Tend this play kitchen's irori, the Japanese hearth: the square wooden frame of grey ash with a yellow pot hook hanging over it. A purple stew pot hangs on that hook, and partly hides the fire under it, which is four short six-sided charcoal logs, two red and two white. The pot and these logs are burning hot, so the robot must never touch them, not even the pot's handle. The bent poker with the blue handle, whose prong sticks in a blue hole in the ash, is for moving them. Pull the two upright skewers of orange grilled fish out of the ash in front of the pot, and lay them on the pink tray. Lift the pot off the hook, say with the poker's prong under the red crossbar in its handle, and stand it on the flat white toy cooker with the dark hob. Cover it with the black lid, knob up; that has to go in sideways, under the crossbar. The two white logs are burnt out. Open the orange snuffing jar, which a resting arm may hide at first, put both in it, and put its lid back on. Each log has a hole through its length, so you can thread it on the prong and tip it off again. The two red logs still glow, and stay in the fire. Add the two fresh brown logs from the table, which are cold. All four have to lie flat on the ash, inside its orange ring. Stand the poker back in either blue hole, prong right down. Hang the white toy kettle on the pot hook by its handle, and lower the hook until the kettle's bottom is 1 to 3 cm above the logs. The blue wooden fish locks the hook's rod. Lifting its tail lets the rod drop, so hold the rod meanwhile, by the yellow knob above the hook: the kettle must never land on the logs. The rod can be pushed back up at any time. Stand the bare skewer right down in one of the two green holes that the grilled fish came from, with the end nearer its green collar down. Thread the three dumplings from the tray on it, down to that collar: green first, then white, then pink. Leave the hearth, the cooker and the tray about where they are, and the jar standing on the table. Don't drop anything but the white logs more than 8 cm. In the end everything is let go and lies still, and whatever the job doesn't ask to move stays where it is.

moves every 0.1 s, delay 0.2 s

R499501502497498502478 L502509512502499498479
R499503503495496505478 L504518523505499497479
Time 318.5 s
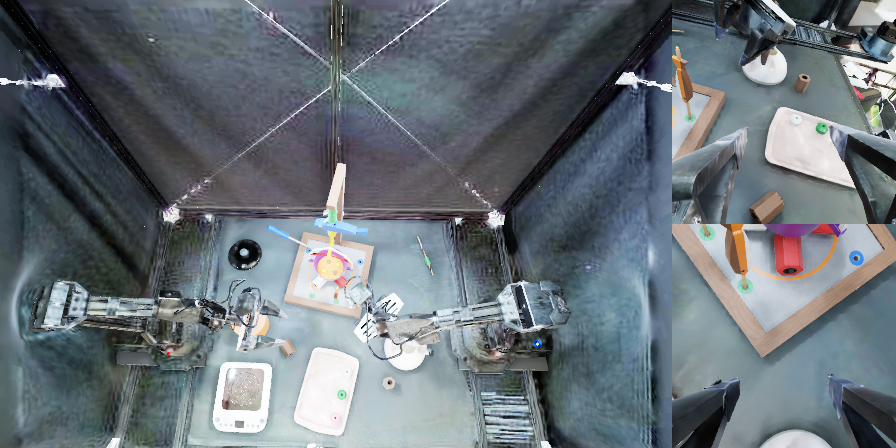C564 R526782317482590540426514435065 L469760299594531487496473404064

R499501504496498505488 L503514522503498497488
R497497505495498507500 L504514524503498497500
R495497504493496509500 L506517526505499495500
R494497506492495511500 L507521534506498494500
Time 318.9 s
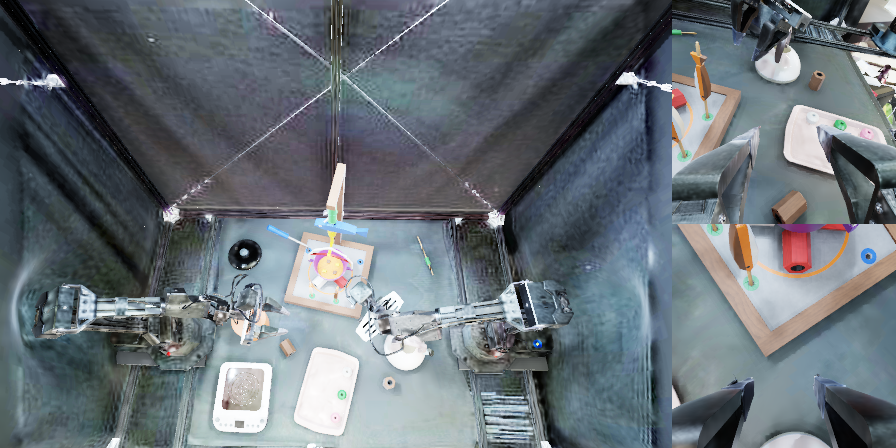C564 R526784317478591535428509431044 L470766305595530489496478403044

R496497505494497508500 L505514526504498495500
R495497504495497509500 L506512526504498495500
R494498503495496510500 L507515529506499494500
R493498505495495512500 L509516536507498492500
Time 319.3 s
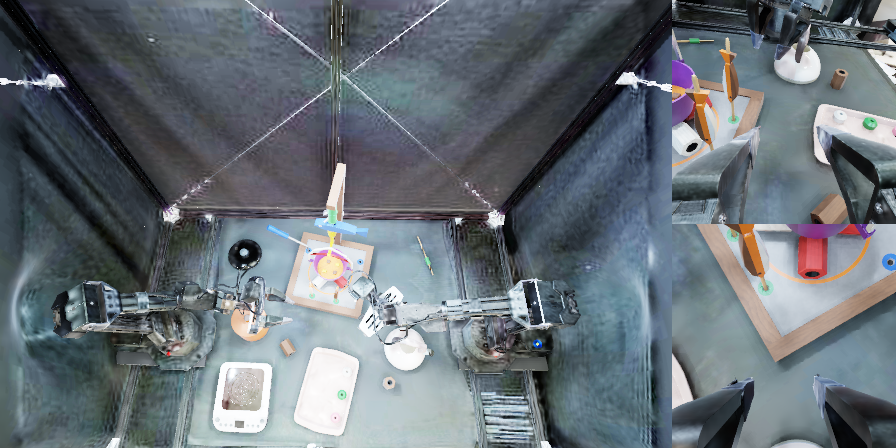C564 R525784317468591526433497426044 L472772315596526491495485401044

R495497505496497510500 L507509528504498493500
R494496505497498511500 L508508527505498493500
R493497505497497512500 L509512530507499493500
R492497506498496514500 L510516535508498493500
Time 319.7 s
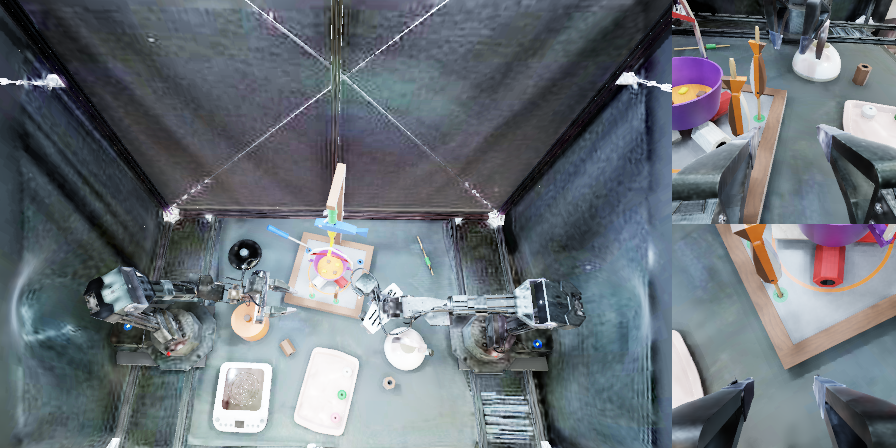C564 R523785318455588518439485422044 L475780325598521494495492400044

R494497506498498511500 L507510526505498494500
R492496507500498514500 L516504514503500495500
R490497508502496518500 L526502505502501496500
R488497509506496521500 L529501502502501497500
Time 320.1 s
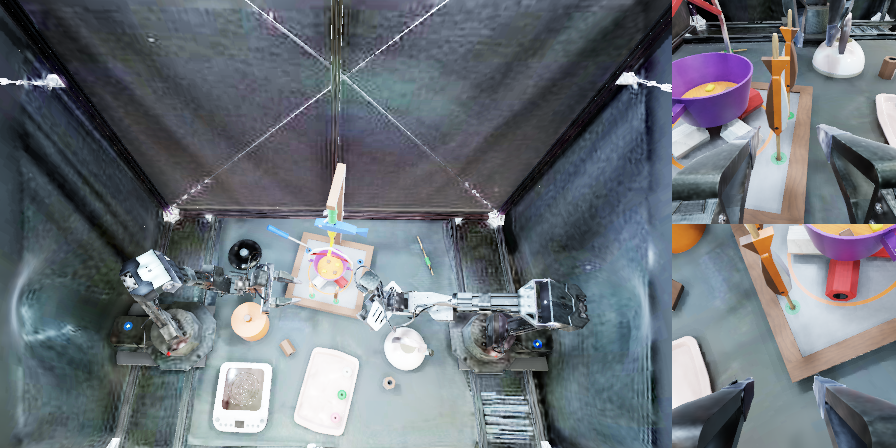C564 R521785319445582514445477419044 L477785333599517496497498400044

R488497512508498521500 L527499497502501498500
R487498510510498520500 L517496498
R488499510512498519500 L508495499
R488499510514499517500 L504494501
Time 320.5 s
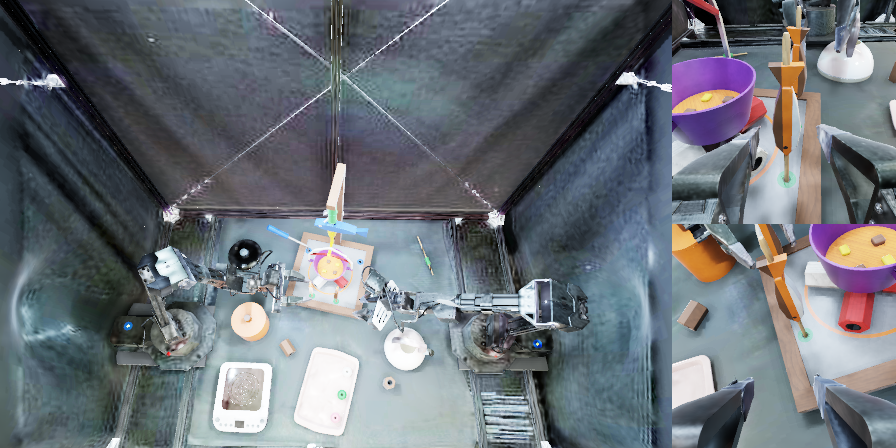C564 R517785321427566515457472414044 L485788334599516496496499400044

R489499509515500515500 L503494500
R489499508517502513500 L501495500
R490500506518502511500 L500496500
R488498507518503510500 L500496500
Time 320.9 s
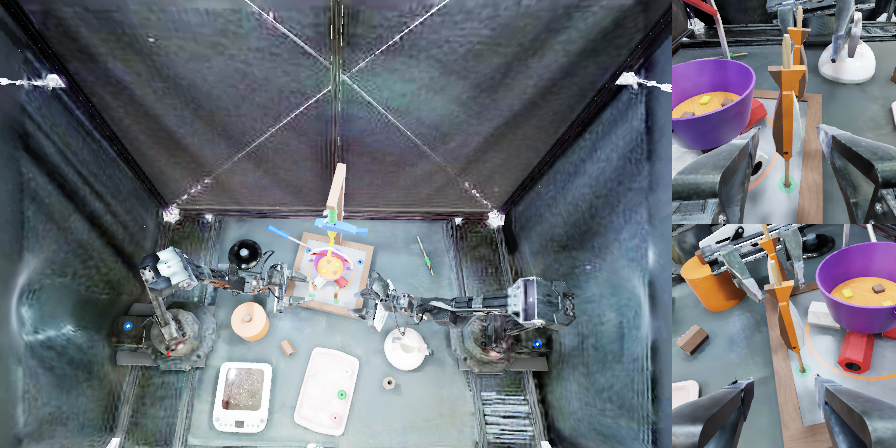C564 R513786324414545524465483408044 L486788334599516496496499400044

R487498508517504508500 L500496500
R485499509511504506500 L500496500
R483498510506503505500 L500496500
R484497510503502503500 L500496500
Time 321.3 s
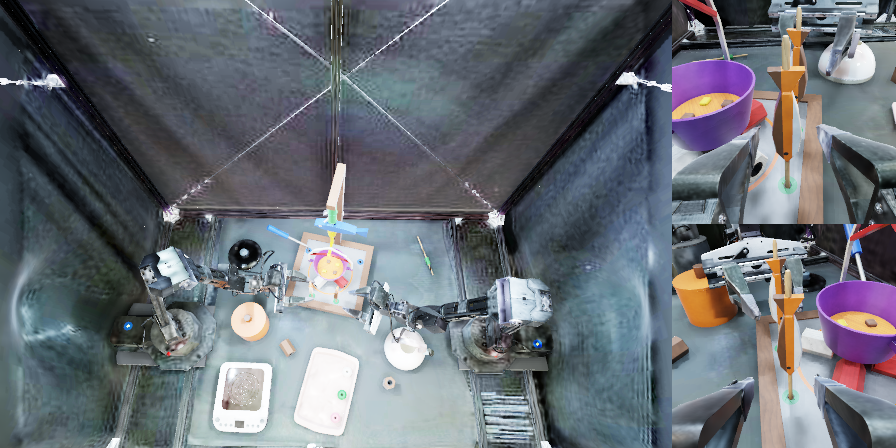C564 R509787326412533533464497407044 L486787334599515496496500400044

R486497510502502503500 L500497501
R489496509501502503500 L500498501
R491496509501502502500
R490496507
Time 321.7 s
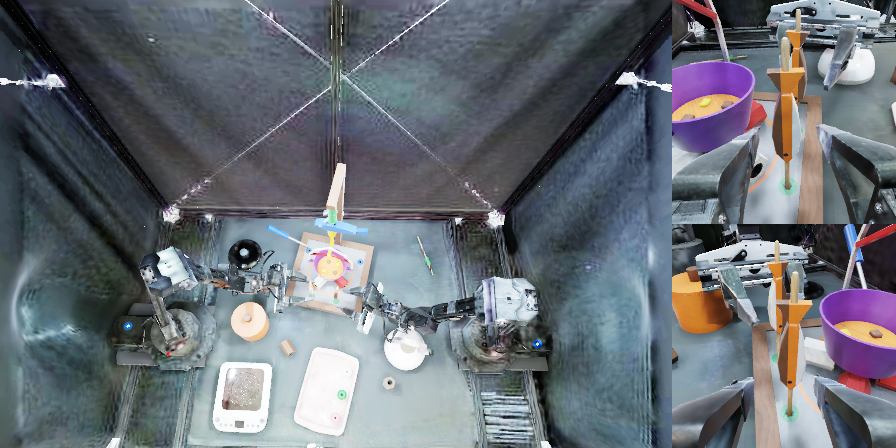C564 R505788328411530535463500407044 L486787334599515496496500400044

R490497507
R490499507
R492498507
R494496507
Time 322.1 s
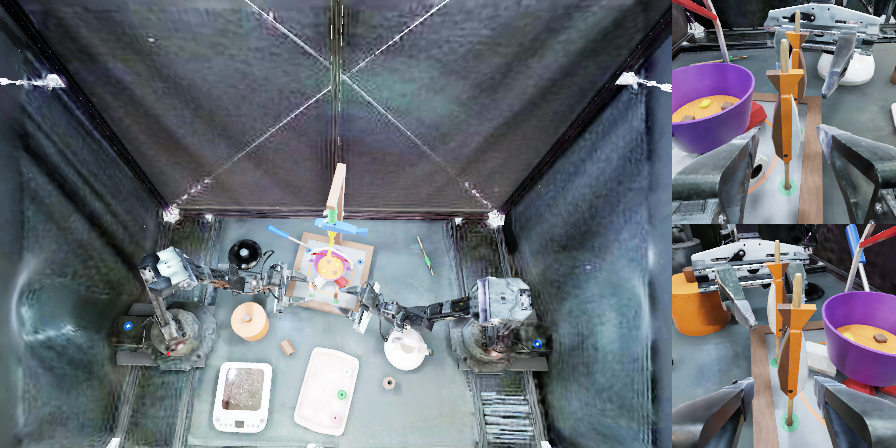C564 R502789329412530536463501407044 L486787334599515496496500400044

R496495505
R497494505
R498493505
R498493505
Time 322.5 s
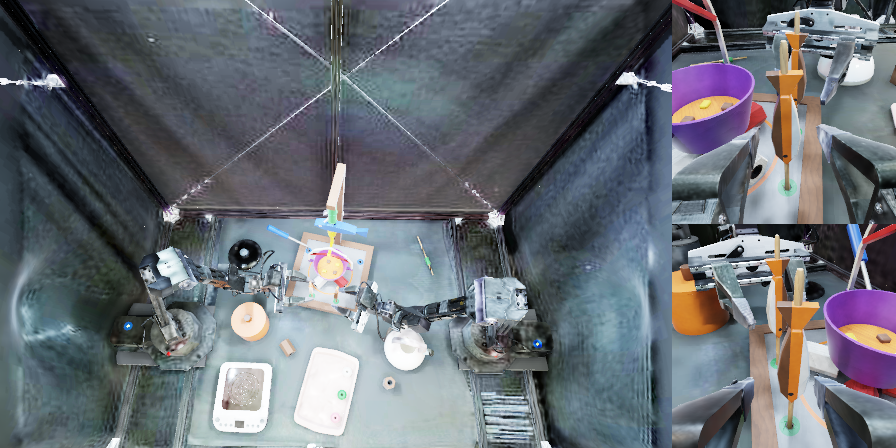C564 R502790329412530536463501407044 L486787334599515496496500400044

R498494504
R498495503
R499496501
R500498501
hold
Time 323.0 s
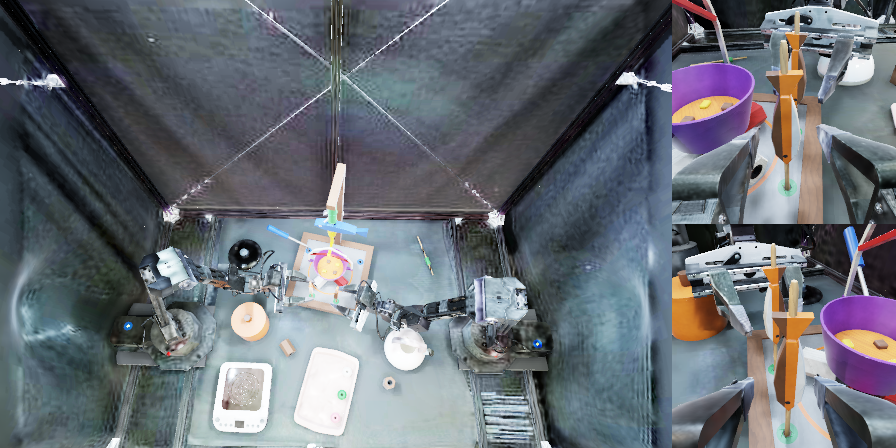C564 R501789330412529536462501407044 L486787334599515496496500400044

hold
R500499500500500500460 L500500500500500500460
R500499500500500500460 L500500500500499500460
R500499500500500500471 L500500500500500500471
R500499500500500500481 L500500499499500500484
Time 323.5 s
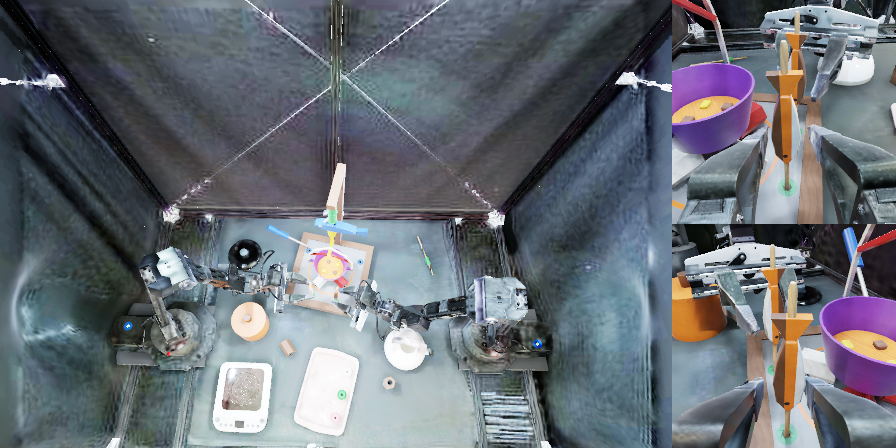C564 R501788330412529537462501407025 L486787334599514496496500400023

R500500500500499500481 L500500500499500500484
R500500500500499500481 L500500500500500500484
R500489500 L500489500
R499477501 L500478500
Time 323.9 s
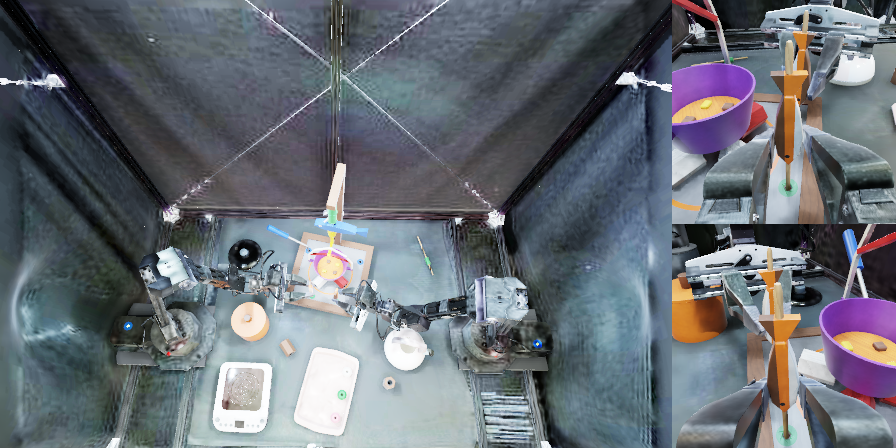C564 R501788330411529536462501407020 L486787334599514496496500400017

R499463500 L500463500
R499454500 L501454500
R507473490499494495490 L500475488495498507490
R514496480498488490490 L500501475491495513490
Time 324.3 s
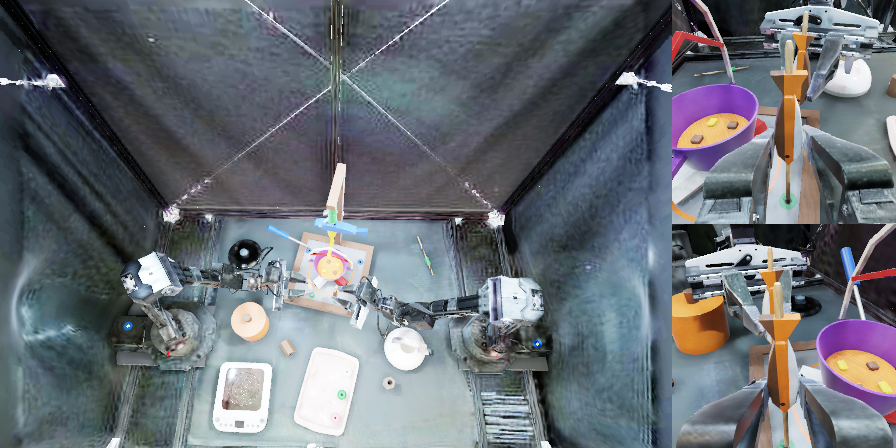C564 R501779330411529536463501407020 L486778334599514496496500400017

R518510473500484485490 L501517464487495517490
R519515471501483483490 L500520462486494518490
R518514468503483483490 L501518467486493517490
R516513467506483483490 L502516469485493516490
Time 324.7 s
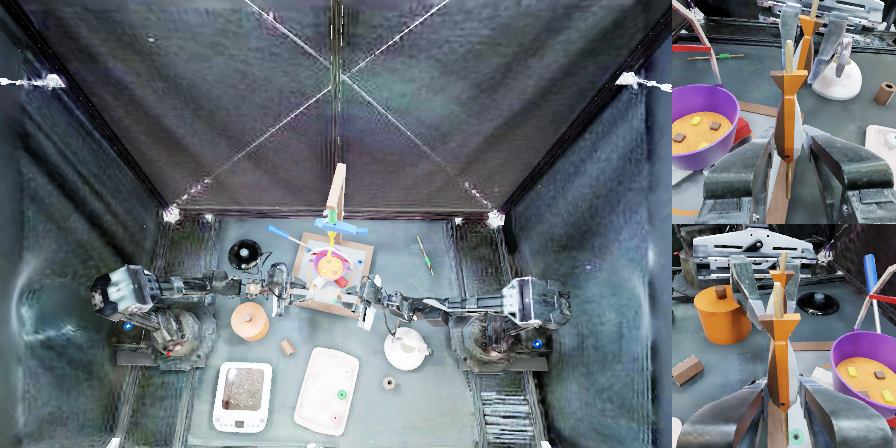C564 R504774324411538523476503403020 L487775327596527500503489401017

R516513468507483483490 L503514470485493516490
R515511467507483483490 L504512470486493516490
R514509468508483483490 L503512470486492516490
R513507469508482484490 L503512470486492516490
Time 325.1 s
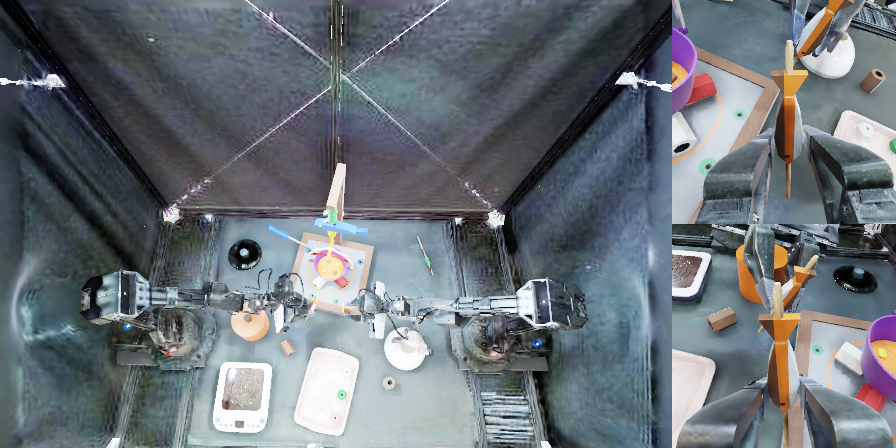C564 R511778313418556509498513401020 L487781315588548502518471406017

R513508470507483485490 L502512471487492516490
R513508470504485485490 L503512471487492516490
R512507470507485485490 L502514471488490517490
R512508471510485485490 L502515471490489518490
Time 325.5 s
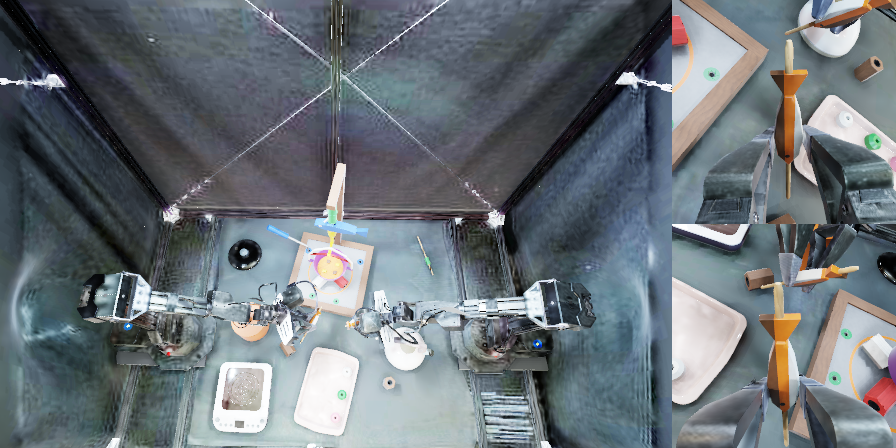C564 R516780305429570501521522405020 L488785306577564501534460415017

R511508473512486486490 L502515472494490518490
R511508474514486486490 L502515473495491518490
R509507479513488488490 L502514474494491518490
R508508482511490490490 L501514475493490518490
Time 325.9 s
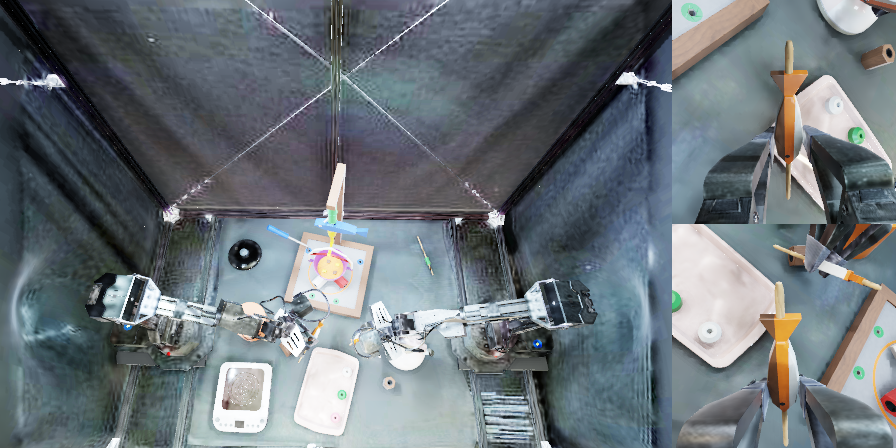C564 R521781297441581500540530413020 L488789297563578502555458427017

R505506489506494494490 L501513475492489518490
R501504493503497497490 L500512475492488517490
R499503496 L501511475493488517490
R499504496 L500511474493489518490
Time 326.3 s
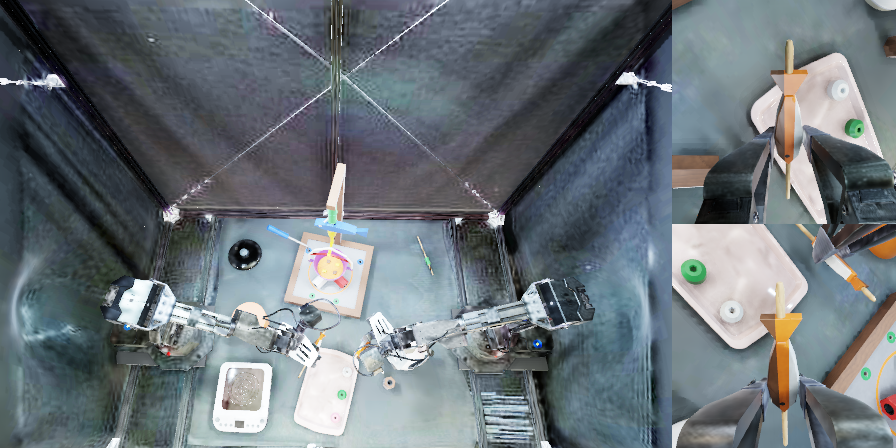C564 R523782293447585504549534420020 L488793290547588501570464439017

R500505497 L500512475493489518490
R501506498 L500511476494489518490
R501505498 L499511476494489519490
R501504498 L499510475494489519490
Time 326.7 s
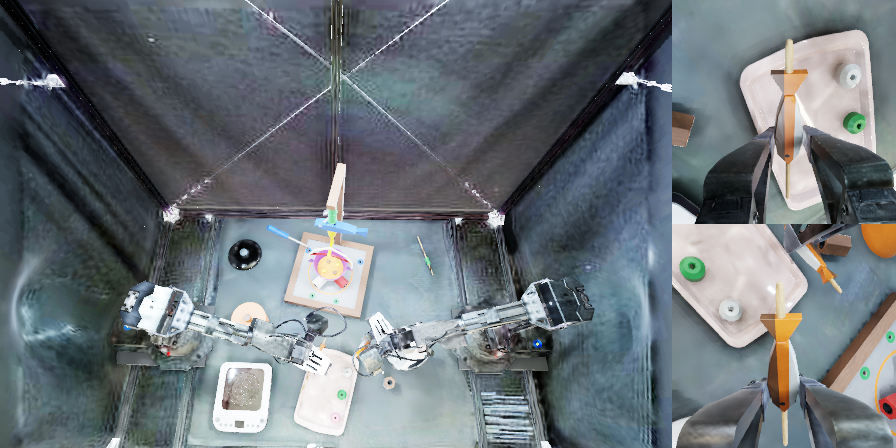C564 R523782293447585504550535420020 L488797281525597498587476456017

R501504498 L499511477494490518490
R501505498 L499511478495491516490
R501505498 L499515485497494512490
R501505498 L499516490498497507490
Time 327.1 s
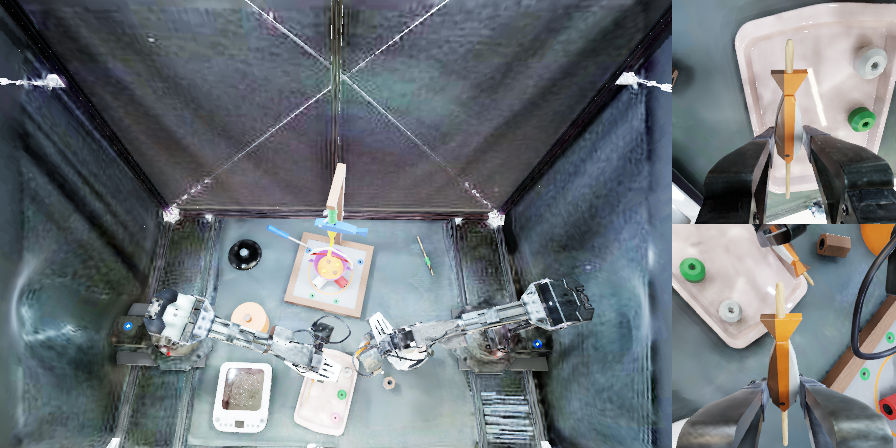C564 R523782293447585504549535420020 L488800275507599493595491469017

R502504498 L499515494499499504490
R501502498 L499509496
R501502499 L499508497
R501502499 L498508498
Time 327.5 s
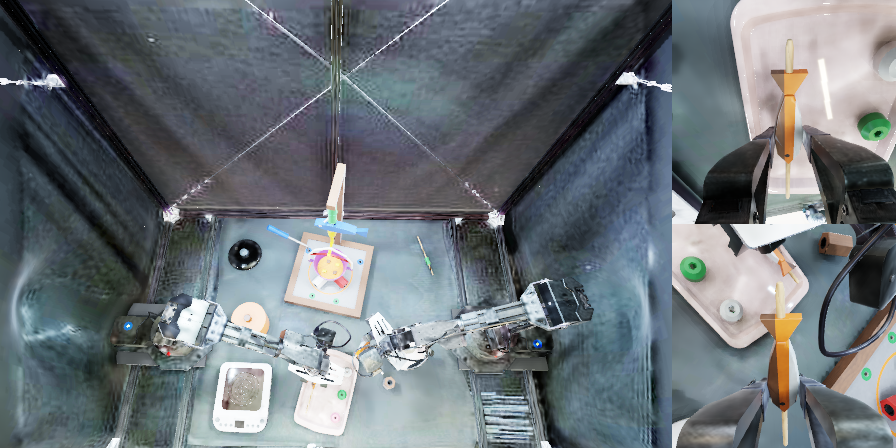C564 R523782293448585504550534420020 L488805272500599490596498473017

L497509499501500502490
L495511499502501503490
R501501501 L494510500501501503490
L496506500
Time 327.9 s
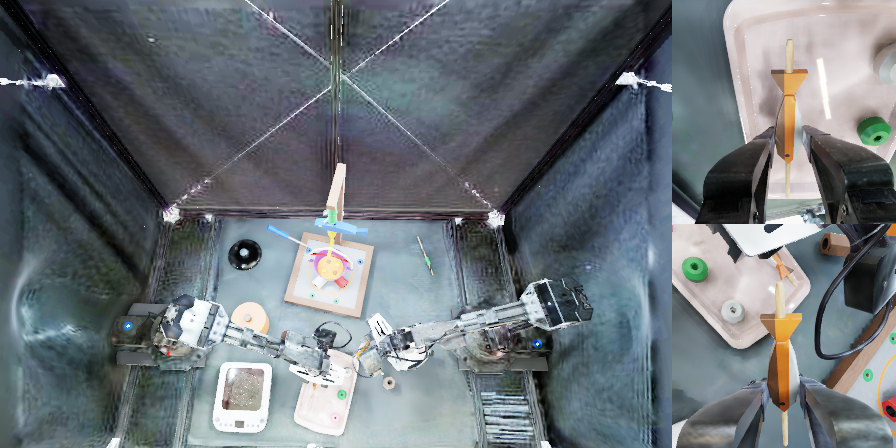C564 R523783293448585504550534421020 L489807272500599490596497474017

L497504500501500501490
L498503501501500501516
L497503501501501501516
L496503501501501502513
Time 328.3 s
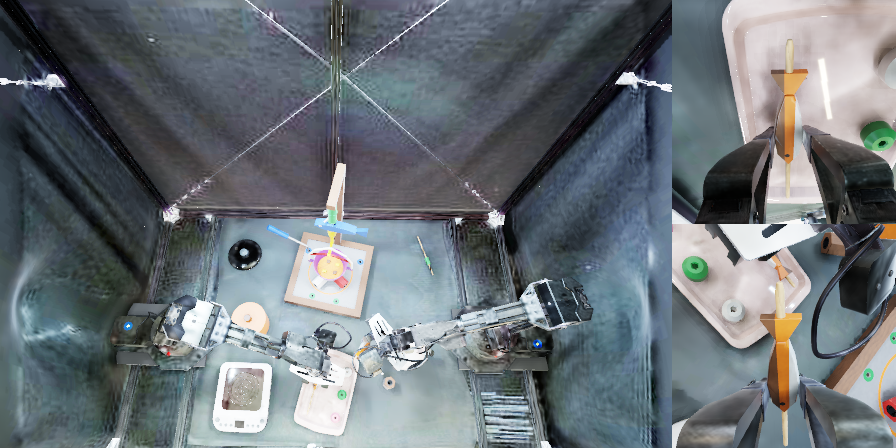C564 R523783293448585504550534421020 L489808271500599490596498474018

L496503501
L496503501
L497502501
L498501500
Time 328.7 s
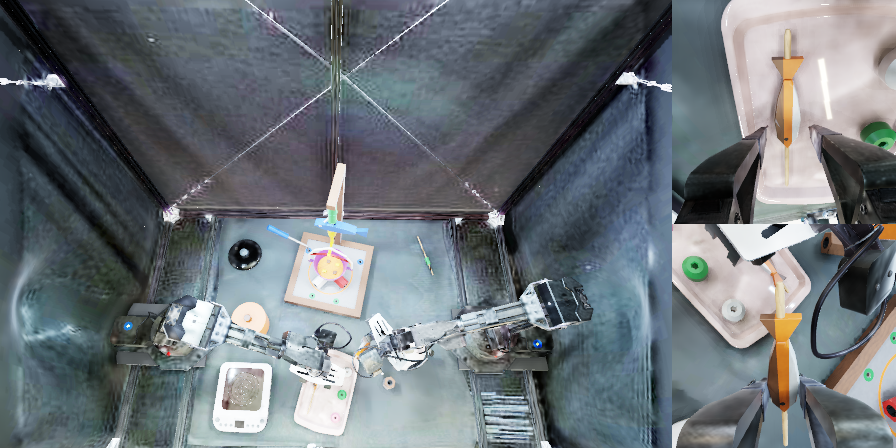C564 R523783293448585504550534421020 L488809272499599490596498474032

hold
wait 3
R495503494501498496490 L499487500500499499500
R489506487503494493490 L500474502
R484504482504492492490 L490470511499498499512
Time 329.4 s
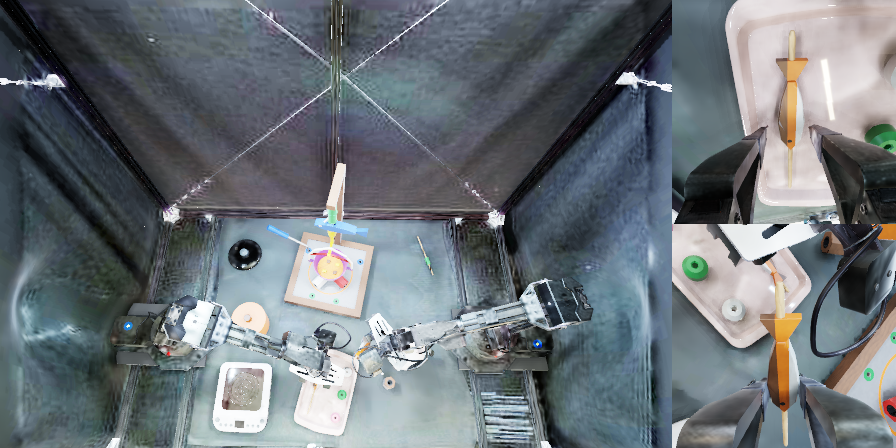C564 R523784293449586504551534421020 L488809272498600490596500473032

R481503480504491492490 L482471519498496499512
R481503480504491492490 L474477525497495500507
R485501485503493494490 L481484522497495500500
R485500485503493495490 L479486522497495500500
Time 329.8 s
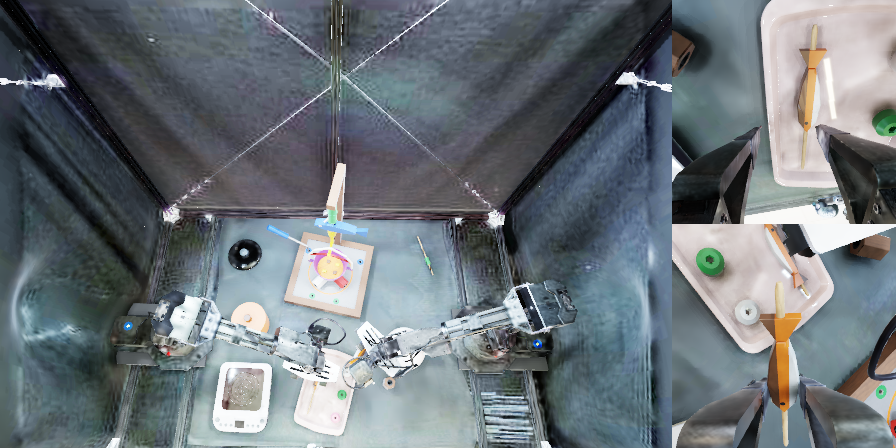C564 R519787288459591505562531428020 L483802274497599490597500475043

R483501484503492494490 L475485523497495499500
R482502482504491492490 L472483527497494499500
R485500485503494495490 L479487522498495499500
R486500485503494495490 L478487522497495500500
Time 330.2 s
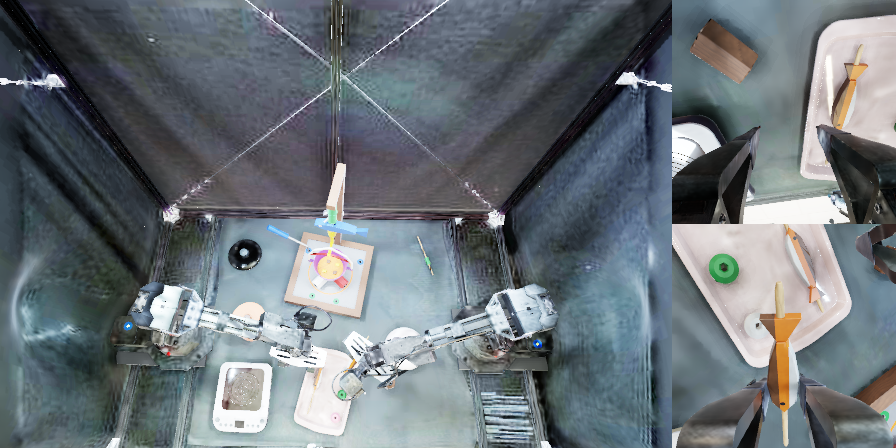C564 R515790284469595506571527435020 L474797282496599487598501479044

R483500483503492494490 L475486523497496500500
R482501481503491492490 L471485527497495500500
R486498484502493495490 L478489521497495500500
R486499485503493495490 L477490521497495500500
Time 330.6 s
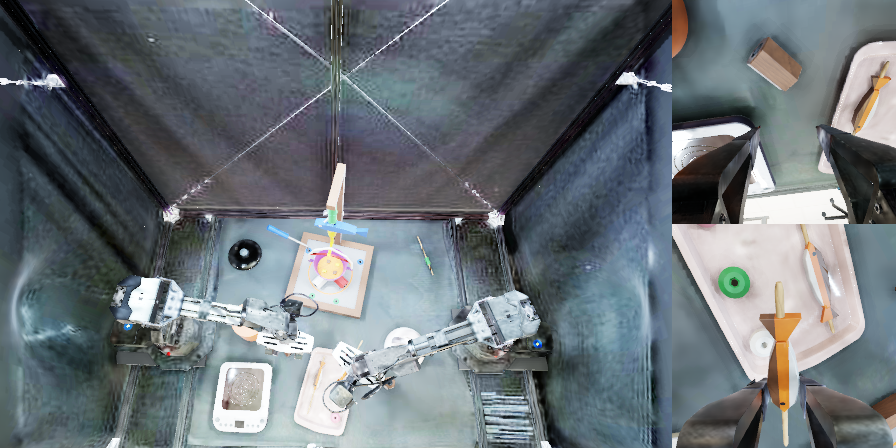C564 R511793280478597508579522443020 L465793289497599484599500484044

R484500483503492494490 L474489523497495500500
R482501481504491492490 L470486527497494501500
R486498485503493495490 L477490520497495501500
R486497484503493495490 L476491520497495501500
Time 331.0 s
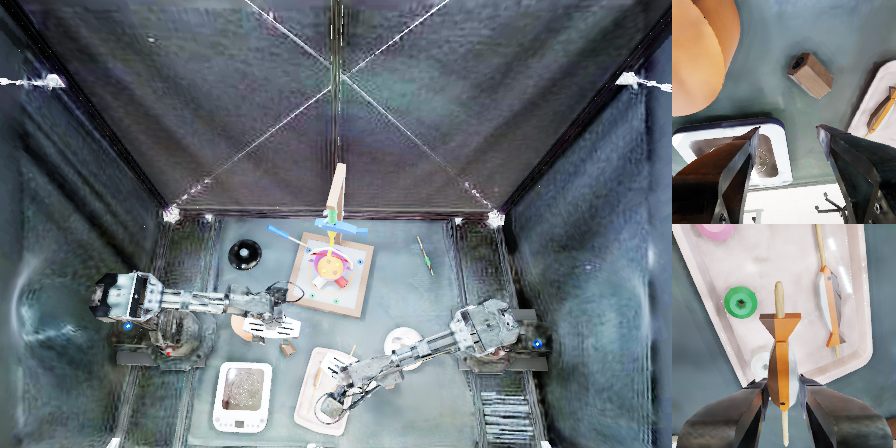C564 R507796275488599511586516451020 L456789296498598481599500488044

R484497483503492494490 L473490522497495501500
R483499481504491493490 L470487526497494500500
R486497485502493495490 L477491520497495500500
R486498484503493495490 L477495519497495501500
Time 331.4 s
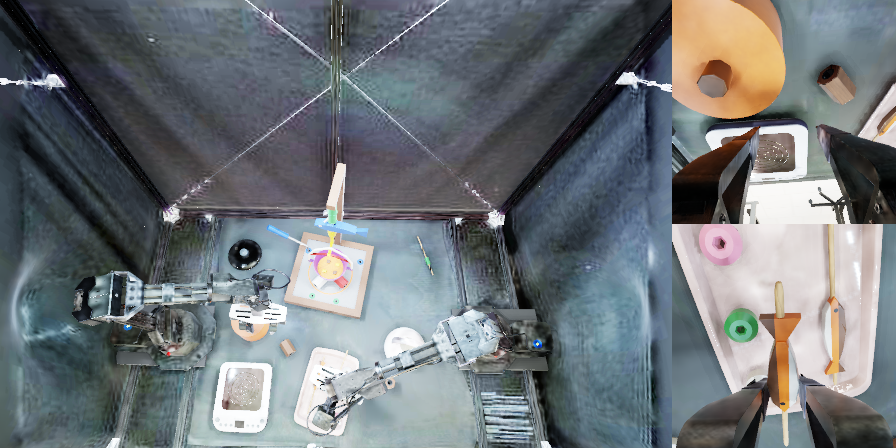C564 R502800270498599515592508461020 L446784305499597477600500493044

R484499483503492494490 L476498519497496502500
R485500482503492494490 L476499521497495501500
R488502485502494496490 L485500513498496501500
R491503490501496499490 L493501505
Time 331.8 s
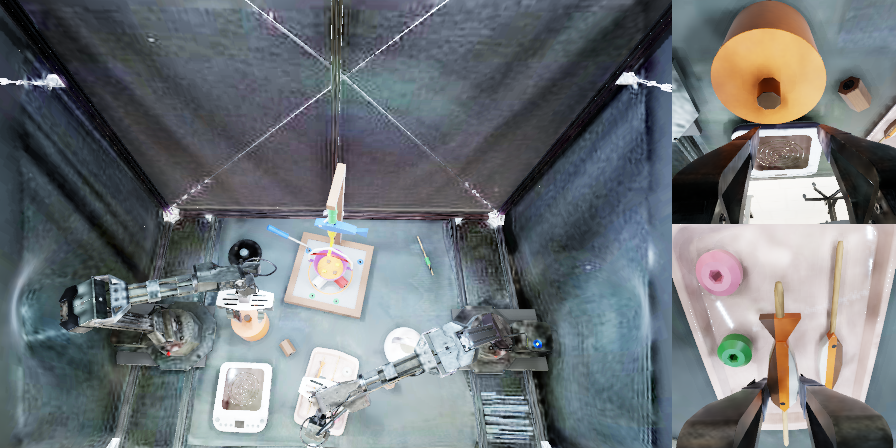C564 R498803266505598519595501468020 L439782311499597475600500497044

R492502492500497500490 L497502501
R493497494 L499502500
R496496495
R497495496
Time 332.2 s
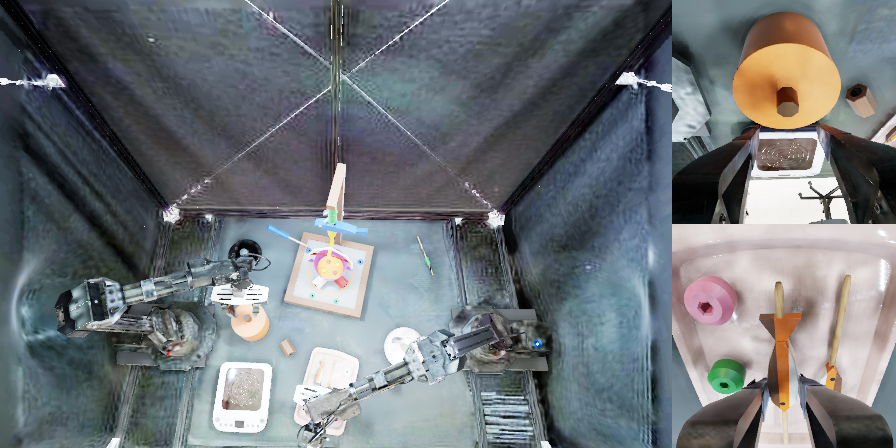C564 R496808264510597522596497471020 L436782313499597474600501499044

R498496496500498502490
R500499497
R501499497
R499495497 L501499500
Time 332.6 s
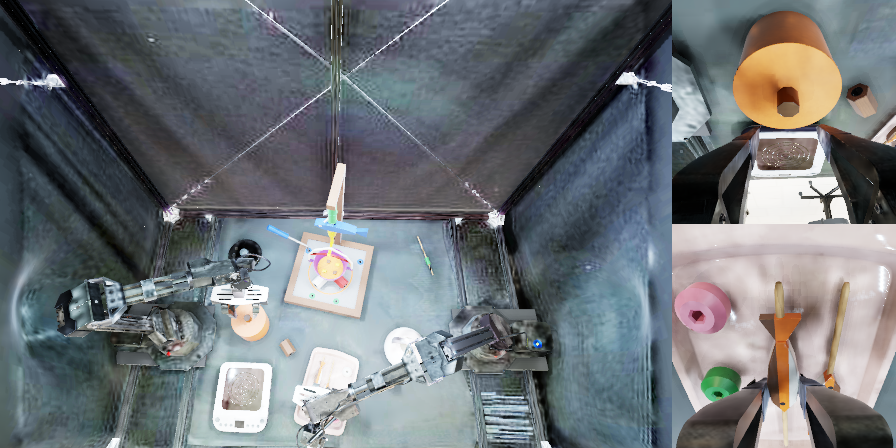C564 R496810264509597522596497472020 L436782313499596474600501499044

R497492497499500502490 L502499500500501499500
R497492498499500502514 L502498500
R498492498499500502513 L502498500
R497492498499500502511
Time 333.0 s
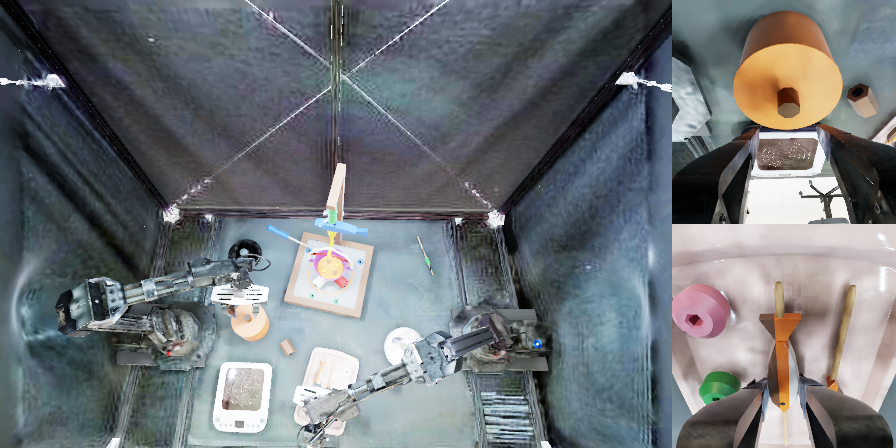C564 R496811264509597522596497472020 L436782313499596473600501499044

R498492498 L501498500
R498491498
R498491498 L501498500
R498492499 L501499500
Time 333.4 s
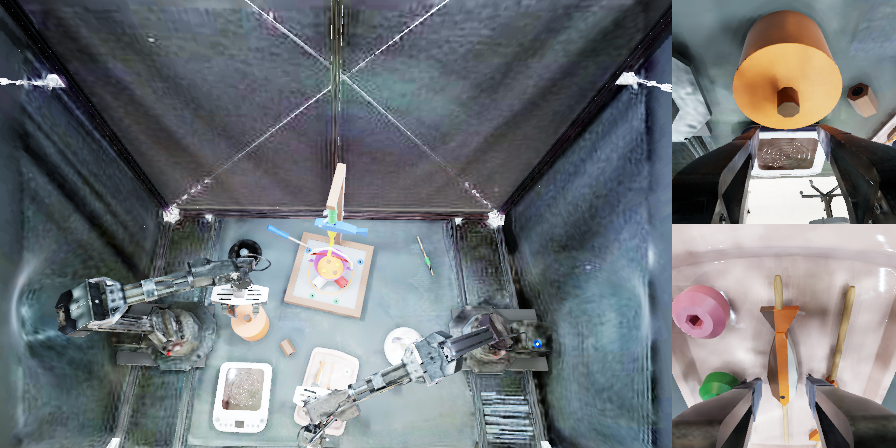C564 R496811264509597522596497472032 L436782313499596473600501499044

R498492499
R498493499
R498493499
R499494499
R499497500
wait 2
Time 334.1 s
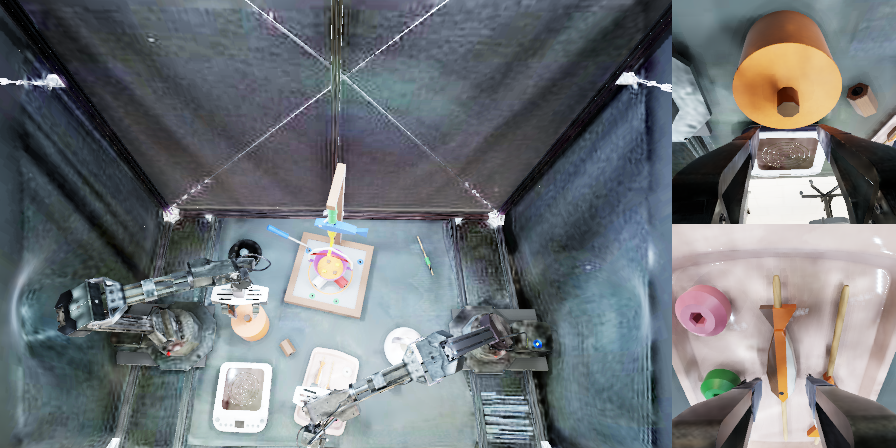C564 R496809263508597521596498472032 L436782313499596473600501499044

hold
L500506501
L500512501
L498516500500499501500
L496514499
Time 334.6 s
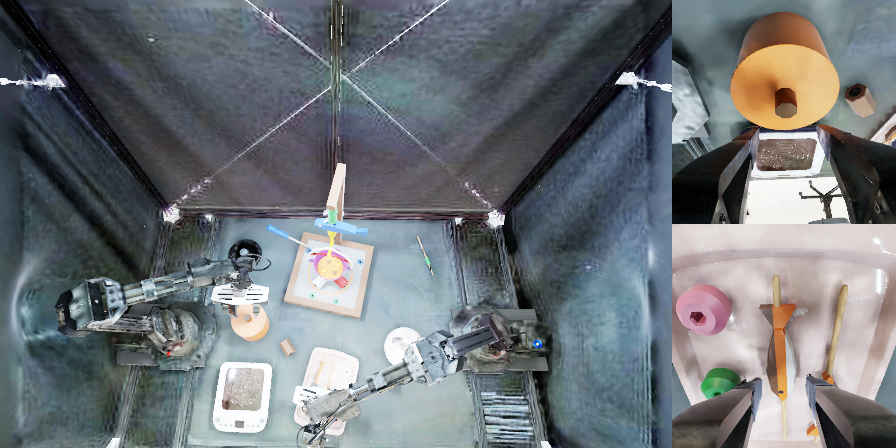C564 R496809263508597521596498472032 L437782313500597474600499499044

L496513499
L497513499
L497513499
L497513499
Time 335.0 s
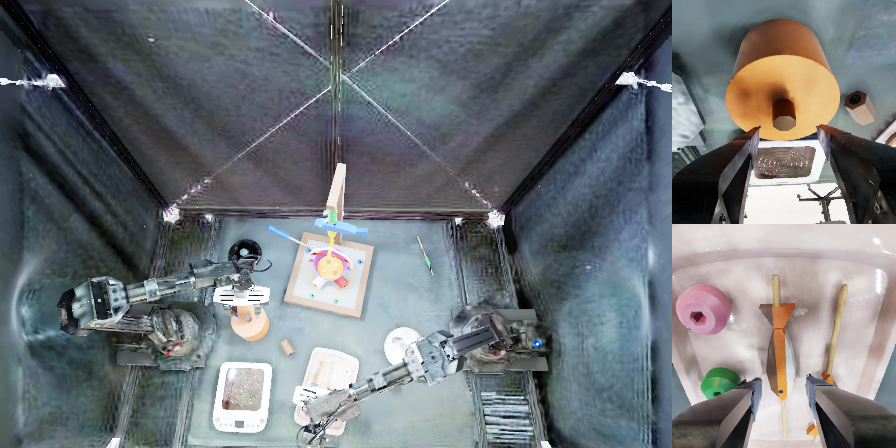C564 R496809263508597521596498472032 L437786313501597475600499500044

L496513499
L497511499
L496508499
L496506498
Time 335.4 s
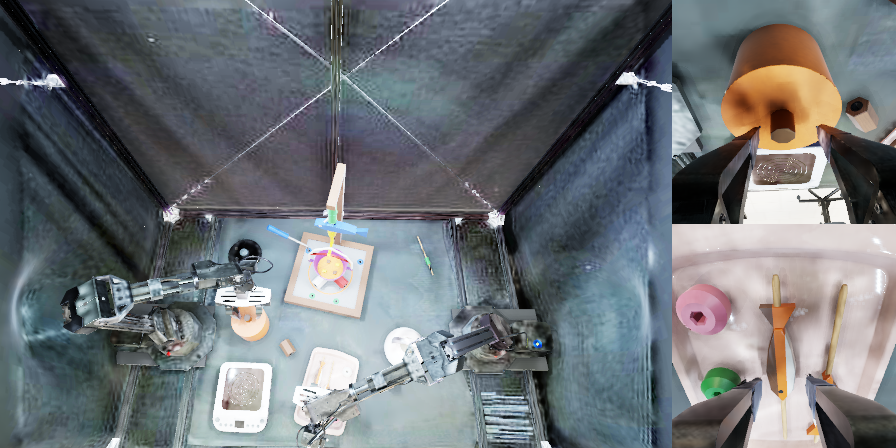C564 R496809263508597521596498472032 L438789314501597475600499500044

L495505498
L495505498
L495505498
L495504498
L497503499
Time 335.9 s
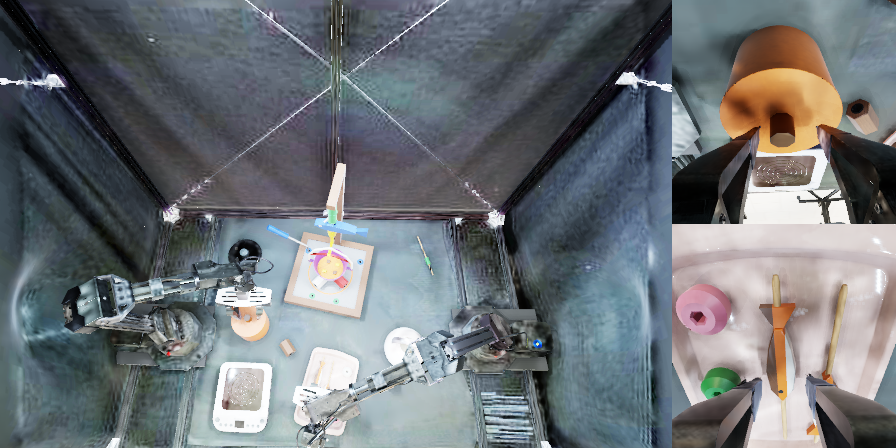C564 R496809263508597521596498472032 L438790314501597474600499500044

L498502500
hold
hold
hold
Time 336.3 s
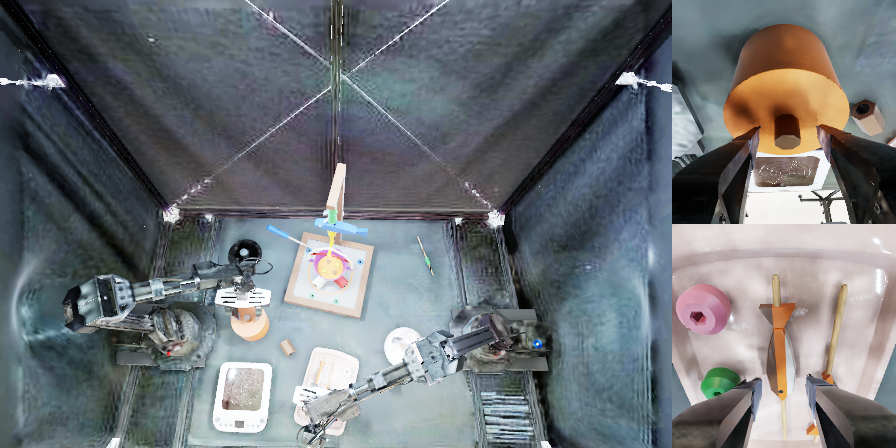C564 R496809263508597521596498472032 L437790313499596474600500499044

hold
L500500500500500500460
L500500500500500500460
L500499500500500500471
L500499500500500500482
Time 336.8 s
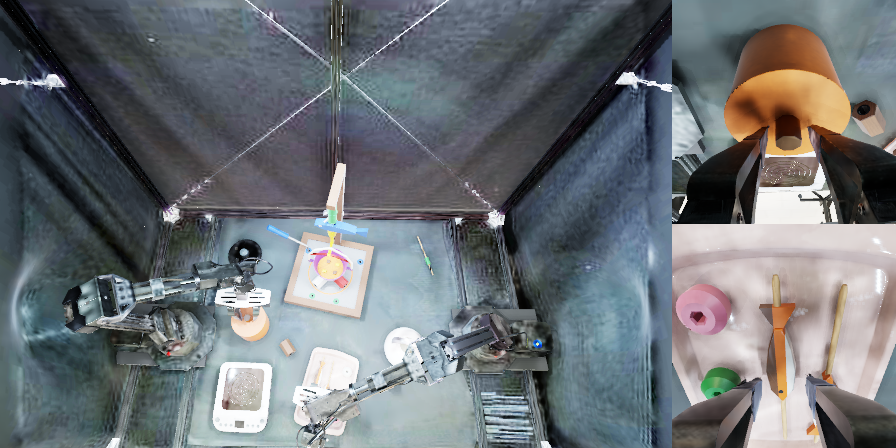C564 R496809263508597521596498472032 L437791313499596474600501500024

L501500500500500500482
L500500500500500499482
R500487500 L501496500
R500475501500501501500 L503493501
R507471511499506505500 L503485501
R514475522498511509500 L504478502
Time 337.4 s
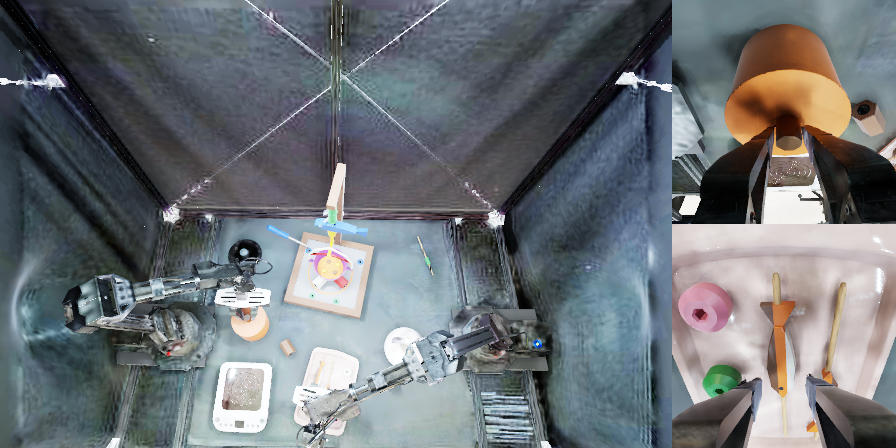C564 R496807263508597521596498472032 L436791313499596473600501500019

R519482528498514512500 L497479515
R520487533498515512500 L490484528
R515493525498511509500 L490489528502499498490
R514496521499510507500 L489493530502499498490
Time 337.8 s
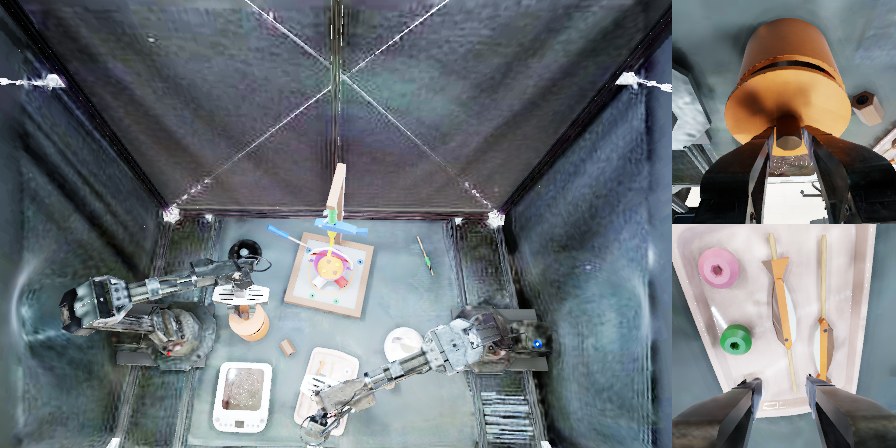C564 R500797269498598518591509461032 L435786315499596472600501499019

R515498520499510507500 L487495532
R515496522499511508500 L484497538
R512499518499508505500 L489497528
R512499519499508506500 L488501528
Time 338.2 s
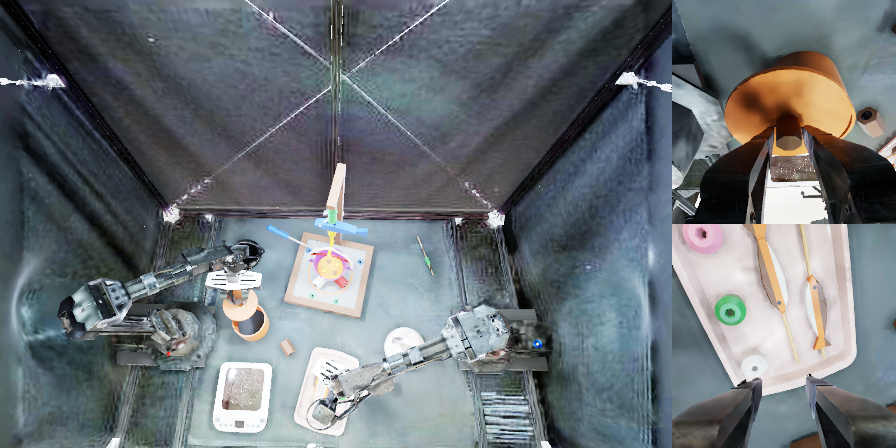C564 R504792275488598516584519449032 L430785325500596473600500499019

R515498521499511507500 L487503531
R515497522499511508500 L486504534
R515497523499511508500 L490517523
R516498524498511508500 L496529513
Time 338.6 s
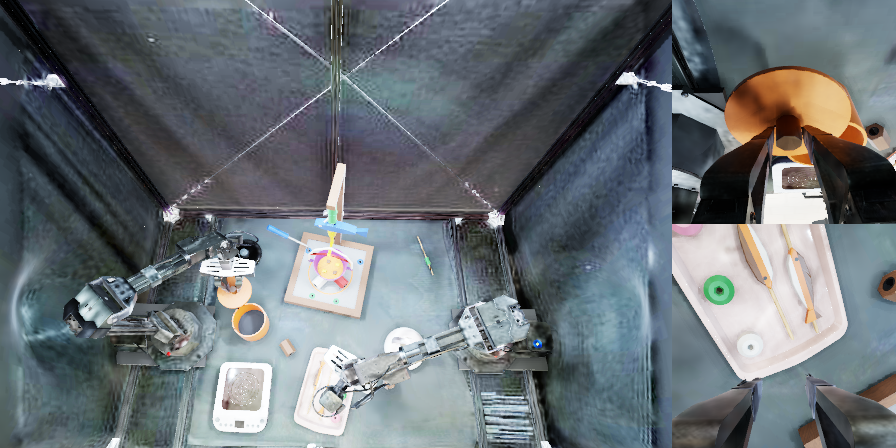C564 R508788280480597516576526440032 L424786335500596472600500499019

R516498524498512508500 L497537505501500501490
R517497526498513509500 L497541502
R518497526499513509500 L498539501
R516499523499511507500 L499532501
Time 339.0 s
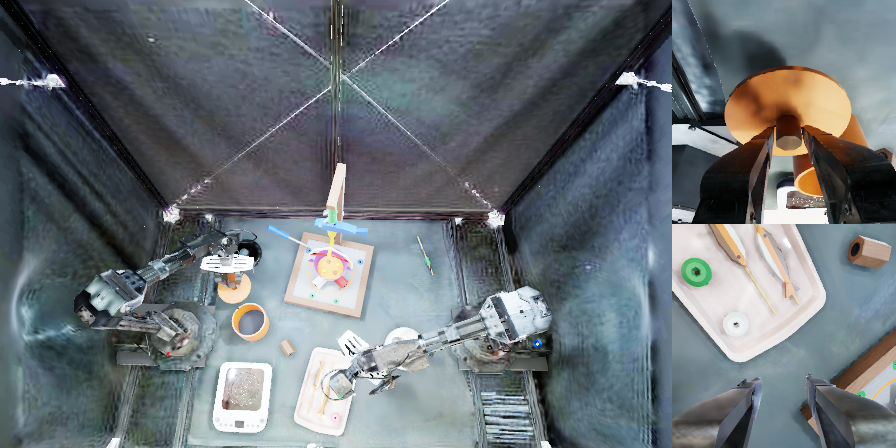C564 R513784287469594516563533429032 L422796339500596473600500500019

R515501521499510506500 L500521501
R514503520499509506500 L500512500
R512503518499509505500 L500507500
R510504515500507503500 L500505500
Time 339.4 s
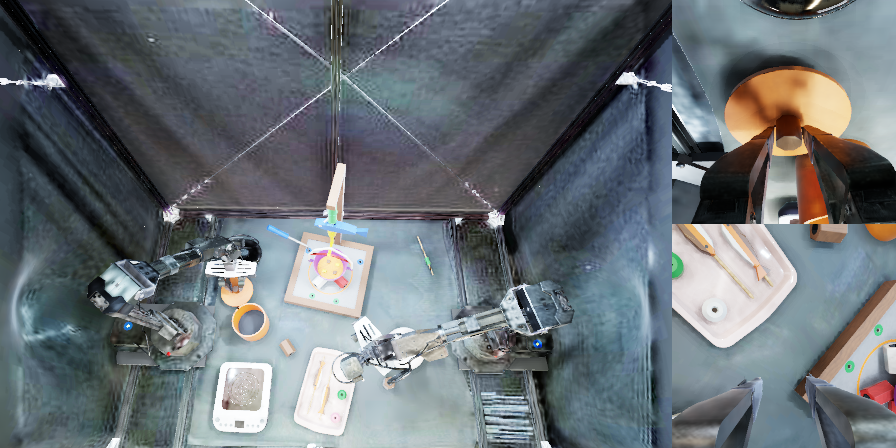C564 R518779294460590518549538421032 L422806340499596473600501499019

R508507512500506501500 L501504500
R507508510500505501500 L501502500501500499520
R506508510500504501500 L500501500501500499520
R506508510500504501500 L500500499500500500515
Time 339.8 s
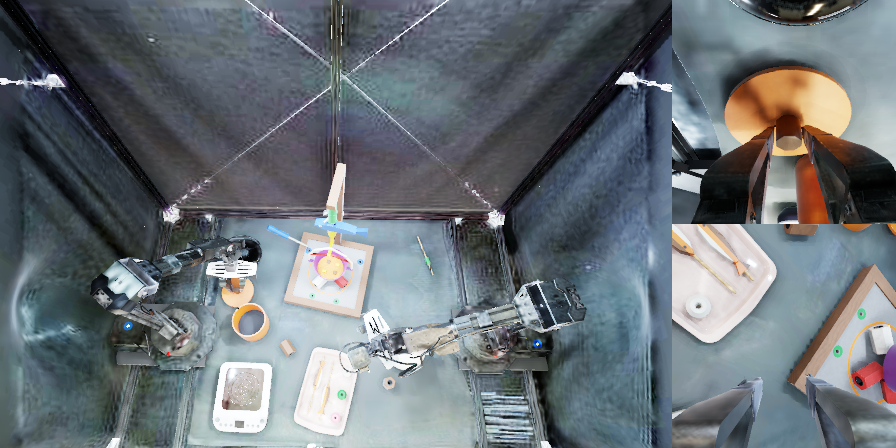C564 R520776298455587520539540417032 L422808340499596473600501500020

R506508510500505501500
R506508509500505500500
R504510507500503499500
R503512506
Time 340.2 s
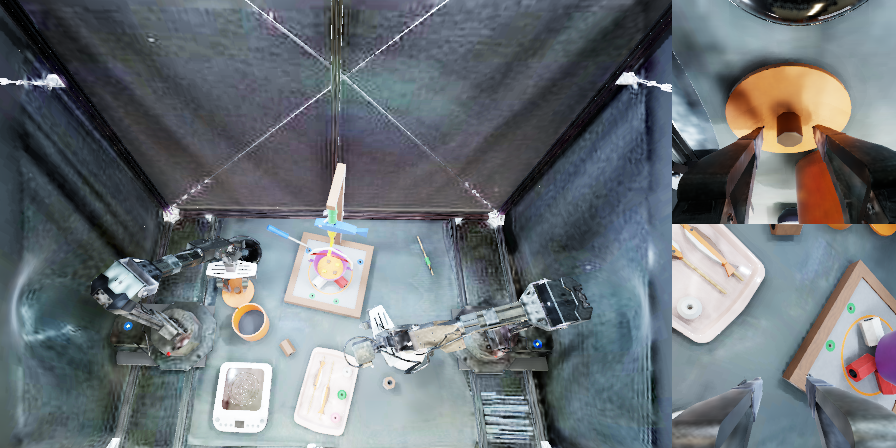C564 R522774300451584521533541415032 L422808340499596473600500500037

R502513504
R502513503501501497500
R502514503501501497500
R501514503500501497500
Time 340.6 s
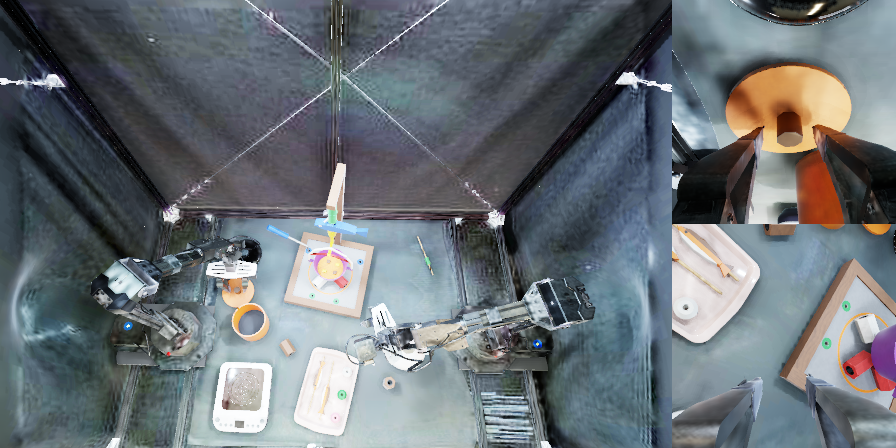C564 R522774301450584522532541415032 L422808340499596473600500500037

R501512502500501497500
R501508502
R501505501
R500502501
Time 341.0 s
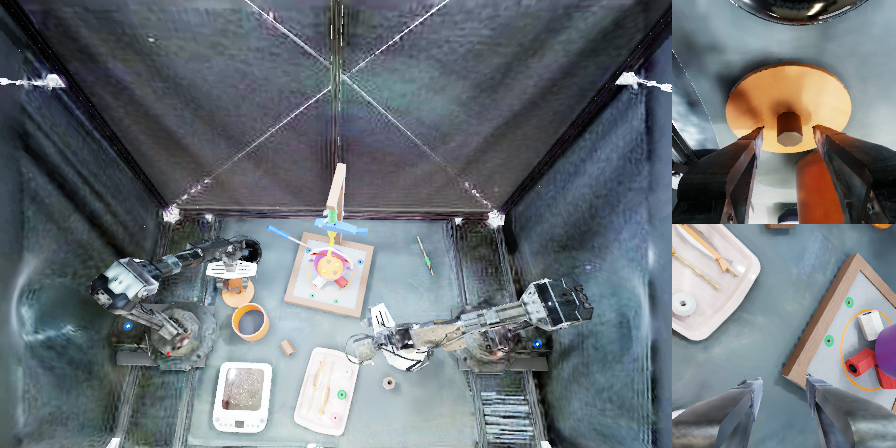C564 R522776302452585522532541415032 L422808340500596474600500500037

hold
hold
hold
hold
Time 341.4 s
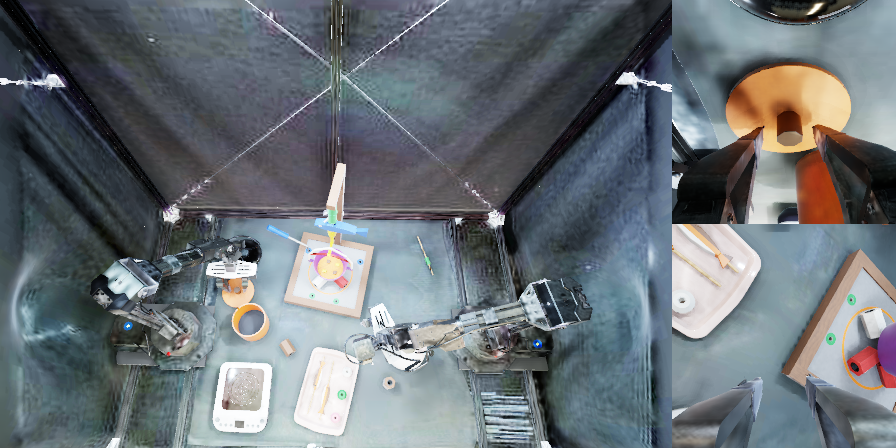C564 R523777302452585522532541414032 L422808340500596474600500500037

R505496507499504503500 L501488501
R510492514499508506500 L501476502501500499500
R516486523498512511500 L506468510499494496509
R520482527498514514500 L510468517496489495509
R521480529498515516500 L513471524493483494505
R521480530498515516500 L514474526492480493500
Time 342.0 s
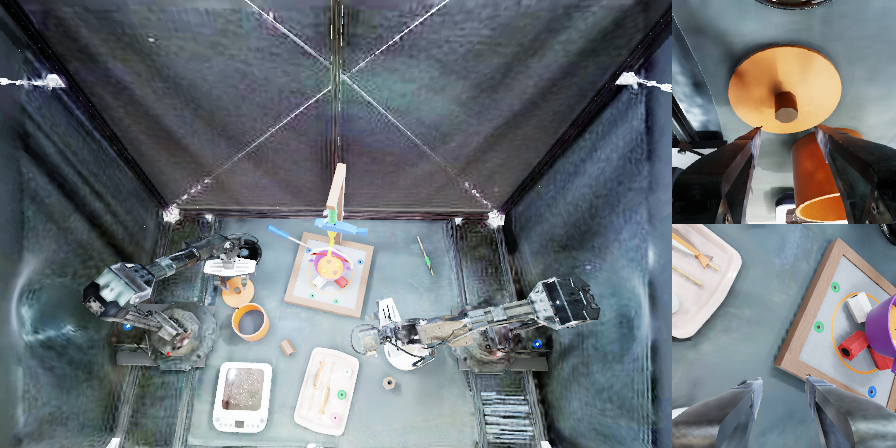C564 R526774307448581526518540410032 L423801340502596472600499503043

R521481530498515515500 L515476527491479492500
R522482530498515515500 L516477528491479492500
R522482530498515515500 L517477528491480492500
R521482530498515515500 L517477528491480492500
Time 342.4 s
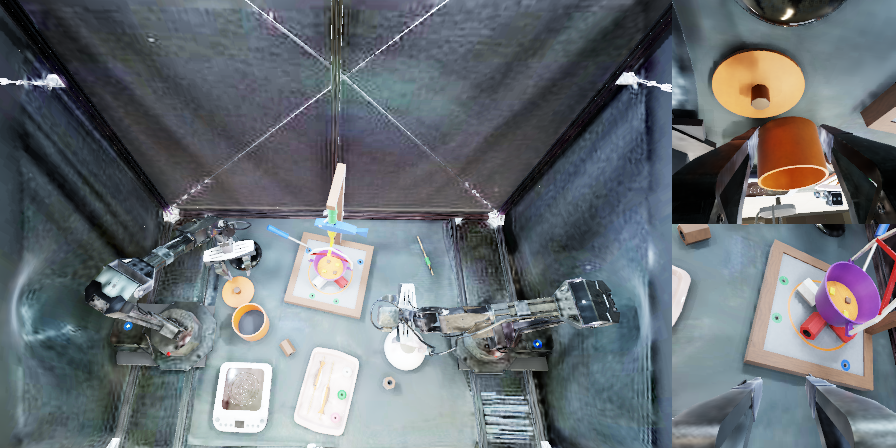C564 R534766319438570536488537408032 L428791349519591464595491530046

R521483530498516514500 L516477528491480492500
R521483530498516514500 L516477528491479491500
R522483530498515514500 L516476528491479491500
R521482530498515514500 L516476529491480491500
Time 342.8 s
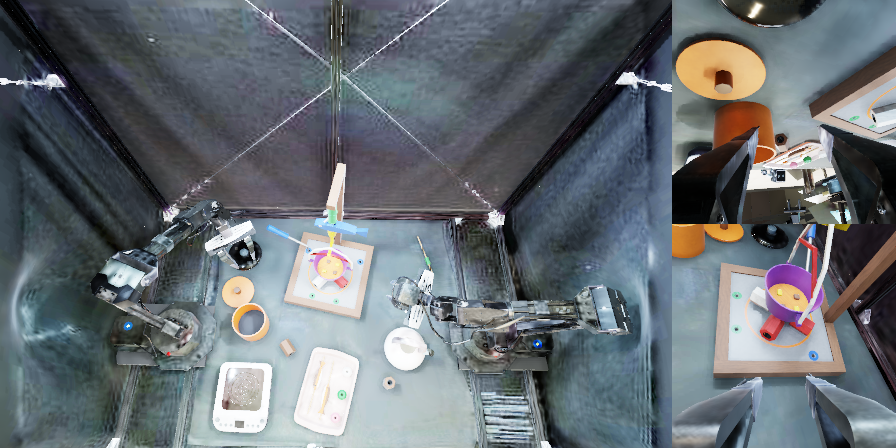C564 R541760328434560545466529411032 L432784356534586461586489550046

R522484530498516514500 L516475529491480491500
R521484529498516514500 L516475529491480491500
R521484529498516514500 L516475529491480492500
R521484530498516513500 L515475529491480491500
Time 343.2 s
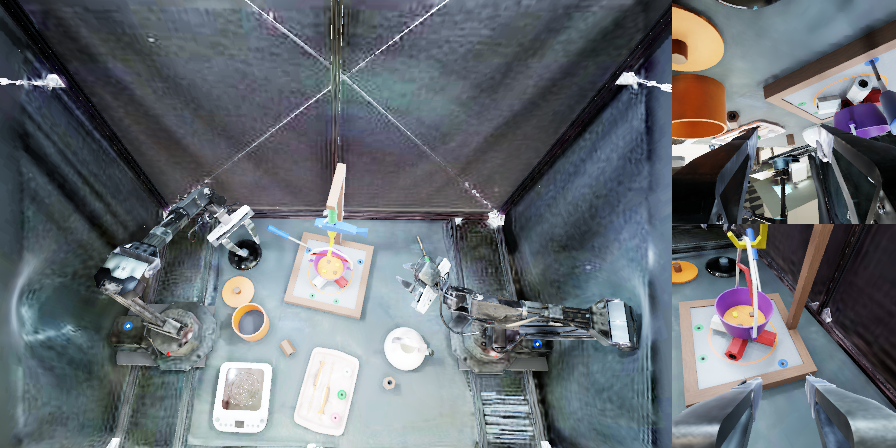C564 R548753339433549556444516419032 L437777365552577463569489571046

R518486526499513511500 L515476529492480491500
R515489522499511509500 L515477529492479491500
R508495512500506504500 L515494528491479492500
R503499505 L515511526491480492500
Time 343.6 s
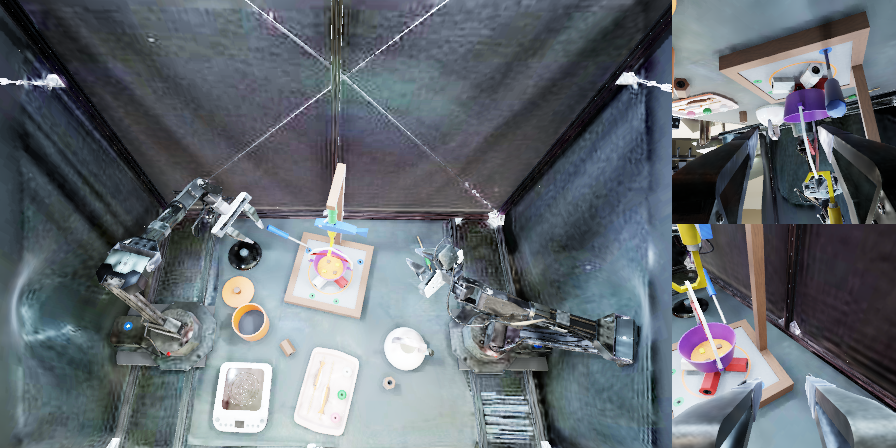C564 R555747348437540567428502431032 L443769373566568469548493587046

R500502501 L521523517493485494500
R500503500 L524526506495491496500
R499502500 L521519500497496497500
R498502500 L521515495
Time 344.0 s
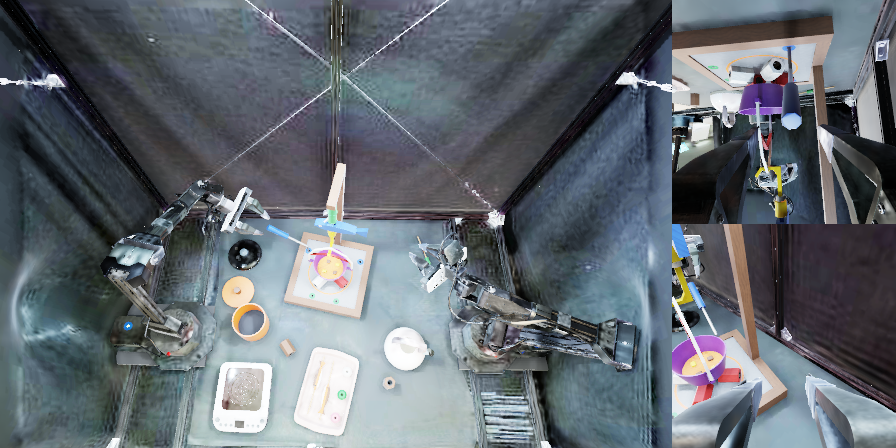C564 R557745351439538570425499434032 L448773381577560478528498596046

R498502500 L519512495
R498501500 L518511495
R498500499 L516510495
R497500499500499500500 L513508496
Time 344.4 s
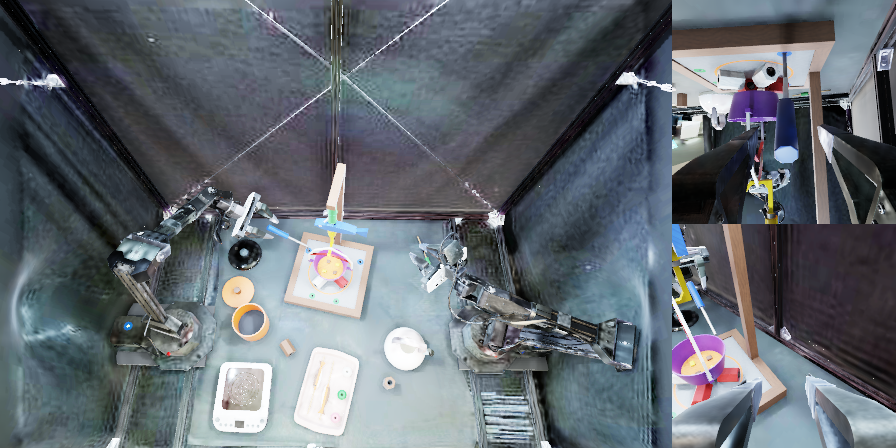C564 R557746351439538570425500434032 L455779380578559479526499597046

R497500499 L510506497
R497500499 L509505498
L509505498
L509505498
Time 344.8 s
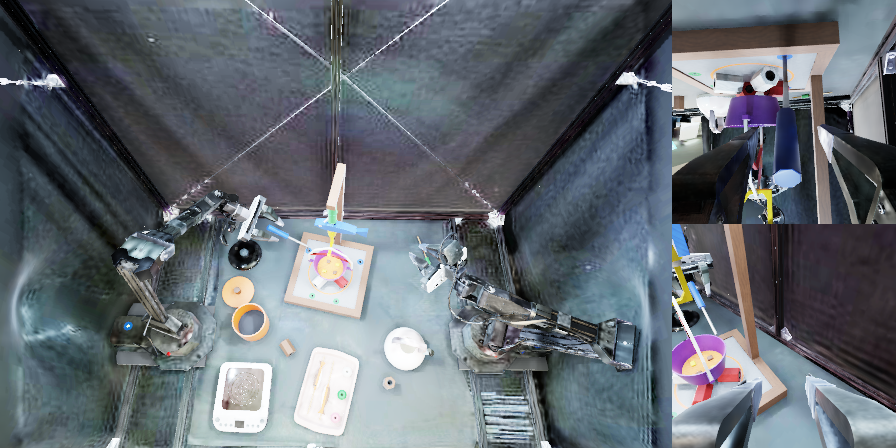C564 R557746351439538570425500434032 L458781379578559479526499597046

L510505498
L508504498500500500500
L506502498
L504500498
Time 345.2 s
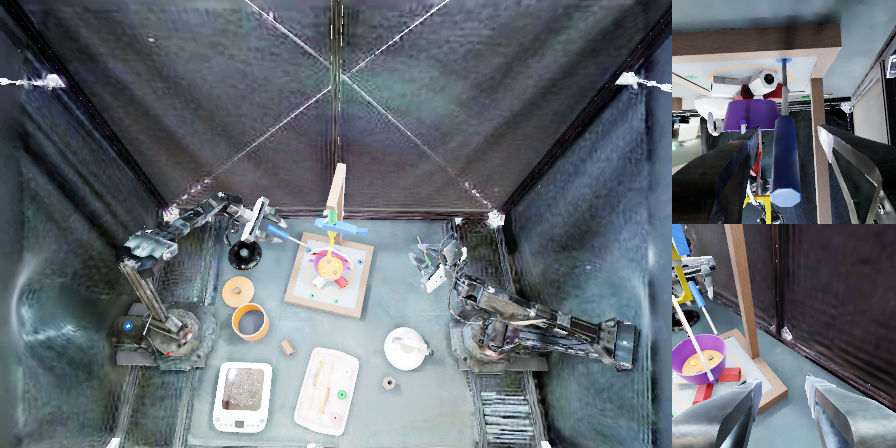C564 R557746351439538569425500434032 L460783379578559479526500597046

L503499499
L502499499
L503499498
L502499499
hold
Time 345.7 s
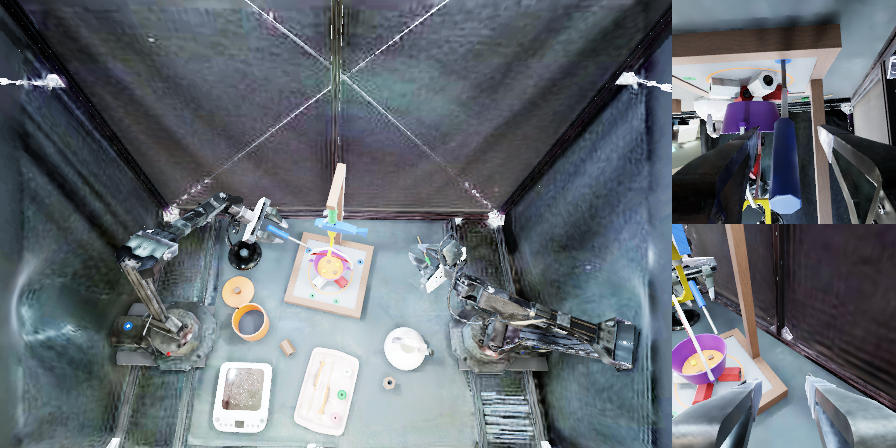C564 R556746351439538569425500434032 L461784379578559480526499597046

hold
hold
L500500500500500499460
L500500500500500500460
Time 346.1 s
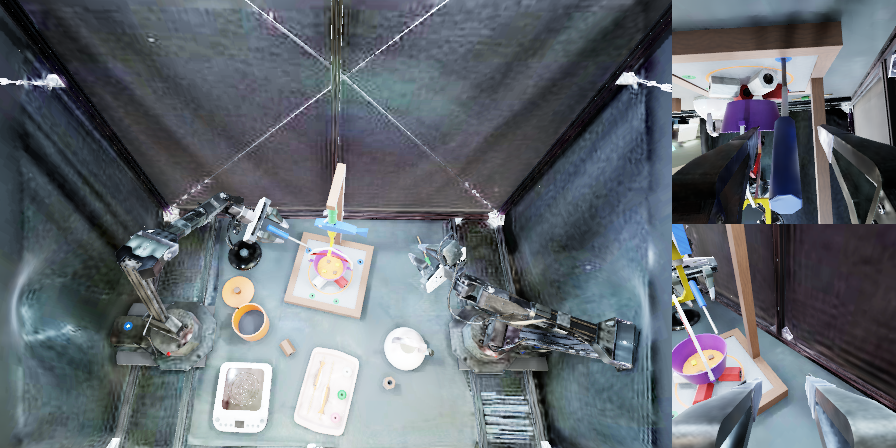C564 R556746351439538569425500434032 L462783378578559479526499597046

L500501500500500500468
L500501500500500500485
L499501500500500500485
L500501500500500500485
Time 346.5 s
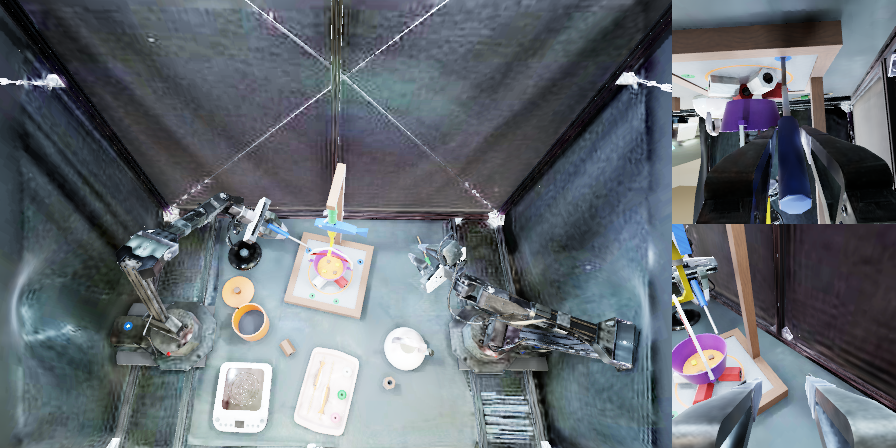C564 R556746350439538569425500434032 L462783378579558479526499597016

L500489501
L501477502501500500490
L501460502
L501445502503501498490
L498459490509506501490
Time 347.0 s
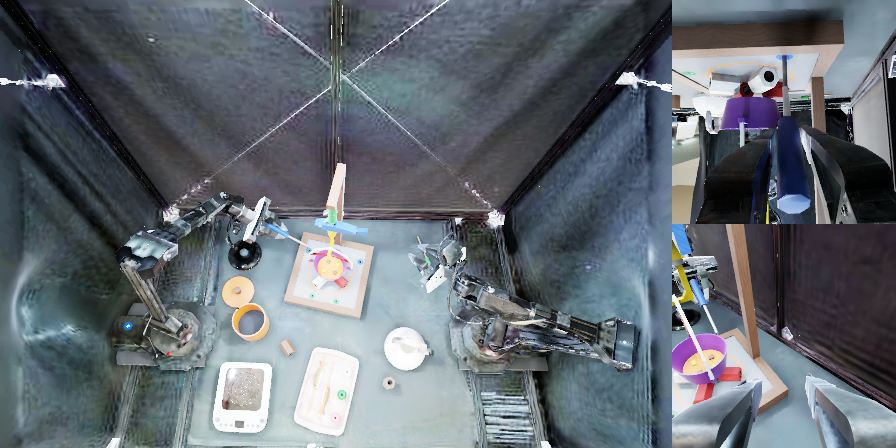C564 R556746350439538569425500434032 L462781378578559479525501597016

L494476479514510504490
L493486473518512507490
L492491471519513507490
L492491473519513507490
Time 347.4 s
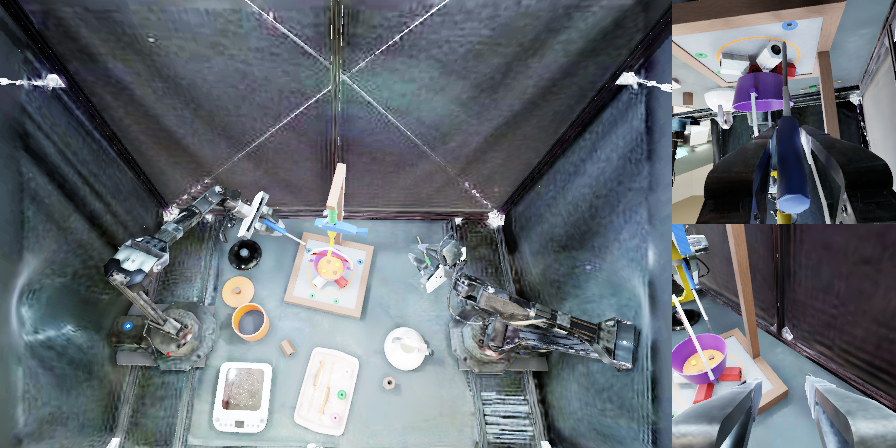C564 R556746350439538569425500434032 L460771374574563479533494594016

L493492475519513507490
L495493477519513507490
L498492477519513507490
L500493479519513507490
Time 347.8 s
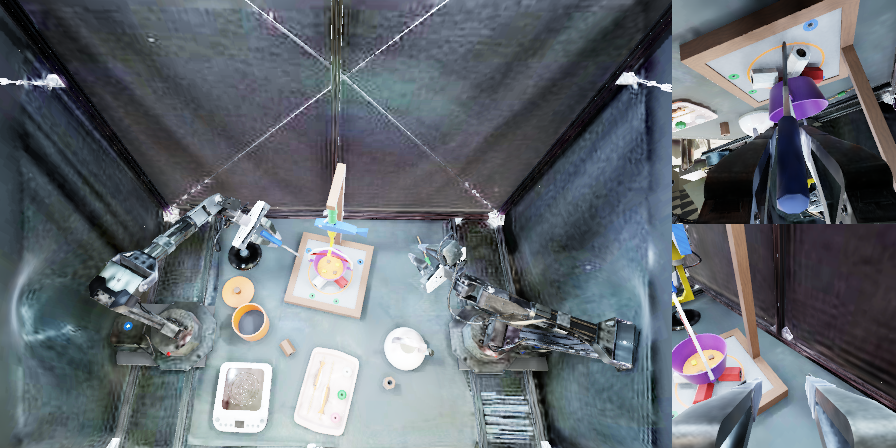C564 R556746350439538569425500434032 L458769364565574482549478585016

L502493480519513507490
L503493482519513507490
L504493482519513507490
L505493483519512507490
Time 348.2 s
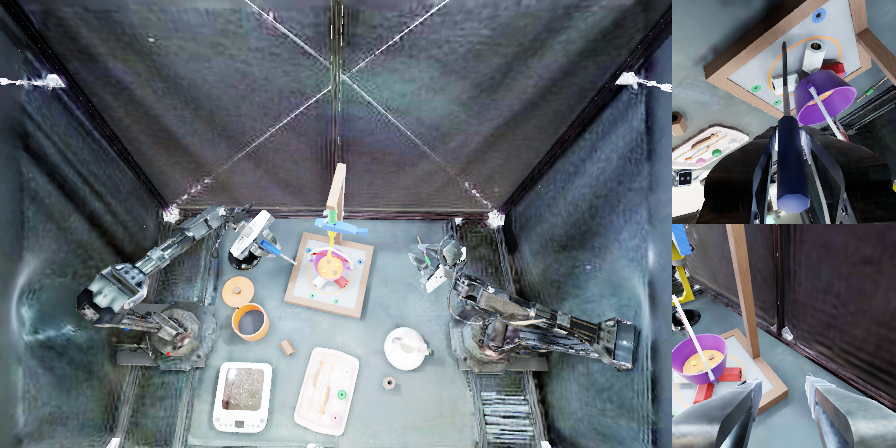C564 R556746351439538569425500434032 L458767356555583488564467569016

L506493484519512507490
L506493484519513507490
L506492484519513507490
L507491485520513506490
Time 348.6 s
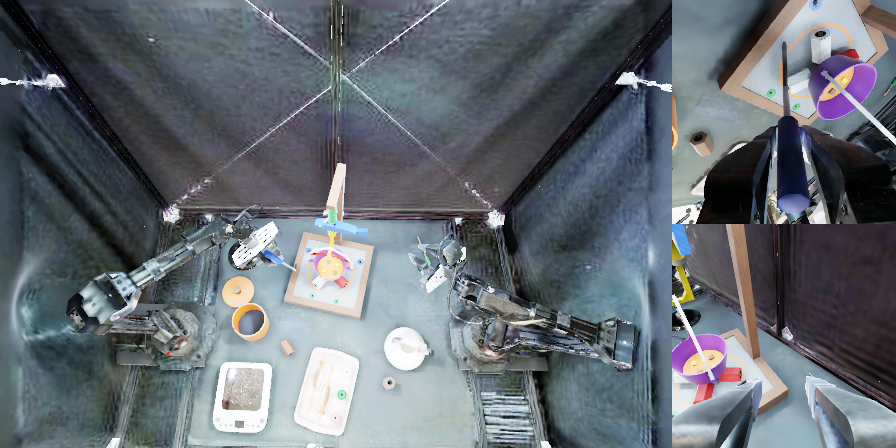C564 R556746351439538569425500434032 L460766349546589498577462550016

L508489486520513506490
L508488486520513505490
L508488487520513505490
L510486487520513505490
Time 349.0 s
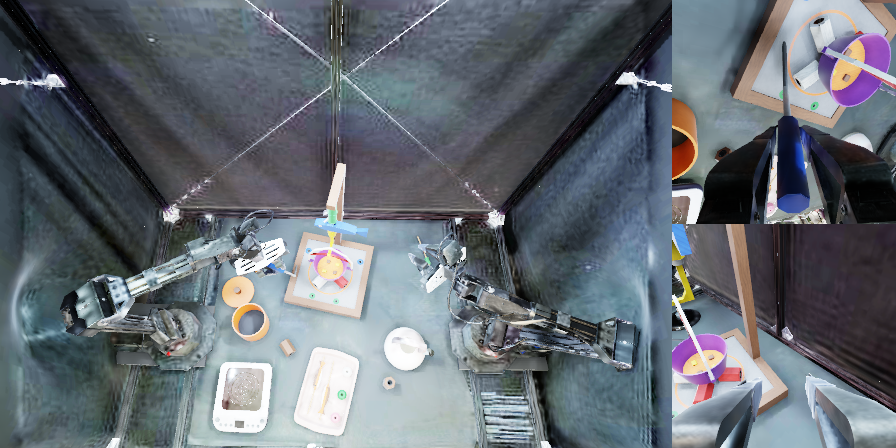C564 R556746351439538569425500434032 L462765342537592510588462529016

L510486487520513505490
L511485487520513505490
L510485487520513505490
L512486487520513505490
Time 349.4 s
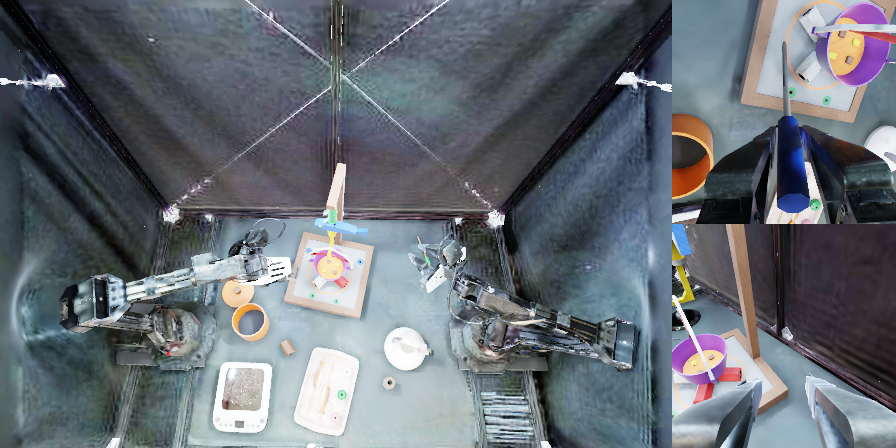C564 R556746351439538569425500434032 L464763336532592524594466506016

L513488488520513505490
L517488488520513505490
L519488489520513505490
L521488491520513505490
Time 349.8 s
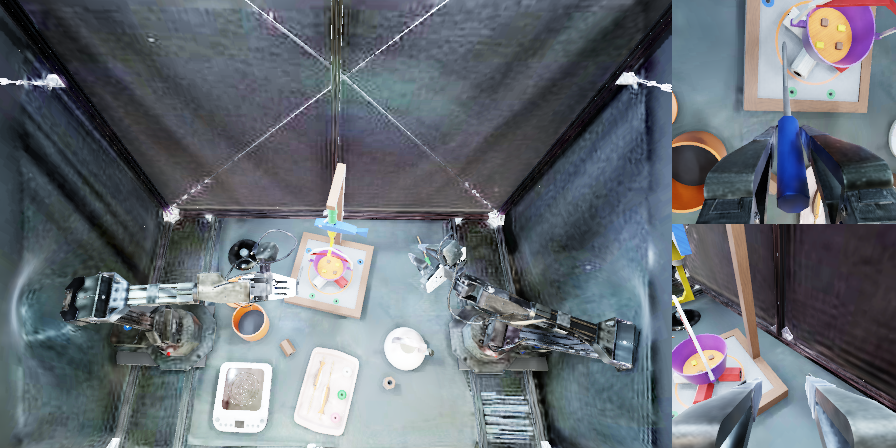C564 R556746351439538569425500434032 L467761329529588538596475484016

L522488493518512505490
L518489497513508503490
L516489498511507502490
L515489499511506501490
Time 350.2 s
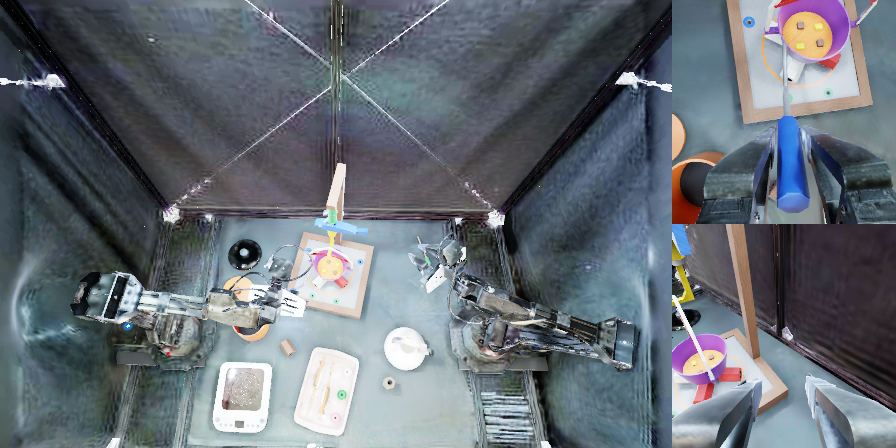C564 R556746351439538569425500434032 L473759325528582550593488466016

L515490499511506501490
L514490499509506501490
L513490499508505501490
L513491500509505501490
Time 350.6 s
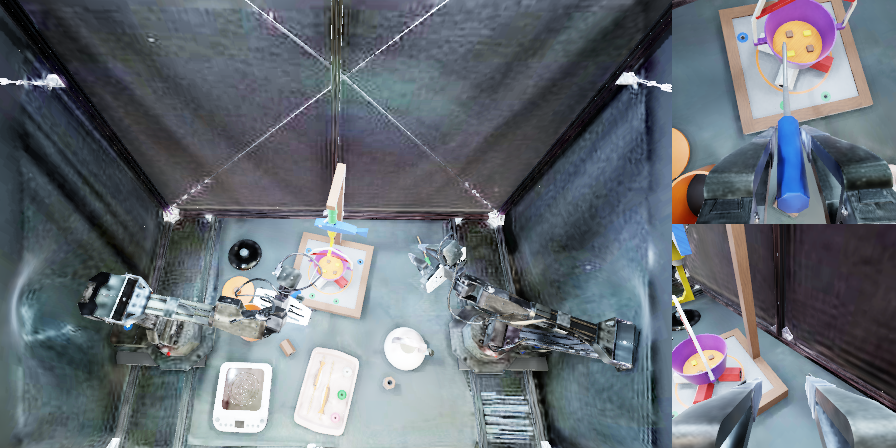C564 R556746351439538569425500434032 L476758323529578556591496459016

L513492499510506501490
L512492500509506501490
L510492501506504500490
L507491503504502499490
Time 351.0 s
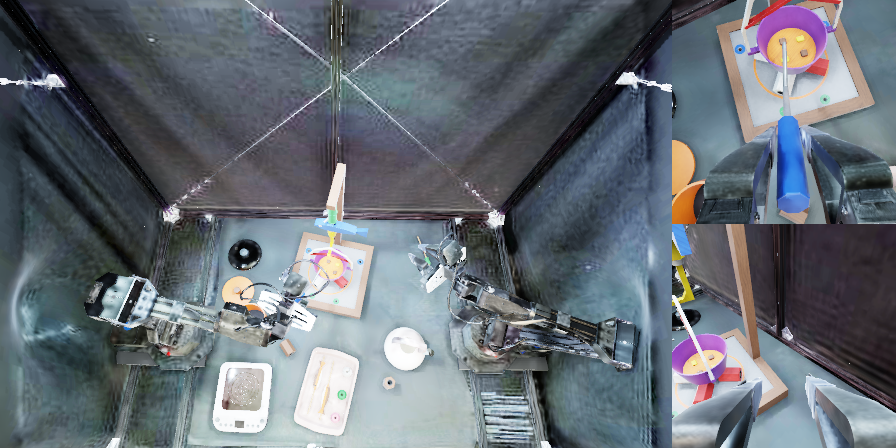C564 R556746351439538569425500434032 L479758322529574561589503454016

L506491503503501498490
L506491503502501498490
L505491503502500498490
L504493502
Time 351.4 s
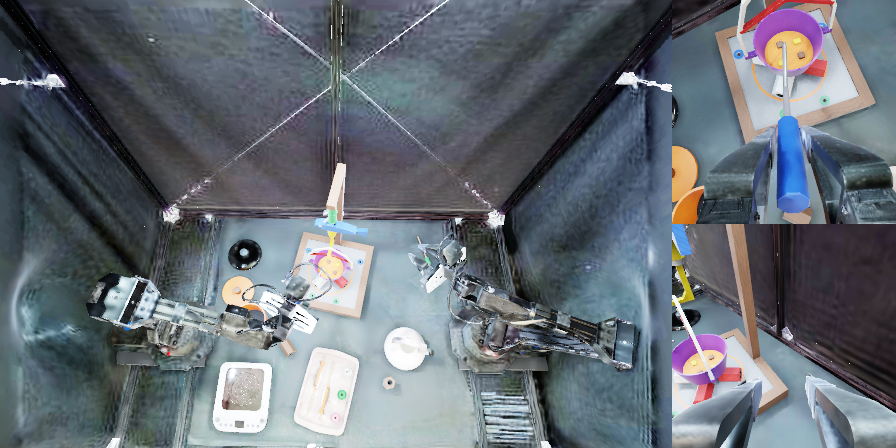C564 R556746351439538569425500434032 L480758322529573562587506452016

L502496501
L501498501
hold
hold
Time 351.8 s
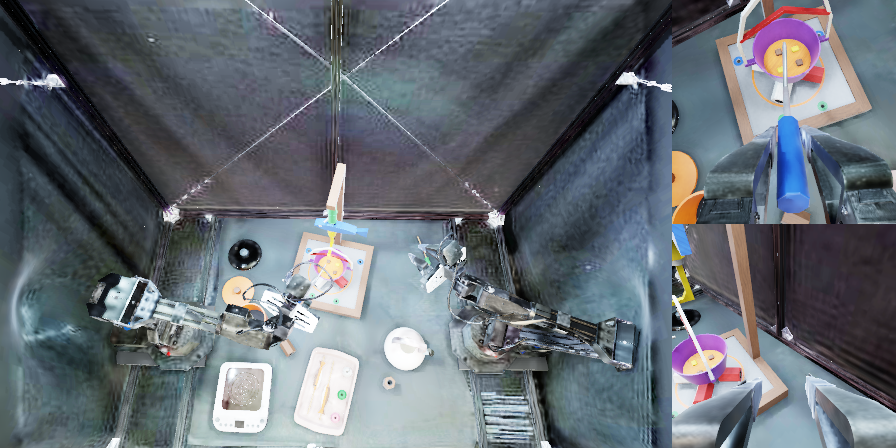C564 R556746351439538569425500434032 L480756323530572563587505452016

hold
L506497509500499498490
L511495517499499497490
L516495529499498497490
L518494537499497496490
L512497527499497497490
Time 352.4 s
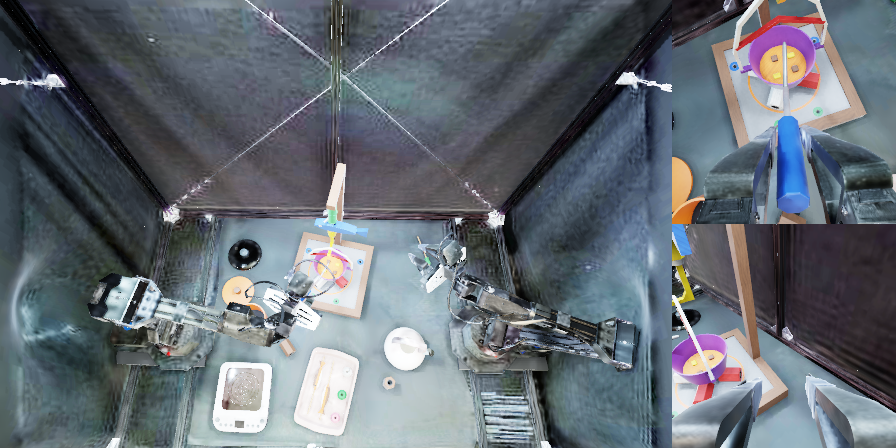C564 R556746351439538569425500434032 L484755326532571563588503452016

L509494521499498498490
L509491517499499498490
L507487512
L502484509
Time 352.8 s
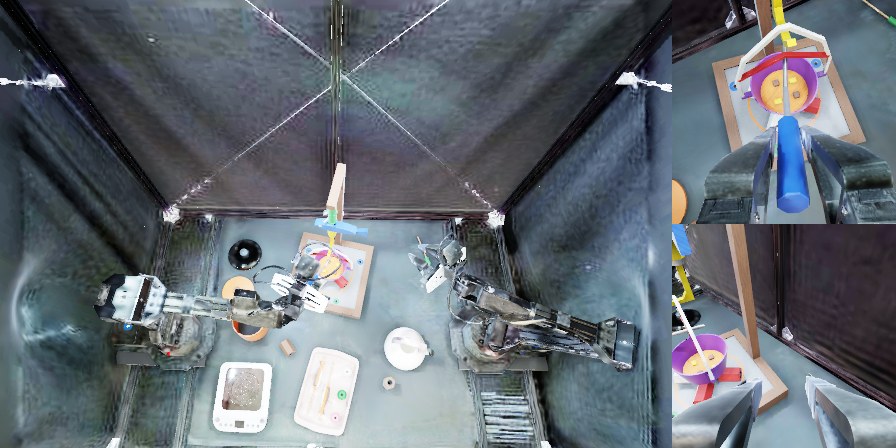C564 R556746351439538569425500434032 L488753334533570563589500454016

L499484499
L498483494499501500490
L495484486
L492485478
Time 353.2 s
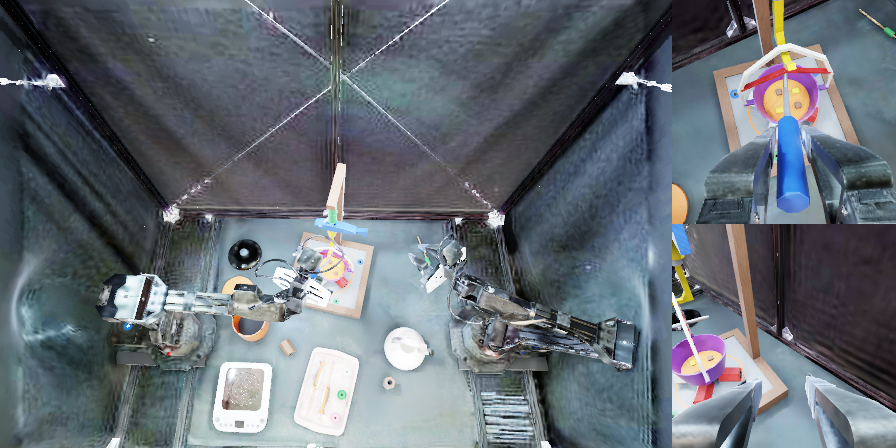C564 R556746351439538569425500434032 L489749336533570563589499455016

L486488468
L482491463500500499490
L485495473
L484498474
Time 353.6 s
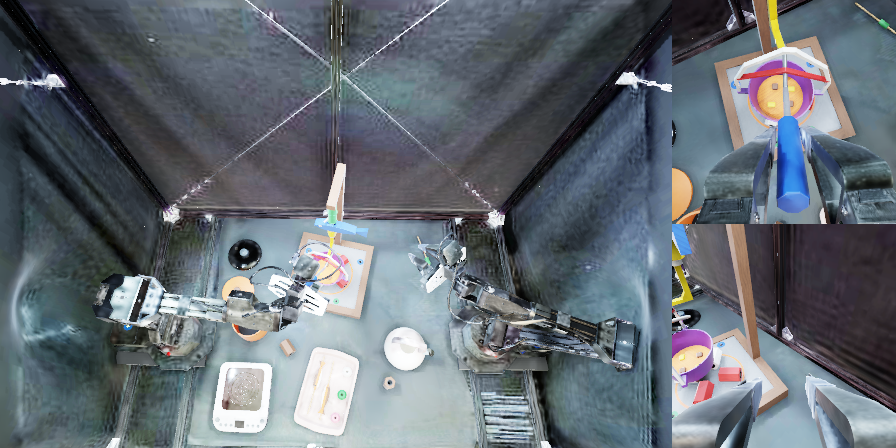C564 R556746351439538569425500434032 L486746328533571562589500454016

L481498472
L481498470
L479499467500502500490
L476500468
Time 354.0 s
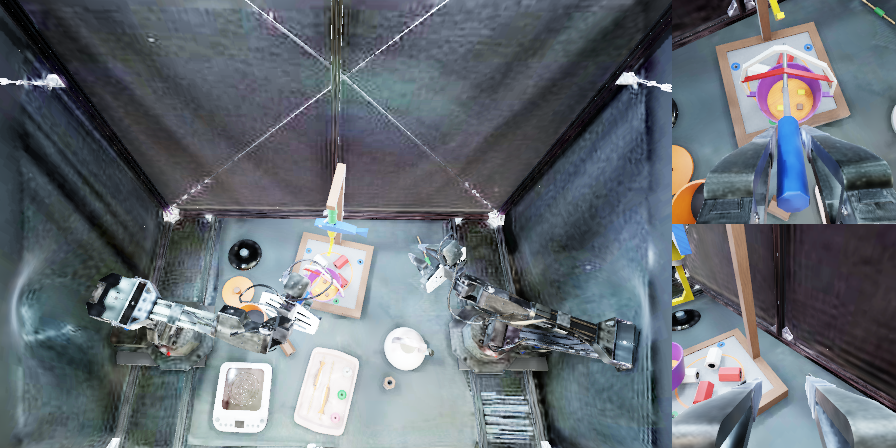C564 R556746351439538569425500434032 L481745317532571563589500454016

L477499471
L475500471501502501490
L473500472501502500490
L473500473501502500490
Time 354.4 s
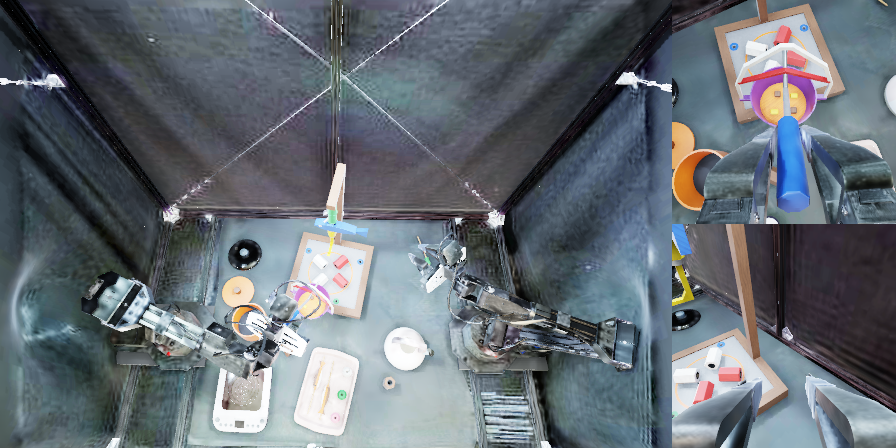C564 R556746351439538569425500434032 L475745305534571562588499453016

L471500474501503500490
L469500475501503501490
L470501475501503501490
L469502475501503501490
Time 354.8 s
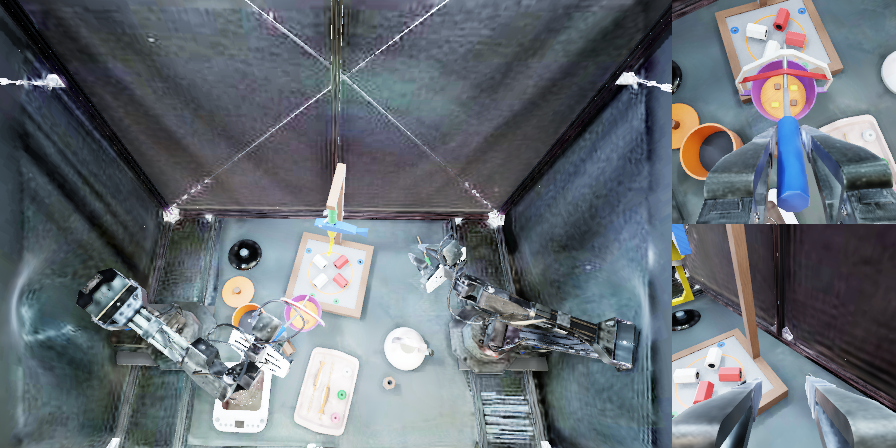C564 R556746351439538569425500434032 L467744295536571561587499450016

L468502474500503501490
L469502476
L469502475500503501490
L469502474501503501490
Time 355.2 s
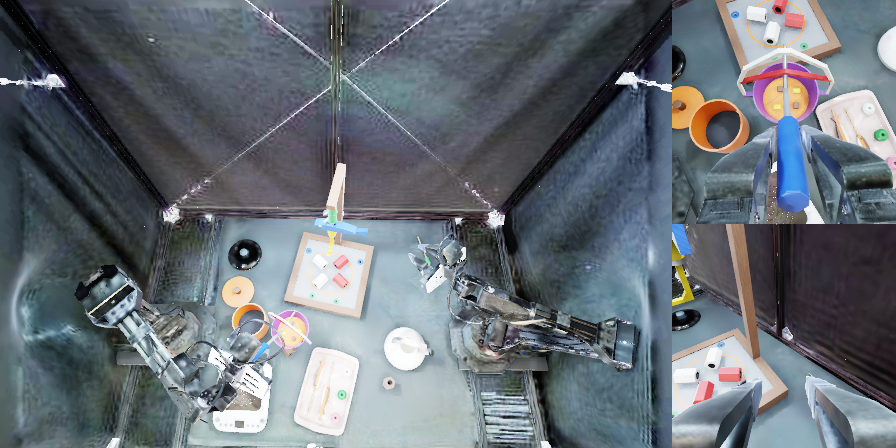C564 R556746351439538569425500434032 L457744285538571560585499447016

L470501475501503501490
L470501474500503501490
L470501473500503501490
L471501473
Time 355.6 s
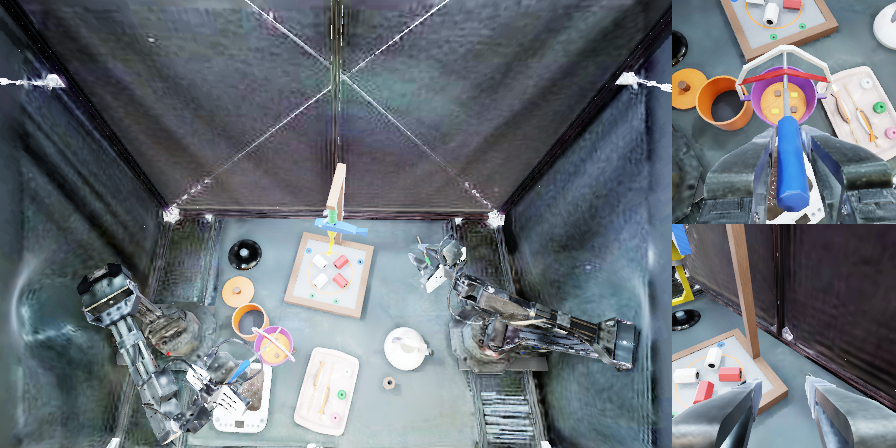C564 R556746351439538569425500434032 L447744275541571558583499444016

L471502472501503501490
L470502472501503501490
L471502473501503501490
L471504473501503501490
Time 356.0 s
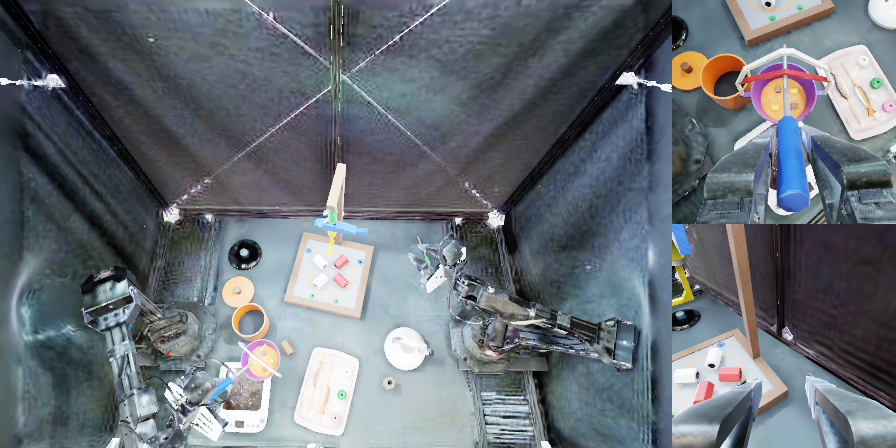C564 R556746351439538569425500434032 L437744265543571556580498441016

L471506473
L478505482
L482508486501502501490
L484512487
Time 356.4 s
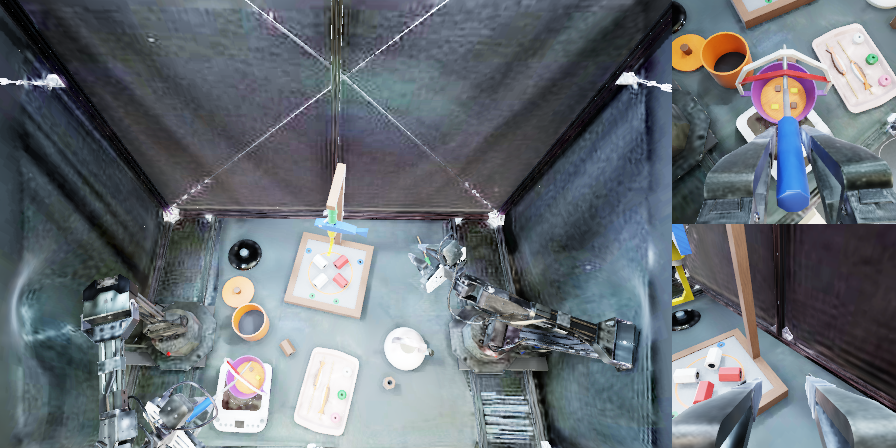C564 R556746351439538569425500434032 L428744255545571554578498438016

L486518490
L489523495502501501490
L494527500503500501490
L497527503503500501490
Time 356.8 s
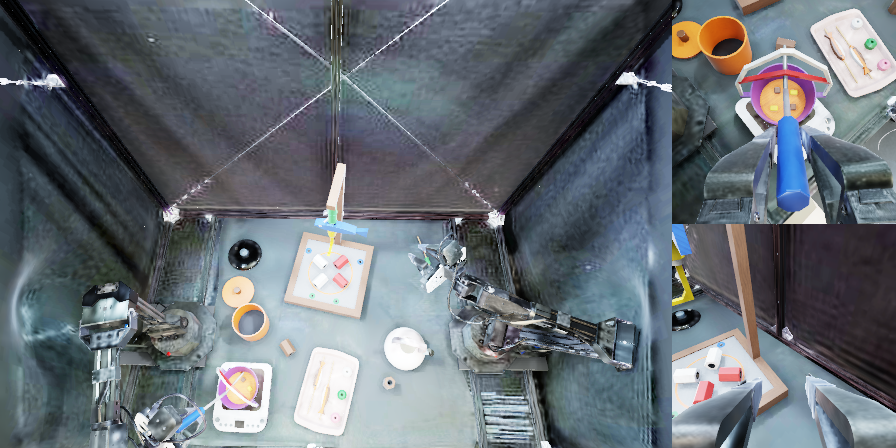C564 R556746351439538569425500434032 L423748250546571553577497437016

L498520503
L497517504
L497516504
L497516504
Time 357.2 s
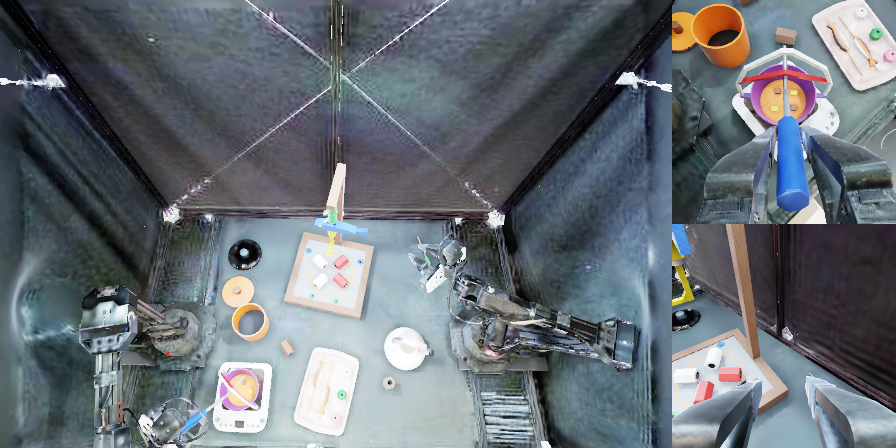C564 R556746351439538569425500434032 L423755249546571553577498436016

L497514504
L497511504
L497511504
L498512504
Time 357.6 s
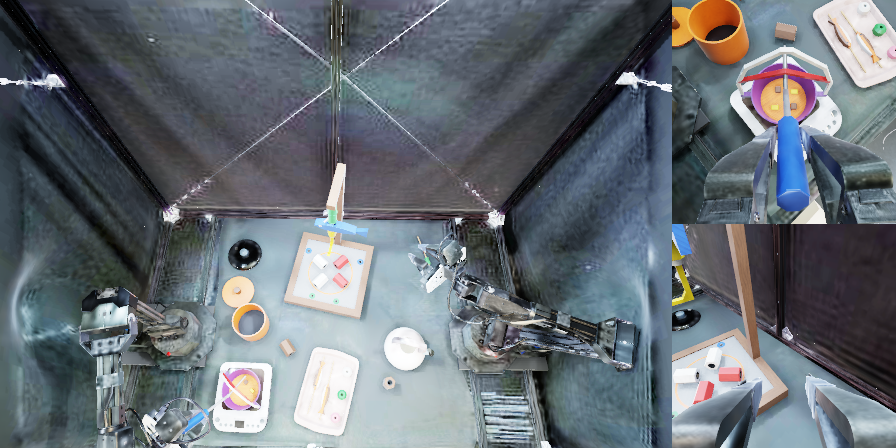C564 R556746351439538569425500434032 L423759249546571553577498436016

L498513504
L497510504
L497507505
L497506505
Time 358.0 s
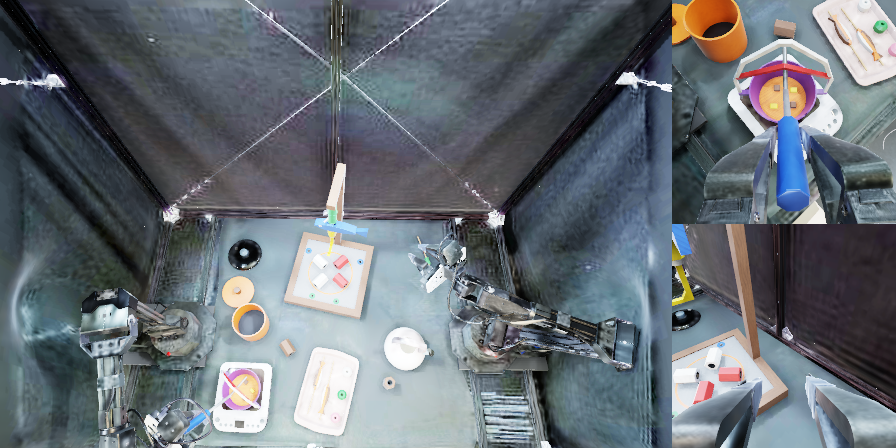C564 R556746351439538569425500434032 L423761249546571553577498436016

L497505505
L497505505
L498505505
L498503503
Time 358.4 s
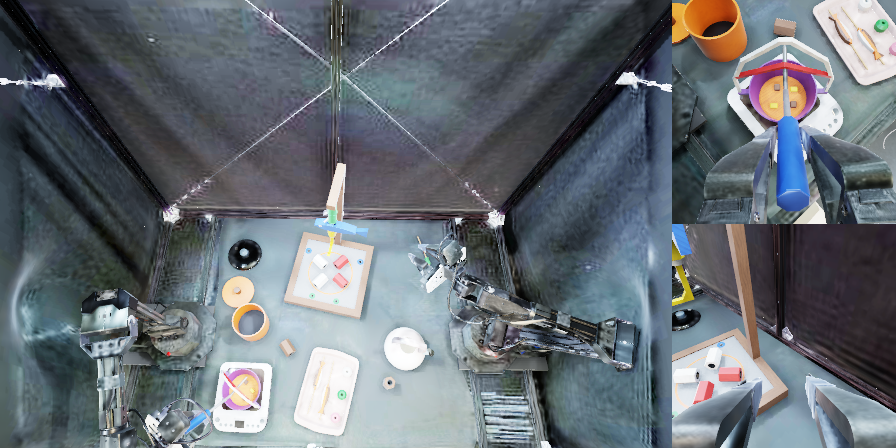C564 R556746351439538569425500434032 L423762249546571553577498436016

L499502502
L499501502
hold
hold
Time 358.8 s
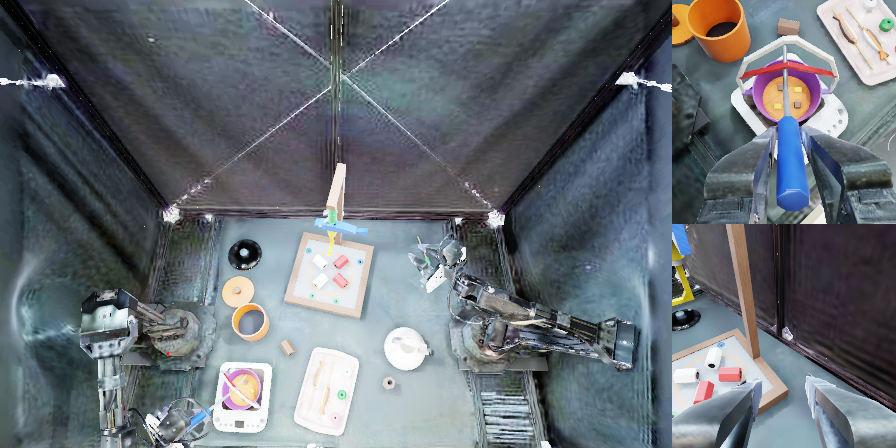C564 R556746351439538569425500434032 L423763250546570555577499436016

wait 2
L492500489
L484500479499500500490
L476496470
L474492467
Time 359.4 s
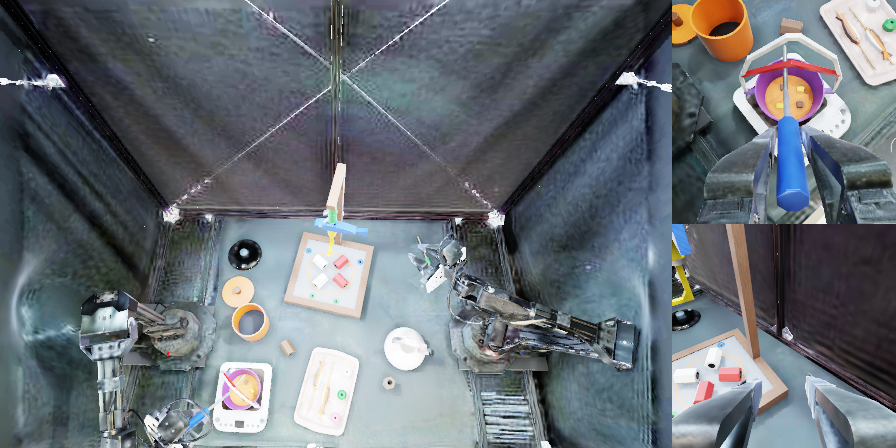C564 R556746351439538569425500434032 L421763249545570556578500437016

L478492472
L486475481
L492458488
L501447499
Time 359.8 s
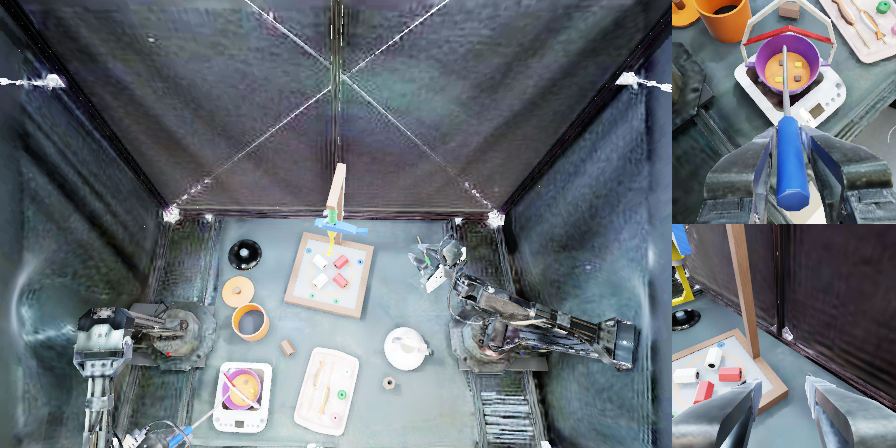C564 R556746351439538569425500434032 L413761240546570555577500436016

L507446508498500500490
L515461521
L521475530497499501490
L525486535
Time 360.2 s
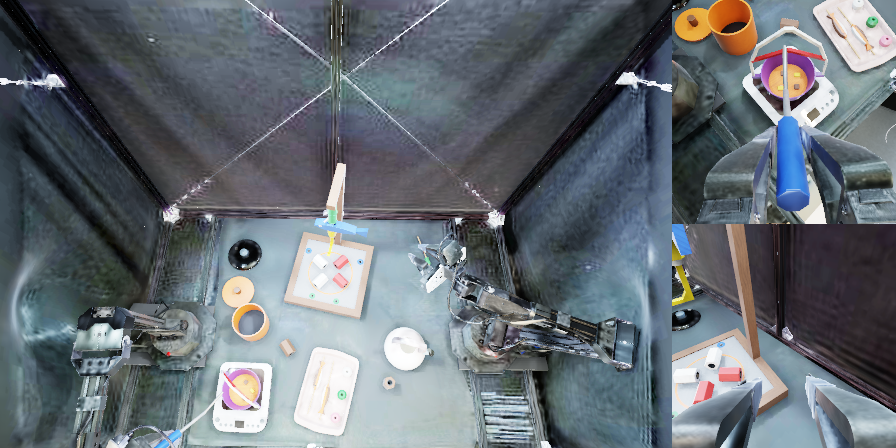C564 R556746351439538569425500434032 L412746240546570555577501436016

L526495536
L525500536498500500490
L525503536498501500490
L525508535498501500490
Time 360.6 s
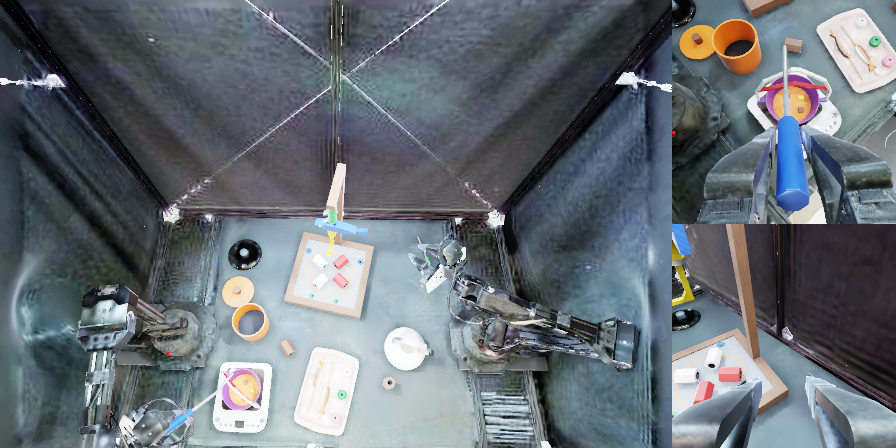C564 R556746351439538569425500434032 L420742251544571555577501436016

L524512534
L524514534498501501490
L517509523
L517510523
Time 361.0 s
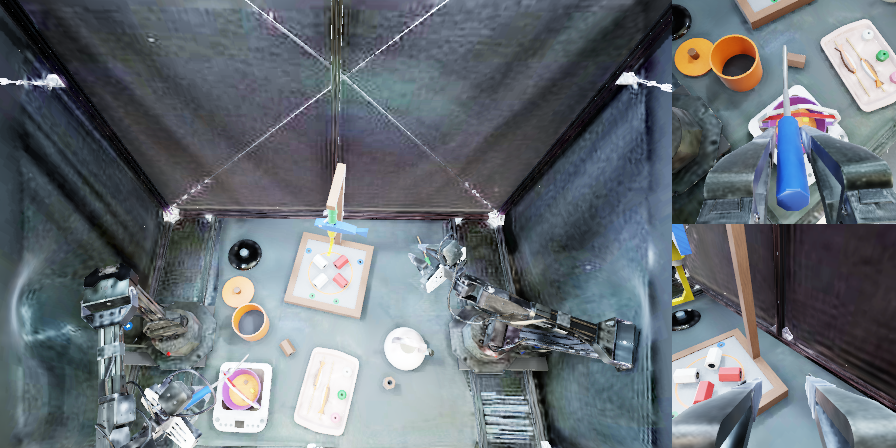C564 R556746351439538569425500434032 L427746263544572553576500435016

L519512526
L524514533499500500490
L518509524
L517510524
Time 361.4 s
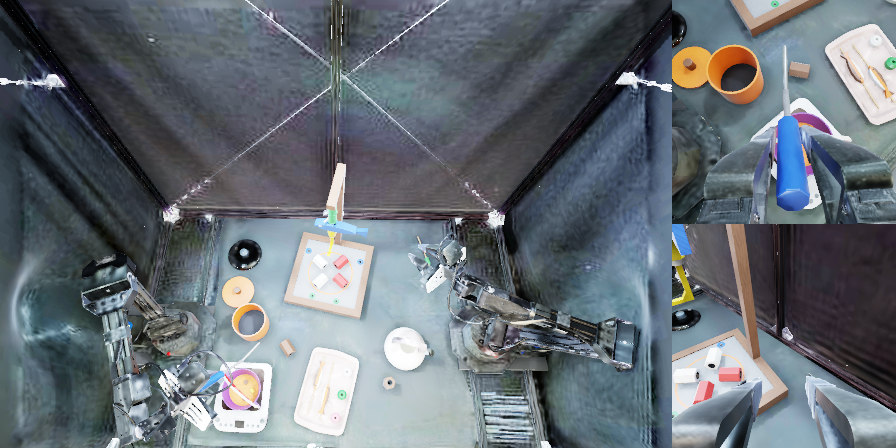C564 R556746351439538569425500434032 L434751273544574551576501435016

L519513526499501500490
L523515532
L517510524
L517509523499501500490
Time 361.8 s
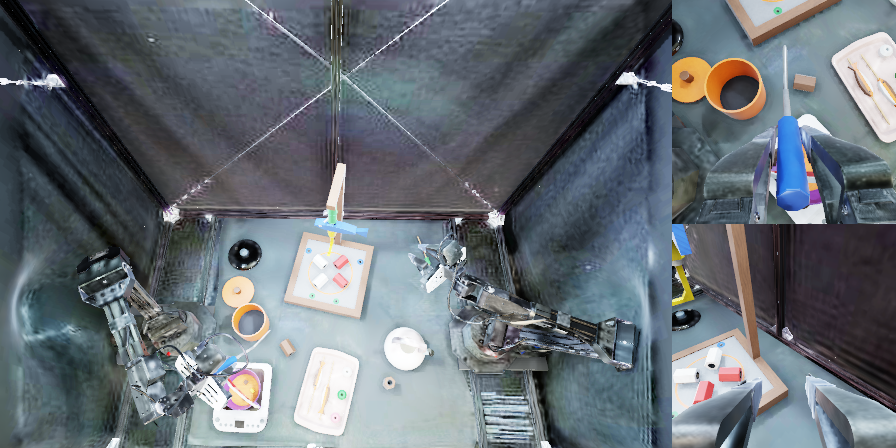C564 R556746351439538569425500434032 L438755281543575550576500434016

L520512526
L524515533
L517510524
L516512523500501499490
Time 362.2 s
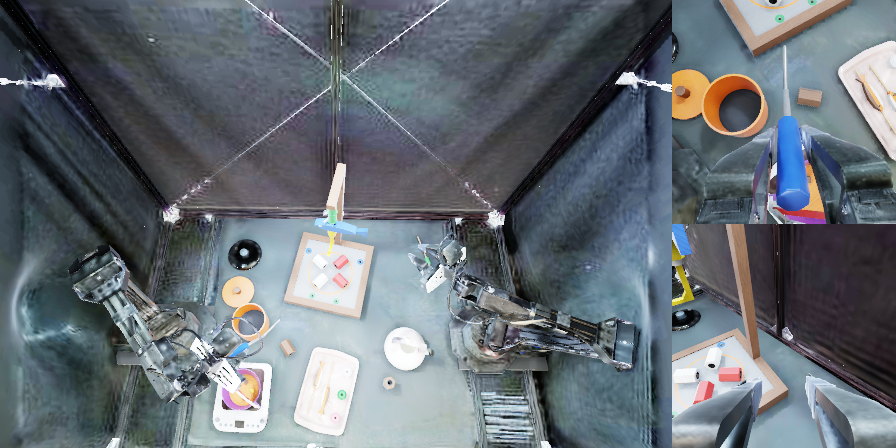C564 R556746351439538569425500434032 L445760291543576549575500434016

L519515524499502500490
L522519531
L516512522
L515515521
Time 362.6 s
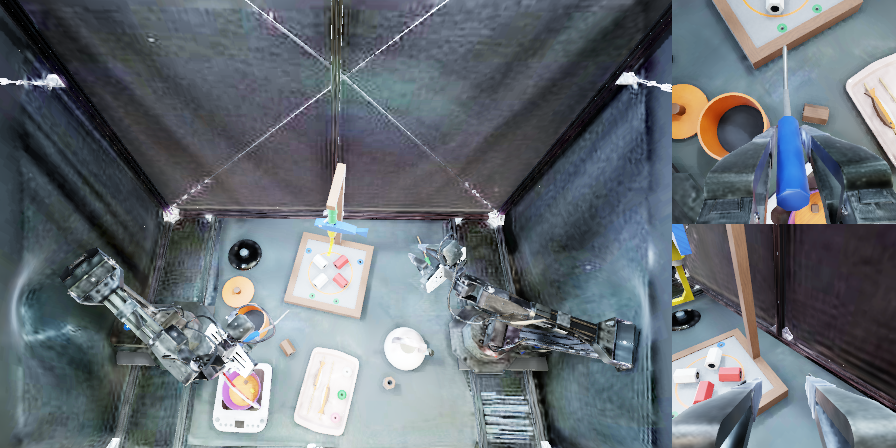C564 R556746351439538569425500434032 L449764298543576548574500433016

L517520522
L520525528500501500490
L514517520
L513516518
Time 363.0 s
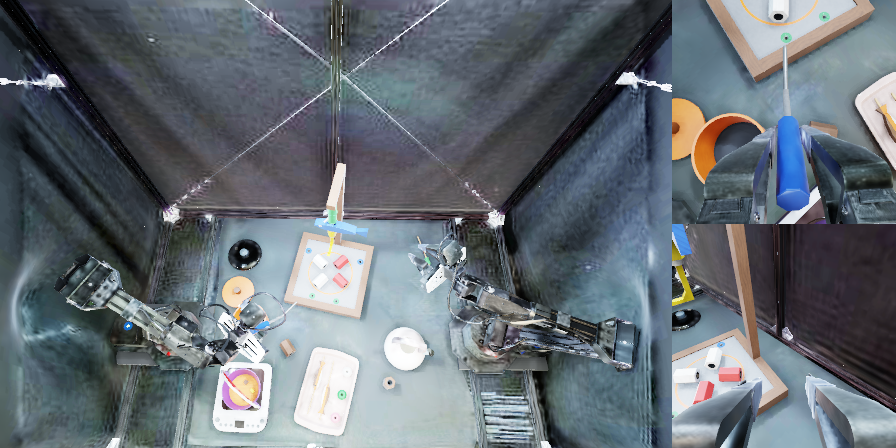C564 R556746351439538569425500434032 L454771306543577547575499434016

L514518517
L514518519500501501490
L512516517
L510513513
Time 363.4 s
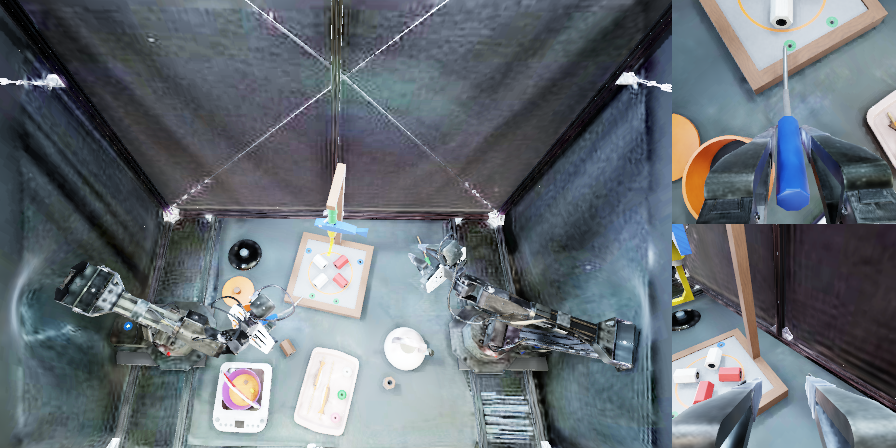C564 R556746351439538569425500434032 L459778313543577547575499433016

L508509510
L507507508
L507506507
L507506507500502500490
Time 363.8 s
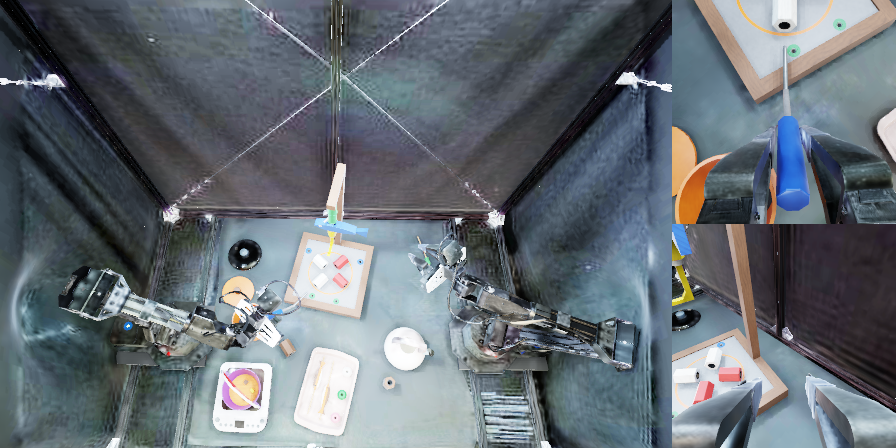C564 R556746351439538569425500434032 L461781316543578546574499433016

L507506506
L507506507
L507506506
L505504505
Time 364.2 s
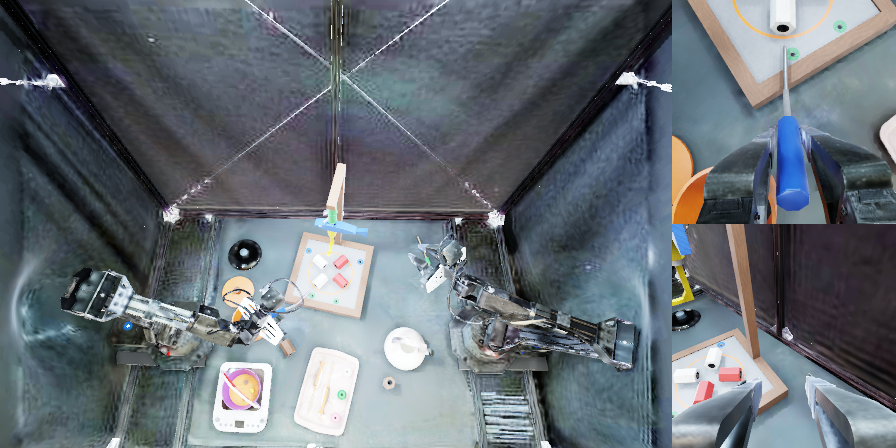C564 R556746351439538569425500434032 L463783318543578546574499432016

L503501504
L502500503
L502500503
L502500502
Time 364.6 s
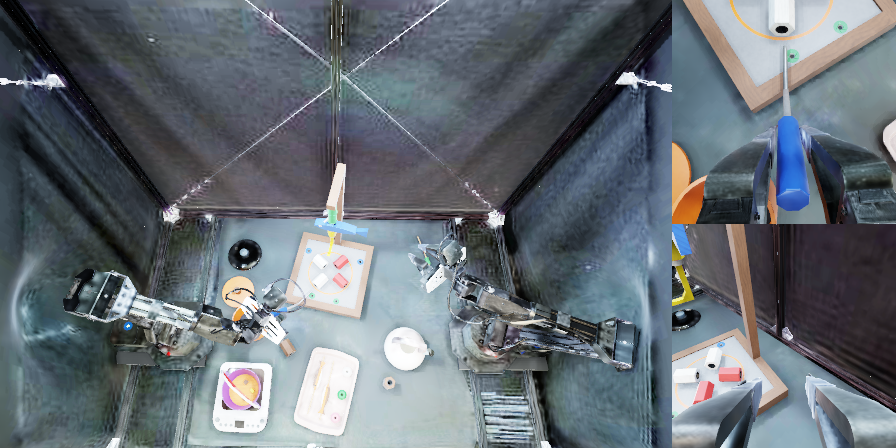C564 R556746351439538569425500434032 L464784318543578545573499432016

L502500502
L501500502
hold
hold
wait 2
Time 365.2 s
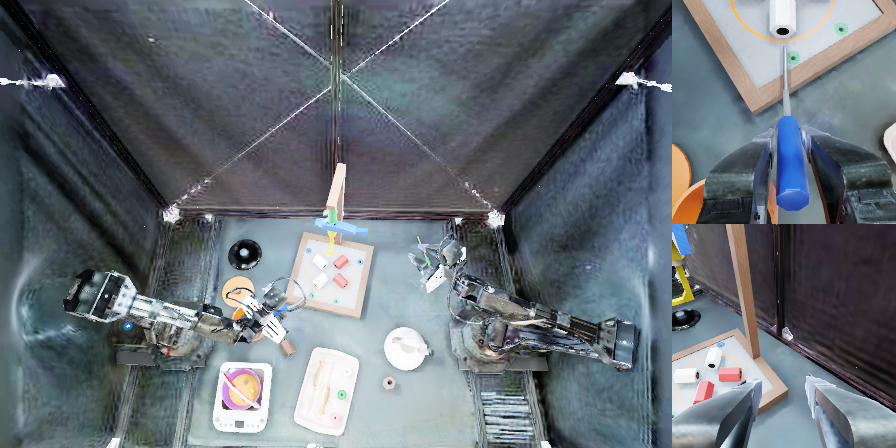C564 R556746351439538569425500434032 L464785319543578546573499432016

L501500502501500499490
L501500504502501498490
L500500504503501498490
L500500504503500498490
L500500503
hold
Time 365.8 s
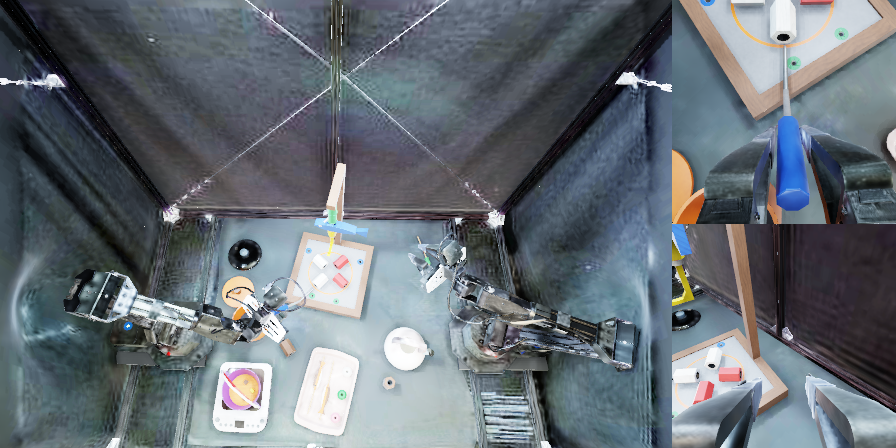C564 R556746351439538569425500434032 L465784320545576547572500431016

hold
hold
hold
hold
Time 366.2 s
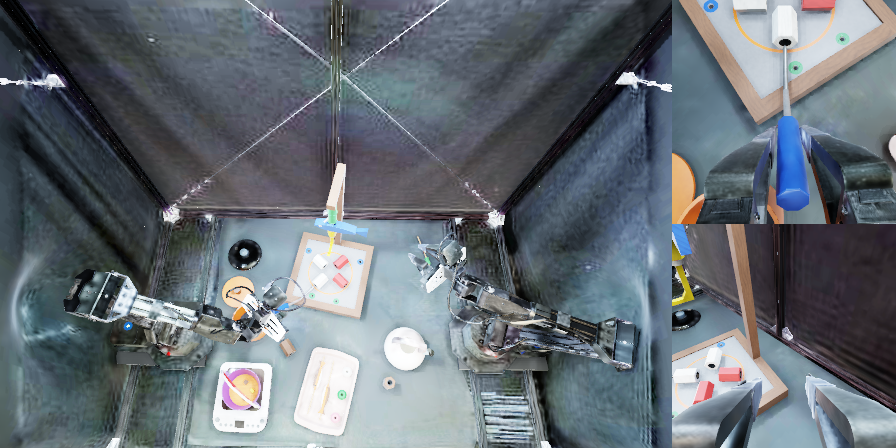C564 R556746351439538569425500434032 L465784321546575548572500431016

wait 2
L504498501
L508496504500500499490
L512496507
L514495510
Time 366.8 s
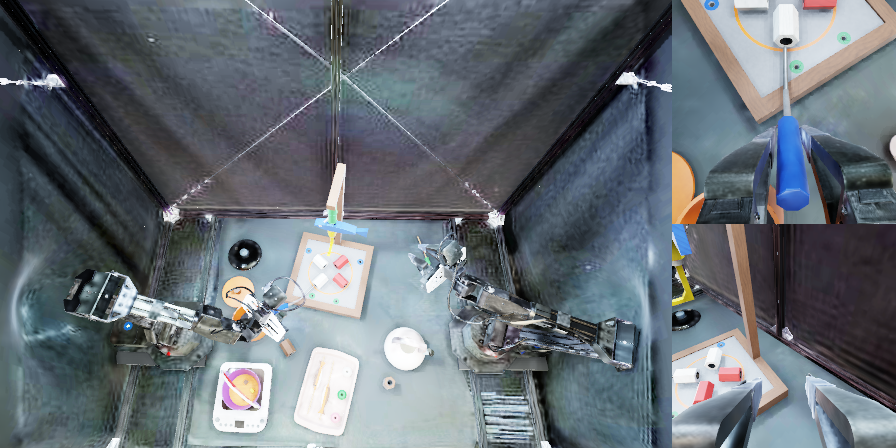C564 R556746351439538569425500434032 L465785321546575548573500431016

L512496508
L511495507
L511496506
L511495507
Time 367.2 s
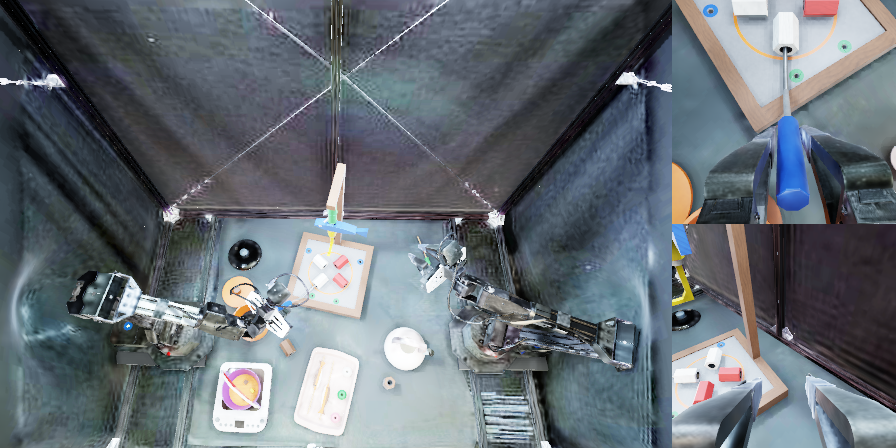C564 R556746351439538569425500434032 L467785323545575548573500432016

L510495507
L509497507
L508499506500501500490
L506498505
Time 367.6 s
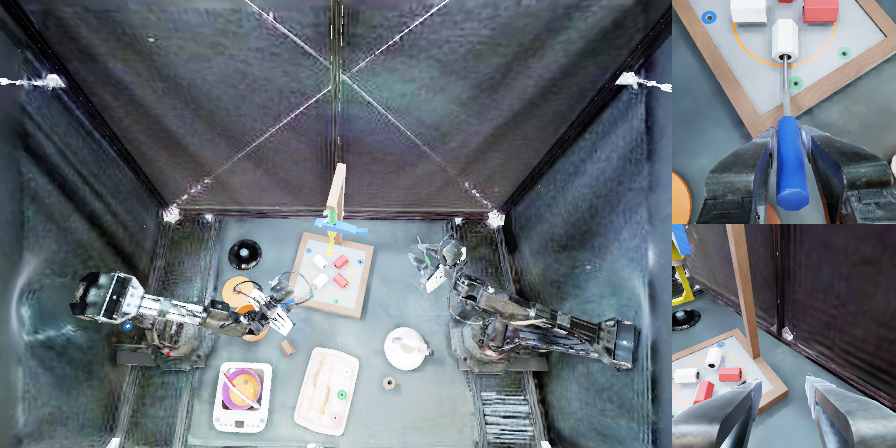C564 R556746351439538569425500434032 L469785325545575548573500431016

L505497503
L504496502
L504497501
L504497501
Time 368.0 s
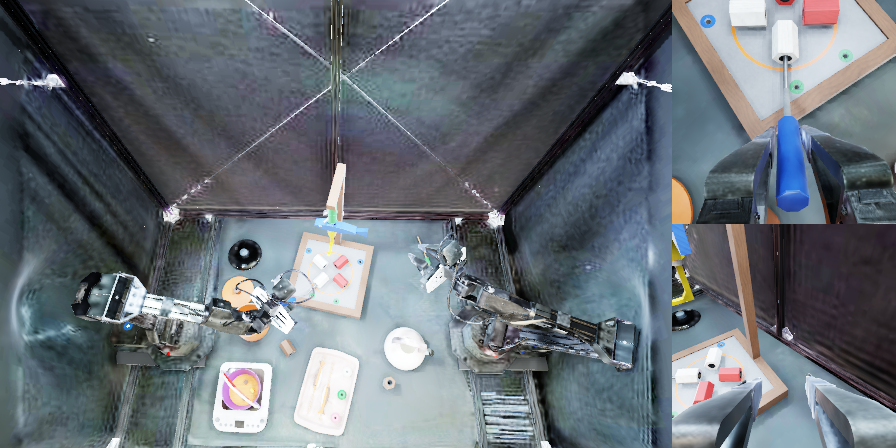C564 R556746351439538569425500434032 L470785326545575548572501431016

L504497501
L504496501
L502497501
L502498500
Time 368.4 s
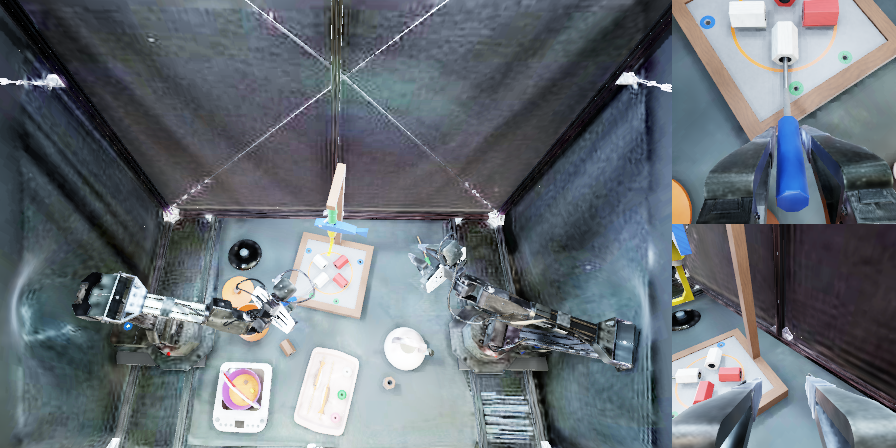C564 R556746351439538569425500434032 L471785327545575548572500431016

hold
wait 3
L504499504500499499490
L507498507
L511498512
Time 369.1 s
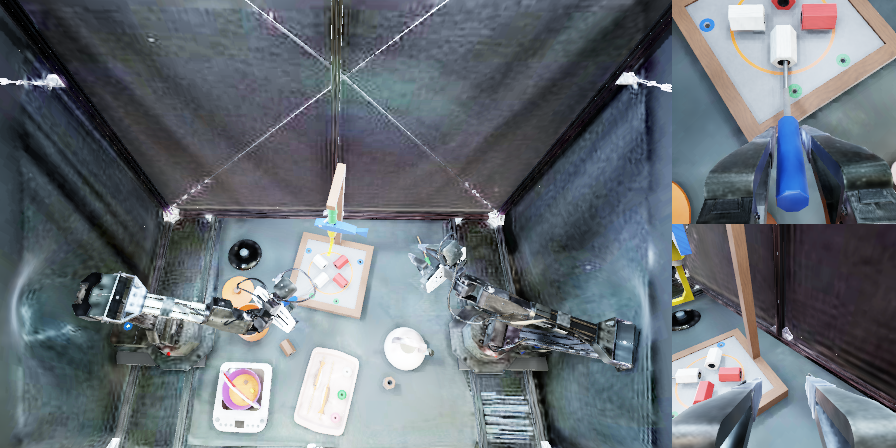C564 R556746351439538569425500434032 L471784327546575548572500431016

L513499515
L505491508502501497490
L498480499505501495490
L483469487505502494490
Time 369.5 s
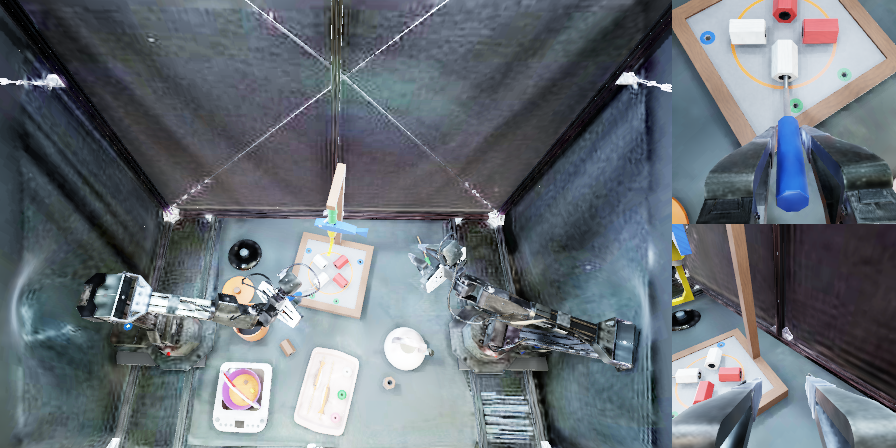C564 R556746351439538569425500434032 L475784331546574548573500431016

L470466476505502496490
L465472472503502498490
L465479473
L466484476501501502490
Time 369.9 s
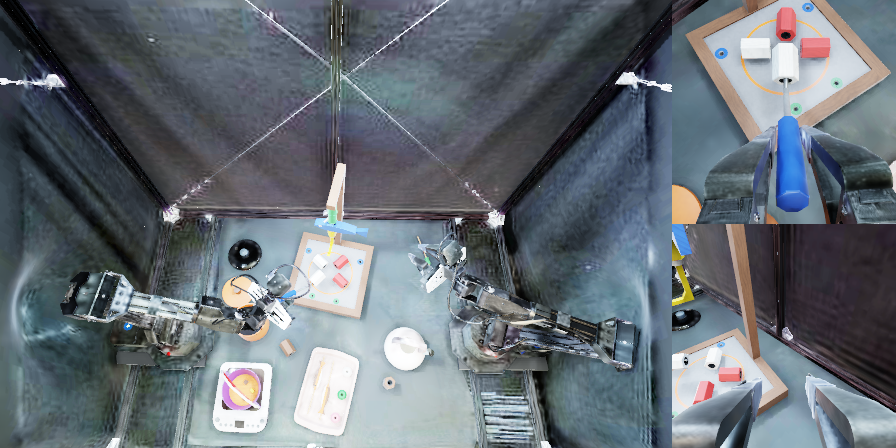C564 R556746351439538569425500434032 L468772326552568552572499430016

L474490483
L475489482
L472488480
L469485476
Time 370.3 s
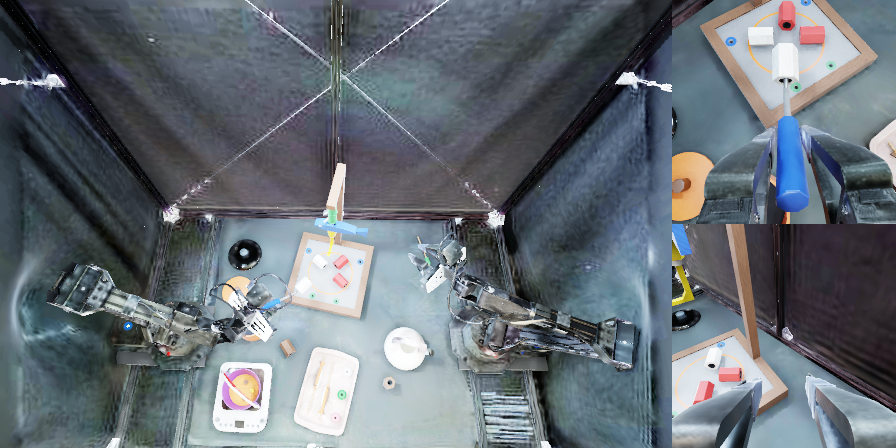C564 R556746351439538569425500434032 L460766319551568552572499430016

L476489482
L476492482500501502490
L473492479500501502490
L469491474501502502490
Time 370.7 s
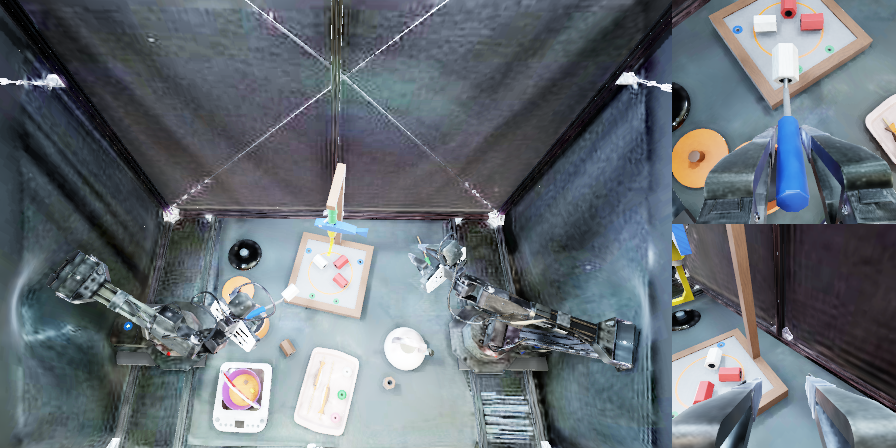C564 R556746351439538569425500434032 L451761312551569552571501430016

L479493481
L478499483501502502490
L473503482501500503490
L467506476502502503490
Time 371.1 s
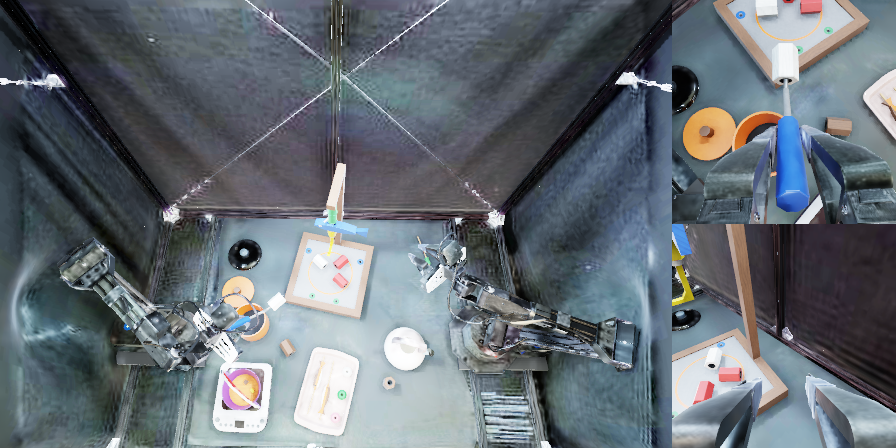C564 R556746351439538569425500434032 L441759305550570552570502429016

L477505483503502503490
L477509486504502503490
L474514485504500504490
L468518479504502504490
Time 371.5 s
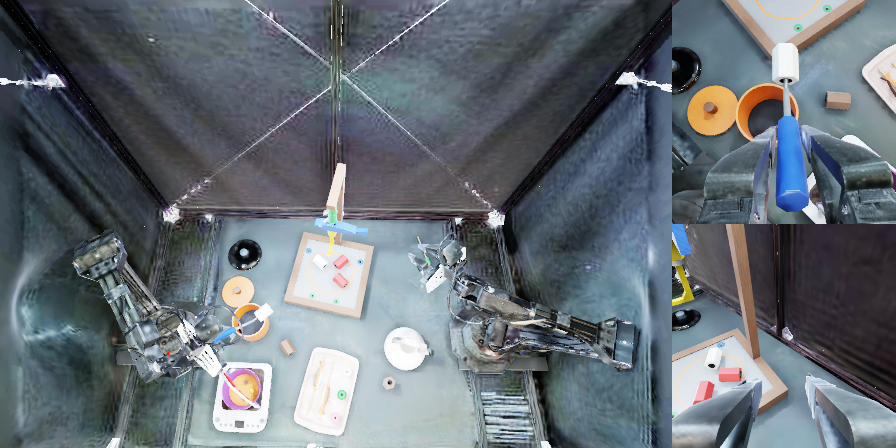C564 R556746351439538569425500434032 L433759298549571550569504427016

L475516485504502504490
L475515486504502504490
L473516484504501504490
L469517480504503505490
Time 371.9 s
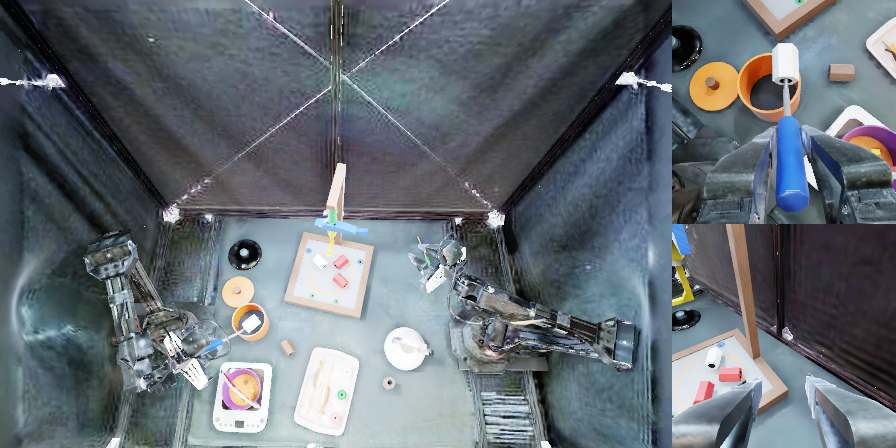C564 R556746351439538569425500434032 L424763291547572550568506427016

L481506490499502509490
L494495499493501513490
L507488507488499516490
L512485511486498517490
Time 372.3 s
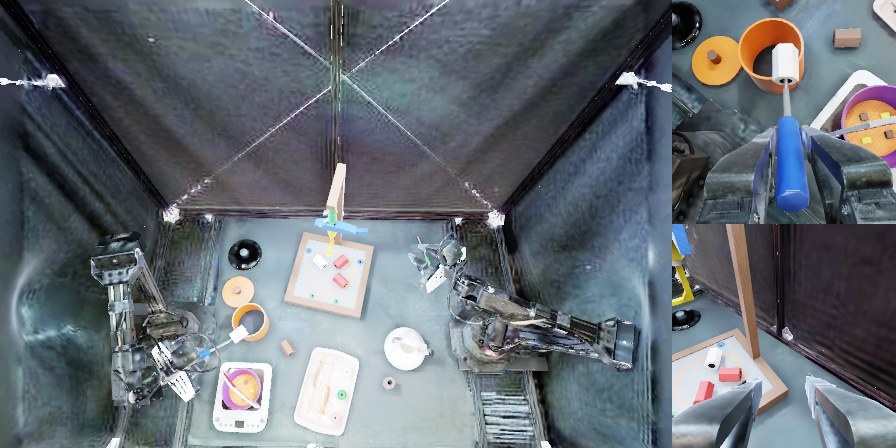C564 R556746351439538569425500434032 L416766286541579547564512424016

L514486513486498517490
L515487513486498516490
L517489513486498516490
L517490512486498516490
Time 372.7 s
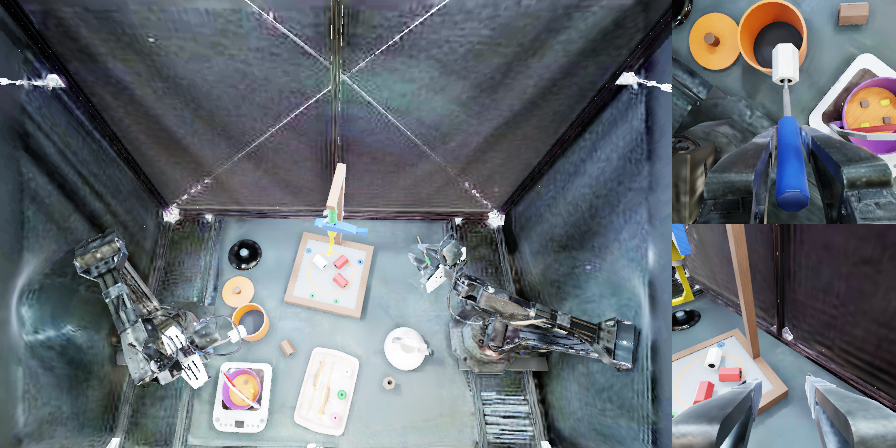C564 R556746351439538569425500434032 L421762290521592532560513421016

L512494508490498511490
L511497506492498510490
L510498505492500510490
L510498507492499510490
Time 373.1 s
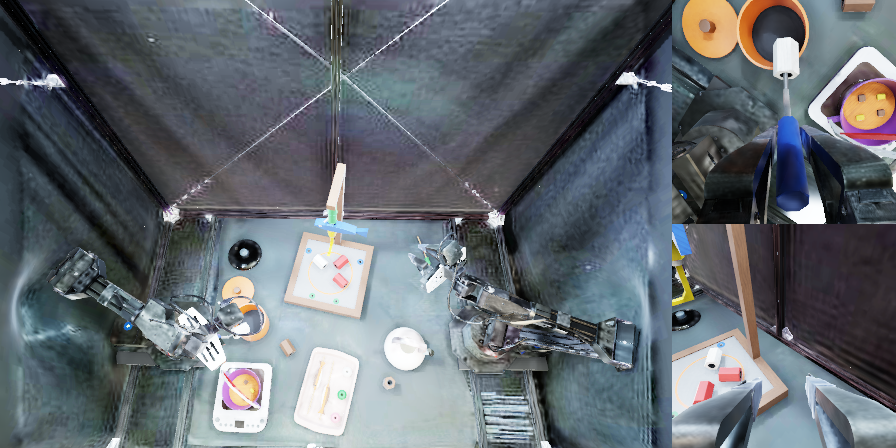C564 R556746351439538569425500434032 L425759294507598520560512421016

L508498506494498508490
L507499503495499507490
L506499503495500507490
L506500504495499507490
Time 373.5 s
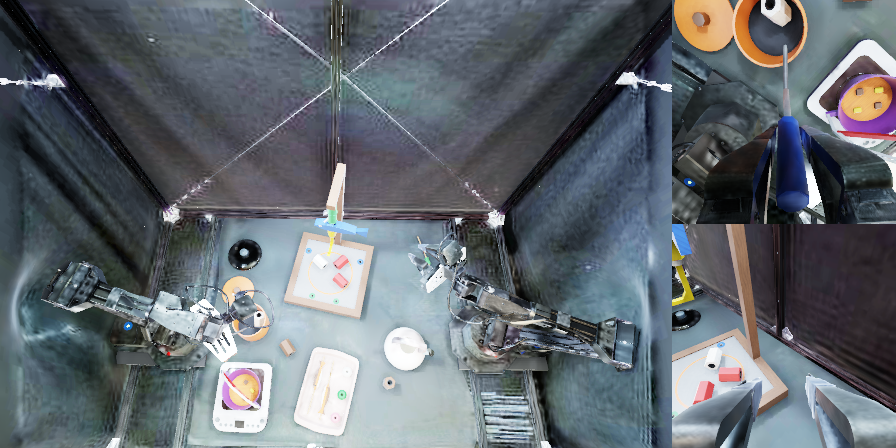C564 R556746351439538569425500434032 L428758296497599512559511420016

L506500504496499507490
L504500502497499504490
hold
hold
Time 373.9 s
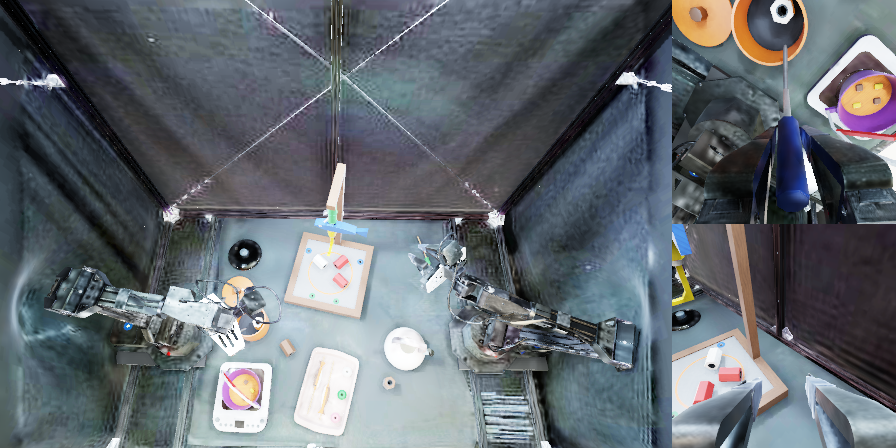C564 R556746351439538569425500434032 L430758298490599506558511419016

L500501498
L499502498500501502490
L499502499
L499502499
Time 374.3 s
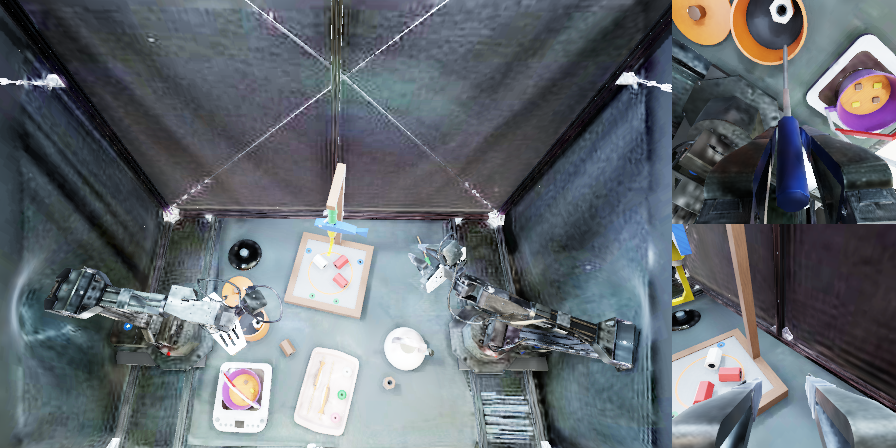C564 R556746351439538569425500434032 L431758298489599505558511419016

L499501499
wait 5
L501490502500501499490
L502479505501502498490
L505489519503508495490
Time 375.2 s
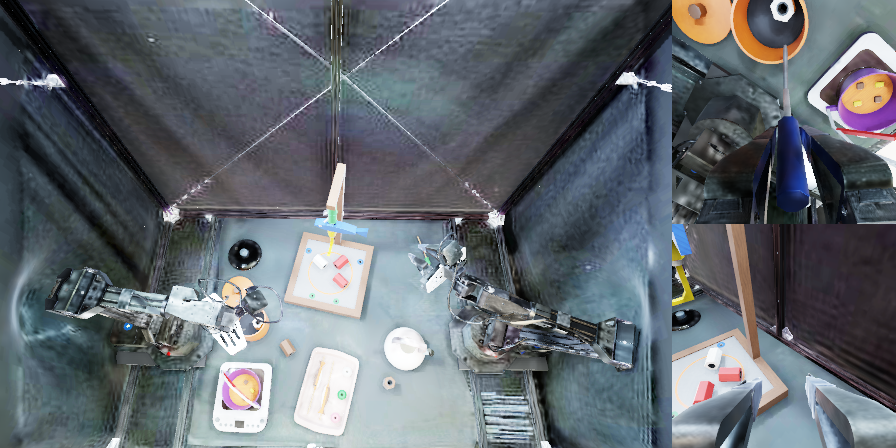C564 R556746351439538569425500434032 L431758298488599505558511419016

L507504530505514492490
L505508526504509493490
L505511528504509493490
L507514533505514491490
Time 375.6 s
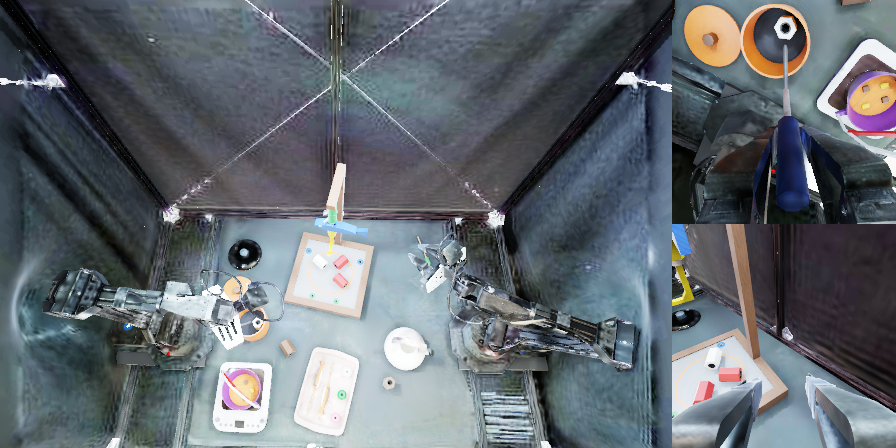C564 R556746351439538569425500434032 L433755305497599510547510412016

L505511527504509493490
L505511528505509492490
L507514532505514491490
L505511527504510493490
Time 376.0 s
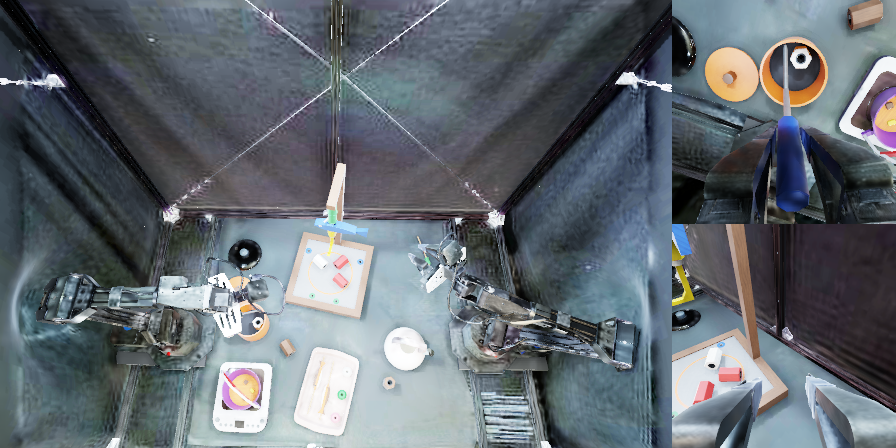C564 R556746351439538569425500434032 L435758313506599514535511407016

L506512528504509493490
L507514531505513491490
L505511525504509493490
L506511527504509492490
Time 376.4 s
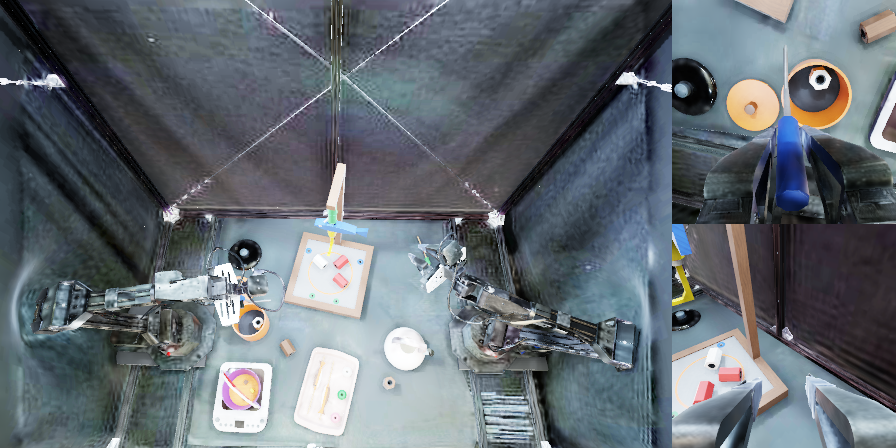C564 R556746351439538569425500434032 L438762322518597517519513403016

L508514530504514491490
L505511524503509493490
L505511527503508492490
L509514528503514491490
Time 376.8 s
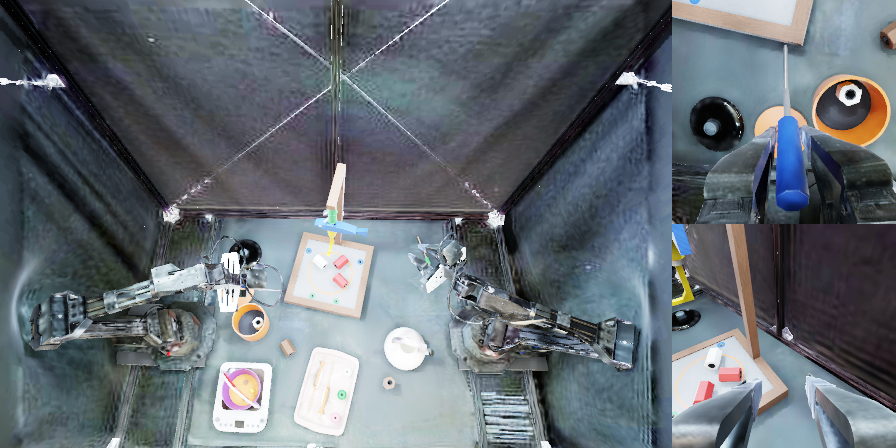C564 R556746351439538569425500434032 L440766332530594518504518402016

L506511524502508492490
L505512527502507491490
L509514528503513490490
L505512524502508493490
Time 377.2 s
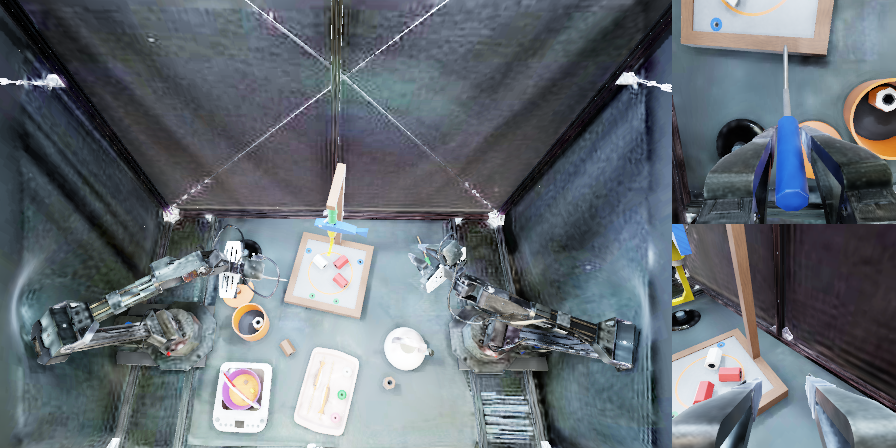C564 R556746351439538569425500434032 L443769341541590517490523403016

L506511526501507492490
L510513527502513490490
L506511523501507492490
L506509527501506491490
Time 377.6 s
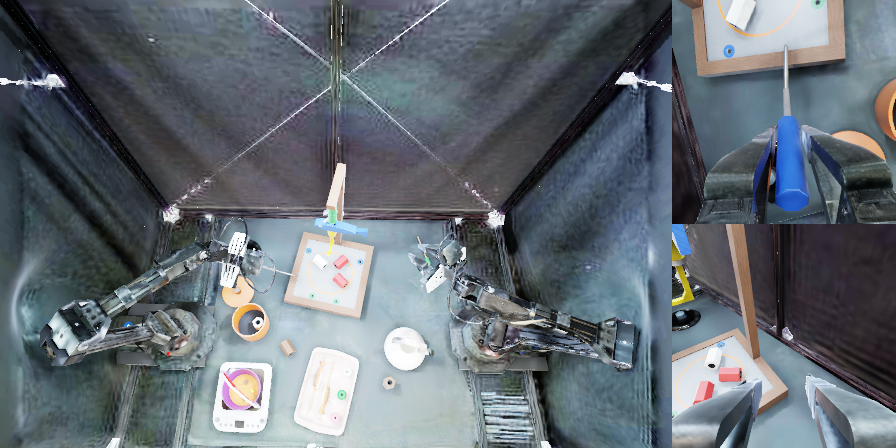C564 R556746351439538569425500434032 L446772349551585513474530408016

L510509529503511490490
L507506527502507491490
L507505530501507490490
L510507532502512489490
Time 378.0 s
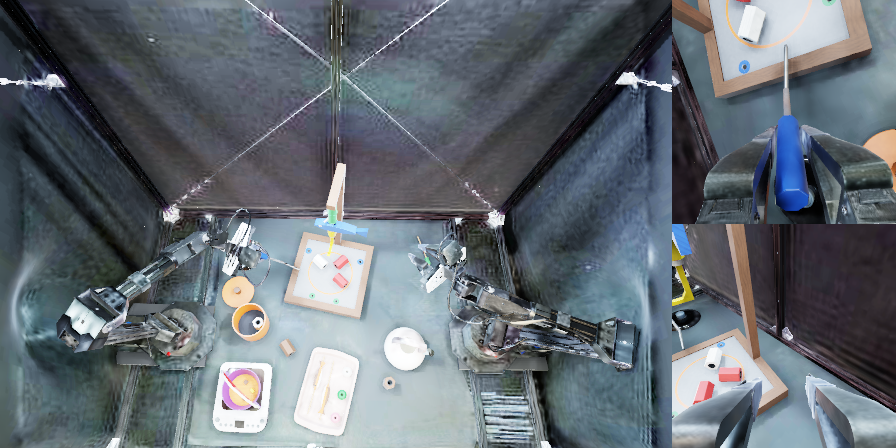C564 R556746351439538569425500434032 L448777359560579508463536415016

L507505526501508491490
L507505528501508491490
L509505529503511490490
L507505525502509491490
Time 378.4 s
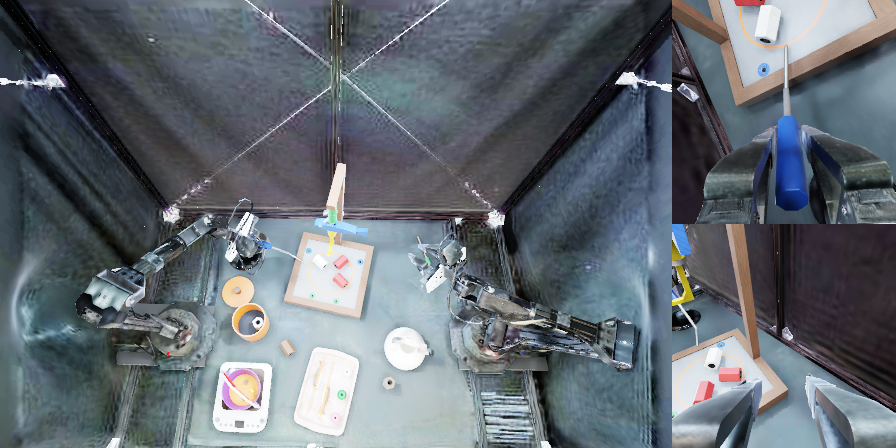C564 R556746351439538569425500434032 L451780369569573500453544423016

L505503523501506492490
L506502521501507492490
L505502519501507493490
L504500517501505494490
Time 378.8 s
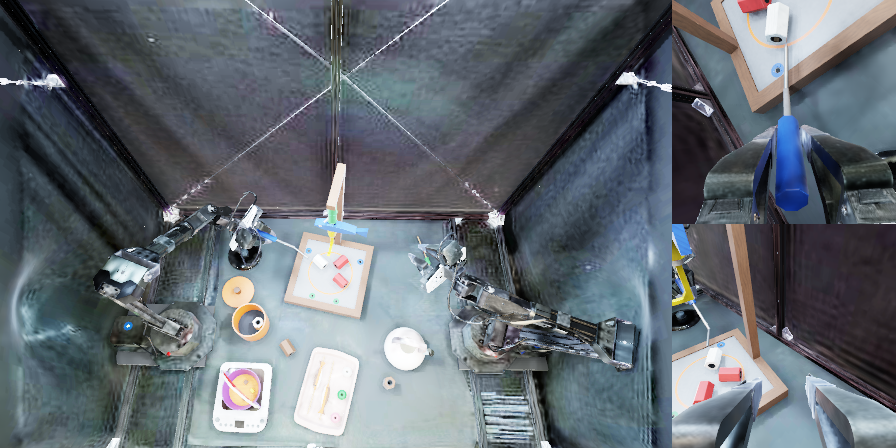C564 R556746351439538569425500434032 L453783376574567493448550431016

L503498514501503495490
L503499509500502495490
L504500504500501496490
L504501502500500497490
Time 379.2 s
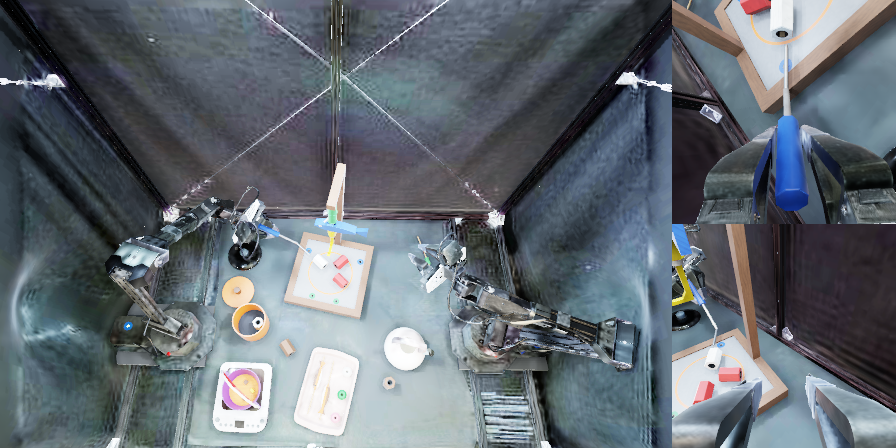C564 R556746351439538569425500434032 L454785381576564488444554437016

L505501502500500497490
L505501501499500497490
L504499501
L504496501
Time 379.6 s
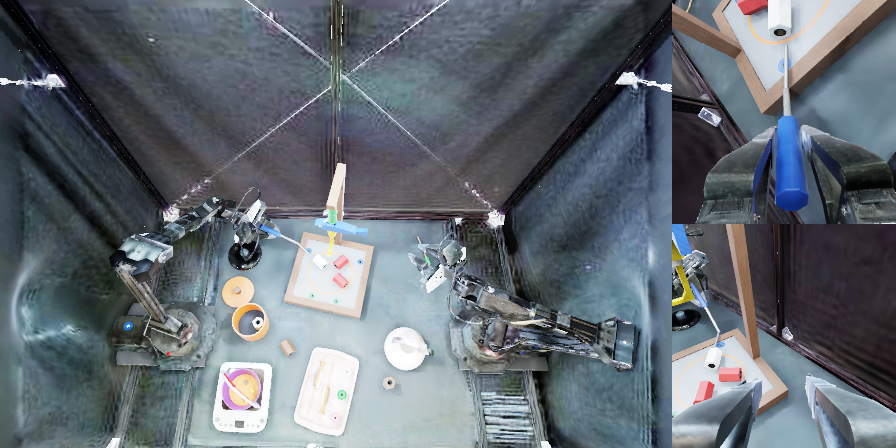C564 R556746351439538569425500434032 L455788381577563486444555438016

L503494501
L503494500
L503493500
L503493500
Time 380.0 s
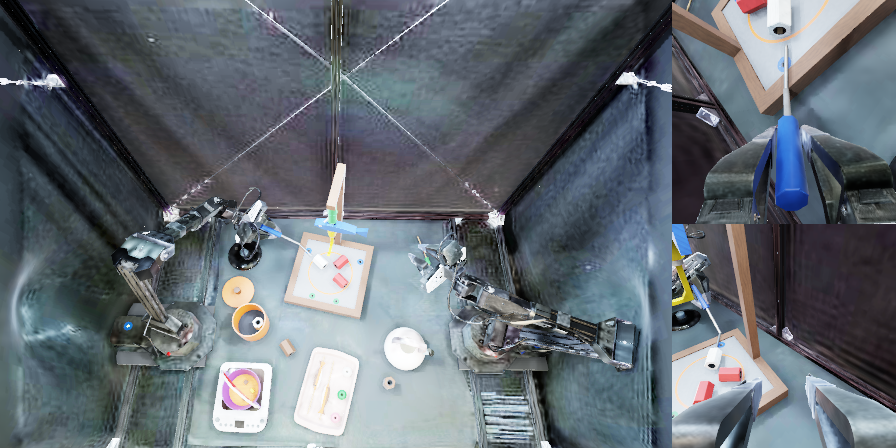C564 R556746351439538569425500434032 L455789382577562486444555438016

L502495500
L501495500
L501496499
L501496499
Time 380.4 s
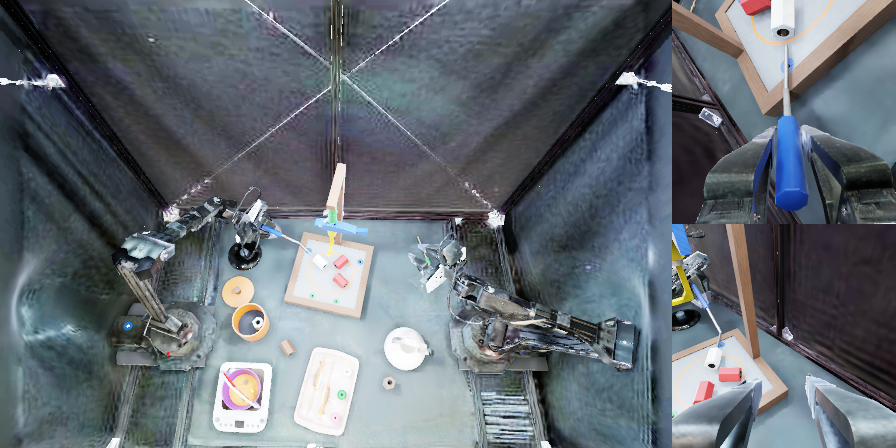C564 R556746351439538569425500434032 L456788382578561486445556437016

L500498500
hold
hold
hold
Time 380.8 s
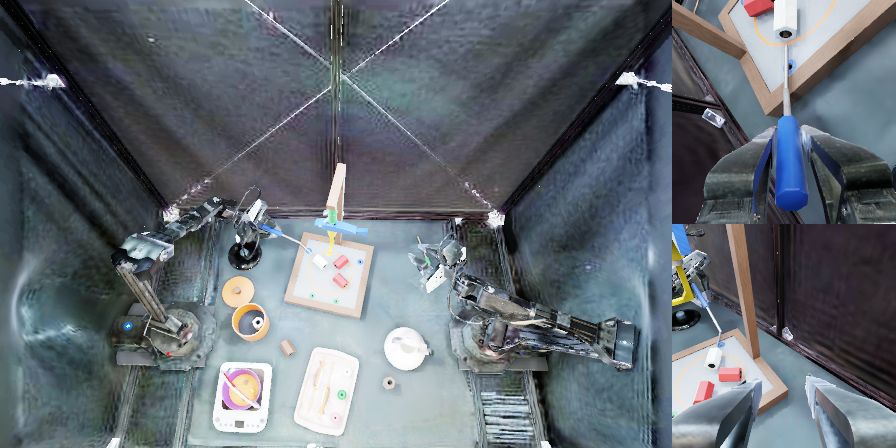C564 R556746351439538569425500434032 L456787382578561487446556438016

L502501496
L505501492
L507502489
L509502488
L509503488
L509503488
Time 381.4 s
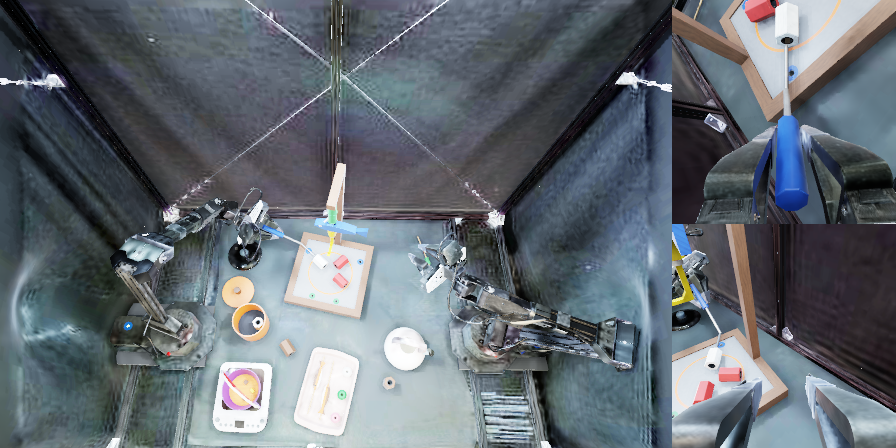C564 R556746351439538569425500434032 L458787380578561487446557438016

L506503491
L505504492
L504504492
L504504491
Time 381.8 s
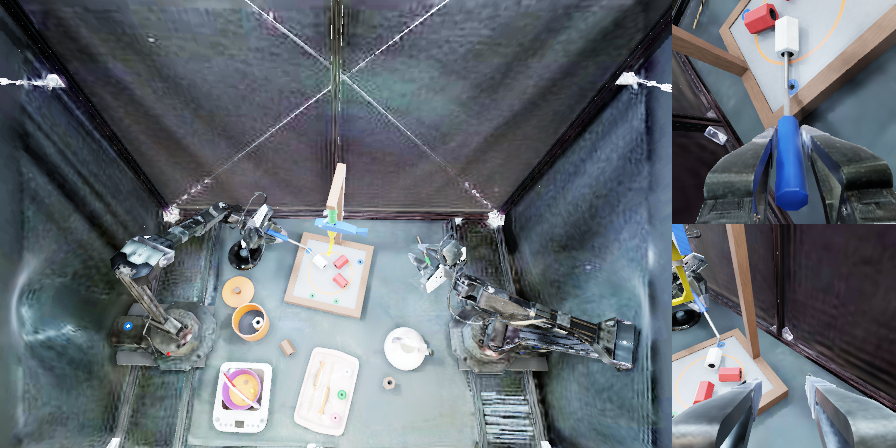C564 R556746351439538569425500434032 L461787377578561487445557439016

L504503492
L504502494
L504502495
L502503497
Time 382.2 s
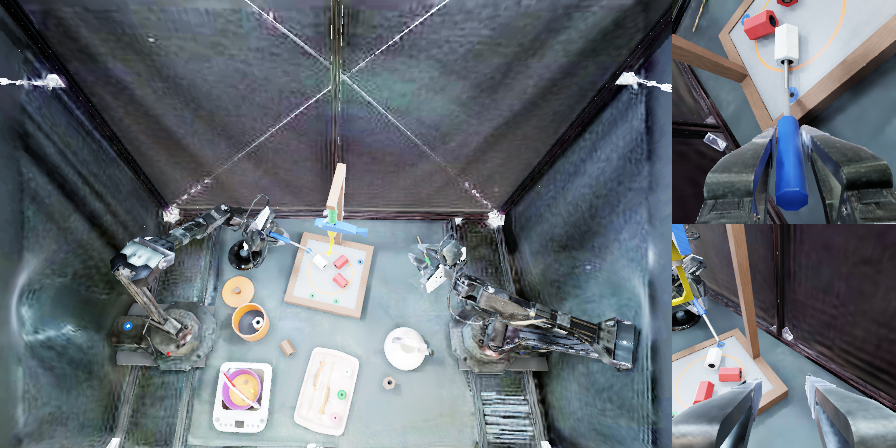C564 R556746351439538569425500434032 L463787375578561487445557439016

L500503498
L499503499
L499503499
L499503499
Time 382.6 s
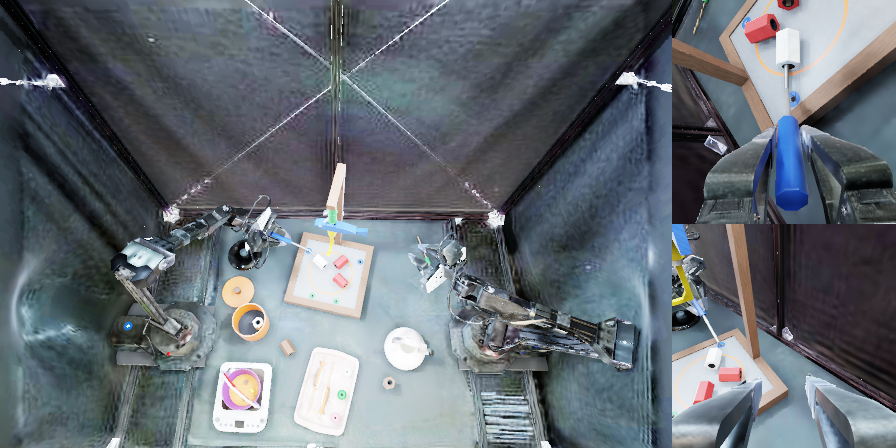C564 R556746351439538569425500434032 L464786374578561487445557439016

L499503499
L499503498
L499503498
L499502499
hold
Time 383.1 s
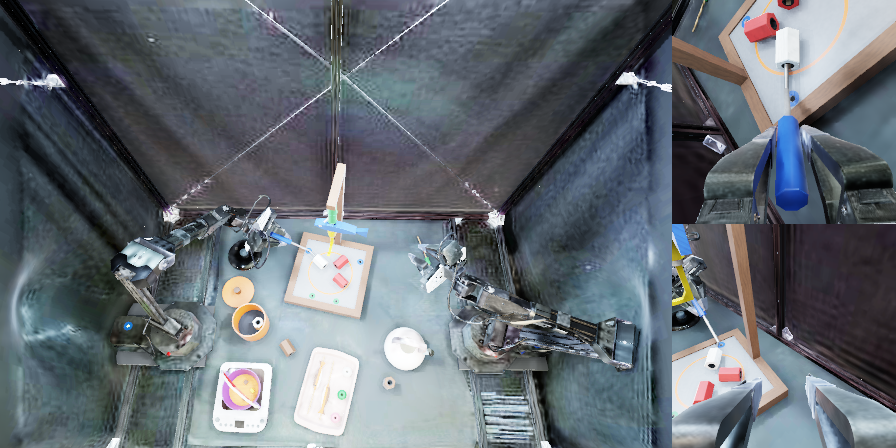C564 R556746351439538569425500434032 L464787374578561487446557438016

hold
L503502495
L506502491
L510501488
L512499487
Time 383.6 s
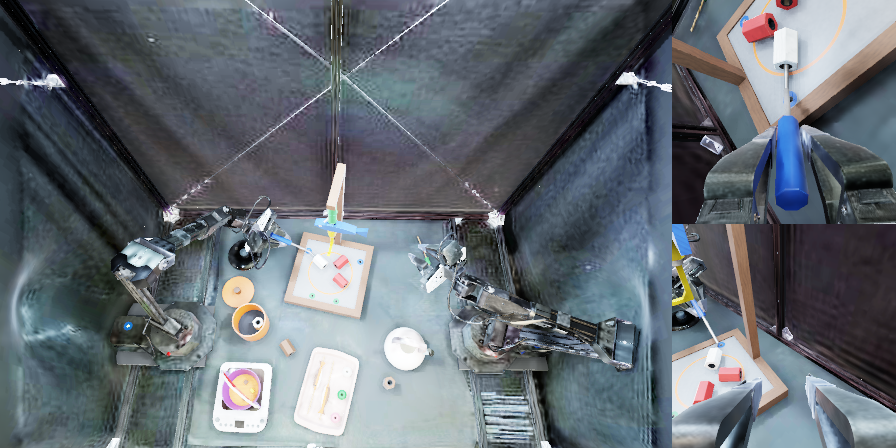C564 R556746351439538569425500434032 L464788373578561487446556437016

L506485496497501496490
L499471507493501492490
L490469507493506494490
L482473504495511498490
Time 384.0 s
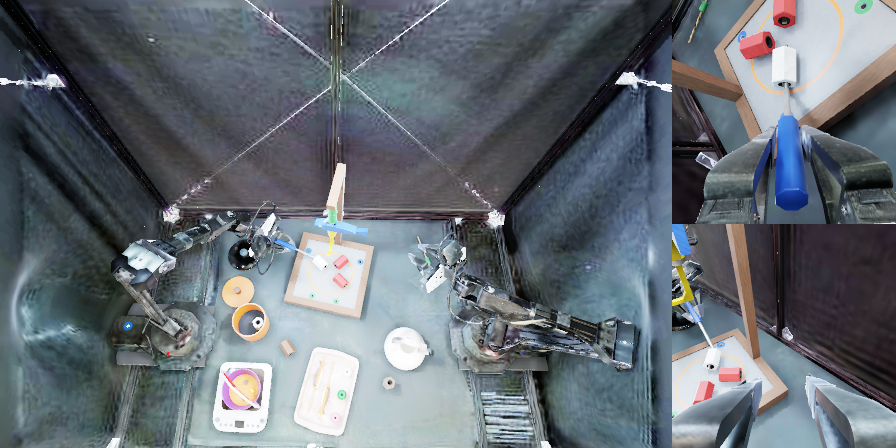C564 R556746351439538569425500434032 L468785369580558482446554436016

L477482495498517503490
L475487490500520506490
L474490488501521507490
L473492488500520508490
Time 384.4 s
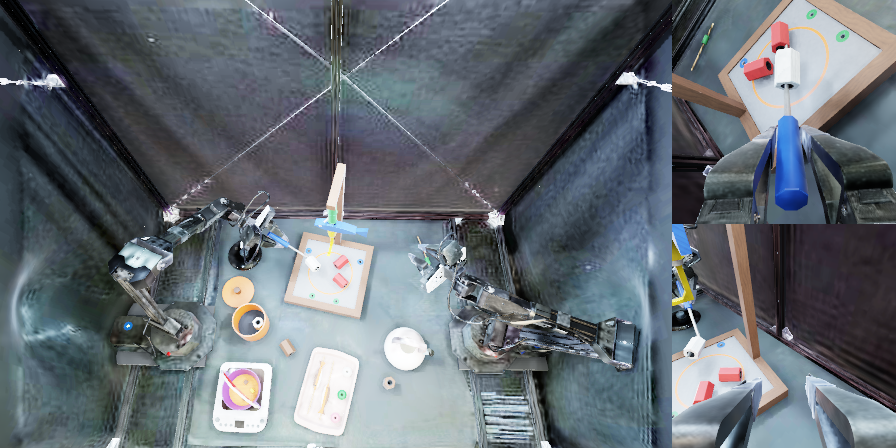C564 R556746351439538569425500434032 L462778368576556468437551441016

L473493488500520508490
L474493488500521508490
L474494487500521508490
L474494486500522508490
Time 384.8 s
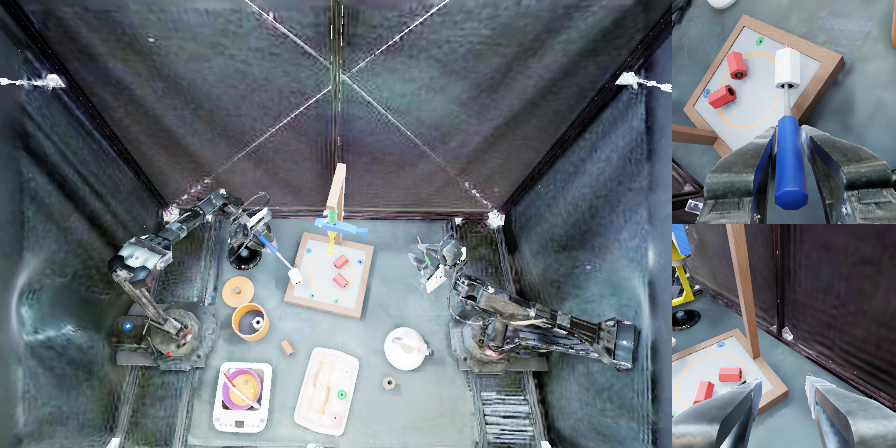C564 R556746351439538569425500434032 L454775361560562449420544459016

L474494486500522508490
L475493486501523508490
L475493486500523508490
L474494485500523508490
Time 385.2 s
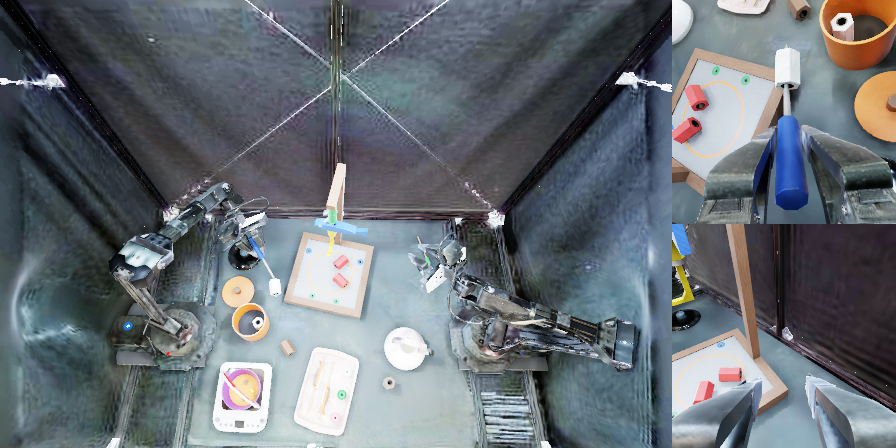C564 R556746351439538569425500434032 L444772355539566436409535481016

L476493485502520507490
L478493484505517506490
L485488485512511502490
L489485485517507499490
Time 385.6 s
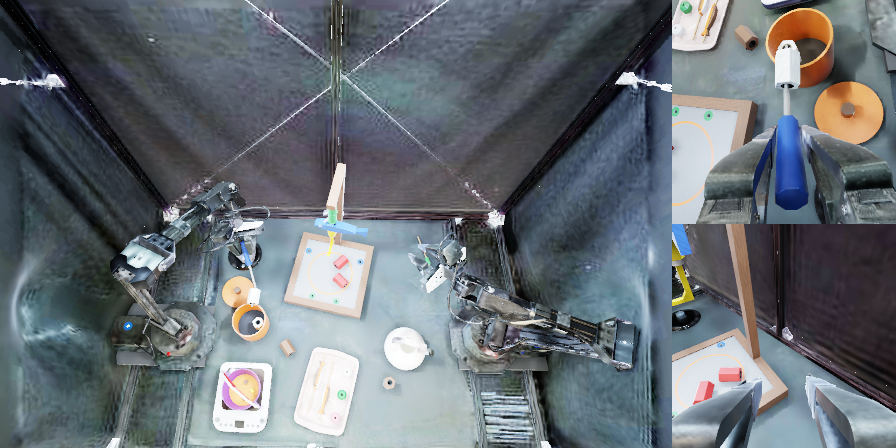C564 R556746351439538569425500434032 L436770350516569429404527504016

L493485485521504497490
L494486486522502496490
L495488484522501496490
L494490483522500497490
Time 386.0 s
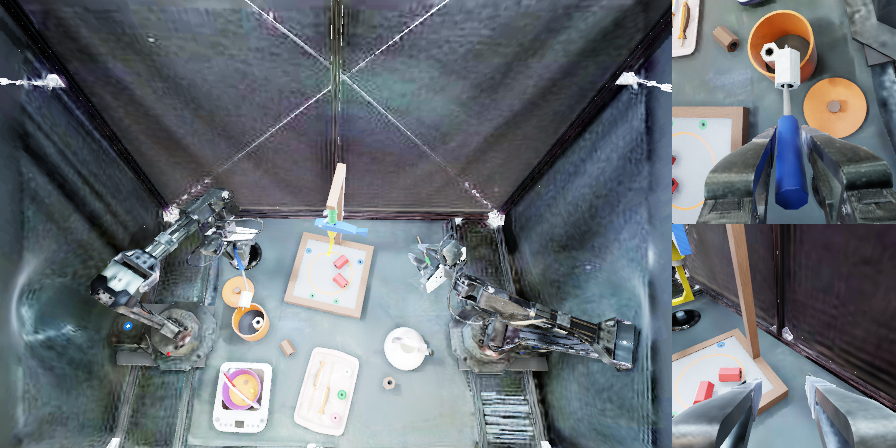C564 R556746351439538569425500434032 L433765344512582444405526516016

L494492482522501497490
L494494482522501497490
L497497489515501498490
L497499491512501499490
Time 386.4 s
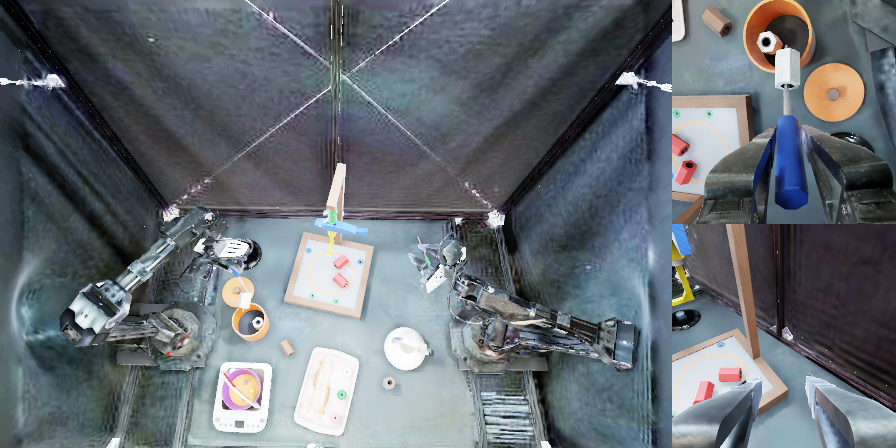C564 R556746351439538569425500434032 L432761337517593468406525523016

L497500493512500499490
L497500492512500499490
L498501493510501500490
L498502495508501500490
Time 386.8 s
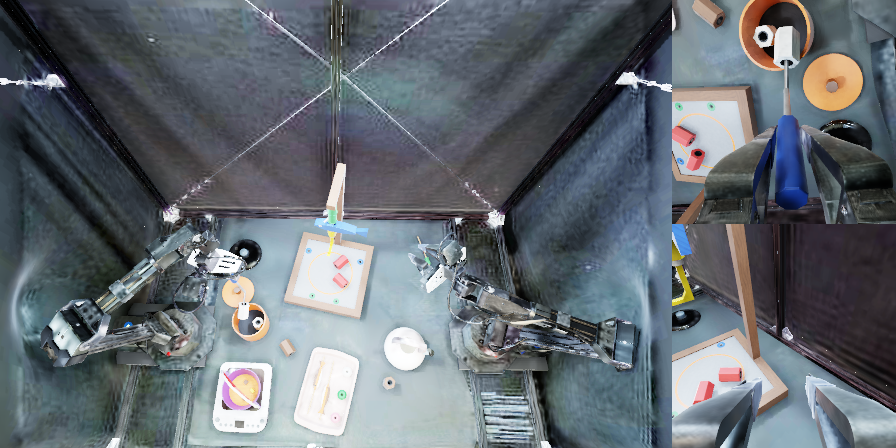C564 R556746351439538569425500434032 L430759332520597484407524527016

L498502496507501500490
L498501497507500500490
L499502497507500501490
L500503500504500501490
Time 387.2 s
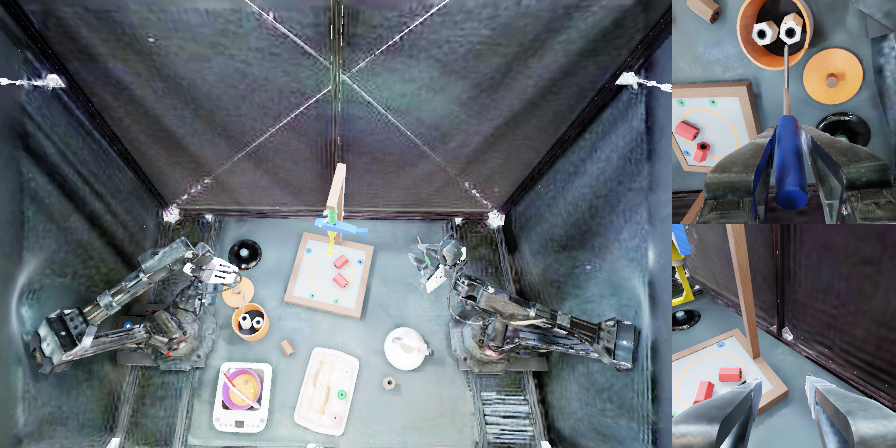C564 R556746351439538569425500434032 L430759329522597494407523530016

L501503502
L500502505
L501502506
L501502506
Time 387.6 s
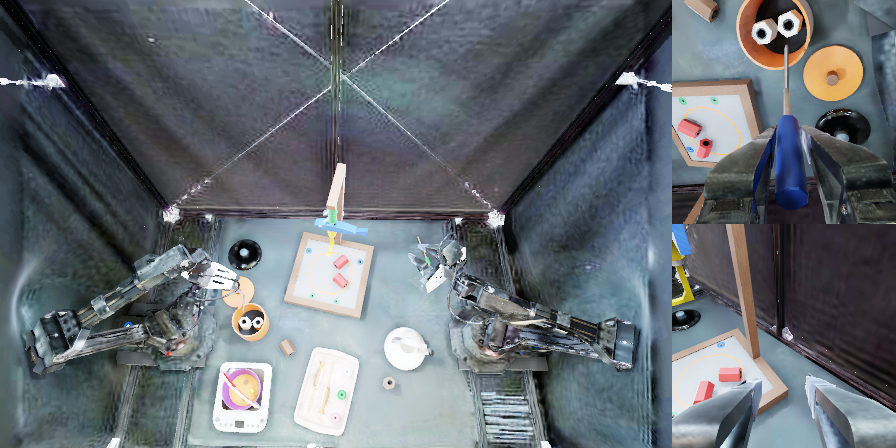C564 R556746351439538569425500434032 L429758327523597498408522531016

L501502506
L501502506
L501502506
L501502506
L501501505
L501499504
L501498503
L501499502
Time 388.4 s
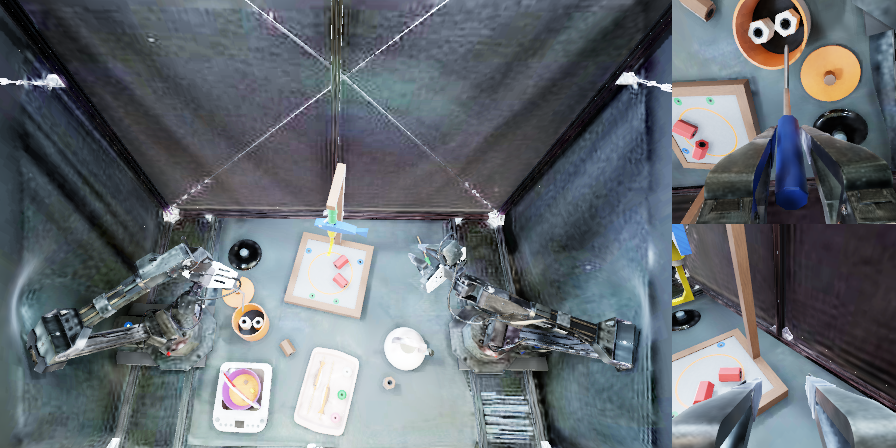C564 R556746351439538569425500434032 L429759328521598498407521531016

hold
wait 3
L501488502501501499490
L502476504502502498490
L507482511506507496490
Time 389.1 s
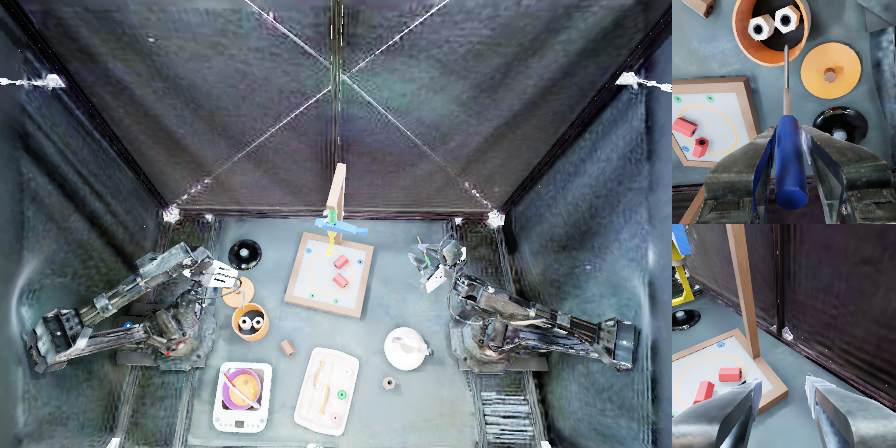C564 R556746351439538569425500434032 L430758329522598498407521531016

L512493517509511495490
L512501517515509495490
L510504514519506496490
L509506509521505496490
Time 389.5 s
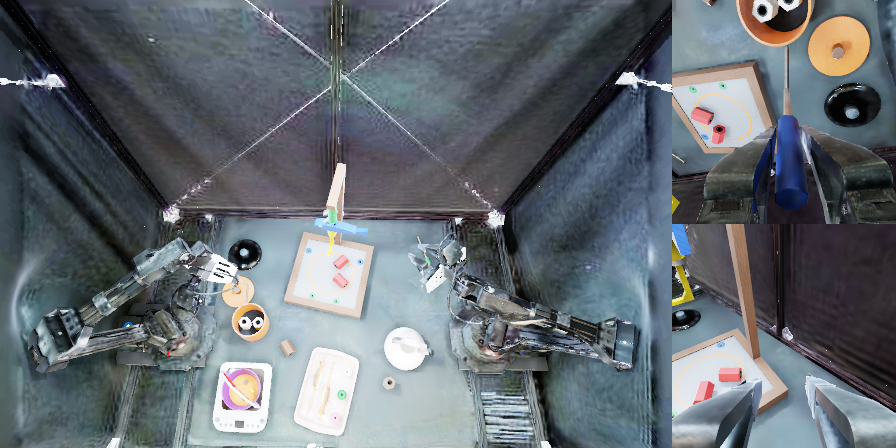C564 R556746351439538569425500434032 L433753334528596507412522542016

L508507508521505496490
L508507510521504495490
L507507511521504494490
L508507511522505493490
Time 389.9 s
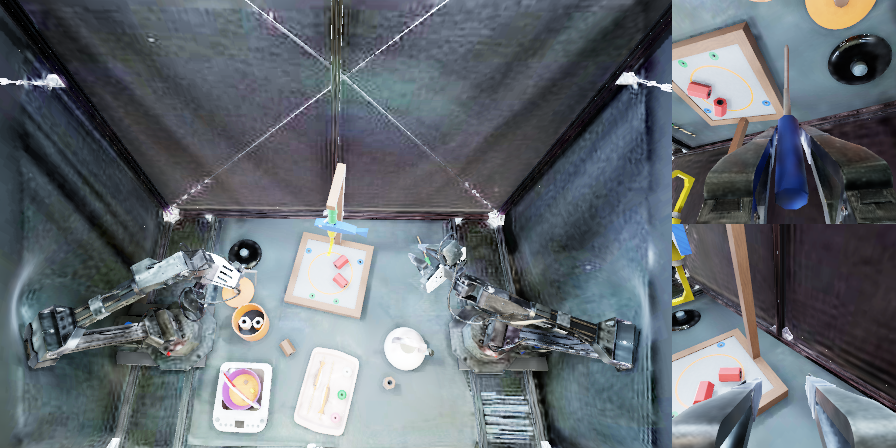C564 R556746351439538569425500434032 L436754338533591527415516551016

L508507511522506493490
L509506511521507493490
L510506512521507492490
L510507514521507492490
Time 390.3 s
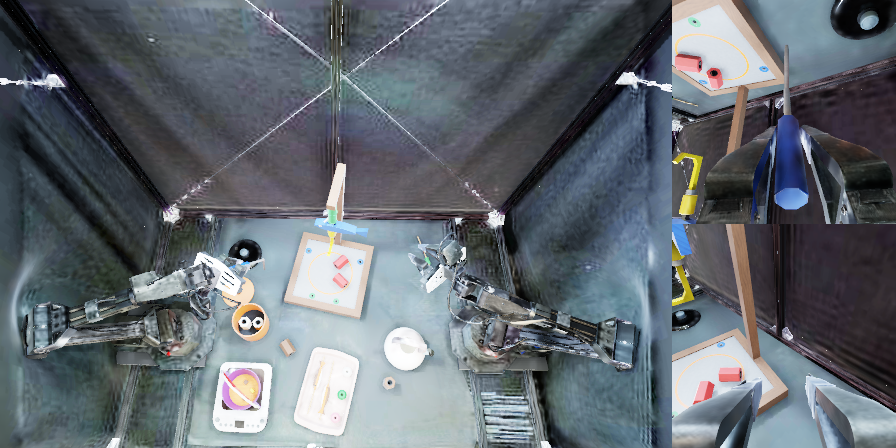C564 R556746351439538569425500434032 L439756342542578547419509558016

L510507515521508492490
L512508517521509493490
L513508518520510493490
L516511524517514497490
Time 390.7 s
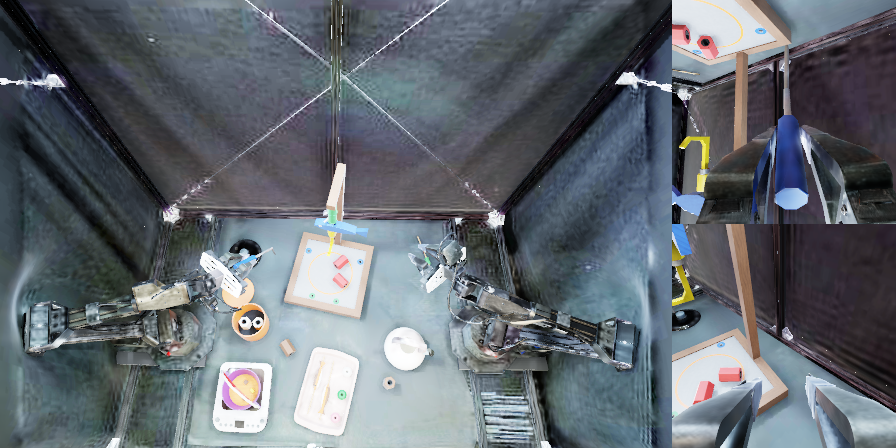C564 R556746351439538569425500434032 L443757348554559560424502566016

L520514526514518500490
L522513530509520500490
L523511529506522500490
L521509524500523502490
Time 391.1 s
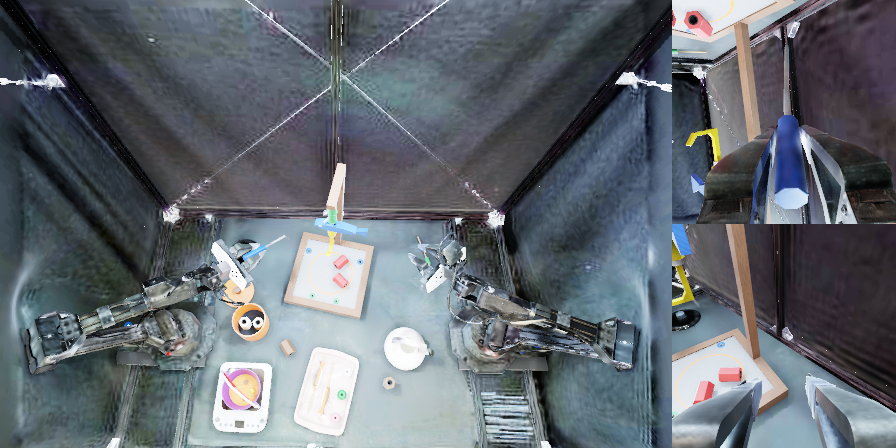C564 R556746351439538569425500434032 L450759357567543560436492577016

L520507519496524504490
L516507515494523506490
L514507513493522508490
L512505512492521509490
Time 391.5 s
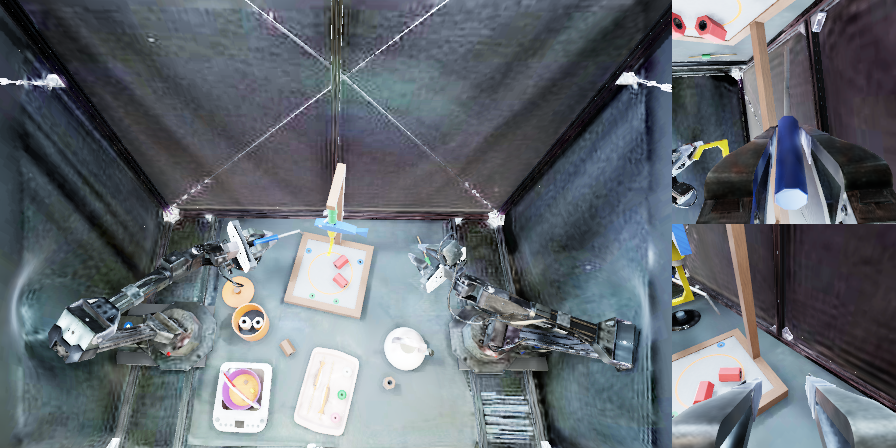C564 R556746351439538569425500434032 L457763367580545540459492591016

L510505511492520510490
L508503510494519511490
L507503510494518513490
L506505508496516512490
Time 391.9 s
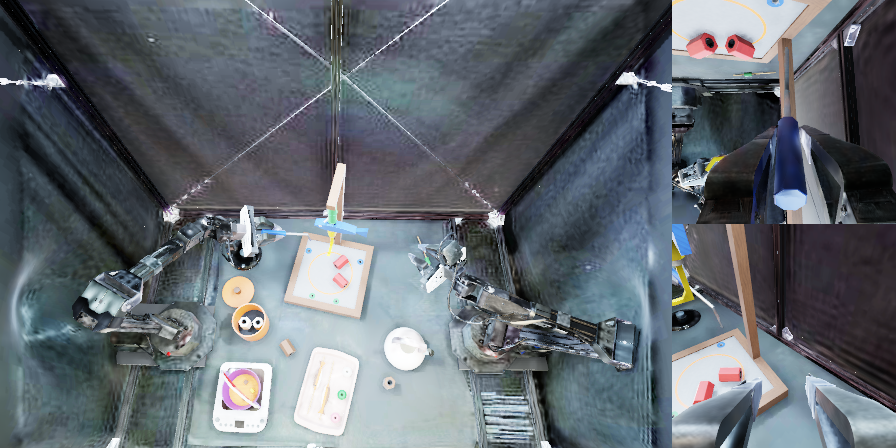C564 R556746351439538569425500434032 L462766372580559511486500599015

L505507505497512509490
L503506503498508506490
L502503500499504503490
L501503498
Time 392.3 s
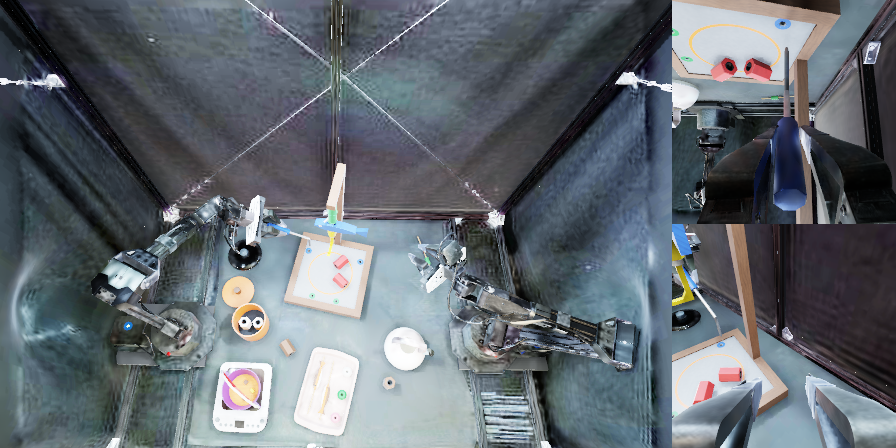C564 R556746351439538569425500434032 L463769375574568497501504600015

L501503497
L501504497
L501504495
L500504494
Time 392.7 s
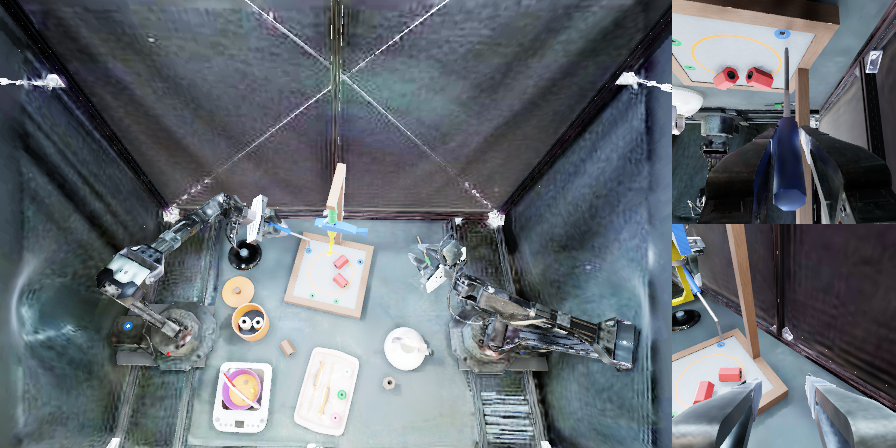C564 R556746351439538569425500434032 L464771376572569495503505600015

L500502494
L500500494
L500499494
L501499495
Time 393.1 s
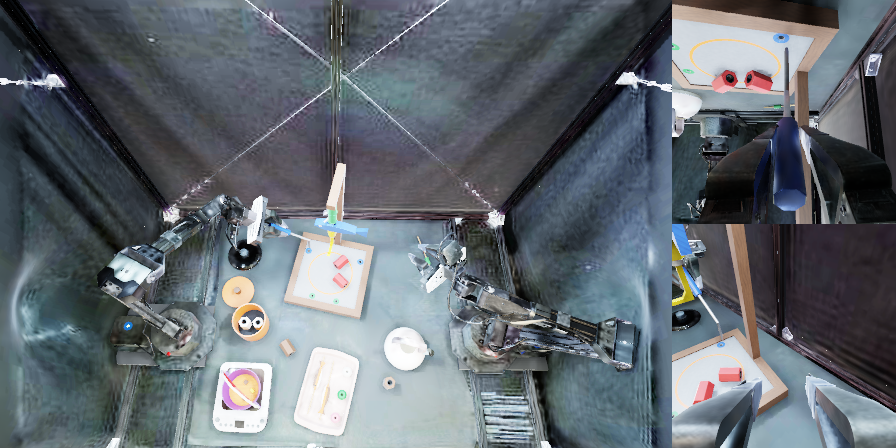C564 R556746351439538569425500434032 L464773376572569495502504600015

L501499495
L501498495
L501498497
L501497497
L500497499
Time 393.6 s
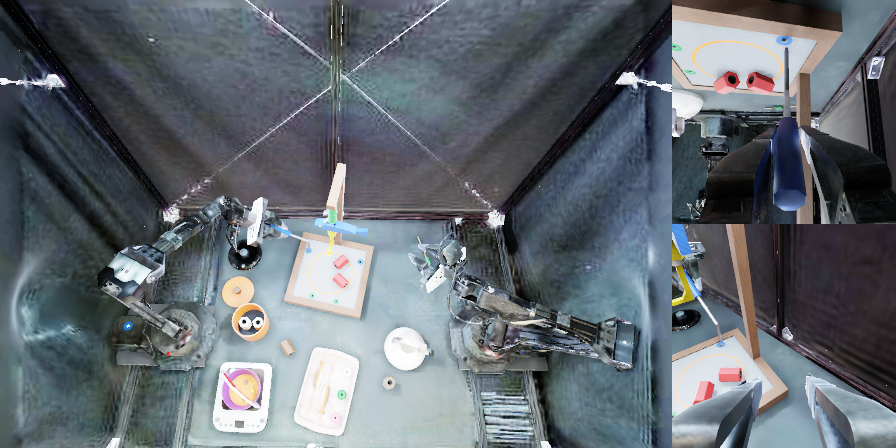C564 R556746351439538569425500434032 L464774375572569495502505600015

L500497500
hold
hold
hold
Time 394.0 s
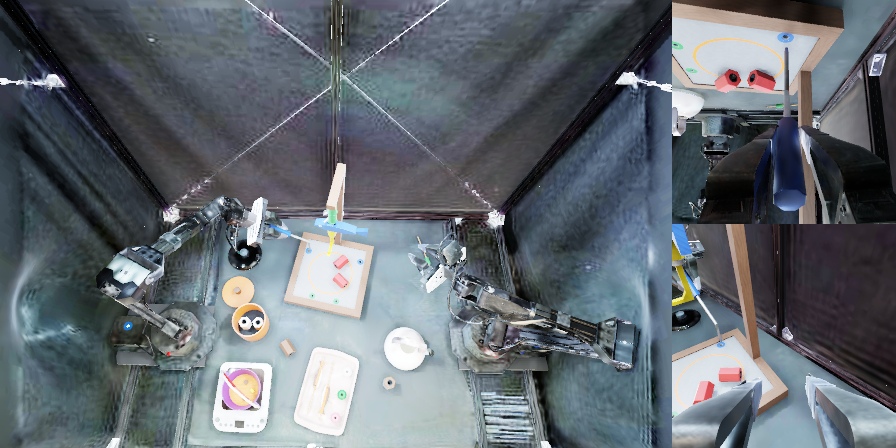C564 R556746351439538569425500434032 L464773375572569495503505600015

L499502500
L497505499
L496508500
L495509501
L496508502
L497509503
L497511503
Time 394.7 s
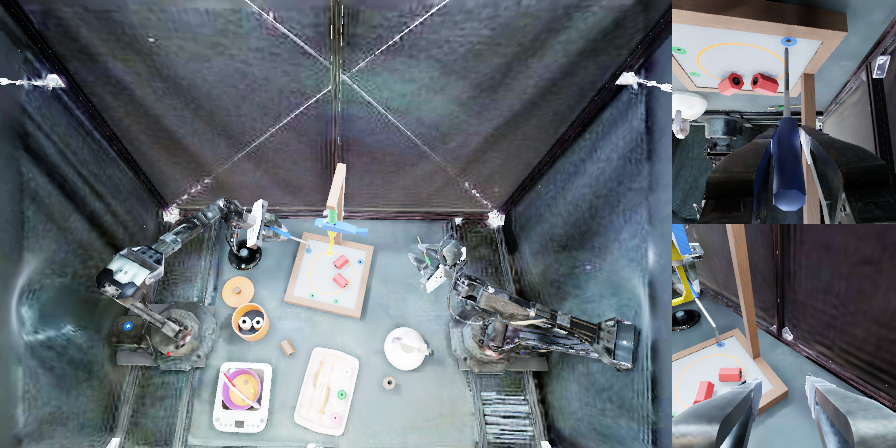C564 R556746351439538569425500434032 L463775373572569494504504600015

L497511503
L498510503
L499509502
L498508502
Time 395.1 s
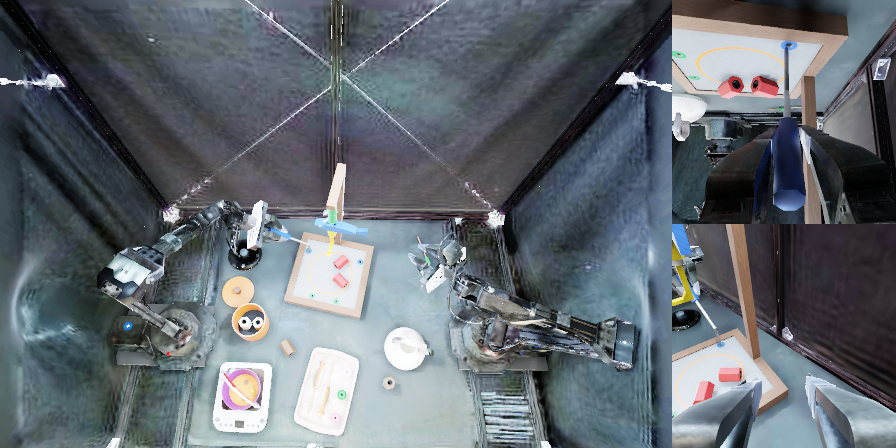C564 R556746351439538569425500434032 L463776373573569495504504600015

L498507502
L498507502
L498507502
L498507501
L498505502
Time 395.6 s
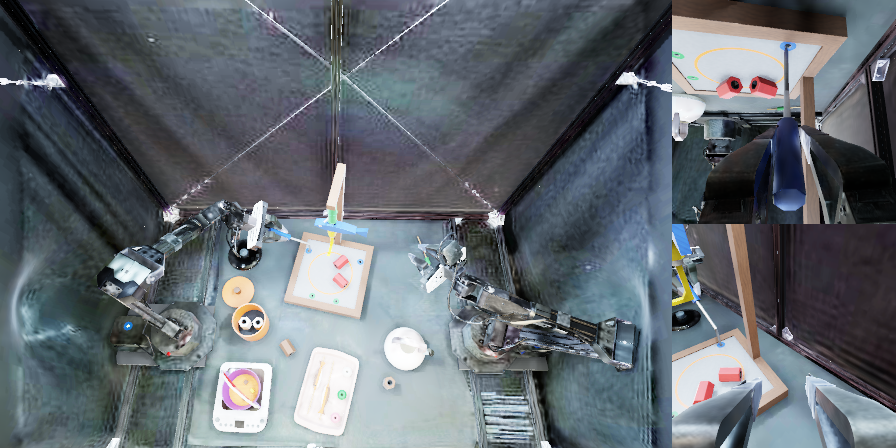C564 R556746351439538569425500434032 L463777374573568495503504600015

L498504501
L498503501
L499502500
hold
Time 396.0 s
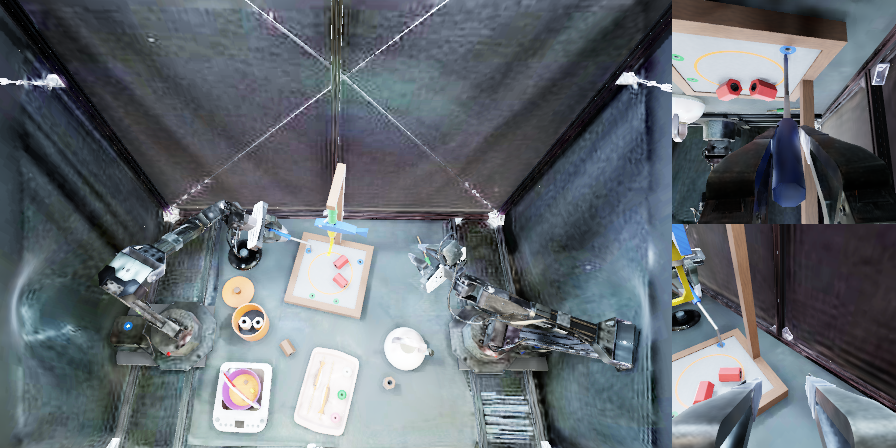C564 R556746351439538569425500434032 L463778374573569495503505600014

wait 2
L500497501
L501494502
L501490500501501501490
L501485500503501502490
L500486500503500502490
L500486500504500502490
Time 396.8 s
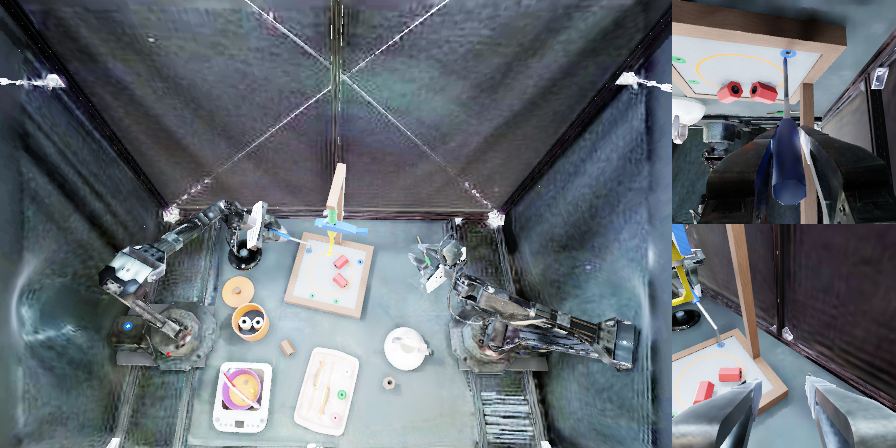C564 R556746351439538569425500434032 L462778374571570494503505600014

L502487499503500501490
L504488500503500500490
L505488500503501499490
L505489501503501498490
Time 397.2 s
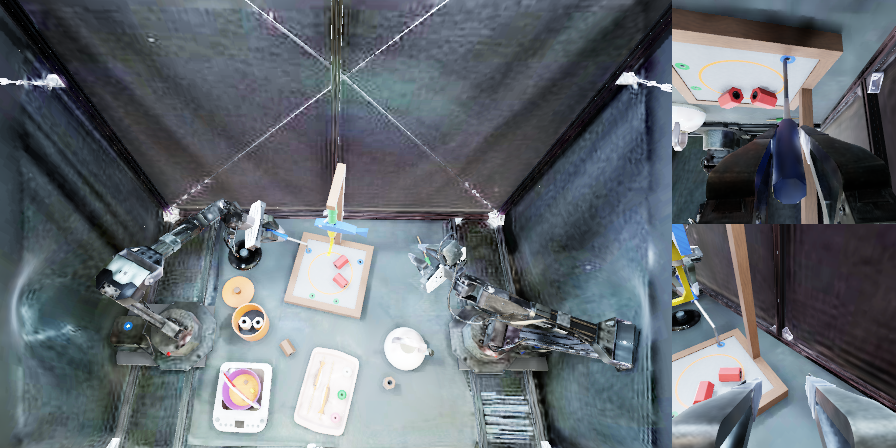C564 R556746351439538569425500434032 L461777374568573495502504600014

L505489501502500498490
L505489501
L504490501
L503493500
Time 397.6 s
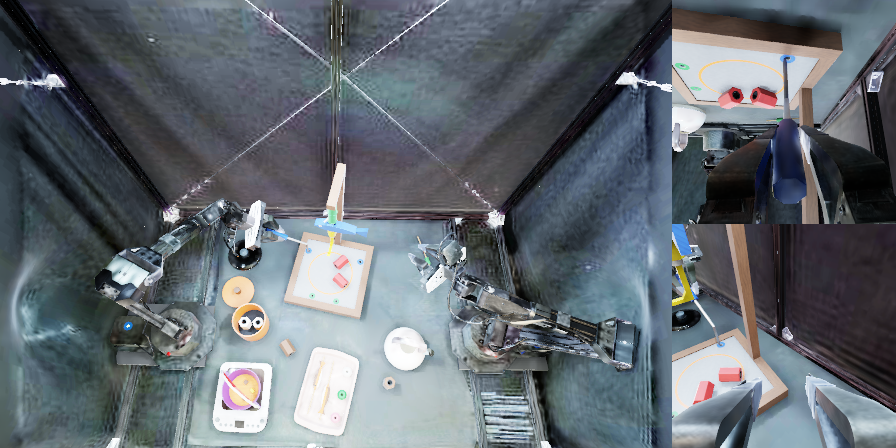C564 R556746351439538569425500434032 L461776374568573496502503600014

L502496501
L501498500
hold
hold
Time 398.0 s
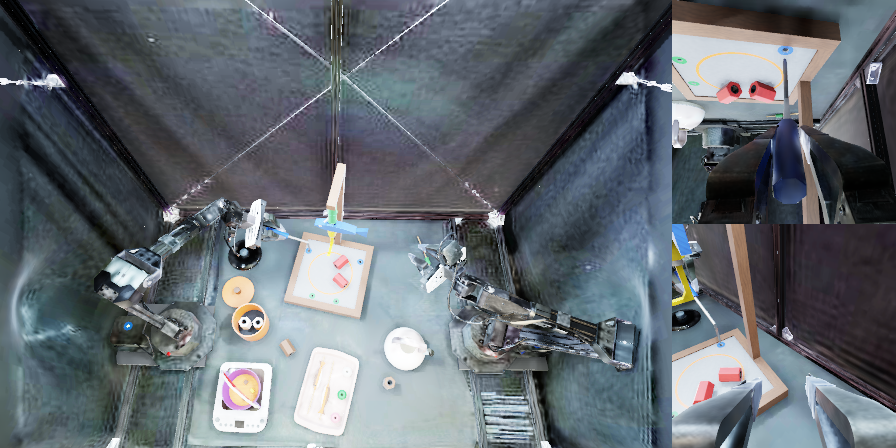C564 R556746351439538569425500434032 L462775374569573497502502600014

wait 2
L498502501
L495503501
L494505502
L494508502
L495509501
L496509501
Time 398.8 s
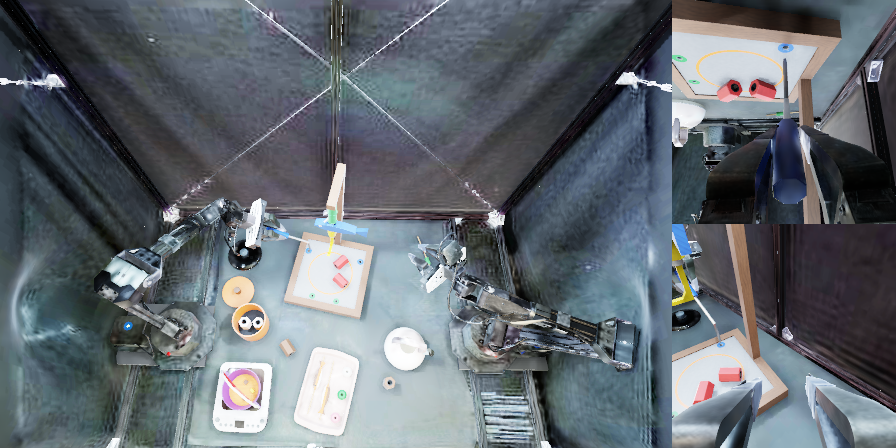C564 R556746351439538569425500434032 L462774374569572497503502600014

L496509500
L496509500
L496509499
L496509499
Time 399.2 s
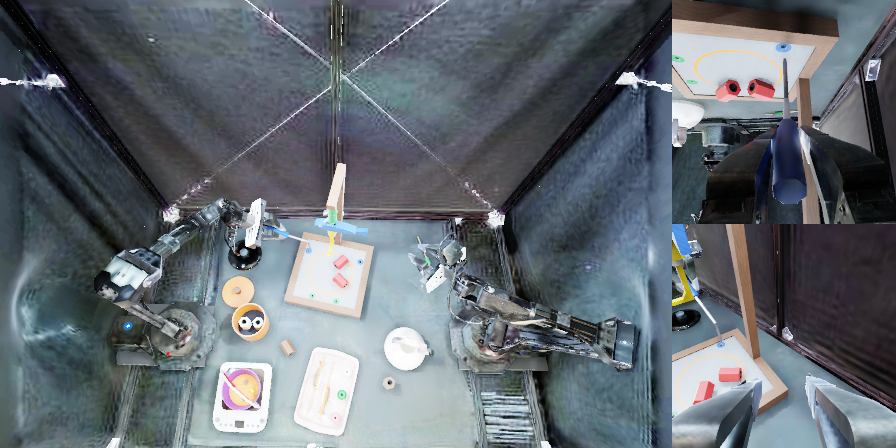C564 R556746351439538569425500434032 L462774374570572497503501600014

L496508499
L497507500
L497505501
L498503501
hold
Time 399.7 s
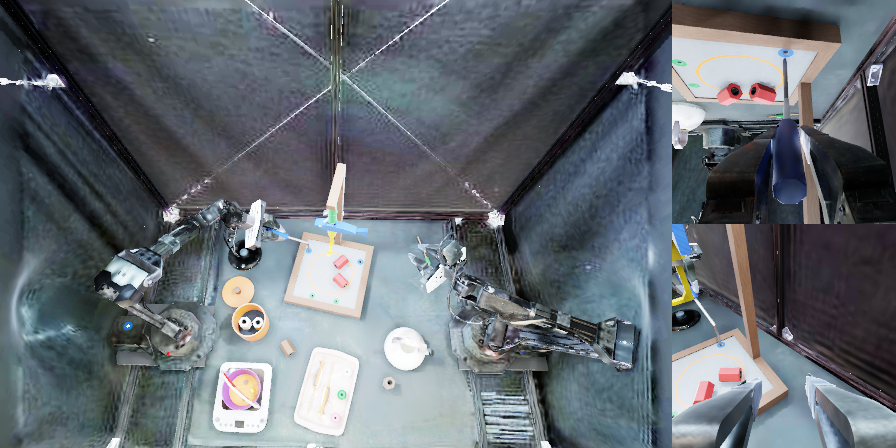C564 R556746351439538569425500434032 L461776374569572497503502600014

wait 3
L499502500
L499505499
L499508500
L500508500
L500506501
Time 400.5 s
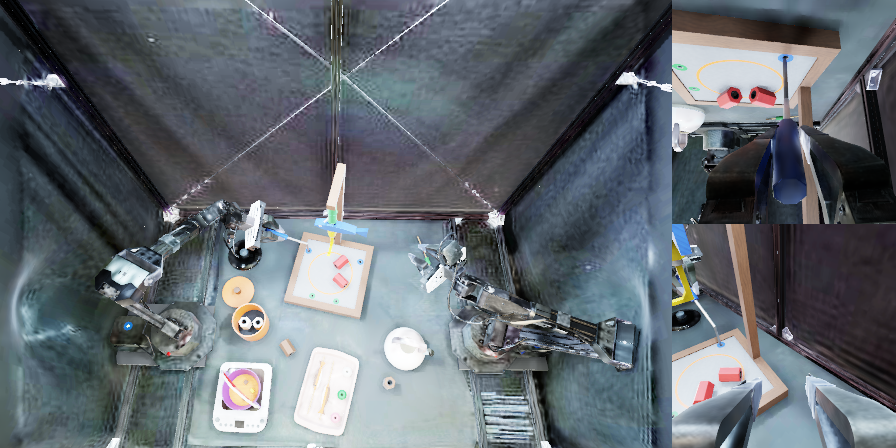C564 R556746351439538569425500434032 L461777374569572497503502600014

L501504500
L501504500
L501503500
hold
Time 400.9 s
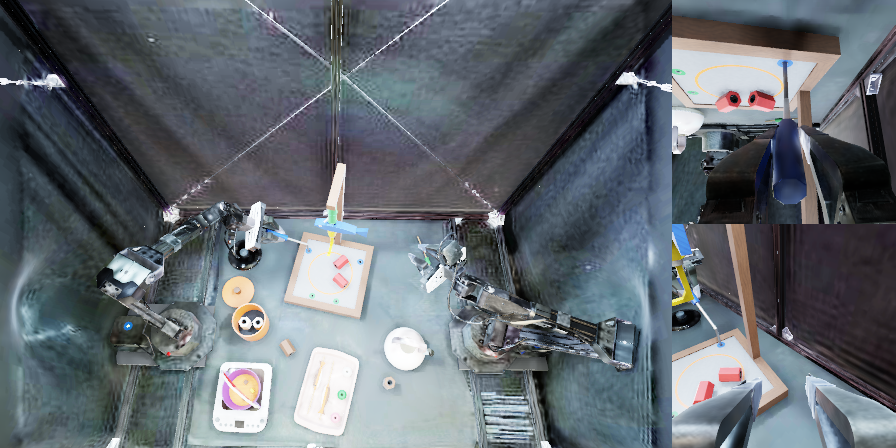C564 R556746351439538569425500434032 L461779374569572497502502600014

hold
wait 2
L501502498
L502504497
L502506497500501501490
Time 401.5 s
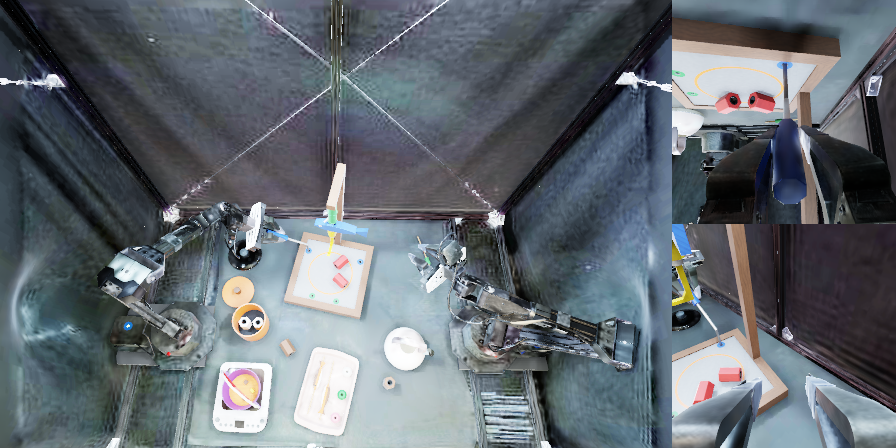C564 R556746351439538569425500434032 L461780374569572497502502600014

L503508496
L503507497
L502506497501500501490
L502504499
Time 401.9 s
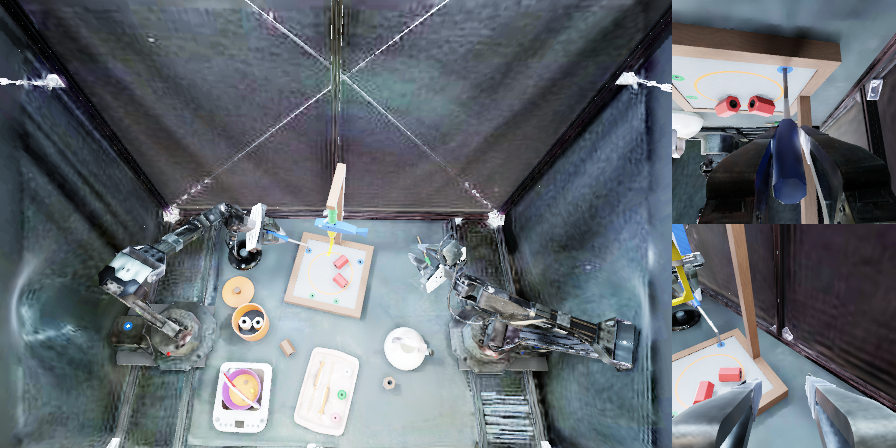C564 R556746351439538569425500434032 L461782374569573497502502600014

L502502499
L502501499
L502500498
hold
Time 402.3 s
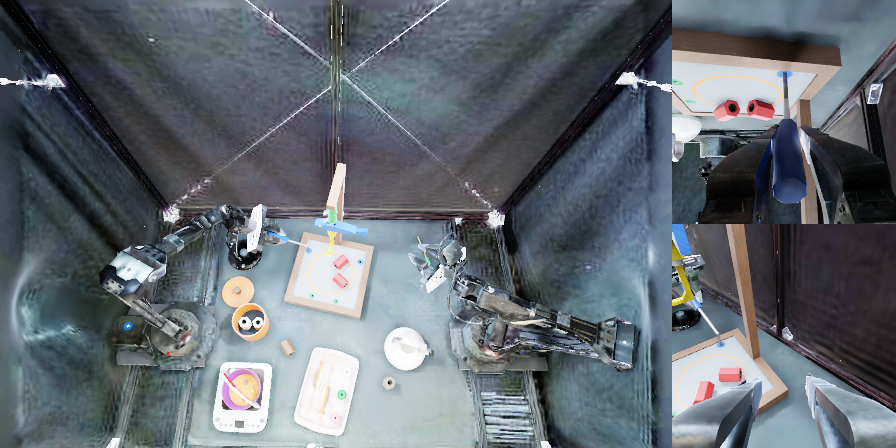C564 R556746351439538569425500434032 L461783374568573498502502600014

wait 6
L501501499500500500529
L501500499500500500529
L500500499500501500522
hold
hold
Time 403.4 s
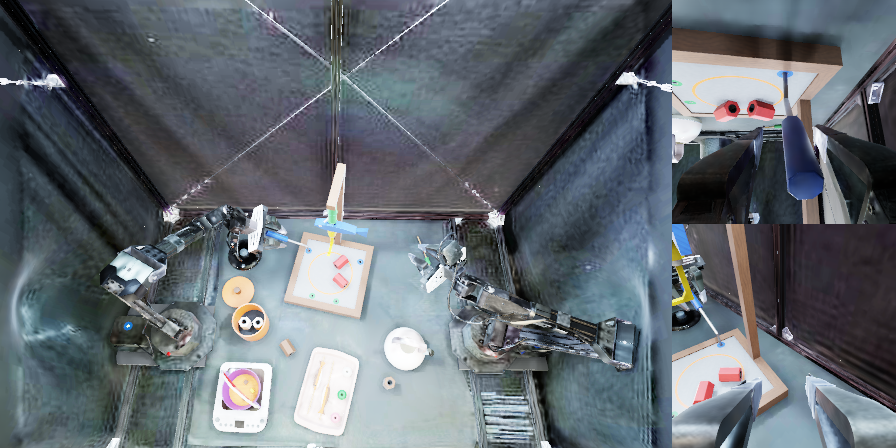C564 R556746351439538569425500434032 L462783374568573498502501600039

L498500502
L499500502
L491491502
L483483504500499500500
L474469506
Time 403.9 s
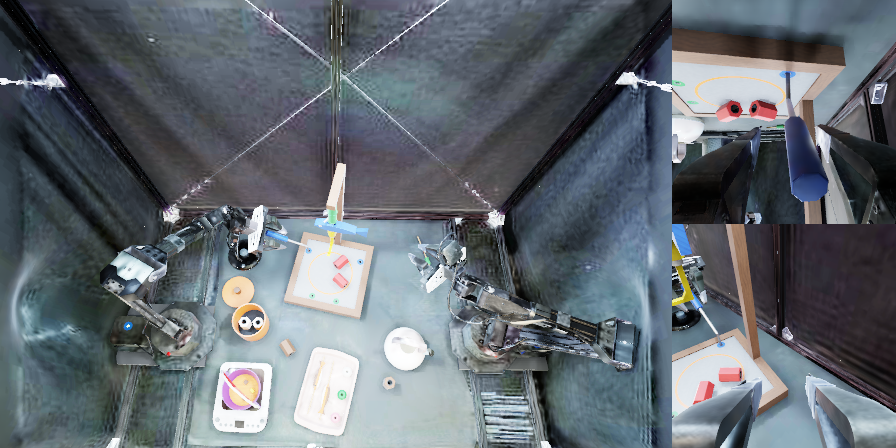C564 R556746351439538569425500434032 L461784373568573497503502600042

L469460508503498499500
L473465505503495496500
L477476501503491494500
L485489497503486490500
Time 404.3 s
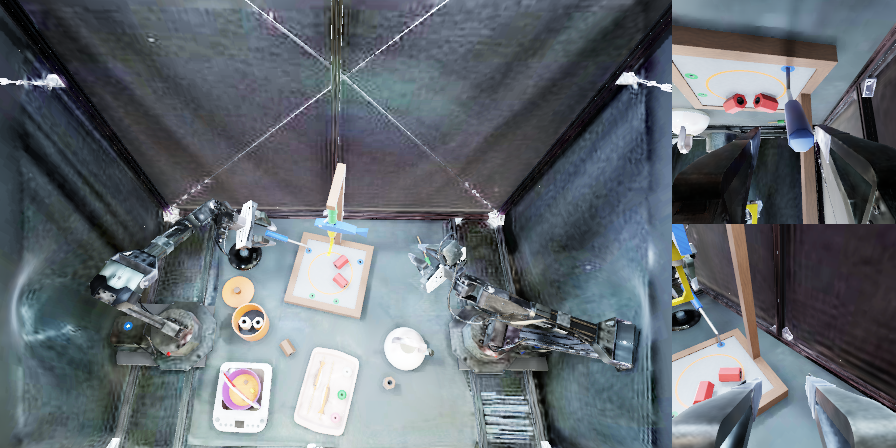C564 R556746351439538569425500434032 L453775374568573497502502600042

L491496496505483487500
L495501496506481487500
L497501495506480488500
L496503494506479490500
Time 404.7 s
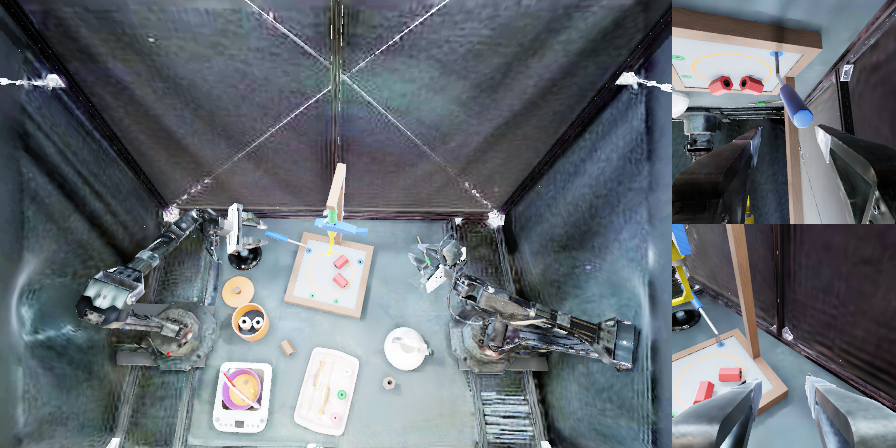C564 R556746351439538569425500434032 L448772372576564511487498599042

L495504493506478491500
L494506491506478494500
L493508490504477497500
L491510488500477501500
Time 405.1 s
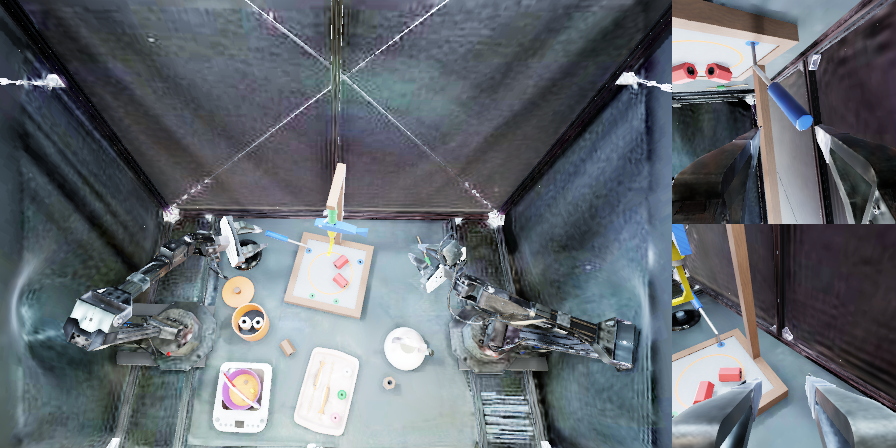C564 R556746351439538569425500434032 L446773371576553537461492592042

L489512487496477505500
L490511487493479507500
L491509488492479507500
L491509488490481508500
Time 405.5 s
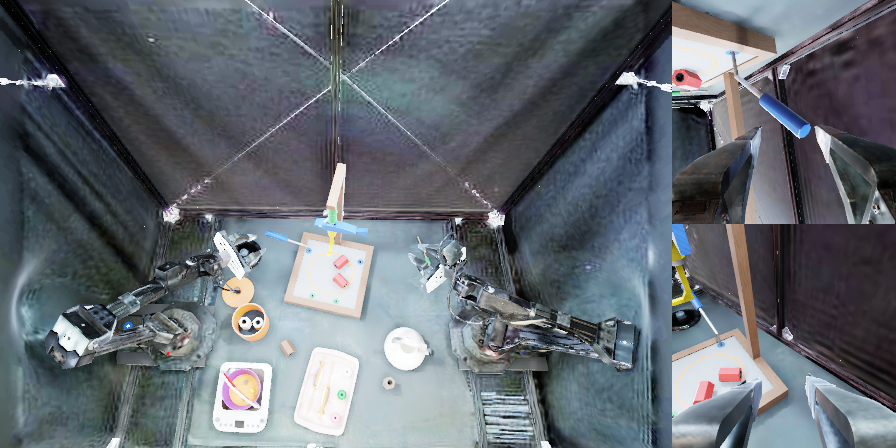C564 R556746351439538569425500434032 L443776367562554557438489578042

L491509489487483509500
L493507490485485509500
L495505491483486508500
L496505493481486507500
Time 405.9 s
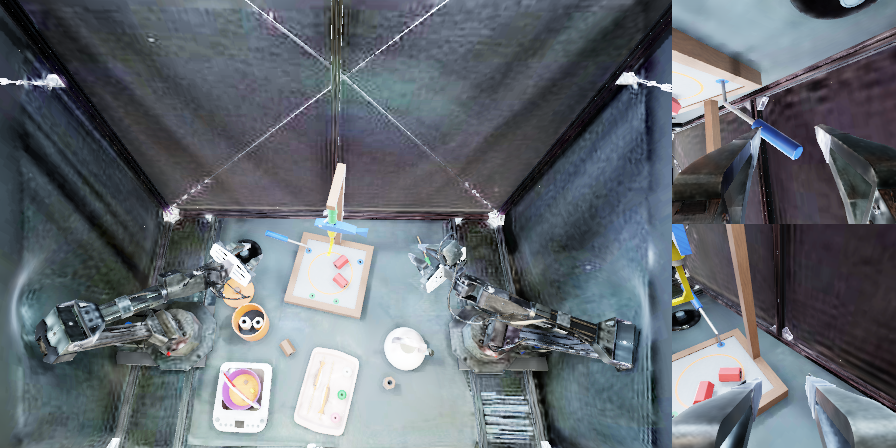C564 R556746351439538569425500434032 L439780362542567561423491563042

L496505495481487507500
L497503495480488506500
L498503495480489505500
L497502497479488504500
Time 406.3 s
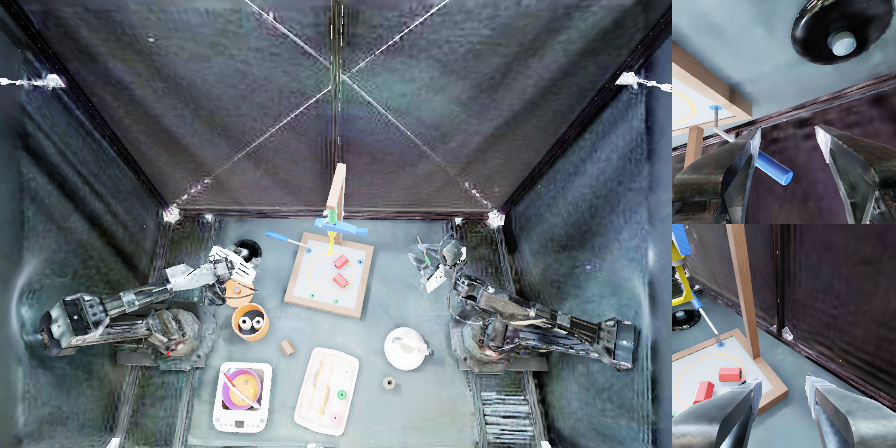C564 R556746351439538569425500434032 L437782359526583549415496552042

L497503497479489503500
L497502497479489502500
L498502497479489500500
L498502496479490499500
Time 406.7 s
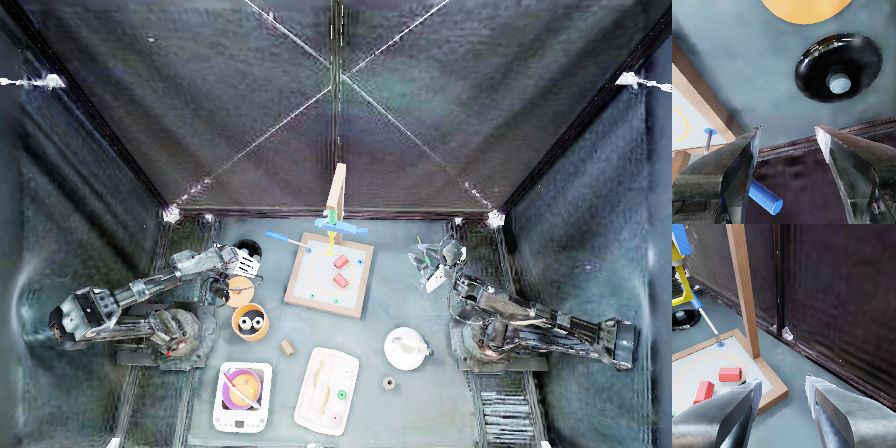C564 R556746351439538569425500434032 L436784356516594529409503541042

L498502497479490499500
L496504495479489499500
L495506493481488499500
L491511488482487501500
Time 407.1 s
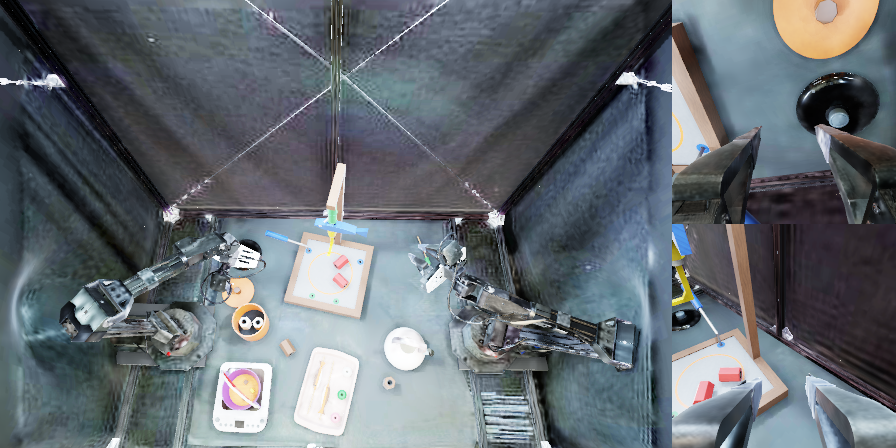C564 R556746351439538569425500434032 L434785354515599505405513527042

L488514485483486503500
L485518482485483505500
L483521480486482506500
L487516485491488505500
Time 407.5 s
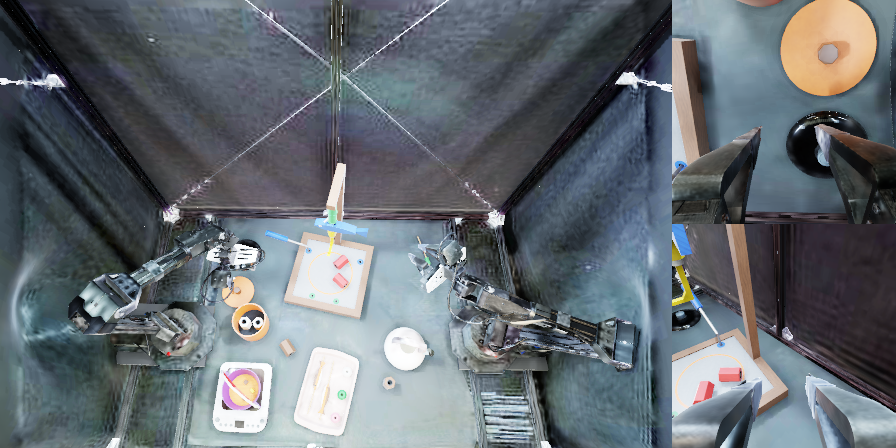C564 R556746351439538569425500434032 L432789349514598487402515509042

L488513487492490505500
L489513487493490505500
L489513488493490505500
L490511490494491504500
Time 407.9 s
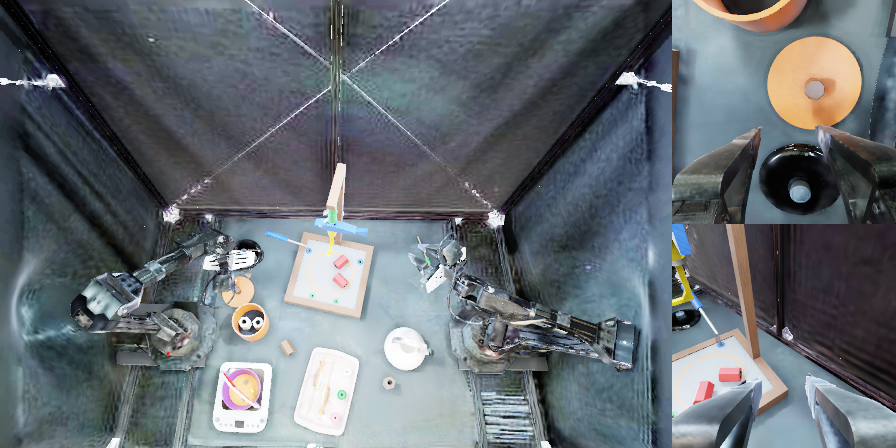C564 R556746351439538569425500434032 L428794344512597479401510493042

L492509492495493503500
L493507493496494503500
L494507493496495503500
L494507493496495503500
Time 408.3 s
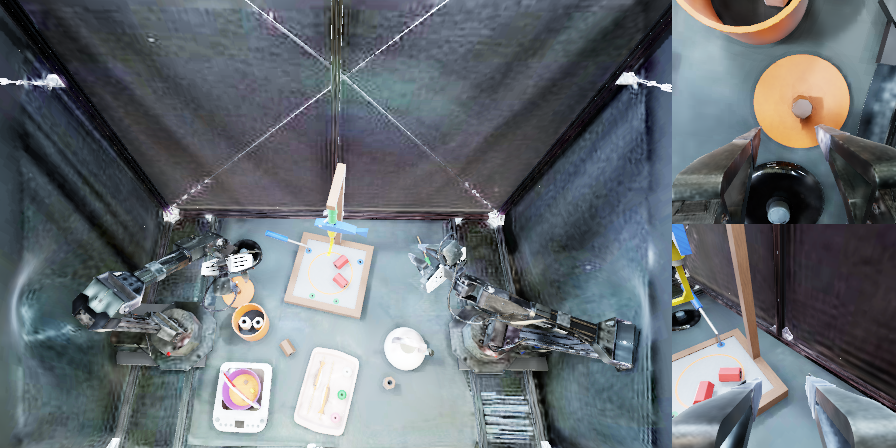C564 R556746351439538569425500434032 L425797341510596474402506483042

L495507493496494503500
L494507493496494503500
L495506494497496503500
L497504497498498502500
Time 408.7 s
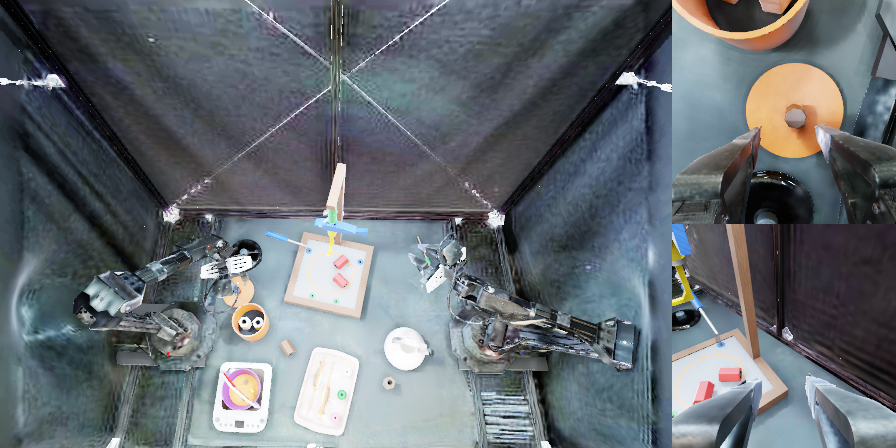C564 R556746351439538569425500434032 L424798339509596472402503478042

L498502498
L498502498
L498502498
L498502498
L498501498
hold
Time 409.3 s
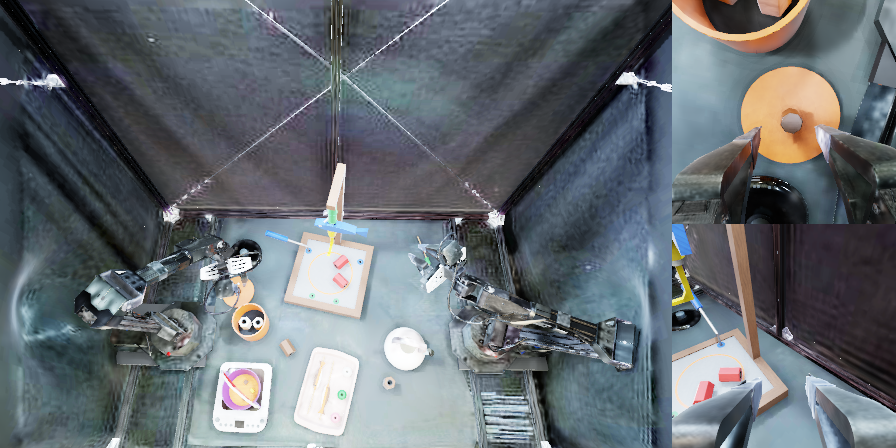C564 R556746351439538569425500434032 L423799339508595471403501476042

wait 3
L499507500
L499512499
L500514499
L501509500
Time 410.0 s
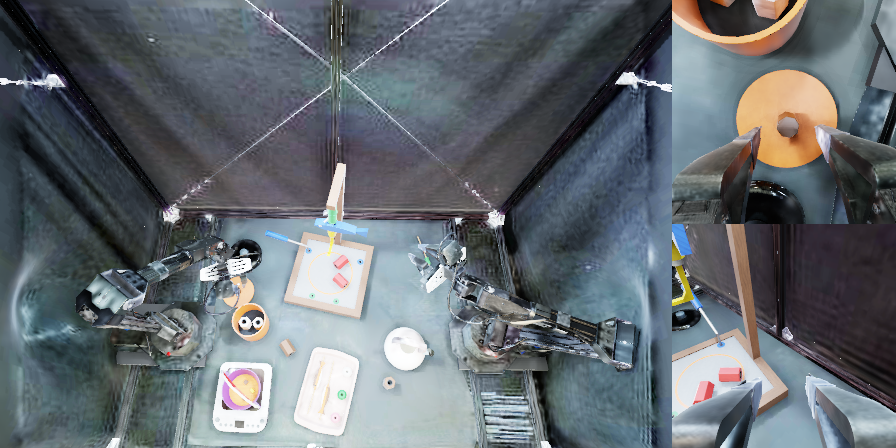C564 R556746351439538569425500434032 L423801338507595470403500475042

L501507500
L501508499
L501508500
L501509500
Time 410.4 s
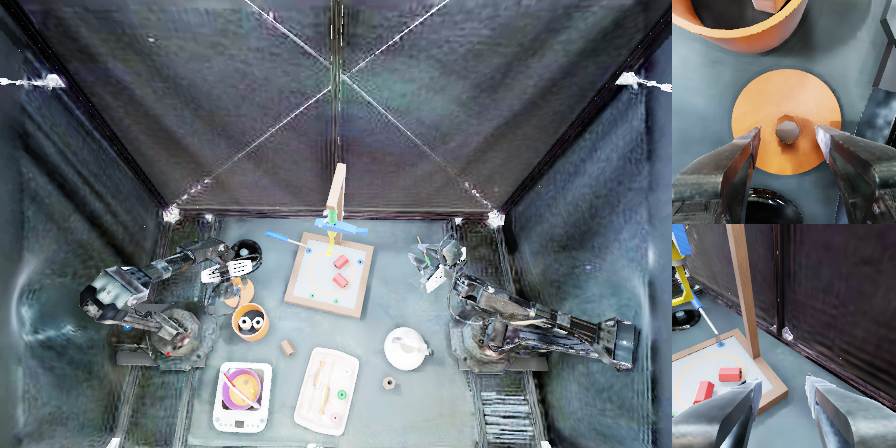C564 R556746351439538569425500434032 L423805338507595470403499475042

L501509499
L501507500
L501503499
hold
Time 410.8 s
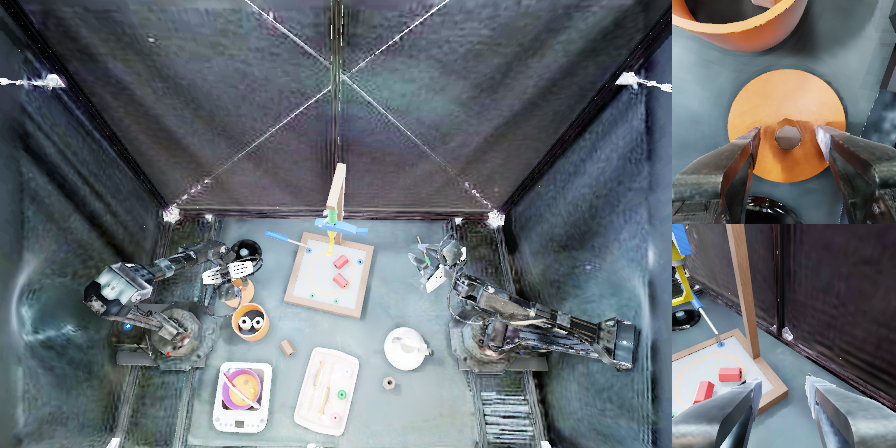C564 R556746351439538569425500434032 L423807338507595470403499475042

hold
hold
L502500500501500499460
L501500500500500499460
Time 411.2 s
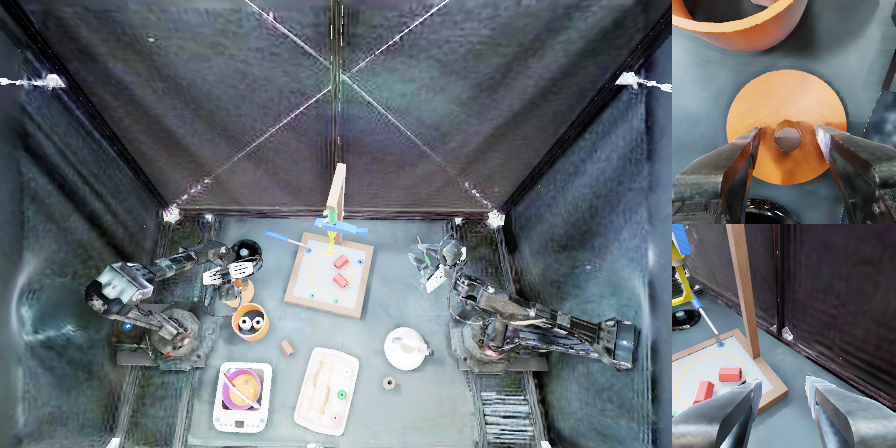C564 R556746351439538569425500434032 L423808338507595470403500475042

L501500500500501499473
L500500500500500500482
L500500500500500500482
L500500500500500500482
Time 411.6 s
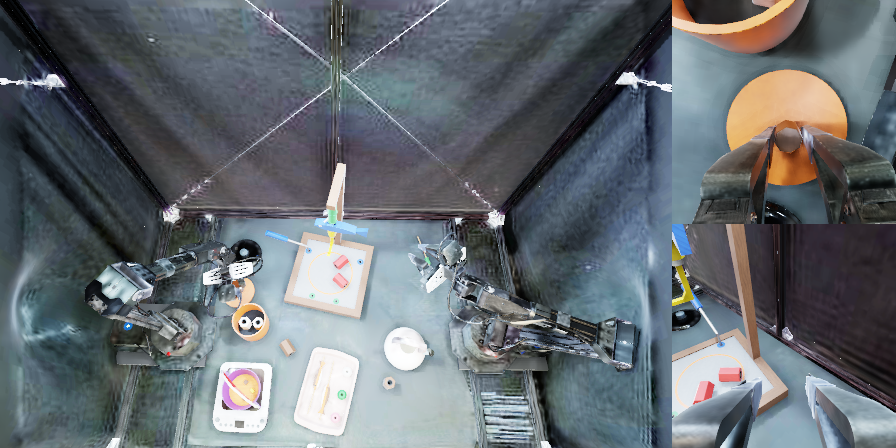C564 R556746351439538569425500434032 L423808338508595470403500475019

L501486502
L502472503501500499490
L503453505
L503441505
L505442497
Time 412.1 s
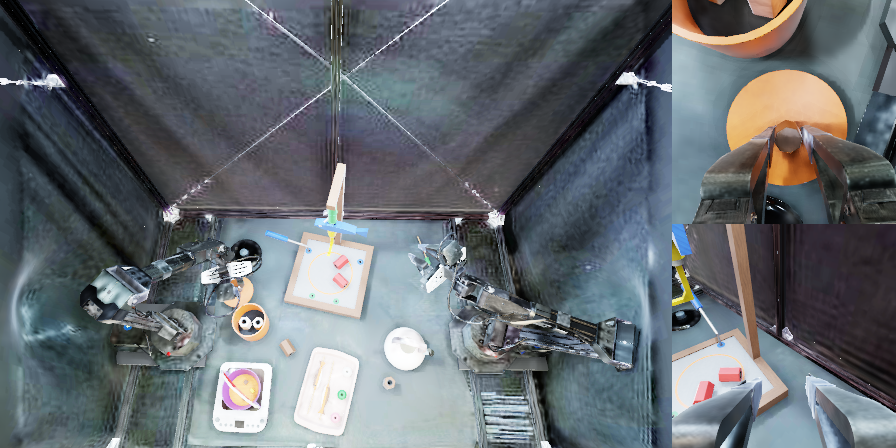C564 R556746351439538569425500434032 L423803337508595469403500476018

L508447490
L514468478
L518484469501502500490
L521494464
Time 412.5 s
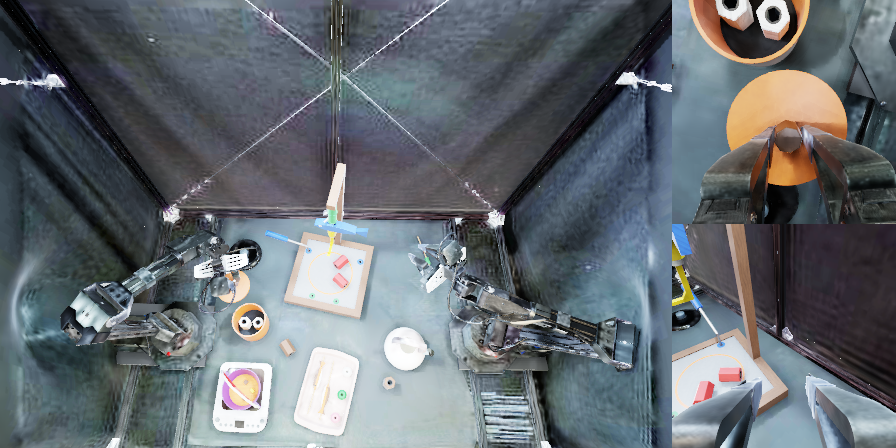C564 R556746351439538569425500434032 L424784334508595470403500474018

L513498474
L513498474
L515498474
L517498470499501499490
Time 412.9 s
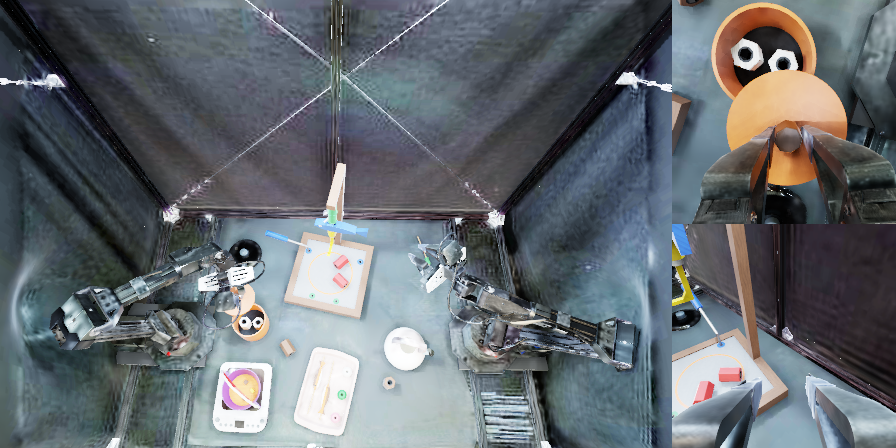C564 R556746351439538569425500434032 L429783324507595470403499476018

L515499474
L509499485
L508502489
L508504489
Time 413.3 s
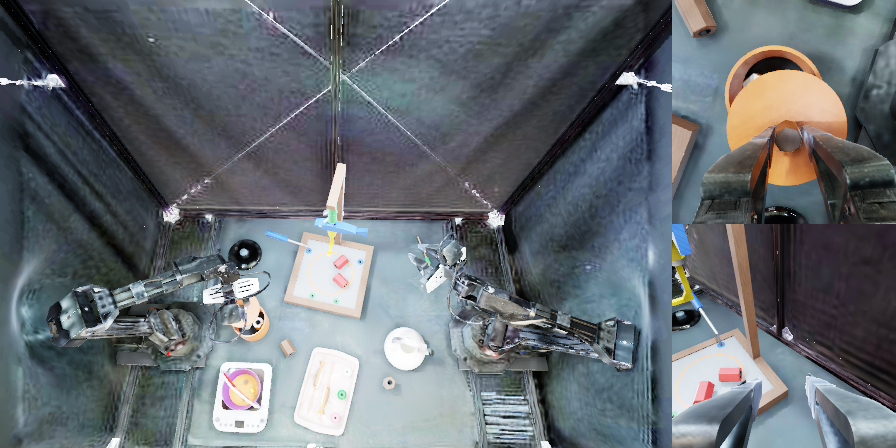C564 R556746351439538569425500434032 L434783315507595470403499476018

L508505488
L507505490
L505505492
L504506495
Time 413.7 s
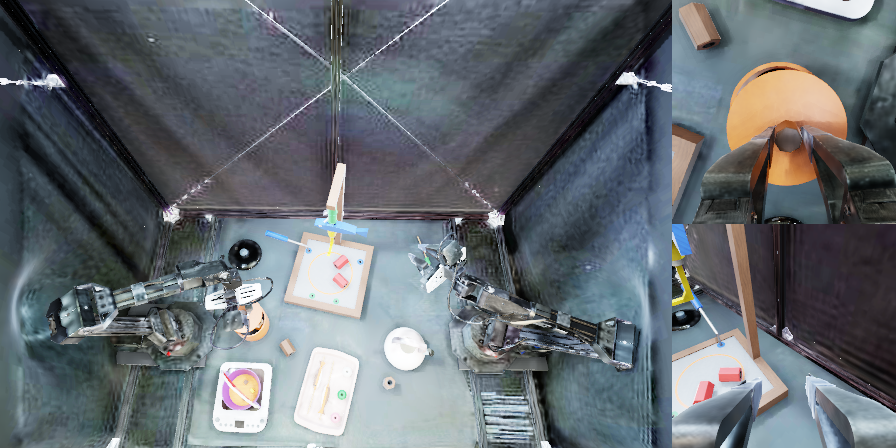C564 R556746351439538569425500434032 L435784313507595470403500476018

L503508498
L503509499
L502507500
L502504499
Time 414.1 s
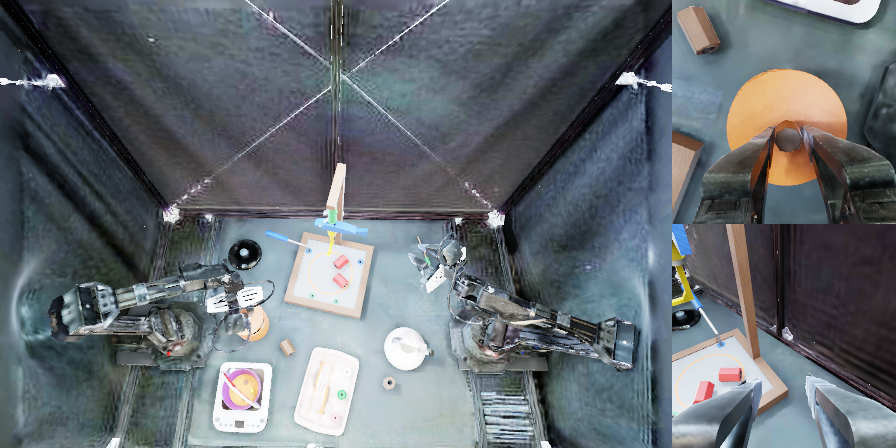C564 R556746351439538569425500434032 L436787311507595470403500475018

L502501499
L502500499
L503500500
L502500499
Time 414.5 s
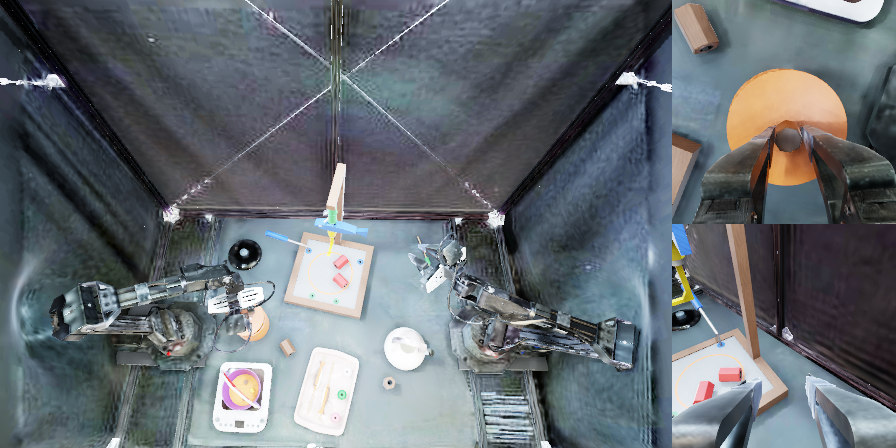C564 R556746351439538569425500434032 L436788311507595470403499475018

L502500499
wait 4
L500501501
L500503501
L500506501
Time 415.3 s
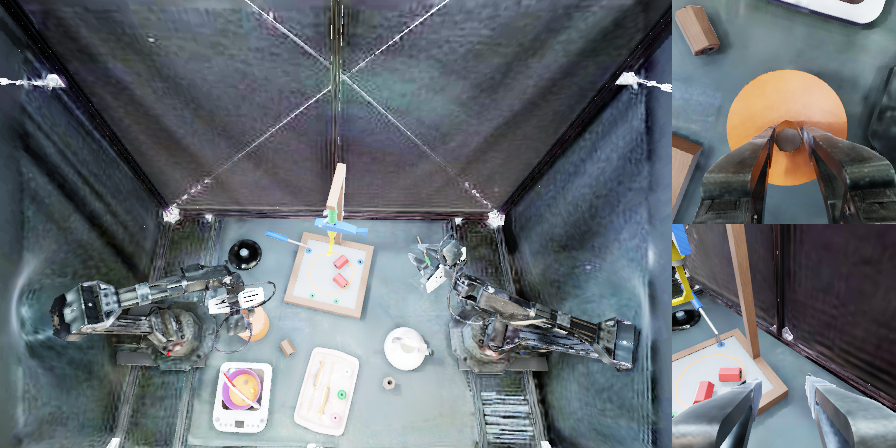C564 R556746351439538569425500434032 L436788311507595470403500476018

L500508500
L499507500
L499506500
L499504500500499500520
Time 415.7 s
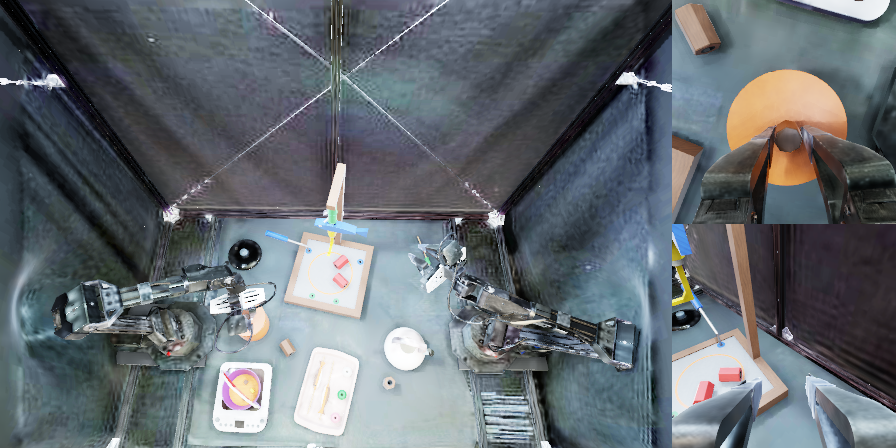C564 R556746351439538569425500434032 L437789311508595470403500476018

L498503500500499500520
L498502500500499500517
hold
hold
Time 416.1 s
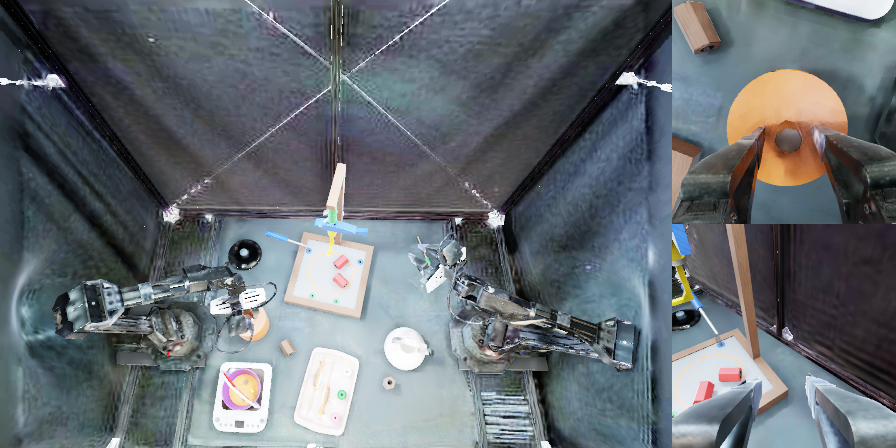C564 R556746351439538569425500434032 L437790311508595470403501475036

hold
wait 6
L502487501
L503475503
L500478513497495496508
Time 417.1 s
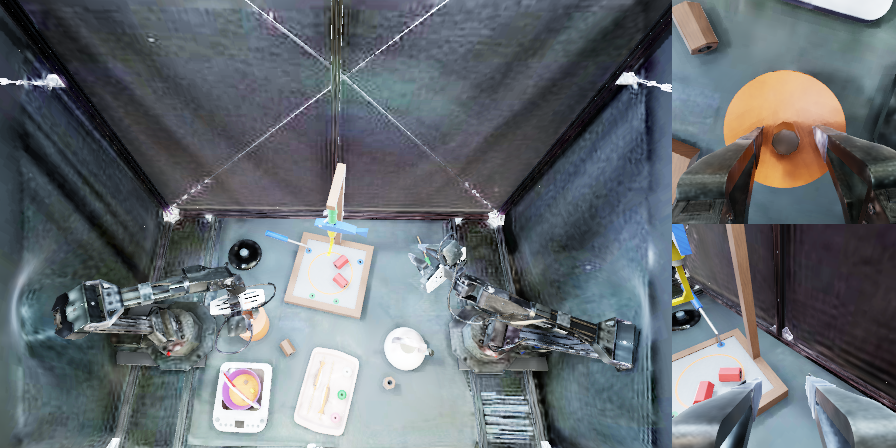C564 R556746351439538569425500434032 L437790311508595470403500475038

L496487523494491494508
L493498533492486492505
L492505536490485491500
L491509537488484491500
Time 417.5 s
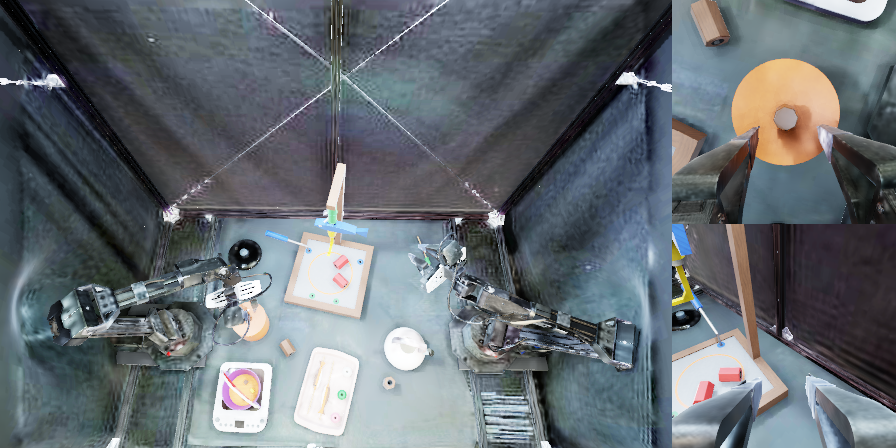C564 R556746351439538569425500434032 L436785316514593466405504469045

L491510537487483490500
L491509537488484490500
L492508538488484490500
L496505526492489493500
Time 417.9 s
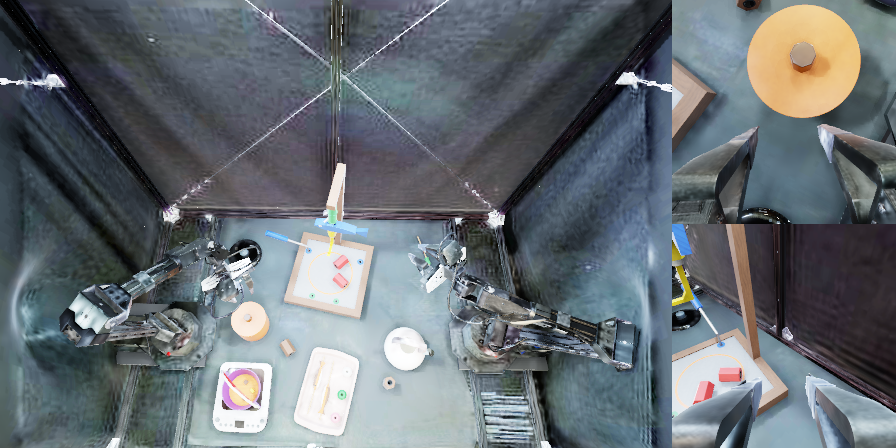C564 R556746351439538569425500434032 L433787329533585459413510451046

L496504528493489493500
L495505531491489491500
L492507539489485490500
L491507541489484489500
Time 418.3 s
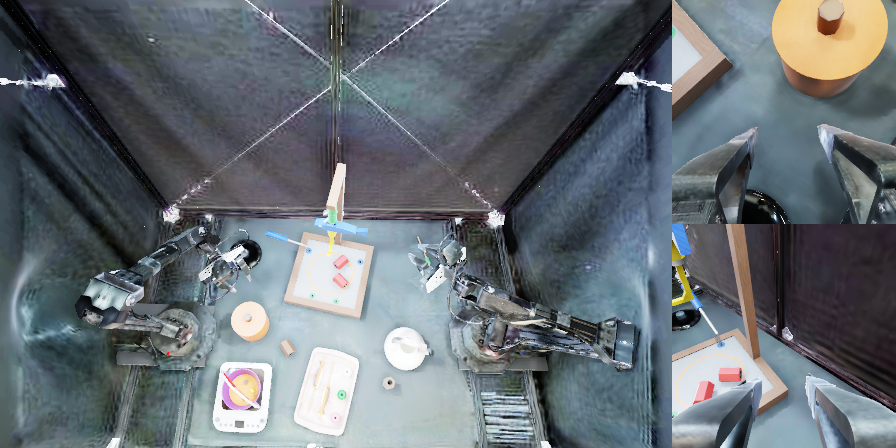C564 R556746351439538569425500434032 L430790339547576455422511438046

L491508540489484489500
L491508540489484489500
L491507539489485489500
L491506536490486490500
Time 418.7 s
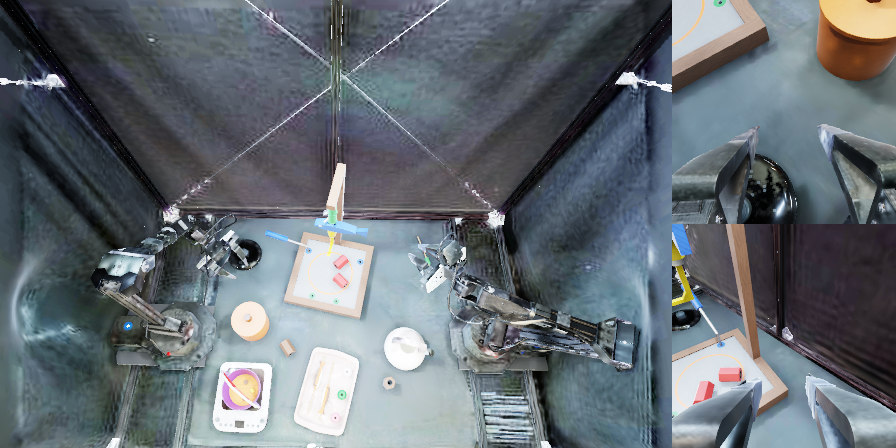C564 R556746351439538569425500434032 L427793352564563456438510423046

L493503527493490493500
L495502523495492494500
L496502520495493494500
L495502519495494494500
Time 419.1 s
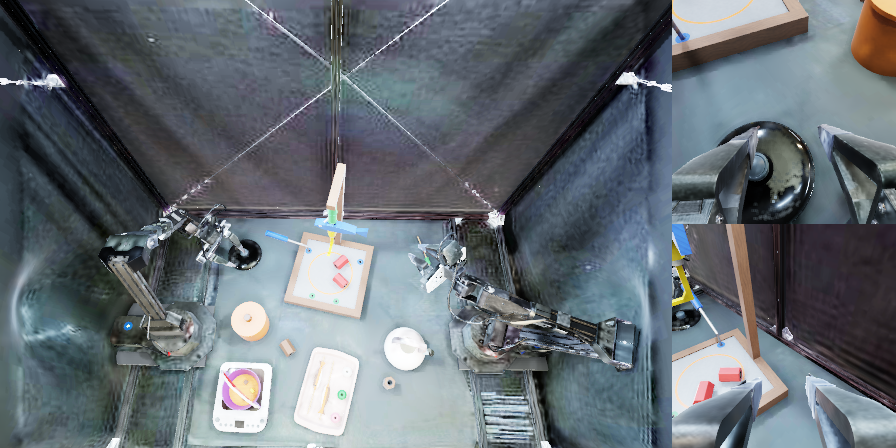C564 R556746351439538569425500434032 L424796363577551461451506413046

L495500517497495495500
L496500514497495496500
L497499510498497497500
L498499508498497497500
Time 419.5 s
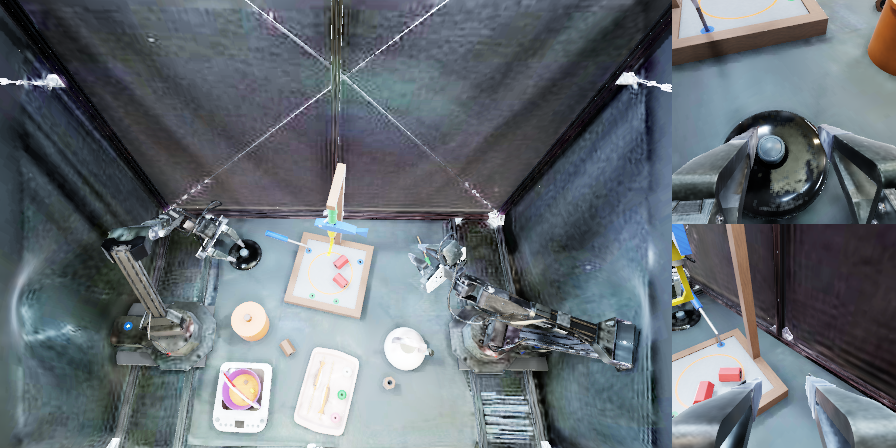C564 R556746351439538569425500434032 L423798369582544464458503409046

L498499509498496497500
L498500509497496497500
L497500510496496497500
L498499508497497497500
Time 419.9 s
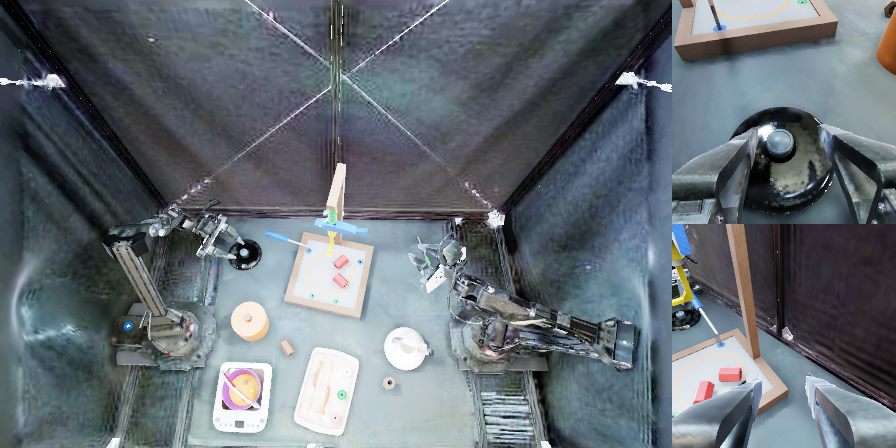C564 R556746351439538569425500434032 L423798371585541466462502408046

L498498505
L498497503
L499497502
L499497502
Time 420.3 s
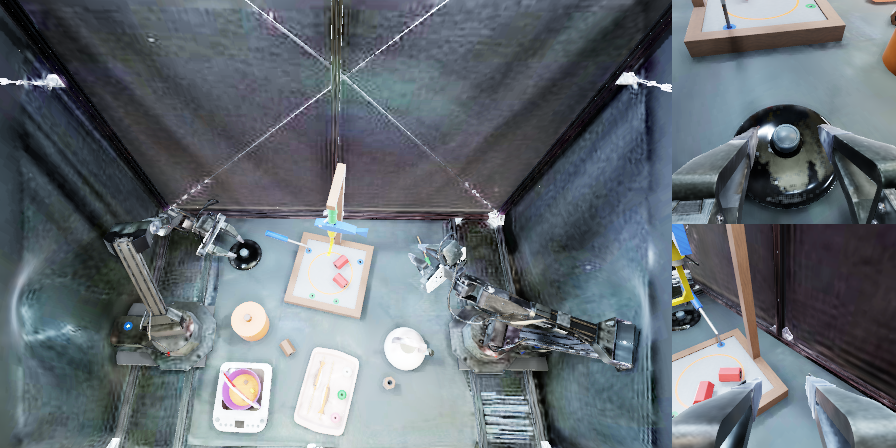C564 R556746351439538569425500434032 L423799373587538467465500407046

L498497502
L498497502
L499498501
hold
hold
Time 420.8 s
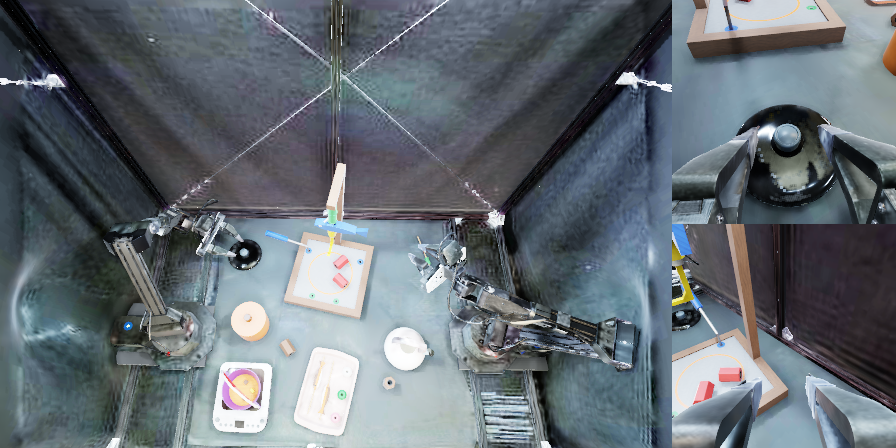C564 R556746351439538569425500434032 L422799373587537467465500406046

hold
L504504499
L507509497
L509512495
L508511493
L508510492
L507511492
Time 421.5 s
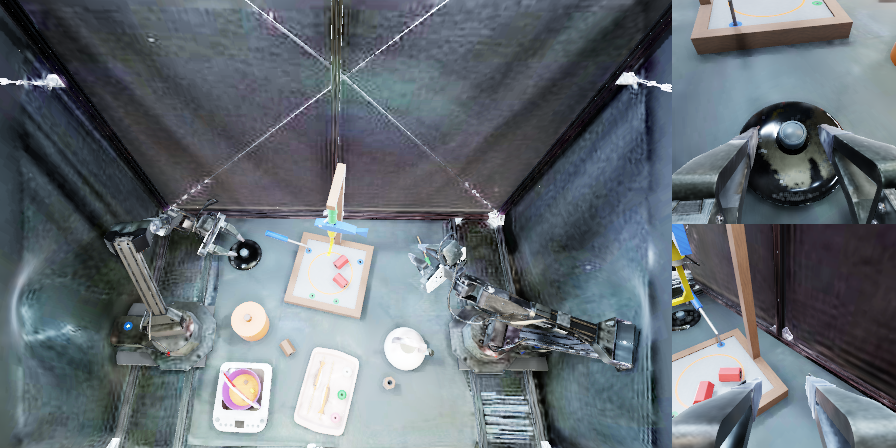C564 R556746351439538569425500434032 L423800374587538469466501406046

L508512493
L508512492
L507511492
L506509492
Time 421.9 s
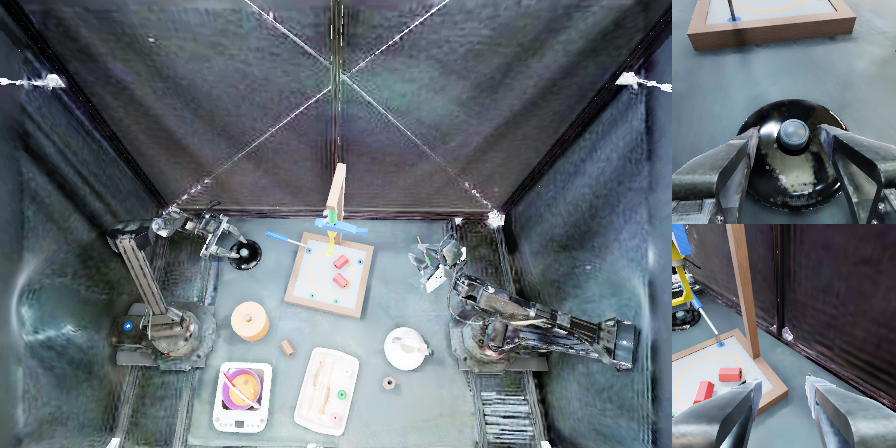C564 R556746351439538569425500434032 L424803374587538469466501406046

L505506492
L504504493
L504504493
L504503493
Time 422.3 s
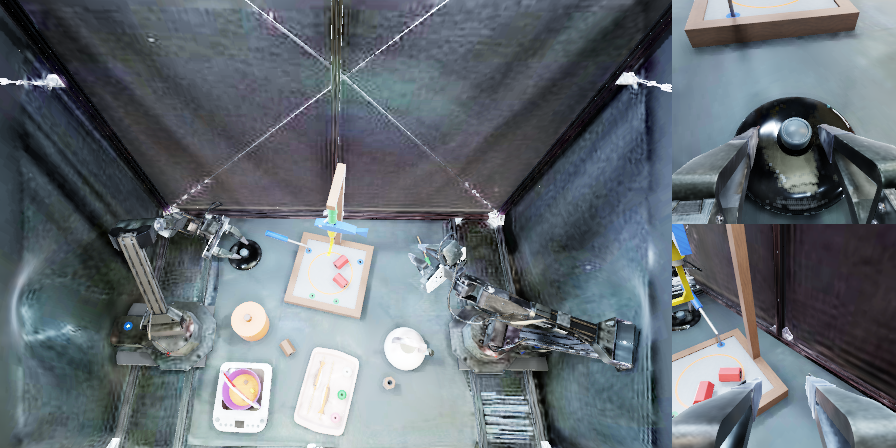C564 R556746351439538569425500434032 L425805374587538469467501406046

L504504493
L503503495
L502502496
L501500498
hold
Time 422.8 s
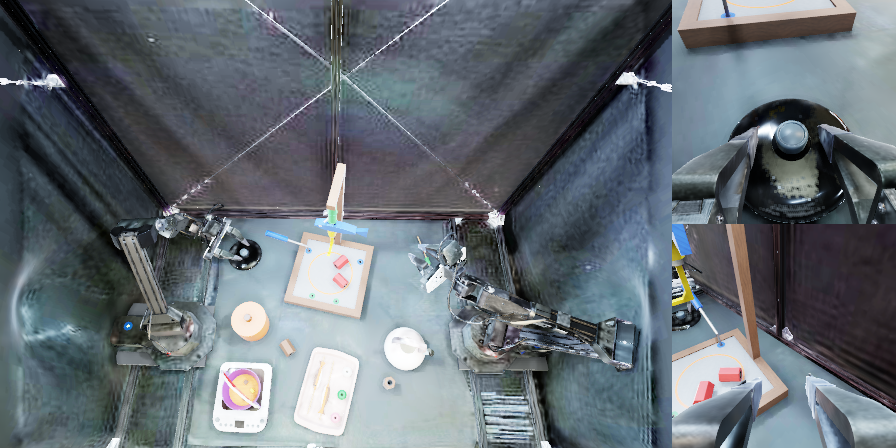C564 R556746351439538569425500434032 L426805373587537468465500406046

hold
hold
L500500500500500500460
L500500500500500500460
L500500500500500500468
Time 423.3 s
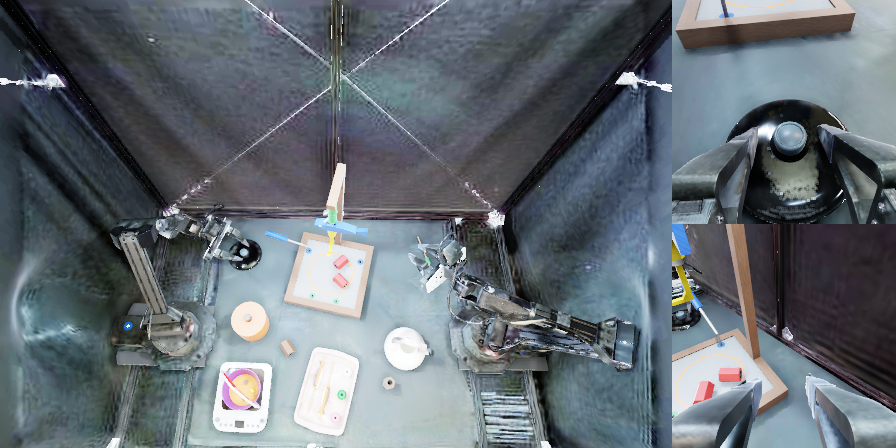C564 R556746351439538569425500434032 L426806372587537468465500406039

L500500500500500500479
L500500500500500500479
L500500500500500500479
L500491500
L500482499
L502467490500505500490
L504456481501511500490
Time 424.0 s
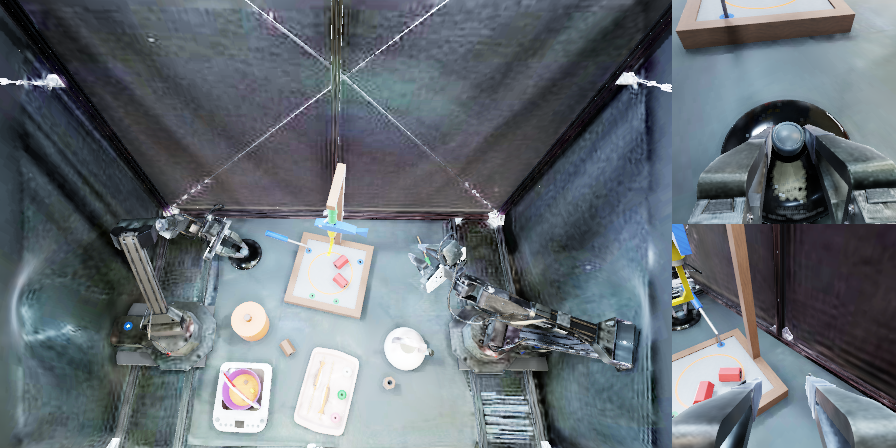C564 R556746351439538569425500434032 L426805372587537468465500406022

L508450469501518500490
L509448463501521500490
L509452459501523500490
L508456459501524500490
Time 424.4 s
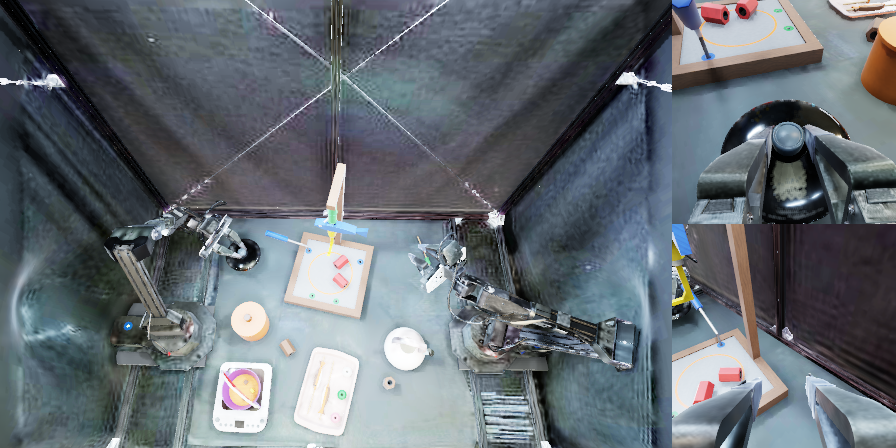C564 R556746351439538569425500434032 L428791365582537456452500412022

L507465461501523501490
L507473463502522501490
L505482475502516500490
L505487475501516500490
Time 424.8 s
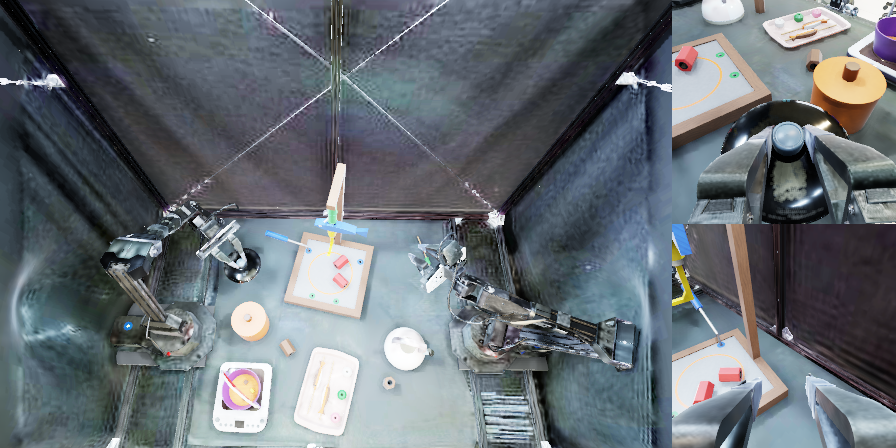C564 R556746351439538569425500434032 L431777350566537434429500429022

L505490470500518500490
L505492477501514500490
L506492473501516500490
L505492468501518500490
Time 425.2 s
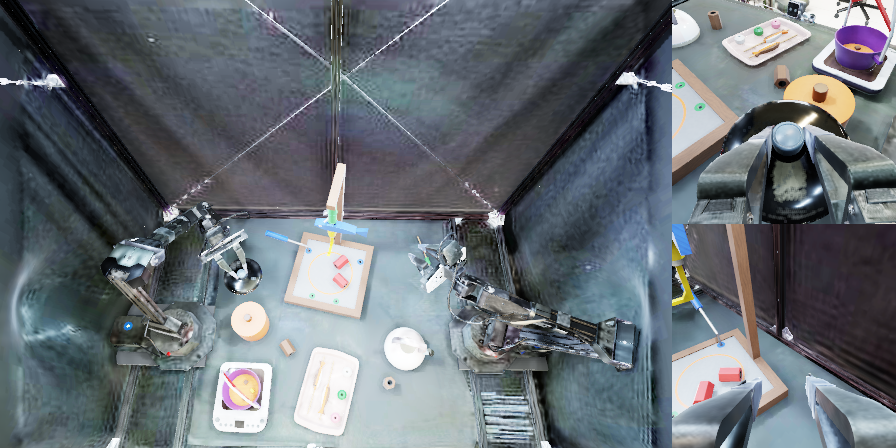C564 R556746351439538569425500434032 L434773338549537421415500447022

L504494475501514500490
L505494473501516500490
L505492470501518500490
L505493476500515499490
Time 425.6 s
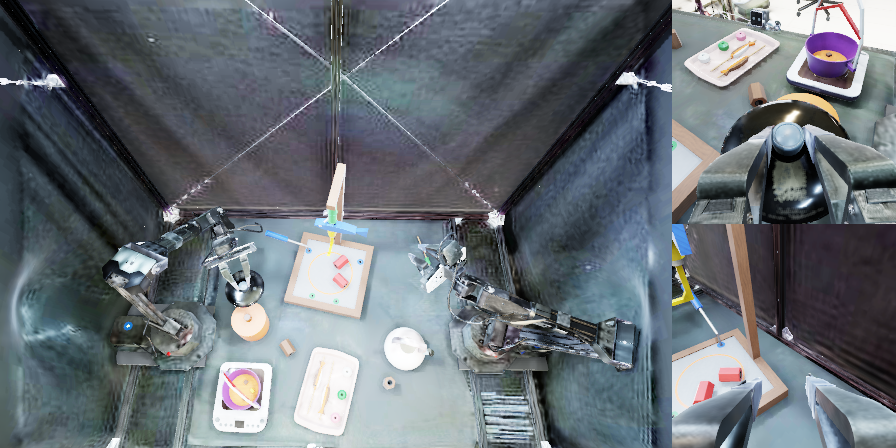C564 R556746351439538569425500434032 L436771329534537414407499463022

L506493475501516499490
L507492473502518499490
L509490465502522499490
L510489463502523499490
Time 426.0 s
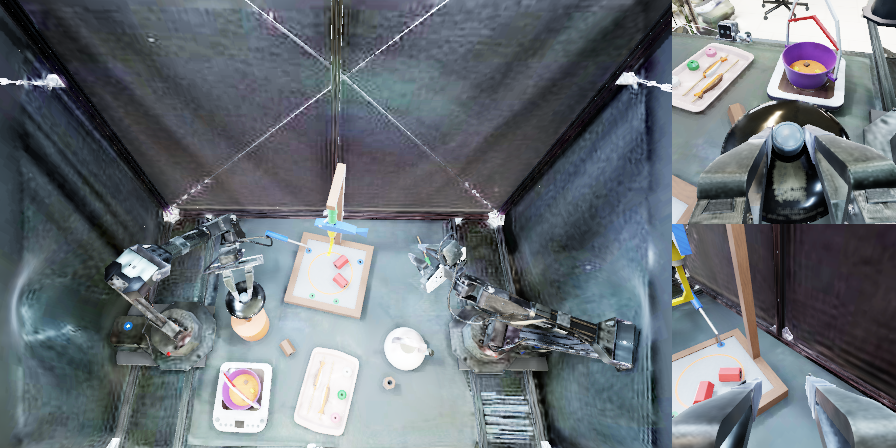C564 R556746351439538569425500434032 L437770320518537409402499481022

L507492477501515499490
L507493477501515499490
L509492473501517499490
L508493478501514499490
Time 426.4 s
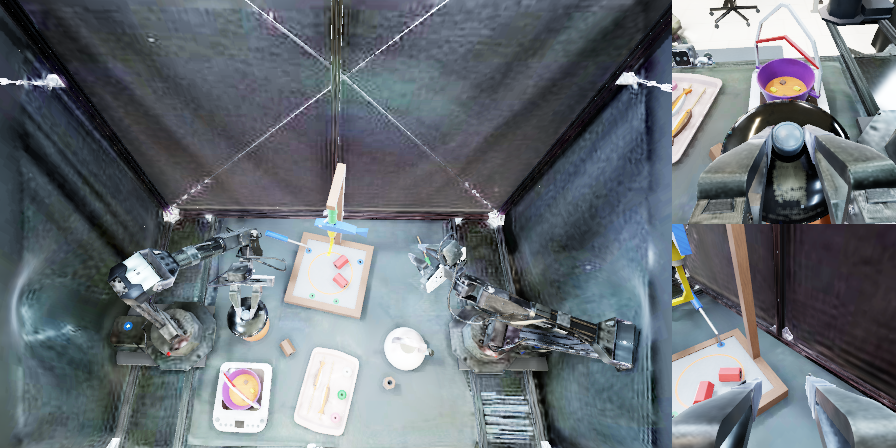C564 R556746351439538569425500434032 L440767308495537407400500505022

L508498476501515500490
L510503473501517500490
L508502478500514500490
L508508476500514500490
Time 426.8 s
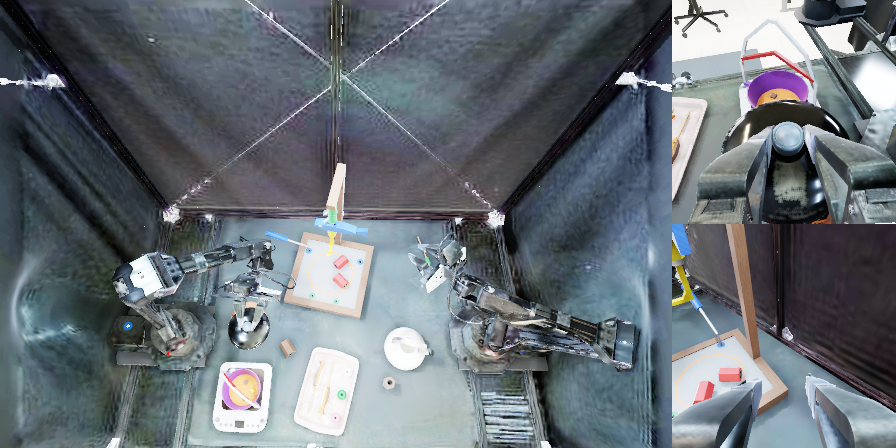C564 R556746351439538569425500434032 L442766299478538410403501524022

L510513476501515499490
L509512478501514499490
L508515478501514499490
L509516482501512498490
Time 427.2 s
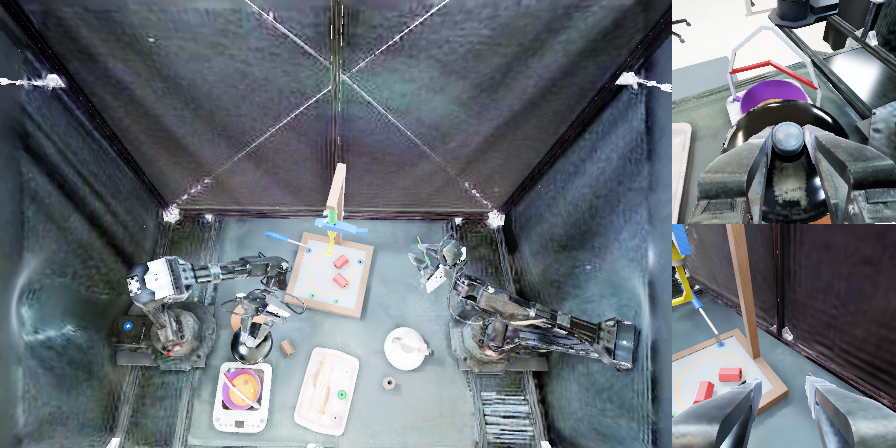C564 R556746351439538569425500434032 L443770289461537416409500542022

L509516483501511498490
L508513485500510499490
L506509491500506499490
L506507493500505499490
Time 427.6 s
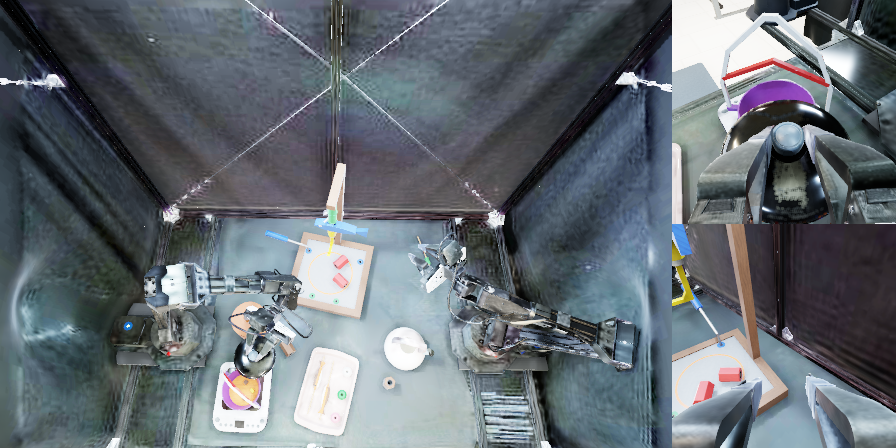C564 R556746351439538569425500434032 L445775282449537423417500555022

L505507495501504499490
L505507494501504499490
L505506495500504499490
L505505495500504499490
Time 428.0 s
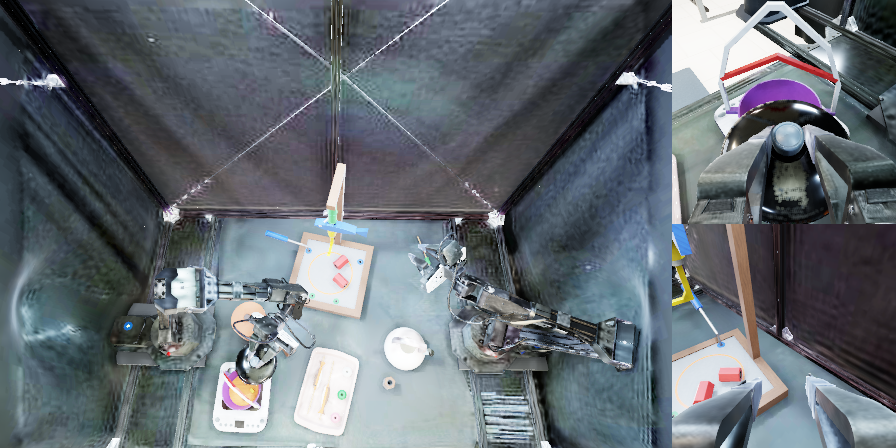C564 R556746351439538569425500434032 L446778279444537426420499560022

L505505495500504498490
L505505495501504498490
L504503497
L504500499
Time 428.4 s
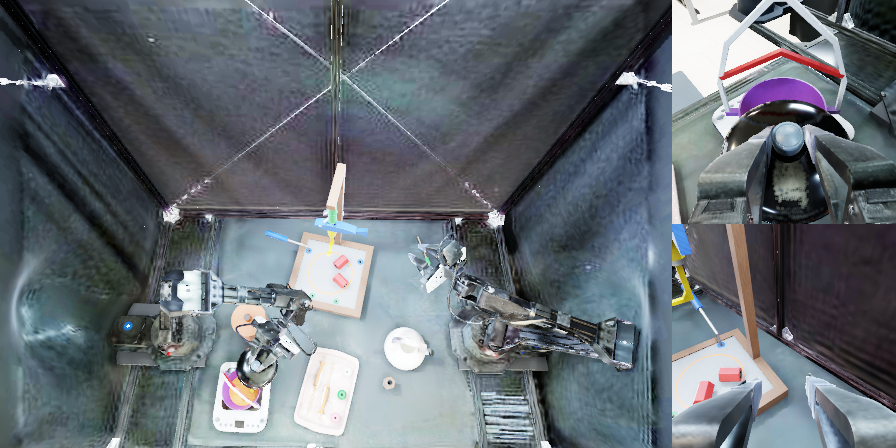C564 R556746351439538569425500434032 L446780277440536429423500564022

L504499501
L505499501
L505499501
L504500501
L503499501
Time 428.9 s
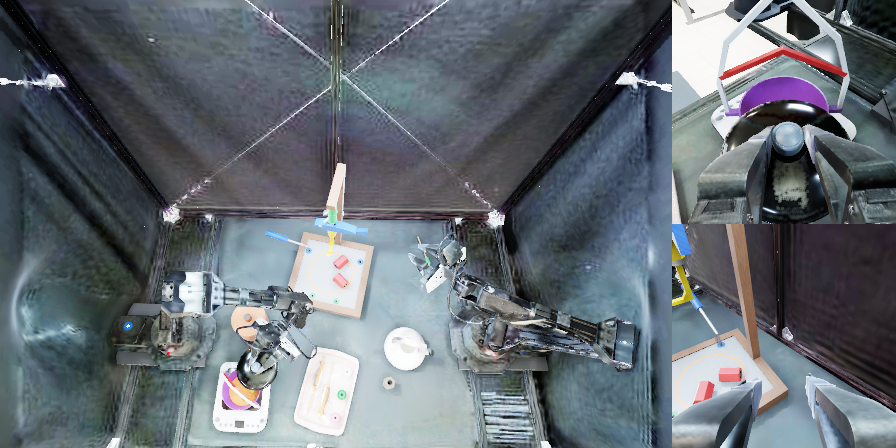C564 R556746351439538569425500434032 L446781276439537430424500565022

hold
hold
hold
hold
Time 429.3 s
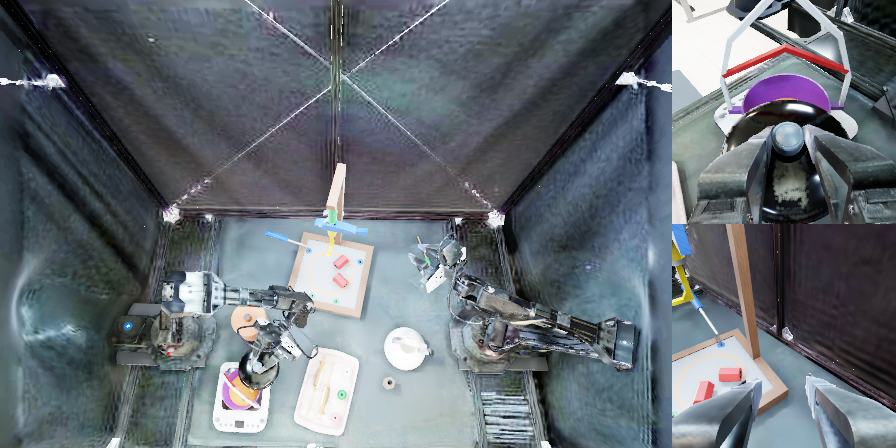C564 R556746351439538569425500434032 L447781276440538430424500565022

hold
L492502492
L485504485
L479504479
L479502478
L482501481
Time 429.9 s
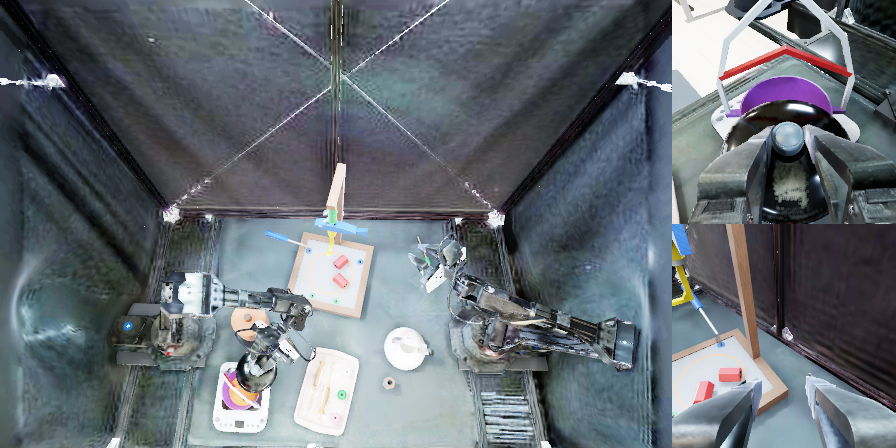C564 R556746351439538569425500434032 L445782273439538430424499565022

L485500485
L489500489
L490500491
L491500492
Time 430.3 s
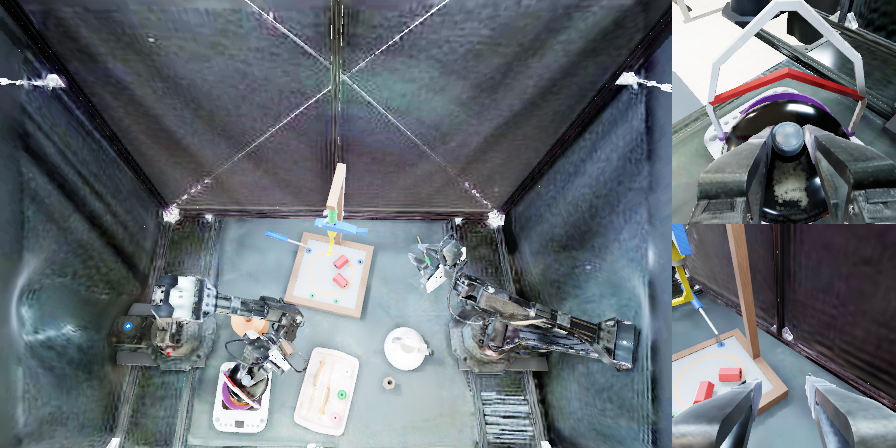C564 R556746351439538569425500434032 L439783267439538430425499566022

L492499492
L492499492
L492500492
L492500492
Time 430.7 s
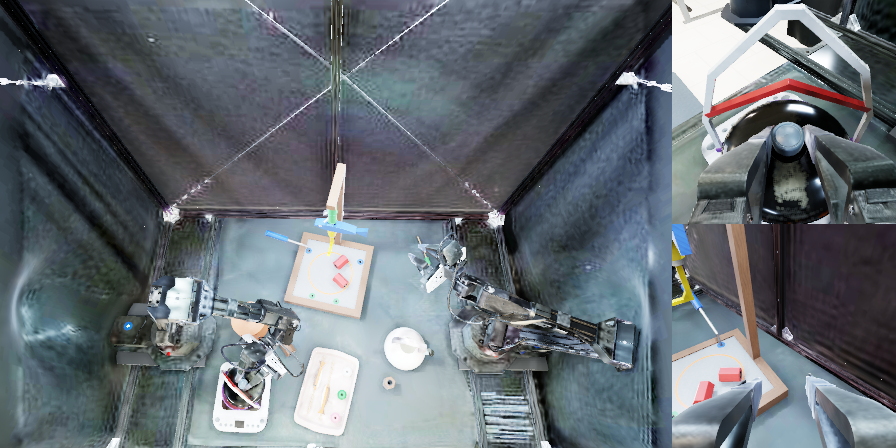C564 R556746351439538569425500434032 L437783265439538430425499566022

L493499495
L495498497
L497499498
L497499498
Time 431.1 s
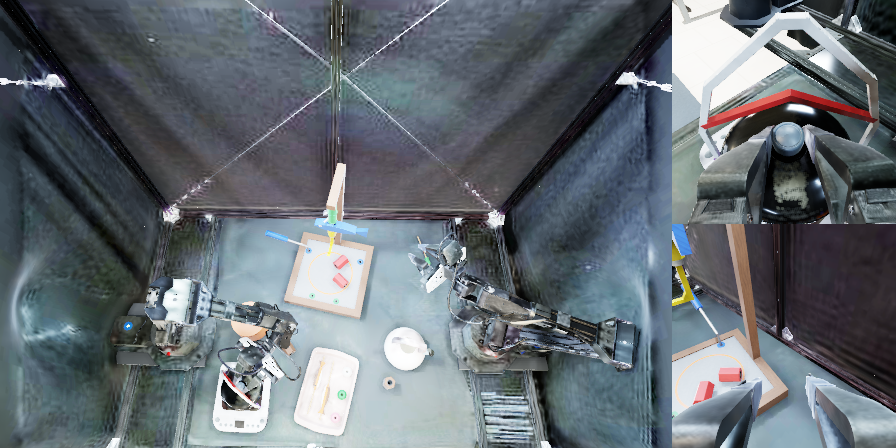C564 R556746351439538569425500434032 L436784263439538430425500566022

L497499498
L498499499
hold
hold
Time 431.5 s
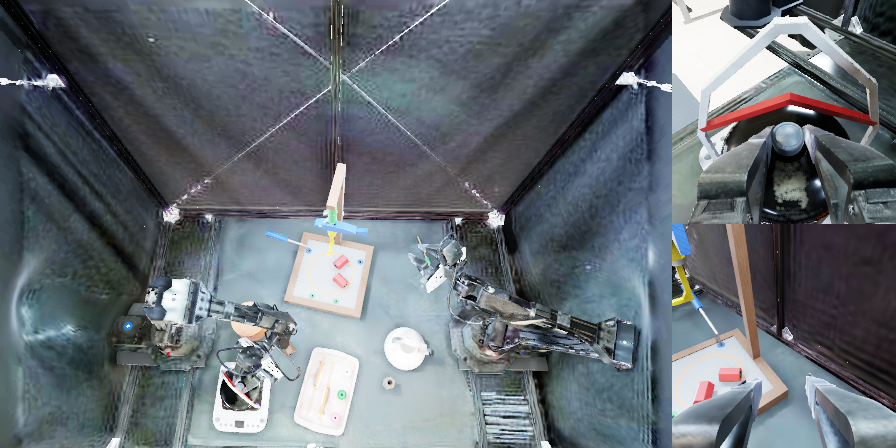C564 R556746351439538569425500434032 L435784263439538430424500565022

hold
L499502500
L499504500
L499506500
L499507500
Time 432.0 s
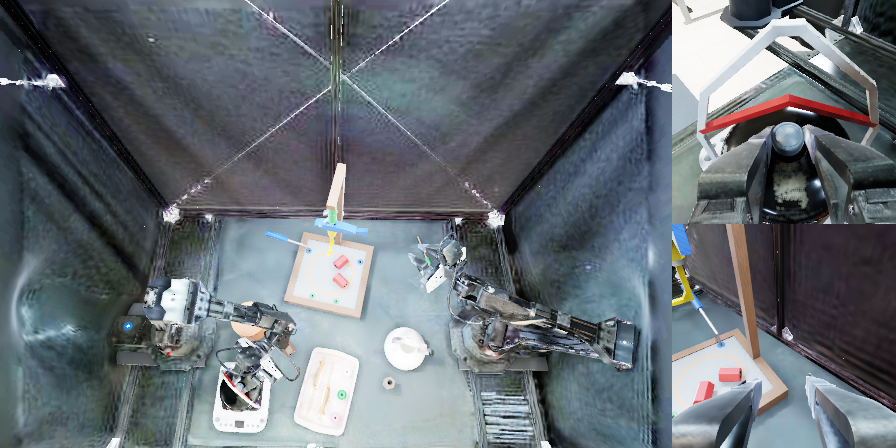C564 R556746350439538569425500434032 L435784263440538430424500565022

L499506500
L500505500
L500503500500500502516
L500503500500500502516
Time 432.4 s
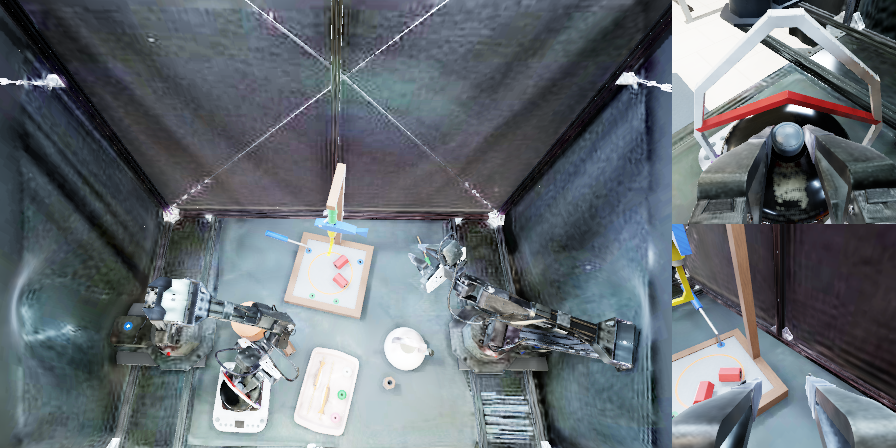C564 R556746350439538569425500434032 L435785263440539430424501565022

L501503500500500502513
L500503501
hold
hold
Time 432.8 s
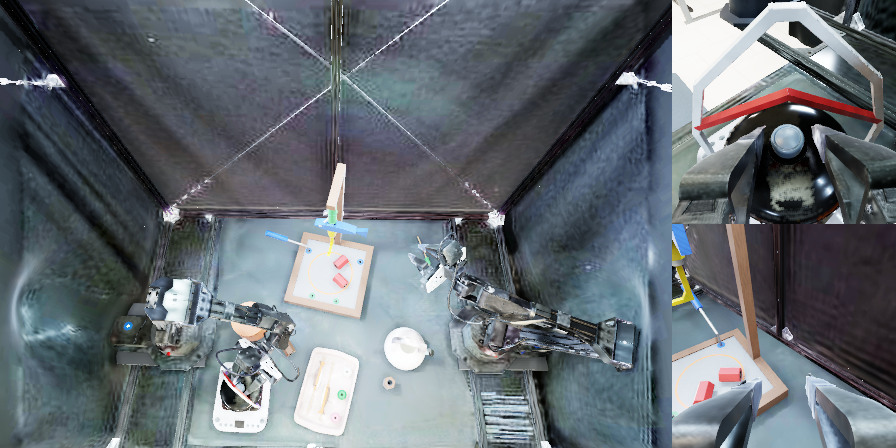C564 R556746350439538569425500434032 L435785263440538430424500565036

hold
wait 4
L507498505
L512496510500499498500
L517495517
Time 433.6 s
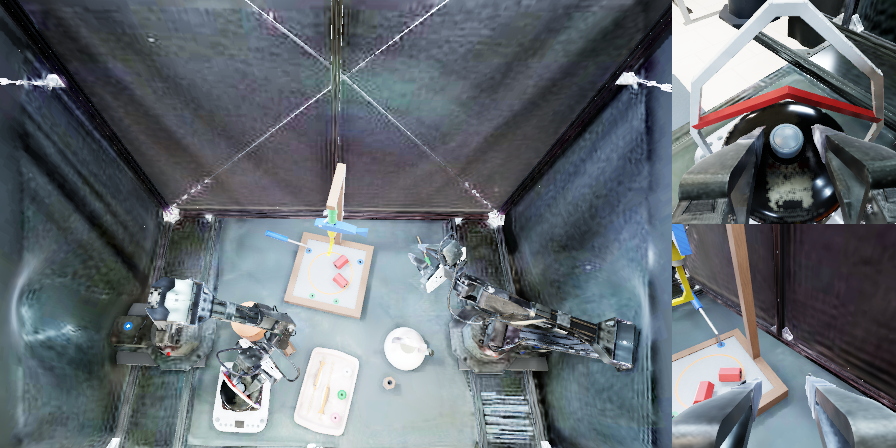C564 R556746350439538569425500434032 L435786263439537430425500566036

L520494522
L524490527
L525486529
L525485529501500500500
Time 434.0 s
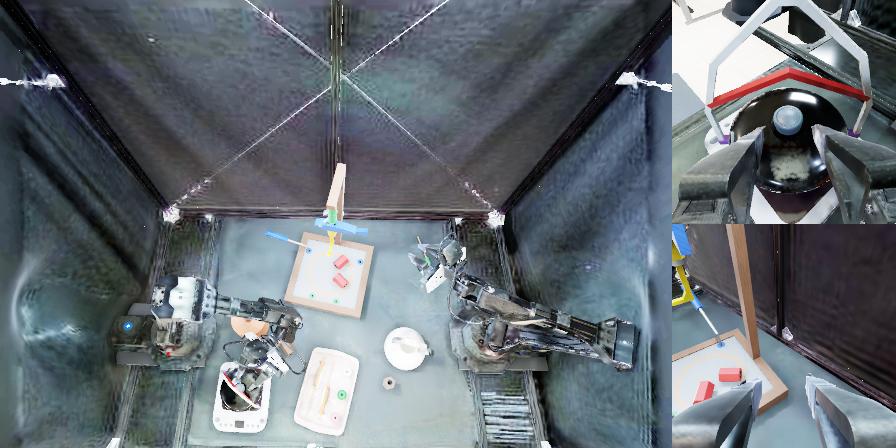C564 R556746350439538569425500434032 L440784268440538430425501566036

L525497528503502497529
L527508528505504495529
L526513526506504494516
L526518526506505493500
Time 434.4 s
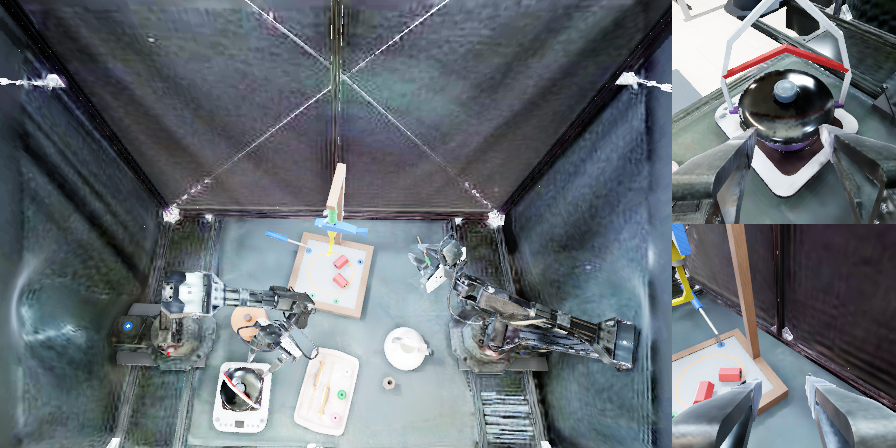C564 R556746350439538569425500434032 L450782278439541433426501568062

L527521526506506493500
L528523526507506492500
L519515518505504494500
L518515518505503494500
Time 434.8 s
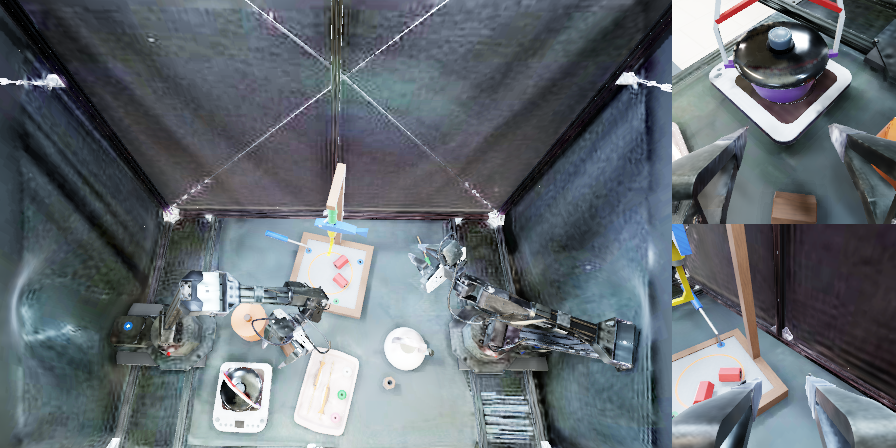C564 R556746350439538569425500434032 L458789286437550441432501573064

L519515519505504494500
L520516519505504494500
L518514518504503494500
L515510515503502495500
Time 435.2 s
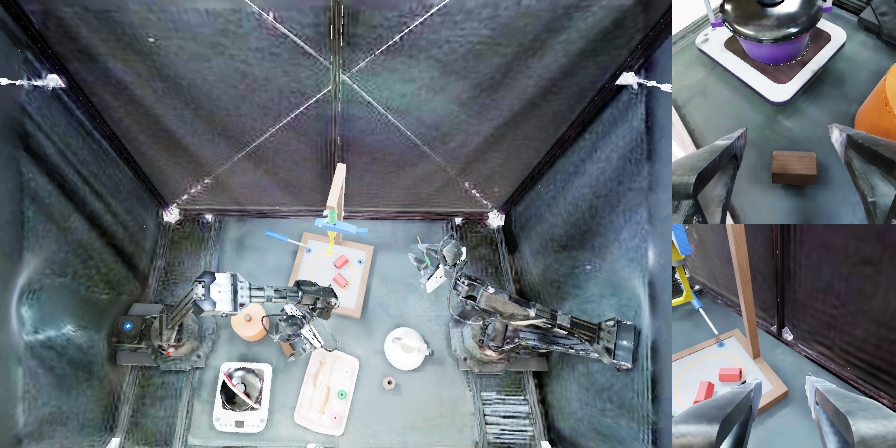C564 R556746350439538569425500434032 L463794290436556446436500577064

L512508512503502495500
L510506510503502496500
L509505509502502496500
L508505508502501497500
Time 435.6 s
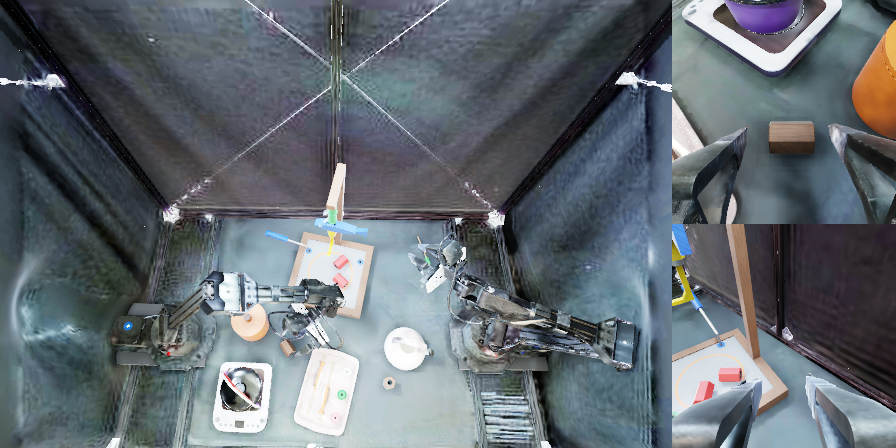C564 R556746350439538569425500434032 L467799294437560451439500579064

L508504508502501497500
L508504508502501497500
L508504507502501497500
L506502505501501497500
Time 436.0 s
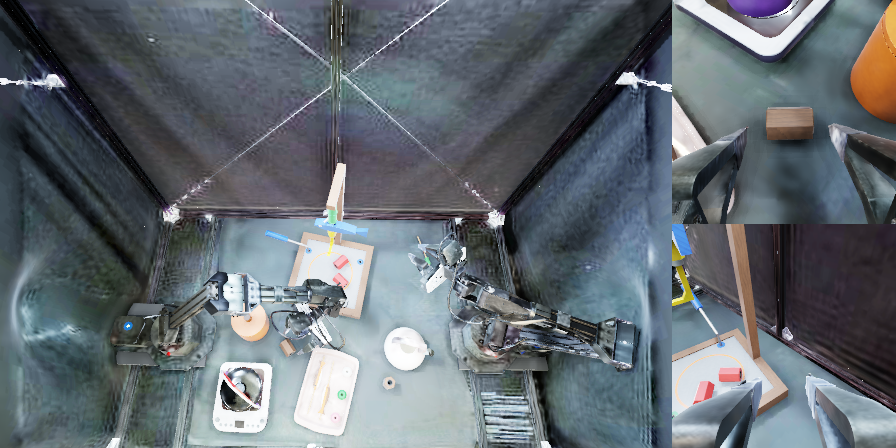C564 R556746350439538569425500434032 L469801296437562453440500580064

L504500504
L503498503
L503498503
L503498503
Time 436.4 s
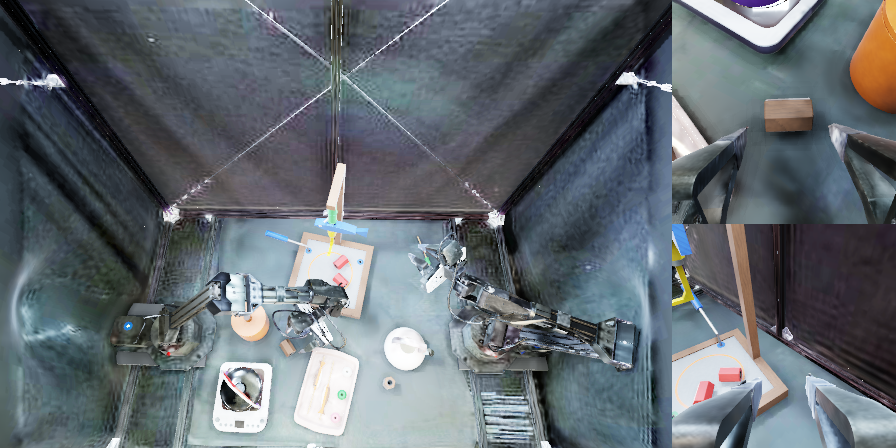C564 R556746350439538569425500434032 L470802297437563455442500581064

L503498503
L502498503
L502497502
L502497502
L501498501
L500498501
L500498501
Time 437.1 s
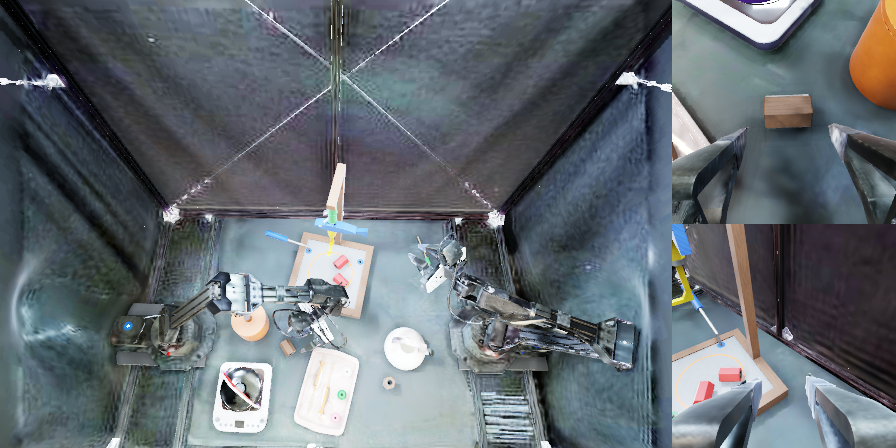C564 R556746350439538569425500434032 L470802298438564455441500581064

L500498500
L501498500
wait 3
L496503497
L492507494
L488511491
L486512489
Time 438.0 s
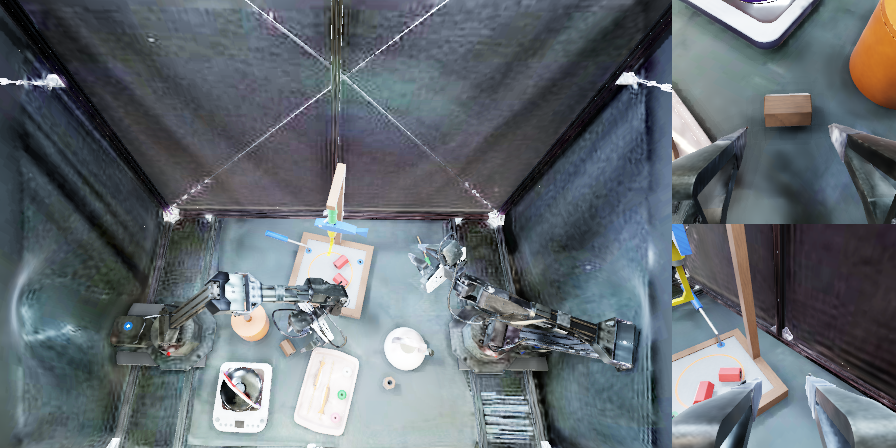C564 R556746350439538569425500434032 L470802298439565455441501581064

L487511490
L489509490
L490508490
L492505491
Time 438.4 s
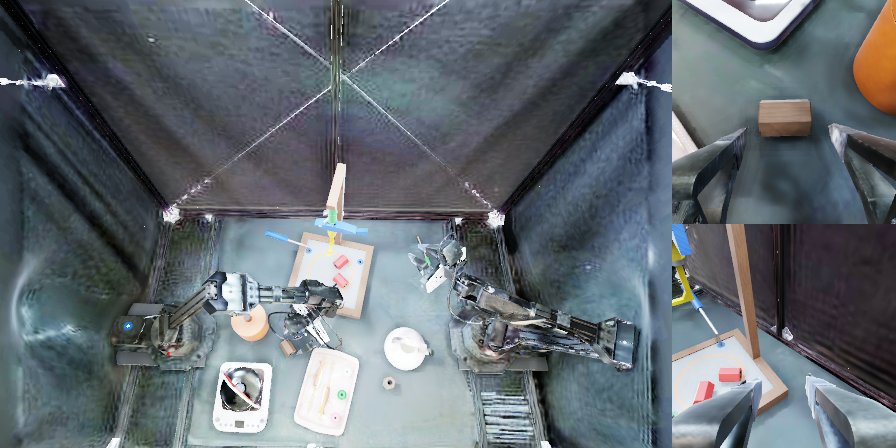C564 R556746350439538569425500434032 L467806296439565454440501580064

L492505492
L491507492
L491508491
L492506492
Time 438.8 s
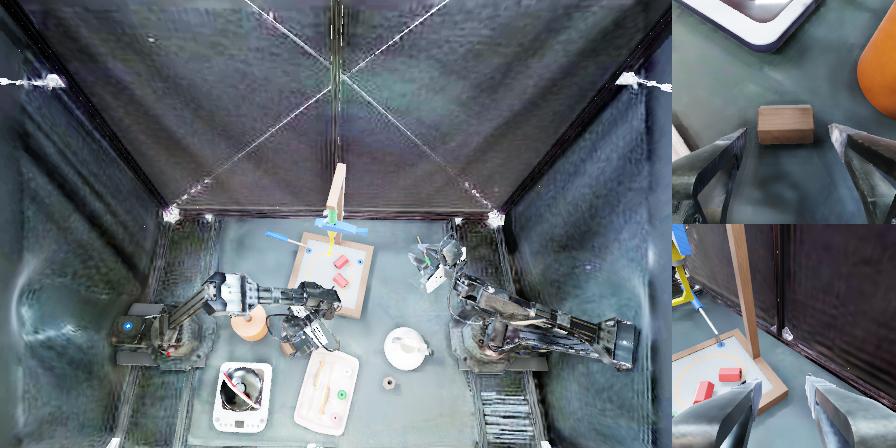C564 R556746350439538569425500434032 L466807295439565454440501580064

L494504493
L495502494
L495502494
L495502495
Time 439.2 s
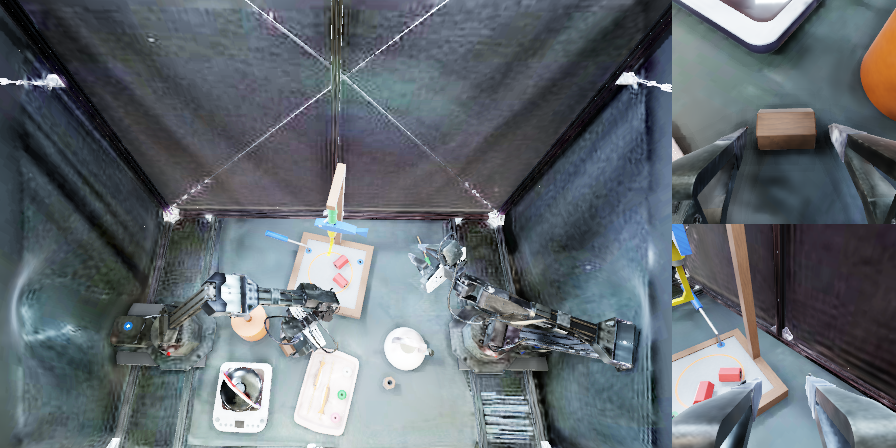C564 R556746350439538569425500434032 L465808295440565454440501580064

L495501495
L496501496
L498501497
hold
hold
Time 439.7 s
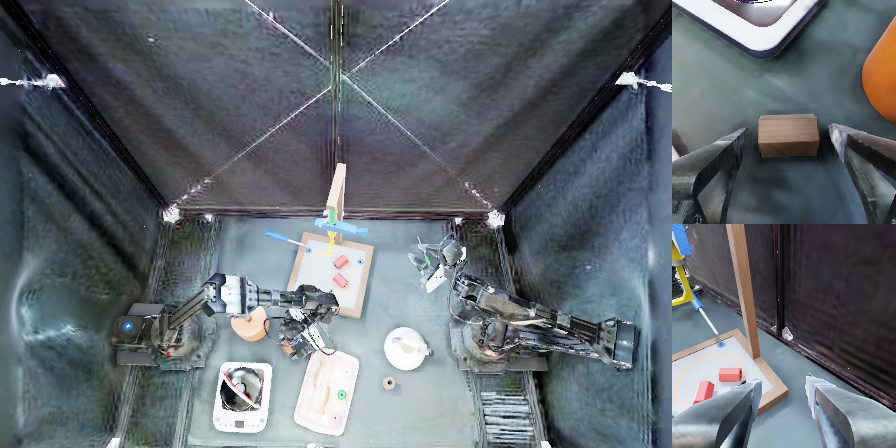C564 R556746350439538569425500434032 L464809293438564455441501581064

hold
L500500500500500500460
L500501501500500500460
L500500500500500500460
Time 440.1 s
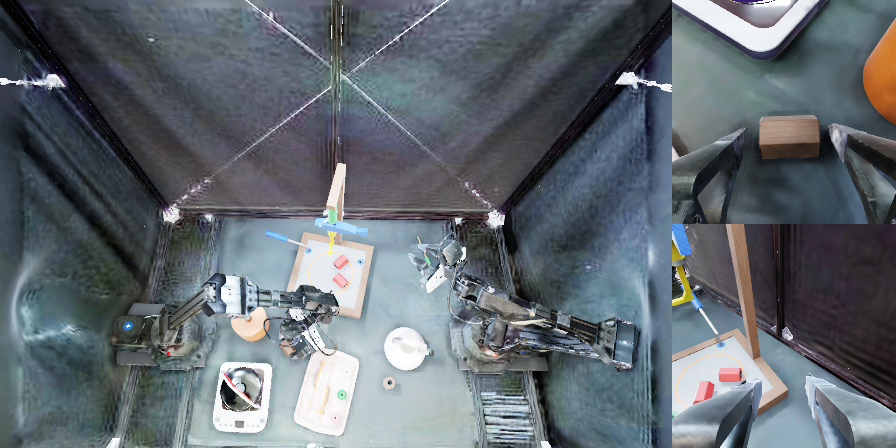C564 R556746350439538569425500434032 L464809293438564455441501581057

L500500500500500500460
L500501501500500500460
L500501501500500500460
L500492500
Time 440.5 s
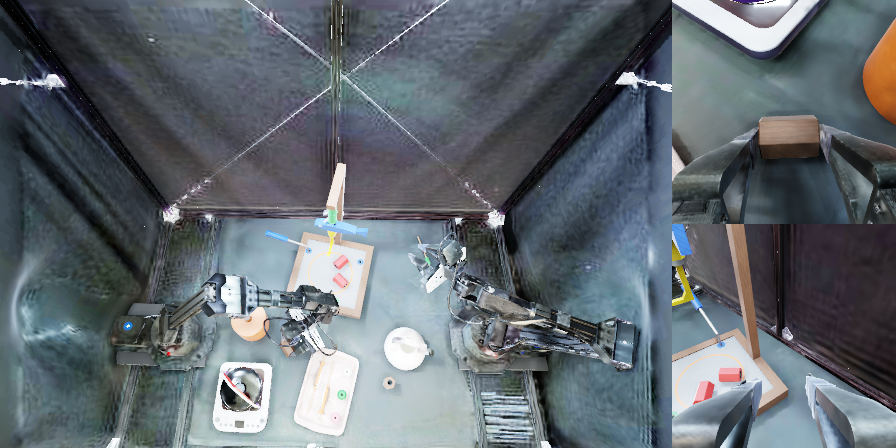C564 R556746350439538569425500434032 L464809293438564455441501581043

L501484500
L503474505502500498490
L507468509504499496490
L513474520508497491490
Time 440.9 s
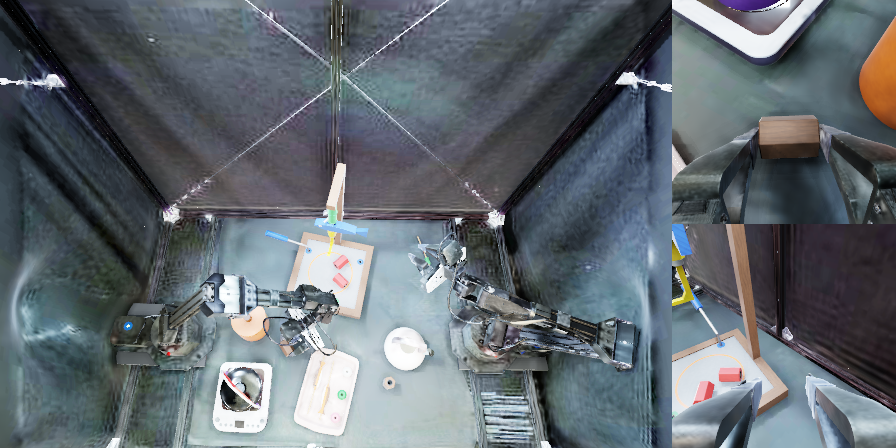C564 R556746350439538569425500434032 L463806293438564455442501581043

L517483529511496487490
L520489538514495484490
L521492541515494483490
L520493542515494483490
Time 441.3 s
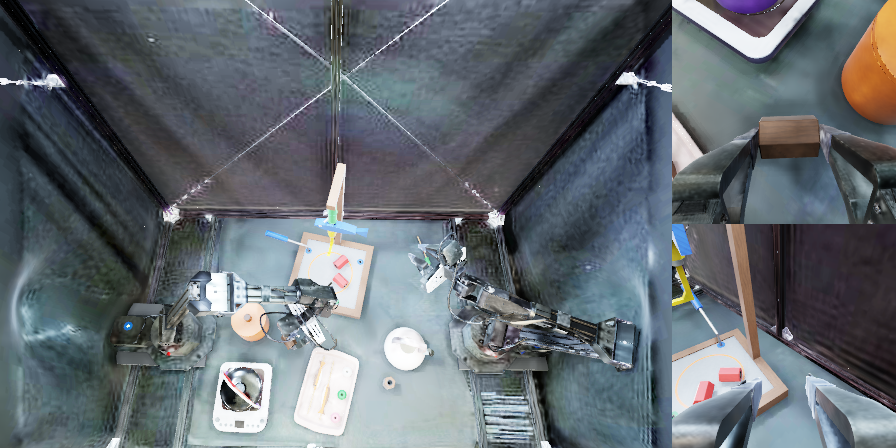C564 R556746350439538569425500434032 L467799299445574460441499581043

L519494542515494484490
L518495542515494484490
L519494542515494483490
L519494542515494483490
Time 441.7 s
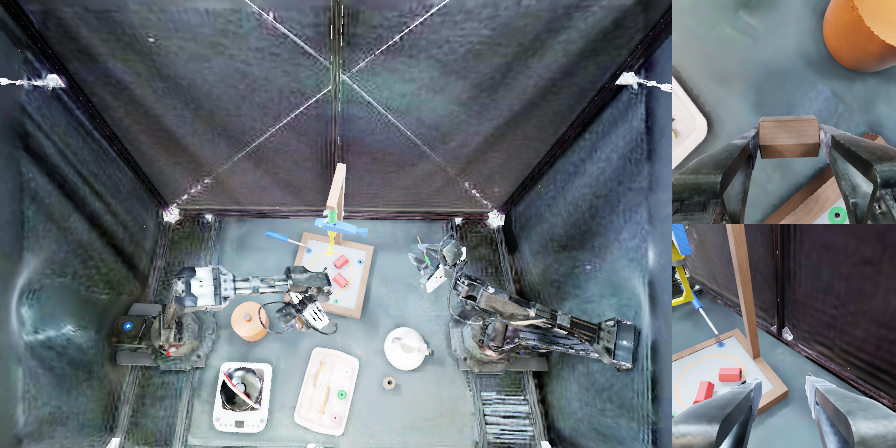C564 R556746350439538569425500434032 L473797311464589472437498577043

L519494543516494483490
L519494543516494483490
L518494540515494484490
L512495530510495489490
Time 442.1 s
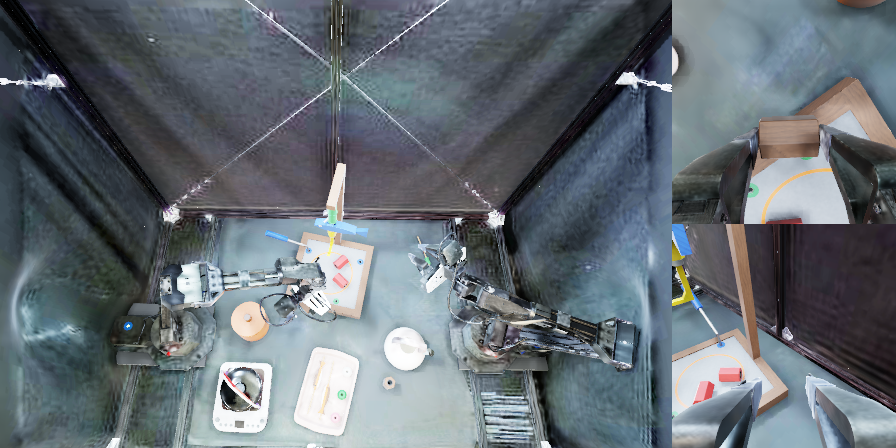C564 R556746350439538569425500434032 L480795326486599490432498573043

L511496526508496491490
L510496524508497492490
L510496524508496491490
L508497522507496492490
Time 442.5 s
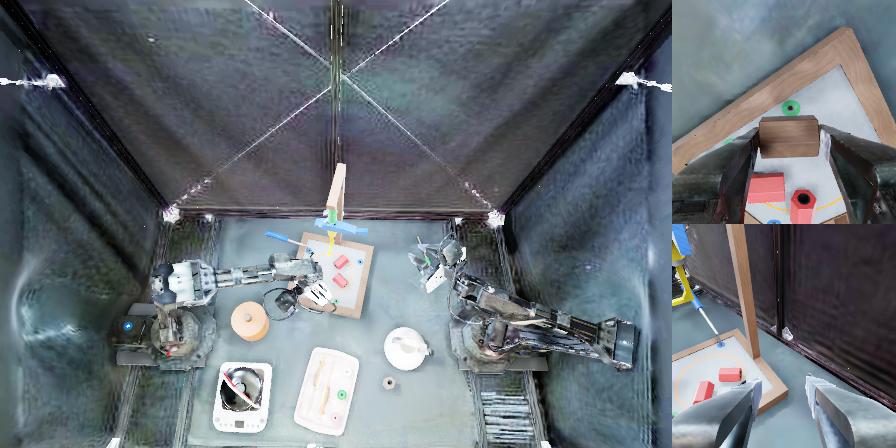C564 R556746350439538569425500434032 L484794333497600499430499571043

L506497518505497494490
L505497515504497496490
L505497514504497496490
L505496514505498495490
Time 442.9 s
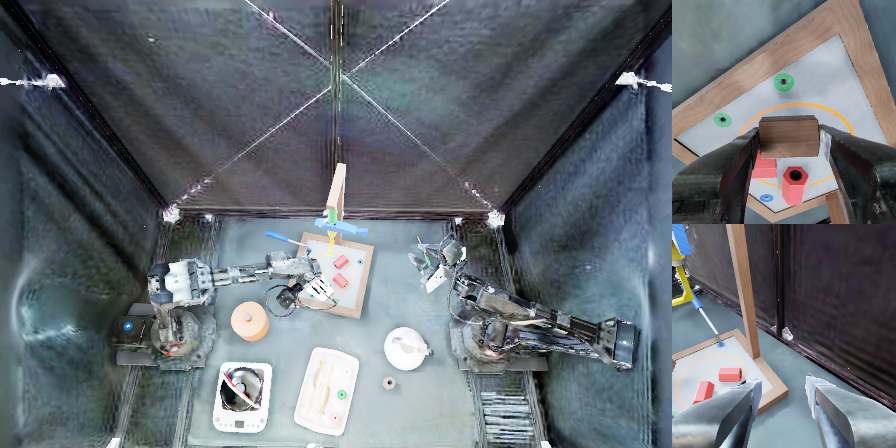C564 R556746350439538569425500434032 L487793338505600506428500570043

L506496514505498495490
L506496514504498495490
L505498512503498496490
L502498510502498497490
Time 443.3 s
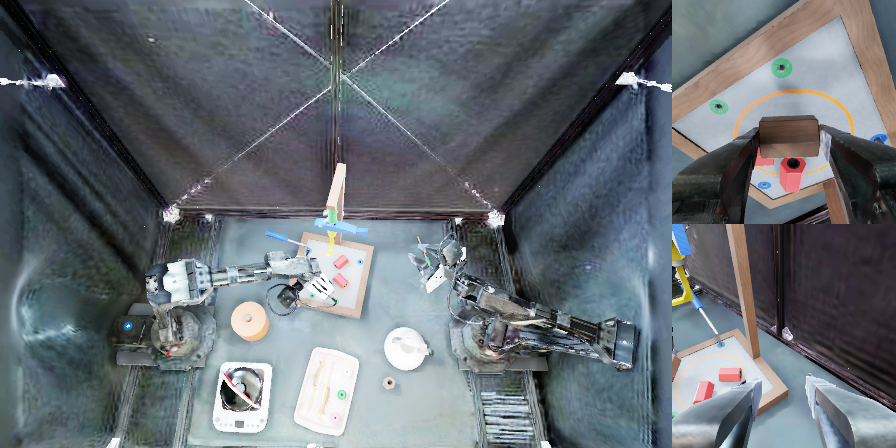C564 R556746350439538569425500434032 L488793340509599510428500569043

L501498508501498498490
L501498507
L501498507
L501498507
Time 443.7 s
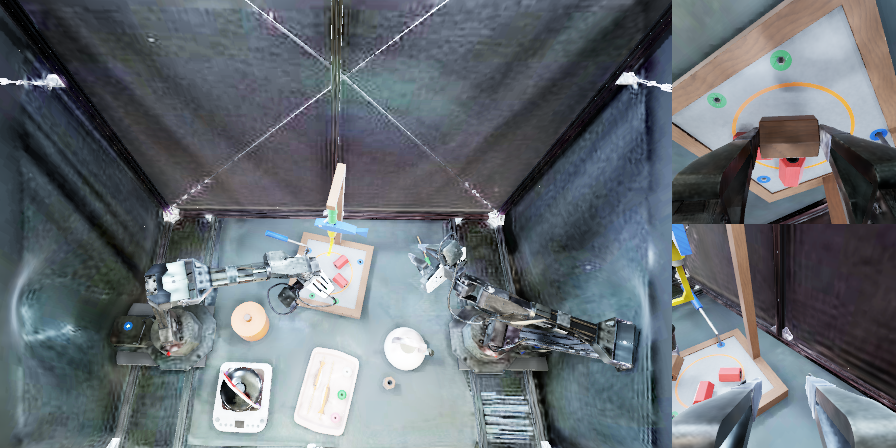C564 R556746350439538569425500434032 L489793341511599511428500569043

L501498506
L501499504
L501499502
L501499501
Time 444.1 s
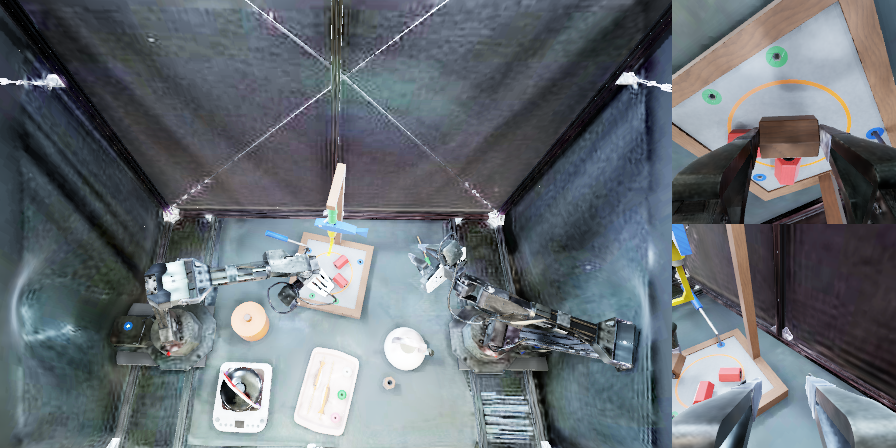C564 R556746350439538569425500434032 L489793343512599512427501568043

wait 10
L500503500
L500508501
L500514502500499501490
L498520503
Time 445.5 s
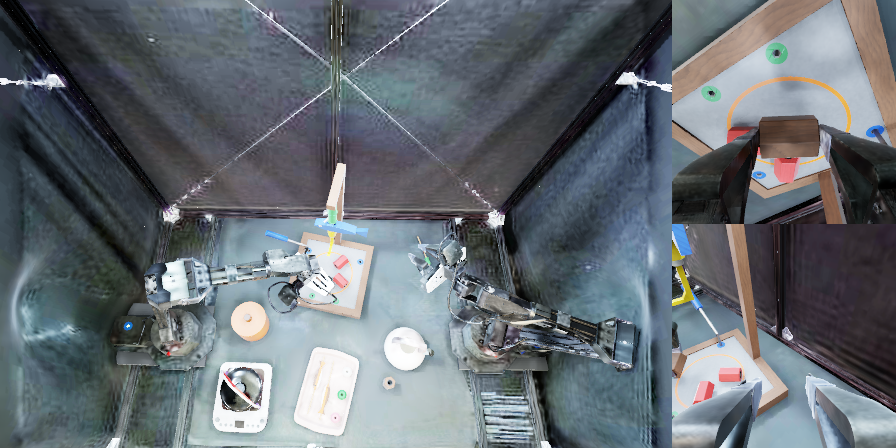C564 R556746350439538569425500434032 L489792343513598512427501568043

L496520502
L495520501
L495520501
L496520500
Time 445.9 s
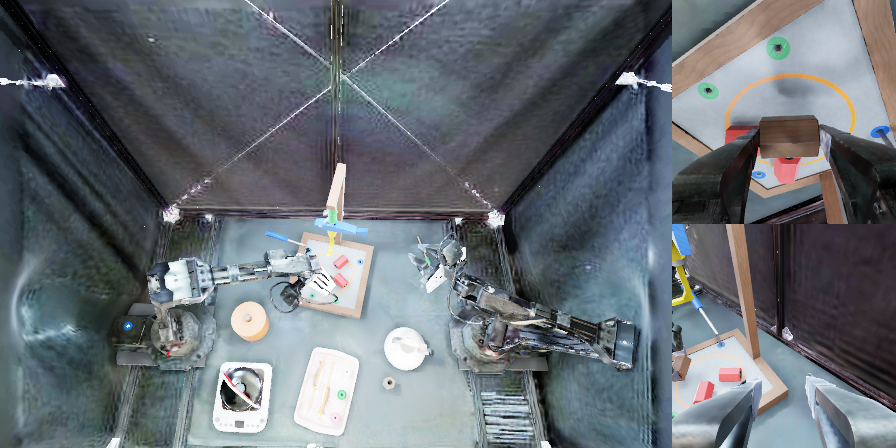C564 R556746350439538569425500434032 L490795344514598513426502568043

L495519501
L495516500
L495517500
L496518499
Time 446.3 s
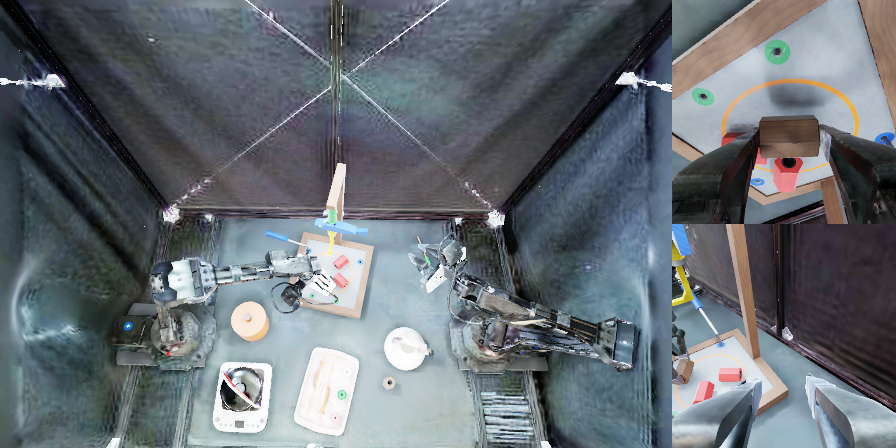C564 R556746350439538569425500434032 L491798345514598513426502568043

L496517499
L496513498
L495511498
L495511498
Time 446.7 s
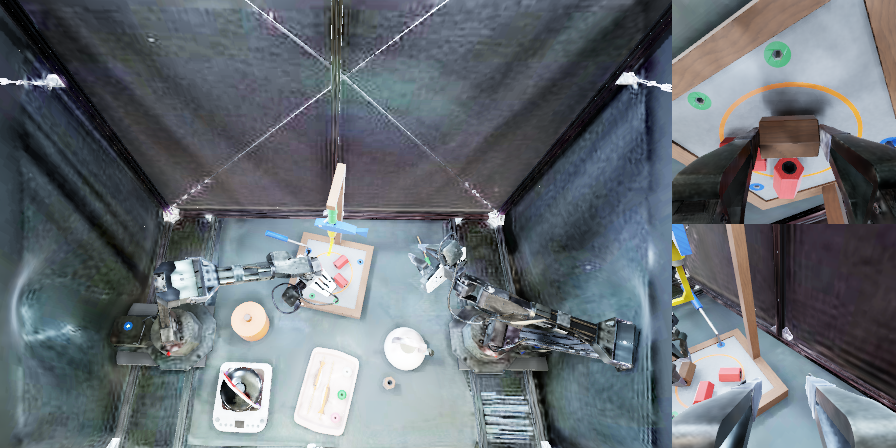C564 R556746350439538569425500434032 L491800345514598513426502567043

L495511498
L495511498
L496508498
L498504499
L499502499
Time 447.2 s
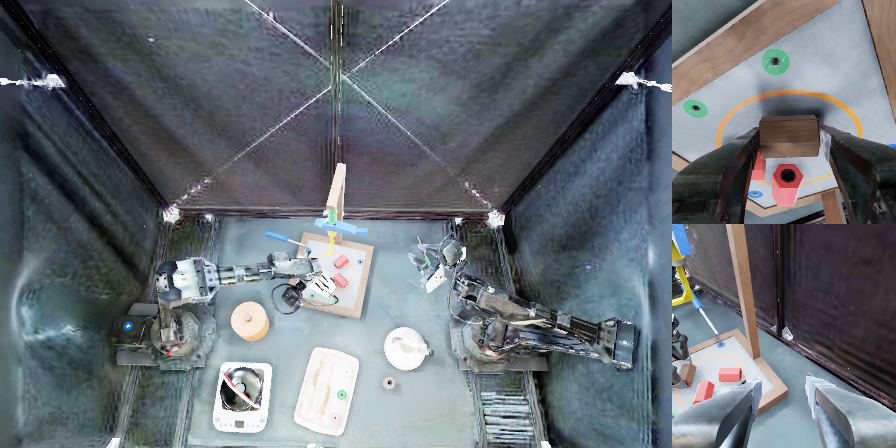C564 R556746350439538569425500434032 L490802345512598512426501567043

hold
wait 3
L500500500500501500514
L500500500500501500511
L500500500500500500508
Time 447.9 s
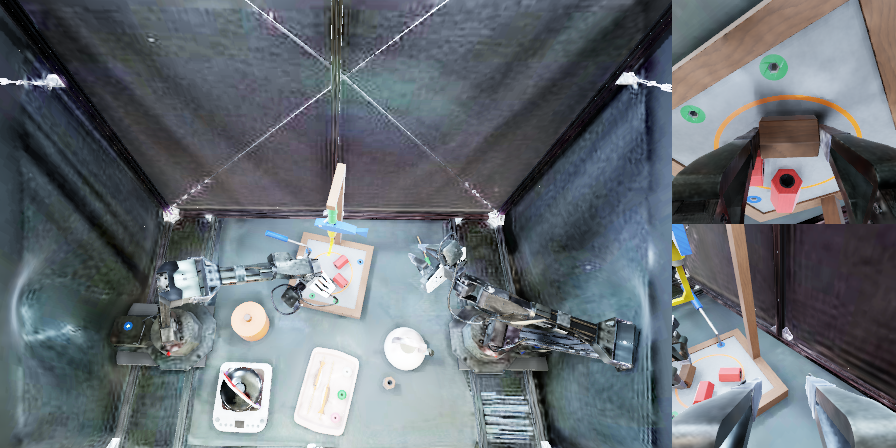C564 R556746350439538569425500434032 L490802344512599512426500567043

hold
hold
hold
L502494500
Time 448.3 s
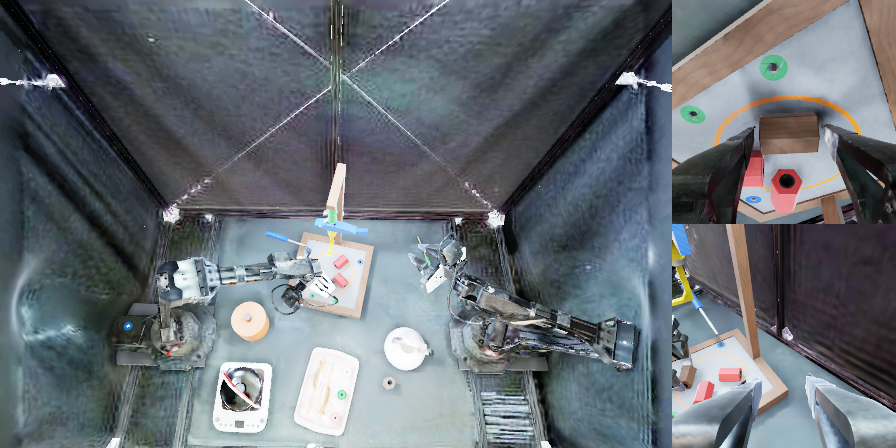C564 R556746350439538569425500434032 L490802344511599512426500567052

L503489500501500499500
L503480499
L504472499
L505465499501501497500
L504464497501501497500
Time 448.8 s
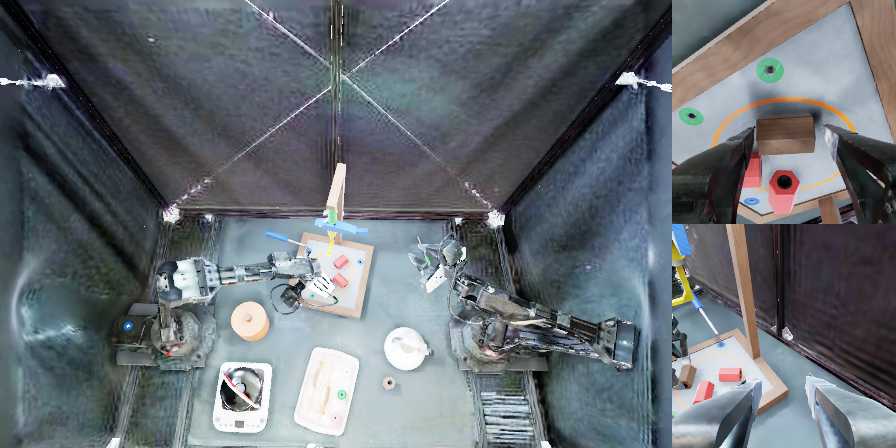C564 R556746350439538569425500434032 L489801344510599512426499567052

L512474484501504495500
L520484472502506494500
L527490462503508493500
L522492469502506494500
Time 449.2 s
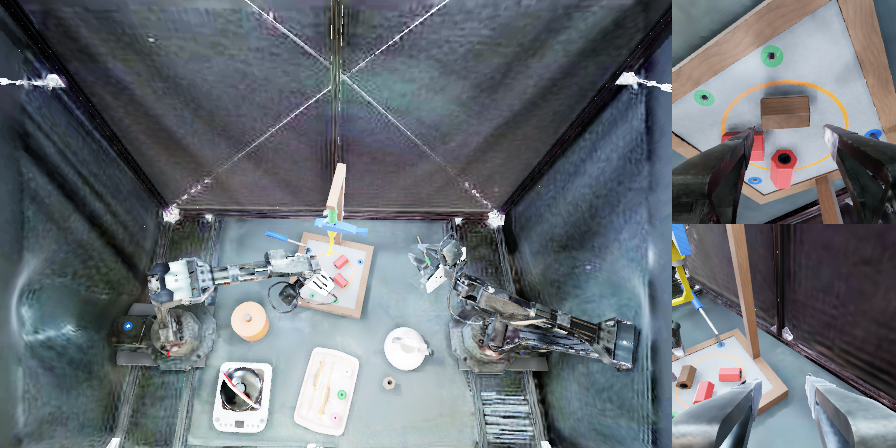C564 R556746350439538569425500434032 L489794342511599513427499568052

L521493471502506494500
L522495470502506494500
L526497465503507494500
L521498471502505496500
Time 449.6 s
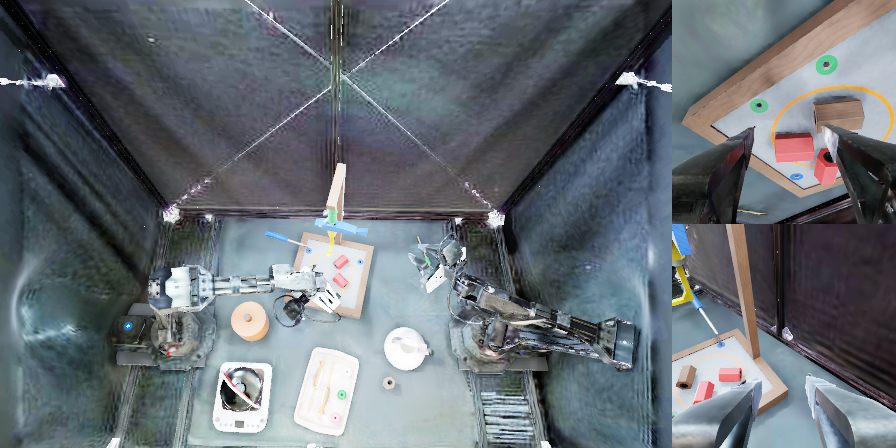C564 R556746350439538569425500434032 L496793332517598514433501574052

L521497471502505495500
L522498469502506495500
L526498465503507494500
L521497470502506495500
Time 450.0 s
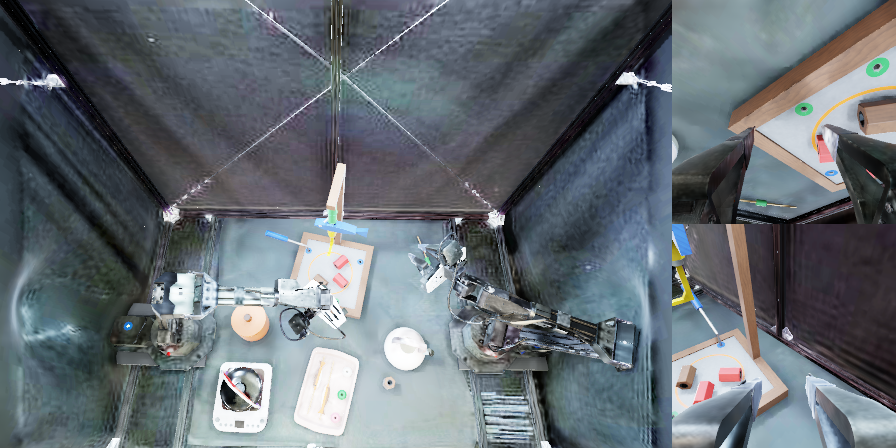C564 R556746350439538569425500434032 L502794321522596515438502578052

L521496470502506495500
L523497469502506495500
L526497464502506494500
L521496469501506495500
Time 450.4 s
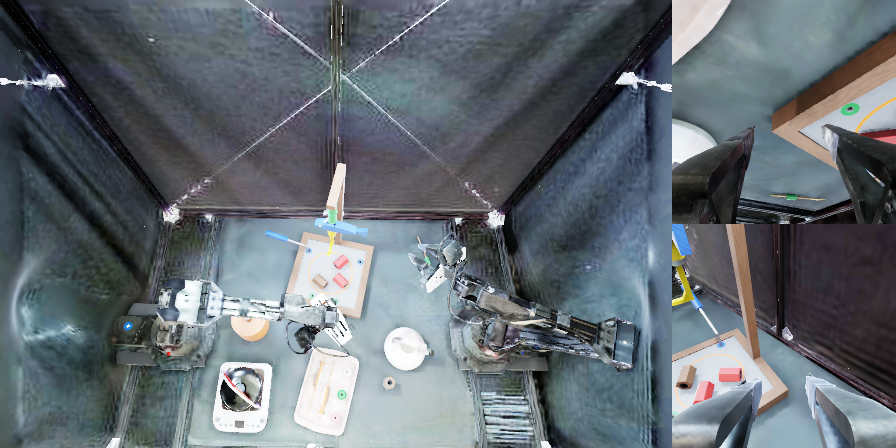C564 R556746350439538569425500434032 L508795311526595516444502583052

L521496469501506495500
L522496468502506494500
L525497463502506494500
L520496468501506495500
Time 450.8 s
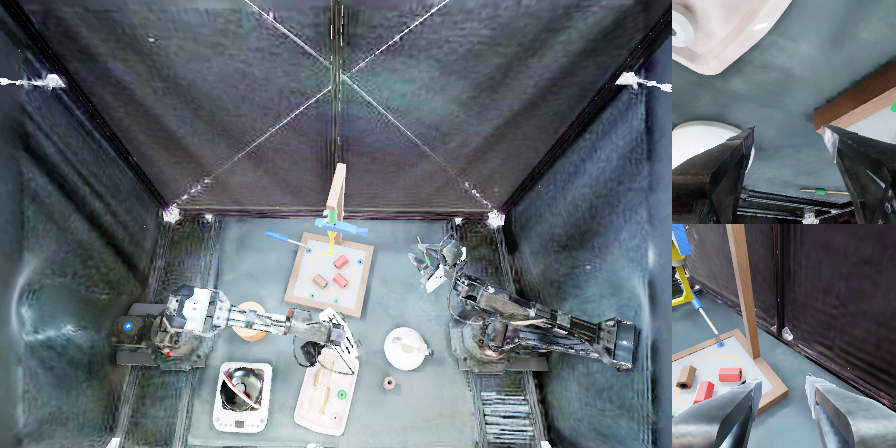C564 R556746350439538569425500434032 L514796301531594516450502586052

L521495469501506495500
L523495468502506494500
L525495464502507493500
L519494468501506495500
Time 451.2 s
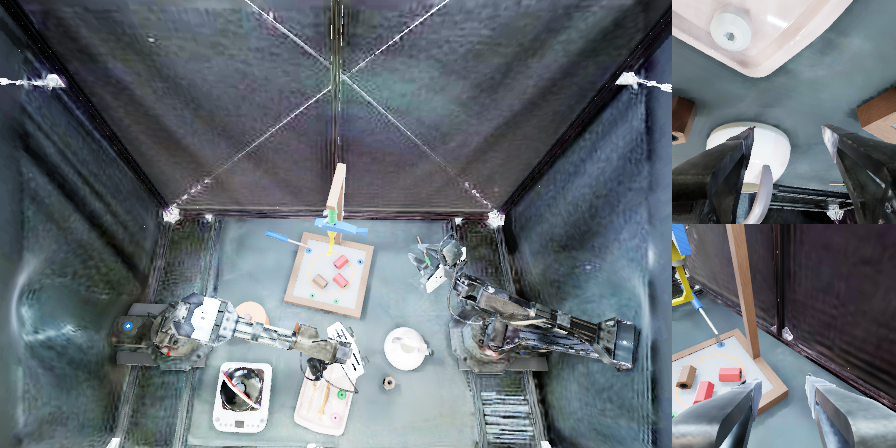C564 R556746350439538569425500434032 L521797291536592516456502590052

L520493468501506495500
L521494470501505495500
L520494470501505494500
L517493472501505494500
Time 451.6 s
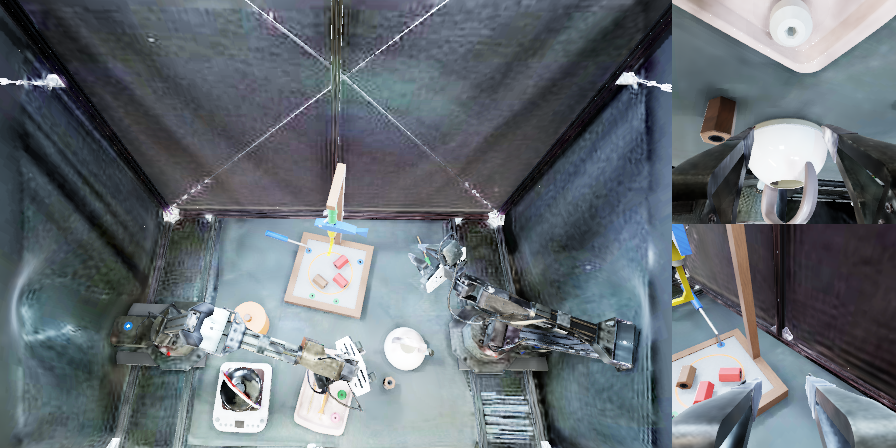C564 R556746350439538569425500434032 L527799281540590515463501593052

L514492477501504495500
L513492482500503496500
L512492485500502496500
L510492487500502497500
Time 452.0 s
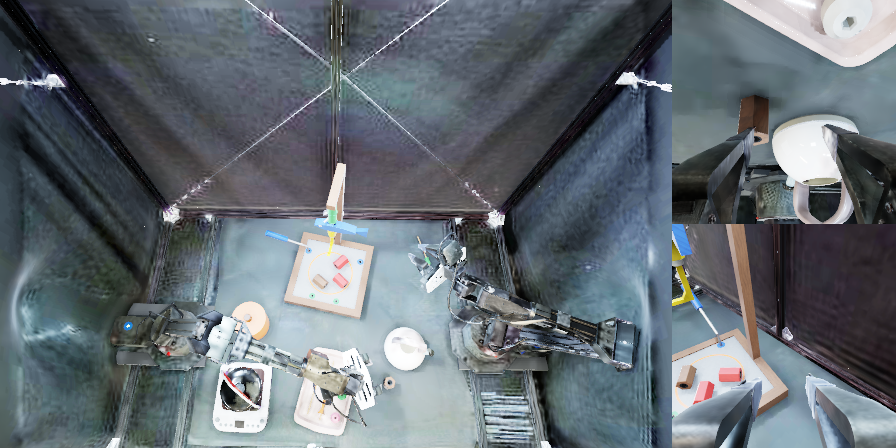C564 R556746350439538569425500434032 L531800273544589515468500595052

L509492486500502497500
L509491487500502497500
L509492488500502497500
L508492487500502497500
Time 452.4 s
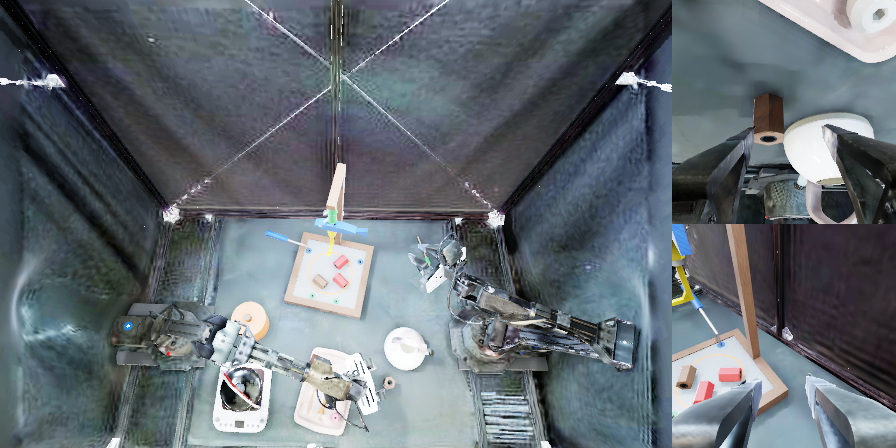C564 R556746350439538569425500434032 L533800270545588515469500595052

L507491490500502497500
L506490492500502497500
L505490494500501497500
L505489495499501497500
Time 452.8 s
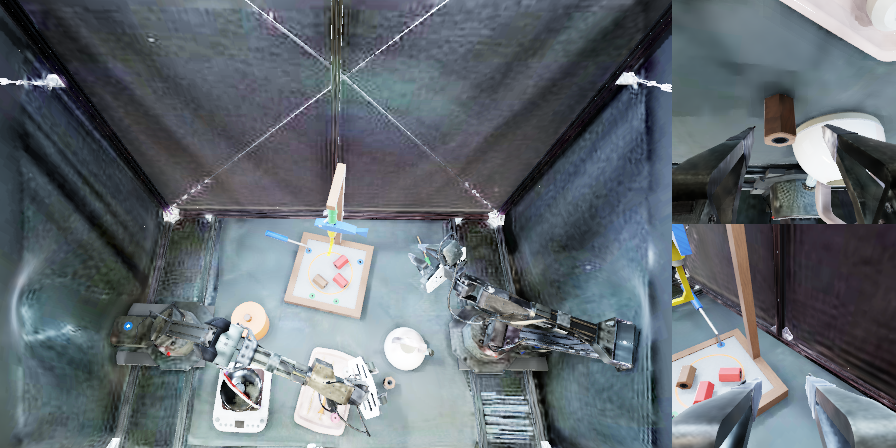C564 R556746350439538569425500434032 L535801268545588515470499596052

L504490495
L504490495
L503490495
L502492496
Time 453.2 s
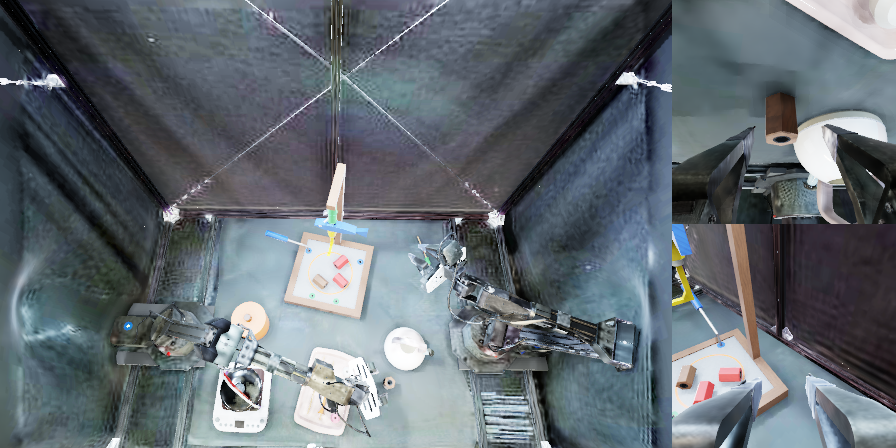C564 R556746350439538569425500434032 L535801268546588515471499596052

L501494498
L501494499
L501494500
L501495500
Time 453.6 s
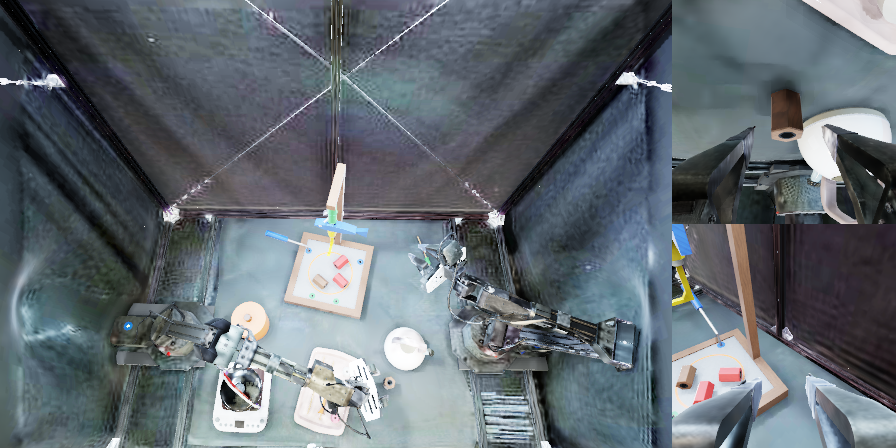C564 R556746350439538569425500434032 L535800267547587514471500596052

L501496501
L501496501
L501497501
hold
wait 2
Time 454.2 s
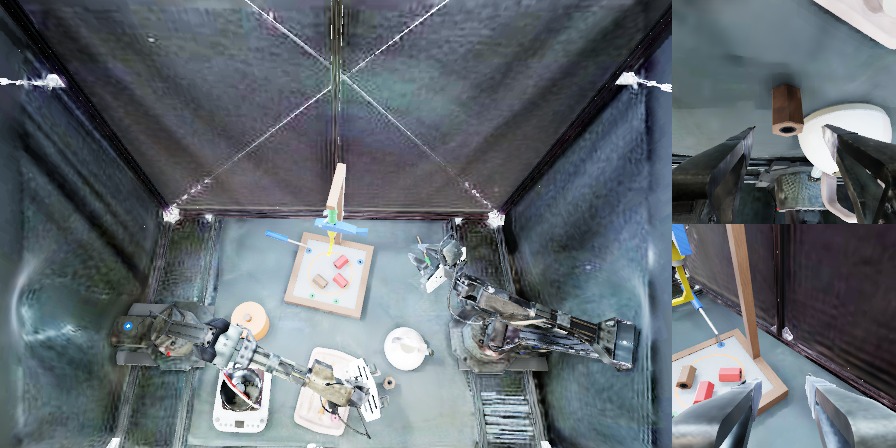C564 R556746350439538569425500434032 L536799267548587514472500596052

L504503502
L508508504
L511515506
L510523507501500501500
L508526509
L507525509
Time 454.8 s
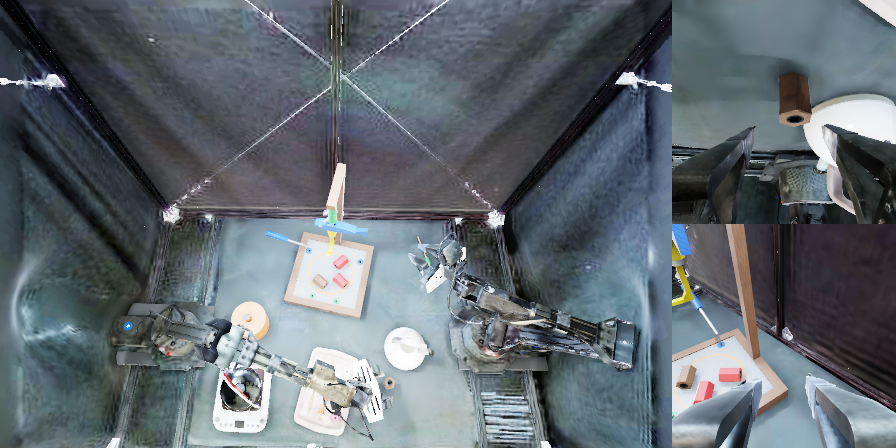C564 R556746350439538569425500434032 L539798266550586512473502596052

L505520508
L503519507
L502520506501500502500
L502522506
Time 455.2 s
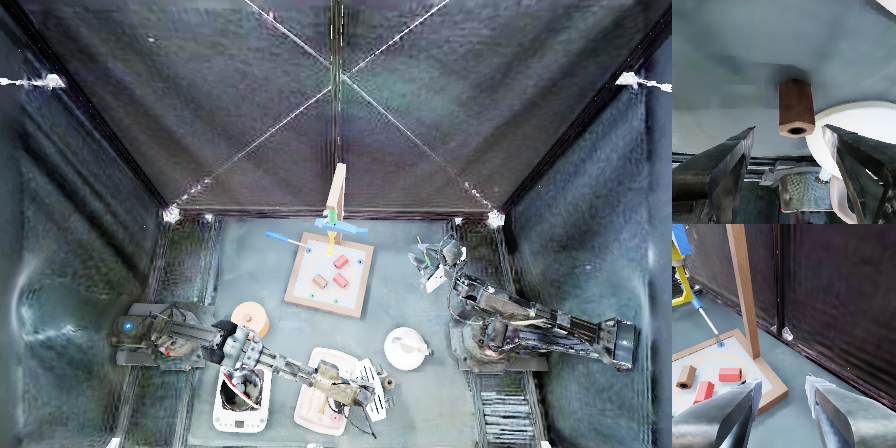C564 R556746350439538569425500434032 L541802267550586512473502596052

L502522507501501502500
L502519507
L501517507
L500516507501499503500
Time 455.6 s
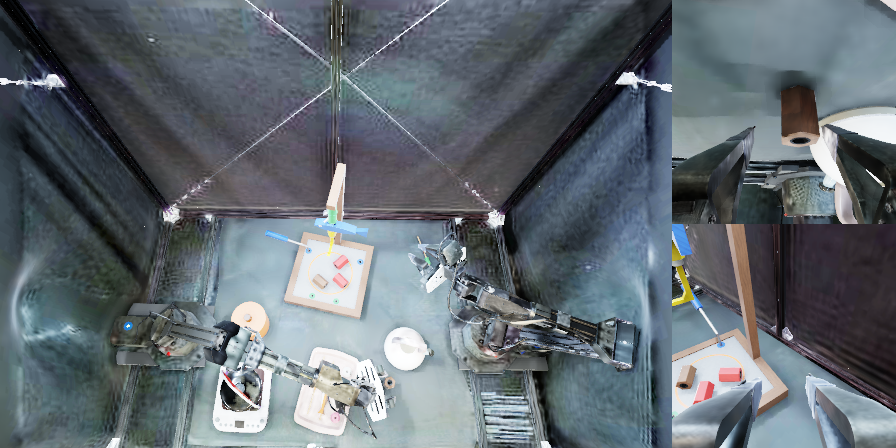C564 R556746350439538569425500434032 L542804266550586512475502597052

L499514506501499503500
L498515507501499503500
L499510505
L500506504
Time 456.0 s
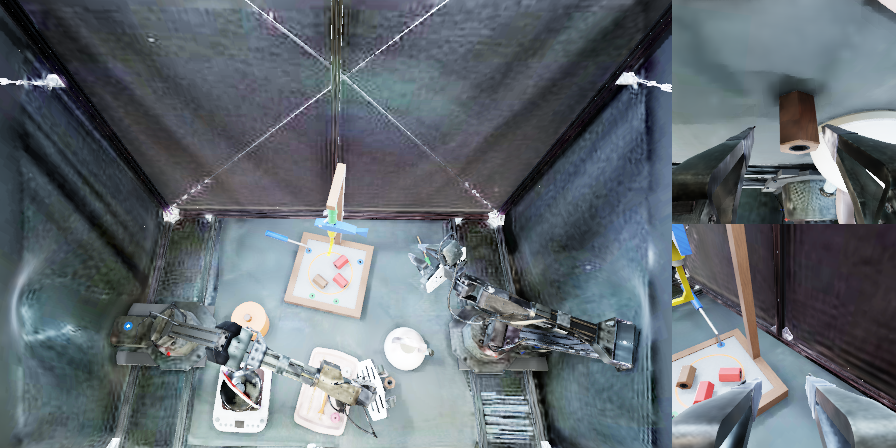C564 R556746350439538569425500434032 L542806267549586512475501597052

L500504502
hold
hold
hold
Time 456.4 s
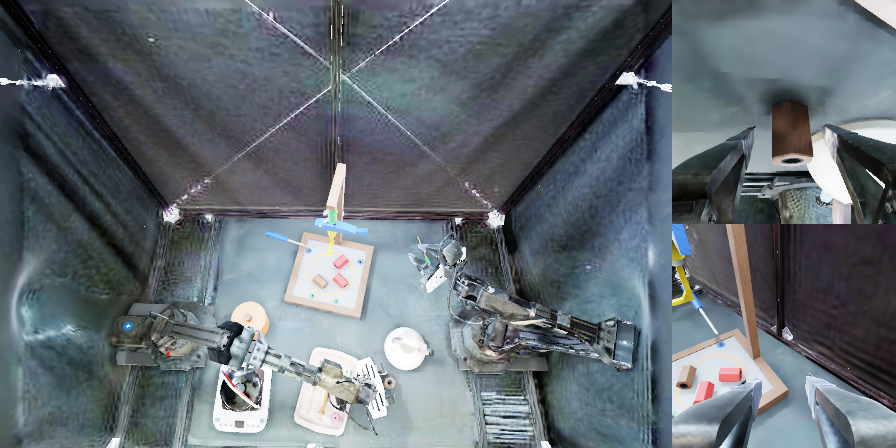C564 R556746350439538569425500434032 L542808268548587513474500597052

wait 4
L500500500500500500460
L500501500500500500460
L500500500500500500462
L500501500500500500472
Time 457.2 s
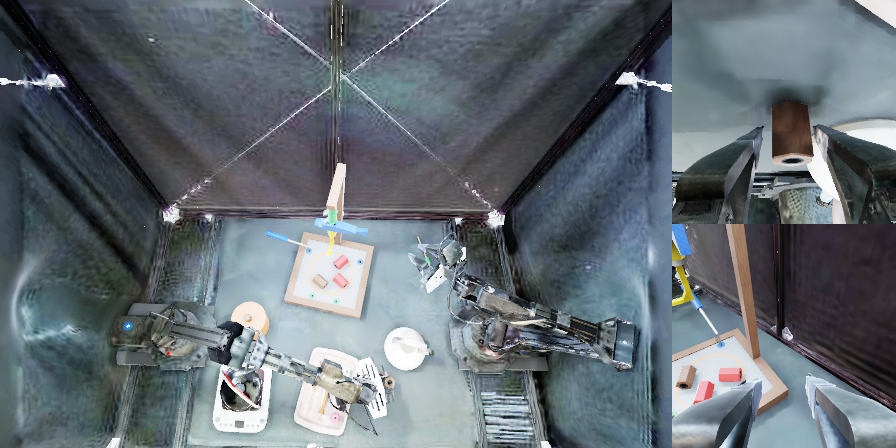C564 R556746350439538569425500434032 L542808268548587513474500597034

L500501500500500500472
L500500500500500500472
L500490500
L501480499
L500471503497498499490
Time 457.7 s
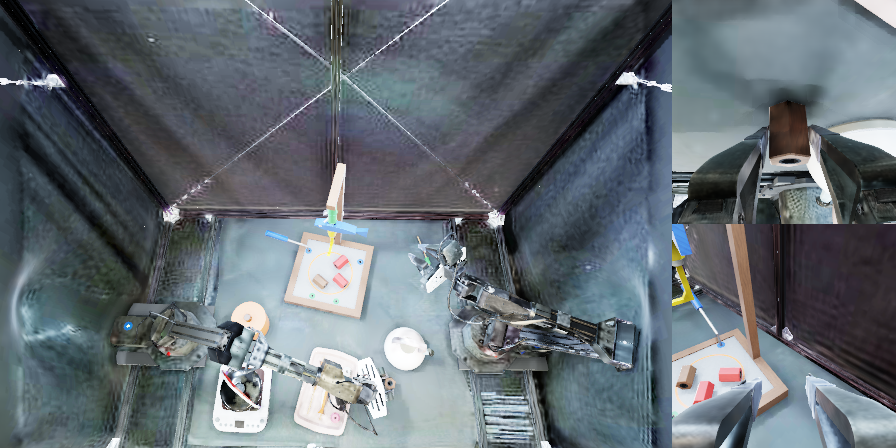C564 R556746350439538569425500434032 L542808268548587513474500597029

L499465506495496499490
L495469513490493499490
L490477517486490499490
L488485520482487499490
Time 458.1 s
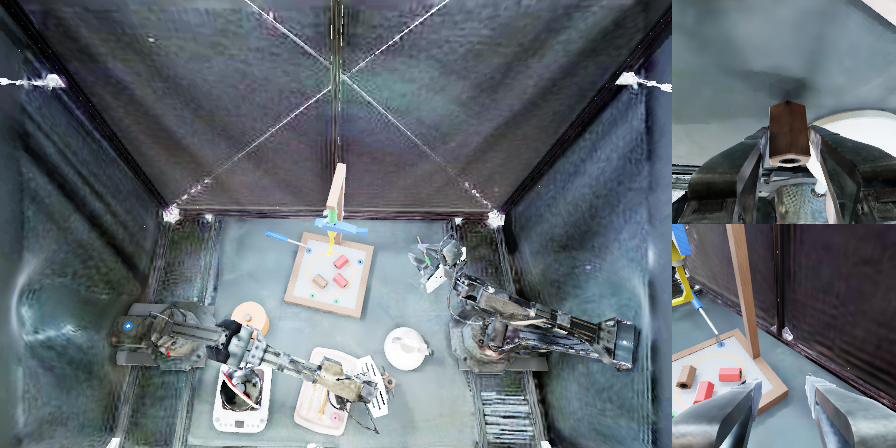C564 R556746350439538569425500434032 L541803269546588511471503596029

L487487519481485499490
L487488518481484499490
L487488517481484499490
L487489515482484498490
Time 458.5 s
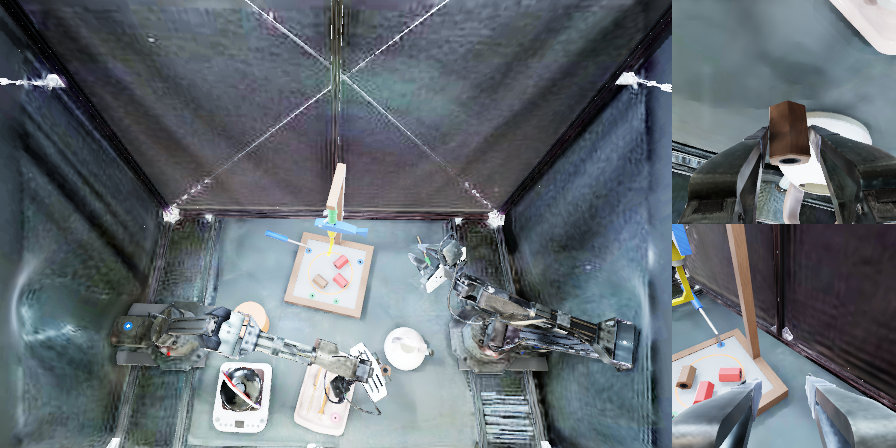C564 R556746350439538569425500434032 L537800276545589501457521588029

L487489516482484498490
L487489516482483498490
L487490516482482498490
L488491517483482498490
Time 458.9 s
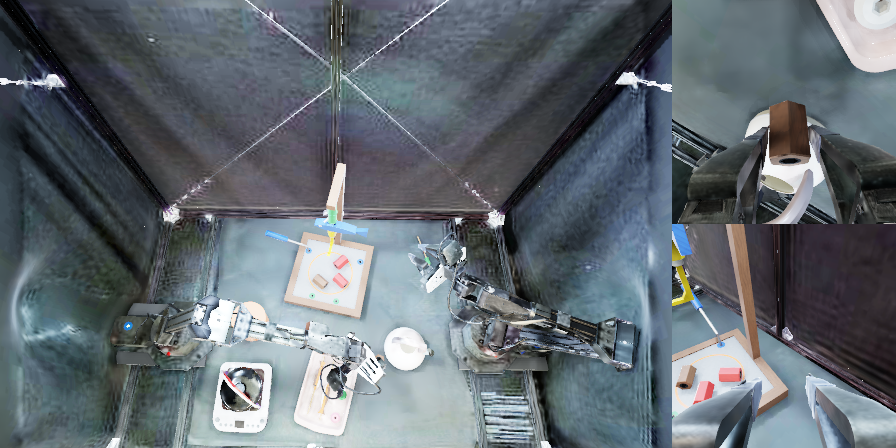C564 R556746350439538569425500434032 L533798282548587490441540570029

L488491516483482498490
L487491516483481498490
L487491517483481498490
L487492516484481498490
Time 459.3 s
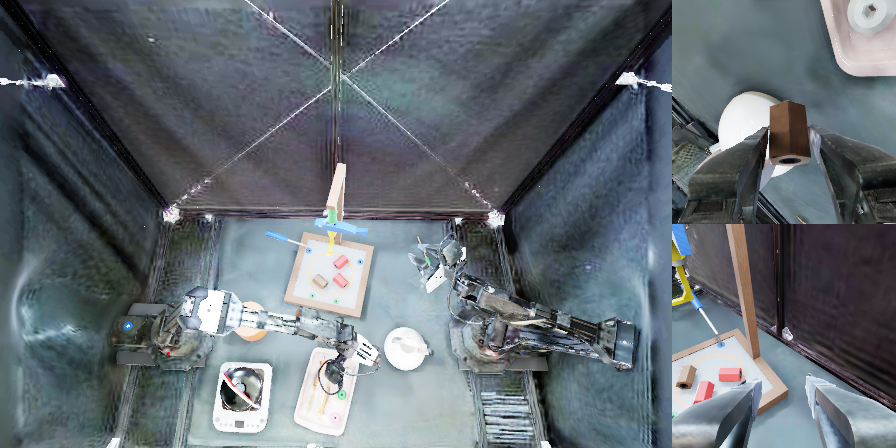C564 R556746350439538569425500434032 L530797288551584485431552550029

L488492516484480498490
L488493516484480498490
L487493517484480498490
L487494517485480498490
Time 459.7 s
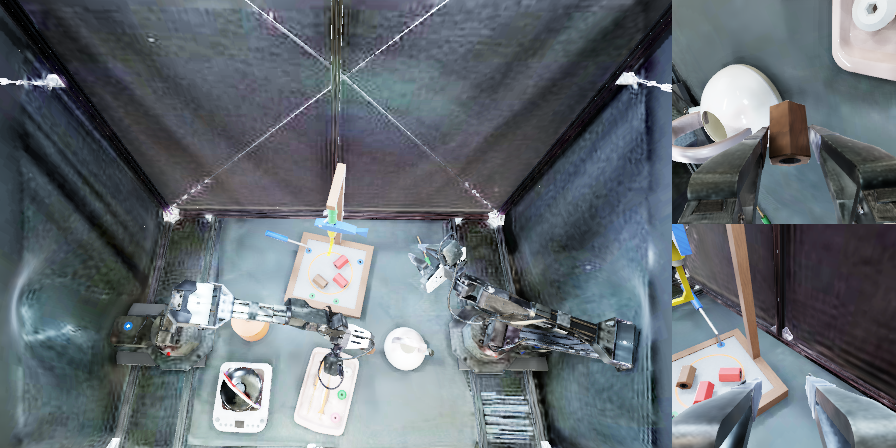C564 R556746350439538569425500434032 L526795294557580482424560524029

L487493518485479498490
L487494518485479498490
L486495517486479498490
L486495518486479498490
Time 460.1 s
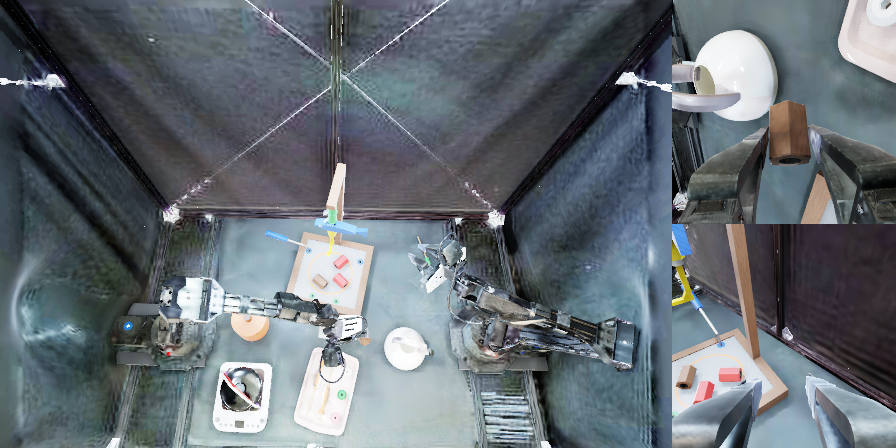C564 R556746350439538569425500434032 L523793300563575483423564496029

L486495518486478497490
L486495518487478497490
L486496519487478498490
L486497518487479498490
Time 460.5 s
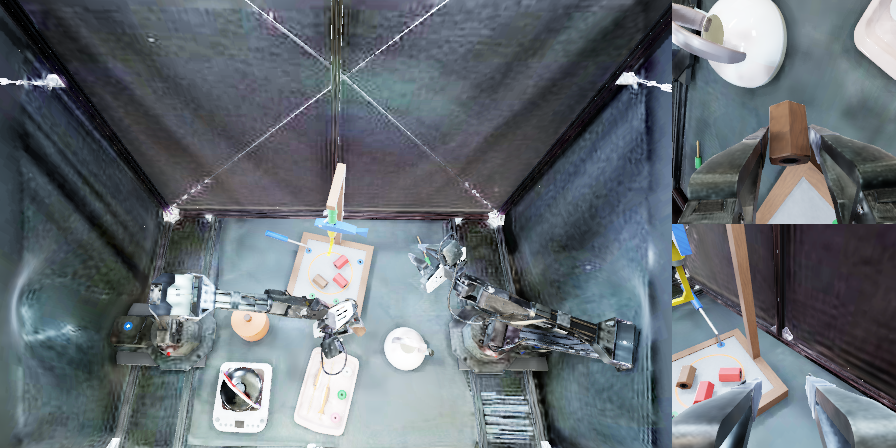C564 R556746350439538569425500434032 L519791306569571488430563467029

L486497518488479497490
L485497519488478497490
L485498519488478497490
L485498520488478497490
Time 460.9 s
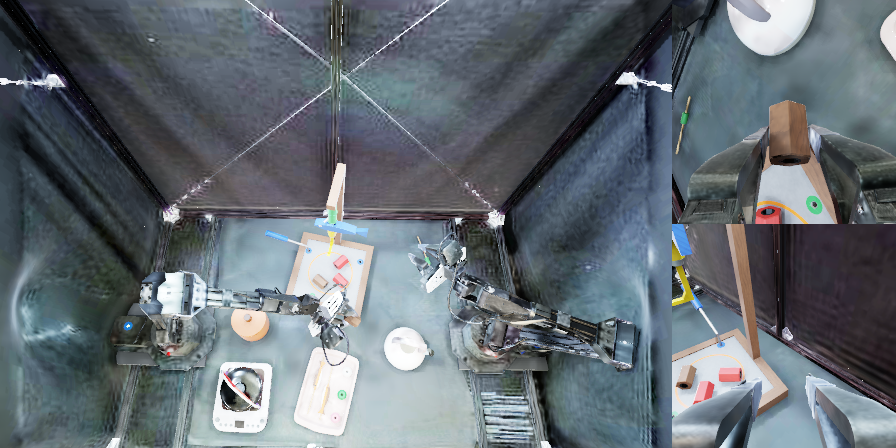C564 R556746350439538569425500434032 L516790313574567496443559443029

L485498519488478497490
L485498519488479496490
L485498519489479496490
L485498520489479495490
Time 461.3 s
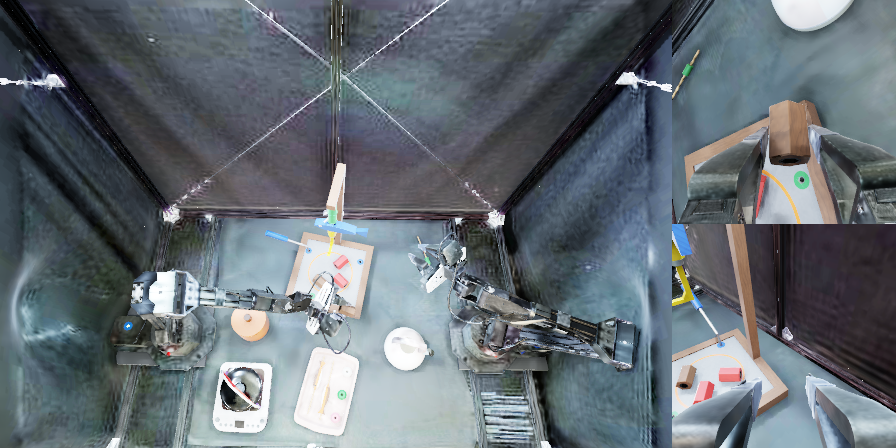C564 R556746350439538569425500434032 L511788320577564508466551421029

L484499519488480495490
L484499519489480494490
L484499520490481494490
L485499520491481493490
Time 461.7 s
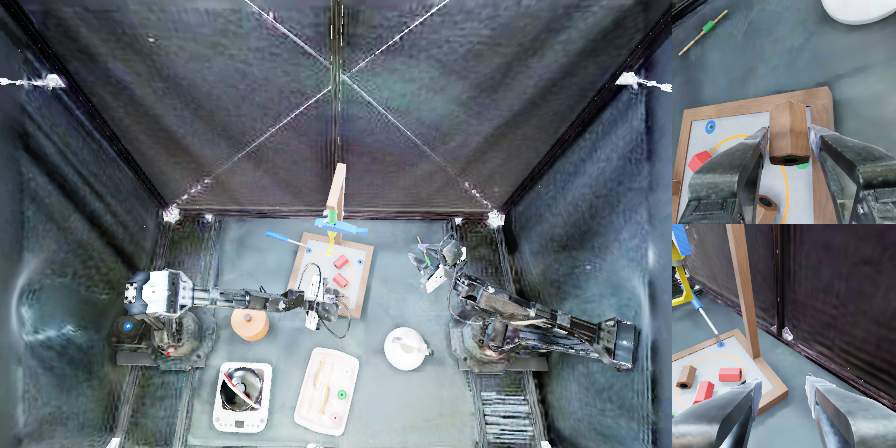C564 R556746350439538569425500434032 L508787326577561518488541410029

L484500520490481493490
L484499520491481493490
L484499520491481494490
L484500520491480494490
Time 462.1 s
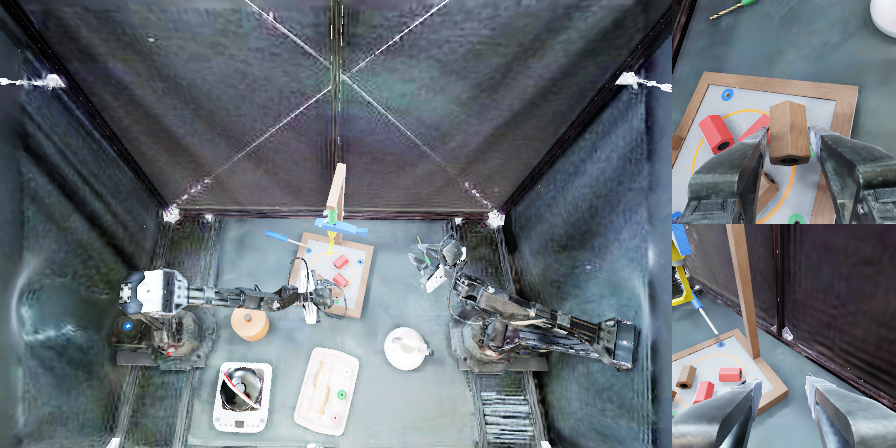C564 R556746350439538569425500434032 L503786334577556530516528405029

L484500520490479493490
L483500520490479493490
L482501521491479494490
L483501520492480494490
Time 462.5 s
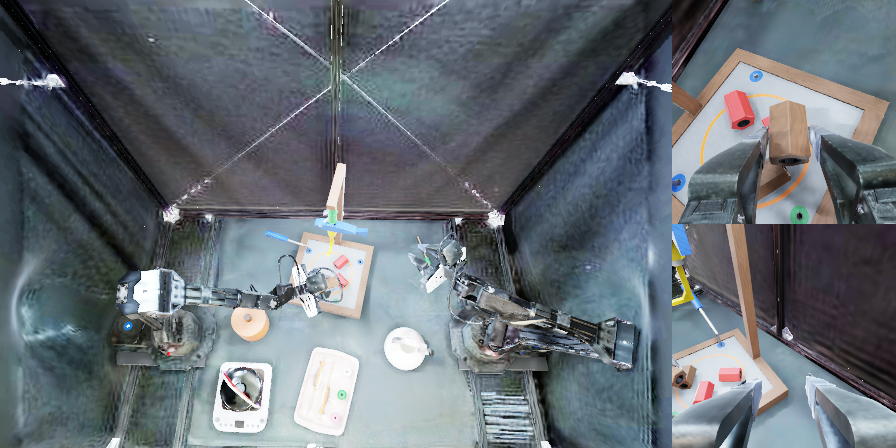C564 R556746350439538569425500434032 L499785340574554541538516409029

L483502520493481494490
L483506521497488497490
L483509521501494500490
L487509514502498501490
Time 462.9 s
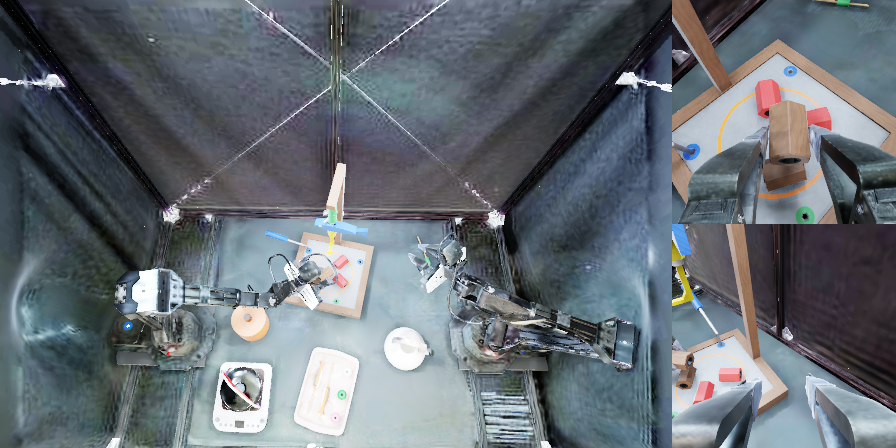C564 R556746350439538569425500434032 L495784347568552552559504419029

L489510511505502503490
L490513509507506504490
L490515509507507505490
L490516509506506505490
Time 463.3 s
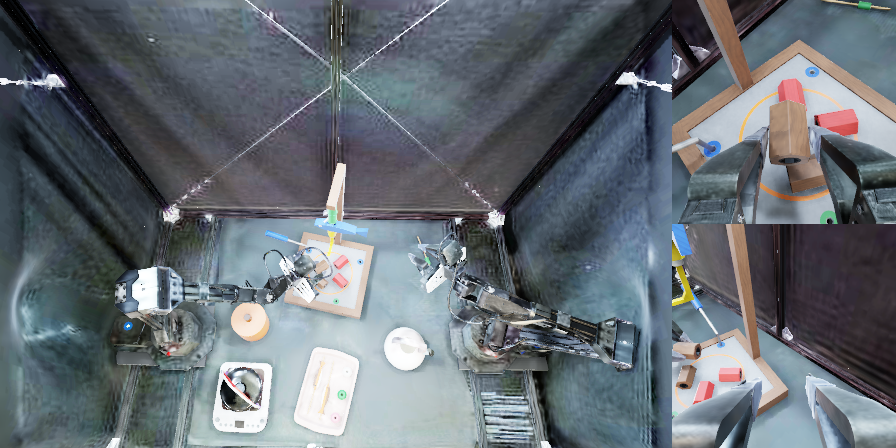C564 R556746350439538569425500434032 L492785353567550555560506420029

L491515506504505505490
L492514505504505505490
L493514504504506505490
L493515504505506505490
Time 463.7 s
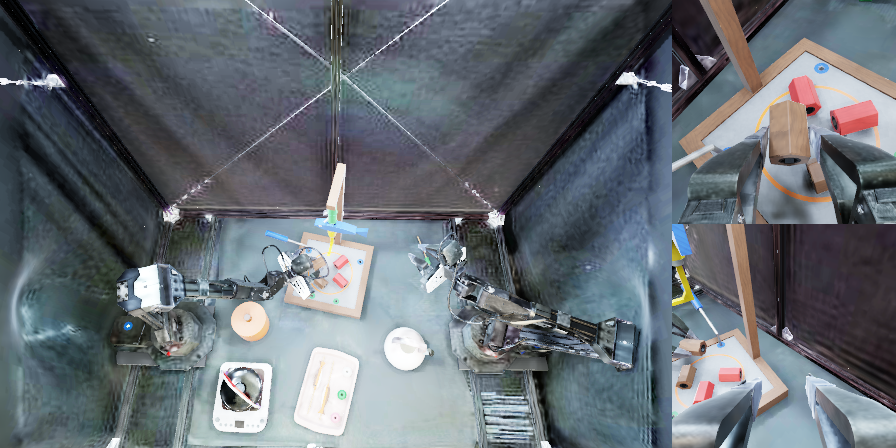C564 R556746350439538569425500434032 L490786356569548554555513417029

L493515504504505504490
L494513501502503503490
L495511500501501503490
L496509498
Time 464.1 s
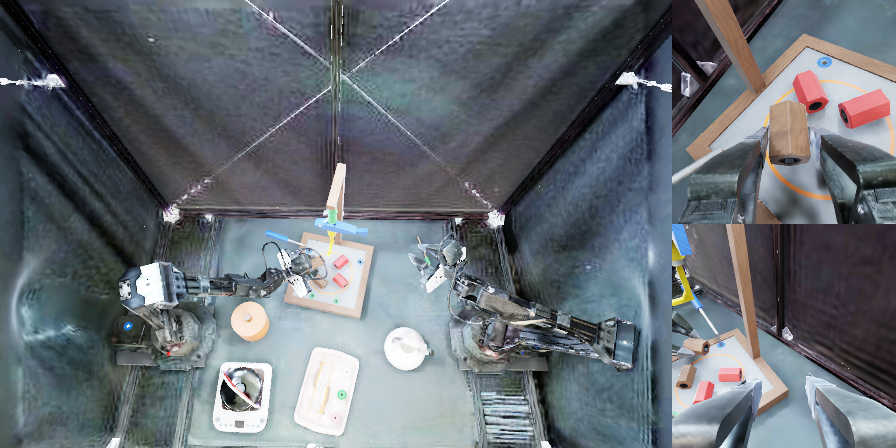C564 R556746350439538569425500434032 L489788358571547552549519415029

L496509499
L496508498
L496508498
L497507498
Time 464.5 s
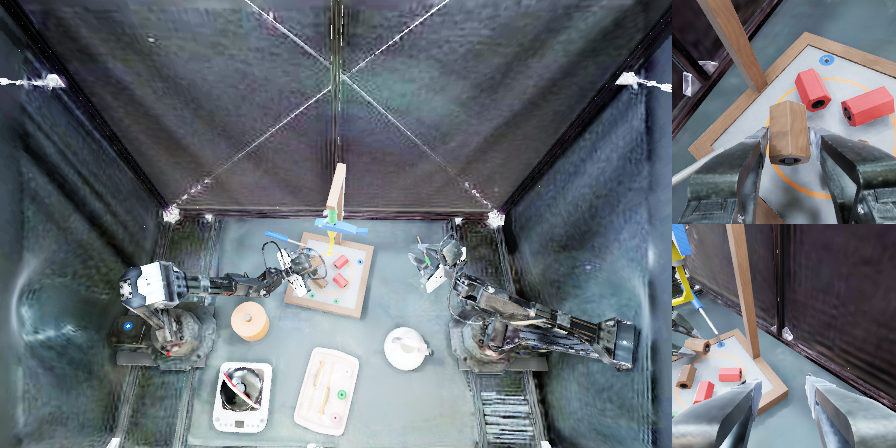C564 R556746350439538569425500434032 L488789359571548552549520415029

L498505498
L500502498
L500501498
hold
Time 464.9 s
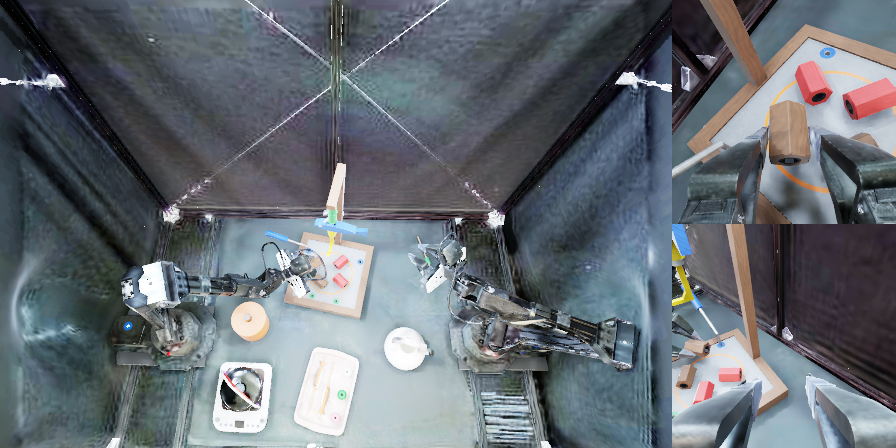C564 R556746350439538569425500434032 L488790358570549552549521415029

hold
L503503503500502500490
L505505507501504500490
L507510512501506500490
L507511516501506499490
L507507515502504499490
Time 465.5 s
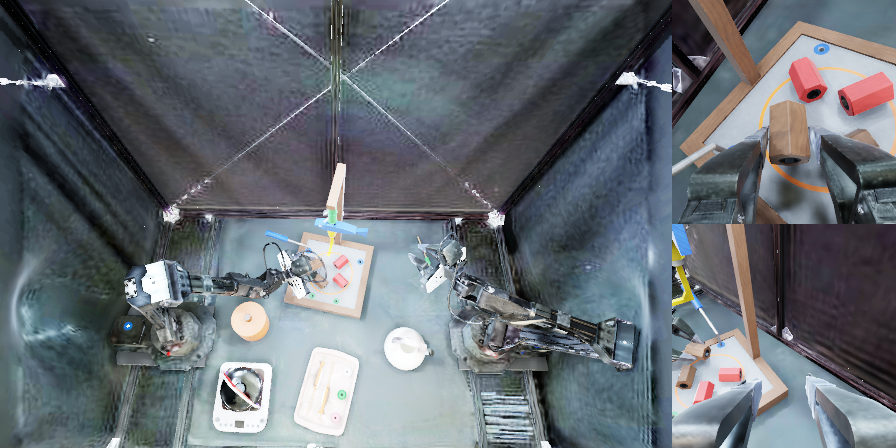C564 R556746350439538569425500434032 L488793358572549549545521413029

L507505512502503499490
L508504509
L507503510501501498490
L506502510
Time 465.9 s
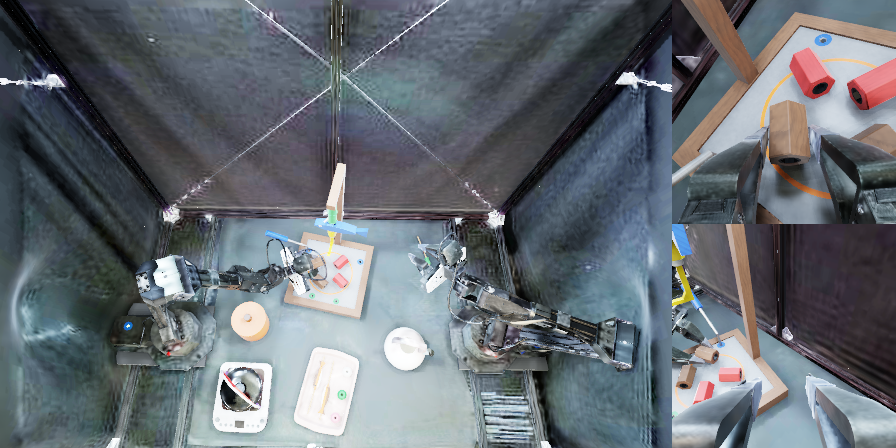C564 R556746350439538569425500434032 L490797361574549546540522411029

L504500509
L504500507500500499490
L504501506
L504503505
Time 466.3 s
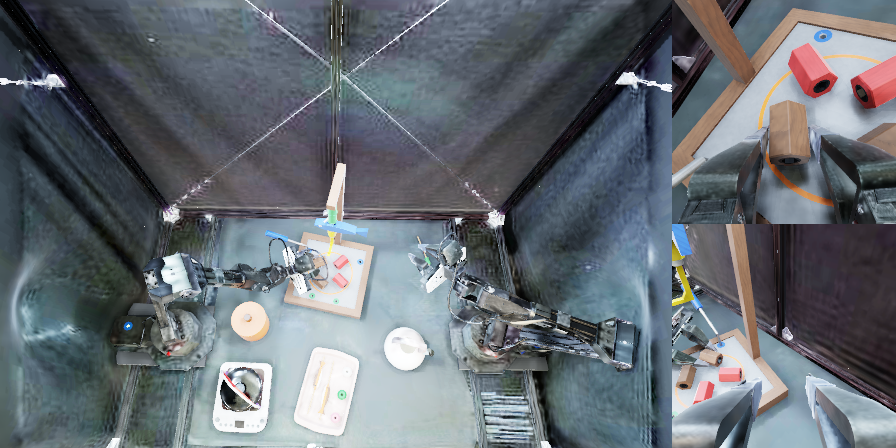C564 R556746350439538569425500434032 L491800362575549544538523410029

L503501506
L502500505
L501499505
L501500504
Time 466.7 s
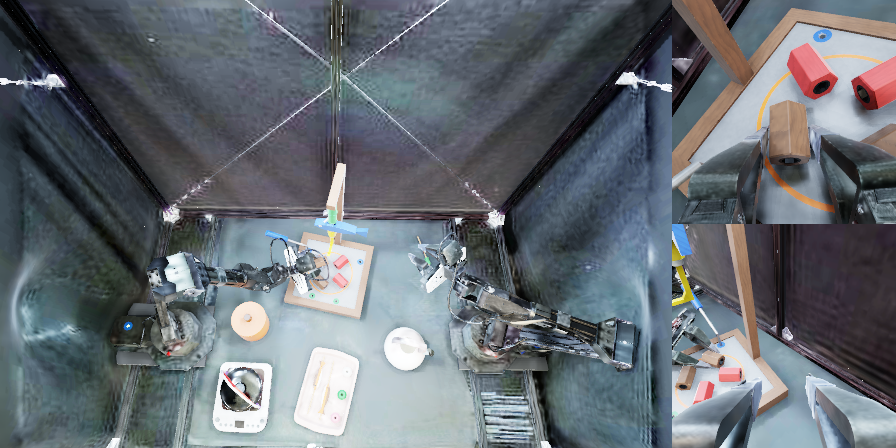C564 R556746350439538569425500434032 L492801363575549544538523410029

L501500504
L501499504
L500500504
L500500503
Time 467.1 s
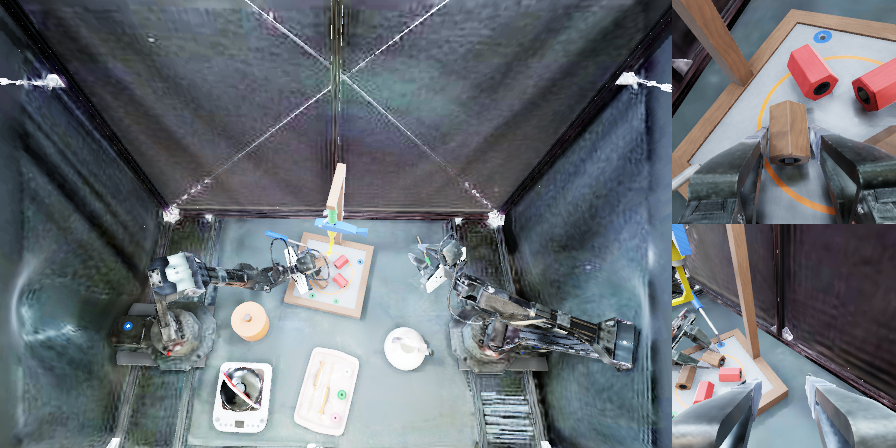C564 R556746350439538569425500434032 L492801363575548544538523410029

L499500503
L499500502
L499500502
hold
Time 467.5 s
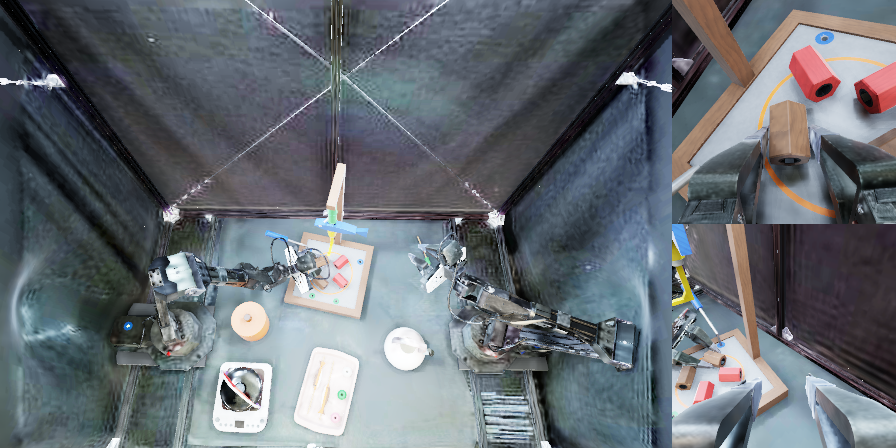C564 R556746350439538569425500434032 L492801363575548545538523410029

hold
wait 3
L500500500500500500514
L500500500500500500510
L500500500500500500508
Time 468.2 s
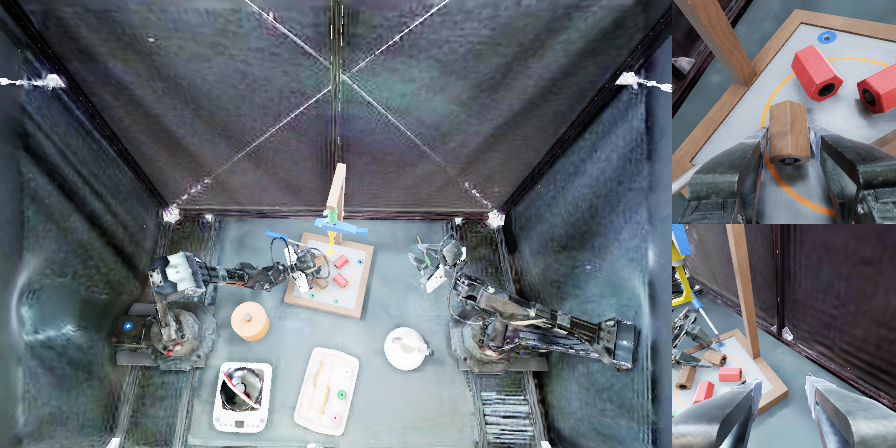C564 R556746350439538569425500434032 L492801364575548545539523411029

L501498499
L502498498
L501498498
L498495496
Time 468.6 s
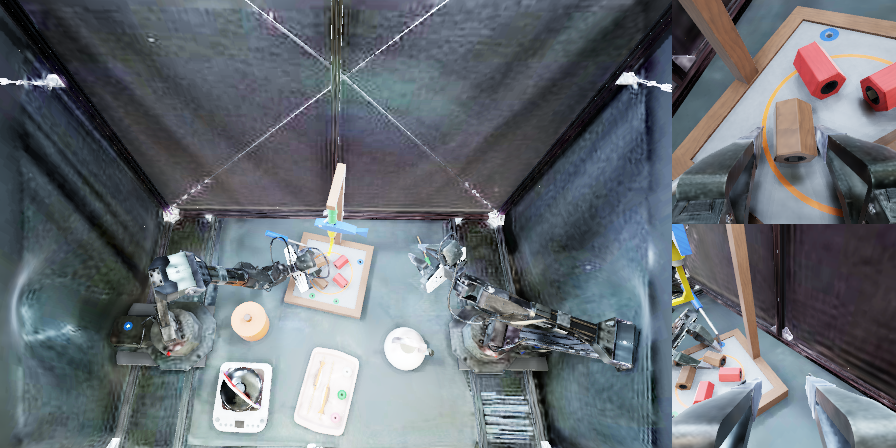C564 R556746350439538569425500434032 L492801364575549545539522411038

L496493494
L492486493
L490480491
L489477490
L489477488
L503482480500504503508
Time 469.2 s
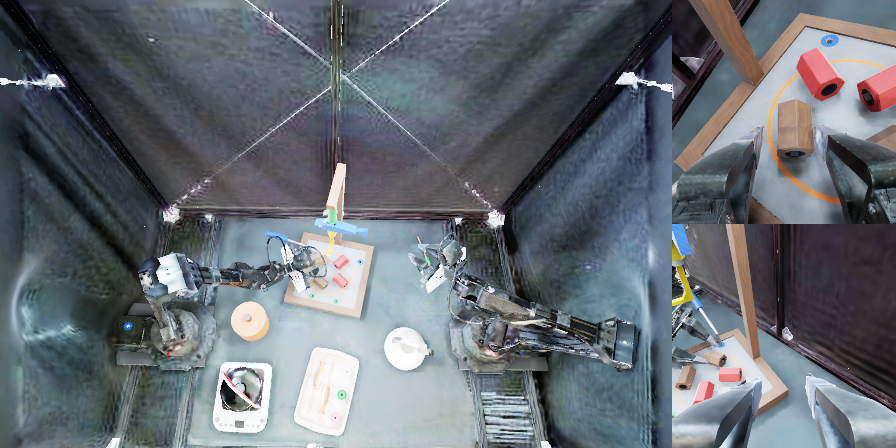C564 R556746350439538569425500434032 L489795363575548546540522411038

L518487471500507504508
L529489466500509504505
L524489475501507502500
L524490475499506501500
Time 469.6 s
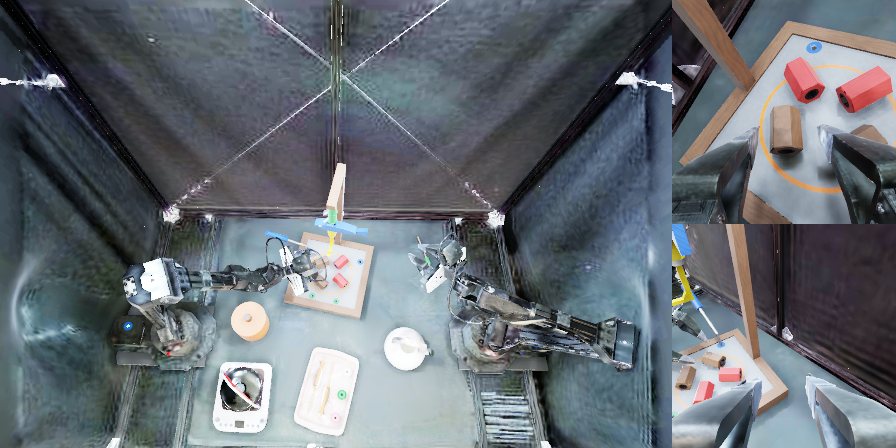C564 R556746350439538569425500434032 L491792357574552542535524409045

L526490473498507502500
L530490467498509502500
L532492463497510502500
L531493463496510502500
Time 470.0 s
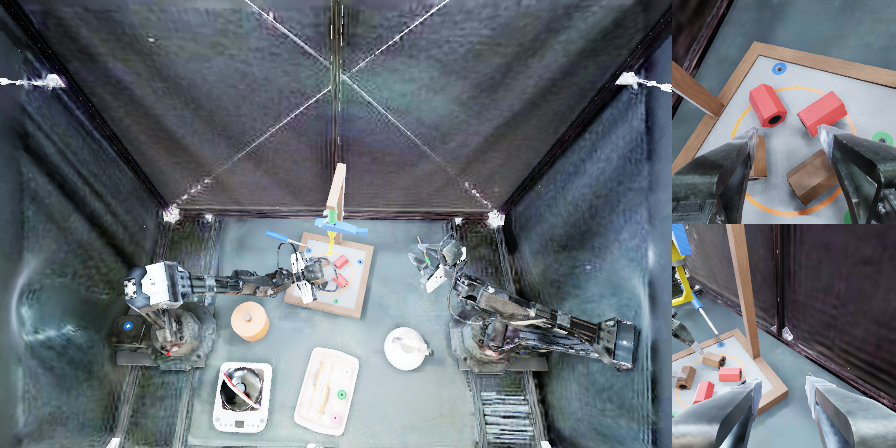C564 R556746350439538569425500434032 L499789349576554536527524407046

L530493464495511502500
L531493464495511502500
L531493464496511502500
L530493464496511502500
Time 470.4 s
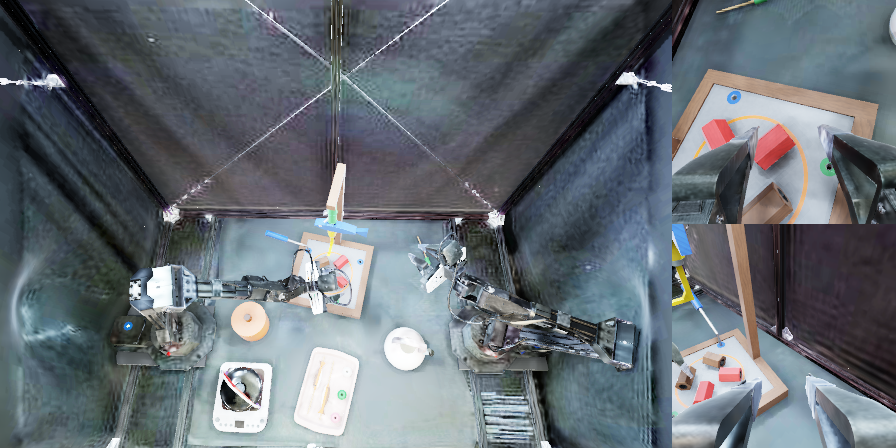C564 R556746350439538569425500434032 L509787337578558524515520403046

L530493463496510501500
L530492463496510501500
L531491463496511501500
L521493474499508501500
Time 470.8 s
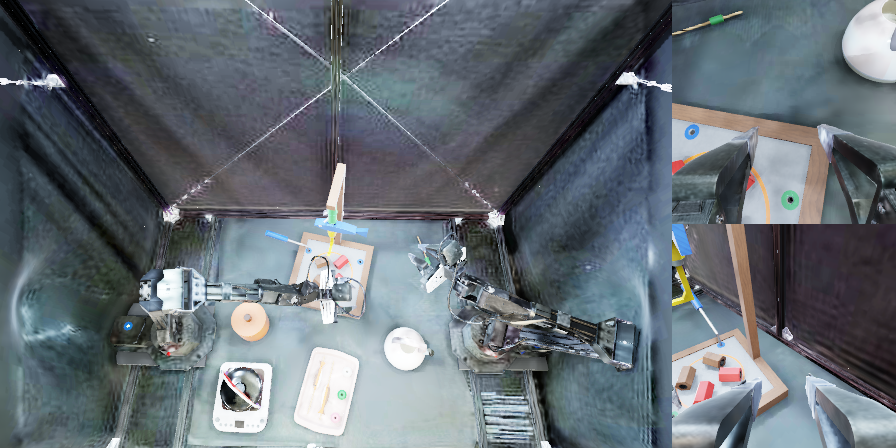C564 R556746350439538569425500434032 L519785327579560511504514401046

L521493474499508501500
L525492471498510500500
L529490465496511500500
L528490463495512499500
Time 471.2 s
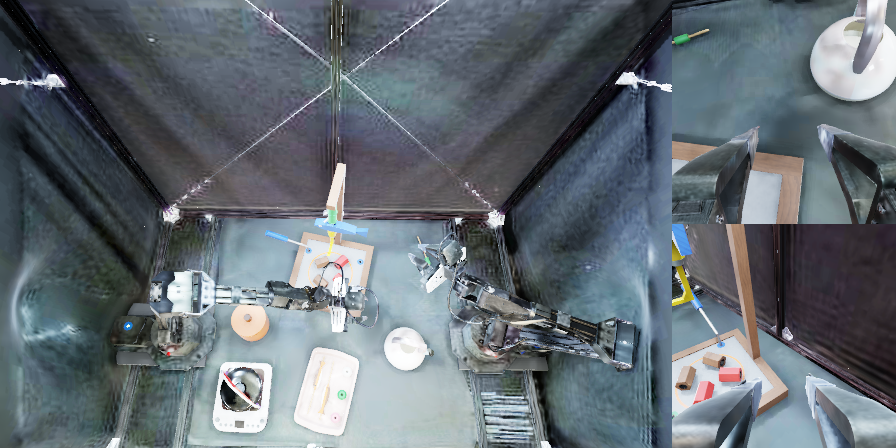C564 R556746350439538569425500434032 L527784318579562502494511401046

L525491466495511498500
L522490472496509497500
L518490476496507498500
L515491479497507498500
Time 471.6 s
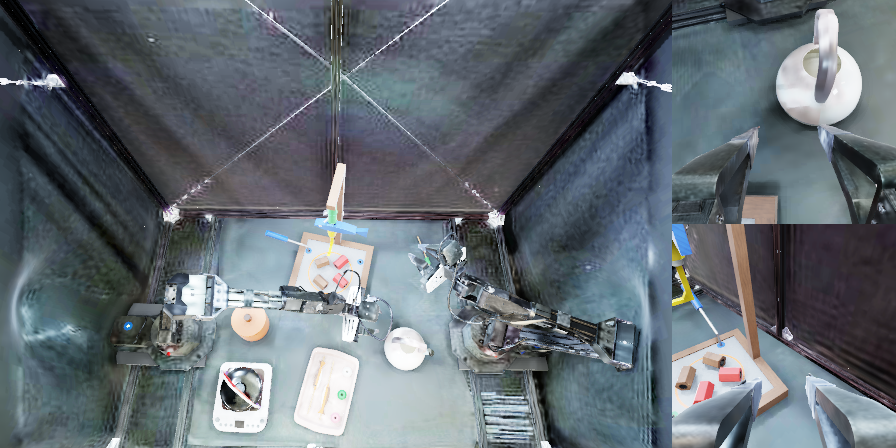C564 R556746350439538569425500434032 L536783308578562489482506402046

L510492484498505498500
L509493486498505498500
L509493487498505498500
L509493487498505498500
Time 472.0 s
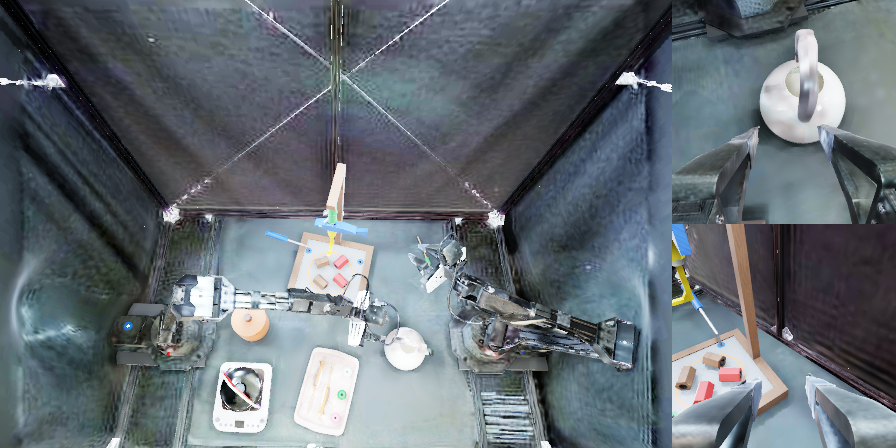C564 R556746350439538569425500434032 L540782304578560483476503403046

L509492488498504498500
L508492488498504498500
L508492488499504497500
L506492490499504497500
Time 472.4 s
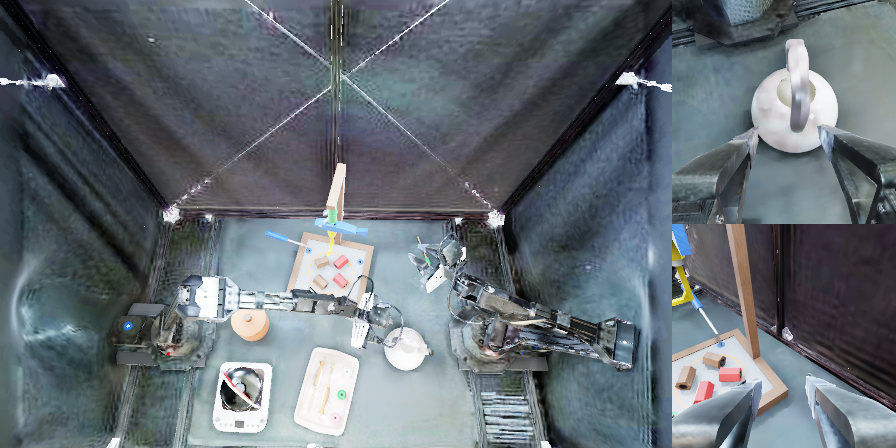C564 R556746350439538569425500434032 L542782301577559478473500404046

L504493491499503498500
L503493493
L502492494
L502492494
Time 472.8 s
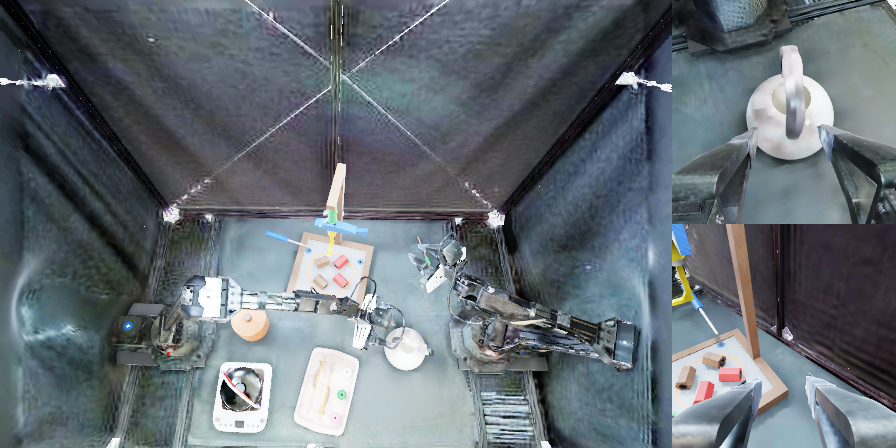C564 R556746350439538569425500434032 L544782300578558476471499404046

L502492494
L502493494
L501494496
L500496498
L500497499
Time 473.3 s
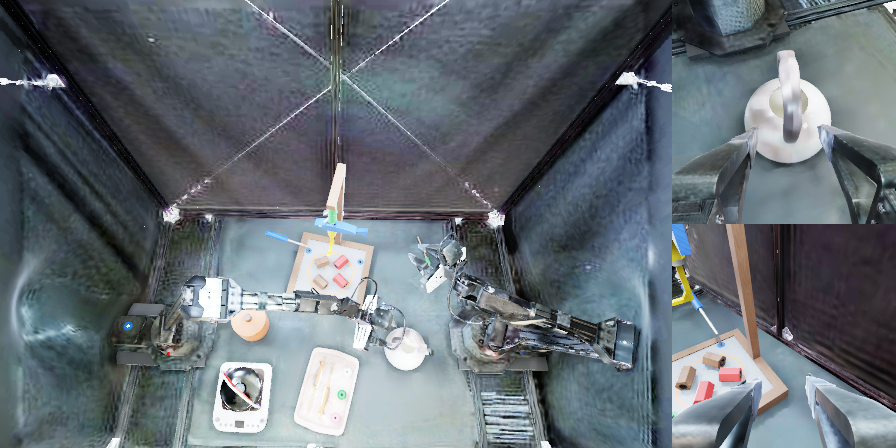C564 R556746350439538569425500434032 L544781299578558475470499405046

L500497500
L500497500
L500497500
L500497500
L500497500
L500497500
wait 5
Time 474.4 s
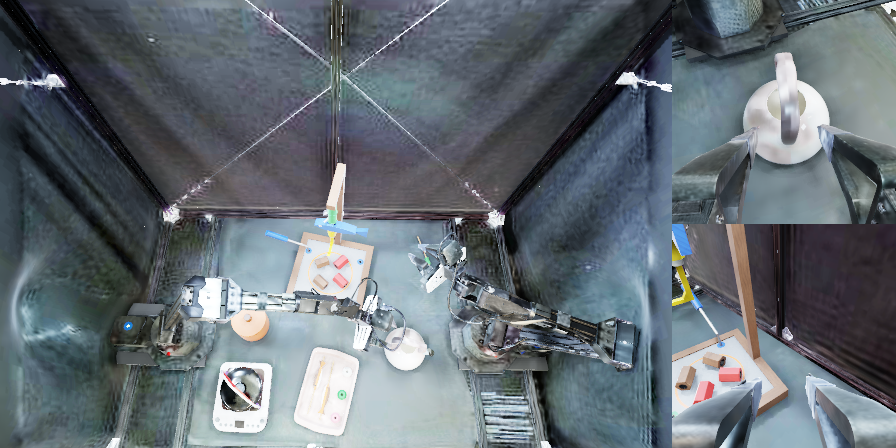C564 R556746350439538569425500434032 L544780299578557475469500405046

hold
L507503497
L512505494500498500500
L513510493
L509515495
L507517497
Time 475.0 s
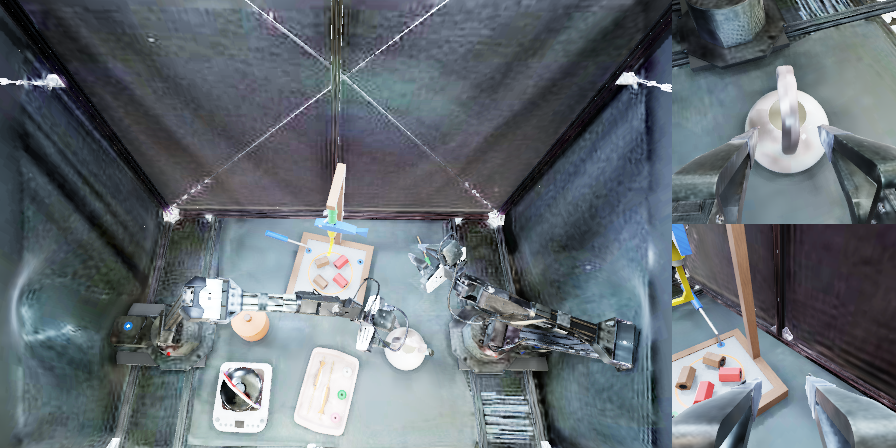C564 R556746350439538569425500434032 L547778297579556476471500404046

L507516500500498501500
L507518501
L508517501
L507518500500498503500
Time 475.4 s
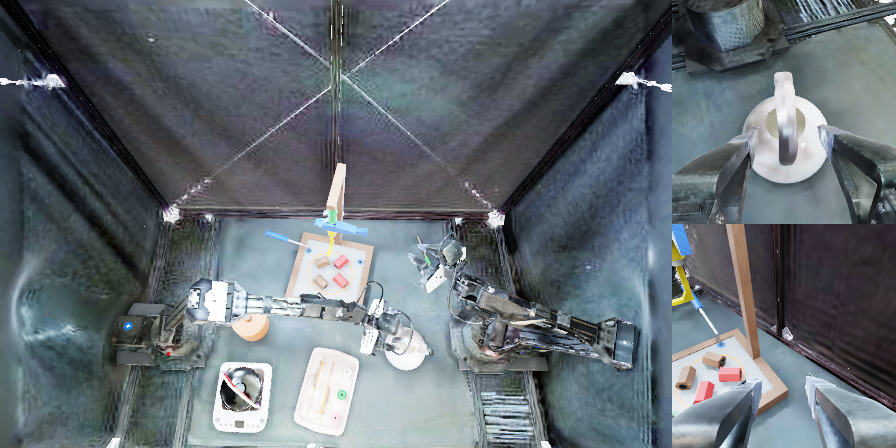C564 R556746350439538569425500434032 L549780296580556476471501404046

L507517500500498503500
L505515500
L502514500
L501512501
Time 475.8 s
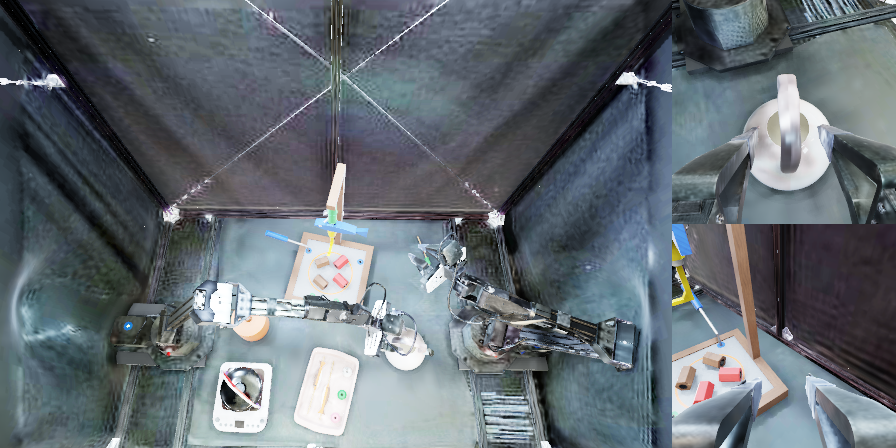C564 R556746350439538569425500434032 L552781296580556478473500404046

L500512502
L500513501
L500513501
L500509501
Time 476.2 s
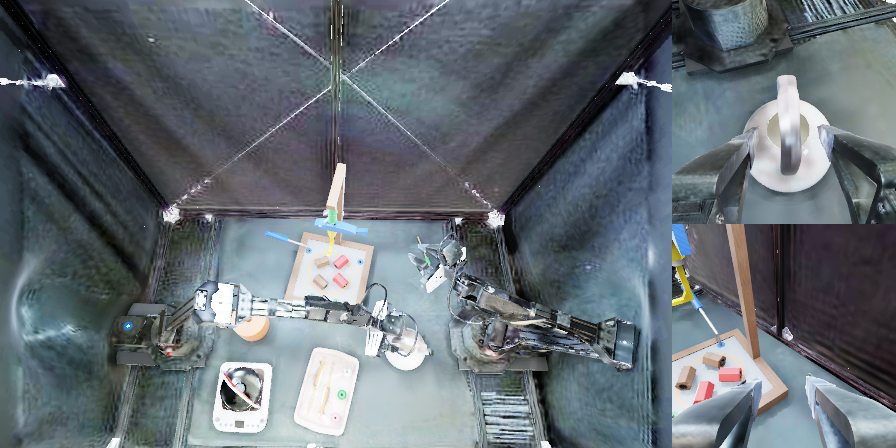C564 R556746350439538569425500434032 L552782296580556478473500404046

L500504501
L500503501
hold
hold
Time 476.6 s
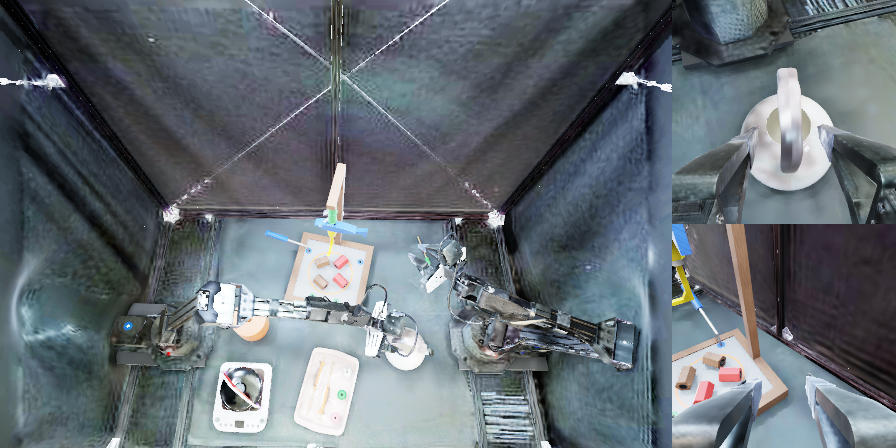C564 R556746350439538569425500434032 L552784296579557478473500404046

hold
hold
L500500500500500500460
L500500500500500500460
L500500501500500500468
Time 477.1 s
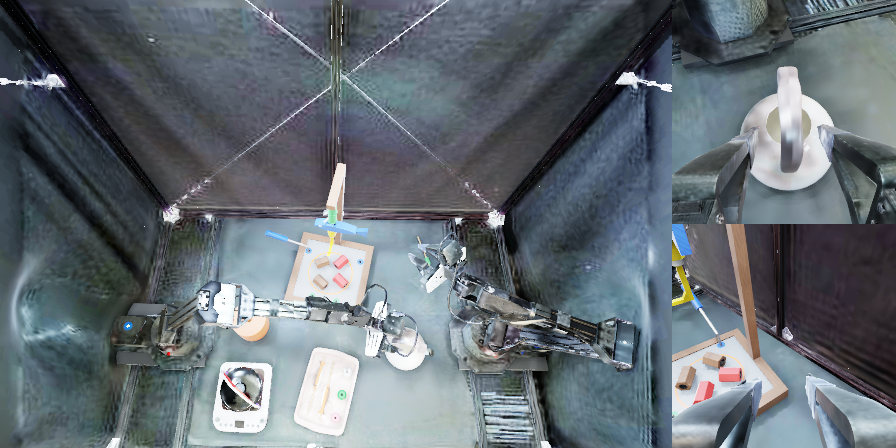C564 R556746350439538569425500434032 L552785296579558478473500404039

L500500501500500500484
L500500501500500500485
L500500500500500500485
L501491500
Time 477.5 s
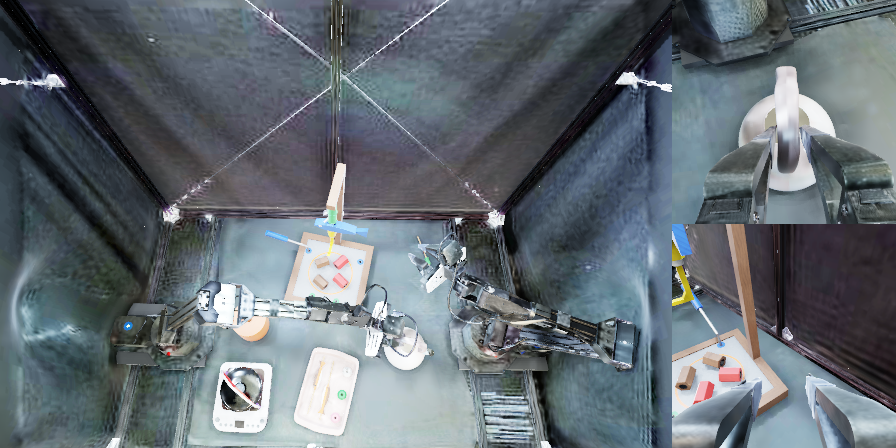C564 R556746350439538569425500434032 L552785296579558478474499404016

L501482500
L497470503
L492461506
L481459511
L471461516501499497490
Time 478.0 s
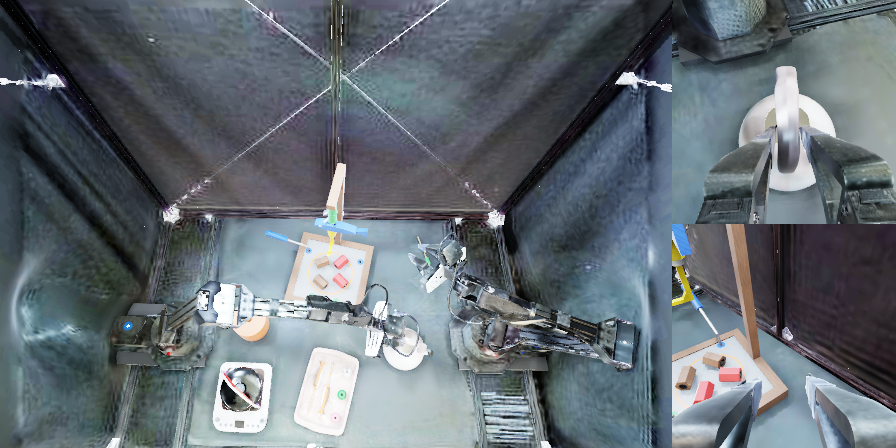C564 R556746350439538569425500434032 L551783296577560478473498404016

L464472520
L463475522
L462475520
L462475519
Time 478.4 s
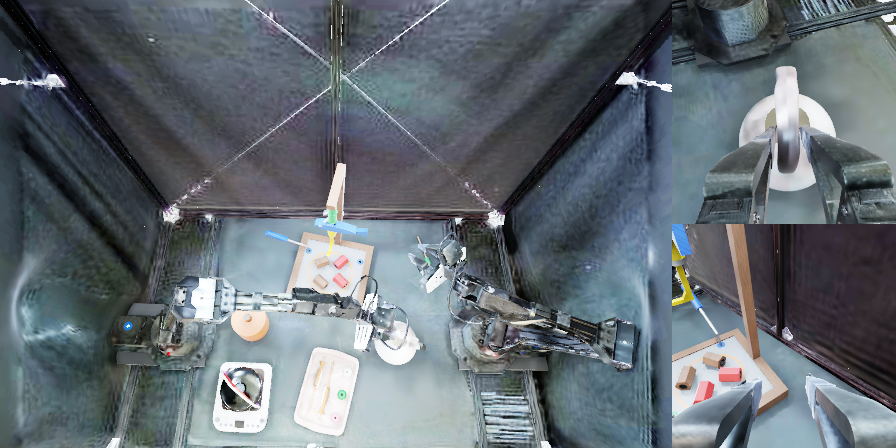C564 R556746350439538569425500434032 L542773299578559478473500404016

L473483513
L473485513
L468485514
L462481517500499500490
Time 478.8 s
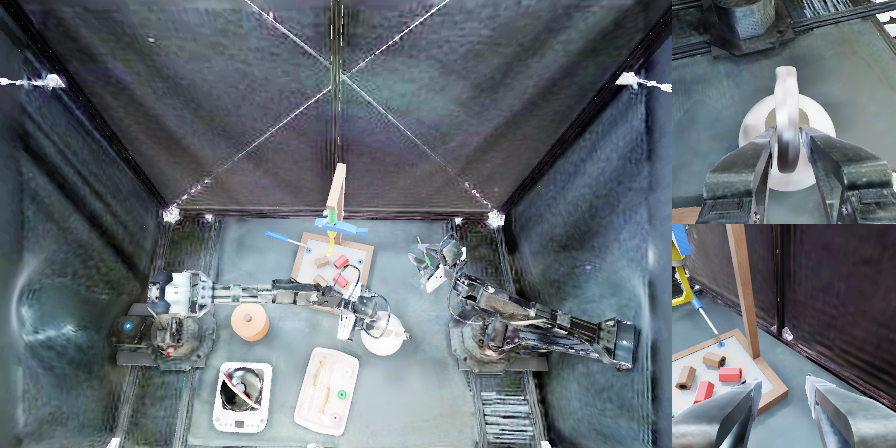C564 R556746350439538569425500434032 L532766304579558478474500404016

L473486514
L473487514
L468487513
L463484516
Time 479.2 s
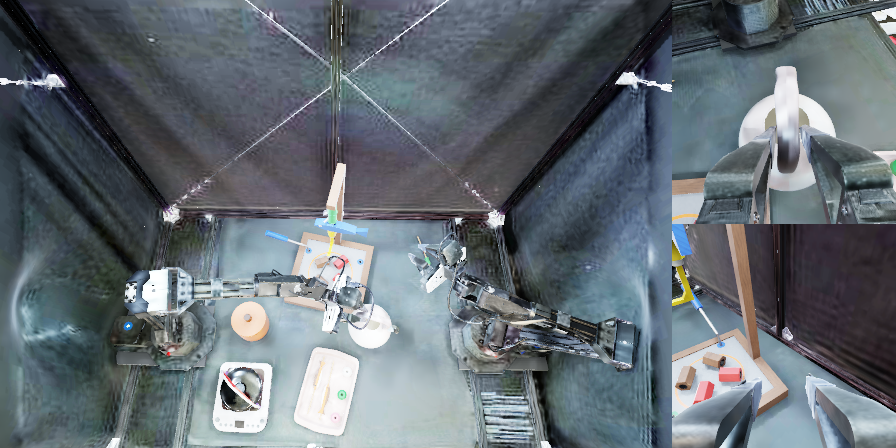C564 R556746350439538569425500434032 L522761308579557479474500403016

L474489513
L475492515
L470491518500499501490
L467490522
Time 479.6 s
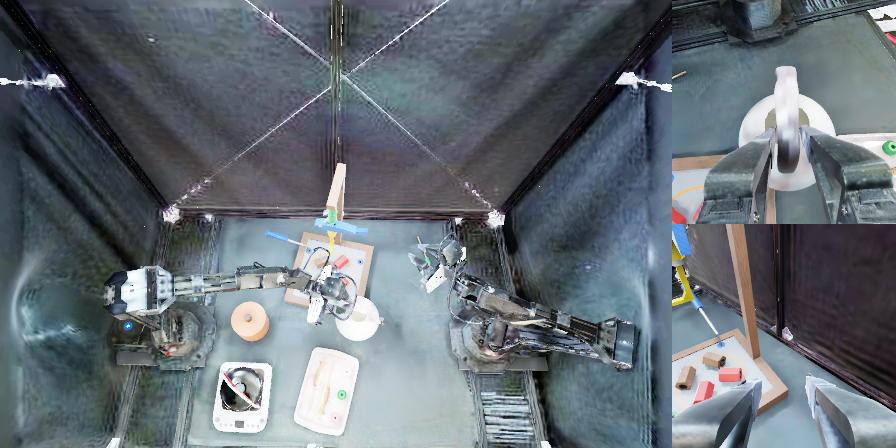C564 R556746350439538569425500434032 L513755312579557479474500403016

L469492528
L470495531
L473497531
L476498532
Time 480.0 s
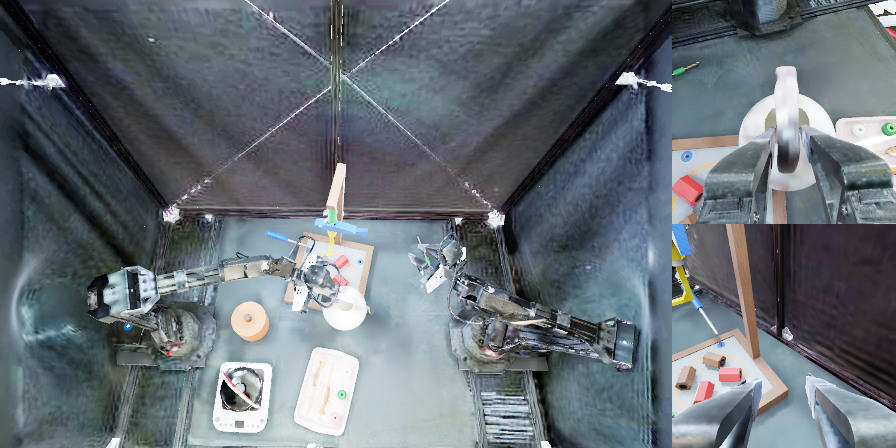C564 R556746350439538569425500434032 L503751320579557480474501403016

L481499530
L484500528498499500490
L488499523
L491499518
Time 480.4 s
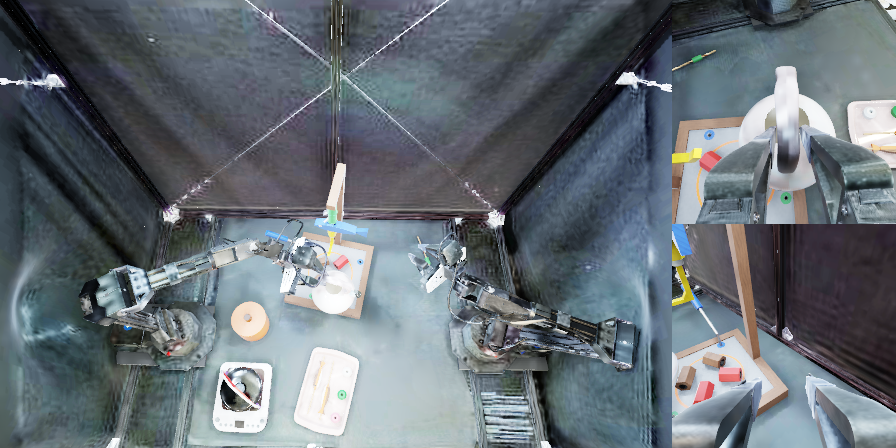C564 R556746350439538569425500434032 L496750331579558480475501403016

L493499514
L495499512
L496500511
L496501510
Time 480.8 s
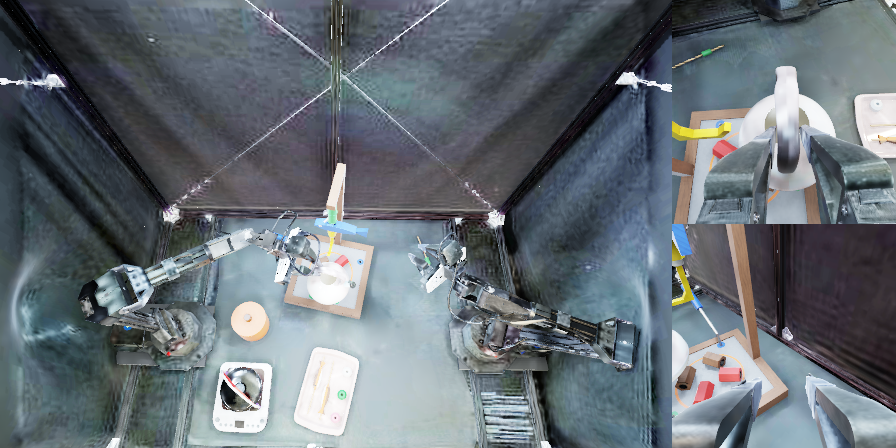C564 R556746350439538569425500434032 L492749337580557480475501403016

L496502509
L497503510
L497502510
L498502508
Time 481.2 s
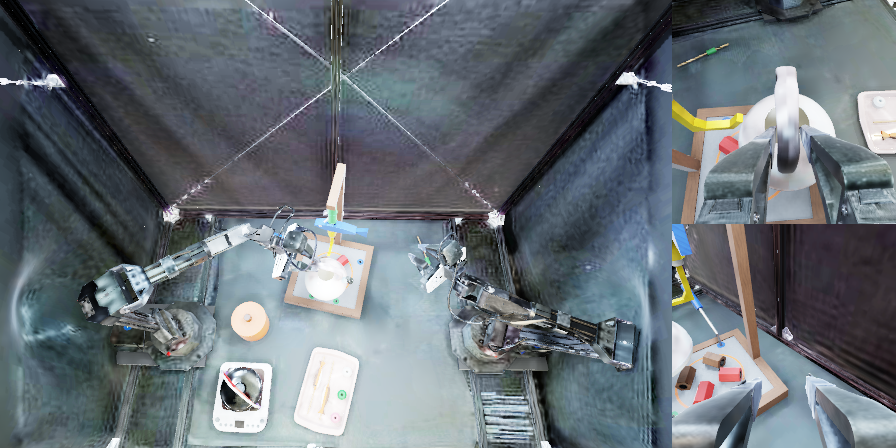C564 R556746350439538569425500434032 L491749340580557480475501403016

L500503504
L501504503
L501503502
L501503502
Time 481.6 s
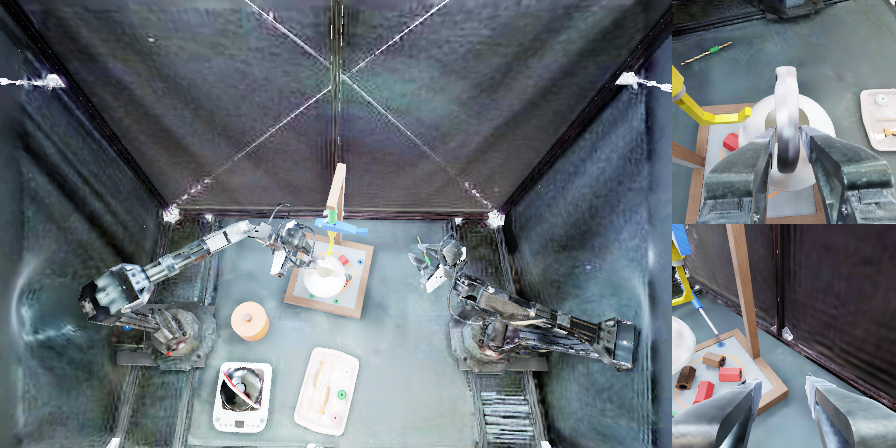C564 R556746350439538569425500434032 L490749341580557480475501403016

L501503502
L500502502
hold
hold
hold
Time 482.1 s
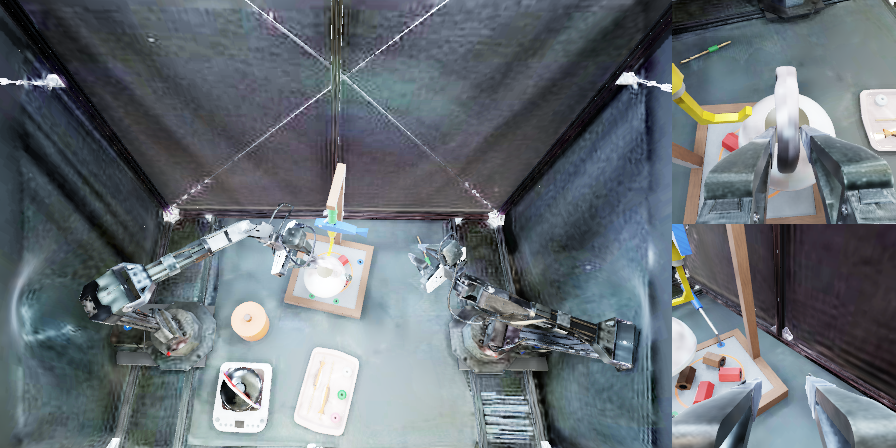C564 R556746350439538569425500434032 L490749342580557480475500403016

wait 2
L501500506
L502500513500499500490
L504501521500498499490
L505501525499498499490
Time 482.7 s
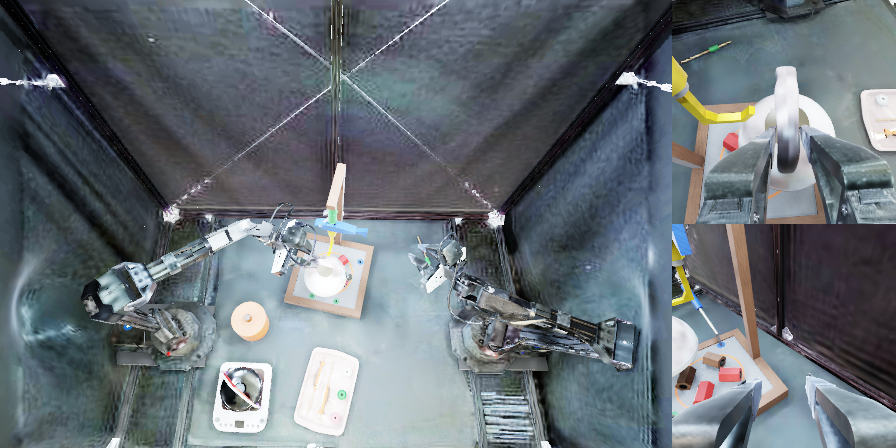C564 R556746350439538569425500434032 L490749343580557480475500403016

L504502526
L504501523498499499490
L503501517
L502504511
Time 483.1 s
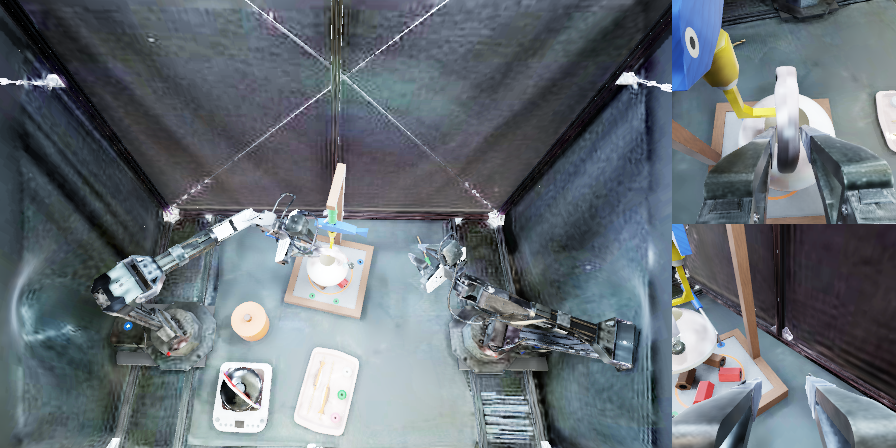C564 R556746350439538569425500434032 L492750352581556481477499403016

L501508505
L501507502
L500507501
L499509499
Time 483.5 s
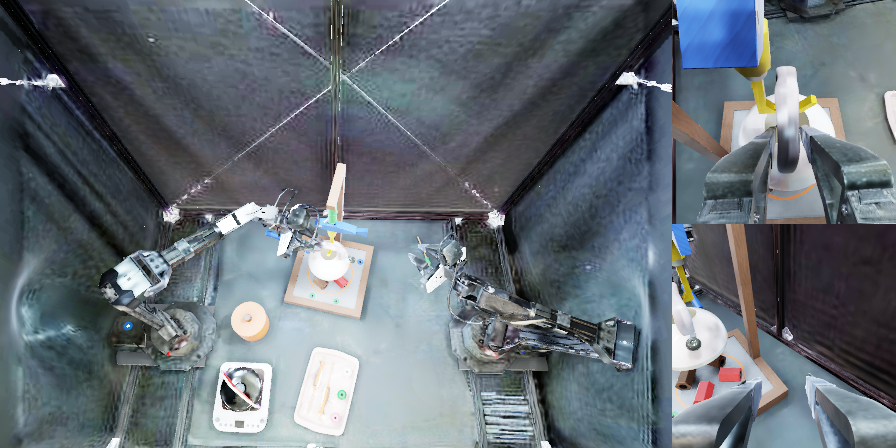C564 R556746350439538569425500434032 L493752356581555480477498403016

L498511499
L497511498
L498510498
L499509497
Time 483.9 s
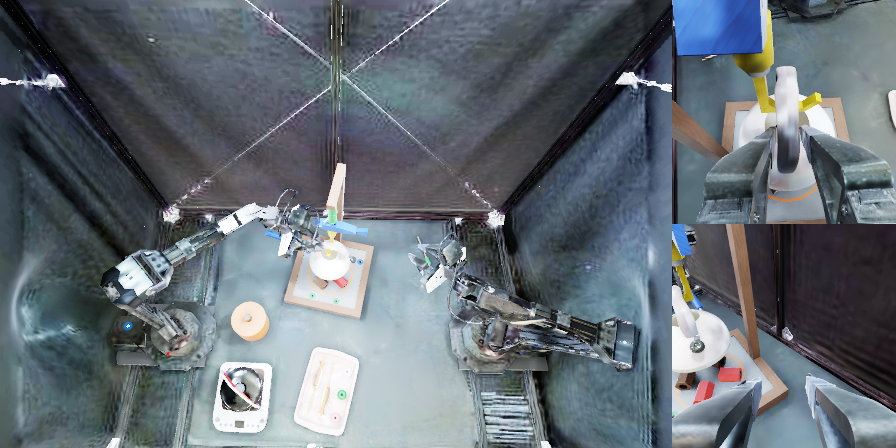C564 R556746350439538569425500434032 L493753356581555481477499403016

L499507497499500500525
L499506497499500500525
L499505497499500501519
L498506498
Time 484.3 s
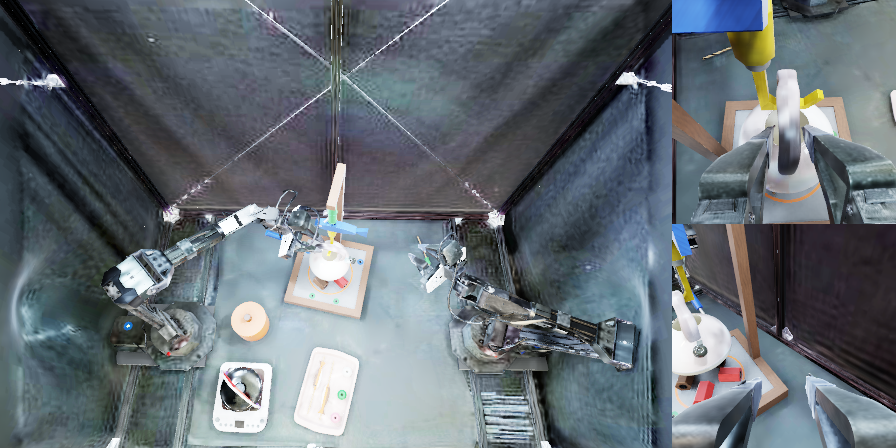C564 R556746350439538569425500434032 L493754356582554481477500403028

L497506497
L497506497
L498505497
L499502498
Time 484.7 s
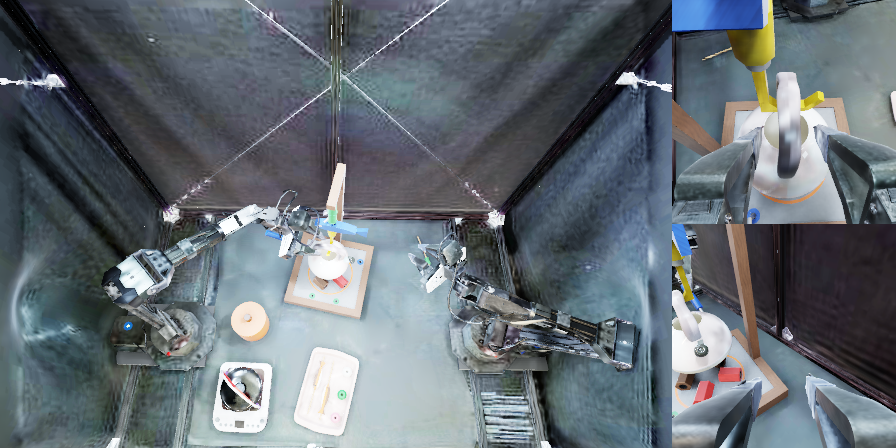C564 R556746350439538569425500434032 L493755356582554481478499403039

L499501498
hold
hold
L500498499
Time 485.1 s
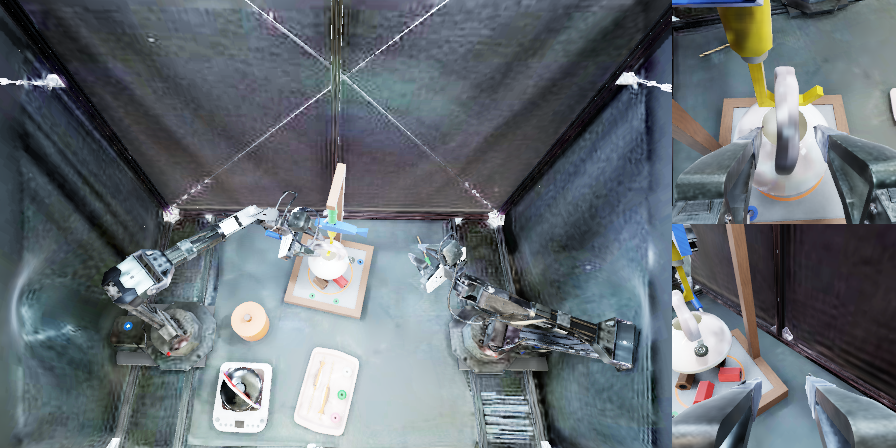C564 R556746350439538569425500434032 L493756356581555481478499403039

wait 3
L492495502
L483491504499500500500
L480484506498500496507
L480479510498499493507
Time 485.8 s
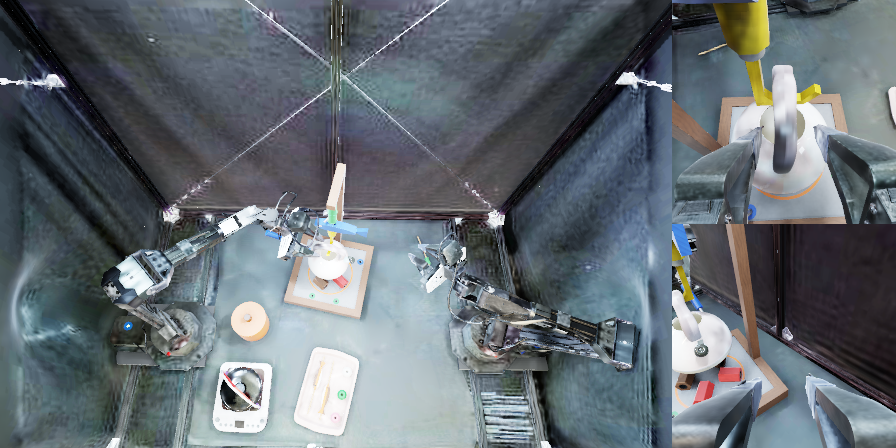C564 R556746350439538569425500434032 L492756356581555480477498403039

L491478509498499487500
L500477508497499482500
R486496499502498502468 L506478506496499479500
R471491498504497504468 L507478506495499479500
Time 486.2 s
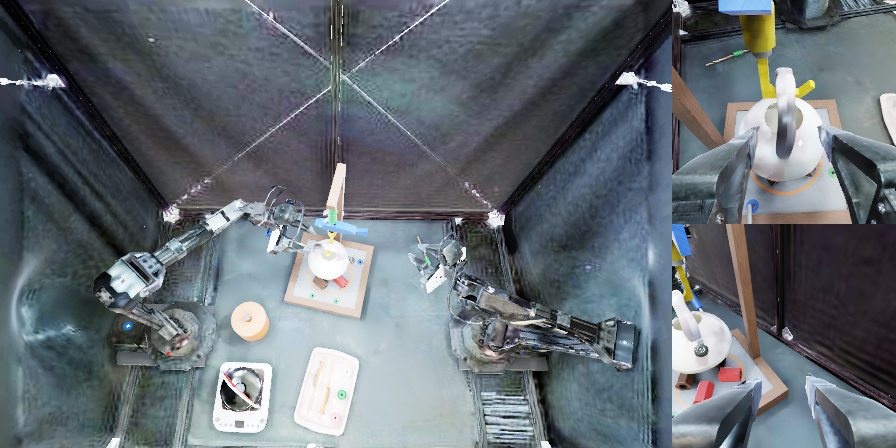C564 R556746350439538569425500434032 L487749358586546479477498403046

R472491498505496503482 L505487506495499486500
R469489498506496503500 L504491506495499489500
R465488499507496505500 L504492506496499488500
R458488498507495505500 L504491507496499487500
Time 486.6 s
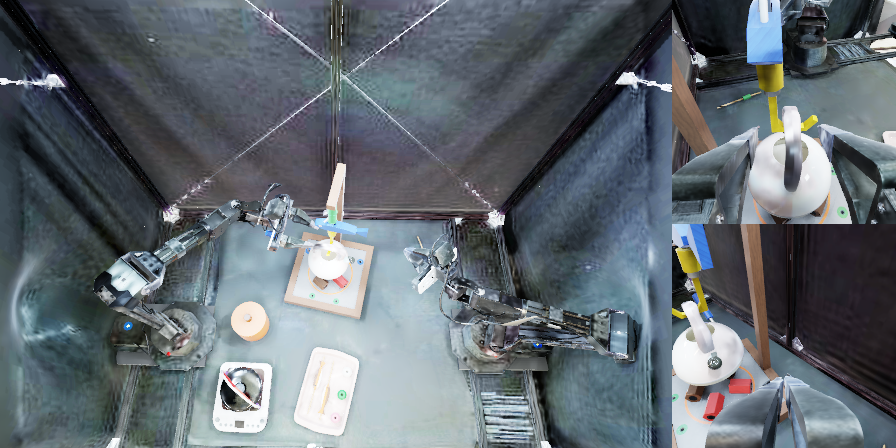C564 R549744350436533569427499432000 L489742359594525478477500403046

R467489498506496504500 L503495506497499490500
R467488499507496504500 L506495504497499491500
R465487500507497505500 L508493503497500491500
R465487501507497505500 L510494501497501491500
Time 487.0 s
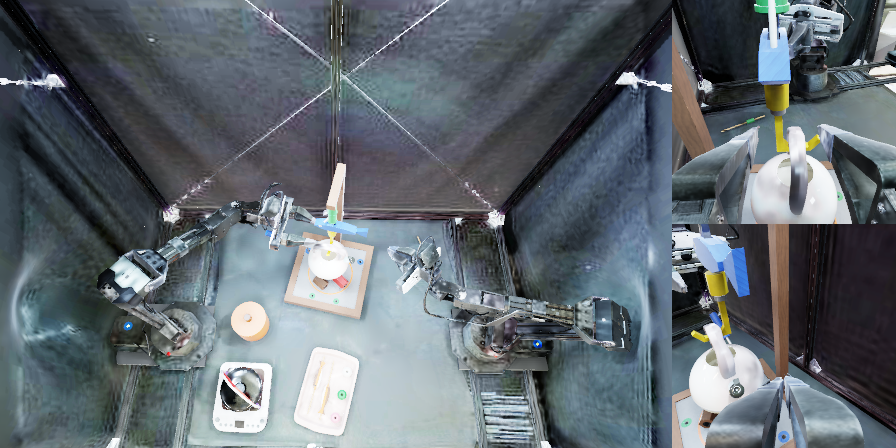C564 R537742350431526568429498429000 L490738360597512478478500403046

R474488500506497504500 L508496500498501493500
R481489506504499502500 L513496497499501495500
R486488511503500502500 L516497496500501497500
R489489513 L518497496
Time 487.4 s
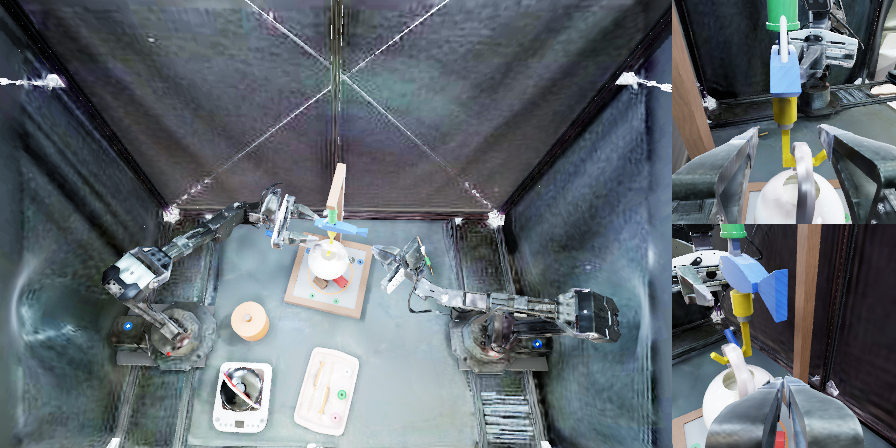C564 R526741350428519567432500427000 L492736361598503478478499402046

R493490514 L516496497
R494491511 L513496499
R495492509 L512496500
R495492509 L511499500
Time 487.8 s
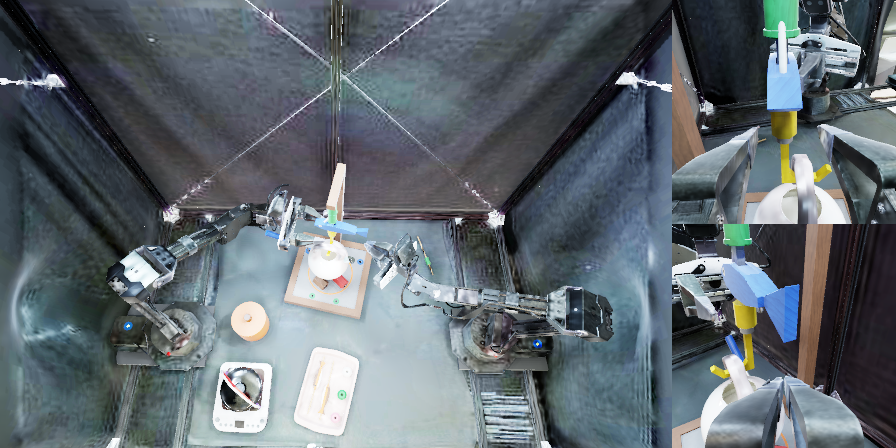C564 R522740353427518566433501426000 L497735360597501478478499403046

R495492509 L511499499500500498500
R496492509 L511499499
R497492507 L509499500
R500492505 L507498500
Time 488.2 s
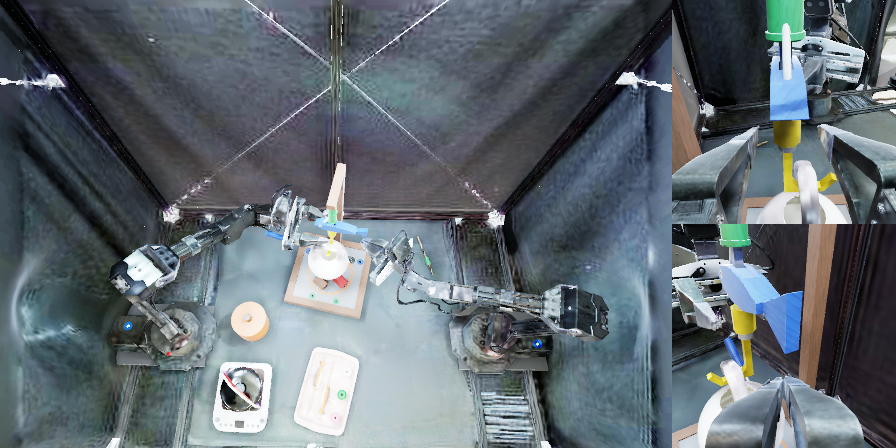C564 R520740355427518566433501426000 L499736359598501478478499402046

R501491504 L505497500
R501491504 L504498500
R502492504 L504499499
R502492504 L503498500
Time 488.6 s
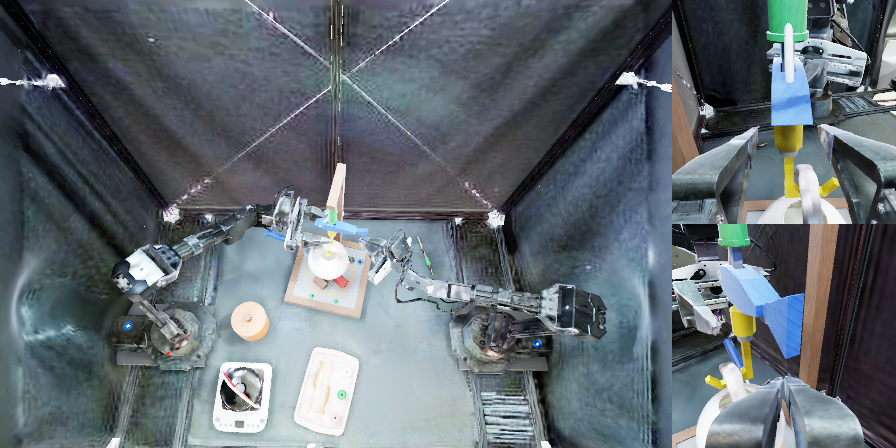C564 R519740356427518566433501426000 L500736359598501478478499402046

R502493503 L503499499
R501494501
R502496501
R501497501
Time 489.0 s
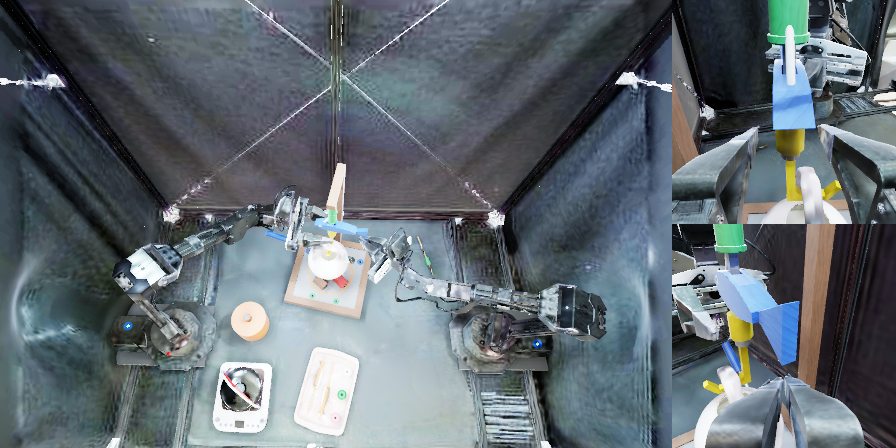C564 R519739357427517567432500426000 L501735359598500478478500402046

hold
hold
hold
L500500501500499500460
L500500500500499501460
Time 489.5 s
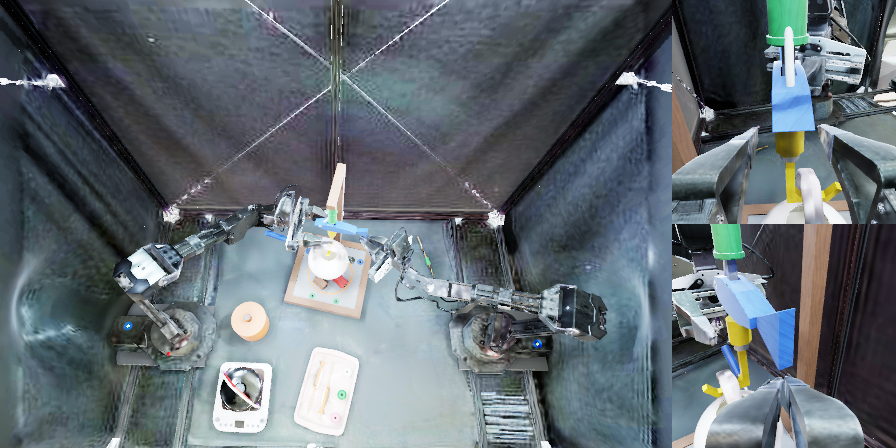C564 R519738357428517567432500427000 L501735359598500478478500402046

L499500500500500501468
L499499500500500500482
L499499500500500500481
L499499501500500500481
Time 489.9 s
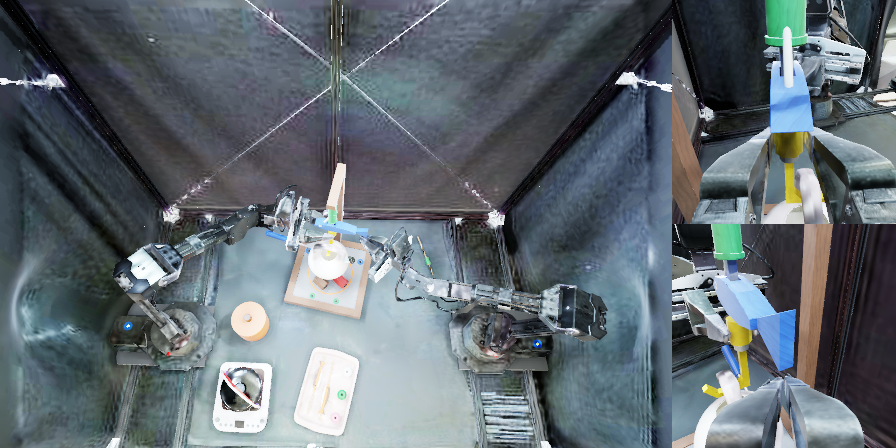C564 R519738357428516567432500427000 L502735359597500478478500403020

R500495500
R499489500
R500484499
R500482499
R500483498
R499486498
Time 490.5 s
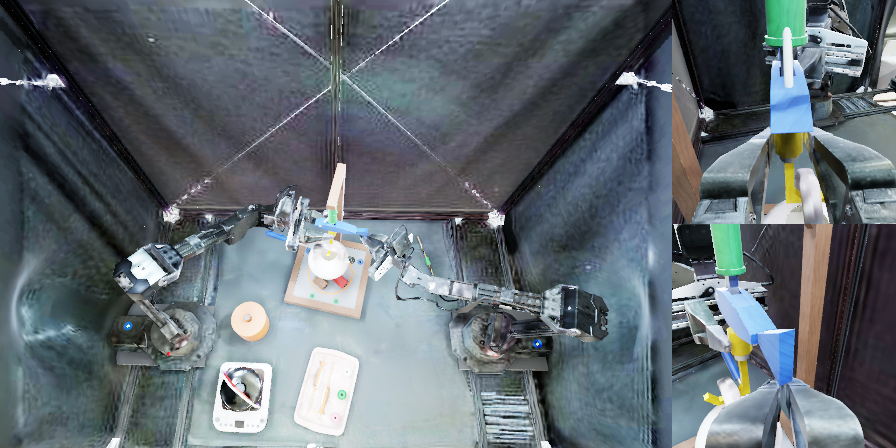C564 R519733357428517567432501427000 L502735359597500478478500403020

R499492498 L500505499
R499497497 L499510499499500500490
R499500497 L499516499
R499499497 L499521499
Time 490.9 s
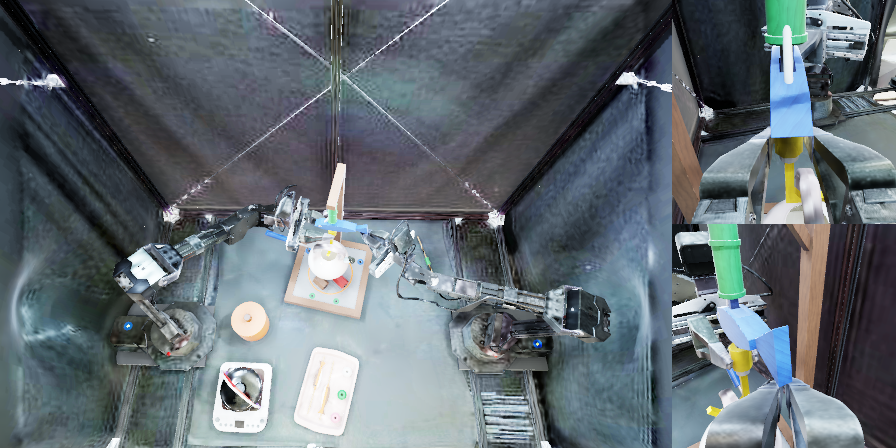C564 R519730357428517568431500427000 L502736359597500478478500403020

R499501498 L499523499
R500502498 L499524499
R500503498 L499521499
R500503499 L499518499
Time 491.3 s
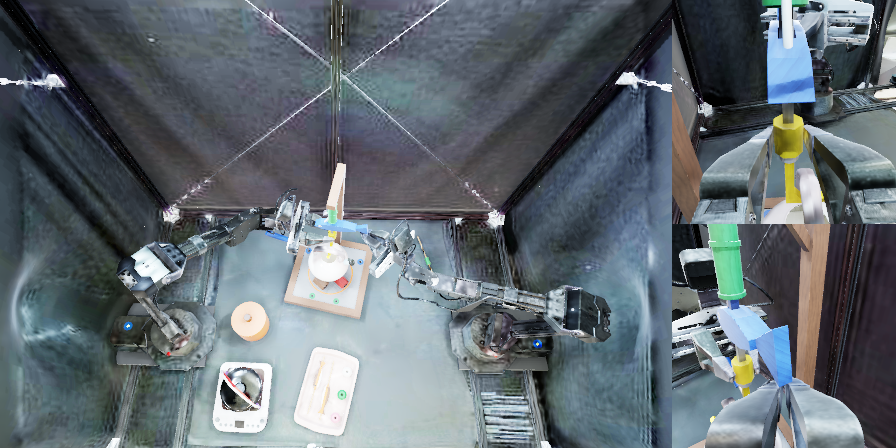C564 R519730357428516567432500427000 L502742359597500478478500403020

R501504499 L499513499
R501504499 L499509499
R501510499499500498500 L499506499
R502515499 L499506499
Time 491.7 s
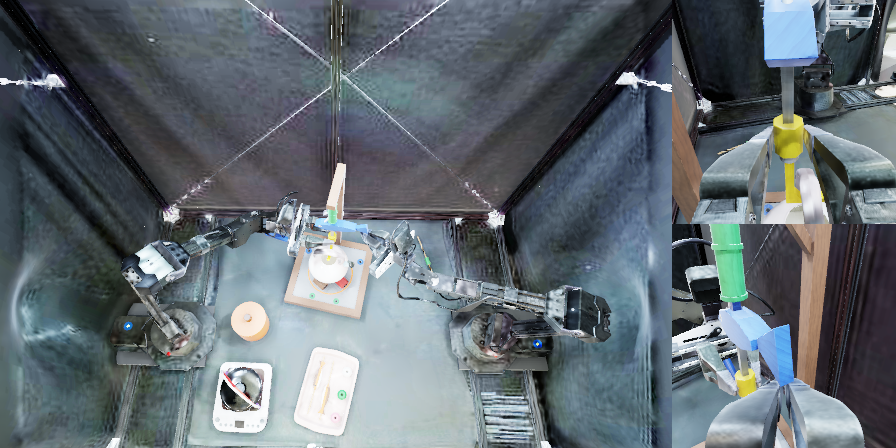C564 R519729357428516567432500427000 L502745359597500478478500403020

R501519499 L499504499
R500519499 L500503499
R500518499 L500502499500500500490
R500516499
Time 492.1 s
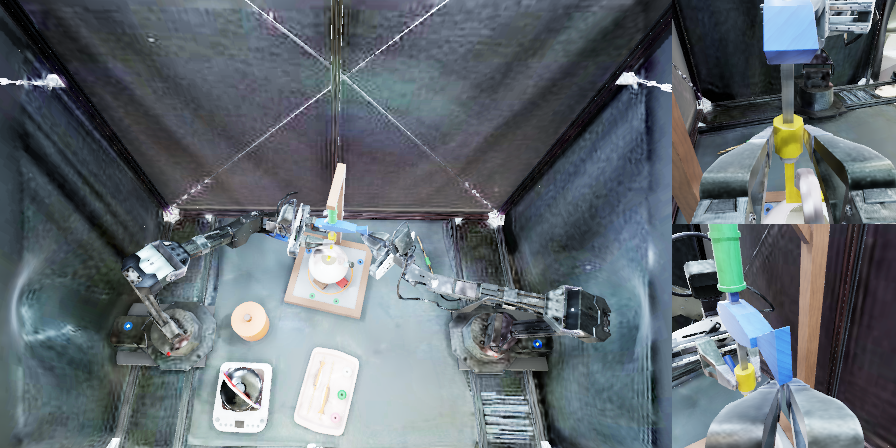C564 R519732357428516567432499427000 L502745359597500478478500403020

R500515499
R500515500
R500514499
R500509499
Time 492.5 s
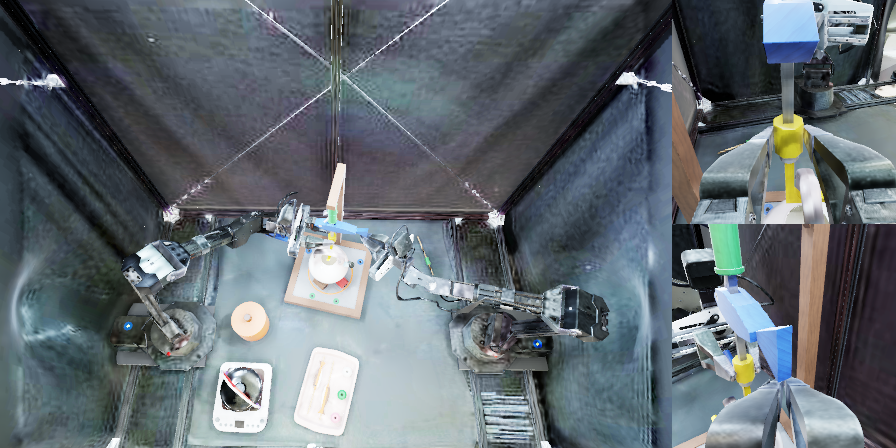C564 R519736357428516567432499427000 L502745359597500478478500403020

R499505499
R499505499
R499504500
R499504500
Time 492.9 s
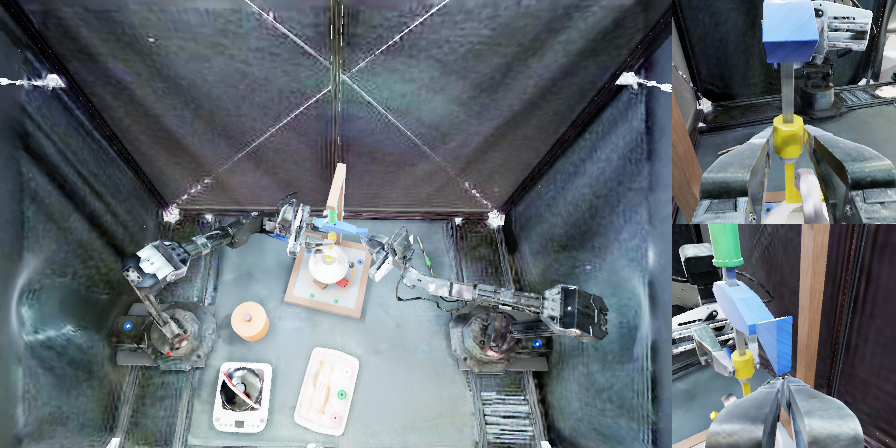C564 R519737357428517567432499427000 L502745359598500478478500402020

R499504499
R499503499
R499503499
R499503500
R499503499
hold
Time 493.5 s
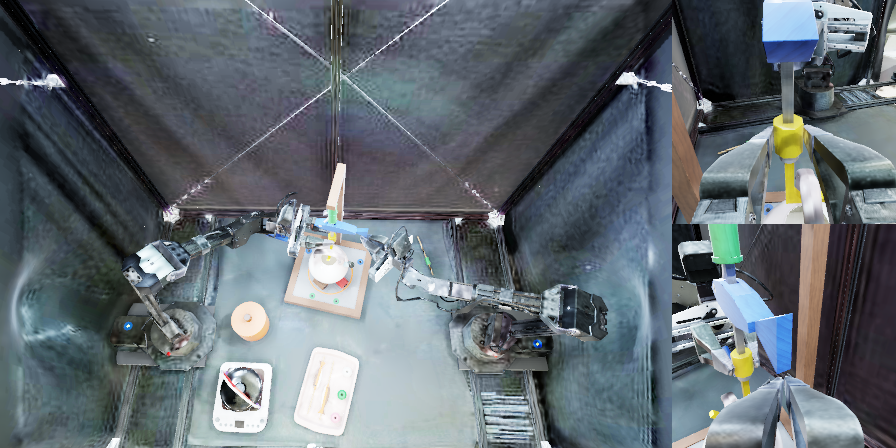C564 R519737357428517567432500427000 L502745359598500478478500402020

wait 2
R507502492500500500538 L500500500500500500525
R514505483500499500538 L500500500500500500525
R523507476499499499528 L490501503500500501520
R529507473498500499508 L480501506
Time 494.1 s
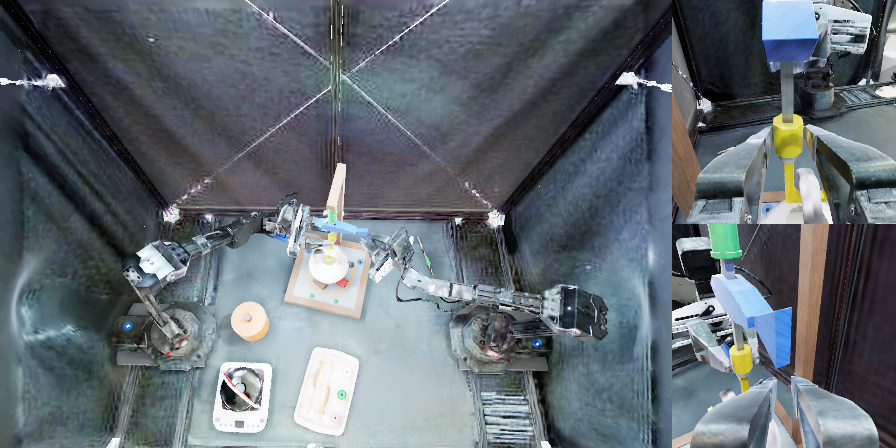C564 R521738356428517567432500427020 L502745359598500478478500402031

R522506481 L481500508
R522513491493502497500 L477500501501498501500
R526523499489504494500 L472504490501498503500
R524524503487505493500 L477509477502498505500
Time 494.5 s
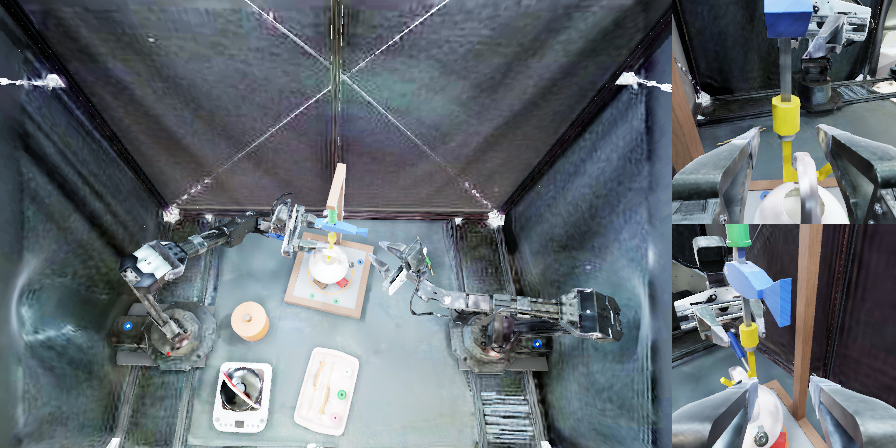C564 R529740349429519567432500427038 L497748360597501477477499403043

R521523507487505494500 L485512471502498507500
R518522508487505494500 L491516465502499508500
R513517506489504496500 L496512470502500506500
R512516505489504496500 L497513469502500506500
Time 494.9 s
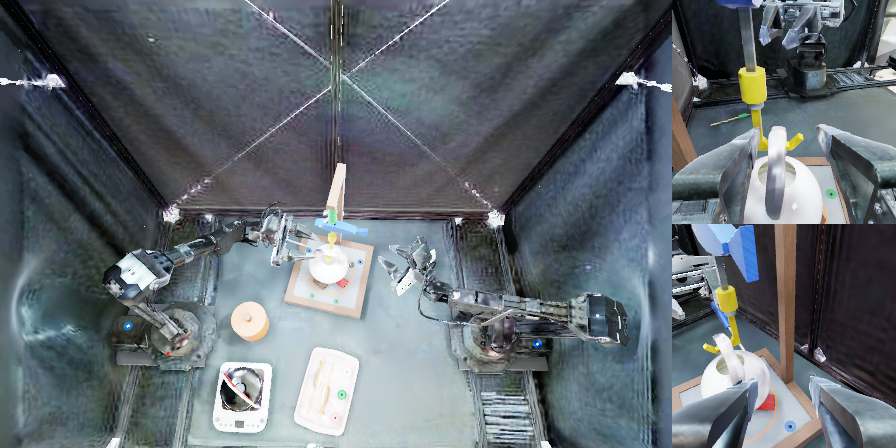C564 R536747349434534567428497431038 L489752352598508480480498402043

R513516506488504496500 L497515468501499507500
R515516508488504496500 L497517464501499508500
R509508506491504498500 L498511475501499505500
R508508505491504498500 L501513476501499505500
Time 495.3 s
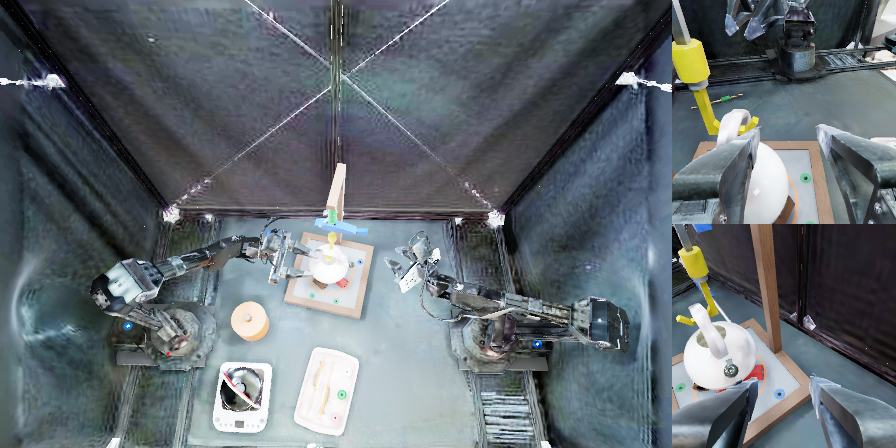C564 R543755351442550564424495435038 L488758339596519480480497402043

R510512506490504497500 L503515472500498507500
R514515509488505496500 L505519465500499508500
R509509508491504498500 L504513474500499505500
R509510506491504498500 L505513476500499505500
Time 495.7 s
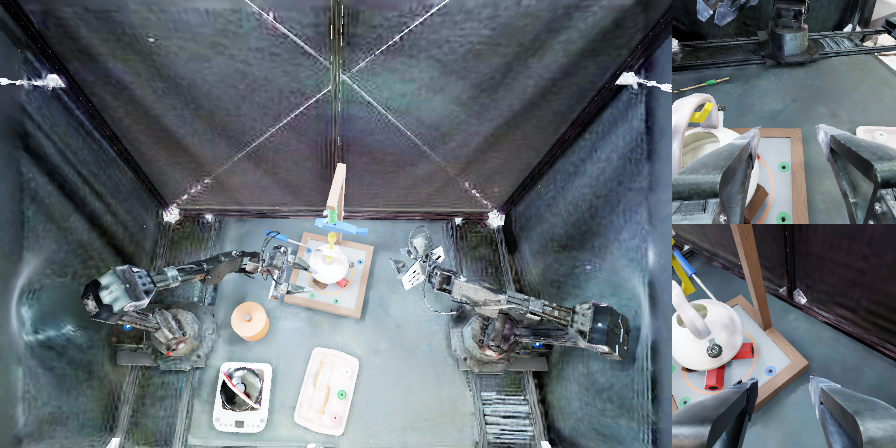C564 R546759352446559560422492438038 L488763331595525482482497402043

R510513506490504496500 L507515474500499507500
R513516509488505495500 L510519465500500509500
R509510508492504497500 L507513473500500506500
R509510507492504498500 L509513475500500506500
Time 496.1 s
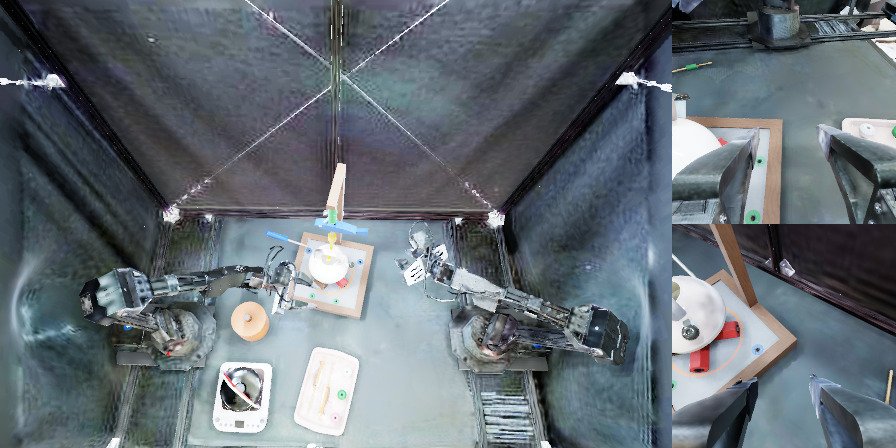C564 R551765354453570554419491442038 L490768321593532482483495402043

R511512507490504496500 L511515473500500507500
R515516510488506495500 L514517466501501508500
R509510508492505498500 L512509475501501505500
R508510508493504498500 L512510477502500506500
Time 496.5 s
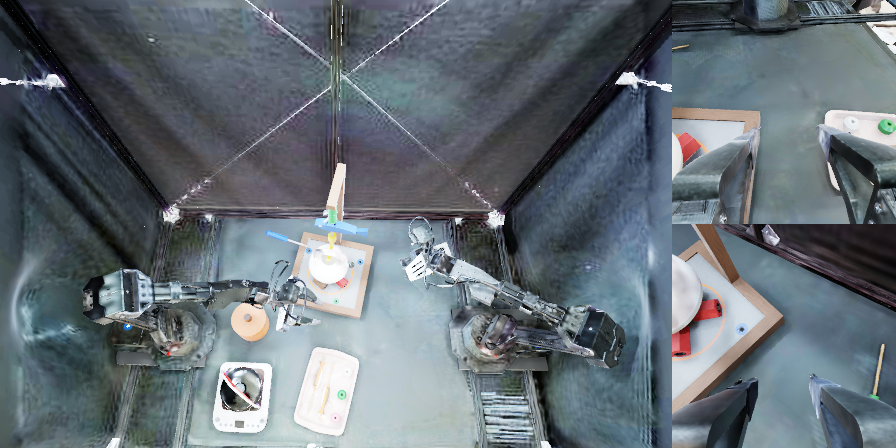C564 R555770355461579547416490446038 L493774311590540482483494402043

R510511508491503496500 L513513475502499507500
R514515510489505495500 L515517466502501509500
R510509509492505497500 L512512472501501506500
R509510508493505497500 L512511475502500506500
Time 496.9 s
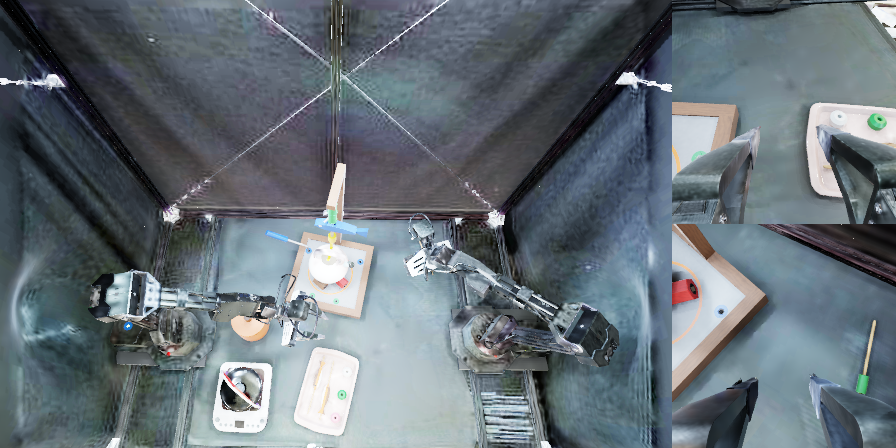C564 R560776357468586539414490451038 L496779302586548483484494402043

R510512508492504496500 L513513473502499508500
R514515510490505495500 L514516465502500509500
R510510509493504497500 L511510472501501506500
R510510509493504497500 L511511473502500506500
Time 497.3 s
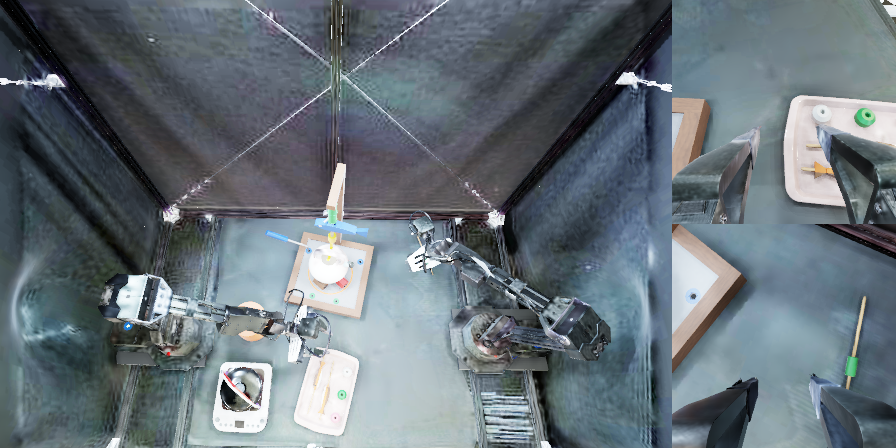C564 R565782359477593528410491457038 L500785291580558484484494401043

R511513509491504496500 L514513472503499507500
R514515510489505495500 L514517464503499509500
R510510508493504497500 L511510471502500505500
R510510508493504497500 L511510473503498504500
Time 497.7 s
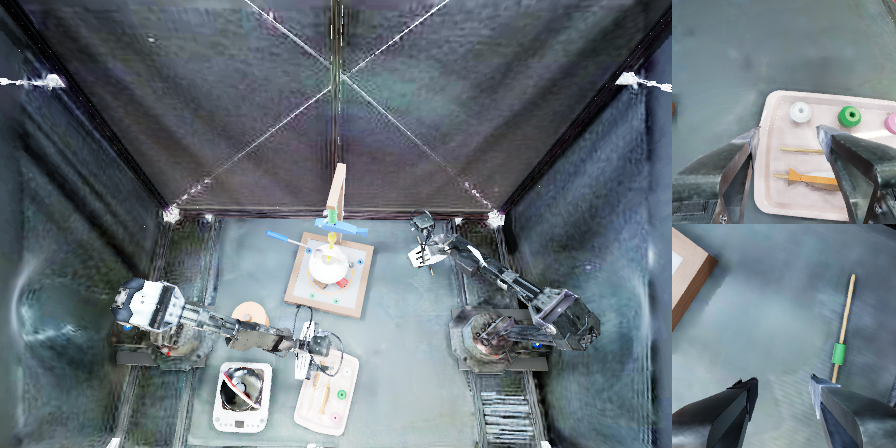C564 R569787360483597519409492460038 L503790283575565485485495401043

R511512509492504496500 L513512471504497505500
R514515510490505495500 L514513467506499505500
R510510509493504496500 L511509471504500504500
R511511509493504496500 L510506477503498503500
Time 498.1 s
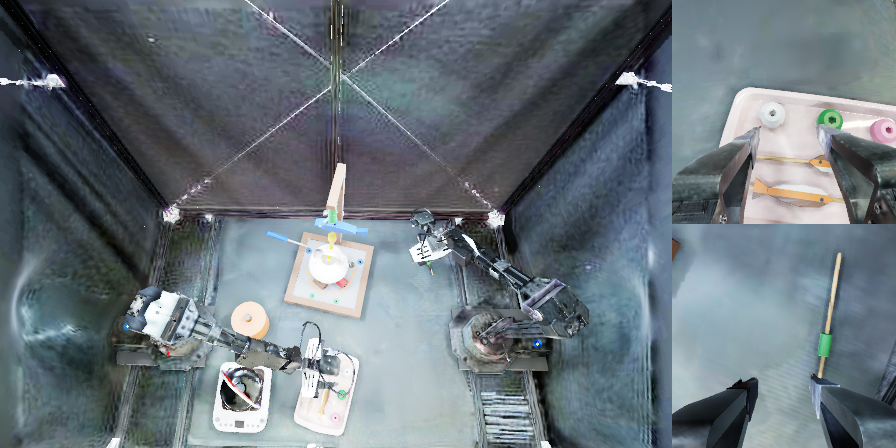C564 R574793362492599507406494466038 L506797271568572490489497401043

R511512509492504496500 L510505481502498502500
R512512509492504496500 L510503483502498502500
R511510508494504497500 L508502483
R507506507497503498500 L507500488501499501500
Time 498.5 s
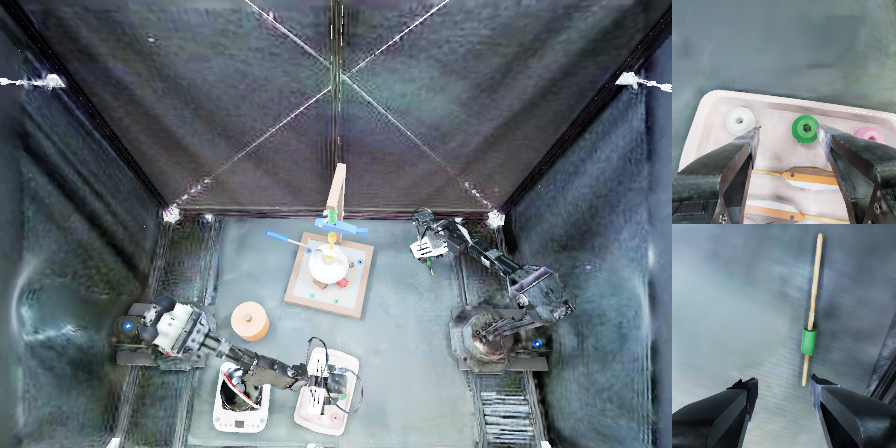C564 R578797363497600498405497469038 L508801265565576493491499400043

R505504506497502498500 L506497494
R504504506497502499500 L505495497
R505505505497502499500 L505495498
R506504506498502499500 L504495499
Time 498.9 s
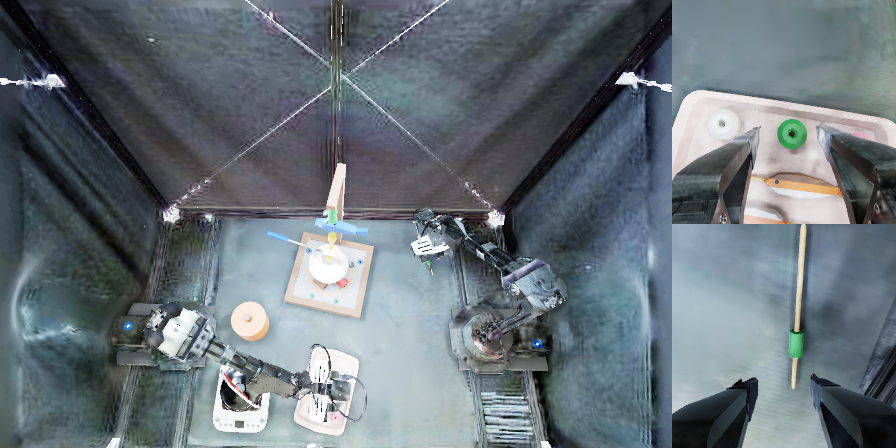C564 R580800364501600491404498471038 L508802262563577495493499400043

R506504505498502498500 L504496500
R505504505498502499500 L503496500
R503501505 L503497500
R501499505 L502497500
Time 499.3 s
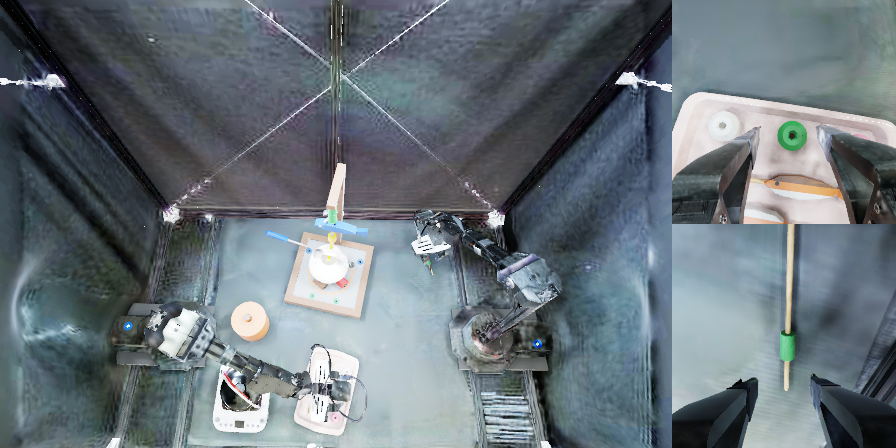C564 R582802364504599486404500473038 L509802262563577495492500400043

R500498505 L502497499
R500497505 L502498500
R500498504 L501498499
R500498504
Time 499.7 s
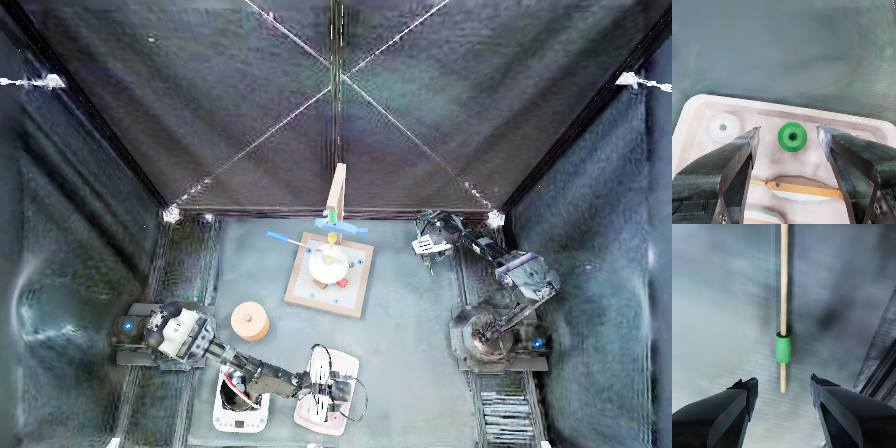C564 R583803364504599485404500473038 L509802262564577495492500400043

R500498504
R500498503
hold
hold
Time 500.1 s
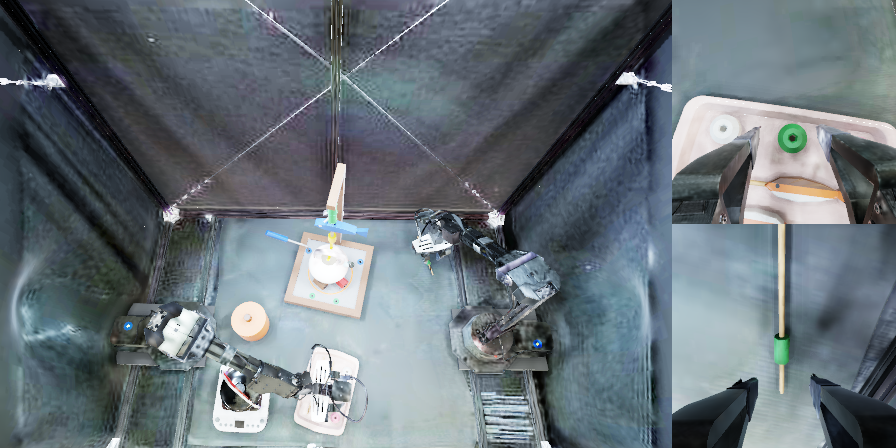C564 R583803365504599485403500474038 L509801262564577495492500400043

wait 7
R500504499 L500505500
R500508498 L499510498
R500512498 L499516497
R501515496 L498520497
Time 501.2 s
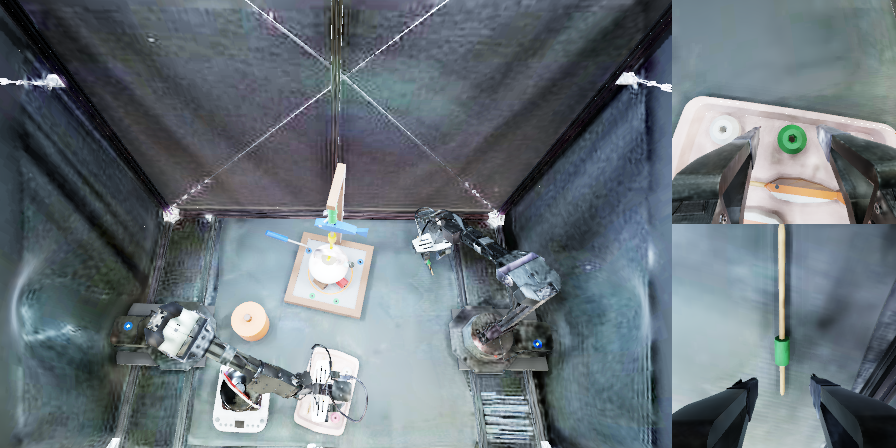C564 R582802366503599487403499474038 L510802262564576495493499400043

R502517495497500498500 L497520496
R502513494497500498500 L496515498502502502500
R502513494497500498500 L496512499502502502500
R501513494 L496511499
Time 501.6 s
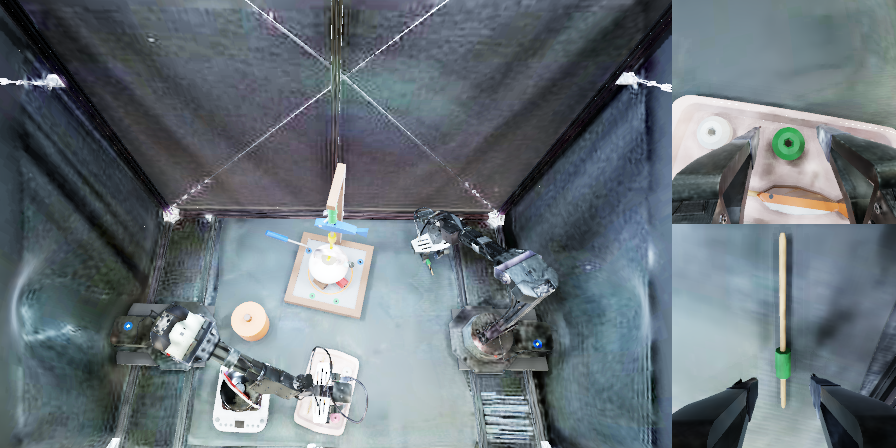C564 R582805367503599487403499474038 L510806261565576495493499400043

R501514494 L497511499
R501513494 L497510499
R501513495 L498507500
R500513496499500499500 L499504501501500500500
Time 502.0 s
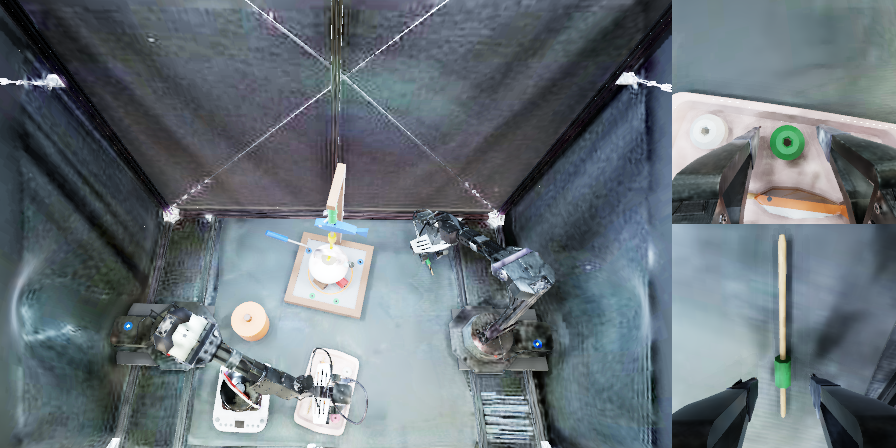C564 R582808367503599487403499474038 L510808261564576495492500400043

R501511495 L499504502
R501508494 L498504501
R502507492 L498504501
R501506493 L498504501
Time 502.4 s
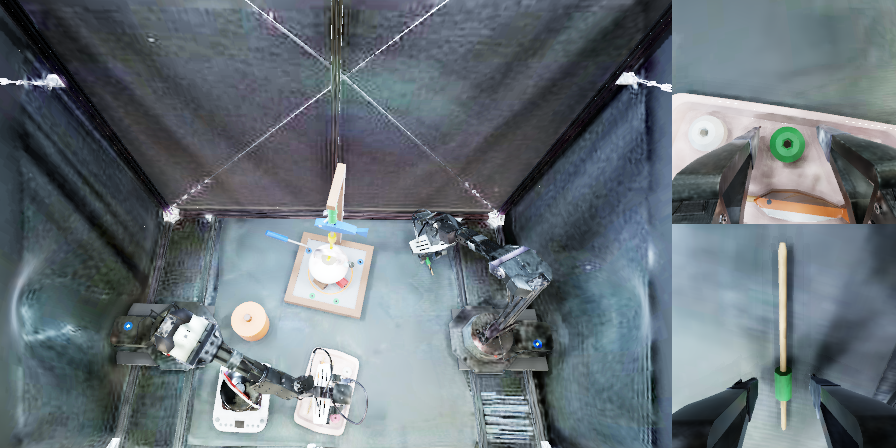C564 R582810368502599488403499475038 L511808261565576495492500400043

R502506492497500499500 L497505501
R501505493 L498504500
R501504494 L498503500
R500503496 L498502500
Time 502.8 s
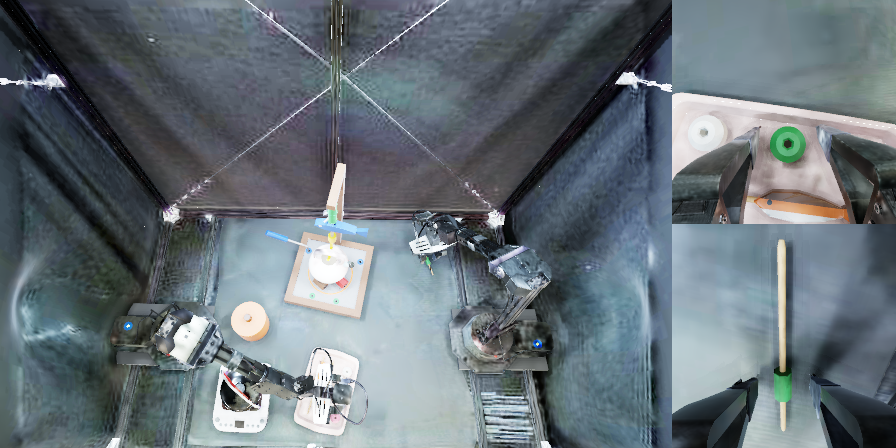C564 R582811367503599487403500475038 L511809261565576495492500400043

R500501497 L498501501
hold
hold
hold
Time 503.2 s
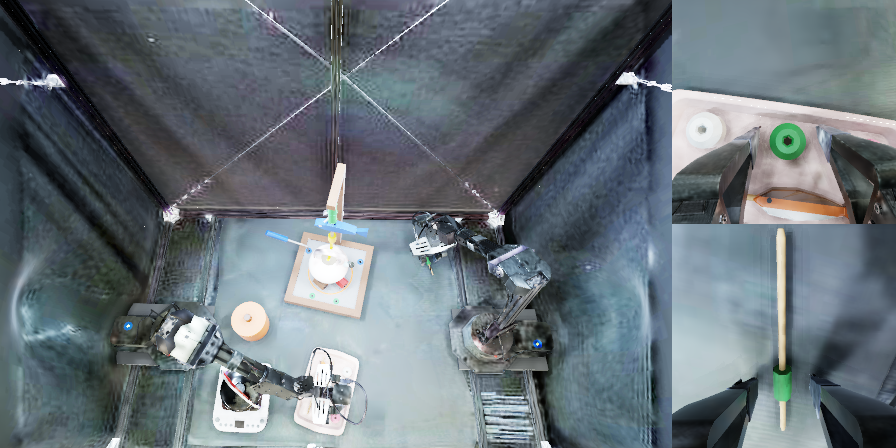C564 R582811366503599486403500475038 L510810261564576495492501400043

hold
R500500500500500500462 L500499499499500500460
R500500500500500500462 L501499499500500500460
R500500500500500500477 L501499500500500500471
R500500500500499500489 L501499500500500500478
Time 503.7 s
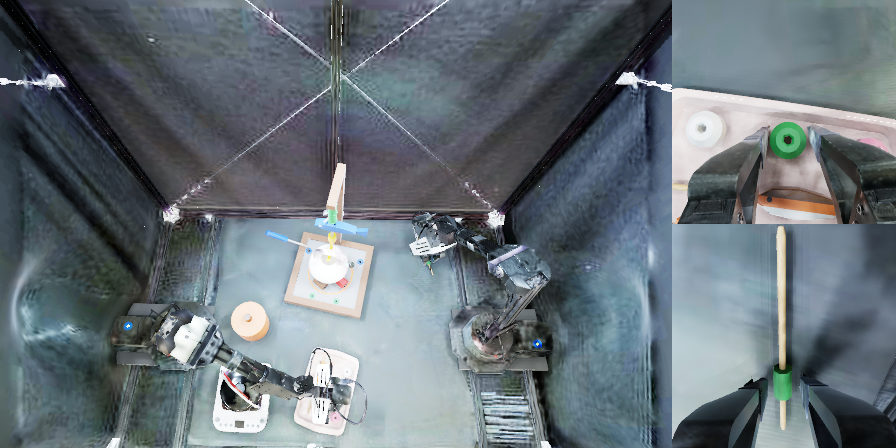C564 R582811366503599486403500475012 L510810261564577495492500400023

R500500500500500500489 L501499500500500500478
R500500500500500500489 L501499500500500500478
R499491501 L502489499
R499482503501500500490 L502481499
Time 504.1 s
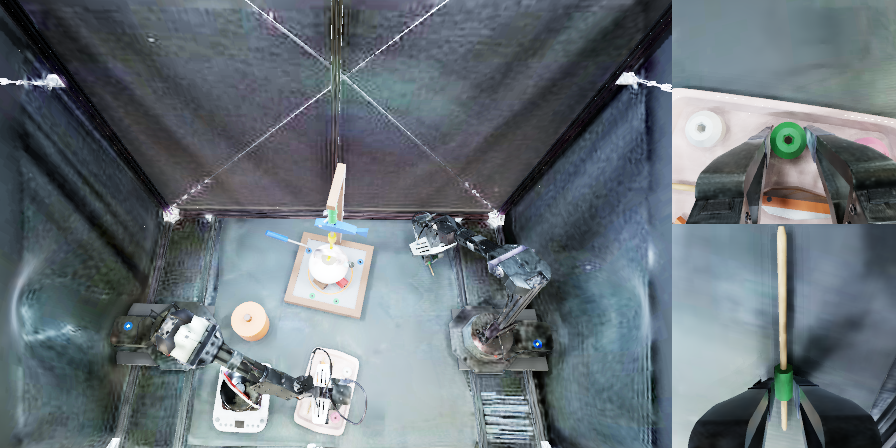C564 R582811366503599486403500475012 L510810261564577495492501400023

R491472498504499502490 L497474509500500498490
R482467495508498503490 L493470518500500496490
R472472490511497505490 L487476529501501495490
R468480486513497506490 L484486539502502495490
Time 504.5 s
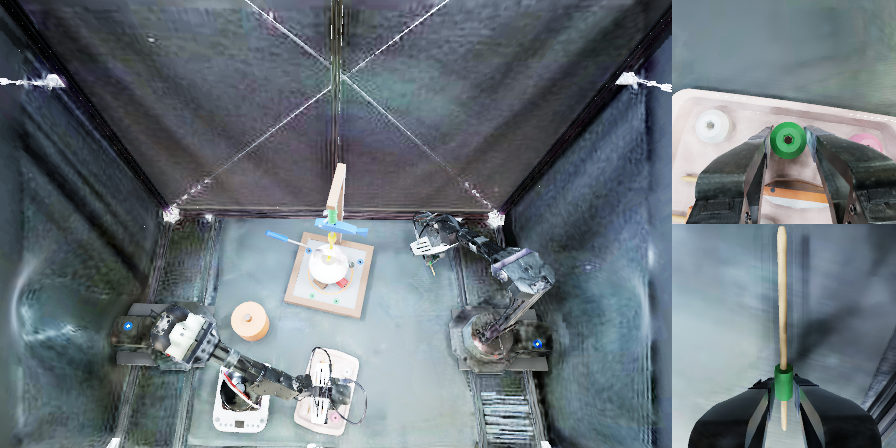C564 R581806365503599486403500474012 L508806262564577496491502400023

R467484485514498506490 L482492543502502496490
R478489491510499504490 L488495531502502497490
R477490491510498505490 L487495529
R474489491512499505490 L484495532500502499490
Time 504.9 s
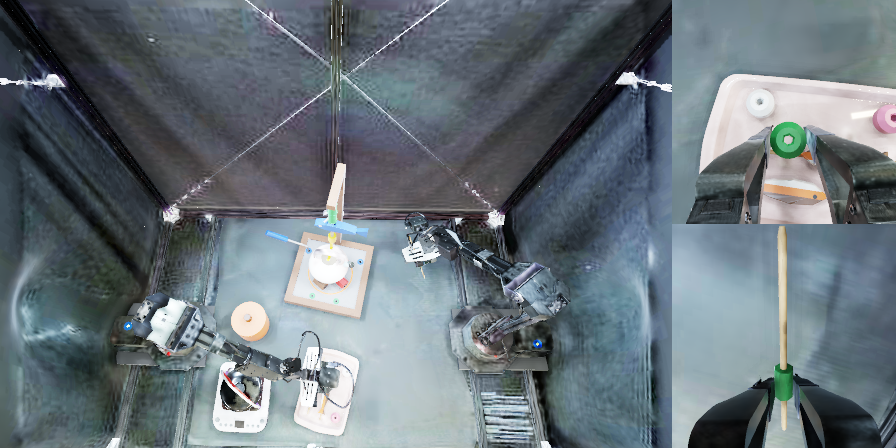C564 R571800360498600500404498471012 L503801273567574495489504401023

R467486487514497506490 L480495539
R476490490510497505490 L487497530499500500490
R477490492510497505490 L486498529
R474489491512499505490 L482497532499501499490
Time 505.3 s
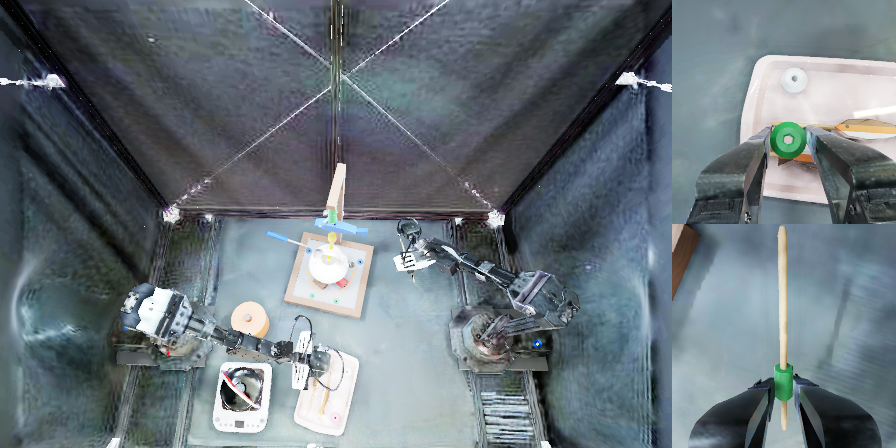C564 R561797355492599513405496469012 L497799283568573494487504401023

R466486487514497506490 L479497538
R475490490510496504490 L485498530
R476489492510497505490 L485499529500499499490
R473486492512499506490 L482499531500499498490
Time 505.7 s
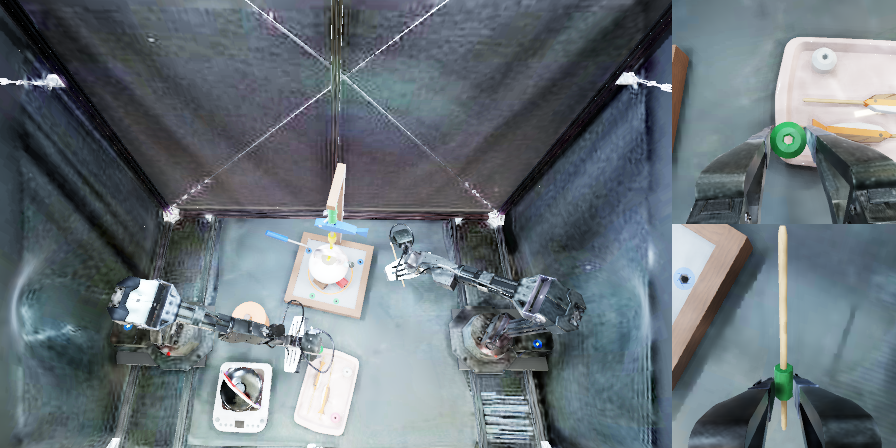C564 R552793351486596525406495467012 L492797293569572492486503401023

R465483487515497507490 L479499539499498498490
R473487491511496505490 L485500529498497499490
R473486492511496505490 L484500528498496499490
R469484493512498506490 L481500530499497500490
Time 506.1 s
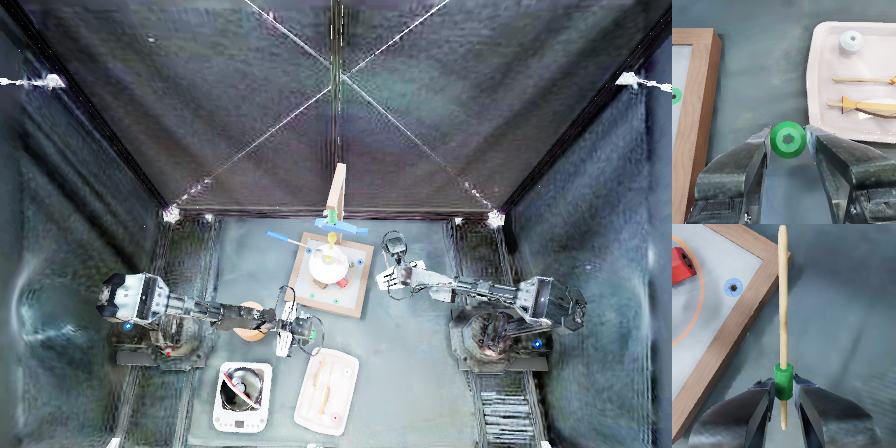C564 R544790347480591537406494465012 L486796303571570493486504401023

R461482487514496507490 L478498537498496500490
R470486491511496505490 L484501529499497500490
R471486492511497505490 L484501527499498502490
R468484492513498505490 L481501529499497504490
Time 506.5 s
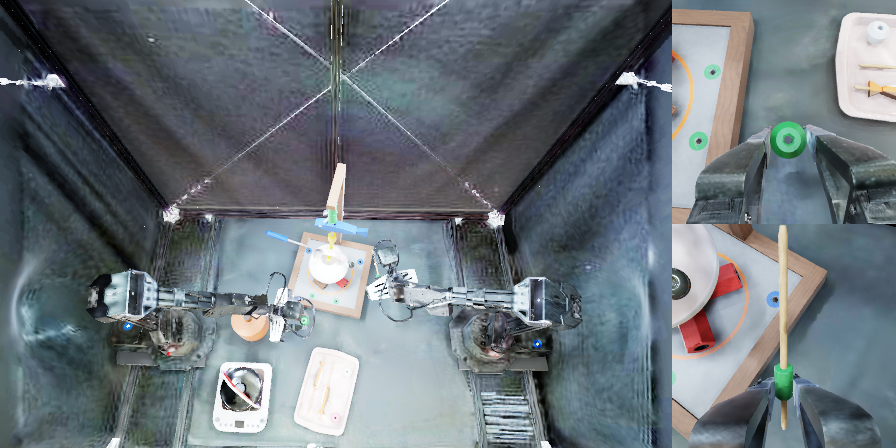C564 R534787342474584548408493462012 L481794313572569494490502401023

R462482487515497506490 L478500538499496505490
R471485490511496505490 L484501528500498504490
R473485492511497505490 L484501528500498505490
R469485492512498506490 L483499530501498506490
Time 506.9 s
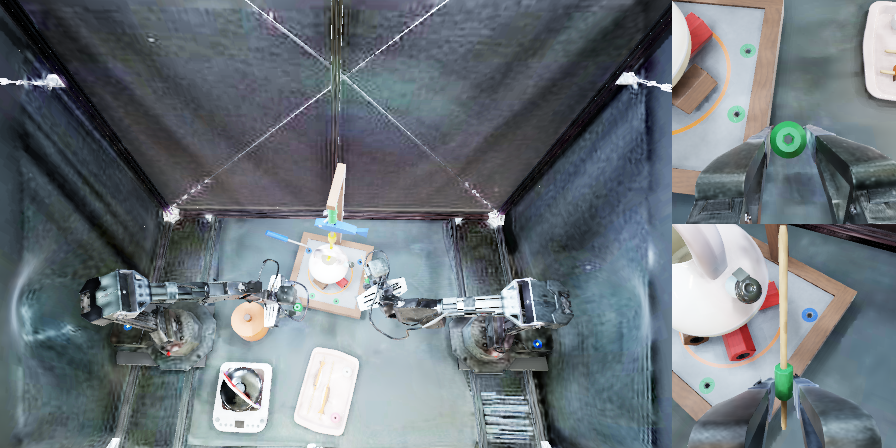C564 R524783337467574559410493458012 L475793324570571496493500400023

R463483487514497507490 L482496539501497506490
R471486490510497505490 L488496531502497504490
R469487493512498505490 L489498528
R463487494515498508490 L488500527
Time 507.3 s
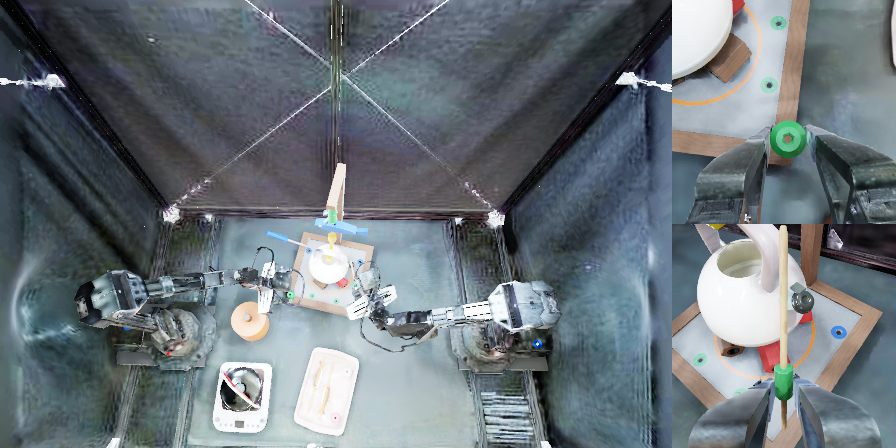C564 R515780333462564567411494455012 L468793334565576497496500400023

R465488494514498507490 L489500527
R462491495516497508490 L494500519
R459494500518497509490 L499501508
R467495501515497507490 L501502504
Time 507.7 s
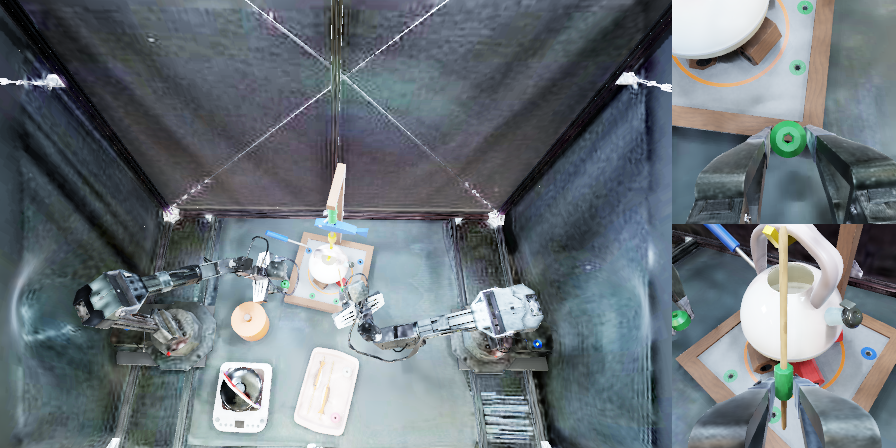C564 R506779332458552574412494453012 L465792340565576498495502400023

R467498505515497507490 L501502504
R466500510516498508490 L501503504
R470501511514499508490 L501503504
R474501510512499507490 L500502503
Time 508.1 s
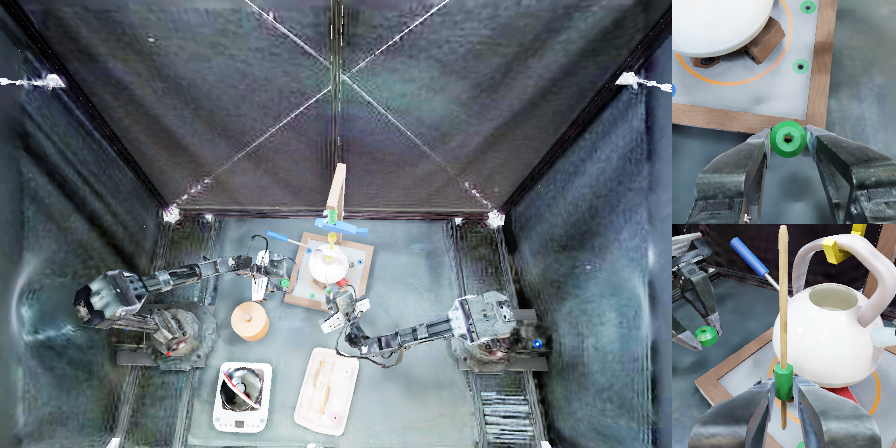C564 R495781332452535580414497450012 L465792340565576498495501400023

R478500511511499507490 L500502502
R481500512509500506490 L500502500
R484498510508500505490 L500502498499500501490
R488495509506500505490 L499502498
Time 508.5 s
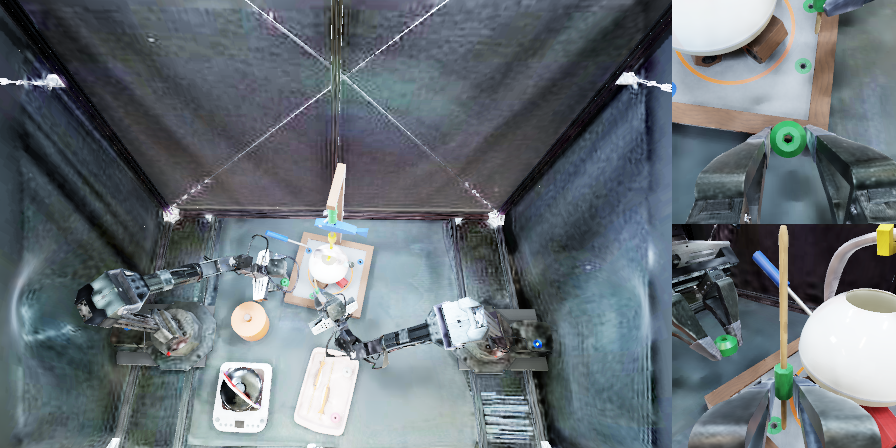C564 R487786334448522583415499447012 L465793341565576498496501400023

R492496507504501504490 L500501498
R495496506502501503490
R497497506501501503490
R497498505501501503490
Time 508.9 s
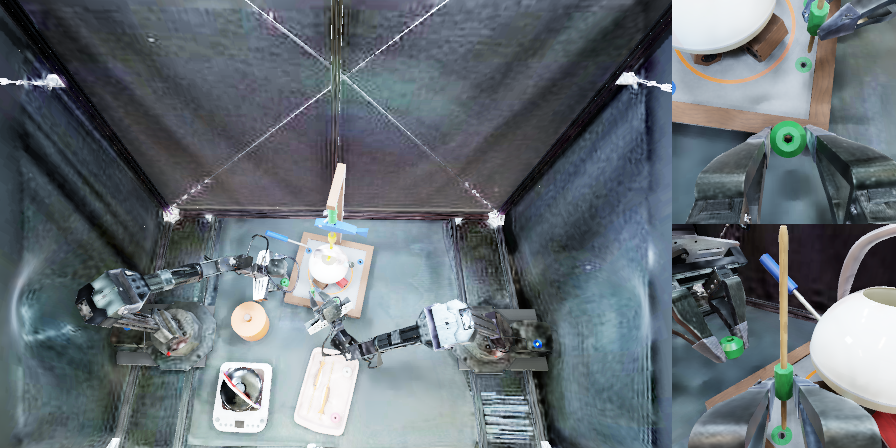C564 R484788335447516583416500446012 L465793341564576498496501400023

R498498505501501503490
R498495505501501503490
R497493505501501503490
R497491505501501503490
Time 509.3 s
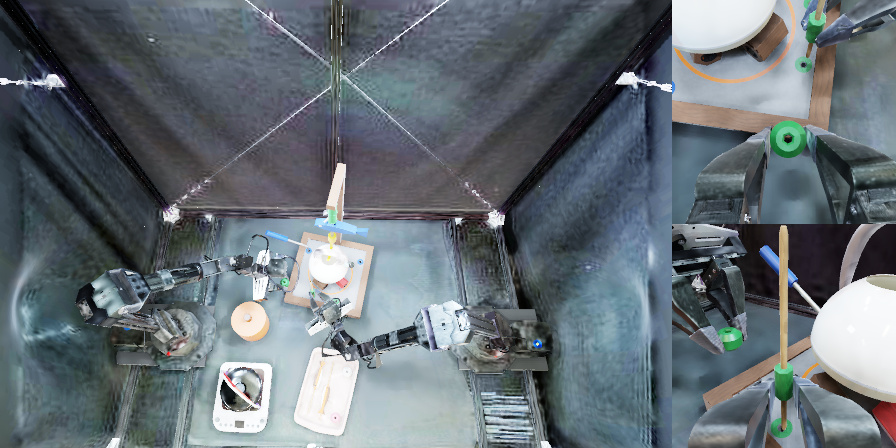C564 R484791335447516583416501446012 L465793341564577498496500400023

R497490505501500503490
R497490505501500503490
R498490505501501503490
R498492504501501503490
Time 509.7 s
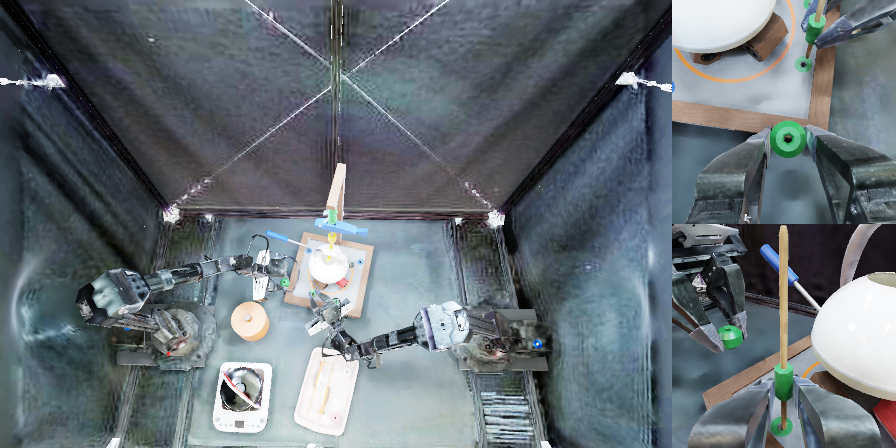C564 R484791335447516583416501446012 L465793341564577498496500400023

R499493503
R499495501
R500496501
R500497500
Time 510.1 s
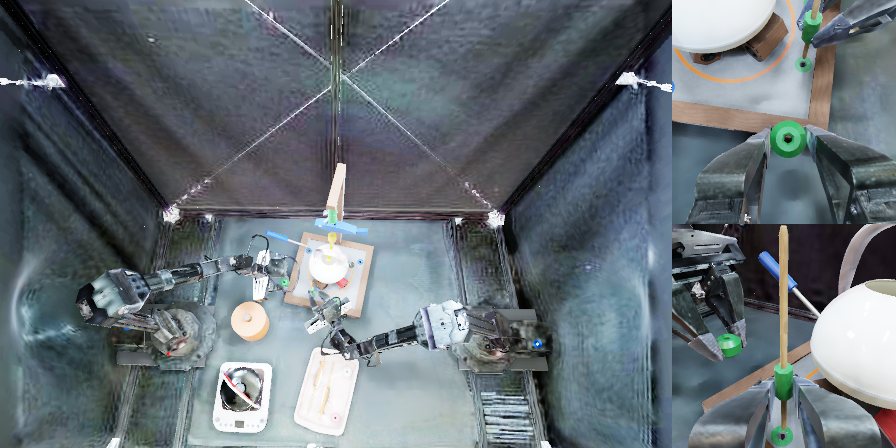C564 R483790336447514584416500447012 L465793341564577498496500400023

R499497499
R499497499
R499497499
hold
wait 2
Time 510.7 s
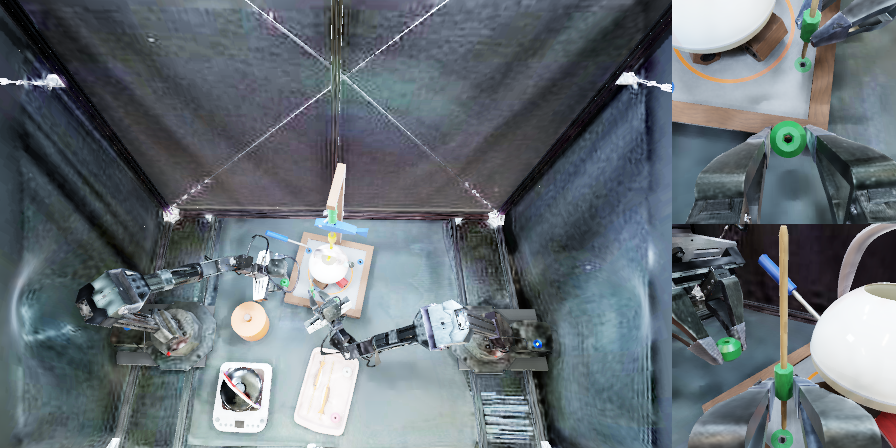C564 R483789336447514584415499447012 L465793341564577498496500400023

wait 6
R500503500
R499505500
R499508500
R500512500
R501512500
R501511500
R501509500
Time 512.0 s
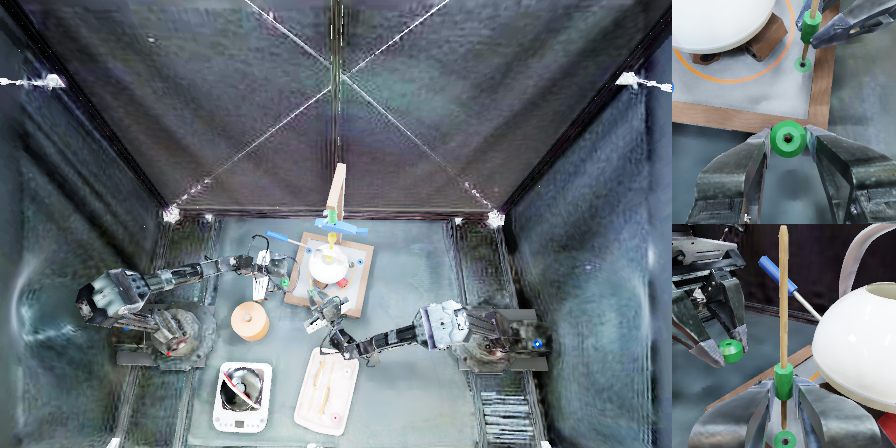C564 R483789336447513584415497447012 L465793341564577498496500400023

R501508500
R501508500
R501508500
R500506500
R500504500
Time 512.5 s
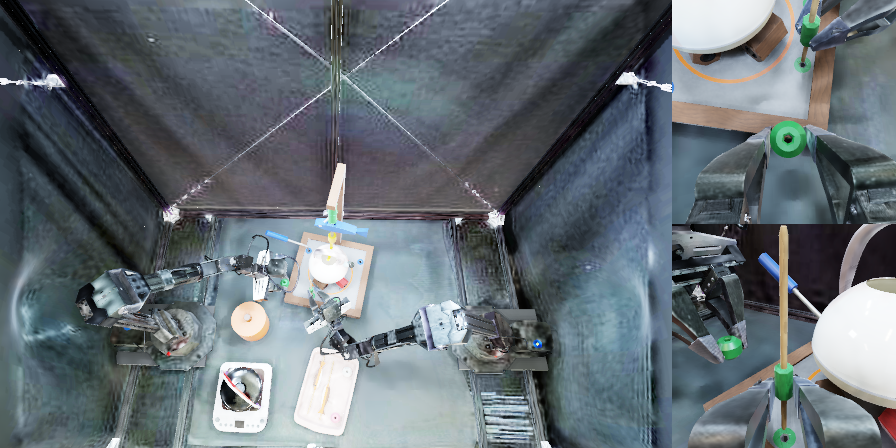C564 R483790336447513584415498447012 L465793341564577498496500400023

R500502500
hold
hold
R499502499
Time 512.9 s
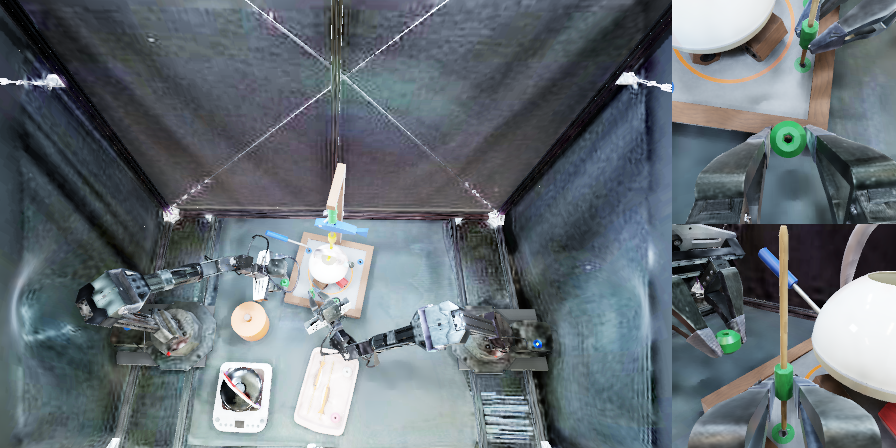C564 R483792336447514584415499447012 L465793341564577498496500400023

R499503499
R499505499
R499508499
R498509499
R499509499
R499511499
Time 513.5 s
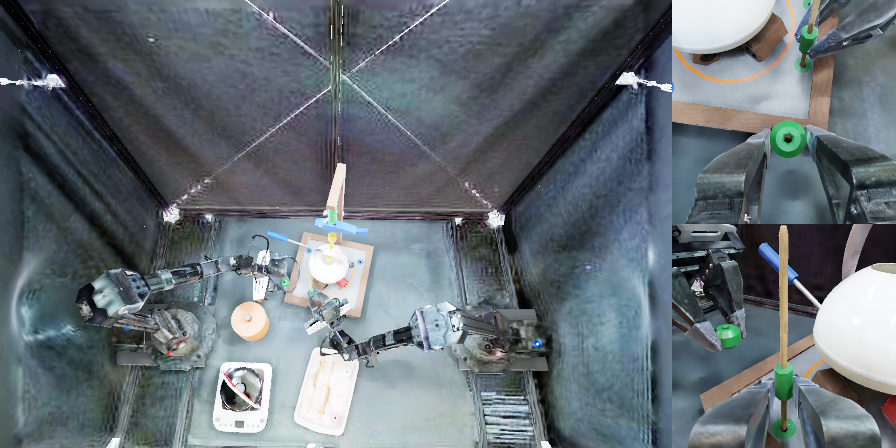C564 R483794336447513584415499447012 L465793341564577498496500400023

R499508499
R499507499
R500507500
R501507500
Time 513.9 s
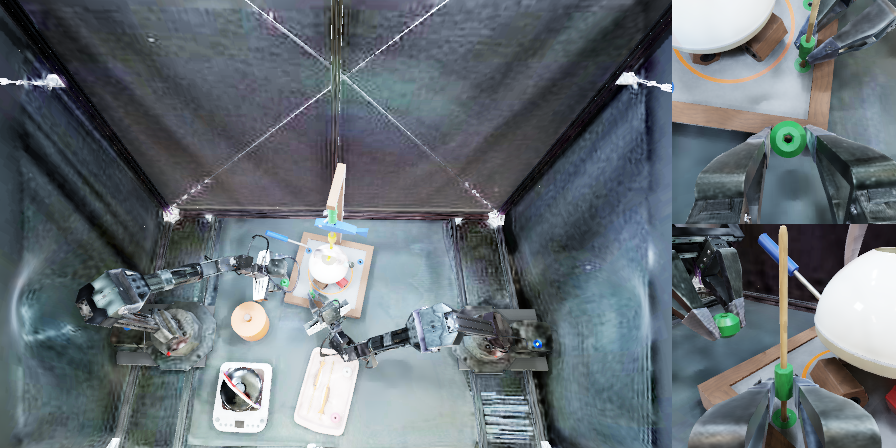C564 R483797336447513584415499447012 L465793341564577498496500400023

R501504500
R500502500
hold
hold
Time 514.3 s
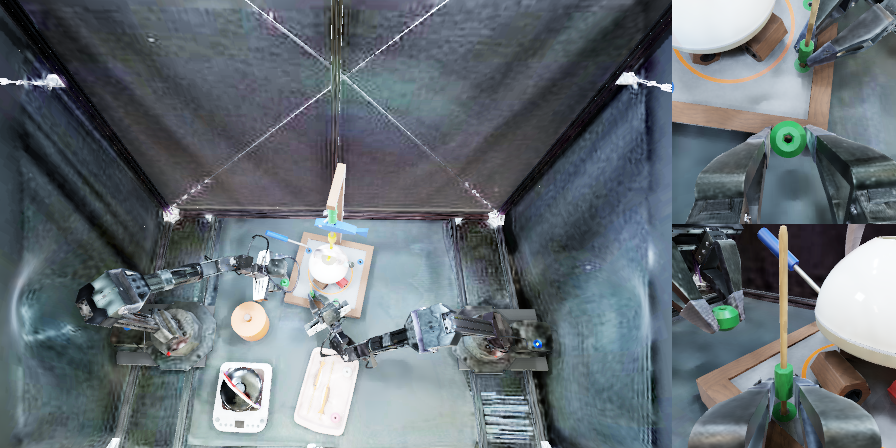C564 R483798336447513584415499447012 L465793341564577498496500400023

hold
R500501500499500500521
R500501500499500500521
R500501500500500500516
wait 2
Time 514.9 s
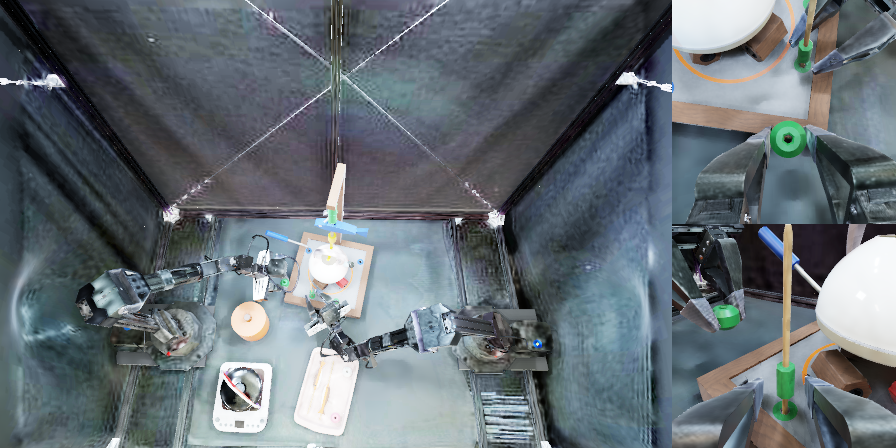C564 R483799335447514584416499446031 L465793341564577498496500400023

hold
hold
R506497491 L504491498
R511495482500500499500 L508482496500501499490
R517492473 L514470492
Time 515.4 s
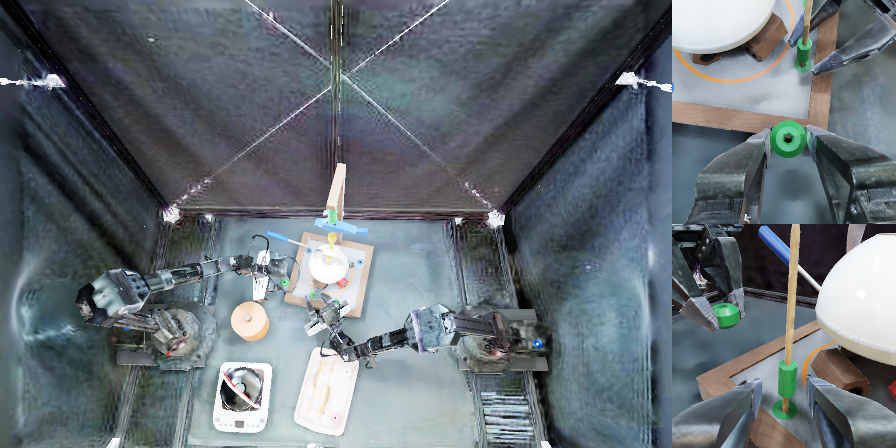C564 R483799336447513584415499447032 L465793341564577498497500400023

R520487467 L516463491502502499490
R518488472 L514466492502502499490
R527488483500498499500 L514465492503503499490
R536488490500497499500 L515464492502502499490
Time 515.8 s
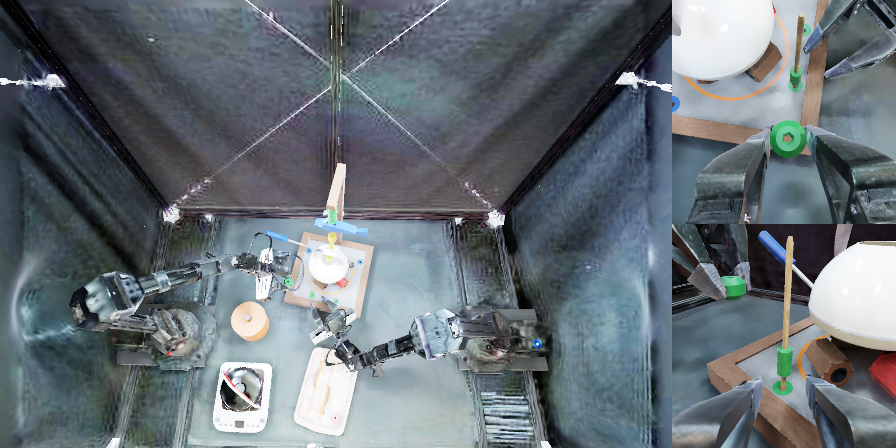C564 R488797328447514584415499447032 L469784338564577497497498400023

R535489495 L514466493502502499490
R536489497500497499500 L511473494502502499490
R539490498500496498500 L508478496
R542491499500496498500 L507480496
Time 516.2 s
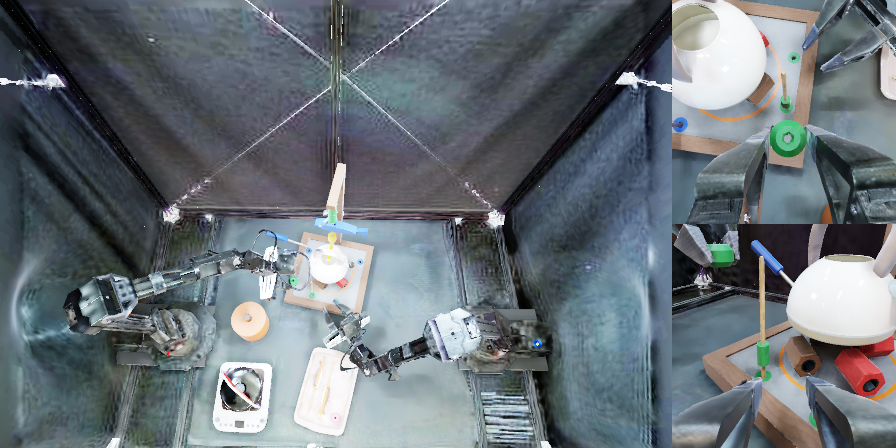C564 R498793325446514583416499445032 L474774336564577496496498400023

R542492500500496498500 L505485498
R538493500500496498500 L503490499
R533495500500497498500 L502494501
R528496499500497498500 L502495500
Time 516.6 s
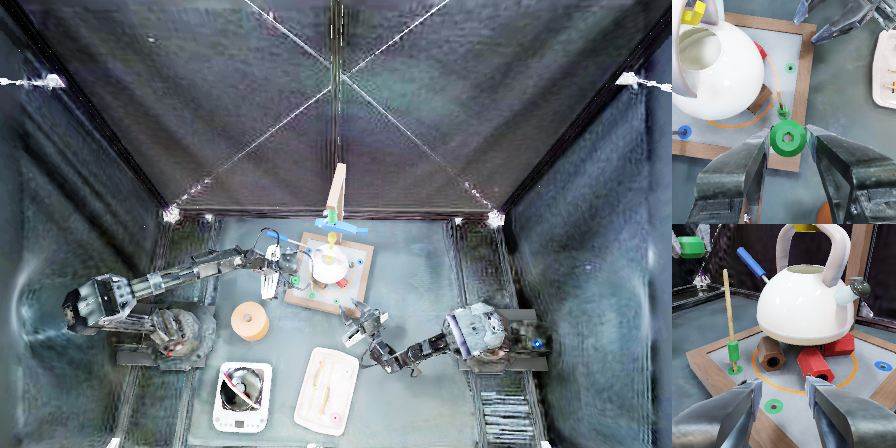C564 R511789326443515581418498442032 L475770335564577496496499400023

R523498499501498498500 L501495500
R518499499 L501495500
R516499500 L501496501
R514500500500498498500 L501497501
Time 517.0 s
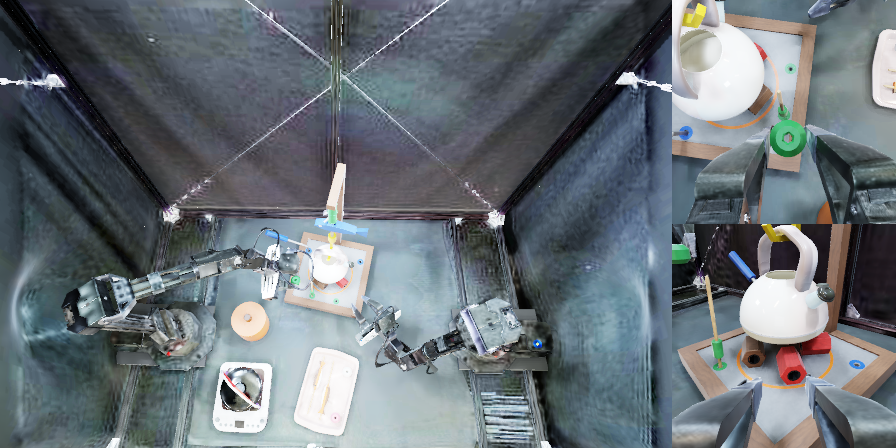C564 R519787326441516579419498441032 L476769335564577497495499400023

R514501500 L500500501
R513501500
R512501499
R512502499
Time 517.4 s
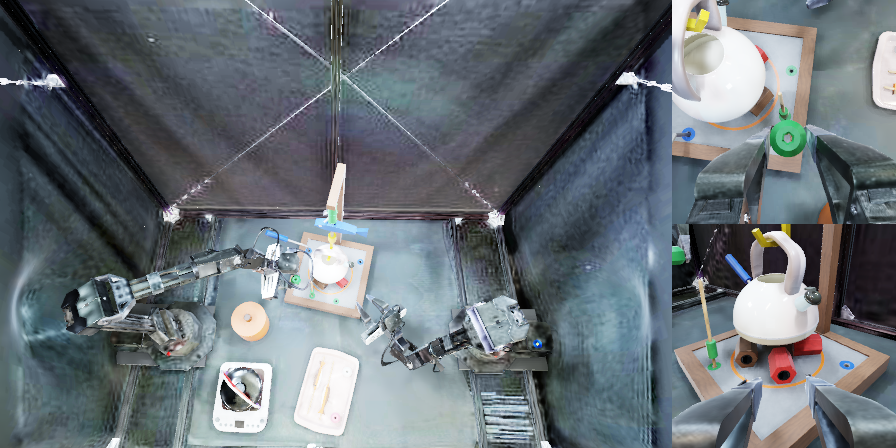C564 R522785327441516579420498440032 L476768335565576497495500400023

R510503498
R507504499
R505504499
R505504499 L498501500
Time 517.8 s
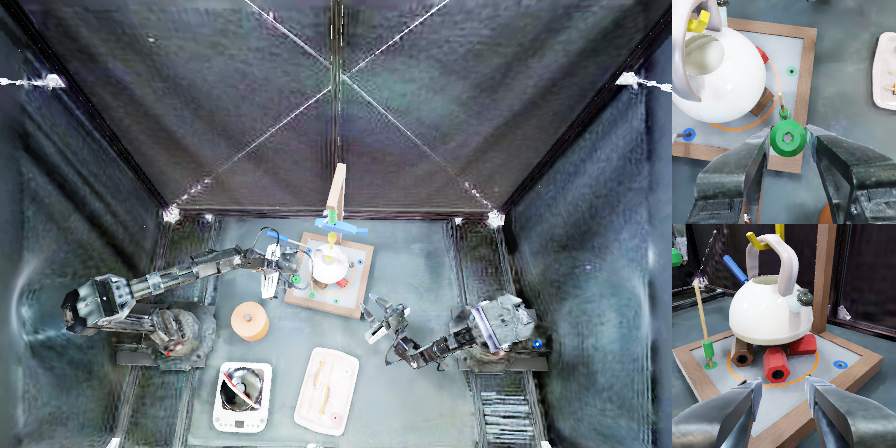C564 R524785327440516579420498440032 L476768335565576497495500400023

R505504499 L499501500
R505504499 L499502500
R504503499 L499503500
R503502499 L499502500
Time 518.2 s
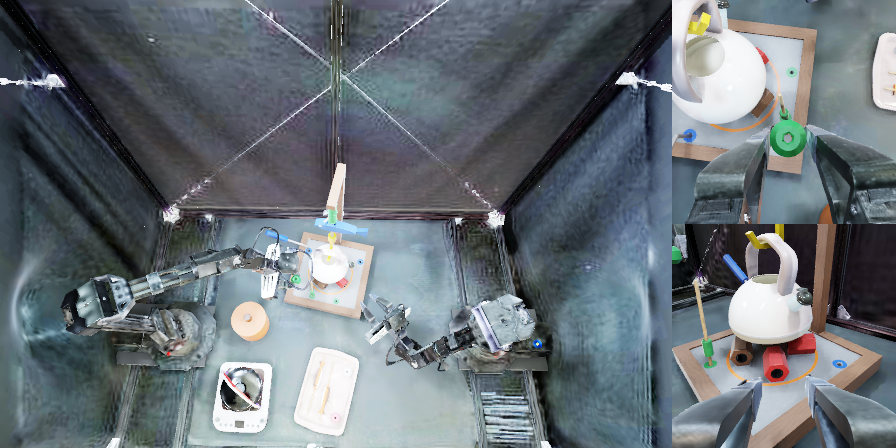C564 R525785327440516578420499440032 L476768335565576497495500400023

L499502499
L499502500
hold
hold
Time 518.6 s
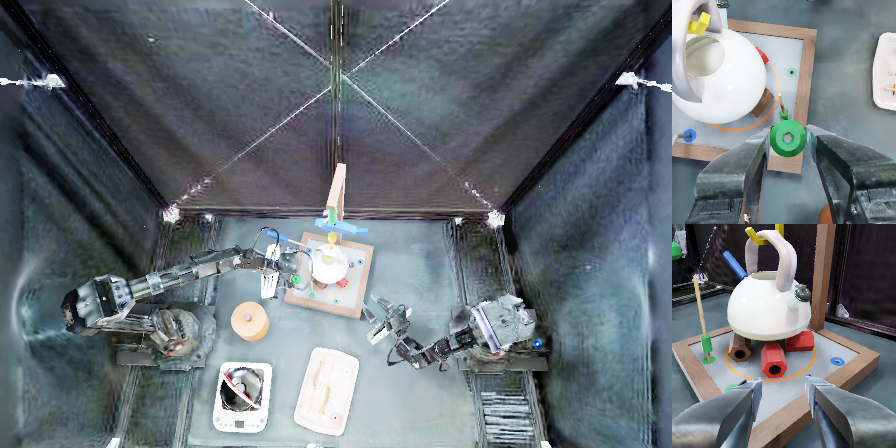C564 R526786327440517578421500439032 L476768335565576497495500400023

L505500500
L512499500
L518499500
L520497500
L519496501
L516496501
L515495501
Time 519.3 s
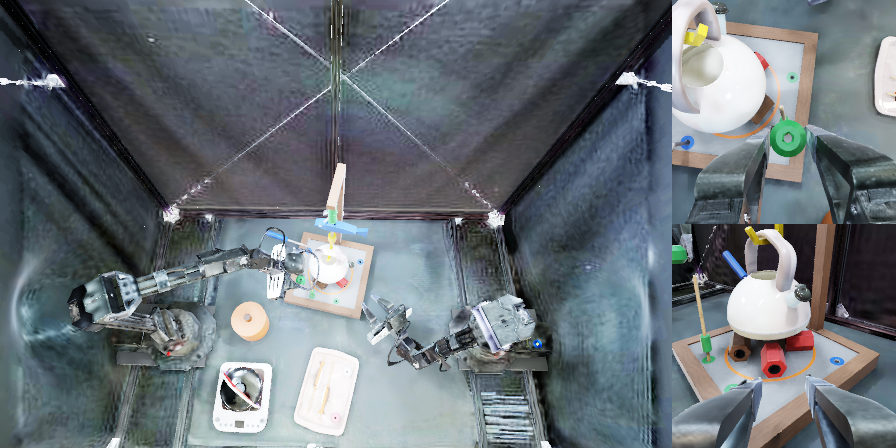C564 R526786327440517578421500439032 L480769335564577497495500400023

L513495501
L513496502
L513496502
L512496501
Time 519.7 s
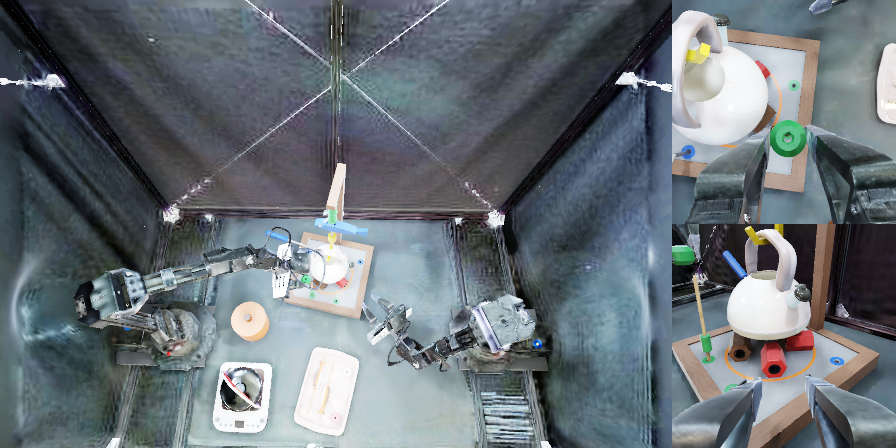C564 R526786327440517578421500439032 L483769336564577497495500400023

L509495501
L506495501
L505495500
L505496500
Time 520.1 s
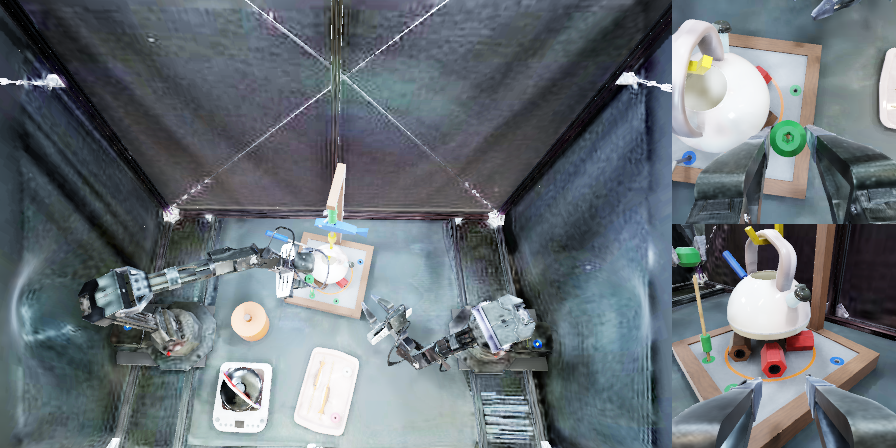C564 R526786327440517578421500439032 L485769336564577497495500400023

L505496500
L504497500
L502498500
hold
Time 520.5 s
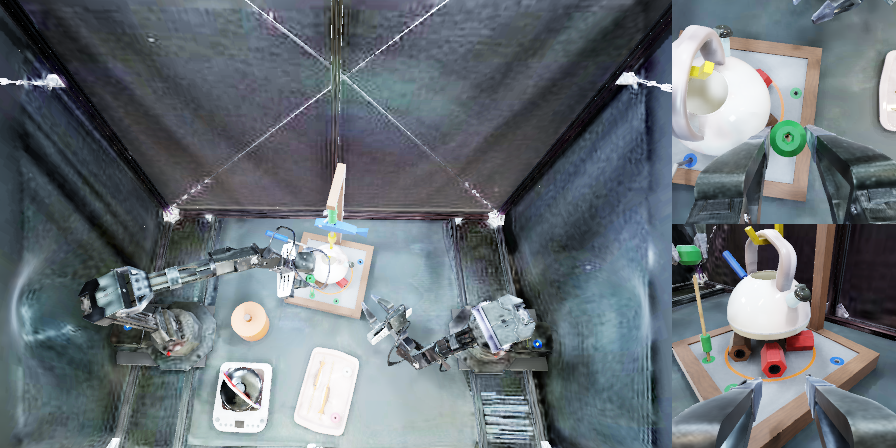C564 R526786327440517578421500439032 L486769336564576497495500400023

hold
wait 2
L499505500500499501490
L498509499
L498509498
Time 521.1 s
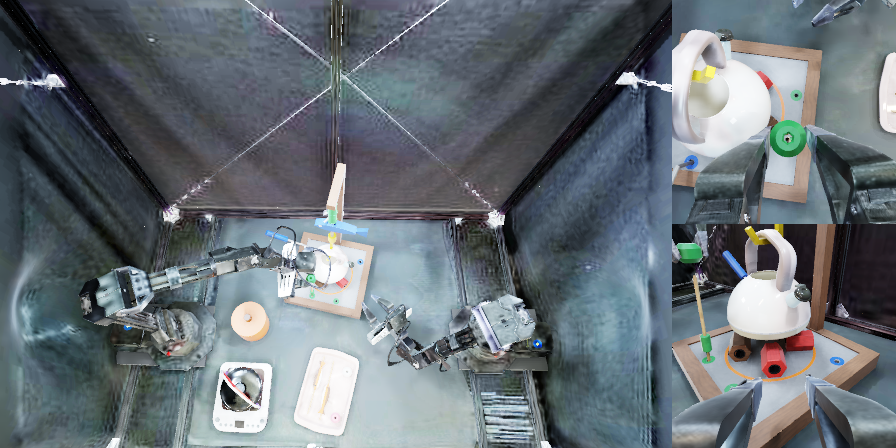C564 R526786327440517578421500439032 L487768336565576497495500400023

L497511497
L496513498
L497512497
L497513498
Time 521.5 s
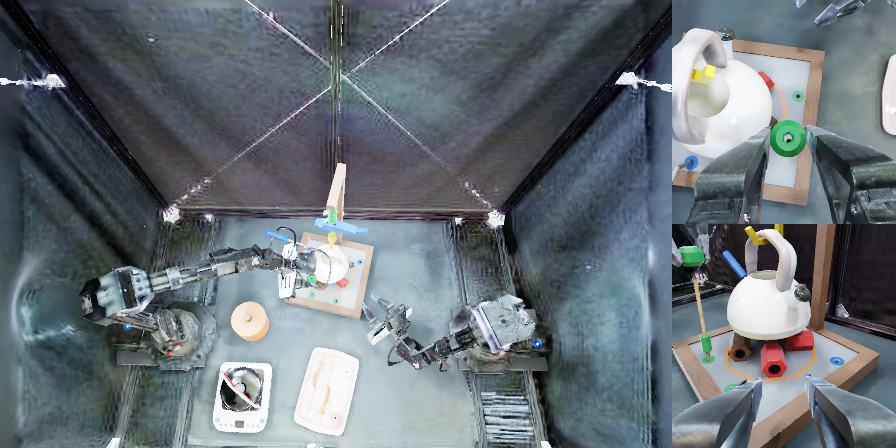C564 R526786327440517578421500439032 L487770336565576498497501400023

L497513498
L497511497
L497509499
L498507499
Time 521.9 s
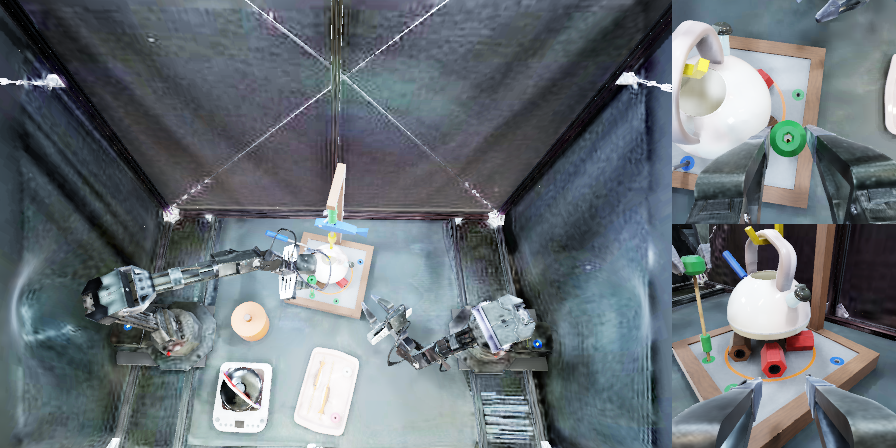C564 R526786327440517578421500439032 L487772336565576498497501400023

L498507499
L498505500
L497505499
L497504499
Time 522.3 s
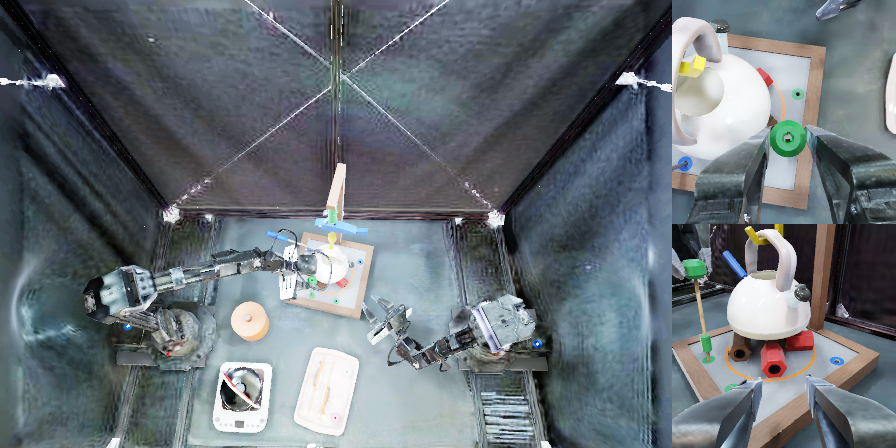C564 R526786327440517578421500439032 L487773336565576498497500400023

L498503500
L498503500
L498503500
L497504500
L497504500
L499502500
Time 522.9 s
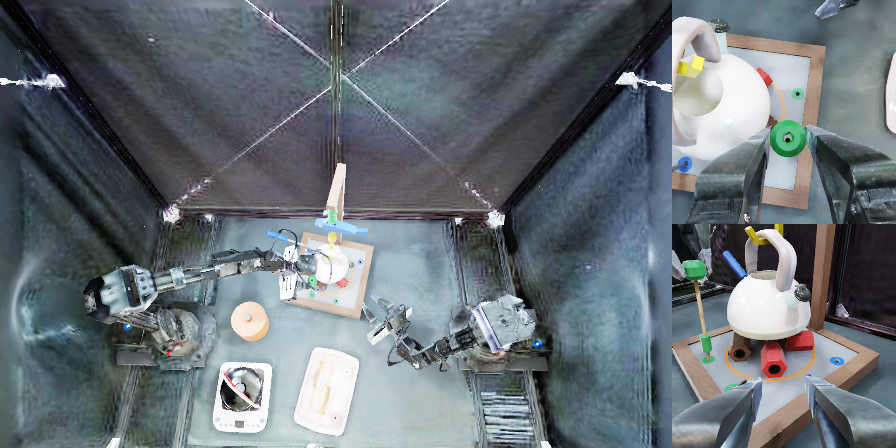C564 R526786327440517578421500439032 L487773336565576498496500400023

hold
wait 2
L498508499
L497516498
L498524498
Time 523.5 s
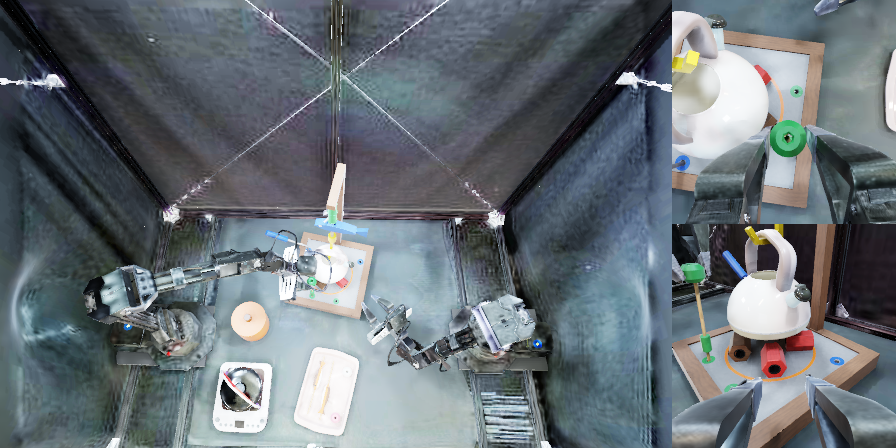C564 R526786327440517578421500439032 L487774336564577497496500400023

L499528498
L500521499
L500518498
L500517498
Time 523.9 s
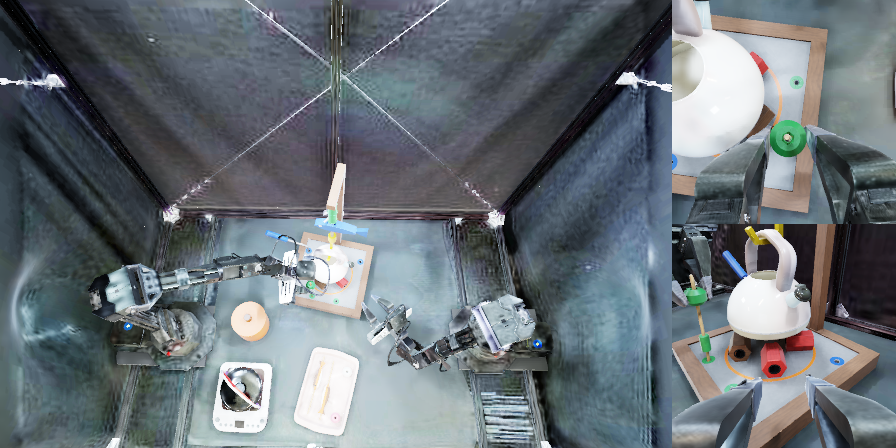C564 R526786327440517578421500439032 L486782335564577498496500400023

L500517498
L500515497
L500512497
L500510498
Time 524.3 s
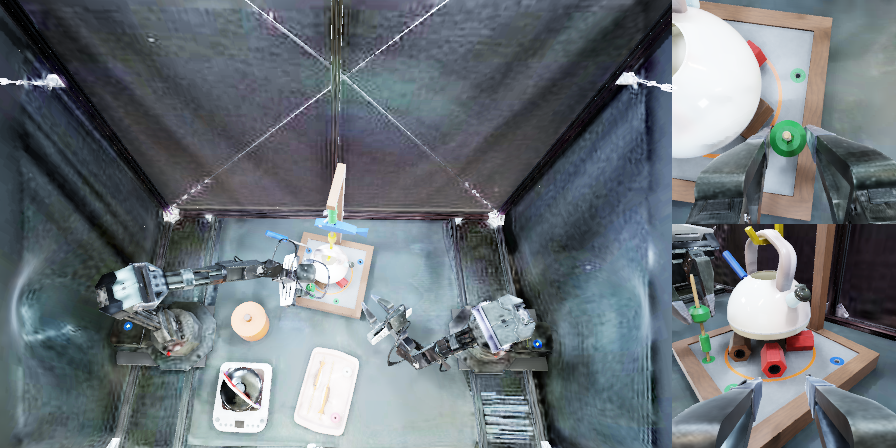C564 R526786327440517578421500439032 L486788335564577498496500400023

L500509498
L500509498
L500506498
L501502499
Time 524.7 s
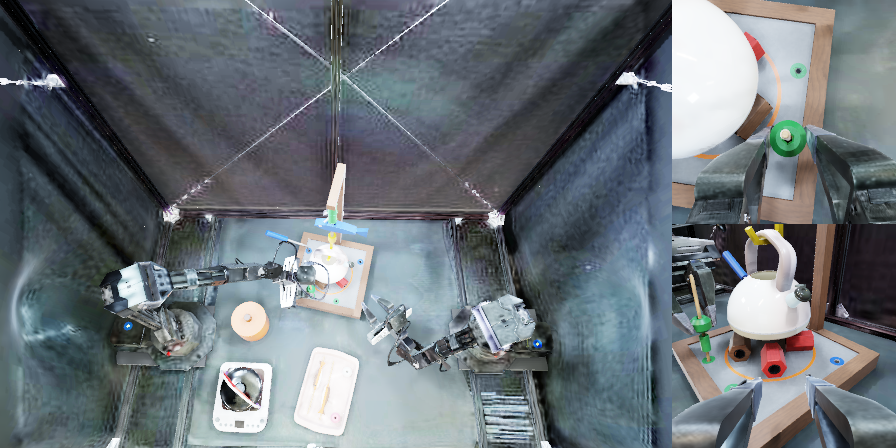C564 R526786327440517578421500439032 L486792335564577498496500400023

L502499500
L502498500500501500516
L503497499500501500516
L502498500500500500512
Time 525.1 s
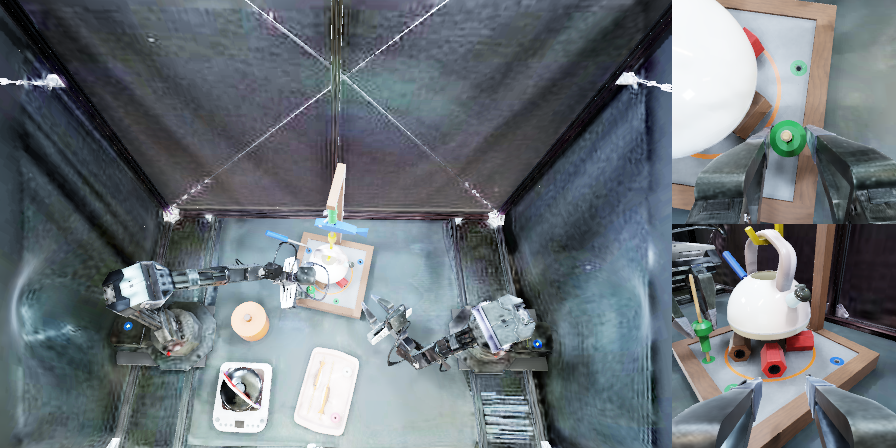C564 R526786327440517578421500439032 L485793335564577498496500400024

L503497501
L503496501
L504496501
L503497500
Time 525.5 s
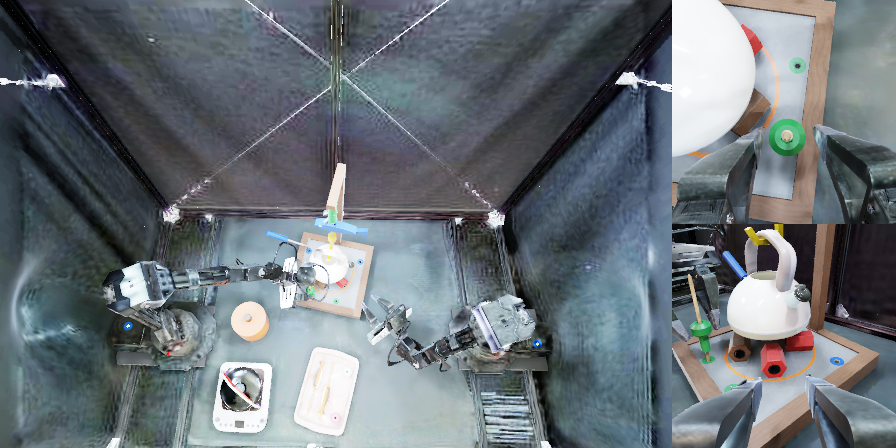C564 R526786327440517578421500439032 L485793335563577497496500400037

L502497500
L501498499
hold
hold
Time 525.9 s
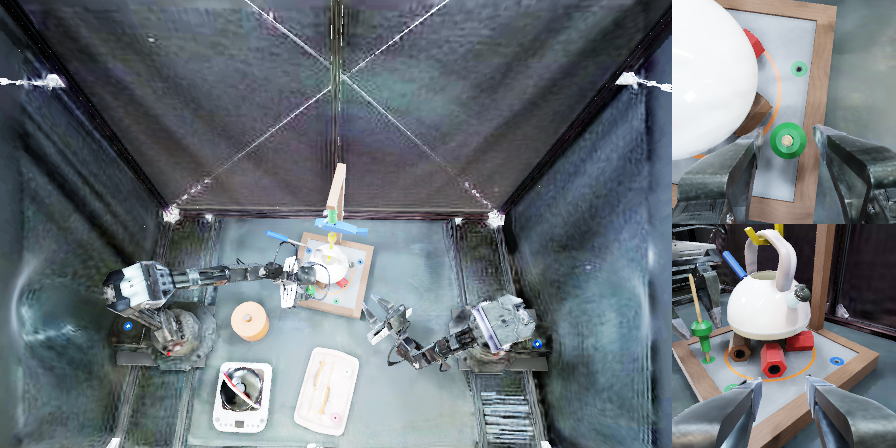C564 R526786327440517578421500439032 L486793335564577498496500400037

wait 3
L489500502
L479500503
L467499499
L459499497500500500500
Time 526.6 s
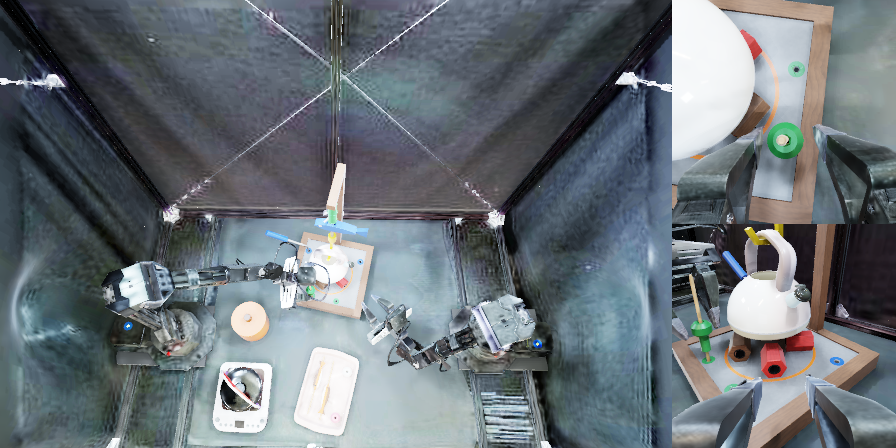C564 R526786327440517578421500439032 L485792334564577497495500400037

L469503481500503501500
L483507469499505501500
L491510460499507501500
L503509458500508500500
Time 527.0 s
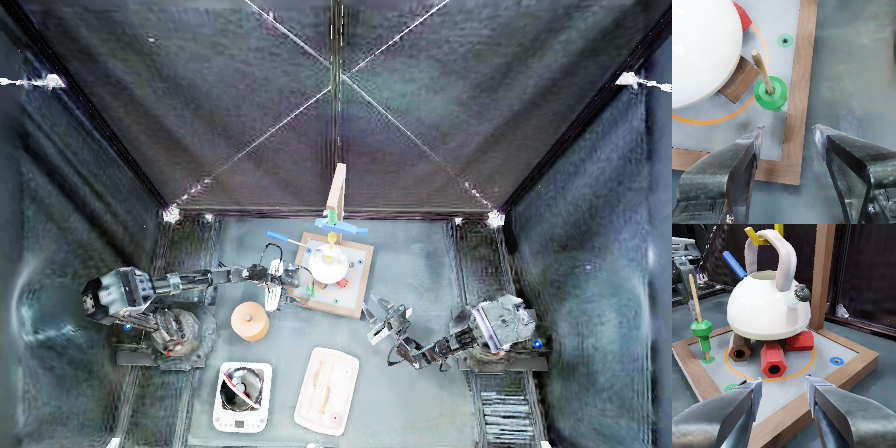C564 R526786327440517578421500439032 L475791331564576496493500400037

L512507461500507500500
L517507464501506500500
L520508466500506501500
L522508466500506500500
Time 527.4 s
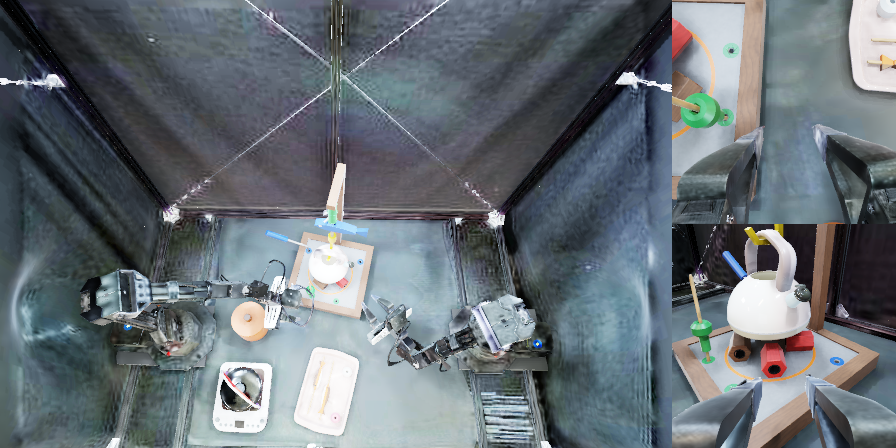C564 R526786327440517578421500439032 L477793317564576490484500401037

L523508466500506500500
L515506478500504500500
L515506478500504501500
L518507475500504501500
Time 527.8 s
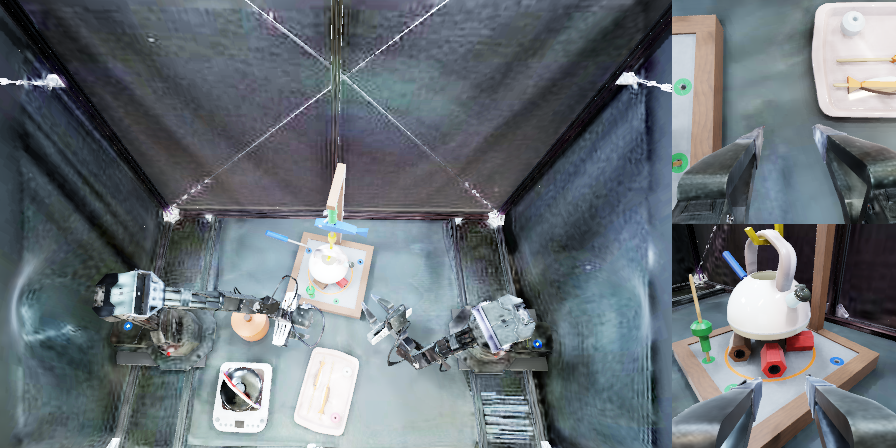C564 R526786327440517578421500439032 L485795305563576485476500403037

L522508467500506500500
L515506476501505500500
L516505479501503500500
L522506478501504500500
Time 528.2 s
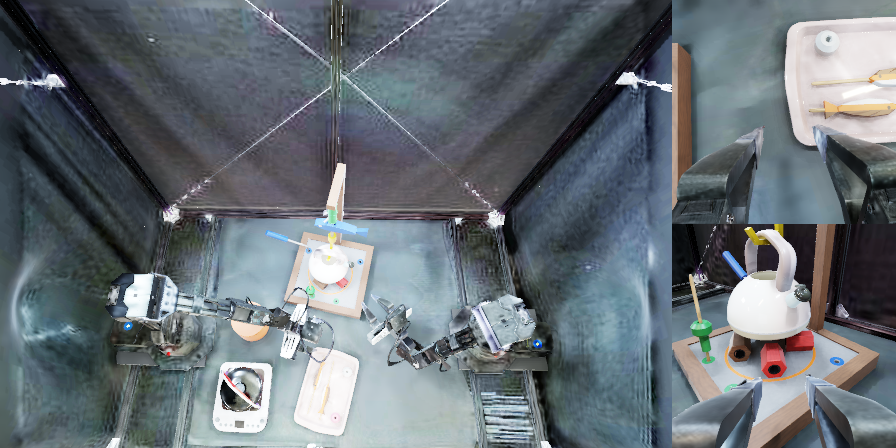C564 R526786327440517578421500439032 L491797295562576481471500404037

L527506472501505500500
L528506472501505500500
L528505477501505500500
L525504482501505500500
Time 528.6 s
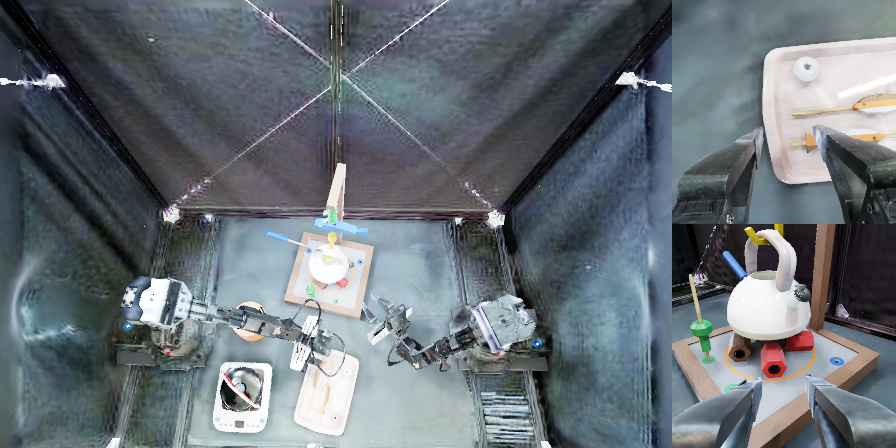C564 R526786327440517578421500439032 L499798287561576478467499406037

L520503487501504500500
L515502490
L513502492
L511502493500502499500
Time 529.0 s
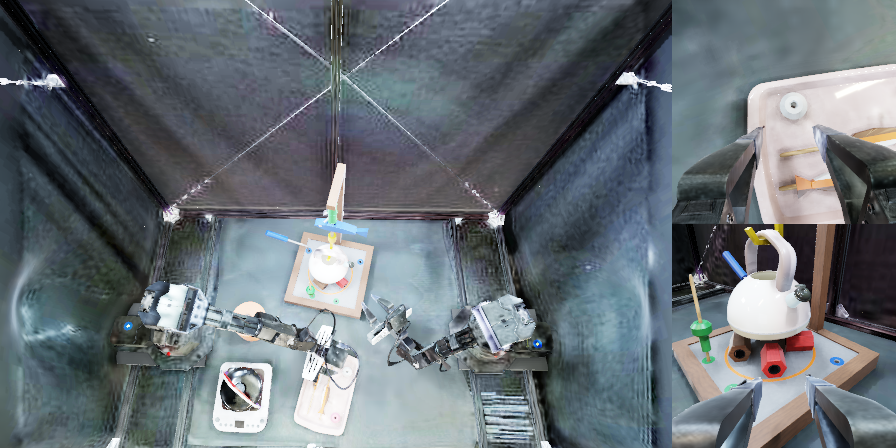C564 R526786327440517578421500439032 L508800280560576476463500407037

L509501494
L508501495
L508501495501501500500
L508501495
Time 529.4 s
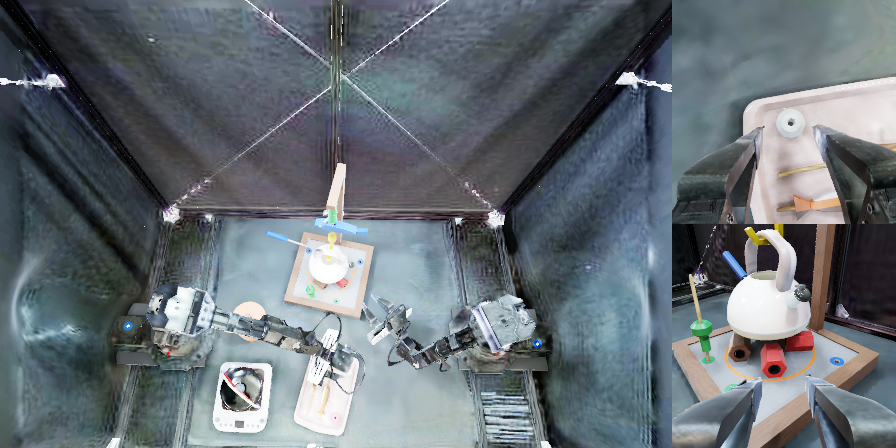C564 R526786327440517578421500439032 L510801278560576475461500408037

L507501495
L505500497
L503500499
hold
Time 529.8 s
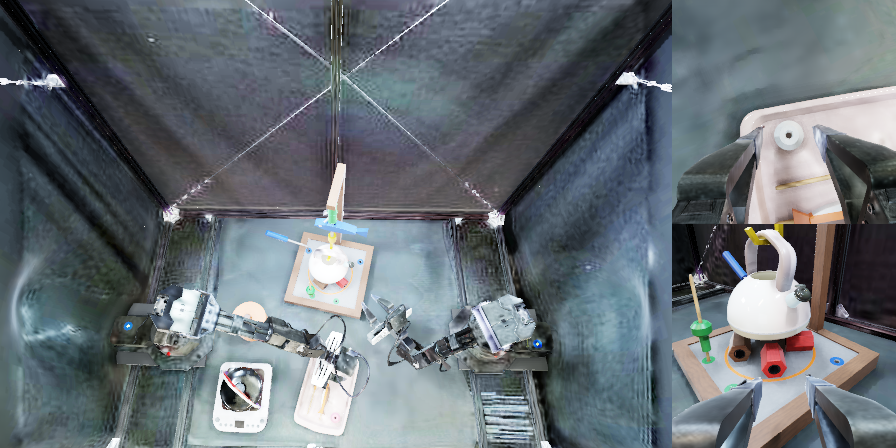C564 R526786327440517578421500439032 L513801277559577475461500408037

L502498500
hold
hold
L500504500
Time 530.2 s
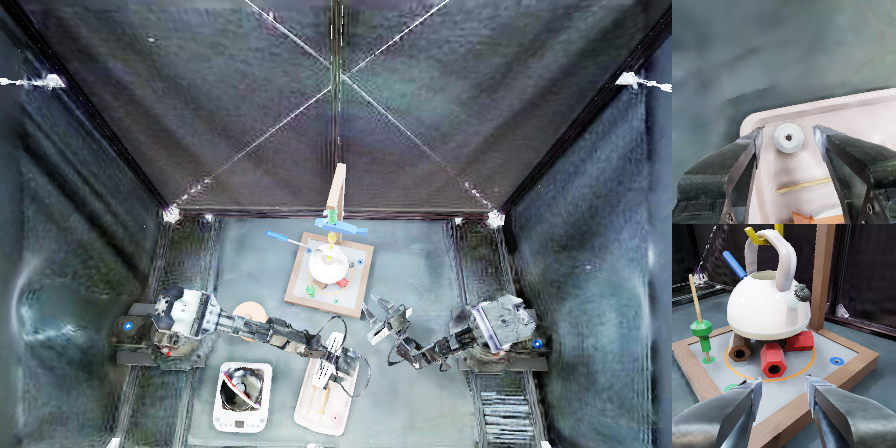C564 R526786327440517578421500439032 L513801277559577475461500408037

L499510499500501500500
L499513499
L498514500
L497514500
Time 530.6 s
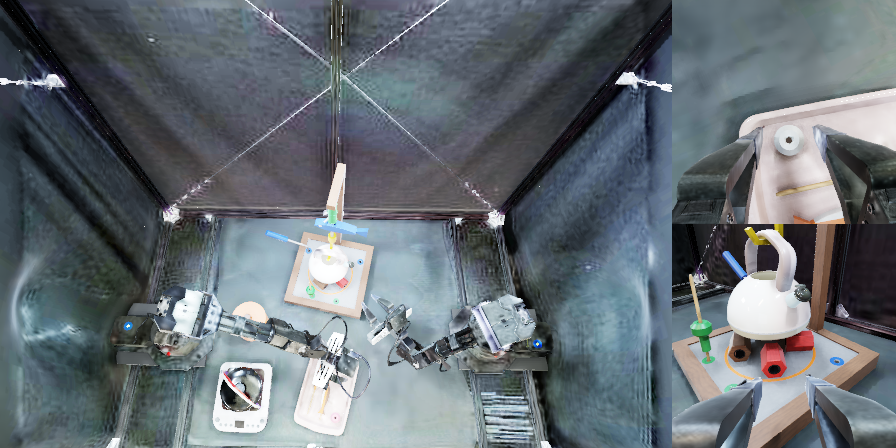C564 R526786327440517578421500439032 L514803276559576474459501409037

L495513500
L495513500
L496512501
L497513500
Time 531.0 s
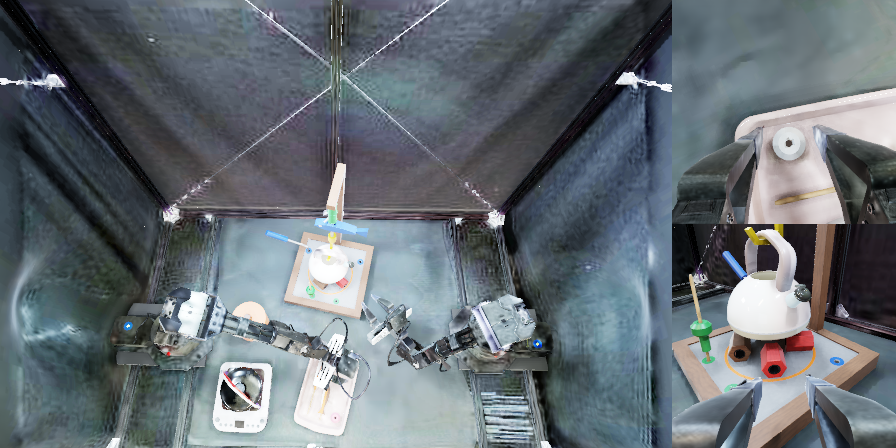C564 R526786327440517578421500439032 L514806276560576474460500409037

L497510500
L498507501
L498503501
L498502501
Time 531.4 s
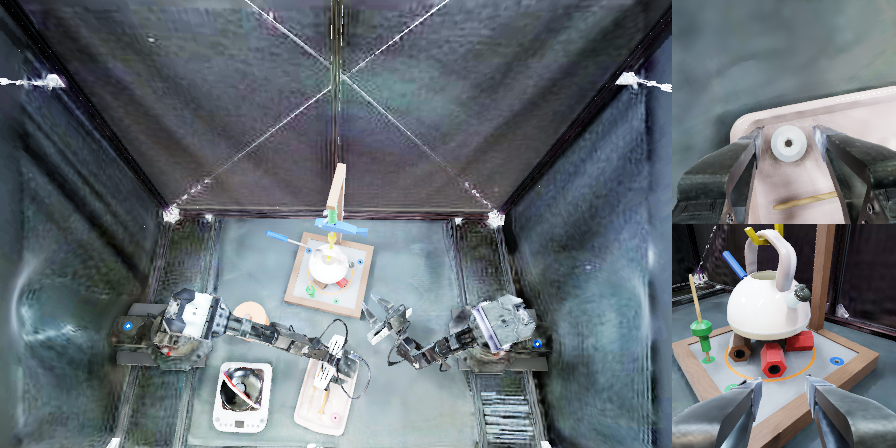C564 R526786327440517578421500439032 L514809276559576474460500408037

L498501501
L498501501
L498501501
L498502501
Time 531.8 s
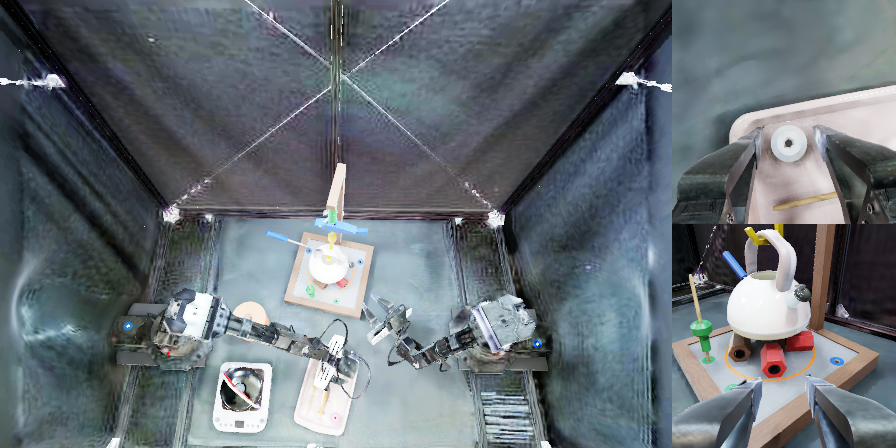C564 R526786327440517578421500439032 L514809276559576474460500408037

L498502501
L498502501
hold
hold
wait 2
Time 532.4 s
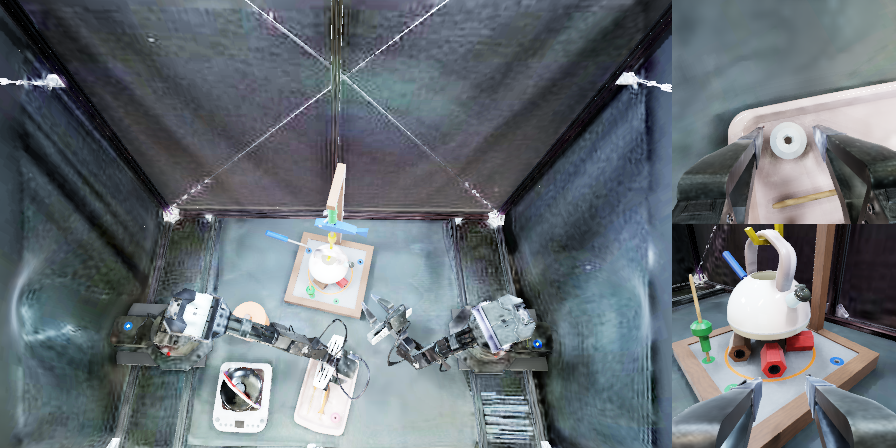C564 R526786327440517578421500439032 L514810276559577474460500409037

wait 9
L500500499500500500463
L500500500500499500463
L500500500500499500477
L501499500500500500478
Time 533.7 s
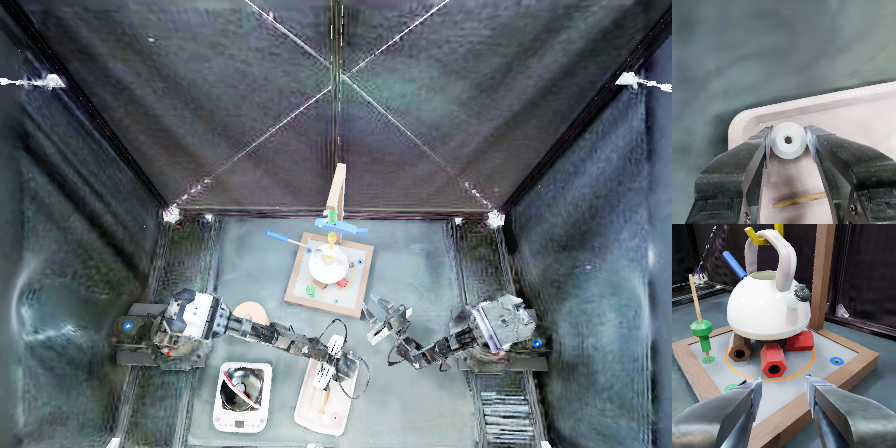C564 R526786327440517578421500439032 L514810276559577474460500408023

L500499499500500500478
L500500499500500500478
L501490499
L502481498
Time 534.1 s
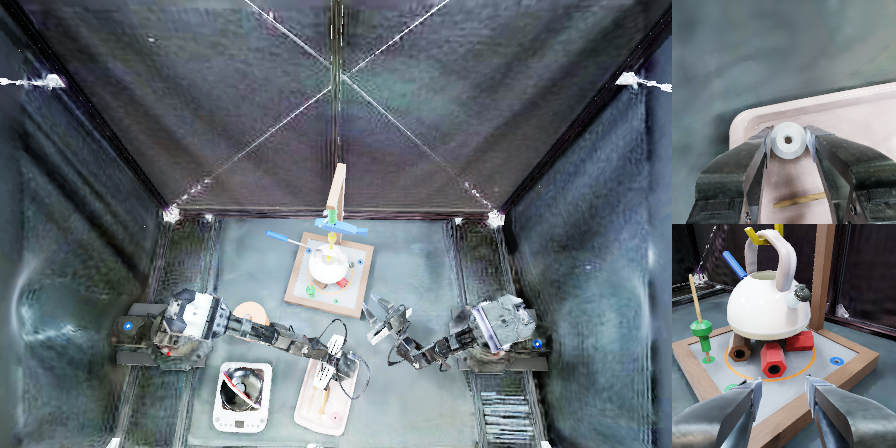C564 R526786327440517578421500439032 L514810276559577475460500408023

L498470508500499499490
L495459518500498498490
L489454534500495498490
L484455548501491498490
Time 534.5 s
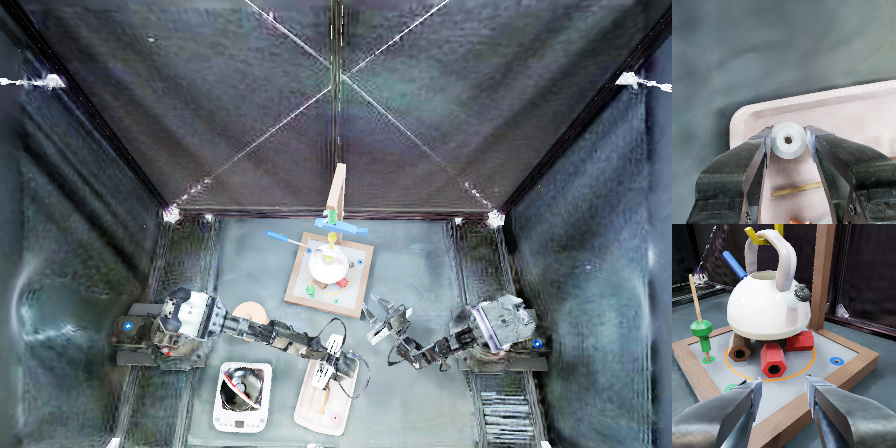C564 R526786327440517578421500439032 L512805276558578475461499408023

L481456555501489498490
L480457554501489498490
L479458552501490499490
L478459552500490499490
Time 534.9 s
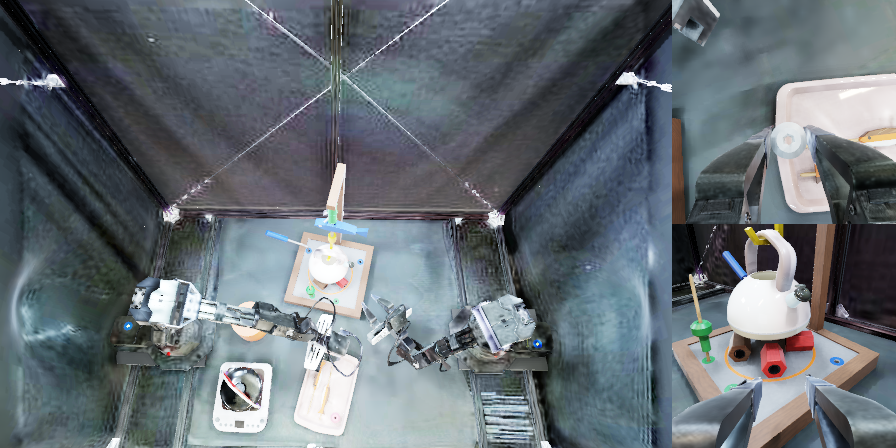C564 R526786327440517578421500439032 L506791290560577481470499405023

L479457552500490499490
L479457553500489499490
L480458552501490499490
L482459551501490498490
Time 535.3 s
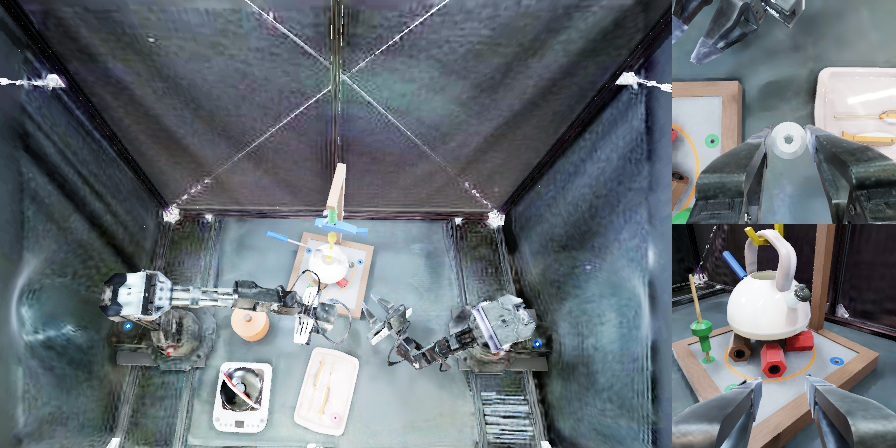C564 R526786327440517578421500439032 L498777307562577488481500402023

L484469547501492498490
L486479541500495498490
L490486534500497498490
L492493527
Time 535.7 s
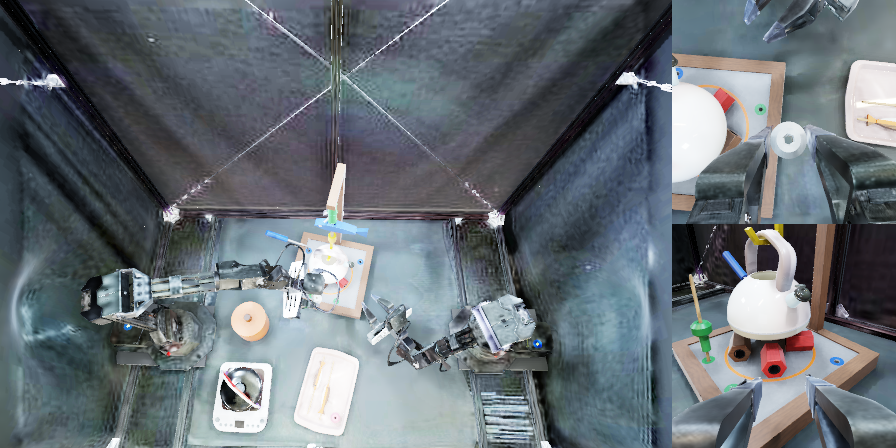C564 R526786327440517578421500439032 L491767323563577494490500400023

L494497522
L495499518
L494502515
L495503512499499500490
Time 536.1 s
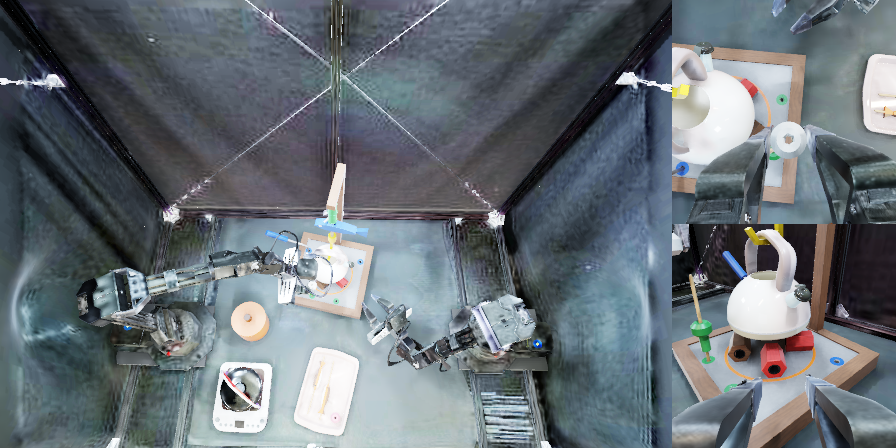C564 R526786327440517578421500439032 L487765331564577495491501400023

L496502511
L497501509
L499504506
L500506506
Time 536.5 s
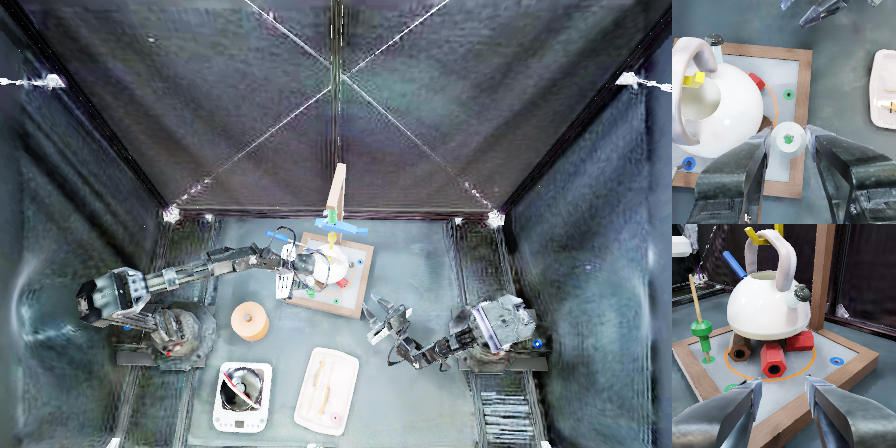C564 R526786327440517578421500439032 L486766334564577495491500400023

L500509505
L500508506
L500506506
L501503506
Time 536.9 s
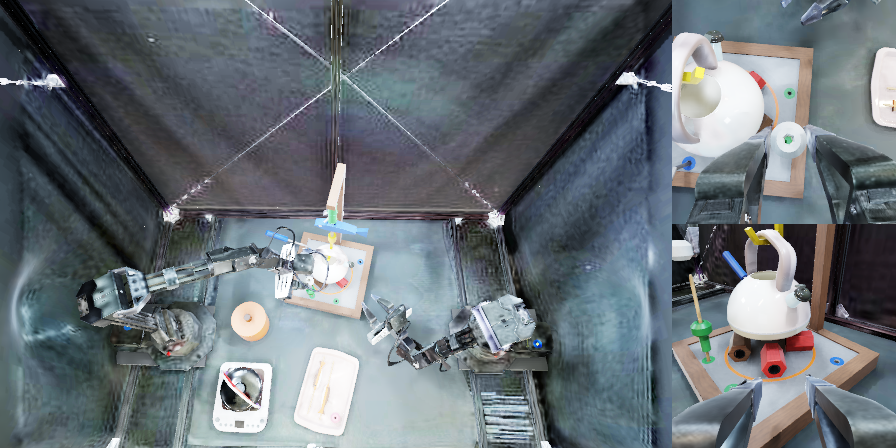C564 R526786327440517578421500439032 L485767334564576494491500400023

L501503506
L500503506
L501502506
L501501504
L501501502
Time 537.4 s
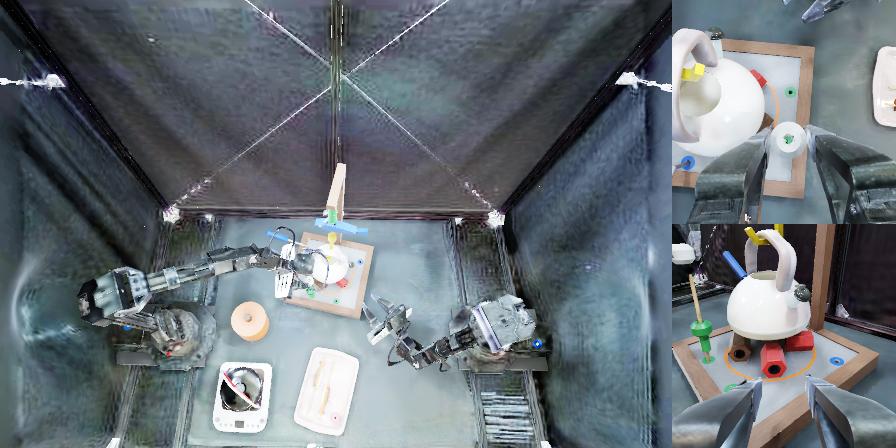C564 R526786327440517578421500439032 L485768335564577495492500400023

hold
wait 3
L499503501
L499506501
L498508501
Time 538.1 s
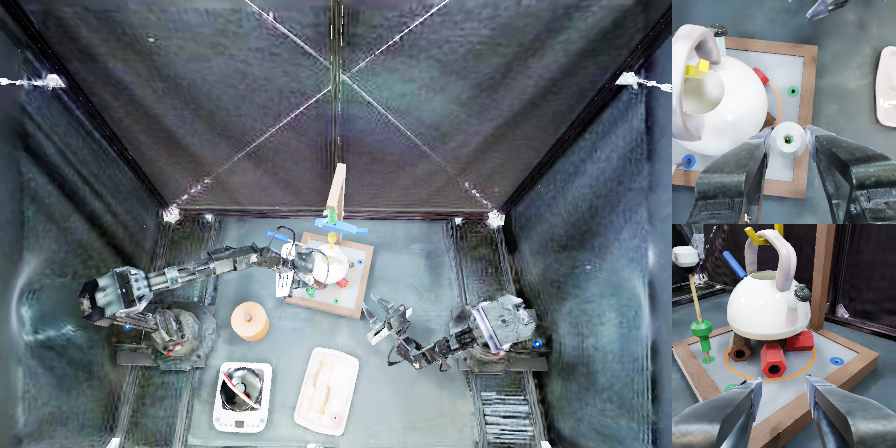C564 R526786327440517578421500439032 L485769336564577495492500400023

L497511500
L498511499
L498511499
L499510498
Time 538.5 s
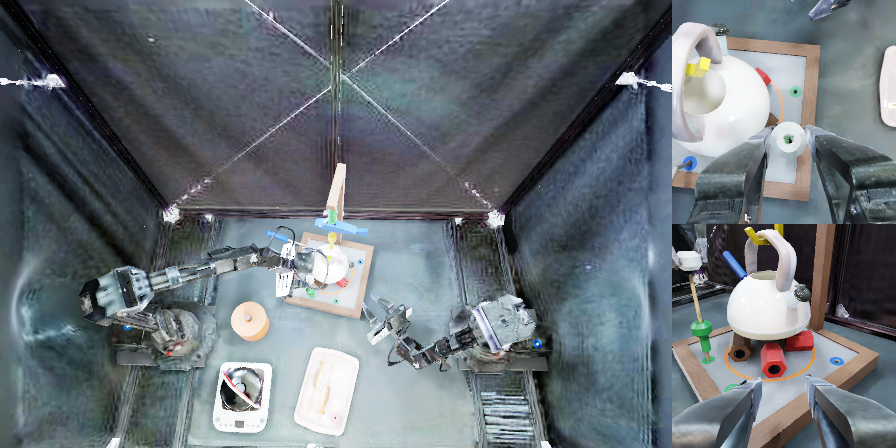C564 R526786327440517578421500439032 L486770336565576495492500400023

L499509498
L499506498
L498505497
L498504497
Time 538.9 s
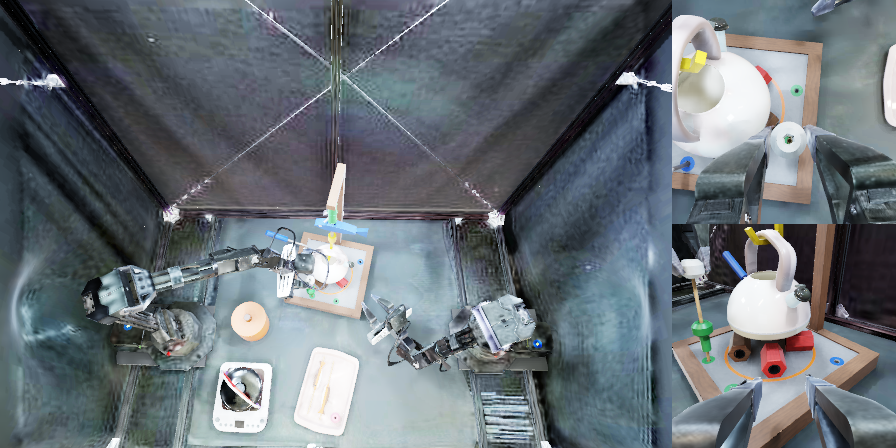C564 R526786327440517578421500439032 L486773336565576495493500400023

L498504497
L499503497
L499502497
L499502497
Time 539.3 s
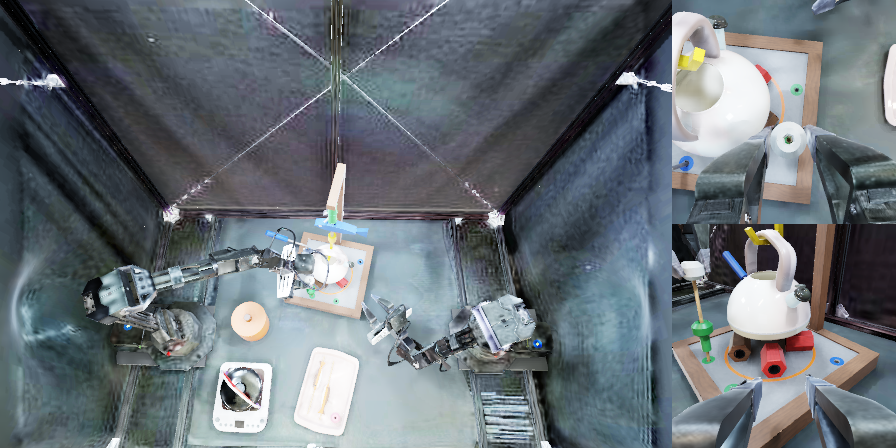C564 R526786327440517578421500439032 L486773336565576495493500400023

hold
hold
hold
hold
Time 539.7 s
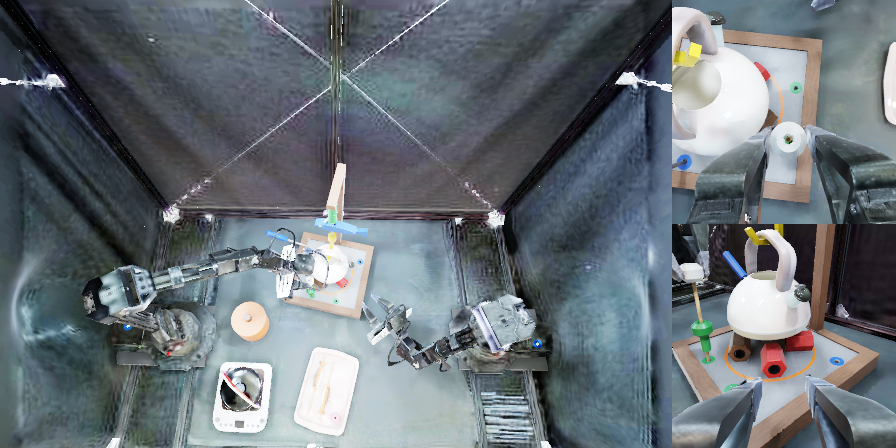C564 R526786327440517578421500439032 L485774336564576495493500400023

L501507498
L501515496
L501522496
L501523496
L501520497
L501516499
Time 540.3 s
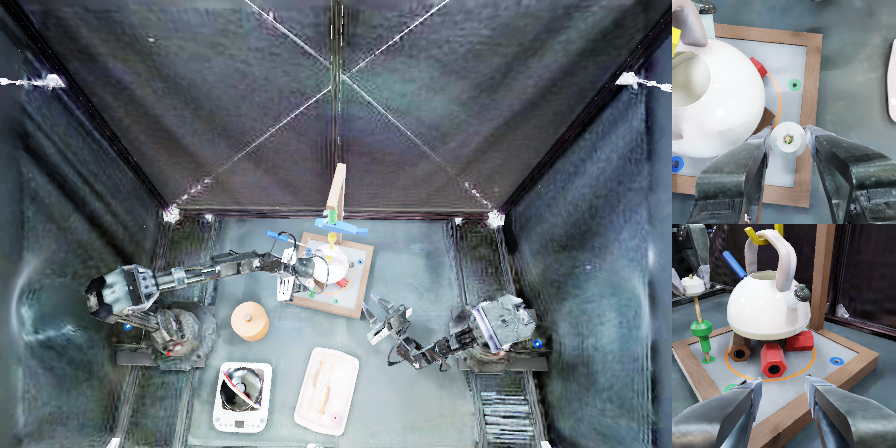C564 R526786327440517578421500439032 L485779335564576495492500400023

L500510499
L500508498
L500509498
L500510498
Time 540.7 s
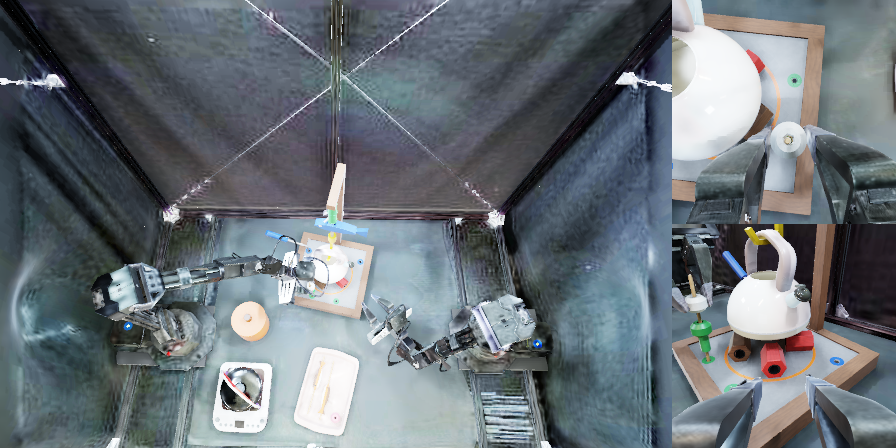C564 R526786327440517578421500439032 L486784335564576495493500400023

L501509498
L501508499
L501505500
L501502500
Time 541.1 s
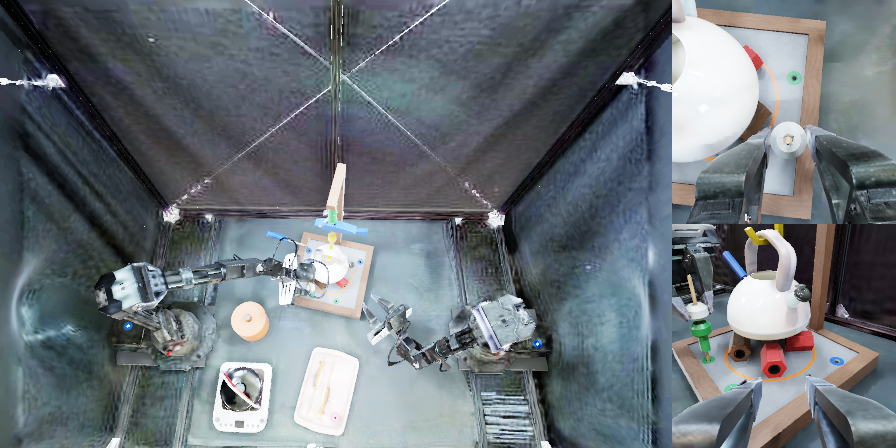C564 R526786327440517578421500439032 L486786335565576495493500400023

L500500500501501500516
L500500500501501500516
L500500500501500500513
hold
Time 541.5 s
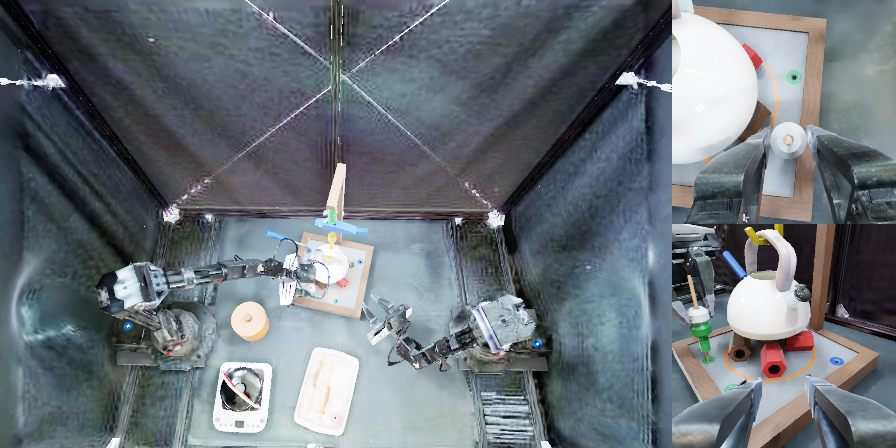C564 R526786327440517578421500439032 L486787335564576495493500400030

hold
hold
hold
hold
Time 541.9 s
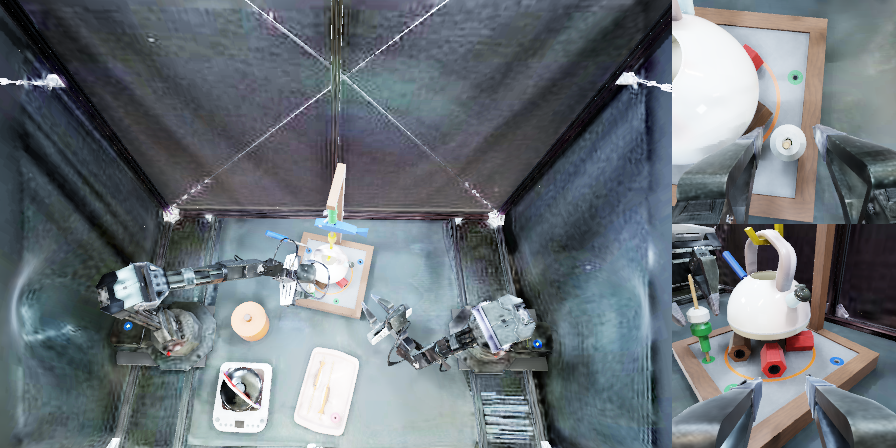C564 R526786327440517578421500439032 L486787335564576496492501400038

hold
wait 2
L488500502
L477499504
L468498497500500500500
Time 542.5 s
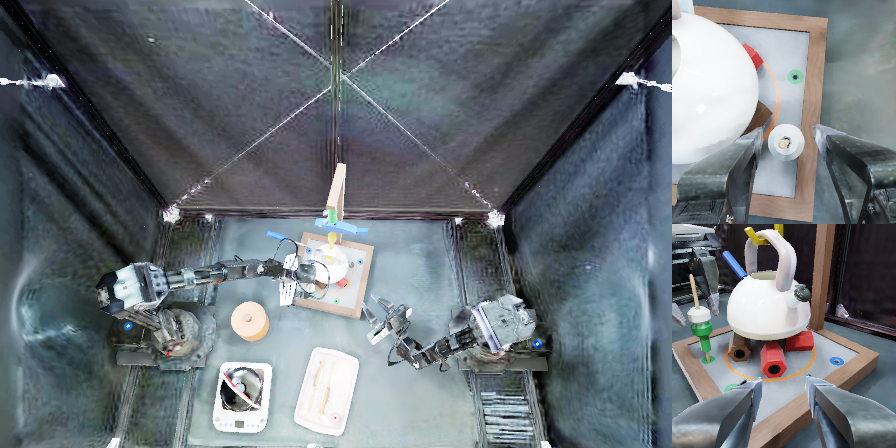C564 R526786327440517578421500439032 L486788335564577496492501400038

L464498492
L475501477499499501500
L487503468
L494506460500502501500
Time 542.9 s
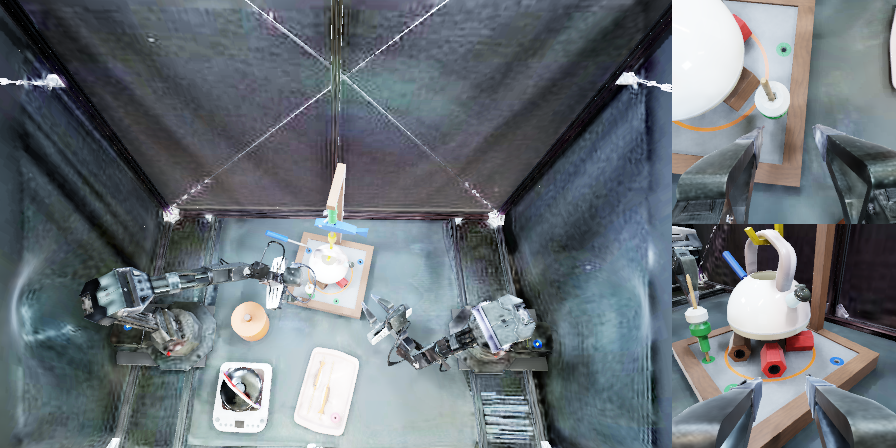C564 R526786327440517578421500439032 L475788332564577495493500400038

L497505467501503501500
L503504469500503501500
L507503467500503502500
L510503461500504503500
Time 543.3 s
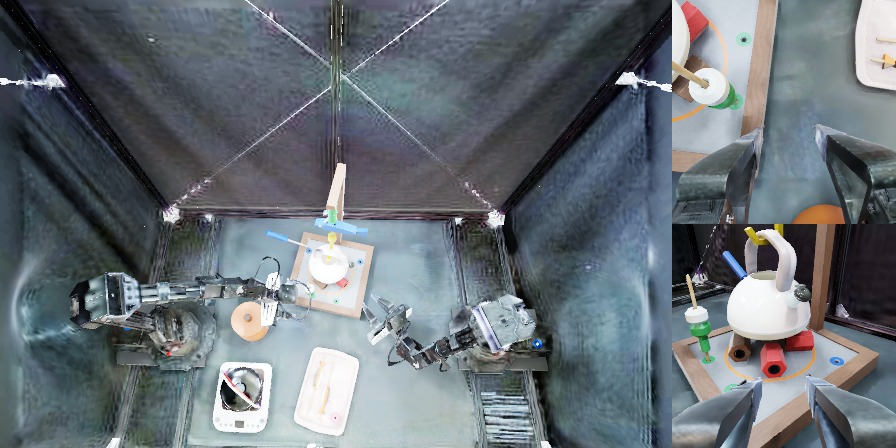C564 R526786327440517578421500439032 L473789320562578494492499400038

L509502470500504502500
L513502473501505502500
L517503472500504503500
L520503465500505504500
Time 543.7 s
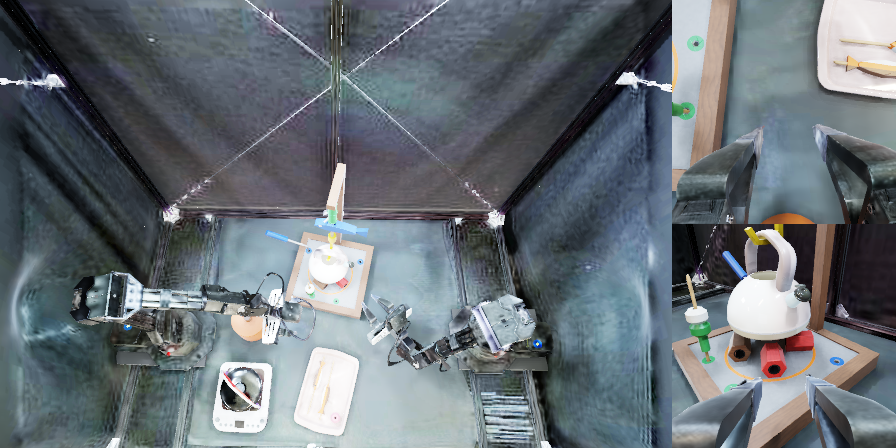C564 R526786327440517578421500439032 L475791307559580491489496401038

L517502471501506503500
L518502471501505503500
L519503470501503503500
L521503464502503503500
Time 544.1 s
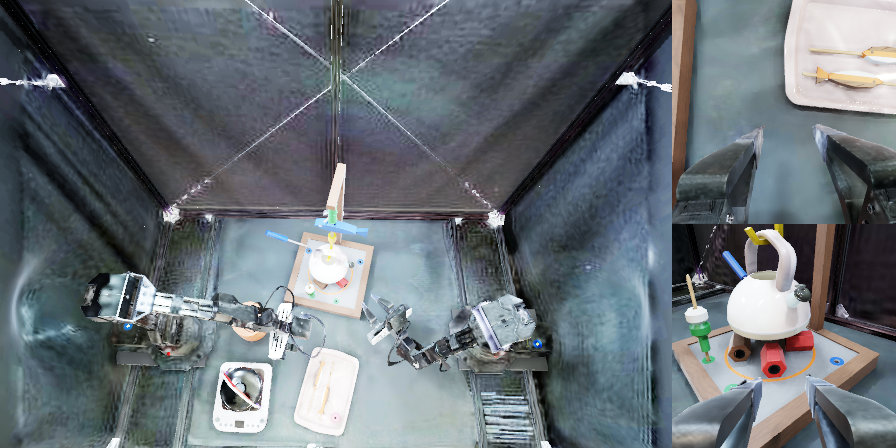C564 R526786327440517578421500439032 L480793296554583488485495401038

L517502470502504502500
L518501471502503501500
L520502469
L522502464502501500500
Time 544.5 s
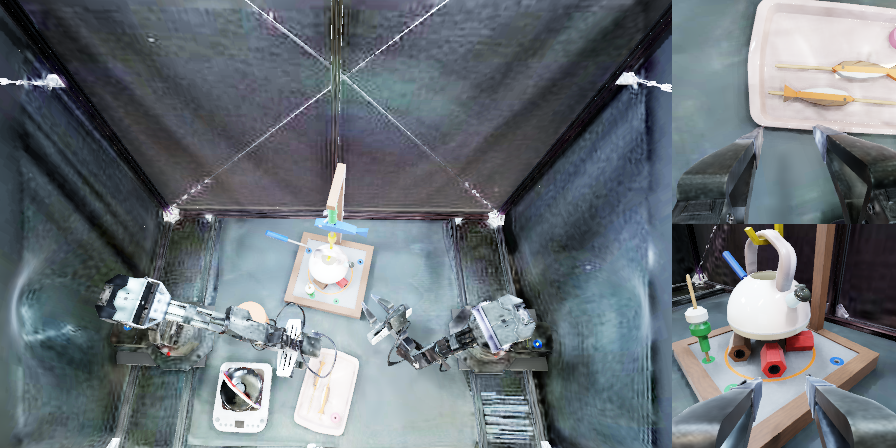C564 R526786327440517578421500439032 L485795286550586487484495401038

L517501470503502500500
L517500471503502498500
L520501469502500497500
L522502464502500497500
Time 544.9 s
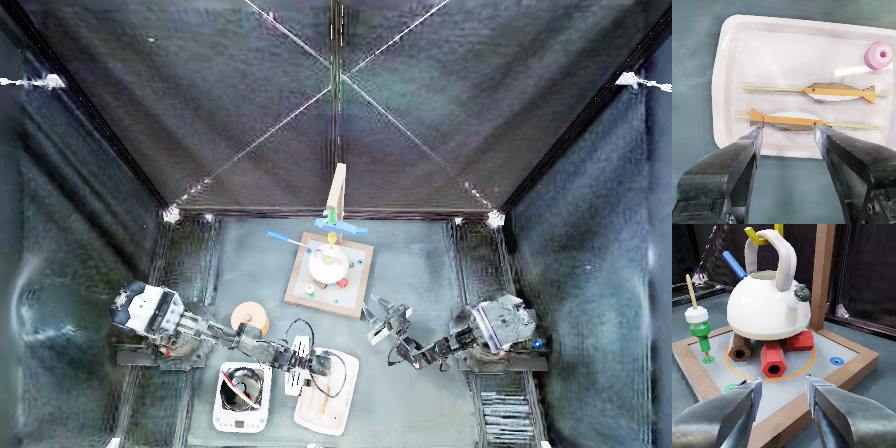C564 R526786327440517578421500439032 L490797275549587489484496401038

L517501471502501498500
L517500471502500497500
L519499471501498495500
L519499470501498495500
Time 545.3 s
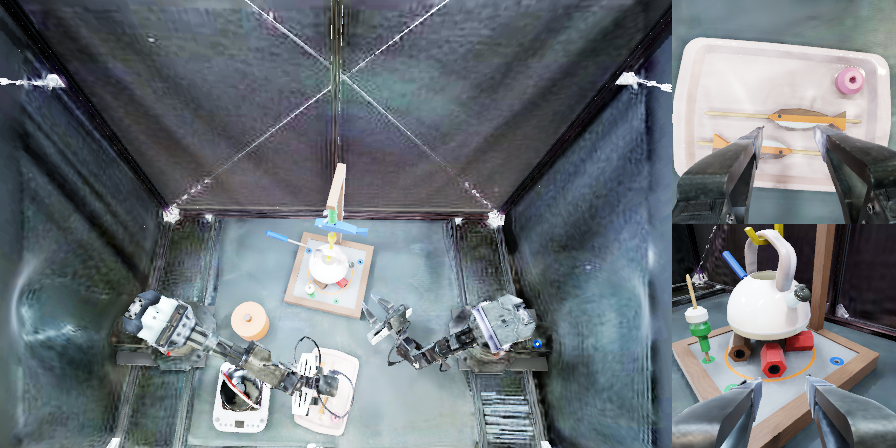C564 R526786327440517578421500439032 L496799263550586491487498401038

L517499473502500495500
L514498480502500496500
L512497485501500496500
L511496487500499496500
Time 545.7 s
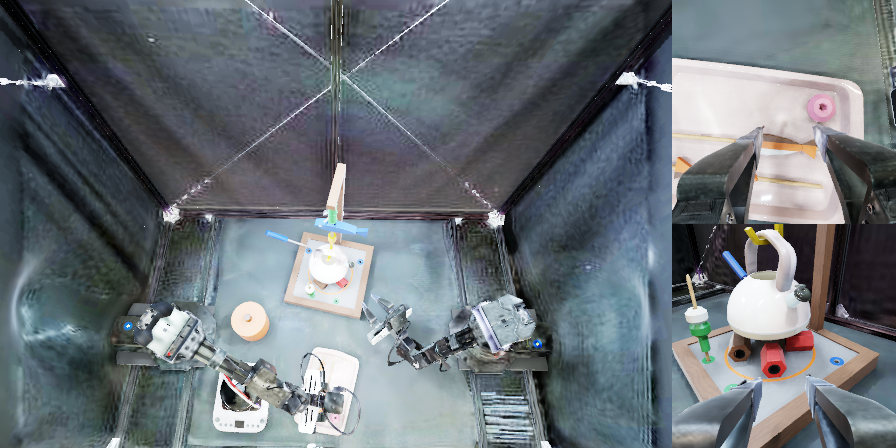C564 R526786327440517578421500439032 L500801255553584493489499401038

L510497488500499497500
L509497489
L509496491500500497500
L509495492500500497500
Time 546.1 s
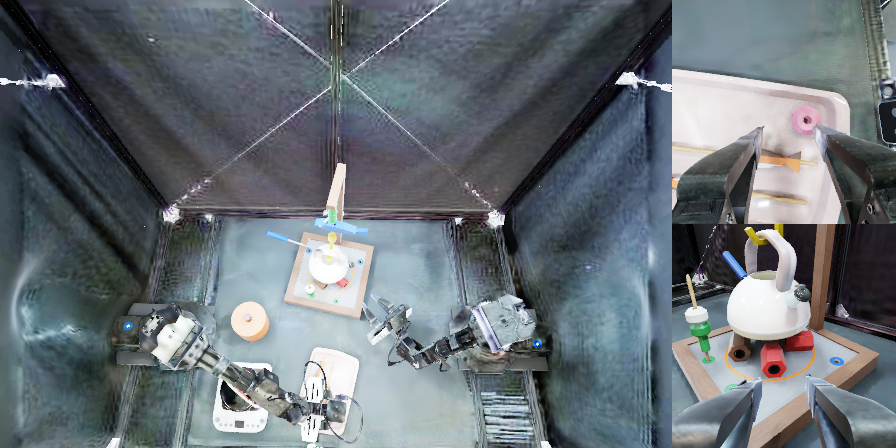C564 R526786327440517578421500439032 L502802250555583495491500400038

L509495492500500497500
L508495491500500497500
L506495494
L505494497
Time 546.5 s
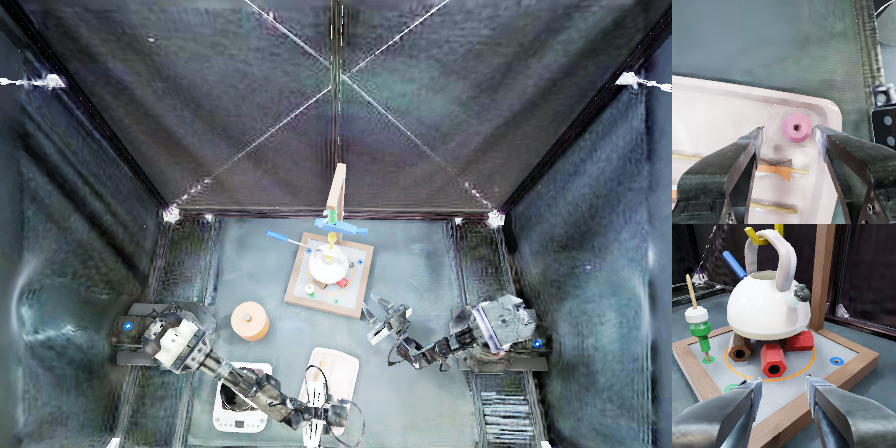C564 R526786327440517578421500439032 L503802248556583495492499400038

L505493498
L506493499
L505493499
L505493499
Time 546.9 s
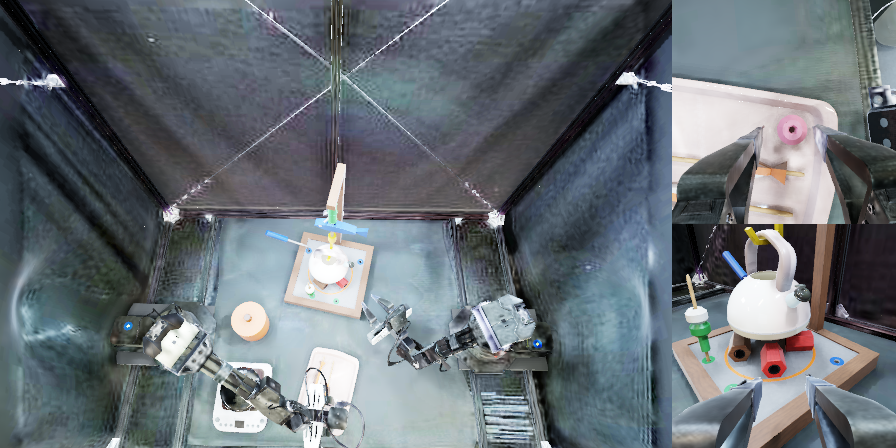C564 R526786327440517578421500439032 L503803247556582495492500400038

L504495499
L503496500
L502497500
L501498501
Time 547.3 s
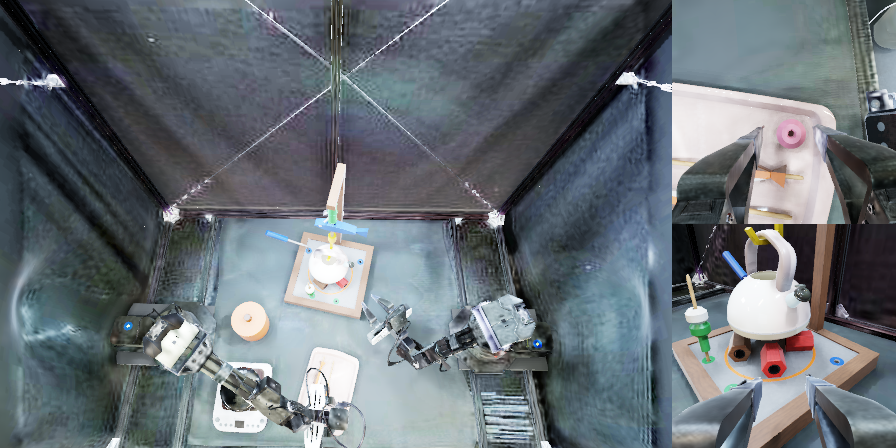C564 R526786327440517578421500439032 L504802247557582495492500400038

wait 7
L500505500
L500509499
L500514500
L499518501
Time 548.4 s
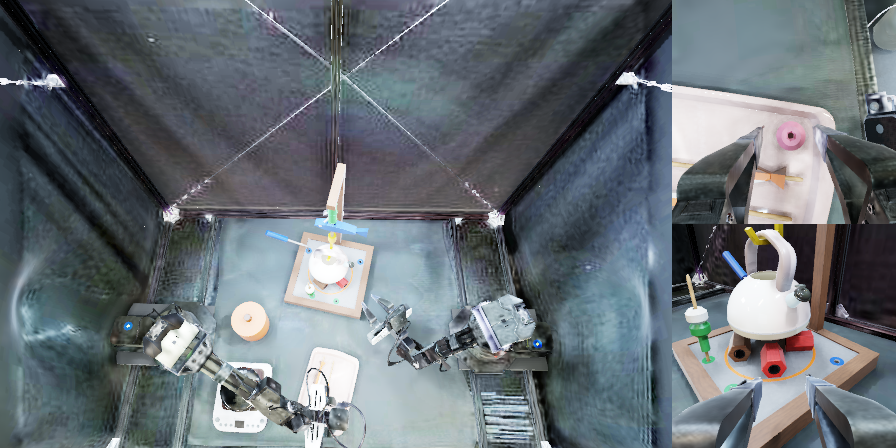C564 R526786327440517578421500439032 L505801247558581495492500400038

L497520502
L496519502
L495519502502500502500
L496518502
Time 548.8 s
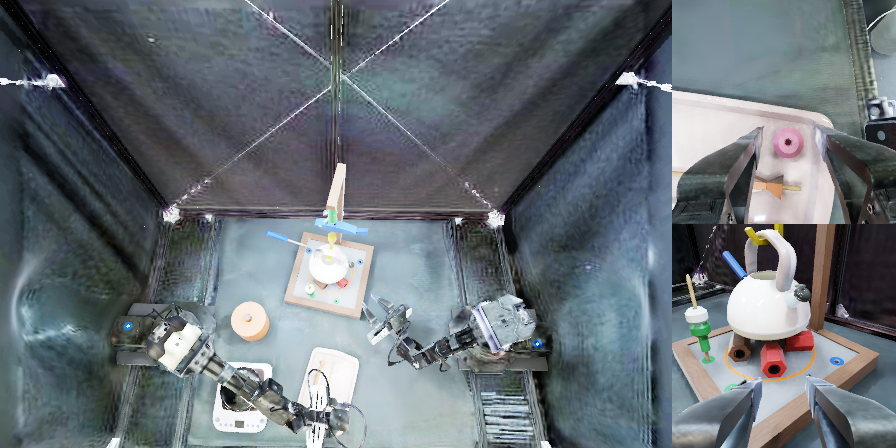C564 R526786327440517578421500439032 L506803246559580494492499400038

L497518501
L497517501
L497514501
L497510501
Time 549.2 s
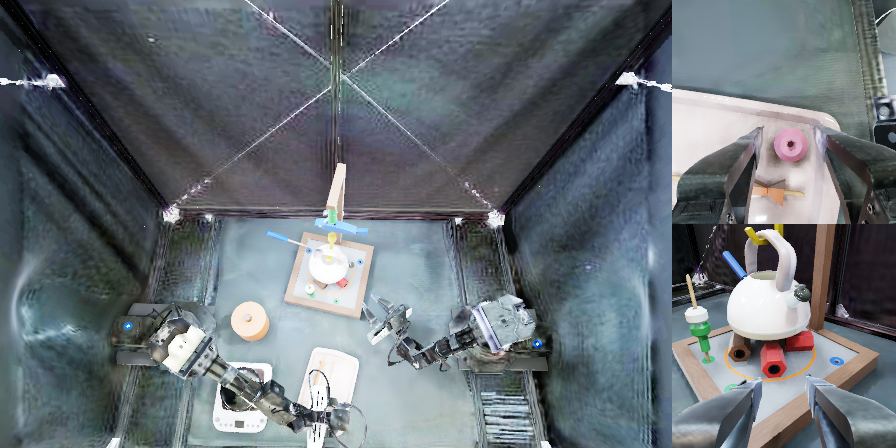C564 R526786327440517578421500439032 L506807247559580495492500400038

L497508501
L497508501
L497508501
L497508501
L497506501
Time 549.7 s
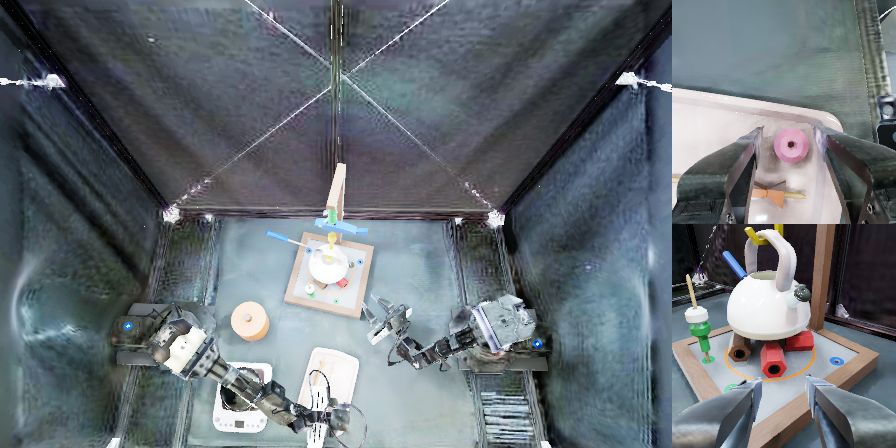C564 R526786327440517578421500439032 L506808247559581495492500400038

L498503501
L498503501
L498503501
L498503501
hold
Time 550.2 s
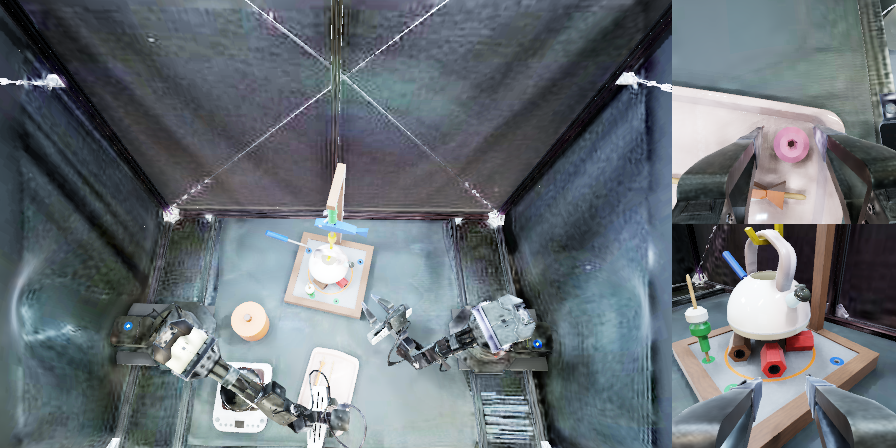C564 R526786327440517578421500439032 L506809247558581496492500400038

hold
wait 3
L500499500500500500462
L500499500500500500462
L500500500500500500477
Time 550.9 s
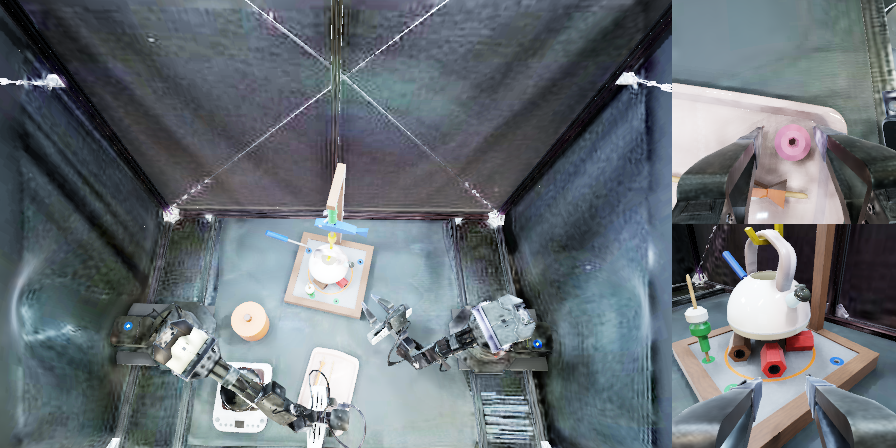C564 R526786327440517578421500439032 L505810247558581496492500400031

L500499499499500500478
L500500500500500500478
L500500500500500500478
L501490499
L502480498499500499490
L500470508
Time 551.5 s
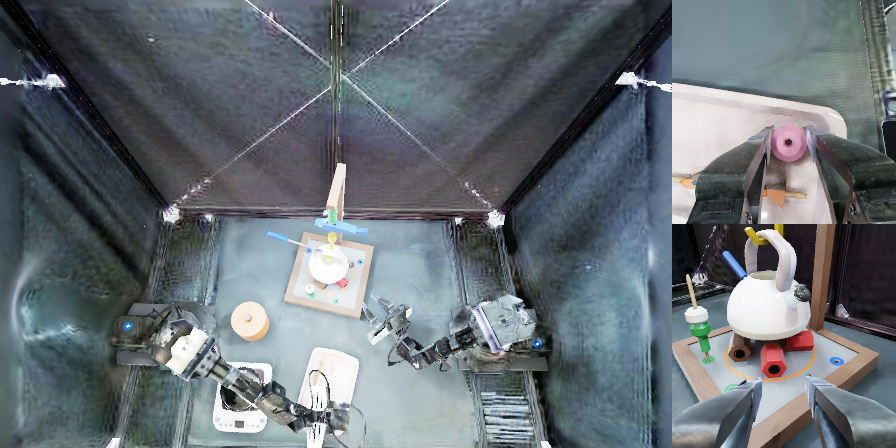C564 R526786327440517578421500439032 L505810247558581496492500400023

L500461515499499499490
L498463527
L496470538
L495474542
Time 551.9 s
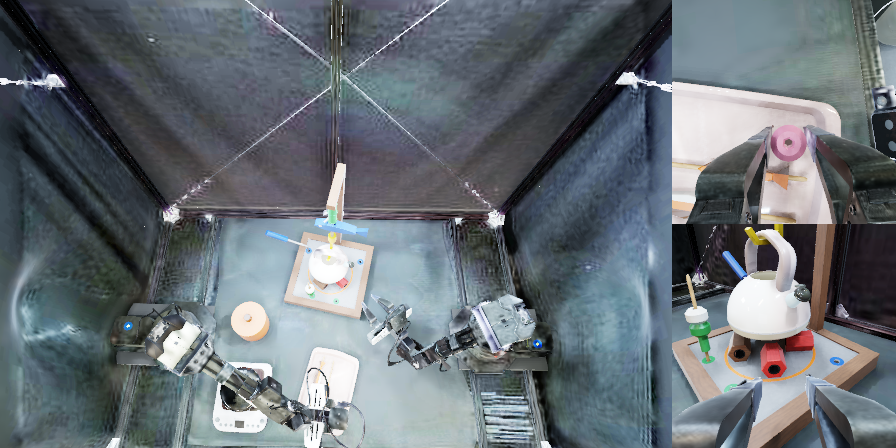C564 R526786327440517578421500439032 L504803249557582495491501400023

L498480529
L498481527499499498490
L495480530
L495476537499499497490
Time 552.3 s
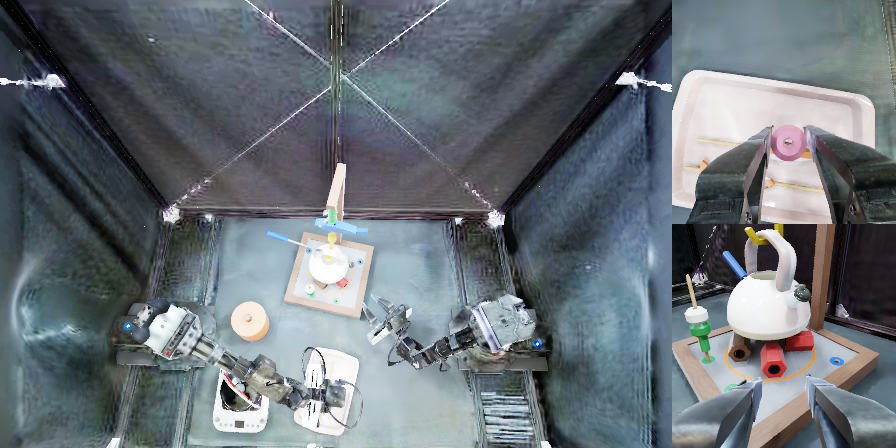C564 R526786327440517578421500439032 L502796260556582496492501400023

L498481529499498498490
L497482528
L495481530
L494478538499498498490
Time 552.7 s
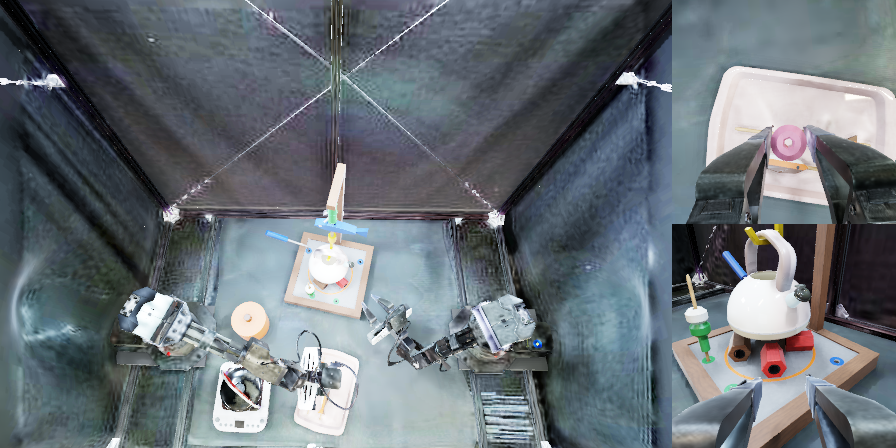C564 R526786327440517578421500439032 L499791270557582496492501400023

L497483530499497498490
L496485529
L494482530
L493479538
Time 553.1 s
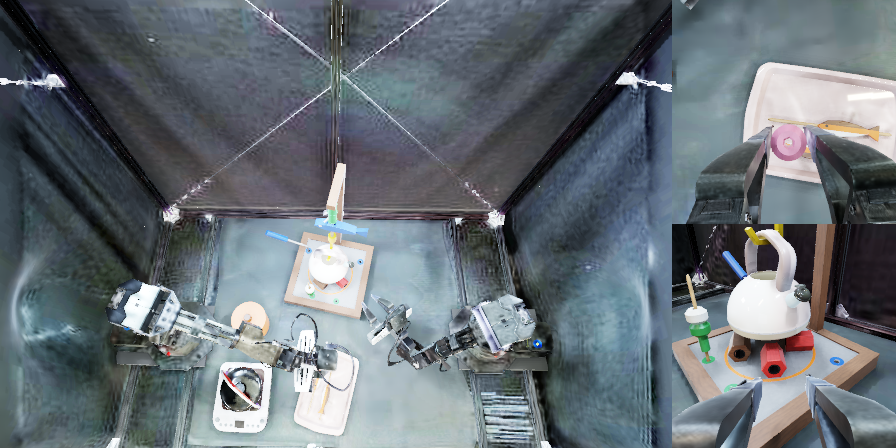C564 R526786327440517578421500439032 L497785280558581496492501400023

L496484530499498499490
L496485529498498499490
L494484531
L493480538
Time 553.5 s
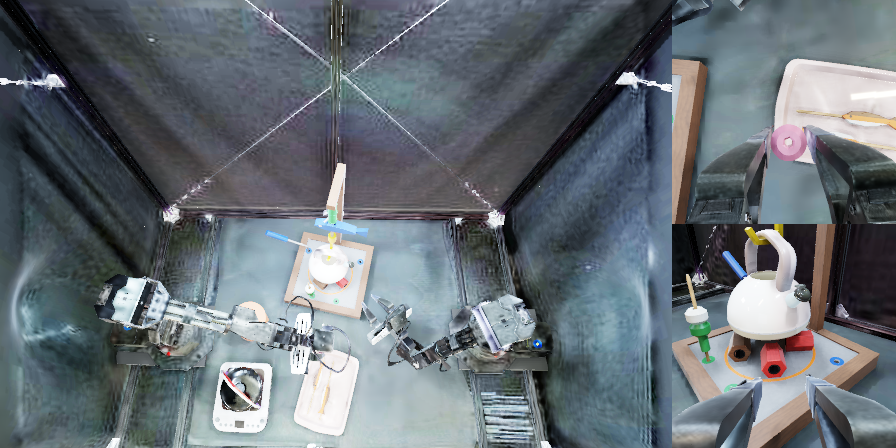C564 R526786327440517578421500439032 L495780290558581496491501400023

L495485529499497499490
L495480534499497498490
L494472544500499497490
L493472550499498498490
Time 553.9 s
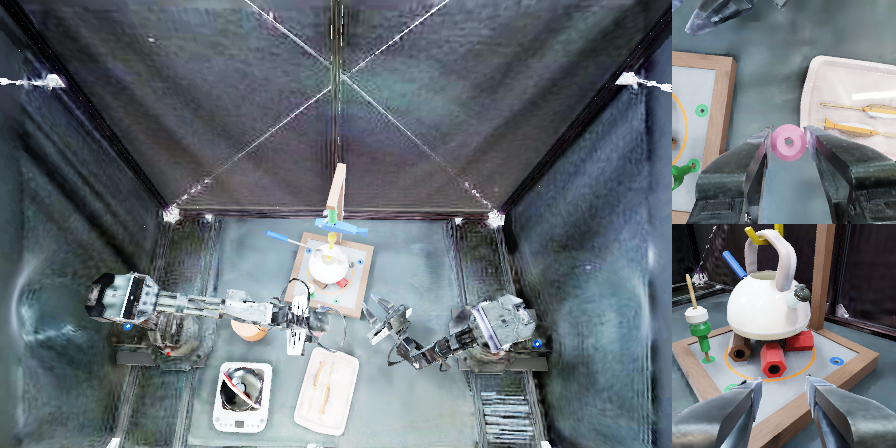C564 R526786327440517578421500439032 L492774301559581495491501400023

L495473549499497497490
L496476539499498497490
L496480538499499497490
L496484538
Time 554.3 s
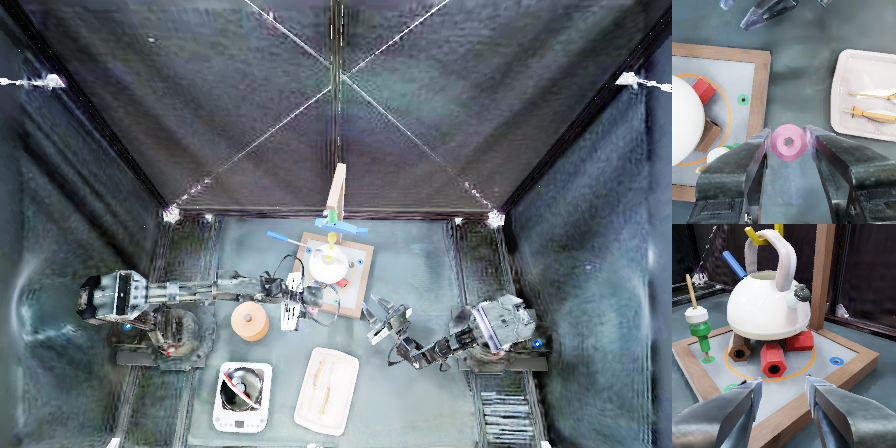C564 R526786327440517578421500439032 L489768316559581496491501400023

L497488534499498498490
L498493528
L500496523
L501498520
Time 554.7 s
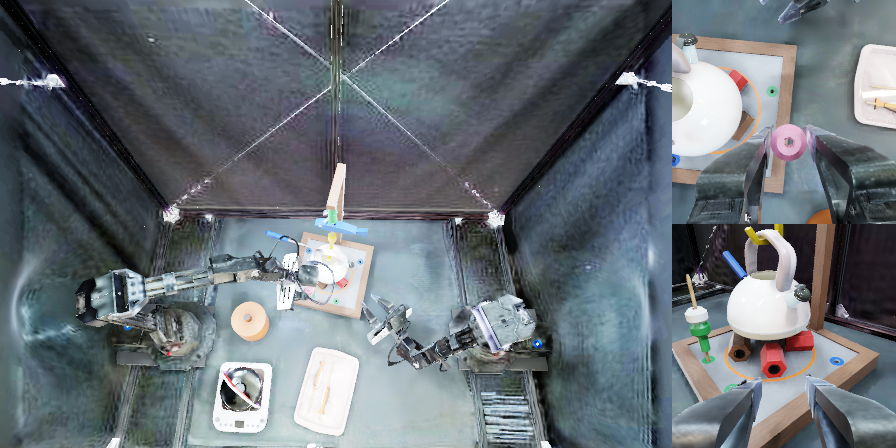C564 R526786327440517578421500439032 L486765327559580496492501400023

L501500518
L502500514
L503501510
L503504506
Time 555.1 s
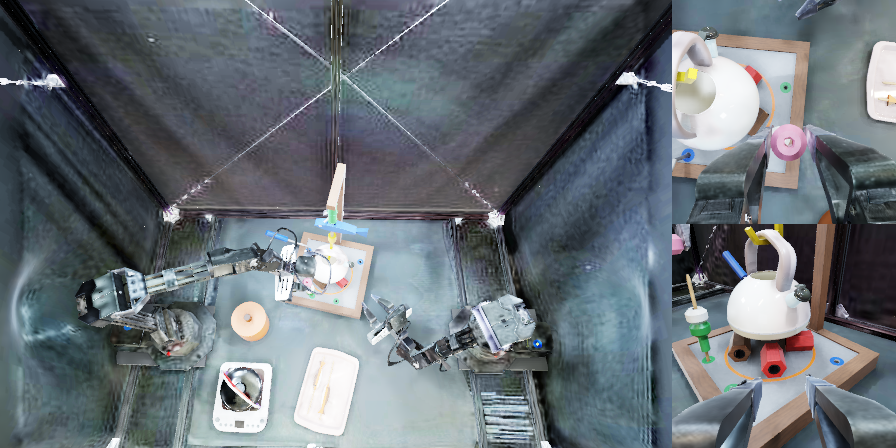C564 R526786327440517578421500439032 L485765333560580496492501400023

L503506505
L501509505
L501509504499499501490
L501508504
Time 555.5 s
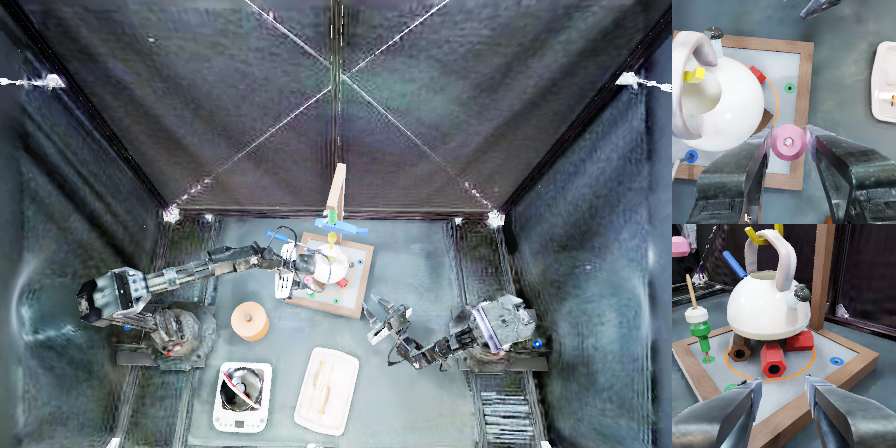C564 R526786327440517578421500439032 L485766334561579496491501400023

L501505503
L501503503
L501503503
L501503503
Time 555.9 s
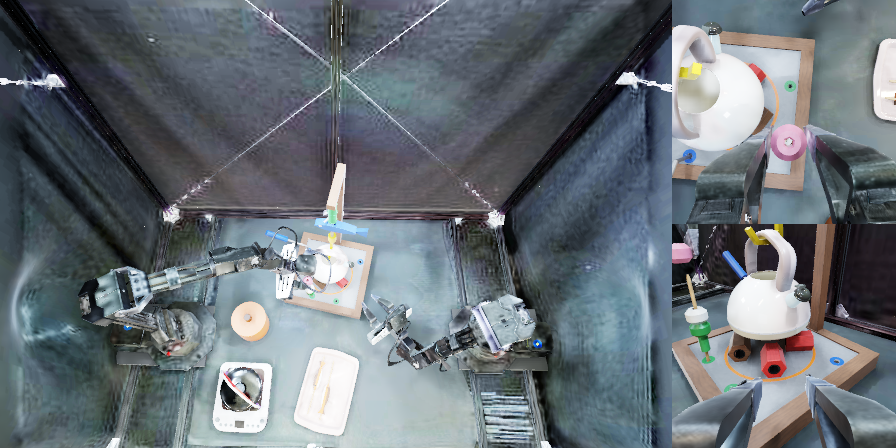C564 R526786327440517578421500439032 L485768334560580496491501400023

L501503503
L500502503
L500500503
L500500501
hold
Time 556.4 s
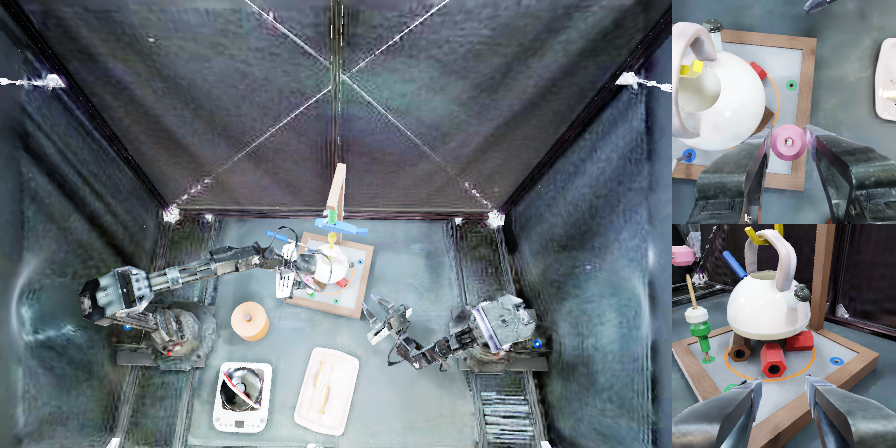C564 R526786327440517578421500439032 L485769335560580496492501400023

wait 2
L500504500
L500507501
L499508501
L499508500
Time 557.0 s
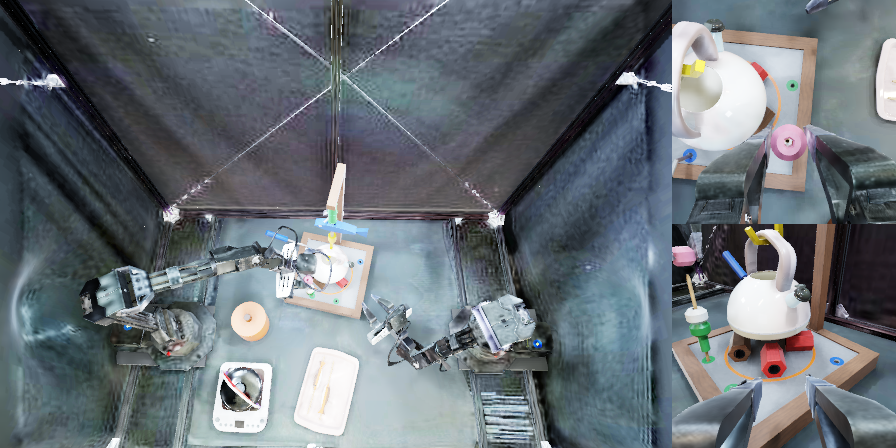C564 R526786327440517578421500439032 L485769335560580496492501400023

L499509500
L500508500
L500507499
L501506499
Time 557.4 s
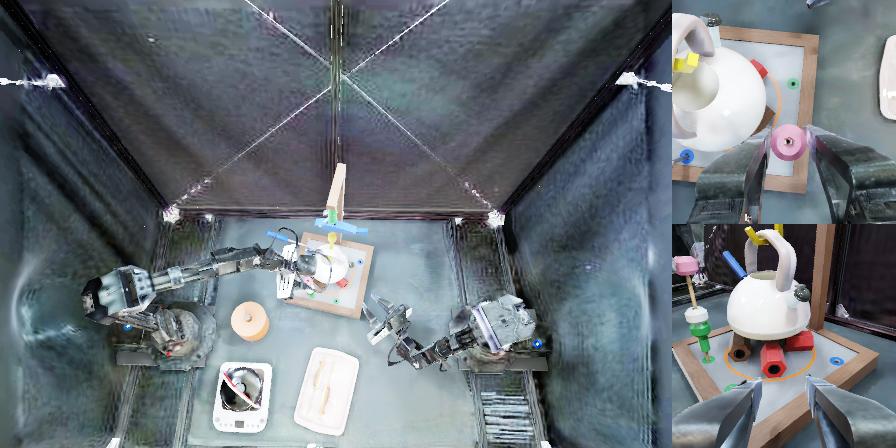C564 R526786327440517578421500439032 L485772335560580496492501400023

L500505499
L500503499
hold
hold
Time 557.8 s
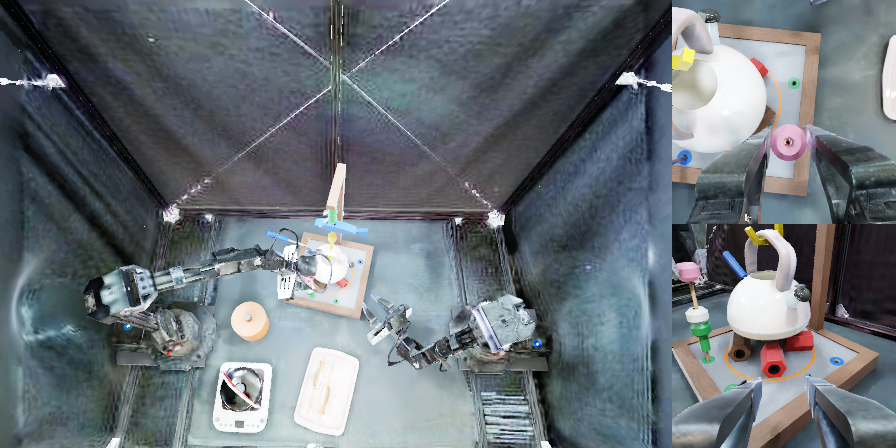C564 R526786327440517578421500439032 L485773335560580496492501400023

hold
L500508498
L501514497
L501515496
L501514497
L502511496
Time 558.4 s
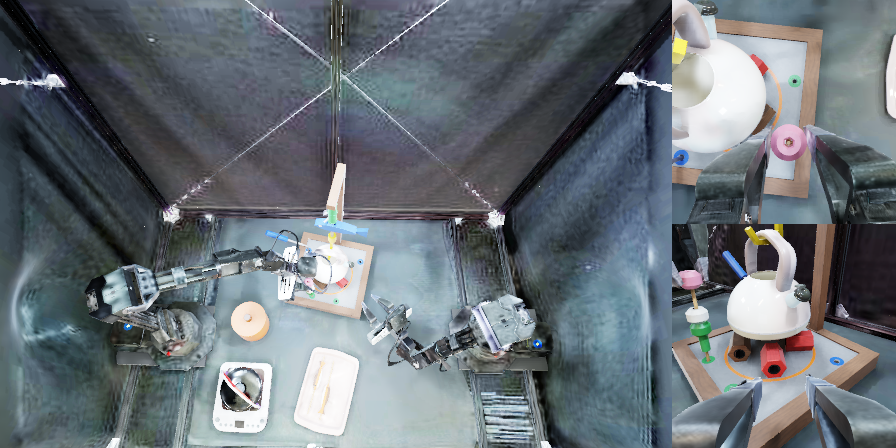C564 R526786327440517578421500439032 L485776336560580496493500400023

L502510496
L502509495
L501508495
L501506495
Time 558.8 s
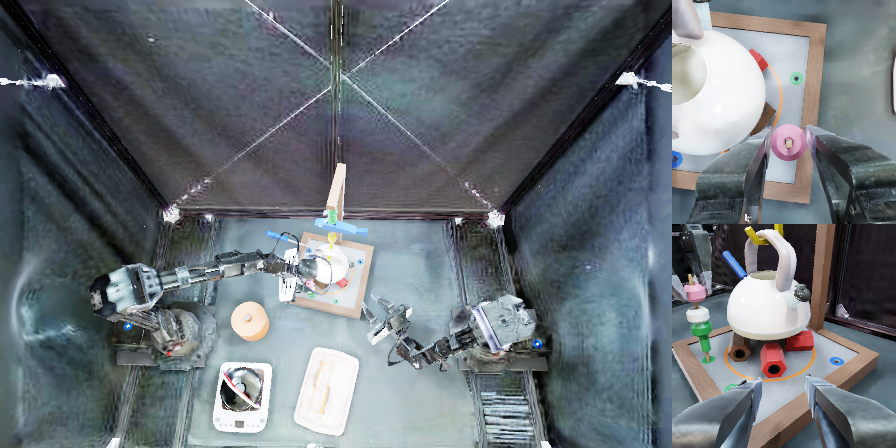C564 R526786327440517578421500439032 L485780336560580496493500400023

L501504496
L501501498
L501500497500501500518
L501499497500501500518
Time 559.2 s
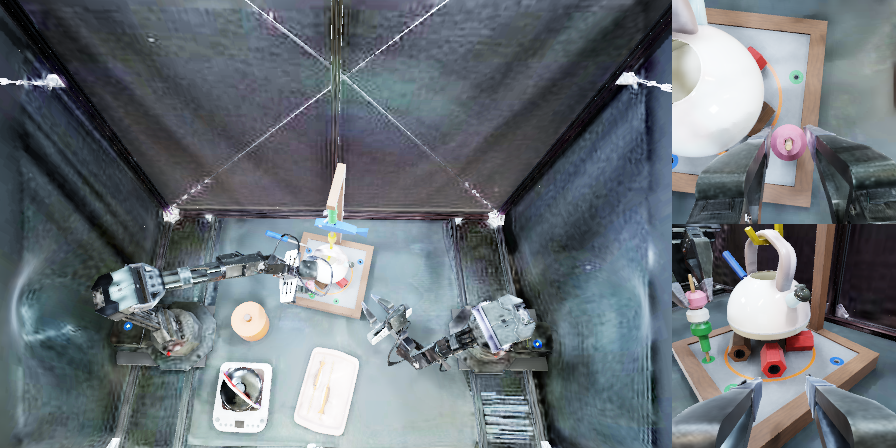C564 R526786327440517578421500439032 L486782336560580496493500400023

L501499497500501500515
L501499497
L501499497
L501499497
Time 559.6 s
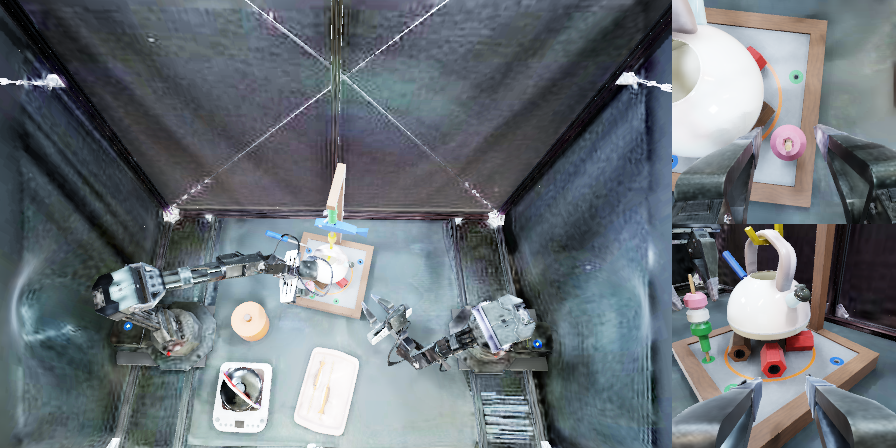C564 R526786327440517578421500439032 L486782335560580496493500400040

L501499498
L501499498
hold
hold
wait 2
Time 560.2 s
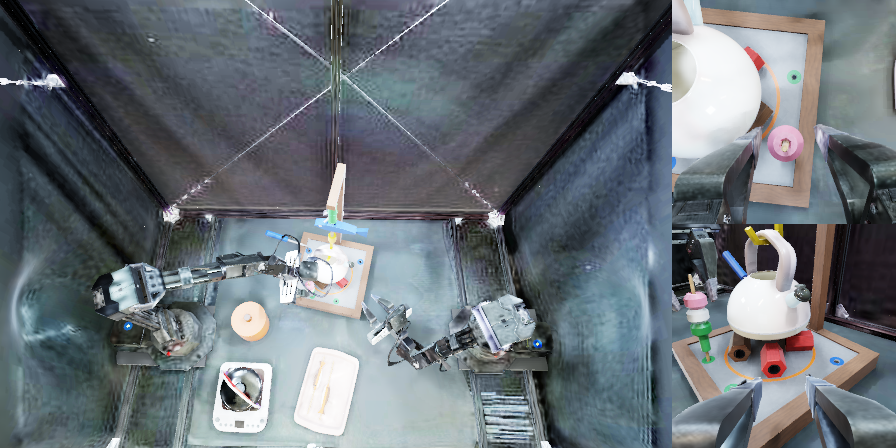C564 R526786327440517578421500439032 L486782335560580496493500400040

hold
L492500502
L484500503
L472497505
L466494507
L473495507
L476487505
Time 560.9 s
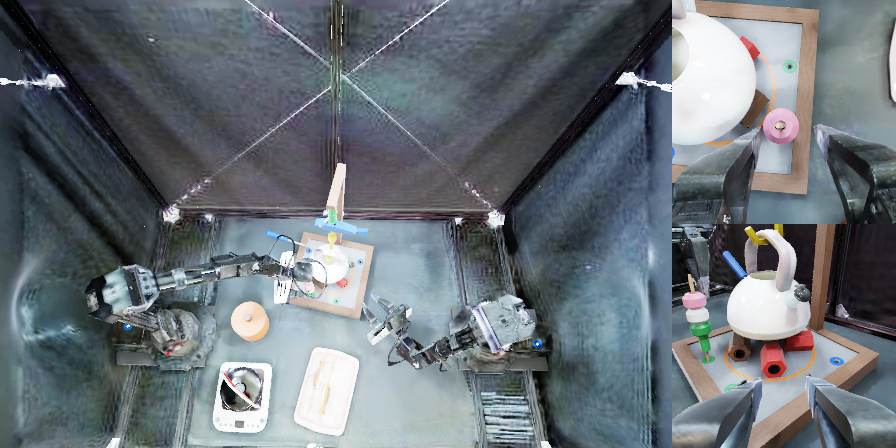C564 R526786327440517578421500439032 L479781335560580495490501400040

L474479503
L476477503
L480481503
L488490502
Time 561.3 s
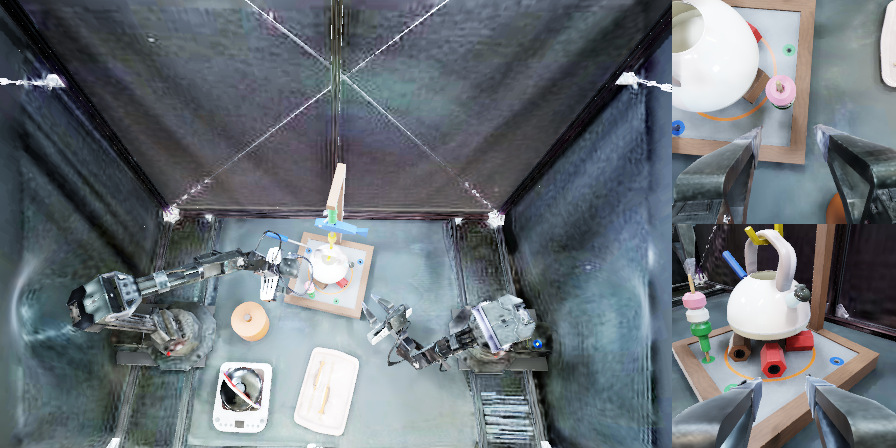C564 R526786327440517578421500439032 L472776335560580495490501400040

L494496502
L497499503
L498499503
L498499503
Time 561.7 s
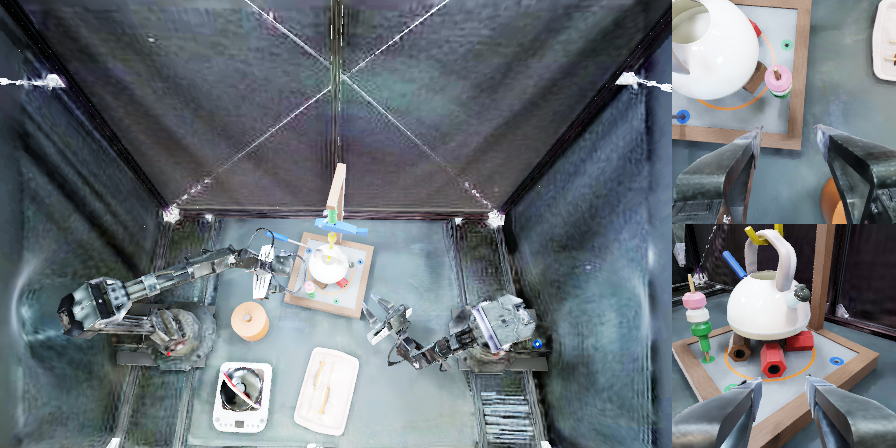C564 R526786327440517578421500439032 L469772335560580495490501400040

L498500504
L499500503
L499500502
hold
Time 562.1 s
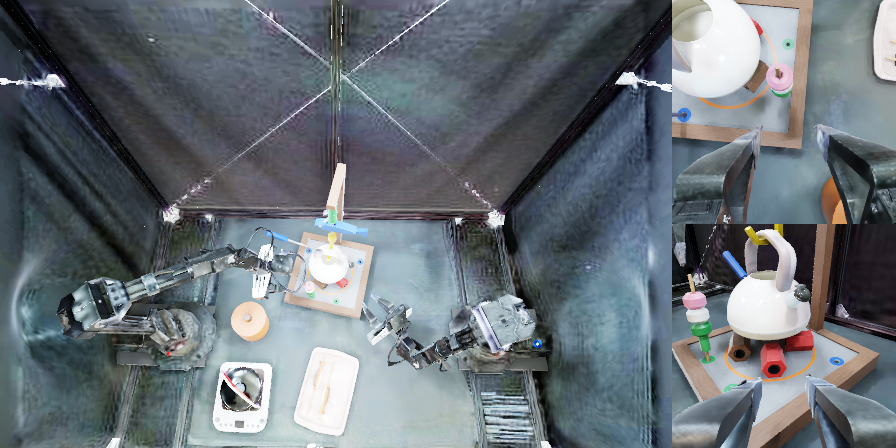C564 R526786327440517578421500439032 L469772336560580495491501400040

hold
hold
hold
hold
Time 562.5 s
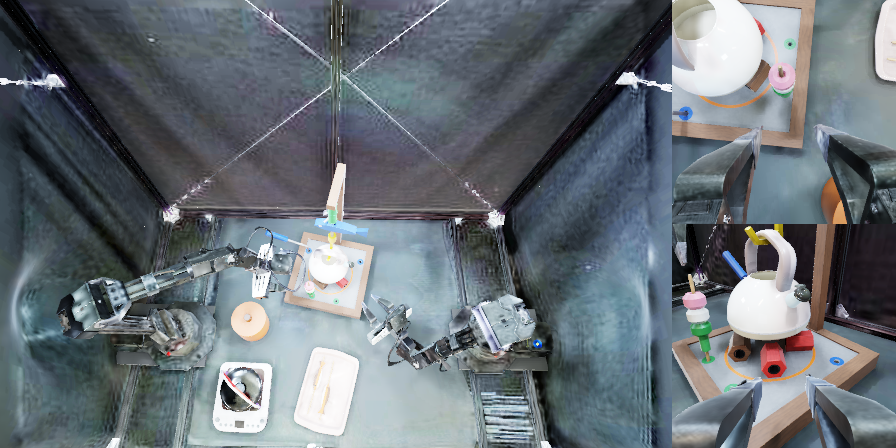C564 R526786327440517578421500439032 L468772336560580496492501400040

hold
hold
hold
hold
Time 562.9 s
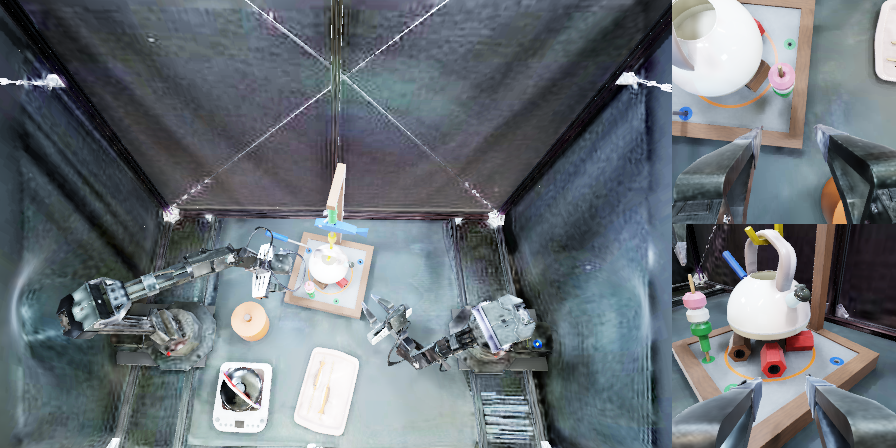C564 R526786327440517578421500439032 L468772336560580496492500400040

hold
hold
hold
hold
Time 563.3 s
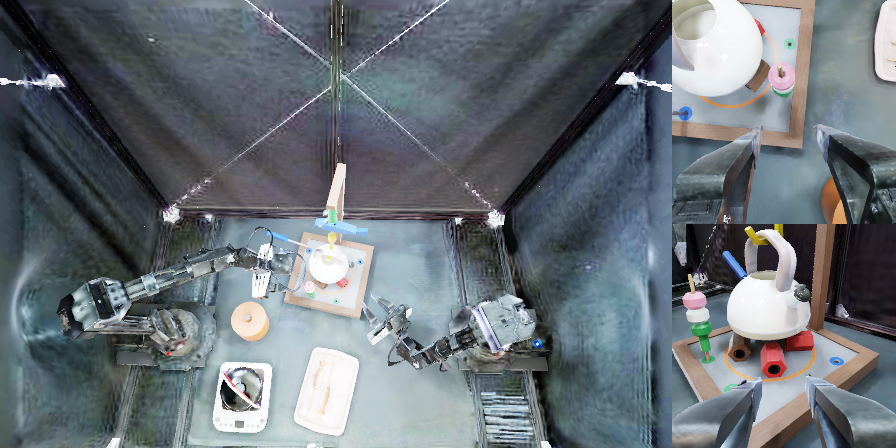C564 R526786327440517578421500439032 L468772336560580495492500400040

done
